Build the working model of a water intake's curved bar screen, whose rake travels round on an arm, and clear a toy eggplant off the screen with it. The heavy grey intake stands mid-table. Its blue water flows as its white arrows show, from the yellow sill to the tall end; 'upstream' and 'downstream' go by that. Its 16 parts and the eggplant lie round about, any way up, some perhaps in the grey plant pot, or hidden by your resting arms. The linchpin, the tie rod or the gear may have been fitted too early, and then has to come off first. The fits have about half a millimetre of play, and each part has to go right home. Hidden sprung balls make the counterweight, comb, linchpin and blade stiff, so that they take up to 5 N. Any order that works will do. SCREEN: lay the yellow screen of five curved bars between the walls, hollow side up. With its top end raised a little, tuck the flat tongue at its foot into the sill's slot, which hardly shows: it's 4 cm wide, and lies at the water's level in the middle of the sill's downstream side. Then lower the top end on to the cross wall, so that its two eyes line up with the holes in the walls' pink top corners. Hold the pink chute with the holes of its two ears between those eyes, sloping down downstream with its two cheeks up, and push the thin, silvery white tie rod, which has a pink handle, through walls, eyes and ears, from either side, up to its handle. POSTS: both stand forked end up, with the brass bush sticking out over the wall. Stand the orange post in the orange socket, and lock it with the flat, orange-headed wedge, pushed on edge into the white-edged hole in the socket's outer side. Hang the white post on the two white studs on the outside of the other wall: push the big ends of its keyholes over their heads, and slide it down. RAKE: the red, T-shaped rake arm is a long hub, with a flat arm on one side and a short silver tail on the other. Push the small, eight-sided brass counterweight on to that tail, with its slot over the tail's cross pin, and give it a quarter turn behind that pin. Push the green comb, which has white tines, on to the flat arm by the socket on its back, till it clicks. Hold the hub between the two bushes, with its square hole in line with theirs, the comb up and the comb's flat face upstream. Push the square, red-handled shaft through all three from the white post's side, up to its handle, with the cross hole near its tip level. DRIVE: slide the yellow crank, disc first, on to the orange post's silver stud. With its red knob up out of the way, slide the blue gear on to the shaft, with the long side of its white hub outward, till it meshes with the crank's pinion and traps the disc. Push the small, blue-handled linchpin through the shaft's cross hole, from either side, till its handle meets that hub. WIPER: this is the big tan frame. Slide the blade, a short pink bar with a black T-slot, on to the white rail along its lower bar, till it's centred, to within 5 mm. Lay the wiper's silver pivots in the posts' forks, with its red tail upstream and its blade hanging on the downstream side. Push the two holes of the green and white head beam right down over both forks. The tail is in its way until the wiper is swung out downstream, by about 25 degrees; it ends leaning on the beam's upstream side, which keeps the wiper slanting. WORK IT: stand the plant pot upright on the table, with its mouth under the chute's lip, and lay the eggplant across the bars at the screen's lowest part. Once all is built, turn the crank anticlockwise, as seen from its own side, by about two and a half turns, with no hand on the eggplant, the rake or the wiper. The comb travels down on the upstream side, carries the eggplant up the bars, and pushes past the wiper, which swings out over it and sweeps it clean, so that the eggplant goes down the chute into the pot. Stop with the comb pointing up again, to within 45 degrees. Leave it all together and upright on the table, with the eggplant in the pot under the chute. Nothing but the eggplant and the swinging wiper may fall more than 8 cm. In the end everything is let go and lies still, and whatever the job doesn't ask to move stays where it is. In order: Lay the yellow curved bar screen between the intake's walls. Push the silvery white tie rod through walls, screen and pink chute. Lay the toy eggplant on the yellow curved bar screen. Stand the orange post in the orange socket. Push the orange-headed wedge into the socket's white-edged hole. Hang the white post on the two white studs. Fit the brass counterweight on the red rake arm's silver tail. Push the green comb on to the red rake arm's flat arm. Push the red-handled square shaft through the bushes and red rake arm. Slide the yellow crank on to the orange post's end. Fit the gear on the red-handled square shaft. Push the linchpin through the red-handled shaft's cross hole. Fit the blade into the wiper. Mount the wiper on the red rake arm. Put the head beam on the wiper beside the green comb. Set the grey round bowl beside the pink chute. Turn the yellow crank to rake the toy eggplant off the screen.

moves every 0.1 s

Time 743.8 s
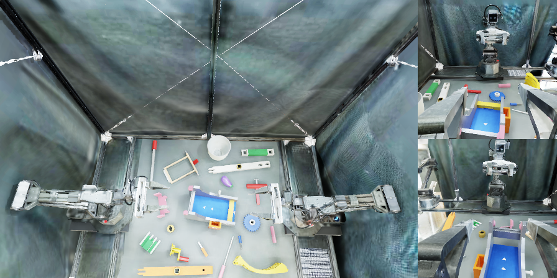C564 R542741299400498498498499600065 L464740305600496501500494400066

R497506491498497496466
R494511482495494492466
R491517470493490488480
R491516464492488486500
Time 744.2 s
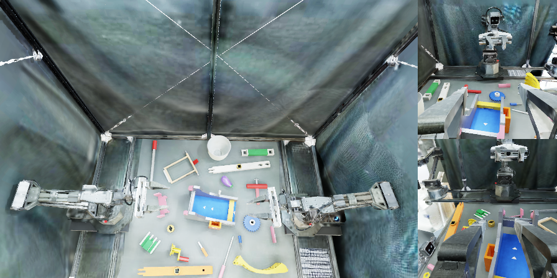C564 R540748293401509491492506599033 L464740305600496500500494400066

R493508474494492491500
R495508474495492490500
R495511469494491488500
R496509473495492490500
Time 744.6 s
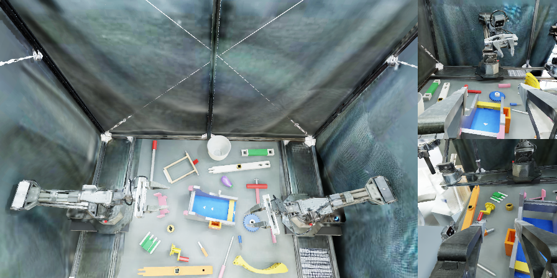C564 R539754284405523481484515598033 L464740305600496500500494400066

R498509471496492490500
R500511468496492488500
R500508471496493490500
R503508470496493489500
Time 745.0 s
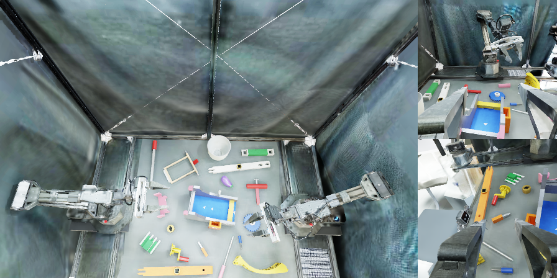C564 R539760275411536472479523595033 L464740305600496500500494400066

R505511467496493487500
R504508471497493489500
R507510470499493489500
R509511468498493487500
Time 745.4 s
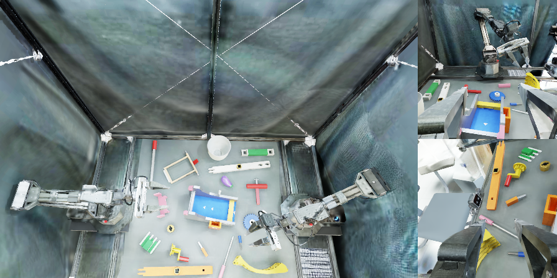C564 R542766265421550464477530593033 L464740305600496500500494400066

R508509472499494489500
R511509472500495489500
R514511470500495487500
R512508473501494489500
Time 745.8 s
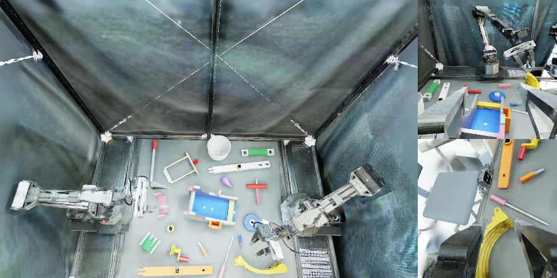C564 R547773256433563460478534591033 L464740305600496500500494400066

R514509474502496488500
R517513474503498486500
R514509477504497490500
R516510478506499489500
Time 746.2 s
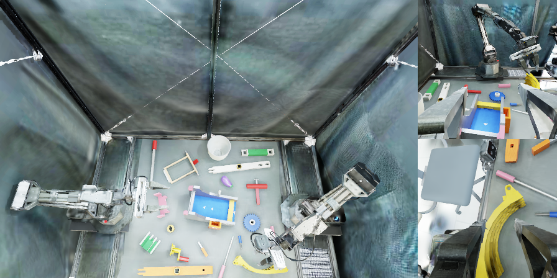C564 R553780249446575462483534592033 L464740305600496500500494400066

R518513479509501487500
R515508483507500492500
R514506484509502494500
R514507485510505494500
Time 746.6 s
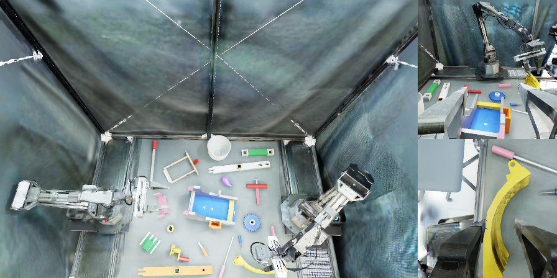C564 R559786244456586474492526596033 L464740305600496500500494400066

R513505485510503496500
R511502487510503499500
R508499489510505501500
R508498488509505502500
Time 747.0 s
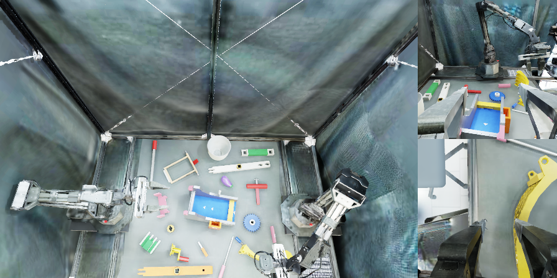C564 R564790241459591489500513599033 L464740305600496500500494400066

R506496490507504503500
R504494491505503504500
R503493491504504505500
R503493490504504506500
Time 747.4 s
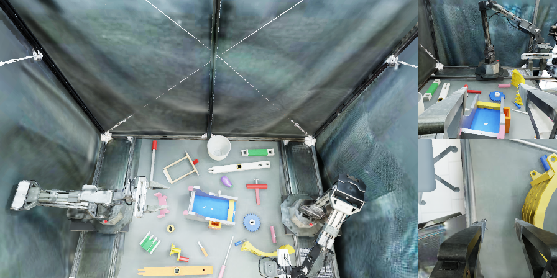C564 R566791239457590499507505600033 L464740305600496500500494400066

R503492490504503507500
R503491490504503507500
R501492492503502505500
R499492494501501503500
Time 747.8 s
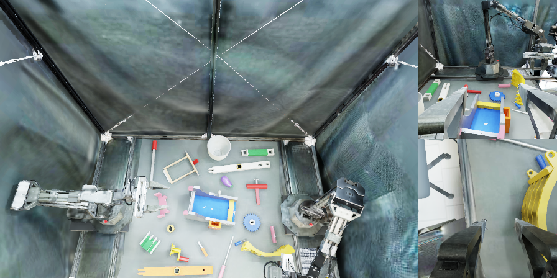C564 R568791238453588506511499599033 L464740305600496500500494400066

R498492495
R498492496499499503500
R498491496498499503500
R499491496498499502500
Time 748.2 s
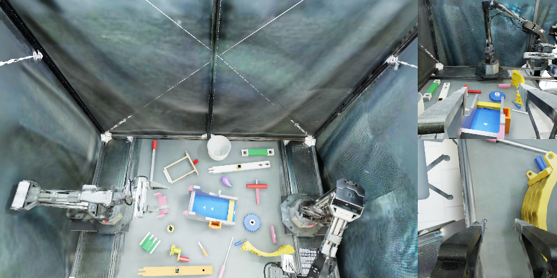C564 R568790237452587506511499599033 L464740305600496500500494400066

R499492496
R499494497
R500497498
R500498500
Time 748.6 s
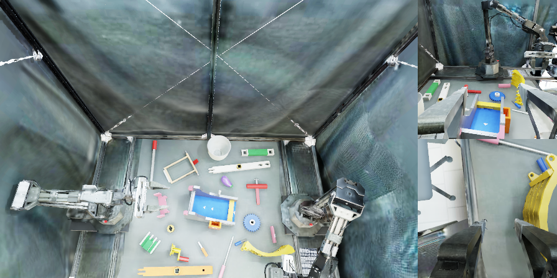C564 R567789237451587505511501599033 L464740305600496500500494400066

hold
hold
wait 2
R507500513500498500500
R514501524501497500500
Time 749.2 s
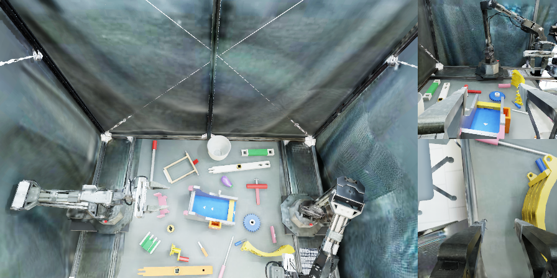C564 R568788238451587503510502599033 L464740305600496500500494400066

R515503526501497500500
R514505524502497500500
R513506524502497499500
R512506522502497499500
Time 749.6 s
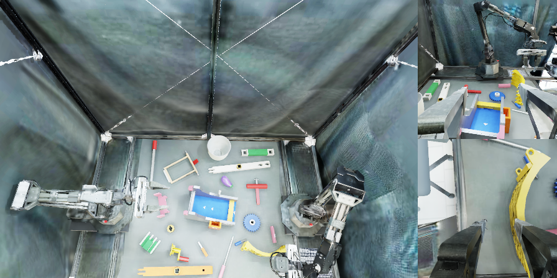C564 R573787246450587501507502600033 L464740305600496500500494400066

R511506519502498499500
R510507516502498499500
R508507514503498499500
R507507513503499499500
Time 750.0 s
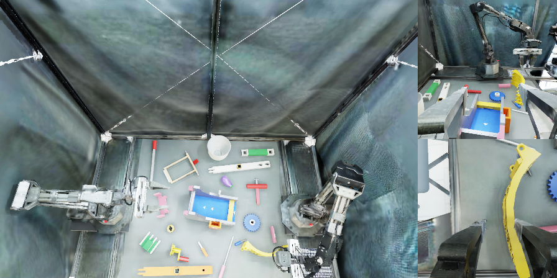C564 R575787250450586500505503600033 L464740305600496500500494400066

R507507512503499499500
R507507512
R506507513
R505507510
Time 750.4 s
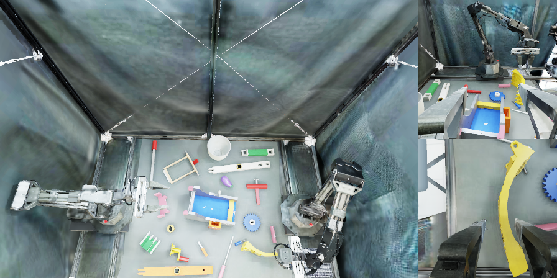C564 R577787252449586499504503600033 L464740305600496500500494400066

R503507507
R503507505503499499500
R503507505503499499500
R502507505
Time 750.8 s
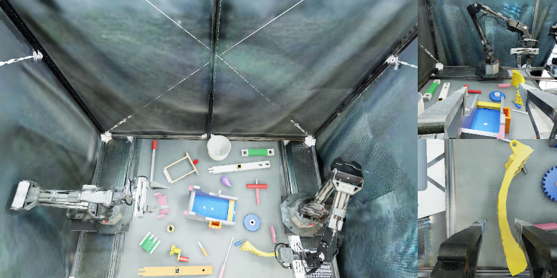C564 R577787253449586499503503600033 L464740305600496500500494400066

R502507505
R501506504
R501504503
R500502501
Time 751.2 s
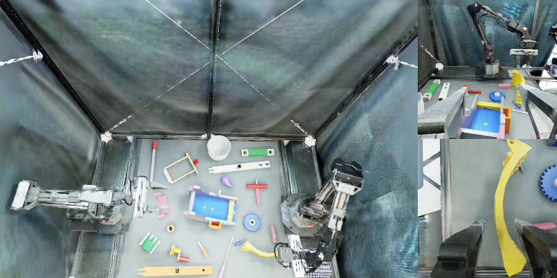C564 R578789254450587501503501600033 L464740305600496500500494400066

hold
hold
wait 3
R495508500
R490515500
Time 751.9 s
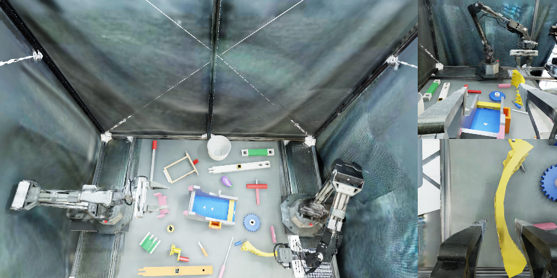C564 R577791254450587501502500600033 L464740305600496500500494400066

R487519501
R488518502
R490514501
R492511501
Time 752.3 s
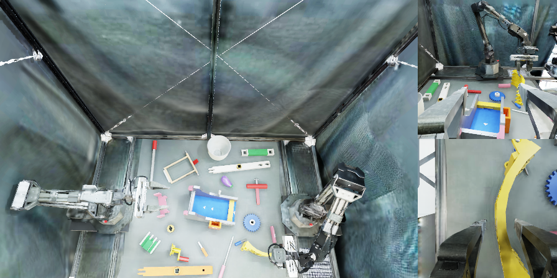C564 R574796254450587501501500600033 L464740305600496500500494400066

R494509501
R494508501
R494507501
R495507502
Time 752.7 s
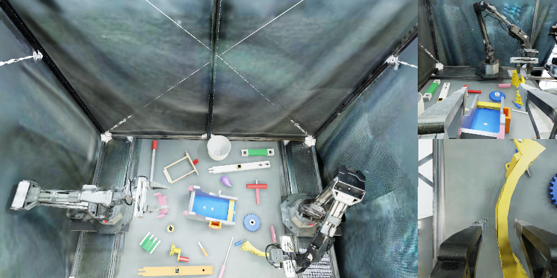C564 R572799253450587501501500600033 L464740305600496500500494400066

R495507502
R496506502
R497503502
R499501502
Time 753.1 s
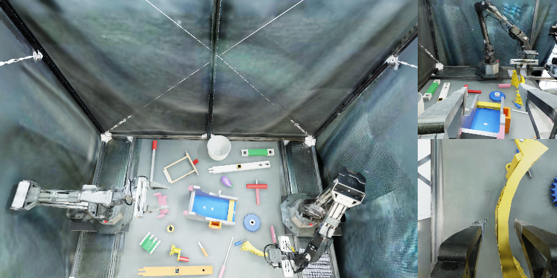C564 R571801254450587501501500600033 L464740305600496500500494400066

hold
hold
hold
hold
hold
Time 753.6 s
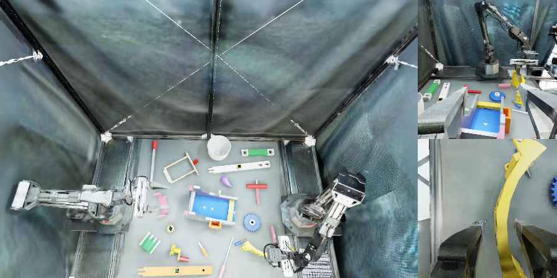C564 R571801254450587501502500600033 L464740305600496500500494400066

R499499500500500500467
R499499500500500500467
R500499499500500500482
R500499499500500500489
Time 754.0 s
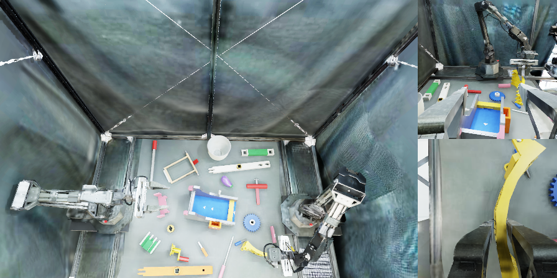C564 R571801254450587502503500600012 L464740305600496500500494400066

R500499499500500500489
R500500499500500500489
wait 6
R500488499
R500478499
R499469498
R499466498
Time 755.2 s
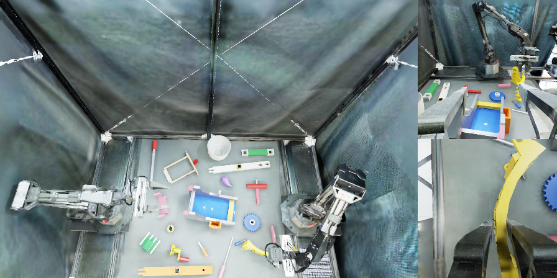C564 R571794255451587503503499600012 L464740305600496500500494400066

R499476498
R499488498
R499495497
R499496497
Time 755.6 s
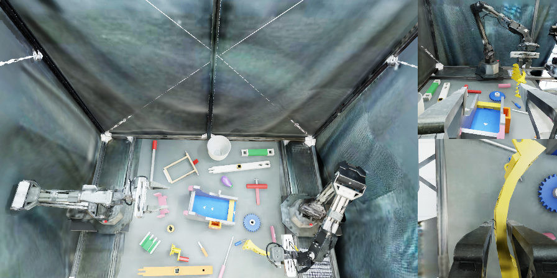C564 R571791255451587503504499600012 L464740305600496500500494400066

R498496497
R498496497
R499498498
R499498498
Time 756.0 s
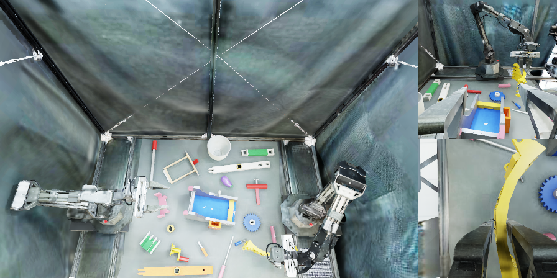C564 R571790254450587502503500600012 L464740305600496500500494400066

hold
hold
hold
hold
R491489495502500500490 L510495503499499505460
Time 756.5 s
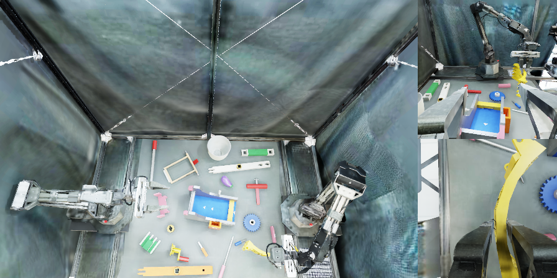C564 R570789254450587502502500600012 L465741305600497501500494400059

R482478491505501500490 L519490506497498509460
R484481493505502500490 L519488507497498508461
R482480494506502500490 L519489508496497509480
R478477493507502500490 L522490511496496510492
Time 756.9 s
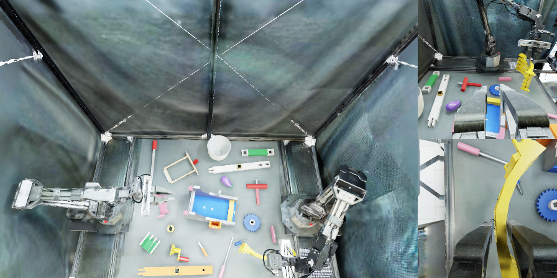C564 R564781250450586507503493600012 L471739306600509502502492400014

R473473492508503500490 L525489512496496512500
R481481495506502500490 L518491510497497508500
R480480495507502500490 L517493509496497508500
R475478496509502499490 L520493511496496510500
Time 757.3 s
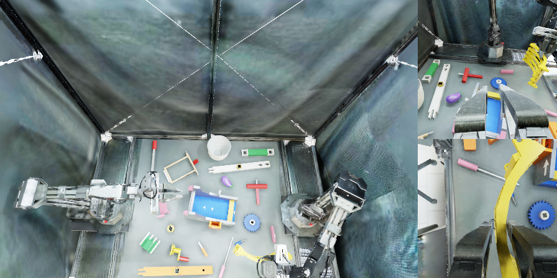C564 R556773248450585516504484599012 L478738308597522504506488401014

R470473496510502500490 L523494513496496512500
R478480498507502500490 L516493511497497508500
R477481500509502500490 L515495509497497508500
R472479501511503500490 L518496509496497509500
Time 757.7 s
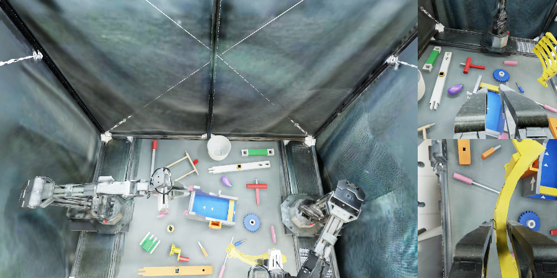C564 R548766247452583526505473596012 L484738310593536505511486402014

R467475503513503501490 L521498509496497511500
R475482503509503501490 L515495508497498507500
R475484507510503501490 L516497506496499508500
R470484512513503500490 L520500504495501510500
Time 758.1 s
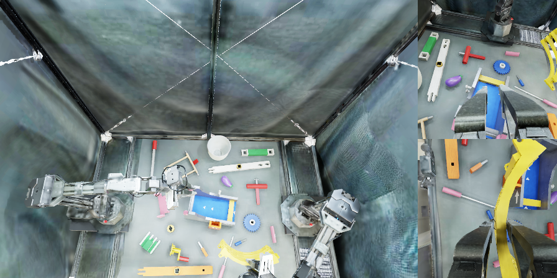C564 R538759248453579539507459591012 L491741311587549503513483402014

R469484514514503501490 L520500502494501511500
R469489521515504501490 L520502500494502511500
R469493525516503501490 L522504498493504512500
R474495524514503501490 L519502499494504510500
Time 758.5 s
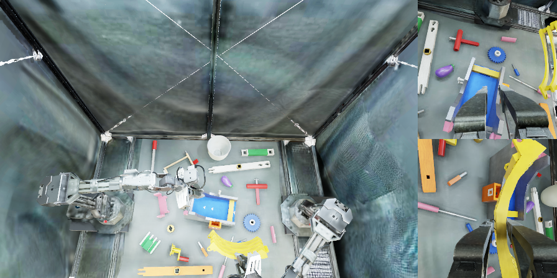C564 R527757254455571554508443582012 L498746309578563495512479403014

R478501528513503501490 L517502499494504509500
R480506532514503501490 L517502497494505508500
R481508533514502501490 L518504496494505509500
R484514537514502500490 L518505495493506509500
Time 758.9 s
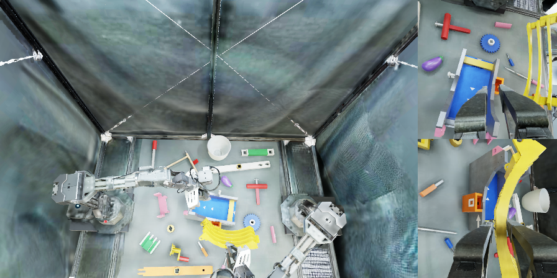C564 R520759264456561566511431571012 L505751306567573485508473404014

R486517538514502500490 L518506493492507509500
R490516533512502500490 L515503495493506507500
R492518532511502501490 L516506494491508508500
R494519532510502501490 L517509493490510509500
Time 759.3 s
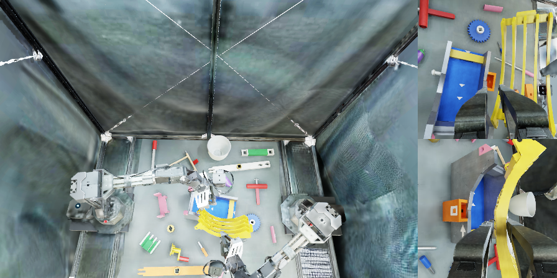C564 R515766275458551575511421561012 L511758302554580472503465406014

R497513524507501501490 L512502496493507505500
R499513522505501501490 L510501497493507504500
R500512521505501501490 L510500495492507504500
R501514520505501500490 L510502496492507504500
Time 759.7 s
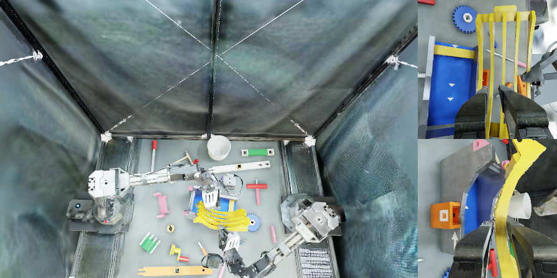C564 R514771282458547578512418556012 L514764299541581459498456410014

R501508515504501501490 L507496499495505501500
R502503509 L505493500496504500500
R502501505 L505494501496503500500
R503500504 L504494501496503500500
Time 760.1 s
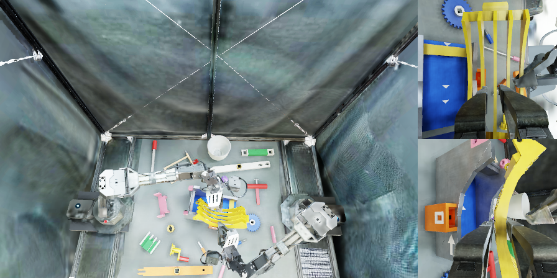C564 R514772284458545579512417554012 L516768297534581453495451413014

R503499503 L504493501496503499500
R502499503 L504491502497503499500
R502498502 L504491502497503499500
R501498502 L504491502497502499500
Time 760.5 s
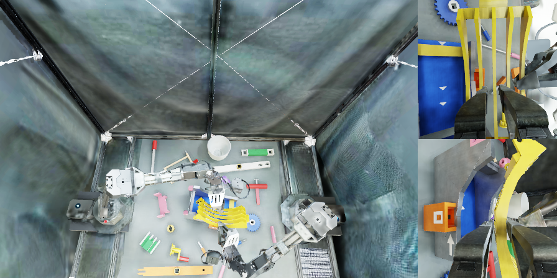C564 R514773285458544579512416553012 L517771296529580448493448415014

R501498501 L503490502497502498500
R501498501 L502486503498501497500
R501498500 L501485505499500497500
R500497500 L501484504499499496500
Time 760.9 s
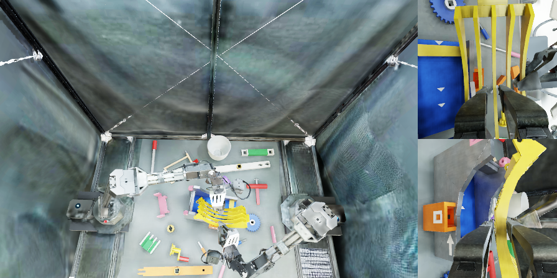C564 R515773285459544580512416553012 L518772296527580446492446416014

R500497500 L501483504500499496500
L501484505500499496500
L501485504500499496500
L500487502
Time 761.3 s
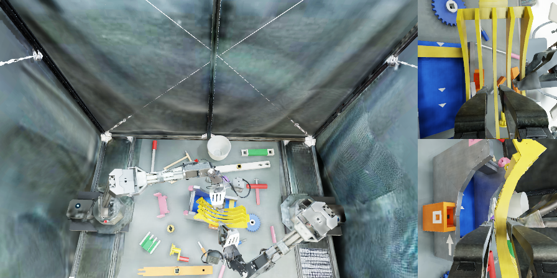C564 R515772285458544580513416553012 L518771297529579446492446416014

L500489501
L500495500
L500497500
L500498499
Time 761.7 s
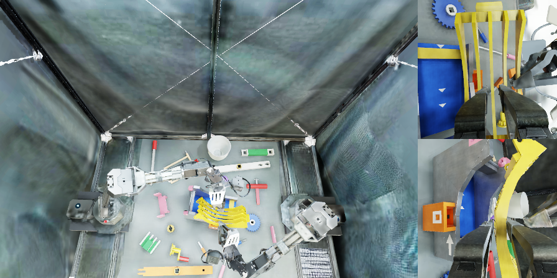C564 R515772285458544580513416553012 L518769297530579446491446416014

hold
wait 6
L501506496
L503512492
L503515488
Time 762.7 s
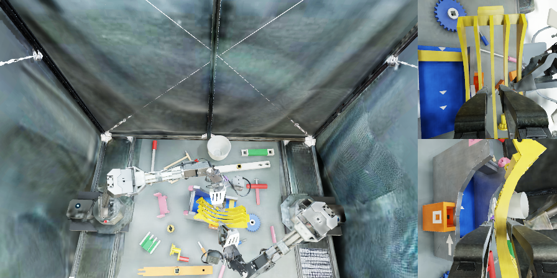C564 R515772285458544580513416553012 L519769297533578447492446416014

L502521485
L502522484
L502523485
L501522489500501503500
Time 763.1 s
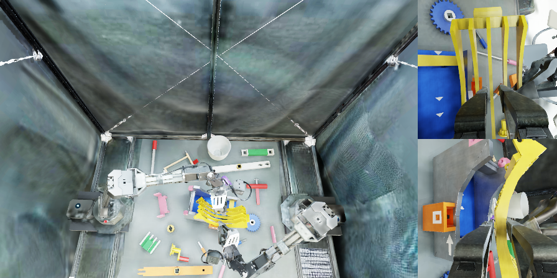C564 R515772285458544580513416553012 L521772294534578447491447416014

L500521490499501503500
L500520491499501503500
L500520491500502503500
L500520490500502503500
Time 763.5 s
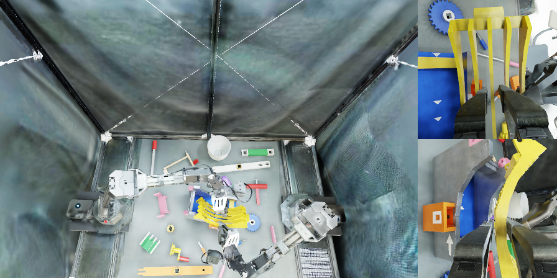C564 R514772285458544580513416553012 L522774293534578447491447416014

L500519489500502503500
L499519490500501503500
L499517492500501503500
L498516493500501504500
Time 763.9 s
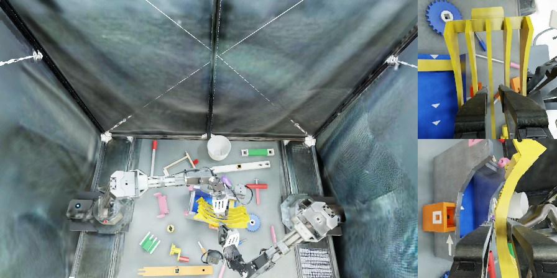C564 R514772285458544580513416553012 L522776291534578447490447416014

L497515495499501504500
L497513494499501503500
L497512496500501503500
L497512496500501503500
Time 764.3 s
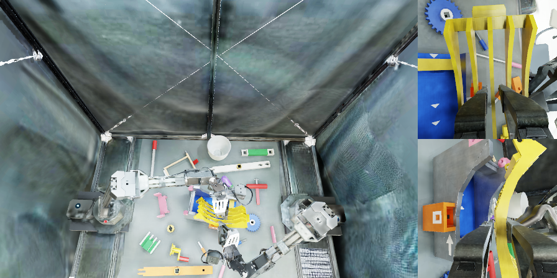C564 R514772285458544580513416553012 L522777291533578447491447416014

L498510496
L498507496
L498504498
hold
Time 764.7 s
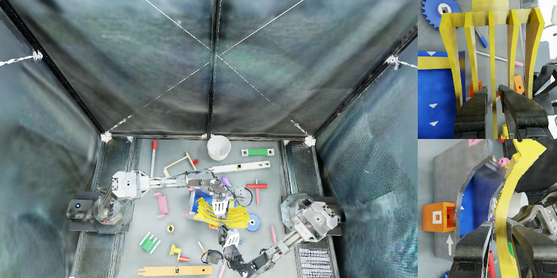C564 R514772285458544580513416553012 L522779290531579446491446416014

hold
hold
hold
L500500500500500500486
L500500500500500500486
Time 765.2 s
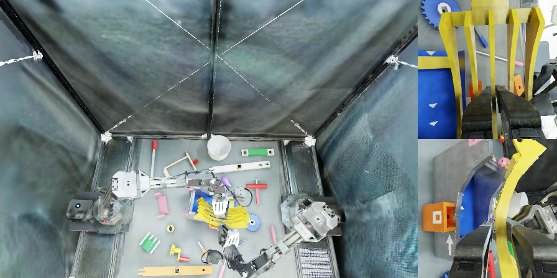C564 R515772285458544580513416553012 L522779290531579446491446416005

hold
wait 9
R500500500500500500514
R501500500500500500514
R500500500500500500511
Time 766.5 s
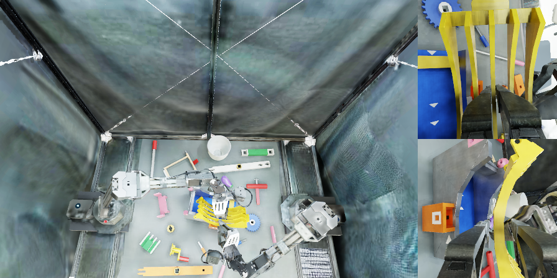C564 R514772285458544580513416553024 L521780290531579447491447416005

hold
R501502500 L501498499
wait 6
R504497493
R507492485
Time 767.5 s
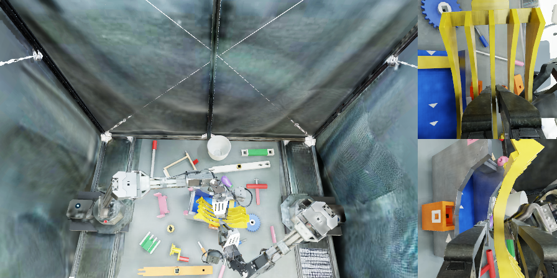C564 R515772285459544580513416553024 L521780290531579446491446416005

R506493485
R506493483
R506492484
R506491484
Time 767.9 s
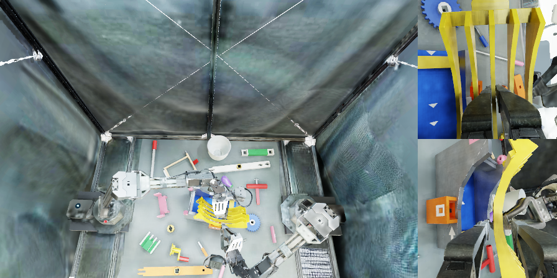C564 R518770280460544580513416553024 L521780290531579446491446416005

R504494487
R504494489
R503494489
R503495489
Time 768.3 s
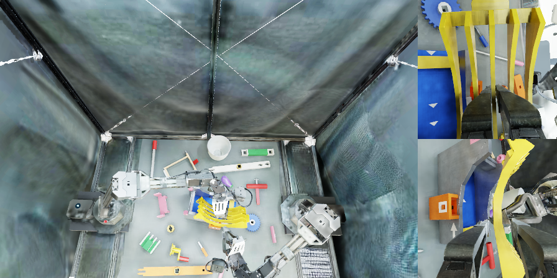C564 R519768278460544580513416553024 L521780290531579446491446416005

R503495489
R503495489
R503495488
R502497491
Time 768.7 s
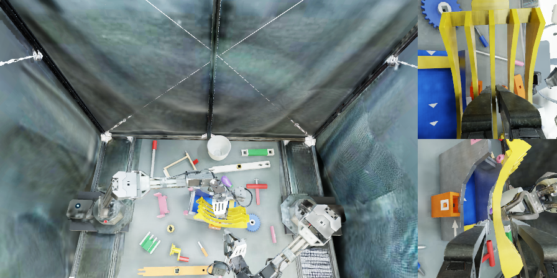C564 R520767276459544580513416553024 L521780290531579446491446416005

R501498493
R500499496
R500499496
R500499496
R500499496
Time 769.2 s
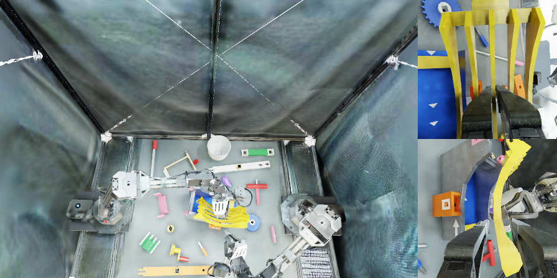C564 R520766275459544580513416553024 L521780290531579446491446416005

R500499497
hold
hold
hold
L504488504497496498496
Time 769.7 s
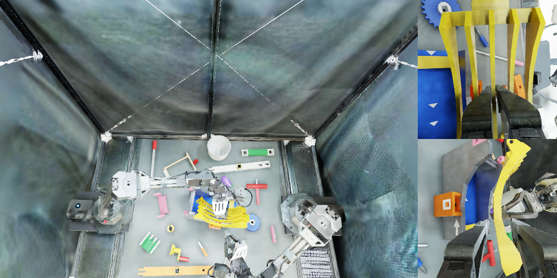C564 R520766274459544580513416553024 L522780289531578446491446416005

L508476508494492497496
L511466513492488496496
L511458517492487494496
L511447520490485492496
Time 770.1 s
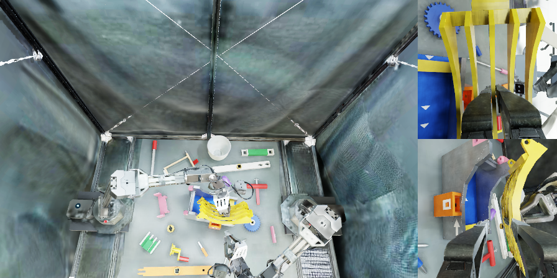C564 R520766274459544580513416553024 L525771292539572443500438421005

L512439521488483491496
L510433522487483491496
L508431522486483490496
L499433520486486493496
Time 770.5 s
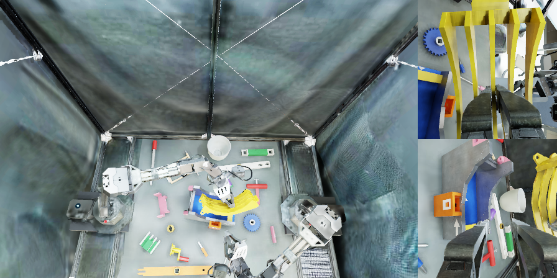C564 R520766274459544580513416553024 L528752297556559442510425434005

L491435519485489495496
L474442514485495500496
L462446512486500502496
L462444516489500499496
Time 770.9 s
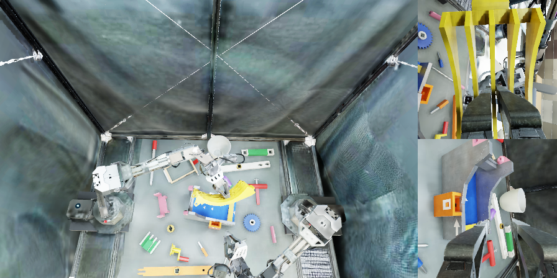C564 R520766274459544580513416553024 L520734302558549435515415449005

L466439520491497495496
L467437523492494493496
L465437522493494492496
L478444529495492490496
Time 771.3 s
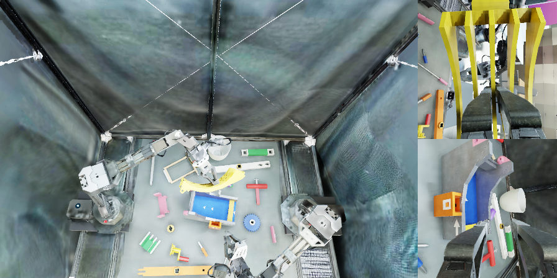C564 R520766274459544579513416553024 L510714309565538435512410459005

L491451537496490488496
L503463541497489488496
L508472541498489489496
L512478540499490490496
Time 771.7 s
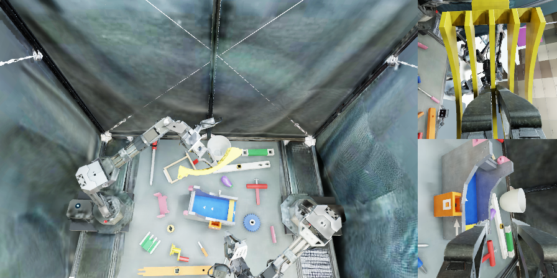C564 R520766274458544579513416553024 L510701322577527442504407463005

L511489530499493494496
L509488531501492493496
L509486534502491492496
L509484537502491491496
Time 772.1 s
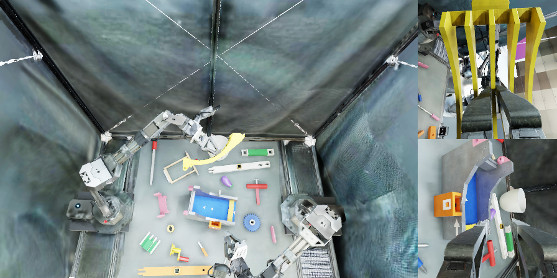C564 R520766274458544579513416553024 L514696331584520450499407462005

L507482527508493490496
L506482516515494489496
L504479505519496489496
L503480502520496490496
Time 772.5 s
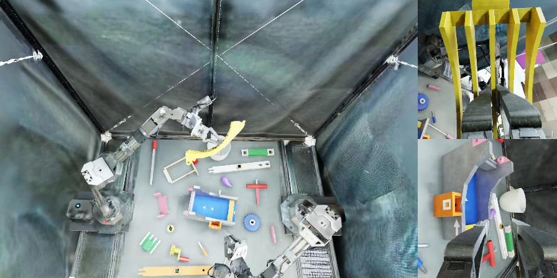C564 R520766274458544579513416553024 L515690338590517459492416447005

L501476499521496490496
L500473498521496489496
L498470497521496488496
L496469497521496488496
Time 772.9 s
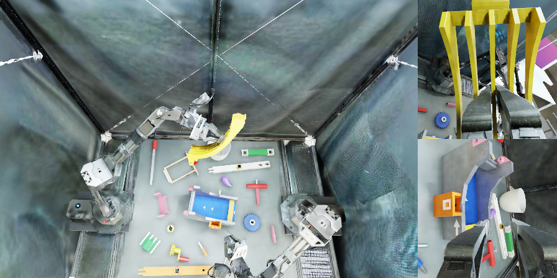C564 R520766274458544579513416553024 L516683338593515467485432428005

L496468497521496488496
L495467498521495488496
L490467490521498489496
L484467484522500490496
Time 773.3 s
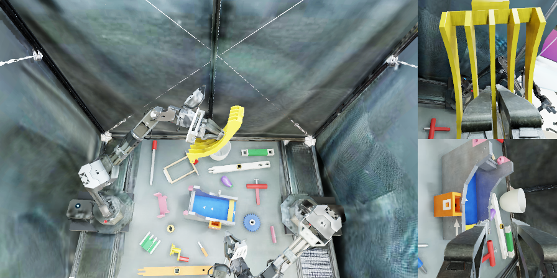C564 R520766274458544579513416553024 L515673337596510473480455413005

L478471476522503492496
L474473472522505492496
L476484466516508497496
L479497462511510502496
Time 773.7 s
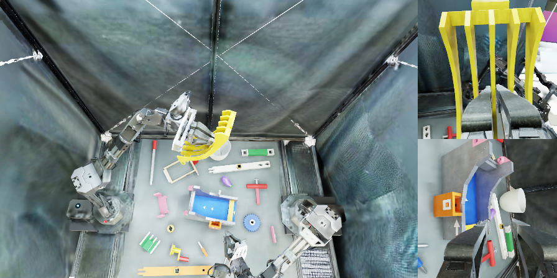C564 R520766274458544579513416553024 L506665327594510468471477407005

L485504464507510504496
L485510466505511506496
L485515466504511508496
L484518466504511510496
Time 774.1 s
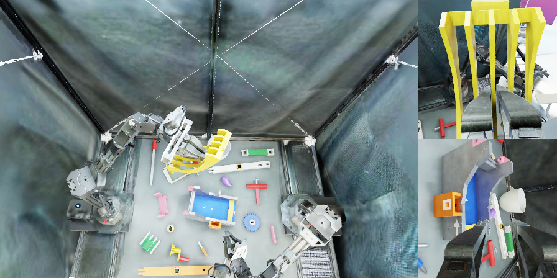C564 R520766274458544579513416553024 L500667314588519457460481410005

L483520465504512510496
L481521466504512511496
L480520468503511510496
L481508470504510506496
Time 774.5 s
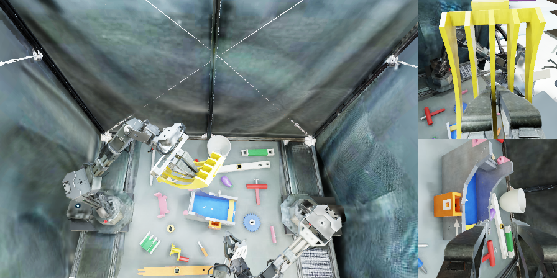C564 R520766274458544579513416553024 L492672302579531446450482416005

L481495471505508501496
L487492479504506499496
L487472481504503491496
L488456482504501485496
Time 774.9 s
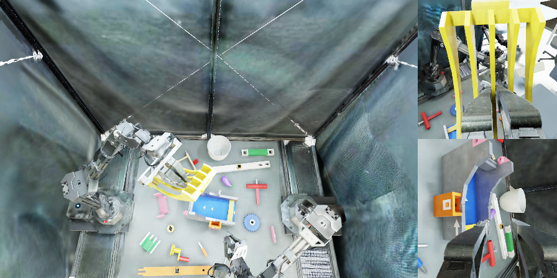C564 R520766274458544579513416553024 L486665294577529443443491418005

L485446480504500481496
L485446479503500480496
L505479493501498491496
L523510505499497503496
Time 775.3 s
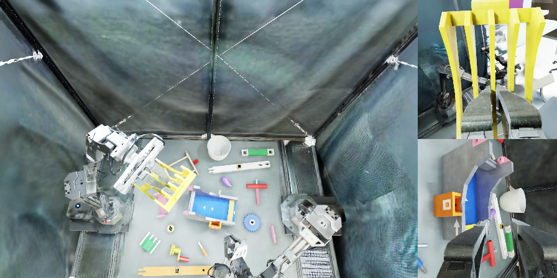C564 R520766274458544579513416553024 L480649287581516444443506418005

L537530515497495511496
L531527513497496509496
L530530512498497510496
L532534512498497511496
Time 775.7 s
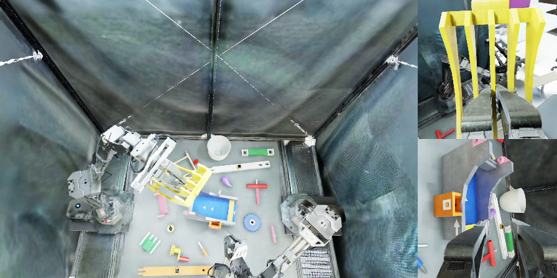C564 R520766274458544579513416553024 L488656291582522447446501416005

L536540513498496513496
L529533511498497511496
L527534510498497511496
L529539511498496512496
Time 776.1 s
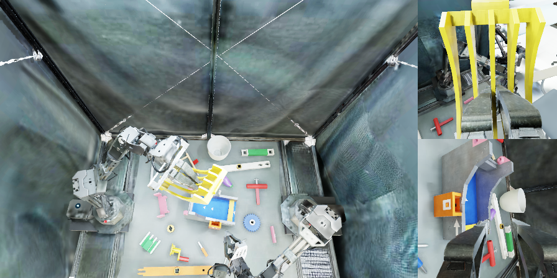C564 R520766274458544579513416553024 L495665294581531450449495414005

L531544510498496514496
L525535508498497511496
L524536508499497511496
L524541508500497512496
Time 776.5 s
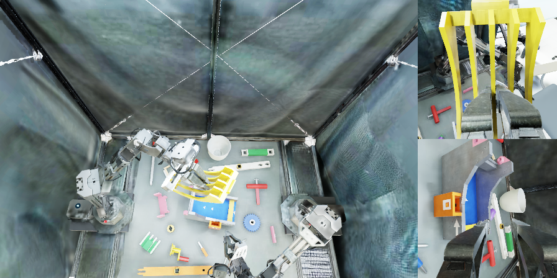C564 R520766274458544579513416553024 L502675296579539453453489412005

L527547509500496513496
L521537506499497510496
L519537506499497510496
L519541506500497512496
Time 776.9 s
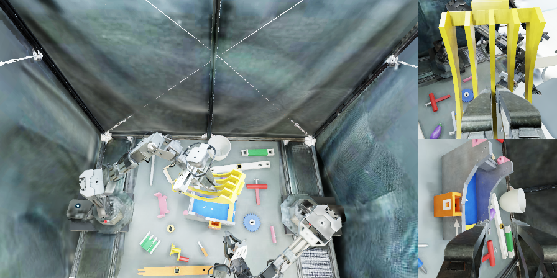C564 R520766274458544579513416553024 L508686298576548455457485411005

L521547506500497513496
L517538505500498510496
L515538505501497511496
L516542505501497512496
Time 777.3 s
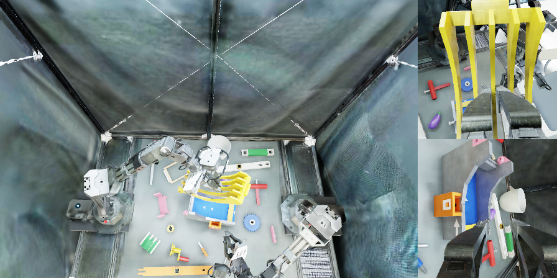C564 R520766274458544579513416553024 L512697300571557458462481409005

L516549503501497513496
L512538503501498510496
L510538502501498510496
L511544504502497512496
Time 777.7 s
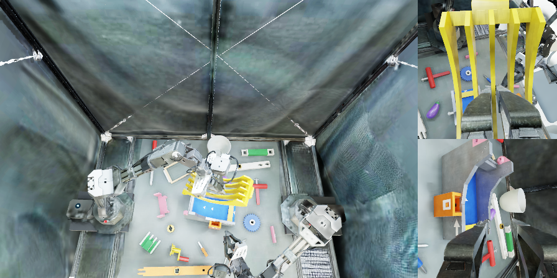C564 R520766274458544579513416553024 L516709301565565461466479408005

L511550504502497513496
L509538502501498510496
L507537503502498510496
L506543503502498512496
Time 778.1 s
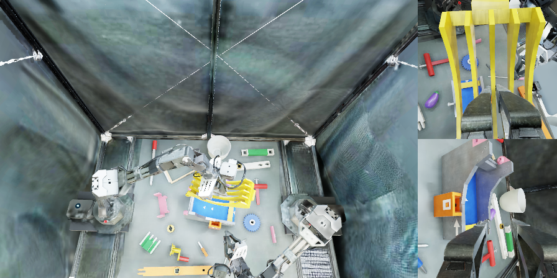C564 R520766274458544579513416553024 L518721302558573465471478407005

L506551503503498514496
L503539501502498510496
L502539502503498510496
L501542502503498511496
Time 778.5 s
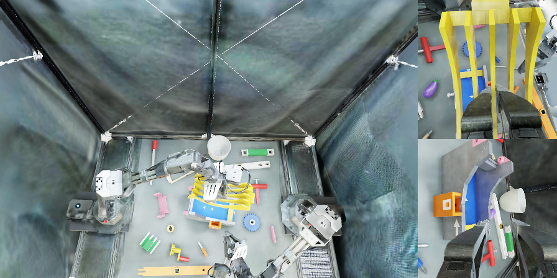C564 R520766274458544579513416553024 L519733303550580468475478406005

L501548501504498513496
L501537501503499510496
L498537501503499510496
L496542502504499511496
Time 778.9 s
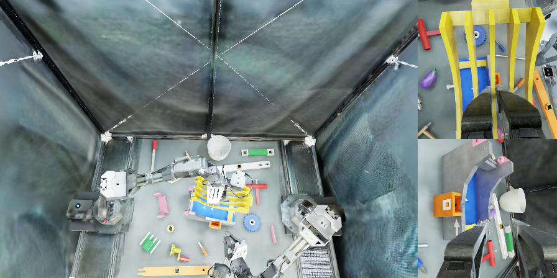C564 R520766274458544579513416553024 L519745304541587472479479405005

L495549503505498513496
L496537501504499510496
L494536502504499510496
L492540502505499512496
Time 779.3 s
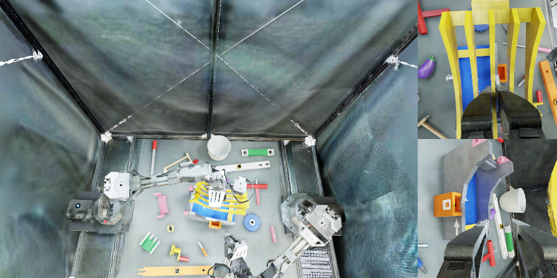C564 R520766274458544579513416553024 L518757304531592477482482403005

L490547502506499514496
L492536501505500510496
L490536501505500510496
L487539503506500511496
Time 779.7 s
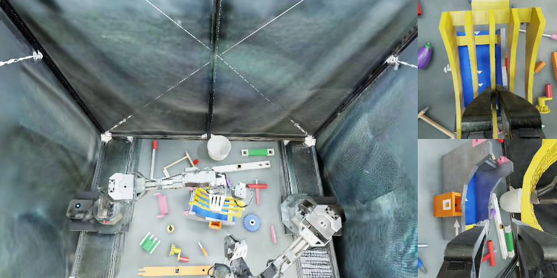C564 R520766274458544580513416553024 L515769305520596482484485402005

L485545503507500513496
L489532501505500510496
L489529501505500509496
L486531503505500510496
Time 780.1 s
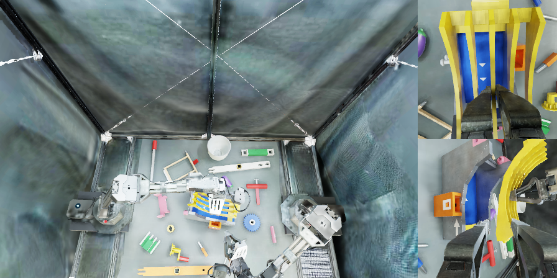C564 R520766274458544580513416553024 L512779306509599488485489402005

L488526503504500508496
L489523502504500508496
L488523502505500508496
L490519502504500506496
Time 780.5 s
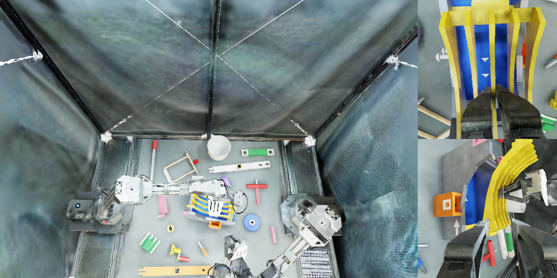C564 R520766274458544580513416553024 L509786306502600492485492401005

L490518502504501506496
L490517503504501506496
L489518503504500506496
L491513501503500505496
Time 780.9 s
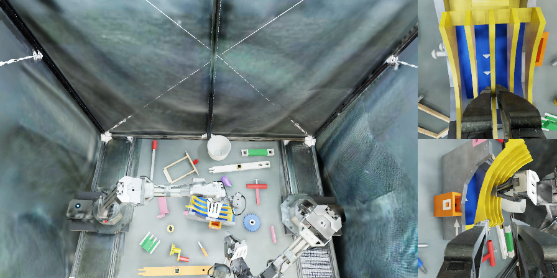C564 R520766274458544580513416553024 L507790307497600495485495401005

L492512501502500504496
L492511502502500504496
L491513503503500505496
L491513502503500505496
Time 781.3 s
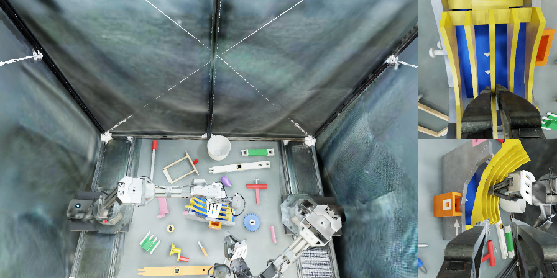C564 R520766274458544580513416553024 L506792307495600496485496401005

L491512502503500505496
L492510501502500504496
L494508501502500503496
L494506502502500502496
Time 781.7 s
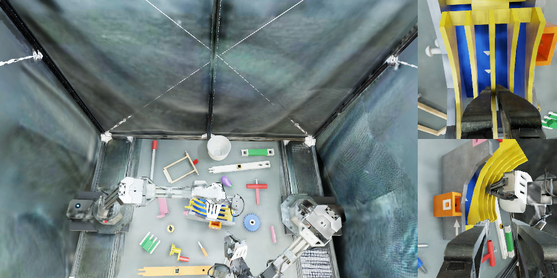C564 R520766274458544580513416553024 L505794307492600498484496401005

L495504501
L496504501
L496503501
L497502500
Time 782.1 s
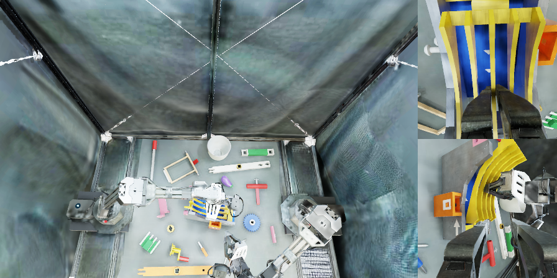C564 R520766274458544580513416553024 L504795307491600499484497401005

L498501501
hold
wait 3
L498501500500500501496
L497503500501500502496
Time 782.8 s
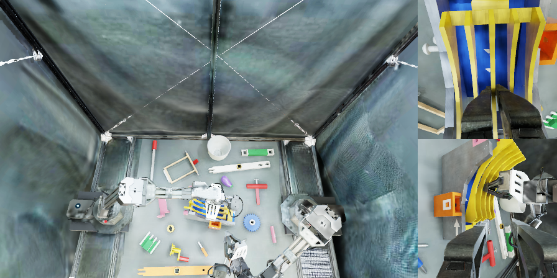C564 R520766274458544580513416553024 L503796307491600499484498401005

L495507501502500503496
L495508501502500503496
L495510501502501503496
L496509501501501503496
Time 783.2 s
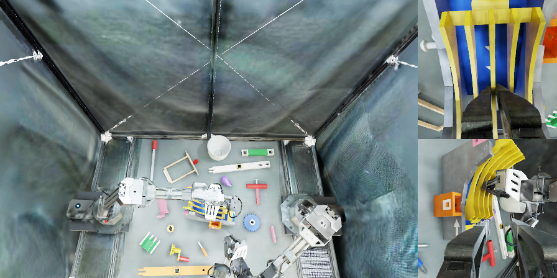C564 R520766274458544580513416553024 L502797308489599502484500401005

L498508500
L498505500
L498505500
L499505500
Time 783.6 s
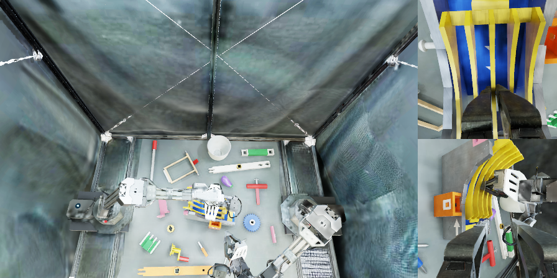C564 R520766274458544579513416553024 L502798308488599502484500401005

L499503500
hold
hold
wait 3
L501504500
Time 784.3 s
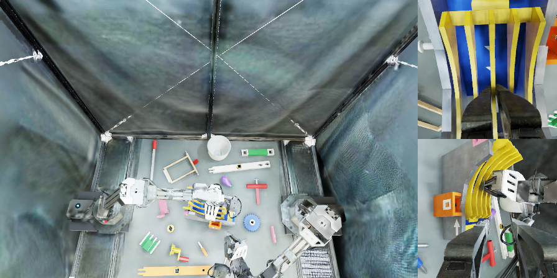C564 R520766274458544579513416553024 L501799308487599502484500401005

L501508500
L502507500
L502507500500500499496
L502507500
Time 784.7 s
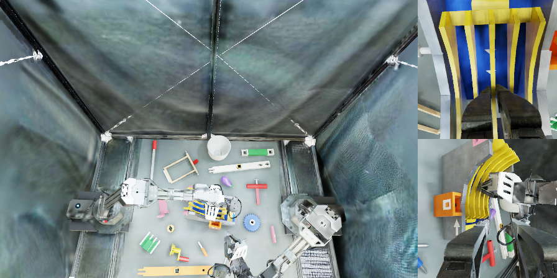C564 R520766274458544579513416553024 L502801308487599502484500401005

L502508500
L502508500501500499496
L502508499
L502507500
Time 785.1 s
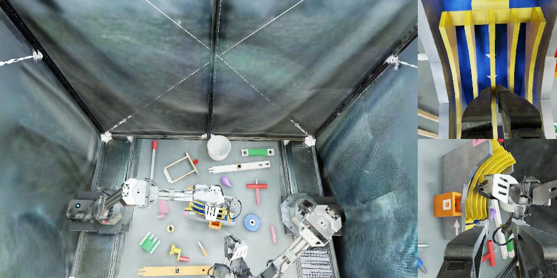C564 R520766274458544579513416553024 L503804308488599503483500401005

L501505500
L501502500
hold
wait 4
L502501499500500499496
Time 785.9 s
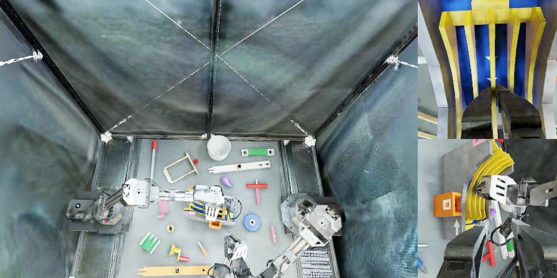C564 R520766274458544579513416553024 L503805308488599503483501401005

L503501499500500498496
L504502499
L505501499499500498496
L506502499499500498496
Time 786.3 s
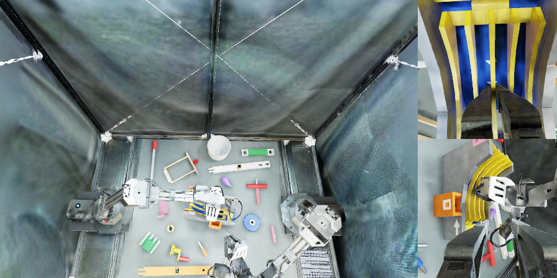C564 R520766274458544579513416553024 L504806308490599502483501401005

L508501499499500497496
L507502500
L507501500499500497496
L504501501
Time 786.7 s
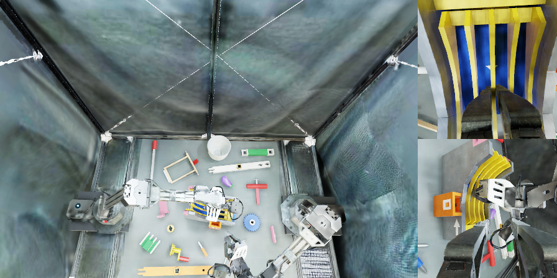C564 R520766274458544579513416553024 L506807307492600502484501401005

L504501501499500497496
L501501502
L502501502500500497496
L502499502500500496496
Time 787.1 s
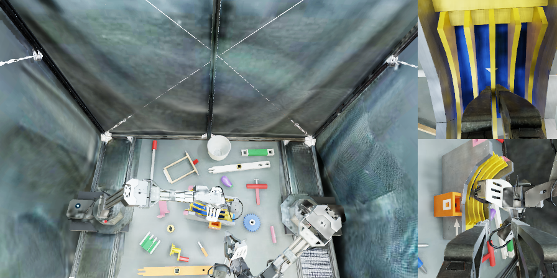C564 R520766274458544579513416553024 L506808307494600502484501401005

L502498501499500496496
L502497501499500496496
L501498501499500497496
L501499502499500497496
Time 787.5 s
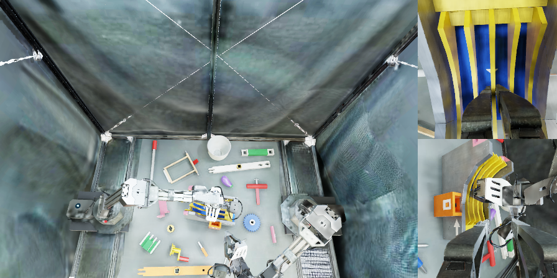C564 R520766274458544579513416553024 L506808307496600502484501401005

L501499502499500497496
L501500502500500497496
L501500501499500497496
L501500502
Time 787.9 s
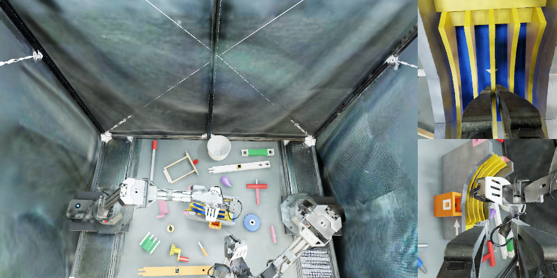C564 R520766274458544579513416553024 L506808307499600501484501401005

hold
hold
hold
hold
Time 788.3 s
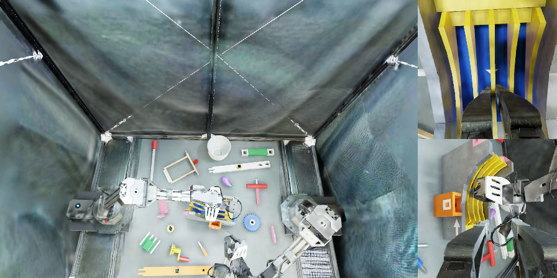C564 R520766274458544579513416553024 L506808307499600501484501401005

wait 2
L501500501500500500514
L501500501500500500510
L500500501500500500506
hold
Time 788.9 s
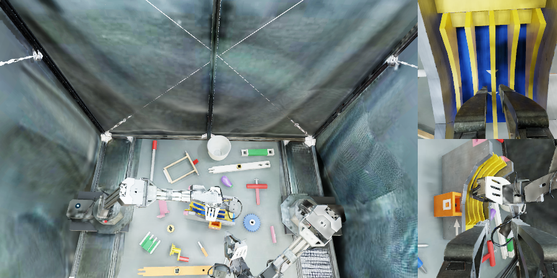C564 R520766274458544579513416553024 L506808307500600501484501401014

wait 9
R500502497497495498508 L500489500
R500502493494491496508 L500478500
R502505490490486494500 L502468500
R503507488489483493500 L505459500500500497500
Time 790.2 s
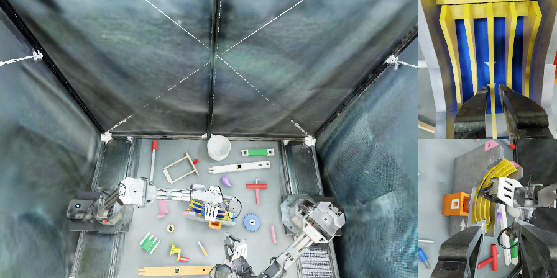C564 R520767272452552571503421561032 L504804307496600500484500401014

R503510486488482492500 L506467499500500496500
R504512485488482491500 L506479500501500496500
R504515486487482491500 L506486500500500496500
R503516487487482492500 L506488500500500497500
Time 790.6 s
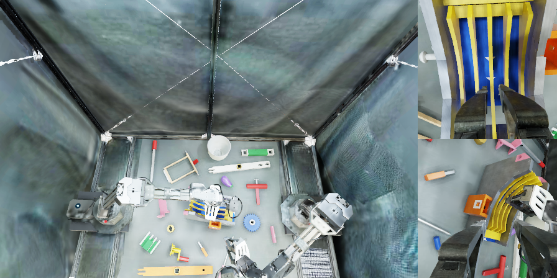C564 R520771266444567550480431570032 L504800307497600500484500401014

R503517488487483492500 L506488500500500497500
R503518487488483492500 L505489500501500497500
R503520487487483491500 L503492500
R504521487487483491500 L503494500
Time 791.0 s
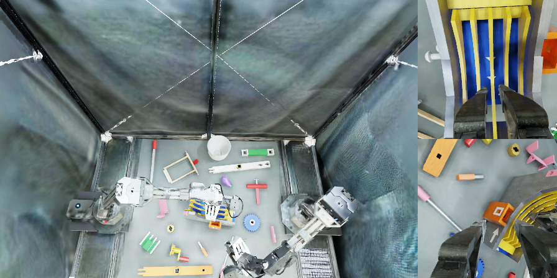C564 R520777261443578526459445573032 L505798307499600501484500401014

R504522487487483492500 L502497499
R504523487487483492500 L502499500
R504525486487483491500
R504525486486483492500
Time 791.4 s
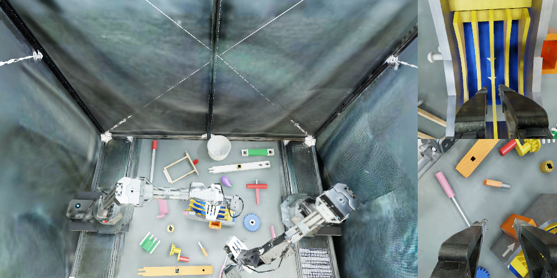C564 R521784256448585502437460567032 L506797308499600501484501401014

R504526486486484492500
R504527485485485492500
R504530485486485491500
R504533485486485490500
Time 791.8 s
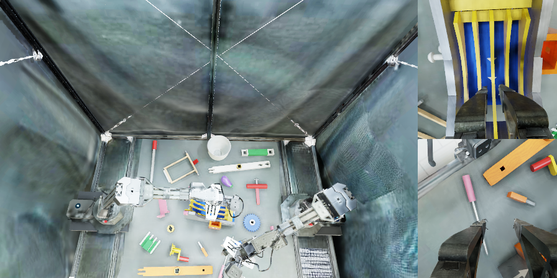C564 R522792251458588478420475555032 L506797308499600501484501401014

R504534487486487490500
R504531488488490491500
R504526490490493492500
R505522491492494493500
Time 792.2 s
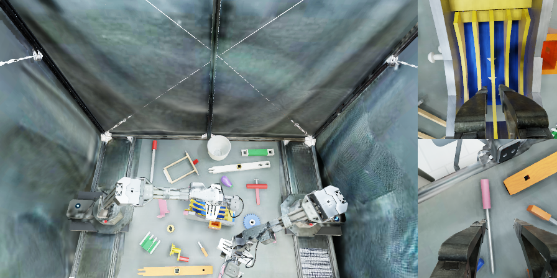C564 R523800247470587462411488543032 L506797308499600501484501401014

R504518493493495494500
R502516495494497495500
R501513496495498496500
R500511495495497497500
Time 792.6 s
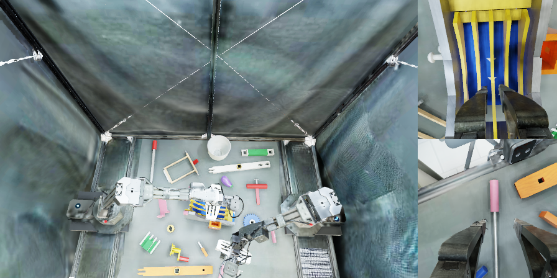C564 R524805246477586455408495538032 L506797308499600501484501401014

R500510495496497497500
R499509495496497497500
R499507495496498498500
R498504496497500499500
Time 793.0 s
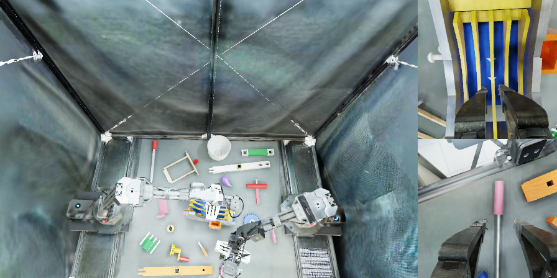C564 R524807245481585452406498534032 L506797308499600501484501401014

R498502497
R498502498
R499502498
R499502499
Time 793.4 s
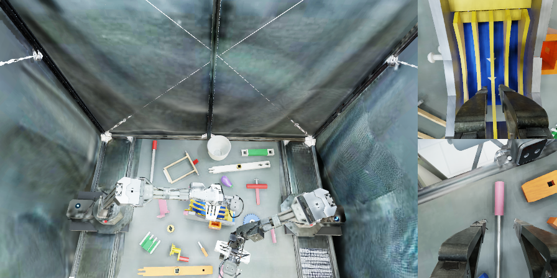C564 R524808245481585451406499535032 L506797308500600501484501401014

R499501499
hold
hold
hold
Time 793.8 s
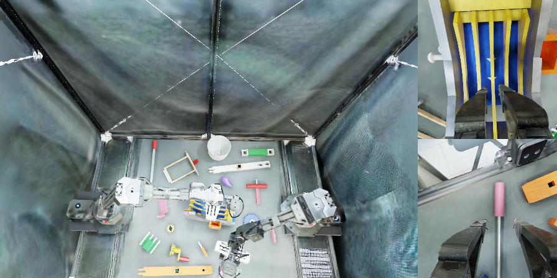C564 R524808244481585451406499535032 L506797307500600501484501401014

R497508495
R495514490
R496511491
R498511489
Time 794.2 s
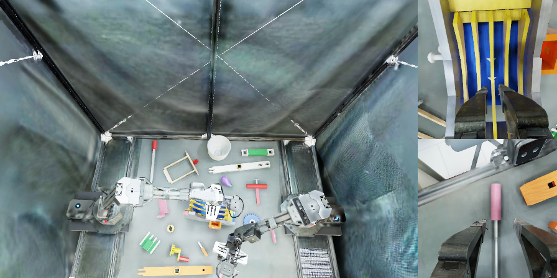C564 R522812243480585451407499536032 L506797307500600501484501401014

R499512488
R499511487
R500510489
R500508489
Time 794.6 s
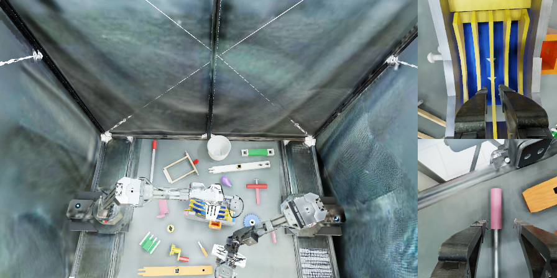C564 R521816241480585451407499536032 L506797307500600501484501401014

R501507491
R501507492
R501506491
R501506491
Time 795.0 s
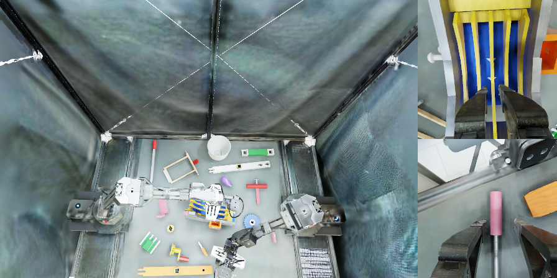C564 R520819239480585451407499536032 L506797307500600501484501401014

R502504492
R503502494
R502500495
R503499495
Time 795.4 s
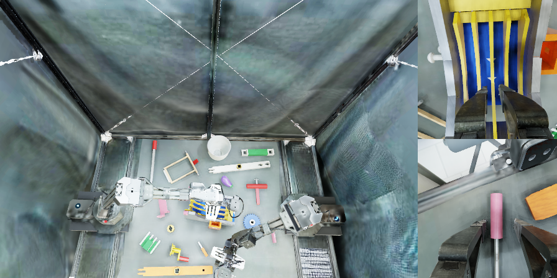C564 R520820239480585451407499536032 L506797307500600501484501401014

R503499495
R503499495
R502499496
R502499498
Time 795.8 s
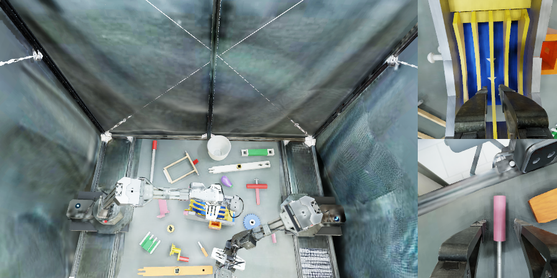C564 R520820237481585451406499535032 L506797307500600501484501401014

hold
hold
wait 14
R500501500500500500468
R500501500500500500468
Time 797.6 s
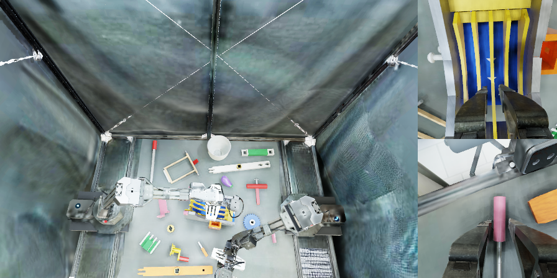C564 R520819237480585451406499535016 L506797307500600501484501401014

R501501500500500500482
R500500500500501500486
R500501500500500500486
R501501500500500499486
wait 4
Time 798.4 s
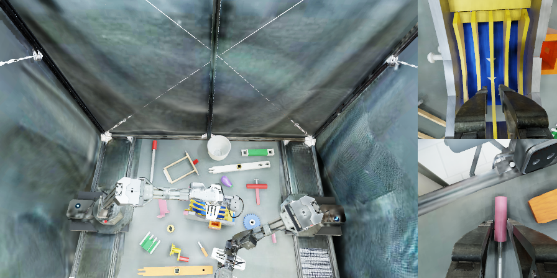C564 R520819237480585451406499535014 L506797307500600501484501401014

hold
hold
R499489500
R500479500
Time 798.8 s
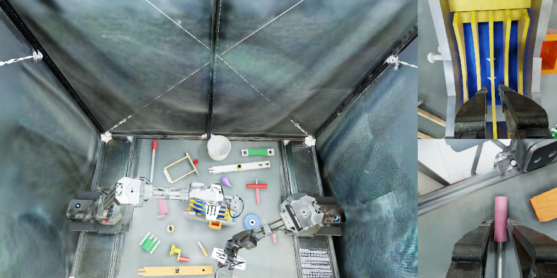C564 R521818238482585451407500536014 L506797307500600501484501401014

R498468499
R495462498
R494473499499500503490
R495485498499500503490
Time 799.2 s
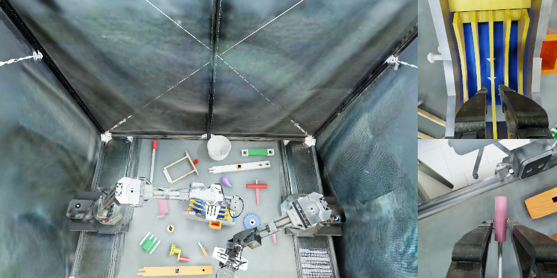C564 R522810238482585451407500535014 L506797307500600501484501401014

R495493498
R495495498
R496495498
R496495498
R496495498
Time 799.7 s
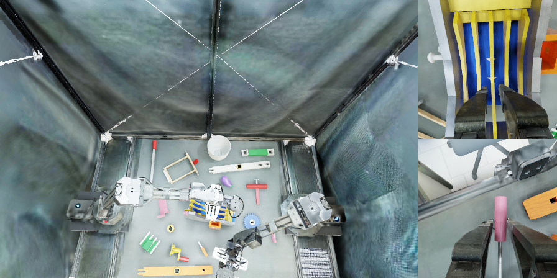C564 R521809238481585451407500536014 L506797307500600501484501401014

R497496499
R498498500
R499498499
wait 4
L503493505501503495509
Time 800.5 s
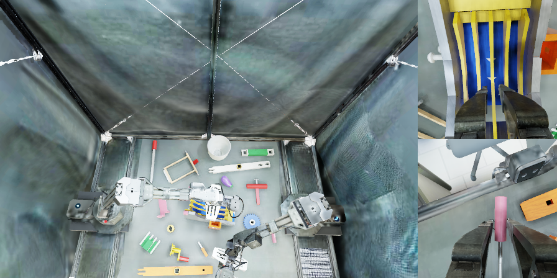C564 R521808237480585450407499536014 L506797307500600501484501401016

L507488507502505490509
L508478506504509485505
L507472504506511483500
L501471492507514485500
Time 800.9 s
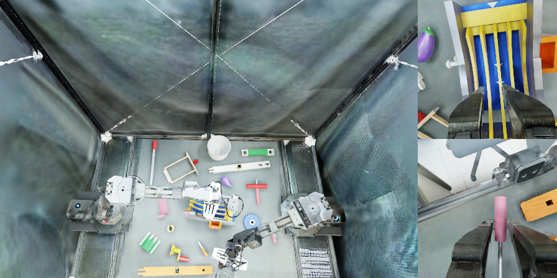C564 R520808237480584450407499536014 L509790309517598505475509404022

L495473478508517488500
L489479464508518493500
L485485460508517497500
L484491465506514499500
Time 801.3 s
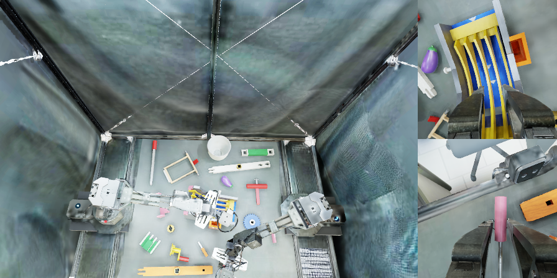C564 R520808237480584450407499536014 L506783298527596509458520412022

R504497505499500499490 L482494467506512501500
R509494510497500498490 L480497467507512503500
R509495512497501498490 L483499472506509503500
R511496515497502498490 L481501471506509505500
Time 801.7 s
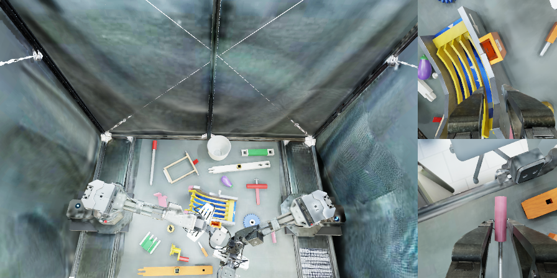C564 R522805239480583448407500536014 L501781287526596512446525420022

R513496517497502497490 L478502471507508506500
R512497514497501497490 L482503478506506505500
R511496515496501497490 L481504476508507506500
R514495517495501497490 L478506476511507508500
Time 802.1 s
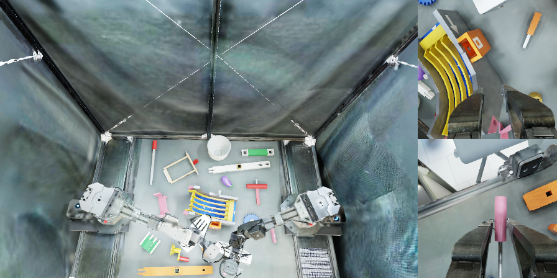C564 R525801242481580444407503536014 L494781279521596519438528427022

R514493519495502496490 L478507476513506509500
R514493521494502496490 L481507475514506508500
R514493520494502496490 L485505483515505506500
R514493520493502495490 L488504487516504505500
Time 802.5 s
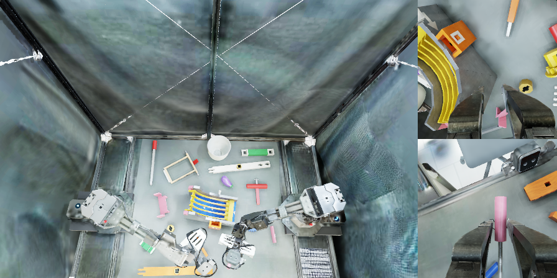C564 R529797248482577438408509537014 L487782271515593533430533437022

R513492519493502495490 L491503491516503504500
R514493519493502495490 L493502492516503503500
R513493519493502495490 L496501494516503502500
R513493518493502495490 L498500495515503501500
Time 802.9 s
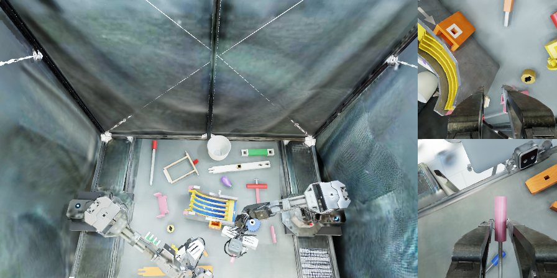C564 R532792254484572432409515538014 L485782269513586549427542446022

R512494518493502495490 L501499496516503499500
R511494518492502495490 L504498497517504498500
R511495518492502495490 L508498499516504498500
R511495517492501495490 L510498500515503498500
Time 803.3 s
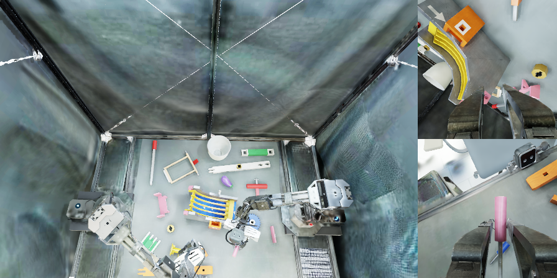C564 R535787260485566427410522538014 L486781268517576563425552458022

R510495516492502495490 L511498502512502497500
R508494516492502495490 L510499503511502498500
R507495516492502495490 L510498503510502498500
R506495515492501495490 L511498503509502498500
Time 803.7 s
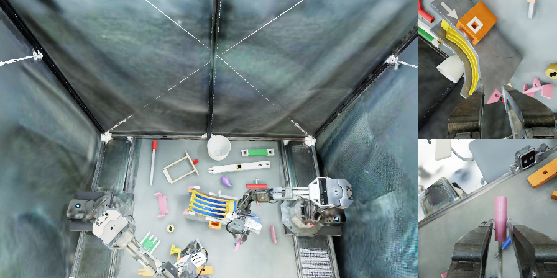C564 R536784265486560422412529538014 L490780269520567571426558466022

R505494516491502495490 L512498504509503498500
R503493517490502495490 L512497506509502498500
R500491519489502495490 L513497507509502498500
R498492520489502495490 L514498507509502498500
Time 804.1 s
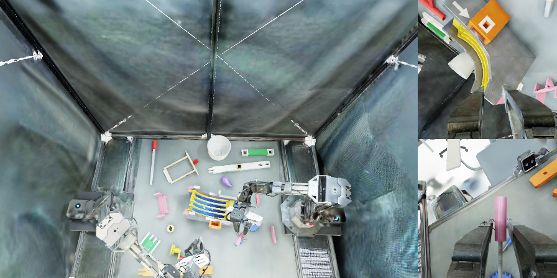C564 R538779270487552416414537536014 L494779271524560576426562474022

R496492519489502495490 L515497508509502498500
R495492518488502495490 L515497510509502498500
R494493517489503495490 L516496512509501498500
R493494516489503495490 L517496513510500498500
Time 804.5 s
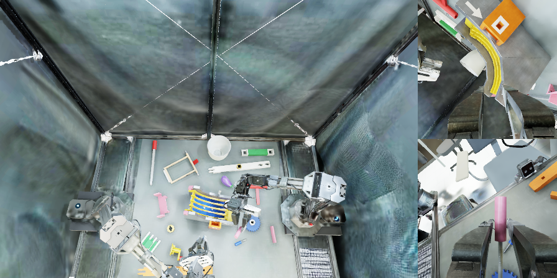C564 R536775276488543411416544533014 L499778272528552581427566482022

R492495515490503496490 L517497514510500499500
R492496514490502495490 L516497514509501499500
R491496513491502495490 L516496514509501498500
R491496513491502496490 L517495514509501498500
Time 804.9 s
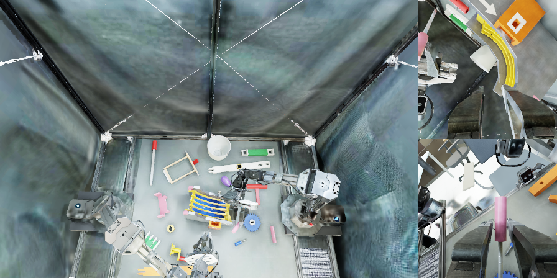C564 R533772280488535407419550530014 L504777276530544585428568490022

R490497513491503496490 L517496514510500498500
R489497513490503496490 L517495514509500498500
R488497513490503496490 L516496513510501499500
R488497512491502496490 L515494514509501499500
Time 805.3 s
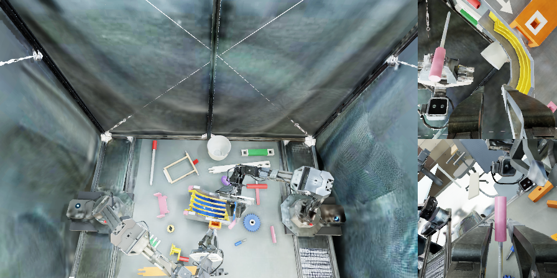C564 R530770284487527404421556526014 L509776279532535588429570498022

R487498512491502496490 L515494513509500499500
R486498512491502496490 L515495513509500499500
R485498513491503496490 L514495512510500499500
R485498513491503497490 L514495513510500498500
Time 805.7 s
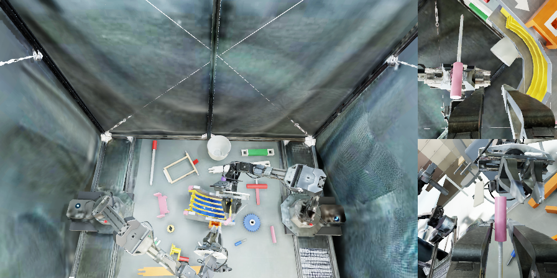C564 R525768287486519403424561523014 L514775282533526591429570506022

R485499512491503497490 L513495512510500499500
R485499511491502497490 L512494511509500499500
R488500509493502497490 L509495510506500499500
R490501508494502498490 L507495508505500499500
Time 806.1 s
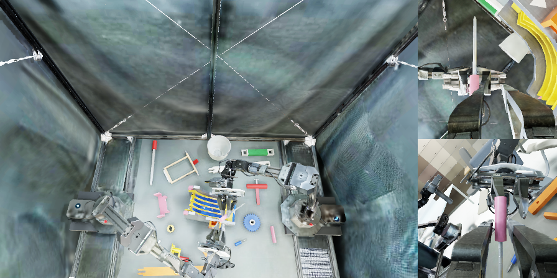C564 R521767289485512402426565519014 L517774285534519592429570512022

R491502507495502499490 L506497507505500499500
R491502506495501499490 L505498506504500499500
R491502506496501498490 L505497507504499499500
R490502505496501498490 L505497506504499499500
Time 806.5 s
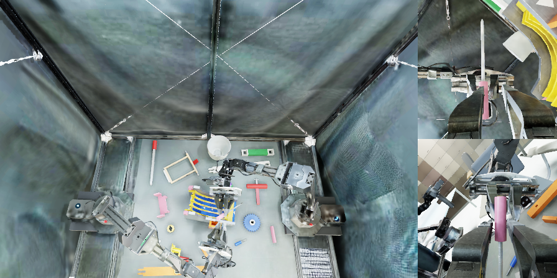C564 R518767290485509402427567517014 L519773285535515592430570515022

R491502505495502499490 L505497507504499499500
R494502505496502499490 L504497505503500499500
R497503504 L502498504
R499503503 L501498504
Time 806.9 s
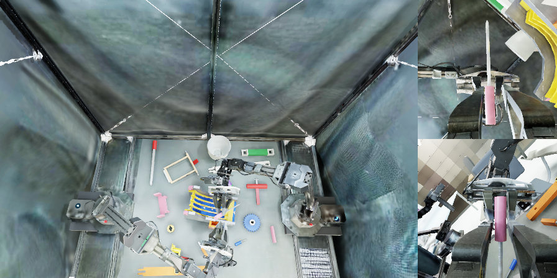C564 R516767291484507402428568516014 L520773286535514593430570516022

R499503503 L501498504
R499503503 L501498504
R499503503 L500499504
R499503503 L499500502
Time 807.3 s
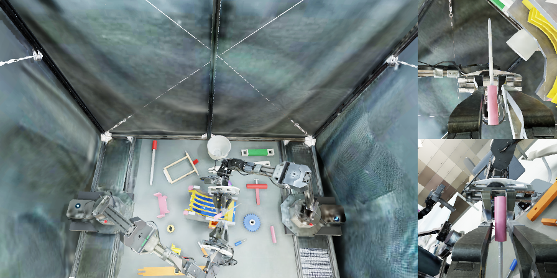C564 R516767291484506401429568516014 L520772287535513593431570517022

R500501502
hold
hold
hold
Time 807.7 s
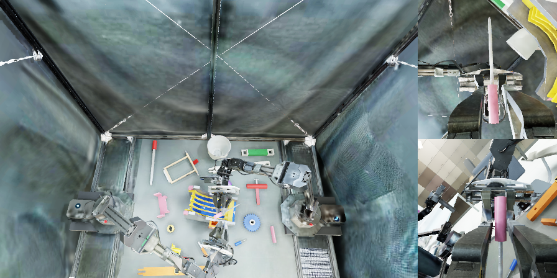C564 R516767291483505402429568516014 L520772287535512593430570517022

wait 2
L504502507500501501500
L508504513501501502500
L510503519
L509503519500501502500
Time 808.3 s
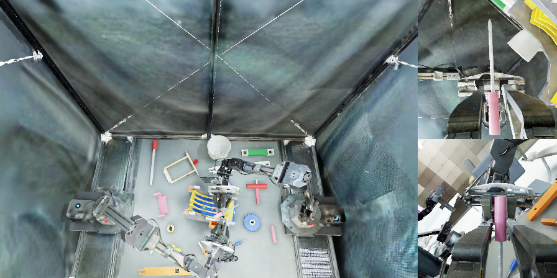C564 R516767292483505402429568516014 L522774291535512593430569518022

L506503514
L505501510
L504498509
L504497508
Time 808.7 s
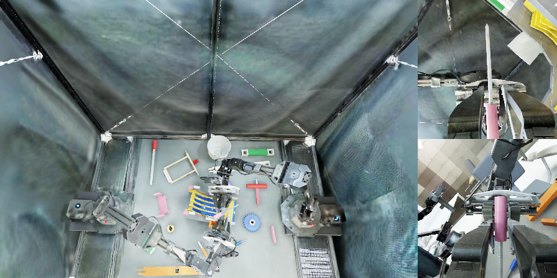C564 R516767292483505402429568516014 L524776295536513593429568518022

L504496509
L504496509
L504495509
L503495506
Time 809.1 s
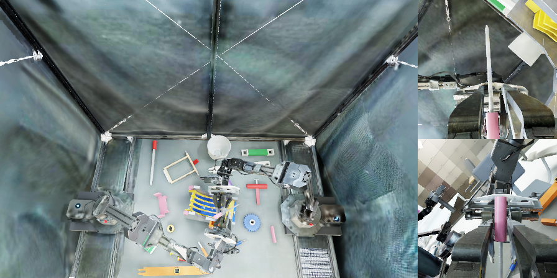C564 R516767292483505402429568516014 L525776298536513593428567519022

L502495503
L501495501
L500495500
L500493500
L500494500
L500494500
L500495500
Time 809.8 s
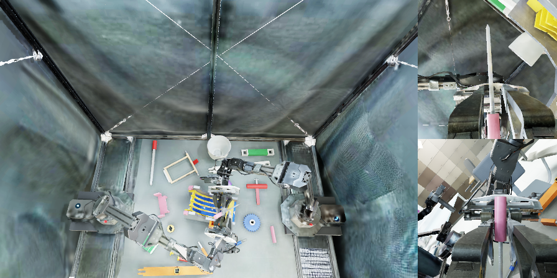C564 R516767292483505402429568516014 L525775298536513592429568518022

L500496500
hold
hold
hold
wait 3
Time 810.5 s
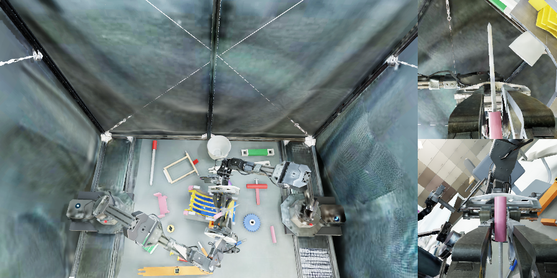C564 R516767292483505402429568516014 L525775298536513592429568518022

L500500500500500500478
L500500500500500500478
L500500500500500500490
L501499500500500500495
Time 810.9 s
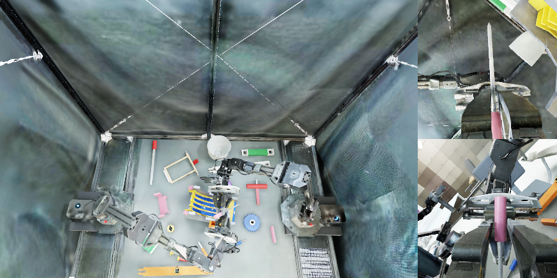C564 R516767292483505402429568516014 L525775298536513592429568518005

L501500500500500500495
L500500500500500500495
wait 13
R500500500500500500514
R500500500500499500514
R499500500500500500511
hold
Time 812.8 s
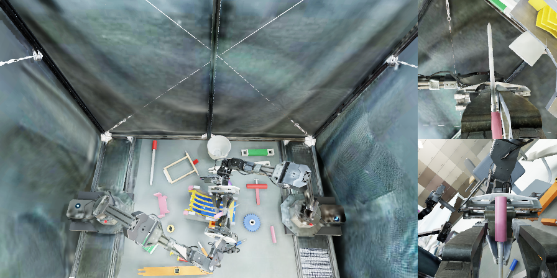C564 R516767292483505402429568516027 L525775298536513592429568518005

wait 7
R501500509
R503500519
R503501517
R503501518
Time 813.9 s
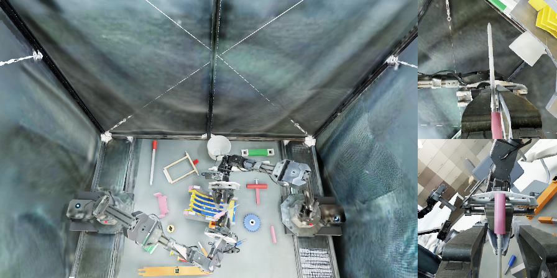C564 R516767296483505402428567516027 L525775298536513592429568518005

R503501516
R503502515
R502502511
R502502509
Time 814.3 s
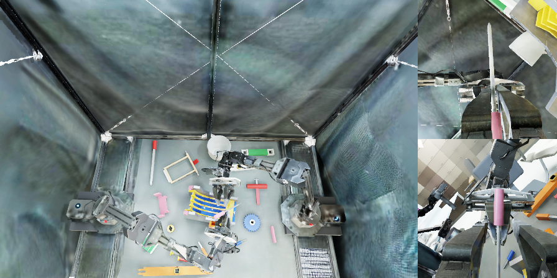C564 R517766300483505402428567516027 L525775298536513592429568518005

R502501508
R502501510
R502501510
R502502510
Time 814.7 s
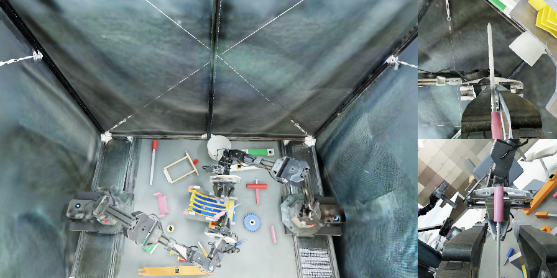C564 R518766303483505402428567516027 L525775298536513592429568518005

R503501510
R502502506
R501502503
R500502501
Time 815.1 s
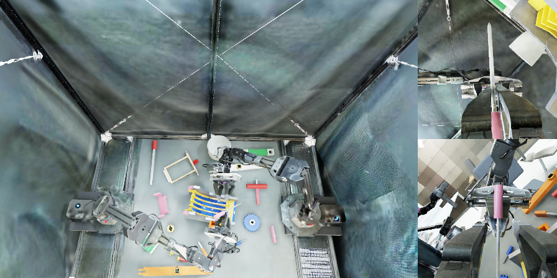C564 R518766305483505402428567516027 L525775298536513592429568518005

R501502501
hold
hold
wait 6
R497496500505501501505
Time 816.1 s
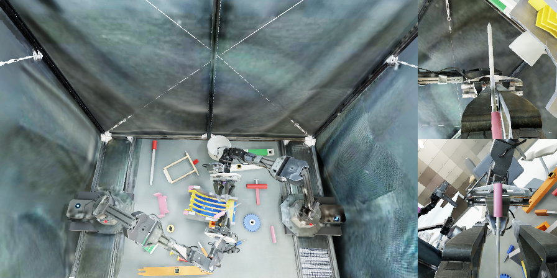C564 R518767305483506402429568516028 L525775298536513592429568518005

R496492500509501503505
R494485500515502505500
R493479500519502506500
R492477499520502506500
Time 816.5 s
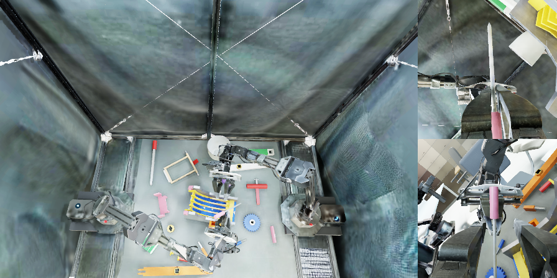C564 R516764307480521404427562529031 L525775298536513592429568518005

R492478498521502507500
R492477497521502507500
R491477497521502507500
R491477497520502507500 L492494509498496502495
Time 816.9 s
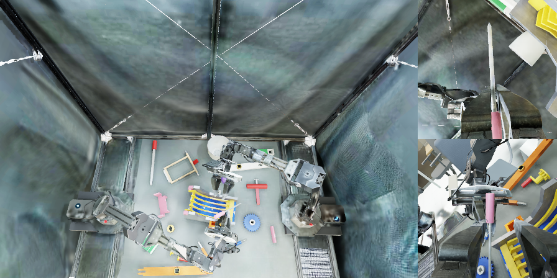C564 R514758307475542413425549545031 L525775298536513592428568518005

R491477498521501507500 L483488517496493504495
R494483497514501505500 L485489516496494504495
R495486497511501505500 L485492518496493505495
R495488497509501504500 L485494516496493506495
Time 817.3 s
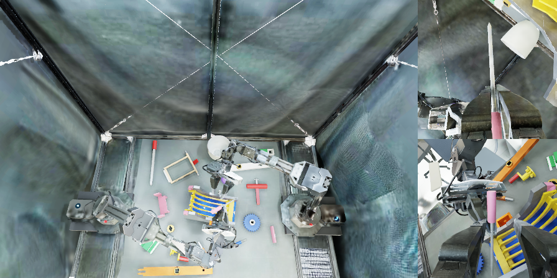C564 R512754308472555421424537553031 L520770303528519594425566509005

R496486497509501504500 L484493515496493505495
R496488496508500504500 L486494514497494505495
R496489496507500504500 L488497512498496504495
R497490495505500503500 L491499509498497504495
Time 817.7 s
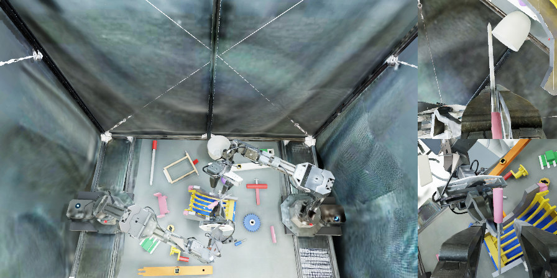C564 R511752308470560426424531557031 L516767308521524595423563501005

R496489496506500503500 L494501505499498503495
R496488496508500503500 L497502503
R495487497509501504500 L498504502
R495486496509501504500 L499503502
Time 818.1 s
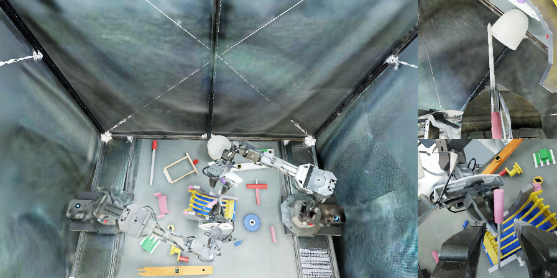C564 R510750308468566432424525560031 L515767308520525595422563500005

R495486498509501504500 L499503502
R497489496506500503500 L499503502
R498492495503500503500 L499503502
R499493495 L499502501
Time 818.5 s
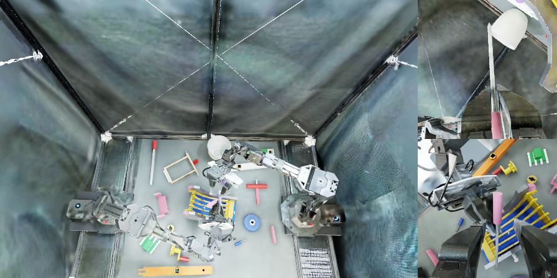C564 R509748309466569436424520562031 L515767309519525595421562500005

R499495496
R499495495
R499496496
R499497497
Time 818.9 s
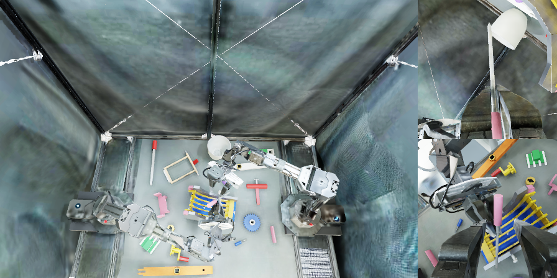C564 R509747308466569436424519562031 L515767309519525595421562500005

R500498497
R500498498
hold
hold
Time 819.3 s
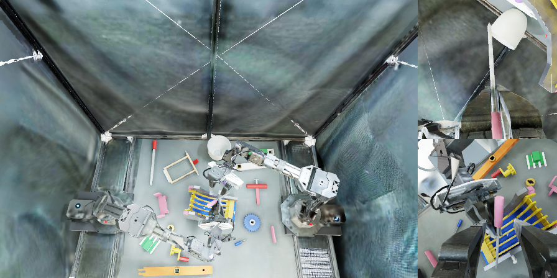C564 R509747308465569436423518562031 L515767309519525595421561500005

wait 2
R497505496
R494509491
R493514489
R493516488
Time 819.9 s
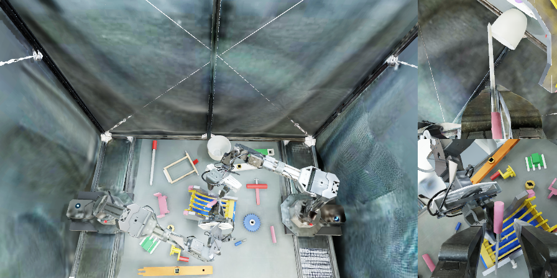C564 R507748305464569437423517562031 L515767309519525595421561500005

R494517489
R495517490
R496515493
R496514495
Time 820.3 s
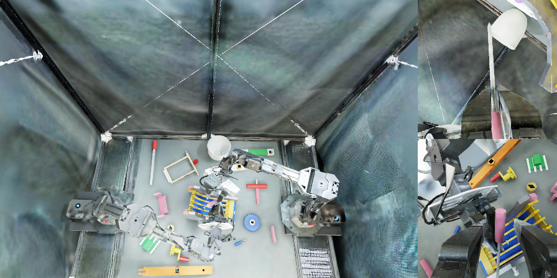C564 R505751302464569437424517562031 L515767309519525595421561500005

R497514496
R497513496
R497513495
R497513494
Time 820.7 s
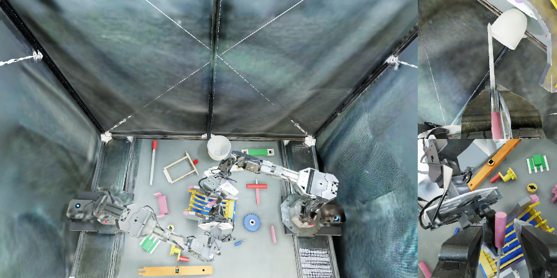C564 R504752300464569437424517562031 L515767309519525595421561500005

R497514495
R498512497
R499511499
R500509500
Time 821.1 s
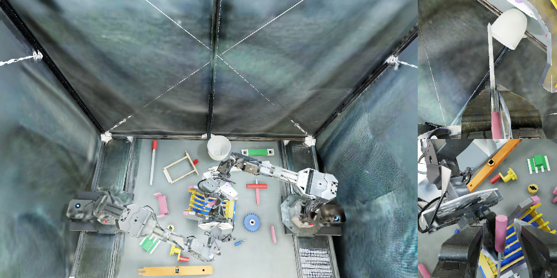C564 R504754299464569437424517562031 L515767309519525595421561500005

R500508500
R500509500
R500508500
R500507500
R500504500
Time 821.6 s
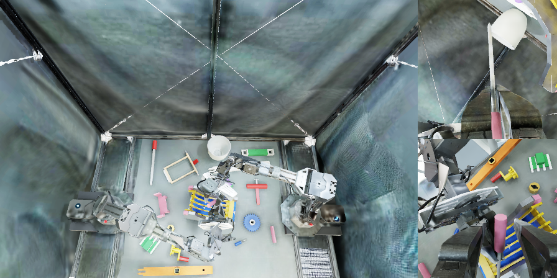C564 R504755299465569436424518562031 L515767309519525595421561500005

R500502500
hold
hold
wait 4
R500500500500500501469
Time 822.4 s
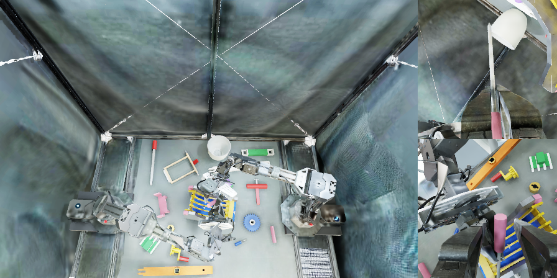C564 R504756299465569436424518562024 L515767309519525595421561500005

R500500500500500501468
R500500500500500501483
R500499500499500500486
R500499500500500500486
R500500500500500500486
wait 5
L501500500500500500514
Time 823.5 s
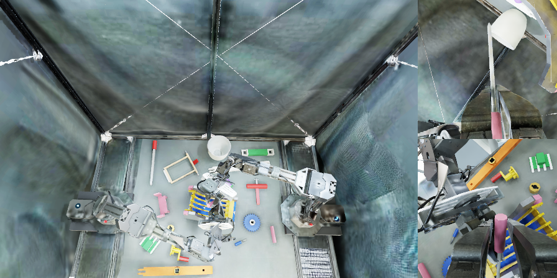C564 R504756299465569436423518562014 L515767309519525595421561500006

L501500500500500500514
L500500500500500500510
L500500500
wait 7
L499498490
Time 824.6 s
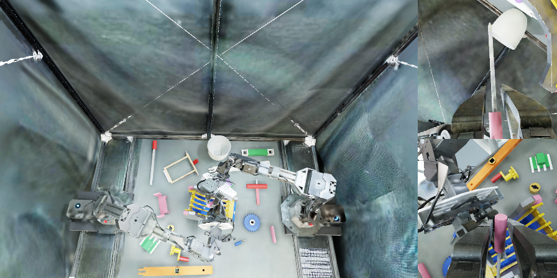C564 R504756299465568436423518562014 L515767309519525595421561500018

L497496482
L498498482
L498499478
L498498478
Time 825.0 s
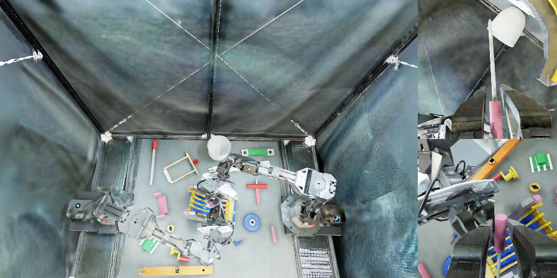C564 R504756299465569436423518562014 L513765305518525595421562499018

L498499479
L499499484
L499500486
L499500487
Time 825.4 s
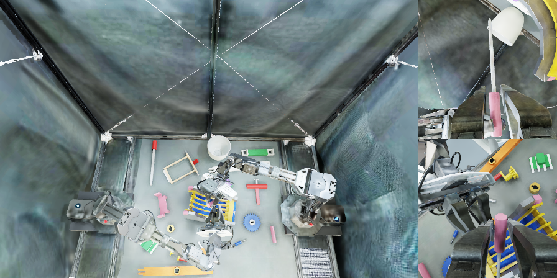C564 R504756299465569436423518562014 L513764301518525595421562499018

L499500486
L499500484
L499500484
L499500485
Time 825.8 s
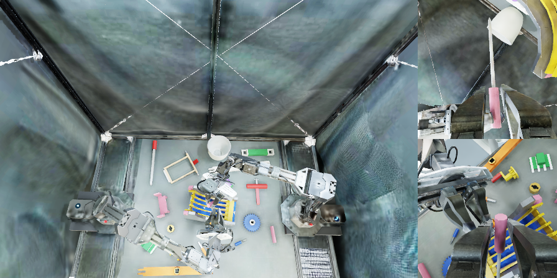C564 R504756299465569436423518562014 L512764298518525595421562499018

L499501488
L499502491
L500502493
L501502494
L501502494
L500503494
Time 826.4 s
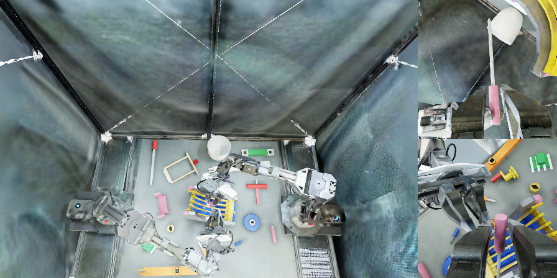C564 R504756299465569436423518562014 L512764297518525595421562499018

L500502495
L500500495
hold
hold
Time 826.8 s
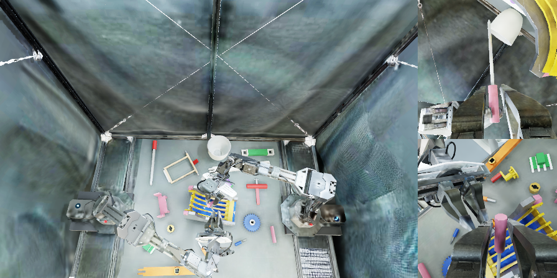C564 R504756299465569436423518562014 L512764296519525595421561500018

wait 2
L490501489497499498506
L480502478494497496506
L481501479495497497500
L476499479493496496500
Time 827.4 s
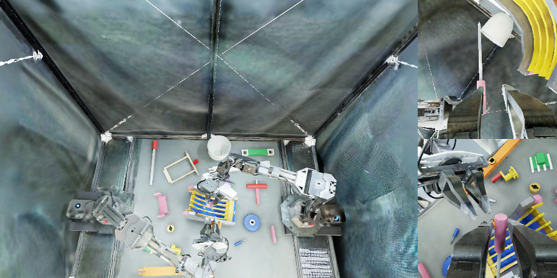C564 R504756299465569436423518562014 L507766289517529594422563495023

L470500480491494494500
L466500478490493493500
L475498484493495495500
L474499485492495495500
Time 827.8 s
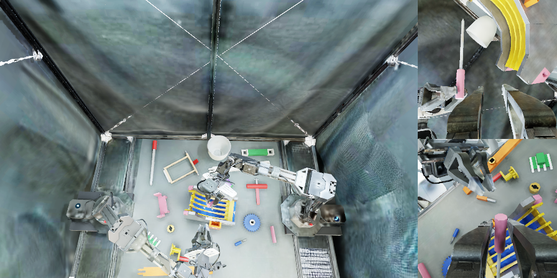C564 R504756299465569436423518562014 L498767282513537592428567483023

L469502485490493494500
L466503485489492494500
L463504482489492494500
L461505483488491493500
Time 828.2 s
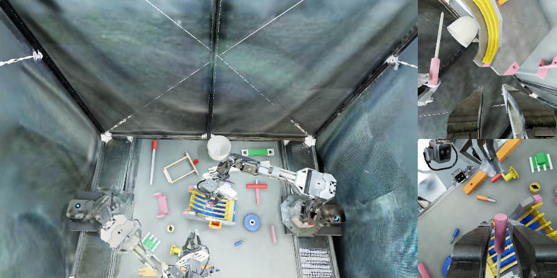C564 R504756299465569436423518562014 L487770276508548587436569467023

L466504487489492494500
L466505489488492493500
L463509491486490492500
L471506494489493494500
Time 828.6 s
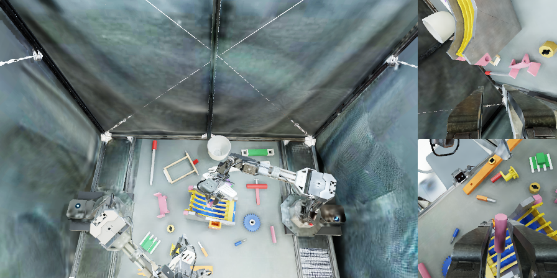C564 R504756299465569436423518562014 L475772272504560580446569451023

L470508496489493494500
L465511498487490493500
L462513501484489491500
L461514504483489491500
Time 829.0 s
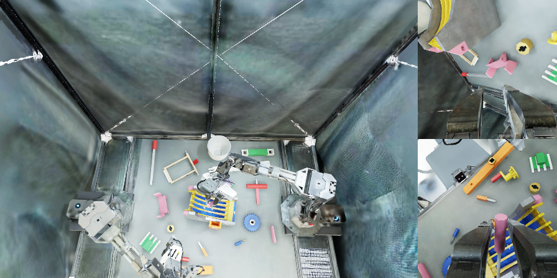C564 R504756299465569436423518562014 L464776271502573569460564434023

L464517511483488491500
L465518514483488492500
L468519521484488492500
L470520527484487491500
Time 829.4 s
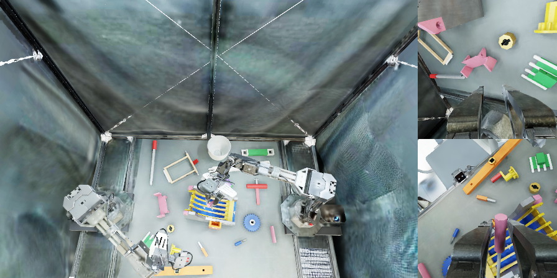C564 R504756299465569436423518562014 L453781275504585552476552418023

L473521531484487491500
L475522534485487492500
L482518527490491495500
L485517528490491496500
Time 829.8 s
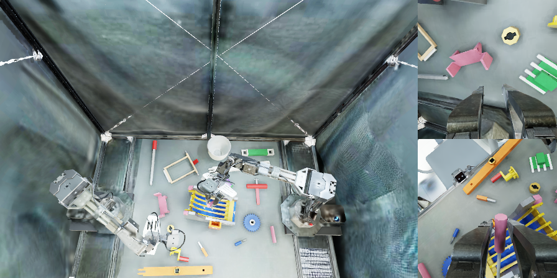C564 R504756299465569436423518562014 L446786285508592537492538408023

L483519531489491495500
L485518531490491496500
L485519533491491496500
L486521535490492496500
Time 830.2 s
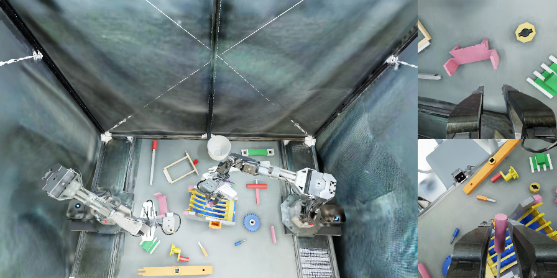C564 R504756299465569436423518562014 L442791295513596526503526403023

L486521537490491496500
L487520538490491496500
L488521538490492496500
L489520536490492497500
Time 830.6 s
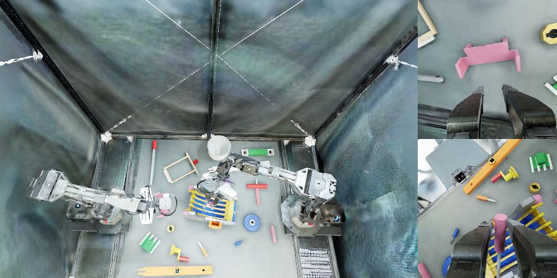C564 R504756299465569436423518562014 L439796308518597515512513402023

L491517526493493498500
L493515521494494499500
L494514517495496500500
L494513518495495500500
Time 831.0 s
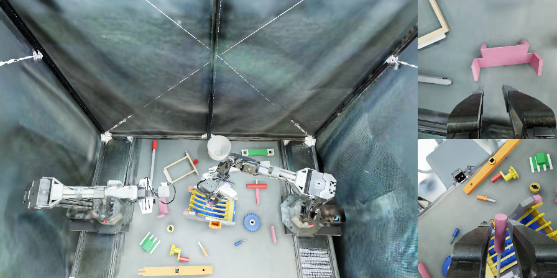C564 R504756299465569436423518562014 L438798317521597510518507402023

L494512515496496500500
L494512511496496501500
L495511508496497502500
L495511507496497502500
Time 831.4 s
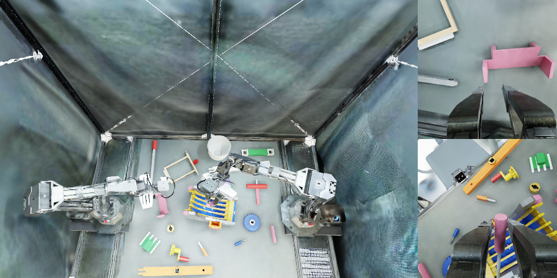C564 R504756299465569436423518562014 L438799321523597508520504402023

L496511507497498501500
L495511507497498501500
L495511507497498501500
L496509504497498502500
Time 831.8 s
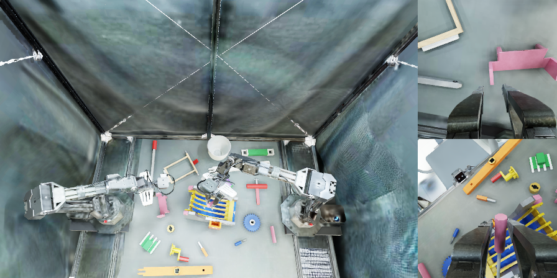C564 R504756299465569436423518562014 L438800324524597507521502402023

L496509501497498502500
L496508498498499502500
L496507499
L496507499
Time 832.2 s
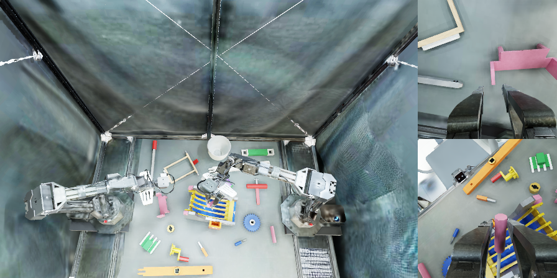C564 R504756299465569436423518562014 L438801324524597507521502402023

L495508498498498502500
L497506499
L498504499
L499502500
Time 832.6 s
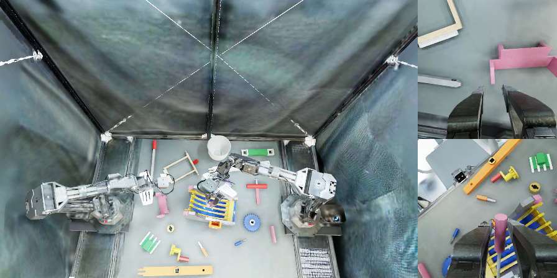C564 R504756299465569436423518562014 L437802324522597506522501402023

hold
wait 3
L502506500
L503513499
L504517499
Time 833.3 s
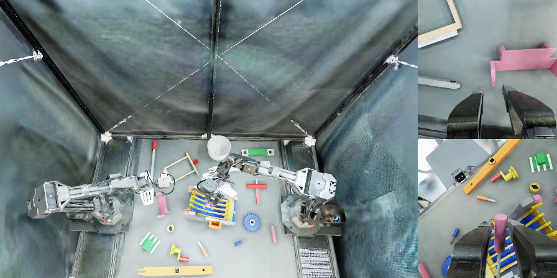C564 R504756299465569436423518562014 L437805324522597506523501403023

L504518498
L505517498
L504515498
L503510498
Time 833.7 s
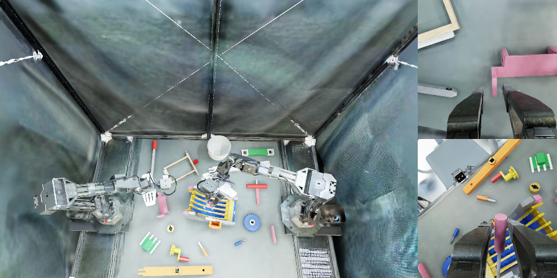C564 R504756299465569436423518562014 L438811324522597506524501403023

L503508498
L503507498
L502507498
L502507498
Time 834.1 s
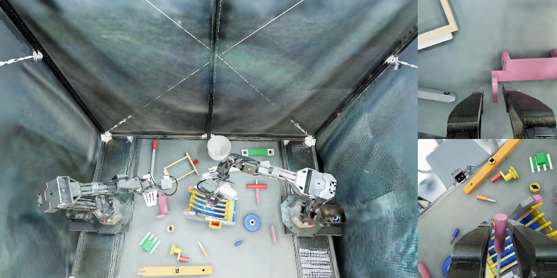C564 R504756299465569436423518562014 L439813325522597506524501403023

L502508498
L502508498
L501504498
L501502497
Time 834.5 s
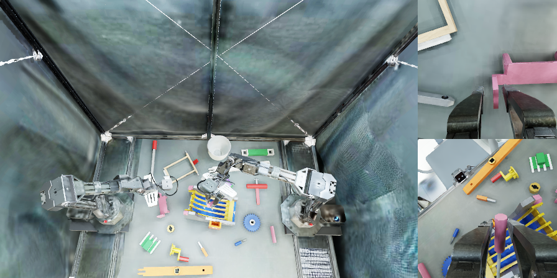C564 R504756299465569436423518562014 L439815325522597506524500403023

L500500497
L501500497
L501500497
L500500497
hold
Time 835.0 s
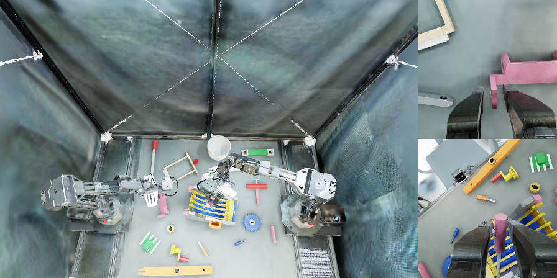C564 R504756299465569436423518562014 L439816324522597506523500403023

hold
hold
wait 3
L500500500500499500476
L501499500500499500476
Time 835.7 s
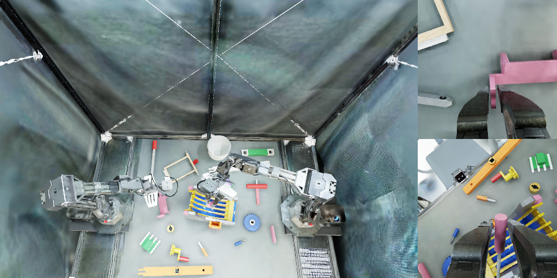C564 R504756299465569436423518562014 L439816324522597506523500403008

L500500500500499500489
L500500501500500500495
L500500501500500500495
L500500500500499500495
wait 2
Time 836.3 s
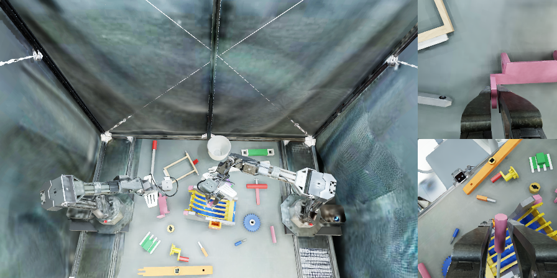C564 R504756299465569436423518562014 L439816324522597506523500403006

hold
hold
L500489500
L500478500
L502470500
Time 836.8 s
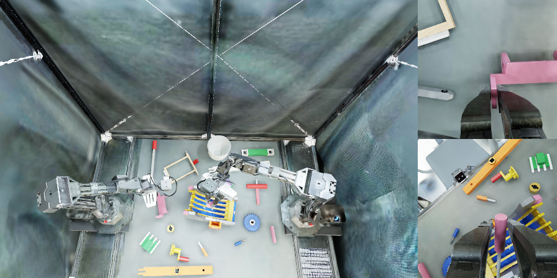C564 R504756299465569436423518562014 L438812324521598506524501403006

L504465501
L505476501
L505487501
L505494501
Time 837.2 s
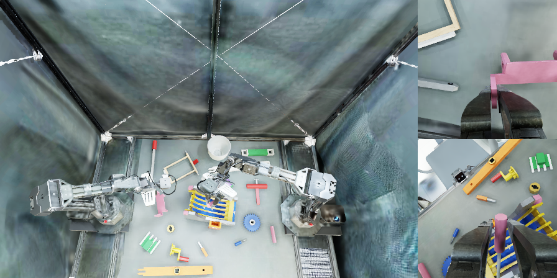C564 R504756299465569436423518562014 L438806324521598506524501403006

L505495501
L505496501
L505496502
L504497501
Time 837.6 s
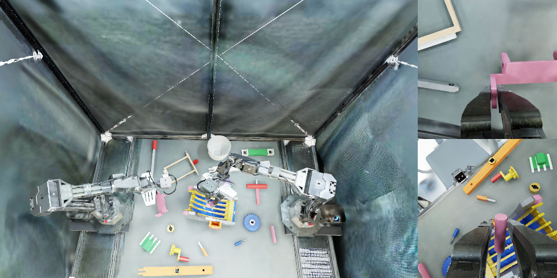C564 R504756299465569436423518562014 L439805324521598506524501403006

L503498500
hold
hold
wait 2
R510500489502500501490 L510493501500504502495
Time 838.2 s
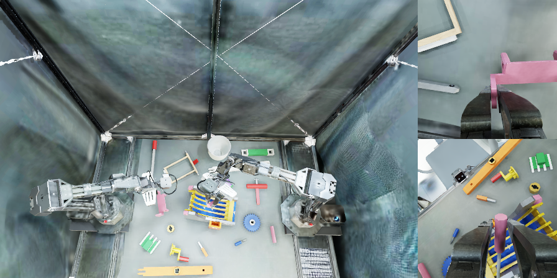C564 R504756299465569436424518562014 L440804324522597506523501403006

R519501478505499503490 L518487503500508505495
R518500478504499503490 L515489502500507504495
R518501473505498503490 L517489502500508505495
R520505471507498503490 L520487503500510506495
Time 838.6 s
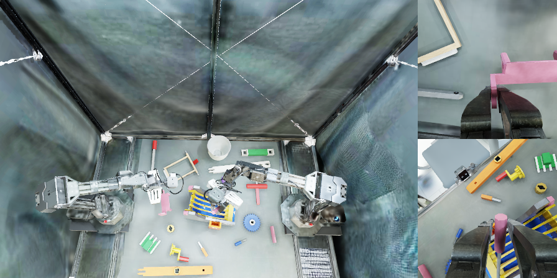C564 R510757291463571440422512562014 L446800325517599504515501401006

R523504465509498504490 L524483503500512507495
R517503475506499503490 L517488502500508505495
R516505475507499503490 L517488503500508505495
R517508473509499503490 L520486503500509506495
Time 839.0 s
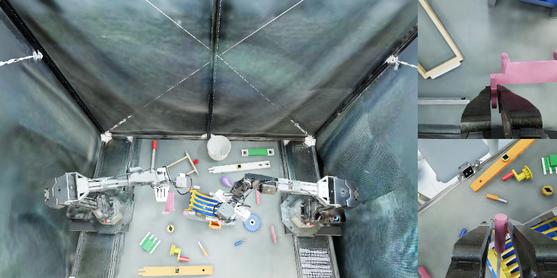C564 R515758281461575446421502561014 L453795326510599502505501400006

R519508464510498504490 L524483503500511507495
R514507473507498503490 L517488502500509505495
R511509475508498504490 L515489502500508504495
R510511473511499504490 L516488503500508504495
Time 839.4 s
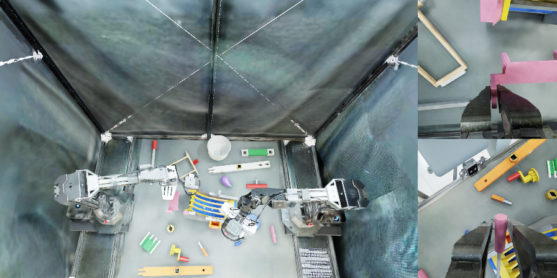C564 R520760271458578453420492559014 L460790326504600501495501400006

R512513465513498505490 L518486503500509505495
R508515461515497506490 L517486503500508505495
R503516462516496508490 L516487502500508504495
R500513472513497507490 L512490502501506503495
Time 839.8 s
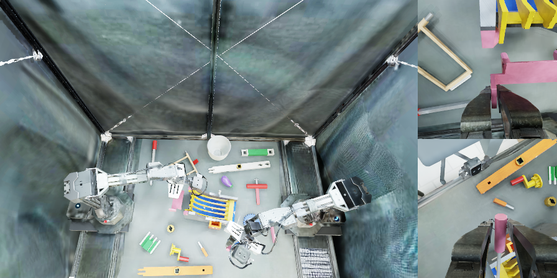C564 R522763258453581465419476554014 L466786327498600501486500401006

R493517474514497506490 L506494501501504501495
R485522475517497507490 L502497500
R487517479513497506490 L501497500
R479512481513496507490
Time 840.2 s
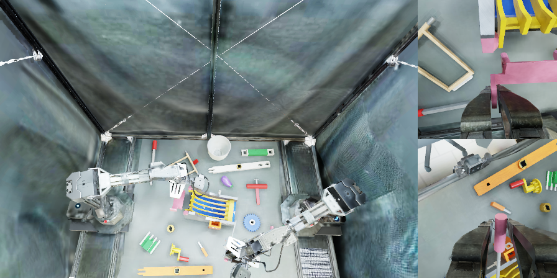C564 R519770250449583478420463546014 L467785327497600501485501401006

R471515484515497508490
R473512485513497507490 L500498501
R470512486512496507490
R464512490512497507490
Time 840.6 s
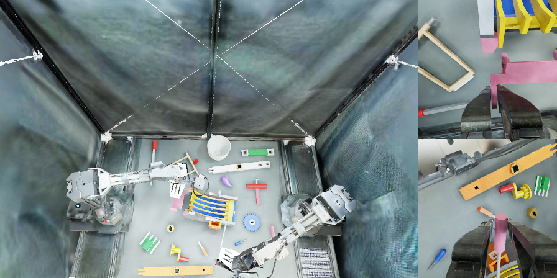C564 R510775246444582489421451537014 L467785327497600501484501401006

R461514491512498508490
R460513493512498508490
R459512495511497507490
R460510497510497506490
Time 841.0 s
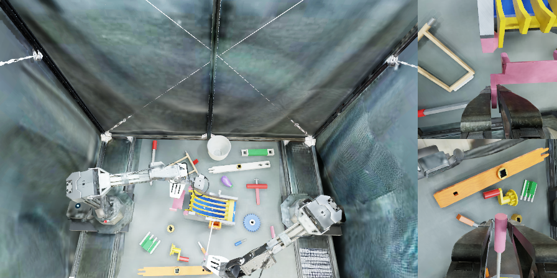C564 R497781244439579499424441527014 L467785327497600501483501401006

R461508500509498506490
R462508503509498506490
R465506506508499505490
R468504507507499505490
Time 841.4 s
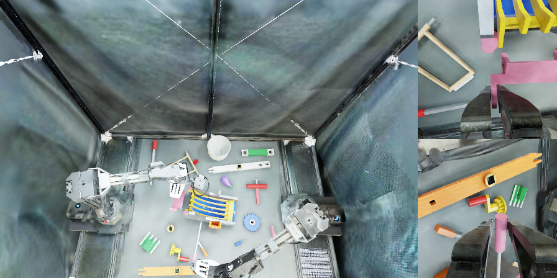C564 R485785244435576505426436519014 L467785327497600501483501401006

R471503507506499505490
R472502507505499504490
R479499505504500503490
R481496506503500504490
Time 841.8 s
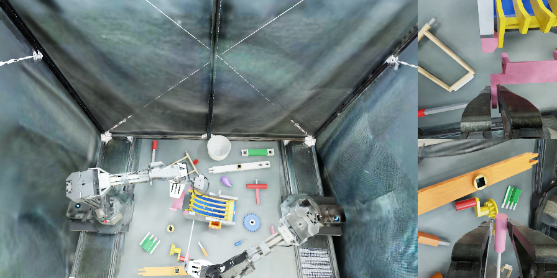C564 R478788245433574508427433515014 L467785327498600501483501401006

R482498506503500503490
R482498505502499503490
R485496506502500503490
R487494506501500503490
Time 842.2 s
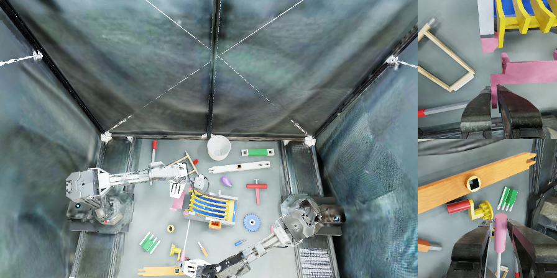C564 R474789246432573510428432513014 L467785327498600501483501401006

R488495505502500503490
R487494506502500503490
R487496507502500503490
R488495506
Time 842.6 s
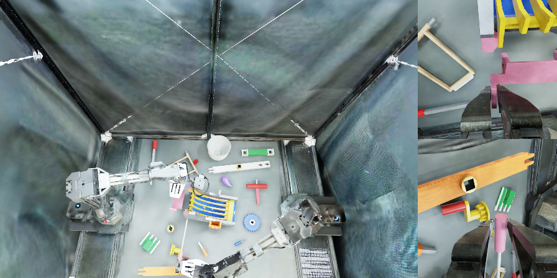C564 R471790247432572511429431512014 L467785327498600501483501401006

R490495506
R492493504
R493492504
R494493504
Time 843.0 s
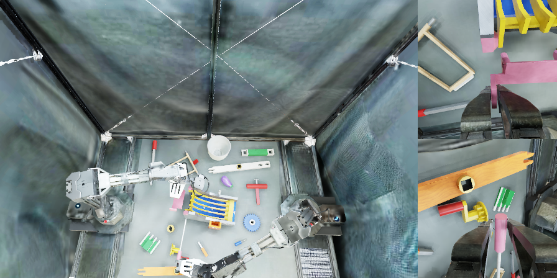C564 R470790247431572511429430511014 L467785327498600501483501401006

R495492503
R496495504
R498496501
R499496501
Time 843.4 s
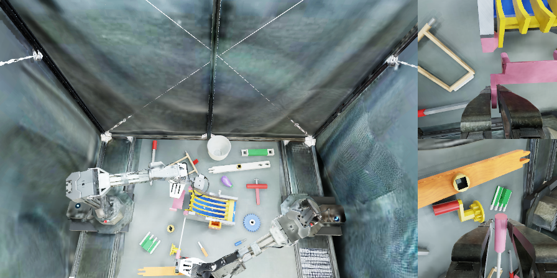C564 R469789248430571511430430511014 L467785327498600501483501401006

R500497499
R500497499
R500497500
R500497500
R500497500
R500498499
R500497500
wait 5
L500501500500498501495
L500502500499497500495
L501503500499496500495
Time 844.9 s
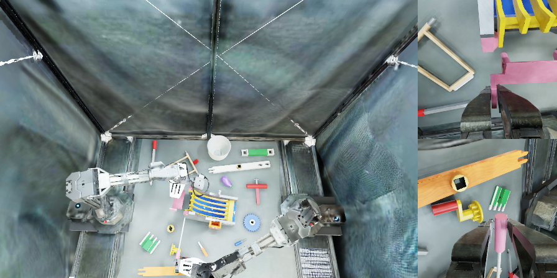C564 R469788248430571511430429511014 L467785327498600501484501401006

L502504500500495500495
L501504501500495501495
L501505500499495501495
L501505500499495501495
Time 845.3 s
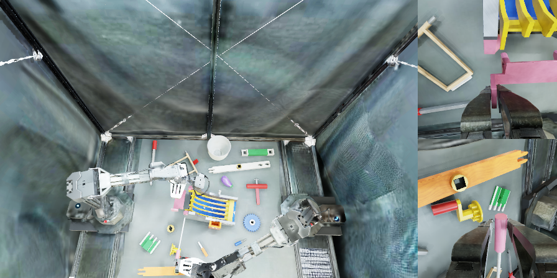C564 R469788248430571511430429511014 L468785327498600501489500401006

L501505501500495501495
L501504501500497501495
L501503501
L501502501
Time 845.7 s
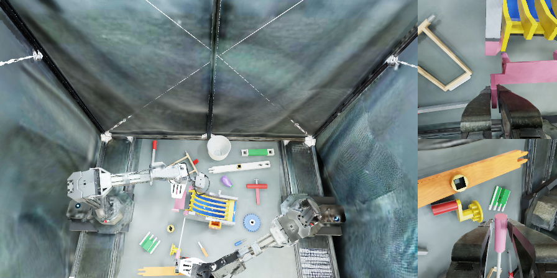C564 R469788248430571511430429511014 L468786327497600500491500400006

L500502501
L501502501
L501501501
hold
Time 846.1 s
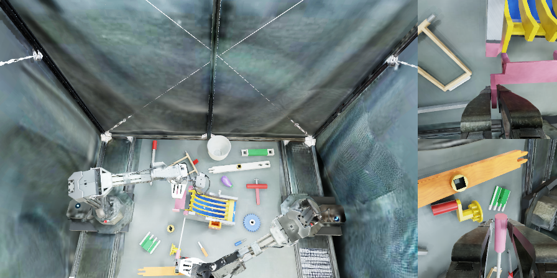C564 R469788248430571511430429511014 L468786327497600500492500400006

R500502500
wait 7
L503500499
L505500499
L506500498
L506501497
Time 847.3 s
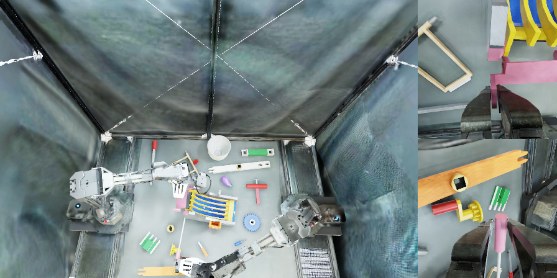C564 R469788248430571511430429511014 L469786327497600500493500400006

L504500495
L502500494
L502500495
L502500497500502500495
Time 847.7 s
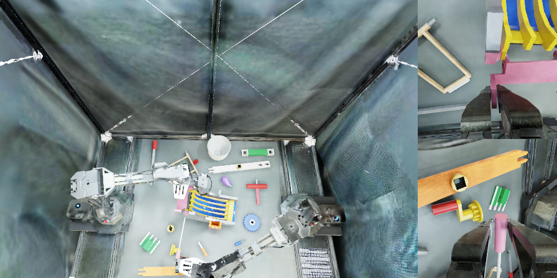C564 R469788248430571511430429511014 L470786326497600500493500400006

L502499498
L502500498500503500495
L503500497500504500495
L503500497500504500495
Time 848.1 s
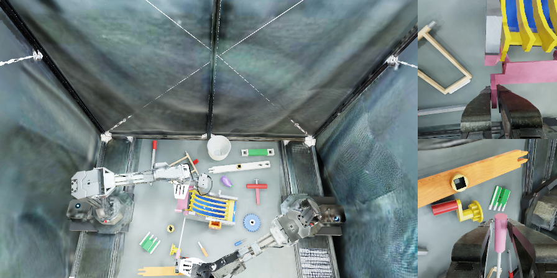C564 R469788248430571511430429511014 L471786326497600500492500400006

L502500498500504500495
L502500498500504500495
L504500499500504500495
L505499499500504500495
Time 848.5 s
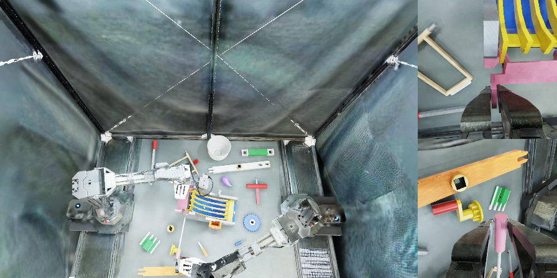C564 R469788248430571511430429511014 L472786326497600500489500401006

L506500498500504500495
L506500499500503500495
L507501499500503500495
L507500500500503500495
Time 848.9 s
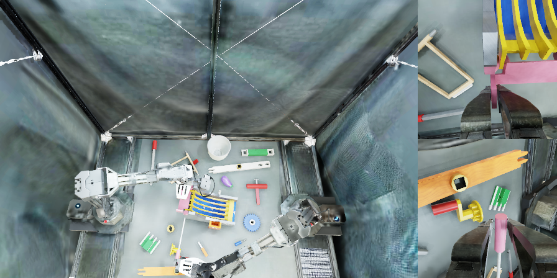C564 R469788248430571511430429511014 L474786326497600500486500401006

L505500500500503500495
hold
hold
hold
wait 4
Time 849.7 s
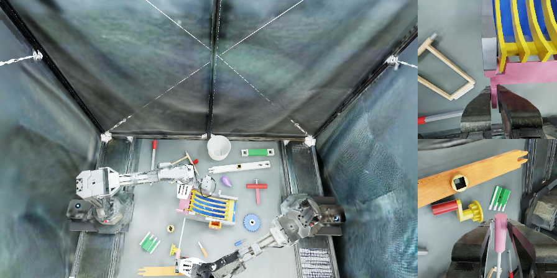C564 R469788248430571511430429511014 L475786326497600500484500401006

hold
L500499499
L500498499500500499495
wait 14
R501500503
R501499506
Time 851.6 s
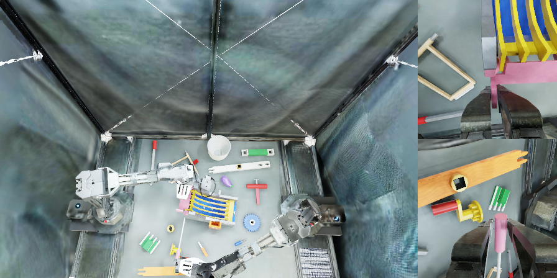C564 R469788248430571511430429511014 L475786326497600501484500401006

R502500506
R502499510
R502498508
R502495505
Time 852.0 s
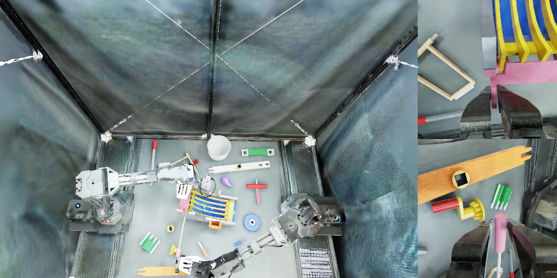C564 R469790250431571512430430511014 L475786326497600501484500401006

R502493502
R502493501
R502495501
R501496501
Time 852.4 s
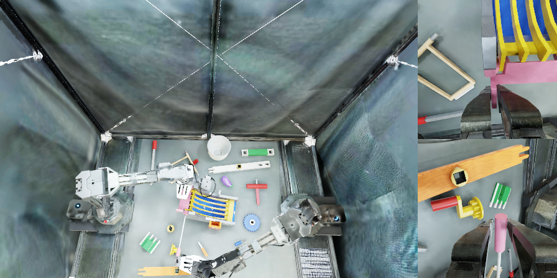C564 R470789250430571511430429511014 L475786326497600501484500401006

hold
hold
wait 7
R500501500
R501500502
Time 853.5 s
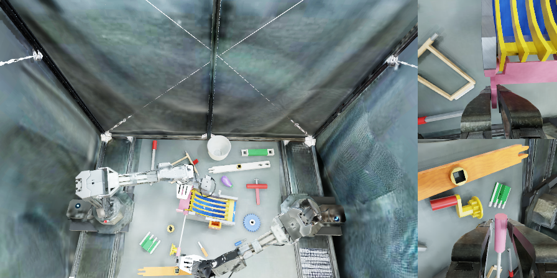C564 R470788250430571511430429511014 L475786326497600501484500401006

R500500503
R500500504
R500501504
R501500504
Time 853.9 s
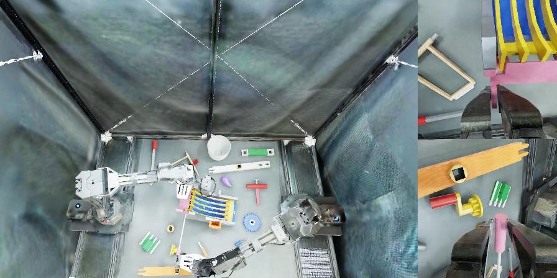C564 R470788252430571511430429512014 L475786326497600501484500401006

R501501505
R501500504
R501502504
R500501504
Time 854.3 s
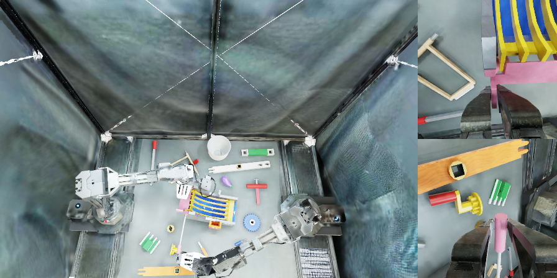C564 R470788253430571511430429511014 L475786326497600501484500401006

R500501503
R500502502
R500502502
R501503501
R500502501
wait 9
R500501503
R501501504
R501501505
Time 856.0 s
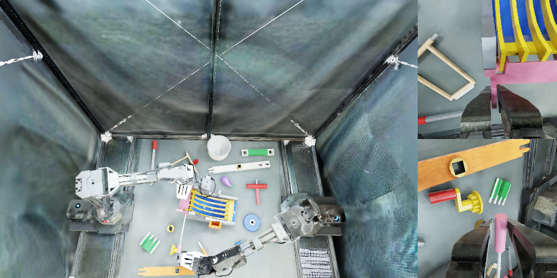C564 R470789254430571511430429510014 L475786326497600501484500401006

R500499507
R501499505
R501497504
R501498505
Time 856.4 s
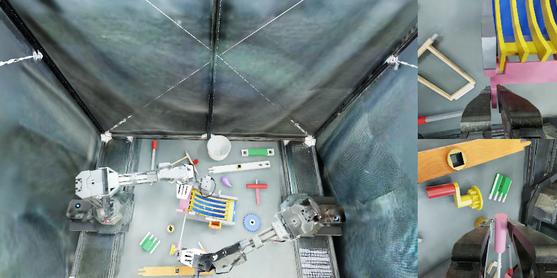C564 R470789256430571512430429511014 L475786326497600501484500401006

R501498505500501500490
R501498504
R501498505
R501497505
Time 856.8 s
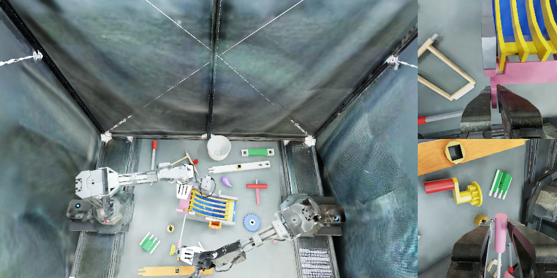C564 R470789258430571512430429510014 L475786326497600501484500401006

R501497506
R501497508
R500498510
R500498511
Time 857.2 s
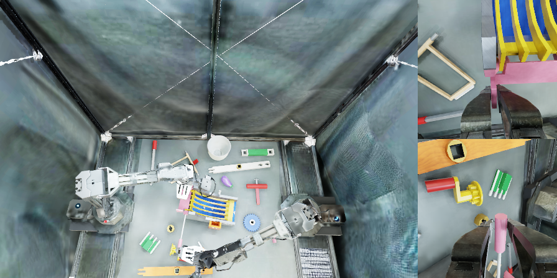C564 R471789259430571511430429510014 L475786326497600501484500401006

R500498514500503500490
R500499515500503500490
R499499516500503500490
R499499518499504500490
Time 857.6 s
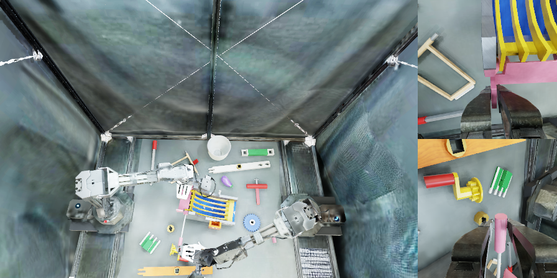C564 R471789260430571512430429510014 L475786326497600501484500401006

R500498516
R500498517
R500498520499503500490
R500499521499503499490
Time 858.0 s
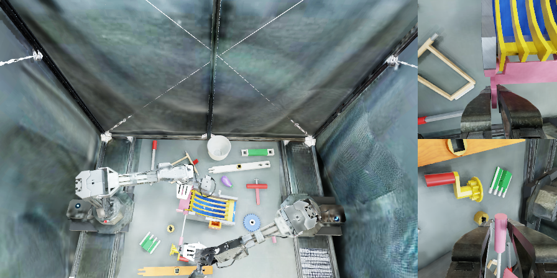C564 R472789261430570510430429509014 L475786326497600501484500401006

R499499524500504499490
R499498526500505500490
R501499515
R502499513
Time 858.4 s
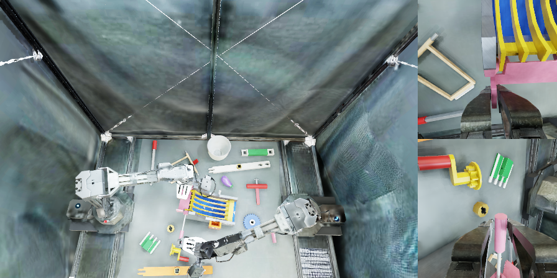C564 R472789268430571513430429510014 L475786326497600501484500401006

R501498511
R501498512
R502498511
R502499513
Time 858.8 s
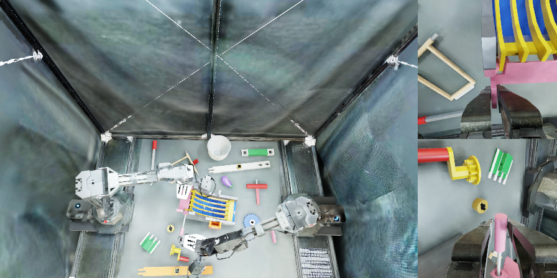C564 R472789270430570513430429511014 L475786326497600501484500401006

R502499513
R502499513
R501499513
R502499512
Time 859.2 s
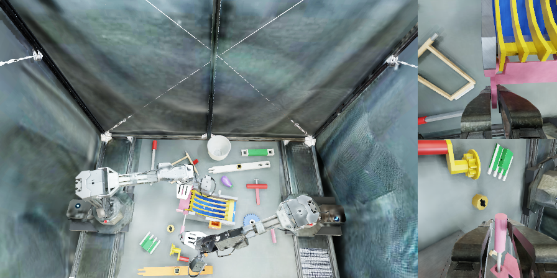C564 R473789273430570513430429511014 L475786326497600501484500401006

R501499512
R501499511
R501500511
R501500510
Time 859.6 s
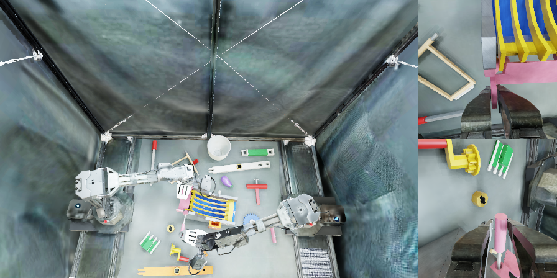C564 R473788275430570513430429511014 L475786326497600501484500401006

R501500512
R501499511
R501500511
R501499511
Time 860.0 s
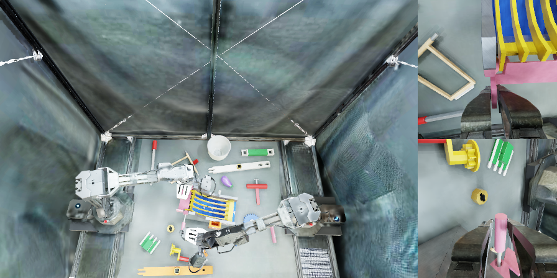C564 R473788276430570512430429511014 L475786326497600501484500401006

R501499511
R501499511
R501500511
R501500511
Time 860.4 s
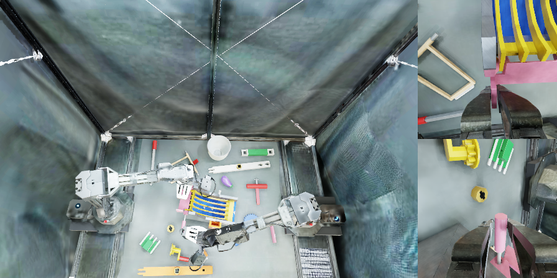C564 R474788278430570512431429511014 L475786326497600501484500401006

R501501511
R501500507499501499490
R502501503499500499490
R501500502
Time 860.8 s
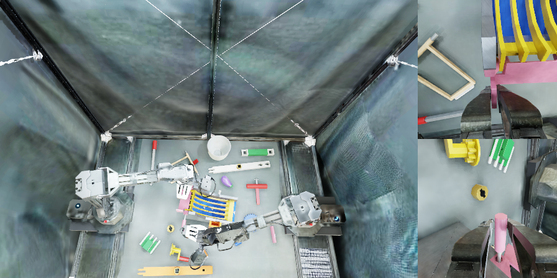C564 R474788279430571512430429511014 L475786326497600501484500401006

R500501499
R500500497
R500499497
R501500498
hold
R500499497
R500500498
R500500497
R501500497
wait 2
R500500498
hold
L500500500500500500514
L500500500500500500511
L500500501500500500507
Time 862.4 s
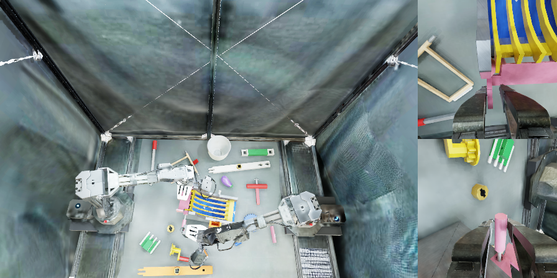C564 R474788279430571512430429511014 L475786325498600500484499401016

L499500505
L499500505
L499500504
L499501503
L499500503
R499500498 L499500502
L499500503
L499500502
hold
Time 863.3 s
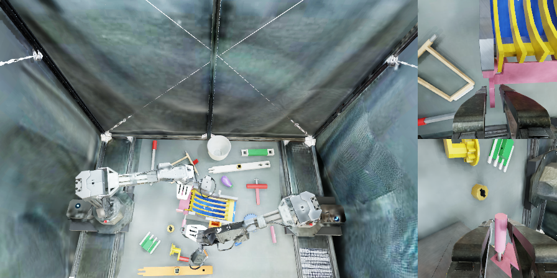C564 R474788279430571512430429512014 L475786326498600500484500401016

hold
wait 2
R500500500501499500514
R500500499500499500513
R500501500501499500510
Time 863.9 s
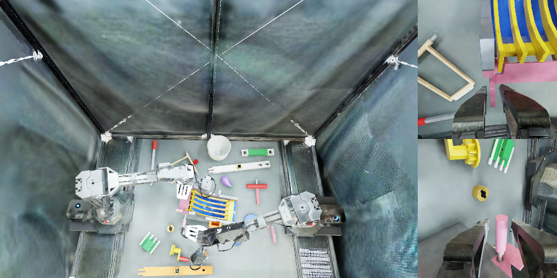C564 R474788278431571512430430512025 L475786326498600500484500401016

hold
R499501503
R500500502
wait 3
R500500502
hold
R501502501
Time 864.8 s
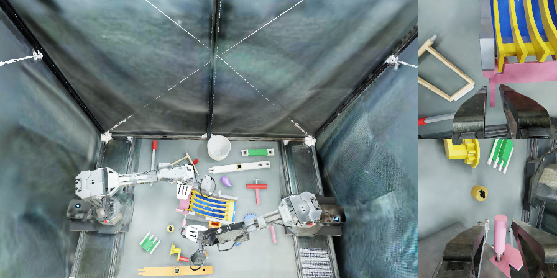C564 R474788278430571512430429511025 L475786326498600500484500401016

R500499501
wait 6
R500502501
R500501500
hold
R507493499 L501488500
R516488496 L501477500
R524483488 L502468500
R528483478 L504465500
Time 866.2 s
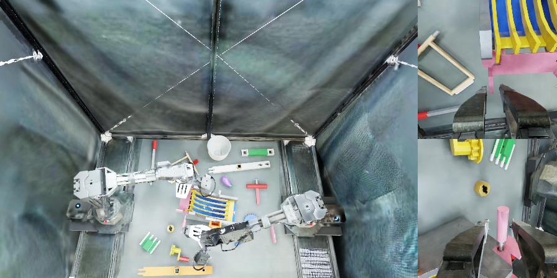C564 R479785277431571513430430511025 L474780326497600500484499401016

R529486468501501500474 L504476500
R529490464503502500474 L503487500
R525492469503502500488 L503495500
R503499477504503500500 L504496500
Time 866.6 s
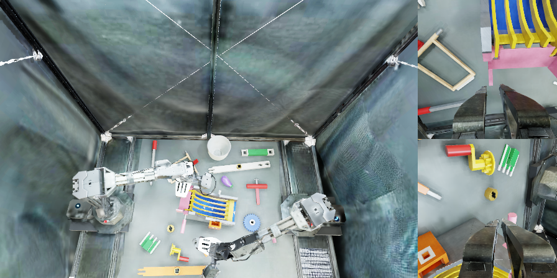C564 R487783267432571517430430511000 L474776326497600500484500401016

R484506487505505500500 L504496499
R476507492504505500500 L503496500
R478507497503503500500 L503498499
R480505500
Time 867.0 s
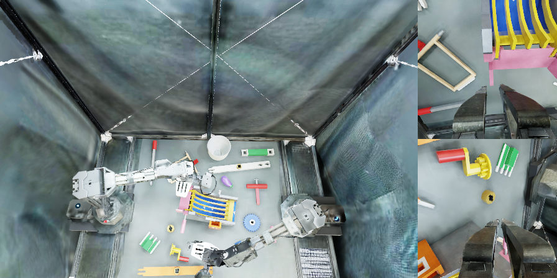C564 R481785265433571523430430511000 L475775326498600500484500401016

R483504502
R485503506501501501500
R486502506
R488501505
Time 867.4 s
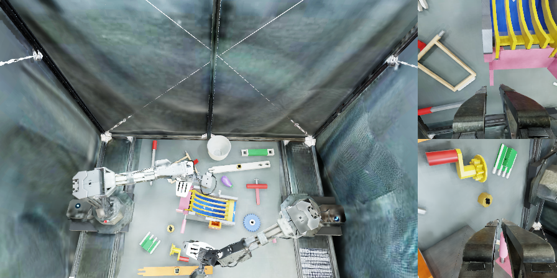C564 R476787266433570524430430511000 L475775326498600500484500401016

R490501504
R490500504500501501500
R490500503
R491499503
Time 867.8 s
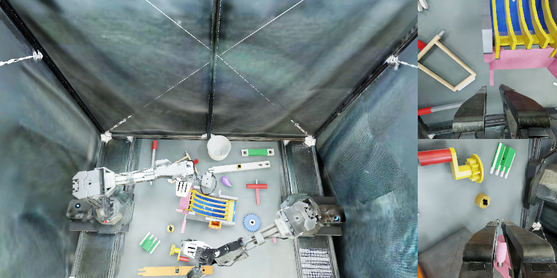C564 R474788267433570525430429511000 L475775326498600500484500401016

R494499502
R496498502
R497498500
R497498500
R497498500
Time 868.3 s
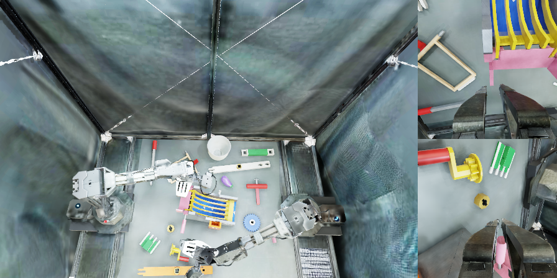C564 R473788268433570525430429511000 L475775326498600500484500401016

R497497500
hold
hold
hold
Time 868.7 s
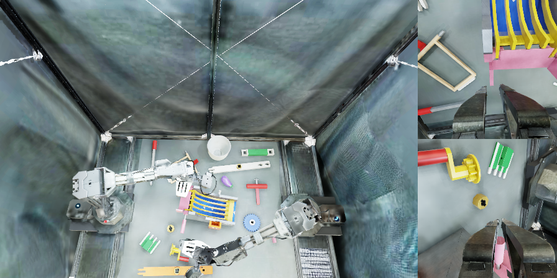C564 R472788268433570525430429511000 L475775326498600500484500401016

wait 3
R501500503
R502499507
R502499510
R504500512
R505497511
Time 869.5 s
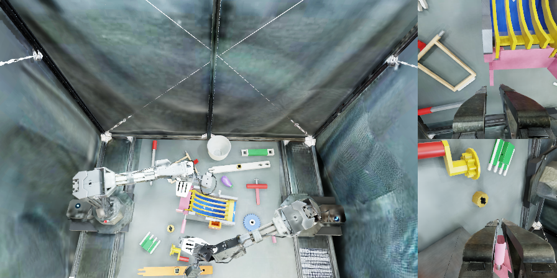C564 R472789271433570525430429511000 L475775326498600500484500401016

R505495511
R505495511
R506495511
R506495511
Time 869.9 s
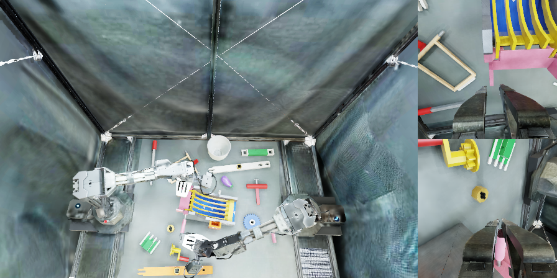C564 R473789274433570525430429511000 L475775326498600500484500401016

R505495512
R505495513
R505496513
R505495514
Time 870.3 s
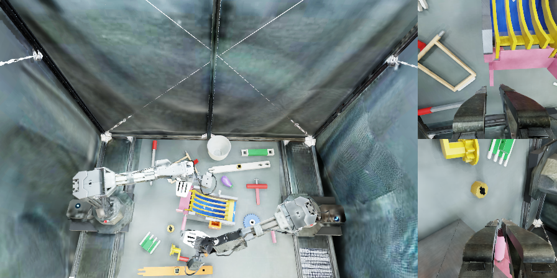C564 R473789277433570524430429511000 L475775326498600500484500401016

R505495515
R505496513501501499500
R505497512501502499500
R504497512
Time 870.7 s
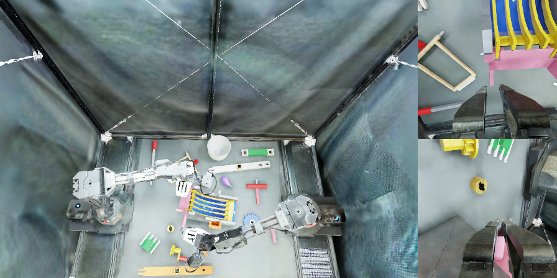C564 R473789279433570525430429510000 L475775326498600500484500401016

R504497514500503500500
R504497514500503500500
R504497513500503500500
R504496513500503500500
R504497513500503500500
R504497514500504499500
R504497513500504499500
R503497510500503500500
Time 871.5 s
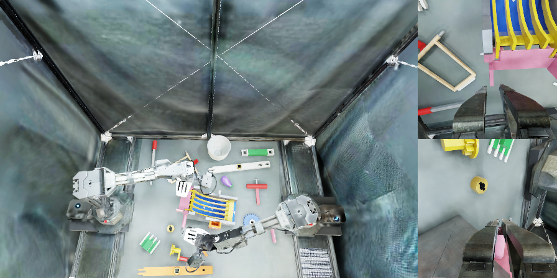C564 R474789279433570525430429511000 L475775326498600500484500401016

R503498507500501500500
R502498505
R502498501500500500500
R501498501
R501498501
R501498501
R501498501
R501498501
R501498501
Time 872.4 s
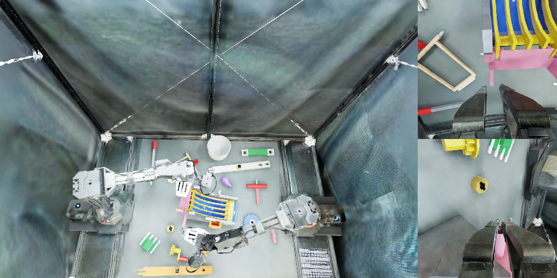C564 R474788279433570524430429511000 L475775326498600500484500401016

R502499501
R501499501
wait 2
R500499502
R500500502
R500500502
R499500507500502500500
R499500511
R499500515501503500500
R499500518501504500500
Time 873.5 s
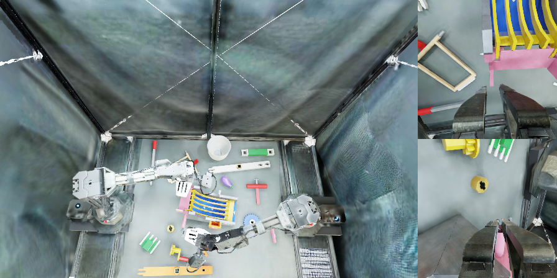C564 R475788279433570524430429510000 L475775326498600500484500401016

R500501518501504500500
R499500517500504500500
R499501518500504499500
R499500518500504500500
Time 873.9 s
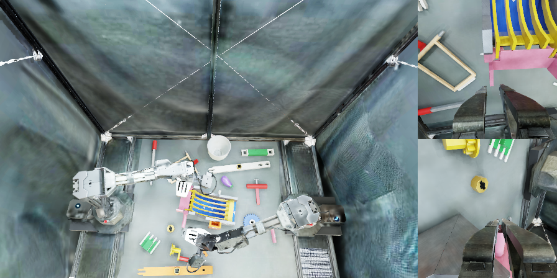C564 R475788279433570524430429510000 L475775326498600500484500401016

R499501517500504500500
R499501517500504500500
R499500514500504500500
R499501511
R499501507500502500500
R499501506
R499500503499501500500
R499500501
R499500502
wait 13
R502498493
R505496485501499499500
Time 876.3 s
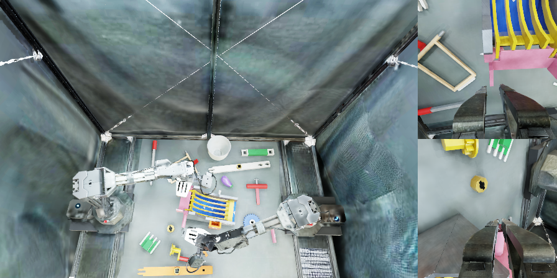C564 R475787279433570525430429511000 L475775326498600500484500401016

R520484485501496497540
R535476484502493495540
R543474489501491494540
R544479490500490494524
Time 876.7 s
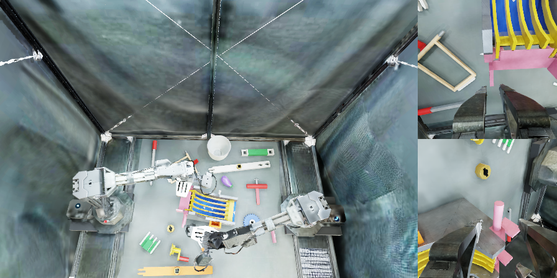C564 R484779281436573525426433506048 L475775326498600500484500401016

R544485491500490493511
R532492489500492495500
R531494493500492495500
R535495495500490493500
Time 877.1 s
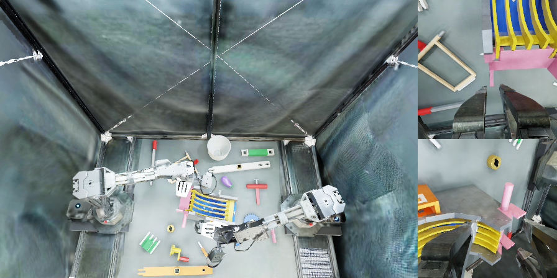C564 R494774284439576521422438499055 L475775326498600500484500401016

R541493499501489492500
R530497494500492494500
R529502497500492494500
R533505502500490492500
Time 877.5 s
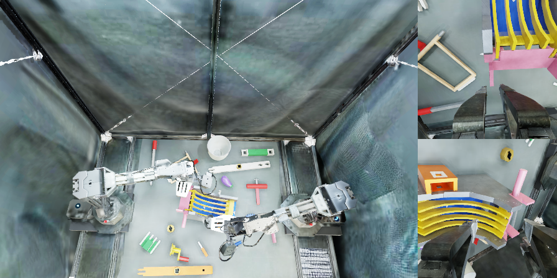C564 R504771289443580518418443492055 L475775326498600500484500401016

R538504507501488491500
R528505500500491493500
R526510501499491493500
R528514506500489491500
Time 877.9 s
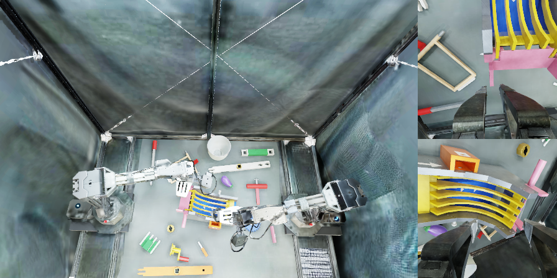C564 R514770296447583515415449483055 L475775326498600500484500401016

R531514513501488490500
R523514505500492493500
R520518505499492493500
R519521508500489492500
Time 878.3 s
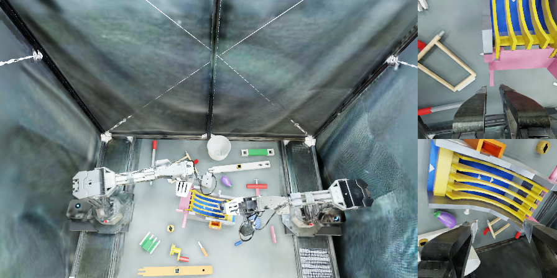C564 R521772304452587512414456474055 L475775326498600500484500401016

R521524517500488491500
R516520508499492493500
R513523507499493493500
R512527509499490492500
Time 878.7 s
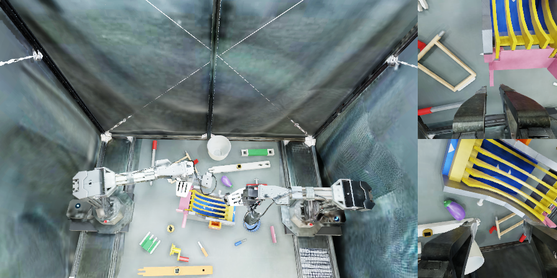C564 R526776313457590510414462466055 L475775326498600500484500401016

R513531517500489491500
R509526508499493493500
R507528507498493493500
R506533508498491492500
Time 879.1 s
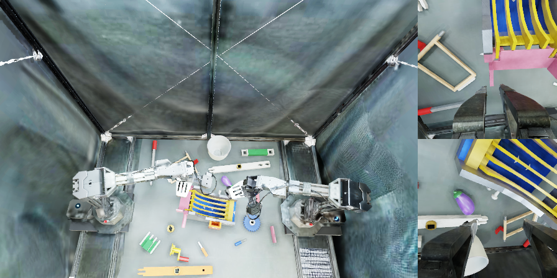C564 R529781323462592509414468459055 L475775326498600500484500401016

R506537517499491491500
R505530507499493493500
R502530506498493494500
R500533508498492494500
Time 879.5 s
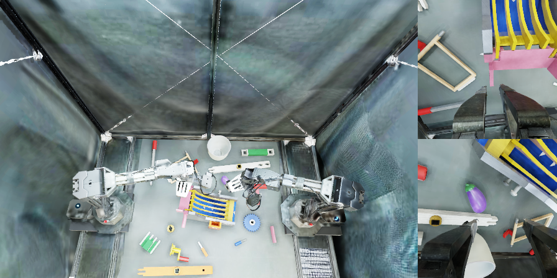C564 R531789332467594508415474454055 L475775326498600500484500401016

R500534514499492494500
R499527507499494495500
R496523502499494496500
R494521500499494497500
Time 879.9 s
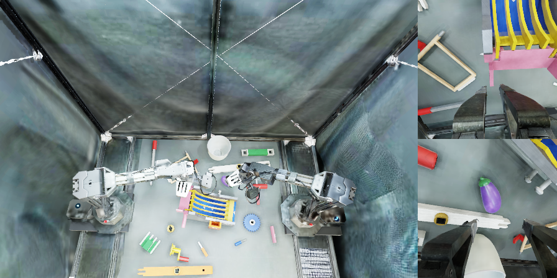C564 R532796339472596507416479450055 L475775326498600500484500401016

R494521499498494497500
R495519498498495497500
R494516495498495498500
R494514494499495498500
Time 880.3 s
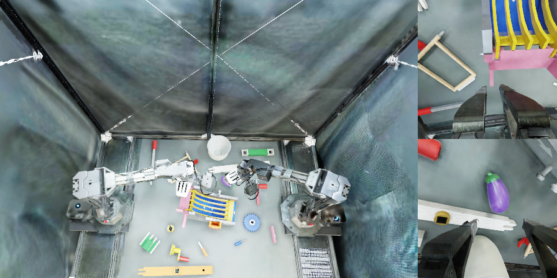C564 R532800344473596507417480449055 L475775326498600500484500401016

R495514492499495498500
R495513492499495498500
R495513492498495498500
R494512492498496498500
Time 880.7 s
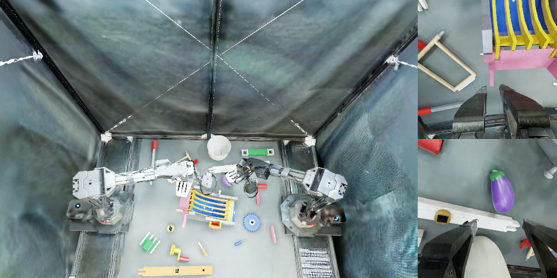C564 R532802346474596506417481447055 L475775326498600500484500401016

R494511489498496499500
R495509487499496499500
R495508486499496499500
R495508485498496499500
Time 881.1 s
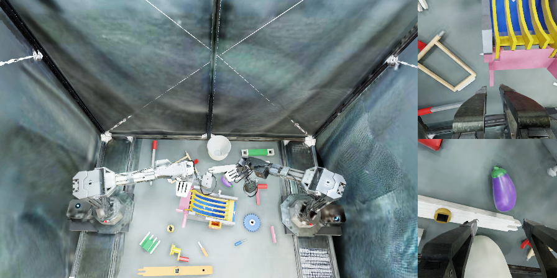C564 R531803347474596507417481447055 L475775326498600500484500401016

R495508485498496499500
R495507485498496499500
R496505487499497499500
R498505489
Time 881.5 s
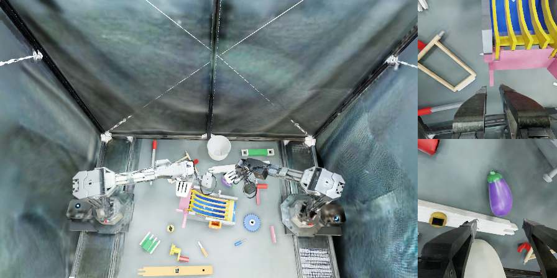C564 R530804345474597505418481445055 L475775326498600500484500401016

R499503494
R501503497
R501502498
R502501499
hold
R501501499
hold
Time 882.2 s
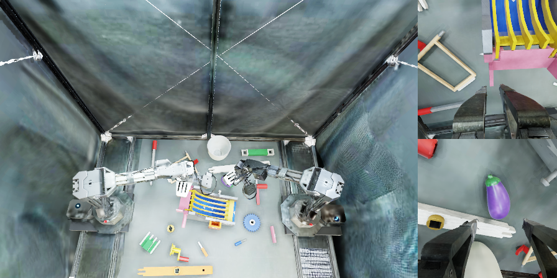C564 R530805343475597505419481445055 L475775326498600500484500401016

hold
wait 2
R499506500500497500500
R498512500500494500500
R496517500500492501500
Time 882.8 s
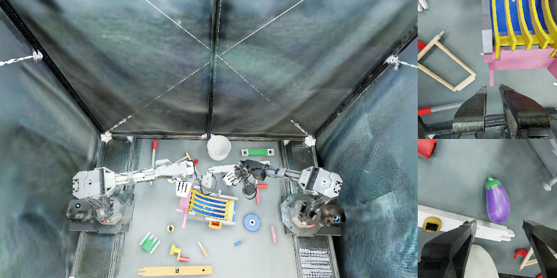C564 R530807343475597503421482441055 L475775326498600500484500401016

R495518501500493501500
R496519501499495501500
R497517501
R498512502
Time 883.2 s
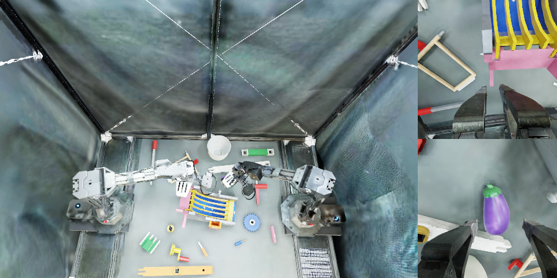C564 R528813342474596501425480437055 L475775326498600500484500401016

R499510503
R499509503
R500508502
R500507503
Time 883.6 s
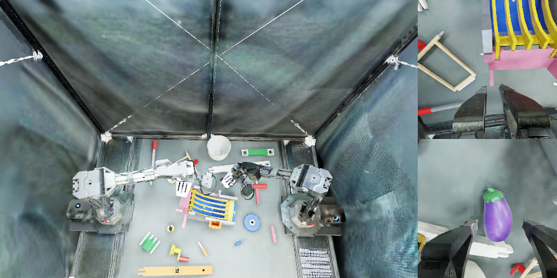C564 R527816343474596501425480437055 L475775326498600500484500401016

R500508502
R499508502
R500505502
R500502502
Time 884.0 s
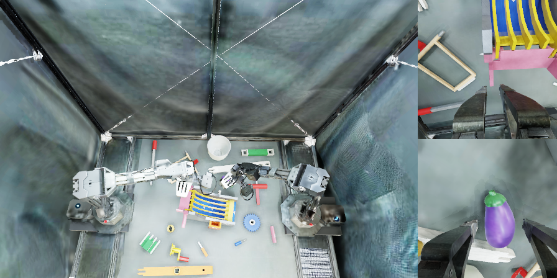C564 R527819343474597501425480437055 L475775326498600500484500401016

hold
hold
R499499502
hold
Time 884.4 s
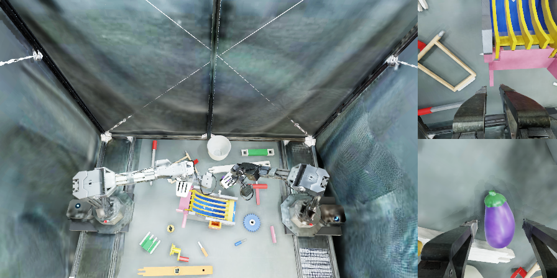C564 R527819343474596501425480437055 L475775326498600500484500401016

hold
hold
R500500501500500500460
R500500501500500500460
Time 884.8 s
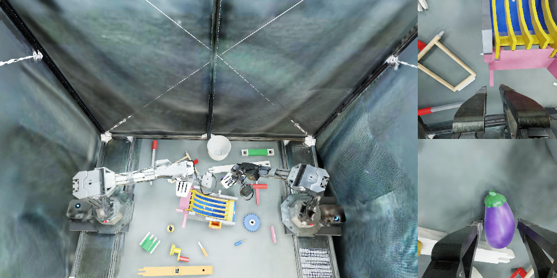C564 R527819343474596501425480437038 L475775326498600500484500401016

R500500501500500500460
R500500501500500500466
R500499501501500500466
R500499501500500500467
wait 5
R499489500
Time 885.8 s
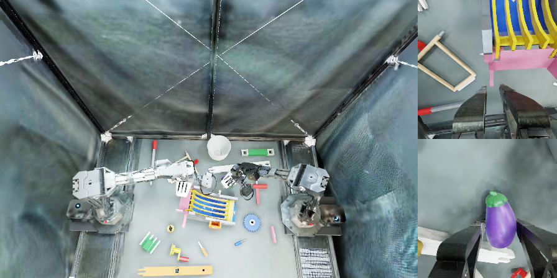C564 R527819343474597501425481436034 L475775326498600500484500401016

R500478500
R498467501
R497462501
R497473501
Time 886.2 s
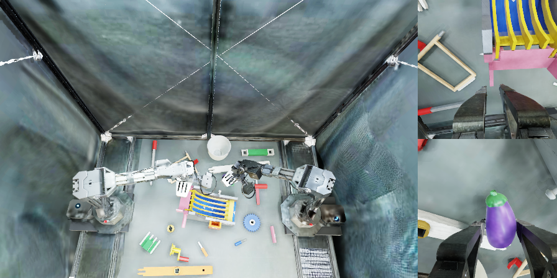C564 R528810343475597500426481436034 L475775326498600500484500401016

R496484500
R497492500
R497493500
R496494500
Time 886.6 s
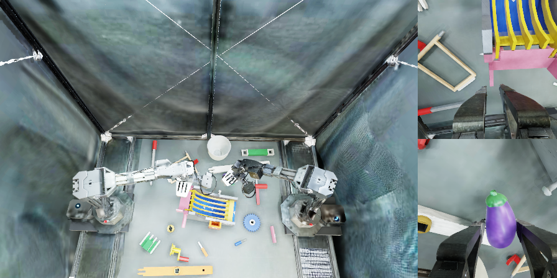C564 R528809343475597500426481436034 L475775326498600500484500401016

R496494500
R497495499
R499497499
hold
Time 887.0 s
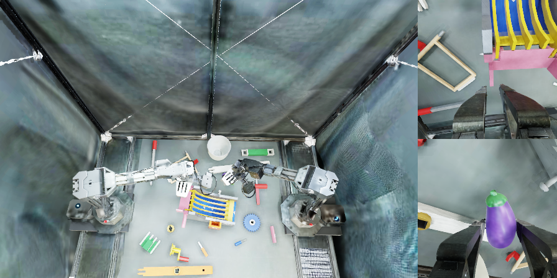C564 R527808343474597501425480436034 L475775326498600500484500401016

hold
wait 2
R499487495500503499490 L488500497
R497473492500507499490 L477500494
R495464487499509498490 L468499492
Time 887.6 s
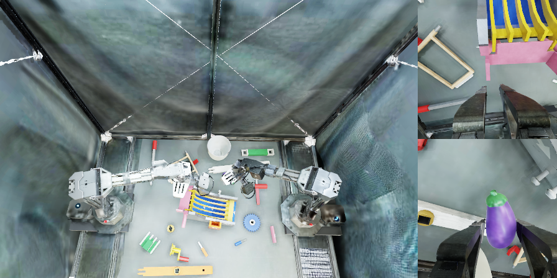C564 R527802342475597502421481442034 L470775325497600500484500401016

R495462484499510497490 L465499491
R495465484499510497490 L465500490
R495465483499512497490 L478500494
R494466481499514497490 L490502497
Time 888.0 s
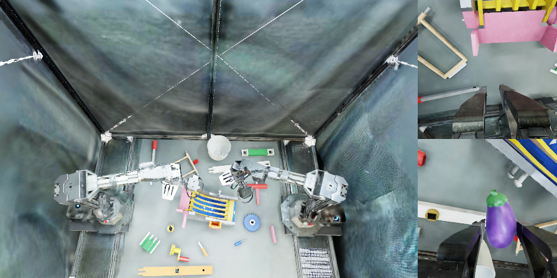C564 R525789336479598504412483457034 L461774323498600500484500401016

R495474484499510497490 L496502497
R494476482499511497490 L498502498
R494477480498515496490 L498502499
R492480476498517496490 L498502499
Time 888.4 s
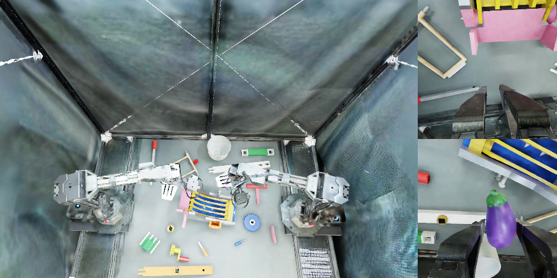C564 R523780330484599505404486474034 L461775323498600500484500401016

R492485475498517496490 L498501498
R492496476498518495490 L499501498
R492505476498518494490
R491515476498517494490
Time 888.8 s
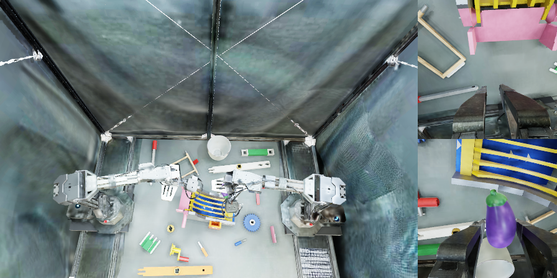C564 R521777321490599506400490499034 L461775322498600500484500401016

R491521476498517495490
R491528476498517495490
R492530479498515495490
R493527483498511497490
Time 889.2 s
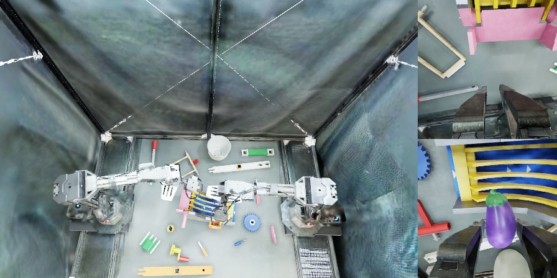C564 R518785314497600505402496521034 L460775322498600500484500401016

R495523488499507498490
R497521490499506498490
R499522492499504497490
R500520492499503497490
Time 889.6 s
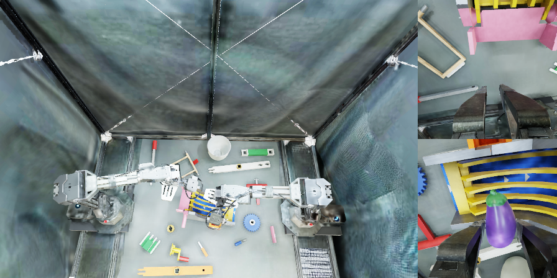C564 R516790311498600504404497529034 L460775322498600500484500401016

R501517493499502497490
R502516494499502498490
R502516494499502498490
R502516494499502497490
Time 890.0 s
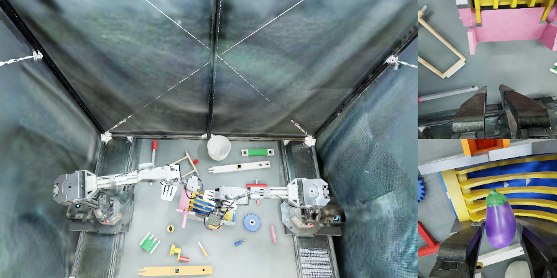C564 R516793310498600504405497532034 L461775322498600500484500401016

R502516494499502497490
R503513495
R503510497
R504508497
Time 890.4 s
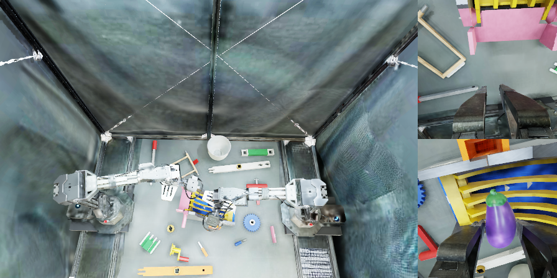C564 R515795309499600503406498534034 L461775322498600500484500401016

R504508498
R503508497
R504507497
R503505498
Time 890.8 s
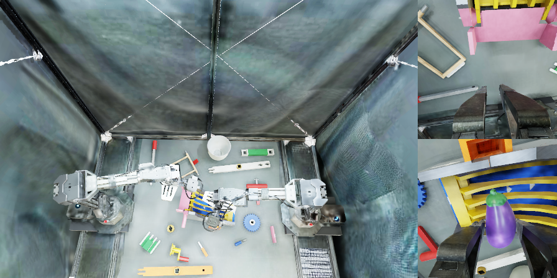C564 R516796309500600503406499534034 L461775322498600500484500401016

R502504499
R501503499
hold
hold
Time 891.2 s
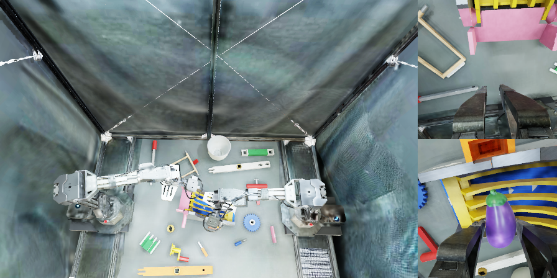C564 R516797309501600503406500534034 L461775322498600500484500401016

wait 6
R499506500
R500511500
R500511500
R500510500
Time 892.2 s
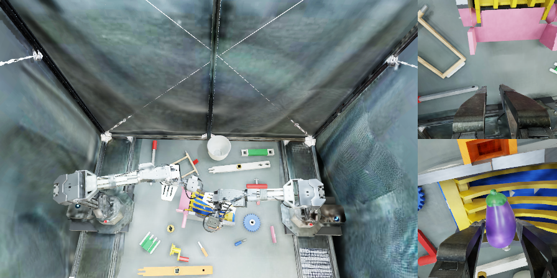C564 R516800309501600503406500534034 L461775322498600500484500401016

R500509500
R500510501
R500508500
R500507500
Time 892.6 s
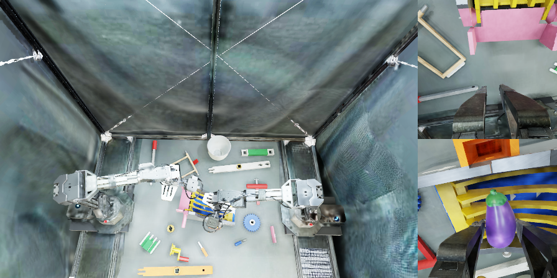C564 R516803309501600503406500534034 L461775322498600500484500401016

R501508500
R500506501
R501505500
R501505500
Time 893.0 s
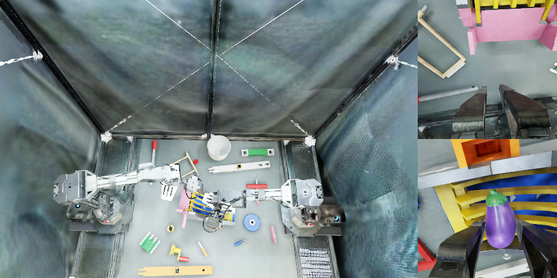C564 R516804308500600503406500533034 L461775322498600500484500401016

R500504500
R501505500
R501505500
R501505500
R501504500
R501504500
R501504500
R501504500
R501504500
R501504500
R501504500
R501504500
R502505500500500499514
R501505500500500499511
R501504501501500499508
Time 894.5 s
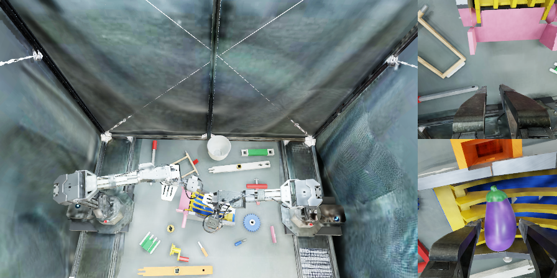C564 R516805308501600503406500533044 L461775322498600500484500401016

hold
hold
hold
hold
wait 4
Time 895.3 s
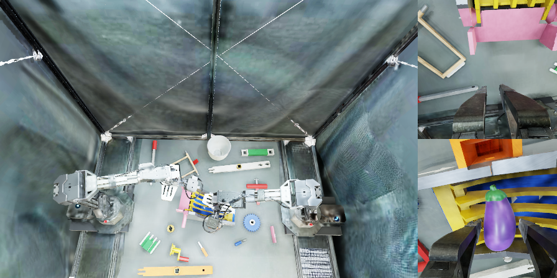C564 R516805309501600503406500533044 L461775322498600500484500401016

R500487500 L501495486500499497534
R500475500 L503489473500498494534
R498476499 L503490476500500494521
R496474499 L502493472500500494500
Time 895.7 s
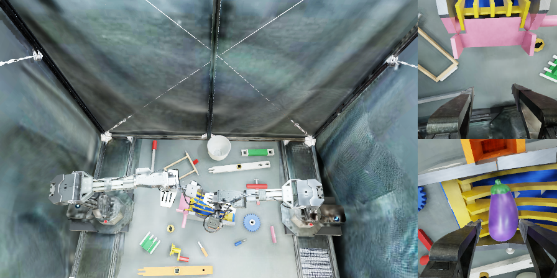C564 R518801309504600503406502534044 L461773315503600500485501401049

R495472499500500503500 L502495468499498493500
R495468499500500503500 L504494460499498491500
R494475499500500503500 L502496473500500494500
R495484499 L503499473500500493500
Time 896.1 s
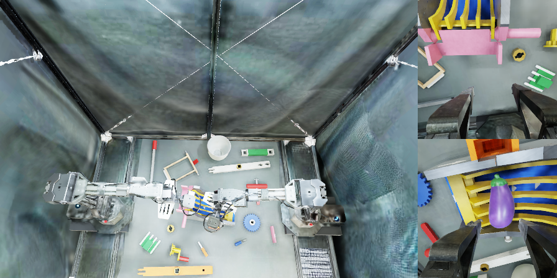C564 R518795308504600503406502534044 L463771303511599499488501401049

R495490499499500503500 L503501470500498492500
R495491499499500503500 L504502461500498491500
R495491500 L502502473500500494500
R495491500500500503500 L503503474500500493500
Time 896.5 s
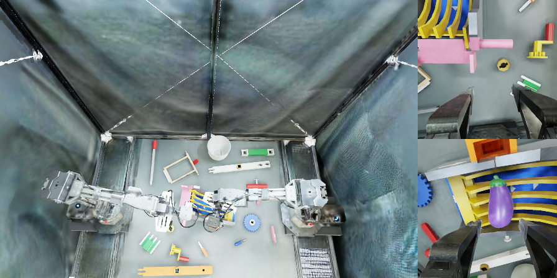C564 R517794308502600503406501534044 L464772292520598499490501401049

R497493501 L504507472500498493500
R498497500 L505508462500499491500
R499498500 L502506473500500494500
R500499501 L503508475500500494500
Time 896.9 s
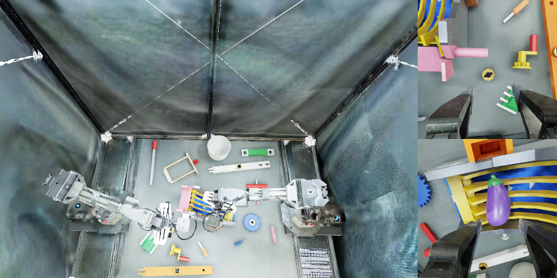C564 R516793308501600503406500534044 L465775281528596499493501400049

L505513474500498493500
L505516465500499492500
L503512475501500495500
L503513477501501494500
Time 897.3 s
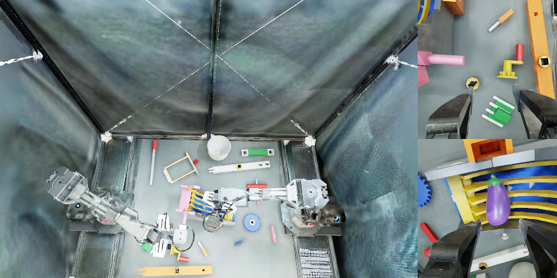C564 R516793308501600503406500534044 L466779270536593498495500400049

L505518476501498494500
L505522467501499493500
L503515476501501495500
L503517478501501495500
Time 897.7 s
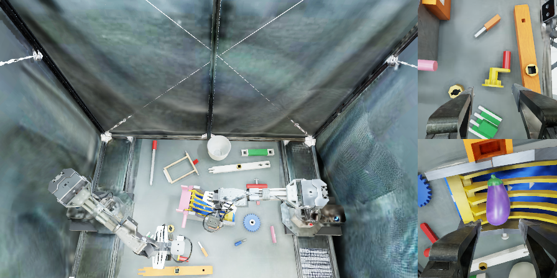C564 R516793308501600503406500534044 L467784261542591499498500400049

L505521477501499493500
L505525469501500492500
L503516478502502495500
L503518479502502495500
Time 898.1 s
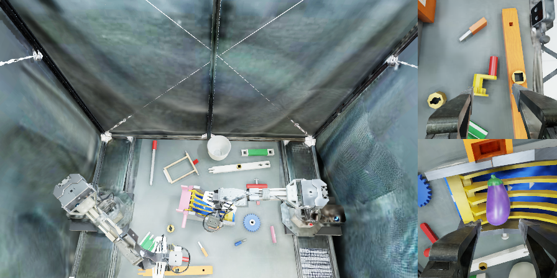C564 R516793308501600503406500534044 L468791252549587500500500400049

L505520481501499494500
L503522477501500494500
L502518479502502495500
L503516485502501496500
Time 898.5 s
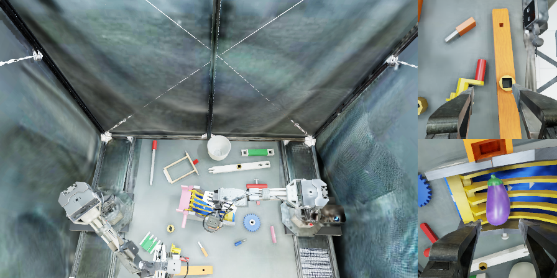C564 R516793308501600503406500534044 L469798245554584501502500400049

L504512488501501497500
L504508489500501497500
L504505490500501497500
L504503490500501497500
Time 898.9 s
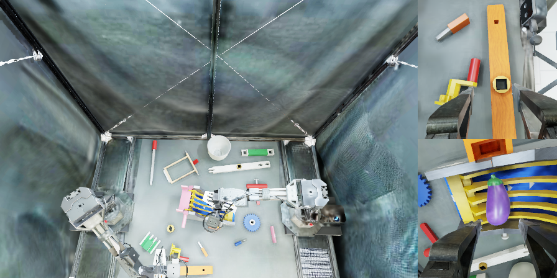C564 R516793308501600503406500534044 L469803242555583501502500400049

L504503492
L505503492
L505502492500500497500
L504501493
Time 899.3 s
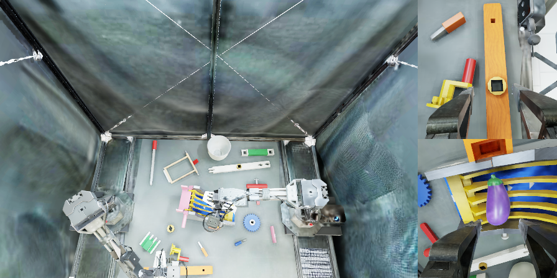C564 R516793308501600503406500534044 L469805240556583502502500400049

L503498495
L504496496
L504496497
L504496498
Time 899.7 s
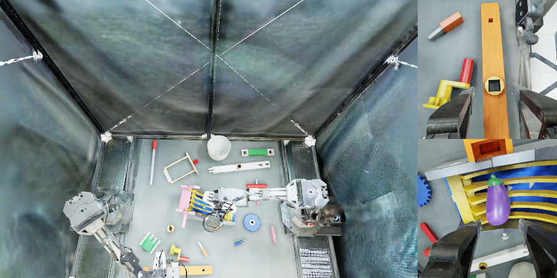C564 R516793308501600503406500534044 L469805239557582501502500400049

L503496499
L503496498
L502498499
hold
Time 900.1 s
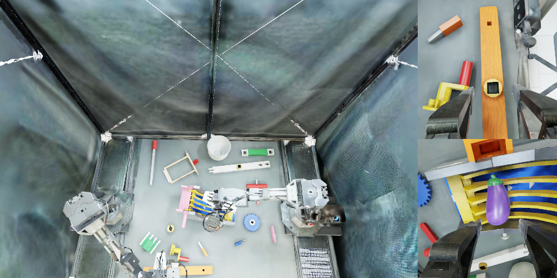C564 R516793308501600503406500534044 L470805238558582501502500400049

hold
hold
L506508501
L511514501
L509513502
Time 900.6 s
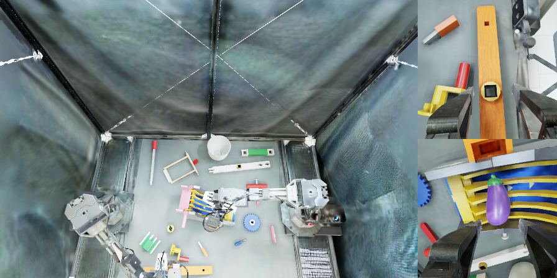C564 R516793308501600503406500534044 L471807238558581501501500400049

L510513504
L511513503
L512512503
L510511504
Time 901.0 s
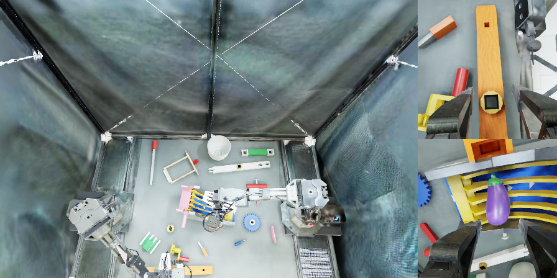C564 R516793308501600503406500534044 L474811238558581501501500400049

L509509504
L508508503
L508508504
L507507504
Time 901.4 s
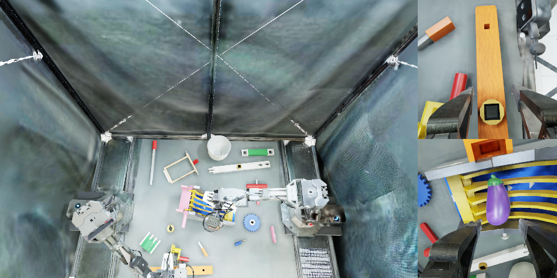C564 R516793308501600503406500534044 L476814238558581501501500400049

L507507504
L506505504
L504503504
L502502504
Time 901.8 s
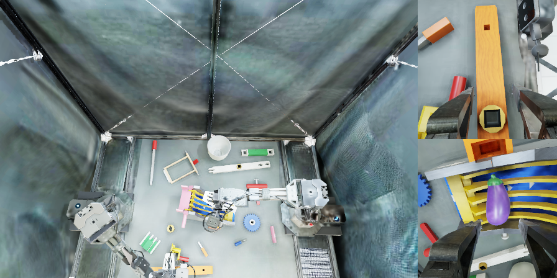C564 R516793308501600503406500534044 L477816238558581500500500400049

L502501504
L502500504
L501500503
L501500503
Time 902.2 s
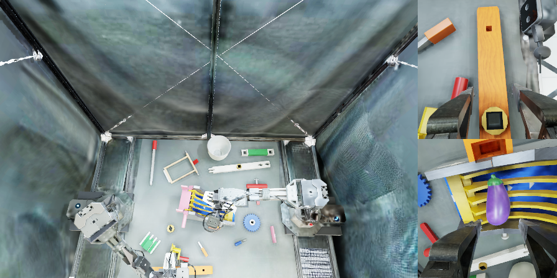C564 R516793308501600503406500534044 L478816238558581501501500400049

hold
hold
hold
hold
L500501500500500500460
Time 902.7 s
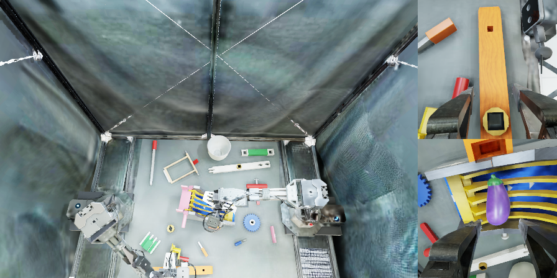C564 R516793308501600503406500534044 L478816239558582501502500400043

L499501500501500500460
L500501500501500500464
L500500499500500500467
L499500499500500500467
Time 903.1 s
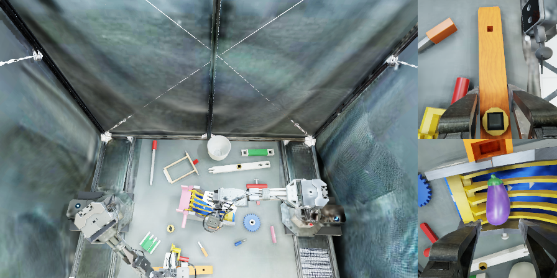C564 R516793308501600503406500534044 L478816239558582501502500400034

L500500499500500500467
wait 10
L500489499
L500478499
L499469500
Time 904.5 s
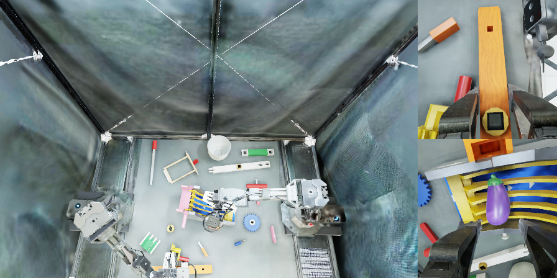C564 R516793308501600503406500534044 L477814240556583503502502400034

L501460497
L502469496497501498490
L502480497498500498490
L503488497498500498490
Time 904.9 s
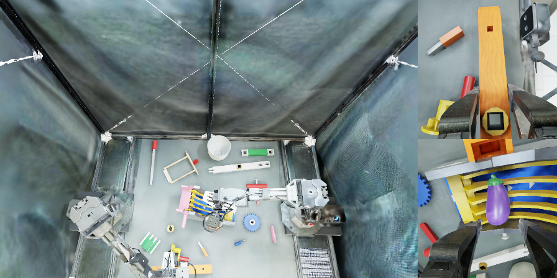C564 R516793308501600503406500534044 L477807240556583503503502400034

L503489496498501497490
L503490496498501498490
L503490497498501498490
L501492497
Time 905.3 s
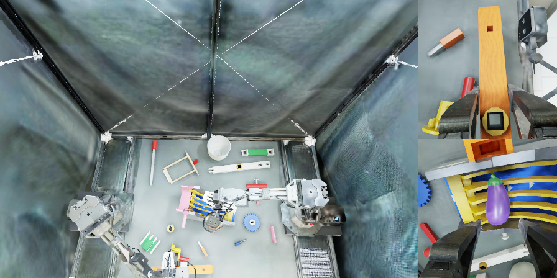C564 R516793308501600503406500534044 L478806239557582502503501400034

L502494498
L501497499
hold
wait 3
R506492498497501505500 L502493502499498501490
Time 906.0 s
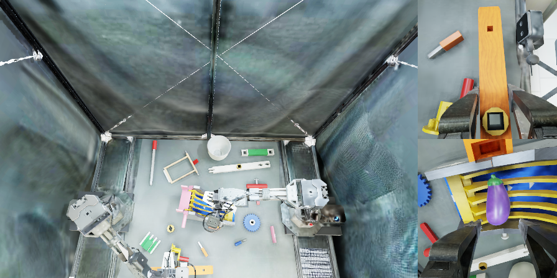C564 R516792308500600503406499534044 L478804239558582501502500400034

R513484498494502510500 L505487506497496504490
R520476498491504514500 L507481510495493506490
R525474497490505516500 L510479515493491507490
R528472495489506517500 L510478517492489509490
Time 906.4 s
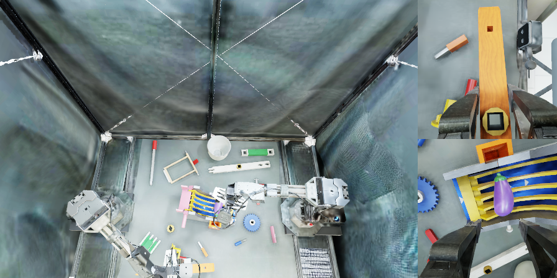C564 R523782307482598493409486538044 L480798241552585500507495400034

R529472494488506518500 L510477517491488510490
R529474494488506517500 L511475518489487511490
R528474494488506517500 L512473520488486512490
R527475494488506517500 L514471521487485513490
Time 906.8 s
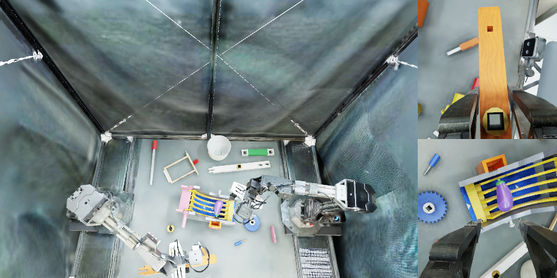C564 R532770304458589482416470546044 L483789247540592496522486403034

R527476493487506517500 L515471521487485514490
R527476494487506517500 L514472520487485514490
R526477494486506516500 L514474520487485514490
R525477494486506516500 L513480520488486515490
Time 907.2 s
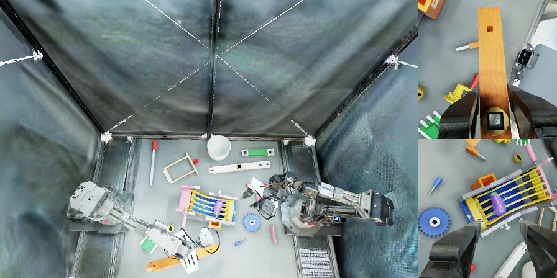C564 R542758302436573474428457555044 L488777254527596488541477412034

R525478493486506516500 L514483519488486516490
R516488495489504509500 L514485519488486516490
R506501497493502502500 L514486519488486515490
R500508498495501498500 L514489518488487514490
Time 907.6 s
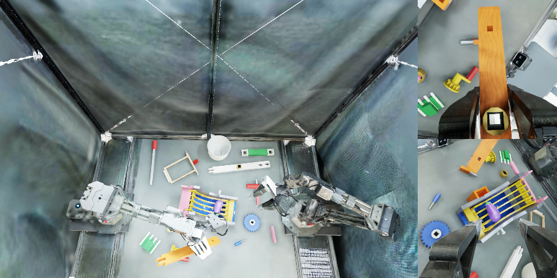C564 R548751301426561472437452561044 L493770261513597478558475423034

R498510499496501497500 L513491516489487513490
R497511500496500496500 L512493516489488513490
R497511500497500496500 L512493514489488512490
R498508500497500497500 L512495515489488512490
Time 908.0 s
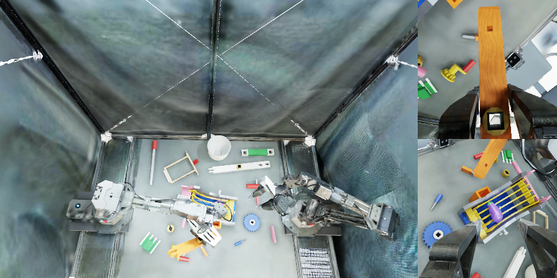C564 R547752301427562470436454562044 L497766266504595468571475434034

R499504500 L511495516489488512490
R499503500 L511496515489488513490
L512497515489488513490
L512498515490489512490
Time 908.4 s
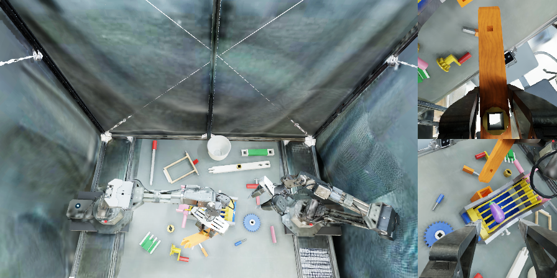C564 R547753301428562470436456562044 L501764272497591458582478447034

L512498514490489512490
L510499513490490512490
L510500514490490511490
L510500513490490510490
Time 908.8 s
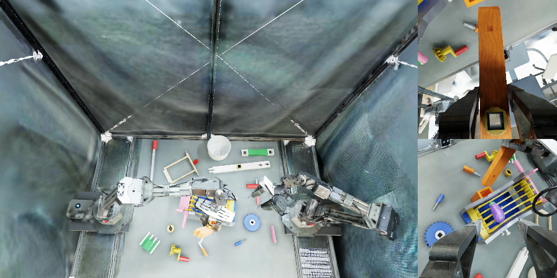C564 R547753301428562470436456562044 L504763276492585449590484459034

L509500512490490510490
L509500512491491510490
L509501512491491509490
L508502511491492509490
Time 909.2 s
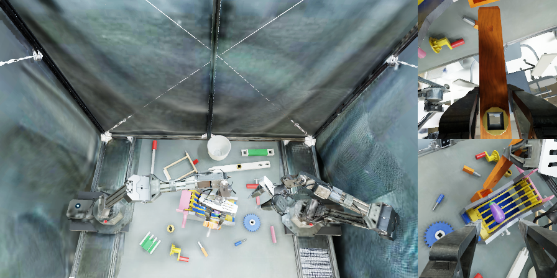C564 R547753301428562470436456562044 L507763280489580441595490470034

L507502510492492508490
L505501507494495506490
L504502506494495506490
L504502506494495506490
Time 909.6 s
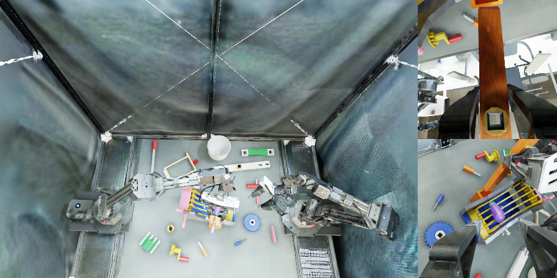C564 R547753301428562469436456562044 L509764282488576436597495476034

L504503506494495506490
L504502507494495505490
L505503508494495505490
L504503507495495505490
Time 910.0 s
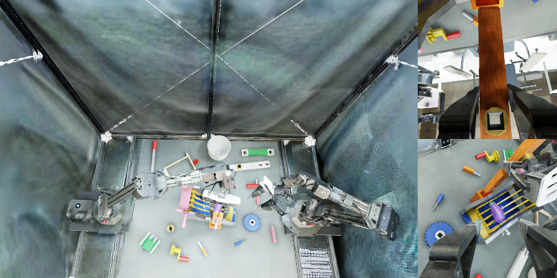C564 R547753301428562469436456562044 L511765284488573432598498481034

L502502505496497504490
L501501502497498503490
L500499501497499502490
L500500501497499502490
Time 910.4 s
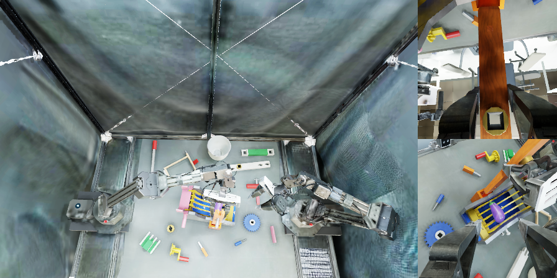C564 R547753301428562469436456562044 L511765285488572431598499482034

L500499500498499502490
L500500501498498502490
hold
hold
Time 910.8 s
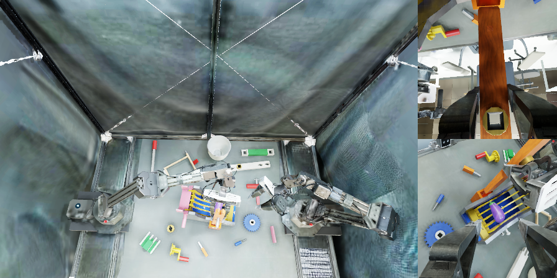C564 R547753301428562469436456562044 L511765285488571430598500482034

hold
hold
hold
hold
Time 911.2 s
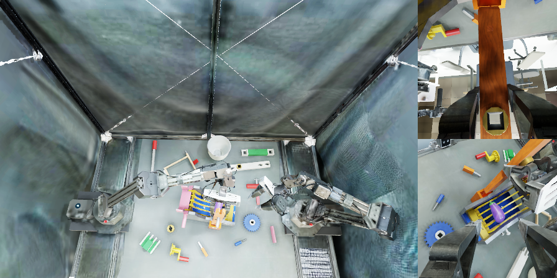C564 R547753301428562469436456562044 L511765285487570430599501483034

hold
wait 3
L501502499
L501505499
L501504499
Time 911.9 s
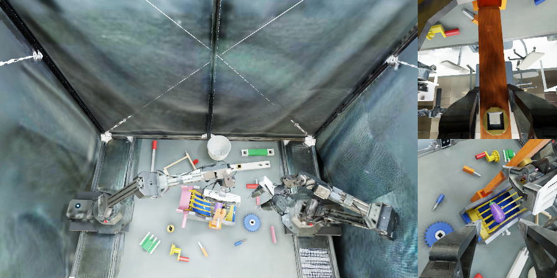C564 R547753301428562469436456562044 L511766285488570430599501484034

L501506499501500498490
L500506498
L500503499
L499498499
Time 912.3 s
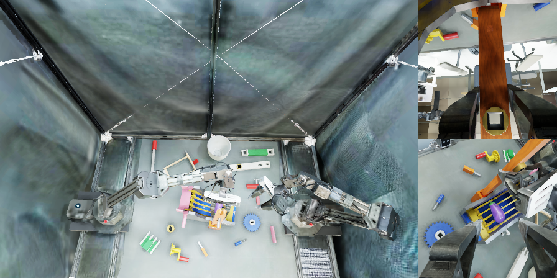C564 R547753301428562469436456562044 L512769285488570430599501485034

L499496498501502498490
L499495499
L499495498
L500495499
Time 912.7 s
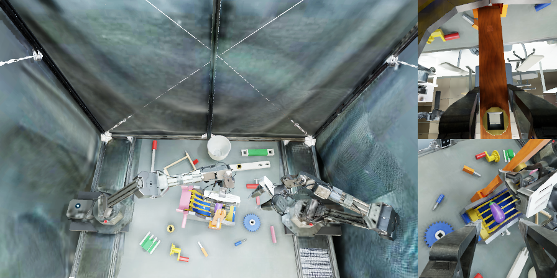C564 R547753301428562469436456562044 L512769285488570430599502484034

L500495498
L500496499
L500497499
L500497499
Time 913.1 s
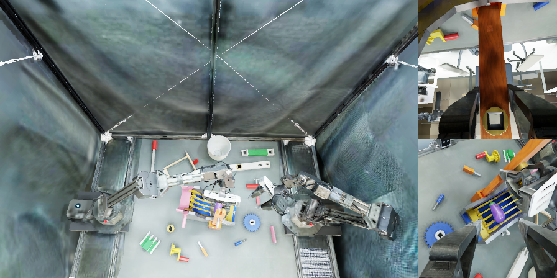C564 R547753301428562469436456562044 L512769285488571430599500484034

L500498498
hold
hold
hold
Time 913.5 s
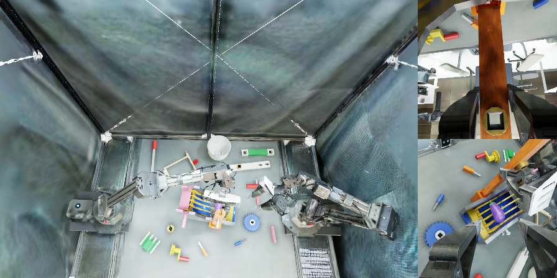C564 R547753301428562469436456562044 L512768285488571430599500483034

hold
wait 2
L500503501
L501506502
L500507502
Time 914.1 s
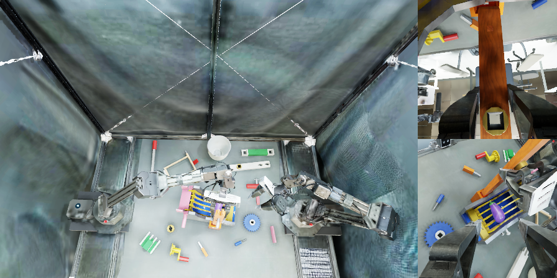C564 R547753301428562469436456562044 L512769285489571431599499483034

L499509503
L499512503
L500514503
L499519503
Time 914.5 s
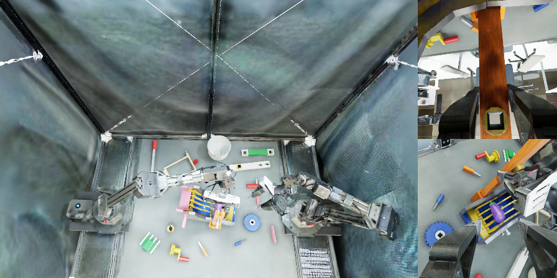C564 R547753301428562469436456562044 L512771285488571431598499483034

L500524502
L501527502
L502526502
L501522502
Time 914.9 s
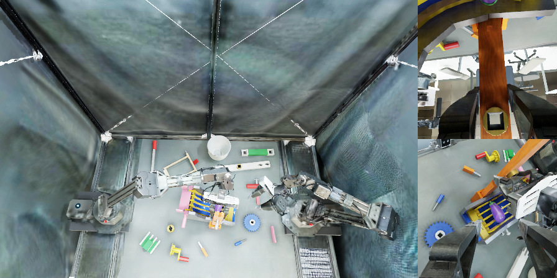C564 R547753301428562469436456562044 L511777285488571431599499483034

L502522502
L502521502
L501520502
L501521502
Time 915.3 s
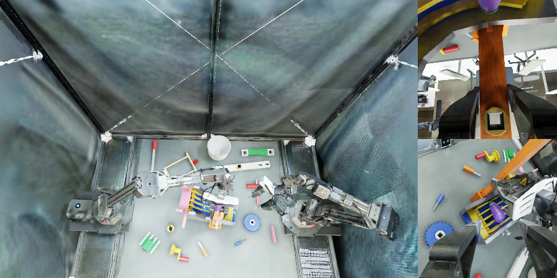C564 R547753301428562469436456562044 L511779285489571431599499483034

L502521502
L502521501
L502521502
L502520502
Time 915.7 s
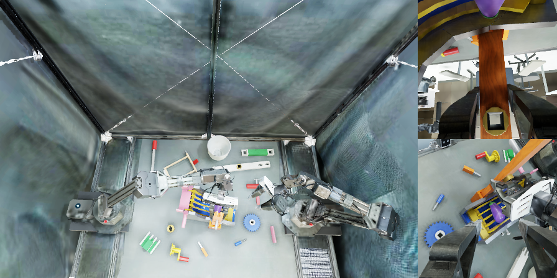C564 R547753301428562469436456562044 L511781285489571431599499483034

L502518502
L502518501
L502517501
L502517501
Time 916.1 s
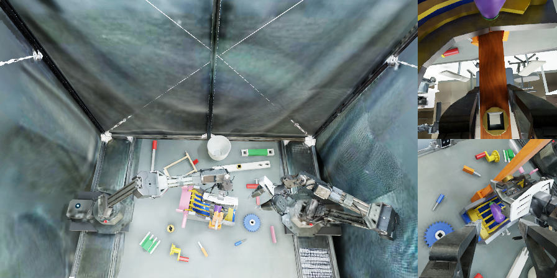C564 R547753301428562469436456562044 L511782285489571431599499483034

L502517501
L502516501
L501512502
L501506501
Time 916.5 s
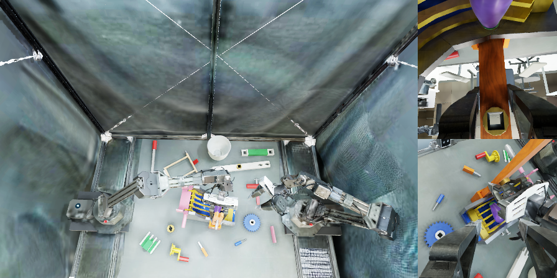C564 R547753301428562469436456562044 L512785285488571431598499483034

L501504501
L500503500
hold
hold
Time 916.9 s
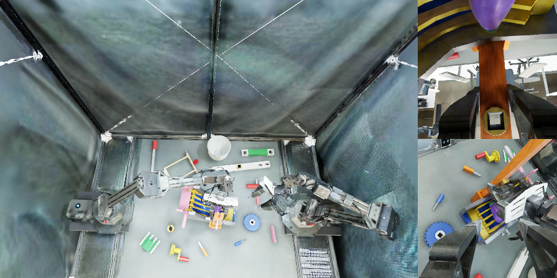C564 R547753301428562469436456562044 L512785285488571431598500483034

hold
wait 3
L500499499500499500514
L500500500500499500511
L500500501500499500509
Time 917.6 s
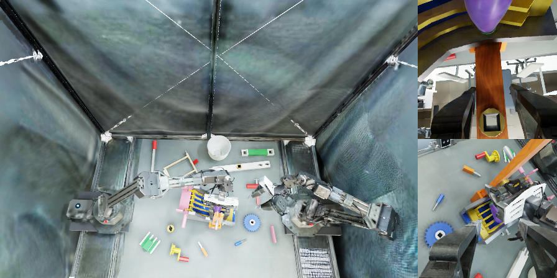C564 R547753301428562469436456562044 L513786285490571430599499484044

L497499501
L497499500
L498499501
L499498501
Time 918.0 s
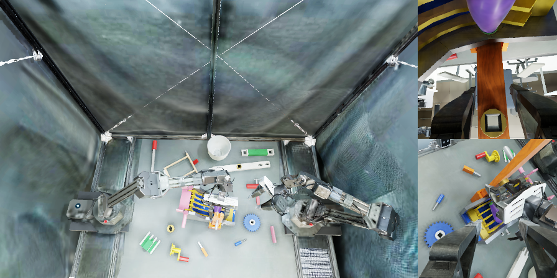C564 R547753301428562469436456562044 L512786285489571430599499484044

L499498501
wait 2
L500498500
L500497501
L500498501
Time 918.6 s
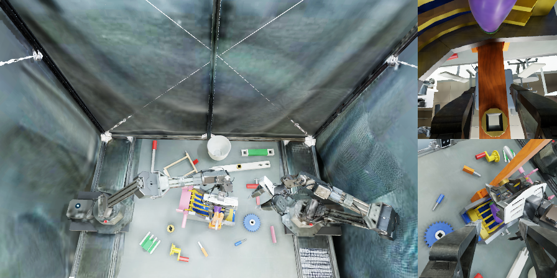C564 R547753301428562469436456562044 L512786285489571430599500484044

hold
hold
hold
hold
R502505487504497498487 L501492508
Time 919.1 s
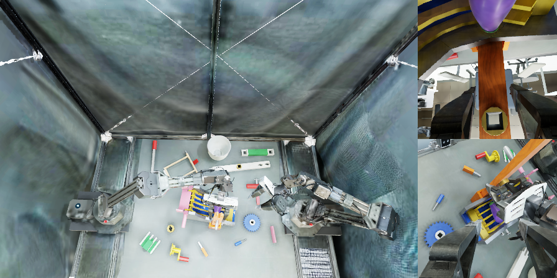C564 R547753301428563470436456562041 L512785285489571430599500484044

R503509474508493496487 L502484516
R501514462512488495493 L504480522
R499516459514486494500 L505481525
R498514470511489495500 L505490519
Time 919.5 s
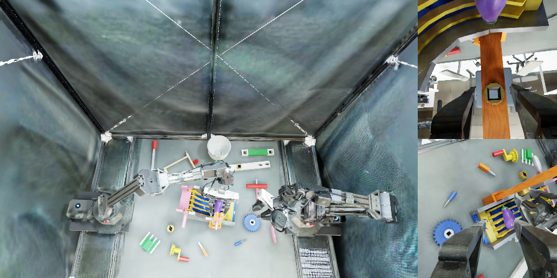C564 R547758289437571469425454548032 L512777292489571431599499484044

R496514472512489496500 L503498509
R492514473513489496500 L502504503
R494512474511489497500 L502505501
R492513475512489496500 L503506500
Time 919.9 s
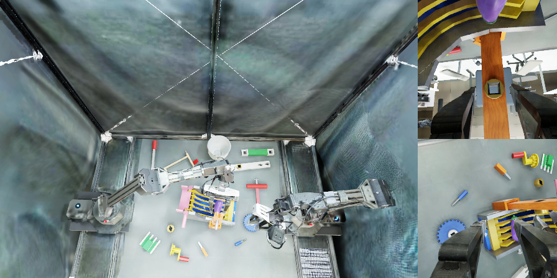C564 R546764280445579472417455533032 L512776293489571431599499484044

R489515474513489495500 L503506500
R491511478511490497500 L502505500
R488512478511489497500 L501502500
R484515477513488496500
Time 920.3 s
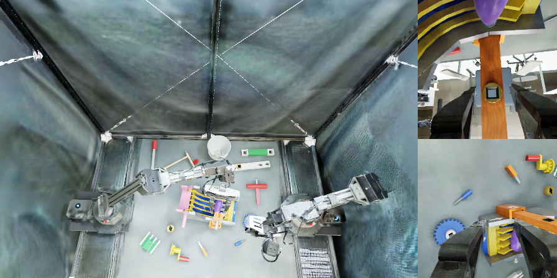C564 R542770272454586478411457517032 L513778293489571430599500484044

R488512480510490497500
R487513481510490497500
R482516480512488496500
R486512483510490497500
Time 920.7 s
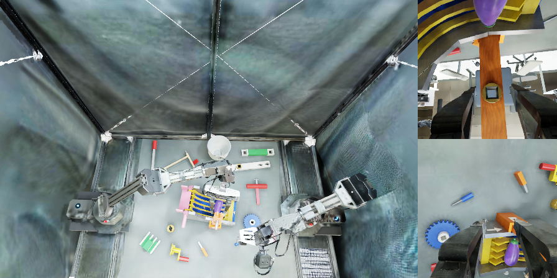C564 R537777265463592484407463500032 L513778293489571430599499484044

R484513484511489497500
R479516484512488496500
R483512485510489497500
R481513487510489497500
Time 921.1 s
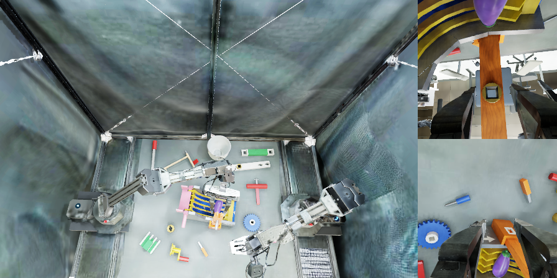C564 R531784261471595492406470485032 L513778293489571430599499484044

R477516486512487497500
R480513488510489498500
R478513490510489497500
R474514489511488497500
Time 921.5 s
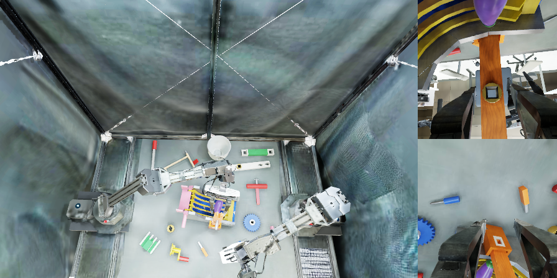C564 R523792257477597501407479471032 L513778293489571430599500484044

R476513491510489497500
R475513492510488497500
R472513493511488497500
R473512494511489498500
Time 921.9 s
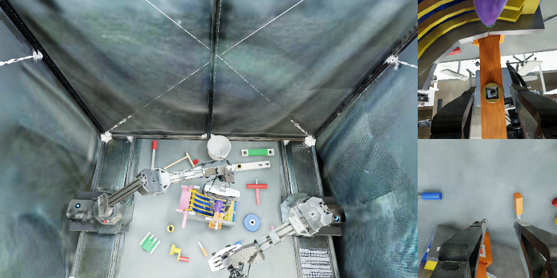C564 R514800255484598511410490458032 L513778293489571430599500484044

R476508495509490499500
R480505496507491499500
R482501498505493500500
R485498498504494500500
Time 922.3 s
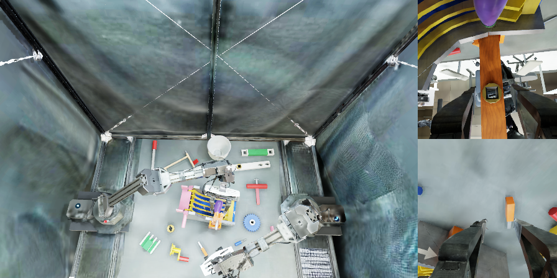C564 R508806254486598517413497450032 L513778293489571430599500484044

R487496500503495501500
R489495501503496501500
R489492502503496501500
R490492502502497501500
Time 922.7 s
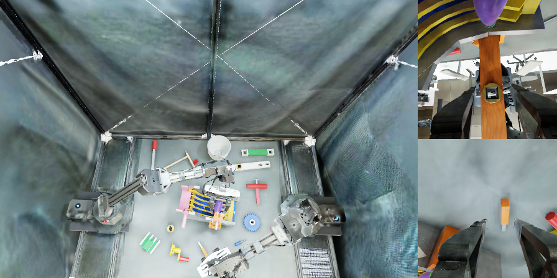C564 R505809254488597520415500447032 L513778293489571430599500484044

R490492502502497502500
R490492502502497502500
R492490502502497502500
R494488503501498502500
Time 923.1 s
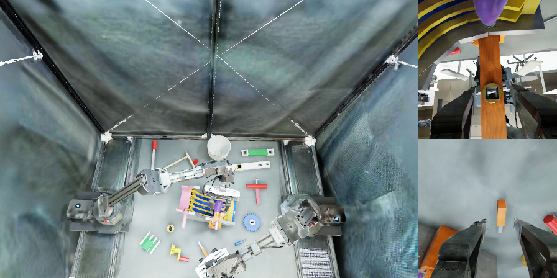C564 R503810254488597522416502446032 L513778293489571430599500484044

R496487503
R495486502500498503500
R495486502500498503500
R496487503
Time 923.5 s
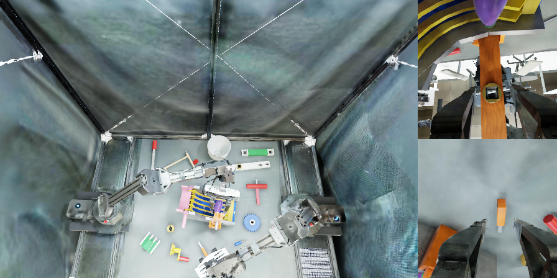C564 R503810254488597522417502445032 L513778293489571430599500484044

R496487501
R497488501
R498491500
R499495500
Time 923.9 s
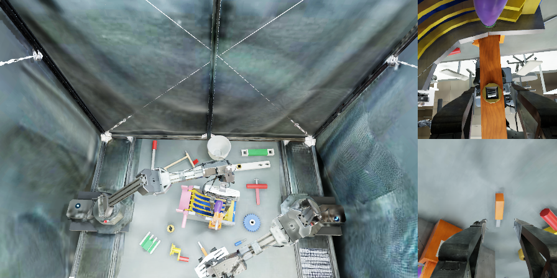C564 R502807254486597522417500444032 L513778293489571430599500484044

hold
hold
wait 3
R499509502
R498517503501500501500
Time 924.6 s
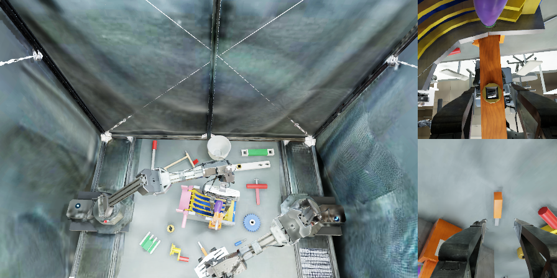C564 R501807254484596521417499444032 L513778293489571430599500484044

R498524504
R500529506
R501528506
R503525505501502497500
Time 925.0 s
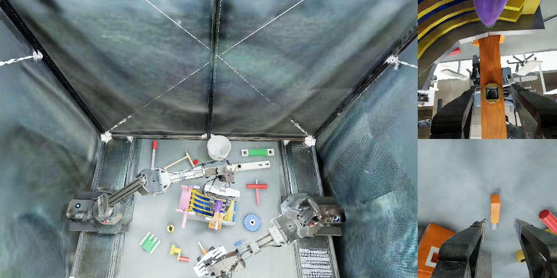C564 R500812255482596521418497443032 L513778293489571430599500484044

R503522504501502498500
R504522504
R504521504
R504521504501501497500
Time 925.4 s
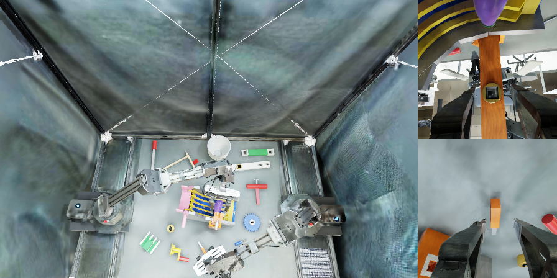C564 R499815256482596521417497444032 L513778293489571430599500484044

R504521505501501497500
R504519505501501497500
R505515503
R505515503501501497500
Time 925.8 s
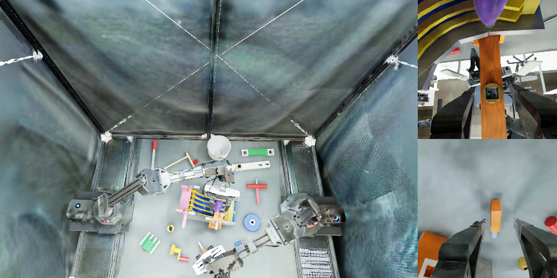C564 R499817257482596521417497444032 L513778293489571430599500484044

R505513502501501497500
R505513502
R505512502
R504508502
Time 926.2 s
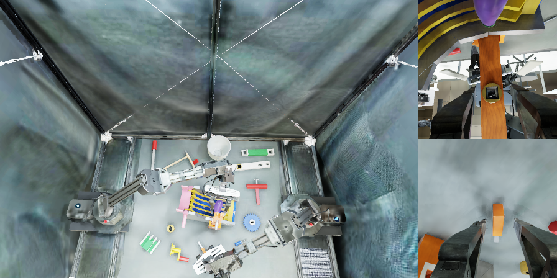C564 R499819257484596522417498444031 L513778293489571430599500484044

R503506501
R502504501
hold
hold
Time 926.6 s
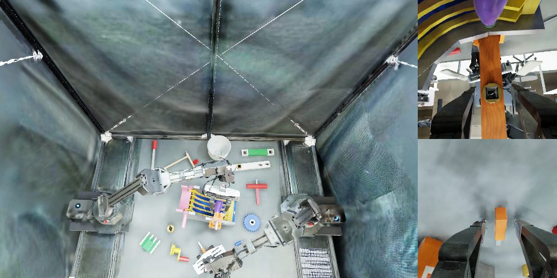C564 R500820257485596522417499444031 L513778293489571430599500484044

hold
hold
R499499500500500501468
R500499500500500501468
R500499500500499500483
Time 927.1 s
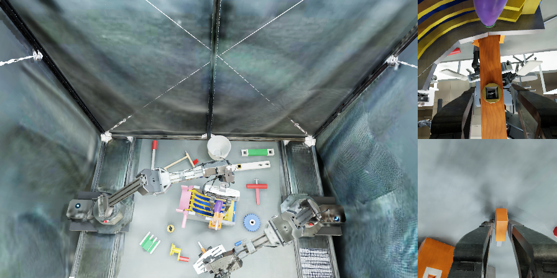C564 R500820257485596522417499445012 L513778293489571430599500484044

R500499500500499500488
R500499499500500500488
R500499500501500500488
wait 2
R499499499
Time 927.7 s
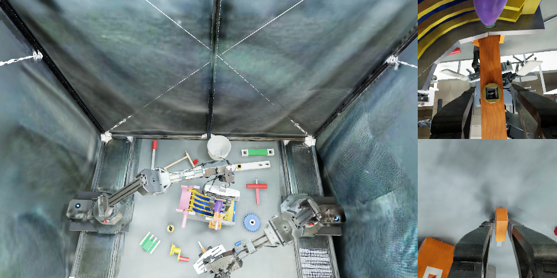C564 R500820258485596523417500445012 L513778293489571430599500484044

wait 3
R499500498
hold
R499499498
hold
hold
R499499498
hold
hold
R500489499
R500478499
R499468499
R498459498
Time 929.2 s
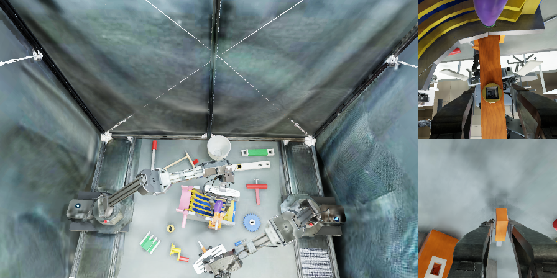C564 R500815258486596524416502446012 L513778293489571430599500484044

R498468498
R499481499
R499490498
R499491498
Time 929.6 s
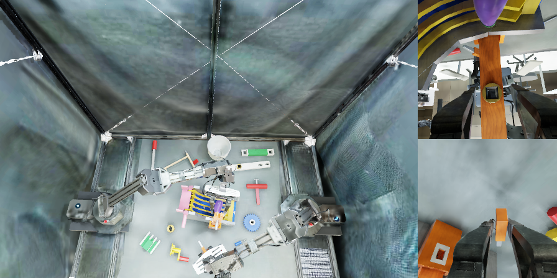C564 R500811258486596524416501446012 L513778293489571430599500484044

R499491499
R499490498
R499493499
R500495499
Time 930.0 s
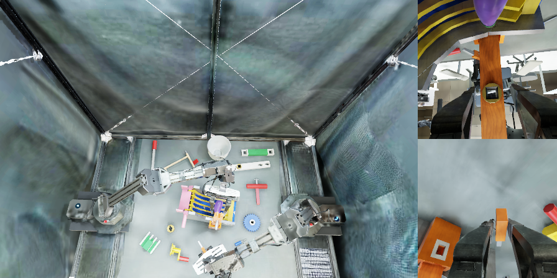C564 R500809258485596523416500445012 L513778293489571430599500484044

hold
hold
hold
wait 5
R502501503500504500490
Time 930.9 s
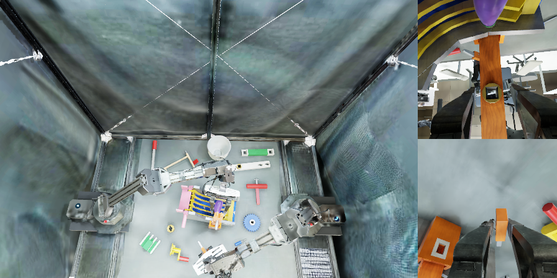C564 R500809257485596523416500445012 L513778293489571430599500484044

R504500505499509500490
R507501508499515500490
R509501511500518499490
R510502513500520499490
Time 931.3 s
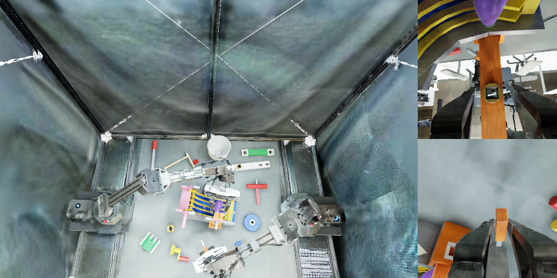C564 R502808258488596524409499459012 L513778293489571430599500484044

R509502514500521499490
R509501515500521499490
R509502516500521499490
R508502516500521499490
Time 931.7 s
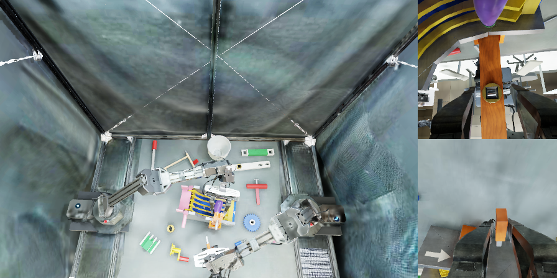C564 R505808261494596526402499482012 L513778293489571430599500484044

R508501515500520499490
R506501512500514499490
R505502511500513499490
R505502511500514500490
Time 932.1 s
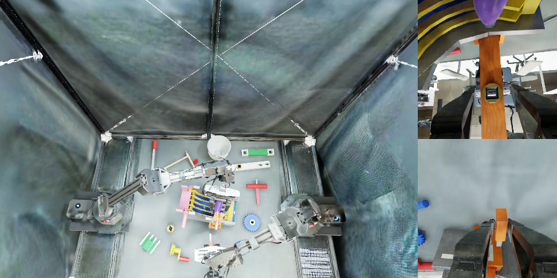C564 R507808264499596526400499499012 L513778293489571430599500484044

R505501510500512500490
R505502511500511499490
R505502511500512499490
R505503510500510499490
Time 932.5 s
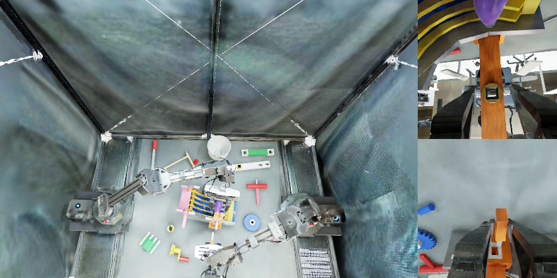C564 R509807265502597526401499511012 L513778293489571430599500484044

R503503508500506499490
R502503507500503499490
R502503506
R501503507
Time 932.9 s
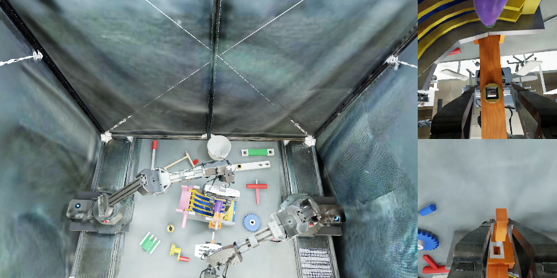C564 R509807265503597525401499513012 L513778293489571430599500484044

R501503507
R501502505
R501502503
hold
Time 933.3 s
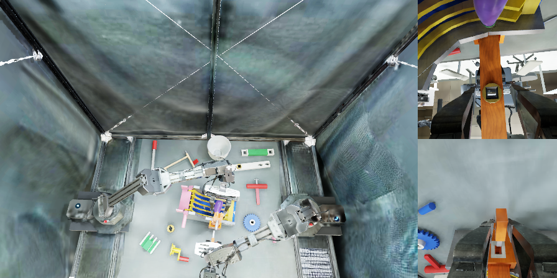C564 R509808267504597526401500515012 L513778293489571430599500484044

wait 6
R500500503501500500490
R501501504
R501501506502501500490
R500500507
R500499506
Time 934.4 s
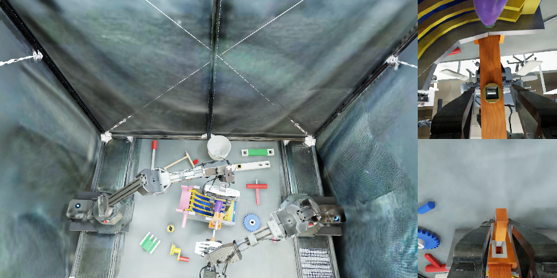C564 R510809268504596527401500516012 L513778293489571430599500484044

R500500504
R499498501
R499498501
hold
R499498501
R498498501
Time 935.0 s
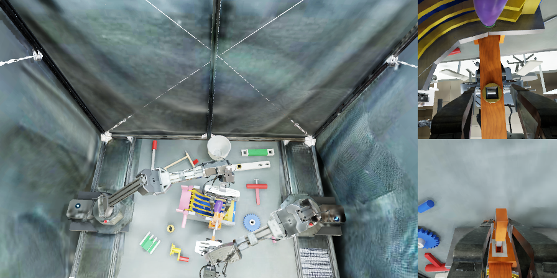C564 R510808269504596527401500516012 L513778293489571430599500484044

R499499501
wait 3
R500500501
R500500503
R501500504
R501500505
R502501505
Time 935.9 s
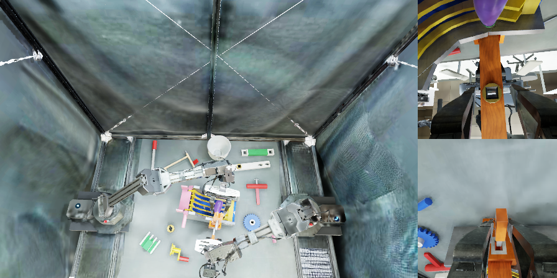C564 R510808270504596527401499517012 L513778293489571430599500484044

R502501505
R502502506
R502501507
R502501508
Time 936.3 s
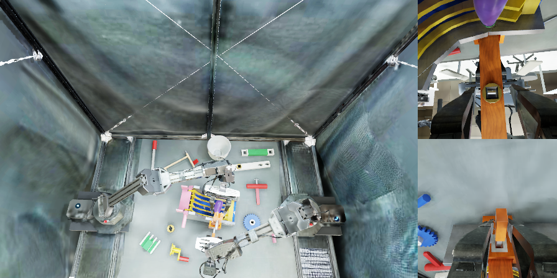C564 R510808272504596527401499517012 L513778293489571430599500484044

R502501508
R502501507
R502502507
R502503508
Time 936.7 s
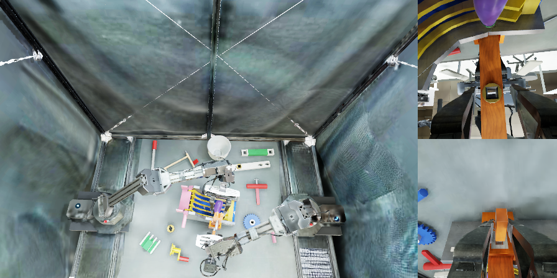C564 R510808275504596527401499517012 L513778293489571430599500484044

R502502508
R502502511
R503502513501500499490
R501502512
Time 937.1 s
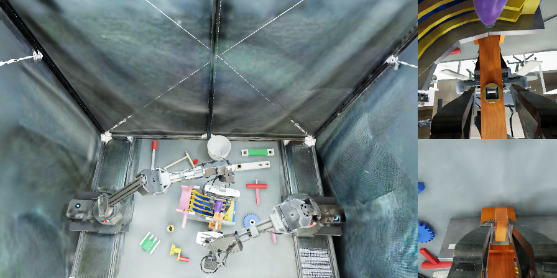C564 R511808278504596527401499517012 L513778293489571430599500484044

R501501513502501499490
R501501513
R500501515502502499490
R500501514502502499490
R500501514
R501501510
R500501507501501499490
R500501505501500499490
R500500502501499500490
hold
R500501500
R500501498
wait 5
R500501499500499500514
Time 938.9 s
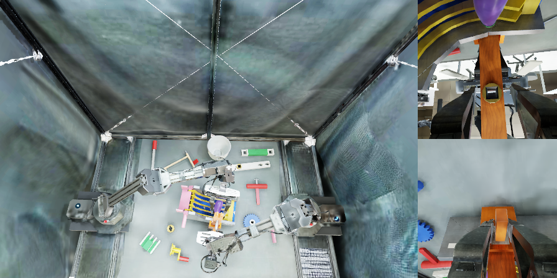C564 R511808278504596528401499517013 L513778293489571430599500484044

R501502499500499500511
R500501499500499500508
R501502499
R501501498
R501501498
hold
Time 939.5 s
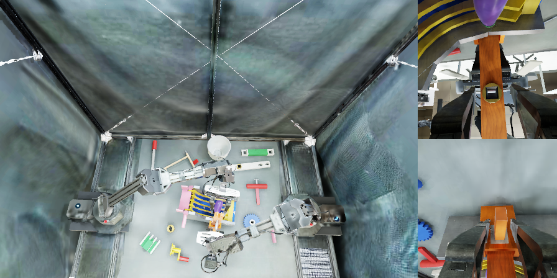C564 R511808278503596528401498516023 L513778293489571430599500484044

hold
hold
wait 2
R499489497 L496496510
R499478495 L493492520
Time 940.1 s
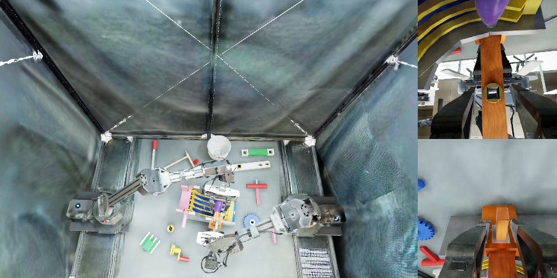C564 R511807278505596529401500516023 L512777294488571430599500484044

R497470491499500503500 L489486532
R495466490499499506500 L487481537
R495469491498499506500 L488482532
R496466491498498508527 L484479528
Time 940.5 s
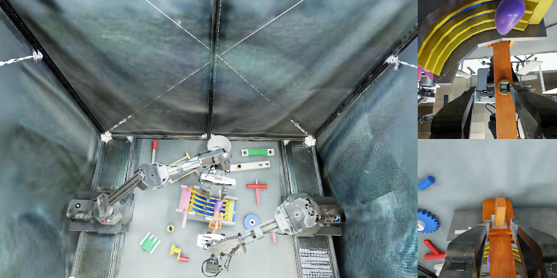C564 R511799275501596528401496515028 L508774306488570430599501485044

R496461490498498511527 L480477526501501497500
R497461489498498512515 L479478524
R503466489497497512500 L472480513
R509469490496496511500 L465481503
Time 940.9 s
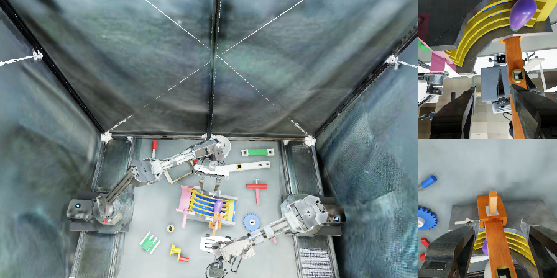C564 R511787271487596524402484511049 L500767313489570430599500484044

R510473492497496510500 L468483496
R519478494496495510500 L472489484
R528484496495493510500 L474494474
R531486498495492509500 L476497471
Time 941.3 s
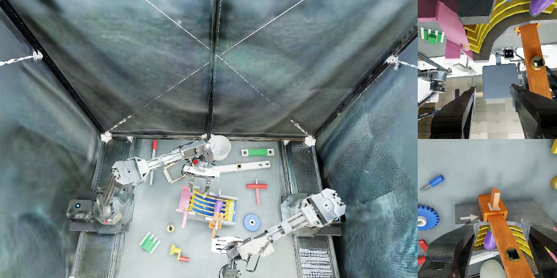C564 R518779268474595517404473504049 L490762308490571430599499485044

R532498506497494506500 L479499465
R533509514498495503500 L481503463
R533516519499496502500 L482504461
R521512514 L489503474
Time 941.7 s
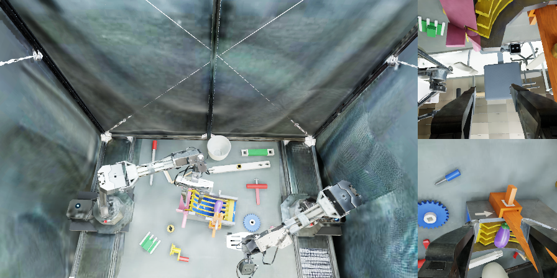C564 R529780271468594513405468499049 L484762297490571430599498485044

R516515520500500499500 L494503486
R516520528501502498500 L497502495
R517523536502504497500 L498503498
R511517526501504498500 L498503497
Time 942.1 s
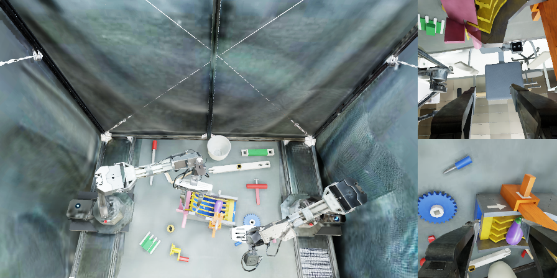C564 R534786279470594513405469499049 L483762295490571430599498484044

R508516527501505497500 L498502498
R507517534502507496500 L499502498
R508520542502510495500
R506515531502508497500
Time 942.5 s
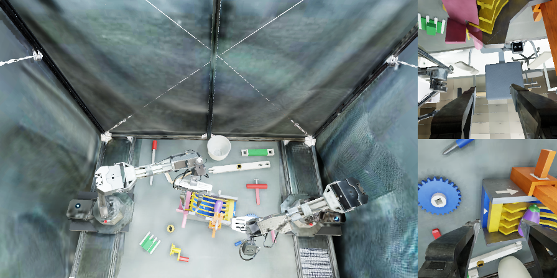C564 R537790289474595517404472506049 L483763295490571430599499484044

R505513531501508497500
R505514535501510496500
R505516543500513496500
R505513532500510496500
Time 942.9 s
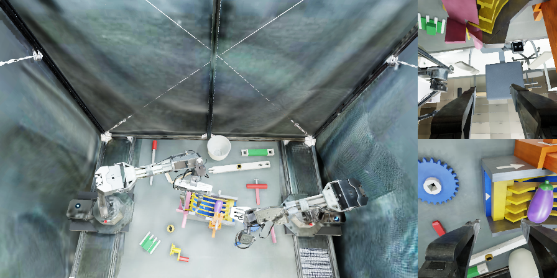C564 R537793300478595520405474517049 L483763295489571430599499484044

R506514531500510496500
R506515535500511495500
R507515543499514495500
R508515545498516496500
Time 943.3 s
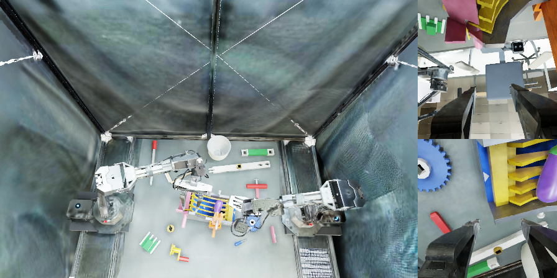C564 R539795312483596522407477529049 L483763295489571430599499484044

R507514544497517497500
R505511532498512498500
R506509532497513498500
R505508534496515499500
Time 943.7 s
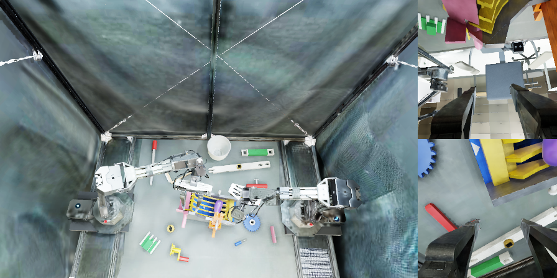C564 R541798323489597521413480544049 L483763295489571430599499484044

R508510542494520499500
R510510542493521499500
R511510538492521500500
R511510534491521501500
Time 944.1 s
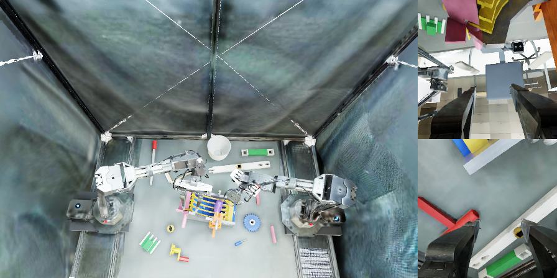C564 R545800336493599515426485565049 L483763295489571430599499484044

R510509531490521503500
R510510528490521503500
R510509528490521504500
R510509528490520504500
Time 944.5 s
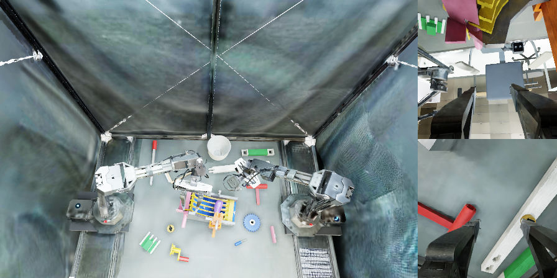C564 R548802345491599505444491583049 L483763295489571430599499484044

R511509529491520506500
R512509531491521506500
R512508530492520507500
R512508528494518506500
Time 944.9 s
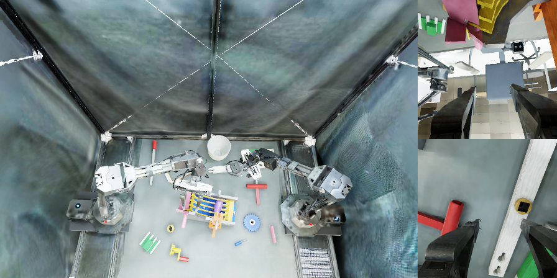C564 R552804355483599498465496594049 L483763295489571430599499484044

R510507523495514505500
R509506518496511504500
R508505516497510503500
R507504514498508503500
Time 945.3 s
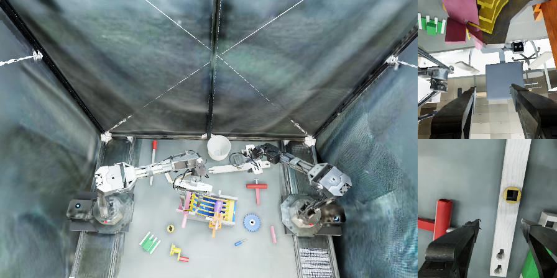C564 R555805360478598497477498597049 L483763295489571430599499484044

R506505512498507502500
R506505511498506502500
R506505510498506502500
R506505511498506502500
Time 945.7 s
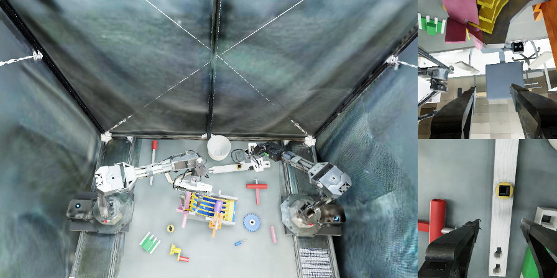C564 R556806363475597497483498598049 L483763295489571430599499484044

R505504509498506501500
R504504507498504500500
R503504504498503500500
R502503504
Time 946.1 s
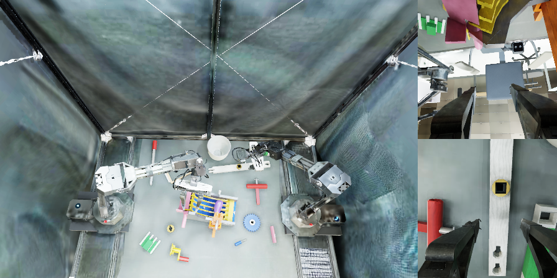C564 R557806364474597497485499599049 L483763295489571430599499484044

R502503504
R502503504
R501502503
R500501502
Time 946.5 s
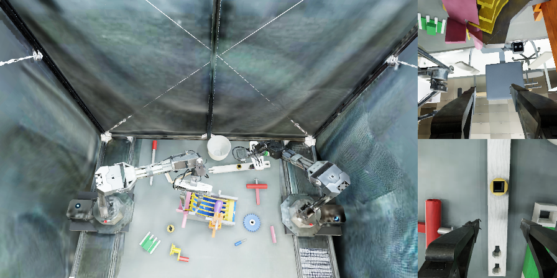C564 R558807365474597496487500599049 L483763295489571430599499484044

hold
hold
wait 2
R498509499
R496518498
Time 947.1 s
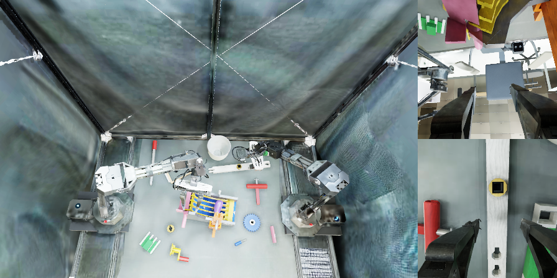C564 R557808366474597497488500599049 L483763295489571430599499484044

R495523497
R496522494
R496519492
R497516492
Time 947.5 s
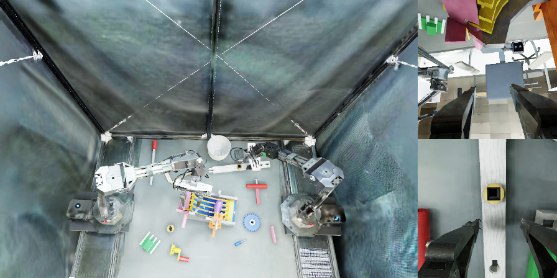C564 R555814367474596498489500599049 L483763295489571430599499484044

R498514492
R499513492
R498511492
R498511492
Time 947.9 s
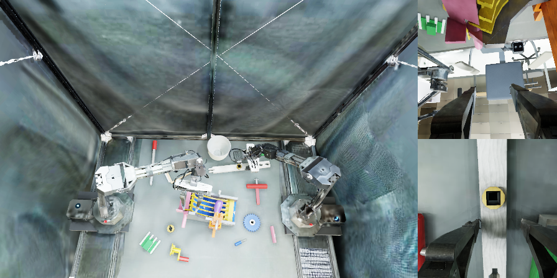C564 R555817367473596498489500599049 L483763295489571430599499484044

R499512492
R499511492
R500510491499497498500
R501511490499497498500
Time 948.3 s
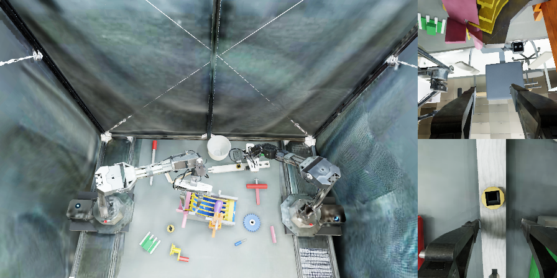C564 R554817367472596498490499599050 L483763295489571430599499484044

R501511490499497498500
R501511490499497498500
R501510491499498498500
R501510491499497498500
R502511490499497498500
R502511490499497498500
R502510491499497498500
R502511491499498498500
R502511490499498498500
R502511490499497498500
R503511490499497497500
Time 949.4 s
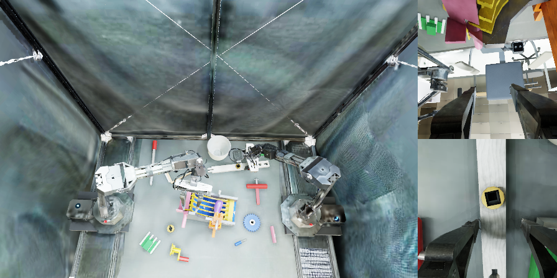C564 R553817367472596499490498599050 L483763295489571430599499484044

R503510490499497497500
R503511490498498497500
R503511490498497497500
R503511489498497498460
R503511489498498497460
R505510492499498497464
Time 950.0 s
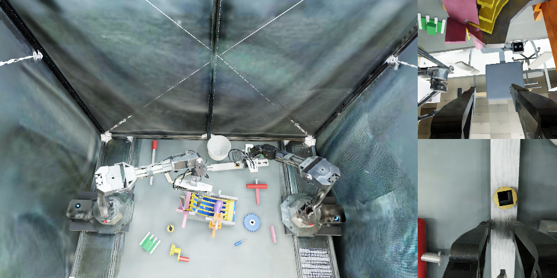C564 R553817366472596498488499599010 L483763295489571430599499484044

R505510494499498498482
R507510494499498497500
R507509495500499497500
R507509494
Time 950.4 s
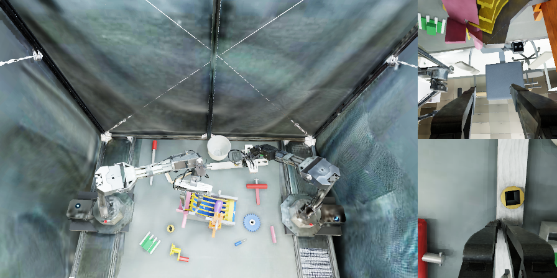C564 R552817366472596498488499599000 L483763295489571430599499484044

R507509494
R507509494
R506509494
R506509494
R507509494
R507509494498499498500
R506509494
R507509494
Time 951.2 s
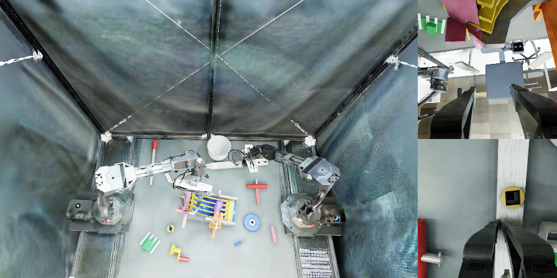C564 R552817366472596498488499599000 L483763295489571430599499484044

R507509494498499497500
R507509494499499497500
R507509493498499498500
R507509493
R507509494
R507509493498499497500
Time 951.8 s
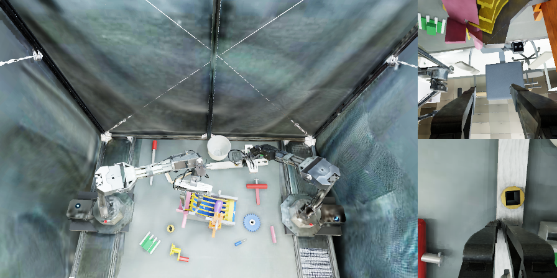C564 R552817366472596498488499599000 L483763295489571430599499484044

R506508494499499497500
R507509494499499497500
R507509494499499497540
R507509493498499497540
R507509492498499498539
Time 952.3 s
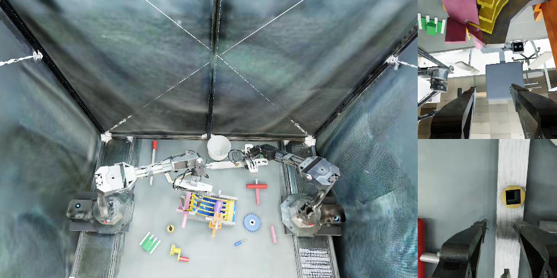C564 R553817366472596498488498599037 L483763295489571430599499484044

R500500500500500500519
R500500500500500500506
hold
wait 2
R504492500
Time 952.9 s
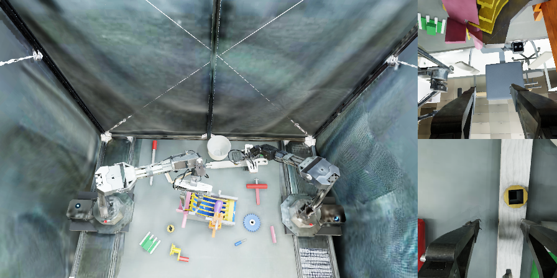C564 R553817366472596498488499599049 L483763295489571430599499484044

R507483501
R508475502
R507470502
R506469502
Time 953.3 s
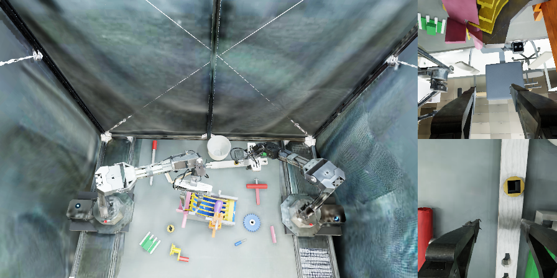C564 R555811366473596497487499599049 L483763295489571430599499484044

R506470501
R504479502
R501488502
R500494502
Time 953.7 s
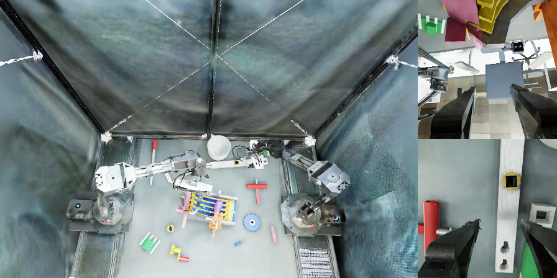C564 R557806366473596497487500599049 L483763295489571430599499484044

R499495501
R499495501
R499495501
R499496501
R500498501
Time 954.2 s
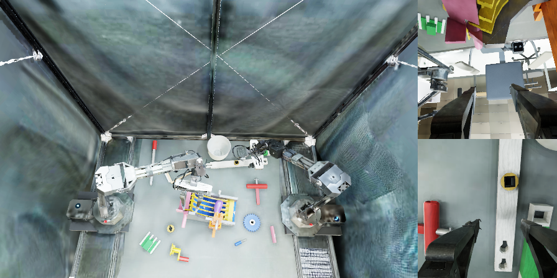C564 R557805366472596498488499599049 L483763295489571430599499484044

hold
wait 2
R498502503500501499500
R497503505
R496505505
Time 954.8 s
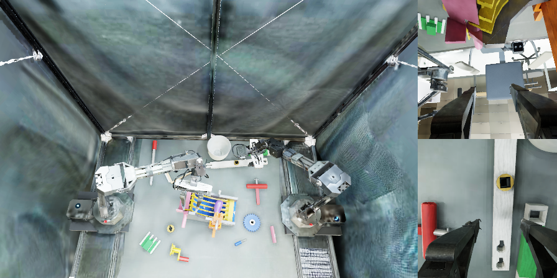C564 R556804368472596499489498599049 L483763295489571430599499484044

R497508505498501498500
R496508506498501498500
R496508505498501498500
R498507503
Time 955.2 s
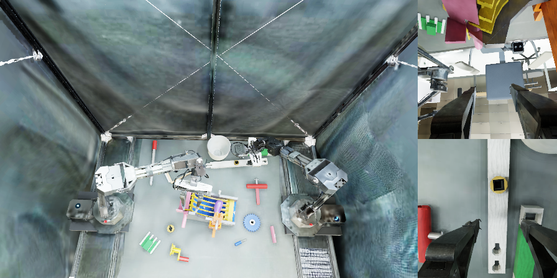C564 R555805370474596499490499600049 L483763295489571430599499484044

R499507500
R500505500
R500505499
R500505498
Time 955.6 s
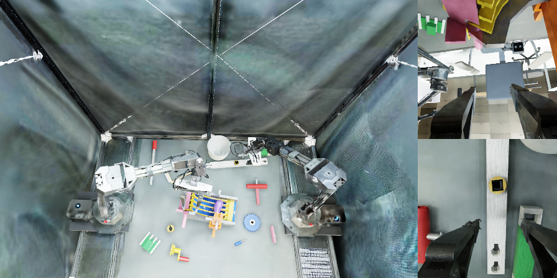C564 R555806371474597499490499600049 L483763295489571430599499484044

R500505498
R500504498
R499502499
hold
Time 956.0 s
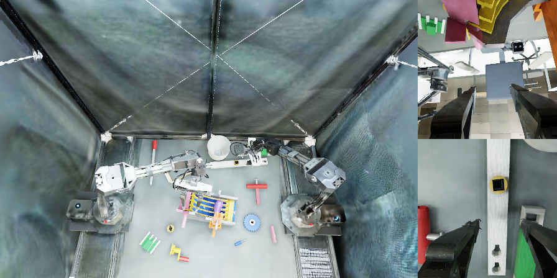C564 R555807370474597498490500600049 L483763295489571430599499484044

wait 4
R496508499
R494517499
R493521498
R495521497
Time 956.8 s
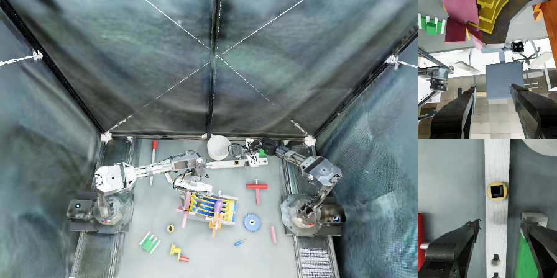C564 R553811371474597498491499600049 L483763295489571430599499484044

R497518496
R498516496
R500514494
R500512495
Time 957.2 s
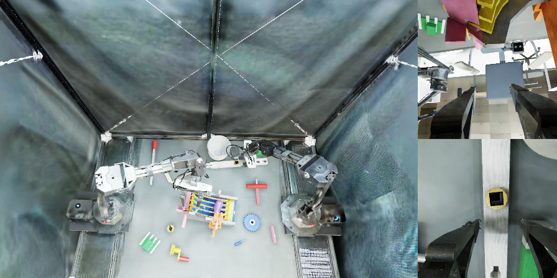C564 R551816371474597499491499600049 L483763295489571430599499484044

R501512495
R501512495
R501511494
R502509495
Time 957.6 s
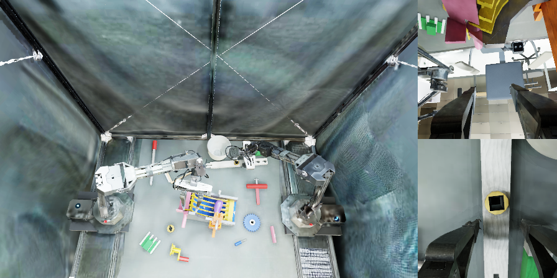C564 R550819371474597499491499600049 L483763295489571430599499484044

R502507495
R503505494
R503503495
R503503495
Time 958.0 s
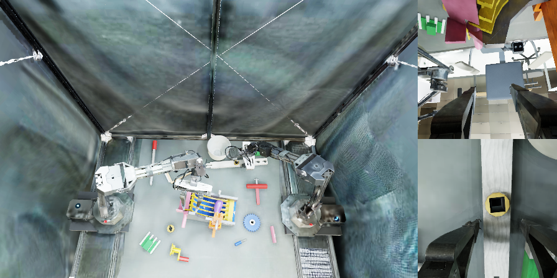C564 R550819371474597499491499600049 L483763295489571430599499484044

R504503495
R503502496
R501501498
hold
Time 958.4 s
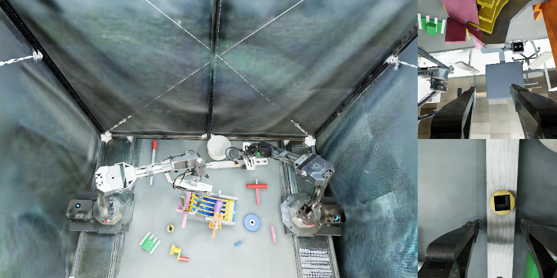C564 R551820370475597498491500600049 L483763295489571430599499484044

hold
hold
R500499501500500500460
R500500500500500500460
R499499500500500500465
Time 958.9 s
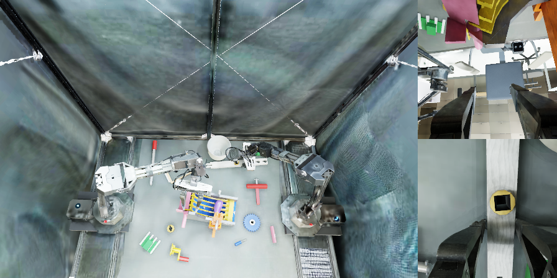C564 R551820370475597498490500600034 L483763295489571430599499484044

R500499500500500500467
R500499500500500500467
R500499500500500500467
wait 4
R500489500
R500478501
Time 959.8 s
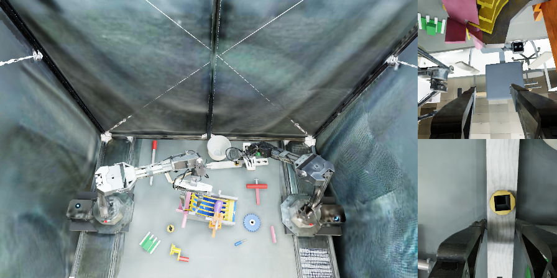C564 R552819369476597497490501599034 L483763295489571430599499484044

R499468502
R497462505
R496472506
R496483506
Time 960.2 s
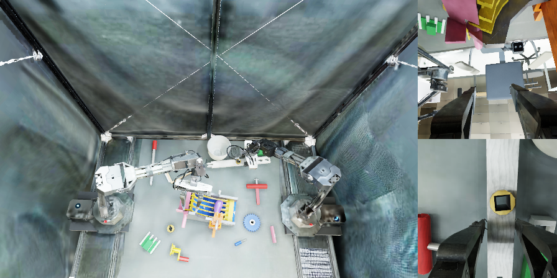C564 R552811368476597496489502599034 L483763295489571430599499484044

R497491506
R496493506
R495493507
R495493506
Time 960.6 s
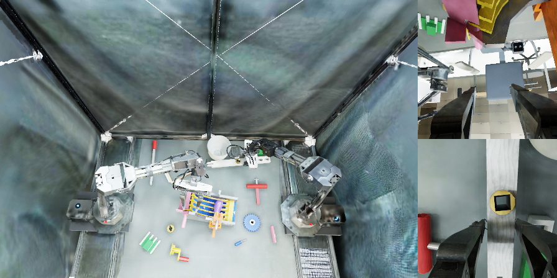C564 R552810369476597496489501599034 L483763295489571430599499484044

R496494505
R498496503
R499498502
R499499502
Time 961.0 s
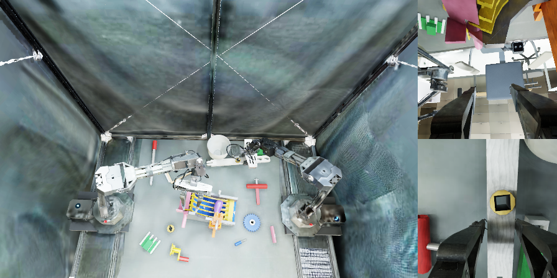C564 R551809369475597497490500599034 L483763295489571430599499484044

R499499501
hold
hold
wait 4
R503494495500501500490 L502497511503498496488
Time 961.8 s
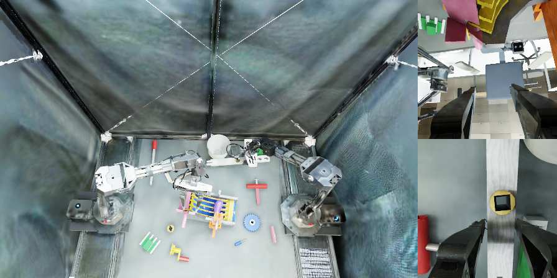C564 R551809370475597498490500600034 L483763295489571431599499484042

R504488491501502501490 L504494521507495493488
R506484487501503502490 L507489532511492488493
R508486484501503501490 L507485539513490485500
R508487483500503501490 L508484543514490483500
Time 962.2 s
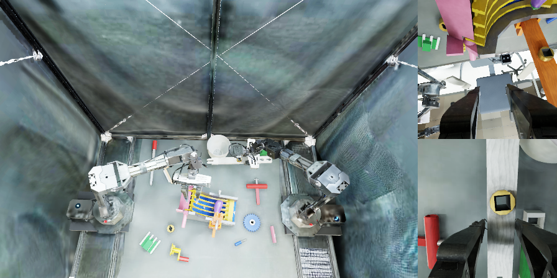C564 R552802367471596502495497600034 L485760305505580440599487491033

R508487483500504501490 L507484543514490483500
R508488483500504501490 L507485541514490483500
R508489483500504502490 L507486542514489484500
R508489482501504502490 L506486542514490484500
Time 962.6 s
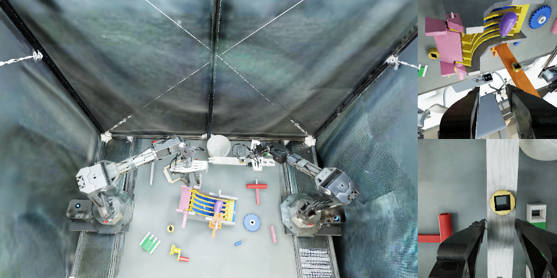C564 R554795363468595505501495600034 L489755319528585455595468499033

R508489483500504502490 L506486542514490484500
R507487481500505502490 L507486542514490484500
R508485480500507503490 L506486543514490484500
R508481476500509505490 L506487541514490484500
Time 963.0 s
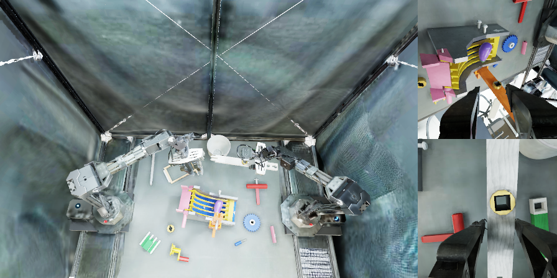C564 R556787357463592511511493599034 L492750333549583473586450503033

R508477474500511507490 L506486541514490484500
R506485480500508505490 L504491530510493490500
R502484483499510506490 L504491530510493489500
R499480484498513508490 L505490535512492487500
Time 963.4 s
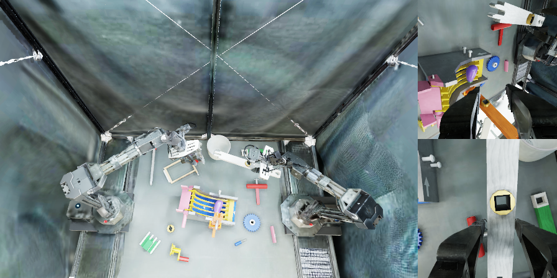C564 R557777351455588517527494596034 L494747343563577489577437503033

R492473488497514510490 L505487543514490485500
R487473492496514510490 L505486544514489485500
R489483498497509506490 L503490529509493490500
R483482503497507505490 L503491526508494491500
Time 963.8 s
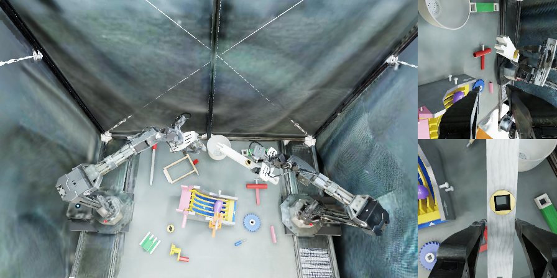C564 R554768348448583522542503591034 L496743355575566505566425501033

R477478507496508507490 L504490528510494490500
R476479508496508506490 L503491529510493490500
R472481510496508506490 L502488533511492488500
R468481513495508506490 L504487537512491486500
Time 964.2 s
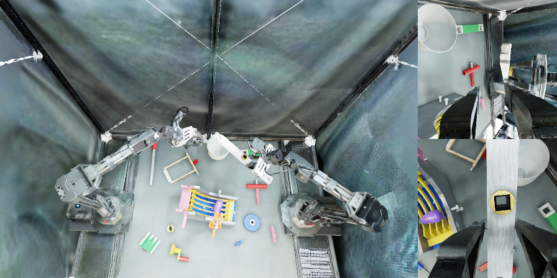C564 R546759350443579524552512585034 L498739364582554518556417496033

R475488511497505504490 L502491529509493490500
R476491511497504503490 L499495517505495495500
R474490512497504503490 L498500507502498499500
R470489514497504503490 L499500504
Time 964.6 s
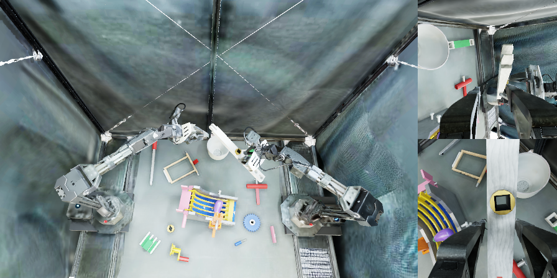C564 R538753353440576524557519580034 L499737369585548524550414495033

R469490515496505503490 L498500504
R469493515496504503490 L498500504
R469494514497504503490 L498500504
R478498510498502501490 L499500503
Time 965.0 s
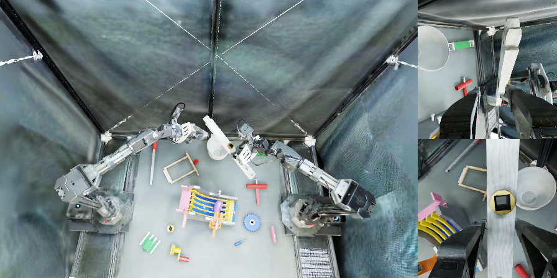C564 R529749357438575524561526575034 L499737370584547525550414495033

R479500509498501500490
R480501510499502500490
R480502511499502501490
R484503508
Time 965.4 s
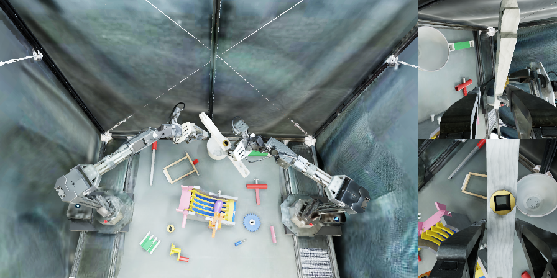C564 R523748360438574524562529573034 L499737370584547525550414495033

R486503507499500500490
R488503507
R488503507500500500490
R488505506499501500490
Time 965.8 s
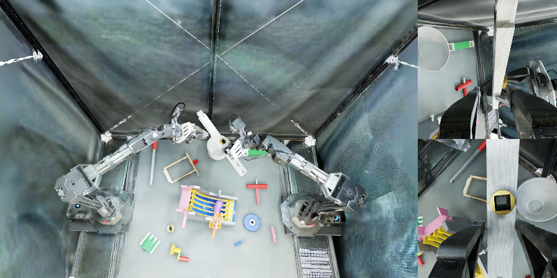C564 R520748361437574524563530572034 L499737370584547525550414495033

R488504506
R487503506
R490502505
R493503504
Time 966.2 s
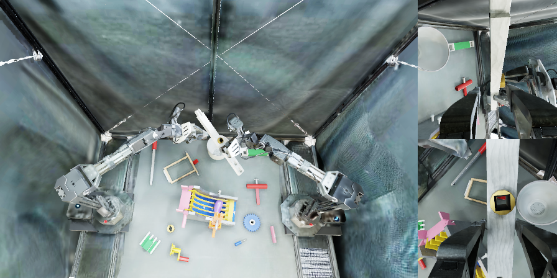C564 R518748362437574524563531571034 L499737370584547525550414495033

R496504502
R496504503
R496504503
R496505502
R497503503
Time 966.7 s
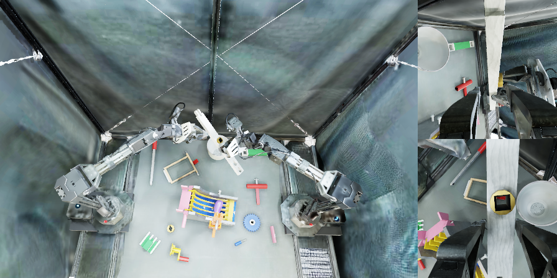C564 R517749363437574524563531571034 L499737370584547525550414494033

R497502501
hold
hold
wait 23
L505503501
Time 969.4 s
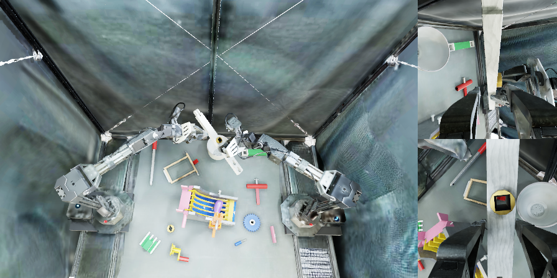C564 R517749363437574524563530571034 L499738370584547525550414495033

L512506502501500499500
L516506503
L519505502
L519502501
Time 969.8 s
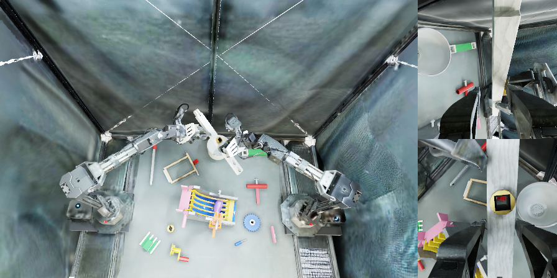C564 R517749363437574524563530571034 L503742372584548526550414495033

L517499501
L512497500
L510496501
L510496501
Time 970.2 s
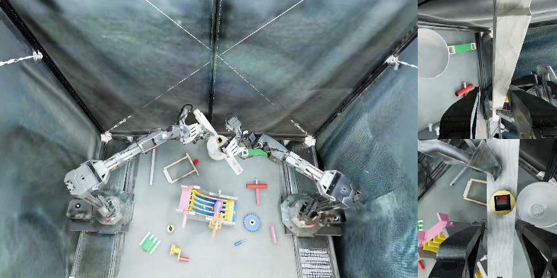C564 R517749363437574524563530571034 L506744373584548526550414495033

L510496500
L510497500
L510496499
L510496499
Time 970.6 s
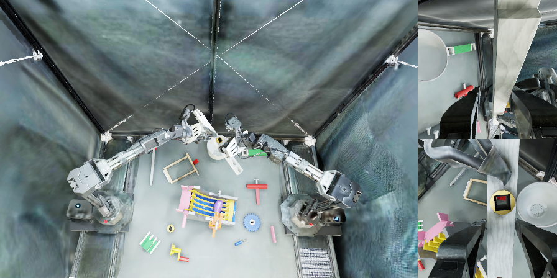C564 R517749363437574524563530571034 L509745374584548526550414495033

L507494499
L505492498
L504491498
L504491499
L503493498
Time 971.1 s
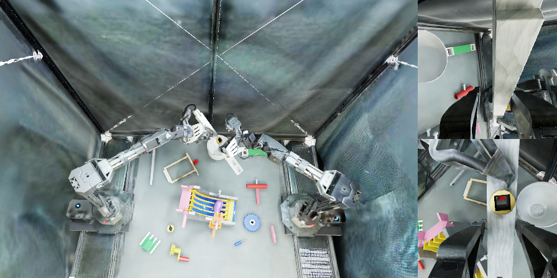C564 R517749363437574524563530571034 L509745374584548526550414495033

L503492498
L503492498
L502495499
L500497499
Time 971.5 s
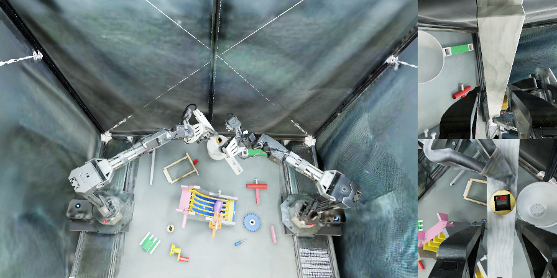C564 R517749363437574524563530571034 L510744373585547526550413494033

hold
hold
hold
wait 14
L500500500500500500467
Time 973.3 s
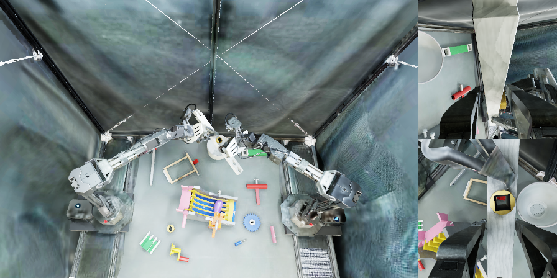C564 R517749363437574524563530571034 L510744373585546526549413494025

L500500500500500500467
L500500500500500500482
L500500500500500500485
L500500500500500500485
L500501500500500500485
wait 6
R500500500500500500514
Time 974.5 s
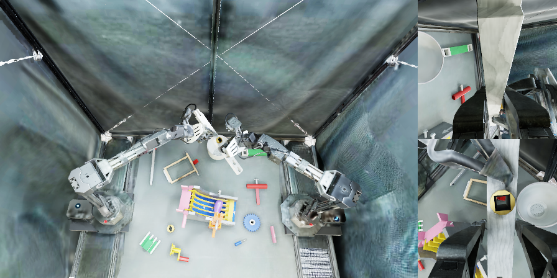C564 R517749363437574524563530571034 L510744374585546526549413493016

R500499499500500500514
R500500500500500500512
hold
hold
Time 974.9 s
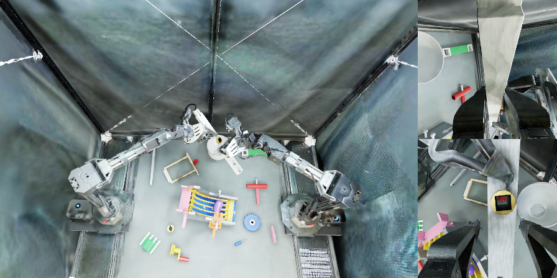C564 R517749363437574524563530571046 L510744374585546526549413494016

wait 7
R507494498
R513487497
R517482496
R519480496
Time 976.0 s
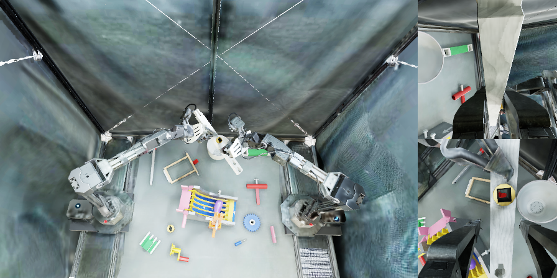C564 R520745361437574523563530572046 L510744374585546526549413494016

R519480496
R518480496
R512487499
R506492501
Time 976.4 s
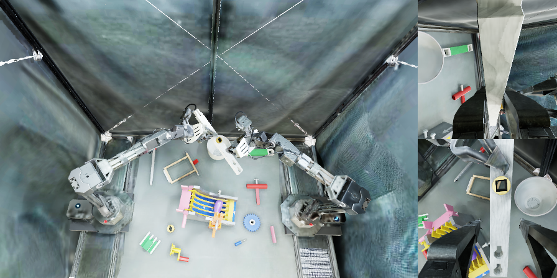C564 R525739359437574523563530572046 L510744374585546526549413494016

R503498503
R501499503
R501499503
R501499502
R501499502
hold
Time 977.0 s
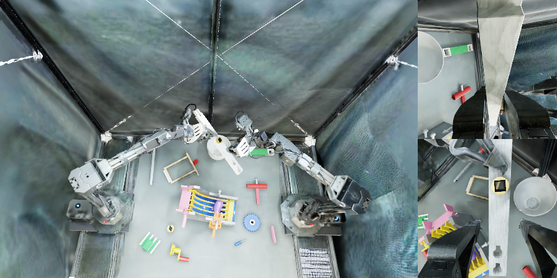C564 R526739360437574524563530572046 L510744374585546526549413493016

hold
hold
hold
R504505490497497496500 L494495503501500500490
R509510480495494493500 L488491506502500501490
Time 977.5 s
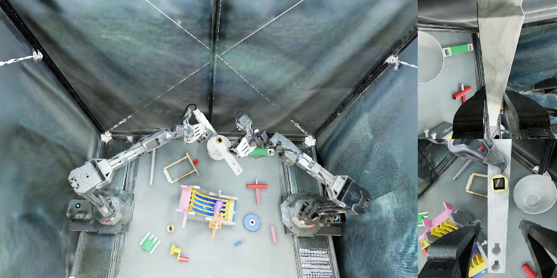C564 R527740358439576521562530572046 L510744373585547525550414493016

R512517474495491491500 L483486508503500500490
R512526472495490491500 L481484511504499500490
R509528475495492492500 L484487510
R508527478495494493500 L481486509503500500490
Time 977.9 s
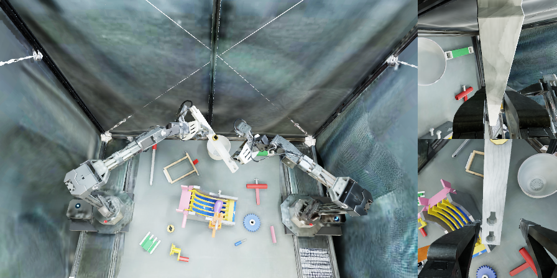C564 R531746351444582512558528576046 L505739375585546526550414489016

R507528480495494493500 L476482509505501500490
R506527482496494494500 L469477510507501500490
R505524485497495495500 L464475509508502500490
R504519486497496496500 L467479507508502500490
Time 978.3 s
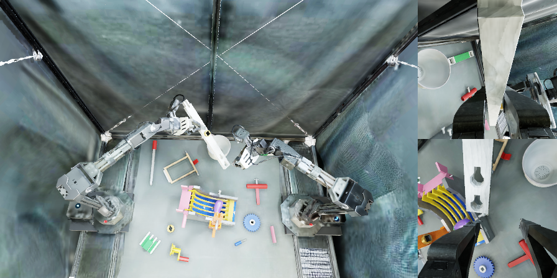C564 R533752347448585507556528578046 L496731377586544528550416478016

R504519487497497496500 L467479503509503501490
R503521487498496496500 L466479500511505502490
R503520488498496496500 L470482499510505502490
R503522488497496496500 L471482498512505502490
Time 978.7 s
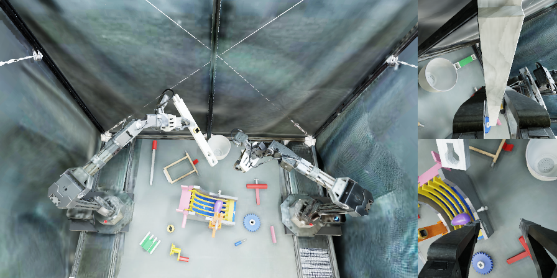C564 R534757345450587504554527580046 L485724376587541528550422462016

R504524487497496496500 L471484494515507503490
R504527485497496496500 L475486491516509502490
R504528485497496496500 L480490491515510502490
R504529486497496495500 L488496491515510502490
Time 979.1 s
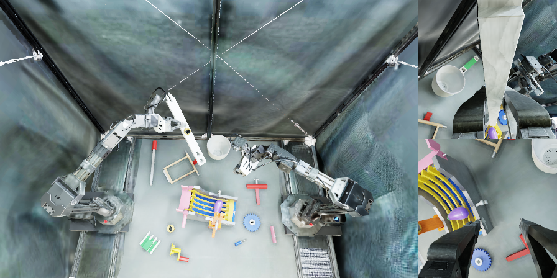C564 R535763342453588501552527581046 L477718373589538526546435439016

R505528486497496495500 L494499491515511503490
R505529486497496495500 L502504489514512503490
R504530487497496495500 L507507488513512502490
R503524489497497496500 L515512488513513502490
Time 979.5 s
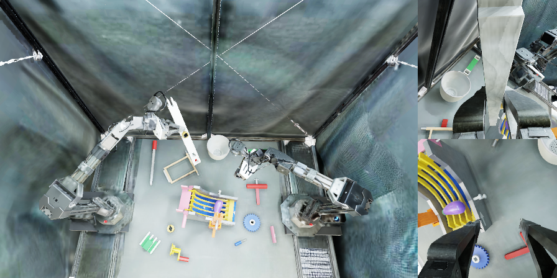C564 R536770340456590498550527582046 L477717369591536520537452420016

R502516492497498497500 L522516486513514502490
R501512493498499498500 L529522485511514502490
R501510494 L534528485509513502490
R502510494 L526524491506509501490
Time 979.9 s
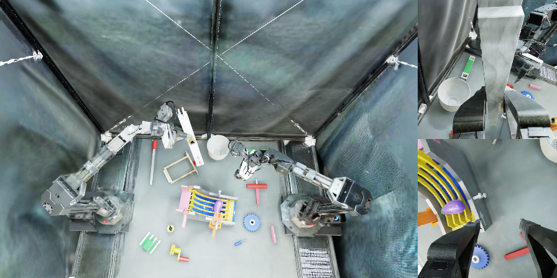C564 R536771339456590497550527582046 L486722363593535511522469407016

R502509494498499498500 L526525490504508501490
R501507495 L527529490504508502490
R500505497 L531532487505509503490
R501503498 L533534483504509503490
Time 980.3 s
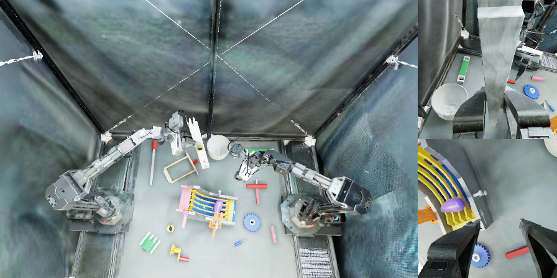C564 R537773338457590496550528582046 L495729358593536504512480403016

R500501499 L531535482504509503490
R500500500 L530535482504508503490
L520526489501505503490
L519526488500504503490
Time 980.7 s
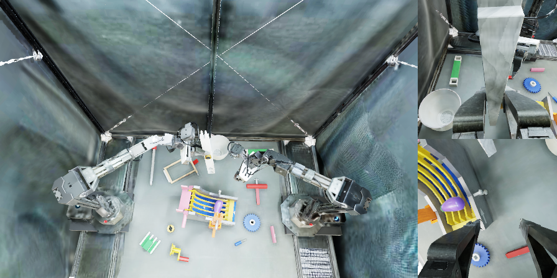C564 R537773338457590495550528582046 L504738352592539498503487401016

L521529486502505503490
L520529486502505503490
L519529483501505503490
L519530483501505504490
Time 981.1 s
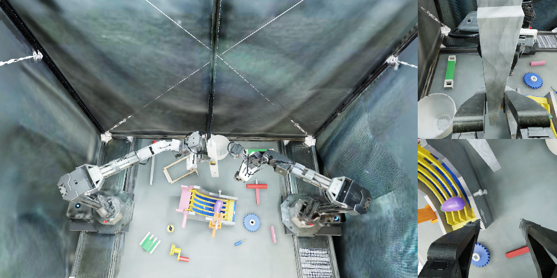C564 R537773338457590495550528582046 L510745347591541494497493400016

L519531484501505504490
L519531481501505504490
L517533480501505504490
L516532479501504504490
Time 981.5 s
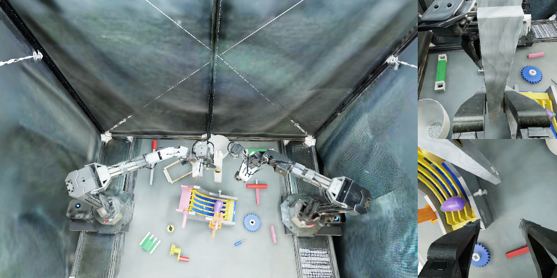C564 R537773338457590495550528582046 L516754341589545490490498401016

L512526485500503503490
L510523487500502503490
L508521490500502503490
L507520489499502503490
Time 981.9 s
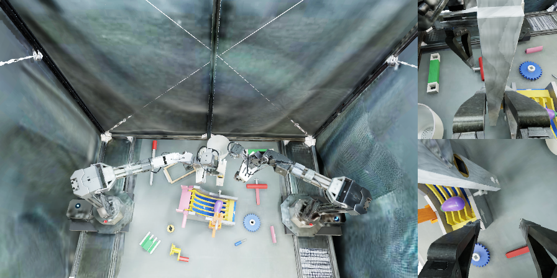C564 R537773338457590495550528582046 L519759336588547489487500401016

L506518490499501503490
L504516492499501503490
L503515494
L503514494
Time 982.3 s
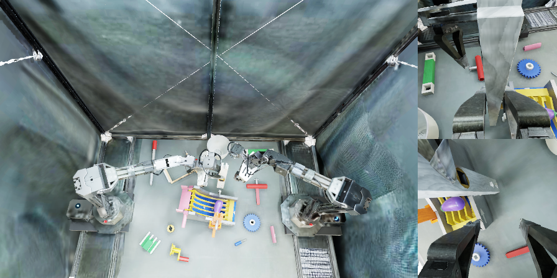C564 R537773338457590495550528582046 L521762334587548488485501401016

L503514494499501502490
L503514493
L502513494
L501511496498500502490
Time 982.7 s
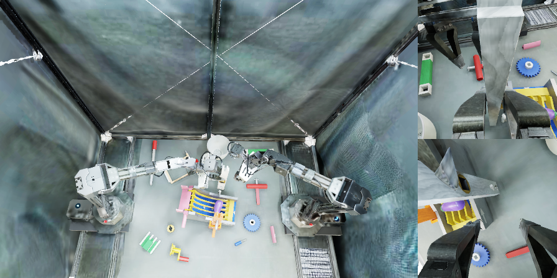C564 R537773338457590495550528582046 L522764332586549487484502401016

L500509498498500502490
L500508499
L500508499498500502490
L500507498497500502490
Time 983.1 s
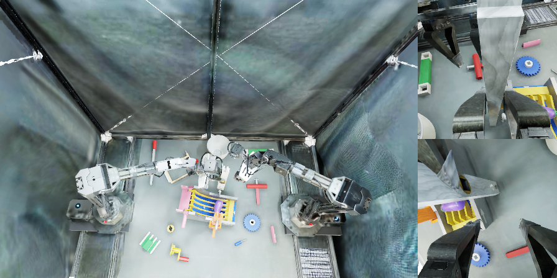C564 R537773338457590495550528582046 L522765332586549487484502401016

L500505499
L501503500
hold
hold
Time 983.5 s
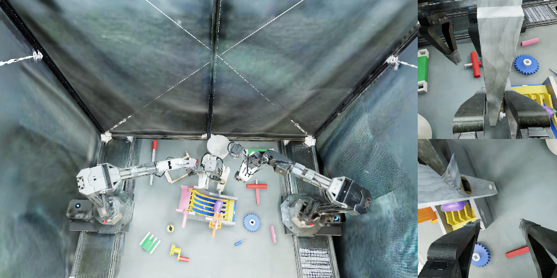C564 R537773338457590495550528582046 L522767331585550486483500401016

hold
L500498501
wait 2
L501498500
L501498500
L501498500
L501499501
L500499499
L500500497
L499500494
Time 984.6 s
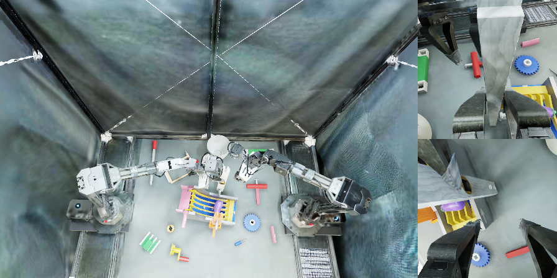C564 R537773338457590495550528582046 L522767332585550486484500401016

L499500491
L499500492
L498500494
L497500496
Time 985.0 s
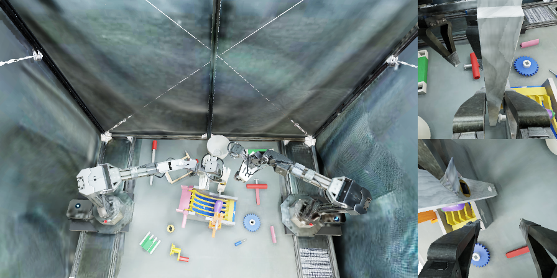C564 R537773338457590495550528582046 L522767331585550486484500401016

L497500496
L497500497
L497500496
L498499498
L499498498
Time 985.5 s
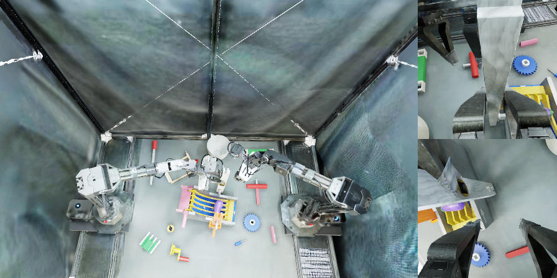C564 R537773338457590495550528582046 L522767330585550486484500401016

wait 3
L500499499
L500499496
L500500496
L499501495
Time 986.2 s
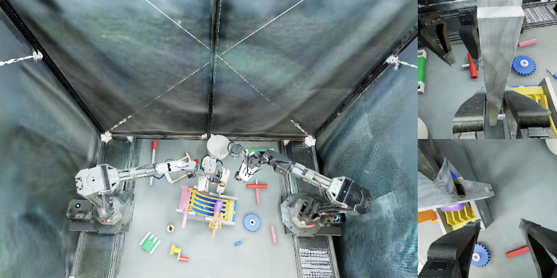C564 R537773338457590495550528582046 L522766329585550486484500401016

L499501496
L499501496
L499500496
L499499495
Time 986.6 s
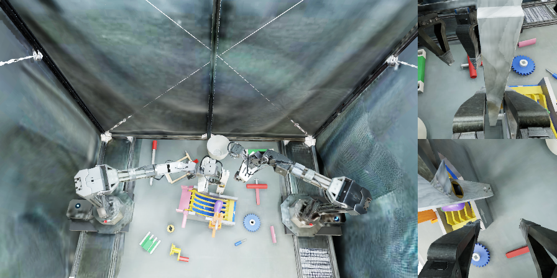C564 R537773338457590495550528582046 L521767328585550487484501401016

L499499494
L500501493
L500500493
L500501491
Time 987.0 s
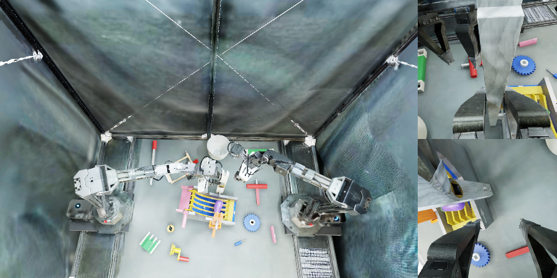C564 R537773338457590495550528582046 L521767328586550488485501401016

L499500489
L499499487
L499499485
L499500483
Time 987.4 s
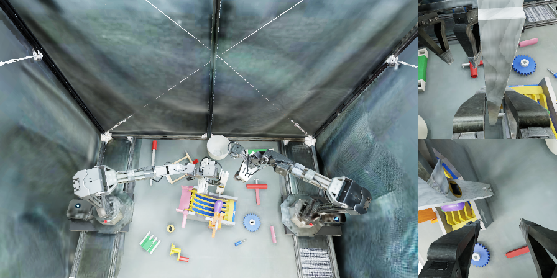C564 R537773338457590495550528582046 L521767327586550489486502401016

L500501484
L500501484498502501490
L501500485498502501490
L501500485498502500490
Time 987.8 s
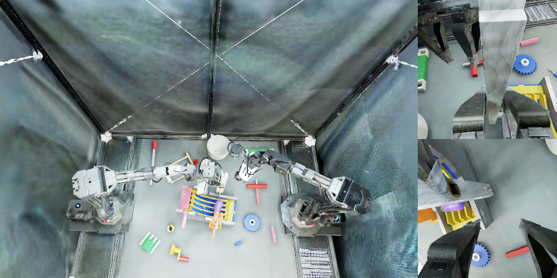C564 R537773338457590495550528582046 L520767327586550490487503401016

L501500486497502500490
L501500486497503500490
L501500486497502500490
L501499487498502500490
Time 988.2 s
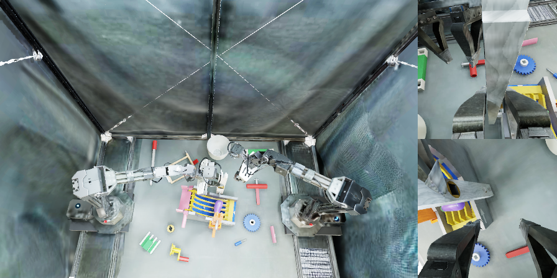C564 R537773338457590495550528582046 L520767325586550489486501401016

L501501489
L501499496
L500500503
L500501503
L500500503
L500500503
L500500503
L500500503
L500500503
L500500502
L500500503
L500501502
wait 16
L499503502499499500490
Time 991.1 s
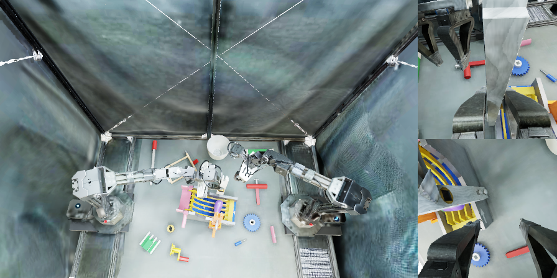C564 R537773338457590495550528582046 L521767323586550487484501401016

L500505503
L500508502498499501490
L499511502497499501490
L498515501498499502490
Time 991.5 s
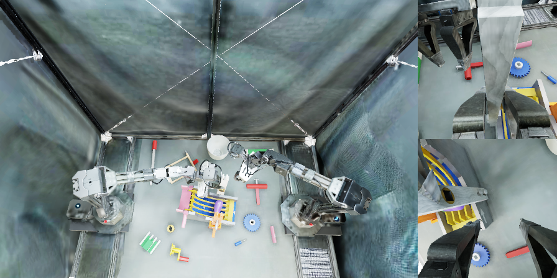C564 R537773338457590495550528582046 L521767323586549487485500401016

L498518501498500503490
L498516500
L497515500499500503490
L497513500
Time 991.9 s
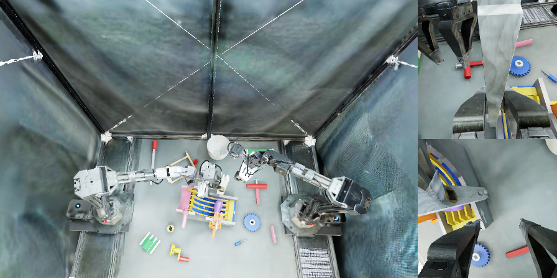C564 R537773338457590495550528582046 L521769324586549486485500401016

L496515500499500503490
L497514499498500503490
L497512500498499503490
L496511500499499503490
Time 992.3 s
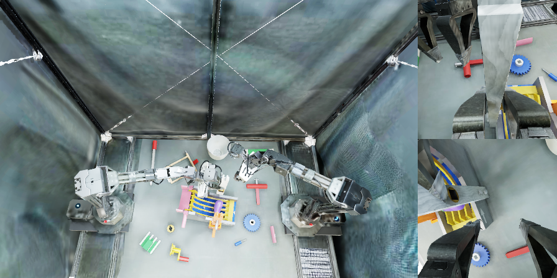C564 R537773338457590495550528582046 L521770324586550487485500401016

L497508499499500502490
L498505500
L498504500499500501490
L498503500
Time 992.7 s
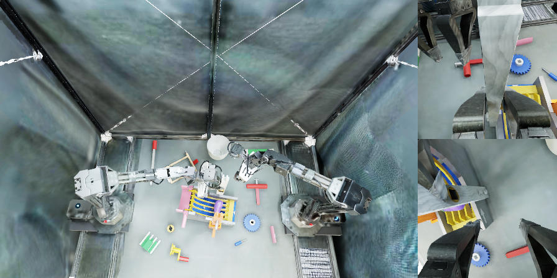C564 R537773338457590495550528582046 L521770324586550486485499401016

L498503500
L499503500
L498503500
L498503500
L499502500
L499504500
L499503499
L499502500
L499502500
L499502500
L499502500
L499502500
L499502500
L499502499500500500514
L499501499500500500511
L500500500501500500508
L501498501
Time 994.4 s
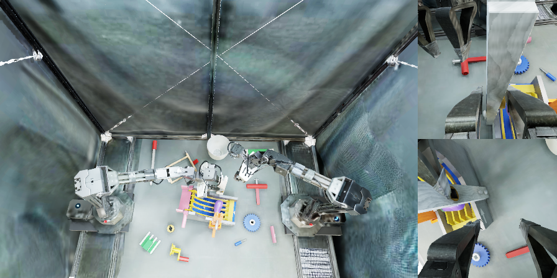C564 R537773338457590495550528582046 L520771323585550486486496401026

L501498501
L501498501
L501498501
L502498501
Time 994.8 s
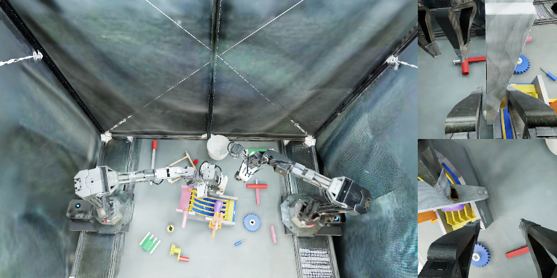C564 R537773338457590495550528582046 L520771323585551486486497401026

L501498501
L501498501
L501499500
L501498501
L501499500
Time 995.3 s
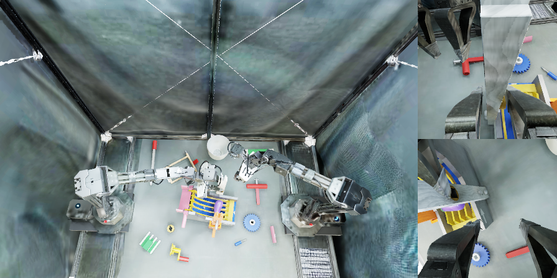C564 R537773338457590495550528582046 L520771323585551486485498401026

L501498500
hold
L501498500
hold
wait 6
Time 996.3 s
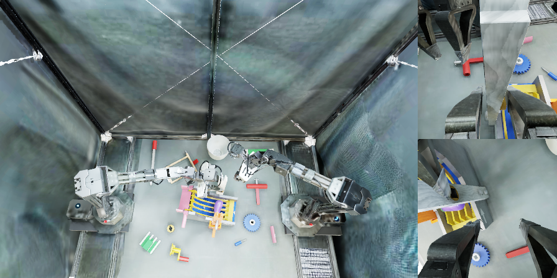C564 R537773338457590495550528582046 L520770323585550486485499401026

R506506498500505498487 L489494501
R511512497500510496487 L479488503
R519520493499515494493 L472485498499501500500
R522523491498517493500 L470486494498501500500
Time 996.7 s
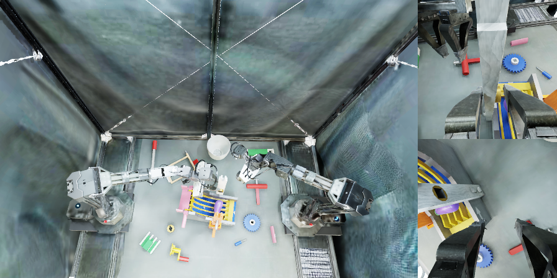C564 R541778337462592500563526573034 L515765323586549485484498401026

R522522491499516493500 L470489483497502500524
R520520493499514493500 L470490472496505500523
R518518493499512494500 L473493467495506500513
R518518493499511494500 L474497466495506501500
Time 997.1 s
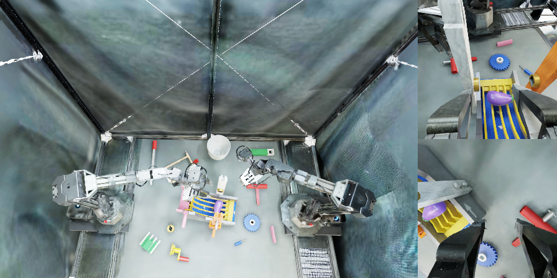C564 R547784335469595504577523559034 L506760314586547479479494402049

R518518493499511494500 L475499465494505501500
R518518493499512494500 L474502463494505501500
R513513495500507496500 L482504474496504501500
R513513495500507496500 L481506475495504502500
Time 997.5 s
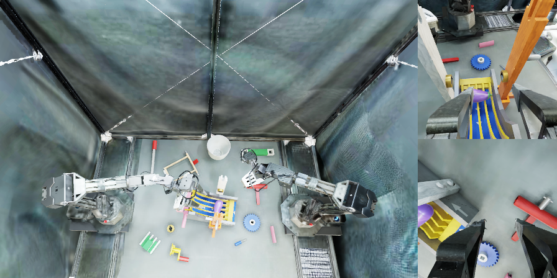C564 R552789334475597507586519548034 L499758304585545472474489404050

R515515494499510495500 L478507472494504503500
R517517493499512494500 L474506465493505503500
R513513495500507495500 L481508475495504503500
R514514495500507495500 L480510476495504503500
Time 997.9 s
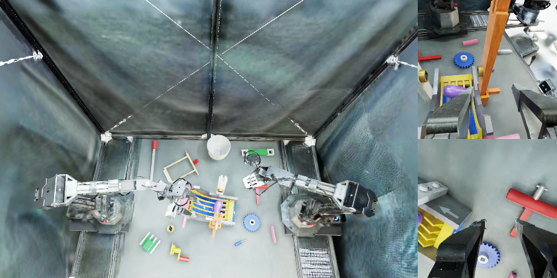C564 R556793332481598509592515536034 L492757294583544465469482406050

R516516494499509495500 L476511474494504503500
R518518493499511494500 L472512467493505504500
R513514495499508495500 L480512476495504504500
R513514495500507495500 L479514478495502504500
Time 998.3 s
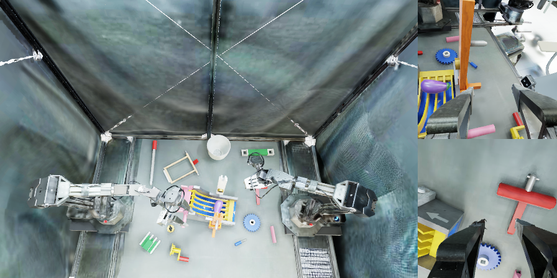C564 R560797331486599510596511524034 L484758285580542458466476409050

R517517494499509494500 L474517478494501505500
R520520493499511493500 L469518472493502505500
R515516495499508494500 L478516481495501504500
R515516495499507494500 L478522486495497505500
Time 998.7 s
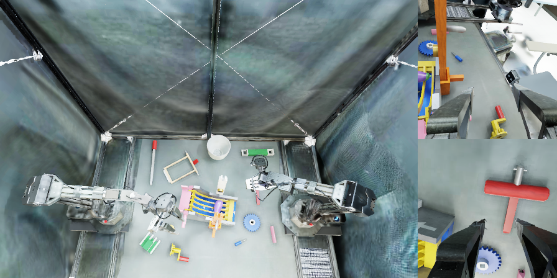C564 R564801330492599510599507512034 L476760278579541454465468412050

R518518494499510493500 L473528488494494507500
R520520493499512493500 L469532486494493508500
R515515494499507494500 L471538496495489508500
R510509497499502496500 L474543508497484507500
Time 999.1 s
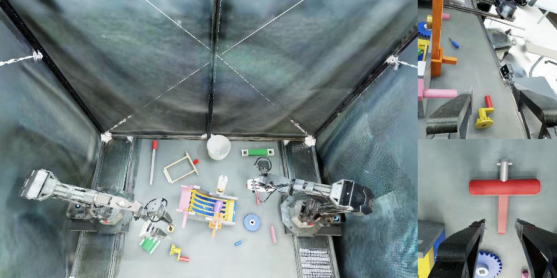C564 R568805328498600509600503500034 L467767274582541460477459412050

R507506498 L483534510499487506500
R506505498 L488531516501486505500
R507505498 L490532525503483505500
R506504498 L491532531504480504500
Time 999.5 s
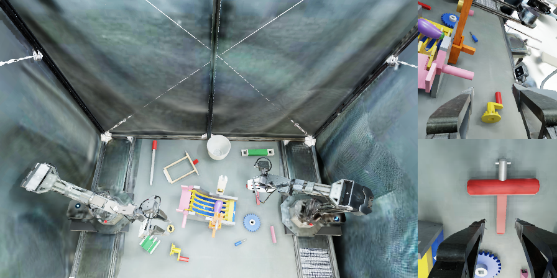C564 R569806328498600509600502500034 L463774281587542476497456410050

R505503499 L491529534505479502500
R503502500 L491527536508479501500
R502501499 L491524536509480500500
R502501499 L490523535510480501500
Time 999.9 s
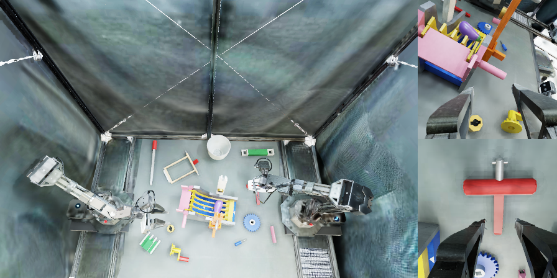C564 R570807328500600509600500500034 L461779292591541501520458411050

L488522535512480501500
L485527524516482502500
L483530514519485503500
L484533496519494505500
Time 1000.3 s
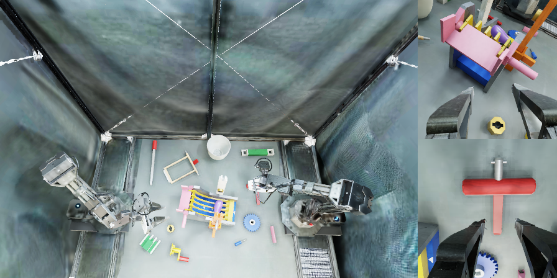C564 R570807328500600509600500500034 L457786297588540525539469413050

L486533486517500507500
L488530484514502507500
L490529481512504507500
L491529480510505507500
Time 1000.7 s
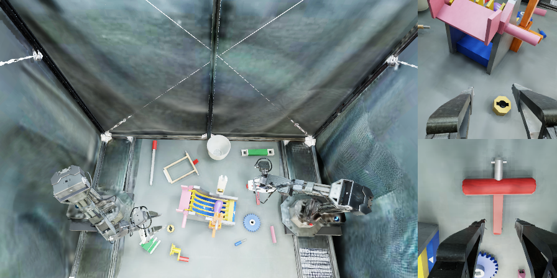C564 R570807328500600509600500500034 L453797290585543528538484409050

L492525484509505506500
L492523487508504505500
L493521490507503505500
L493520492506503505500
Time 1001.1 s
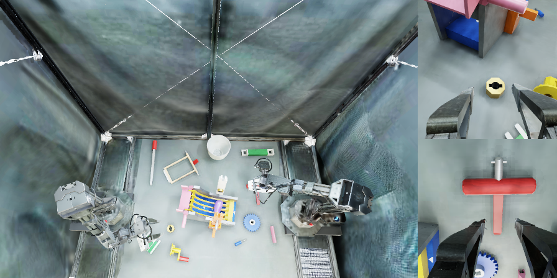C564 R570807328500600509600500500034 L451804283584547527535491407050

L495514496505502504500
L495512499505502503500
L495512500505502503500
L495511500505502502500
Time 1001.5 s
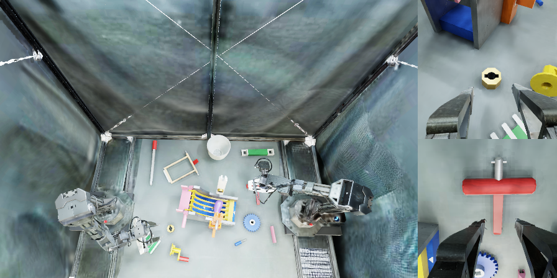C564 R570807328500600509600500500034 L450808281583549527534494406050

L496510501505502502500
L496509502505502502500
L496509502505501502500
L496509502504501502500
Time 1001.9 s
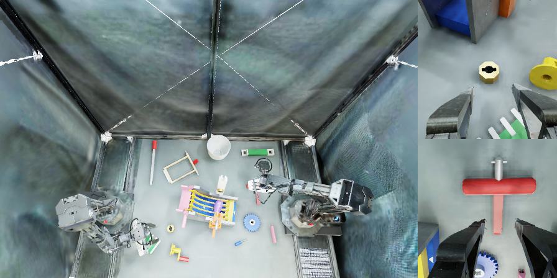C564 R570807328500600509600500500034 L449810279582550527533496406050

L497507503504501502500
L498504504504501501500
L498503505504501501500
L498502506503501500500
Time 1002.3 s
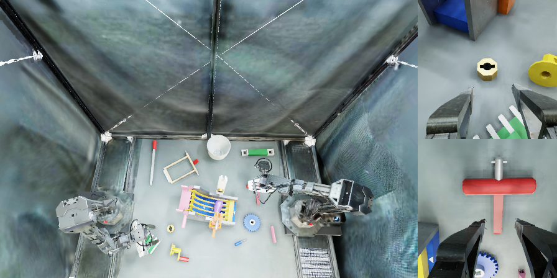C564 R570807328500600509600500500034 L449811278582551527533496406050

L498502507503501500500
L499502506504501500500
L499501507504501500500
L499501506
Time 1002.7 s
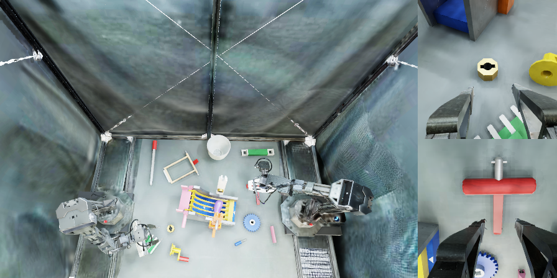C564 R570807328500600509600500500034 L449812279582550527532498405050

L499500505
L499500502
hold
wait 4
R500509502 L508504503
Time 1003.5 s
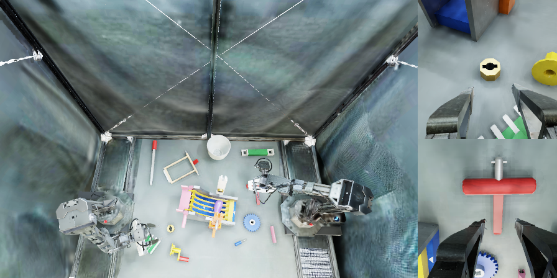C564 R570807328500600509600500500034 L448812279582550527531499405050

R500518503 L515508506
R501523503 L519511509
R503523503 L518510510
R503519503 L514508506
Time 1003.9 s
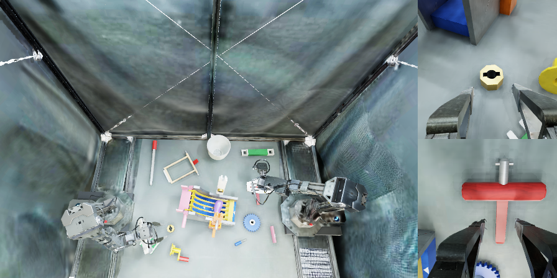C564 R569813328499600509600501501034 L454815282582550527531500405050

R504515503 L512507505
R504513502 L510506503
R504511502 L510505503500498500500
R504511502 L510504501
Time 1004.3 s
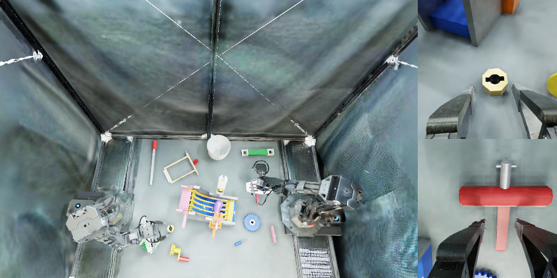C564 R569817329499600509600501501034 L456817284582550528531502405050

R504511502 L510504500
R504511502 L510504501
R504508502 L508503501
R505505501 L506501499
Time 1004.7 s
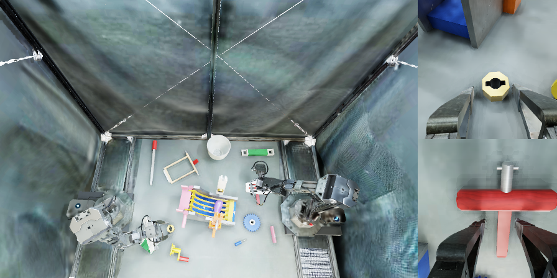C564 R569820329499600509600501501034 L458818284582550528531502405050

R505503501 L504500498
R505503502 L504500498
R504503501 L504499499
R504502501 L503500499
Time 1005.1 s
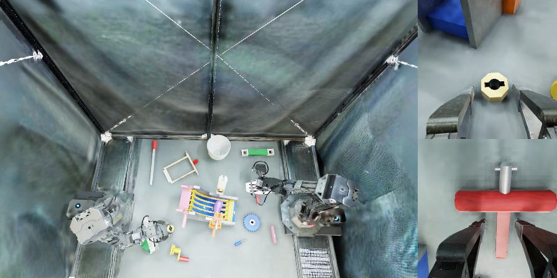C564 R569820329499600509600501501034 L459818284582550528532502405050

R503501501 L503500499
R502501501
R502501500
hold
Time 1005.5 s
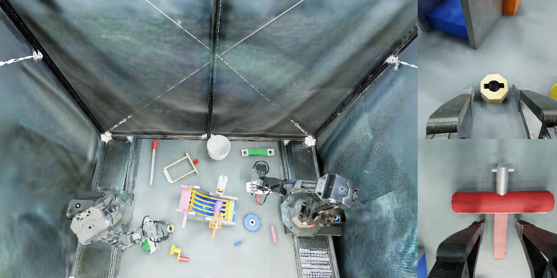C564 R570820329500600509600500500034 L459818284582550528532501405050

hold
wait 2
R500500500500500500466 L500500500500500500460
R500500500500500500466 L500499500500500500460
R499500500500500500480 L500499500500500499464
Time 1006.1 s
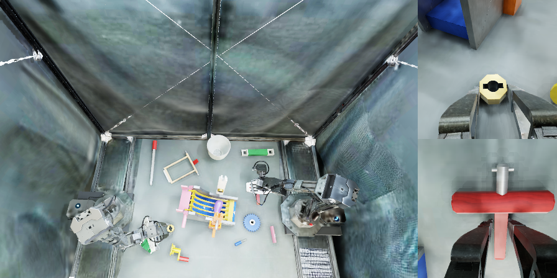C564 R570820329500600509600500500015 L459818284582550528532501405034

R500500500500500500485 L499500500500500500467
R499500500500500500485 L500499500500500500467
R500500500500500500485 L500500499500501500467
hold
hold
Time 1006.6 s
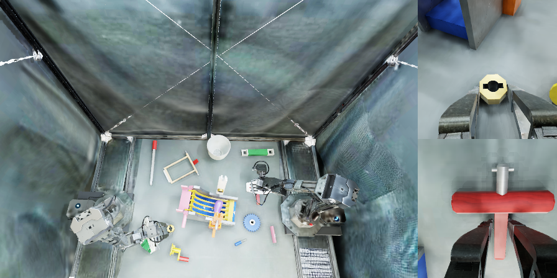C564 R570820329500600509600500500015 L459818284582550528532500405034

hold
hold
R500489500 L499489500
R499478500 L499478501
R497469501 L499471500
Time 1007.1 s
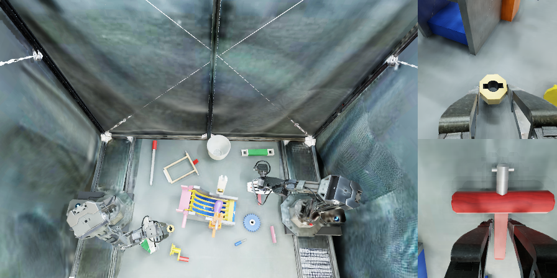C564 R571817329502600508600498499015 L460814283582550528532500405034

R495464502 L498469500
R494474503 L498480500
R494485503 L498491500
R493493503 L499498500
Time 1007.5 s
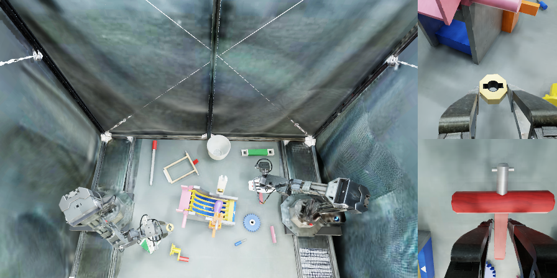C564 R572811328502600508600498499015 L460807284582549528533499406034

R493494503
R493494503
R493494503
R495496502
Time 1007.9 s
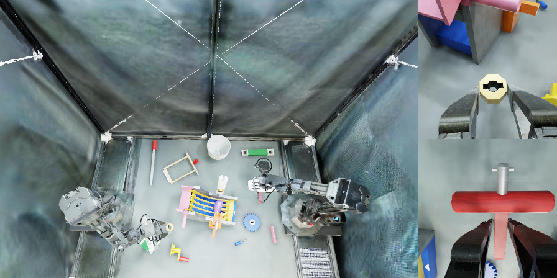C564 R570810329501600508600499500015 L460807284582550528533499406034

R497498501
R498499501
hold
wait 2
R504491488502497500490 L498490491502504496490
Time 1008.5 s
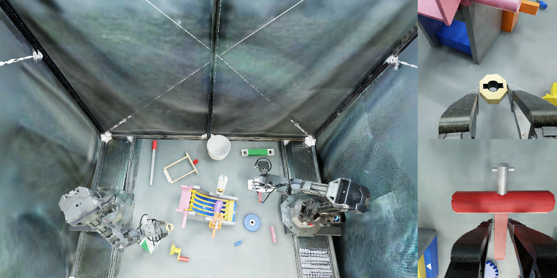C564 R570809329500600509600500500015 L459807284582549528532500405034

R508482476503495500490 L496480483504507493490
R512474460504492499490 L496471477506511489490
R516470451505490497490 L498466475507512487490
R516468447507488497490 L501464478508512485490
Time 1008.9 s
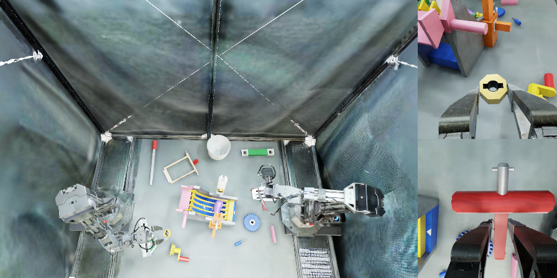C564 R572798316497599515600502509015 L458797276591536519519504402034

R516469447508487496490 L502463477508513484490
R511472455508488497490 L503469481507512486490
R506474463507490497490 L504474484506510488490
R503476467507491498490 L505477487506509490490
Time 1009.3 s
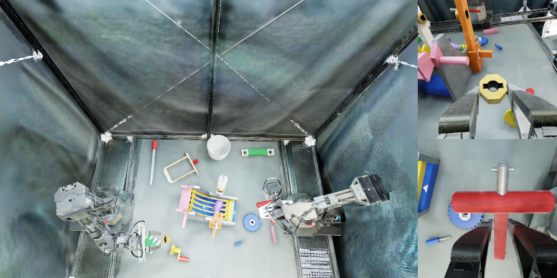C564 R575788300497597522597498522015 L459787269598520508506510401034

R502485479505494498490 L503484492504506493490
R500485478505493498490 L504484492503506493490
R499483475506493498490 L505482491504507492490
R498479467508490498490 L507480491505508490490
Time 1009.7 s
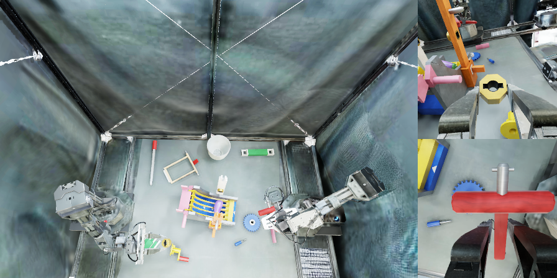C564 R575781291496596527595495531015 L460781265599511499497515401034

R499486477506493498490 L506485496503505493490
R497486478507493498490 L507486497503505493490
R493483475508492499490 L508483496504506491490
R492480468509489499490 L510481495505508490490
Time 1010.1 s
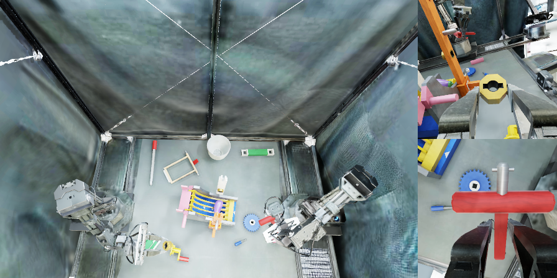C564 R574774282494594533591491540015 L462775262600501490490520403034

R495486478506492499490 L507487498504505493490
R492487479507492499490 L509486499504505493490
R487485476509491499490 L510483496505507491490
R486484472509489499490 L512482497505507490490
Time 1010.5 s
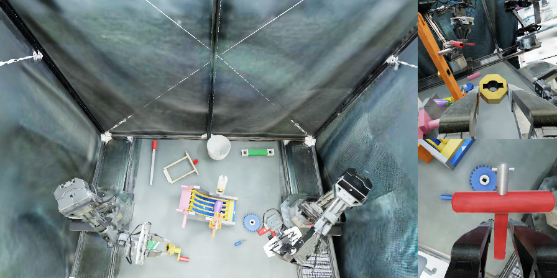C564 R570769273491591539586487549015 L465770260598493481484527405034

R482484472510487499490 L514481498505508489490
R477485473511486499490 L516480497505510488490
R479487478510488499490 L514484499505508490490
R475489480509488500490 L515486499505508490490
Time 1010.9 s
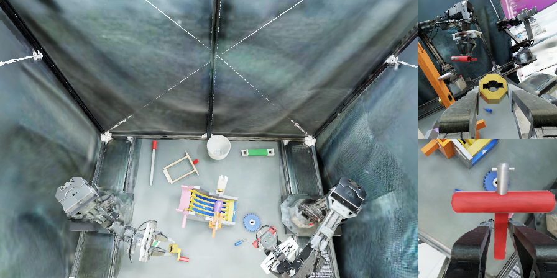C564 R563764264486587547577480561015 L470764259593481469478537410034

R469490481510487500490 L517485498505510489490
R472493484509489500490 L517486500504508491490
R470495487509489500490 L518485502503507491490
R466496489509488500490 L518485499503508491490
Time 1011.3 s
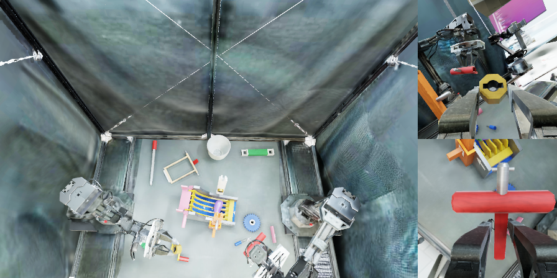C564 R552761259479582553566472570015 L474760258587474457472546416034

R465496491509489500490 L518486501502507491490
R463499494508490501490 L518488503501505493490
R459500498508490501490 L517489503501505494490
R456501499509490501490 L516490504501505494490
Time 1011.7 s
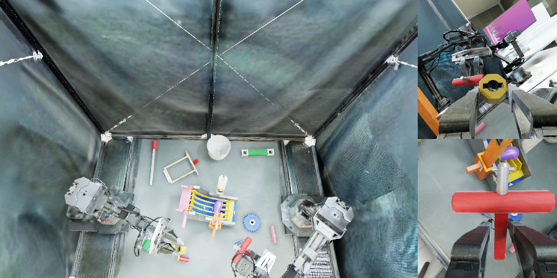C564 R539762256472577557554464576015 L478757258581470449469552420034

R456502501508490501490 L513492506500502496490
R456503502508490501490 L509494504
R455503504507491501490 L506496502
R470501504505495502490 L506496502
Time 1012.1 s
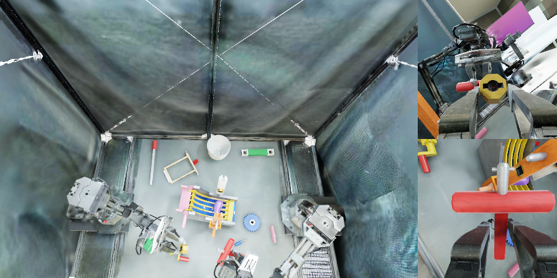C564 R525764256466573560544456578015 L480756259579469447469554422034

R471502505505495502490 L505495503
R466503505505493502490 L505495503
R462505506505492501490 L504496503
R471502507504495502490 L503498503
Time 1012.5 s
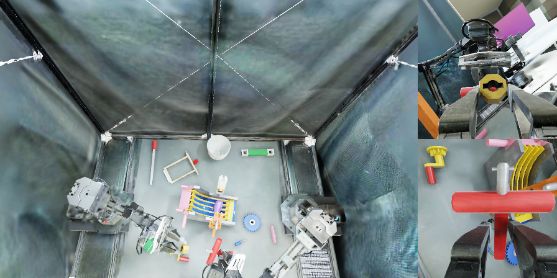C564 R514767257461570560537452579015 L480755259579467448469553421034

R476501508503497502490 L502498502
R478500507503497502490 L501500502
R480501507502497502490
R483500506502498502490
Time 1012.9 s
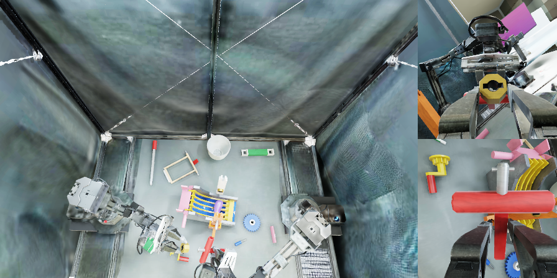C564 R507769259459568561533449579015 L481755259579467448470552420034

R485499507502498502490
R488498504
R490497504
R491497504501499502490
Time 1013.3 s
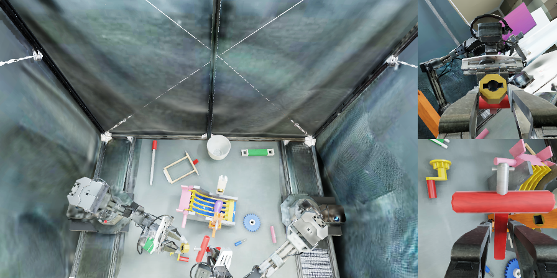C564 R503770260458567561531448579015 L481755259579467448470552420034

R490497505
R490496505
R493497503
R495495502
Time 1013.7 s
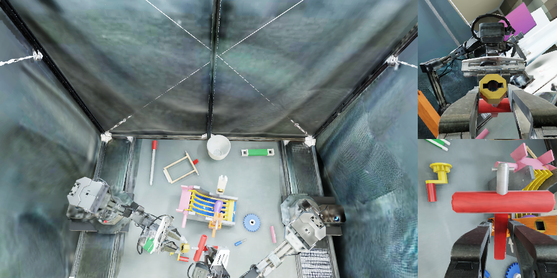C564 R501771261457567561531448579015 L481755259579467448470552420034

R497494501
R498494502
R498493503
R499493502
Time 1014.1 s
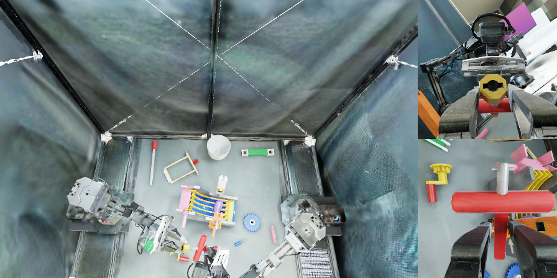C564 R501771261457567561531447579015 L481755259579467448470552420034

R499495503
R499495501
R500496501
R500496500
R500496500
R500497500
R500497500
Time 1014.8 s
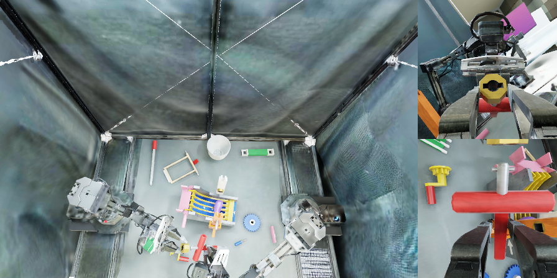C564 R500770261456566561531447579015 L481755259579467448470552420034

hold
R500498500
hold
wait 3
L503502500
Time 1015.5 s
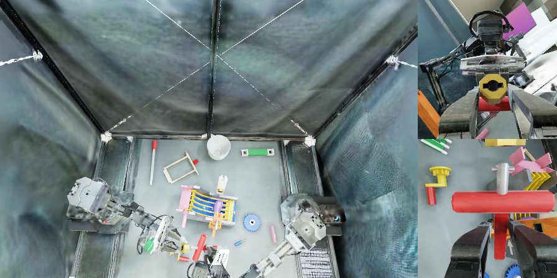C564 R500770261456566561532448579015 L481755259579467448470552420034

L505504500
L505503500
L506502501
L507503502
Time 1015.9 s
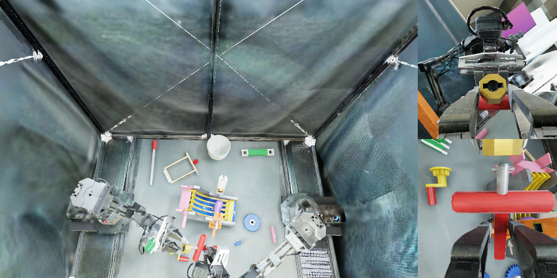C564 R500770261456566561532448579015 L482757259579467448469552420034

L506503502501499500490
L504501502
L502499501
L502500502
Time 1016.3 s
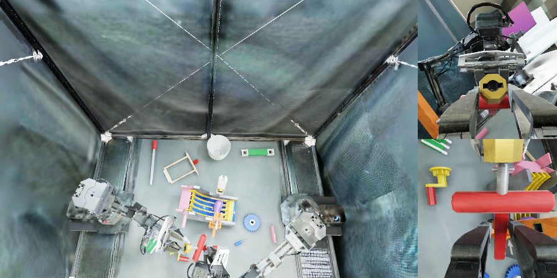C564 R500770261456566561532448579015 L484757259579468448470552420034

hold
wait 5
L501500500
L503501500
L504502500
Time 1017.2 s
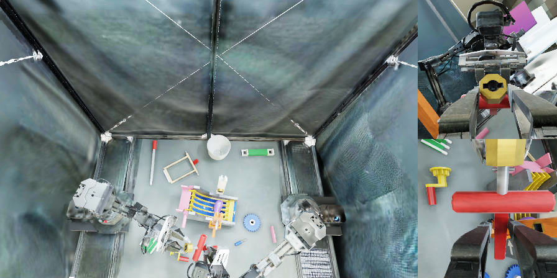C564 R500770261456566561532448579016 L484757260579468449470553420034

L504502500
L504502500
L504501499
L506502501
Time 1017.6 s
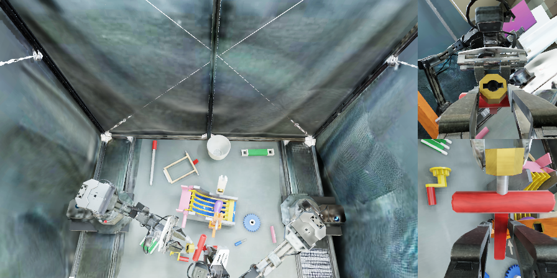C564 R500770261456566561532448579016 L486758260580468448470553421034

L507504501
L507503501
L507504500
R499499501501499500490 L508505501499500501490
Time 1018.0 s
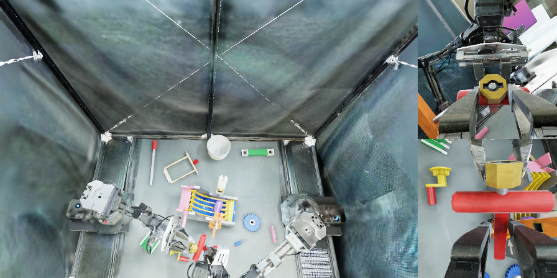C564 R501770261456566561532448579016 L489760259579468448470553421034

R498498502 L510507503
R495497504500499502490 L509508505500498502490
R494496506 L507508507500498503490
R493494506 L506507509500497503490
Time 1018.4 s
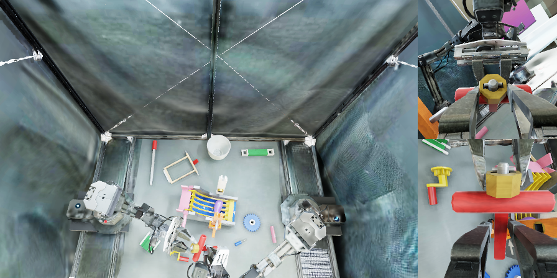C564 R500770261456566560531448580016 L490761259579469448469553421034

R492493508500500503490 L507508510500496504490
R492493508500500503490 L507507511500496503490
R492493508501500503490 L506506510500496503490
R494494506 L505504508500497502490
R496495505501500502490 L504503506500498501490
R497496503 L502500504
R498497502501500501490 L501498503499499500490
R499497502 L501499502
R500498501 L500499501499500500490
R501499500502499500490 L499497499
L499498499
L499497500
L499497500
L499498499
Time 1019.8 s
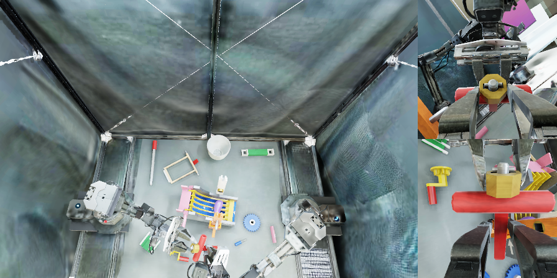C564 R500770261456566561531448579016 L490761259579469448469553421034

hold
L499498499
hold
hold
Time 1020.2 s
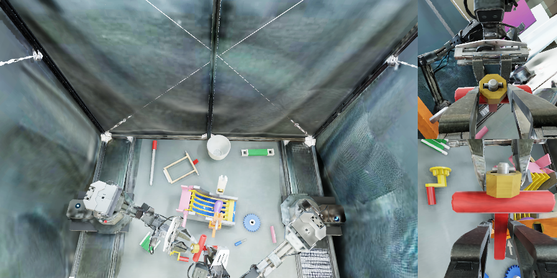C564 R500770261456565561531447579016 L490761259579469448469553421034

hold
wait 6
L500499500504503499490
L500501500509505500490
L501500501513507500490
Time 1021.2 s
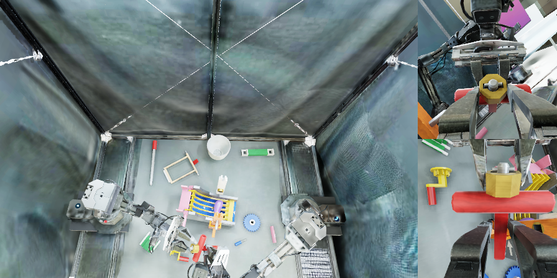C564 R500770261455565561531447579016 L490761259577472443466557425034

L501500501516509500490
L501500500517510500490
L501500500517510500490
L501500500517509500490
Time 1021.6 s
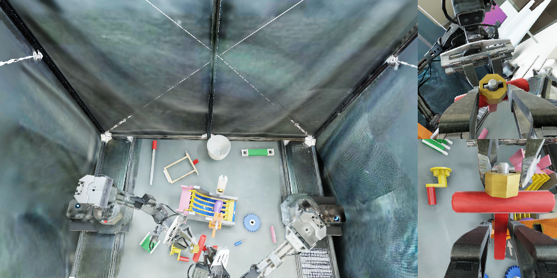C564 R500770261455565561531447579016 L490761259570485430457569442034

L501500500517509499490
L500501499517510499490
L501499501517510499490
L501500500517510499490
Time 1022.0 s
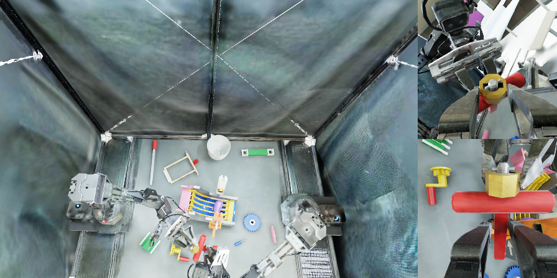C564 R500770261455565561531447579016 L490761259561499421452579462034

L501501500517510500490
L501501500517510500490
L501501500517510499490
L501500499517510499490
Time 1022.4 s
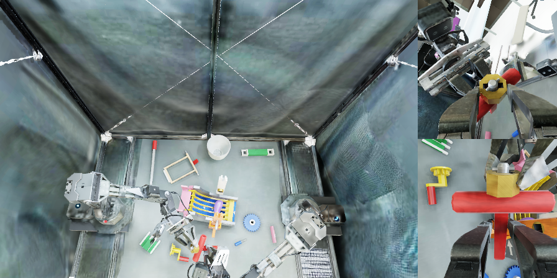C564 R500770261455566561531447579016 L490761259551516415448584484034

L501501500517510499490
L501501500517510499490
L500501499517510499490
L500501499517511500490
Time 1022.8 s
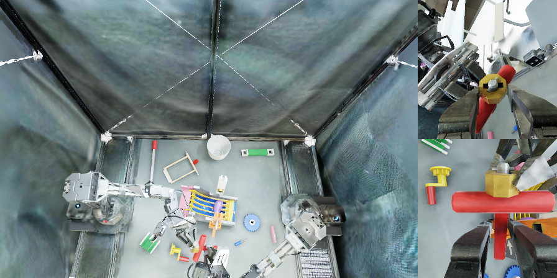C564 R500770261456566561531447579016 L490762259541533415447585507034

L501501500517511500490
L501501499517511499490
L501501498516511499490
L501501498516511500490
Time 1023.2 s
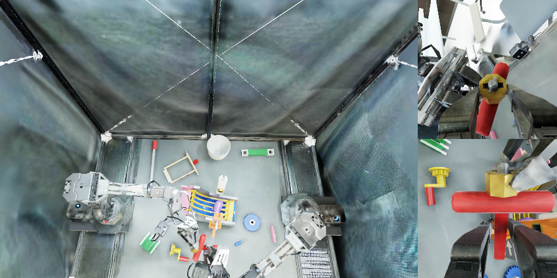C564 R500770262456565561531447579016 L490762259531550419450581530034

L501501498516511500490
L502501498516510500490
L501502498516511500490
L501501498516511500490
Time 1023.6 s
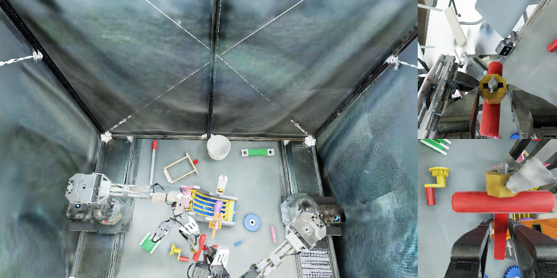C564 R500770262456565561531447579016 L489762259521565427454573551034

L501501498516511500490
L502501499510507500490
L502501498505504500490
L502501499
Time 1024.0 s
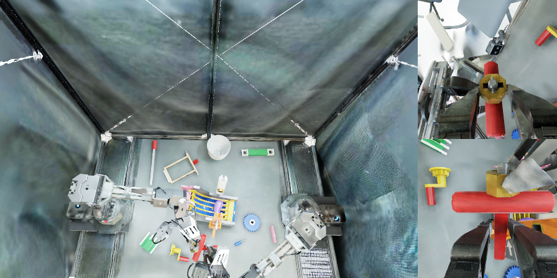C564 R500770261455565561531447579016 L489762259516573433458566562034

L502501499
L502500498
L502500498
L502501498
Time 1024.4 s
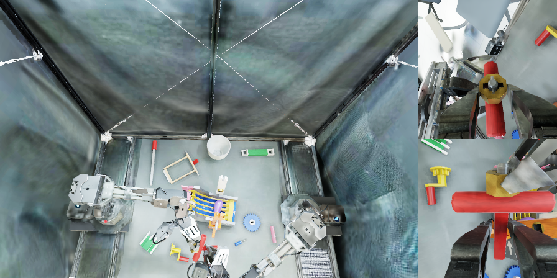C564 R500770261456566561531447579016 L490762259515573434458566563034

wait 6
R499499502
R499499502
hold
L500500500500500499514
L500500501500500500511
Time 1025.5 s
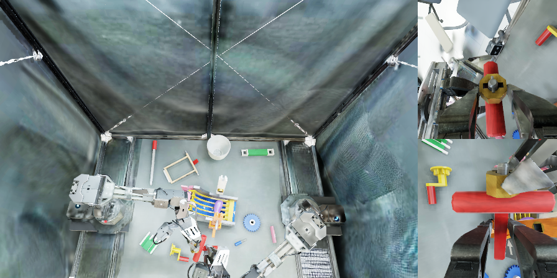C564 R501770261455565561531447579016 L490762259515573434459566563039

L500500500500500500509
hold
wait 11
L497491509
L496481518
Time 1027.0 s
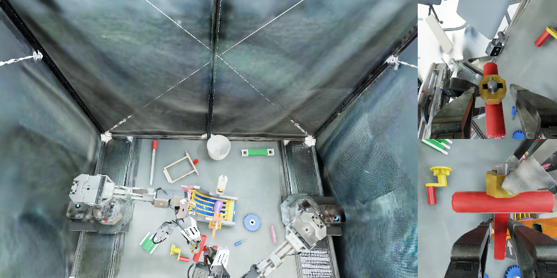C564 R501770261455565561531447579016 L489761259514573433459566563044

L494471516497498497500
L493465511495496494500
L489460496491495491500
L485460487489494490500
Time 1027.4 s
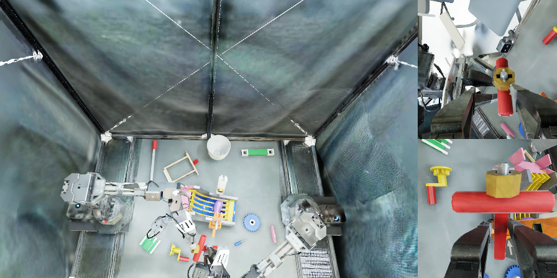C564 R501770261455566561531447579016 L486749261522567429462573557044

L486462485487493490500
L486464484486493491500
L488469486487494493500
L489472487488495494500
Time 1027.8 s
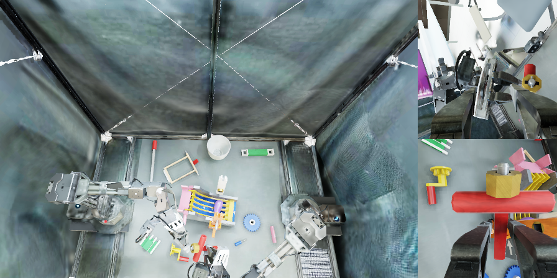C564 R501770261455566561531447579016 L482735257535552422467585541044

L488469488486493494500
L487466488483492493500
L486463490481491493500
L487464493481490494500
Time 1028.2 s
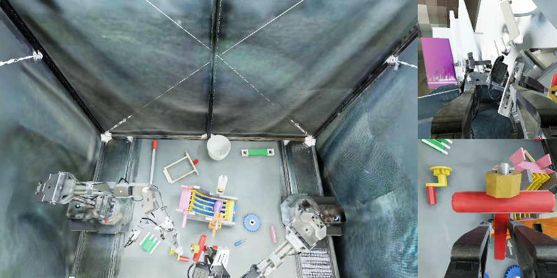C564 R501770261455566561531447579016 L478722253547531418473594520044

L488467498480489496500
L489469500480490497500
L491472505479489498500
L491475507479489499500
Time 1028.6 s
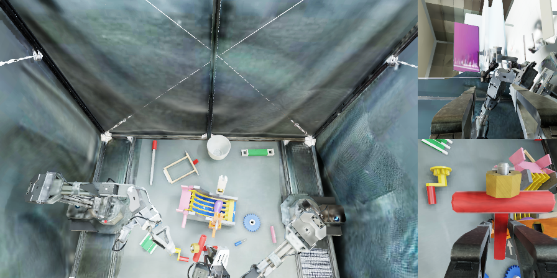C564 R501770261455566561531447579016 L474709254559508420478597494044

L493480511480489501500
L494483513479489502500
L496488517479489503500
L497492518479489505500
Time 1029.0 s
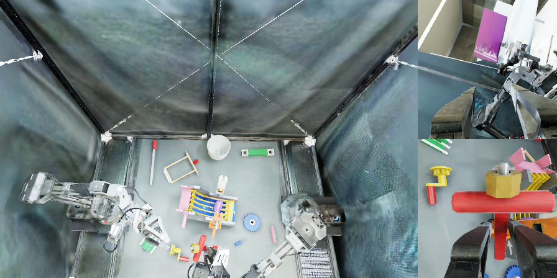C564 R501770261455566561531447579016 L470700260570488429482593467044

L499496520480489506500
L500499521480490507500
L502505523480490509500
L503509524480490510500
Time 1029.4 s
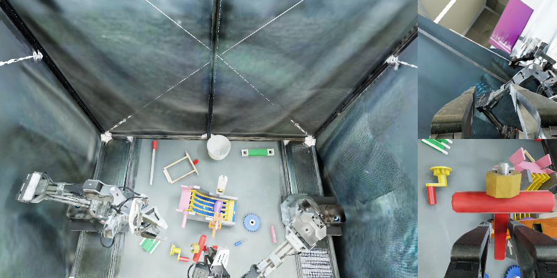C564 R501770261455566561531447579016 L469697268579477444483580443044

L505515524481491511500
L506519523481491512500
L507523522482492513500
L508528521482492515500
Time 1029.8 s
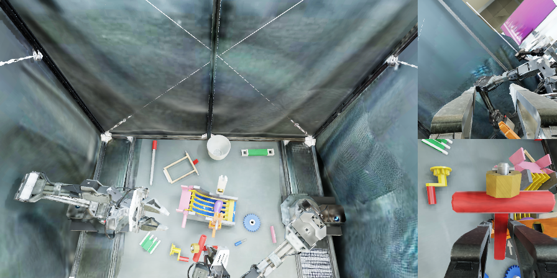C564 R501770261455566561531447579016 L469701277588475459482563424044

L507532518483493516500
L507536515483494517500
L507538513484495518500
L507541512484496518500
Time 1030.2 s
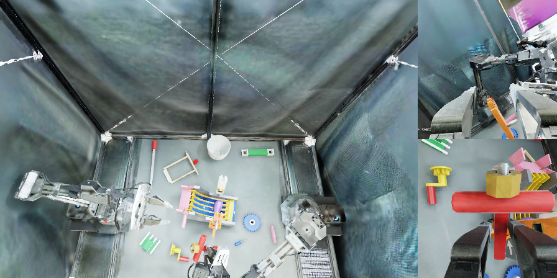C564 R501770261455566561531447579016 L471710283594484471479541411044

L506542511485495518500
L506543510487495518500
L506544509486494519500
L505544508487495518500
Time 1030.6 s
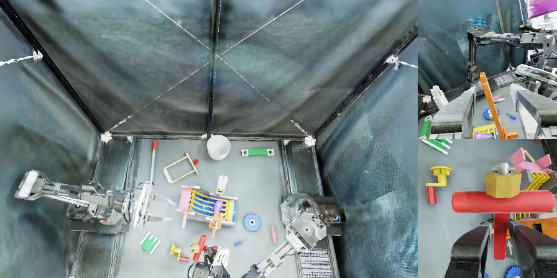C564 R501770261455566561531447579016 L472722288598498479480519404044

L504545508487494518500
L504546509487493518500
L503545509487492518500
L503545509487492518500
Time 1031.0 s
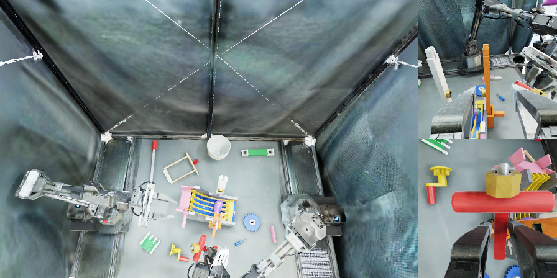C564 R501770261455566561531447579016 L472734292598514487488497401044

L502545508488491518500
L501545509489490518500
L500545508490490517500
L499545509491490517500
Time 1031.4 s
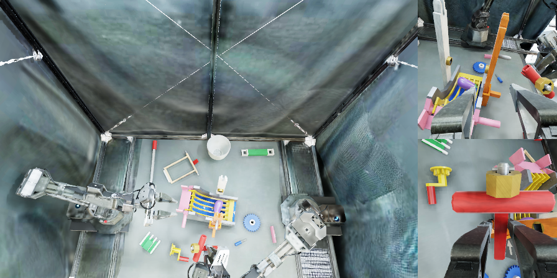C564 R501770261455566561531447579016 L472747295595531496503477403044

L497545507492490518500
L495545506491490518500
L493546503491491519500
L491546502491491519500
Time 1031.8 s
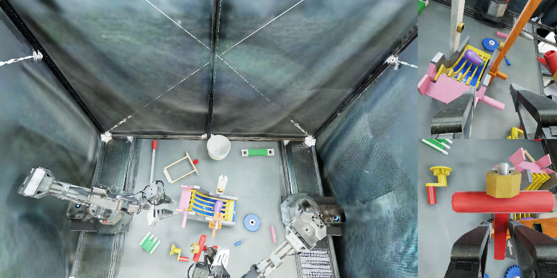C564 R501770261455566561531447579016 L470760297587549502521467408044

L489546498492491520500
L487545496492492521500
L485543493493494521500
L485539493493494519500
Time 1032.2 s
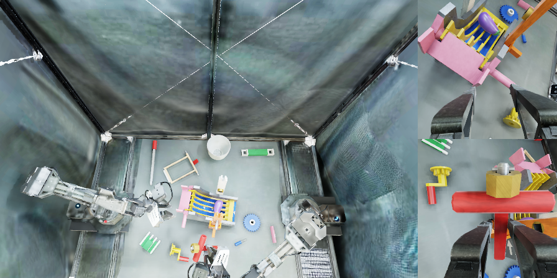C564 R501770261455566561531447579016 L465775296573569504540463416044

L484536491493495519500
L482535488493495520500
L481533487493495521500
L481531485493496521500
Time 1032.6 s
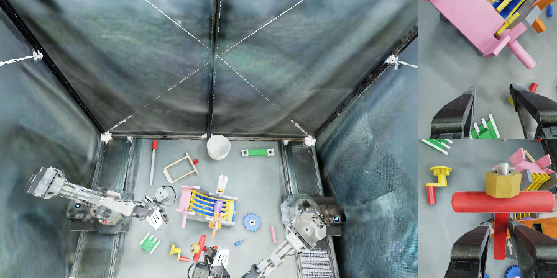C564 R501770261455566561531447579016 L458787292554584501555465424044

L480528483493496521500
L479526483493496520500
L477524481494497521500
L477523480494497521500
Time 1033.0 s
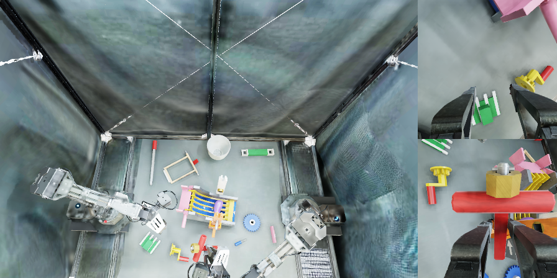C564 R501770261455566561531447579016 L450796286531595494568474432044

L477521479493497521500
L477519479493497521500
L486512486496499514500
L488510487497499512500
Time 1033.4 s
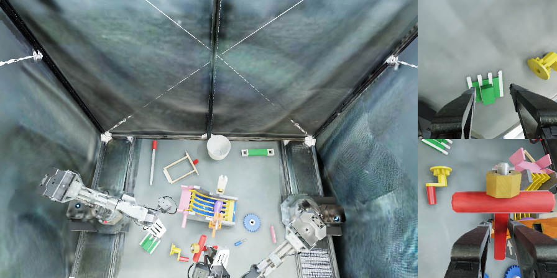C564 R501770261455566561531447579016 L443801279511599487576484437044

L487509487497499512500
L489508489498500510500
L490508491498500510500
L493507491498500509500
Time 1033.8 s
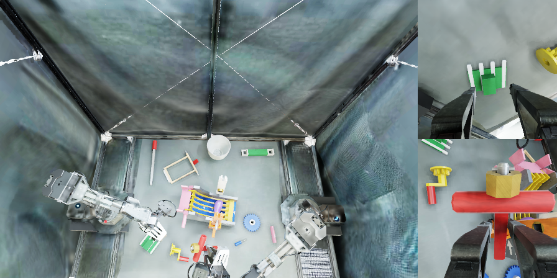C564 R501770261455566561531447579016 L440803275499598483579490440044

L492507492498500509500
L494505493499500508500
L494505494500501507500
L494505494499501506500
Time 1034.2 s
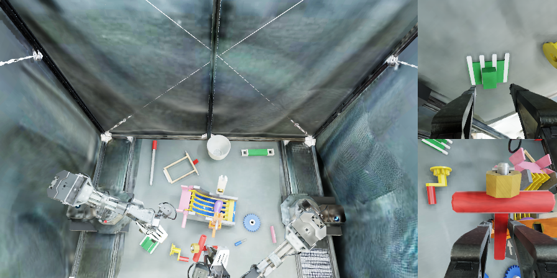C564 R501770261455566561531447579016 L438804272491597480581495441044

L494505494499501506500
L495504495499500506500
L496504498500501504500
L497503500
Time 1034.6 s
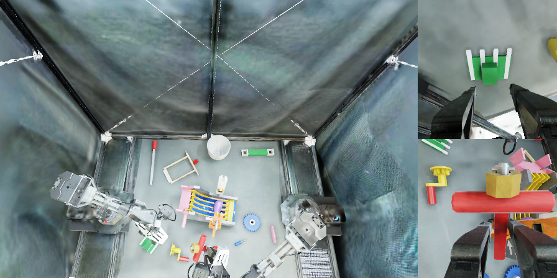C564 R501770261455566561531447579016 L437805270486596477582498443044

L499502501
L498502501
L498502502
L499502501
L499502502
L499501501
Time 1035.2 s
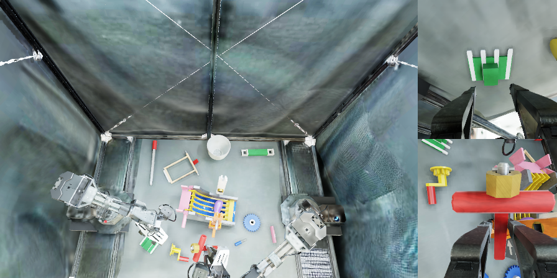C564 R501770261455566561531447579016 L436806270485597478581499442044

hold
hold
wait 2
L499509498
L497518496
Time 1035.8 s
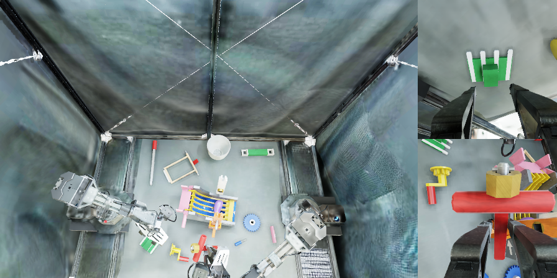C564 R501770261455566561531447579016 L437807270486597479581499441044

L497522494
L493521496
L493518497
L494515499
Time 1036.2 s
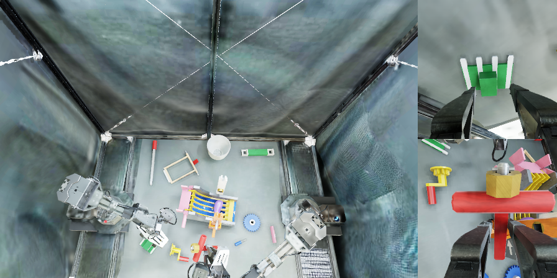C564 R501770261455566561531447579016 L436813268486597479581499441044

L494513499
L495511499
L494510500
L494510500
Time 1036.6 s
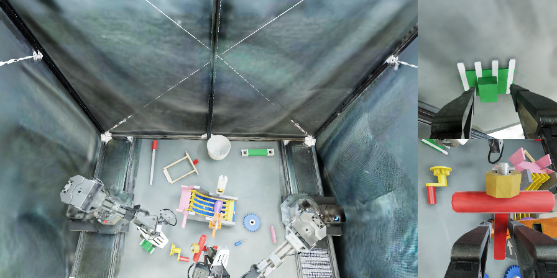C564 R501770261455566561531447579016 L436816267486597478581498441044

L493511500
L494508500
L495505501
L495503502
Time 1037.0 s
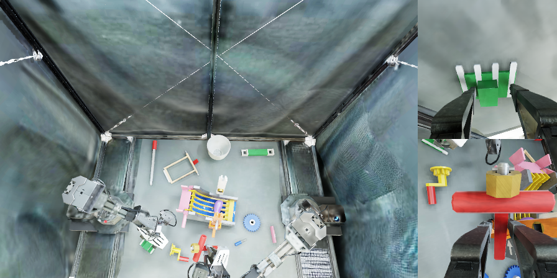C564 R501770261455566561531447579016 L436818267486597478581498441044

L495502502
L494502502
L495502502
L496502502
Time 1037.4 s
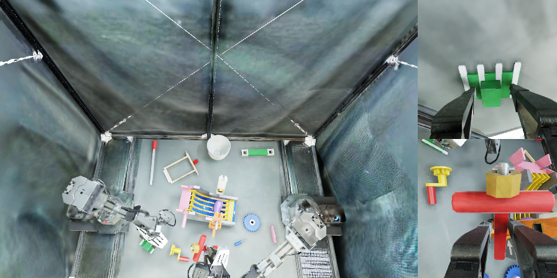C564 R501770261455566561531447579016 L435819267485597479581499441044

L498500501
hold
hold
hold
L500500500500499500460
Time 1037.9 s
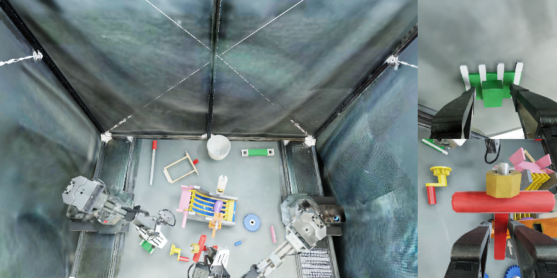C564 R501770261455566561531447579016 L434819267485597479581500441037

L500500500500499500460
L501499500500499500470
L501499499500499500475
L500500500500499500475
L500500500500500500475
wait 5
L500489500
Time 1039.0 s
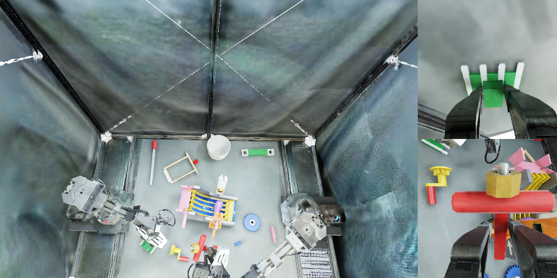C564 R501770261455566561531447579016 L434818267485597479581500441026

L501478499
L502470499
L503467499
L503478500
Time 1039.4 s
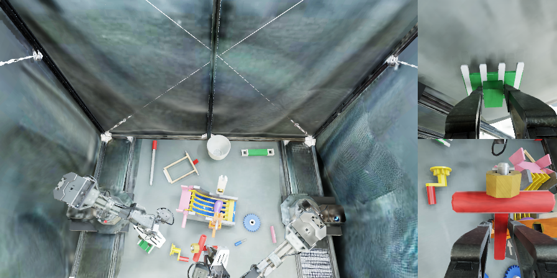C564 R501770261455566561531447579016 L433809267484596479581500441026

L504490499
L504496499
L505497498
L505498498
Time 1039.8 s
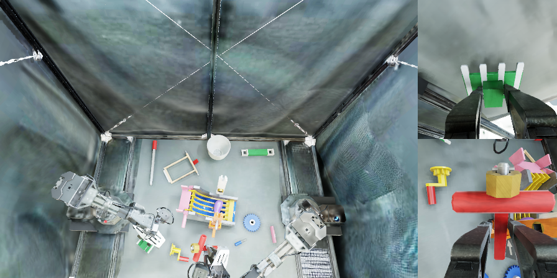C564 R501770261455566561531447579016 L433808267484596479581500441026

L505498498
L503499499
L502500500
hold
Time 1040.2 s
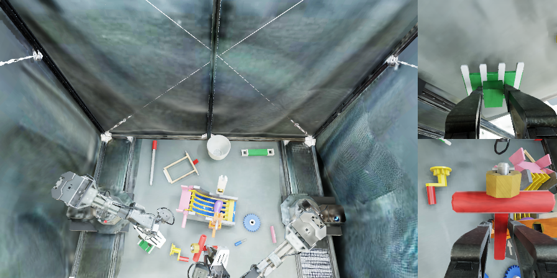C564 R501770261455566561531447579016 L434808267485597479581499441026

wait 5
R498493498499495501490
R497487495498490502490
R495479494497485503490
R494475495497482504490
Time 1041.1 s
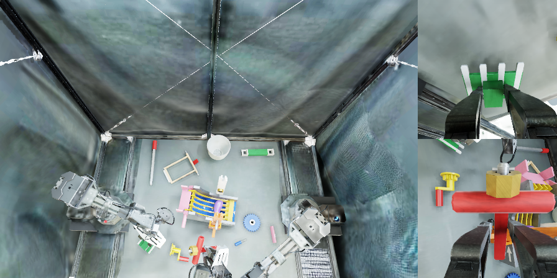C564 R498765259446566553522450584016 L434808267485597479581500441026

R494475494497480505490
R494475494496479505490
R494478493496479504490
R494479493496479504490
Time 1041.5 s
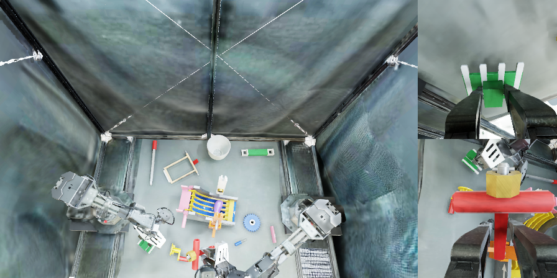C564 R495756257431564534502454589016 L434808267485597479581500441026

R494481493496479504490 L502490491497497503490
R494481491496479504490 L504480483493494506490
R495483492496480504490 L507471478490492509490
R495485492496481503490 L509467476488491510490
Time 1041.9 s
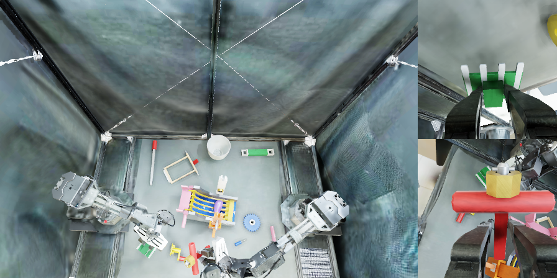C564 R493749254422561513482457588016 L435801261479593470584501446026

R497491494496487502490 L507475482491493508490
R497490493496486502490 L509474483490492509490
R496490492496483502490 L511470481488491511490
R497492493496488502490 L509476487491493508490
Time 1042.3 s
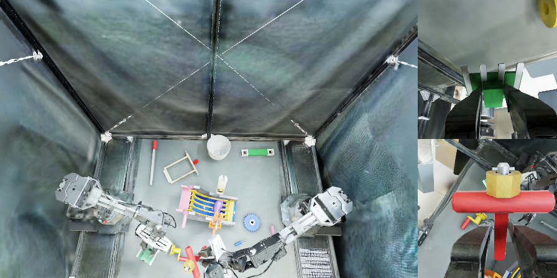C564 R491744252419558497467458584016 L438792255472586457588505453026

R497492494495487502490 L510475487490492508490
R497491491495483502490 L512470484488491510490
R495487490494481504490 L516465484486489512490
R494486491493481504490 L517464485485489513490
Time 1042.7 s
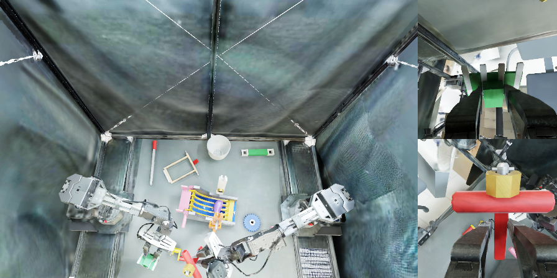C564 R489740249419555478450457576015 L442782249467575443592511462026

R494488490492482503490 L519464487485489512490
R494488490491483502490 L520465488484489512490
R494483489490483503490 L521466491484489512490
R492483488490482503490 L521467494484489513490
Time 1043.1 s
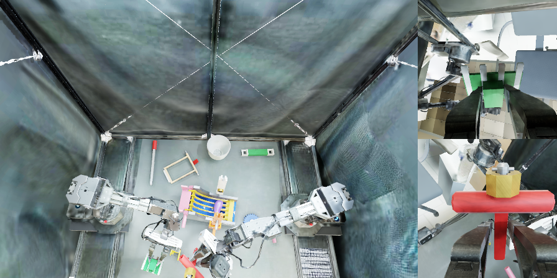C564 R488736247425550457435457562015 L449771246465558426594519471026

R490488487490482502490 L523467497485489513490
R490490487491481502490 L524467499485489513490
R490490487491481501490 L524469501485489512490
R490490488491481501490 L524470502485489511490
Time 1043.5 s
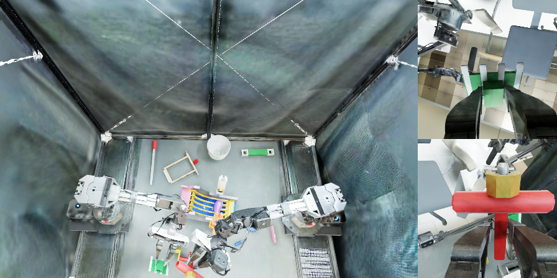C564 R486732244436545437423456547015 L457761245468539414593530479026

R491489488491480502490 L524472505485490511490
R492490488491481502490 L523474506486491510490
R494494490492487500490 L516481505491493507490
R494494491493489500490 L513483505493494505490
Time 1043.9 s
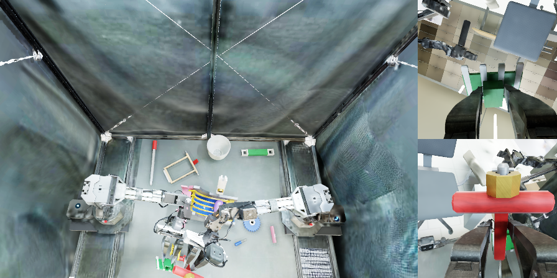C564 R484729241449540424416456532016 L464755246473525407591538484026

R494493491494488501490 L512485505493495505490
R494493491494488502490 L512485506493495505490
R495495494494491501490 L510488505494496504490
R495495495494492501490 L509489505495496503490
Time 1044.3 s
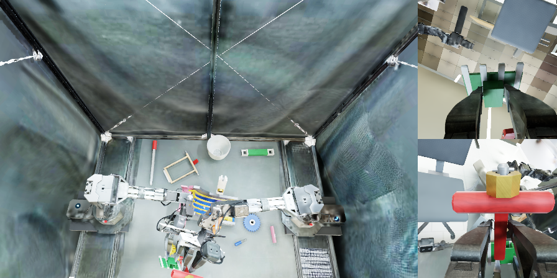C564 R483728240459537417414454522016 L467752248476518404590542486026

R496495494494492500490 L508490505495497503490
R495495494494492500490 L507490505495497503490
R496495494494491501490 L508490506495497502490
R496495494494491501490 L507490505496497502490
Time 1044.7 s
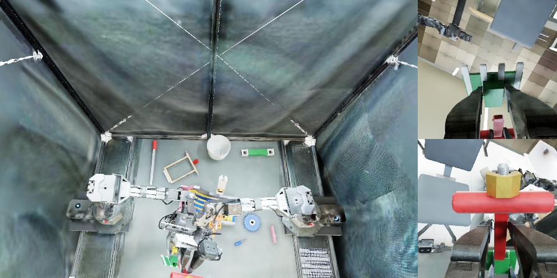C564 R482728238467535412413453514016 L469751249479513403589544486026

R497495496495495500490 L505492504497498501490
R498496496495498500490 L502493502
R499495496495499500490 L501494501
R499496496496499500490 L501494502
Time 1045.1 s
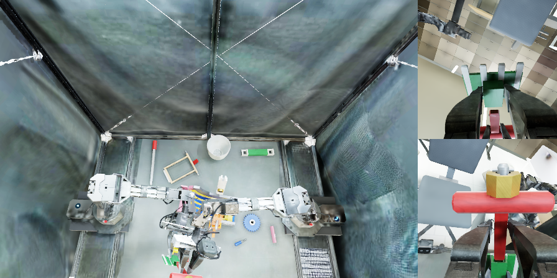C564 R482728238469535411413453512016 L470750249479512403588545486026

R499497496496499499490 L501495501
R499497496496499499490 L501494501
R499496497496499499490 L501495502
R500497498 L501496502
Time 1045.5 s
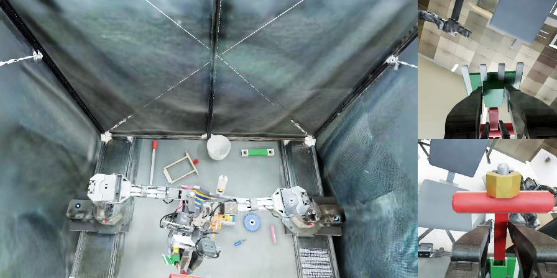C564 R481727237470532410412454513016 L471749250480511403588545486026

L500498501
L499498500
L499498499
hold
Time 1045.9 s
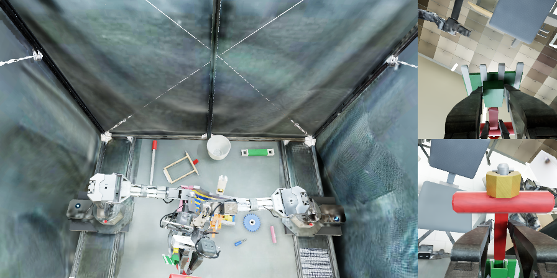C564 R481727237470531410412454513016 L471749250480510403588545487026

hold
hold
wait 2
L500498498
L501496497
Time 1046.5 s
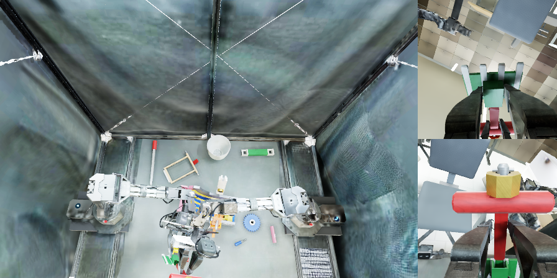C564 R481727237470531410412454513016 L471748250480510403588545487026

L503495497
L504494496499500499490
L502497496
L501499497
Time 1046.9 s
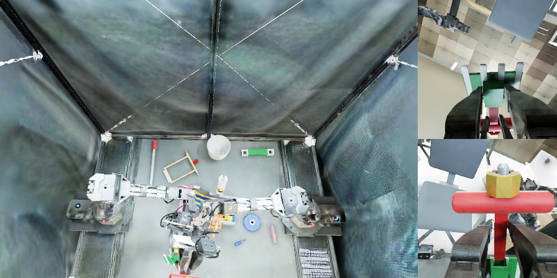C564 R481727237470531410412454513016 L472747250481510402589544487026

L500501497
L499501497
L499501497
L499501497
L499501497
L500501498
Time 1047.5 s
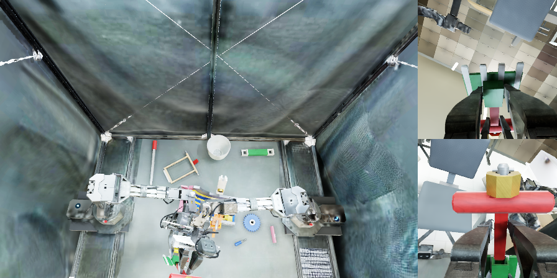C564 R481727237470531410412454513016 L471747249480510402589544486026

hold
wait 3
L501499499
L502498499
L503497498
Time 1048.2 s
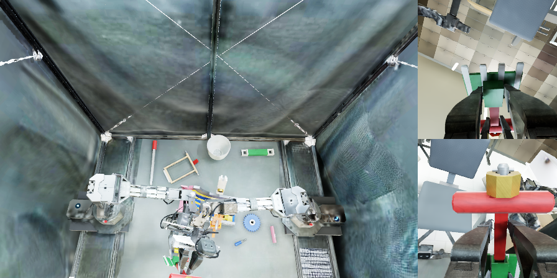C564 R481727237470531410412454513016 L472746248480510402589544486026

L503497498
L502495498
L503495497
L504493496
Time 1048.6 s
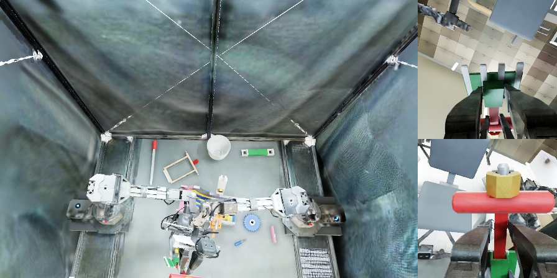C564 R481727237470531410412454513016 L473744247480510402589544486026

L504490495
L505489495
L506488494
R497503505501502500490 L506486493
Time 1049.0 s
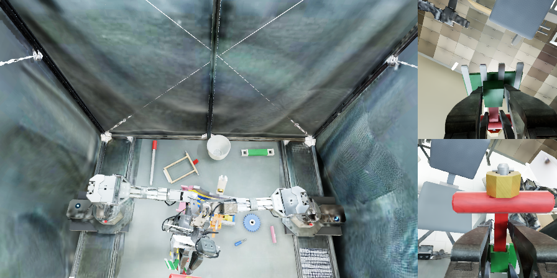C564 R481727237470531410412454513016 L474741246480510403589544486026

R495505509 L505485493
R494505511501503499490 L503488494499500499490
R493506512501503499490 L502491496
R494505511 L500493496498500499490
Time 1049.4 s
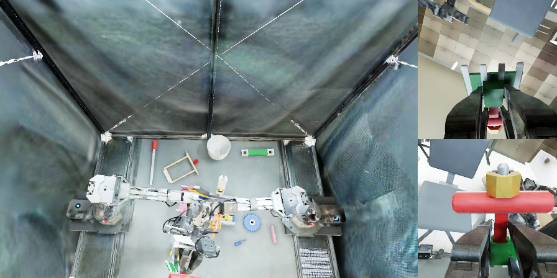C564 R481727237470531410412454513016 L475738244480510403589544486026

R494506511 L500493496
R494506511 L500493496
R494506512501503499490 L500493496
R495505509 L501495498
R497503506501501500490 L501497500499499500490
R498502504 L501499501
R500502501 L502499501
R501500499501500500490 L501500502
R502499497501499500490 L501500502500499500490
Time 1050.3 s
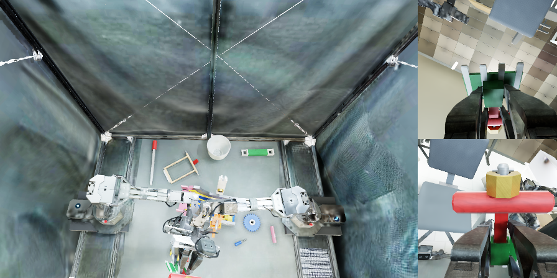C564 R481727237470531410412454514016 L475738244480510402589544486026

R502499497 L501500502
R502498498 L501500502
R501499498 L501500502
R501499498
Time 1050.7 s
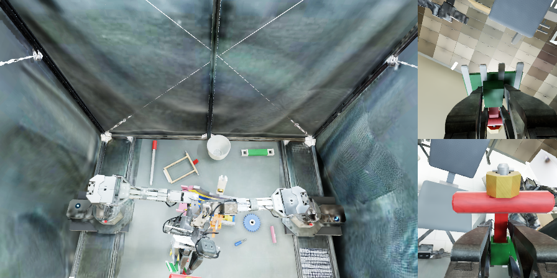C564 R481727237470532410412454513016 L475738244480510402589544487026

R501498498 L501500502
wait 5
R501499498
R501499498
R501499498
R501499498
hold
L500500500500500500514
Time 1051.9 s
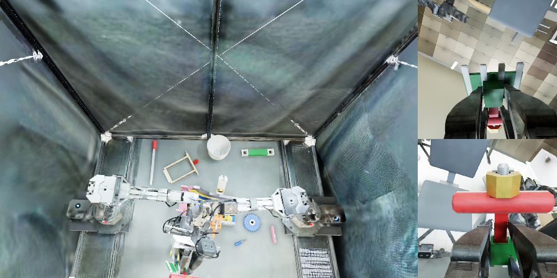C564 R481727237470532410412454513016 L475738244481510402589544487026

L500500501500500500511
L501500501500500500509
hold
hold
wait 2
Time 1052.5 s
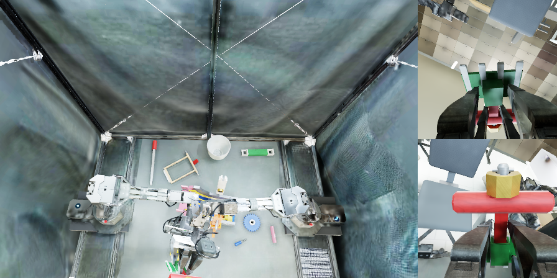C564 R481727237470532410412454513016 L475738244481509402589544487036

hold
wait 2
R505507498502503497490 L503499513
R510516496505506493490 L505498524
R518523493509509490490 L503503535504500499500
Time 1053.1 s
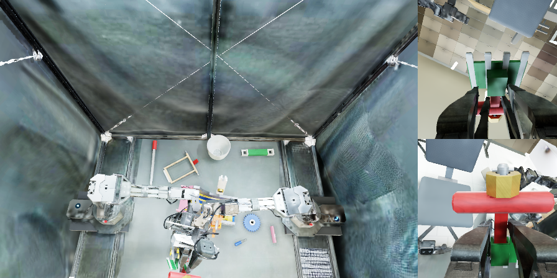C564 R481732239466537413411458517016 L476739249480511403589544487037

R524528489512510488490 L497508539507501498500
R524528488512509489490 L490515538511502497493
R519525494510509491490 L486518534513503496493
R515521500509509492490 L484518533514503495500
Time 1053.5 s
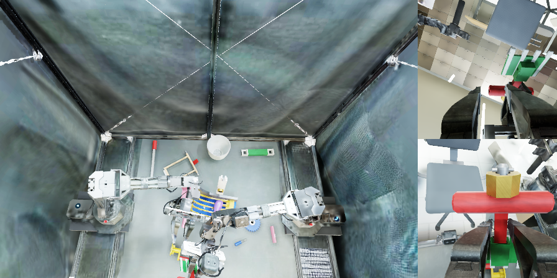C564 R488743235464553423407470522015 L473744263479523405590543491030

R509512503506506495490 L489511521510502497500
R510512501506505496490 L488512522510502497500
R511516501507506494490 L486516525512503496500
R514520500508508493490 L484519532514503496500
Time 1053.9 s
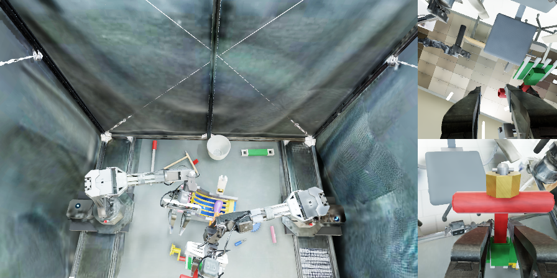C564 R491750236463562430407476528015 L470749272478537410591540494030

R511513499506505496490 L488514523509501498500
R509513501507505496490 L488515523509502498500
R510517503508507494490 L486518526512503497500
R511522503509508493490 L483520532514503497500
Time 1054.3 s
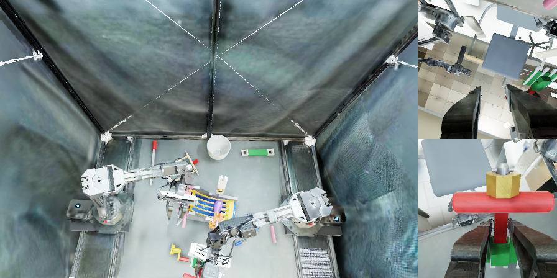C564 R494758236464570439408482534015 L466755281478550416593537497030

R509513501506505496490 L488513523510501498500
R509514502506504496490 L487515523509501499500
R509518504507506495490 L485518526511503498500
R511523505509508493490 L483522532514503497500
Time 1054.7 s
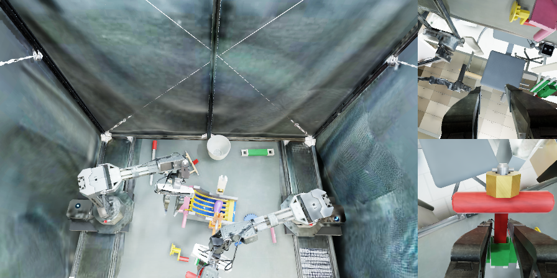C564 R497766238466578447409487540016 L462760291478561424594534500030

R508515503507505496490 L488515523510501498500
R507516504507504496490 L488515523510502498500
R507523505507506494490 L485518527512503498500
R509530508509507492490 L483522533514503497500
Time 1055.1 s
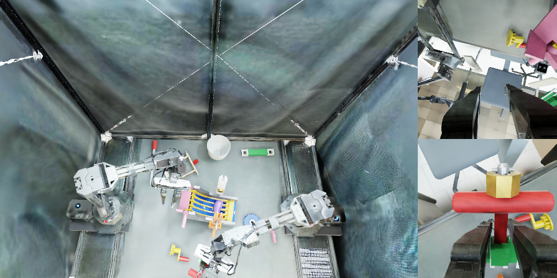C564 R499772239468583455412491546016 L458766300479571433595530502030

R507524505507504495490 L488515524510501498500
R507527505508504494490 L488515524510501498500
R507530506508506493490 L486518528512502498500
R508537508510507491490 L484522533515503497500
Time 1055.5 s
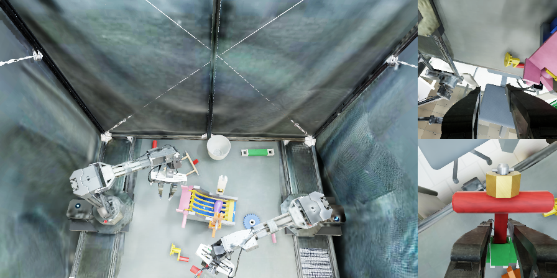C564 R502780241472589464415494552016 L454771310481580443596526504030

R506527506508504494490 L488516524511502498500
R506526507507504494490 L487515524510502498500
R506528509508505493490 L485518528512503498500
R508534510509506492490 L483521534514502498500
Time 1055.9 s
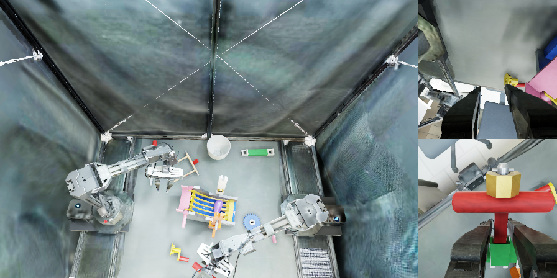C564 R503788243477593473419497558016 L450777319483588455597522505030

R506524506507504495490 L488516524510502499500
R505519506506503496490 L487516524510502499500
R505519505506502496490 L485519528512503498500
R505522507506503495490 L483521535515503497500
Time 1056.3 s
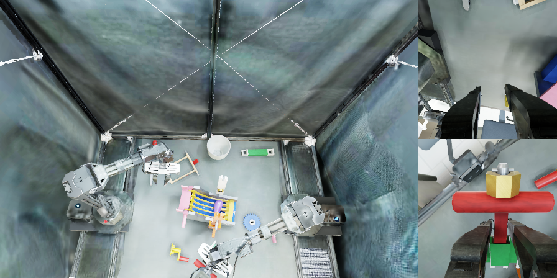C564 R505795245481596479422499562016 L446782329485593468598518506030

R503516505505501497490 L487516525510502499500
R503515505505501497490 L488515525510502498500
R503516506505502496490 L485518528512503498500
R503517506505503496490 L483521535515503498500
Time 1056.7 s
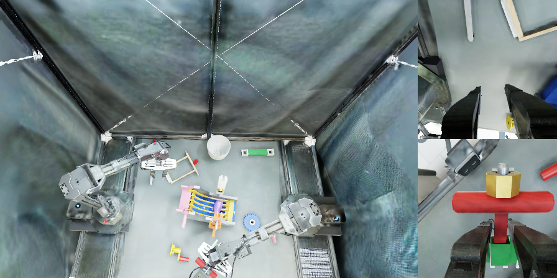C564 R506800247485597483424500565016 L443788338488597481599513507030

R502512505504501498490 L487515525511503499500
R501512504504501498490 L487516525510503498500
R501514505505502498490 L485518529512504498500
R502517507506503497490 L483521535514504498500
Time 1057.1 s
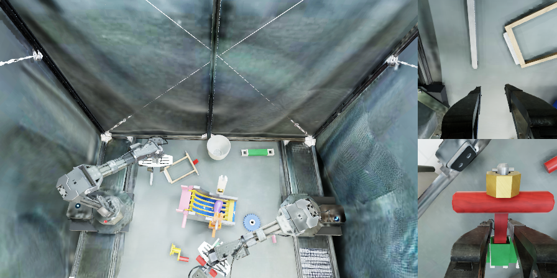C564 R507804248488598487426501568016 L439793348492599494599509506030

R501512504504501498490 L488515525510503499500
R501513506504501498490 L488515525511503499500
R501515507505502497490 L486518529513504498500
R500517510506503497490 L484519532513504498500
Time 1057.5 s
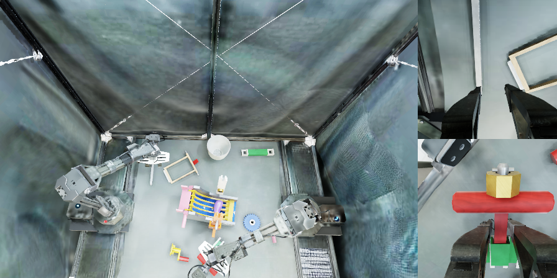C564 R509809250492599490429501570016 L435799358495600508600505505030

R499513508505502498490 L487515525510503499500
R497505505503501500490 L489513520509503500500
R496501503 L490512518508504500500
R495500503 L491512517507503500500
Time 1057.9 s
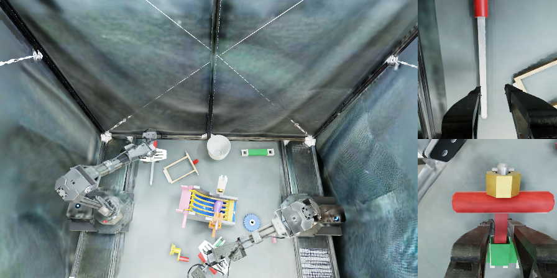C564 R509811251494600493430501571016 L432802365498598519600501504030

R496500503 L490512514506503500500
R496499503 L492510512505503501500
R496499503 L493510509504503501500
R498500501 L494509507503503501500
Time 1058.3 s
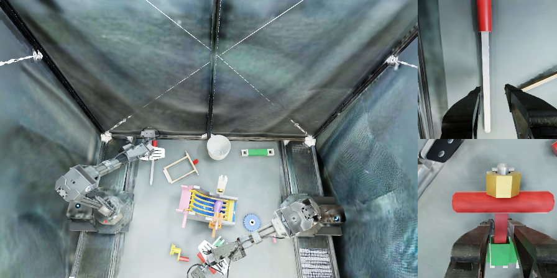C564 R508811251494600494430500571016 L430804369500597525600499503030

L494509507503503501500
L494509507503503502500
L494509506503503502500
L495507504501502502500
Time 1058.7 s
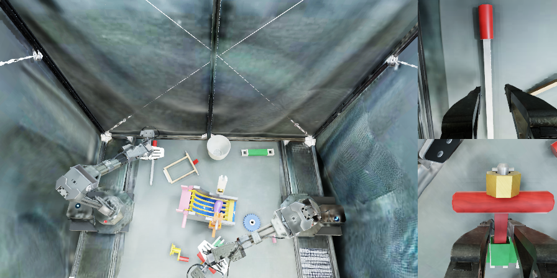C564 R508811252493600494430500571016 L429805372501596528600499502030

L496506502
L497505500
L498505499
L498505499
L498504499
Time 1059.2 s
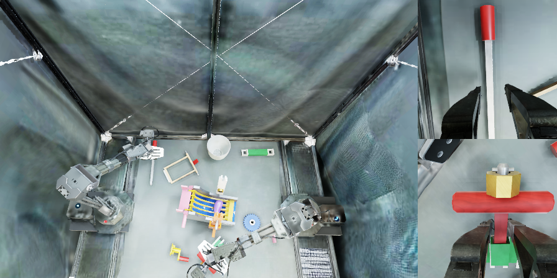C564 R508811252493600494430500571016 L429806372500596528600499502030

L498504499
L499502500
L499502499
hold
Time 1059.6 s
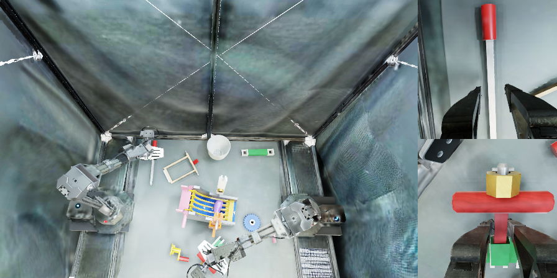C564 R508811252493600494430500571016 L428807372499596528600500501030

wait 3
R500506499
R499510499
R500512500499500499490
R502513500
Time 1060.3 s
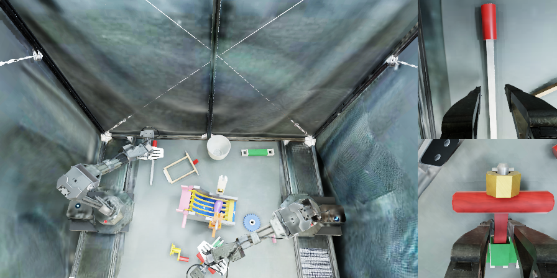C564 R507813251493600493430500571016 L428807372499596528600500501030

R501511501
R501511502
R502510503
R503510502
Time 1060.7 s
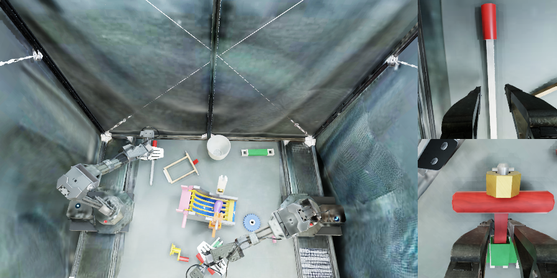C564 R507816250493599493430500572016 L428807372499596528600500501030

R503512503
R504510503
R505508504
R505506503
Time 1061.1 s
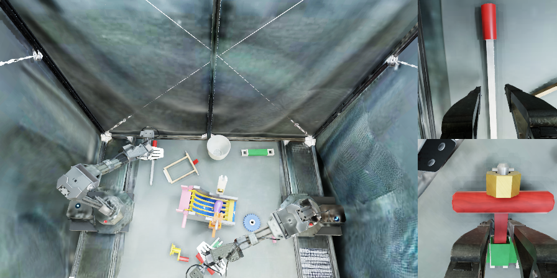C564 R507817250492599493430500572016 L428807372499596528600500501030

R505506503
R505506503
R505505504
R504504503
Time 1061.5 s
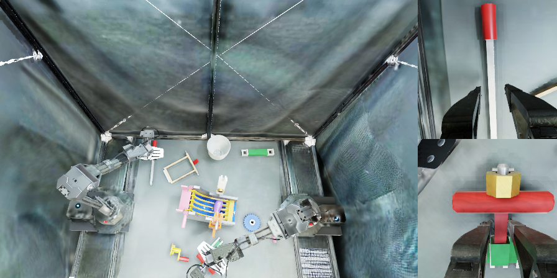C564 R508818251494600493430500571016 L428807372499596528600500501030

R502502502
hold
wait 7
R500500500500500500514
R500500500500500500511
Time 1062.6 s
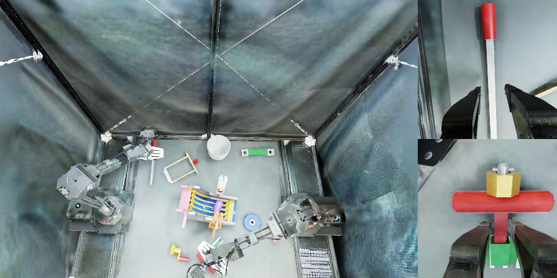C564 R508818251494600493430501571021 L428807372499596528600500501030

R500500500500500500508
hold
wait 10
L500509504
L499517507
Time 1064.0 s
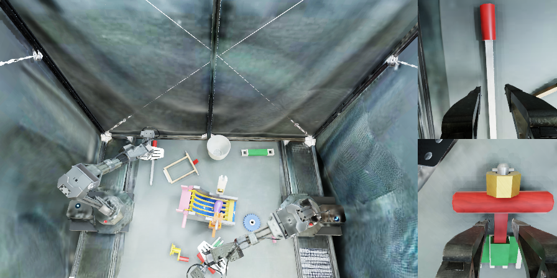C564 R508818251494600493430501571026 L429808373500596528600500500030

L499521508
L497521507
L496517506
L497514505
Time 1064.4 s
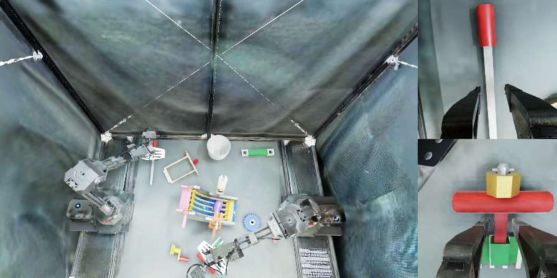C564 R508818251494600493430501571026 L429814375500596528600500499030

L497512504
L497511503
L497507502
L497507502
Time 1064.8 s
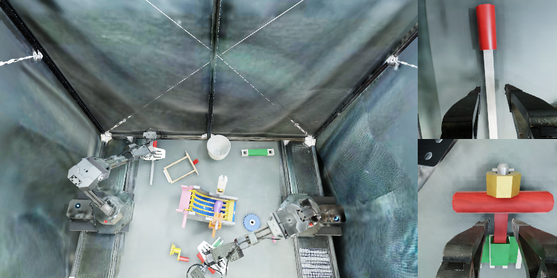C564 R508818251494600493430501571026 L429817376500596528600500499030

L497508502
L497509503
L497507502
L497504501
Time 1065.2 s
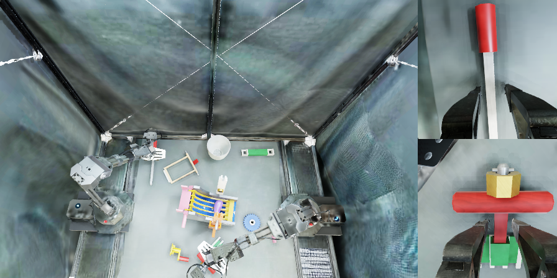C564 R508818251494600493430501571026 L429820376500596528600500499030

L497502500
L497501500
L497501501
L497501500
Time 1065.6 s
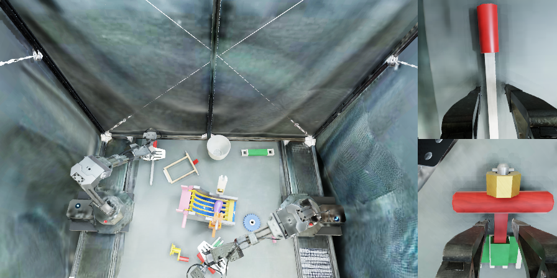C564 R508818251494600493430501571026 L428820377500596528600500500030

hold
hold
hold
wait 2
L500500500500500500470
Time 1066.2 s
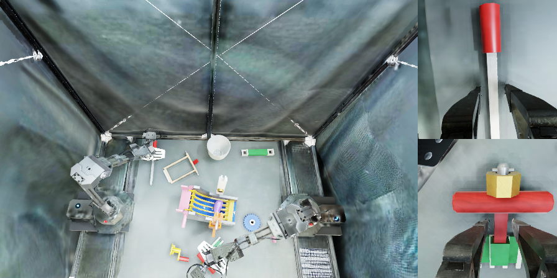C564 R508818251494600493430501571026 L428820377500596528600500501023

L501500500500500500470
L501500500500500500484
L501500500500500500489
L500500500500500500489
L500500500500500500489
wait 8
L500489500
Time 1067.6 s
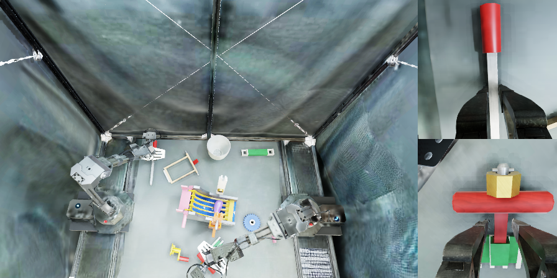C564 R508818251494600493430501571026 L428820376499596528600500501012

L501478500
L502468501
L505461504502502498490
L505472504502502498490
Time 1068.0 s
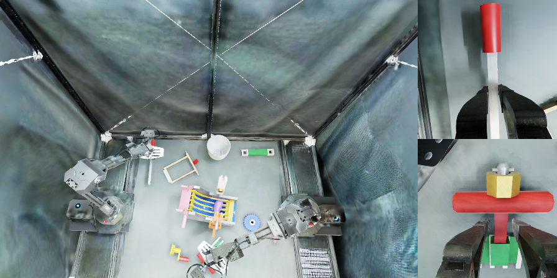C564 R508818251494600493430501571026 L427812375498596526600501502012

L505483505502501498490
L505490505
L504491506503501499490
L505492505503501499490
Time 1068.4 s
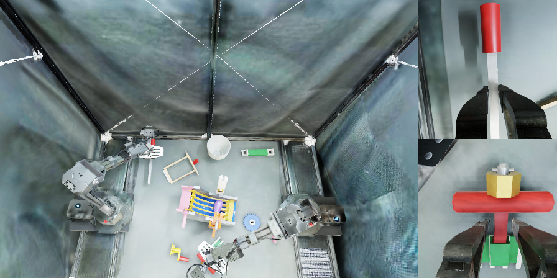C564 R508818251494600493430501571026 L427811375498596526600501502012

L505492505503502499490
L504494504
L504496503
L502498501
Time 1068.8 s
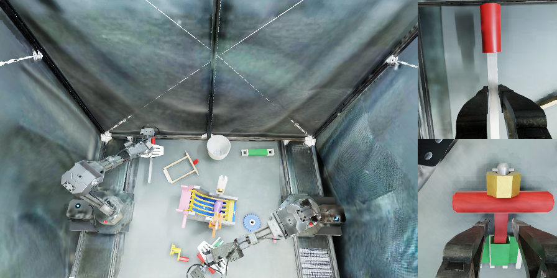C564 R508818251494600493430501571026 L428809376499596528600500501012

L502499501
hold
hold
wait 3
R501488501
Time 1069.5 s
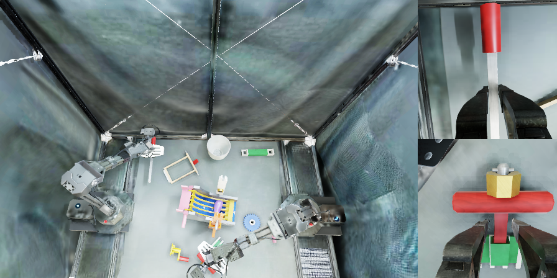C564 R508818251494600493430501571026 L428809377500596529600500501012

R502475502
R495464504501500504500
R486457504501499508500
R478454506502500512514
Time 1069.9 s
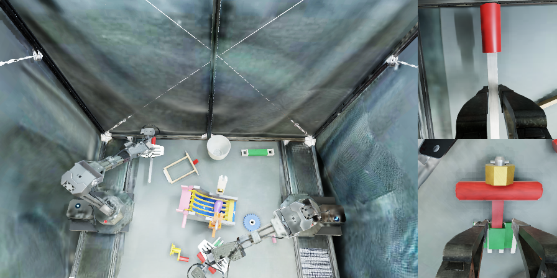C564 R508811253493600496429498570029 L428809377500596529600500501012

R474454508502501514514
R473454508502501514508
R471454508502501515500
R470454507501501517500
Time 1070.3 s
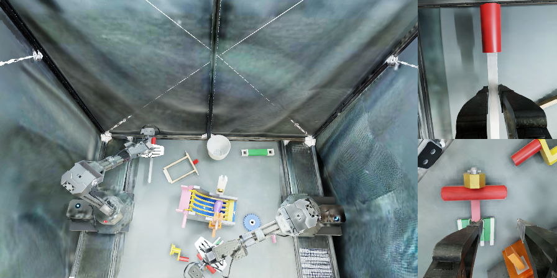C564 R500799256479598500430485570039 L428809377500596529600500500012

R469453507501501518500
R477463504500501514500
R477463504499501514500
R474460505498501516500
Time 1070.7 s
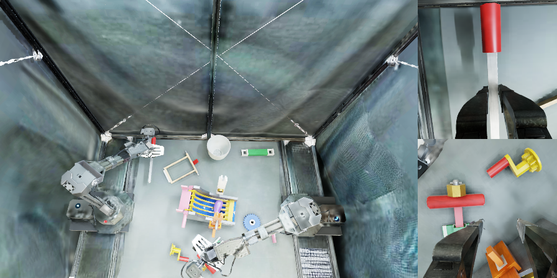C564 R493790258466594501432474569039 L428809377500596529600500500012

R470453507498501518500
R469451509497501519500
R469452509497501519500
R471454509496500519500
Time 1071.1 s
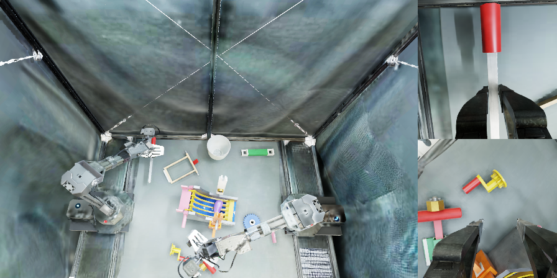C564 R484779261449586500438464570039 L428809377500596529600500500012

R472454510496500519500
R472452512496500520500
R475456512497500518500
R477455514498499518500
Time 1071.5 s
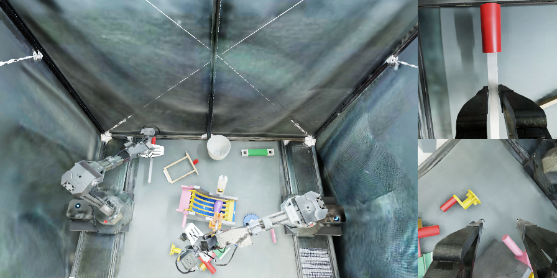C564 R475768266434575497446455571039 L428809377500596529600500500012

R477454515498499519500
R479456516498500518500
R482456517498500518500
R483456519498500518500
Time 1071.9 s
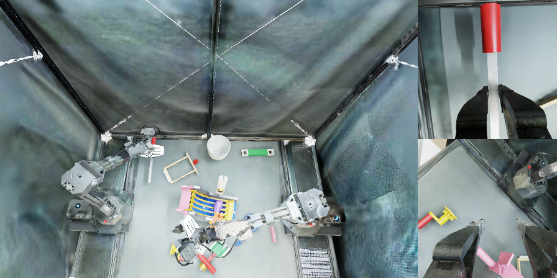C564 R468757271421561496455446571039 L428809377500596529600500500012

R485459519499500516500
R488459521500500516500
R489458522500500517500
R490459522500500516500
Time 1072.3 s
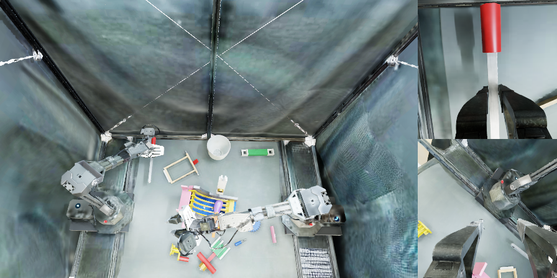C564 R463745279411546496465439571039 L428809377500596529600500500012

R492459523500500515500
R494458525501501516500
R496463522500501514500
R498463524501501513500
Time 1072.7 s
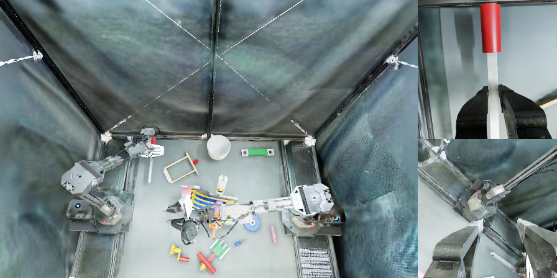C564 R460735287405532497475433570039 L428809377500596529600500500012

R499464526501501513500
R500461530502502514500
R501470522500502511500
R502472522501502510500
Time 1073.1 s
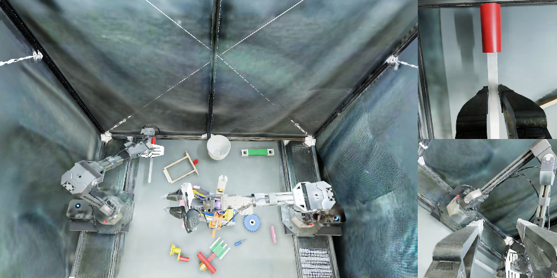C564 R459727297402520500486428568039 L428809377500596529600500500012

R503471526502502511500
R504468532503503512500
R504475526501502509500
R505479527501503508500
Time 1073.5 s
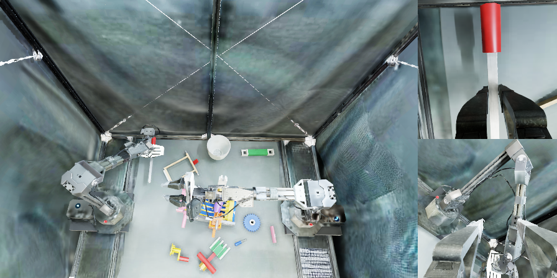C564 R459720307401510504495424565039 L428809376500596529600500500012

R506480529502503508500
R506479536503504509500
R506482529503503507500
R506487528502503506500
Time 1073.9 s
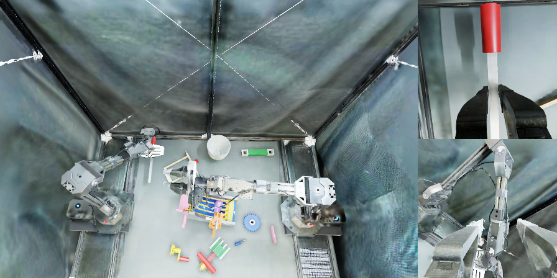C564 R460716318400503509503421562039 L428809376500596529600500500012

R506490531503504506500
R506491537504505506500
R506492530501504504500
R505499529501503502500
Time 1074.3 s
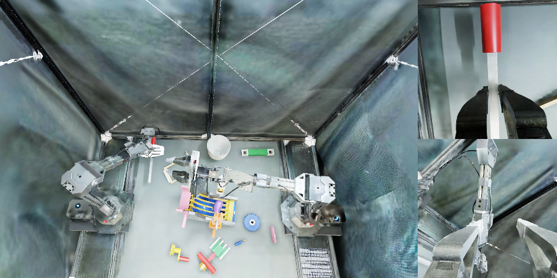C564 R462715329401498514509419557039 L428809376500596529600500500012

R504505531501503502500
R504508534502504502500
R504515540502505500500
R504517539501505500500
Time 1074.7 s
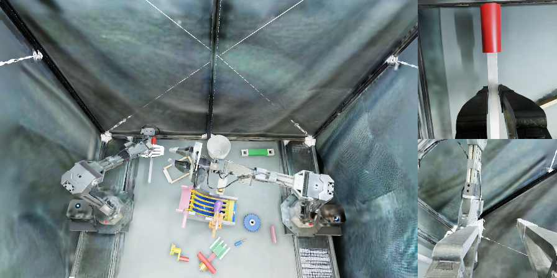C564 R464717341402497519513417554039 L428809376500596529600500500012

R502513525500503500500
R502516523500503499500
R503519526500503498500
R502518521500502498500
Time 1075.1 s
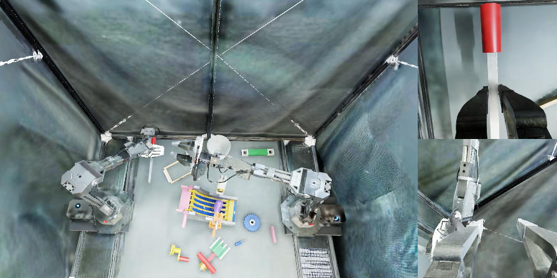C564 R465723350403498523514415551039 L428809376500596529600500500012

R504519525499503498500 L508494494497502499490
R504524526498503498500 L516487489495504497490
R504527528498503498500 L522482487494505495490
R507529529498503497500 L527477485494506494490
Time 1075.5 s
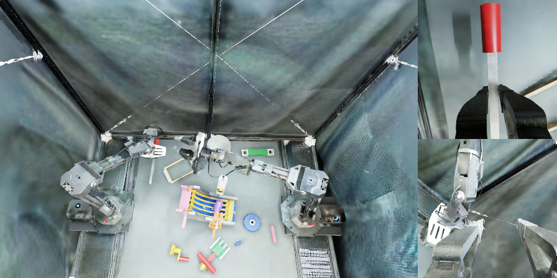C564 R467730360404502527513415551039 L433806373503598522600497496012

R508533528498503496500 L530474484493506494490
R508532526498503496500 L531472481493507493490
R505524517498502497500 L523479486495505494490
R506525514498501497500 L523478487495505494490
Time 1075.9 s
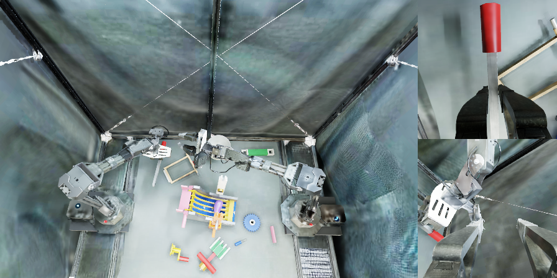C564 R470740368405507530510414550039 L442799367511599513599491489012

R507531513499500496500 L526476486493506494490
R508536516499499495500 L531473482492507494490
R507527514498500497500 L523479487495505495490
R508529509500498497500 L523479486495505495490
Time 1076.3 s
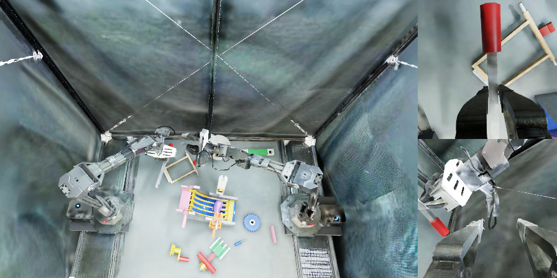C564 R473751373405512530505413550039 L451792361517599503597484484012

R509534503500496496500 L526477485493506494490
R510539502501494495500 L530474481492507493490
R508529503500496496500 L523481486494506495490
R510529498501493497500 L523482486494506495490
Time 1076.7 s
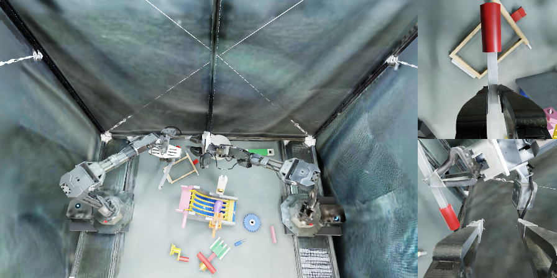C564 R476762374405517525497412547039 L459785356523597494595477479012

R511533491502490496500 L525480485493506495490
R512534489502490496500 L526478484493506495490
R510525492501492497500 L520483487494505496490
R509521491500493498500 L512490493497503497490
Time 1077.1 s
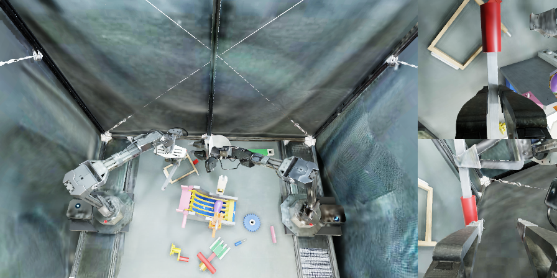C564 R479771371403520515488410542039 L466779351526595485592471475012

R508517490500493499500 L505495498
R508515491500494500500 L503497500
R507513492500495499500 L502498500
R506511494499495499500 L502497500
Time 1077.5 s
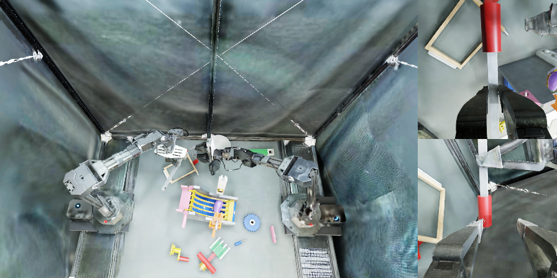C564 R482775368403521508484409539039 L466779351527595485592470475012

R505509494499496500500 L502497500
R505509495498497500500 L501498500
R505510496499497499500
R505509496499497499500
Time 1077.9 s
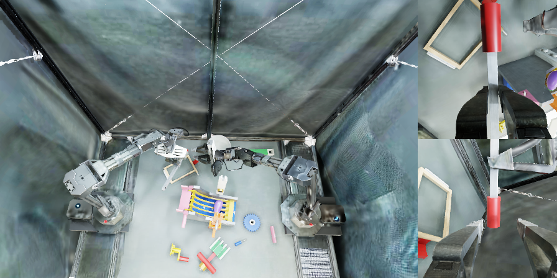C564 R483778366402522504481409538039 L467778351527595484592470474012

R504507496
R502505498
R501503499
R501504498
R500503499
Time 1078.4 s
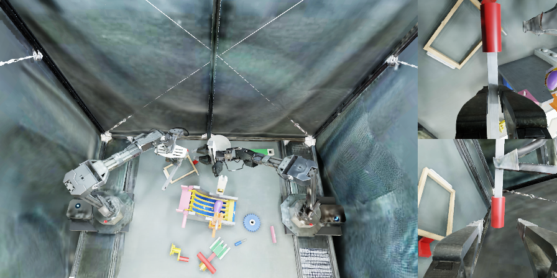C564 R484779365402522503481409537039 L467778351527595484592469474012

hold
hold
hold
hold
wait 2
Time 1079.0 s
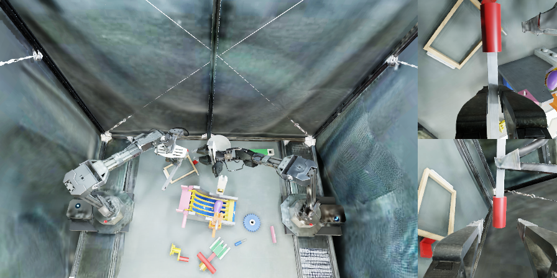C564 R484779365402522502481410538039 L467778351527595484592469474012

R493502500
R486502500
R480500502
R476497499500499500500
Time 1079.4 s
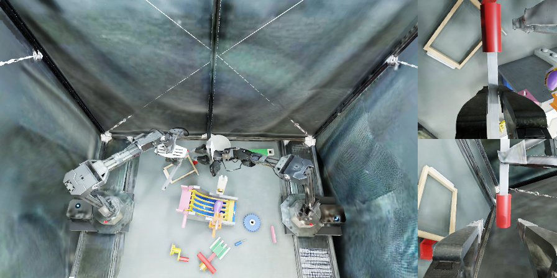C564 R481782367403523503480411540039 L467778351527595484592469474012

R476498497
R478497496
R483496497
R485495497
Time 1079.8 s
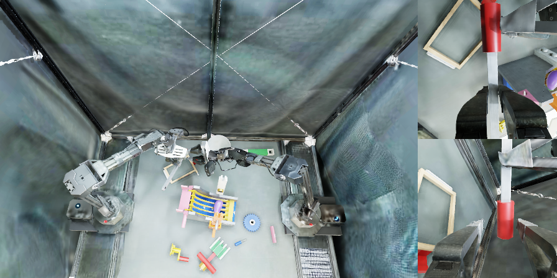C564 R476783367403524503479411541039 L467778351527595484592469474012

R486494497
R487493498
R488494497
R487494497
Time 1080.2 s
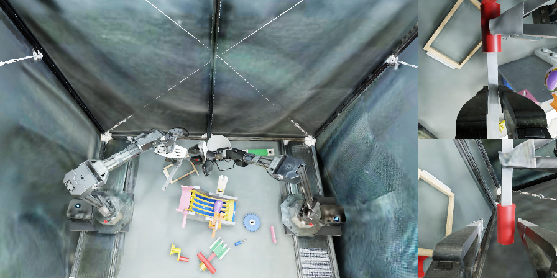C564 R473784367403524503479411541039 L467778351527595484592469474012

R486494496
R489494496
R492493496
R494491497
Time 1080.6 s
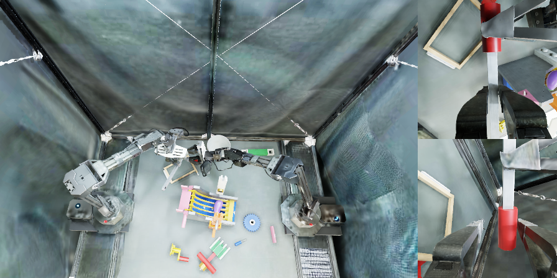C564 R471784367403524503479411541039 L467778351527595484592469474012

R494491497
R494491496
R495492496
R496494496
R497493499
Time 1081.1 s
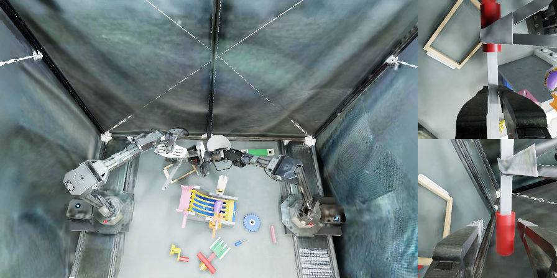C564 R470783366403524502479411540039 L467778351527595484592469474012

R498496499
R500497501
R500498501
R500498500
R500498500
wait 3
R500499500500500500460
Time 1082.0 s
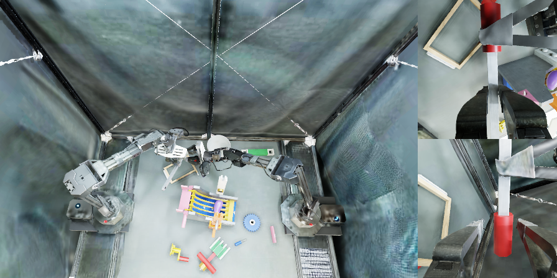C564 R470783366403523502479411540032 L467778351527595484592469474012

R500498500500500500460
R500498500500500500475
R501500500500500500479
R500501499500500500479
R500500500500500500479
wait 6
L500500500500500500514
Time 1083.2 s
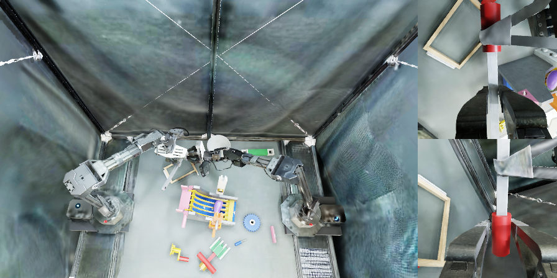C564 R470782366403523502480411540022 L467778351527595484592469474013

L501500500500500500514
L500500500500500500511
hold
hold
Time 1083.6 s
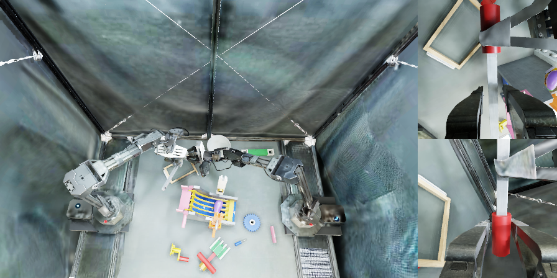C564 R470782366403523502480411540022 L467778351527595484592469474024

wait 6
L498491502
L495483504
L493477505
L491475506
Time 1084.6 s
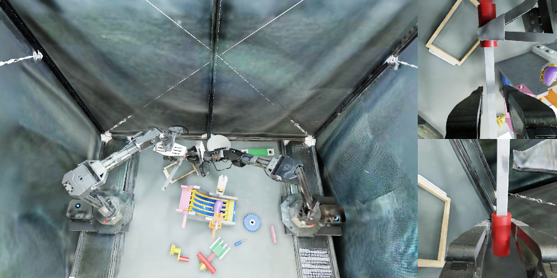C564 R470782366403523502480411540022 L466772351527595484591469473024

L490475506
L491475506
L494484505
L496493503
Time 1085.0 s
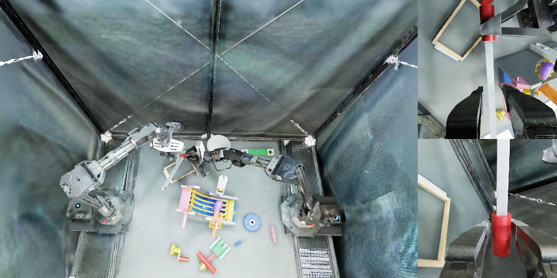C564 R470782366403523502480411540022 L464765352527595484591469473024

L498498503
L498499502
L498499502
L498500502
L499499502
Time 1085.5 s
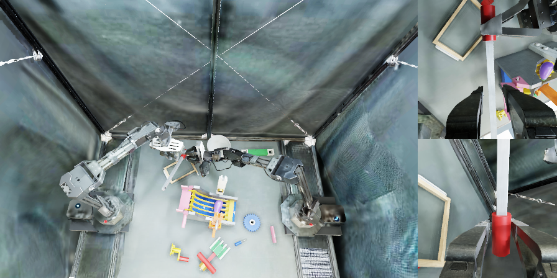C564 R470782366403523502480411540022 L463765353527595484591469473024

hold
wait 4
L508493488501503499509
L515487478503507497509
L515488478503507497505
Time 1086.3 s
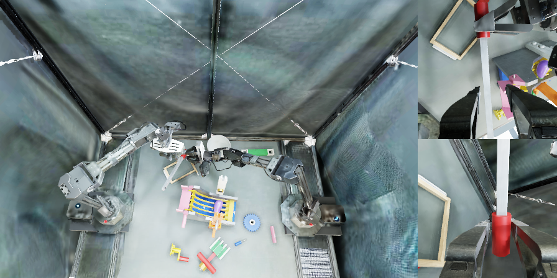C564 R470782366403523502480411540022 L465762350528595485590468471033

L517487473503508497500
L518485471504509497500
L521483465504511496500
L521483461504512496500
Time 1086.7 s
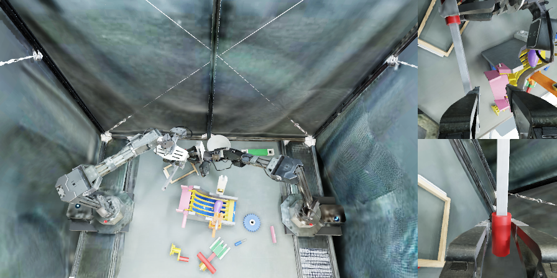C564 R470782366403523502480411540022 L471757340531594486586466461033

L519483462503511496500
L519484462503511496500
L512490474502508498500
L511490473502508497500
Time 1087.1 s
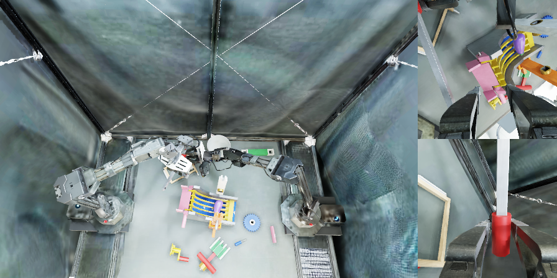C564 R470782366403523502480411540022 L476752329533593486579464451033

L512489469502508497500
L514486461502510496500
L510491471502508498500
L509491471501508498500
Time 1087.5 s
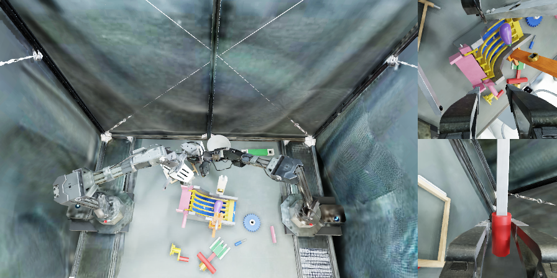C564 R470782366403523502480411540022 L480748319535592485573463443033

L509490468501508497500
L511488459501510496500
L508492470501508498500
L507492470501507498500
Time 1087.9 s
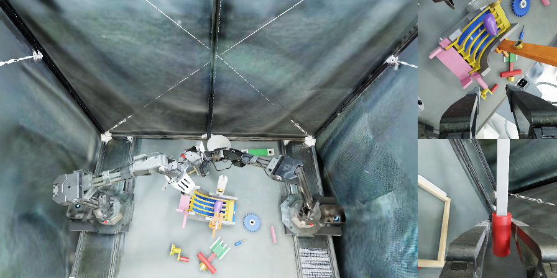C564 R470782366403523502480411540022 L482744309537591482567461437033

L506492467501507498500
L507490458501510497500
L506494468501508498500
L505494469501507498500
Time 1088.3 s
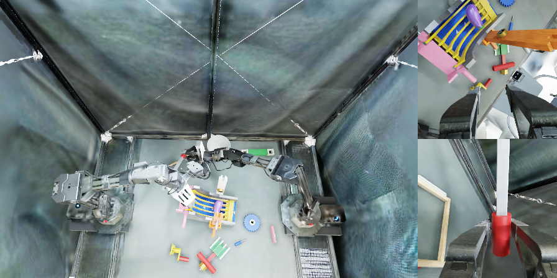C564 R470782366403523502480411540022 L484741298538591480561460431033

L505494466501507498500
L505494457501510498500
L504497468500508499500
L505500469500507500500
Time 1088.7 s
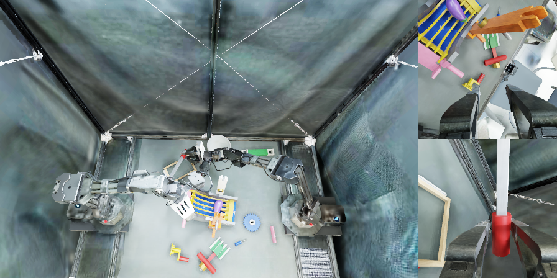C564 R470782366403523502480411540022 L485737287539589478554458427033

L506502465500506500500
L506502456500508501500
L504503467500507500500
L505506469501506501500
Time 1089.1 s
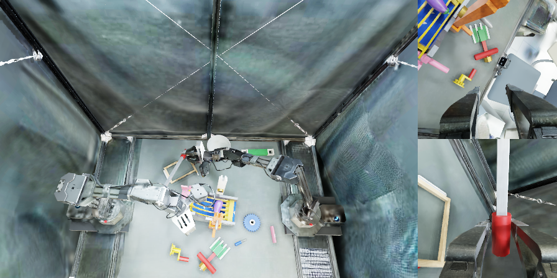C564 R470782366403523502480411540022 L486737276538589475549458424033

L508509466501505502500
L507511456501507503500
L504509466501506502500
L506514470501504503500
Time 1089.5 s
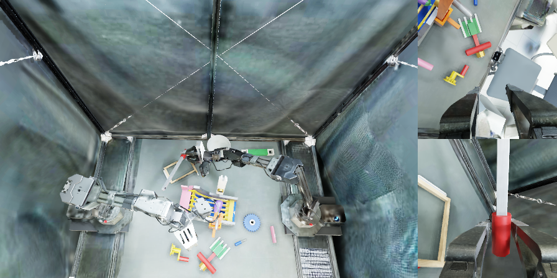C564 R470782366403523502480411540022 L488738265534590473546459421033

L509519469502503504500
L511523462502504505500
L511528462503504506500
L512533467503502506500
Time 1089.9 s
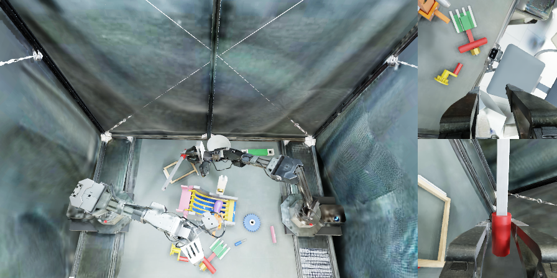C564 R470782366403523502480411540022 L491746255529592475547463419033

L513535471503501506500
L509524481502501504500
L509526484503500504500
L511531485504499505500
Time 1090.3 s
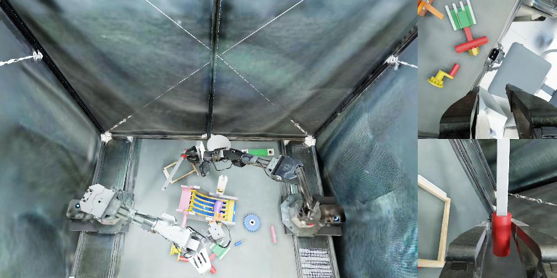C564 R470782366403523502480411540022 L495755249523595478550469419033

L513539483504498507500
L508527486503500505500
L507528490503500505500
L509532492503498505500
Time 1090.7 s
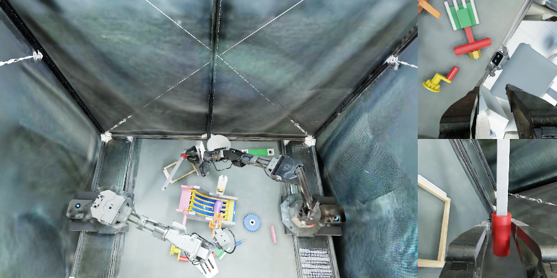C564 R470782366403523502480411540022 L499765246518597482554475420033

L511540491504497506500
L506528493503499504500
L505528495503499504500
L507532496503498505500
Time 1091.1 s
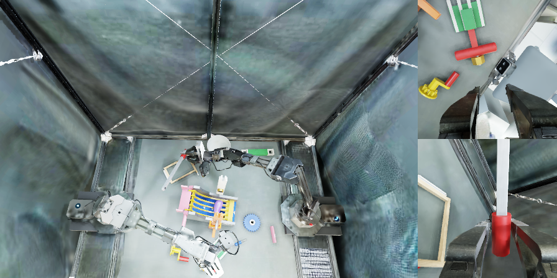C564 R470782366403523502480411540022 L502776245512598486559481421033

L510540499504497506500
L506528499503498504500
L505528502504498504500
L506532505504497505500
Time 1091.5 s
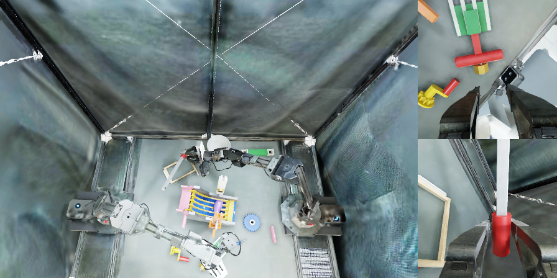C564 R470782366403523502480411540022 L505787245506599490562488423033

L507537507504496506500
L506527507503497504500
L505521508502497503500
L503519508502497503500
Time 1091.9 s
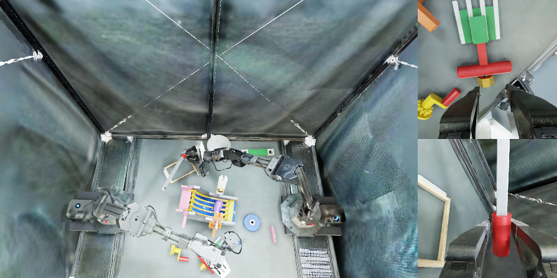C564 R470782366403523502480411540022 L507797248501600493566494425033

L503518509502497503500
L503515508502498502500
L503512506502498502500
L502511505
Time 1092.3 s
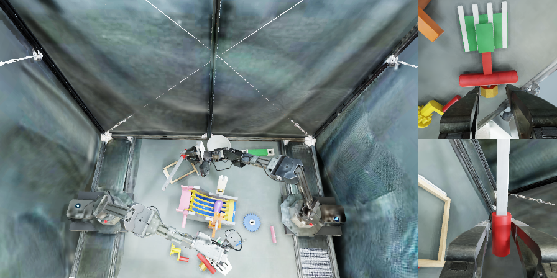C564 R470782366403523502480411540022 L508802250498600495568497427033

L502509504
L501509504501499501500
L501509505
L501509505501499502500
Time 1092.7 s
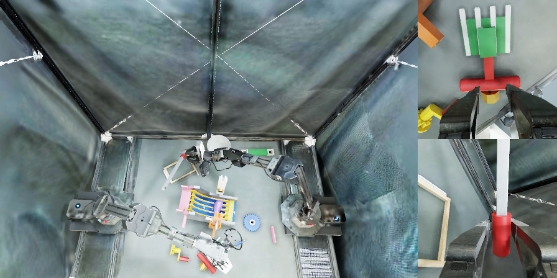C564 R470782366403523502480411540022 L508805251497600496569499427033

L500506504
L500503502
hold
hold
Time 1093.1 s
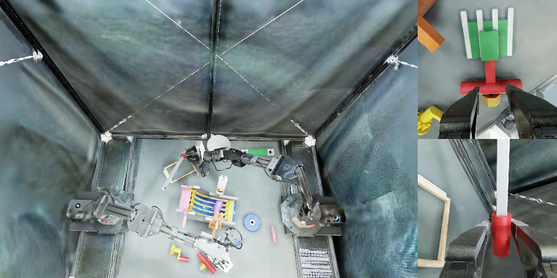C564 R470782366403523502480411540022 L508806252497600496569499428033

hold
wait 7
L499510499
L497519499
L497516498
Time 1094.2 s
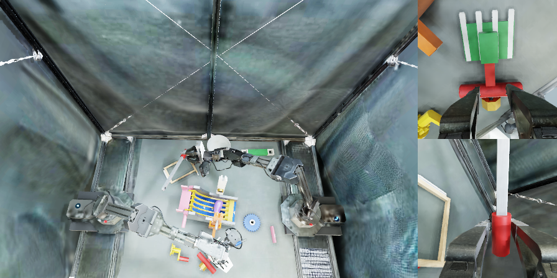C564 R470782366403523502480411540022 L509808252497600496569499428033

L496516499
L496517499501500500500
L496518498
L496516499
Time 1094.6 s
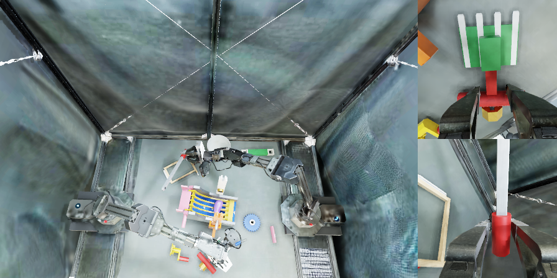C564 R470782366403523502480411540022 L509813252498600496570499428033

L495514498
L496513498
L496512497
L495511497
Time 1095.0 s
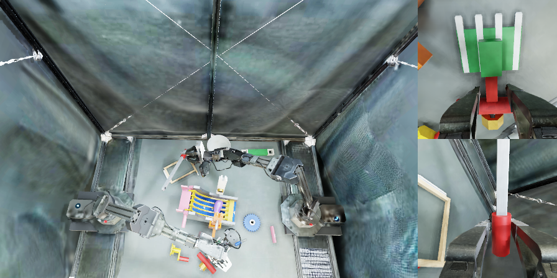C564 R470782366403523502480411540022 L509816252498600496570499428033

L495512497
L496508497
L495506497
L495504497
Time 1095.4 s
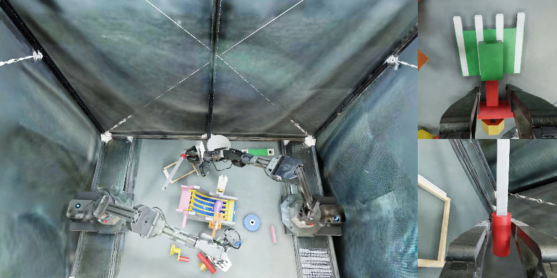C564 R470782366403523502480411540022 L509818252498600496570499428033

L495504497
L495504497
L495503497
L496503498
L498501499
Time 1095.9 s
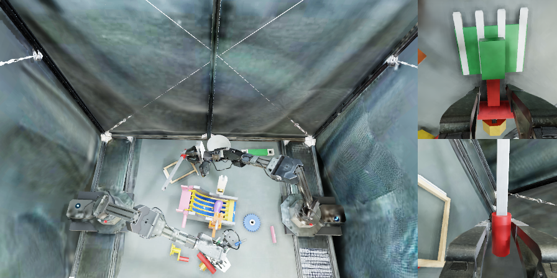C564 R470782366403523502480411540022 L508819252497600497569500428033

hold
hold
hold
L500500500500500500467
L500500499499500500467
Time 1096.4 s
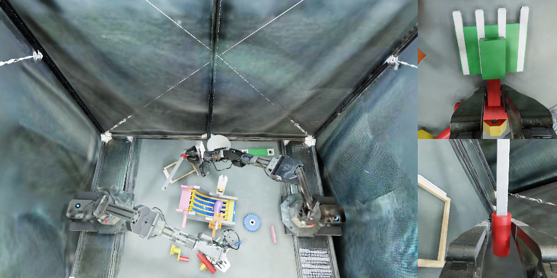C564 R470782366403523502480411540022 L508819252497600497569500428017

L500500500500500500481
L500499499500500500485
L501499499500500500485
L501499499500500500485
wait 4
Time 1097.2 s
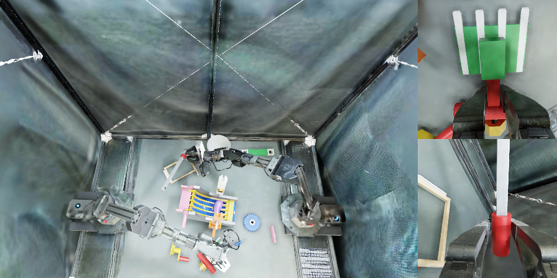C564 R470782366403523502480411540022 L507819252497600497569500428016

hold
L501488499
L501476500
L500468499
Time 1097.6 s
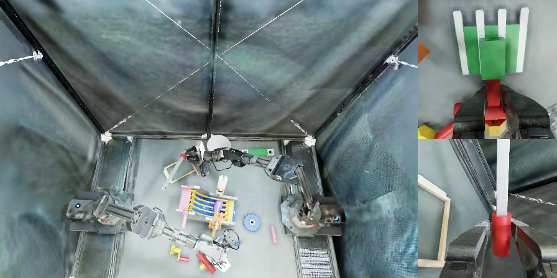C564 R470782366403523502480411540022 L507818252494600498570502428016

L503460499
L504465499498500497490
L504474499498500496490
L503483499498500497490
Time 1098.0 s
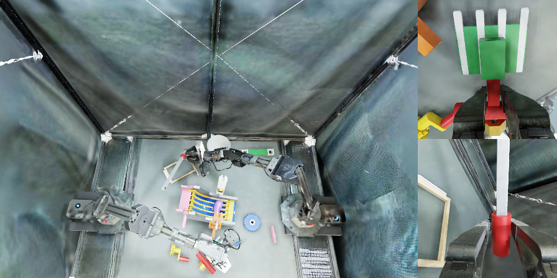C564 R470782366403523502480411540022 L507811252494600497570502428016

L503486500499500497490
L503486500
L502487500
L502490500
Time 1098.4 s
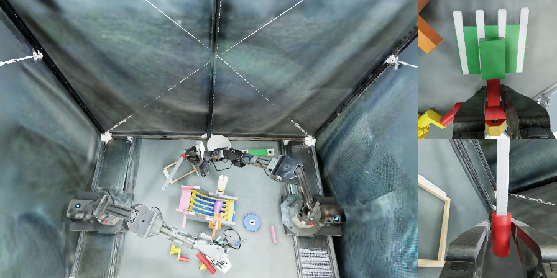C564 R470782366403523502480411540022 L507809251496600497570500428016

L501494500
hold
hold
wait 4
R505492505502500502490 L511498503500500495490
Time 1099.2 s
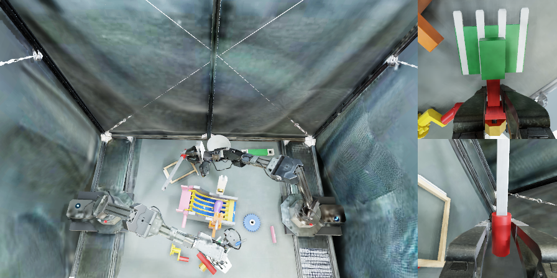C564 R470782366403523502480410539022 L508808252498600497569499428016

R511486509504499503490 L523496505500500490490
R514481511506499504490 L534488505500501485490
R516482515505500503490 L539482503499502482490
R512489510503500502490 L531484503499501486490
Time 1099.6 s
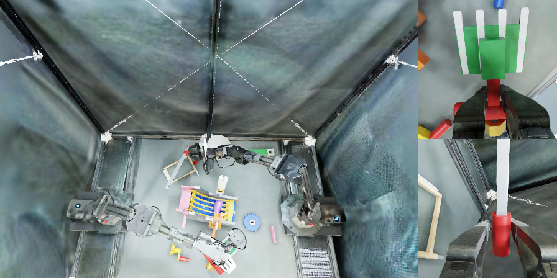C564 R473777369402519502483408534022 L517805251513599496567489427016

R510490507504499502490 L530477502498501485490
R511489507504499502490 L532470502497501484490
R511490508504499502490 L530470501497502484490
R517487511505499503490 L529469503497502485490
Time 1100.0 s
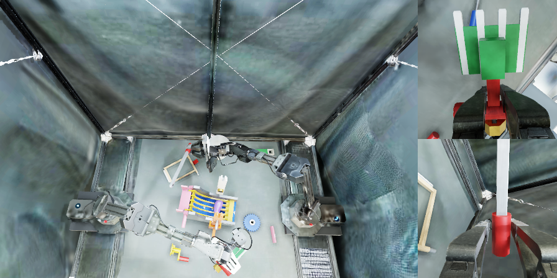C564 R476774371401516501484406530022 L525798250529596493563476426016

R521485512507499503490 L528466503497502484490
R529482515509498504490 L526467505498501485490
R534483518510498504490 L523469506498501487490
R527489514507499503490 L516480506499501491490
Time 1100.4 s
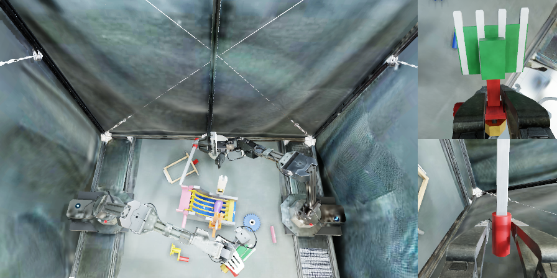C564 R486768375401512500488402519022 L532789250542590490558465426016

R530493513506499503490 L514482506499501492490
R533497511507497503490 L514481506499501492490
R536497511508497503490 L514480506499501492490
R540500514508498502490 L515478507499500491490
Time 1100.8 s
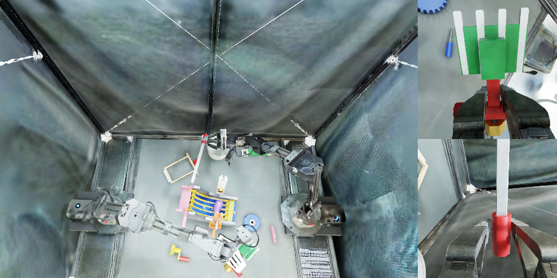C564 R497766379400508497492401509022 L535784251548587488554460426016

R542505512507498502490 L517474508499501489490
R535508509505498501490 L515476507499501490490
R533511506504497501490 L517471509500501488490
R534514505503497501490 L518466510500502486490
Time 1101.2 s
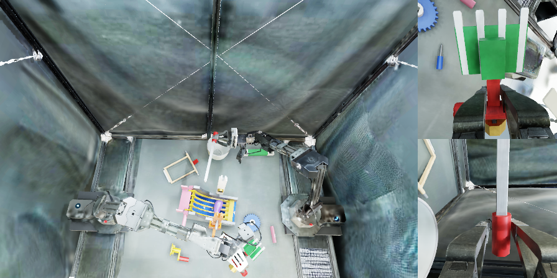C564 R509767382400506494494400500022 L540775251558580486547452426016

R526512503 L515473509500502489490
R522514504 L515470509500502488490
R520516502500499500490 L516467510501502486490
R517515501 L514469509501502488490
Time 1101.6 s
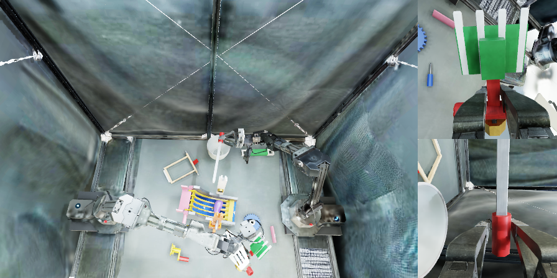C564 R516769382400505492495400497022 L544765253569571484538446425016

R518516503499500500490 L513467509501502487490
R519519502498499500490 L513464510501502486490
R514518501 L511471509501502489490
R515520501497500500490 L509471510502502489490
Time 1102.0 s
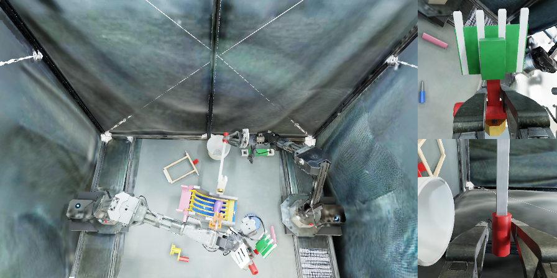C564 R521771383401504491497400496022 L547755254577561482528442424016

R516523500497500500490 L510468511502502487490
R513520501496500499490 L511461513502502485490
R508515502496500499490 L510460515503501484490
R503512500497500499490 L509461520503500485490
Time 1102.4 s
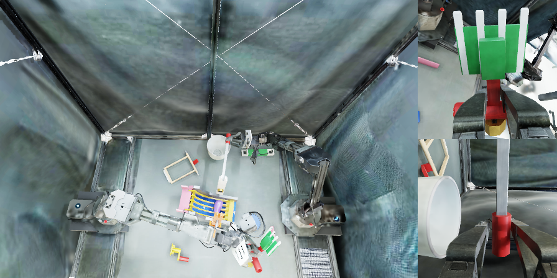C564 R524773383401503490498400496022 L550742256585549481517440422016

R502511501497501499490 L509464523504500485490
R502512502497501498490 L508470525504500486490
R502511501497501498490 L507477525504499488490
R502509501 L507483524504499490490
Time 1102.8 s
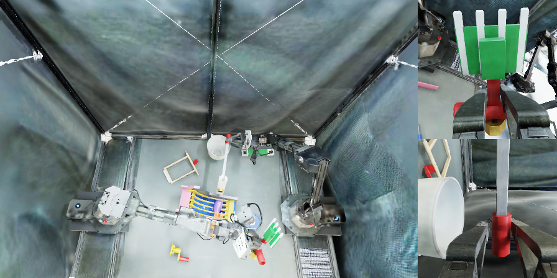C564 R525775382401504490497400498022 L552732263591536482508441420016

R501506501 L506484523504499491490
R501503501 L505487523503498491490
R500502500 L504488525503498491490
L503489525504498491490
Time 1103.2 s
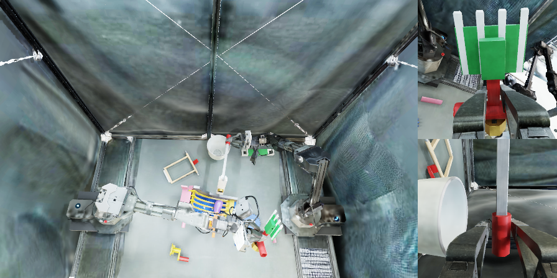C564 R525776383401504490496400499022 L552728269595528484503443418016

L503489527504498491490
L501488533506498490490
L499485538507497488490
L498486544507496487490
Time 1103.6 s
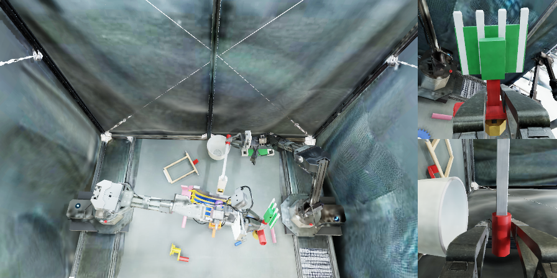C564 R525776383401504491496400499022 L552723279598517488499448415016

L495485546508496486490
L494488542508496487490
L491488542507496487490
L488489540508496487490
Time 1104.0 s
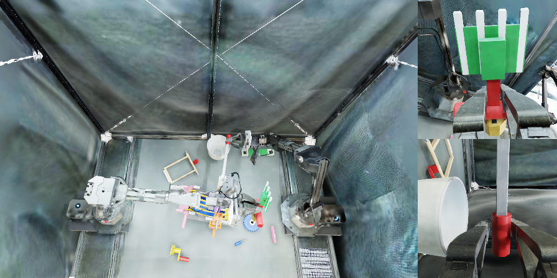C564 R525776383401504491496400499022 L549718293600503493495456411016

L488491536508497488490
L488494531507497490490
L487497528507497490490
L486499525507498491490
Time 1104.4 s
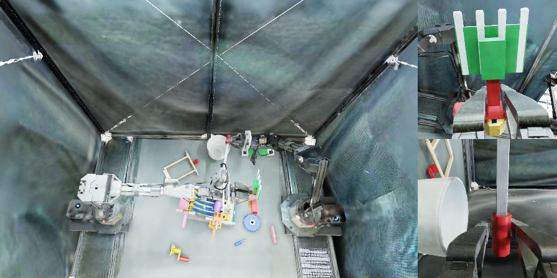C564 R525776383401504491496400499022 L543715302599490495492464407016

L486502522507498492490
L483505520507498492490
L481509518507499492490
L480515513507499492490
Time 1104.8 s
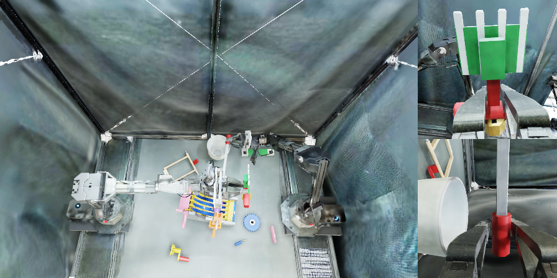C564 R525776383401504491496400499022 L536715308598481495489473404016

L479522509507500494490
L482529503506501497490
L483532501505501498490
L487536500506501501490
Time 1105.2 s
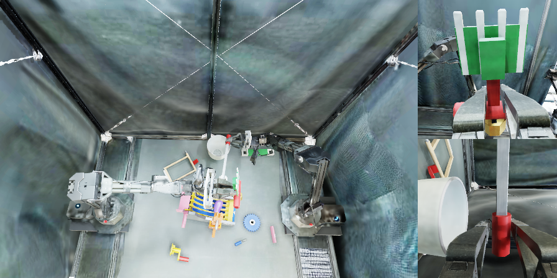C564 R525776383401504491496400499022 L529723307597477491486480403016

L489536499505500502490
L493533501505500503490
L495531501504500504490
L496530501504500504490
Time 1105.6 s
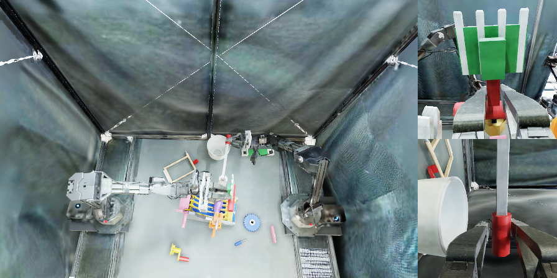C564 R525776383401504491496400500022 L525732305597480488485485402016

L496530503505500504490
L496530504505500505490
L496531504505499505490
L496532505504499506490
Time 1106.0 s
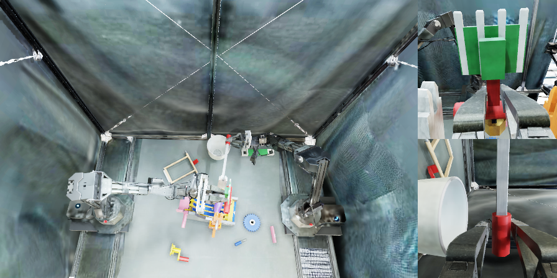C564 R525776383401504491496400500022 L523739305598486486485490402016

L496532505504500506490
L496532506504499506490
L495532505505499505490
L497526505503499504490
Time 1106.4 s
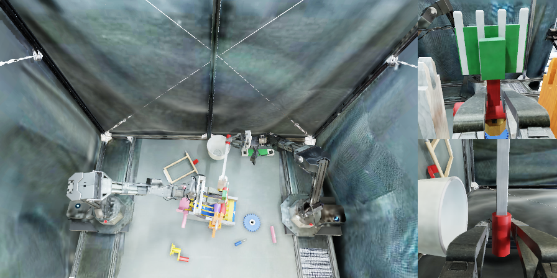C564 R525776383401504491496400500022 L520746304598491485484495401016

L498523505502500504490
L498526505502500505490
L498526506503499505490
L500522505502499504490
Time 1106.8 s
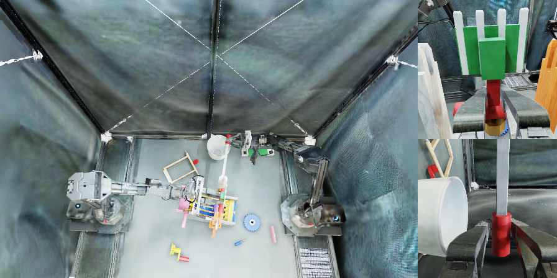C564 R525776383401504491496400500022 L519750304599495484484498401016

L500520505501499504490
L500521504501499504490
L499522506501499504490
L499522506501499504490
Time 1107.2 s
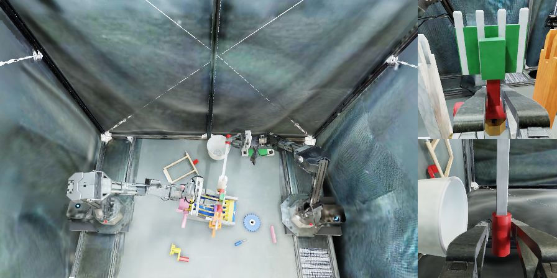C564 R525776383401504491496400500022 L518753304599497483483499401016

L499522505501499504490
L500520505501499504490
L501518505501500503490
L502516505
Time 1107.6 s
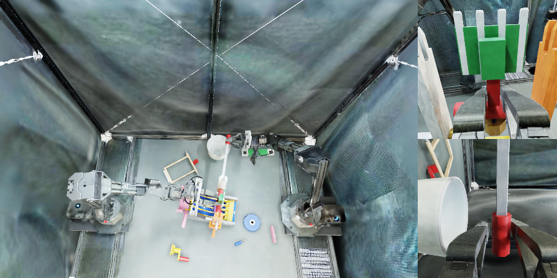C564 R525776383401504491496400500022 L517754304598498483483500402016

L502515506
L502515506499498502490
L502515505499498503490
L502515504
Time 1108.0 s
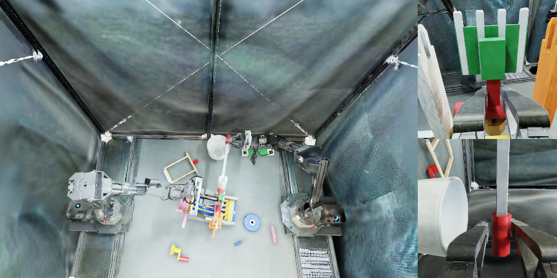C564 R525776383401504491496400500022 L517755305599499483483500401016

L502512503
L501508503
L501504502
L500502501
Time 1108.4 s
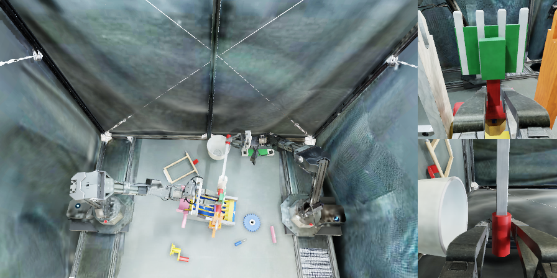C564 R525776383401504491496400500022 L517758305599501484484499401016

hold
hold
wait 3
L500501499501501499490
L500500498503501499490
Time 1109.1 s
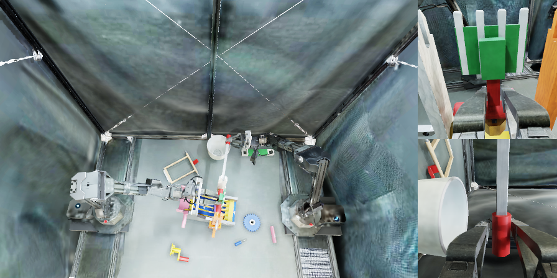C564 R525776383401504491496400500022 L517758305599500484484500401016

L500501499504500499490
L500502499505500500490
L500502498504501500490
L500503498504501500490
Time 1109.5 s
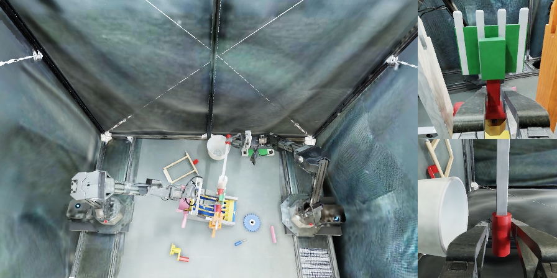C564 R525776383401504491496400500022 L517758305599500484484506401016

L500503497504500500490
L500502498504500499490
L500501497
L500501497
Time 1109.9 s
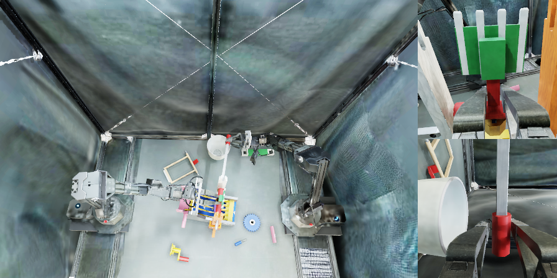C564 R525776383401504491496400500022 L517759306599500484484510402016

L500501496
L500500497
L500499497
L500500497
L500500498
L499500498
hold
L500500498
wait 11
L500503501
L500507500
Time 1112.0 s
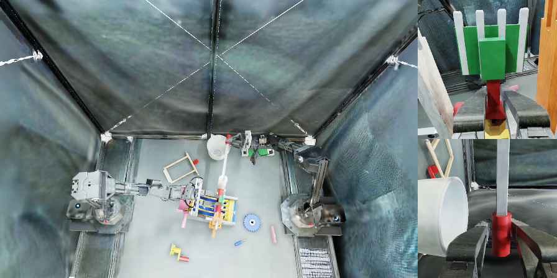C564 R525776383401504491496400500022 L517759305599500484484510402016

L500509500
L499509499
L498509498
L498507495
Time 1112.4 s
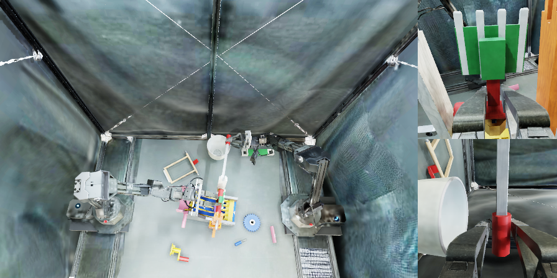C564 R525776383401504491496400500022 L517761305599500484484510402016

L499504498
L499504500498500501490
L499505501
L499506502
L499505502497500501490
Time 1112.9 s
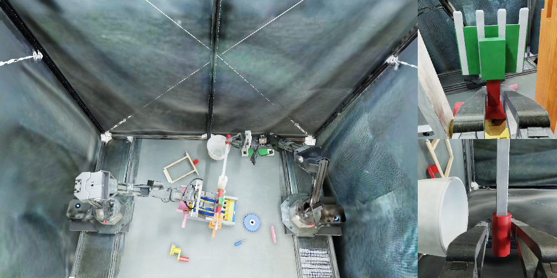C564 R525776383401504491496400500022 L517761304599500484484510402016

L499506502497500501490
L499506502497500501490
L499505502496499501490
L499505502496499501490
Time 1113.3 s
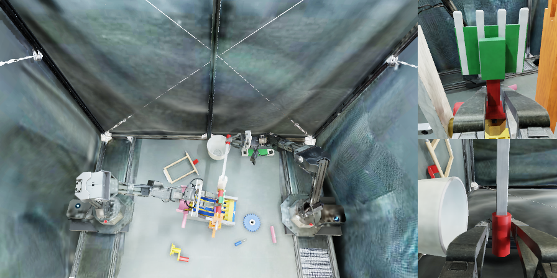C564 R525776383401504491496400500022 L518762304599499484484507402016

L499506502497500501490
L499506502497500502490
L499505503497500501490
L499506502497500501490
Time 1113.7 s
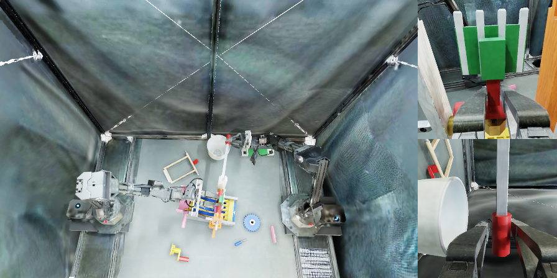C564 R525776383401504491496400500022 L518762305599499484484504401016

L499506502497500501490
L499506501497500502490
L498505502497500501490
L499506502497500501490
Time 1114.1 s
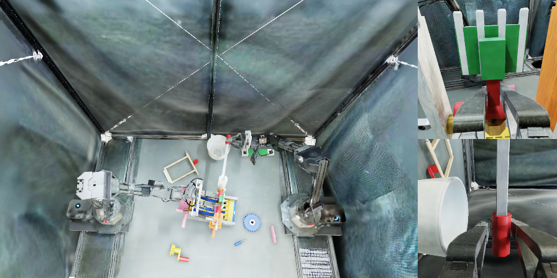C564 R525776383401504491496400500022 L518763305599499484484502401016

L499507502
L499509502
L499511502
L498513502
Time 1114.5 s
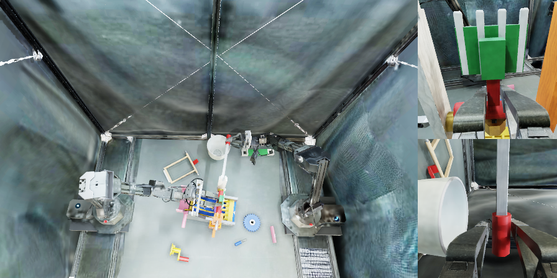C564 R525776383401504491496400500022 L518765305599499484484501401016

L498513502
L498510502
L498507501
L498505502
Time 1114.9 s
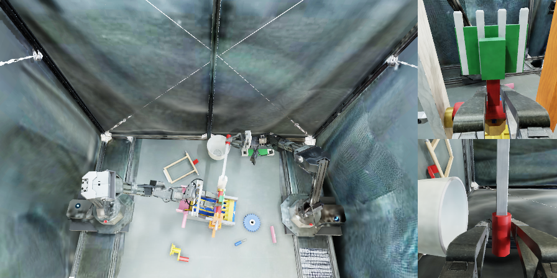C564 R525776383401504491496400500022 L518766305599499484484500401016

L498505502
L498505502
L499501501
L500500501
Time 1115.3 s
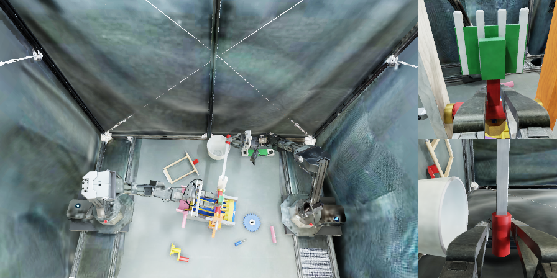C564 R525776383401504491496400500022 L517768305599500484484500401016

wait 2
L500501502
L500502503500499501490
L500501502
L500500502
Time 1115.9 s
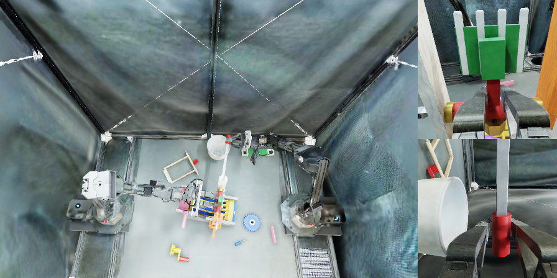C564 R525776383401504491496400500022 L517768305599501484484500401016

hold
hold
L500499502
L500499502
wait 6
R499500498500500501490
R498499495501499502490
R497501494500499503490
R496502493
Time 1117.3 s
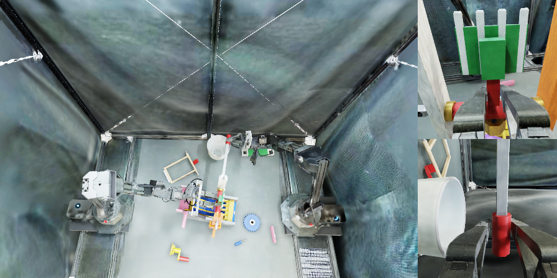C564 R525775382400502491498400498022 L517768306599501484484500401016

R496503494
R497505494
R498504496
R497504496
R497504496
R497504496
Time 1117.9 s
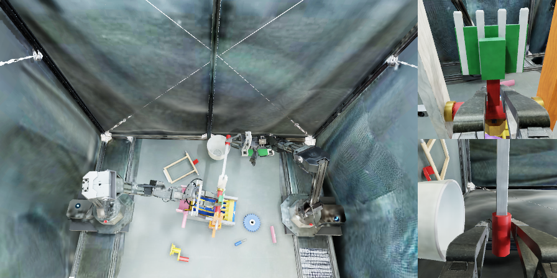C564 R524775382400501491499400499022 L517768306599501484484500401016

R498504497
R499503497
hold
hold
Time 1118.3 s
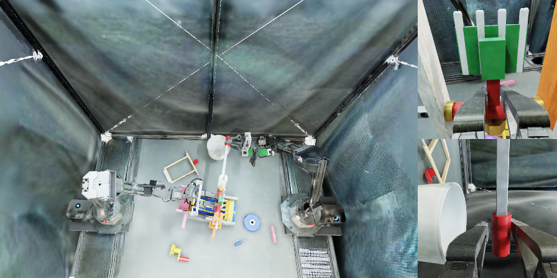C564 R524776381401501490499400499022 L517768306599501484484500401016

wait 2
R500500499
R499499498
R499500496
R499499495
R500498496
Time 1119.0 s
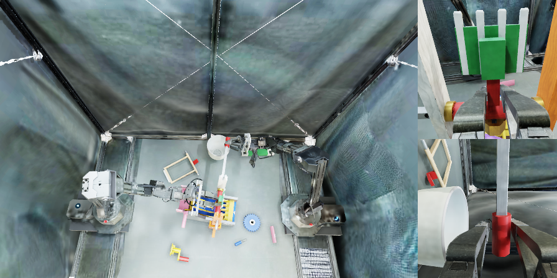C564 R524777379401501490499400500022 L517768306599501484484500401016

R500497497
R500496496
R499496495
R498494495
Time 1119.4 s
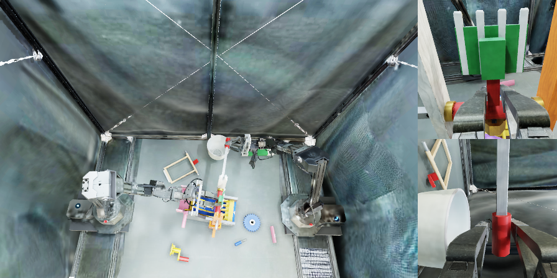C564 R524778379400501491499400502022 L517768306599501484484500401016

R498495494
R498495495
R498496493
R499496495
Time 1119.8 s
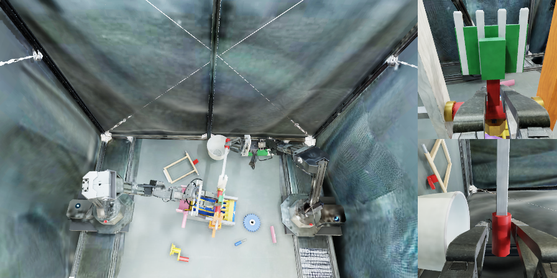C564 R524777378400501491499400502022 L517768306599501484484500401016

R499496496503499500490
R499497496
R499495497503499501490
R499496496503499500490
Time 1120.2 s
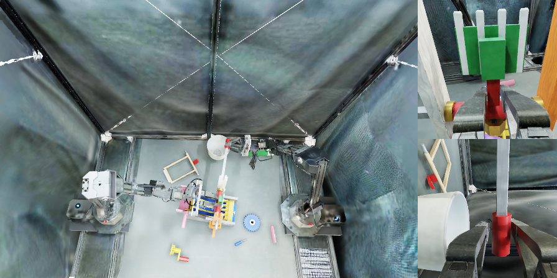C564 R524777378400501491499400501022 L517768306599501484484500401016

R499496496
R498497496
R498499497
R498499497
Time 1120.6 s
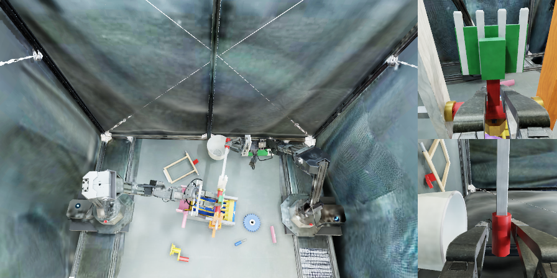C564 R524776378400501491499400499022 L517768306599501484484500401016

R499500498
R499500498
R499501498
R499500498
R499500498
hold
hold
R499500498
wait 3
L501499501
L501497499499500499490
L501498500
L501498500
hold
R502500504
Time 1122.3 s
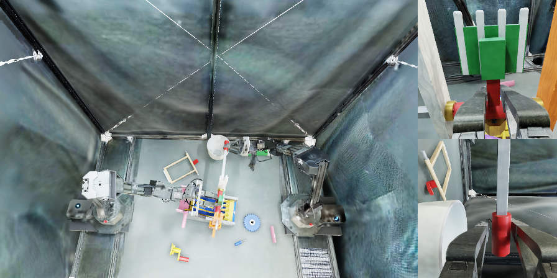C564 R522776374401501488499400499022 L517768306599501484484499401016

R505500510499503501490
R505499509
R505500509
R504500508
R503500507
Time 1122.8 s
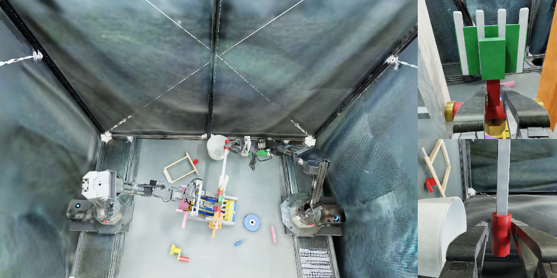C564 R523776376401501489499400498022 L518768306599500484484499401016

R501501504
hold
hold
hold
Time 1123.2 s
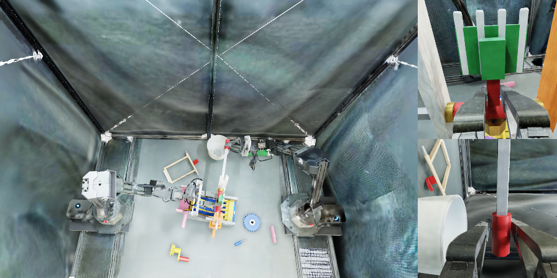C564 R523776376401501490499400499022 L518768306599500484484500401016

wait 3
R500499498 L500500499
R500498496 L500499499
R500498493 L499499500
R500498490 L497500500
R499497488 L498501499
R498496488502499501490 L498504500
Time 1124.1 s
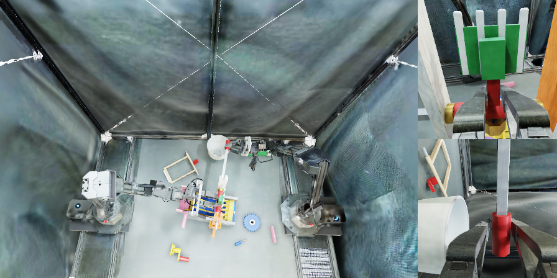C564 R524777376400501491499400500022 L518767306599500484484500401016

R496496486 L499504499
R495496485502497501490 L500505498
R495497485 L501503498
R496496485 L502501498
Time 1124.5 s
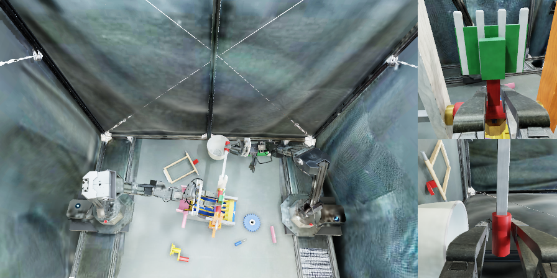C564 R523777374400500491500400500022 L518767306599499484484499401016

R497496486 L501500498
R497497488 L500500498
R497497488 L499503499
R497497487 L498506499
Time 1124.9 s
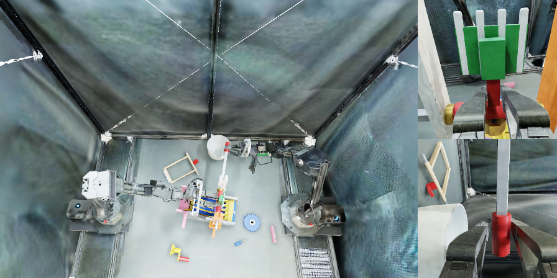C564 R523777373400500491500400500022 L518767306599500484484499401016

R496496487 L497505500
R496497485 L497504501
R495498486 L497502500
R495498487 L498500499
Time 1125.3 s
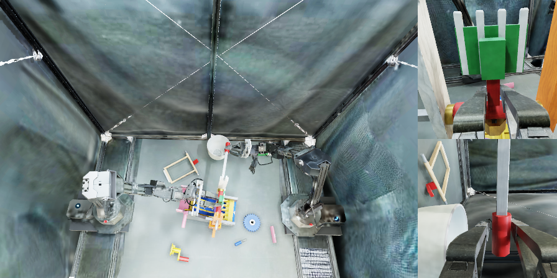C564 R523777372400500492500400500022 L518767305599499484484499401016

R495497487501497500490 L499500500
R495498486501497500490 L500500499
R497498490 L499500500
R499498496501499500490 L498501500
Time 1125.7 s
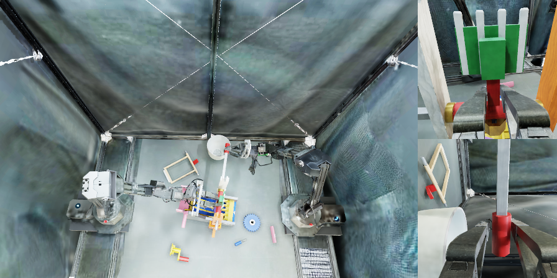C564 R523776371400500491500400499022 L518768305599500484484499401016

R500499498 L498500501
R501499499501500500490
L498501501
L499500501
L498501501
hold
L499502501
L499502501
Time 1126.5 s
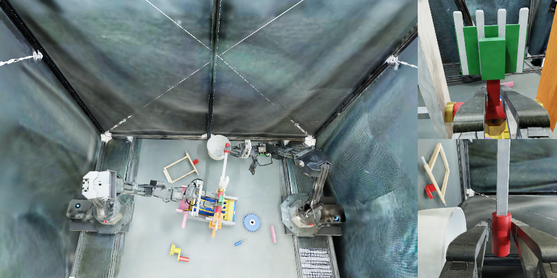C564 R523776371400500491501400499022 L518768305599500484484499401016

hold
hold
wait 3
R499501498 L500499500
R498501495 L500497501
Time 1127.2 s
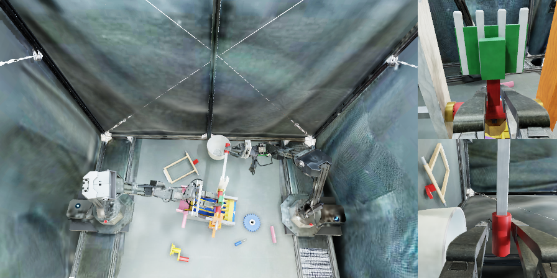C564 R523776371400500491500400499022 L518768305599500484484499401016

R497500493500499500490 L499498500
R496500491 L498498501
R497500492 L498500500
R497500492500498500490 L499502501
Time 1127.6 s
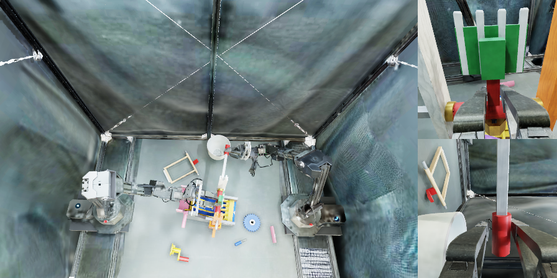C564 R523776369400500490500400499022 L517768306599500484484499401016

R496500492 L501502498
R496500492 L502501497
R496500492 L503499497
R496499492 L504498497
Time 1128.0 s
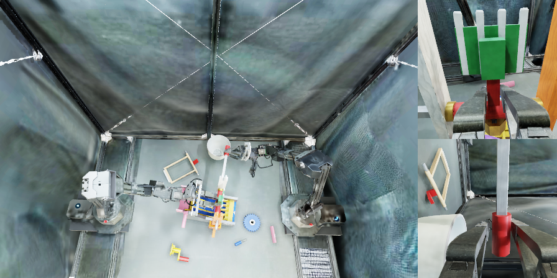C564 R522776367400500490500400499022 L517768306599500484484499401016

R496500493 L503497497
R498500496 L503497498
R498500498 L502499497
R498500498 L501502498
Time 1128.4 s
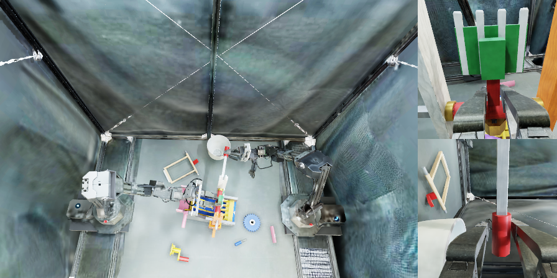C564 R522776366401500489500400499022 L517768306599500485485499401016

R500500501 L501500498
R502501505500501500490 L502499497
R503501506 L502499498
R503500507500502500490 L502499497
R503500507 L502500497
R503501506 L501501499
R503501506 L502499497
R503501506 L502499498
R503500506 L502499497
R503501506 L501500498
R502500506 L502499498
R502500505 L501499498
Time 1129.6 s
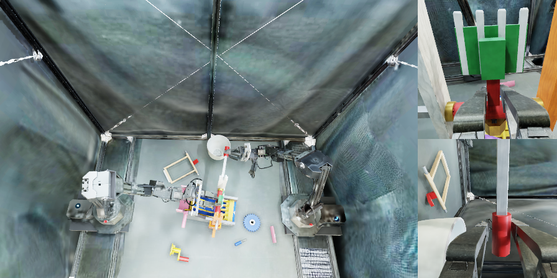C564 R522776367401500490500400499022 L517768306599500484484500401016

R501501504 L501499498
L501500498
L501499499
hold
hold
hold
L500498499
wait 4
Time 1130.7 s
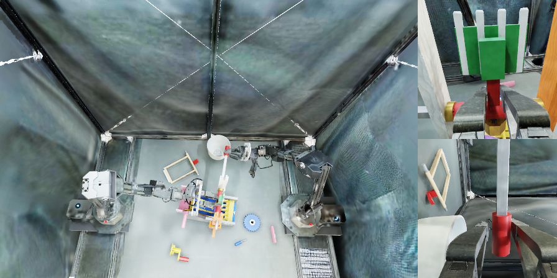C564 R522776367400500491500400499022 L518768306599500484484499401016

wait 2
R499499497 L500498499
R498500494500499500490 L500498500
R497499491 L499497500
R496499488500498500490 L498498501
R496500487 L498500501
R496500484500497500490 L499502500
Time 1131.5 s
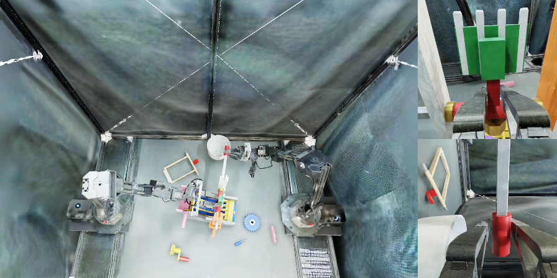C564 R522776368400500492500400499022 L518768306599500484484499401016

R495499483500496500490 L500502500
R495499481500496500490 L501502499
R494498479500495500490 L501500500
R495498481500496500490 L502498501
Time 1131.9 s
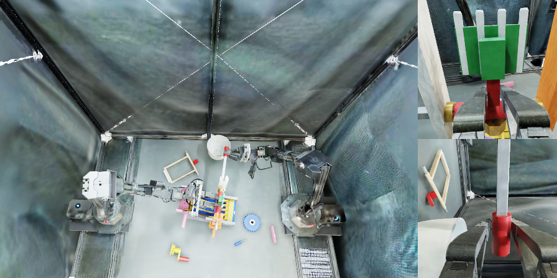C564 R522776366400500491500400500022 L518768305599500484484499401016

R496498482501496500490 L501498502
R496498481500496500490 L501497502
R496498480500496500490 L499501502
R495498480500496500490 L498503503
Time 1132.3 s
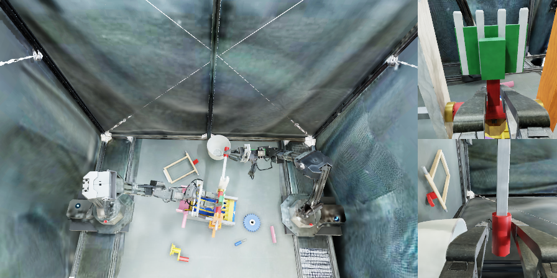C564 R522776366400499492501400500022 L518768305599500484484499401016

R495498479501496500490 L497502503
R494498478501495500490 L497502502
R494498477500495500490 L497499501
R493498475500494500490 L498498501
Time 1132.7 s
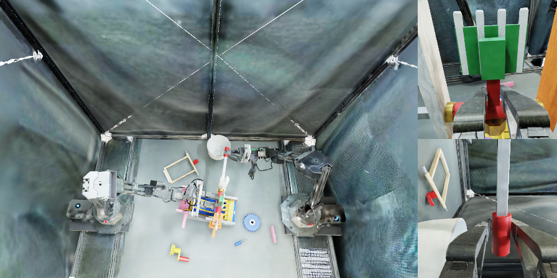C564 R522776366400499493501400499022 L518768305599500484484499401016

R494498475500494500490 L499498500
R493498475501494500490 L500498500
R495499478500495499490 L500501501
R496499480500496499490 L501503501
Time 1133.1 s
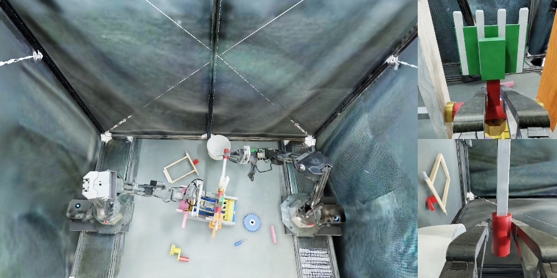C564 R521776363400499492501400499022 L518768305599500484484499401016

R496499479500496500490 L500503502
R495499480500496500490 L499502503
R495498479500495500490 L498500502
R495498477500495500490 L497499502
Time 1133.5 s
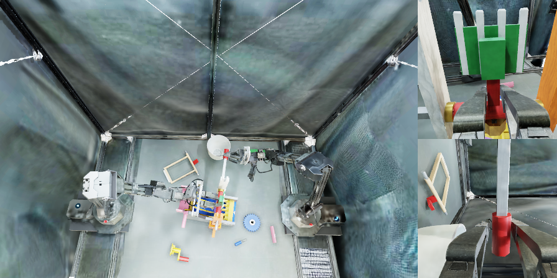C564 R521776363400499493501400499022 L518768305599500484484499401016

R494498477500495500490 L497497502
R494498478501494500490 L496498503
R494498478500494500490 L498500502
R496498481500495500490 L498503501
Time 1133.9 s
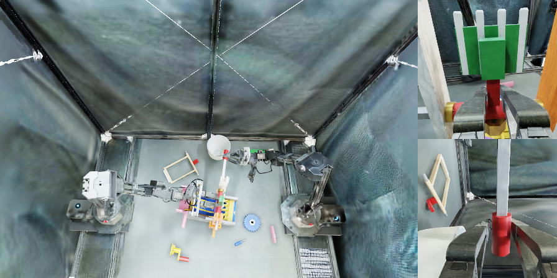C564 R521776362400499493501400499021 L518768305599500484484499401016

R497499484500496500490 L498502500
R498498488500497500490 L499501501
R499499491 L499499501
R499499493500498500490 L499499502
R500499495 L499499501
R500499496 L498500502
R500499495 L498500502
R500499495 L499499502
R500500494 L499500502
R500500494
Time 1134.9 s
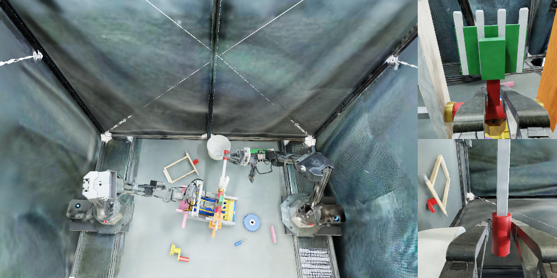C564 R521776362400499492501400499022 L518768305599500484484499401016

R501500495
R500500496
R500498497
hold
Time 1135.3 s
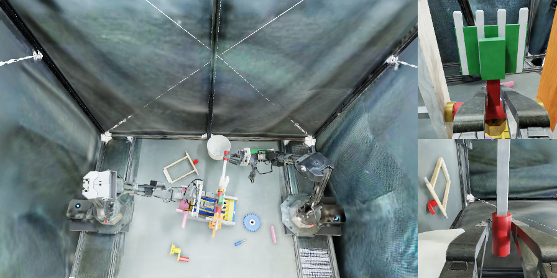C564 R521776361400499491501400499022 L518768305599500484484499401016

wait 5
L500500500500500500514
L500500501500500500514
L500500500500500500511
L500507501
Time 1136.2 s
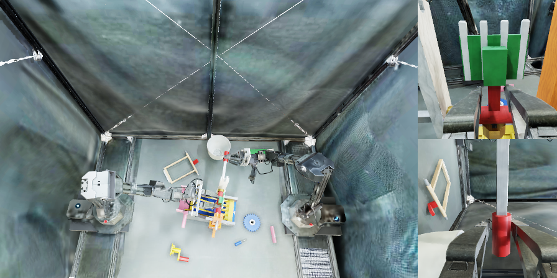C564 R521776360400500490501400499022 L518766305599498484484500401028

L501507501
L500508500
L500507500
L500507499
L500504500
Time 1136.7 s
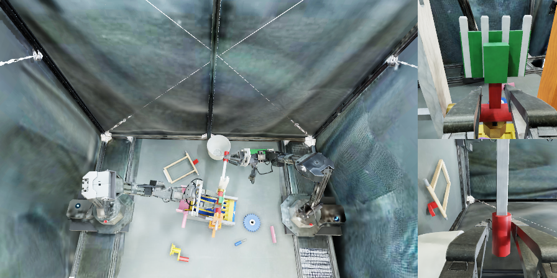C564 R521776360400500490501400499022 L518767305599499484484500401028

hold
hold
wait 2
R498500497
R497501493500500500490
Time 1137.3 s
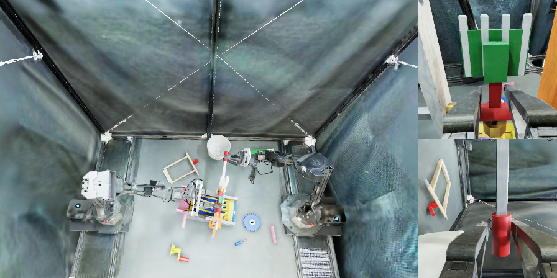C564 R521776360400499491501400500022 L518767305599500484484500401028

R496501489
R496500487501498500490
R496500485
R497500486
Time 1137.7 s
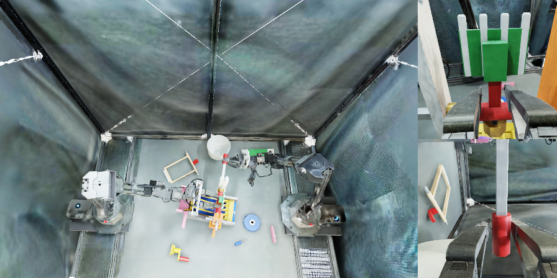C564 R520776356401499490501400500022 L518767305599500484484500401028

R498500485
R498500486
R498501487
R498500488
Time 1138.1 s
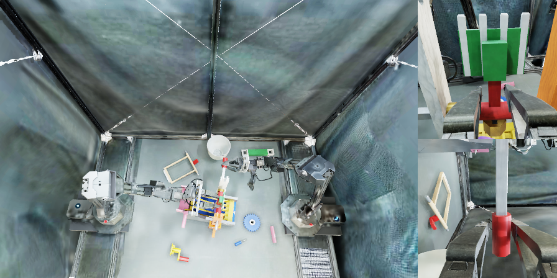C564 R519776351401499489501400500022 L518767305599500484484500401028

R498500489
R498500489
R498500490
R499500491
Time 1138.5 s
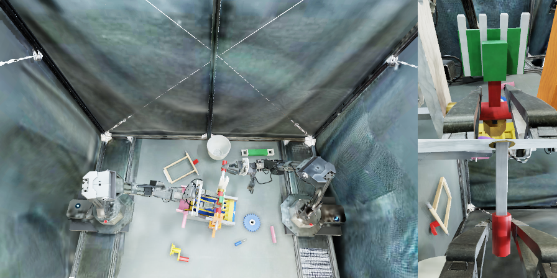C564 R519776347401499489501400500022 L518767305599500484484500401028

R499500493
R499500493
R499500493
R499500493
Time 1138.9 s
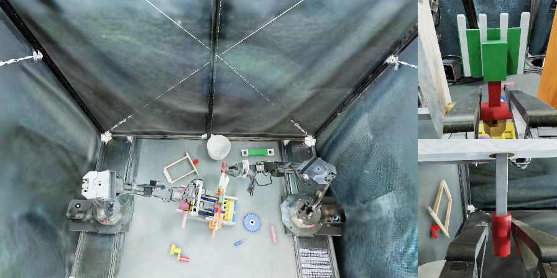C564 R518776345401499489501400500022 L518767305599500484484500401028

R499500493
R499500492
R498500491
R498500489
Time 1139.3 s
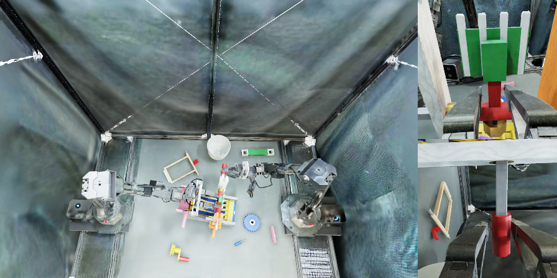C564 R518776343400499490501400501022 L518767305599500484484500401028

R498500485
R497500482
R497500482
R497499483
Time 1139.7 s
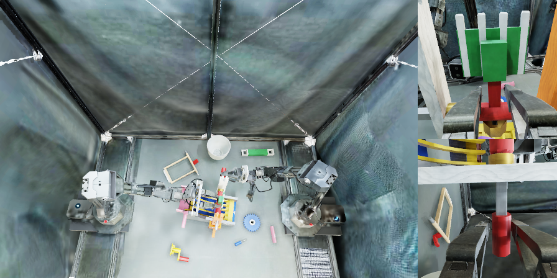C564 R517776338401499490501400501022 L518767305599500484484500401028

R498499484
R497499483
R497500482
R497500482
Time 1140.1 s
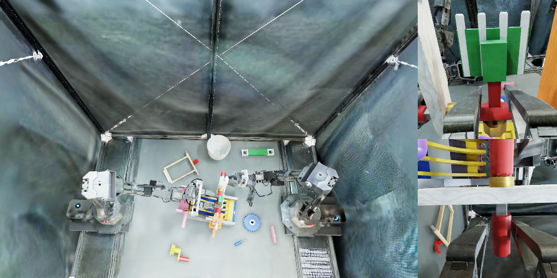C564 R516776333401499490501400501022 L518767305599500484484500401028

R498499483
R498500485
R498500488
R499500493
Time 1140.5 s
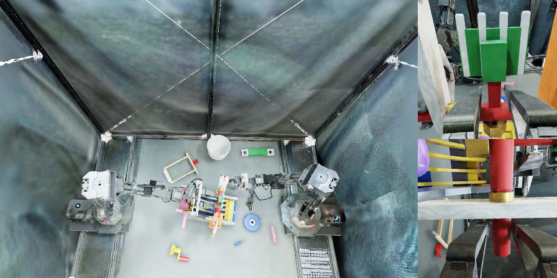C564 R516776329400499491501400501022 L518767305599500484484500401028

R499500493502498500490
R498500492502497500490
R498500490502497500490
R498499491503497500490
R498500491502497500490
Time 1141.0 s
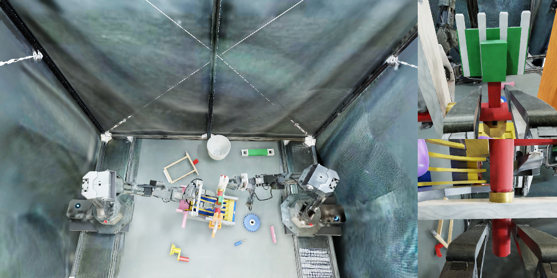C564 R516776329400499491501400501022 L518767305599500484484500401028

R499499494502498500490
R500500497
R500500499502499500490
R500500500
R500499501
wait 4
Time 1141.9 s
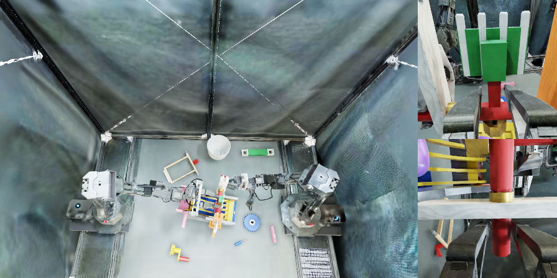C564 R516776329400499491500400501022 L518767305599500484484500401028

hold
hold
hold
hold
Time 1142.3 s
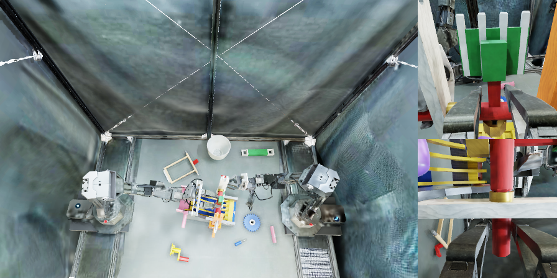C564 R516776329400500490500400500022 L518767305599500484484500401028

hold
R499499501501501500514
R499500501501501500511
R500501501500501500508
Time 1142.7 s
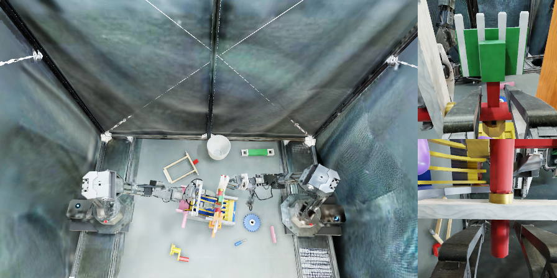C564 R516776329400499490501400498032 L518767305599500484484500401028

hold
hold
hold
hold
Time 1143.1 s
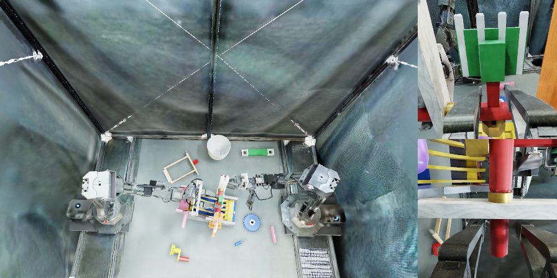C564 R516776330400499491501400498032 L518767305599500484484500401028

R500502500
hold
R500502499
R500502499
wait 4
R511500501 L488500503
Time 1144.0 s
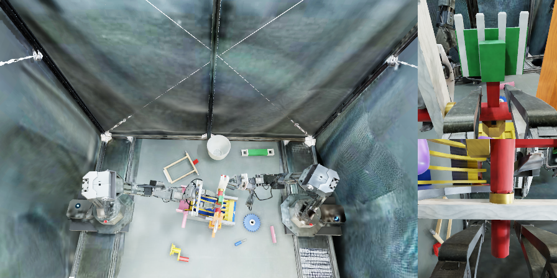C564 R516776329400499490501400499032 L517768305599500484484499401028

R522500503 L476500505
R531500504 L468491505
R535498505 L467483503501499499500
R524498502 L466478499501498498534
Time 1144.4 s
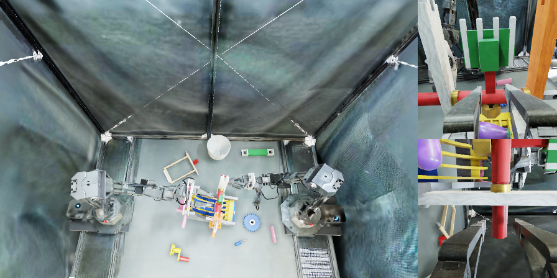C564 R525776331400500491501400499032 L507765306599500484484500401035

R512498501 L465478495501497499534
R505499498 L466479494501497499520
R503498499 L465482491501498500500
R503500499 L463485489501498502500
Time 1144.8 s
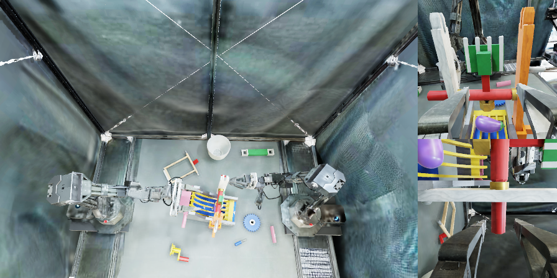C564 R527776330400499490501400499032 L494757305599498488488501401061

R503500500 L462487488501497503500
R502499500 L474493491
L474502491499499504500
L468509490498499507500
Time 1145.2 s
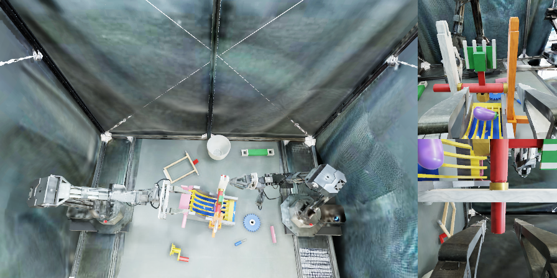C564 R527776330400499490501400499032 L483754302600501492492500400061

L462511487497499509500
L474510490498500507500
L478517488497501510500
L477526486496502514500
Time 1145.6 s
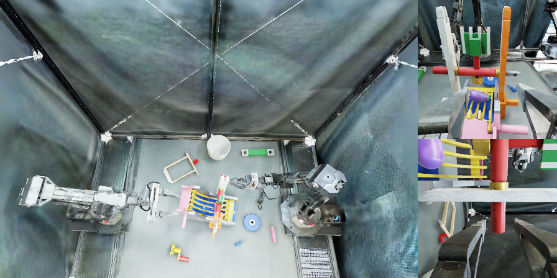C564 R527776330400499491501400499032 L473757299599510492493495400061

L477527482495504514500
L480530479495505517500
L482534478495506520500
L489526483497505515500
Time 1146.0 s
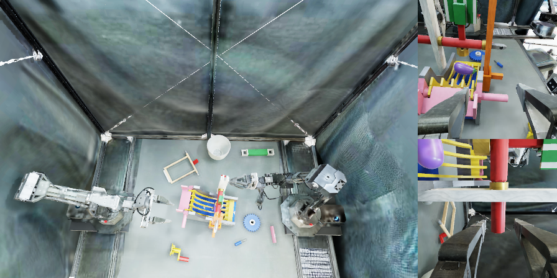C564 R527776330400499491501400499032 L465766293595528486489488401061

L492524483498505515500
L492526481498505518500
L493529477498506522500
L495526476499506523500
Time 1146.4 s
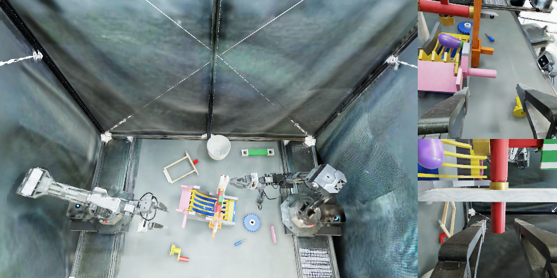C564 R527776330400499491501400499032 L462776287586547481488482402061

L497525477500505523500
L497525477501505523500
L498525477502504523500
L499523476502504523500
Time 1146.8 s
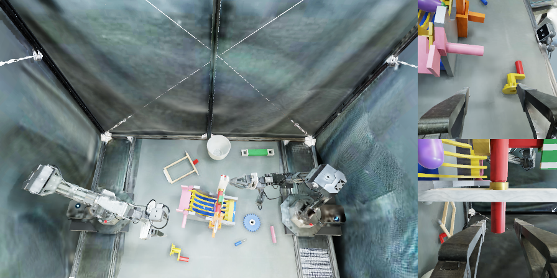C564 R527776330400499491501400499032 L460785280568570478489480403061

L499523475503505522500
L499523474503505522500
L499523474503505521500
L499521476502505518500
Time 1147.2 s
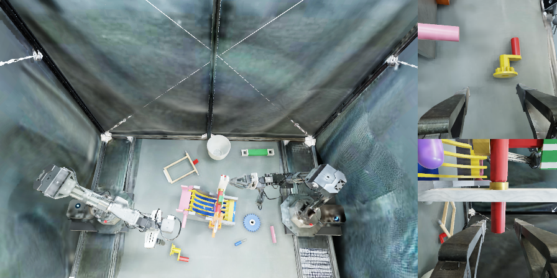C564 R527776330400499491501400499032 L458794272546586478490480403061

L500516480502504514500
L501513483502504511500
L501511485502503509500
L502509488501503507500
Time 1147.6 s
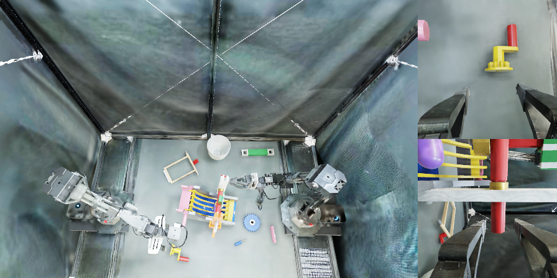C564 R527776330400499491501400499032 L458800267533592478490481402061

L502507489501503506500
L502505491501502505500
L502504491501502504500
L501505491501502504500
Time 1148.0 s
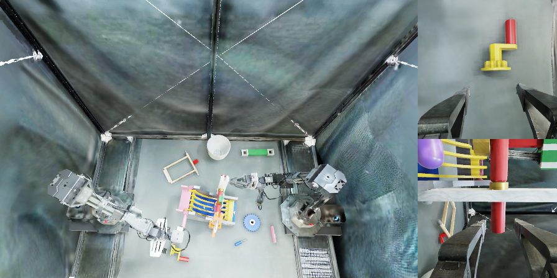C564 R527776330400499491501400499032 L458802265527594479490481402061

L502504490501503504500
L502503493500502503500
L502500494
L501500497
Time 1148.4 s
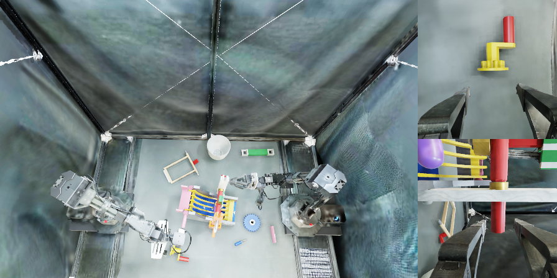C564 R527776330400499491501400499032 L458803264524595479490481402061

L502499498
L503498497
L503499497
L502499498
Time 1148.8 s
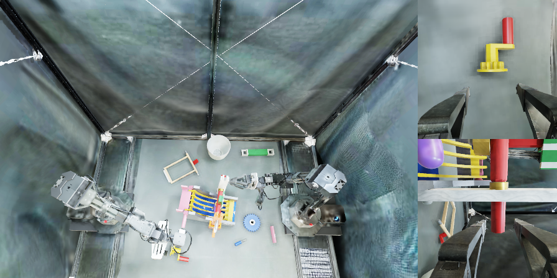C564 R527776330400499491501400499032 L458803263524595479489481402061

hold
hold
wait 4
L503508499
L505517499501501500500
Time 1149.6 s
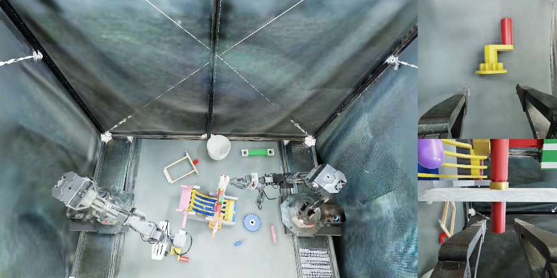C564 R527776330400499491501400499032 L459805263523595479488481403061

L506520497
L504519497500501500500
L502516497
L501514499
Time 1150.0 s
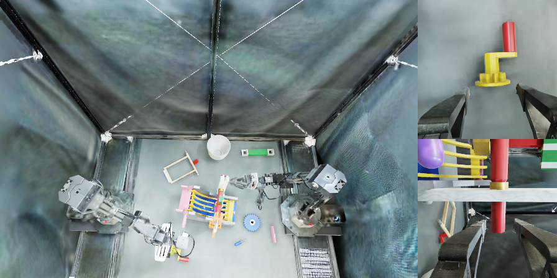C564 R527776330400499491501400499032 L461810261524595479486481403061

L500512499
L499510500
L499510500
L499510500
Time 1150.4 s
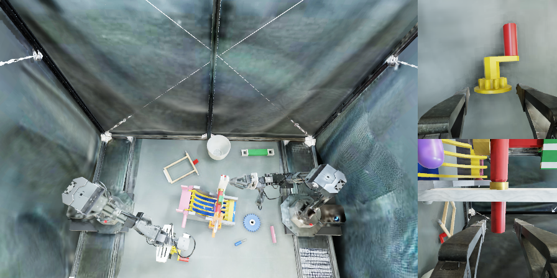C564 R527776330400499491501400499032 L462813260524595478486481403061

L499511500
L498508500
L497505501
L497502502
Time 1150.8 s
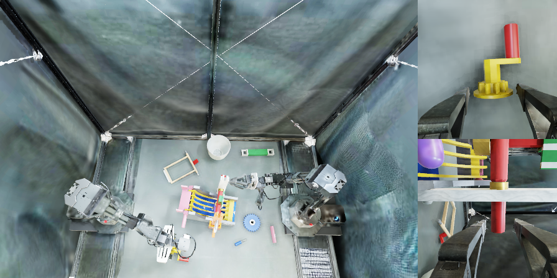C564 R527776330400499491501400499032 L462815260524595478486481403061

L497502502
L497502502
L497502502
L497502502
L498501502
L498501502
L498501501
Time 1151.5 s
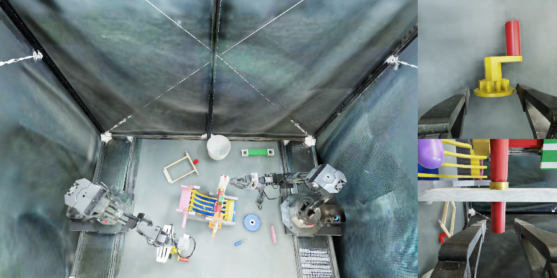C564 R527776330400499491501400499032 L462816260523595479487481403061

hold
hold
hold
L501499500500500500460
L501499500500500500460
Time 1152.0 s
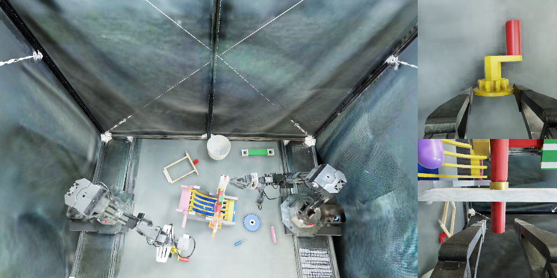C564 R527776330400499491501400499032 L462816260523595479487481403052

L500500500500500500460
L500500500500500500460
L501499500500500500460
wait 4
L500489500
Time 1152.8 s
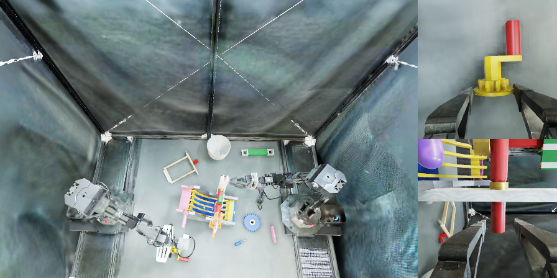C564 R527776330400499491501400499032 L461816260522595479486482403052

L500478500
L503468498
L504465498
L504476499
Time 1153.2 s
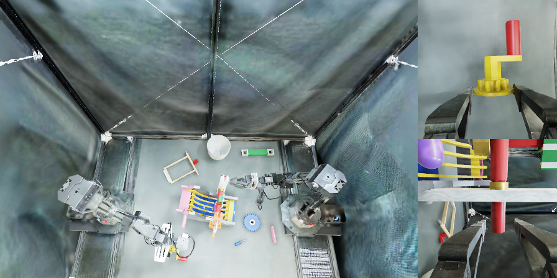C564 R527776330400499491501400499032 L460807261522595479486482403052

L504487498
L503495499
L504496498
L504497499
L504496498
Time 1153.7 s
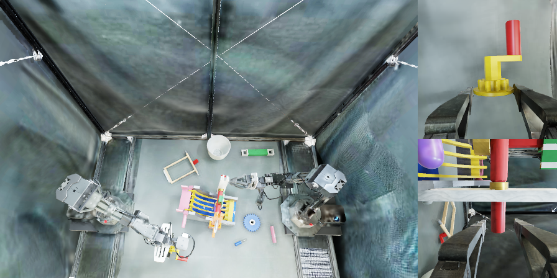C564 R527776330400499491501400499032 L461805261522595479486482403052

L503497498
L501499499
hold
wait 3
R502492487502497499500 L506492500502504496490
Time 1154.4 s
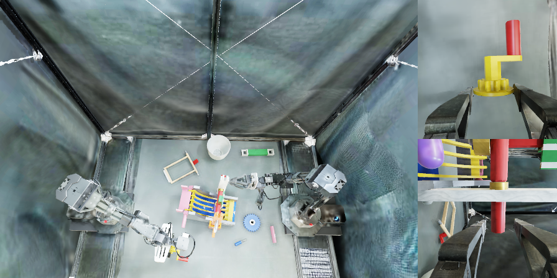C564 R527776330400499490501400498032 L462804261523595479486482403052

R505484475503495498500 L509484501504507493490
R504487477502496499500 L507487501503506495490
R504489473503495498500 L506486501504508494490
R505489467503494496500 L508484502505510493490
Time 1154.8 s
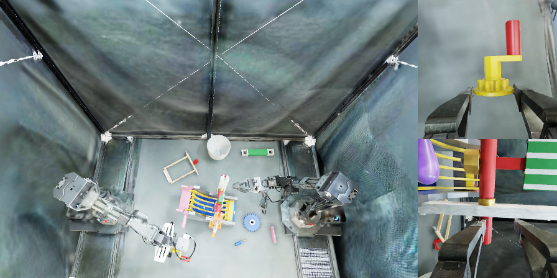C564 R529770322401502486499400494032 L465799261529594481478487403052

R506487461504492495500 L510480501506511491490
R508488460505493495500 L510480501507511491490
R510490460505493495500 L511479501507511491490
R511491460505493494500 L512479501507512491490
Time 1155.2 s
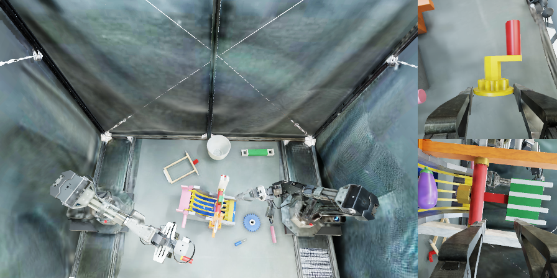C564 R533765308403508478495401487032 L469792262538591483466497406052

R512490461506495493500 L512478501507512490490
R514490462506497493500 L512478501506511490490
R514490464506497494500 L511478501506511491490
R512481470505501494500 L514475502507513489490
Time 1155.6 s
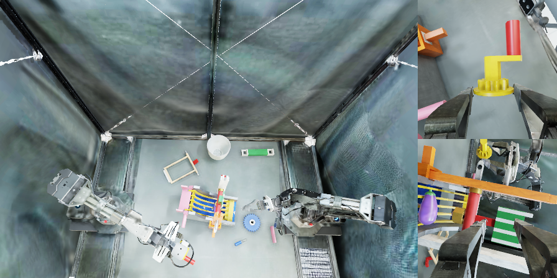C564 R538760295405516475488403480032 L474784263546587484454509412052

R509472475503505494500 L517471503509514487490
R498455482500510496500 L519468503509515486490
R488443486497513498500 L519467503509515486490
R477440485494515497500 L519468503509514486490
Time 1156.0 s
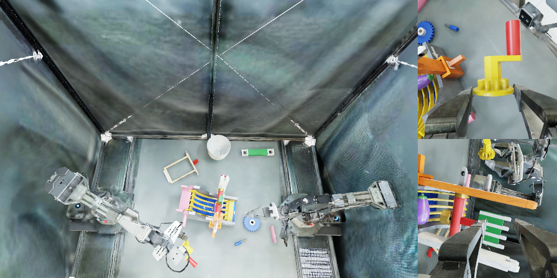C564 R538747289404522486480403484032 L480773263557581484440527424052

R470443481492515496500 L521466505509514485490
R464450473492514496500 L521466505508514486490
R461456466493514496500 L521466506508514486490
R465468463495512497500 L519471505507511487490
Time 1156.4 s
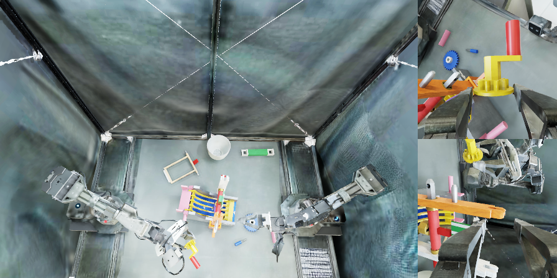C564 R527732280404528500472404497032 L486762264567572480434545440052

R471476463497510498500 L516475504505510489490
R474479464498508500500 L515477503505509490490
R476486464498507500500 L515477504505508490490
R477490462499506500500 L514478504505509491490
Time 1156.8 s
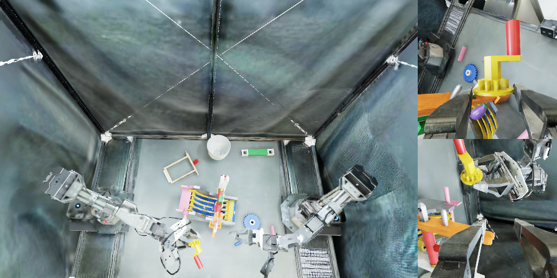C564 R519729268405531509469405503032 L491754265572565476433558453052

R478494460499505500500 L514476503504509491490
R485494473500503501500 L516473505505510489490
R492492486 L518470505506511487490
R496490495 L513477503503507491490
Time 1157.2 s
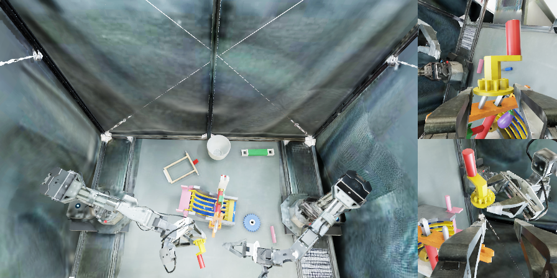C564 R515730261406533513467405503032 L496745266577557471436570469052

R497490496 L512480503502506493490
R498490496 L512481502503507493490
R499494496 L513481503503507492490
R499496497 L510489503501504495490
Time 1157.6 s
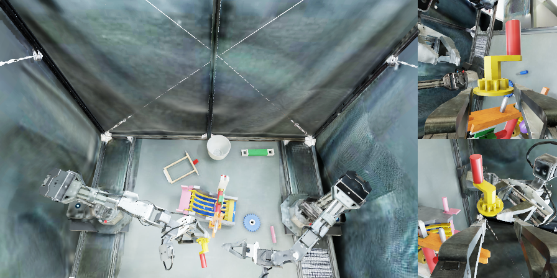C564 R514728260406531513469405503032 L499737266579551466441578479052

R499497498 L509492503501503497490
R499500500 L509494502501503497490
L508494502501503497490
L508496503501502498490
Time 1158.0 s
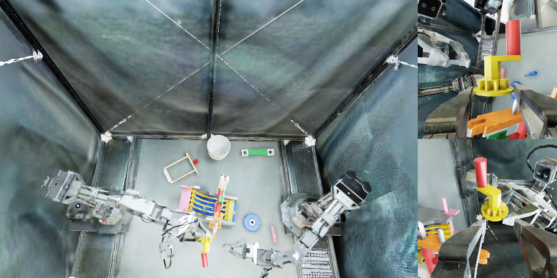C564 R514727260406531512469405504032 L501734266580548463444581484052

L508495502501502498490
L508496502501503498490
L507497502501503499490
L506498503
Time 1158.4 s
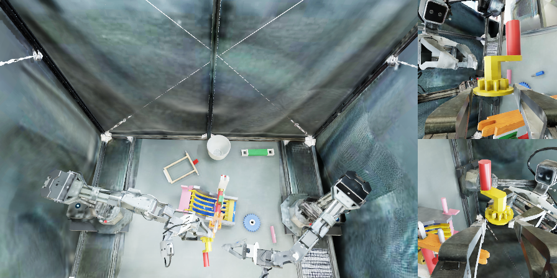C564 R514727260406531512469405504032 L503731266580546461446584489052

L505502502
L503503501
L503503501
L503503501
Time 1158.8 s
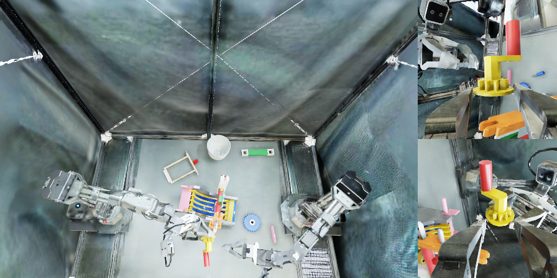C564 R514727260406531512469405504032 L503731266579546460446583489052

L503504502
L501502501
hold
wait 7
R493502501500501498500
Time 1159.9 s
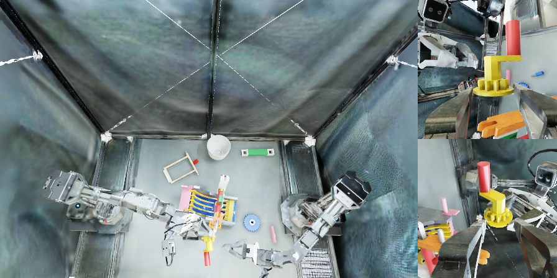C564 R514727259406531512469405504032 L503732267579546461445583488052

R487504502501501495500
R483504503502501494500
R481504504501501495500
R482505504501501497500
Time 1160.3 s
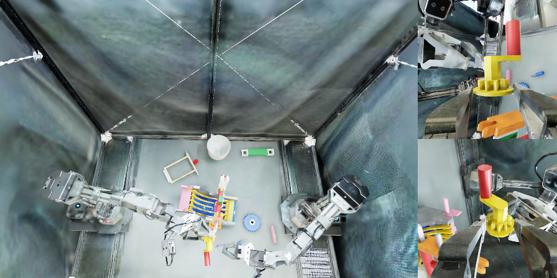C564 R508729260408536514464407503032 L503732267579546461445583488052

R485504503
R489502502
R491501502
R492501503
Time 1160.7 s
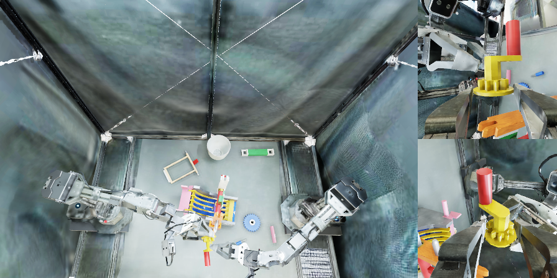C564 R504731260408537514463407503032 L504732267579546461445583488052

R493501504
R492502504
R492501503
R492502503
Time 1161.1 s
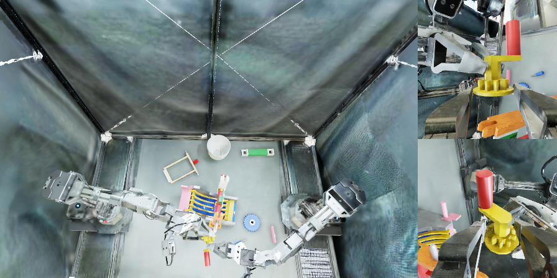C564 R502732260408537514463407503032 L504732267579546461445583488052

R495500503
R498499502
R499498502
R500498502
R500497501
R500497502
R500497502
R500498502
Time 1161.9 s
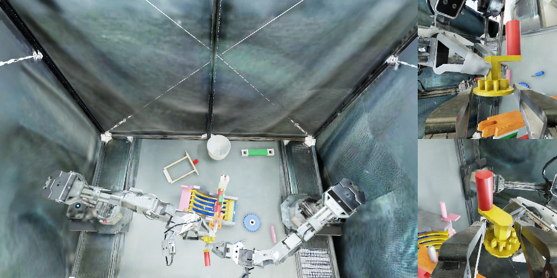C564 R501732261408537514463407502032 L504732267579546461446583488052

R500499502
hold
R500498500
hold
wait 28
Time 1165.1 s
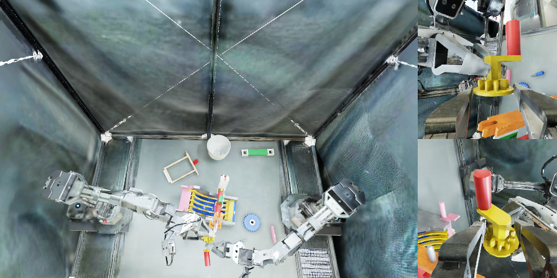C564 R501732261408537514463407502032 L504732267579546461446583488052

R500500500500500499468
R500501501500500499468
R501500500499500500480
R500501500499500500480
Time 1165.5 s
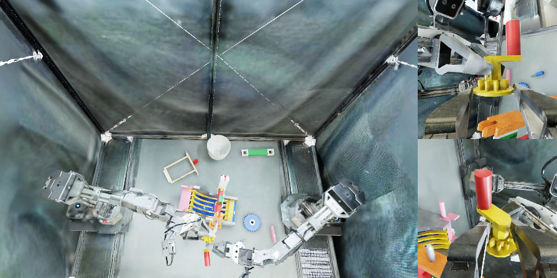C564 R501732261408537514462407501020 L504732267579546461445583488052

R500501500499501500481
hold
hold
hold
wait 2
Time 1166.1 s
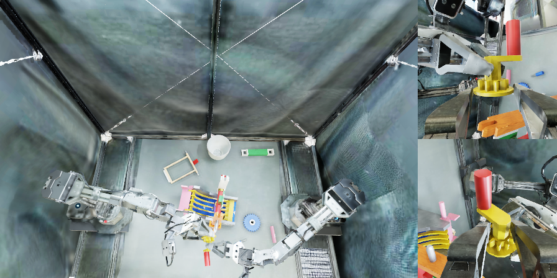C564 R501732261408537514463407502020 L504732267579546461445583488052

hold
hold
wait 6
L500500499500500499514
L501499500500500499514
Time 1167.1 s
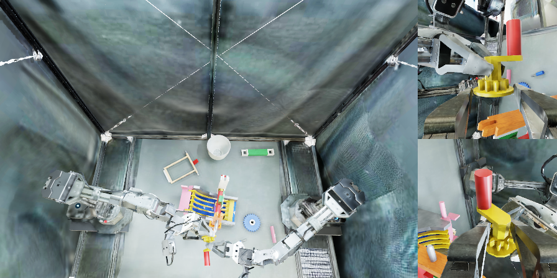C564 R501732261408537515463407503020 L504732267580546461446583488058

L500500500500500500512
hold
hold
hold
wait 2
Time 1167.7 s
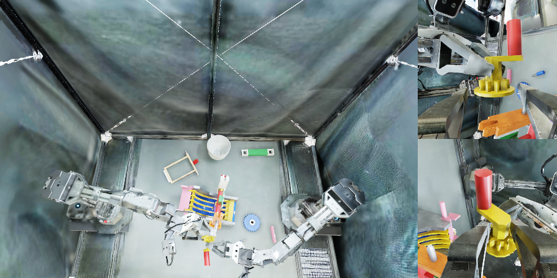C564 R501732261408537515463407503020 L504732267580546461446583488065

hold
hold
hold
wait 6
L493496504
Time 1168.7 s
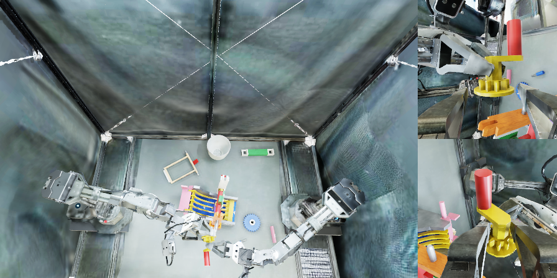C564 R501732261408537514463407503020 L503731267580546461446583488065

L486491506
L482490509
L484491511
L488493511
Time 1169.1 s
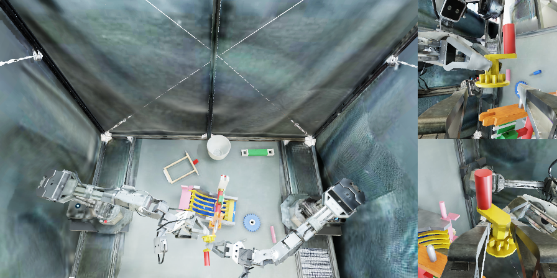C564 R501732261408537514463407503020 L497728268579546460446583488065

L494496509
L496497508
L496499508
L495499508
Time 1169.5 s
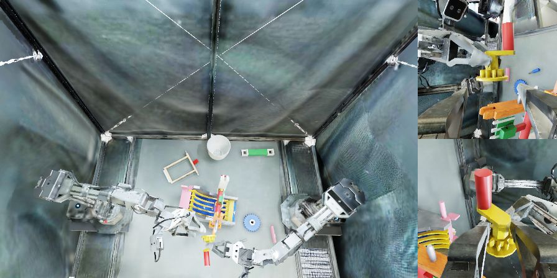C564 R501732261408537514463407503020 L495726270579546460446583488065

L495497508
L495499507
L496498507
L498500506
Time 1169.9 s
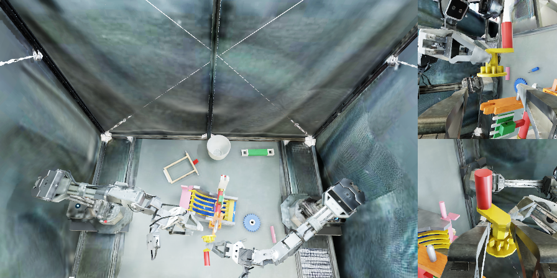C564 R501732261408537514463407503020 L492725271579546460446583488065

L500501505
L502502504
L502503504
L502503504
L503503505
L502502503
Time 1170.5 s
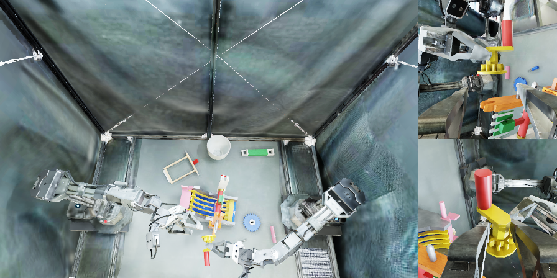C564 R501732261408537514463407503020 L492725272580546460446583488065

L502503502
L502502500
L501501500
hold
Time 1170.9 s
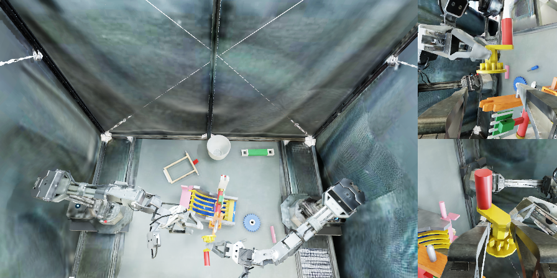C564 R501732261408537514463407503020 L493725272580546461446583488065

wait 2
R503513502501502495490
R506526505501505490490
R508536509502507486490
R509539509502508485490
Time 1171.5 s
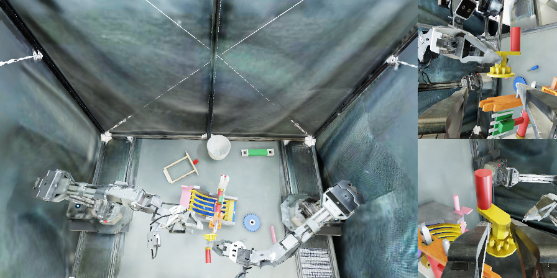C564 R502740263414547521452412504020 L493725272580546461446583488065

R507534507502507487490
R507533508502507488490
R507530507502507489490
R506525506502506490490
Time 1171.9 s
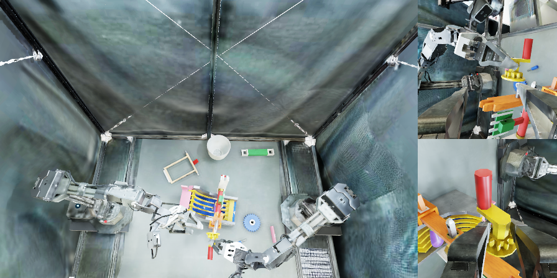C564 R505752266425559529440420506020 L493725272580546461446583488065

R504521507501505492490
R504517506501504493490
R503515506501503494490
R502511506501503495490
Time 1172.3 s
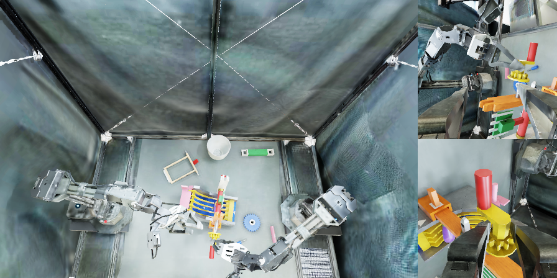C564 R507759266431565532434426507020 L493725272580546461446583488065

R501509505501503496490
R501508505500503497490
R501508506500503497490
R501508506500503497490
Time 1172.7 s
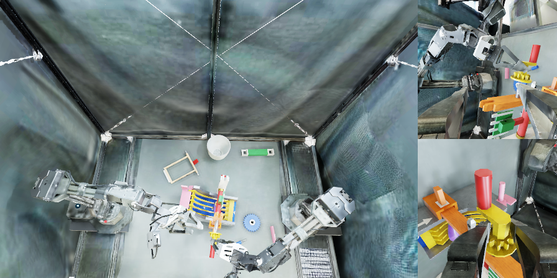C564 R507762267434567534431428509020 L493725272580546461446583488065

R501507506501503497490
R501505505
R500501504
R500500503
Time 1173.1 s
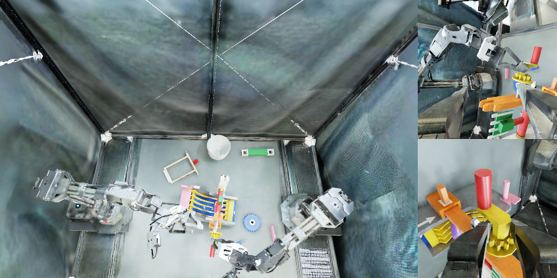C564 R508764268437568536430430509020 L493725272580546461446583488065

R500499503
R500499503
R500499503
R499499503
R499499502
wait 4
R501499503
R502500506500499500490
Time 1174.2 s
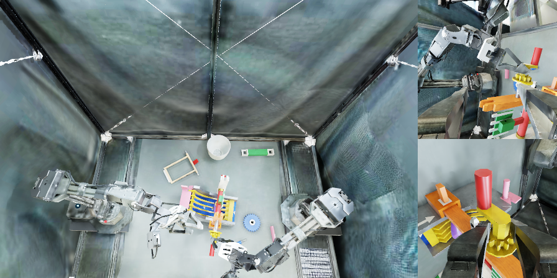C564 R507764268437568536430430510020 L493725272580546461446583488065

R503500507
R503499505
R504500504
R504502503
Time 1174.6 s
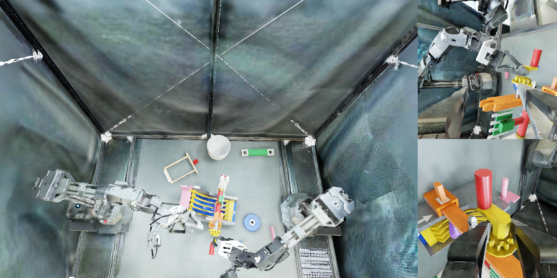C564 R507763270436568536430429509020 L493725272580546461446583488065

R504501502
R503502502
R503502502
R502501502
R502500500
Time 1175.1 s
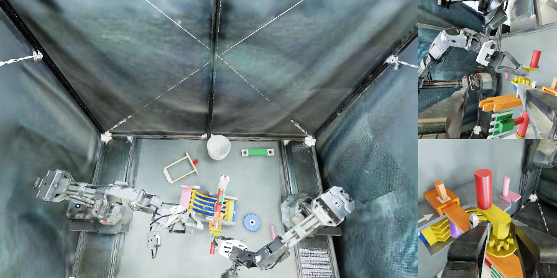C564 R508763270436568536430430509020 L493725272580546461446583488065

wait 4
R500499501
R501501503
R501500504
R500501505
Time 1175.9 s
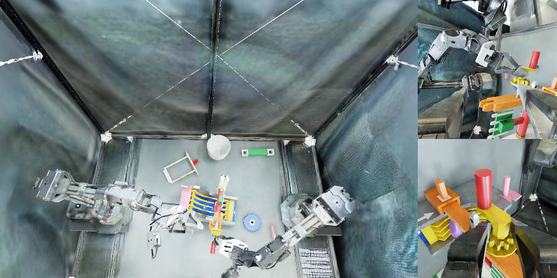C564 R508763271437568536429430509020 L493725272580546461446583488065

R500500504
R500500504
R500500504
R500500505
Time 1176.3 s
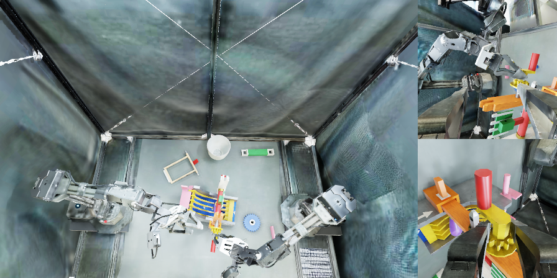C564 R508763272436568536429430509020 L493725272580546461446583488065

R501501507
R501501508
R501502510
R501501508
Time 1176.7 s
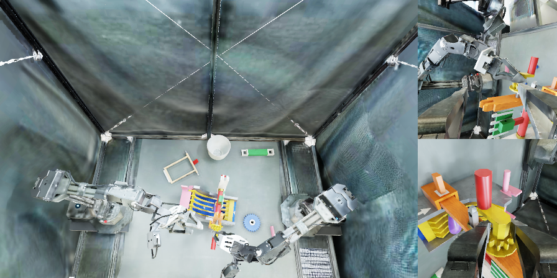C564 R509763275436568536430430509020 L493725272580546461446583488065

R501501508
R501502508
R501501507
R501501508
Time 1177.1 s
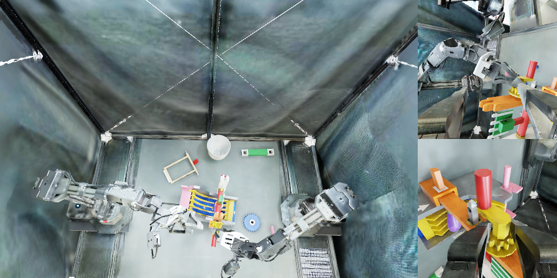C564 R509763277436568536430430509020 L493725272580546461446583488065

R501501510
R501502512
R500502511500501499490
R500501510500502499490
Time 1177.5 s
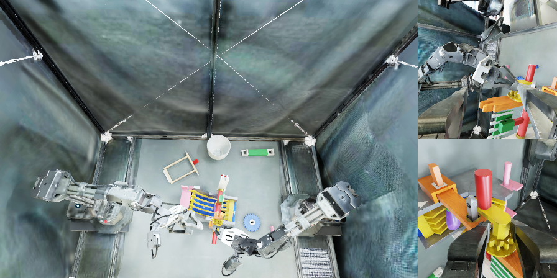C564 R510763279436568535430430509020 L493725272580546461446583488065

R499502511500503499490
R499503512501504499490
R499502511501503500490
R500502512501503499490
R499502509
R499502506500502500490
R500502502500501500490
R500502501
R499501501
R499501500500500500490
hold
R499502500
hold
R500502499
R500502500
R500503500
R500502500
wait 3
R499501501500500500515
R500502501500500500515
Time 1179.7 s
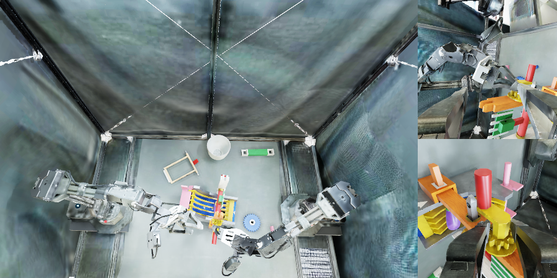C564 R510763280436568535430430509027 L493725272580546461446583488065

R500502500500500500512
hold
hold
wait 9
R508491496
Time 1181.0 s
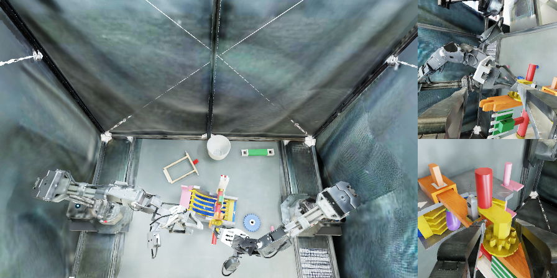C564 R510763280436568535429430509033 L493725272580546461446583488065

R517483492
R527479490499499499500
R533479490498497498500
R537491494499495495508
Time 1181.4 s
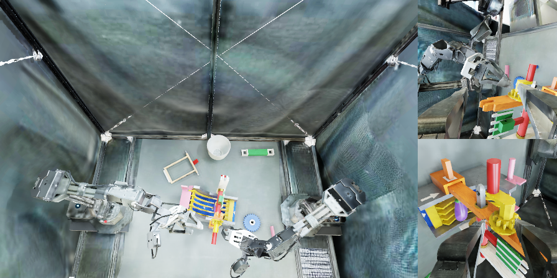C564 R519759278438570534428432509035 L493725272580546461446583488065

R539504497500494492508
R538511499500494490500
R533519500501495489500
R530526499503495488500
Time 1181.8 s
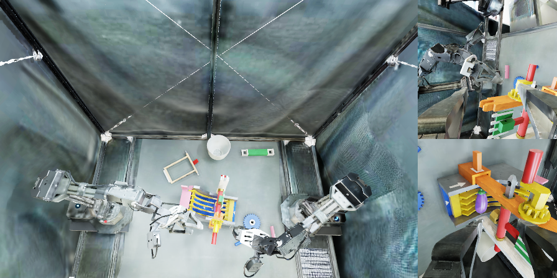C564 R531764278445577532419441505040 L493725272580546461446583488065

R528531499504494487500
R520521498502495491500
R518522499503496490500
R520528499504496488500
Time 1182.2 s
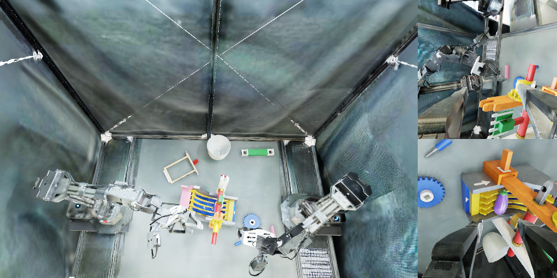C564 R538773279454583532412452500040 L493725272580546461446583488065

R522533500506495486500
R523537501507495485500
R523537502507496485500
R522534502506496486500
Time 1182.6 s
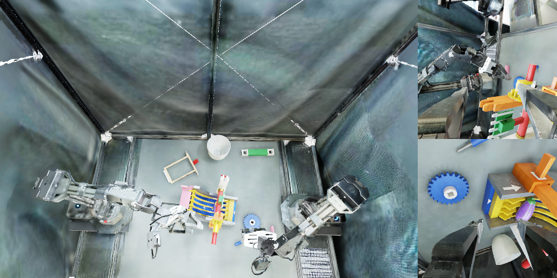C564 R546785280467587537406467494040 L493725272580546461446583488065

R523534503507496485500
R523533504507496485500
R522530505507497486500
R516520502505497490500
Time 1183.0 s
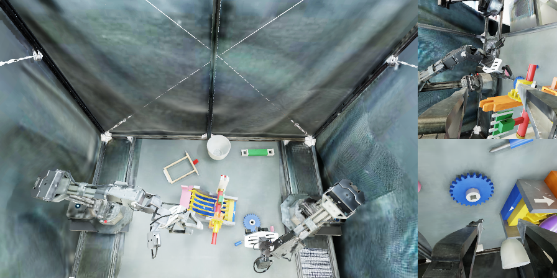C564 R552796282480588543402482491040 L493725272580546461446583488065

R513516502504497492500
R514515502504497492500
R513515503504497492500
R511512502504497493500
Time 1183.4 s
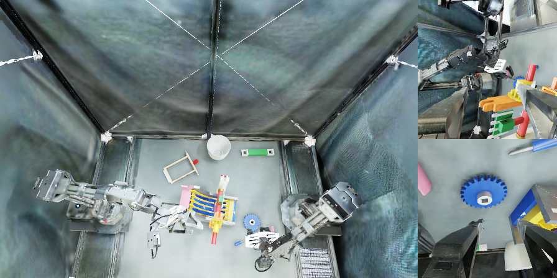C564 R556801283486588546401490490040 L493725272580546461446583488065

R509510502503498494500
R509509501503498494500
R509508502503498495500
R509508501502497495500
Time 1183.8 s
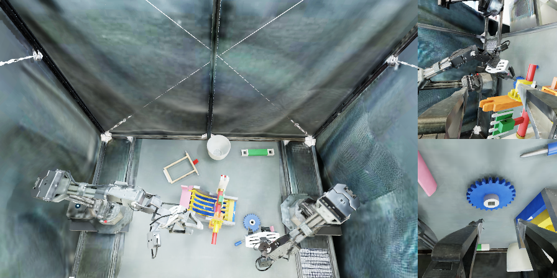C564 R558803284490587548401495489040 L493725272580546461446583488065

R509507502502497495500
R507505501502498496500
R505504500501498497500
R504503499501498497500
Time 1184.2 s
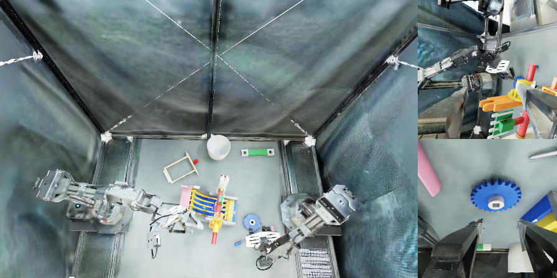C564 R559805284492587549401497489040 L493725272580546461446583488065

R503502499501498498500
R503501499501498498500
R503501499501498498500
R502501500
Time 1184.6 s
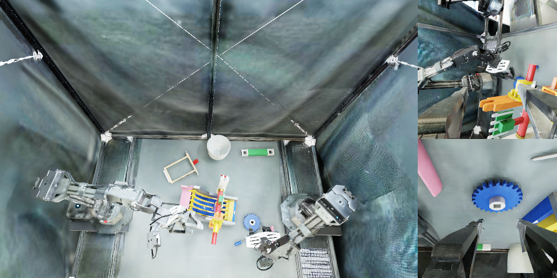C564 R560805284493587549401499488040 L493725272580546461446583488065

hold
hold
hold
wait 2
R499508504
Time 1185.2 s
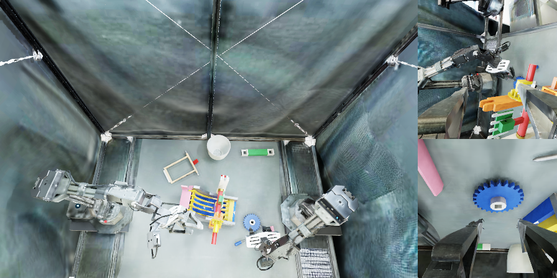C564 R560805284493586550401500487040 L493725272580546461446583488065

R499516509
R499513508
R499513510
R499513511
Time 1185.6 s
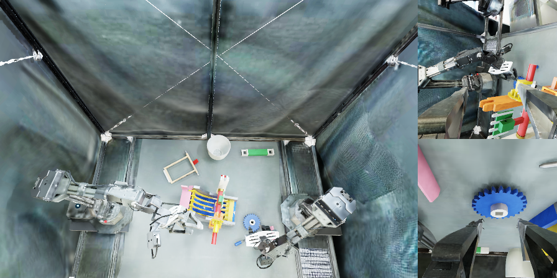C564 R560810286493587550401500485040 L493725272580546461446583488065

R498514511
R498512510
R499510509
R499509509
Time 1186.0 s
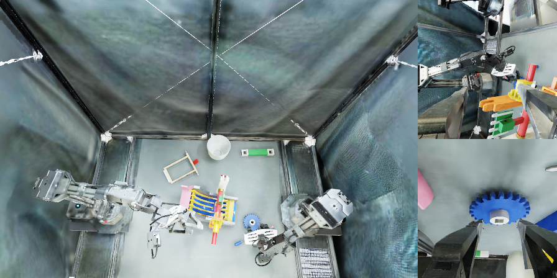C564 R559814288493587550401500485040 L493725272580546461446583488065

R500508508
R500508508
R499508508
R500506507
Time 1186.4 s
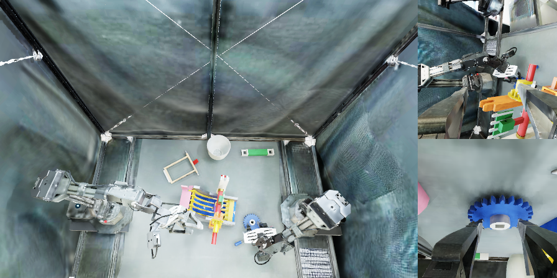C564 R559816290493587550401500485040 L493725272580546461446583488065

R500503505
R500501504
R501501504
R500500504
R500501504
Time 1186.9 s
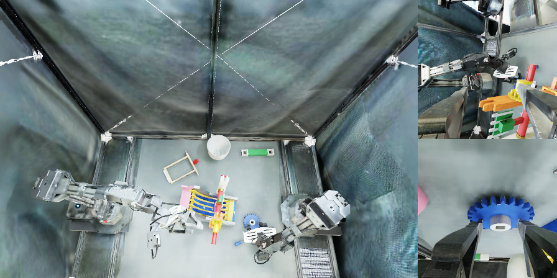C564 R559817290493586550401500486040 L493725272580546461446583488065

R500500503
R500500502
hold
hold
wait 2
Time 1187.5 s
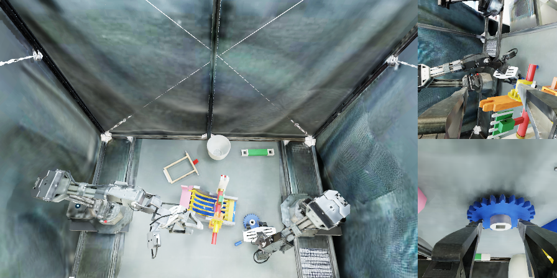C564 R559817291493586550401500487040 L493725272580546461446583488065

R500500500500500500460
R500499500500500500460
R501500501501500499474
R500500500500500500474
R500500500500500500474
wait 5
R500489499
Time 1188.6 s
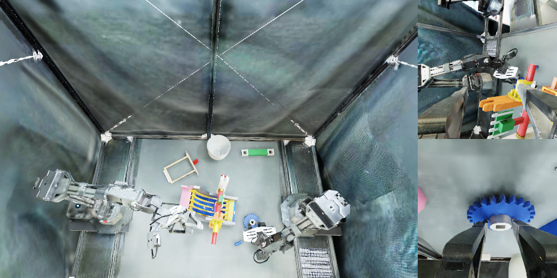C564 R559817291494586550401500487026 L493725272580546461446583488065

R500478500
R499468499
R497465498
R496475497
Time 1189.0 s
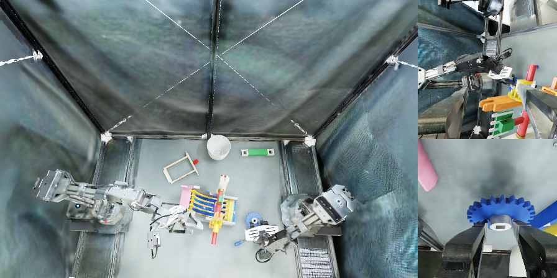C564 R561808292495586551401501487026 L493725272580546461446583488065

R495487497
R495494497
R495495496
R495496497
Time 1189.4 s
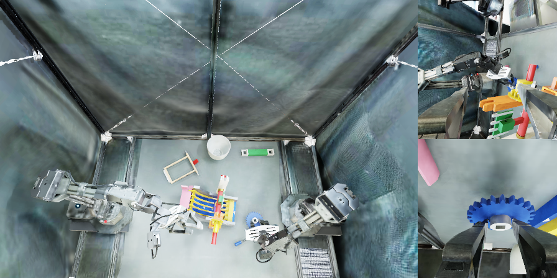C564 R561807292495586551401501488026 L493725272580546461446583488065

R495496497
R496497497
R498498499
hold
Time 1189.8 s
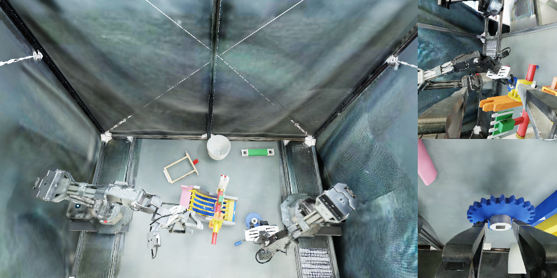C564 R560806291494586550401500487026 L493725272580546461446583488065

hold
hold
L503513499503499501471
L505525496507498502471
L507538492510498503483
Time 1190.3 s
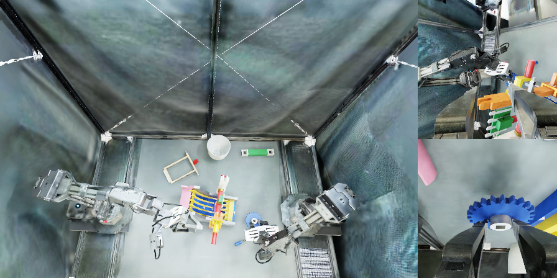C564 R559806291494586550401500487026 L494730273580549465445583490038

L508543489512499504500
L507538492511499504500
L507538493511499504500
L507538493512498503500
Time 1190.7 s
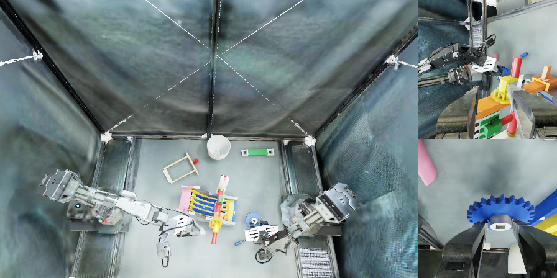C564 R559806291493586550401500487026 L497743271578557474441581498036

L507537493511499503500
L504525494508500502500
L503520496507500501500
L503519496506500501500
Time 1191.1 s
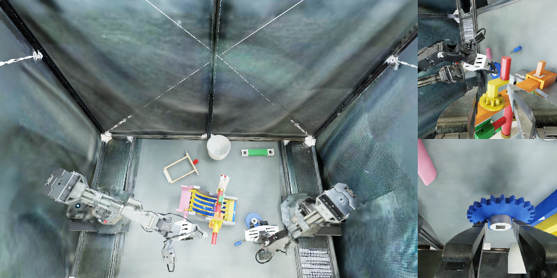C564 R559806291493586550401500487026 L499752269577561481439579503036

L502519495506500501500
L501516495505500501500
L501513495505501501500
L501511495504501501500
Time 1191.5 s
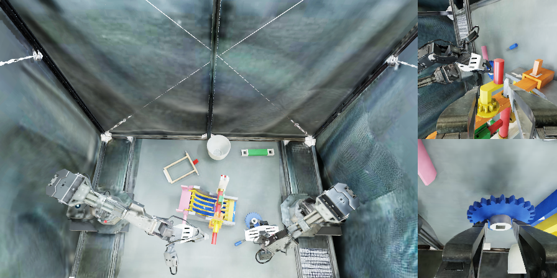C564 R559806291493586550401500487026 L500757269577562485438578507036

L500510496503501501500
L500510496503501501500
L500511496504500501500
L499508496503500501500
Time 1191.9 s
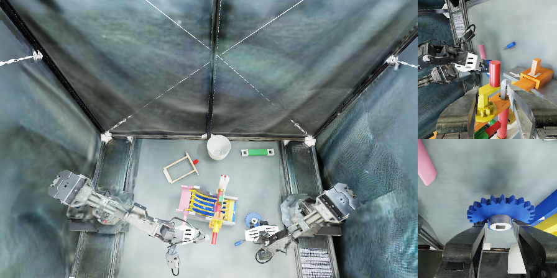C564 R559806291493586550401500487026 L501760268576564488437577508036

L499505496
L499503497
L498502497
L498501497
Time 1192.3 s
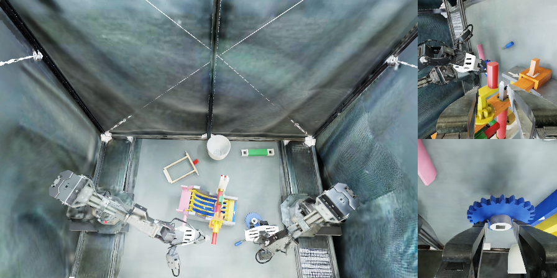C564 R559806291493586550401500487026 L501761268576564488436577509036

L498500497
L498500497
L499501498
hold
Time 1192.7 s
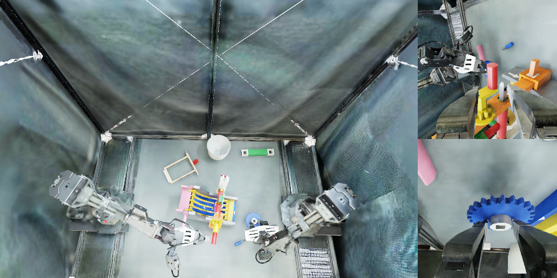C564 R559806291493586550401500487026 L501761268576564488437577510036

hold
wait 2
L506506499
L513511499
L512509499
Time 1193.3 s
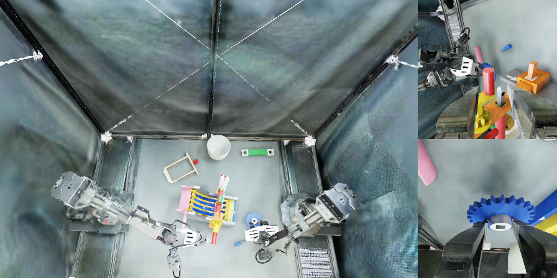C564 R559806291493586550401500487026 L502765266575565488436576511036

L514506500
L516504501
L516502502
L515500502500499497500
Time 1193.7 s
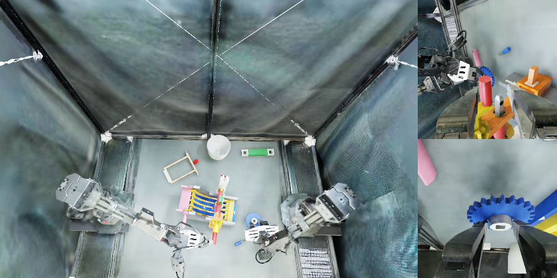C564 R559806291493586550401500487026 L505769265574566488435575512036

L514498502500499497500
L513497502
L513497502
L513497504
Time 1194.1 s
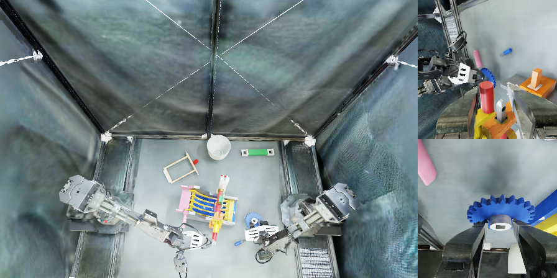C564 R559806291493586550401500487026 L508771265575565488436576512036

L512498504
L511496504
L508494504
L507492504
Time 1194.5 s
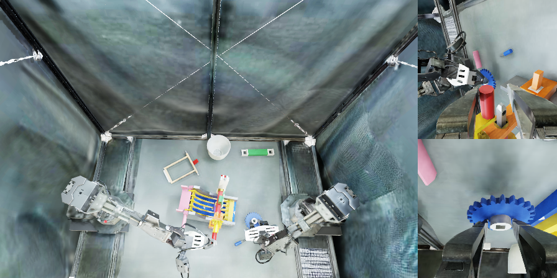C564 R559806291493586550401500487027 L509772265575565488436576512036

L507491504499498498500
L506492504
L505492505
L504494504
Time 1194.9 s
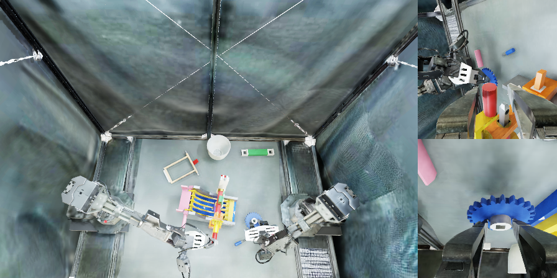C564 R559806291493586550401500487027 L510771265575565488436576511036

L503496503
L502497501
hold
hold
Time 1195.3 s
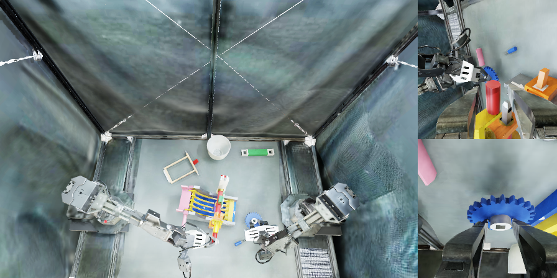C564 R559806291493586550401500487027 L511770266576564489437577511036

hold
hold
L499500500500501500463
L499500500500501500463
L500500500499500500478
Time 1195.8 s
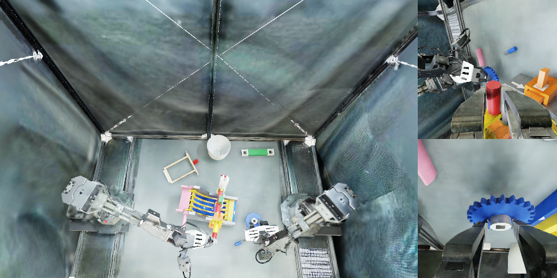C564 R559806291493586550401500487027 L511770266576564488437577511018

L500499499499500500483
L500499499500500499483
L499500500500500500483
hold
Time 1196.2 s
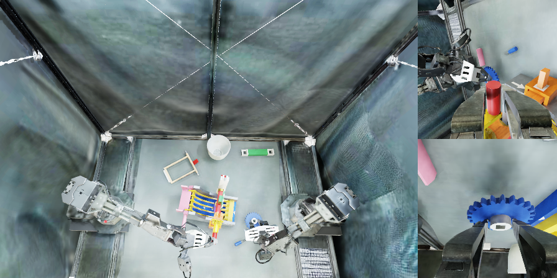C564 R559806291493586550401500487027 L511770266576564488437577511018

hold
hold
hold
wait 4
L491497501
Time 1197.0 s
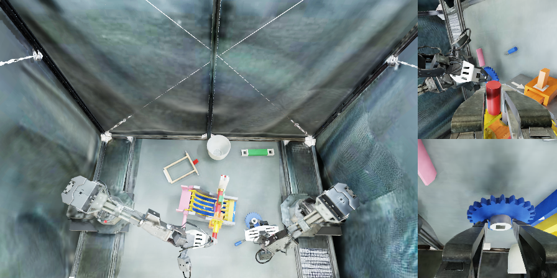C564 R559806291493586550401500487027 L510770266576564488437577511018

L483495503
L481488503
L483482502
L490479501
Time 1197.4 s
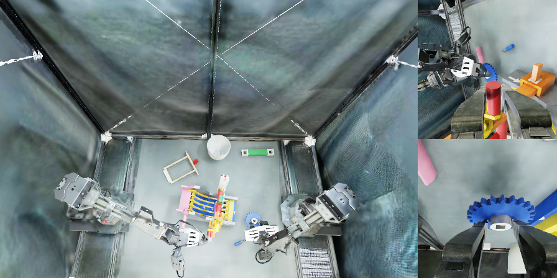C564 R559806291493586550401500487027 L504765267576564488437577511018

L496477500
L506478499
L514475499
L515482499
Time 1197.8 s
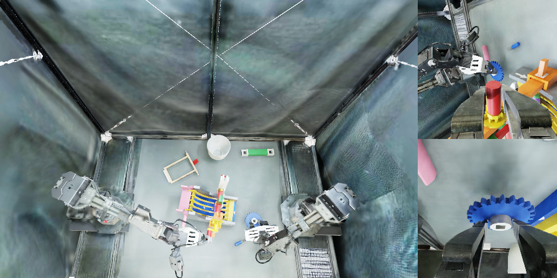C564 R559806291493586550401500487027 L505757267576564488437577511018

L514492499
L513497500
L513498500
L513498499
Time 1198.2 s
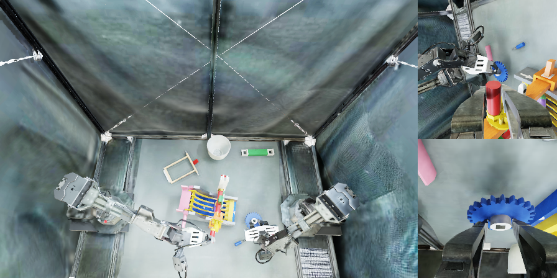C564 R559806291493586550401500487027 L508755266576564488437577511018

L513499500
L510499500
L507500501
L505499501
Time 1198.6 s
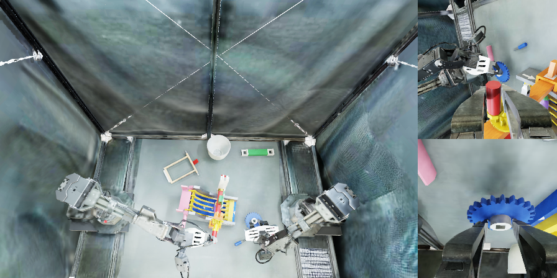C564 R559806291493586550401500487027 L510755266576564488437577511018

L505500500
L505501501
L505501501
L504500501
L502500501
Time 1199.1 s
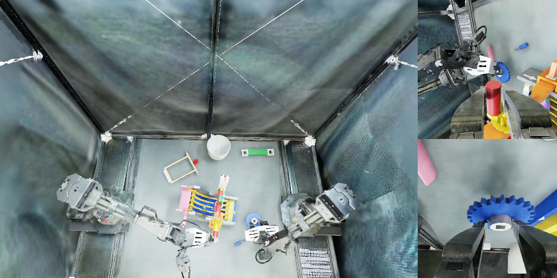C564 R559806291493586550401500487027 L511755266576564488437577511018

hold
hold
hold
L501501502
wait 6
R499495489504497496490
R498490479507494493490
R495485469510490490490
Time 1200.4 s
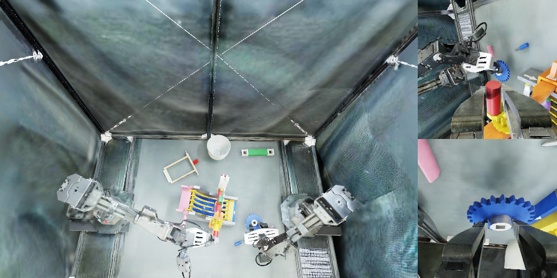C564 R559804287496584554402506484027 L511755266576564488437577510018

R494483465512488487490
R492483466513487486490
R490483468513488486490
R489483471513488487490
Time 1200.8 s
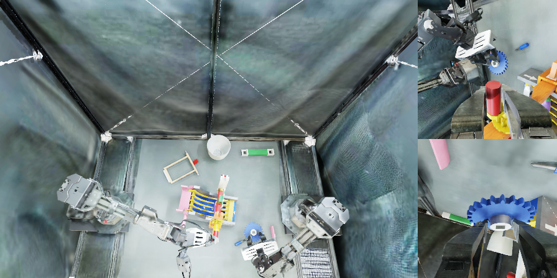C564 R556798277501575567408526472027 L511755266576564488437577510018

R488482473514488487490
R487483475514487487490
R486483476513487487490
R485483478513488487490
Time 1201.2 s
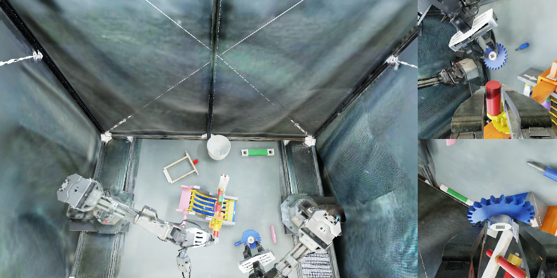C564 R551792269502562578419547465027 L511755266576564488437577510018

R484483480514488487490
R483484483514488487490
R482484484514487487490
R480484486513487487490
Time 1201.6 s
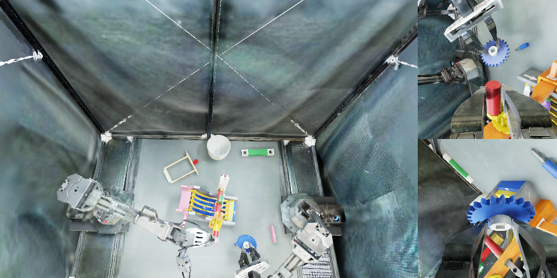C564 R545788264500548588434566464027 L511755266576564488437577510018

R480484488513487487490
R479484491513488488490
R478485493513488488490
R478486495513489489490
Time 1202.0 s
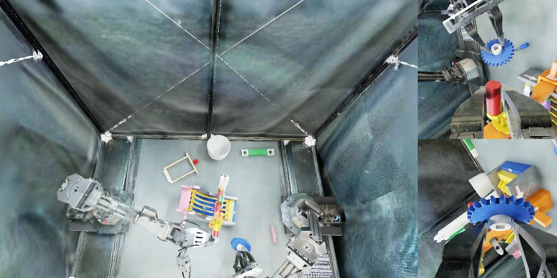C564 R537784262494534594452581467027 L511755266576564488437577511018

R479487497512489489490
R479487499511490490490
R479488500511490490490
R477488503511491491490
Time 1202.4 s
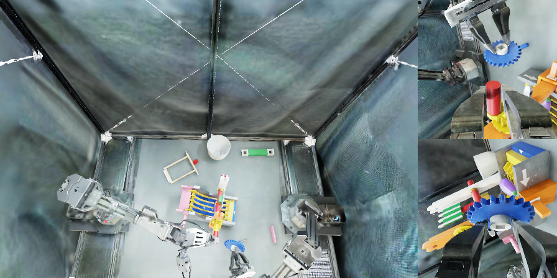C564 R530781261485522596469591474027 L511755266576564488437577511018

R476489504511491490490
R474488507511490490490
R473489507511490490490
R473490509511490490490
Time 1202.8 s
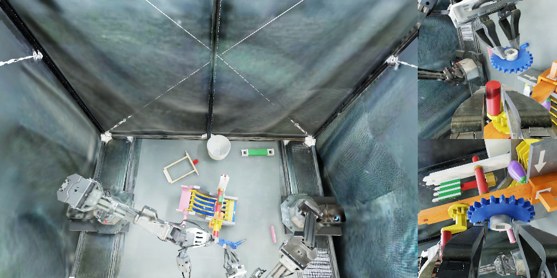C564 R521779263476512596484597484027 L511755266576564488437577511018

R475491509511491490490
R484493507507494493490
R487494507506495495490
R488494507506495495490
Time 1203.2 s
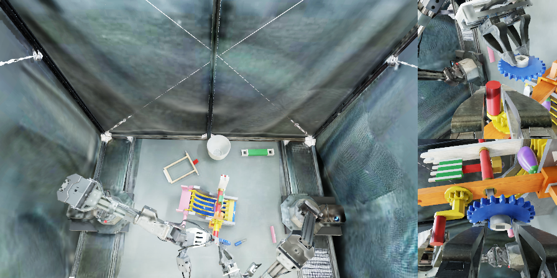C564 R515778265470507595493599490027 L511755266576564488437577511018

R489495508506495495490
R491495507505497496490
R493495506504497497490
R493494505504497497490
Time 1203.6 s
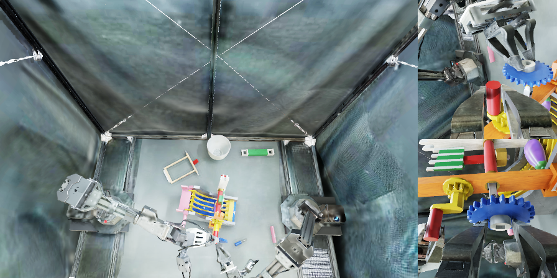C564 R512778267466504594498600495027 L511755266576564488437577511018

R493495506504497497490
R492495507504498497490
R494495506503498497490
R496495504502499498490
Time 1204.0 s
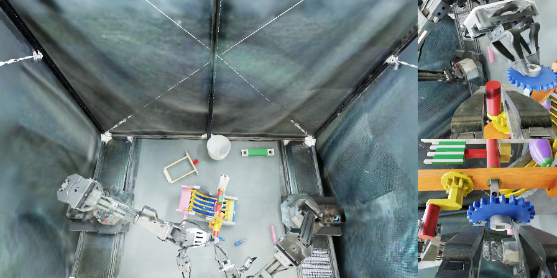C564 R510777269464503593501600497027 L511755266576564488437577511018

R499496502
R500494502
R500495501
R500495501
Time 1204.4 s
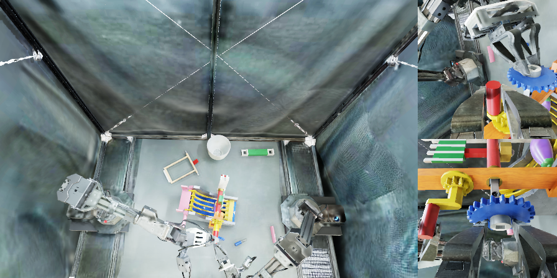C564 R510777269464502593501600498027 L511755266576564488437577511018

R500496501
R500495501
R500495501
R500496500
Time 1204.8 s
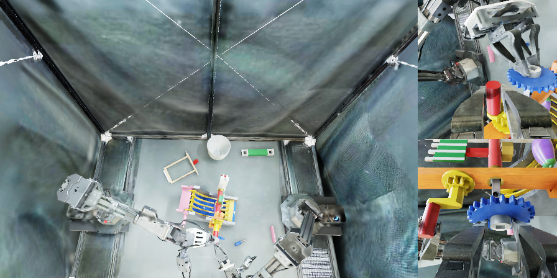C564 R510777269464502593502600499027 L511755266576564488437577511018

R500497501
R500498501
hold
hold
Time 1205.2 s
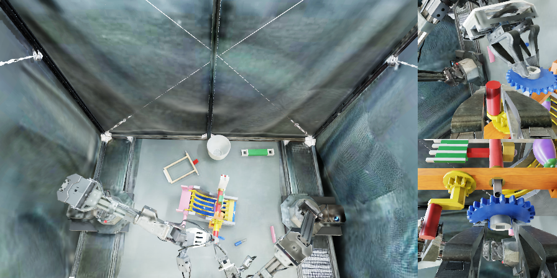C564 R510776269464502593502600499027 L511755266576564488437577511018

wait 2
R501500502
R502500505501500499490
R502500506
R500499504
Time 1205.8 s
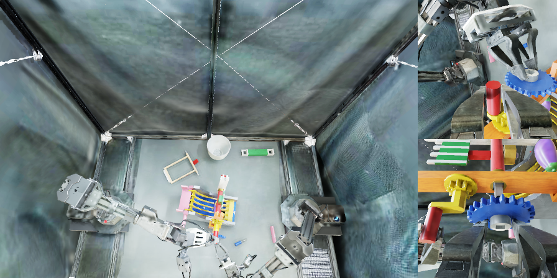C564 R510776271464501593503600500027 L511755266576564488437577511018

hold
hold
hold
R500501502
R500501503
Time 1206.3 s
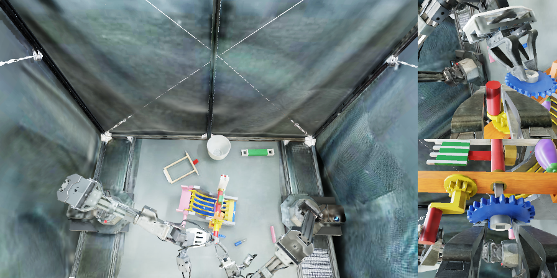C564 R510776271464501593503600500027 L511755266576564488437577511018

R500501505
R500499505
R500499506
R501500506
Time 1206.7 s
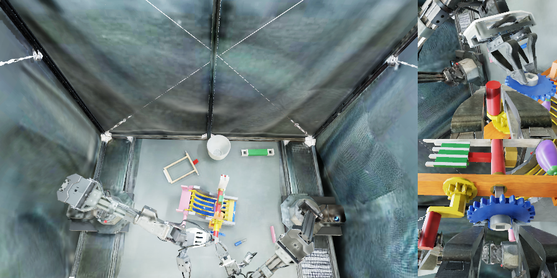C564 R510776273464501593503600500027 L511755266576564488437577511018

R501500506
R501501506
R501501507
R501500509
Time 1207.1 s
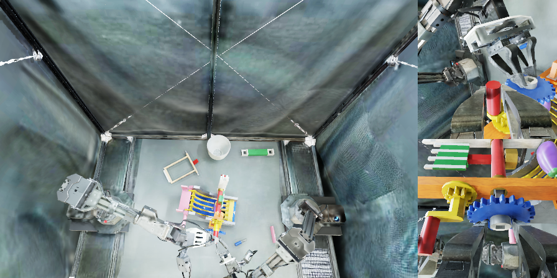C564 R511776275463501593503600500027 L511755266576564488437577511018

R501500510500501502490
R501501511
R501500509
R501500508500500502490
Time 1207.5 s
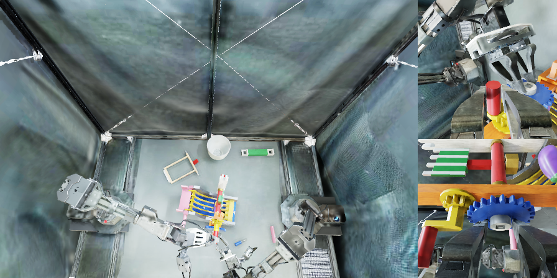C564 R511776278464501593502600500027 L511755266576564488437577511018

R501500507
R501500506
R501500504499500500490
R500501503
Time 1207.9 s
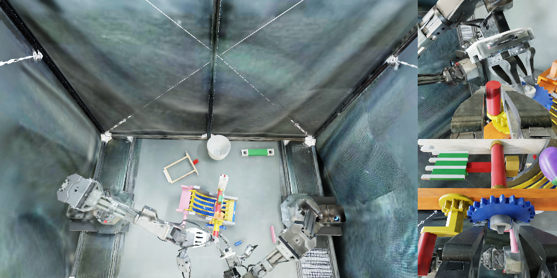C564 R511776280464501593501600500027 L511755266576564488437577511018

R500500502500500499490
R501500503500501498490
R500501503
R500501502
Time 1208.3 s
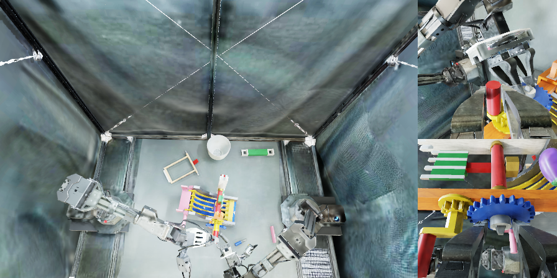C564 R511776280464501593502600500027 L511755266576564488437577511018

R500500503
R501501501500500500490
hold
R500500500500500502490
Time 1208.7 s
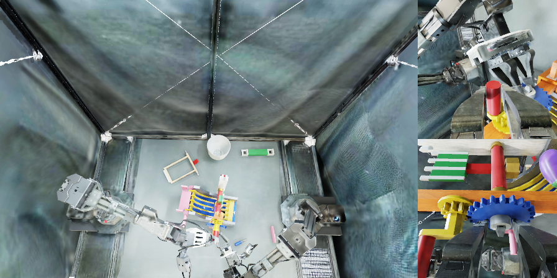C564 R512776281464501593503600500027 L511755266576564488437577511018

R500500501
R500500500500499503490
R500501500500499503490
hold
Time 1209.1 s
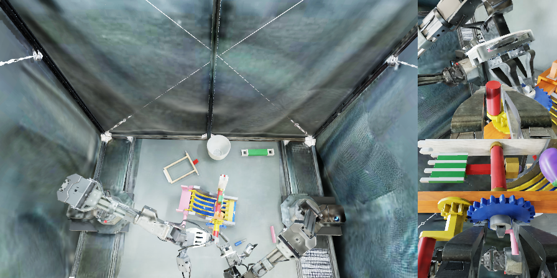C564 R512776281464501593500600499027 L511755266576564488437577511018

R500500501501500503490
hold
hold
hold
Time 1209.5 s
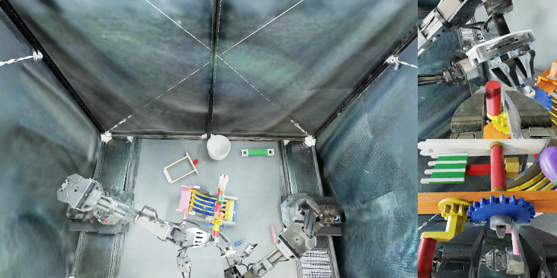C564 R512776281464500593498600499027 L511755266576564488437577511018

R500501502
R500500502501500500490
R501501505500501498490
R500501507500502497490
R501500507
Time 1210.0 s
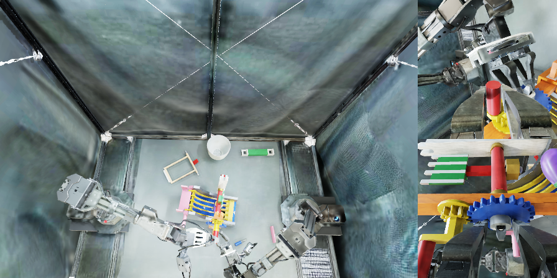C564 R512776282464499593499600500027 L511755266576564488437577511018

R501500507
R500500507499502499490
R500500507
R500500507
R500500507
R500499505
R501500502499501499490
R501500499
R501500499499500499490
R501500498
R500500497
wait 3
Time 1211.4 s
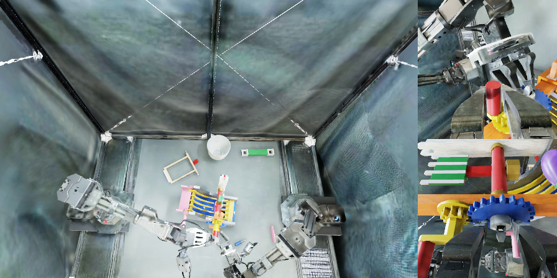C564 R512776282464499593499600501027 L511755266576564488437577511018

hold
hold
hold
hold
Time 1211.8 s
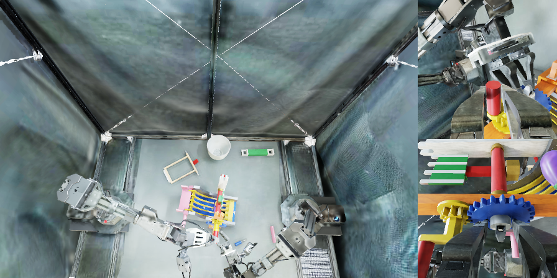C564 R512776282465500594500600500027 L511755266576564488437577511018

hold
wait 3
L500499499499500500519
L500500500500500500519
L500500500499500500515
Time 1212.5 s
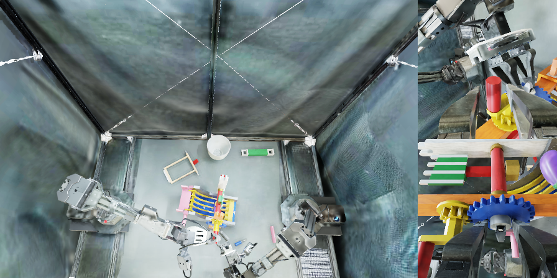C564 R512776282465500594500600500027 L511755268576564489437577510034

L499499494
L498499493
L498501494
L498499495
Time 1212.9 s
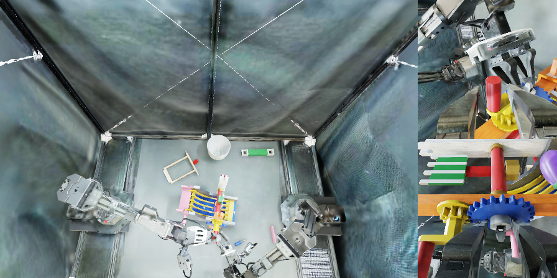C564 R512776282465500594500600500027 L511755268576564489437577510035

L498500495
L499499496
L499498497
hold
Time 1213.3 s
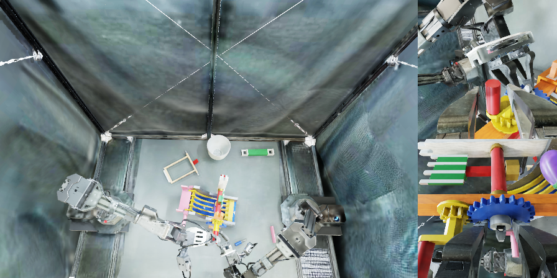C564 R512776282465500593500600500027 L511755266576564488437577510035

hold
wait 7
R500500501500499500514
R501501500500499500513
R501501501500500500511
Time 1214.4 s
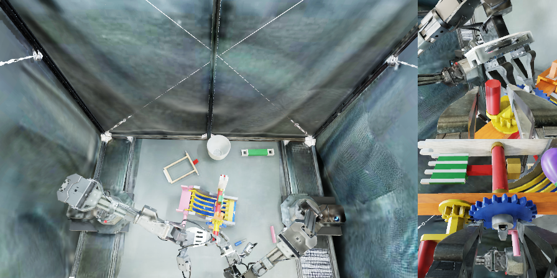C564 R511776281464501593500600499038 L511755266576564488437577510035

R501502502
R501503502
R501503502
R501503502
R501502501
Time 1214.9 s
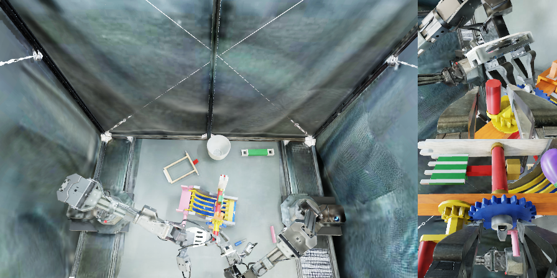C564 R512776282464500593500600499038 L511755266576564488437577510035

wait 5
R504501489 L493494500
R509501477 L487488502
R512500466497498502500 L482485502
R513501461494495503500 L480487501
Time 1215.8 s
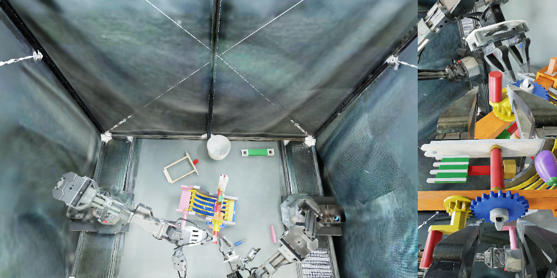C564 R515776275463501593499600498038 L507750267577563488438577510035

R515503462489493505490 L479487502
R516504462485492507490 L479488502
R517503466481492509494 L486494502
R517502470479493509500 L494501501
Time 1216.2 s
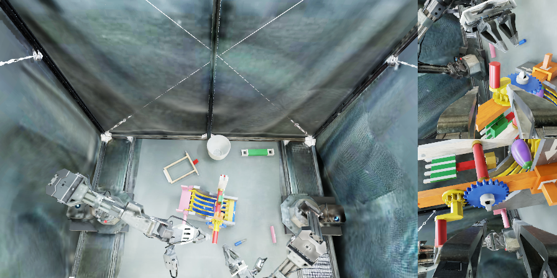C564 R521779263455513588491598480029 L501745268577563488438578509035

R517504476479494508500 L498504500
R518506479478495507500 L499505499
R518506480478496507500 L499505499
R519507481478498507500 L500504499
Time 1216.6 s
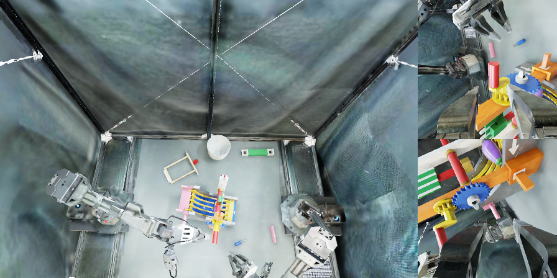C564 R527782256449530580482588455029 L501745268577563488438578509035

R519507483478499506500 L500505499
R519508484477500506500 L500504499
R519508486477502505500 L500503499
R519509487478503505500 L500503500
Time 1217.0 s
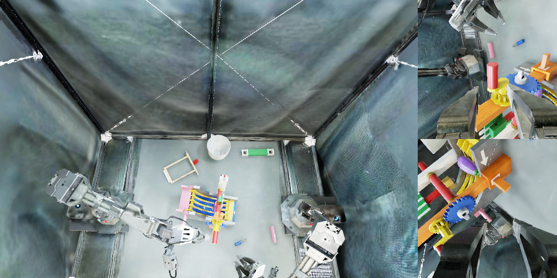C564 R533786251447547571474571434029 L500745268576564488437577510035

R518509489478504504500 L501502501
R518510490478505504500
R518509491478507504500
R517510491479508503500
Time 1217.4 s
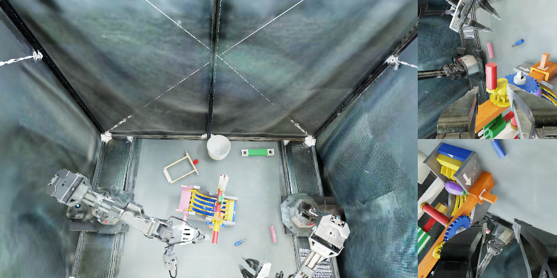C564 R539790248450561561465550421029 L500746268576564488437577510036

R517510493480509502500
R515509495480510503500
R515509495480511503500
R514509496481512502500
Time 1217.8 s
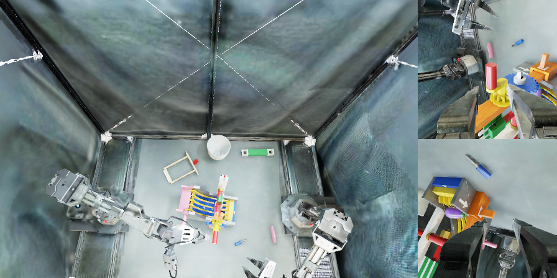C564 R544793247454572552452529417029 L500746268576564488437577510036

R513508497481513502500
R511508499481514502500
R510508500482515501500
R509508501483515501500
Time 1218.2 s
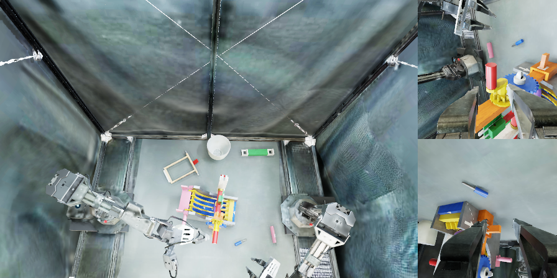C564 R549797246460581543438510422029 L500746268576564488437577510036

R508508502483516501500
R507507502483517501500
R506507502484518501500
R505507503484518501500
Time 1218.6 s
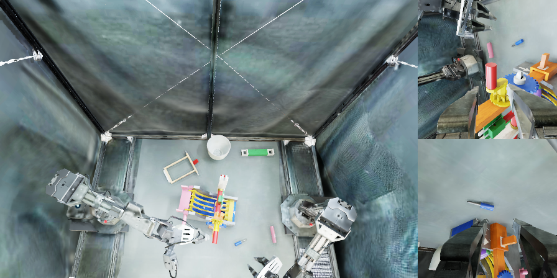C564 R551799247467588534423496436029 L500746268576564488437577510036

R505506503485518501500
R504505503485519500500
R503505503486519500500
R502506504486520500500
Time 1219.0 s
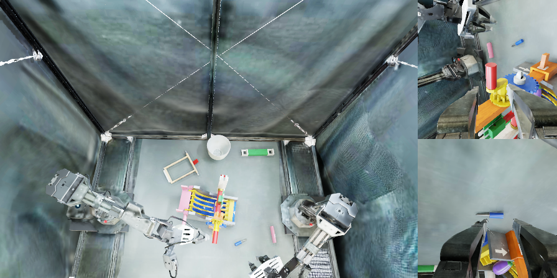C564 R553801249473593526411486456029 L500746268576564488437577510036

R501505504486520501500
R500504504486520501500
R500504504487520500500
R500504505487521500500
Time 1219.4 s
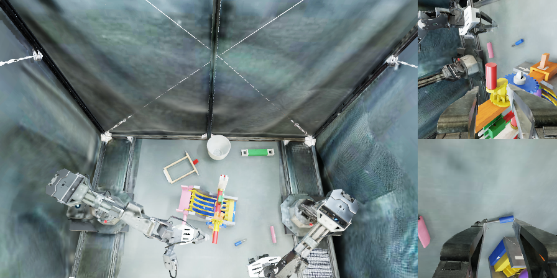C564 R553803251477596518404481481029 L500746268576564488437577510036

R499504505487521500500
R498504504487521501500
R497503505488521501500
R497502505488521501500
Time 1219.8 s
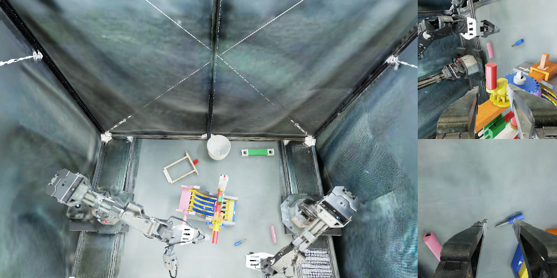C564 R553804253480597511403479508029 L500746268576564488437577510036

R496503506489522500500
R496503506489522500500
R495503507489522500500
R494502507488522501500
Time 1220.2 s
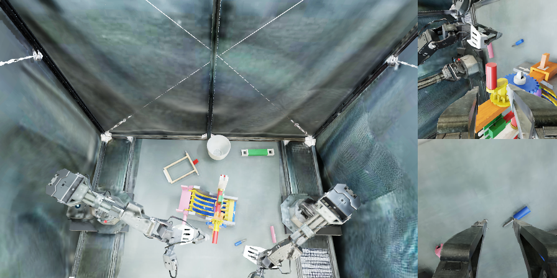C564 R552805256482598504408482535029 L500746268576564488437577510036

R493502508489522501500
R493501508489522501500
R493501509489522501500
R492501509490522501500
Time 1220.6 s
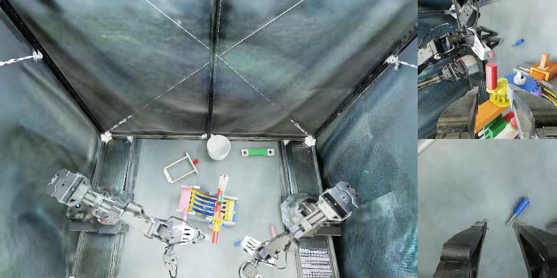C564 R550805259481598497420486559029 L500746268576564488437577510036

R491501510490522501500
R491502510490522501500
R491502512491522501500
R491501512492520501500
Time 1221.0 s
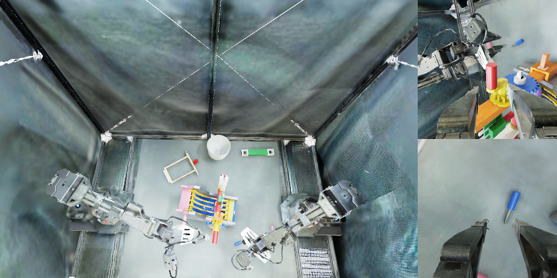C564 R548806264479598493438492578029 L500746268576564488437577510036

R493500509493516501500
R494500507494512501500
R493500506495511501500
R494501506496511501500
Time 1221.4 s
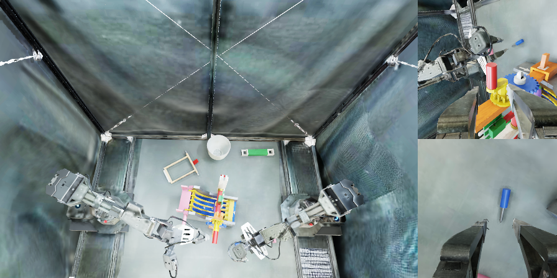C564 R547806267478597491450497586029 L500746268576564488437577510036

R494501506496511501500
R494501506496510501500
R494500504497507501500
R497501502498504500500
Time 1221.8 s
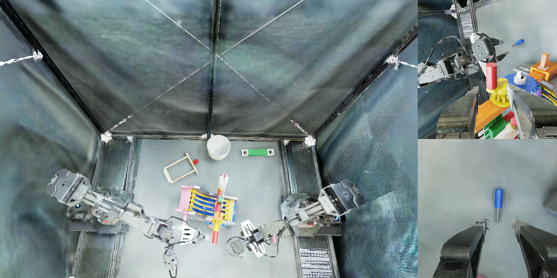C564 R546807269477597491457499590029 L500746268576564488437577510036

R497500500498503500500
R497500500
R497500500
R496499499
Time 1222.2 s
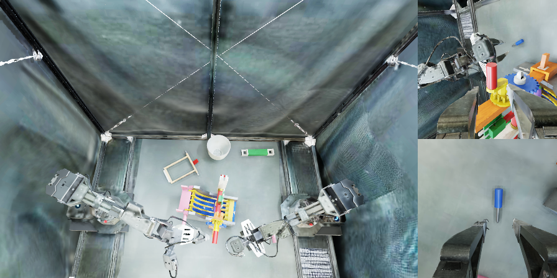C564 R546807269477597490458500591029 L500746268576564488437577510036

R497500499
R498500499
hold
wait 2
R497509498
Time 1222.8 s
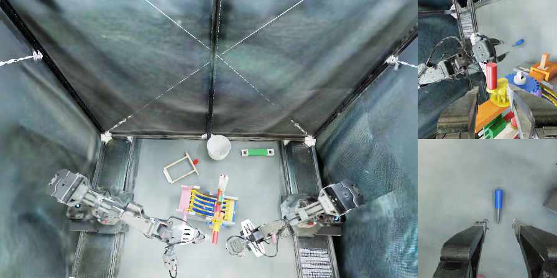C564 R545807269477597489459500591029 L500746268576564488437577510036

R495518497501500501500
R495522496
R496520497
R500518496
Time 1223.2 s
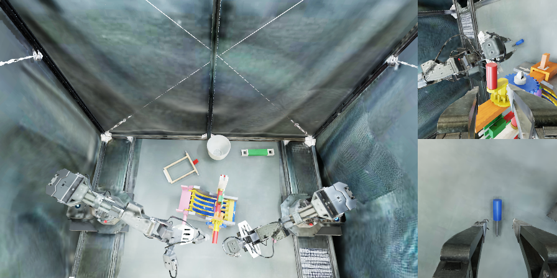C564 R542813268475596490461499592029 L500746268576564488437577510036

R503516498
R503513498
R504512498
R504508498
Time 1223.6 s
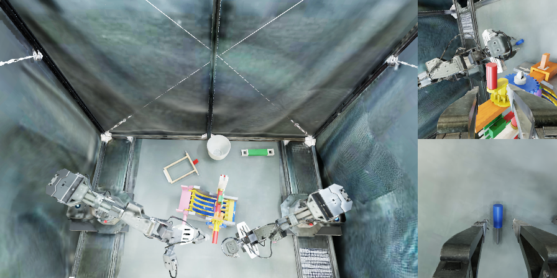C564 R541817268475596490460499592029 L500746268576564488437577510036

R504508498
R504509498
R503510498
R504507498
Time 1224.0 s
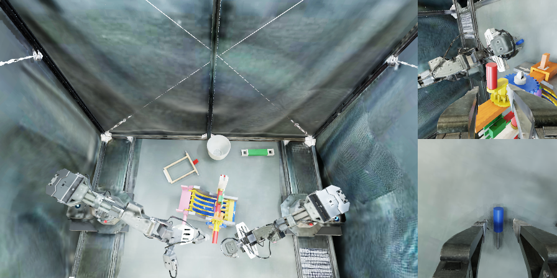C564 R541819267475596490460499592029 L500746268576564488437577510036

R505505499
R505503499
R505503499
R506503499
R505502499
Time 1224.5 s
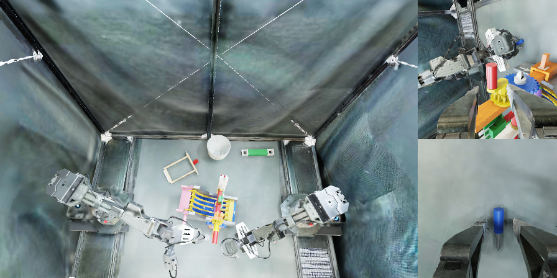C564 R541820267475596490460499592029 L500746268576564488437577510036

R504501499
R503501499
R502501501
hold
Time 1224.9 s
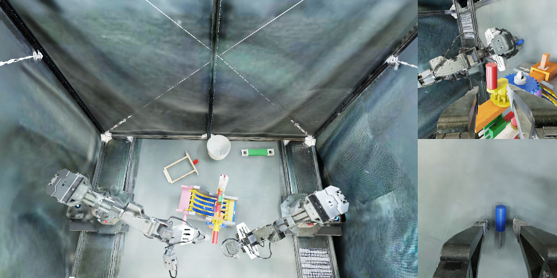C564 R542820267476597490459499591029 L500746268576564488437577510036

hold
hold
R500499499500500500471
R500500499500500500471
R500500500500500500485
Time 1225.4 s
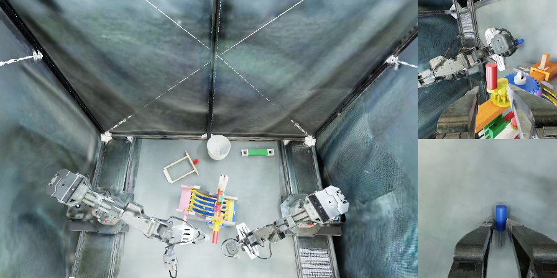C564 R542820267476597490459499591012 L500746268576564488437577510036

R499499500500500501489
R499499500500500501489
R499500500500501500489
hold
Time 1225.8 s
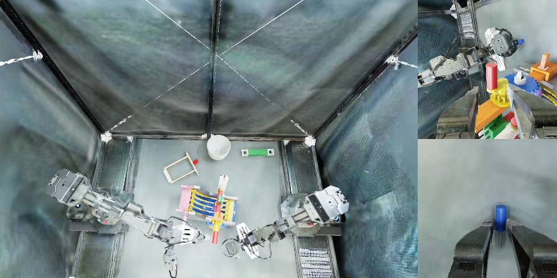C564 R542820267476597491460499591012 L500746268576564488437577510036

hold
hold
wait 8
R500489500
R500478499
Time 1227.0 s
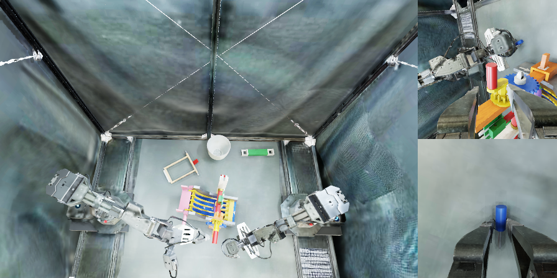C564 R543819268477597491460499592012 L500746268576564488437577510036

R498467499
R497463498
R496474498
R496486498
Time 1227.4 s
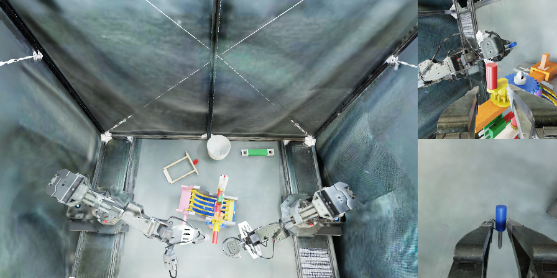C564 R543810268477597492461499592012 L500746268576564488437577510036

R496494497
R496494498
R497495497
R496495498
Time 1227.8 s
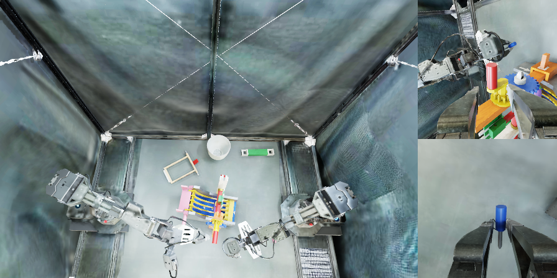C564 R543810268477597491461499592012 L500746268576564488437577510036

R497496498
R499498499
hold
hold
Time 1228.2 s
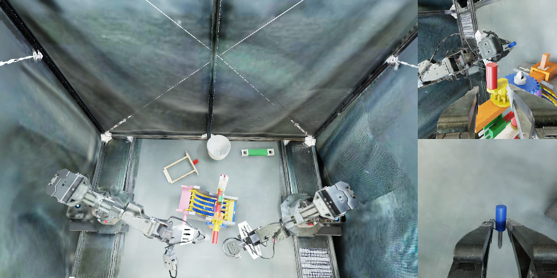C564 R542809267476597491460499592012 L500746268576564488437577510036

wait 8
R502500503500494500490
R504501505501489500490
R509503509502485499490
R512505513503482498490
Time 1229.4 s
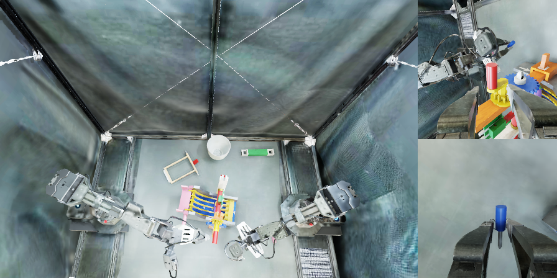C564 R543808267476596488444497583012 L500746268576564488437577510036

R514506514503481497490
R515506513503481496490
R517507513503482496490
R516507513502482496490
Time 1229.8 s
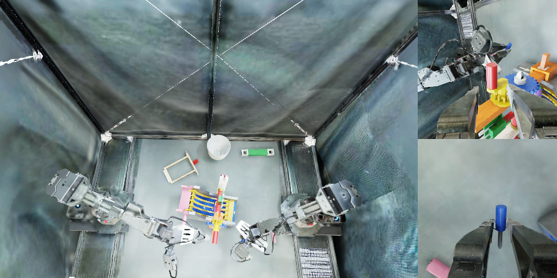C564 R546809270481597486423495564012 L500746268576564488437577510036

R517507514503481496490
R516507514503481496490
R517507513503481496490
R517507513503481496490
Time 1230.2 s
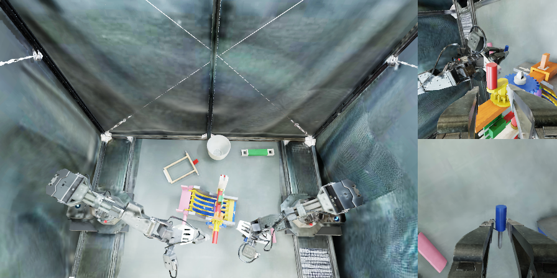C564 R550809274486598485408493540012 L500746268576564488437577510036

R518507513503481496490
R518508512503481496490
R518507513503481496490
R517507512502481495490
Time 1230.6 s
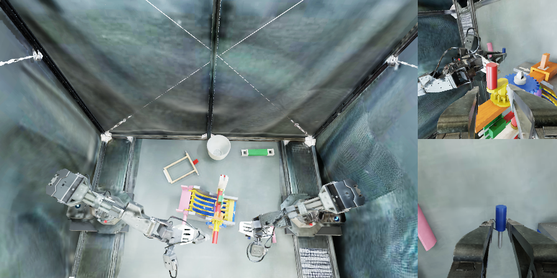C564 R553810277491599485401493512012 L500746268576564488437577510036

R514507509502489495490
R514507508502490496490
R514506509502489496490
R515507510502488496490
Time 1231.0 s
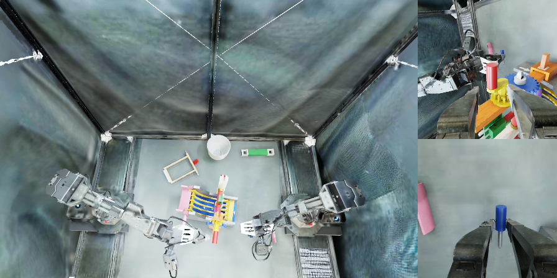C564 R556811278495599486400494495012 L500746268576564488437577510036

R515507510502489496490
R515507509502488496490
R514506509502488496490
R513507507502492496490
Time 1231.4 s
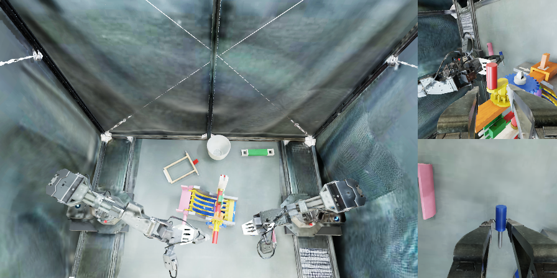C564 R558811280497599488402494479012 L500746268576564488437577510036

R511506506501497496490
R510506505501500496490
R509505504500502496490
R509505504500502497490
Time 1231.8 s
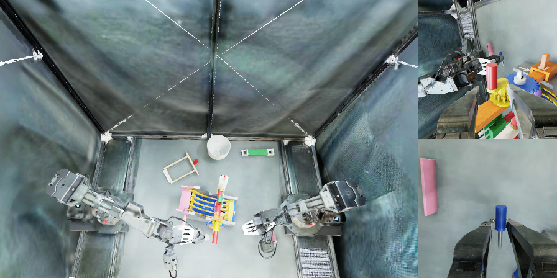C564 R558811281498599488403495477012 L500746268576564488437577510036

R508505504500502497490
R506504503
R503503501
R503502501
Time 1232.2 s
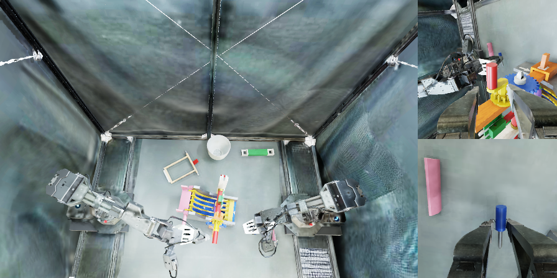C564 R560812282499599488403497478012 L500746268576564488437577510036

R502502500
R502502500
hold
hold
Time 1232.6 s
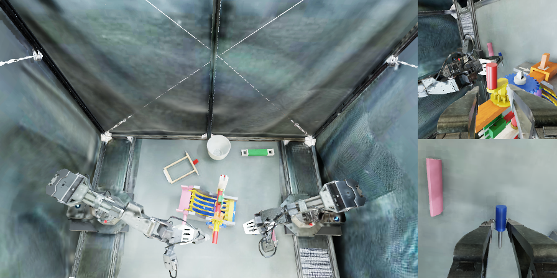C564 R560812282500599488402498478012 L500746268576564488437577510036

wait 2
R499506500
R498511500
R498511501500500502490
R499510501
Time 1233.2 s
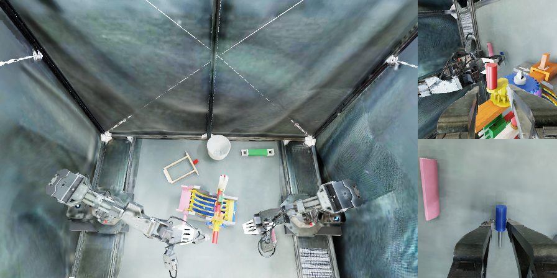C564 R560816282500599488402497479012 L500746268576564488437577510036

R498508500
R499508500
R500507500
R500507500
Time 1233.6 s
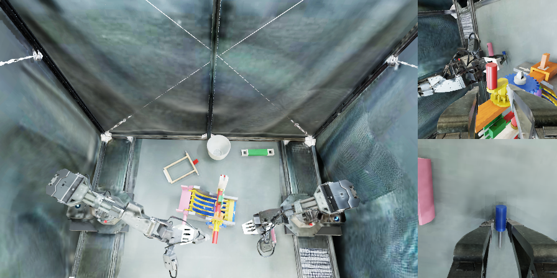C564 R560818282499599488402497479012 L500746268576564488437577510036

R500508500
R500506501
R501503500
hold
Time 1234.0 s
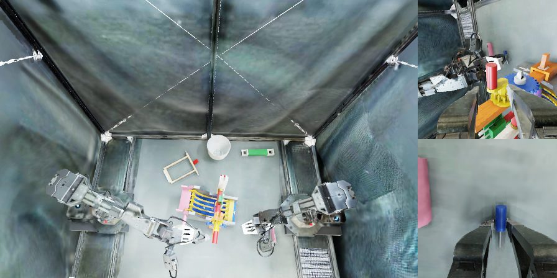C564 R560820282499599488402497479012 L500746268576564488437577510036

hold
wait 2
R500500500500500500514
R500500500500500500511
R500500500500500501508
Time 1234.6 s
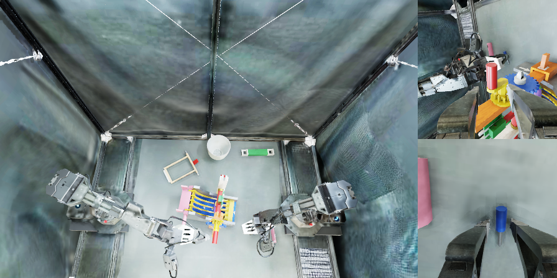C564 R560820282499599488402497479022 L500746268576564488437577510036

hold
hold
hold
R499498500
R499499500
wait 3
R500489502
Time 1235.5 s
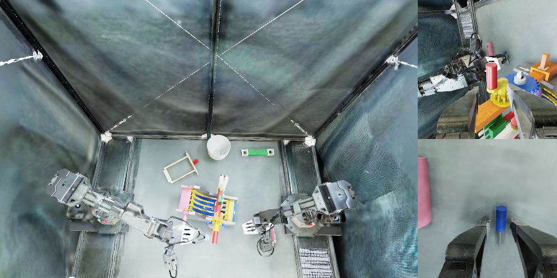C564 R560820282498599488402496479022 L500746268576564488437577510036

R500478503
R500474504498500498500
R497475505495500497500
R496479505490500496506
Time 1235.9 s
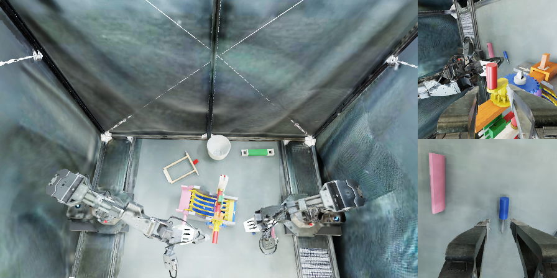C564 R561813283502599484403498477023 L500746268576564488437577510036

R496484504486500495506
R495489503483501495500
R494493502481501495500
R493495502480501495500
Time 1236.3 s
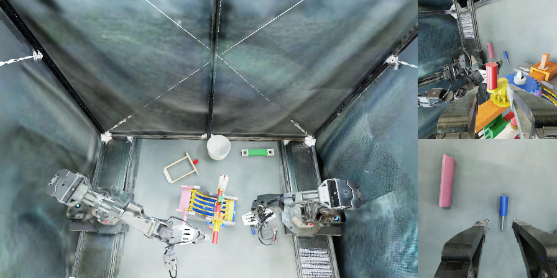C564 R561809285508593465403499476028 L500746268576564488437577510036

R493495502480501495500
R494496501487502496500
R494497500494502499500
R496498498
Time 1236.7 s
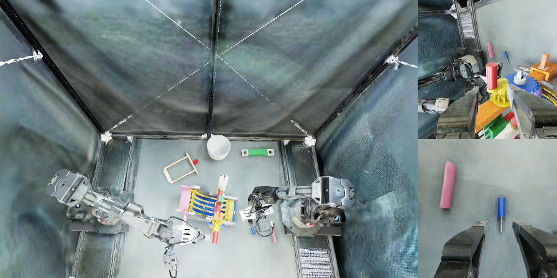C564 R560808285511587453403500477028 L500746268576564488437577510036

R496499499
R496499499
R497499500
R496499499
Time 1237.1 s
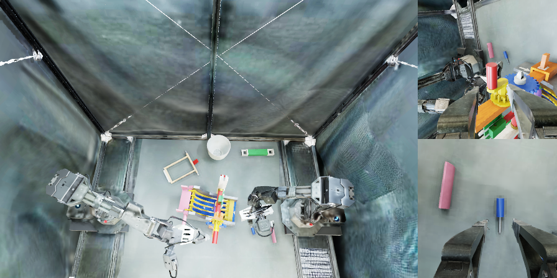C564 R560808285510587452403499478028 L500746268576564488437577510036

hold
hold
hold
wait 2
R501508495
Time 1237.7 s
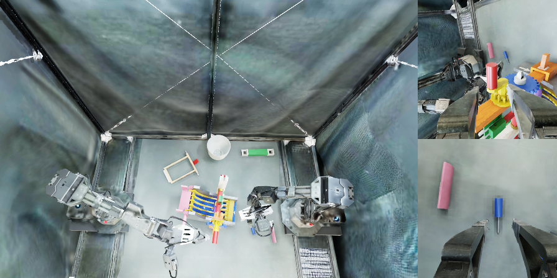C564 R559808285510587452402499478028 L500746268576564488437577510036

R502516491
R504520488
R507520487499500498500
R507517489
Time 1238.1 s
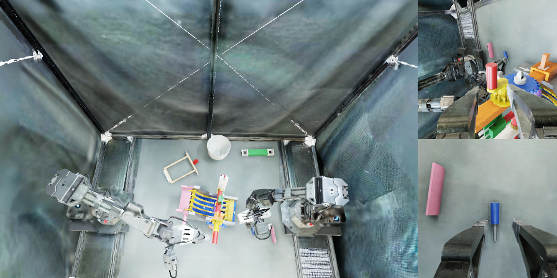C564 R558814282509587451402498479028 L500746268576564488437577510036

R508515491
R508512492
R508511492
R508510493
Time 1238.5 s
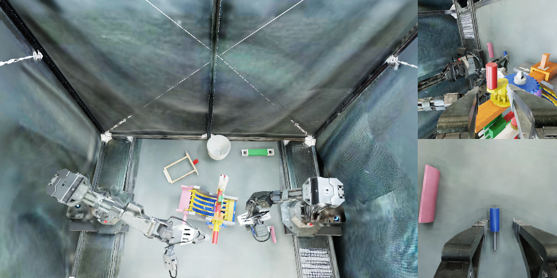C564 R558817280509587451402498479028 L500746268576564488437577510036

R508510493
R509510494
R508508495
R508505496
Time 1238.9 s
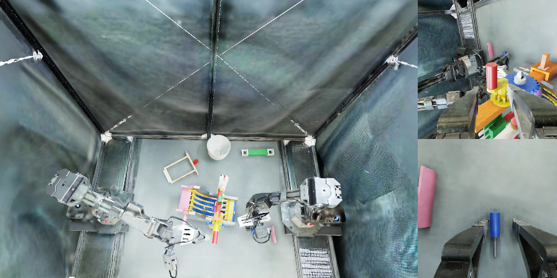C564 R559819279509587451402498479028 L500746268576564488437577510036

R508503497
R508503498
R508503498
R508503498
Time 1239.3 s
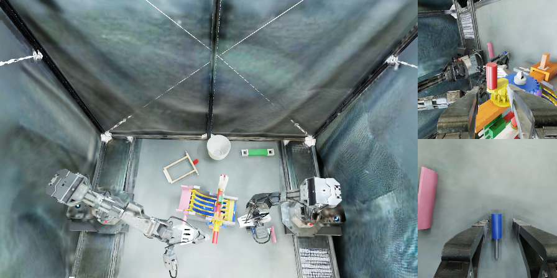C564 R559820279509587451402499479028 L500746268576564488437577510036

R506502498
R503501499
hold
hold
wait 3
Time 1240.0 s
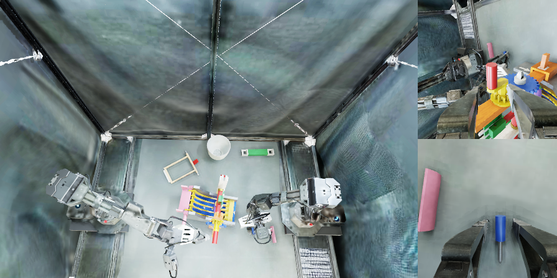C564 R560820278510587451402499479028 L500746268576564488437577510036

R500499500500500501472
R501500500500500500472
R499499500500500500486
R499499500500500500489
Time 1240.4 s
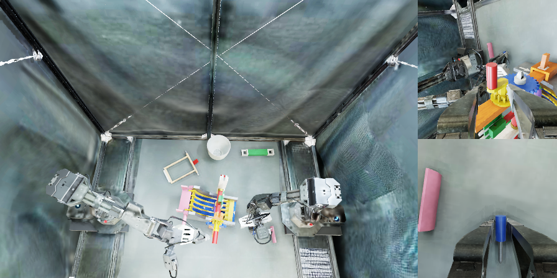C564 R561820278511587451402500478012 L500746268576564488437577510036

R500500500500500500489
R499499500500500500489
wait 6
R499489500
R499478500
R498470500
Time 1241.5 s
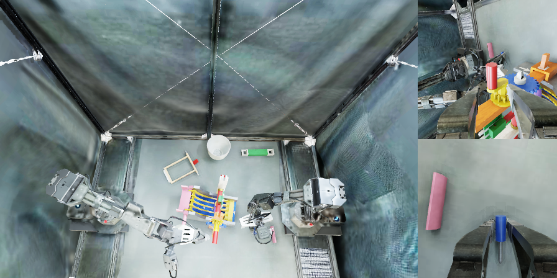C564 R561816278511587451402500478012 L500746268576564488437577510036

R498467500
R497478500
R497489500
R498497500
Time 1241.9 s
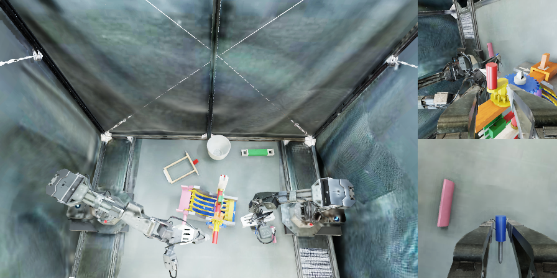C564 R561809278511587451403500477012 L500746268576564488437577510036

R498498500
R498499500
R497499500
R498499500
hold
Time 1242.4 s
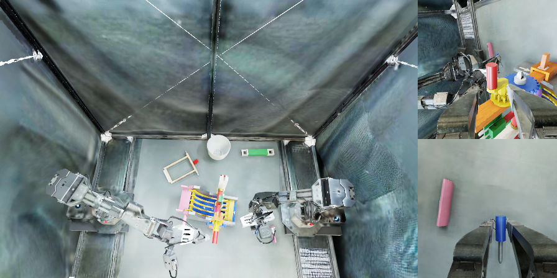C564 R561809278511587451403500478012 L500746268576564488437577510036

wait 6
R495496487503503503490
R490493473505507505490
R492494474505504505490
R491493473506505506490
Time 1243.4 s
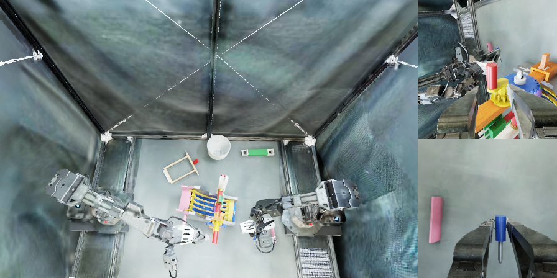C564 R558807271504589456401497485012 L500746268576564488437577510036

R487491472508508508490
R486490472507507509490
R484489471508507510490
R481488471510509510490
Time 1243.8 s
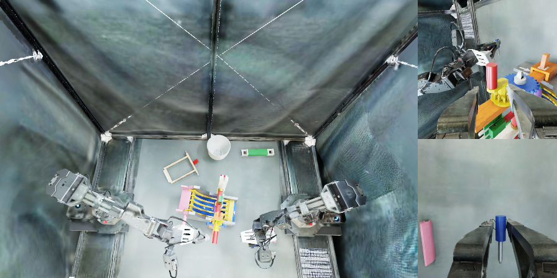C564 R553804261491593465401490497012 L500746268576564488437577510036

R484489475508506509490
R483488476508505510490
R479488476510509511490
R476486471511510513490
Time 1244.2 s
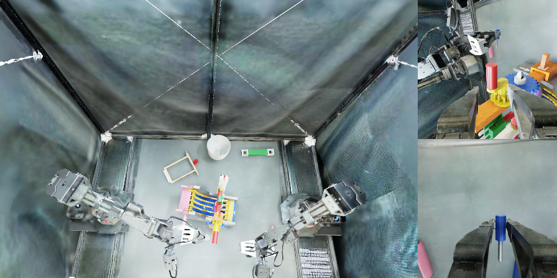C564 R548800253478595478403479509012 L500746268576564488437577510036

R476487470513509513490
R475486474513509513490
R474485477514510514490
R473486481514510514490
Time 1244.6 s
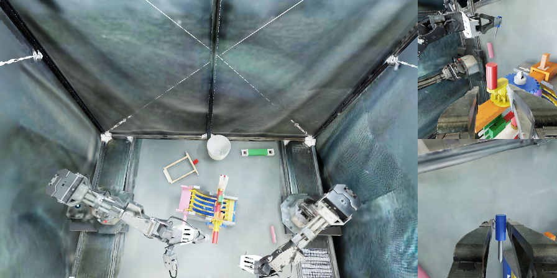C564 R540796244463593498409464520012 L500746268576564488437577510036

R473486483514510514490
R473485487514511513490
R474484489513512513490
R473485493513512514490
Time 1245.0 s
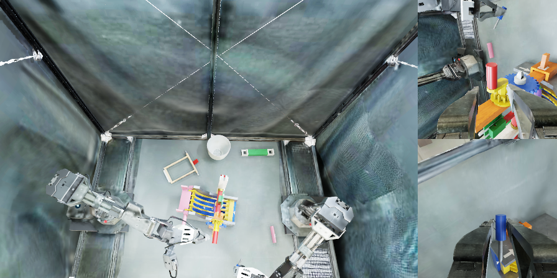C564 R531792240452585520419448527012 L500746268576564488437577510036

R474486495514512514490
R474485499513512513490
R475485500513512513490
R476485505512511513490
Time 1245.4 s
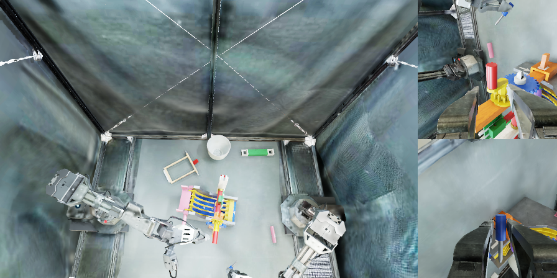C564 R523788241446573542432433529012 L500746268576564488437577510036

R478486506511511512490
R478486507510510511490
R478485509510510511490
R477485515511511512490
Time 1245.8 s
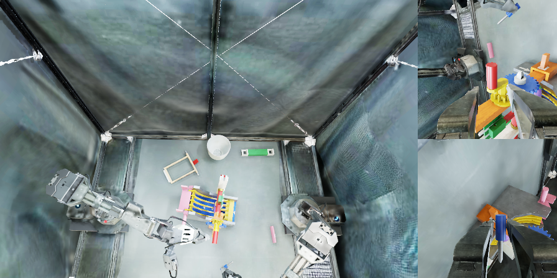C564 R518786243445561557443422528012 L500746268576564488437577510036

R475485520512512513490
R474485525512514514490
R473483528512514515490
R473484530513514515490
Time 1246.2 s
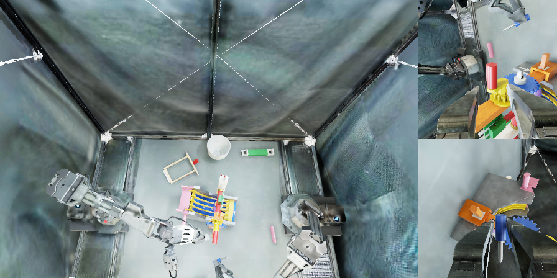C564 R510783250448543574459412523012 L500746268576564488437577510036

R473484533513514515490
R474484537513515515490
R474483539513515514490
R482485527509510510490
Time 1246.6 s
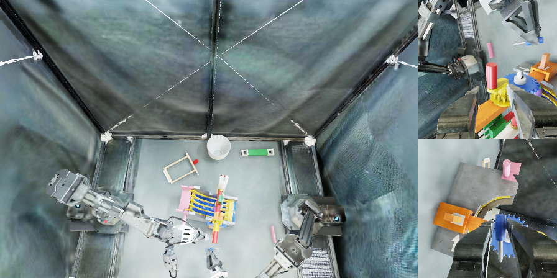C564 R502781262458525587474404515012 L500746268576564488437577510036

R483486528508509510490
R483486529509509511490
R485488524507507510490
R487488524506506509490
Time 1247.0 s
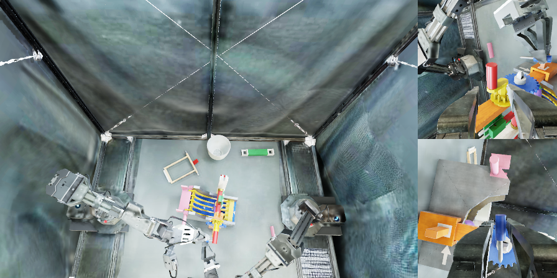C564 R498780270465514593483402508012 L500746268576564488437577510036

R488487522506505508490
R491487515504503507490
R492489515504503506490
R492489515503503506490
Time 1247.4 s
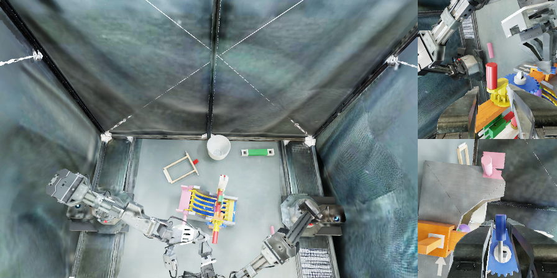C564 R496779275469508595488401504012 L500746268576564488437577510036

R492490517504503506490
R494488512503502505490
R495489511502502505490
R495489510502501505490
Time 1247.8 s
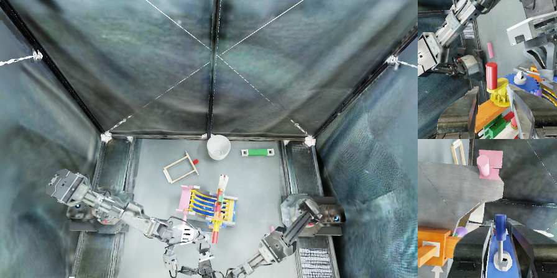C564 R495779278471505596490401502012 L500746268576564488437577510036

R495489511502501505490
R495489512502502505490
R495491513503502504490
R495490511502502504490
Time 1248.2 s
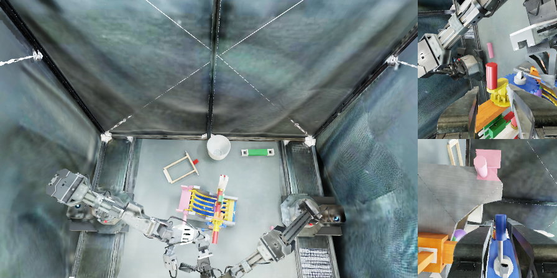C564 R494779281473503596491400501012 L500746268576564488437577510036

R496489507501501504490
R497490504501500504490
R497490503501500504490
R497490503501500503490
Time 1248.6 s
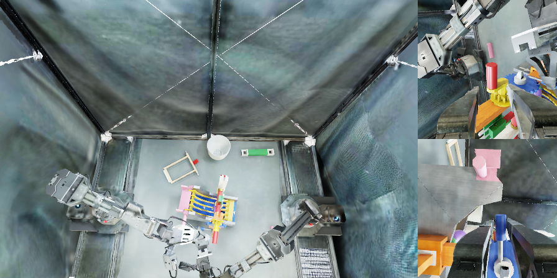C564 R494779281473502596492400500012 L500746268576564488437577510036

R497489503501500503490
R498492502
R499493502
R500495501
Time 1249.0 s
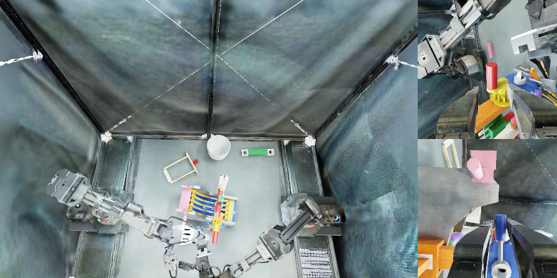C564 R493778282474501596494400499012 L500746268576564488437577510036

R500496500
R500496500
R500496500
R500496500
R500497501
hold
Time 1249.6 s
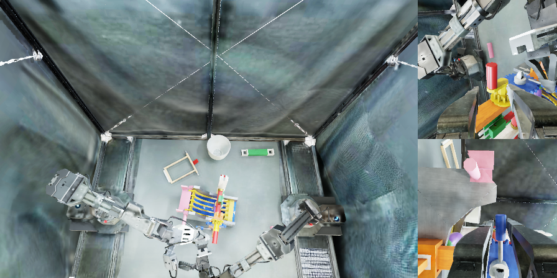C564 R493777282474501596494400499012 L500746268576564488437577510036

hold
hold
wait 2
R502500499501499501490
R505500499
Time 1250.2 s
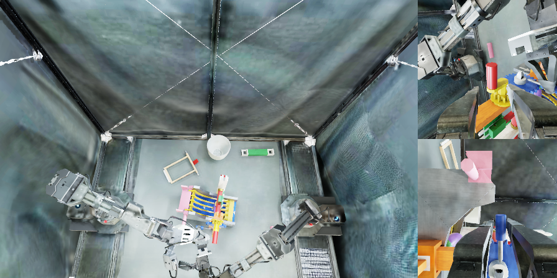C564 R493776282474501596496400500012 L500746268576564488437577510036

R506501499501499501490
R507502499501499501490
R508503499
R508502498501498501490
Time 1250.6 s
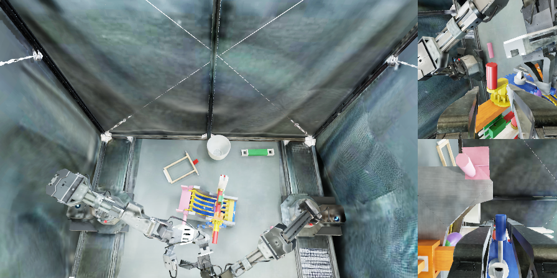C564 R495776283473500596499400499012 L500746268576564488437577510036

R507502497
R505503496
R504503495
R504504495
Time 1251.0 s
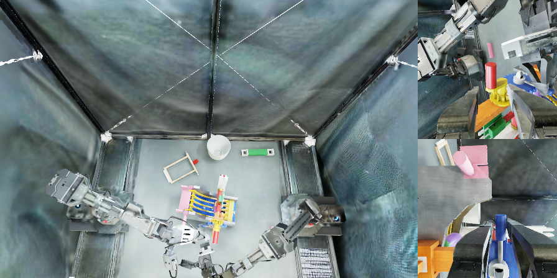C564 R495775284473499596500400499012 L500746268576564488437577510036

R504503495
R504504496
R503503496
R503503496
R503504496
R503503496
R503503496
R503502497
R503503497
R503503496
R503503496
R503502497
R503503497
R503503496
R503503497
R504503496
R505503496
R506503496
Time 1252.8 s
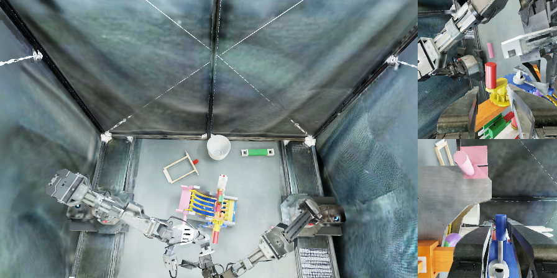C564 R495775283471498596500400498012 L500746268576564488437577510036

R508503495
R509503495
R509503496
R512503495
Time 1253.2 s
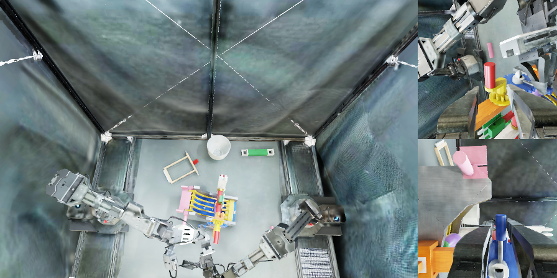C564 R496775283471498596500400498012 L500746268576564488437577510036

R514503495
R515503494
R516503494
R518503492
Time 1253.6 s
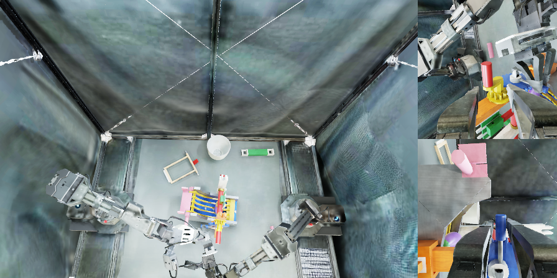C564 R498775283470498595501400498012 L500746268576564488437577510036

R520503491
R519503490500502498490
R517502489500502498490
R515502488
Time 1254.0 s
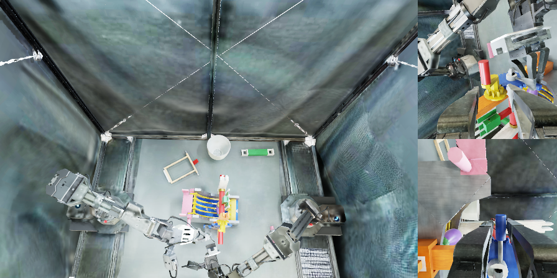C564 R501775283471498596500400498012 L500746268576564488437577510036

R513502488
R512502488
R511505488
R508508490
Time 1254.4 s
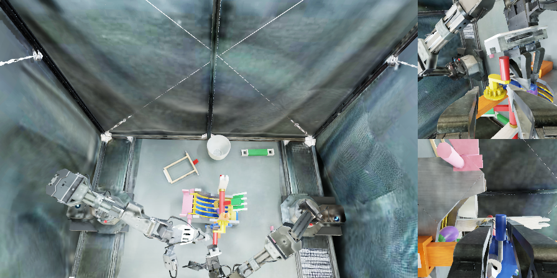C564 R503773282473498596502400498012 L500746268576564488437577510036

R503511494500500497490
R501512497
R501512497500500497490
R500512498500500497490
R499513499500499497490
R499512499499500497490
R500512499500500497490
R499512499500500497490
R500512499500500497490
R500512499500500497490
R500512499500500497490
R500512499500500497490
R500512499500500497490
R500511499500500497490
R500512499500500497490
R500511499
R500511499
R500511499
R500511499
R497509500
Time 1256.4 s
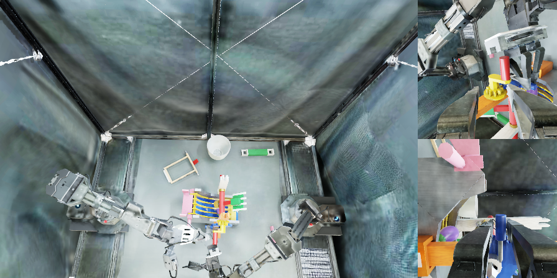C564 R503773282473498596501400498012 L500746268576564488437577510036

R495507501500499498490
R492505501
R490503502501499500490
R489500504
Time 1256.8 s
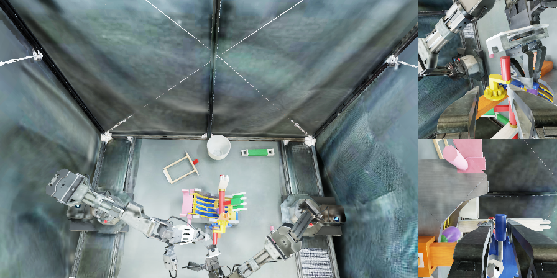C564 R502774282472499596500400499012 L500746268576564488437577510036

R488498505
R489498505
R491499506
R493500506
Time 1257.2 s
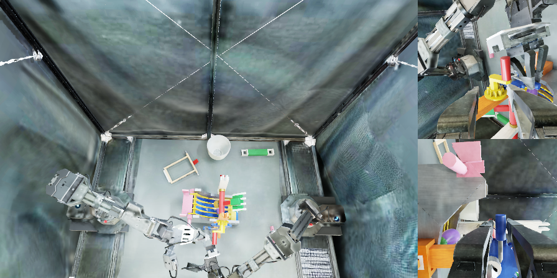C564 R501773281471499596501400499012 L500746268576564488437577510036

R493500507
R493500507
R494500506
R495501506
R497499503
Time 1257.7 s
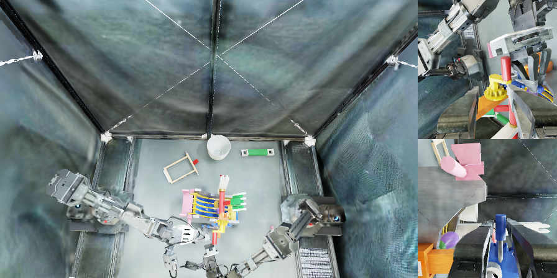C564 R499773283471498596500400498012 L500746268576564488437577510036

hold
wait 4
R500503499500499500490
R500503497499497501490
R501504496498497501490
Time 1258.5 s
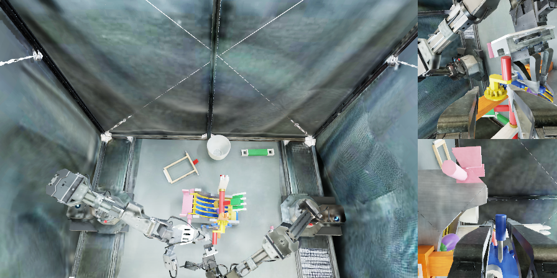C564 R498773283470499595501400499012 L500746268576564488437577510036

R502504496498497500490
R503504495498497500490
R503504494498496500490
R503503493498496500490
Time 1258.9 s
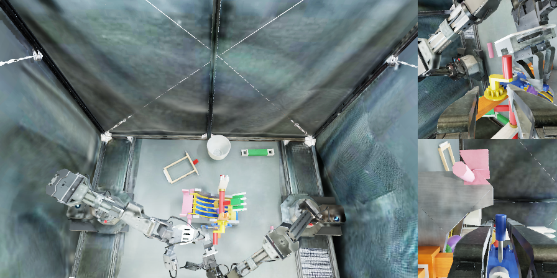C564 R498776282467500595500400500012 L500746268576564488437577510036

R504501493498496501490
R504498495498497501490
R504496496
R504495496
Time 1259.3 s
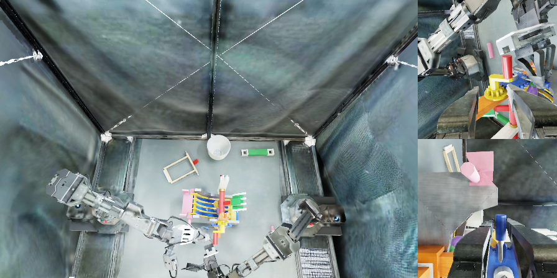C564 R498777282465501594499400501012 L500746268576564488437577510036

R504495496
R504495496
R504494496
R503495497
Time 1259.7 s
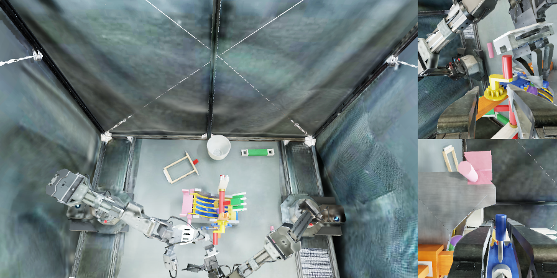C564 R498776281465502594500400502012 L500746268576564488437577510036

R502497498
hold
hold
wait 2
R503500500
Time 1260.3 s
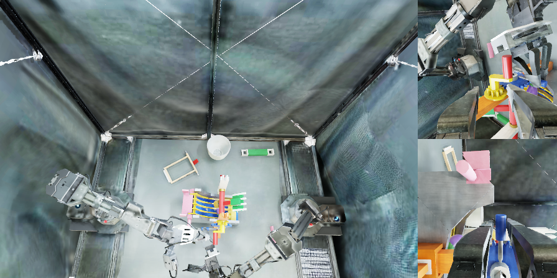C564 R499776281464502593500400502012 L500746268576564488437577510036

R506501500501501500490
R508500499
R508500499
R505501499
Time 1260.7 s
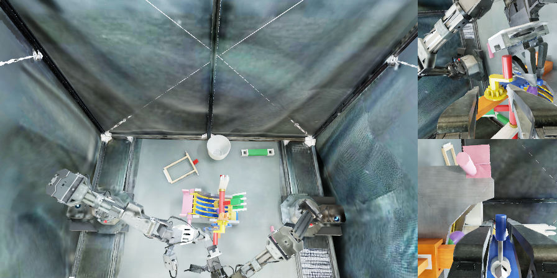C564 R501776280465501594500400501012 L500746268576564488437577510036

R503501500
hold
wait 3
R501500501
R502499500
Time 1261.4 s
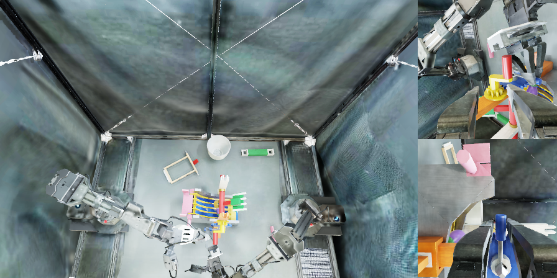C564 R502776280465501594500400501012 L500746268576564488437577510036

R504500500
R504500500
R504500501
R504500500
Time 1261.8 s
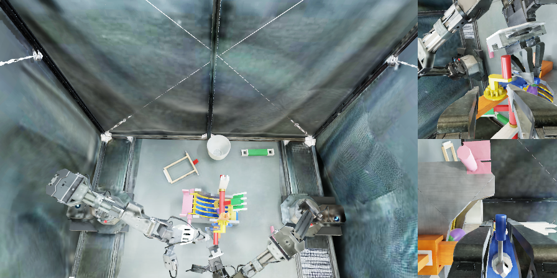C564 R503777280465501594501400501012 L500746268576564488437577510036

R506499500
R509498500
R512498500
R512497500
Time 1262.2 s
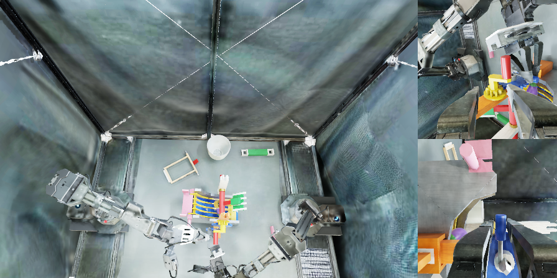C564 R504777280463501593501400501012 L500746268576564488437577510036

R516496499501503499490
R518494498501503499490
R515492497502503500490
R509492496
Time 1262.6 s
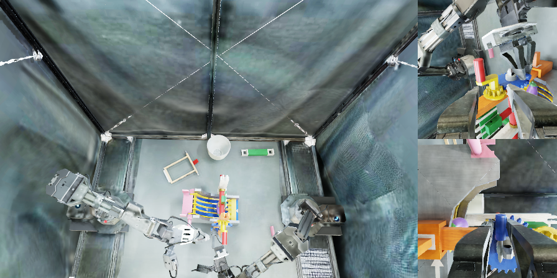C564 R509778280466501594499400501012 L500746268576564488437577510036

R506490495
R506491494
R505491495
R504490495
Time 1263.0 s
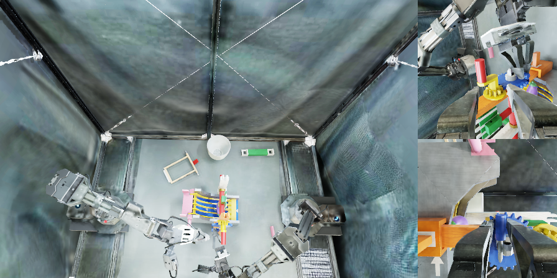C564 R510778280466501594499400501012 L500746268576564488437577510036

R501491498
R499492499
R497493502
R497493502
R495493502500499501490
R495493503
R494493503
R495493503
R495493503
R495493503
R495494503
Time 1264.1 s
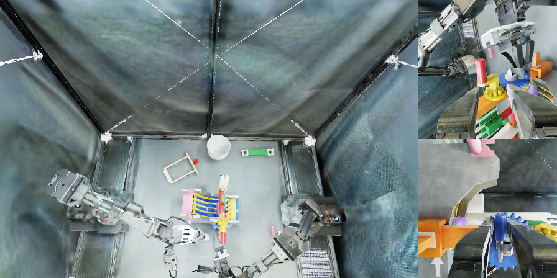C564 R509778280466502594499400501012 L500746268576564488437577510036

R496494502
R497494503
R497494502
R498495502
R498495502
R498495502
R499495502
R499495502
R499496501
R499496502
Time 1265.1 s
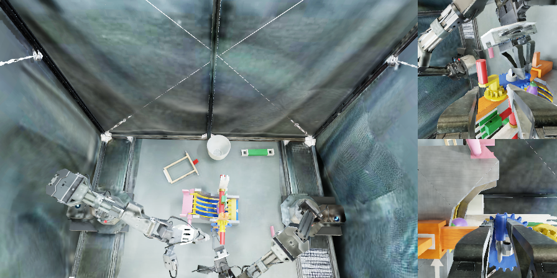C564 R509778280465501594499400501012 L500746268576564488437577510036

R499496501
R499497502
R499497501
R499497501
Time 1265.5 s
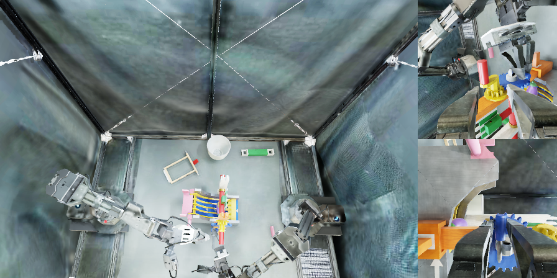C564 R509778280465501594499400501012 L500746268576564488437577510036

R499497501
R499498501
R500497501
R499497501
R500497501
hold
R500498501
R500498501
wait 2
R500498500
hold
R497498500
R494498501
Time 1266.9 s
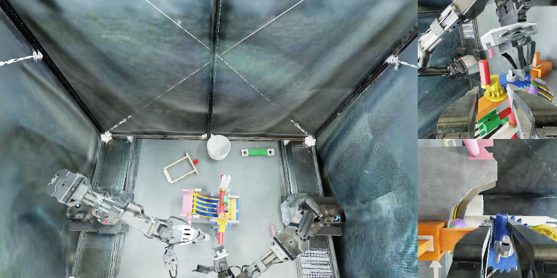C564 R508777280466501594500400501013 L500746268576564488437577510036

R492499500
R491501500
R490503497
R489505497
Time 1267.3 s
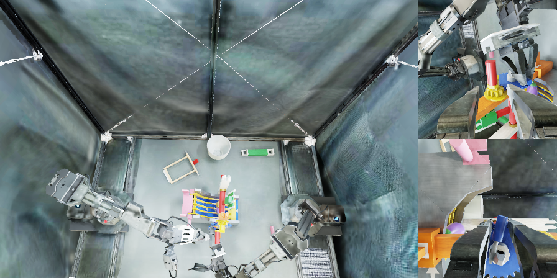C564 R506775281467502594502400503016 L500746268576564488437577510036

R489508496502498498490
R490511496502499497490
R494516494501499496490
R497527492499499495488
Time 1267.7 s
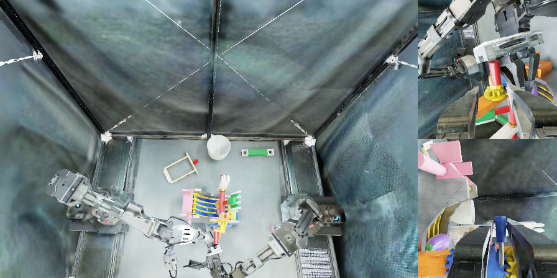C564 R501766284468497595507400499012 L500746268576564488437577510036

R496539488498497493488
R498542486498497492488
R500545485498497492490
R502547485498497491490
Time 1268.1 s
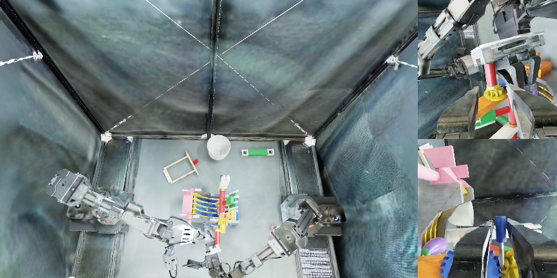C564 R500764284468497595508400499012 L500746268576564488437577510036

R502548486498497491490
R502548486498497491490
R503548485498497491490
R503543487499497492490
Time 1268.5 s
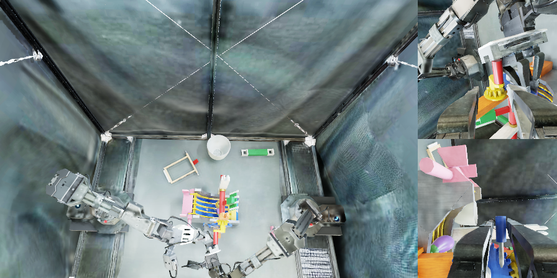C564 R500770283467499595504400501012 L500746268576564488437577510036

R503531489500498494490
R502519494500498496490
R502511499
R501505500
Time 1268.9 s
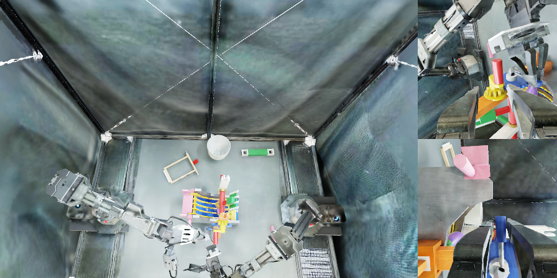C564 R501776281466501594500400501012 L500746268576564488437577510036

R501502500
hold
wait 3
R497500501
R494499501
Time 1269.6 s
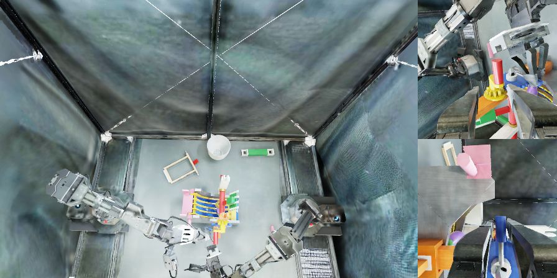C564 R501777281465501594500400501012 L500746268576564488437577510036

R494499502500500501490
R495496502500500503490
R496495502500499504490
R497494500500499505490
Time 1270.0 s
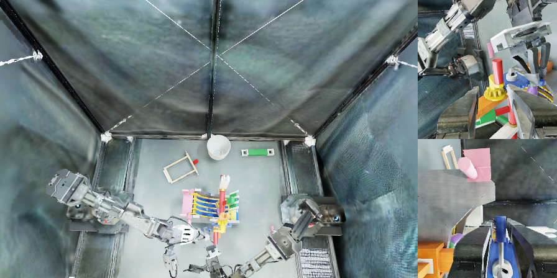C564 R500776281464500593502400501012 L500746268576564488437577510036

R498495500500499505490
R499495501500499504490
R500496501500499504490
R500495502500499504490
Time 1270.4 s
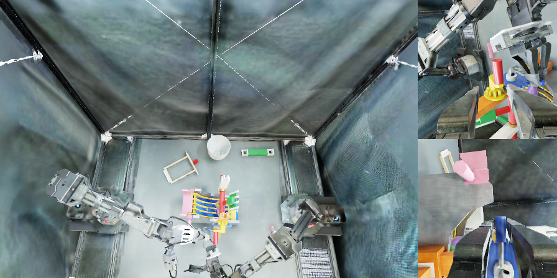C564 R500776281463498593506400501012 L500746268576564488437577510036

R500493501500499505490
R500492500500498505490
R500492500499498505490
R500490500499499505490
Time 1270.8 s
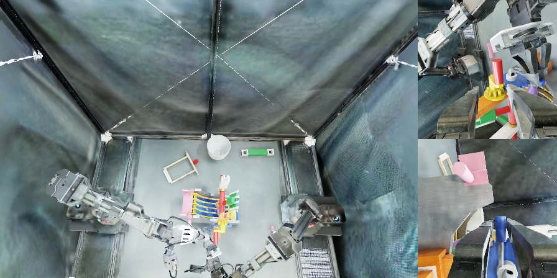C564 R500777281462496592510401500012 L500746268576564488437577510036

R500489500499499505490
R500488499499498506490
R501488499499498506490
R501488500499498506490
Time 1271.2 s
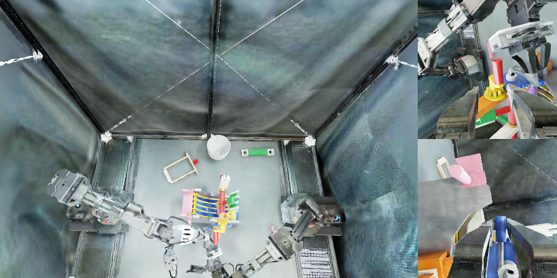C564 R500776280460495592515401501012 L500746268576564488437577510036

R501488500499499505490
R500488499499499505490
R501488500500499506490
R501488500500498506490
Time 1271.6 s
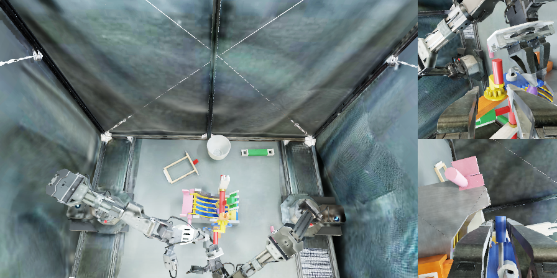C564 R500775280459492591520402501012 L500746268576564488437577510036

R501488500499498506490
R501487500499498506490
R500488500499499506490
R500488500499499505490
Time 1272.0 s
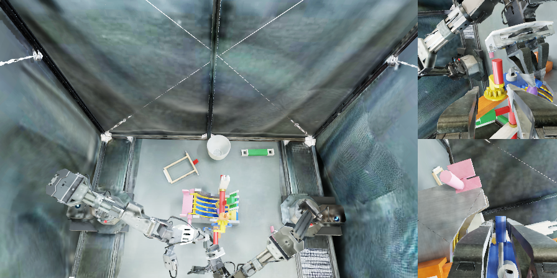C564 R500774280458490590524403501012 L500746268576564488437577510036

R501488500499499505490
R502489499499498505490
R501489500499498506490
R501488500499499506490
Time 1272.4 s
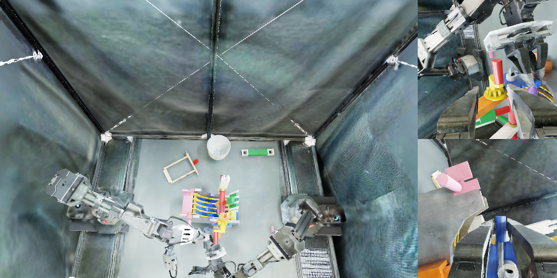C564 R500773280456489589529404502012 L500746268576564488437577510036

R501488500499499506490
R501488500499499506490
R501488500500499506490
R501488500500498505490
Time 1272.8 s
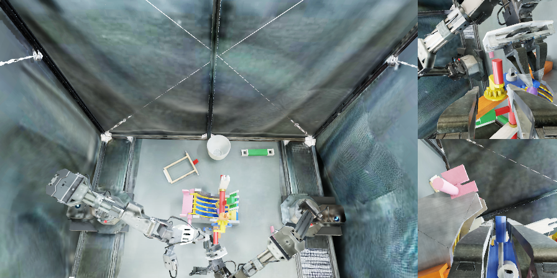C564 R500772280456486589533406502012 L500746268576564488437577510036

R501488500500498506490
R502489500499499506490
R502488500499499506490
R502488500499499505490
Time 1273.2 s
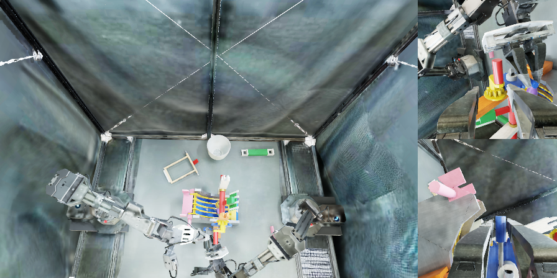C564 R501772280455484588538407503012 L500746268576564488437577510036

R501488500499499505490
R501489500499499506490
R502489501500499506490
R502489501500499505490
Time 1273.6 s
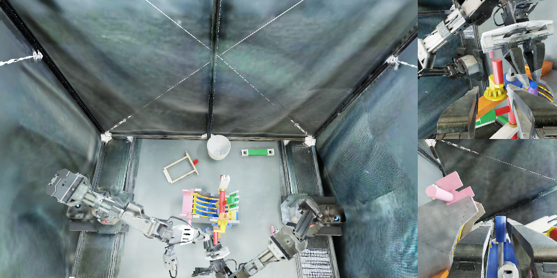C564 R501771279454482587542409503012 L500746268576564488437577510036

R501489500499499504490
R501490501499500503490
R501491501
R501490501
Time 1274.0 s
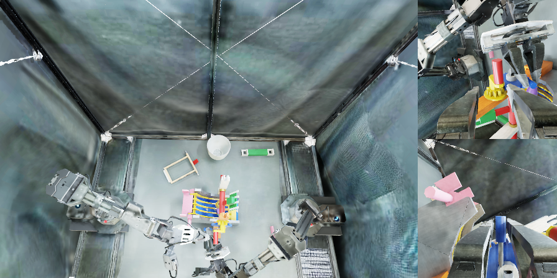C564 R501770279454481587543410504012 L500746268576564488437577510036

R501490501
R500493500
R500496500
hold
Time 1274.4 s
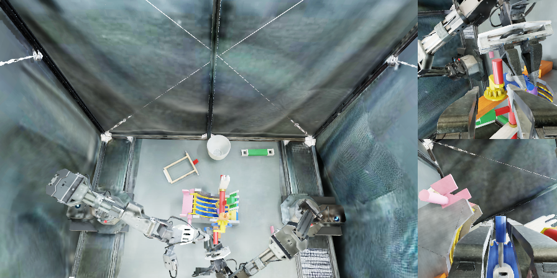C564 R501768280454481587545411504012 L500746268576564488437577510036

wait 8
R501500501
R502500501
R503501501
R504503501
R505504501
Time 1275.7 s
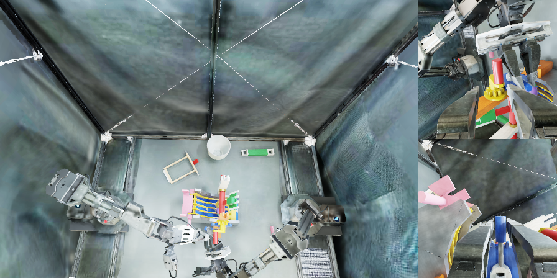C564 R501768280455481587546411504012 L500746268576564488437577510036

R506505501501500498490
R505504501
R503503501
R502503501
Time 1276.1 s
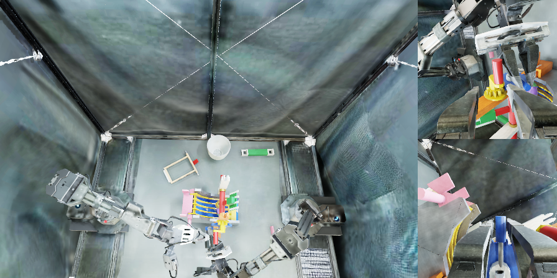C564 R502768280455481587545411504012 L500746268576564488437577510036

R502504501
R502503500
R502503500
R501502501
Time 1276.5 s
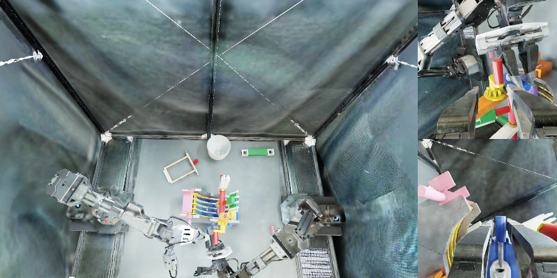C564 R503768280454481587544410503012 L500746268576564488437577510036

R501502501
hold
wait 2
R501501500
R502502500
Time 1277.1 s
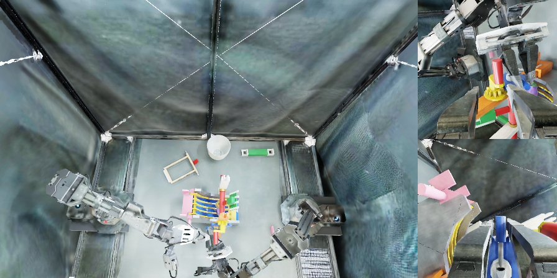C564 R503769280454481587544410503012 L500746268576564488437577510036

R503501499
R503501500
R503501501
R503501501
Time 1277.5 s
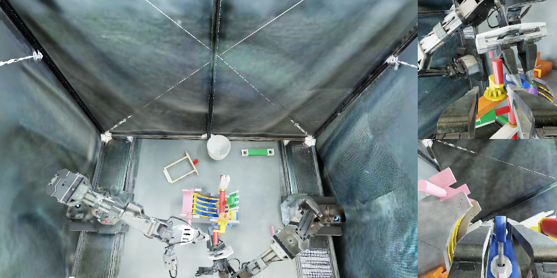C564 R504769280454481587544410503012 L500746268576564488437577510036

R503501501
R503501500
R502500500
hold
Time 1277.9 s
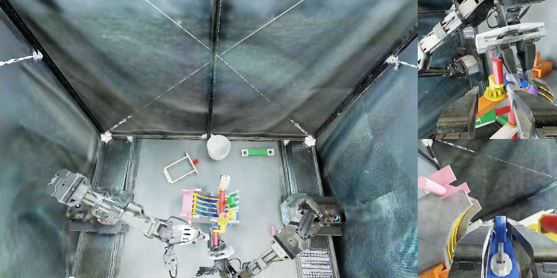C564 R505770280454481587544410503012 L500746268576564488437577510036

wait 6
R502501500
R503503500
R505503500
R506503500
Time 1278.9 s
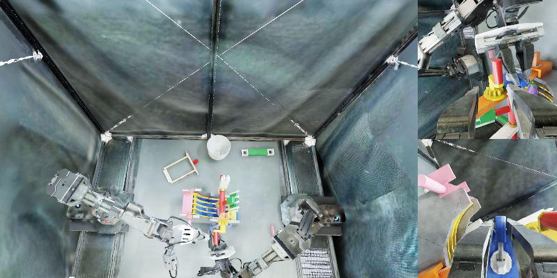C564 R506770280454481587545411504012 L500746268576564488437577510036

R507504500
R507504499
R507504499
R508505499
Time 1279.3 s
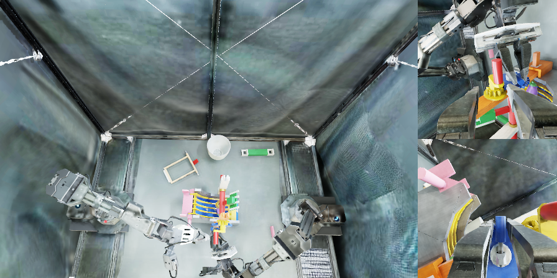C564 R508771280454481587545411504012 L500746268576564488437577510036

R506504499
R505503498
R503502498
R503503498501501499490
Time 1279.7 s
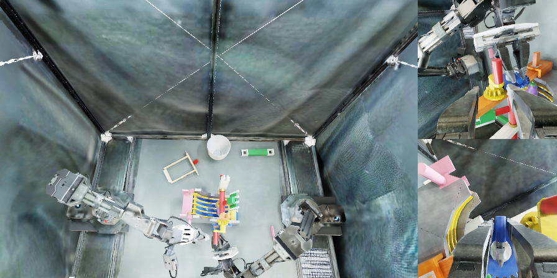C564 R509772280455481587545411503012 L500746268576564488437577510036

R503502497
R502502497
R500501499
R498500501
R497500501
R498500501
R498500501
R498500501
R498501501
R498500501
R498500501
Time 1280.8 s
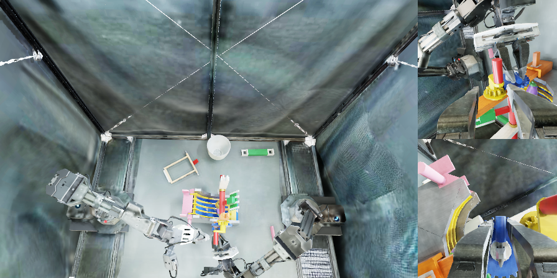C564 R509772280455481587544410503012 L500746268576564488437577510036

R498500502
hold
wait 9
R500501500499500500514
R500501500499500500509
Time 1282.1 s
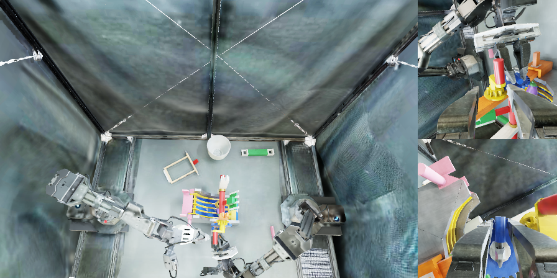C564 R509771280455480587544410503018 L500746268576564488437577510036

R500501500499500500505
hold
hold
hold
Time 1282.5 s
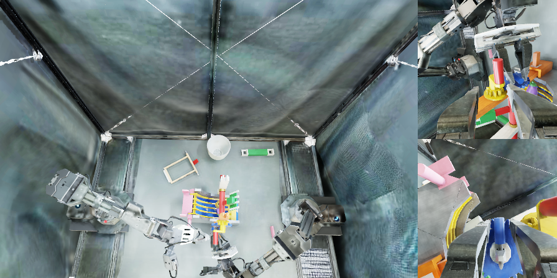C564 R509771280455481587544410503020 L500746268576564488437577510036

hold
hold
hold
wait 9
R506502488 L496499509498496501489
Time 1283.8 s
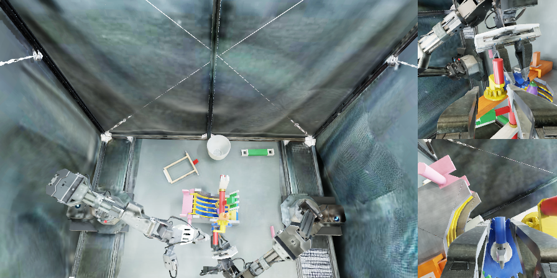C564 R509772280455481587544410503020 L500746268576564488437577510034

R512504476500499499500 L491499518495491501489
R518506467500497494500 L485501529492485502493
R521509464500496489500 L483503536491482503500
R525509467500495484513 L482506538490481503500
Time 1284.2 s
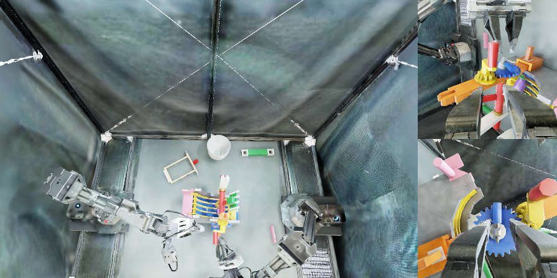C564 R515774270451486586537407506023 L496746276576565494435576490025

R527508469499494480513 L481509539490480504500
R528507474499494478507 L480511538490480504500
R529508477498493478500 L480512538490480504500
R529509481498493478500 L480514538490481503500
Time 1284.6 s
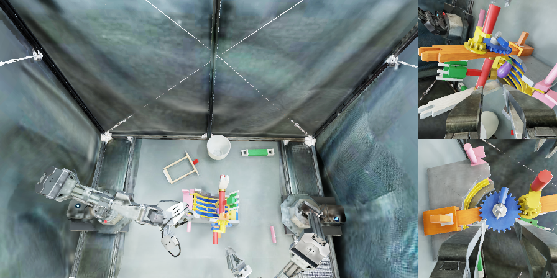C564 R524776260443502582512401511032 L489748288574567503438570465025

R529509483499493478500 L480515538490481503500
R529510485499493477500 L480517538490480504500
R529511487499493477500 L480518536490480504500
R529512489499493477500 L480520537490480504500
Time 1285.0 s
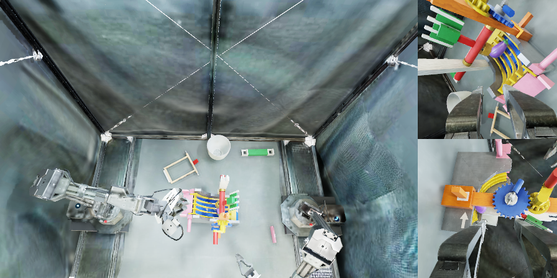C564 R533780254439520577484402513032 L482753301571570511447562442025

R529513491499493478500 L480521536489481504500
R529513493499493478500 L480522537489481504500
R529514495499493478500 L479523536489480504500
R520510499500495485500 L486517524493487503500
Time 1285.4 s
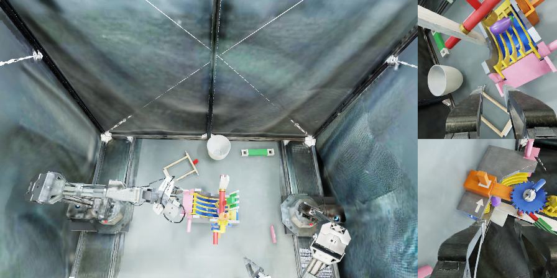C564 R543783251441538571460410514032 L476759313565574517461552424025

R520510499500495485500 L486518523493487503500
R523513501500494482500 L484522526492485504500
R519510501500495486500 L487518523494488503500
R520511502500495485500 L487519524493487503500
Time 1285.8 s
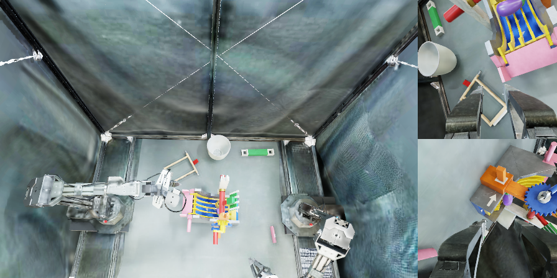C564 R549786251444549567444418514032 L472764321561577520471545415025

R523514504500494482500 L485523526491485503500
R519512504500495485500 L487520522493487503500
R520512505500495485500 L486522524493487503500
R523515507501494483500 L485526525491486503500
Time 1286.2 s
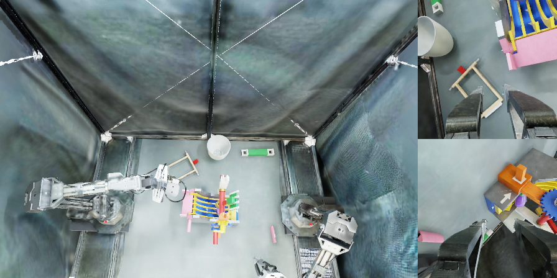C564 R555790251451560563430430512032 L467769328556580522485536408025

R520512506501494486500 L487523523493488503500
R520514508501494485500 L485525524493487504500
R522515510500494482500 L485528524492487504500
R520514510500496485500 L486525522493488504500
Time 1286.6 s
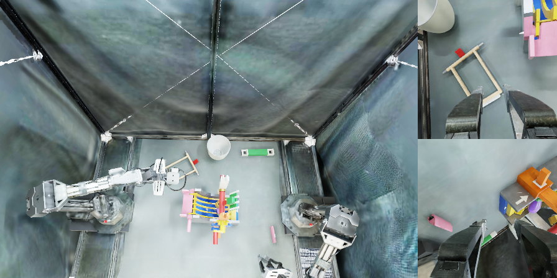C564 R562793253458570558418444508032 L463776337550583523499527404025

R520515512500495485500 L485527524492487504500
R522517514501494483500 L484529524491487503500
R520515513501495484500 L485526522493488503500
R520515515501496484500 L484528523493487503500
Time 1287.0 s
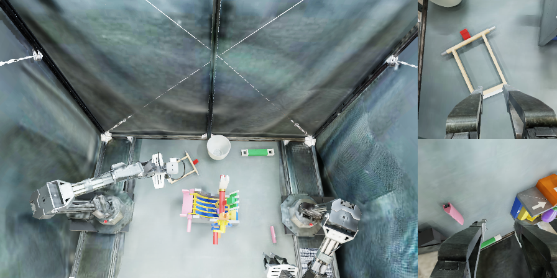C564 R569797256467577555409459503032 L458784345545586523514519403025

R522517518500495483500 L485530523492487503500
R520516518501496484500 L485528522492488503500
R520516519500496484500 L484529523492487503500
R521517521501496483500 L484530521492487503500
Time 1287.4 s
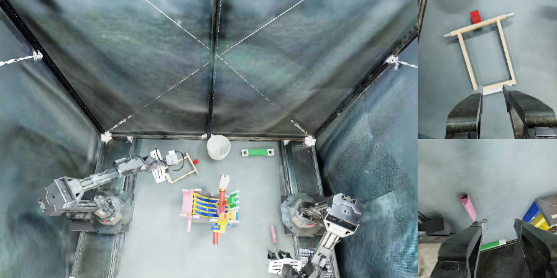C564 R576801261478583552403475498032 L454792353540589522529510405025

R520517521501496484500 L484529521492488503500
R518516520501497486500 L486527517493490503500
R515513517501497489500 L488523513494492503500
R513512516501498491500 L491518511496494502500
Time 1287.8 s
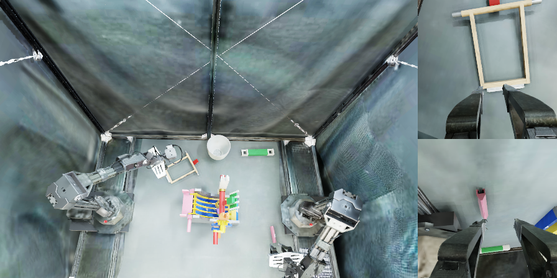C564 R581804265487586550401488495032 L450801358535592519540504409025

R511511514502498492500 L493515509497496501500
R509509512501498493500 L495512508497496501500
R508508512502498493500 L494510507497497501500
R508508511502498493500 L495508507498497501500
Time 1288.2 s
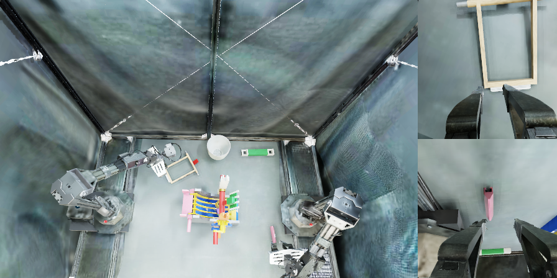C564 R583806267491587548400493493032 L448804360533593518544501410025

R508509511502499494500 L496507508499497501500
R508509510502499494500 L497507507499497501500
R508508510502499494500 L497506507499497501500
R506506508502499495500 L498503506
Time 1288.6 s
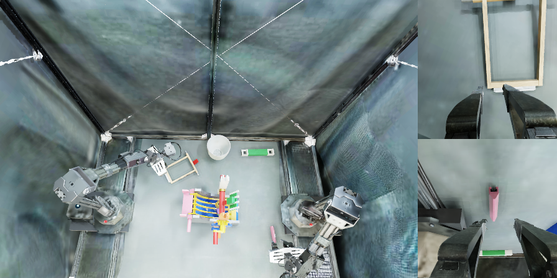C564 R584807269493587548400497492032 L448806362532593518547501412025

R505505507502499496500 L499501505
R504505506502499497500 L499501503
R504505506502499497500 L499501502
R503505507503499497500 L499501503
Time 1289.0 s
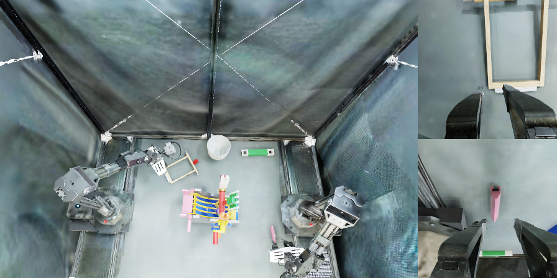C564 R584807269494587548400498491032 L447807362532593518547501412025

R503504506503500498500 L499501502
R502504503
R501503502
R501501501
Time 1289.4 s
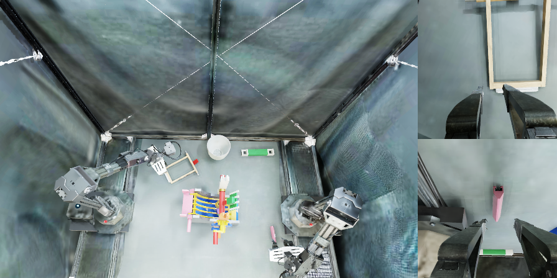C564 R585808270495587550400499491032 L447807362532593518547501412025

hold
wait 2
R500508504 L503508501
R500516509 L506516502
R500519511 L508519503
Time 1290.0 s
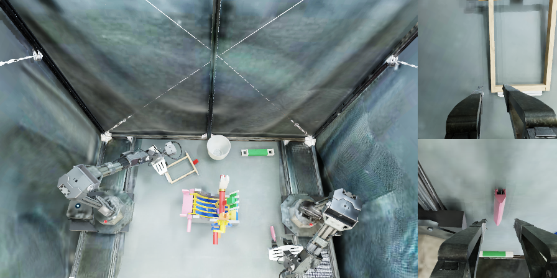C564 R585812272495587550400500491032 L448810364531593518549501413025

R499518511 L508518501
R500514510 L507515500
R499511508 L507512499
R499509506 L507509499
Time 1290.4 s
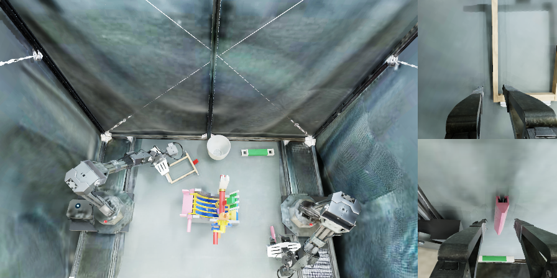C564 R585816275495587550400500491032 L449816365531593518549501413025

R500508505 L507508499
R500505504 L506505498
R500505504 L506505498
R500506504 L506505498
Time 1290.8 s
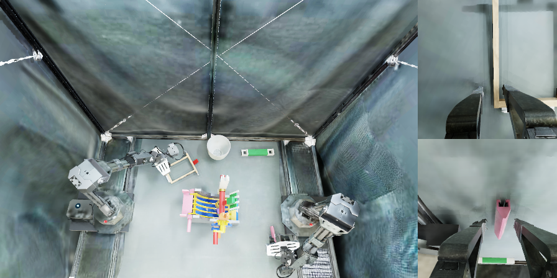C564 R585819276495587550400500491032 L450818366531593518549500413025

R499507505 L506507498
R499505505 L506505497
R500503503 L504502497
R500501502 L503500496
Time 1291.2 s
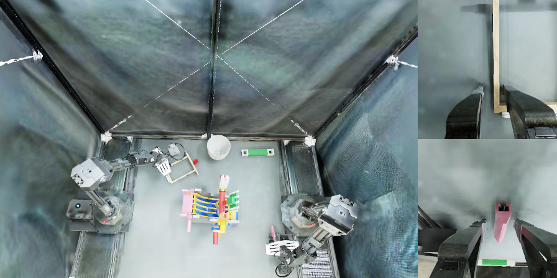C564 R585820277495587550400500491032 L451820366531593518549500413025

L503500496
L503500496
L503500497
L502500496
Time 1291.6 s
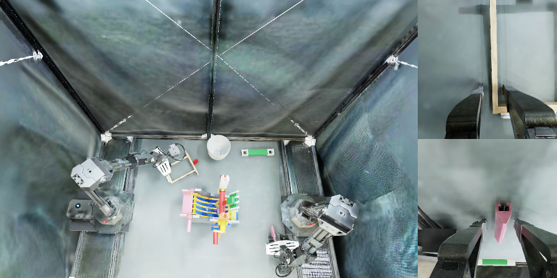C564 R585820277495587550400500491032 L451820365532593518548501412025

L501500498
hold
hold
hold
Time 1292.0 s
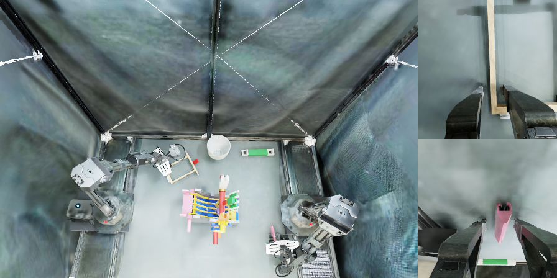C564 R585820277495587550400500491032 L452819365532593518548501412025

R500500500500500499467 L500500499500501500475
R500500501500500499467 L500500499500500500475
R500500500500500500482 L500500499500500500489
R500500499500499500486 L499500499499500500494
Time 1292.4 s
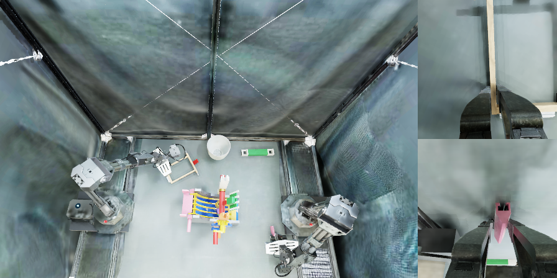C564 R585820278496587550400500492015 L452819365532593518547501412007

R500500499500499500486 L499500500499500500494
R501500499500500499486 L500500500500500500494
hold
hold
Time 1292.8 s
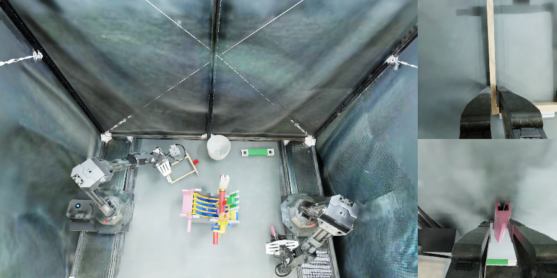C564 R585820278496587550400500492015 L452819365532593518547500412007

hold
hold
R500489499 L499489499
R500478500 L500478500
R498469498 L501469501
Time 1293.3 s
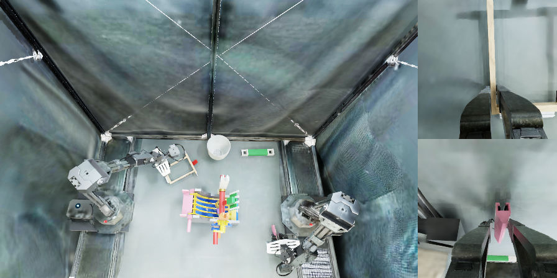C564 R586816278497586551400502491015 L451816364531594516547500412007

R497466496 L503464503
R497477496 L504474504
R497488497 L504486504
R497495496 L504493505
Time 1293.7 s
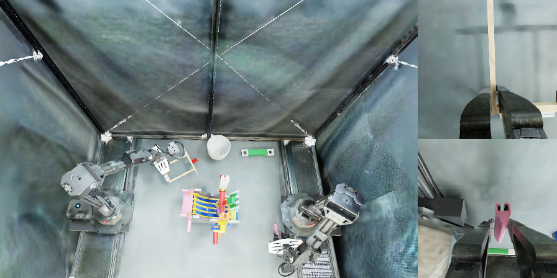C564 R586810278497586551400502492015 L450810364530594516547500412007

R497497496 L505494505
R496497496 L505494505
R496497496 L504494504
R497498497 L503495504
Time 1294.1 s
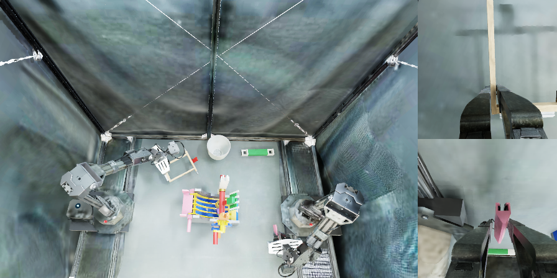C564 R585809278497586550400501492015 L451809364531593517547501412007

R498499498 L503497502
hold
hold
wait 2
R489496498503496500490 L489491494499498501494
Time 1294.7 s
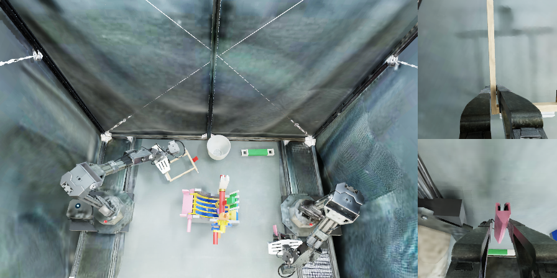C564 R584809277496587550400501491015 L451808365532593518548501412007

R477493495506492500490 L479483487498497503494
R479494496506494500490 L479486488498497503494
R478494496507493500490 L475488484497496505494
R474492494508491499490 L471486480496495506494
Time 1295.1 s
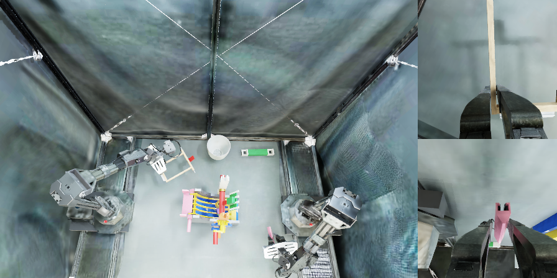C564 R577806275491583555402502481015 L446800361529594518551501414007

R469490493509490499490 L468483477495495507494
R477494495506494500490 L476491481496497506494
R477494495507494500490 L476491480496496507494
R473492494508491499490 L473488477495495508494
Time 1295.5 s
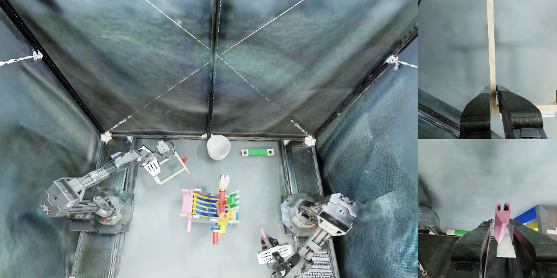C564 R567803273486578561404504472015 L438793355522596517557501418007

R468490493509490499490 L471484473495495509494
R477493495506493500490 L478491479496497507494
R477493495507493500490 L480491479496497507494
R473491494508492500490 L477488475495495508494
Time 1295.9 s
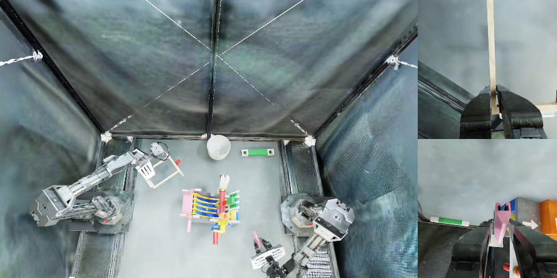C564 R558800270480573565408508462015 L430787347515598514562502422007

R468489493509490500490 L475483471494494510494
R477492495506493500490 L482487481496496507494
R477492494506493500490 L484486481496496507494
R472491494508492500490 L482484477495494509494
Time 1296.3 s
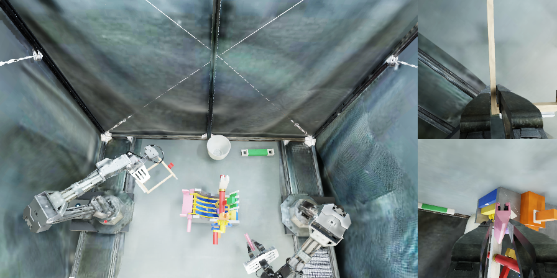C564 R549797268473568569412512454015 L423781339506599510568503426007

R468490493509490500490 L480481472494493510494
R477492495506493500490 L486486480496496508494
R476491494506493500490 L486486480496495508494
R471490493508491500490 L486483475495493510494
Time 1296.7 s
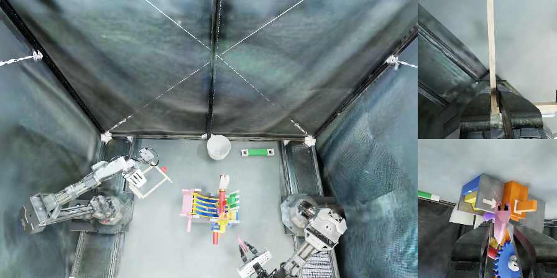C564 R540794265467562571417517446015 L418774331497600505573506432007

R466489492509490500490 L484480470494492512494
R476491495506493500490 L489487479496496509494
R475490494506492501490 L492488478496495509494
R469488491508490500490 L492486472494492511494
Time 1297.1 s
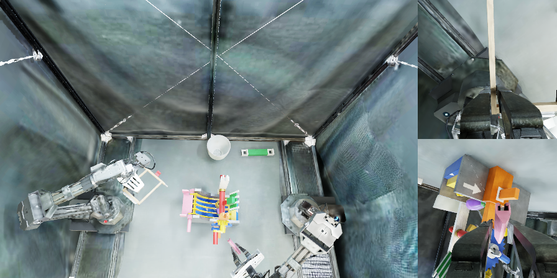C564 R530791263459556572424523439015 L414768322488599500579510439007

R466487491509490500490 L493484469493492512494
R464486492509490501490 L496485468493492513494
R462485490509488501490 L499486467493491514494
R465486491509489500490 L500489469493492514494
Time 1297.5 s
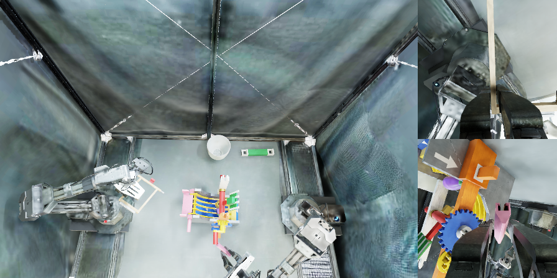C564 R518787260450549572433531433015 L413762310477597491584515448007

R464486490509489501490 L505491469493492514494
R462485489509488501490 L509492468493491514494
R464486490508489501490 L510494470494492513494
R465485490508489501490 L514496470494492513494
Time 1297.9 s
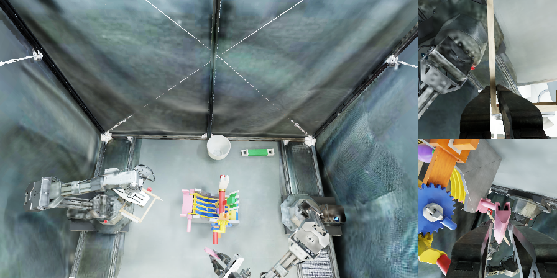C564 R506783256441542569443539428015 L417759299467592481588522457007

R465486490509489500490 L519497468493491514494
R468486491508490501490 L518498470493492513494
R474487493506492501490 L521500472494492513494
R479489493505493501490 L524502472494492513494
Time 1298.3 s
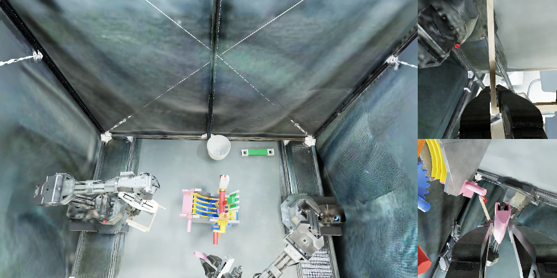C564 R496780254434537566451546426015 L424758288458586470589531466007

R481488493504494501490 L527503471494492513494
R487491496503496501490 L529505472494492513494
R493492498501498502490 L531506473495492512494
R497494499 L532507474495492511494
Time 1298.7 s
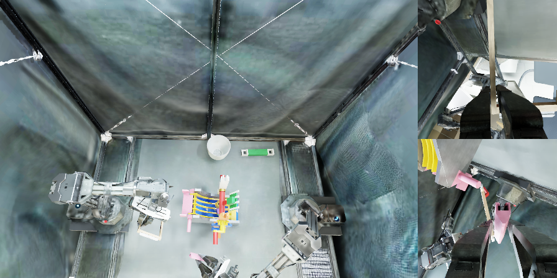C564 R492779253432535564454548425015 L435759278452578460588540473007

R498494499 L521506482496495509494
R498495499 L522507483496495508494
R498495499 L527508481496494509494
R499495499 L530509480496494509494
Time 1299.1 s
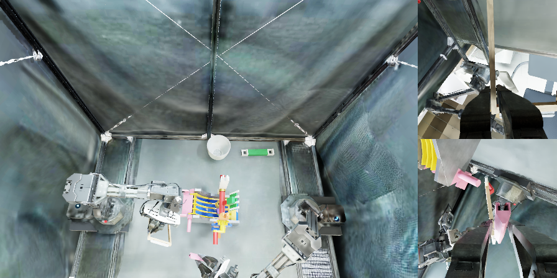C564 R492778253431534564454548425015 L444761272450572453586546478007

R499496499 L522508484497496508494
R500497499 L519508489497497506494
R500498500 L516507491498497505494
R500498500 L515507493498498505494
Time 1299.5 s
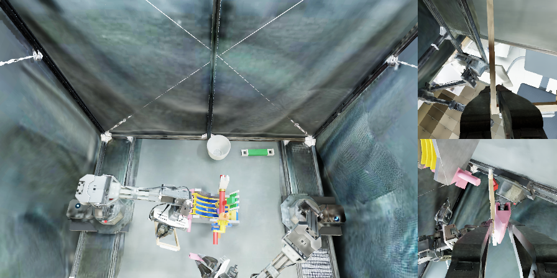C564 R492778252431534564454548425015 L452764268449569449585549481007

R500498500 L512506494498498505494
R500498500 L509505495499498504494
R501498499 L507504496499499504494
R500498500 L506504495499500504494
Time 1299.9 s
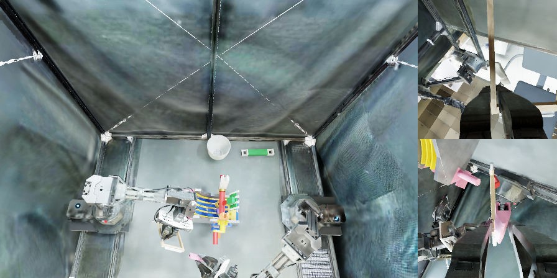C564 R492778252431534564454548425015 L456765266448567447584551482007

L506504496499499504494
R500498501 L505503496499499504494
R500498500 L504503497499499503494
R500498500 L502502498
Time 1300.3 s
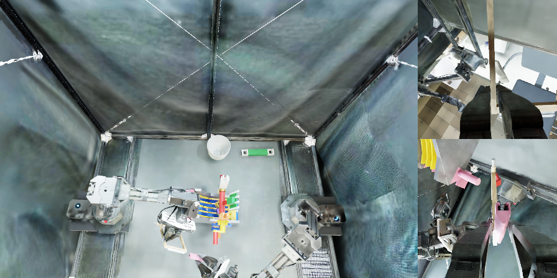C564 R492778252431534564454548425015 L458766265448566445584552483007

L500501498
L499501499
L498502500
L498501499
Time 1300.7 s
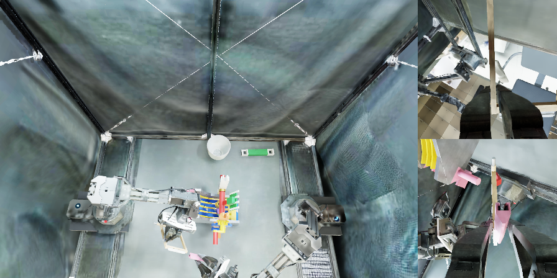C564 R492778252431534564454547425015 L458766265448565445583552483007

L497500499
L498501500
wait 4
R498498501
R495497502
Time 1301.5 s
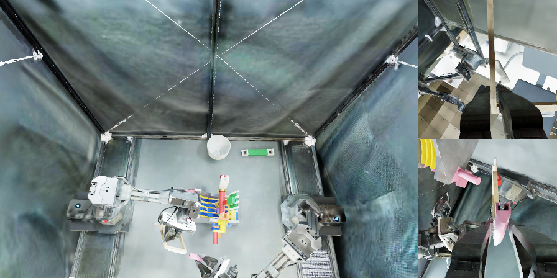C564 R491777253431534564454547425015 L458766265447565445583553482007

R495497501
R494498502
R494499501502500499490
R496500502
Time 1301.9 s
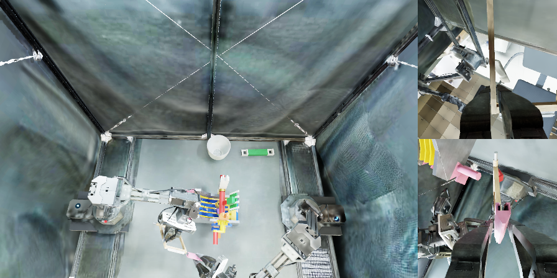C564 R489775253431533564453546425015 L458766265446564445583554482007

R495502502
R494502502502501498490
R495505502502501498490
R497507502502501498490
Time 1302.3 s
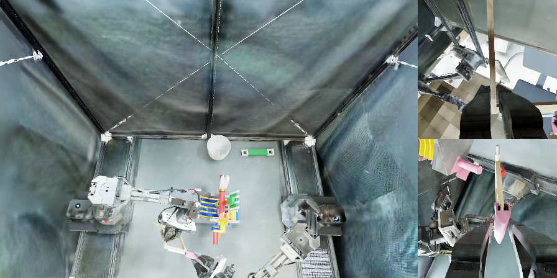C564 R488773254431533565452545425015 L458766265446564445583554482007

R500510501502500497490
R500511500502500497490
R501511499502500498490
R500511500502500498490
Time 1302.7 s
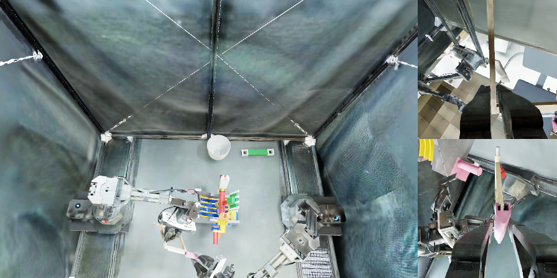C564 R488774254431533565452546426015 L458766265446564445583554482007

R500508501
R500504500
R500503500
R500502500
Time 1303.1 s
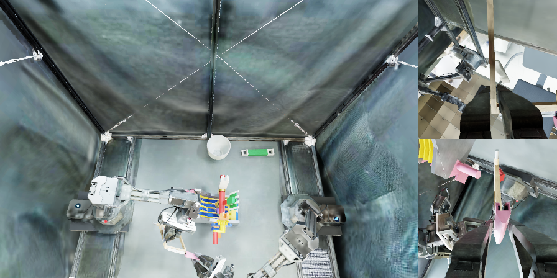C564 R488775254432533565452547426015 L458766265446564445583554482007

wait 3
R500501501
R499501501
R499501501
R498500501
R497500501
R497499501
R496497501
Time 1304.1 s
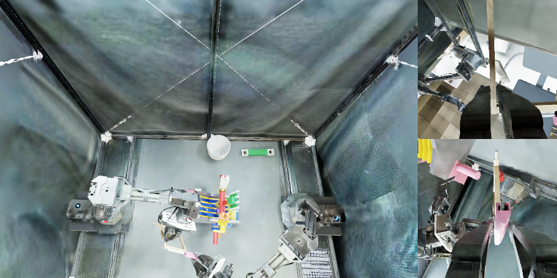C564 R487776254432533565453548426015 L458767265446564446583554482007

R495497501
R495496502
R495496501
R495494501
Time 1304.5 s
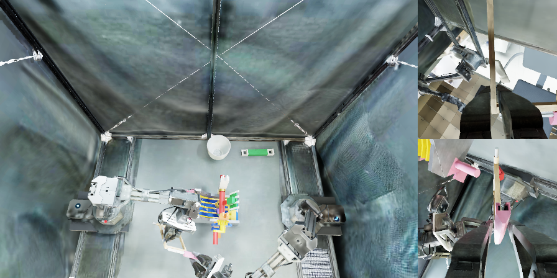C564 R486775254432533565453548426015 L458767265446564445582554482007

R494495501
R494495501
R493494501
R493494502
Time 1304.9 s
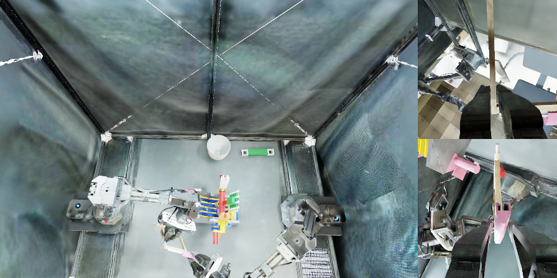C564 R484774255432533565453548426015 L458767265446564445582554482007

R493494502
R493494501
R493494501
R494496501
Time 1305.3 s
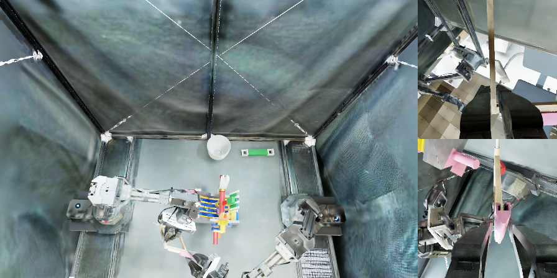C564 R482773255432533565453548426015 L458767265446564445583554482007

R494494500
R493495501
R493493501
R493495501
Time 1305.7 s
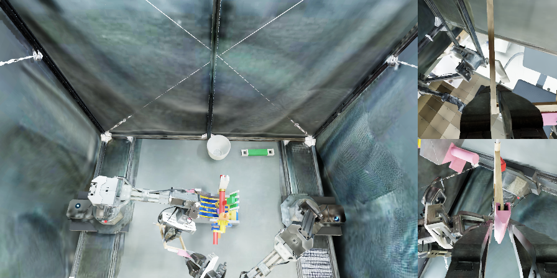C564 R480771256432533565453548426015 L458767265446564445583554482007

R493494501
R493494501
R492494502
R492493502
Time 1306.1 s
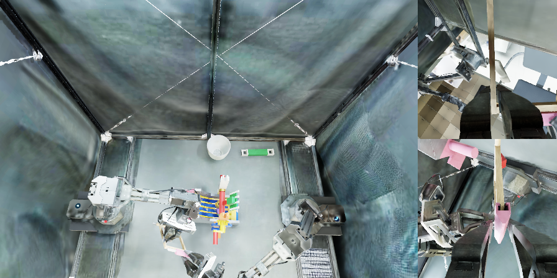C564 R478770256432533565453548426015 L458767265446564445582554482007

R492493502
R492493502
R492493502
R492494502
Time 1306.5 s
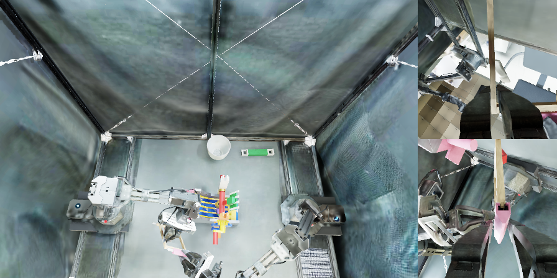C564 R475768256432533565453548426015 L458767265446564445582554482007

R492493503
R492493503
R492494502
R492493503
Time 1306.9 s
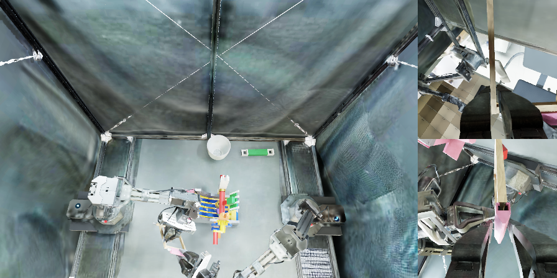C564 R473767257432533565453548426015 L458767265446564446582554482007

R491492503 L501500501
R493493502
R496496503 L502500501
R497496503 L502500500500499500494
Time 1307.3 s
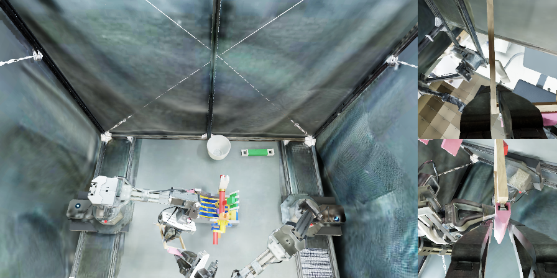C564 R471766257432533565453548426015 L458767265446564446582554482007

R497496504 L502500501
R497496504500501501490 L502501501
R498494504 L502500501
R498496504 L502500501
R500497500 L501500500
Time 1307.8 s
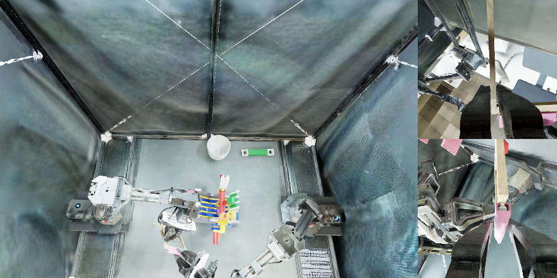C564 R471765258432533566452548427015 L458767265447564445583554482007

R501498498499500500490 L500499499500500500494
R501499496 L499499499
R501498497 L499499499
R501499497
R500499498
R500498498
R500499498
R501499497
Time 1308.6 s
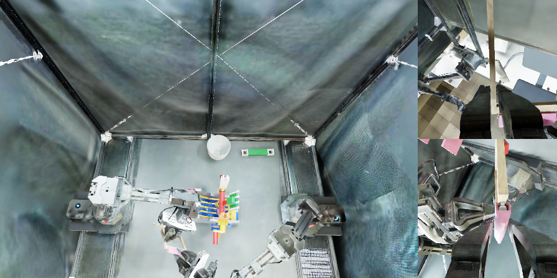C564 R471765258432533566452548427015 L458767265447564445583554483007

R501499498 L499498499
R500499498
R501499498
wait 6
R500500499500499500514
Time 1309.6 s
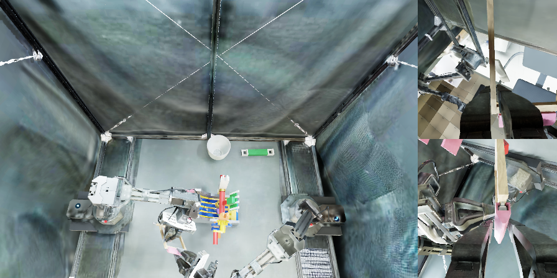C564 R471765258432533566452548426015 L458767265447564445582554483007

R500499498500499500511
R500499500500500500508
R500499500
hold
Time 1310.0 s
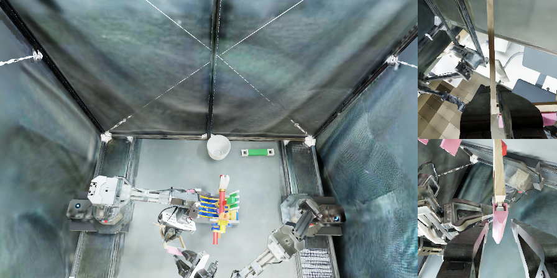C564 R471765257432534565452548426025 L458766265447564445583554483007

R500498501
R500499501
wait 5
L493500506502501500494
L486499510505501500494
L482499513506501500494
L481499514507501500494
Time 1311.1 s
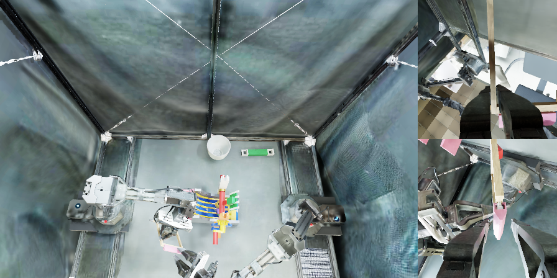C564 R471765257432533565452548426025 L453766267446568450583554484007

L482501516507500500494
L482501517508500500494
L479503520510499501494
L476505523511499501494
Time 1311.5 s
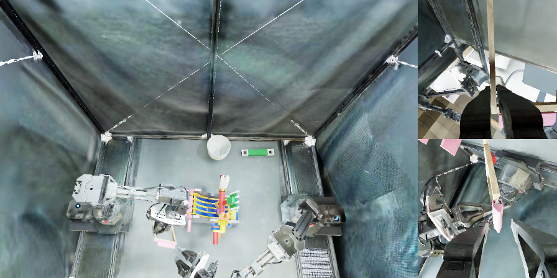C564 R471765257432533565452548426025 L446766273446573457583554488007

L474506528514499500494
L473509531516499500494
L477509528514499500494
L479510530515498499494
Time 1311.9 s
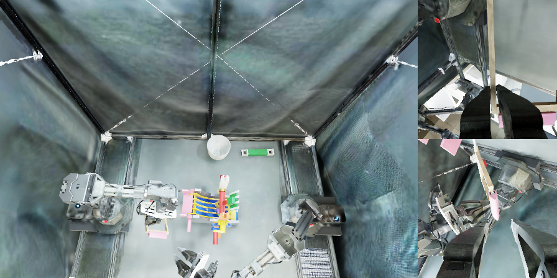C564 R471765257432533565452548426025 L437767282448580470584554497007

L479513534517498498494
L482511530515498497494
L485513532516498496494
L487516536518498494494
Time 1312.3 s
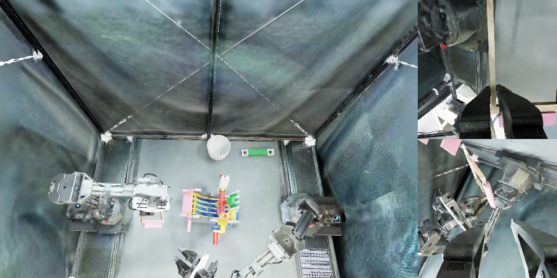C564 R471765257432533565452548426025 L431771293454587485587548507007

L491513528514498496494
L495514529514498494494
L497516534516499492494
L501516540518499489494
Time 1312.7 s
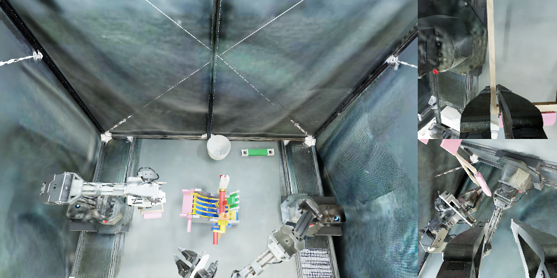C564 R471765257432533565452548426025 L429775303464593501592536515007

L505515541518499488494
L509514540517500487494
L513512539517502486494
L516509537516503485494
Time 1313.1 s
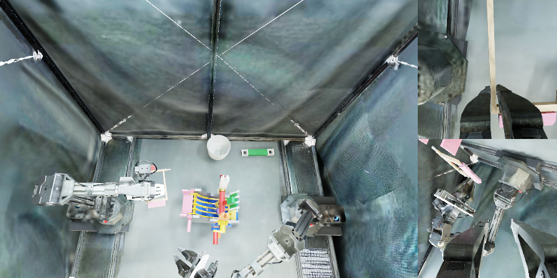C564 R471765257432533565452548426025 L433778315482596519597514519007

L519507536516504485494
L522504534514504485494
L523502532513505486494
L522501527512505487494
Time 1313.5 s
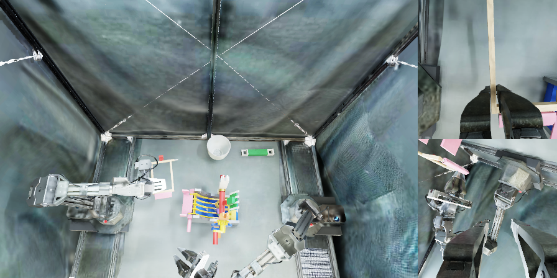C564 R471765257432533565452548426025 L440779325503594535599491513007

L520500523511505489494
L519498519510506490494
L519497518509506491494
L519497517509506491494
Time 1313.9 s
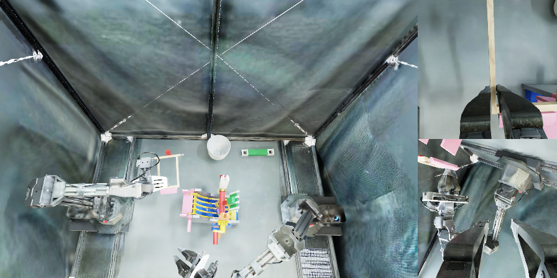C564 R471765257432533565452548426025 L447777330520588543597476505007

L520496517508506491494
L523493516509507490494
L525491515510508489494
L528488513511511488494
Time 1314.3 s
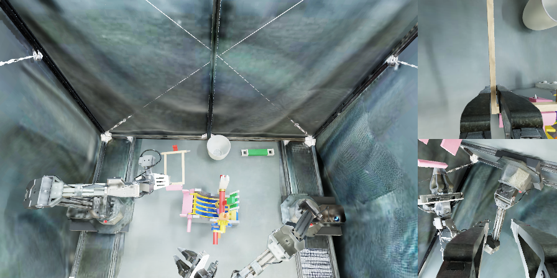C564 R471765257432533565452548426025 L455773334536580548592462494007

L531486512511513487494
L532484508511514487494
L531483506511514487494
R508495493 L530482502511515488494
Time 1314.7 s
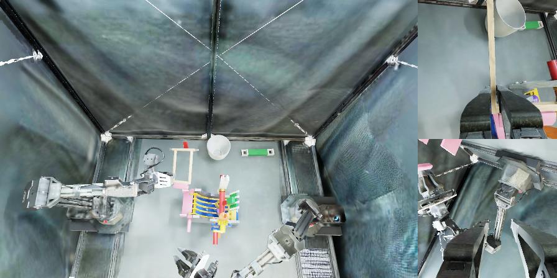C564 R471765257432533566452548426025 L465766336558565549581448474007

R516490485500500501500 L531481499511516488494
R516479486497502506500 L529482495511516489494
R512472489494503511500 L528483491511517489494
R506465501492505515525 L526484487510518491494
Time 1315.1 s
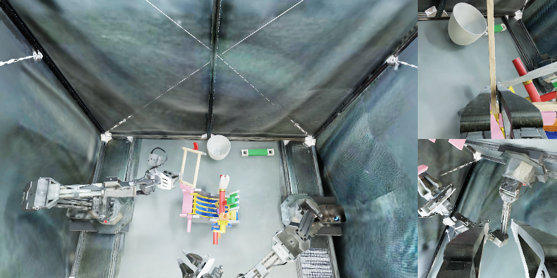C564 R476758255432531566447541426030 L475759333576549543565439454007

R501460509491506517525 L524487484509519492494
R499470508493504513514 L517492489507513495494
R498467511492504514500 L515493488508513496494
R498464514491505516500 L516493484509516496494
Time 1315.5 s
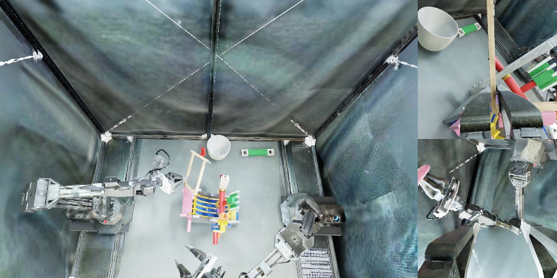C564 R476748257431525567437525426049 L481754327586539532550439439007

R498469512493505513500 L514495487507513497494
R499468513492505513500 L513495486507513497494
R500465514490505516500 L514494483509515496494
R501470511492503513500 L512497487507512498494
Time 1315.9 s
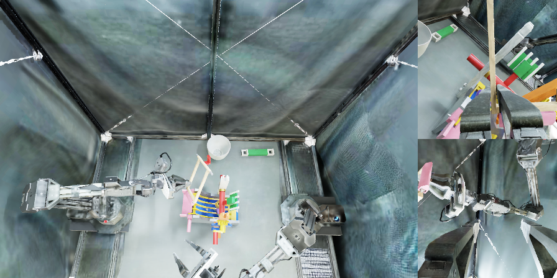C564 R476737261431521569431508428049 L484749321593531520535441427007

R501469513491503513500 L513497488509512497494
R502465515489504516500 L514495486511514497494
R501471512491503513500 L512498489509511498494
R502471516490504513500 L512496490510511497494
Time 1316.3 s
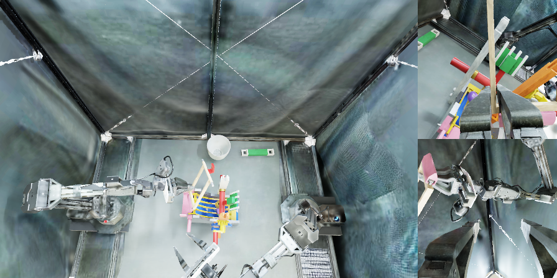C564 R478728266431518570428491431049 L487747316596525509522448418007

R503468518488504515500 L514494489513513496494
R502474514491503512500 L512494492510509496494
R503473518489503513500 L514496494511509497494
R503472522486503514500 L516497495514510498494
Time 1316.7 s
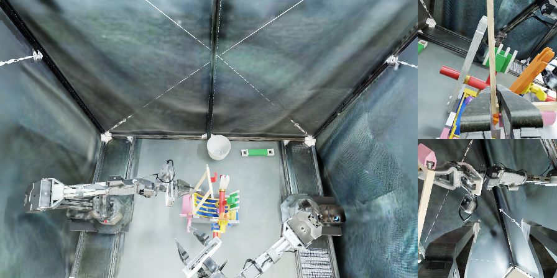C564 R479719271431517571428472436049 L490746313598521501509459409007

R502479518489502511500 L514498496511509498494
R502482523488503510500 L515502500513508500494
R504482526486504511500 L518506503516508502494
R502488521489503508500 L516506504513506502494
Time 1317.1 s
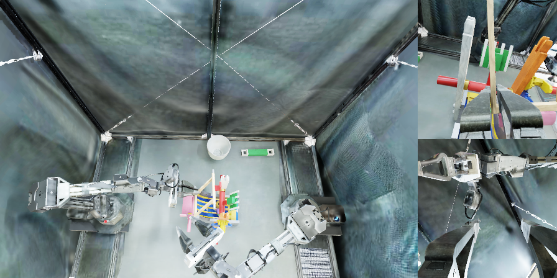C564 R481710280432518571430455445049 L494747312597522494500474403007

R503490527488504508500 L516508506513505503494
R502493531485505509500 L519512509514505504494
R502494526488504507500 L516510510512504503494
R502496530488505506500 L515510510510503503494
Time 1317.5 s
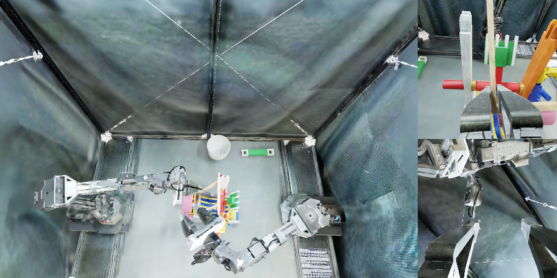C564 R483706290434522572432441456049 L498751314596527493496488401007

R503498532485505507500 L516510510509503503494
R503499527487504506500 L515508509507502503494
R504500531487505506500 L514506510506502502494
R504503533485506507500 L515508511506501503494
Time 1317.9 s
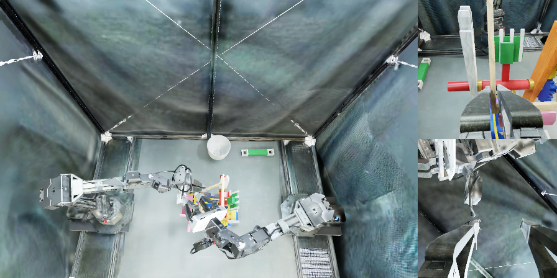C564 R486704300436529571435430470049 L502754316595531493494496400007

R503504527487505506500 L513507509505501502494
R504506531487506506500 L510503506503501501494
R505509533485507506500 L506501504
R502509526487506505500 L505499504
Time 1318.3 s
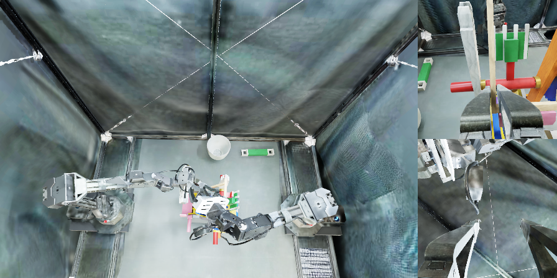C564 R489704312439535571439422486049 L503755317594533494493500400007

R504510530486507504500 L505499504
R504514532484507505500 L505500503
R503512525487506505500 L503499503
R503514525488507504500 L502499501
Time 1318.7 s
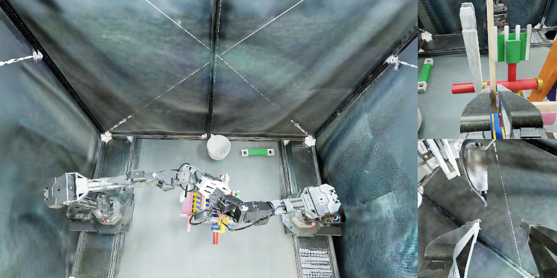C564 R492705322443543570443418503049 L504755318594533494493500400007

R503517525486507504500
R503520526486507504500
R504520527486508504500
R504522527485509504500
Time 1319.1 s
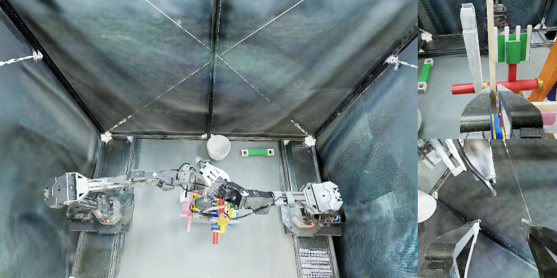C564 R495709331446551568448417521049 L504755318594533493493500400007

R504525528484509504500
R506528530483511504500
R507529532482512504500
R504524522487509503500
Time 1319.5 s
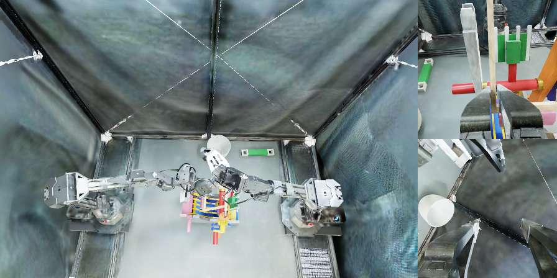C564 R499716342452560564455421541049 L504755318594533493493500400007

R504525522486509503500
R506528522484510504500
R504523518487508503500
R506524521487510504500
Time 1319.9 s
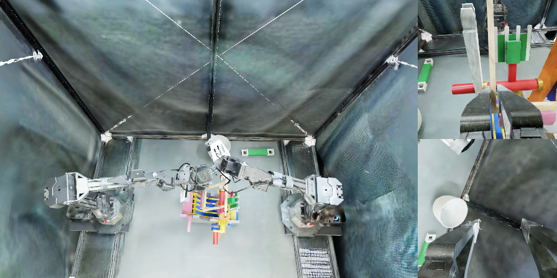C564 R503722349456568559463426557049 L504755318594533493493500400007

R506527520485511504500
R503522516488508503500
R505522517488509503500
R504521514488509504500
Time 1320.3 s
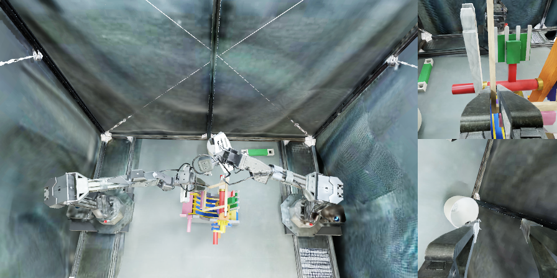C564 R506727355459573554472433569049 L504755318594533493493500400007

R504521513489508503500
R501517510492506502500
R500515507493505502500
R499514506493505503500
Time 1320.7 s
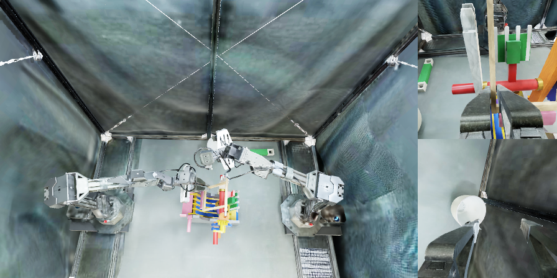C564 R508731358461577551478439576049 L504755318594533493493500400007

R500514507493506503500
R500514507493506502500
R499513507493505502500
R499513506494505502500
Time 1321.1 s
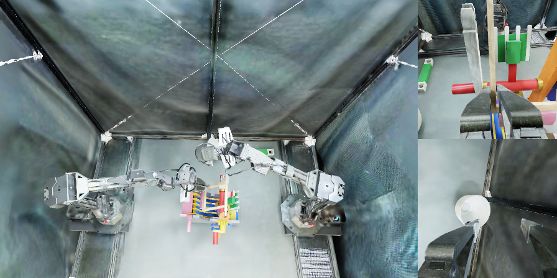C564 R510732360461579548483442580049 L504755318594533493493500400007

R499513506494505502500
R499513505495504501500
R497510504496503501500
R495508502497502501500
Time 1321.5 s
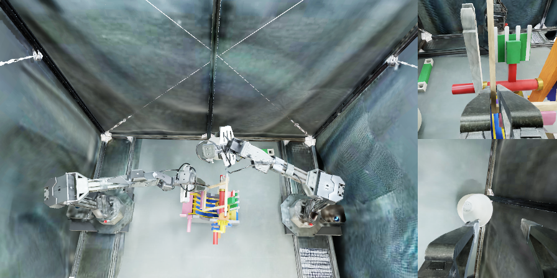C564 R511734361462580547486445582049 L504755318594533493493500400007

R495508501497502501500
R495509501497502500500
R495509502
R495508501
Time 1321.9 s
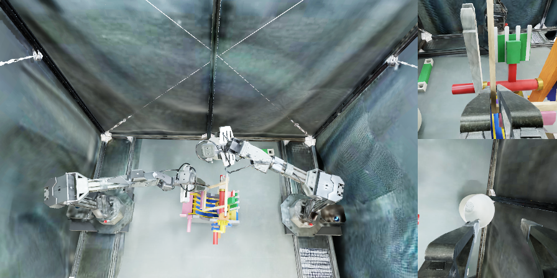C564 R511735361463580546487446583049 L504755318594533493493500400007

R496505501
R497502501
hold
hold
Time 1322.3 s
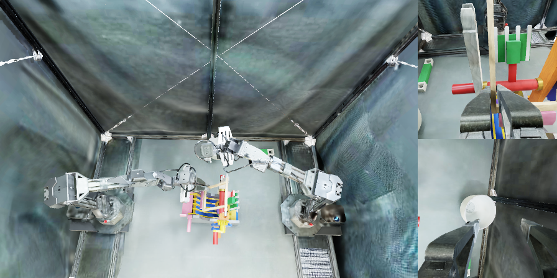C564 R510736362463581546487447584049 L504755318594533493493500400007

hold
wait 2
R506506506495505503500
R512515514489510505500
R518520519486514505500
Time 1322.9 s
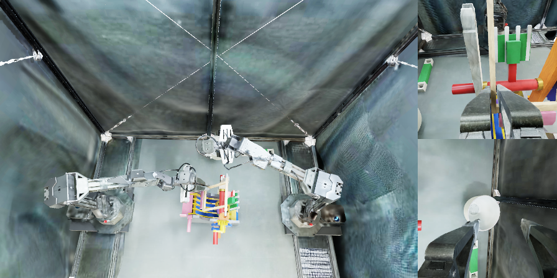C564 R511738364463583542497453588049 L504755318594533493493500400007

R521522520484515505500
R519521516484514505500
R517522513485514505500
R517522511485515505500
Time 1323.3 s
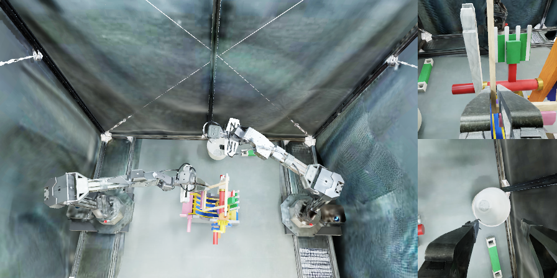C564 R518744371464587533517471594049 L504755318594533493493500400007

R516523509485515505500
R515524509485516505500
R514525508485516504500
R514526506486516504500
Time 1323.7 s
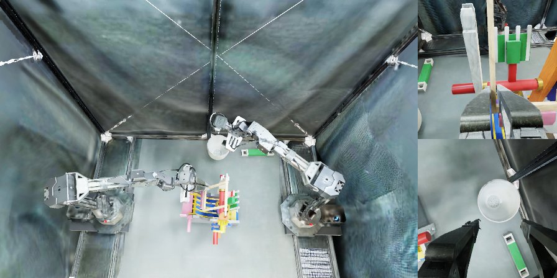C564 R522751375463589526538490592049 L504755318594533493493500400007

R513528504486516503500
R513529503486516503500
R513529502486516502500
R513529502486517502500
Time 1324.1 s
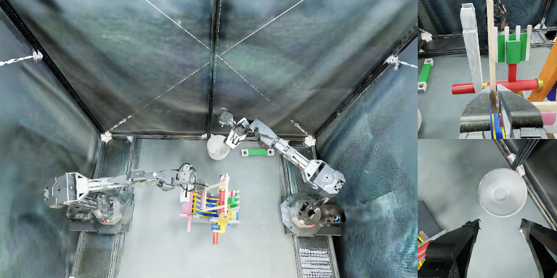C564 R526759377464591519558506581049 L504755318594533493493500400007

R512530500486517501500
R512528499486517501500
R512529498486516501500
R512529498486517501500
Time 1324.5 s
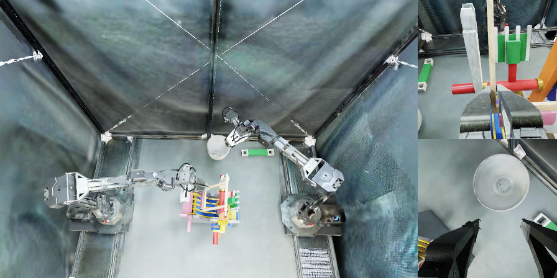C564 R530767377465593511574520564049 L504755318594533493493500400007

R513529497487517500500
R513528497487517500500
R513527497487517500500
R514526497487517500500
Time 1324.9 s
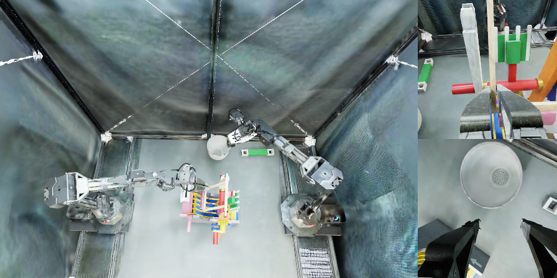C564 R534775378465594505586530542049 L504755318594533493493500400007

R514526496487518500500
R514524496488518499500
R514524496488518499500
R514523495488517500500
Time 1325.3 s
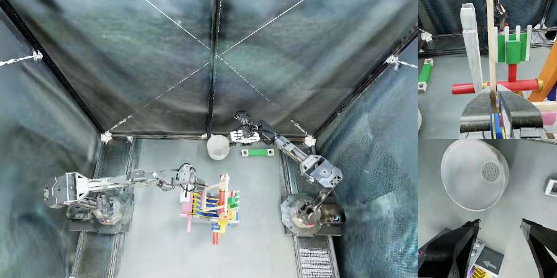C564 R538782377465594500593534515049 L504755318594533493493500400007

R515522496488518500500
R515521496488518499500
R515521496488518499500
R514520496488518499500
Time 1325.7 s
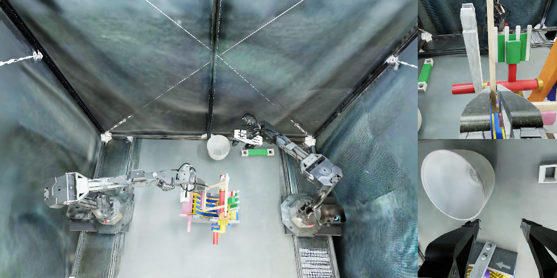C564 R542787378464593496593535488049 L504755318594533493493500400007

R515520497489518500500
R515519497489518500500
R515519497489518499500
R514517497489519499500
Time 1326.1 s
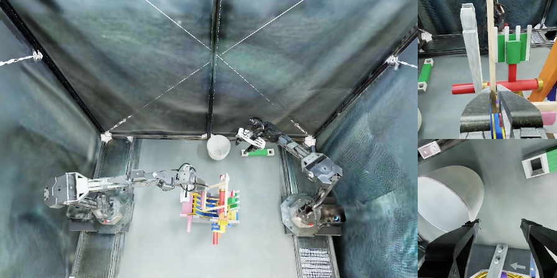C564 R546792379463593494586532461049 L504755318594533493493500400007

R514516497489519500500
R515516497489518500500
R515516498489518500500
R515516498489519500500
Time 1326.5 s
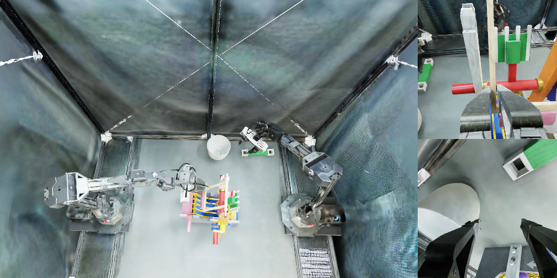C564 R550796380460591492573527437049 L504755318594533493493500400007

R515516498489519500500
R516516498489519500500
R517515499490519500500
R518514500490519501500
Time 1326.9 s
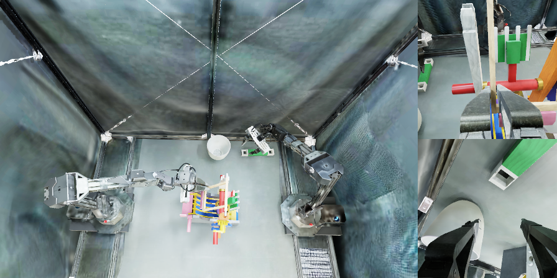C564 R555799381457590492554519418049 L504755318594533493493500400007

R518515500490519501500
R520515500490519501500
R521515501490519501500
R522515500491518501500
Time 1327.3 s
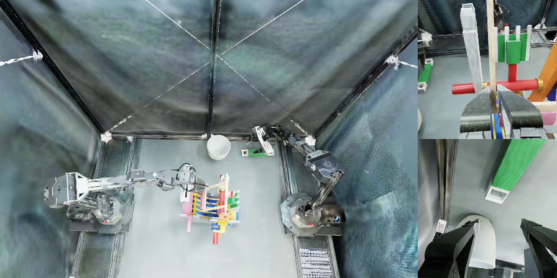C564 R561803384453588495532511406049 L504755318594533493493500400007

R520513499492516501500
R517511498493513501500
R514510496494510501500
R511509495495508501500
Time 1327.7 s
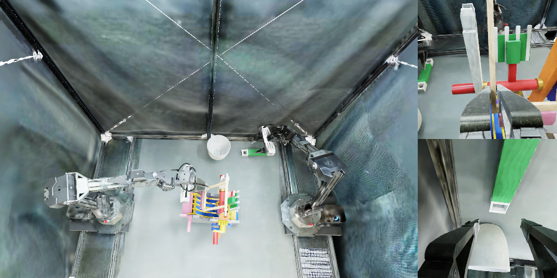C564 R566805386451587498515506401049 L504755318594533493493500400007

R509509494495507501500
R509508495496506501500
R509508495496506500500
R510508494496506500500
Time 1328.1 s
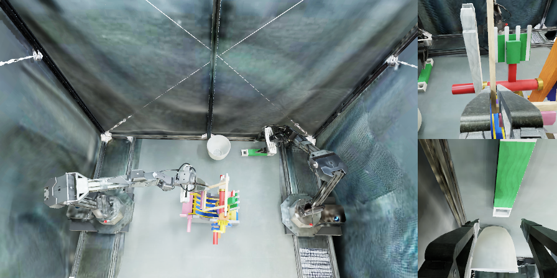C564 R569806388450586500507504400049 L504755318594533493493500400007

R507508493496504500500
R505506492497501500500
R503505492
R502506491
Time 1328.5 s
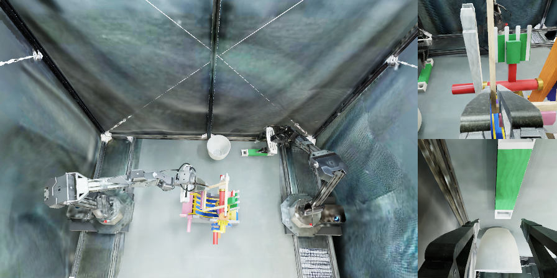C564 R570806388450586501504503400049 L504755318594533493493500400007

R502506491
R502506491
R501504494
R501502496
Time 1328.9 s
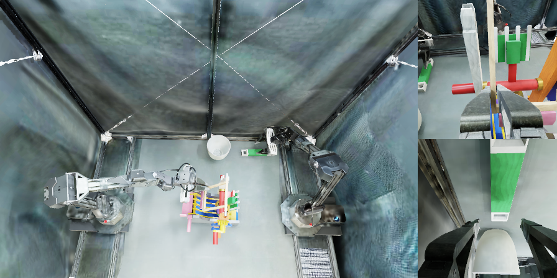C564 R570807386450586499504501400049 L504755318594533493493500400007

R500501497
hold
hold
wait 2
R496508499
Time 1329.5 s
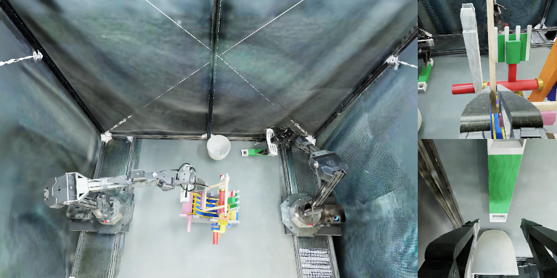C564 R570808386450586498504501400049 L504755318594533493493500400007

R492516499
R492514499
R490514498
R489514498
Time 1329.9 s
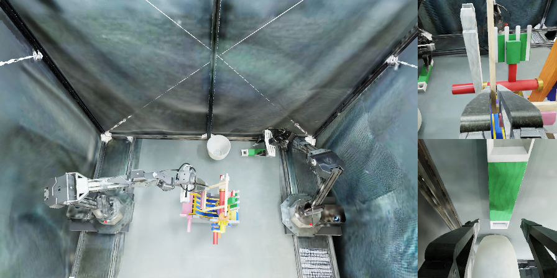C564 R569813386450586499503501400049 L504755318594533493493500400007

R489514498500499501500
R490512498
R491510499
R492509498
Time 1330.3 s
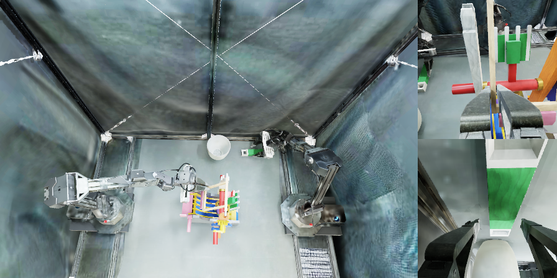C564 R566817386449586499504500400049 L504755318594533493493500400007

R492508499
R492508498
R492508498
R494505498
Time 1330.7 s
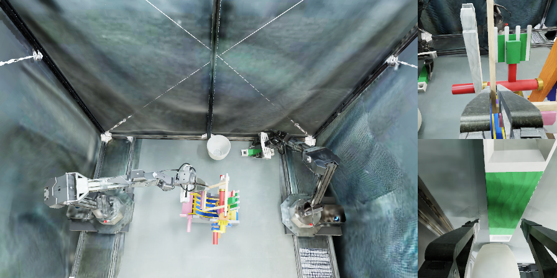C564 R565819386449586498504500400049 L504755318594533493493500400007

R495503498
R496501498
R496501499
R496501498
R496500498
R497501499
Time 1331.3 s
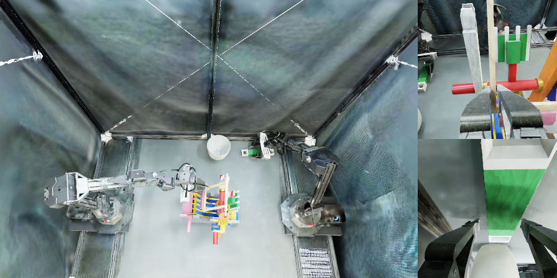C564 R564820385449586498504500400049 L504755318594533493493500400007

hold
hold
hold
hold
R500499501500500500460
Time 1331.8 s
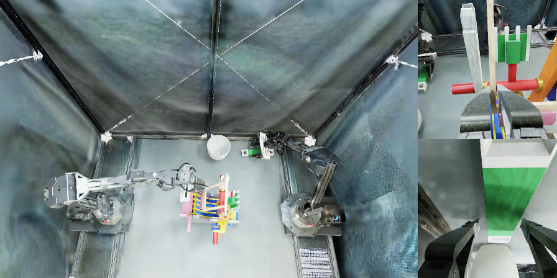C564 R564820385449586498504500400043 L504755318594533493493500400007

R500499500500500500460
R501500501500500500464
R500499501500500500469
R500500500500500500469
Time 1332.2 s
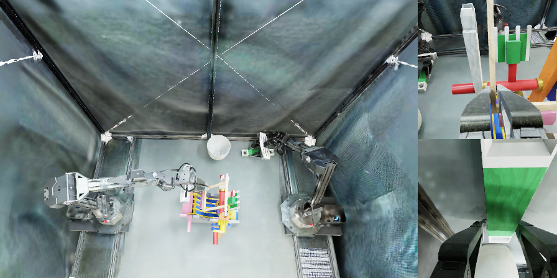C564 R564820385449586498505500400032 L504755318594533493493500400007

R500500501500500500469
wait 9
R501489501
R500478501
R501468502
R500462502
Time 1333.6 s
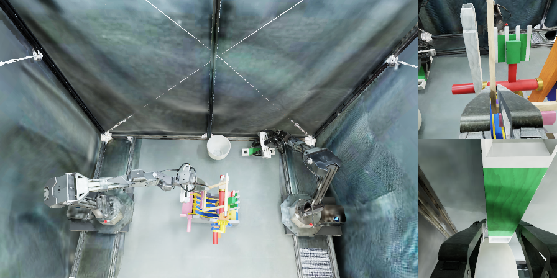C564 R564814385450586496505499400032 L504755318594533493493500400007

R500473502
R501484503
R500492502
R500494502
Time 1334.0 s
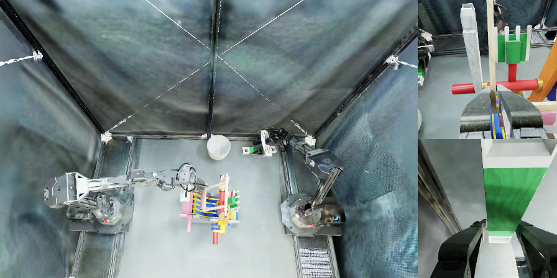C564 R564810385450586496505499400032 L504755318594533493493500400007

R501493503
R501493503
R500495502
R501498501
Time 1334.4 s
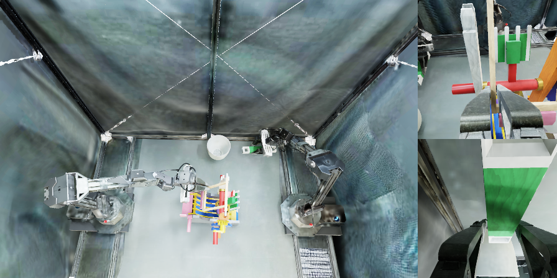C564 R564809385449586497505500400032 L504755318594533493493500400007

R500499502
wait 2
L500501499
L499501498
L499503498500499500494
L498504498501498500494
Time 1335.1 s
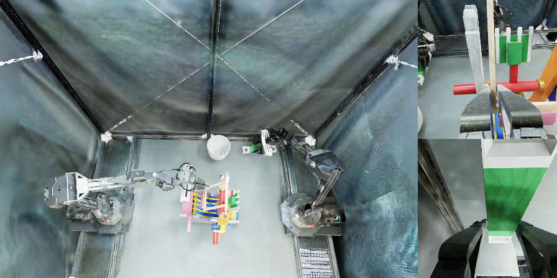C564 R564809385449586498505500400032 L505755319595532495495500400007

L497505496
L497504495
L497503496500499500494
L497503496
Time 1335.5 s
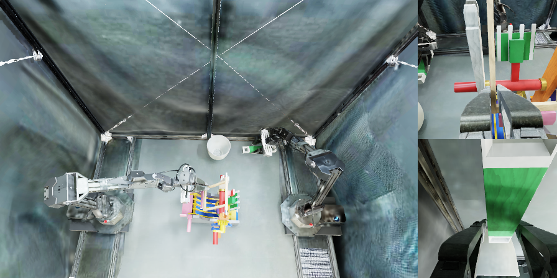C564 R564809385449586498505500400032 L504756319595532497497500400007

L497502495
L497501496
L498500496
L498501497
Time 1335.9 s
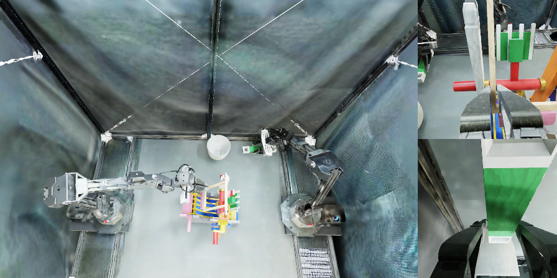C564 R564809385449586498505500400032 L504756318595532497497500400007

L498501496
L499501498
hold
hold
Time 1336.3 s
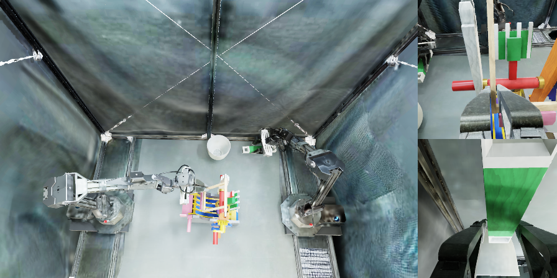C564 R564809385449586498505500400032 L504757318595532497496501400007

hold
hold
L500501500
L500502499
L500503500
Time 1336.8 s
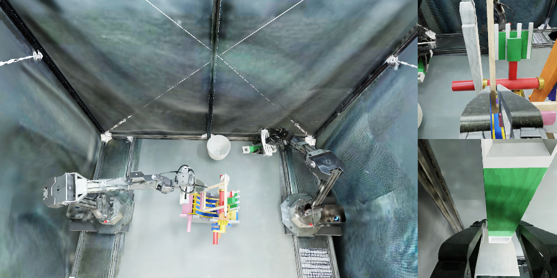C564 R564809385449586498505500400032 L504756318595532497497500400007

L500504500
L500505500
L500506500
L500506500
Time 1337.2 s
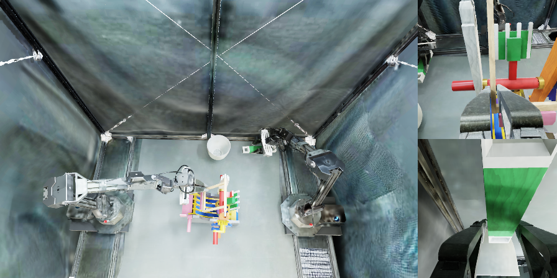C564 R564809385449586498505500400032 L503757318595531497497500400007

L501507500
L501508499
L501508500
L501509500
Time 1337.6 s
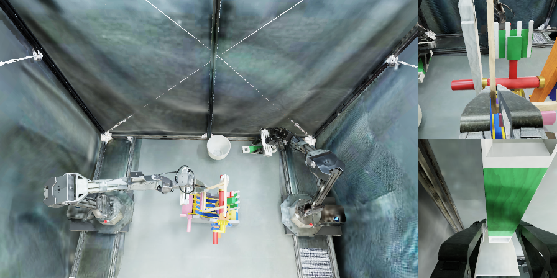C564 R564809385449586498505500400032 L503758318595531497497500400007

L500509500
L500510500
L500510500
L501512500
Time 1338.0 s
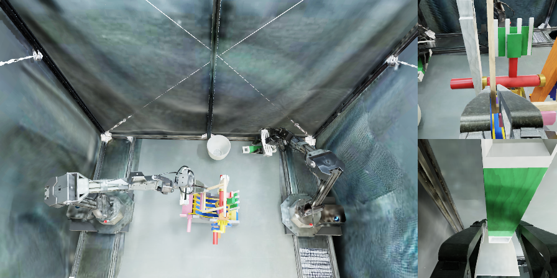C564 R564809385449586498505500400032 L503759318595531497497500400007

L501512501
L501512500
L500512500
L500512500
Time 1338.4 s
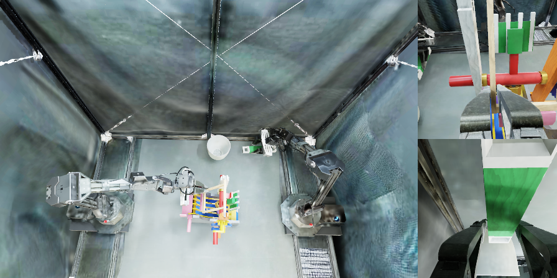C564 R564809385449586498505500400032 L504762318595531497497500400007

L500512500
L500513501
L500513500
L500510501
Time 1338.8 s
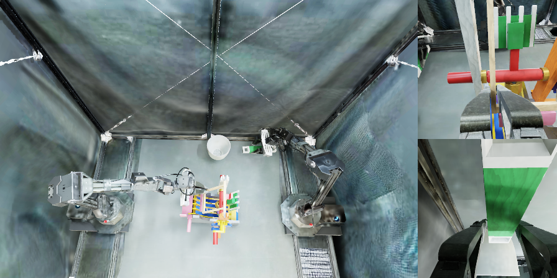C564 R564809385449586498505500400032 L504764317595531497496500400007

L500507501
L500506501
L500505500
L500506501
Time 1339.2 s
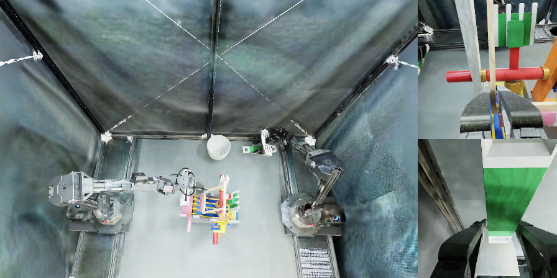C564 R564809385449586498505500400032 L504765317595532497496500400007

L500505501
hold
L500502500
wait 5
R504489489500496500490
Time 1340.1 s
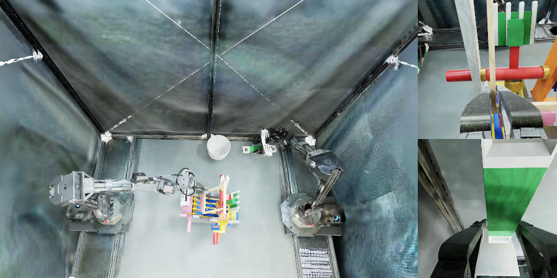C564 R564808385449586497506500400032 L504766317595532496496500400007

R508479478500492500490
R511468463500487500490
R512463453500483500490
R511462448499481499490
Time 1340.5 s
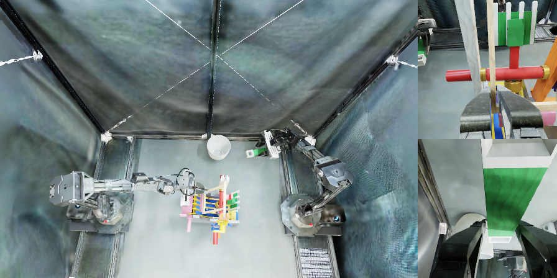C564 R567796374450586491520501402032 L504766317595532496496500400007

R509462447499480499490
R506462446499479499490
R502463444499478499490
R499463444499477499490
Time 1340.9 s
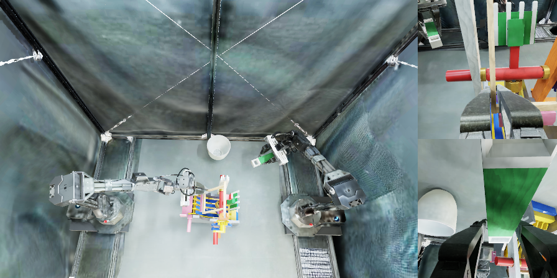C564 R569781357454586480542502409032 L504766317595532496496500400007

R498464445498477499490
R495464446498477499490
R492462448499477499490
R488461450500476500490
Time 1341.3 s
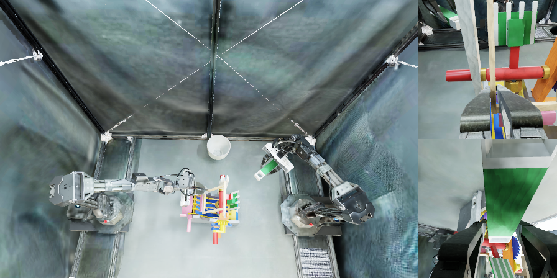C564 R567768338461586468565501424032 L504766317595532496496500400007

R485461451499477500490
R481462453499477499490
R479462454500477499490
R476463455500476499490
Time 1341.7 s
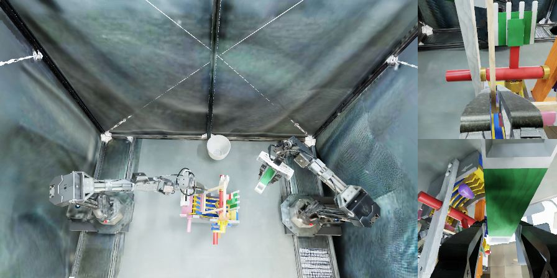C564 R561753322471587459583501444032 L504766317595532496496500400007

R474464456499477500490
R470466457499477500490
R468467458499477499490
R463468459499477499490
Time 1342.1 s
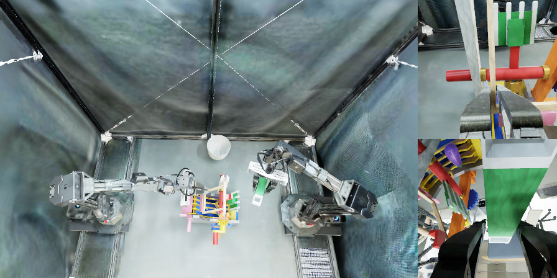C564 R552740307483587453595501468032 L504766317595532496496500400007

R460470460499478499490
R461476467499481499490
R463482474499485499490
R476492485499491499490
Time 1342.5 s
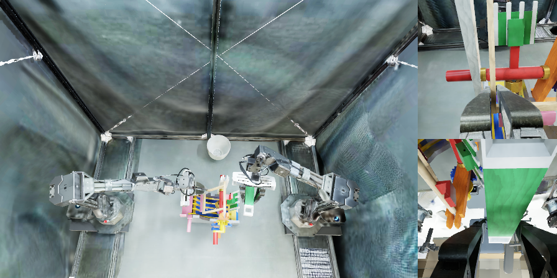C564 R539731297493587451599501488032 L504766317595532496496500400007

R479496489499493499490
R478497491500494499490
R474499491500495499490
R472501492500496499490
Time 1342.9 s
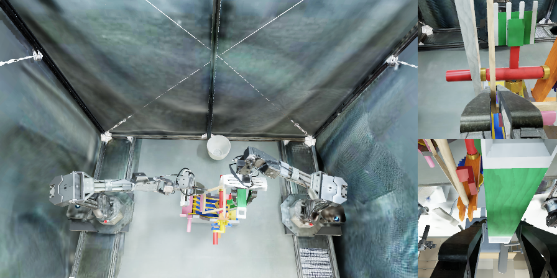C564 R532729295496587451600501493032 L504766317595532496496500400007

R473502495499497500490
R477503496499497499490
R482502497
R488502496
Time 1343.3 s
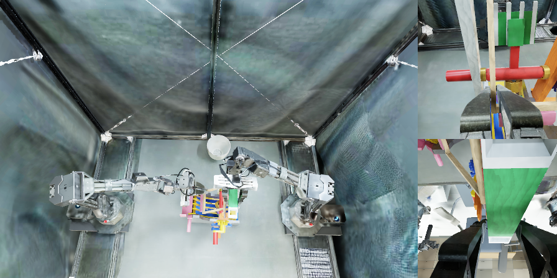C564 R525730295497587450600500494032 L504766317595532496496500400007

R490501496
R490501496
R490502495
R490502496
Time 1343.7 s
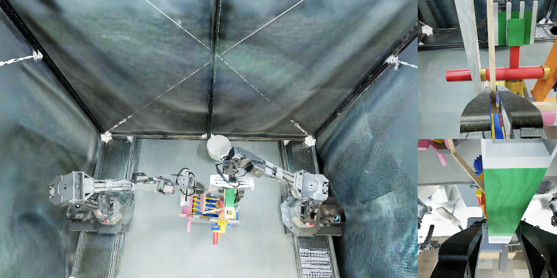C564 R522730295497587450600500495032 L504766317595532496496500400007

R491502496
R491501496500497500490
R493502496
R496501495
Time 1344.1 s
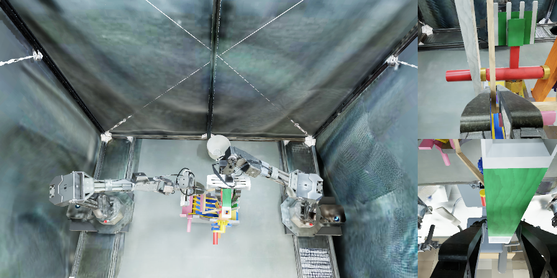C564 R519730295498587451600500496032 L504766317595532496496500400007

R498501494
R499502496
R499502496
R499502496
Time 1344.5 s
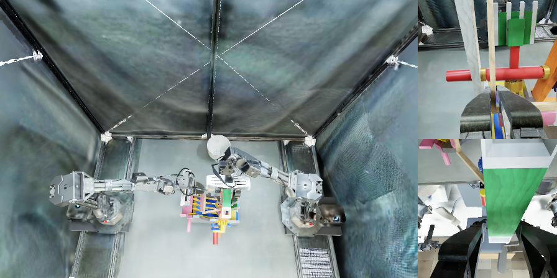C564 R519730295498587451600500496032 L504766317595532496496500400007

R499502496
R499501497
hold
hold
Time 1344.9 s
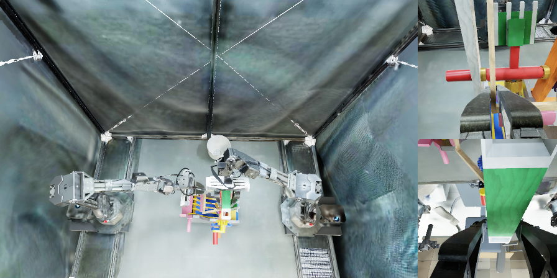C564 R519730294499587450600500497032 L504766317595532496496500400007

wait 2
R500502501
R500504502
R500505501
R500507502
R501506502
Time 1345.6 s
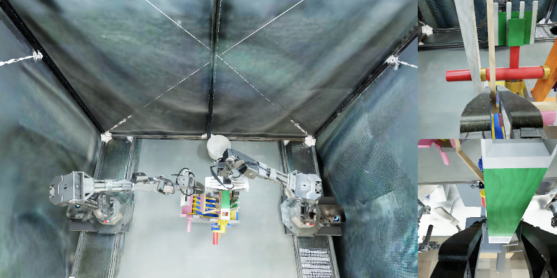C564 R518732294499587450600500497032 L504766317595532496496500400007

R502505503
R502503502
R503500502
R504498501
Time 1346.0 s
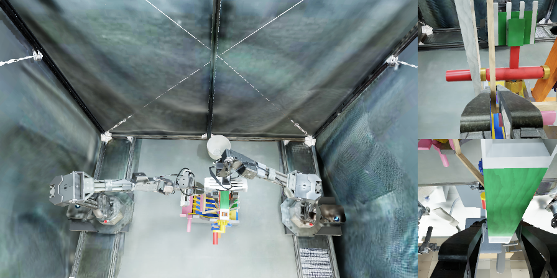C564 R518733294500587450600499497032 L504766317595532496496500400007

R503498502
R504497502
R504497502
R503497502
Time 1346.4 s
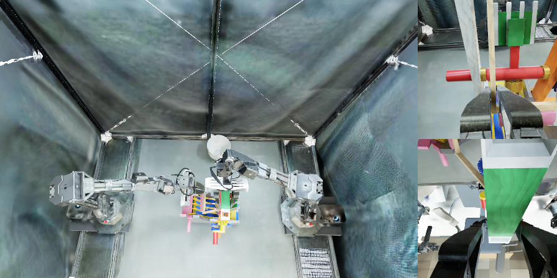C564 R518733294499587450600500498032 L504766317595532496496500400007

R501499502
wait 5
R500501500
R500502500
R499503499
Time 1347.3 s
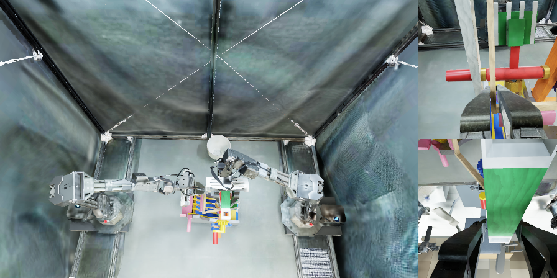C564 R519733294499587450600500497032 L504766317595532496496500400007

R500503500
R500503500
R500503500
R500503500
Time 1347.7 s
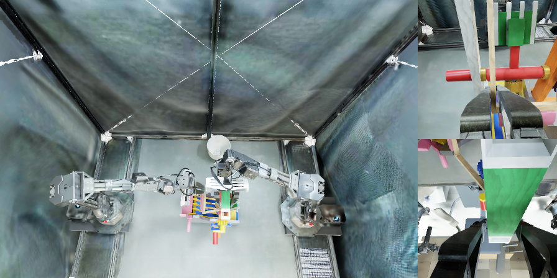C564 R519734294499587450600500497032 L504766317595532496496500400007

R500503499
R500502500
R500502500
R500503500
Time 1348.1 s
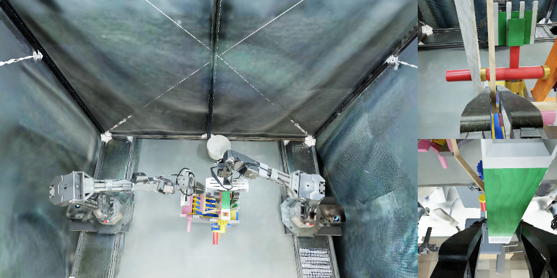C564 R519735294499587450600500497032 L504766317595532496496500400007

R500504500
R500505500
R500506500
R500506499
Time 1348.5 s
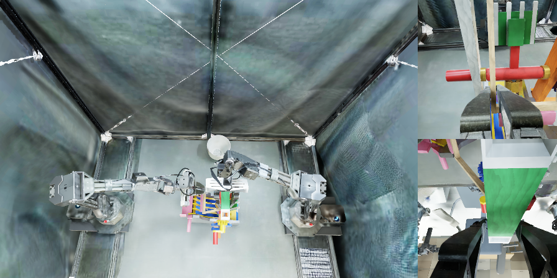C564 R518736294498587450600500497032 L504766317595532497496500400007

R500508500
R500509500
R500508500
R500506500
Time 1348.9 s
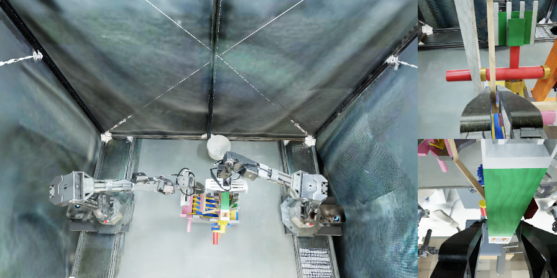C564 R518739294498587450600500497032 L504766317595532497496500400007

R500504500
R500503500
R500504500
R500503500
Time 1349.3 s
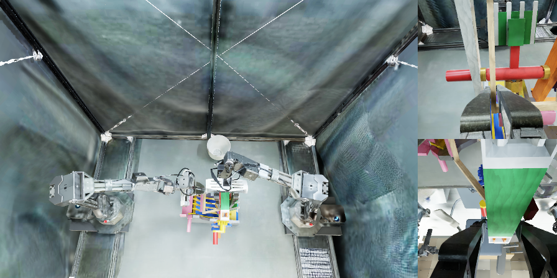C564 R518739294498587450600501497032 L504766317595532497496500400007

R500503500
R500503500
R500501500
hold
R500500500
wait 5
L501500500500500499494
L501501500500500498494
L502501500
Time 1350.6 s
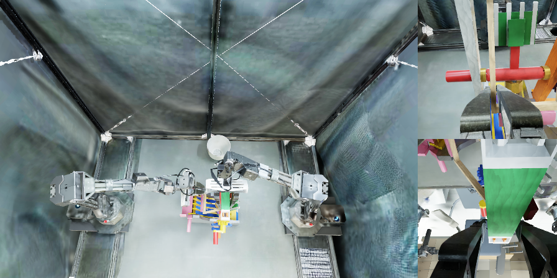C564 R519739295499587450600500497032 L504766317595531497497500400007

R498501500 L502502500500500497494
R498501500 L502501500500500497494
R499501499 L502502501500500497494
L502501500500500497494
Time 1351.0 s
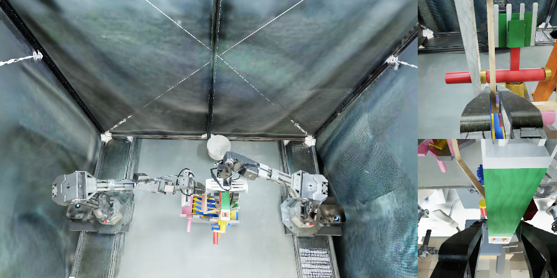C564 R519739295499587450600500497032 L505766317596528496496500400007

L502501500500500497494
L502501501500500497494
L502501501500500496494
L502502500500500496494
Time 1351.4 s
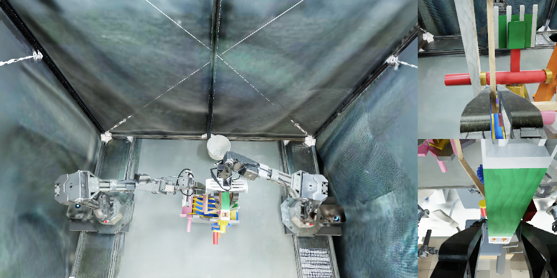C564 R519739295499587450600500497032 L506767317597524496496500400007

L502502500500500497494
L502501500500500497494
L502501501500499497494
L503501500500499497494
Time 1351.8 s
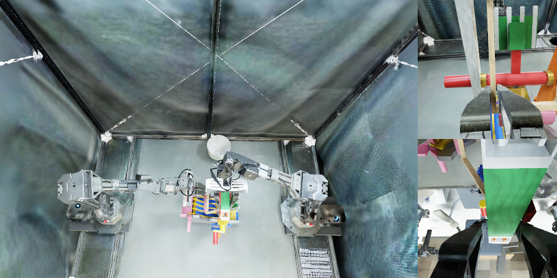C564 R519739295499587450600500497032 L507767317598521496496500400007

L502502501500500497494
L502501500500500497494
L502502501500500497494
L502502500500500497494
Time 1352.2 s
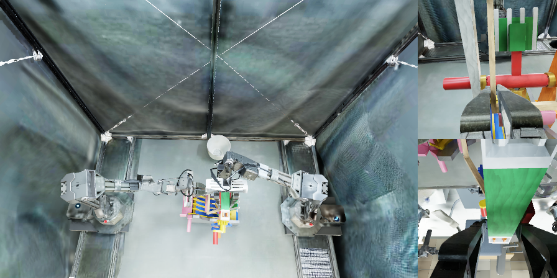C564 R519739295499587450600500497032 L508768317598518496496500400007

L502501501500499496494
L502501501501499496494
L502501501501499496494
hold
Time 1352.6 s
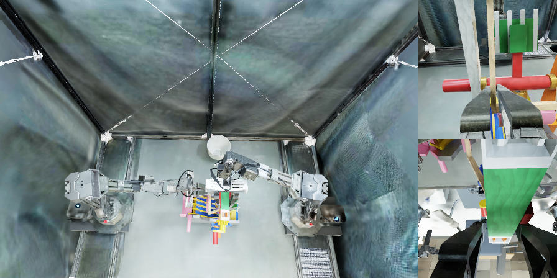C564 R519739295498587450600500497032 L509768317599514496496500400007

hold
hold
hold
hold
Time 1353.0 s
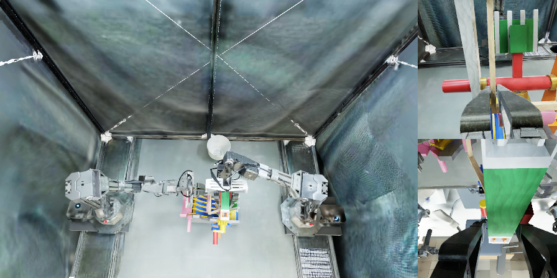C564 R518739295498587450600500497032 L509768317599513497497500400007

hold
hold
hold
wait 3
R500501499499500500514 L500500501500500500514
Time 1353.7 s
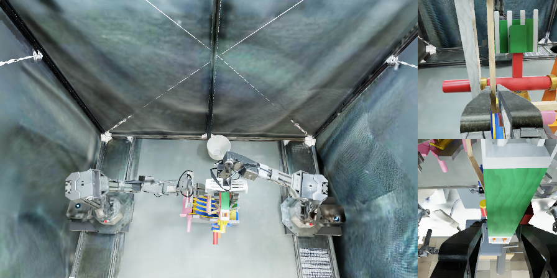C564 R518739295498587450600500497032 L509768317599513497497500400008

R500501500500500500513 L500500500500501501514
R499500500500501500511 L500500501499500501510
L501497502
R499498500 L501496502
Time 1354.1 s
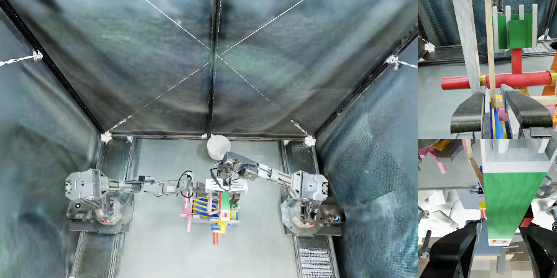C564 R519739295499587450600499497043 L508769317599515496496501400019

L501496501
R500498500 L501496500
L501496500
L501496500
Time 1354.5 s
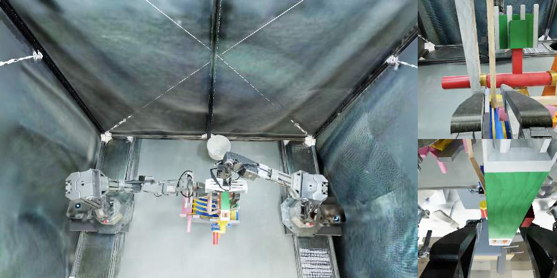C564 R518739295499587450600500497043 L508770317599515496496500400019

L501495500
L501495500
L501497501
hold
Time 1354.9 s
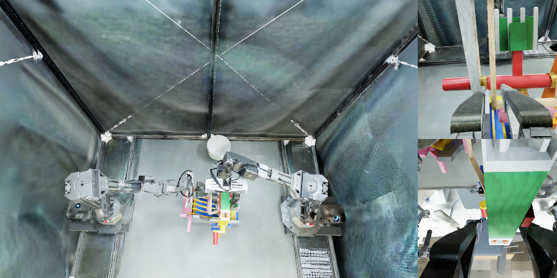C564 R518739294499587450600500497043 L509769317599514496496500400019

hold
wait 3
R500490506 L488499501
R500481512 L476497502
R499475516 L471501507503498502500
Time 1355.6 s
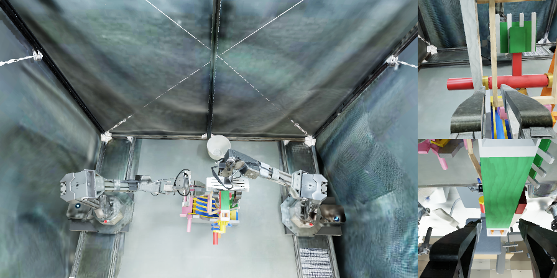C564 R519734296498587450600500497043 L505766319599513497497501400019

R498475519 L473503512505496504500
R497485513 L479508521508493508507
R497495508 L483512529511490511507
R496500504 L489515534512489514500
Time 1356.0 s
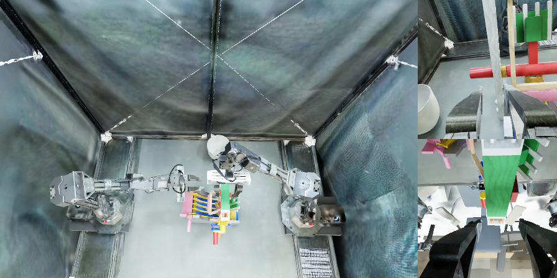C564 R519729299498587450600500497043 L498767327598520508506512401025

R497502503 L493515536512489515500
R497502503 L497512536511490516500
R497503502 L498510536510491517500
R498502502 L498510535509493518500
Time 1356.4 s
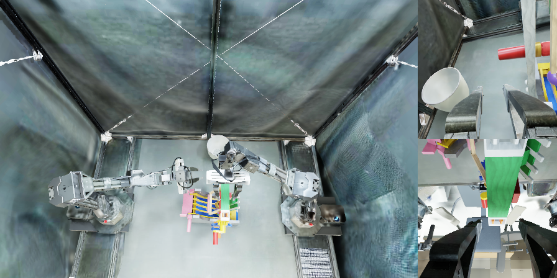C564 R519729300498587450600500497043 L497770340590536524514528405025

R499501502 L498510534508494519500
R499501501 L498512534507494521500
L498511533507495521500
L498511533506496522500
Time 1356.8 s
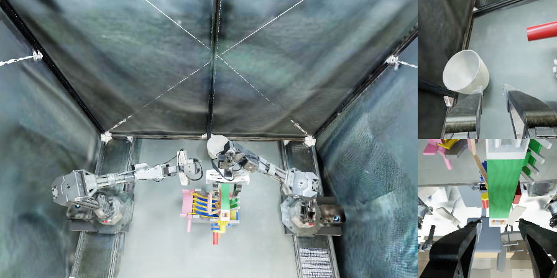C564 R519729300498587450600500497043 L496772352578553534512541409025

L498509533505497522500
L499508532502497522500
L499509530501498522500
L501509526499501521500
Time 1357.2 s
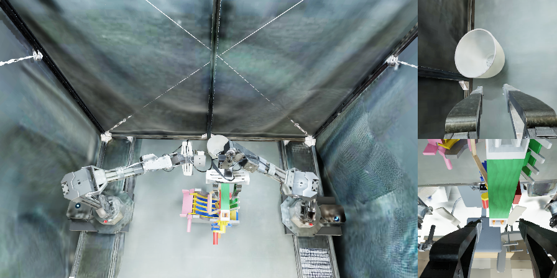C564 R519729300498587450600500497043 L495773364560570539502547412025

L503509523498503521500
L505510517495505520500
L508510513494507519500
L510510510492510518500
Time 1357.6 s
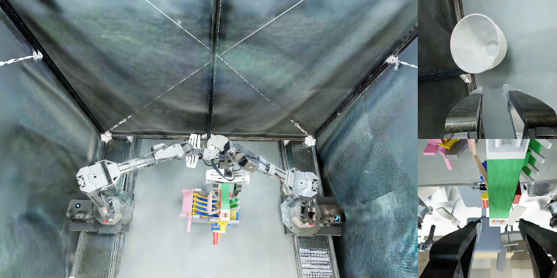C564 R519729300498587450600500497043 L497776370544584532485542411025

L511510508491511516500
L511512505490513515500
L513511503489514513500
L513511501489514511500
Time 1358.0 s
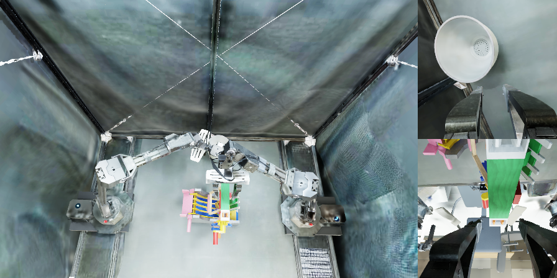C564 R519729300498587450600500497043 L501780373531594516464527411025

L511509501491512508500
L509506500493510505500
L508507499494509504500
L507506499494508503500
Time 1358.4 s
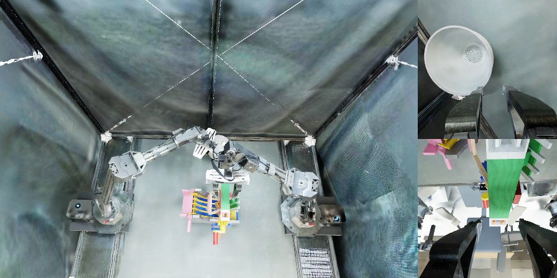C564 R519729300498587450600500497043 L505783373525597504451517414025

L506506498495508503500
L506505499495508502500
L506504499495508502500
L504502497497505501500
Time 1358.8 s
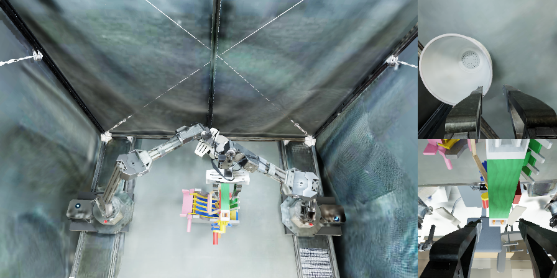C564 R519729300498587450600500497043 L506785373522597497444510418025

L502500498
L501498498
L501498498
L501498498
L501499498
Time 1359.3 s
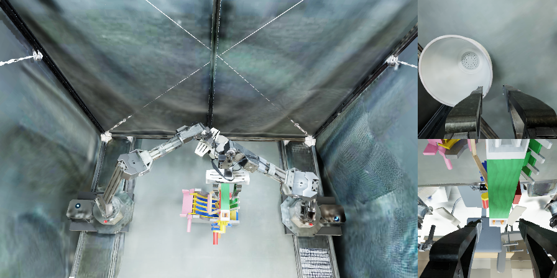C564 R519729300498587450600500497043 L507785373522597496443510418025

L501499498
hold
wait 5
L502509498
L504518497
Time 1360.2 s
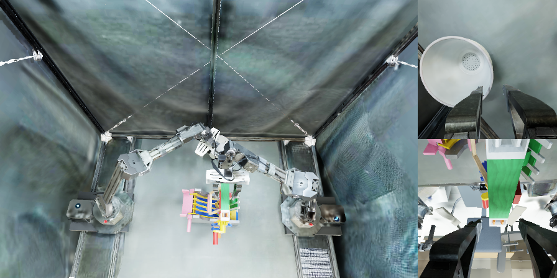C564 R519729300498587450600500497043 L507786373523597496443511418025

L504524496
L504524495
L503521494
L503518494
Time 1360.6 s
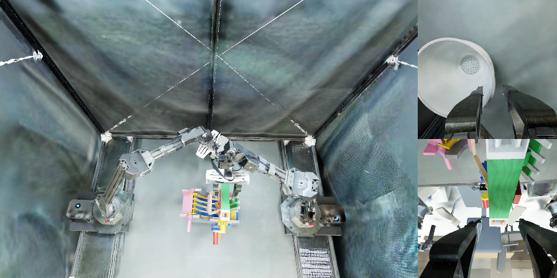C564 R519729300498587450600500497043 L508792374523597497444511418025

L503515494
L502514494
L502513495
L502513494
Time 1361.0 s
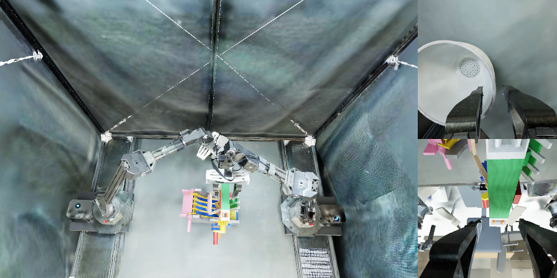C564 R519729300498587450600500497043 L509795374523597497444511418025

L503513494
L502511494
L501508494
L500505495
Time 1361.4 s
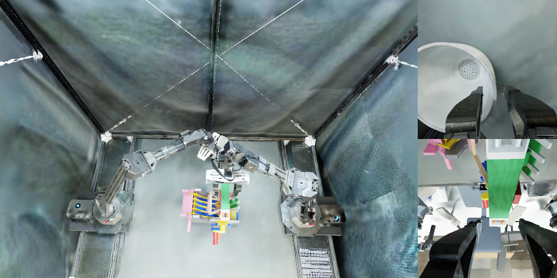C564 R519729300498587450600500497043 L510797374523597497443511418025

L500505495
L500505495
L501503495
L500502497
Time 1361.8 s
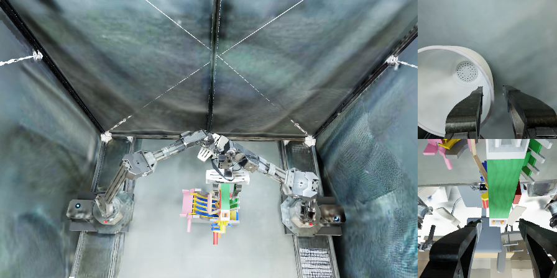C564 R519729300498587450600500497043 L510798372523597496443510419025

L500502499
hold
hold
hold
hold
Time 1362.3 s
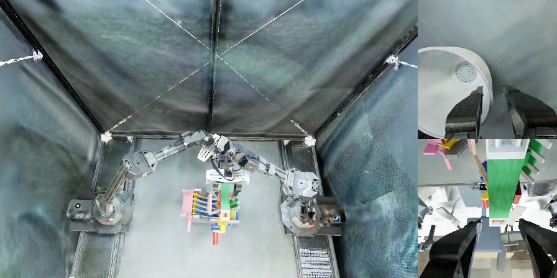C564 R519729300498587450600500497043 L510799372522597496443510419025

L500498501500501500474
L500500500500501500474
L501498501500501499488
hold
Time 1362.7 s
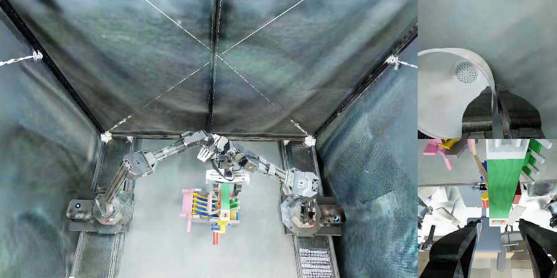C564 R519729300498587450600500497043 L510799372522597496442510419004

hold
hold
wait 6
L500488500
L500477500
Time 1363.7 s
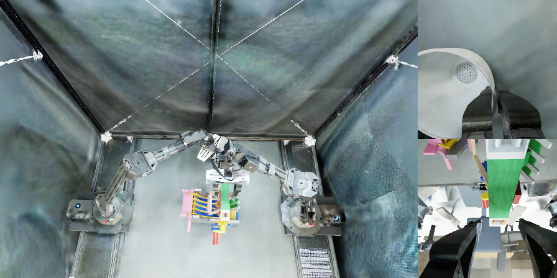C564 R519729300498587450600500497043 L509798372522597494441508419004

L501467501
L501461502
L501469502
L501479503502498499496
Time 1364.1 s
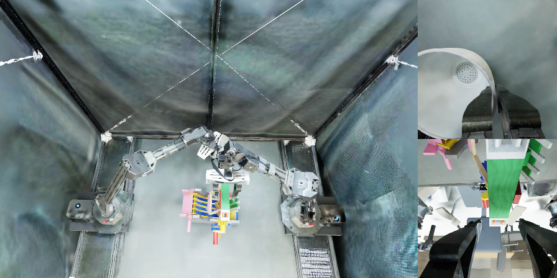C564 R519729300498587450600500497043 L509791371521598493441507420004

L500485503503498499496
L500488503
L500489502
L502490500
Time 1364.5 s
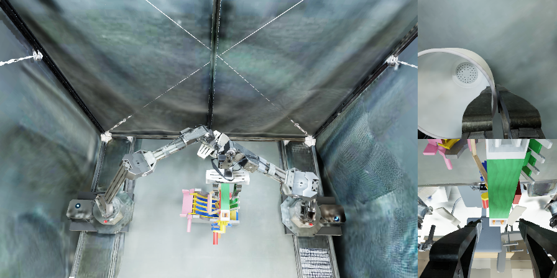C564 R519729300498587450600500497043 L509790372521598495442508419004

L502490500
L501493500
L501497500
L501498501
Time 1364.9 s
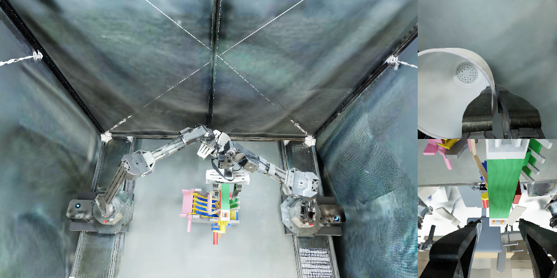C564 R519729300498587450600500497043 L509788372522598496442510419004

hold
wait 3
L487498494500502500496
L474497486500503500496
L475499487
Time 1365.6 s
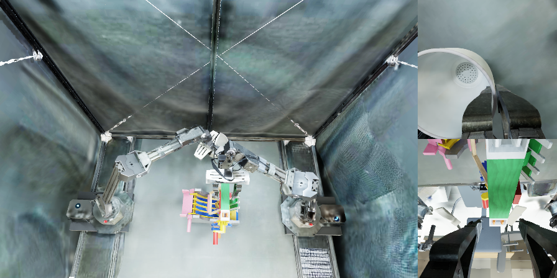C564 R519729300498587450600500497043 L506785369523597497441511420004

L471502486499504501496
L466505482499505501496
L461504480499505501496
L470506487499503501496
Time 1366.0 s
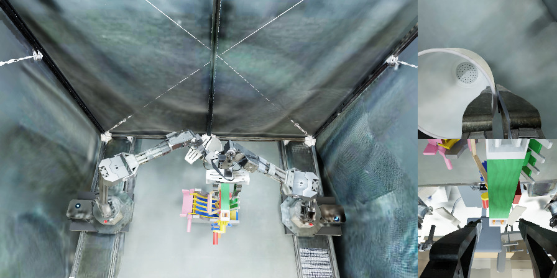C564 R519729300498587450600500497043 L496784363524597496436512424004

L469506487498503502496
L465508483498504502496
L461507480498505502496
L470507486499503502496
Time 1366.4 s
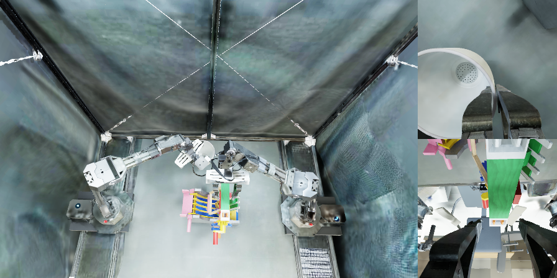C564 R519729300498587450600500497043 L486782357524597495432513428004

L470509485498503503496
L466510482498505503496
L460510479498506503496
L469511485498504502496
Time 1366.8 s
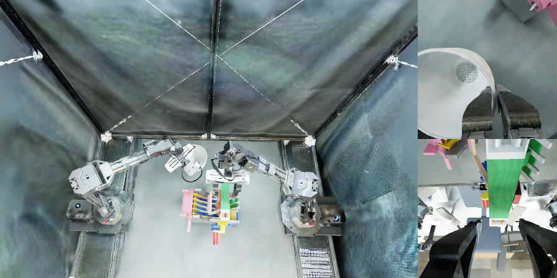C564 R519729300498587450600500497043 L476781351523597494427513433004

L469512485498504503496
L466512481498505503496
L461512477497506503496
L471512484497504503496
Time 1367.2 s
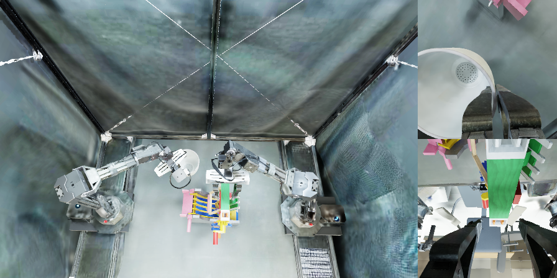C564 R519729300498587450600500497043 L466780344524597493423514438004

L470513483497505504496
L466514479497506504496
L461513476498507504496
L470514482497505504496
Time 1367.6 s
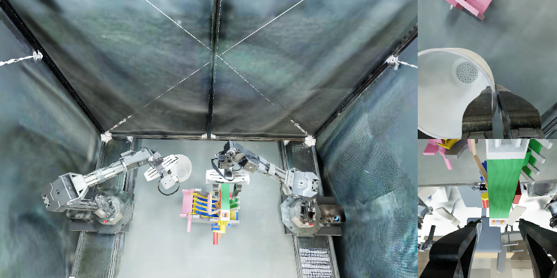C564 R519729300498587450600500497043 L456780338523597492418515444004

L470515481497506505496
L467516477497508505496
L463515473497509505496
L473515481496506505496
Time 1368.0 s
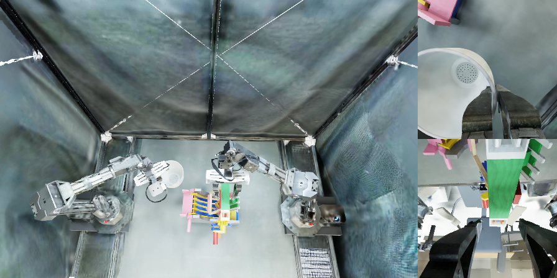C564 R519729300498587450600500497043 L447780331522597491414516452004

L474516480496508505496
L470518475496511505496
L466518470497513505496
L475517477496509505496
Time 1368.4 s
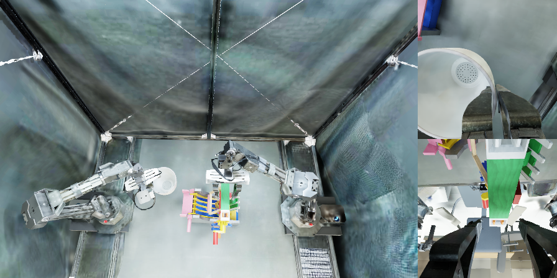C564 R519729300498587450600500497043 L438781324521597489409516463004

L476520475496512506496
L475522470497516506496
L480521473496514506496
L487523475497516507496
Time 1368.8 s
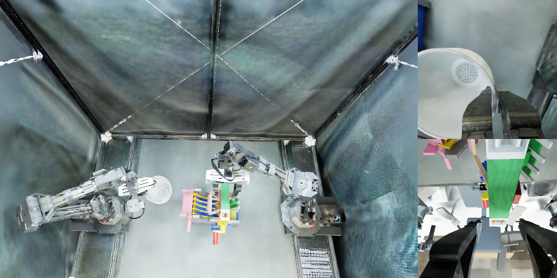C564 R519729300498587450600500497043 L432784316519597487404516478004

L492527475497519507496
L501529478497521507496
L507528484497518507496
L508526489497513507496
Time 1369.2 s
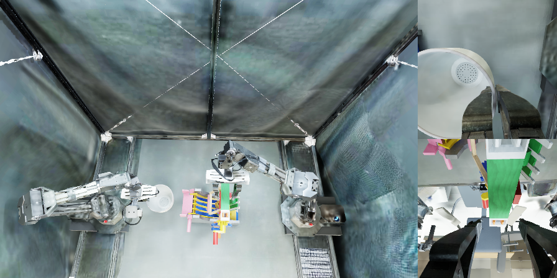C564 R519729300498587450600500497043 L435789311515598484401515500004

L502521492497508507496
L502518495497505506496
L503517496497504506496
L504516497497504506496
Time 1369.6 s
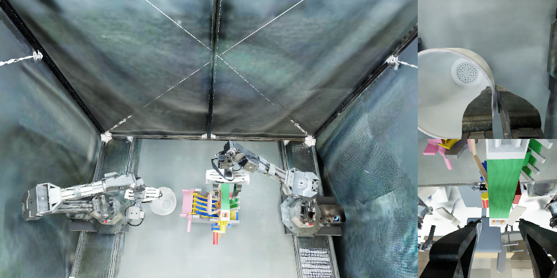C564 R519729300498587450600500497043 L437792310513598483401514506004

L504514497498504506496
L504514497498504505496
L504514498498504505496
L504514498498504505496
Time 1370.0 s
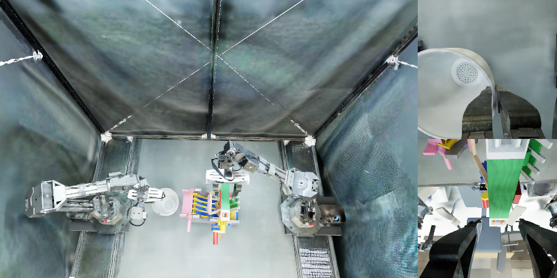C564 R519729300498587450600500497043 L440793310512598483401514509004

L502512498498503505496
L499511497497502505496
L497510497497501505496
L496510498498501505496
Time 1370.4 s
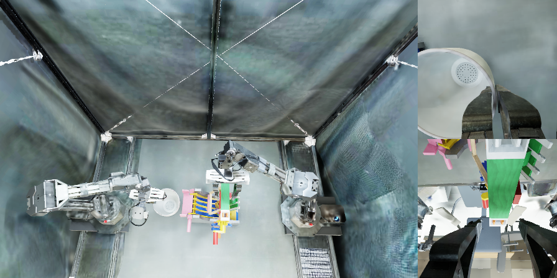C564 R519729300498587450600500497043 L441793310512598482402514511004

L496510498498501505496
L496510498498500505496
L497508498498500504496
L497505499499500503496
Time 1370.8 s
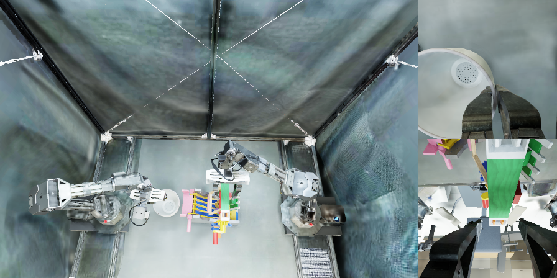C564 R519729300498587450600500497043 L441795309508598481401510511004

L498503499
hold
hold
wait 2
L502505499
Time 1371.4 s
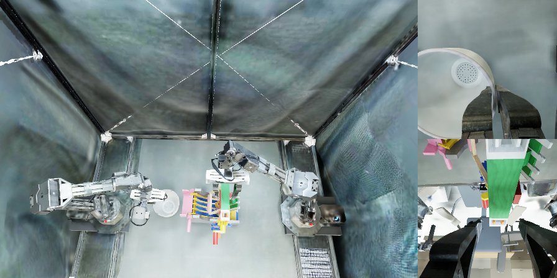C564 R519729300498587450600500497043 L440796309507598481401509511004

L506509499501501501496
L510508498
L514503499
L518499499
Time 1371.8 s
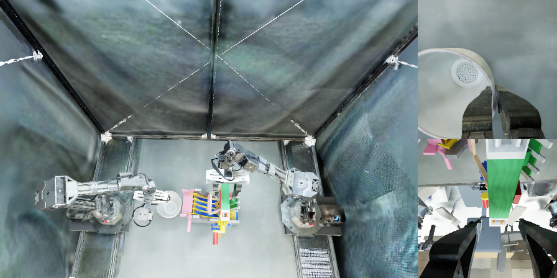C564 R519729300498587450600500497043 L443799309505598481401507513004

L518498500
L514498500
L511498500
L511498500
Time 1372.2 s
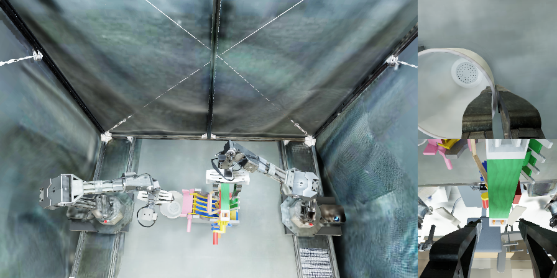C564 R519729300498587450600500497043 L448798309505598481401507513004

L512498500
L510498500
L507500499
L504503500
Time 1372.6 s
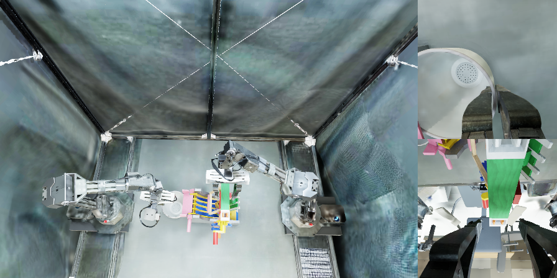C564 R519729300498587450600500497043 L450799308505598481401508513004

L503503500
L501503500
hold
L500502499
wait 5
L500501500500500500517
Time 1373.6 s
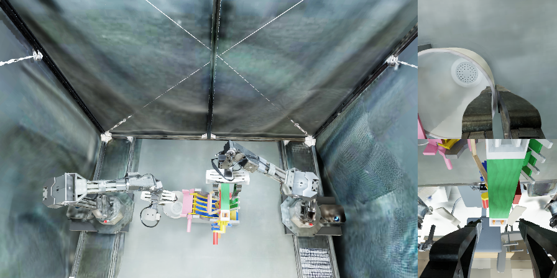C564 R519729300498587450600500497043 L451799309506598482401509512006

L499501499499500500517
L499500500500500500512
L498500499
hold
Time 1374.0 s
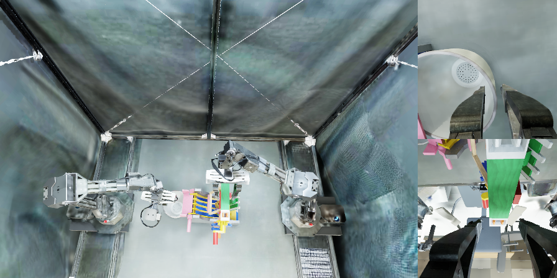C564 R519729300498587450600500497043 L451799309506598482401509512020

hold
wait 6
L499489503
L499477505
L505469503501499498500
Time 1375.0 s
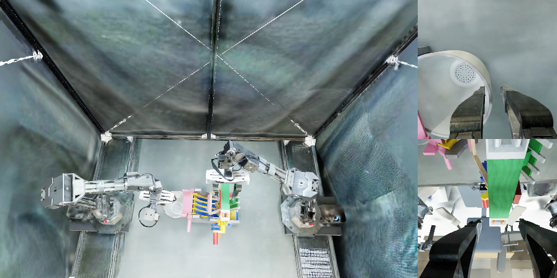C564 R519729300498587450600500497043 L450795308505598481401507514020

L513465500502498496500
L521460493504497493516
L528456485505497490516
L535454476507497487509
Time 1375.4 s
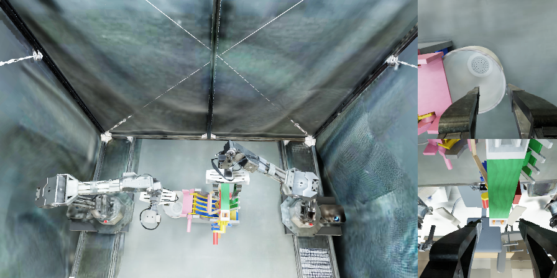C564 R519729300498587450600500497043 L456783305513598487401514509035

L539455471507497486500
L542457468508497485500
L545457467508496484500
L541465470507496486500
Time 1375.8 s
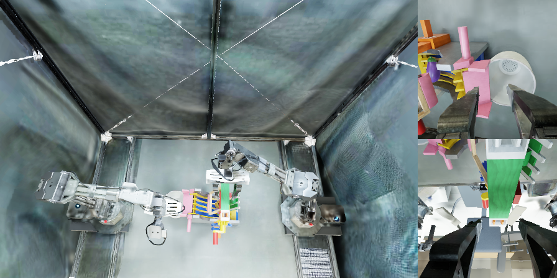C564 R519729300498587450600500497043 L468769294528596497404528505036

L538470473506497487500
L535473477506497488500
L535474477506497488500
L536476475506497488500
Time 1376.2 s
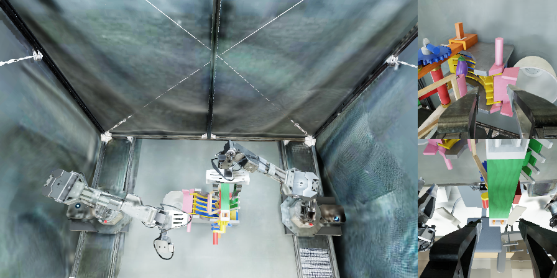C564 R519729300498587450600500497043 L479762285540592506408540504036

L535476475506497488500
L535478474506497487500
L536479474506497487500
L534480475505497487500
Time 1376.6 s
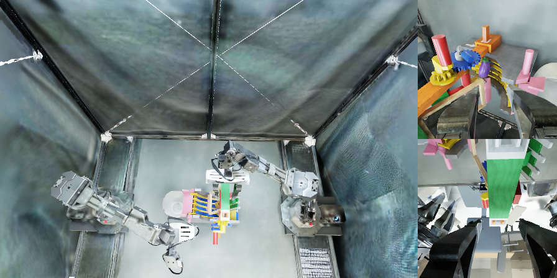C564 R519729300498587450600500497043 L489757276550585514414550504036

L526484482503498490500
L522485485502498491500
L521487487502498492500
L519487486502499492500
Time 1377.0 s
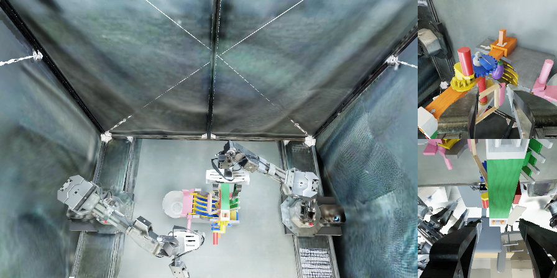C564 R519729300498587450600500497043 L496755271556581519418557504036

L516488488502499493500
L514487490501499493500
L513488492500499494500
L512488492500499494500
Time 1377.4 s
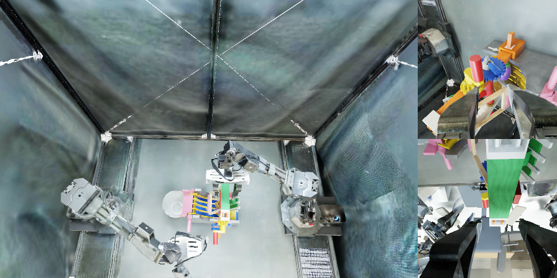C564 R519729300498587450600500497043 L499754268559577521420560505036

L511489493500499495500
L510489492500499495500
L510489494500499495500
L508488495499499495500
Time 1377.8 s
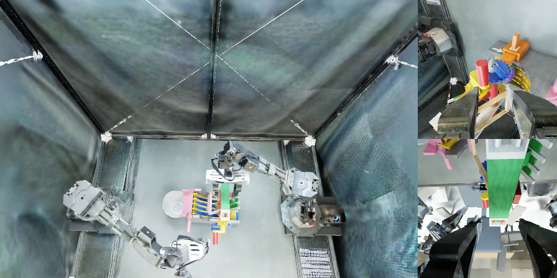C564 R519729300498587450600500497043 L501753266561576523422562505036

L506489497499500496500
L505490499499500497500
L505490498499500497500
L505490499499500497500
L505490499499500497500
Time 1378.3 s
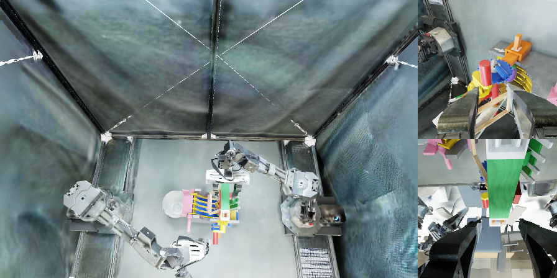C564 R519729300498587450600500497043 L502752265562575523422563505036

L504492499
L502495500
L501497500
hold
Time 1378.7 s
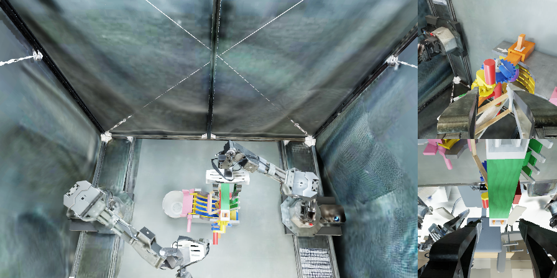C564 R519729300498587450600500497044 L502751265563574523423564505036

hold
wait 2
L507506503
L512514505
L510514505
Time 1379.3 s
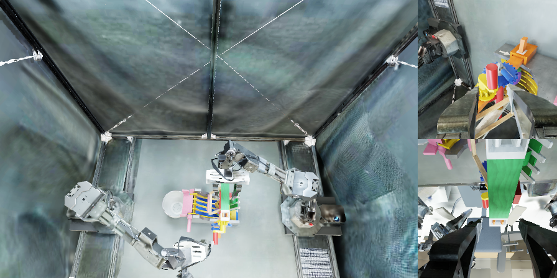C564 R519729300498587450600500497044 L505752264564574521424565505036

L511514509
L510515509
L510516509
L508515508
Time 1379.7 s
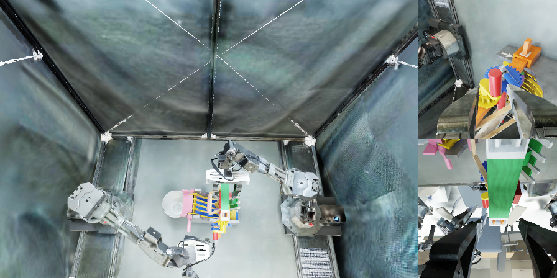C564 R519729300498587450600500497044 L508755265565573521424565505036

L507515508
L506514508
L505513508
L505512509
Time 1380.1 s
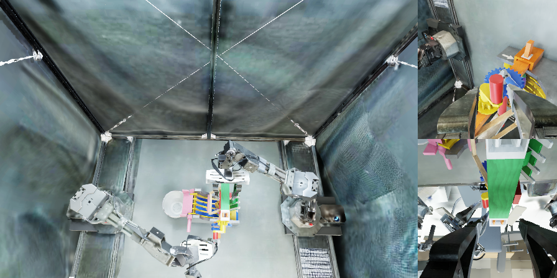C564 R519729300498587450600500497044 L511758266565573521424565505036

L505513509
L503512508
L500509507
L499507507
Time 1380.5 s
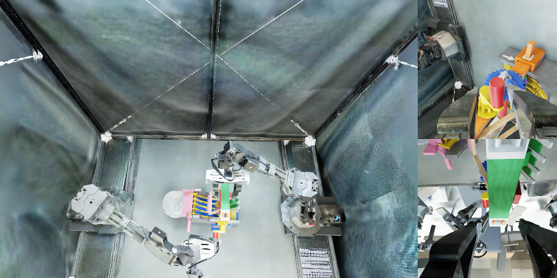C564 R519729300498587450600500497044 L512759266565573521424565505036

L499507506
L499506507
L499507507
L499506505
L499503503
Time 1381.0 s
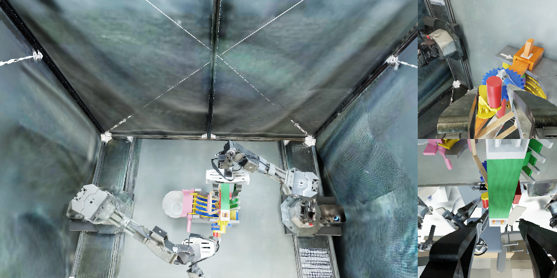C564 R519729300498587450600500497044 L511760268564574522424564505036

L500503501
hold
hold
hold
hold
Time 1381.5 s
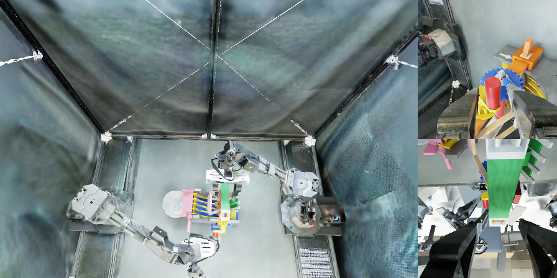C564 R519729300498587450600500497044 L511761268563574522423564505036

L500500499500500499464
L500499500500499499464
L500499500500500500479
L499500500500500500482
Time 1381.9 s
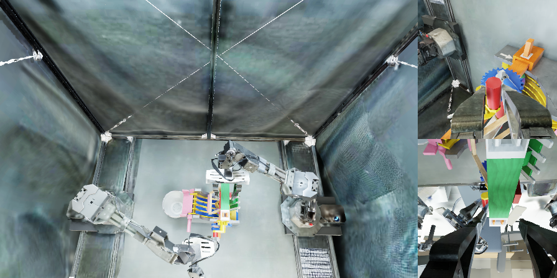C564 R519729300498587450600500497044 L512761268564574523424565504018

L499500499500500500482
L499499499500500500482
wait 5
R505493500 L499505500
R509487500 L499511501
R512482500 L501515501
R513478500 L503517500
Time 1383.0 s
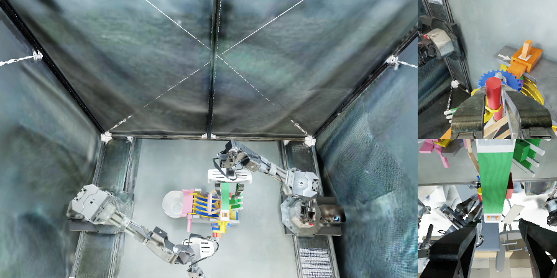C564 R521726300500587450600499497044 L511764268564574523424565504018

R514481501500500503500 L507517500
R514484500500500505500 L509516500
R515488500500500507500 L513514501
R515492500500500507500 L515512500
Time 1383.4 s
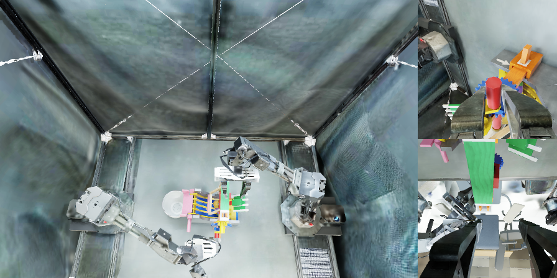C564 R526722300495586450600504497044 L514769268564574523424564505018

R515495500500500507500 L518506500
R515497500500500508500 L518503500
R515497500500500508500 L519499501
R515497501500501508500 L519496501
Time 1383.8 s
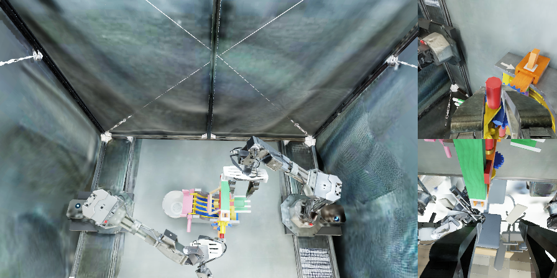C564 R531720300487586450599513497044 L519770267563574523423564504018

R516498501500501507500 L518493500
R515498500500500507500 L516488501
R514498501500500507500 L515484500
R514498500500500507500 L513482500
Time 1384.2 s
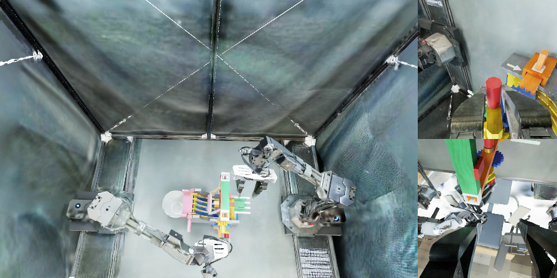C564 R536719300479584451597522497044 L524768267562575523423563504018

R514499500500500507500 L510478501
R514499500499500507500 L506478500
R514500500499500508500 L502476500
R513500500499500508500 L499476499
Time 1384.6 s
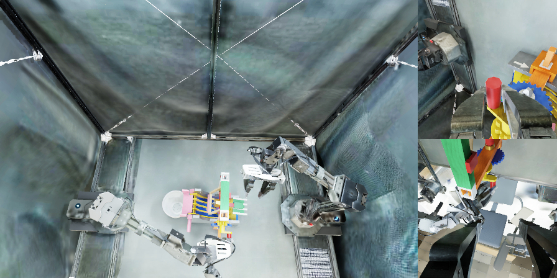C564 R542718300471582451595532497044 L526763267563574523423564505018

R508501500499500504500 L494478501
R502502500 L490478500
R499503500 L486478502
R498504500 L483481502
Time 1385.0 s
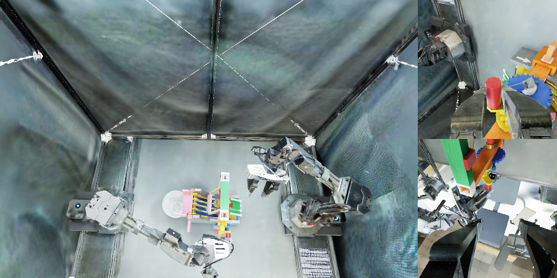C564 R543717300468581451594534496044 L523757267564573523424565505018

R498504501 L482490502
R498503500 L481494502
R499503501 L481499501
R498502501 L482504501
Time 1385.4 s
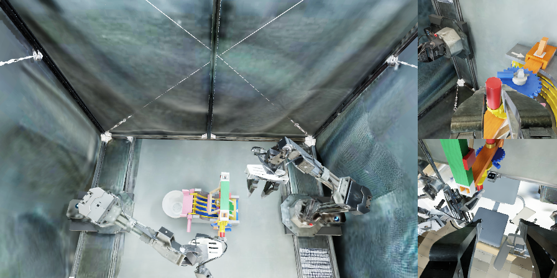C564 R543717300468581450594534497044 L517756268564573523424565505018

R498502501 L483507501
R499502501 L485511501
L488512501
L491513500
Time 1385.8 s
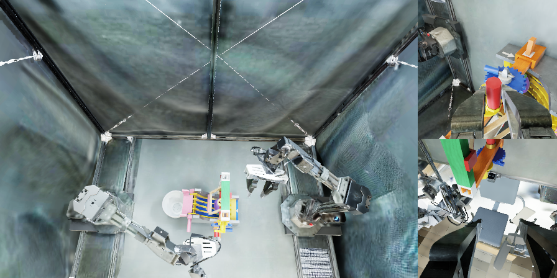C564 R543718300469581450594534497044 L512760268563574524423564504018

L495514500
L497513499
L500513501
L503514501
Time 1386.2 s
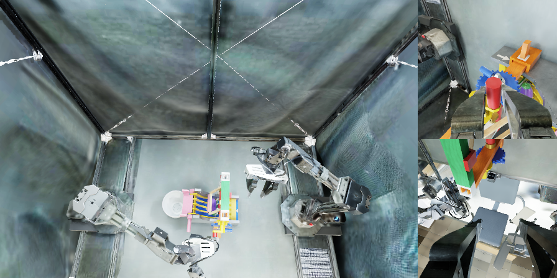C564 R543718300469581450594534497044 L511765268563574523424564504018

L507513500
L510515500
L513513501
L515511501
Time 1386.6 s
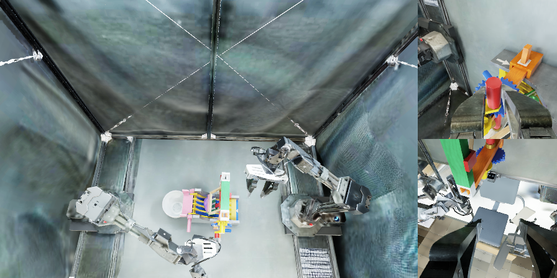C564 R543718300469581450594534497044 L514769268564574523424564505018

L518506500
L519503501
L519499500
L518496500
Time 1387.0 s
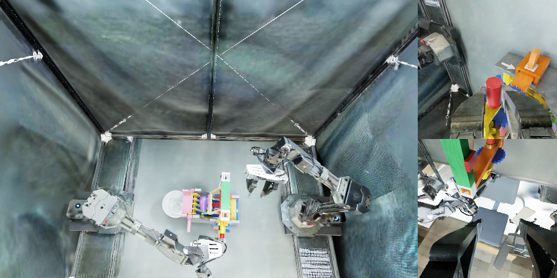C564 R543718300469581450594534497044 L520770267563574523423564505018

L518491501
L517488500
L514486501
L512483501
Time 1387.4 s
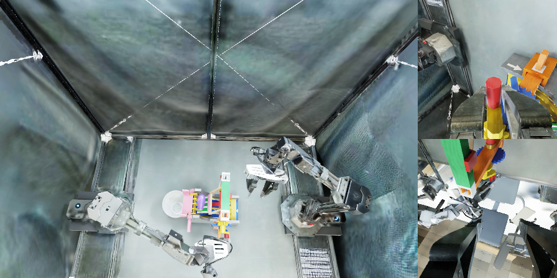C564 R543718300469581450594534497044 L524768267562575523423563504018

L509479501
L507478501
L503476500
L499476500
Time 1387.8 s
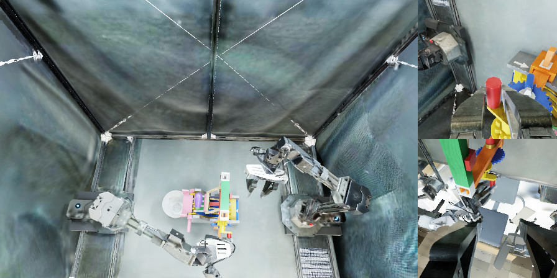C564 R543718300469581450594534496044 L526763267563574523423564505018

L494478501
L490477500
L486478502
L482481502
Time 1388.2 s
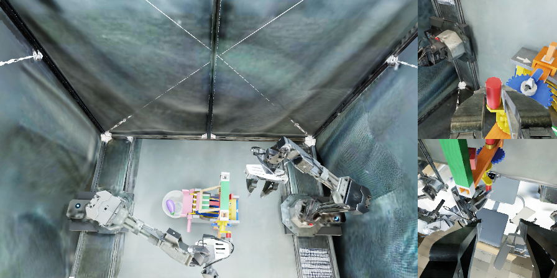C564 R543718300469581450594534496044 L523758267564573523424565505018

L480488502
L480495502
L481500501
L482504501
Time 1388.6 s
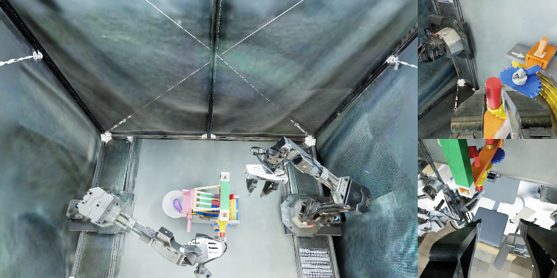C564 R543718300469581450594534496044 L517756268564573523424565505018

L483507501
L485511501
L488513500
L491513500
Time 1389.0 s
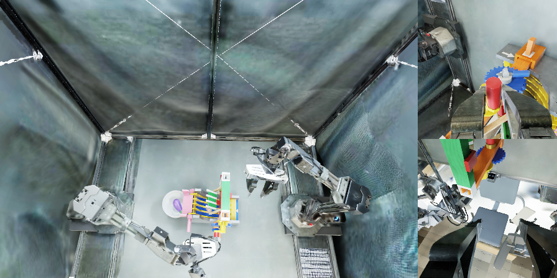C564 R543718300469581450594534496044 L512760268563574524423564504018

L495514499
L497513499
L501512500
L504513501
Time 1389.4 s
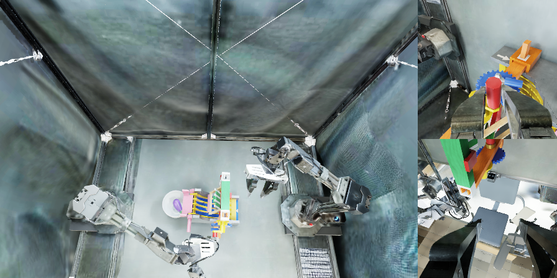C564 R543718300469581450594534496044 L511765268563574523424564504018

L507514500
L509516500
L512512501
L513508501
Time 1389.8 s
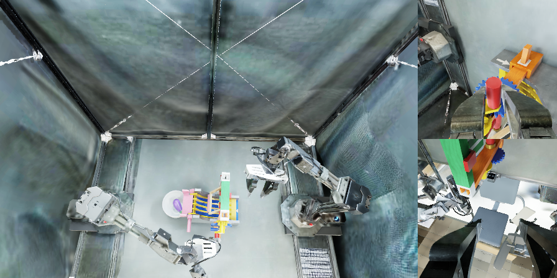C564 R543718300469581450594534496044 L514769268564574523424564505018

L512506501
L508503500
L509502501
L510500501
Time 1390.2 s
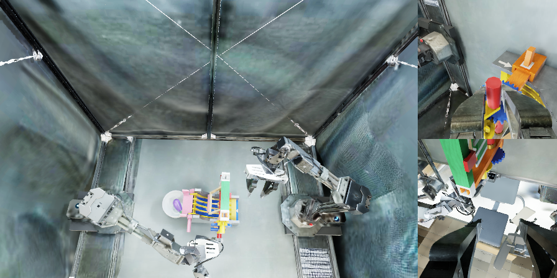C564 R543718300469581450594534496044 L516770268564573523424565505018

L511501500
L511500501
L508500501
L505500501
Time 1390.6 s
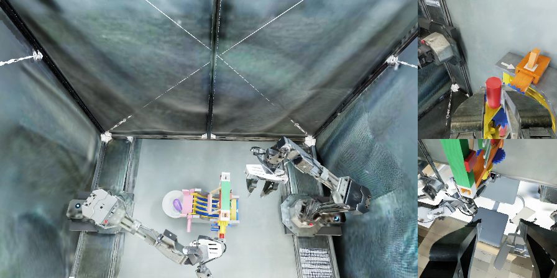C564 R543718300469581450594534496044 L519770268564573523424565505018

L504500501
L503499502
L503499501
L503500501
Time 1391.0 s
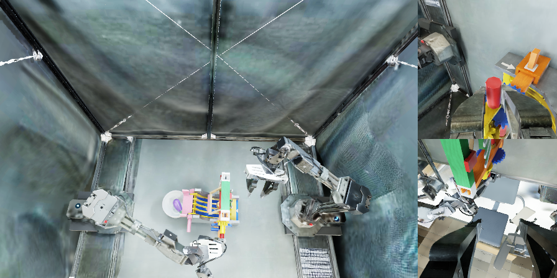C564 R543718300469581450594534496044 L519770268564574523424564505018

L503499502
L502499501
hold
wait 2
L500500501500500500518
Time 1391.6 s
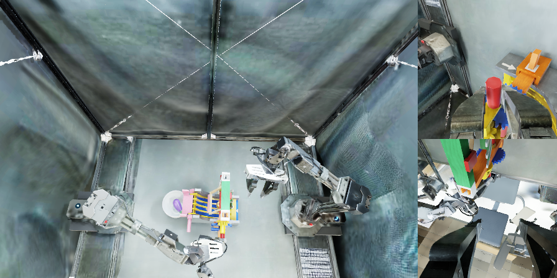C564 R543718300469581450594534496044 L519770268564574523424564504019

L500501501500500500518
L500500501500500500515
hold
L499500498
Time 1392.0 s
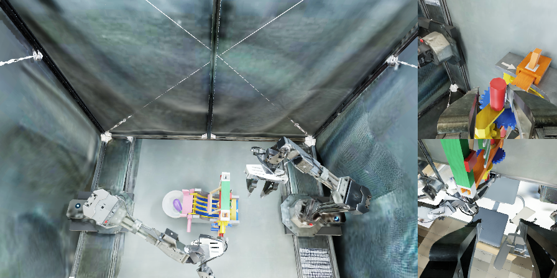C564 R543718300469581450594534496044 L520771268563574523424564504035

hold
L499499498
L499499497
L500499497
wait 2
L494494496
L488485493
L483480491
L481476491
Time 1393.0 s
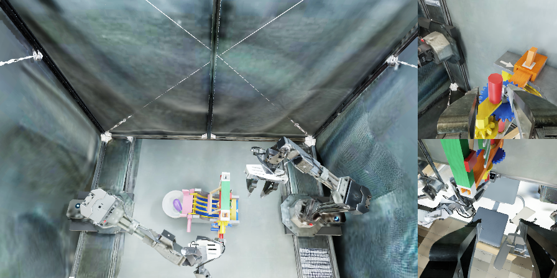C564 R543718300469581450594534496044 L516767266563574523423564504036

L481476493
L481477494
L487485496
L492492498
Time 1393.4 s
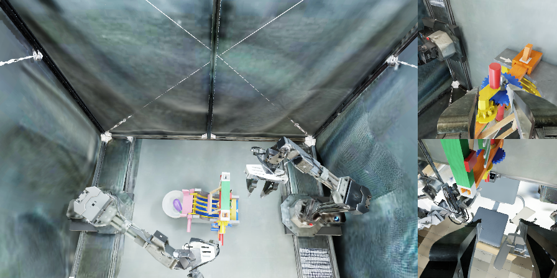C564 R543718300469581450594534496044 L512761265563574523424564503036

L496497500
L497496501
L497498501
L497497500
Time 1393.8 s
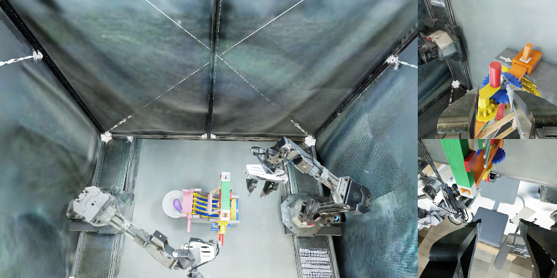C564 R543718300469581450594534496044 L511760265563574523424565503036

L498499500
hold
hold
hold
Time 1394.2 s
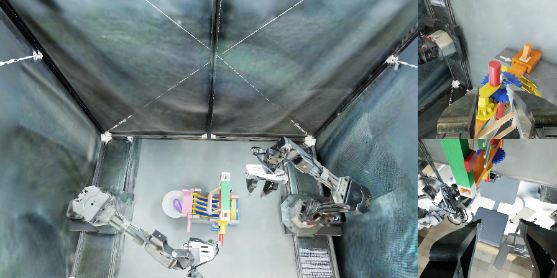C564 R543718300469581450594534496044 L511760265563574523424564503036

hold
hold
hold
hold
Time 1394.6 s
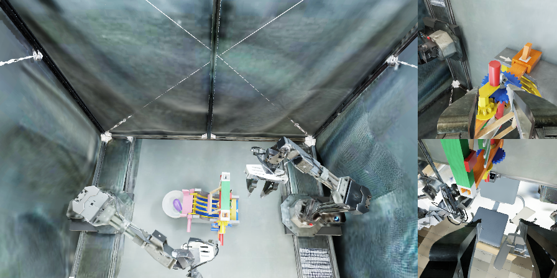C564 R543718300469581450594534496044 L511760265563574523424565504036

hold
hold
hold
hold
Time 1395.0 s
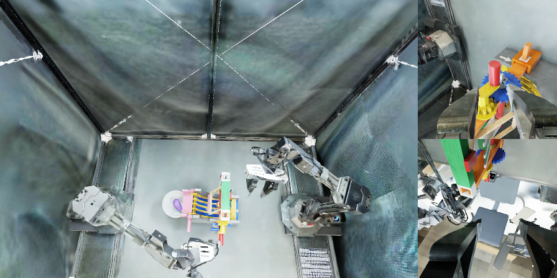C564 R543718300469581450594534496044 L511760265563574523424565504036

done
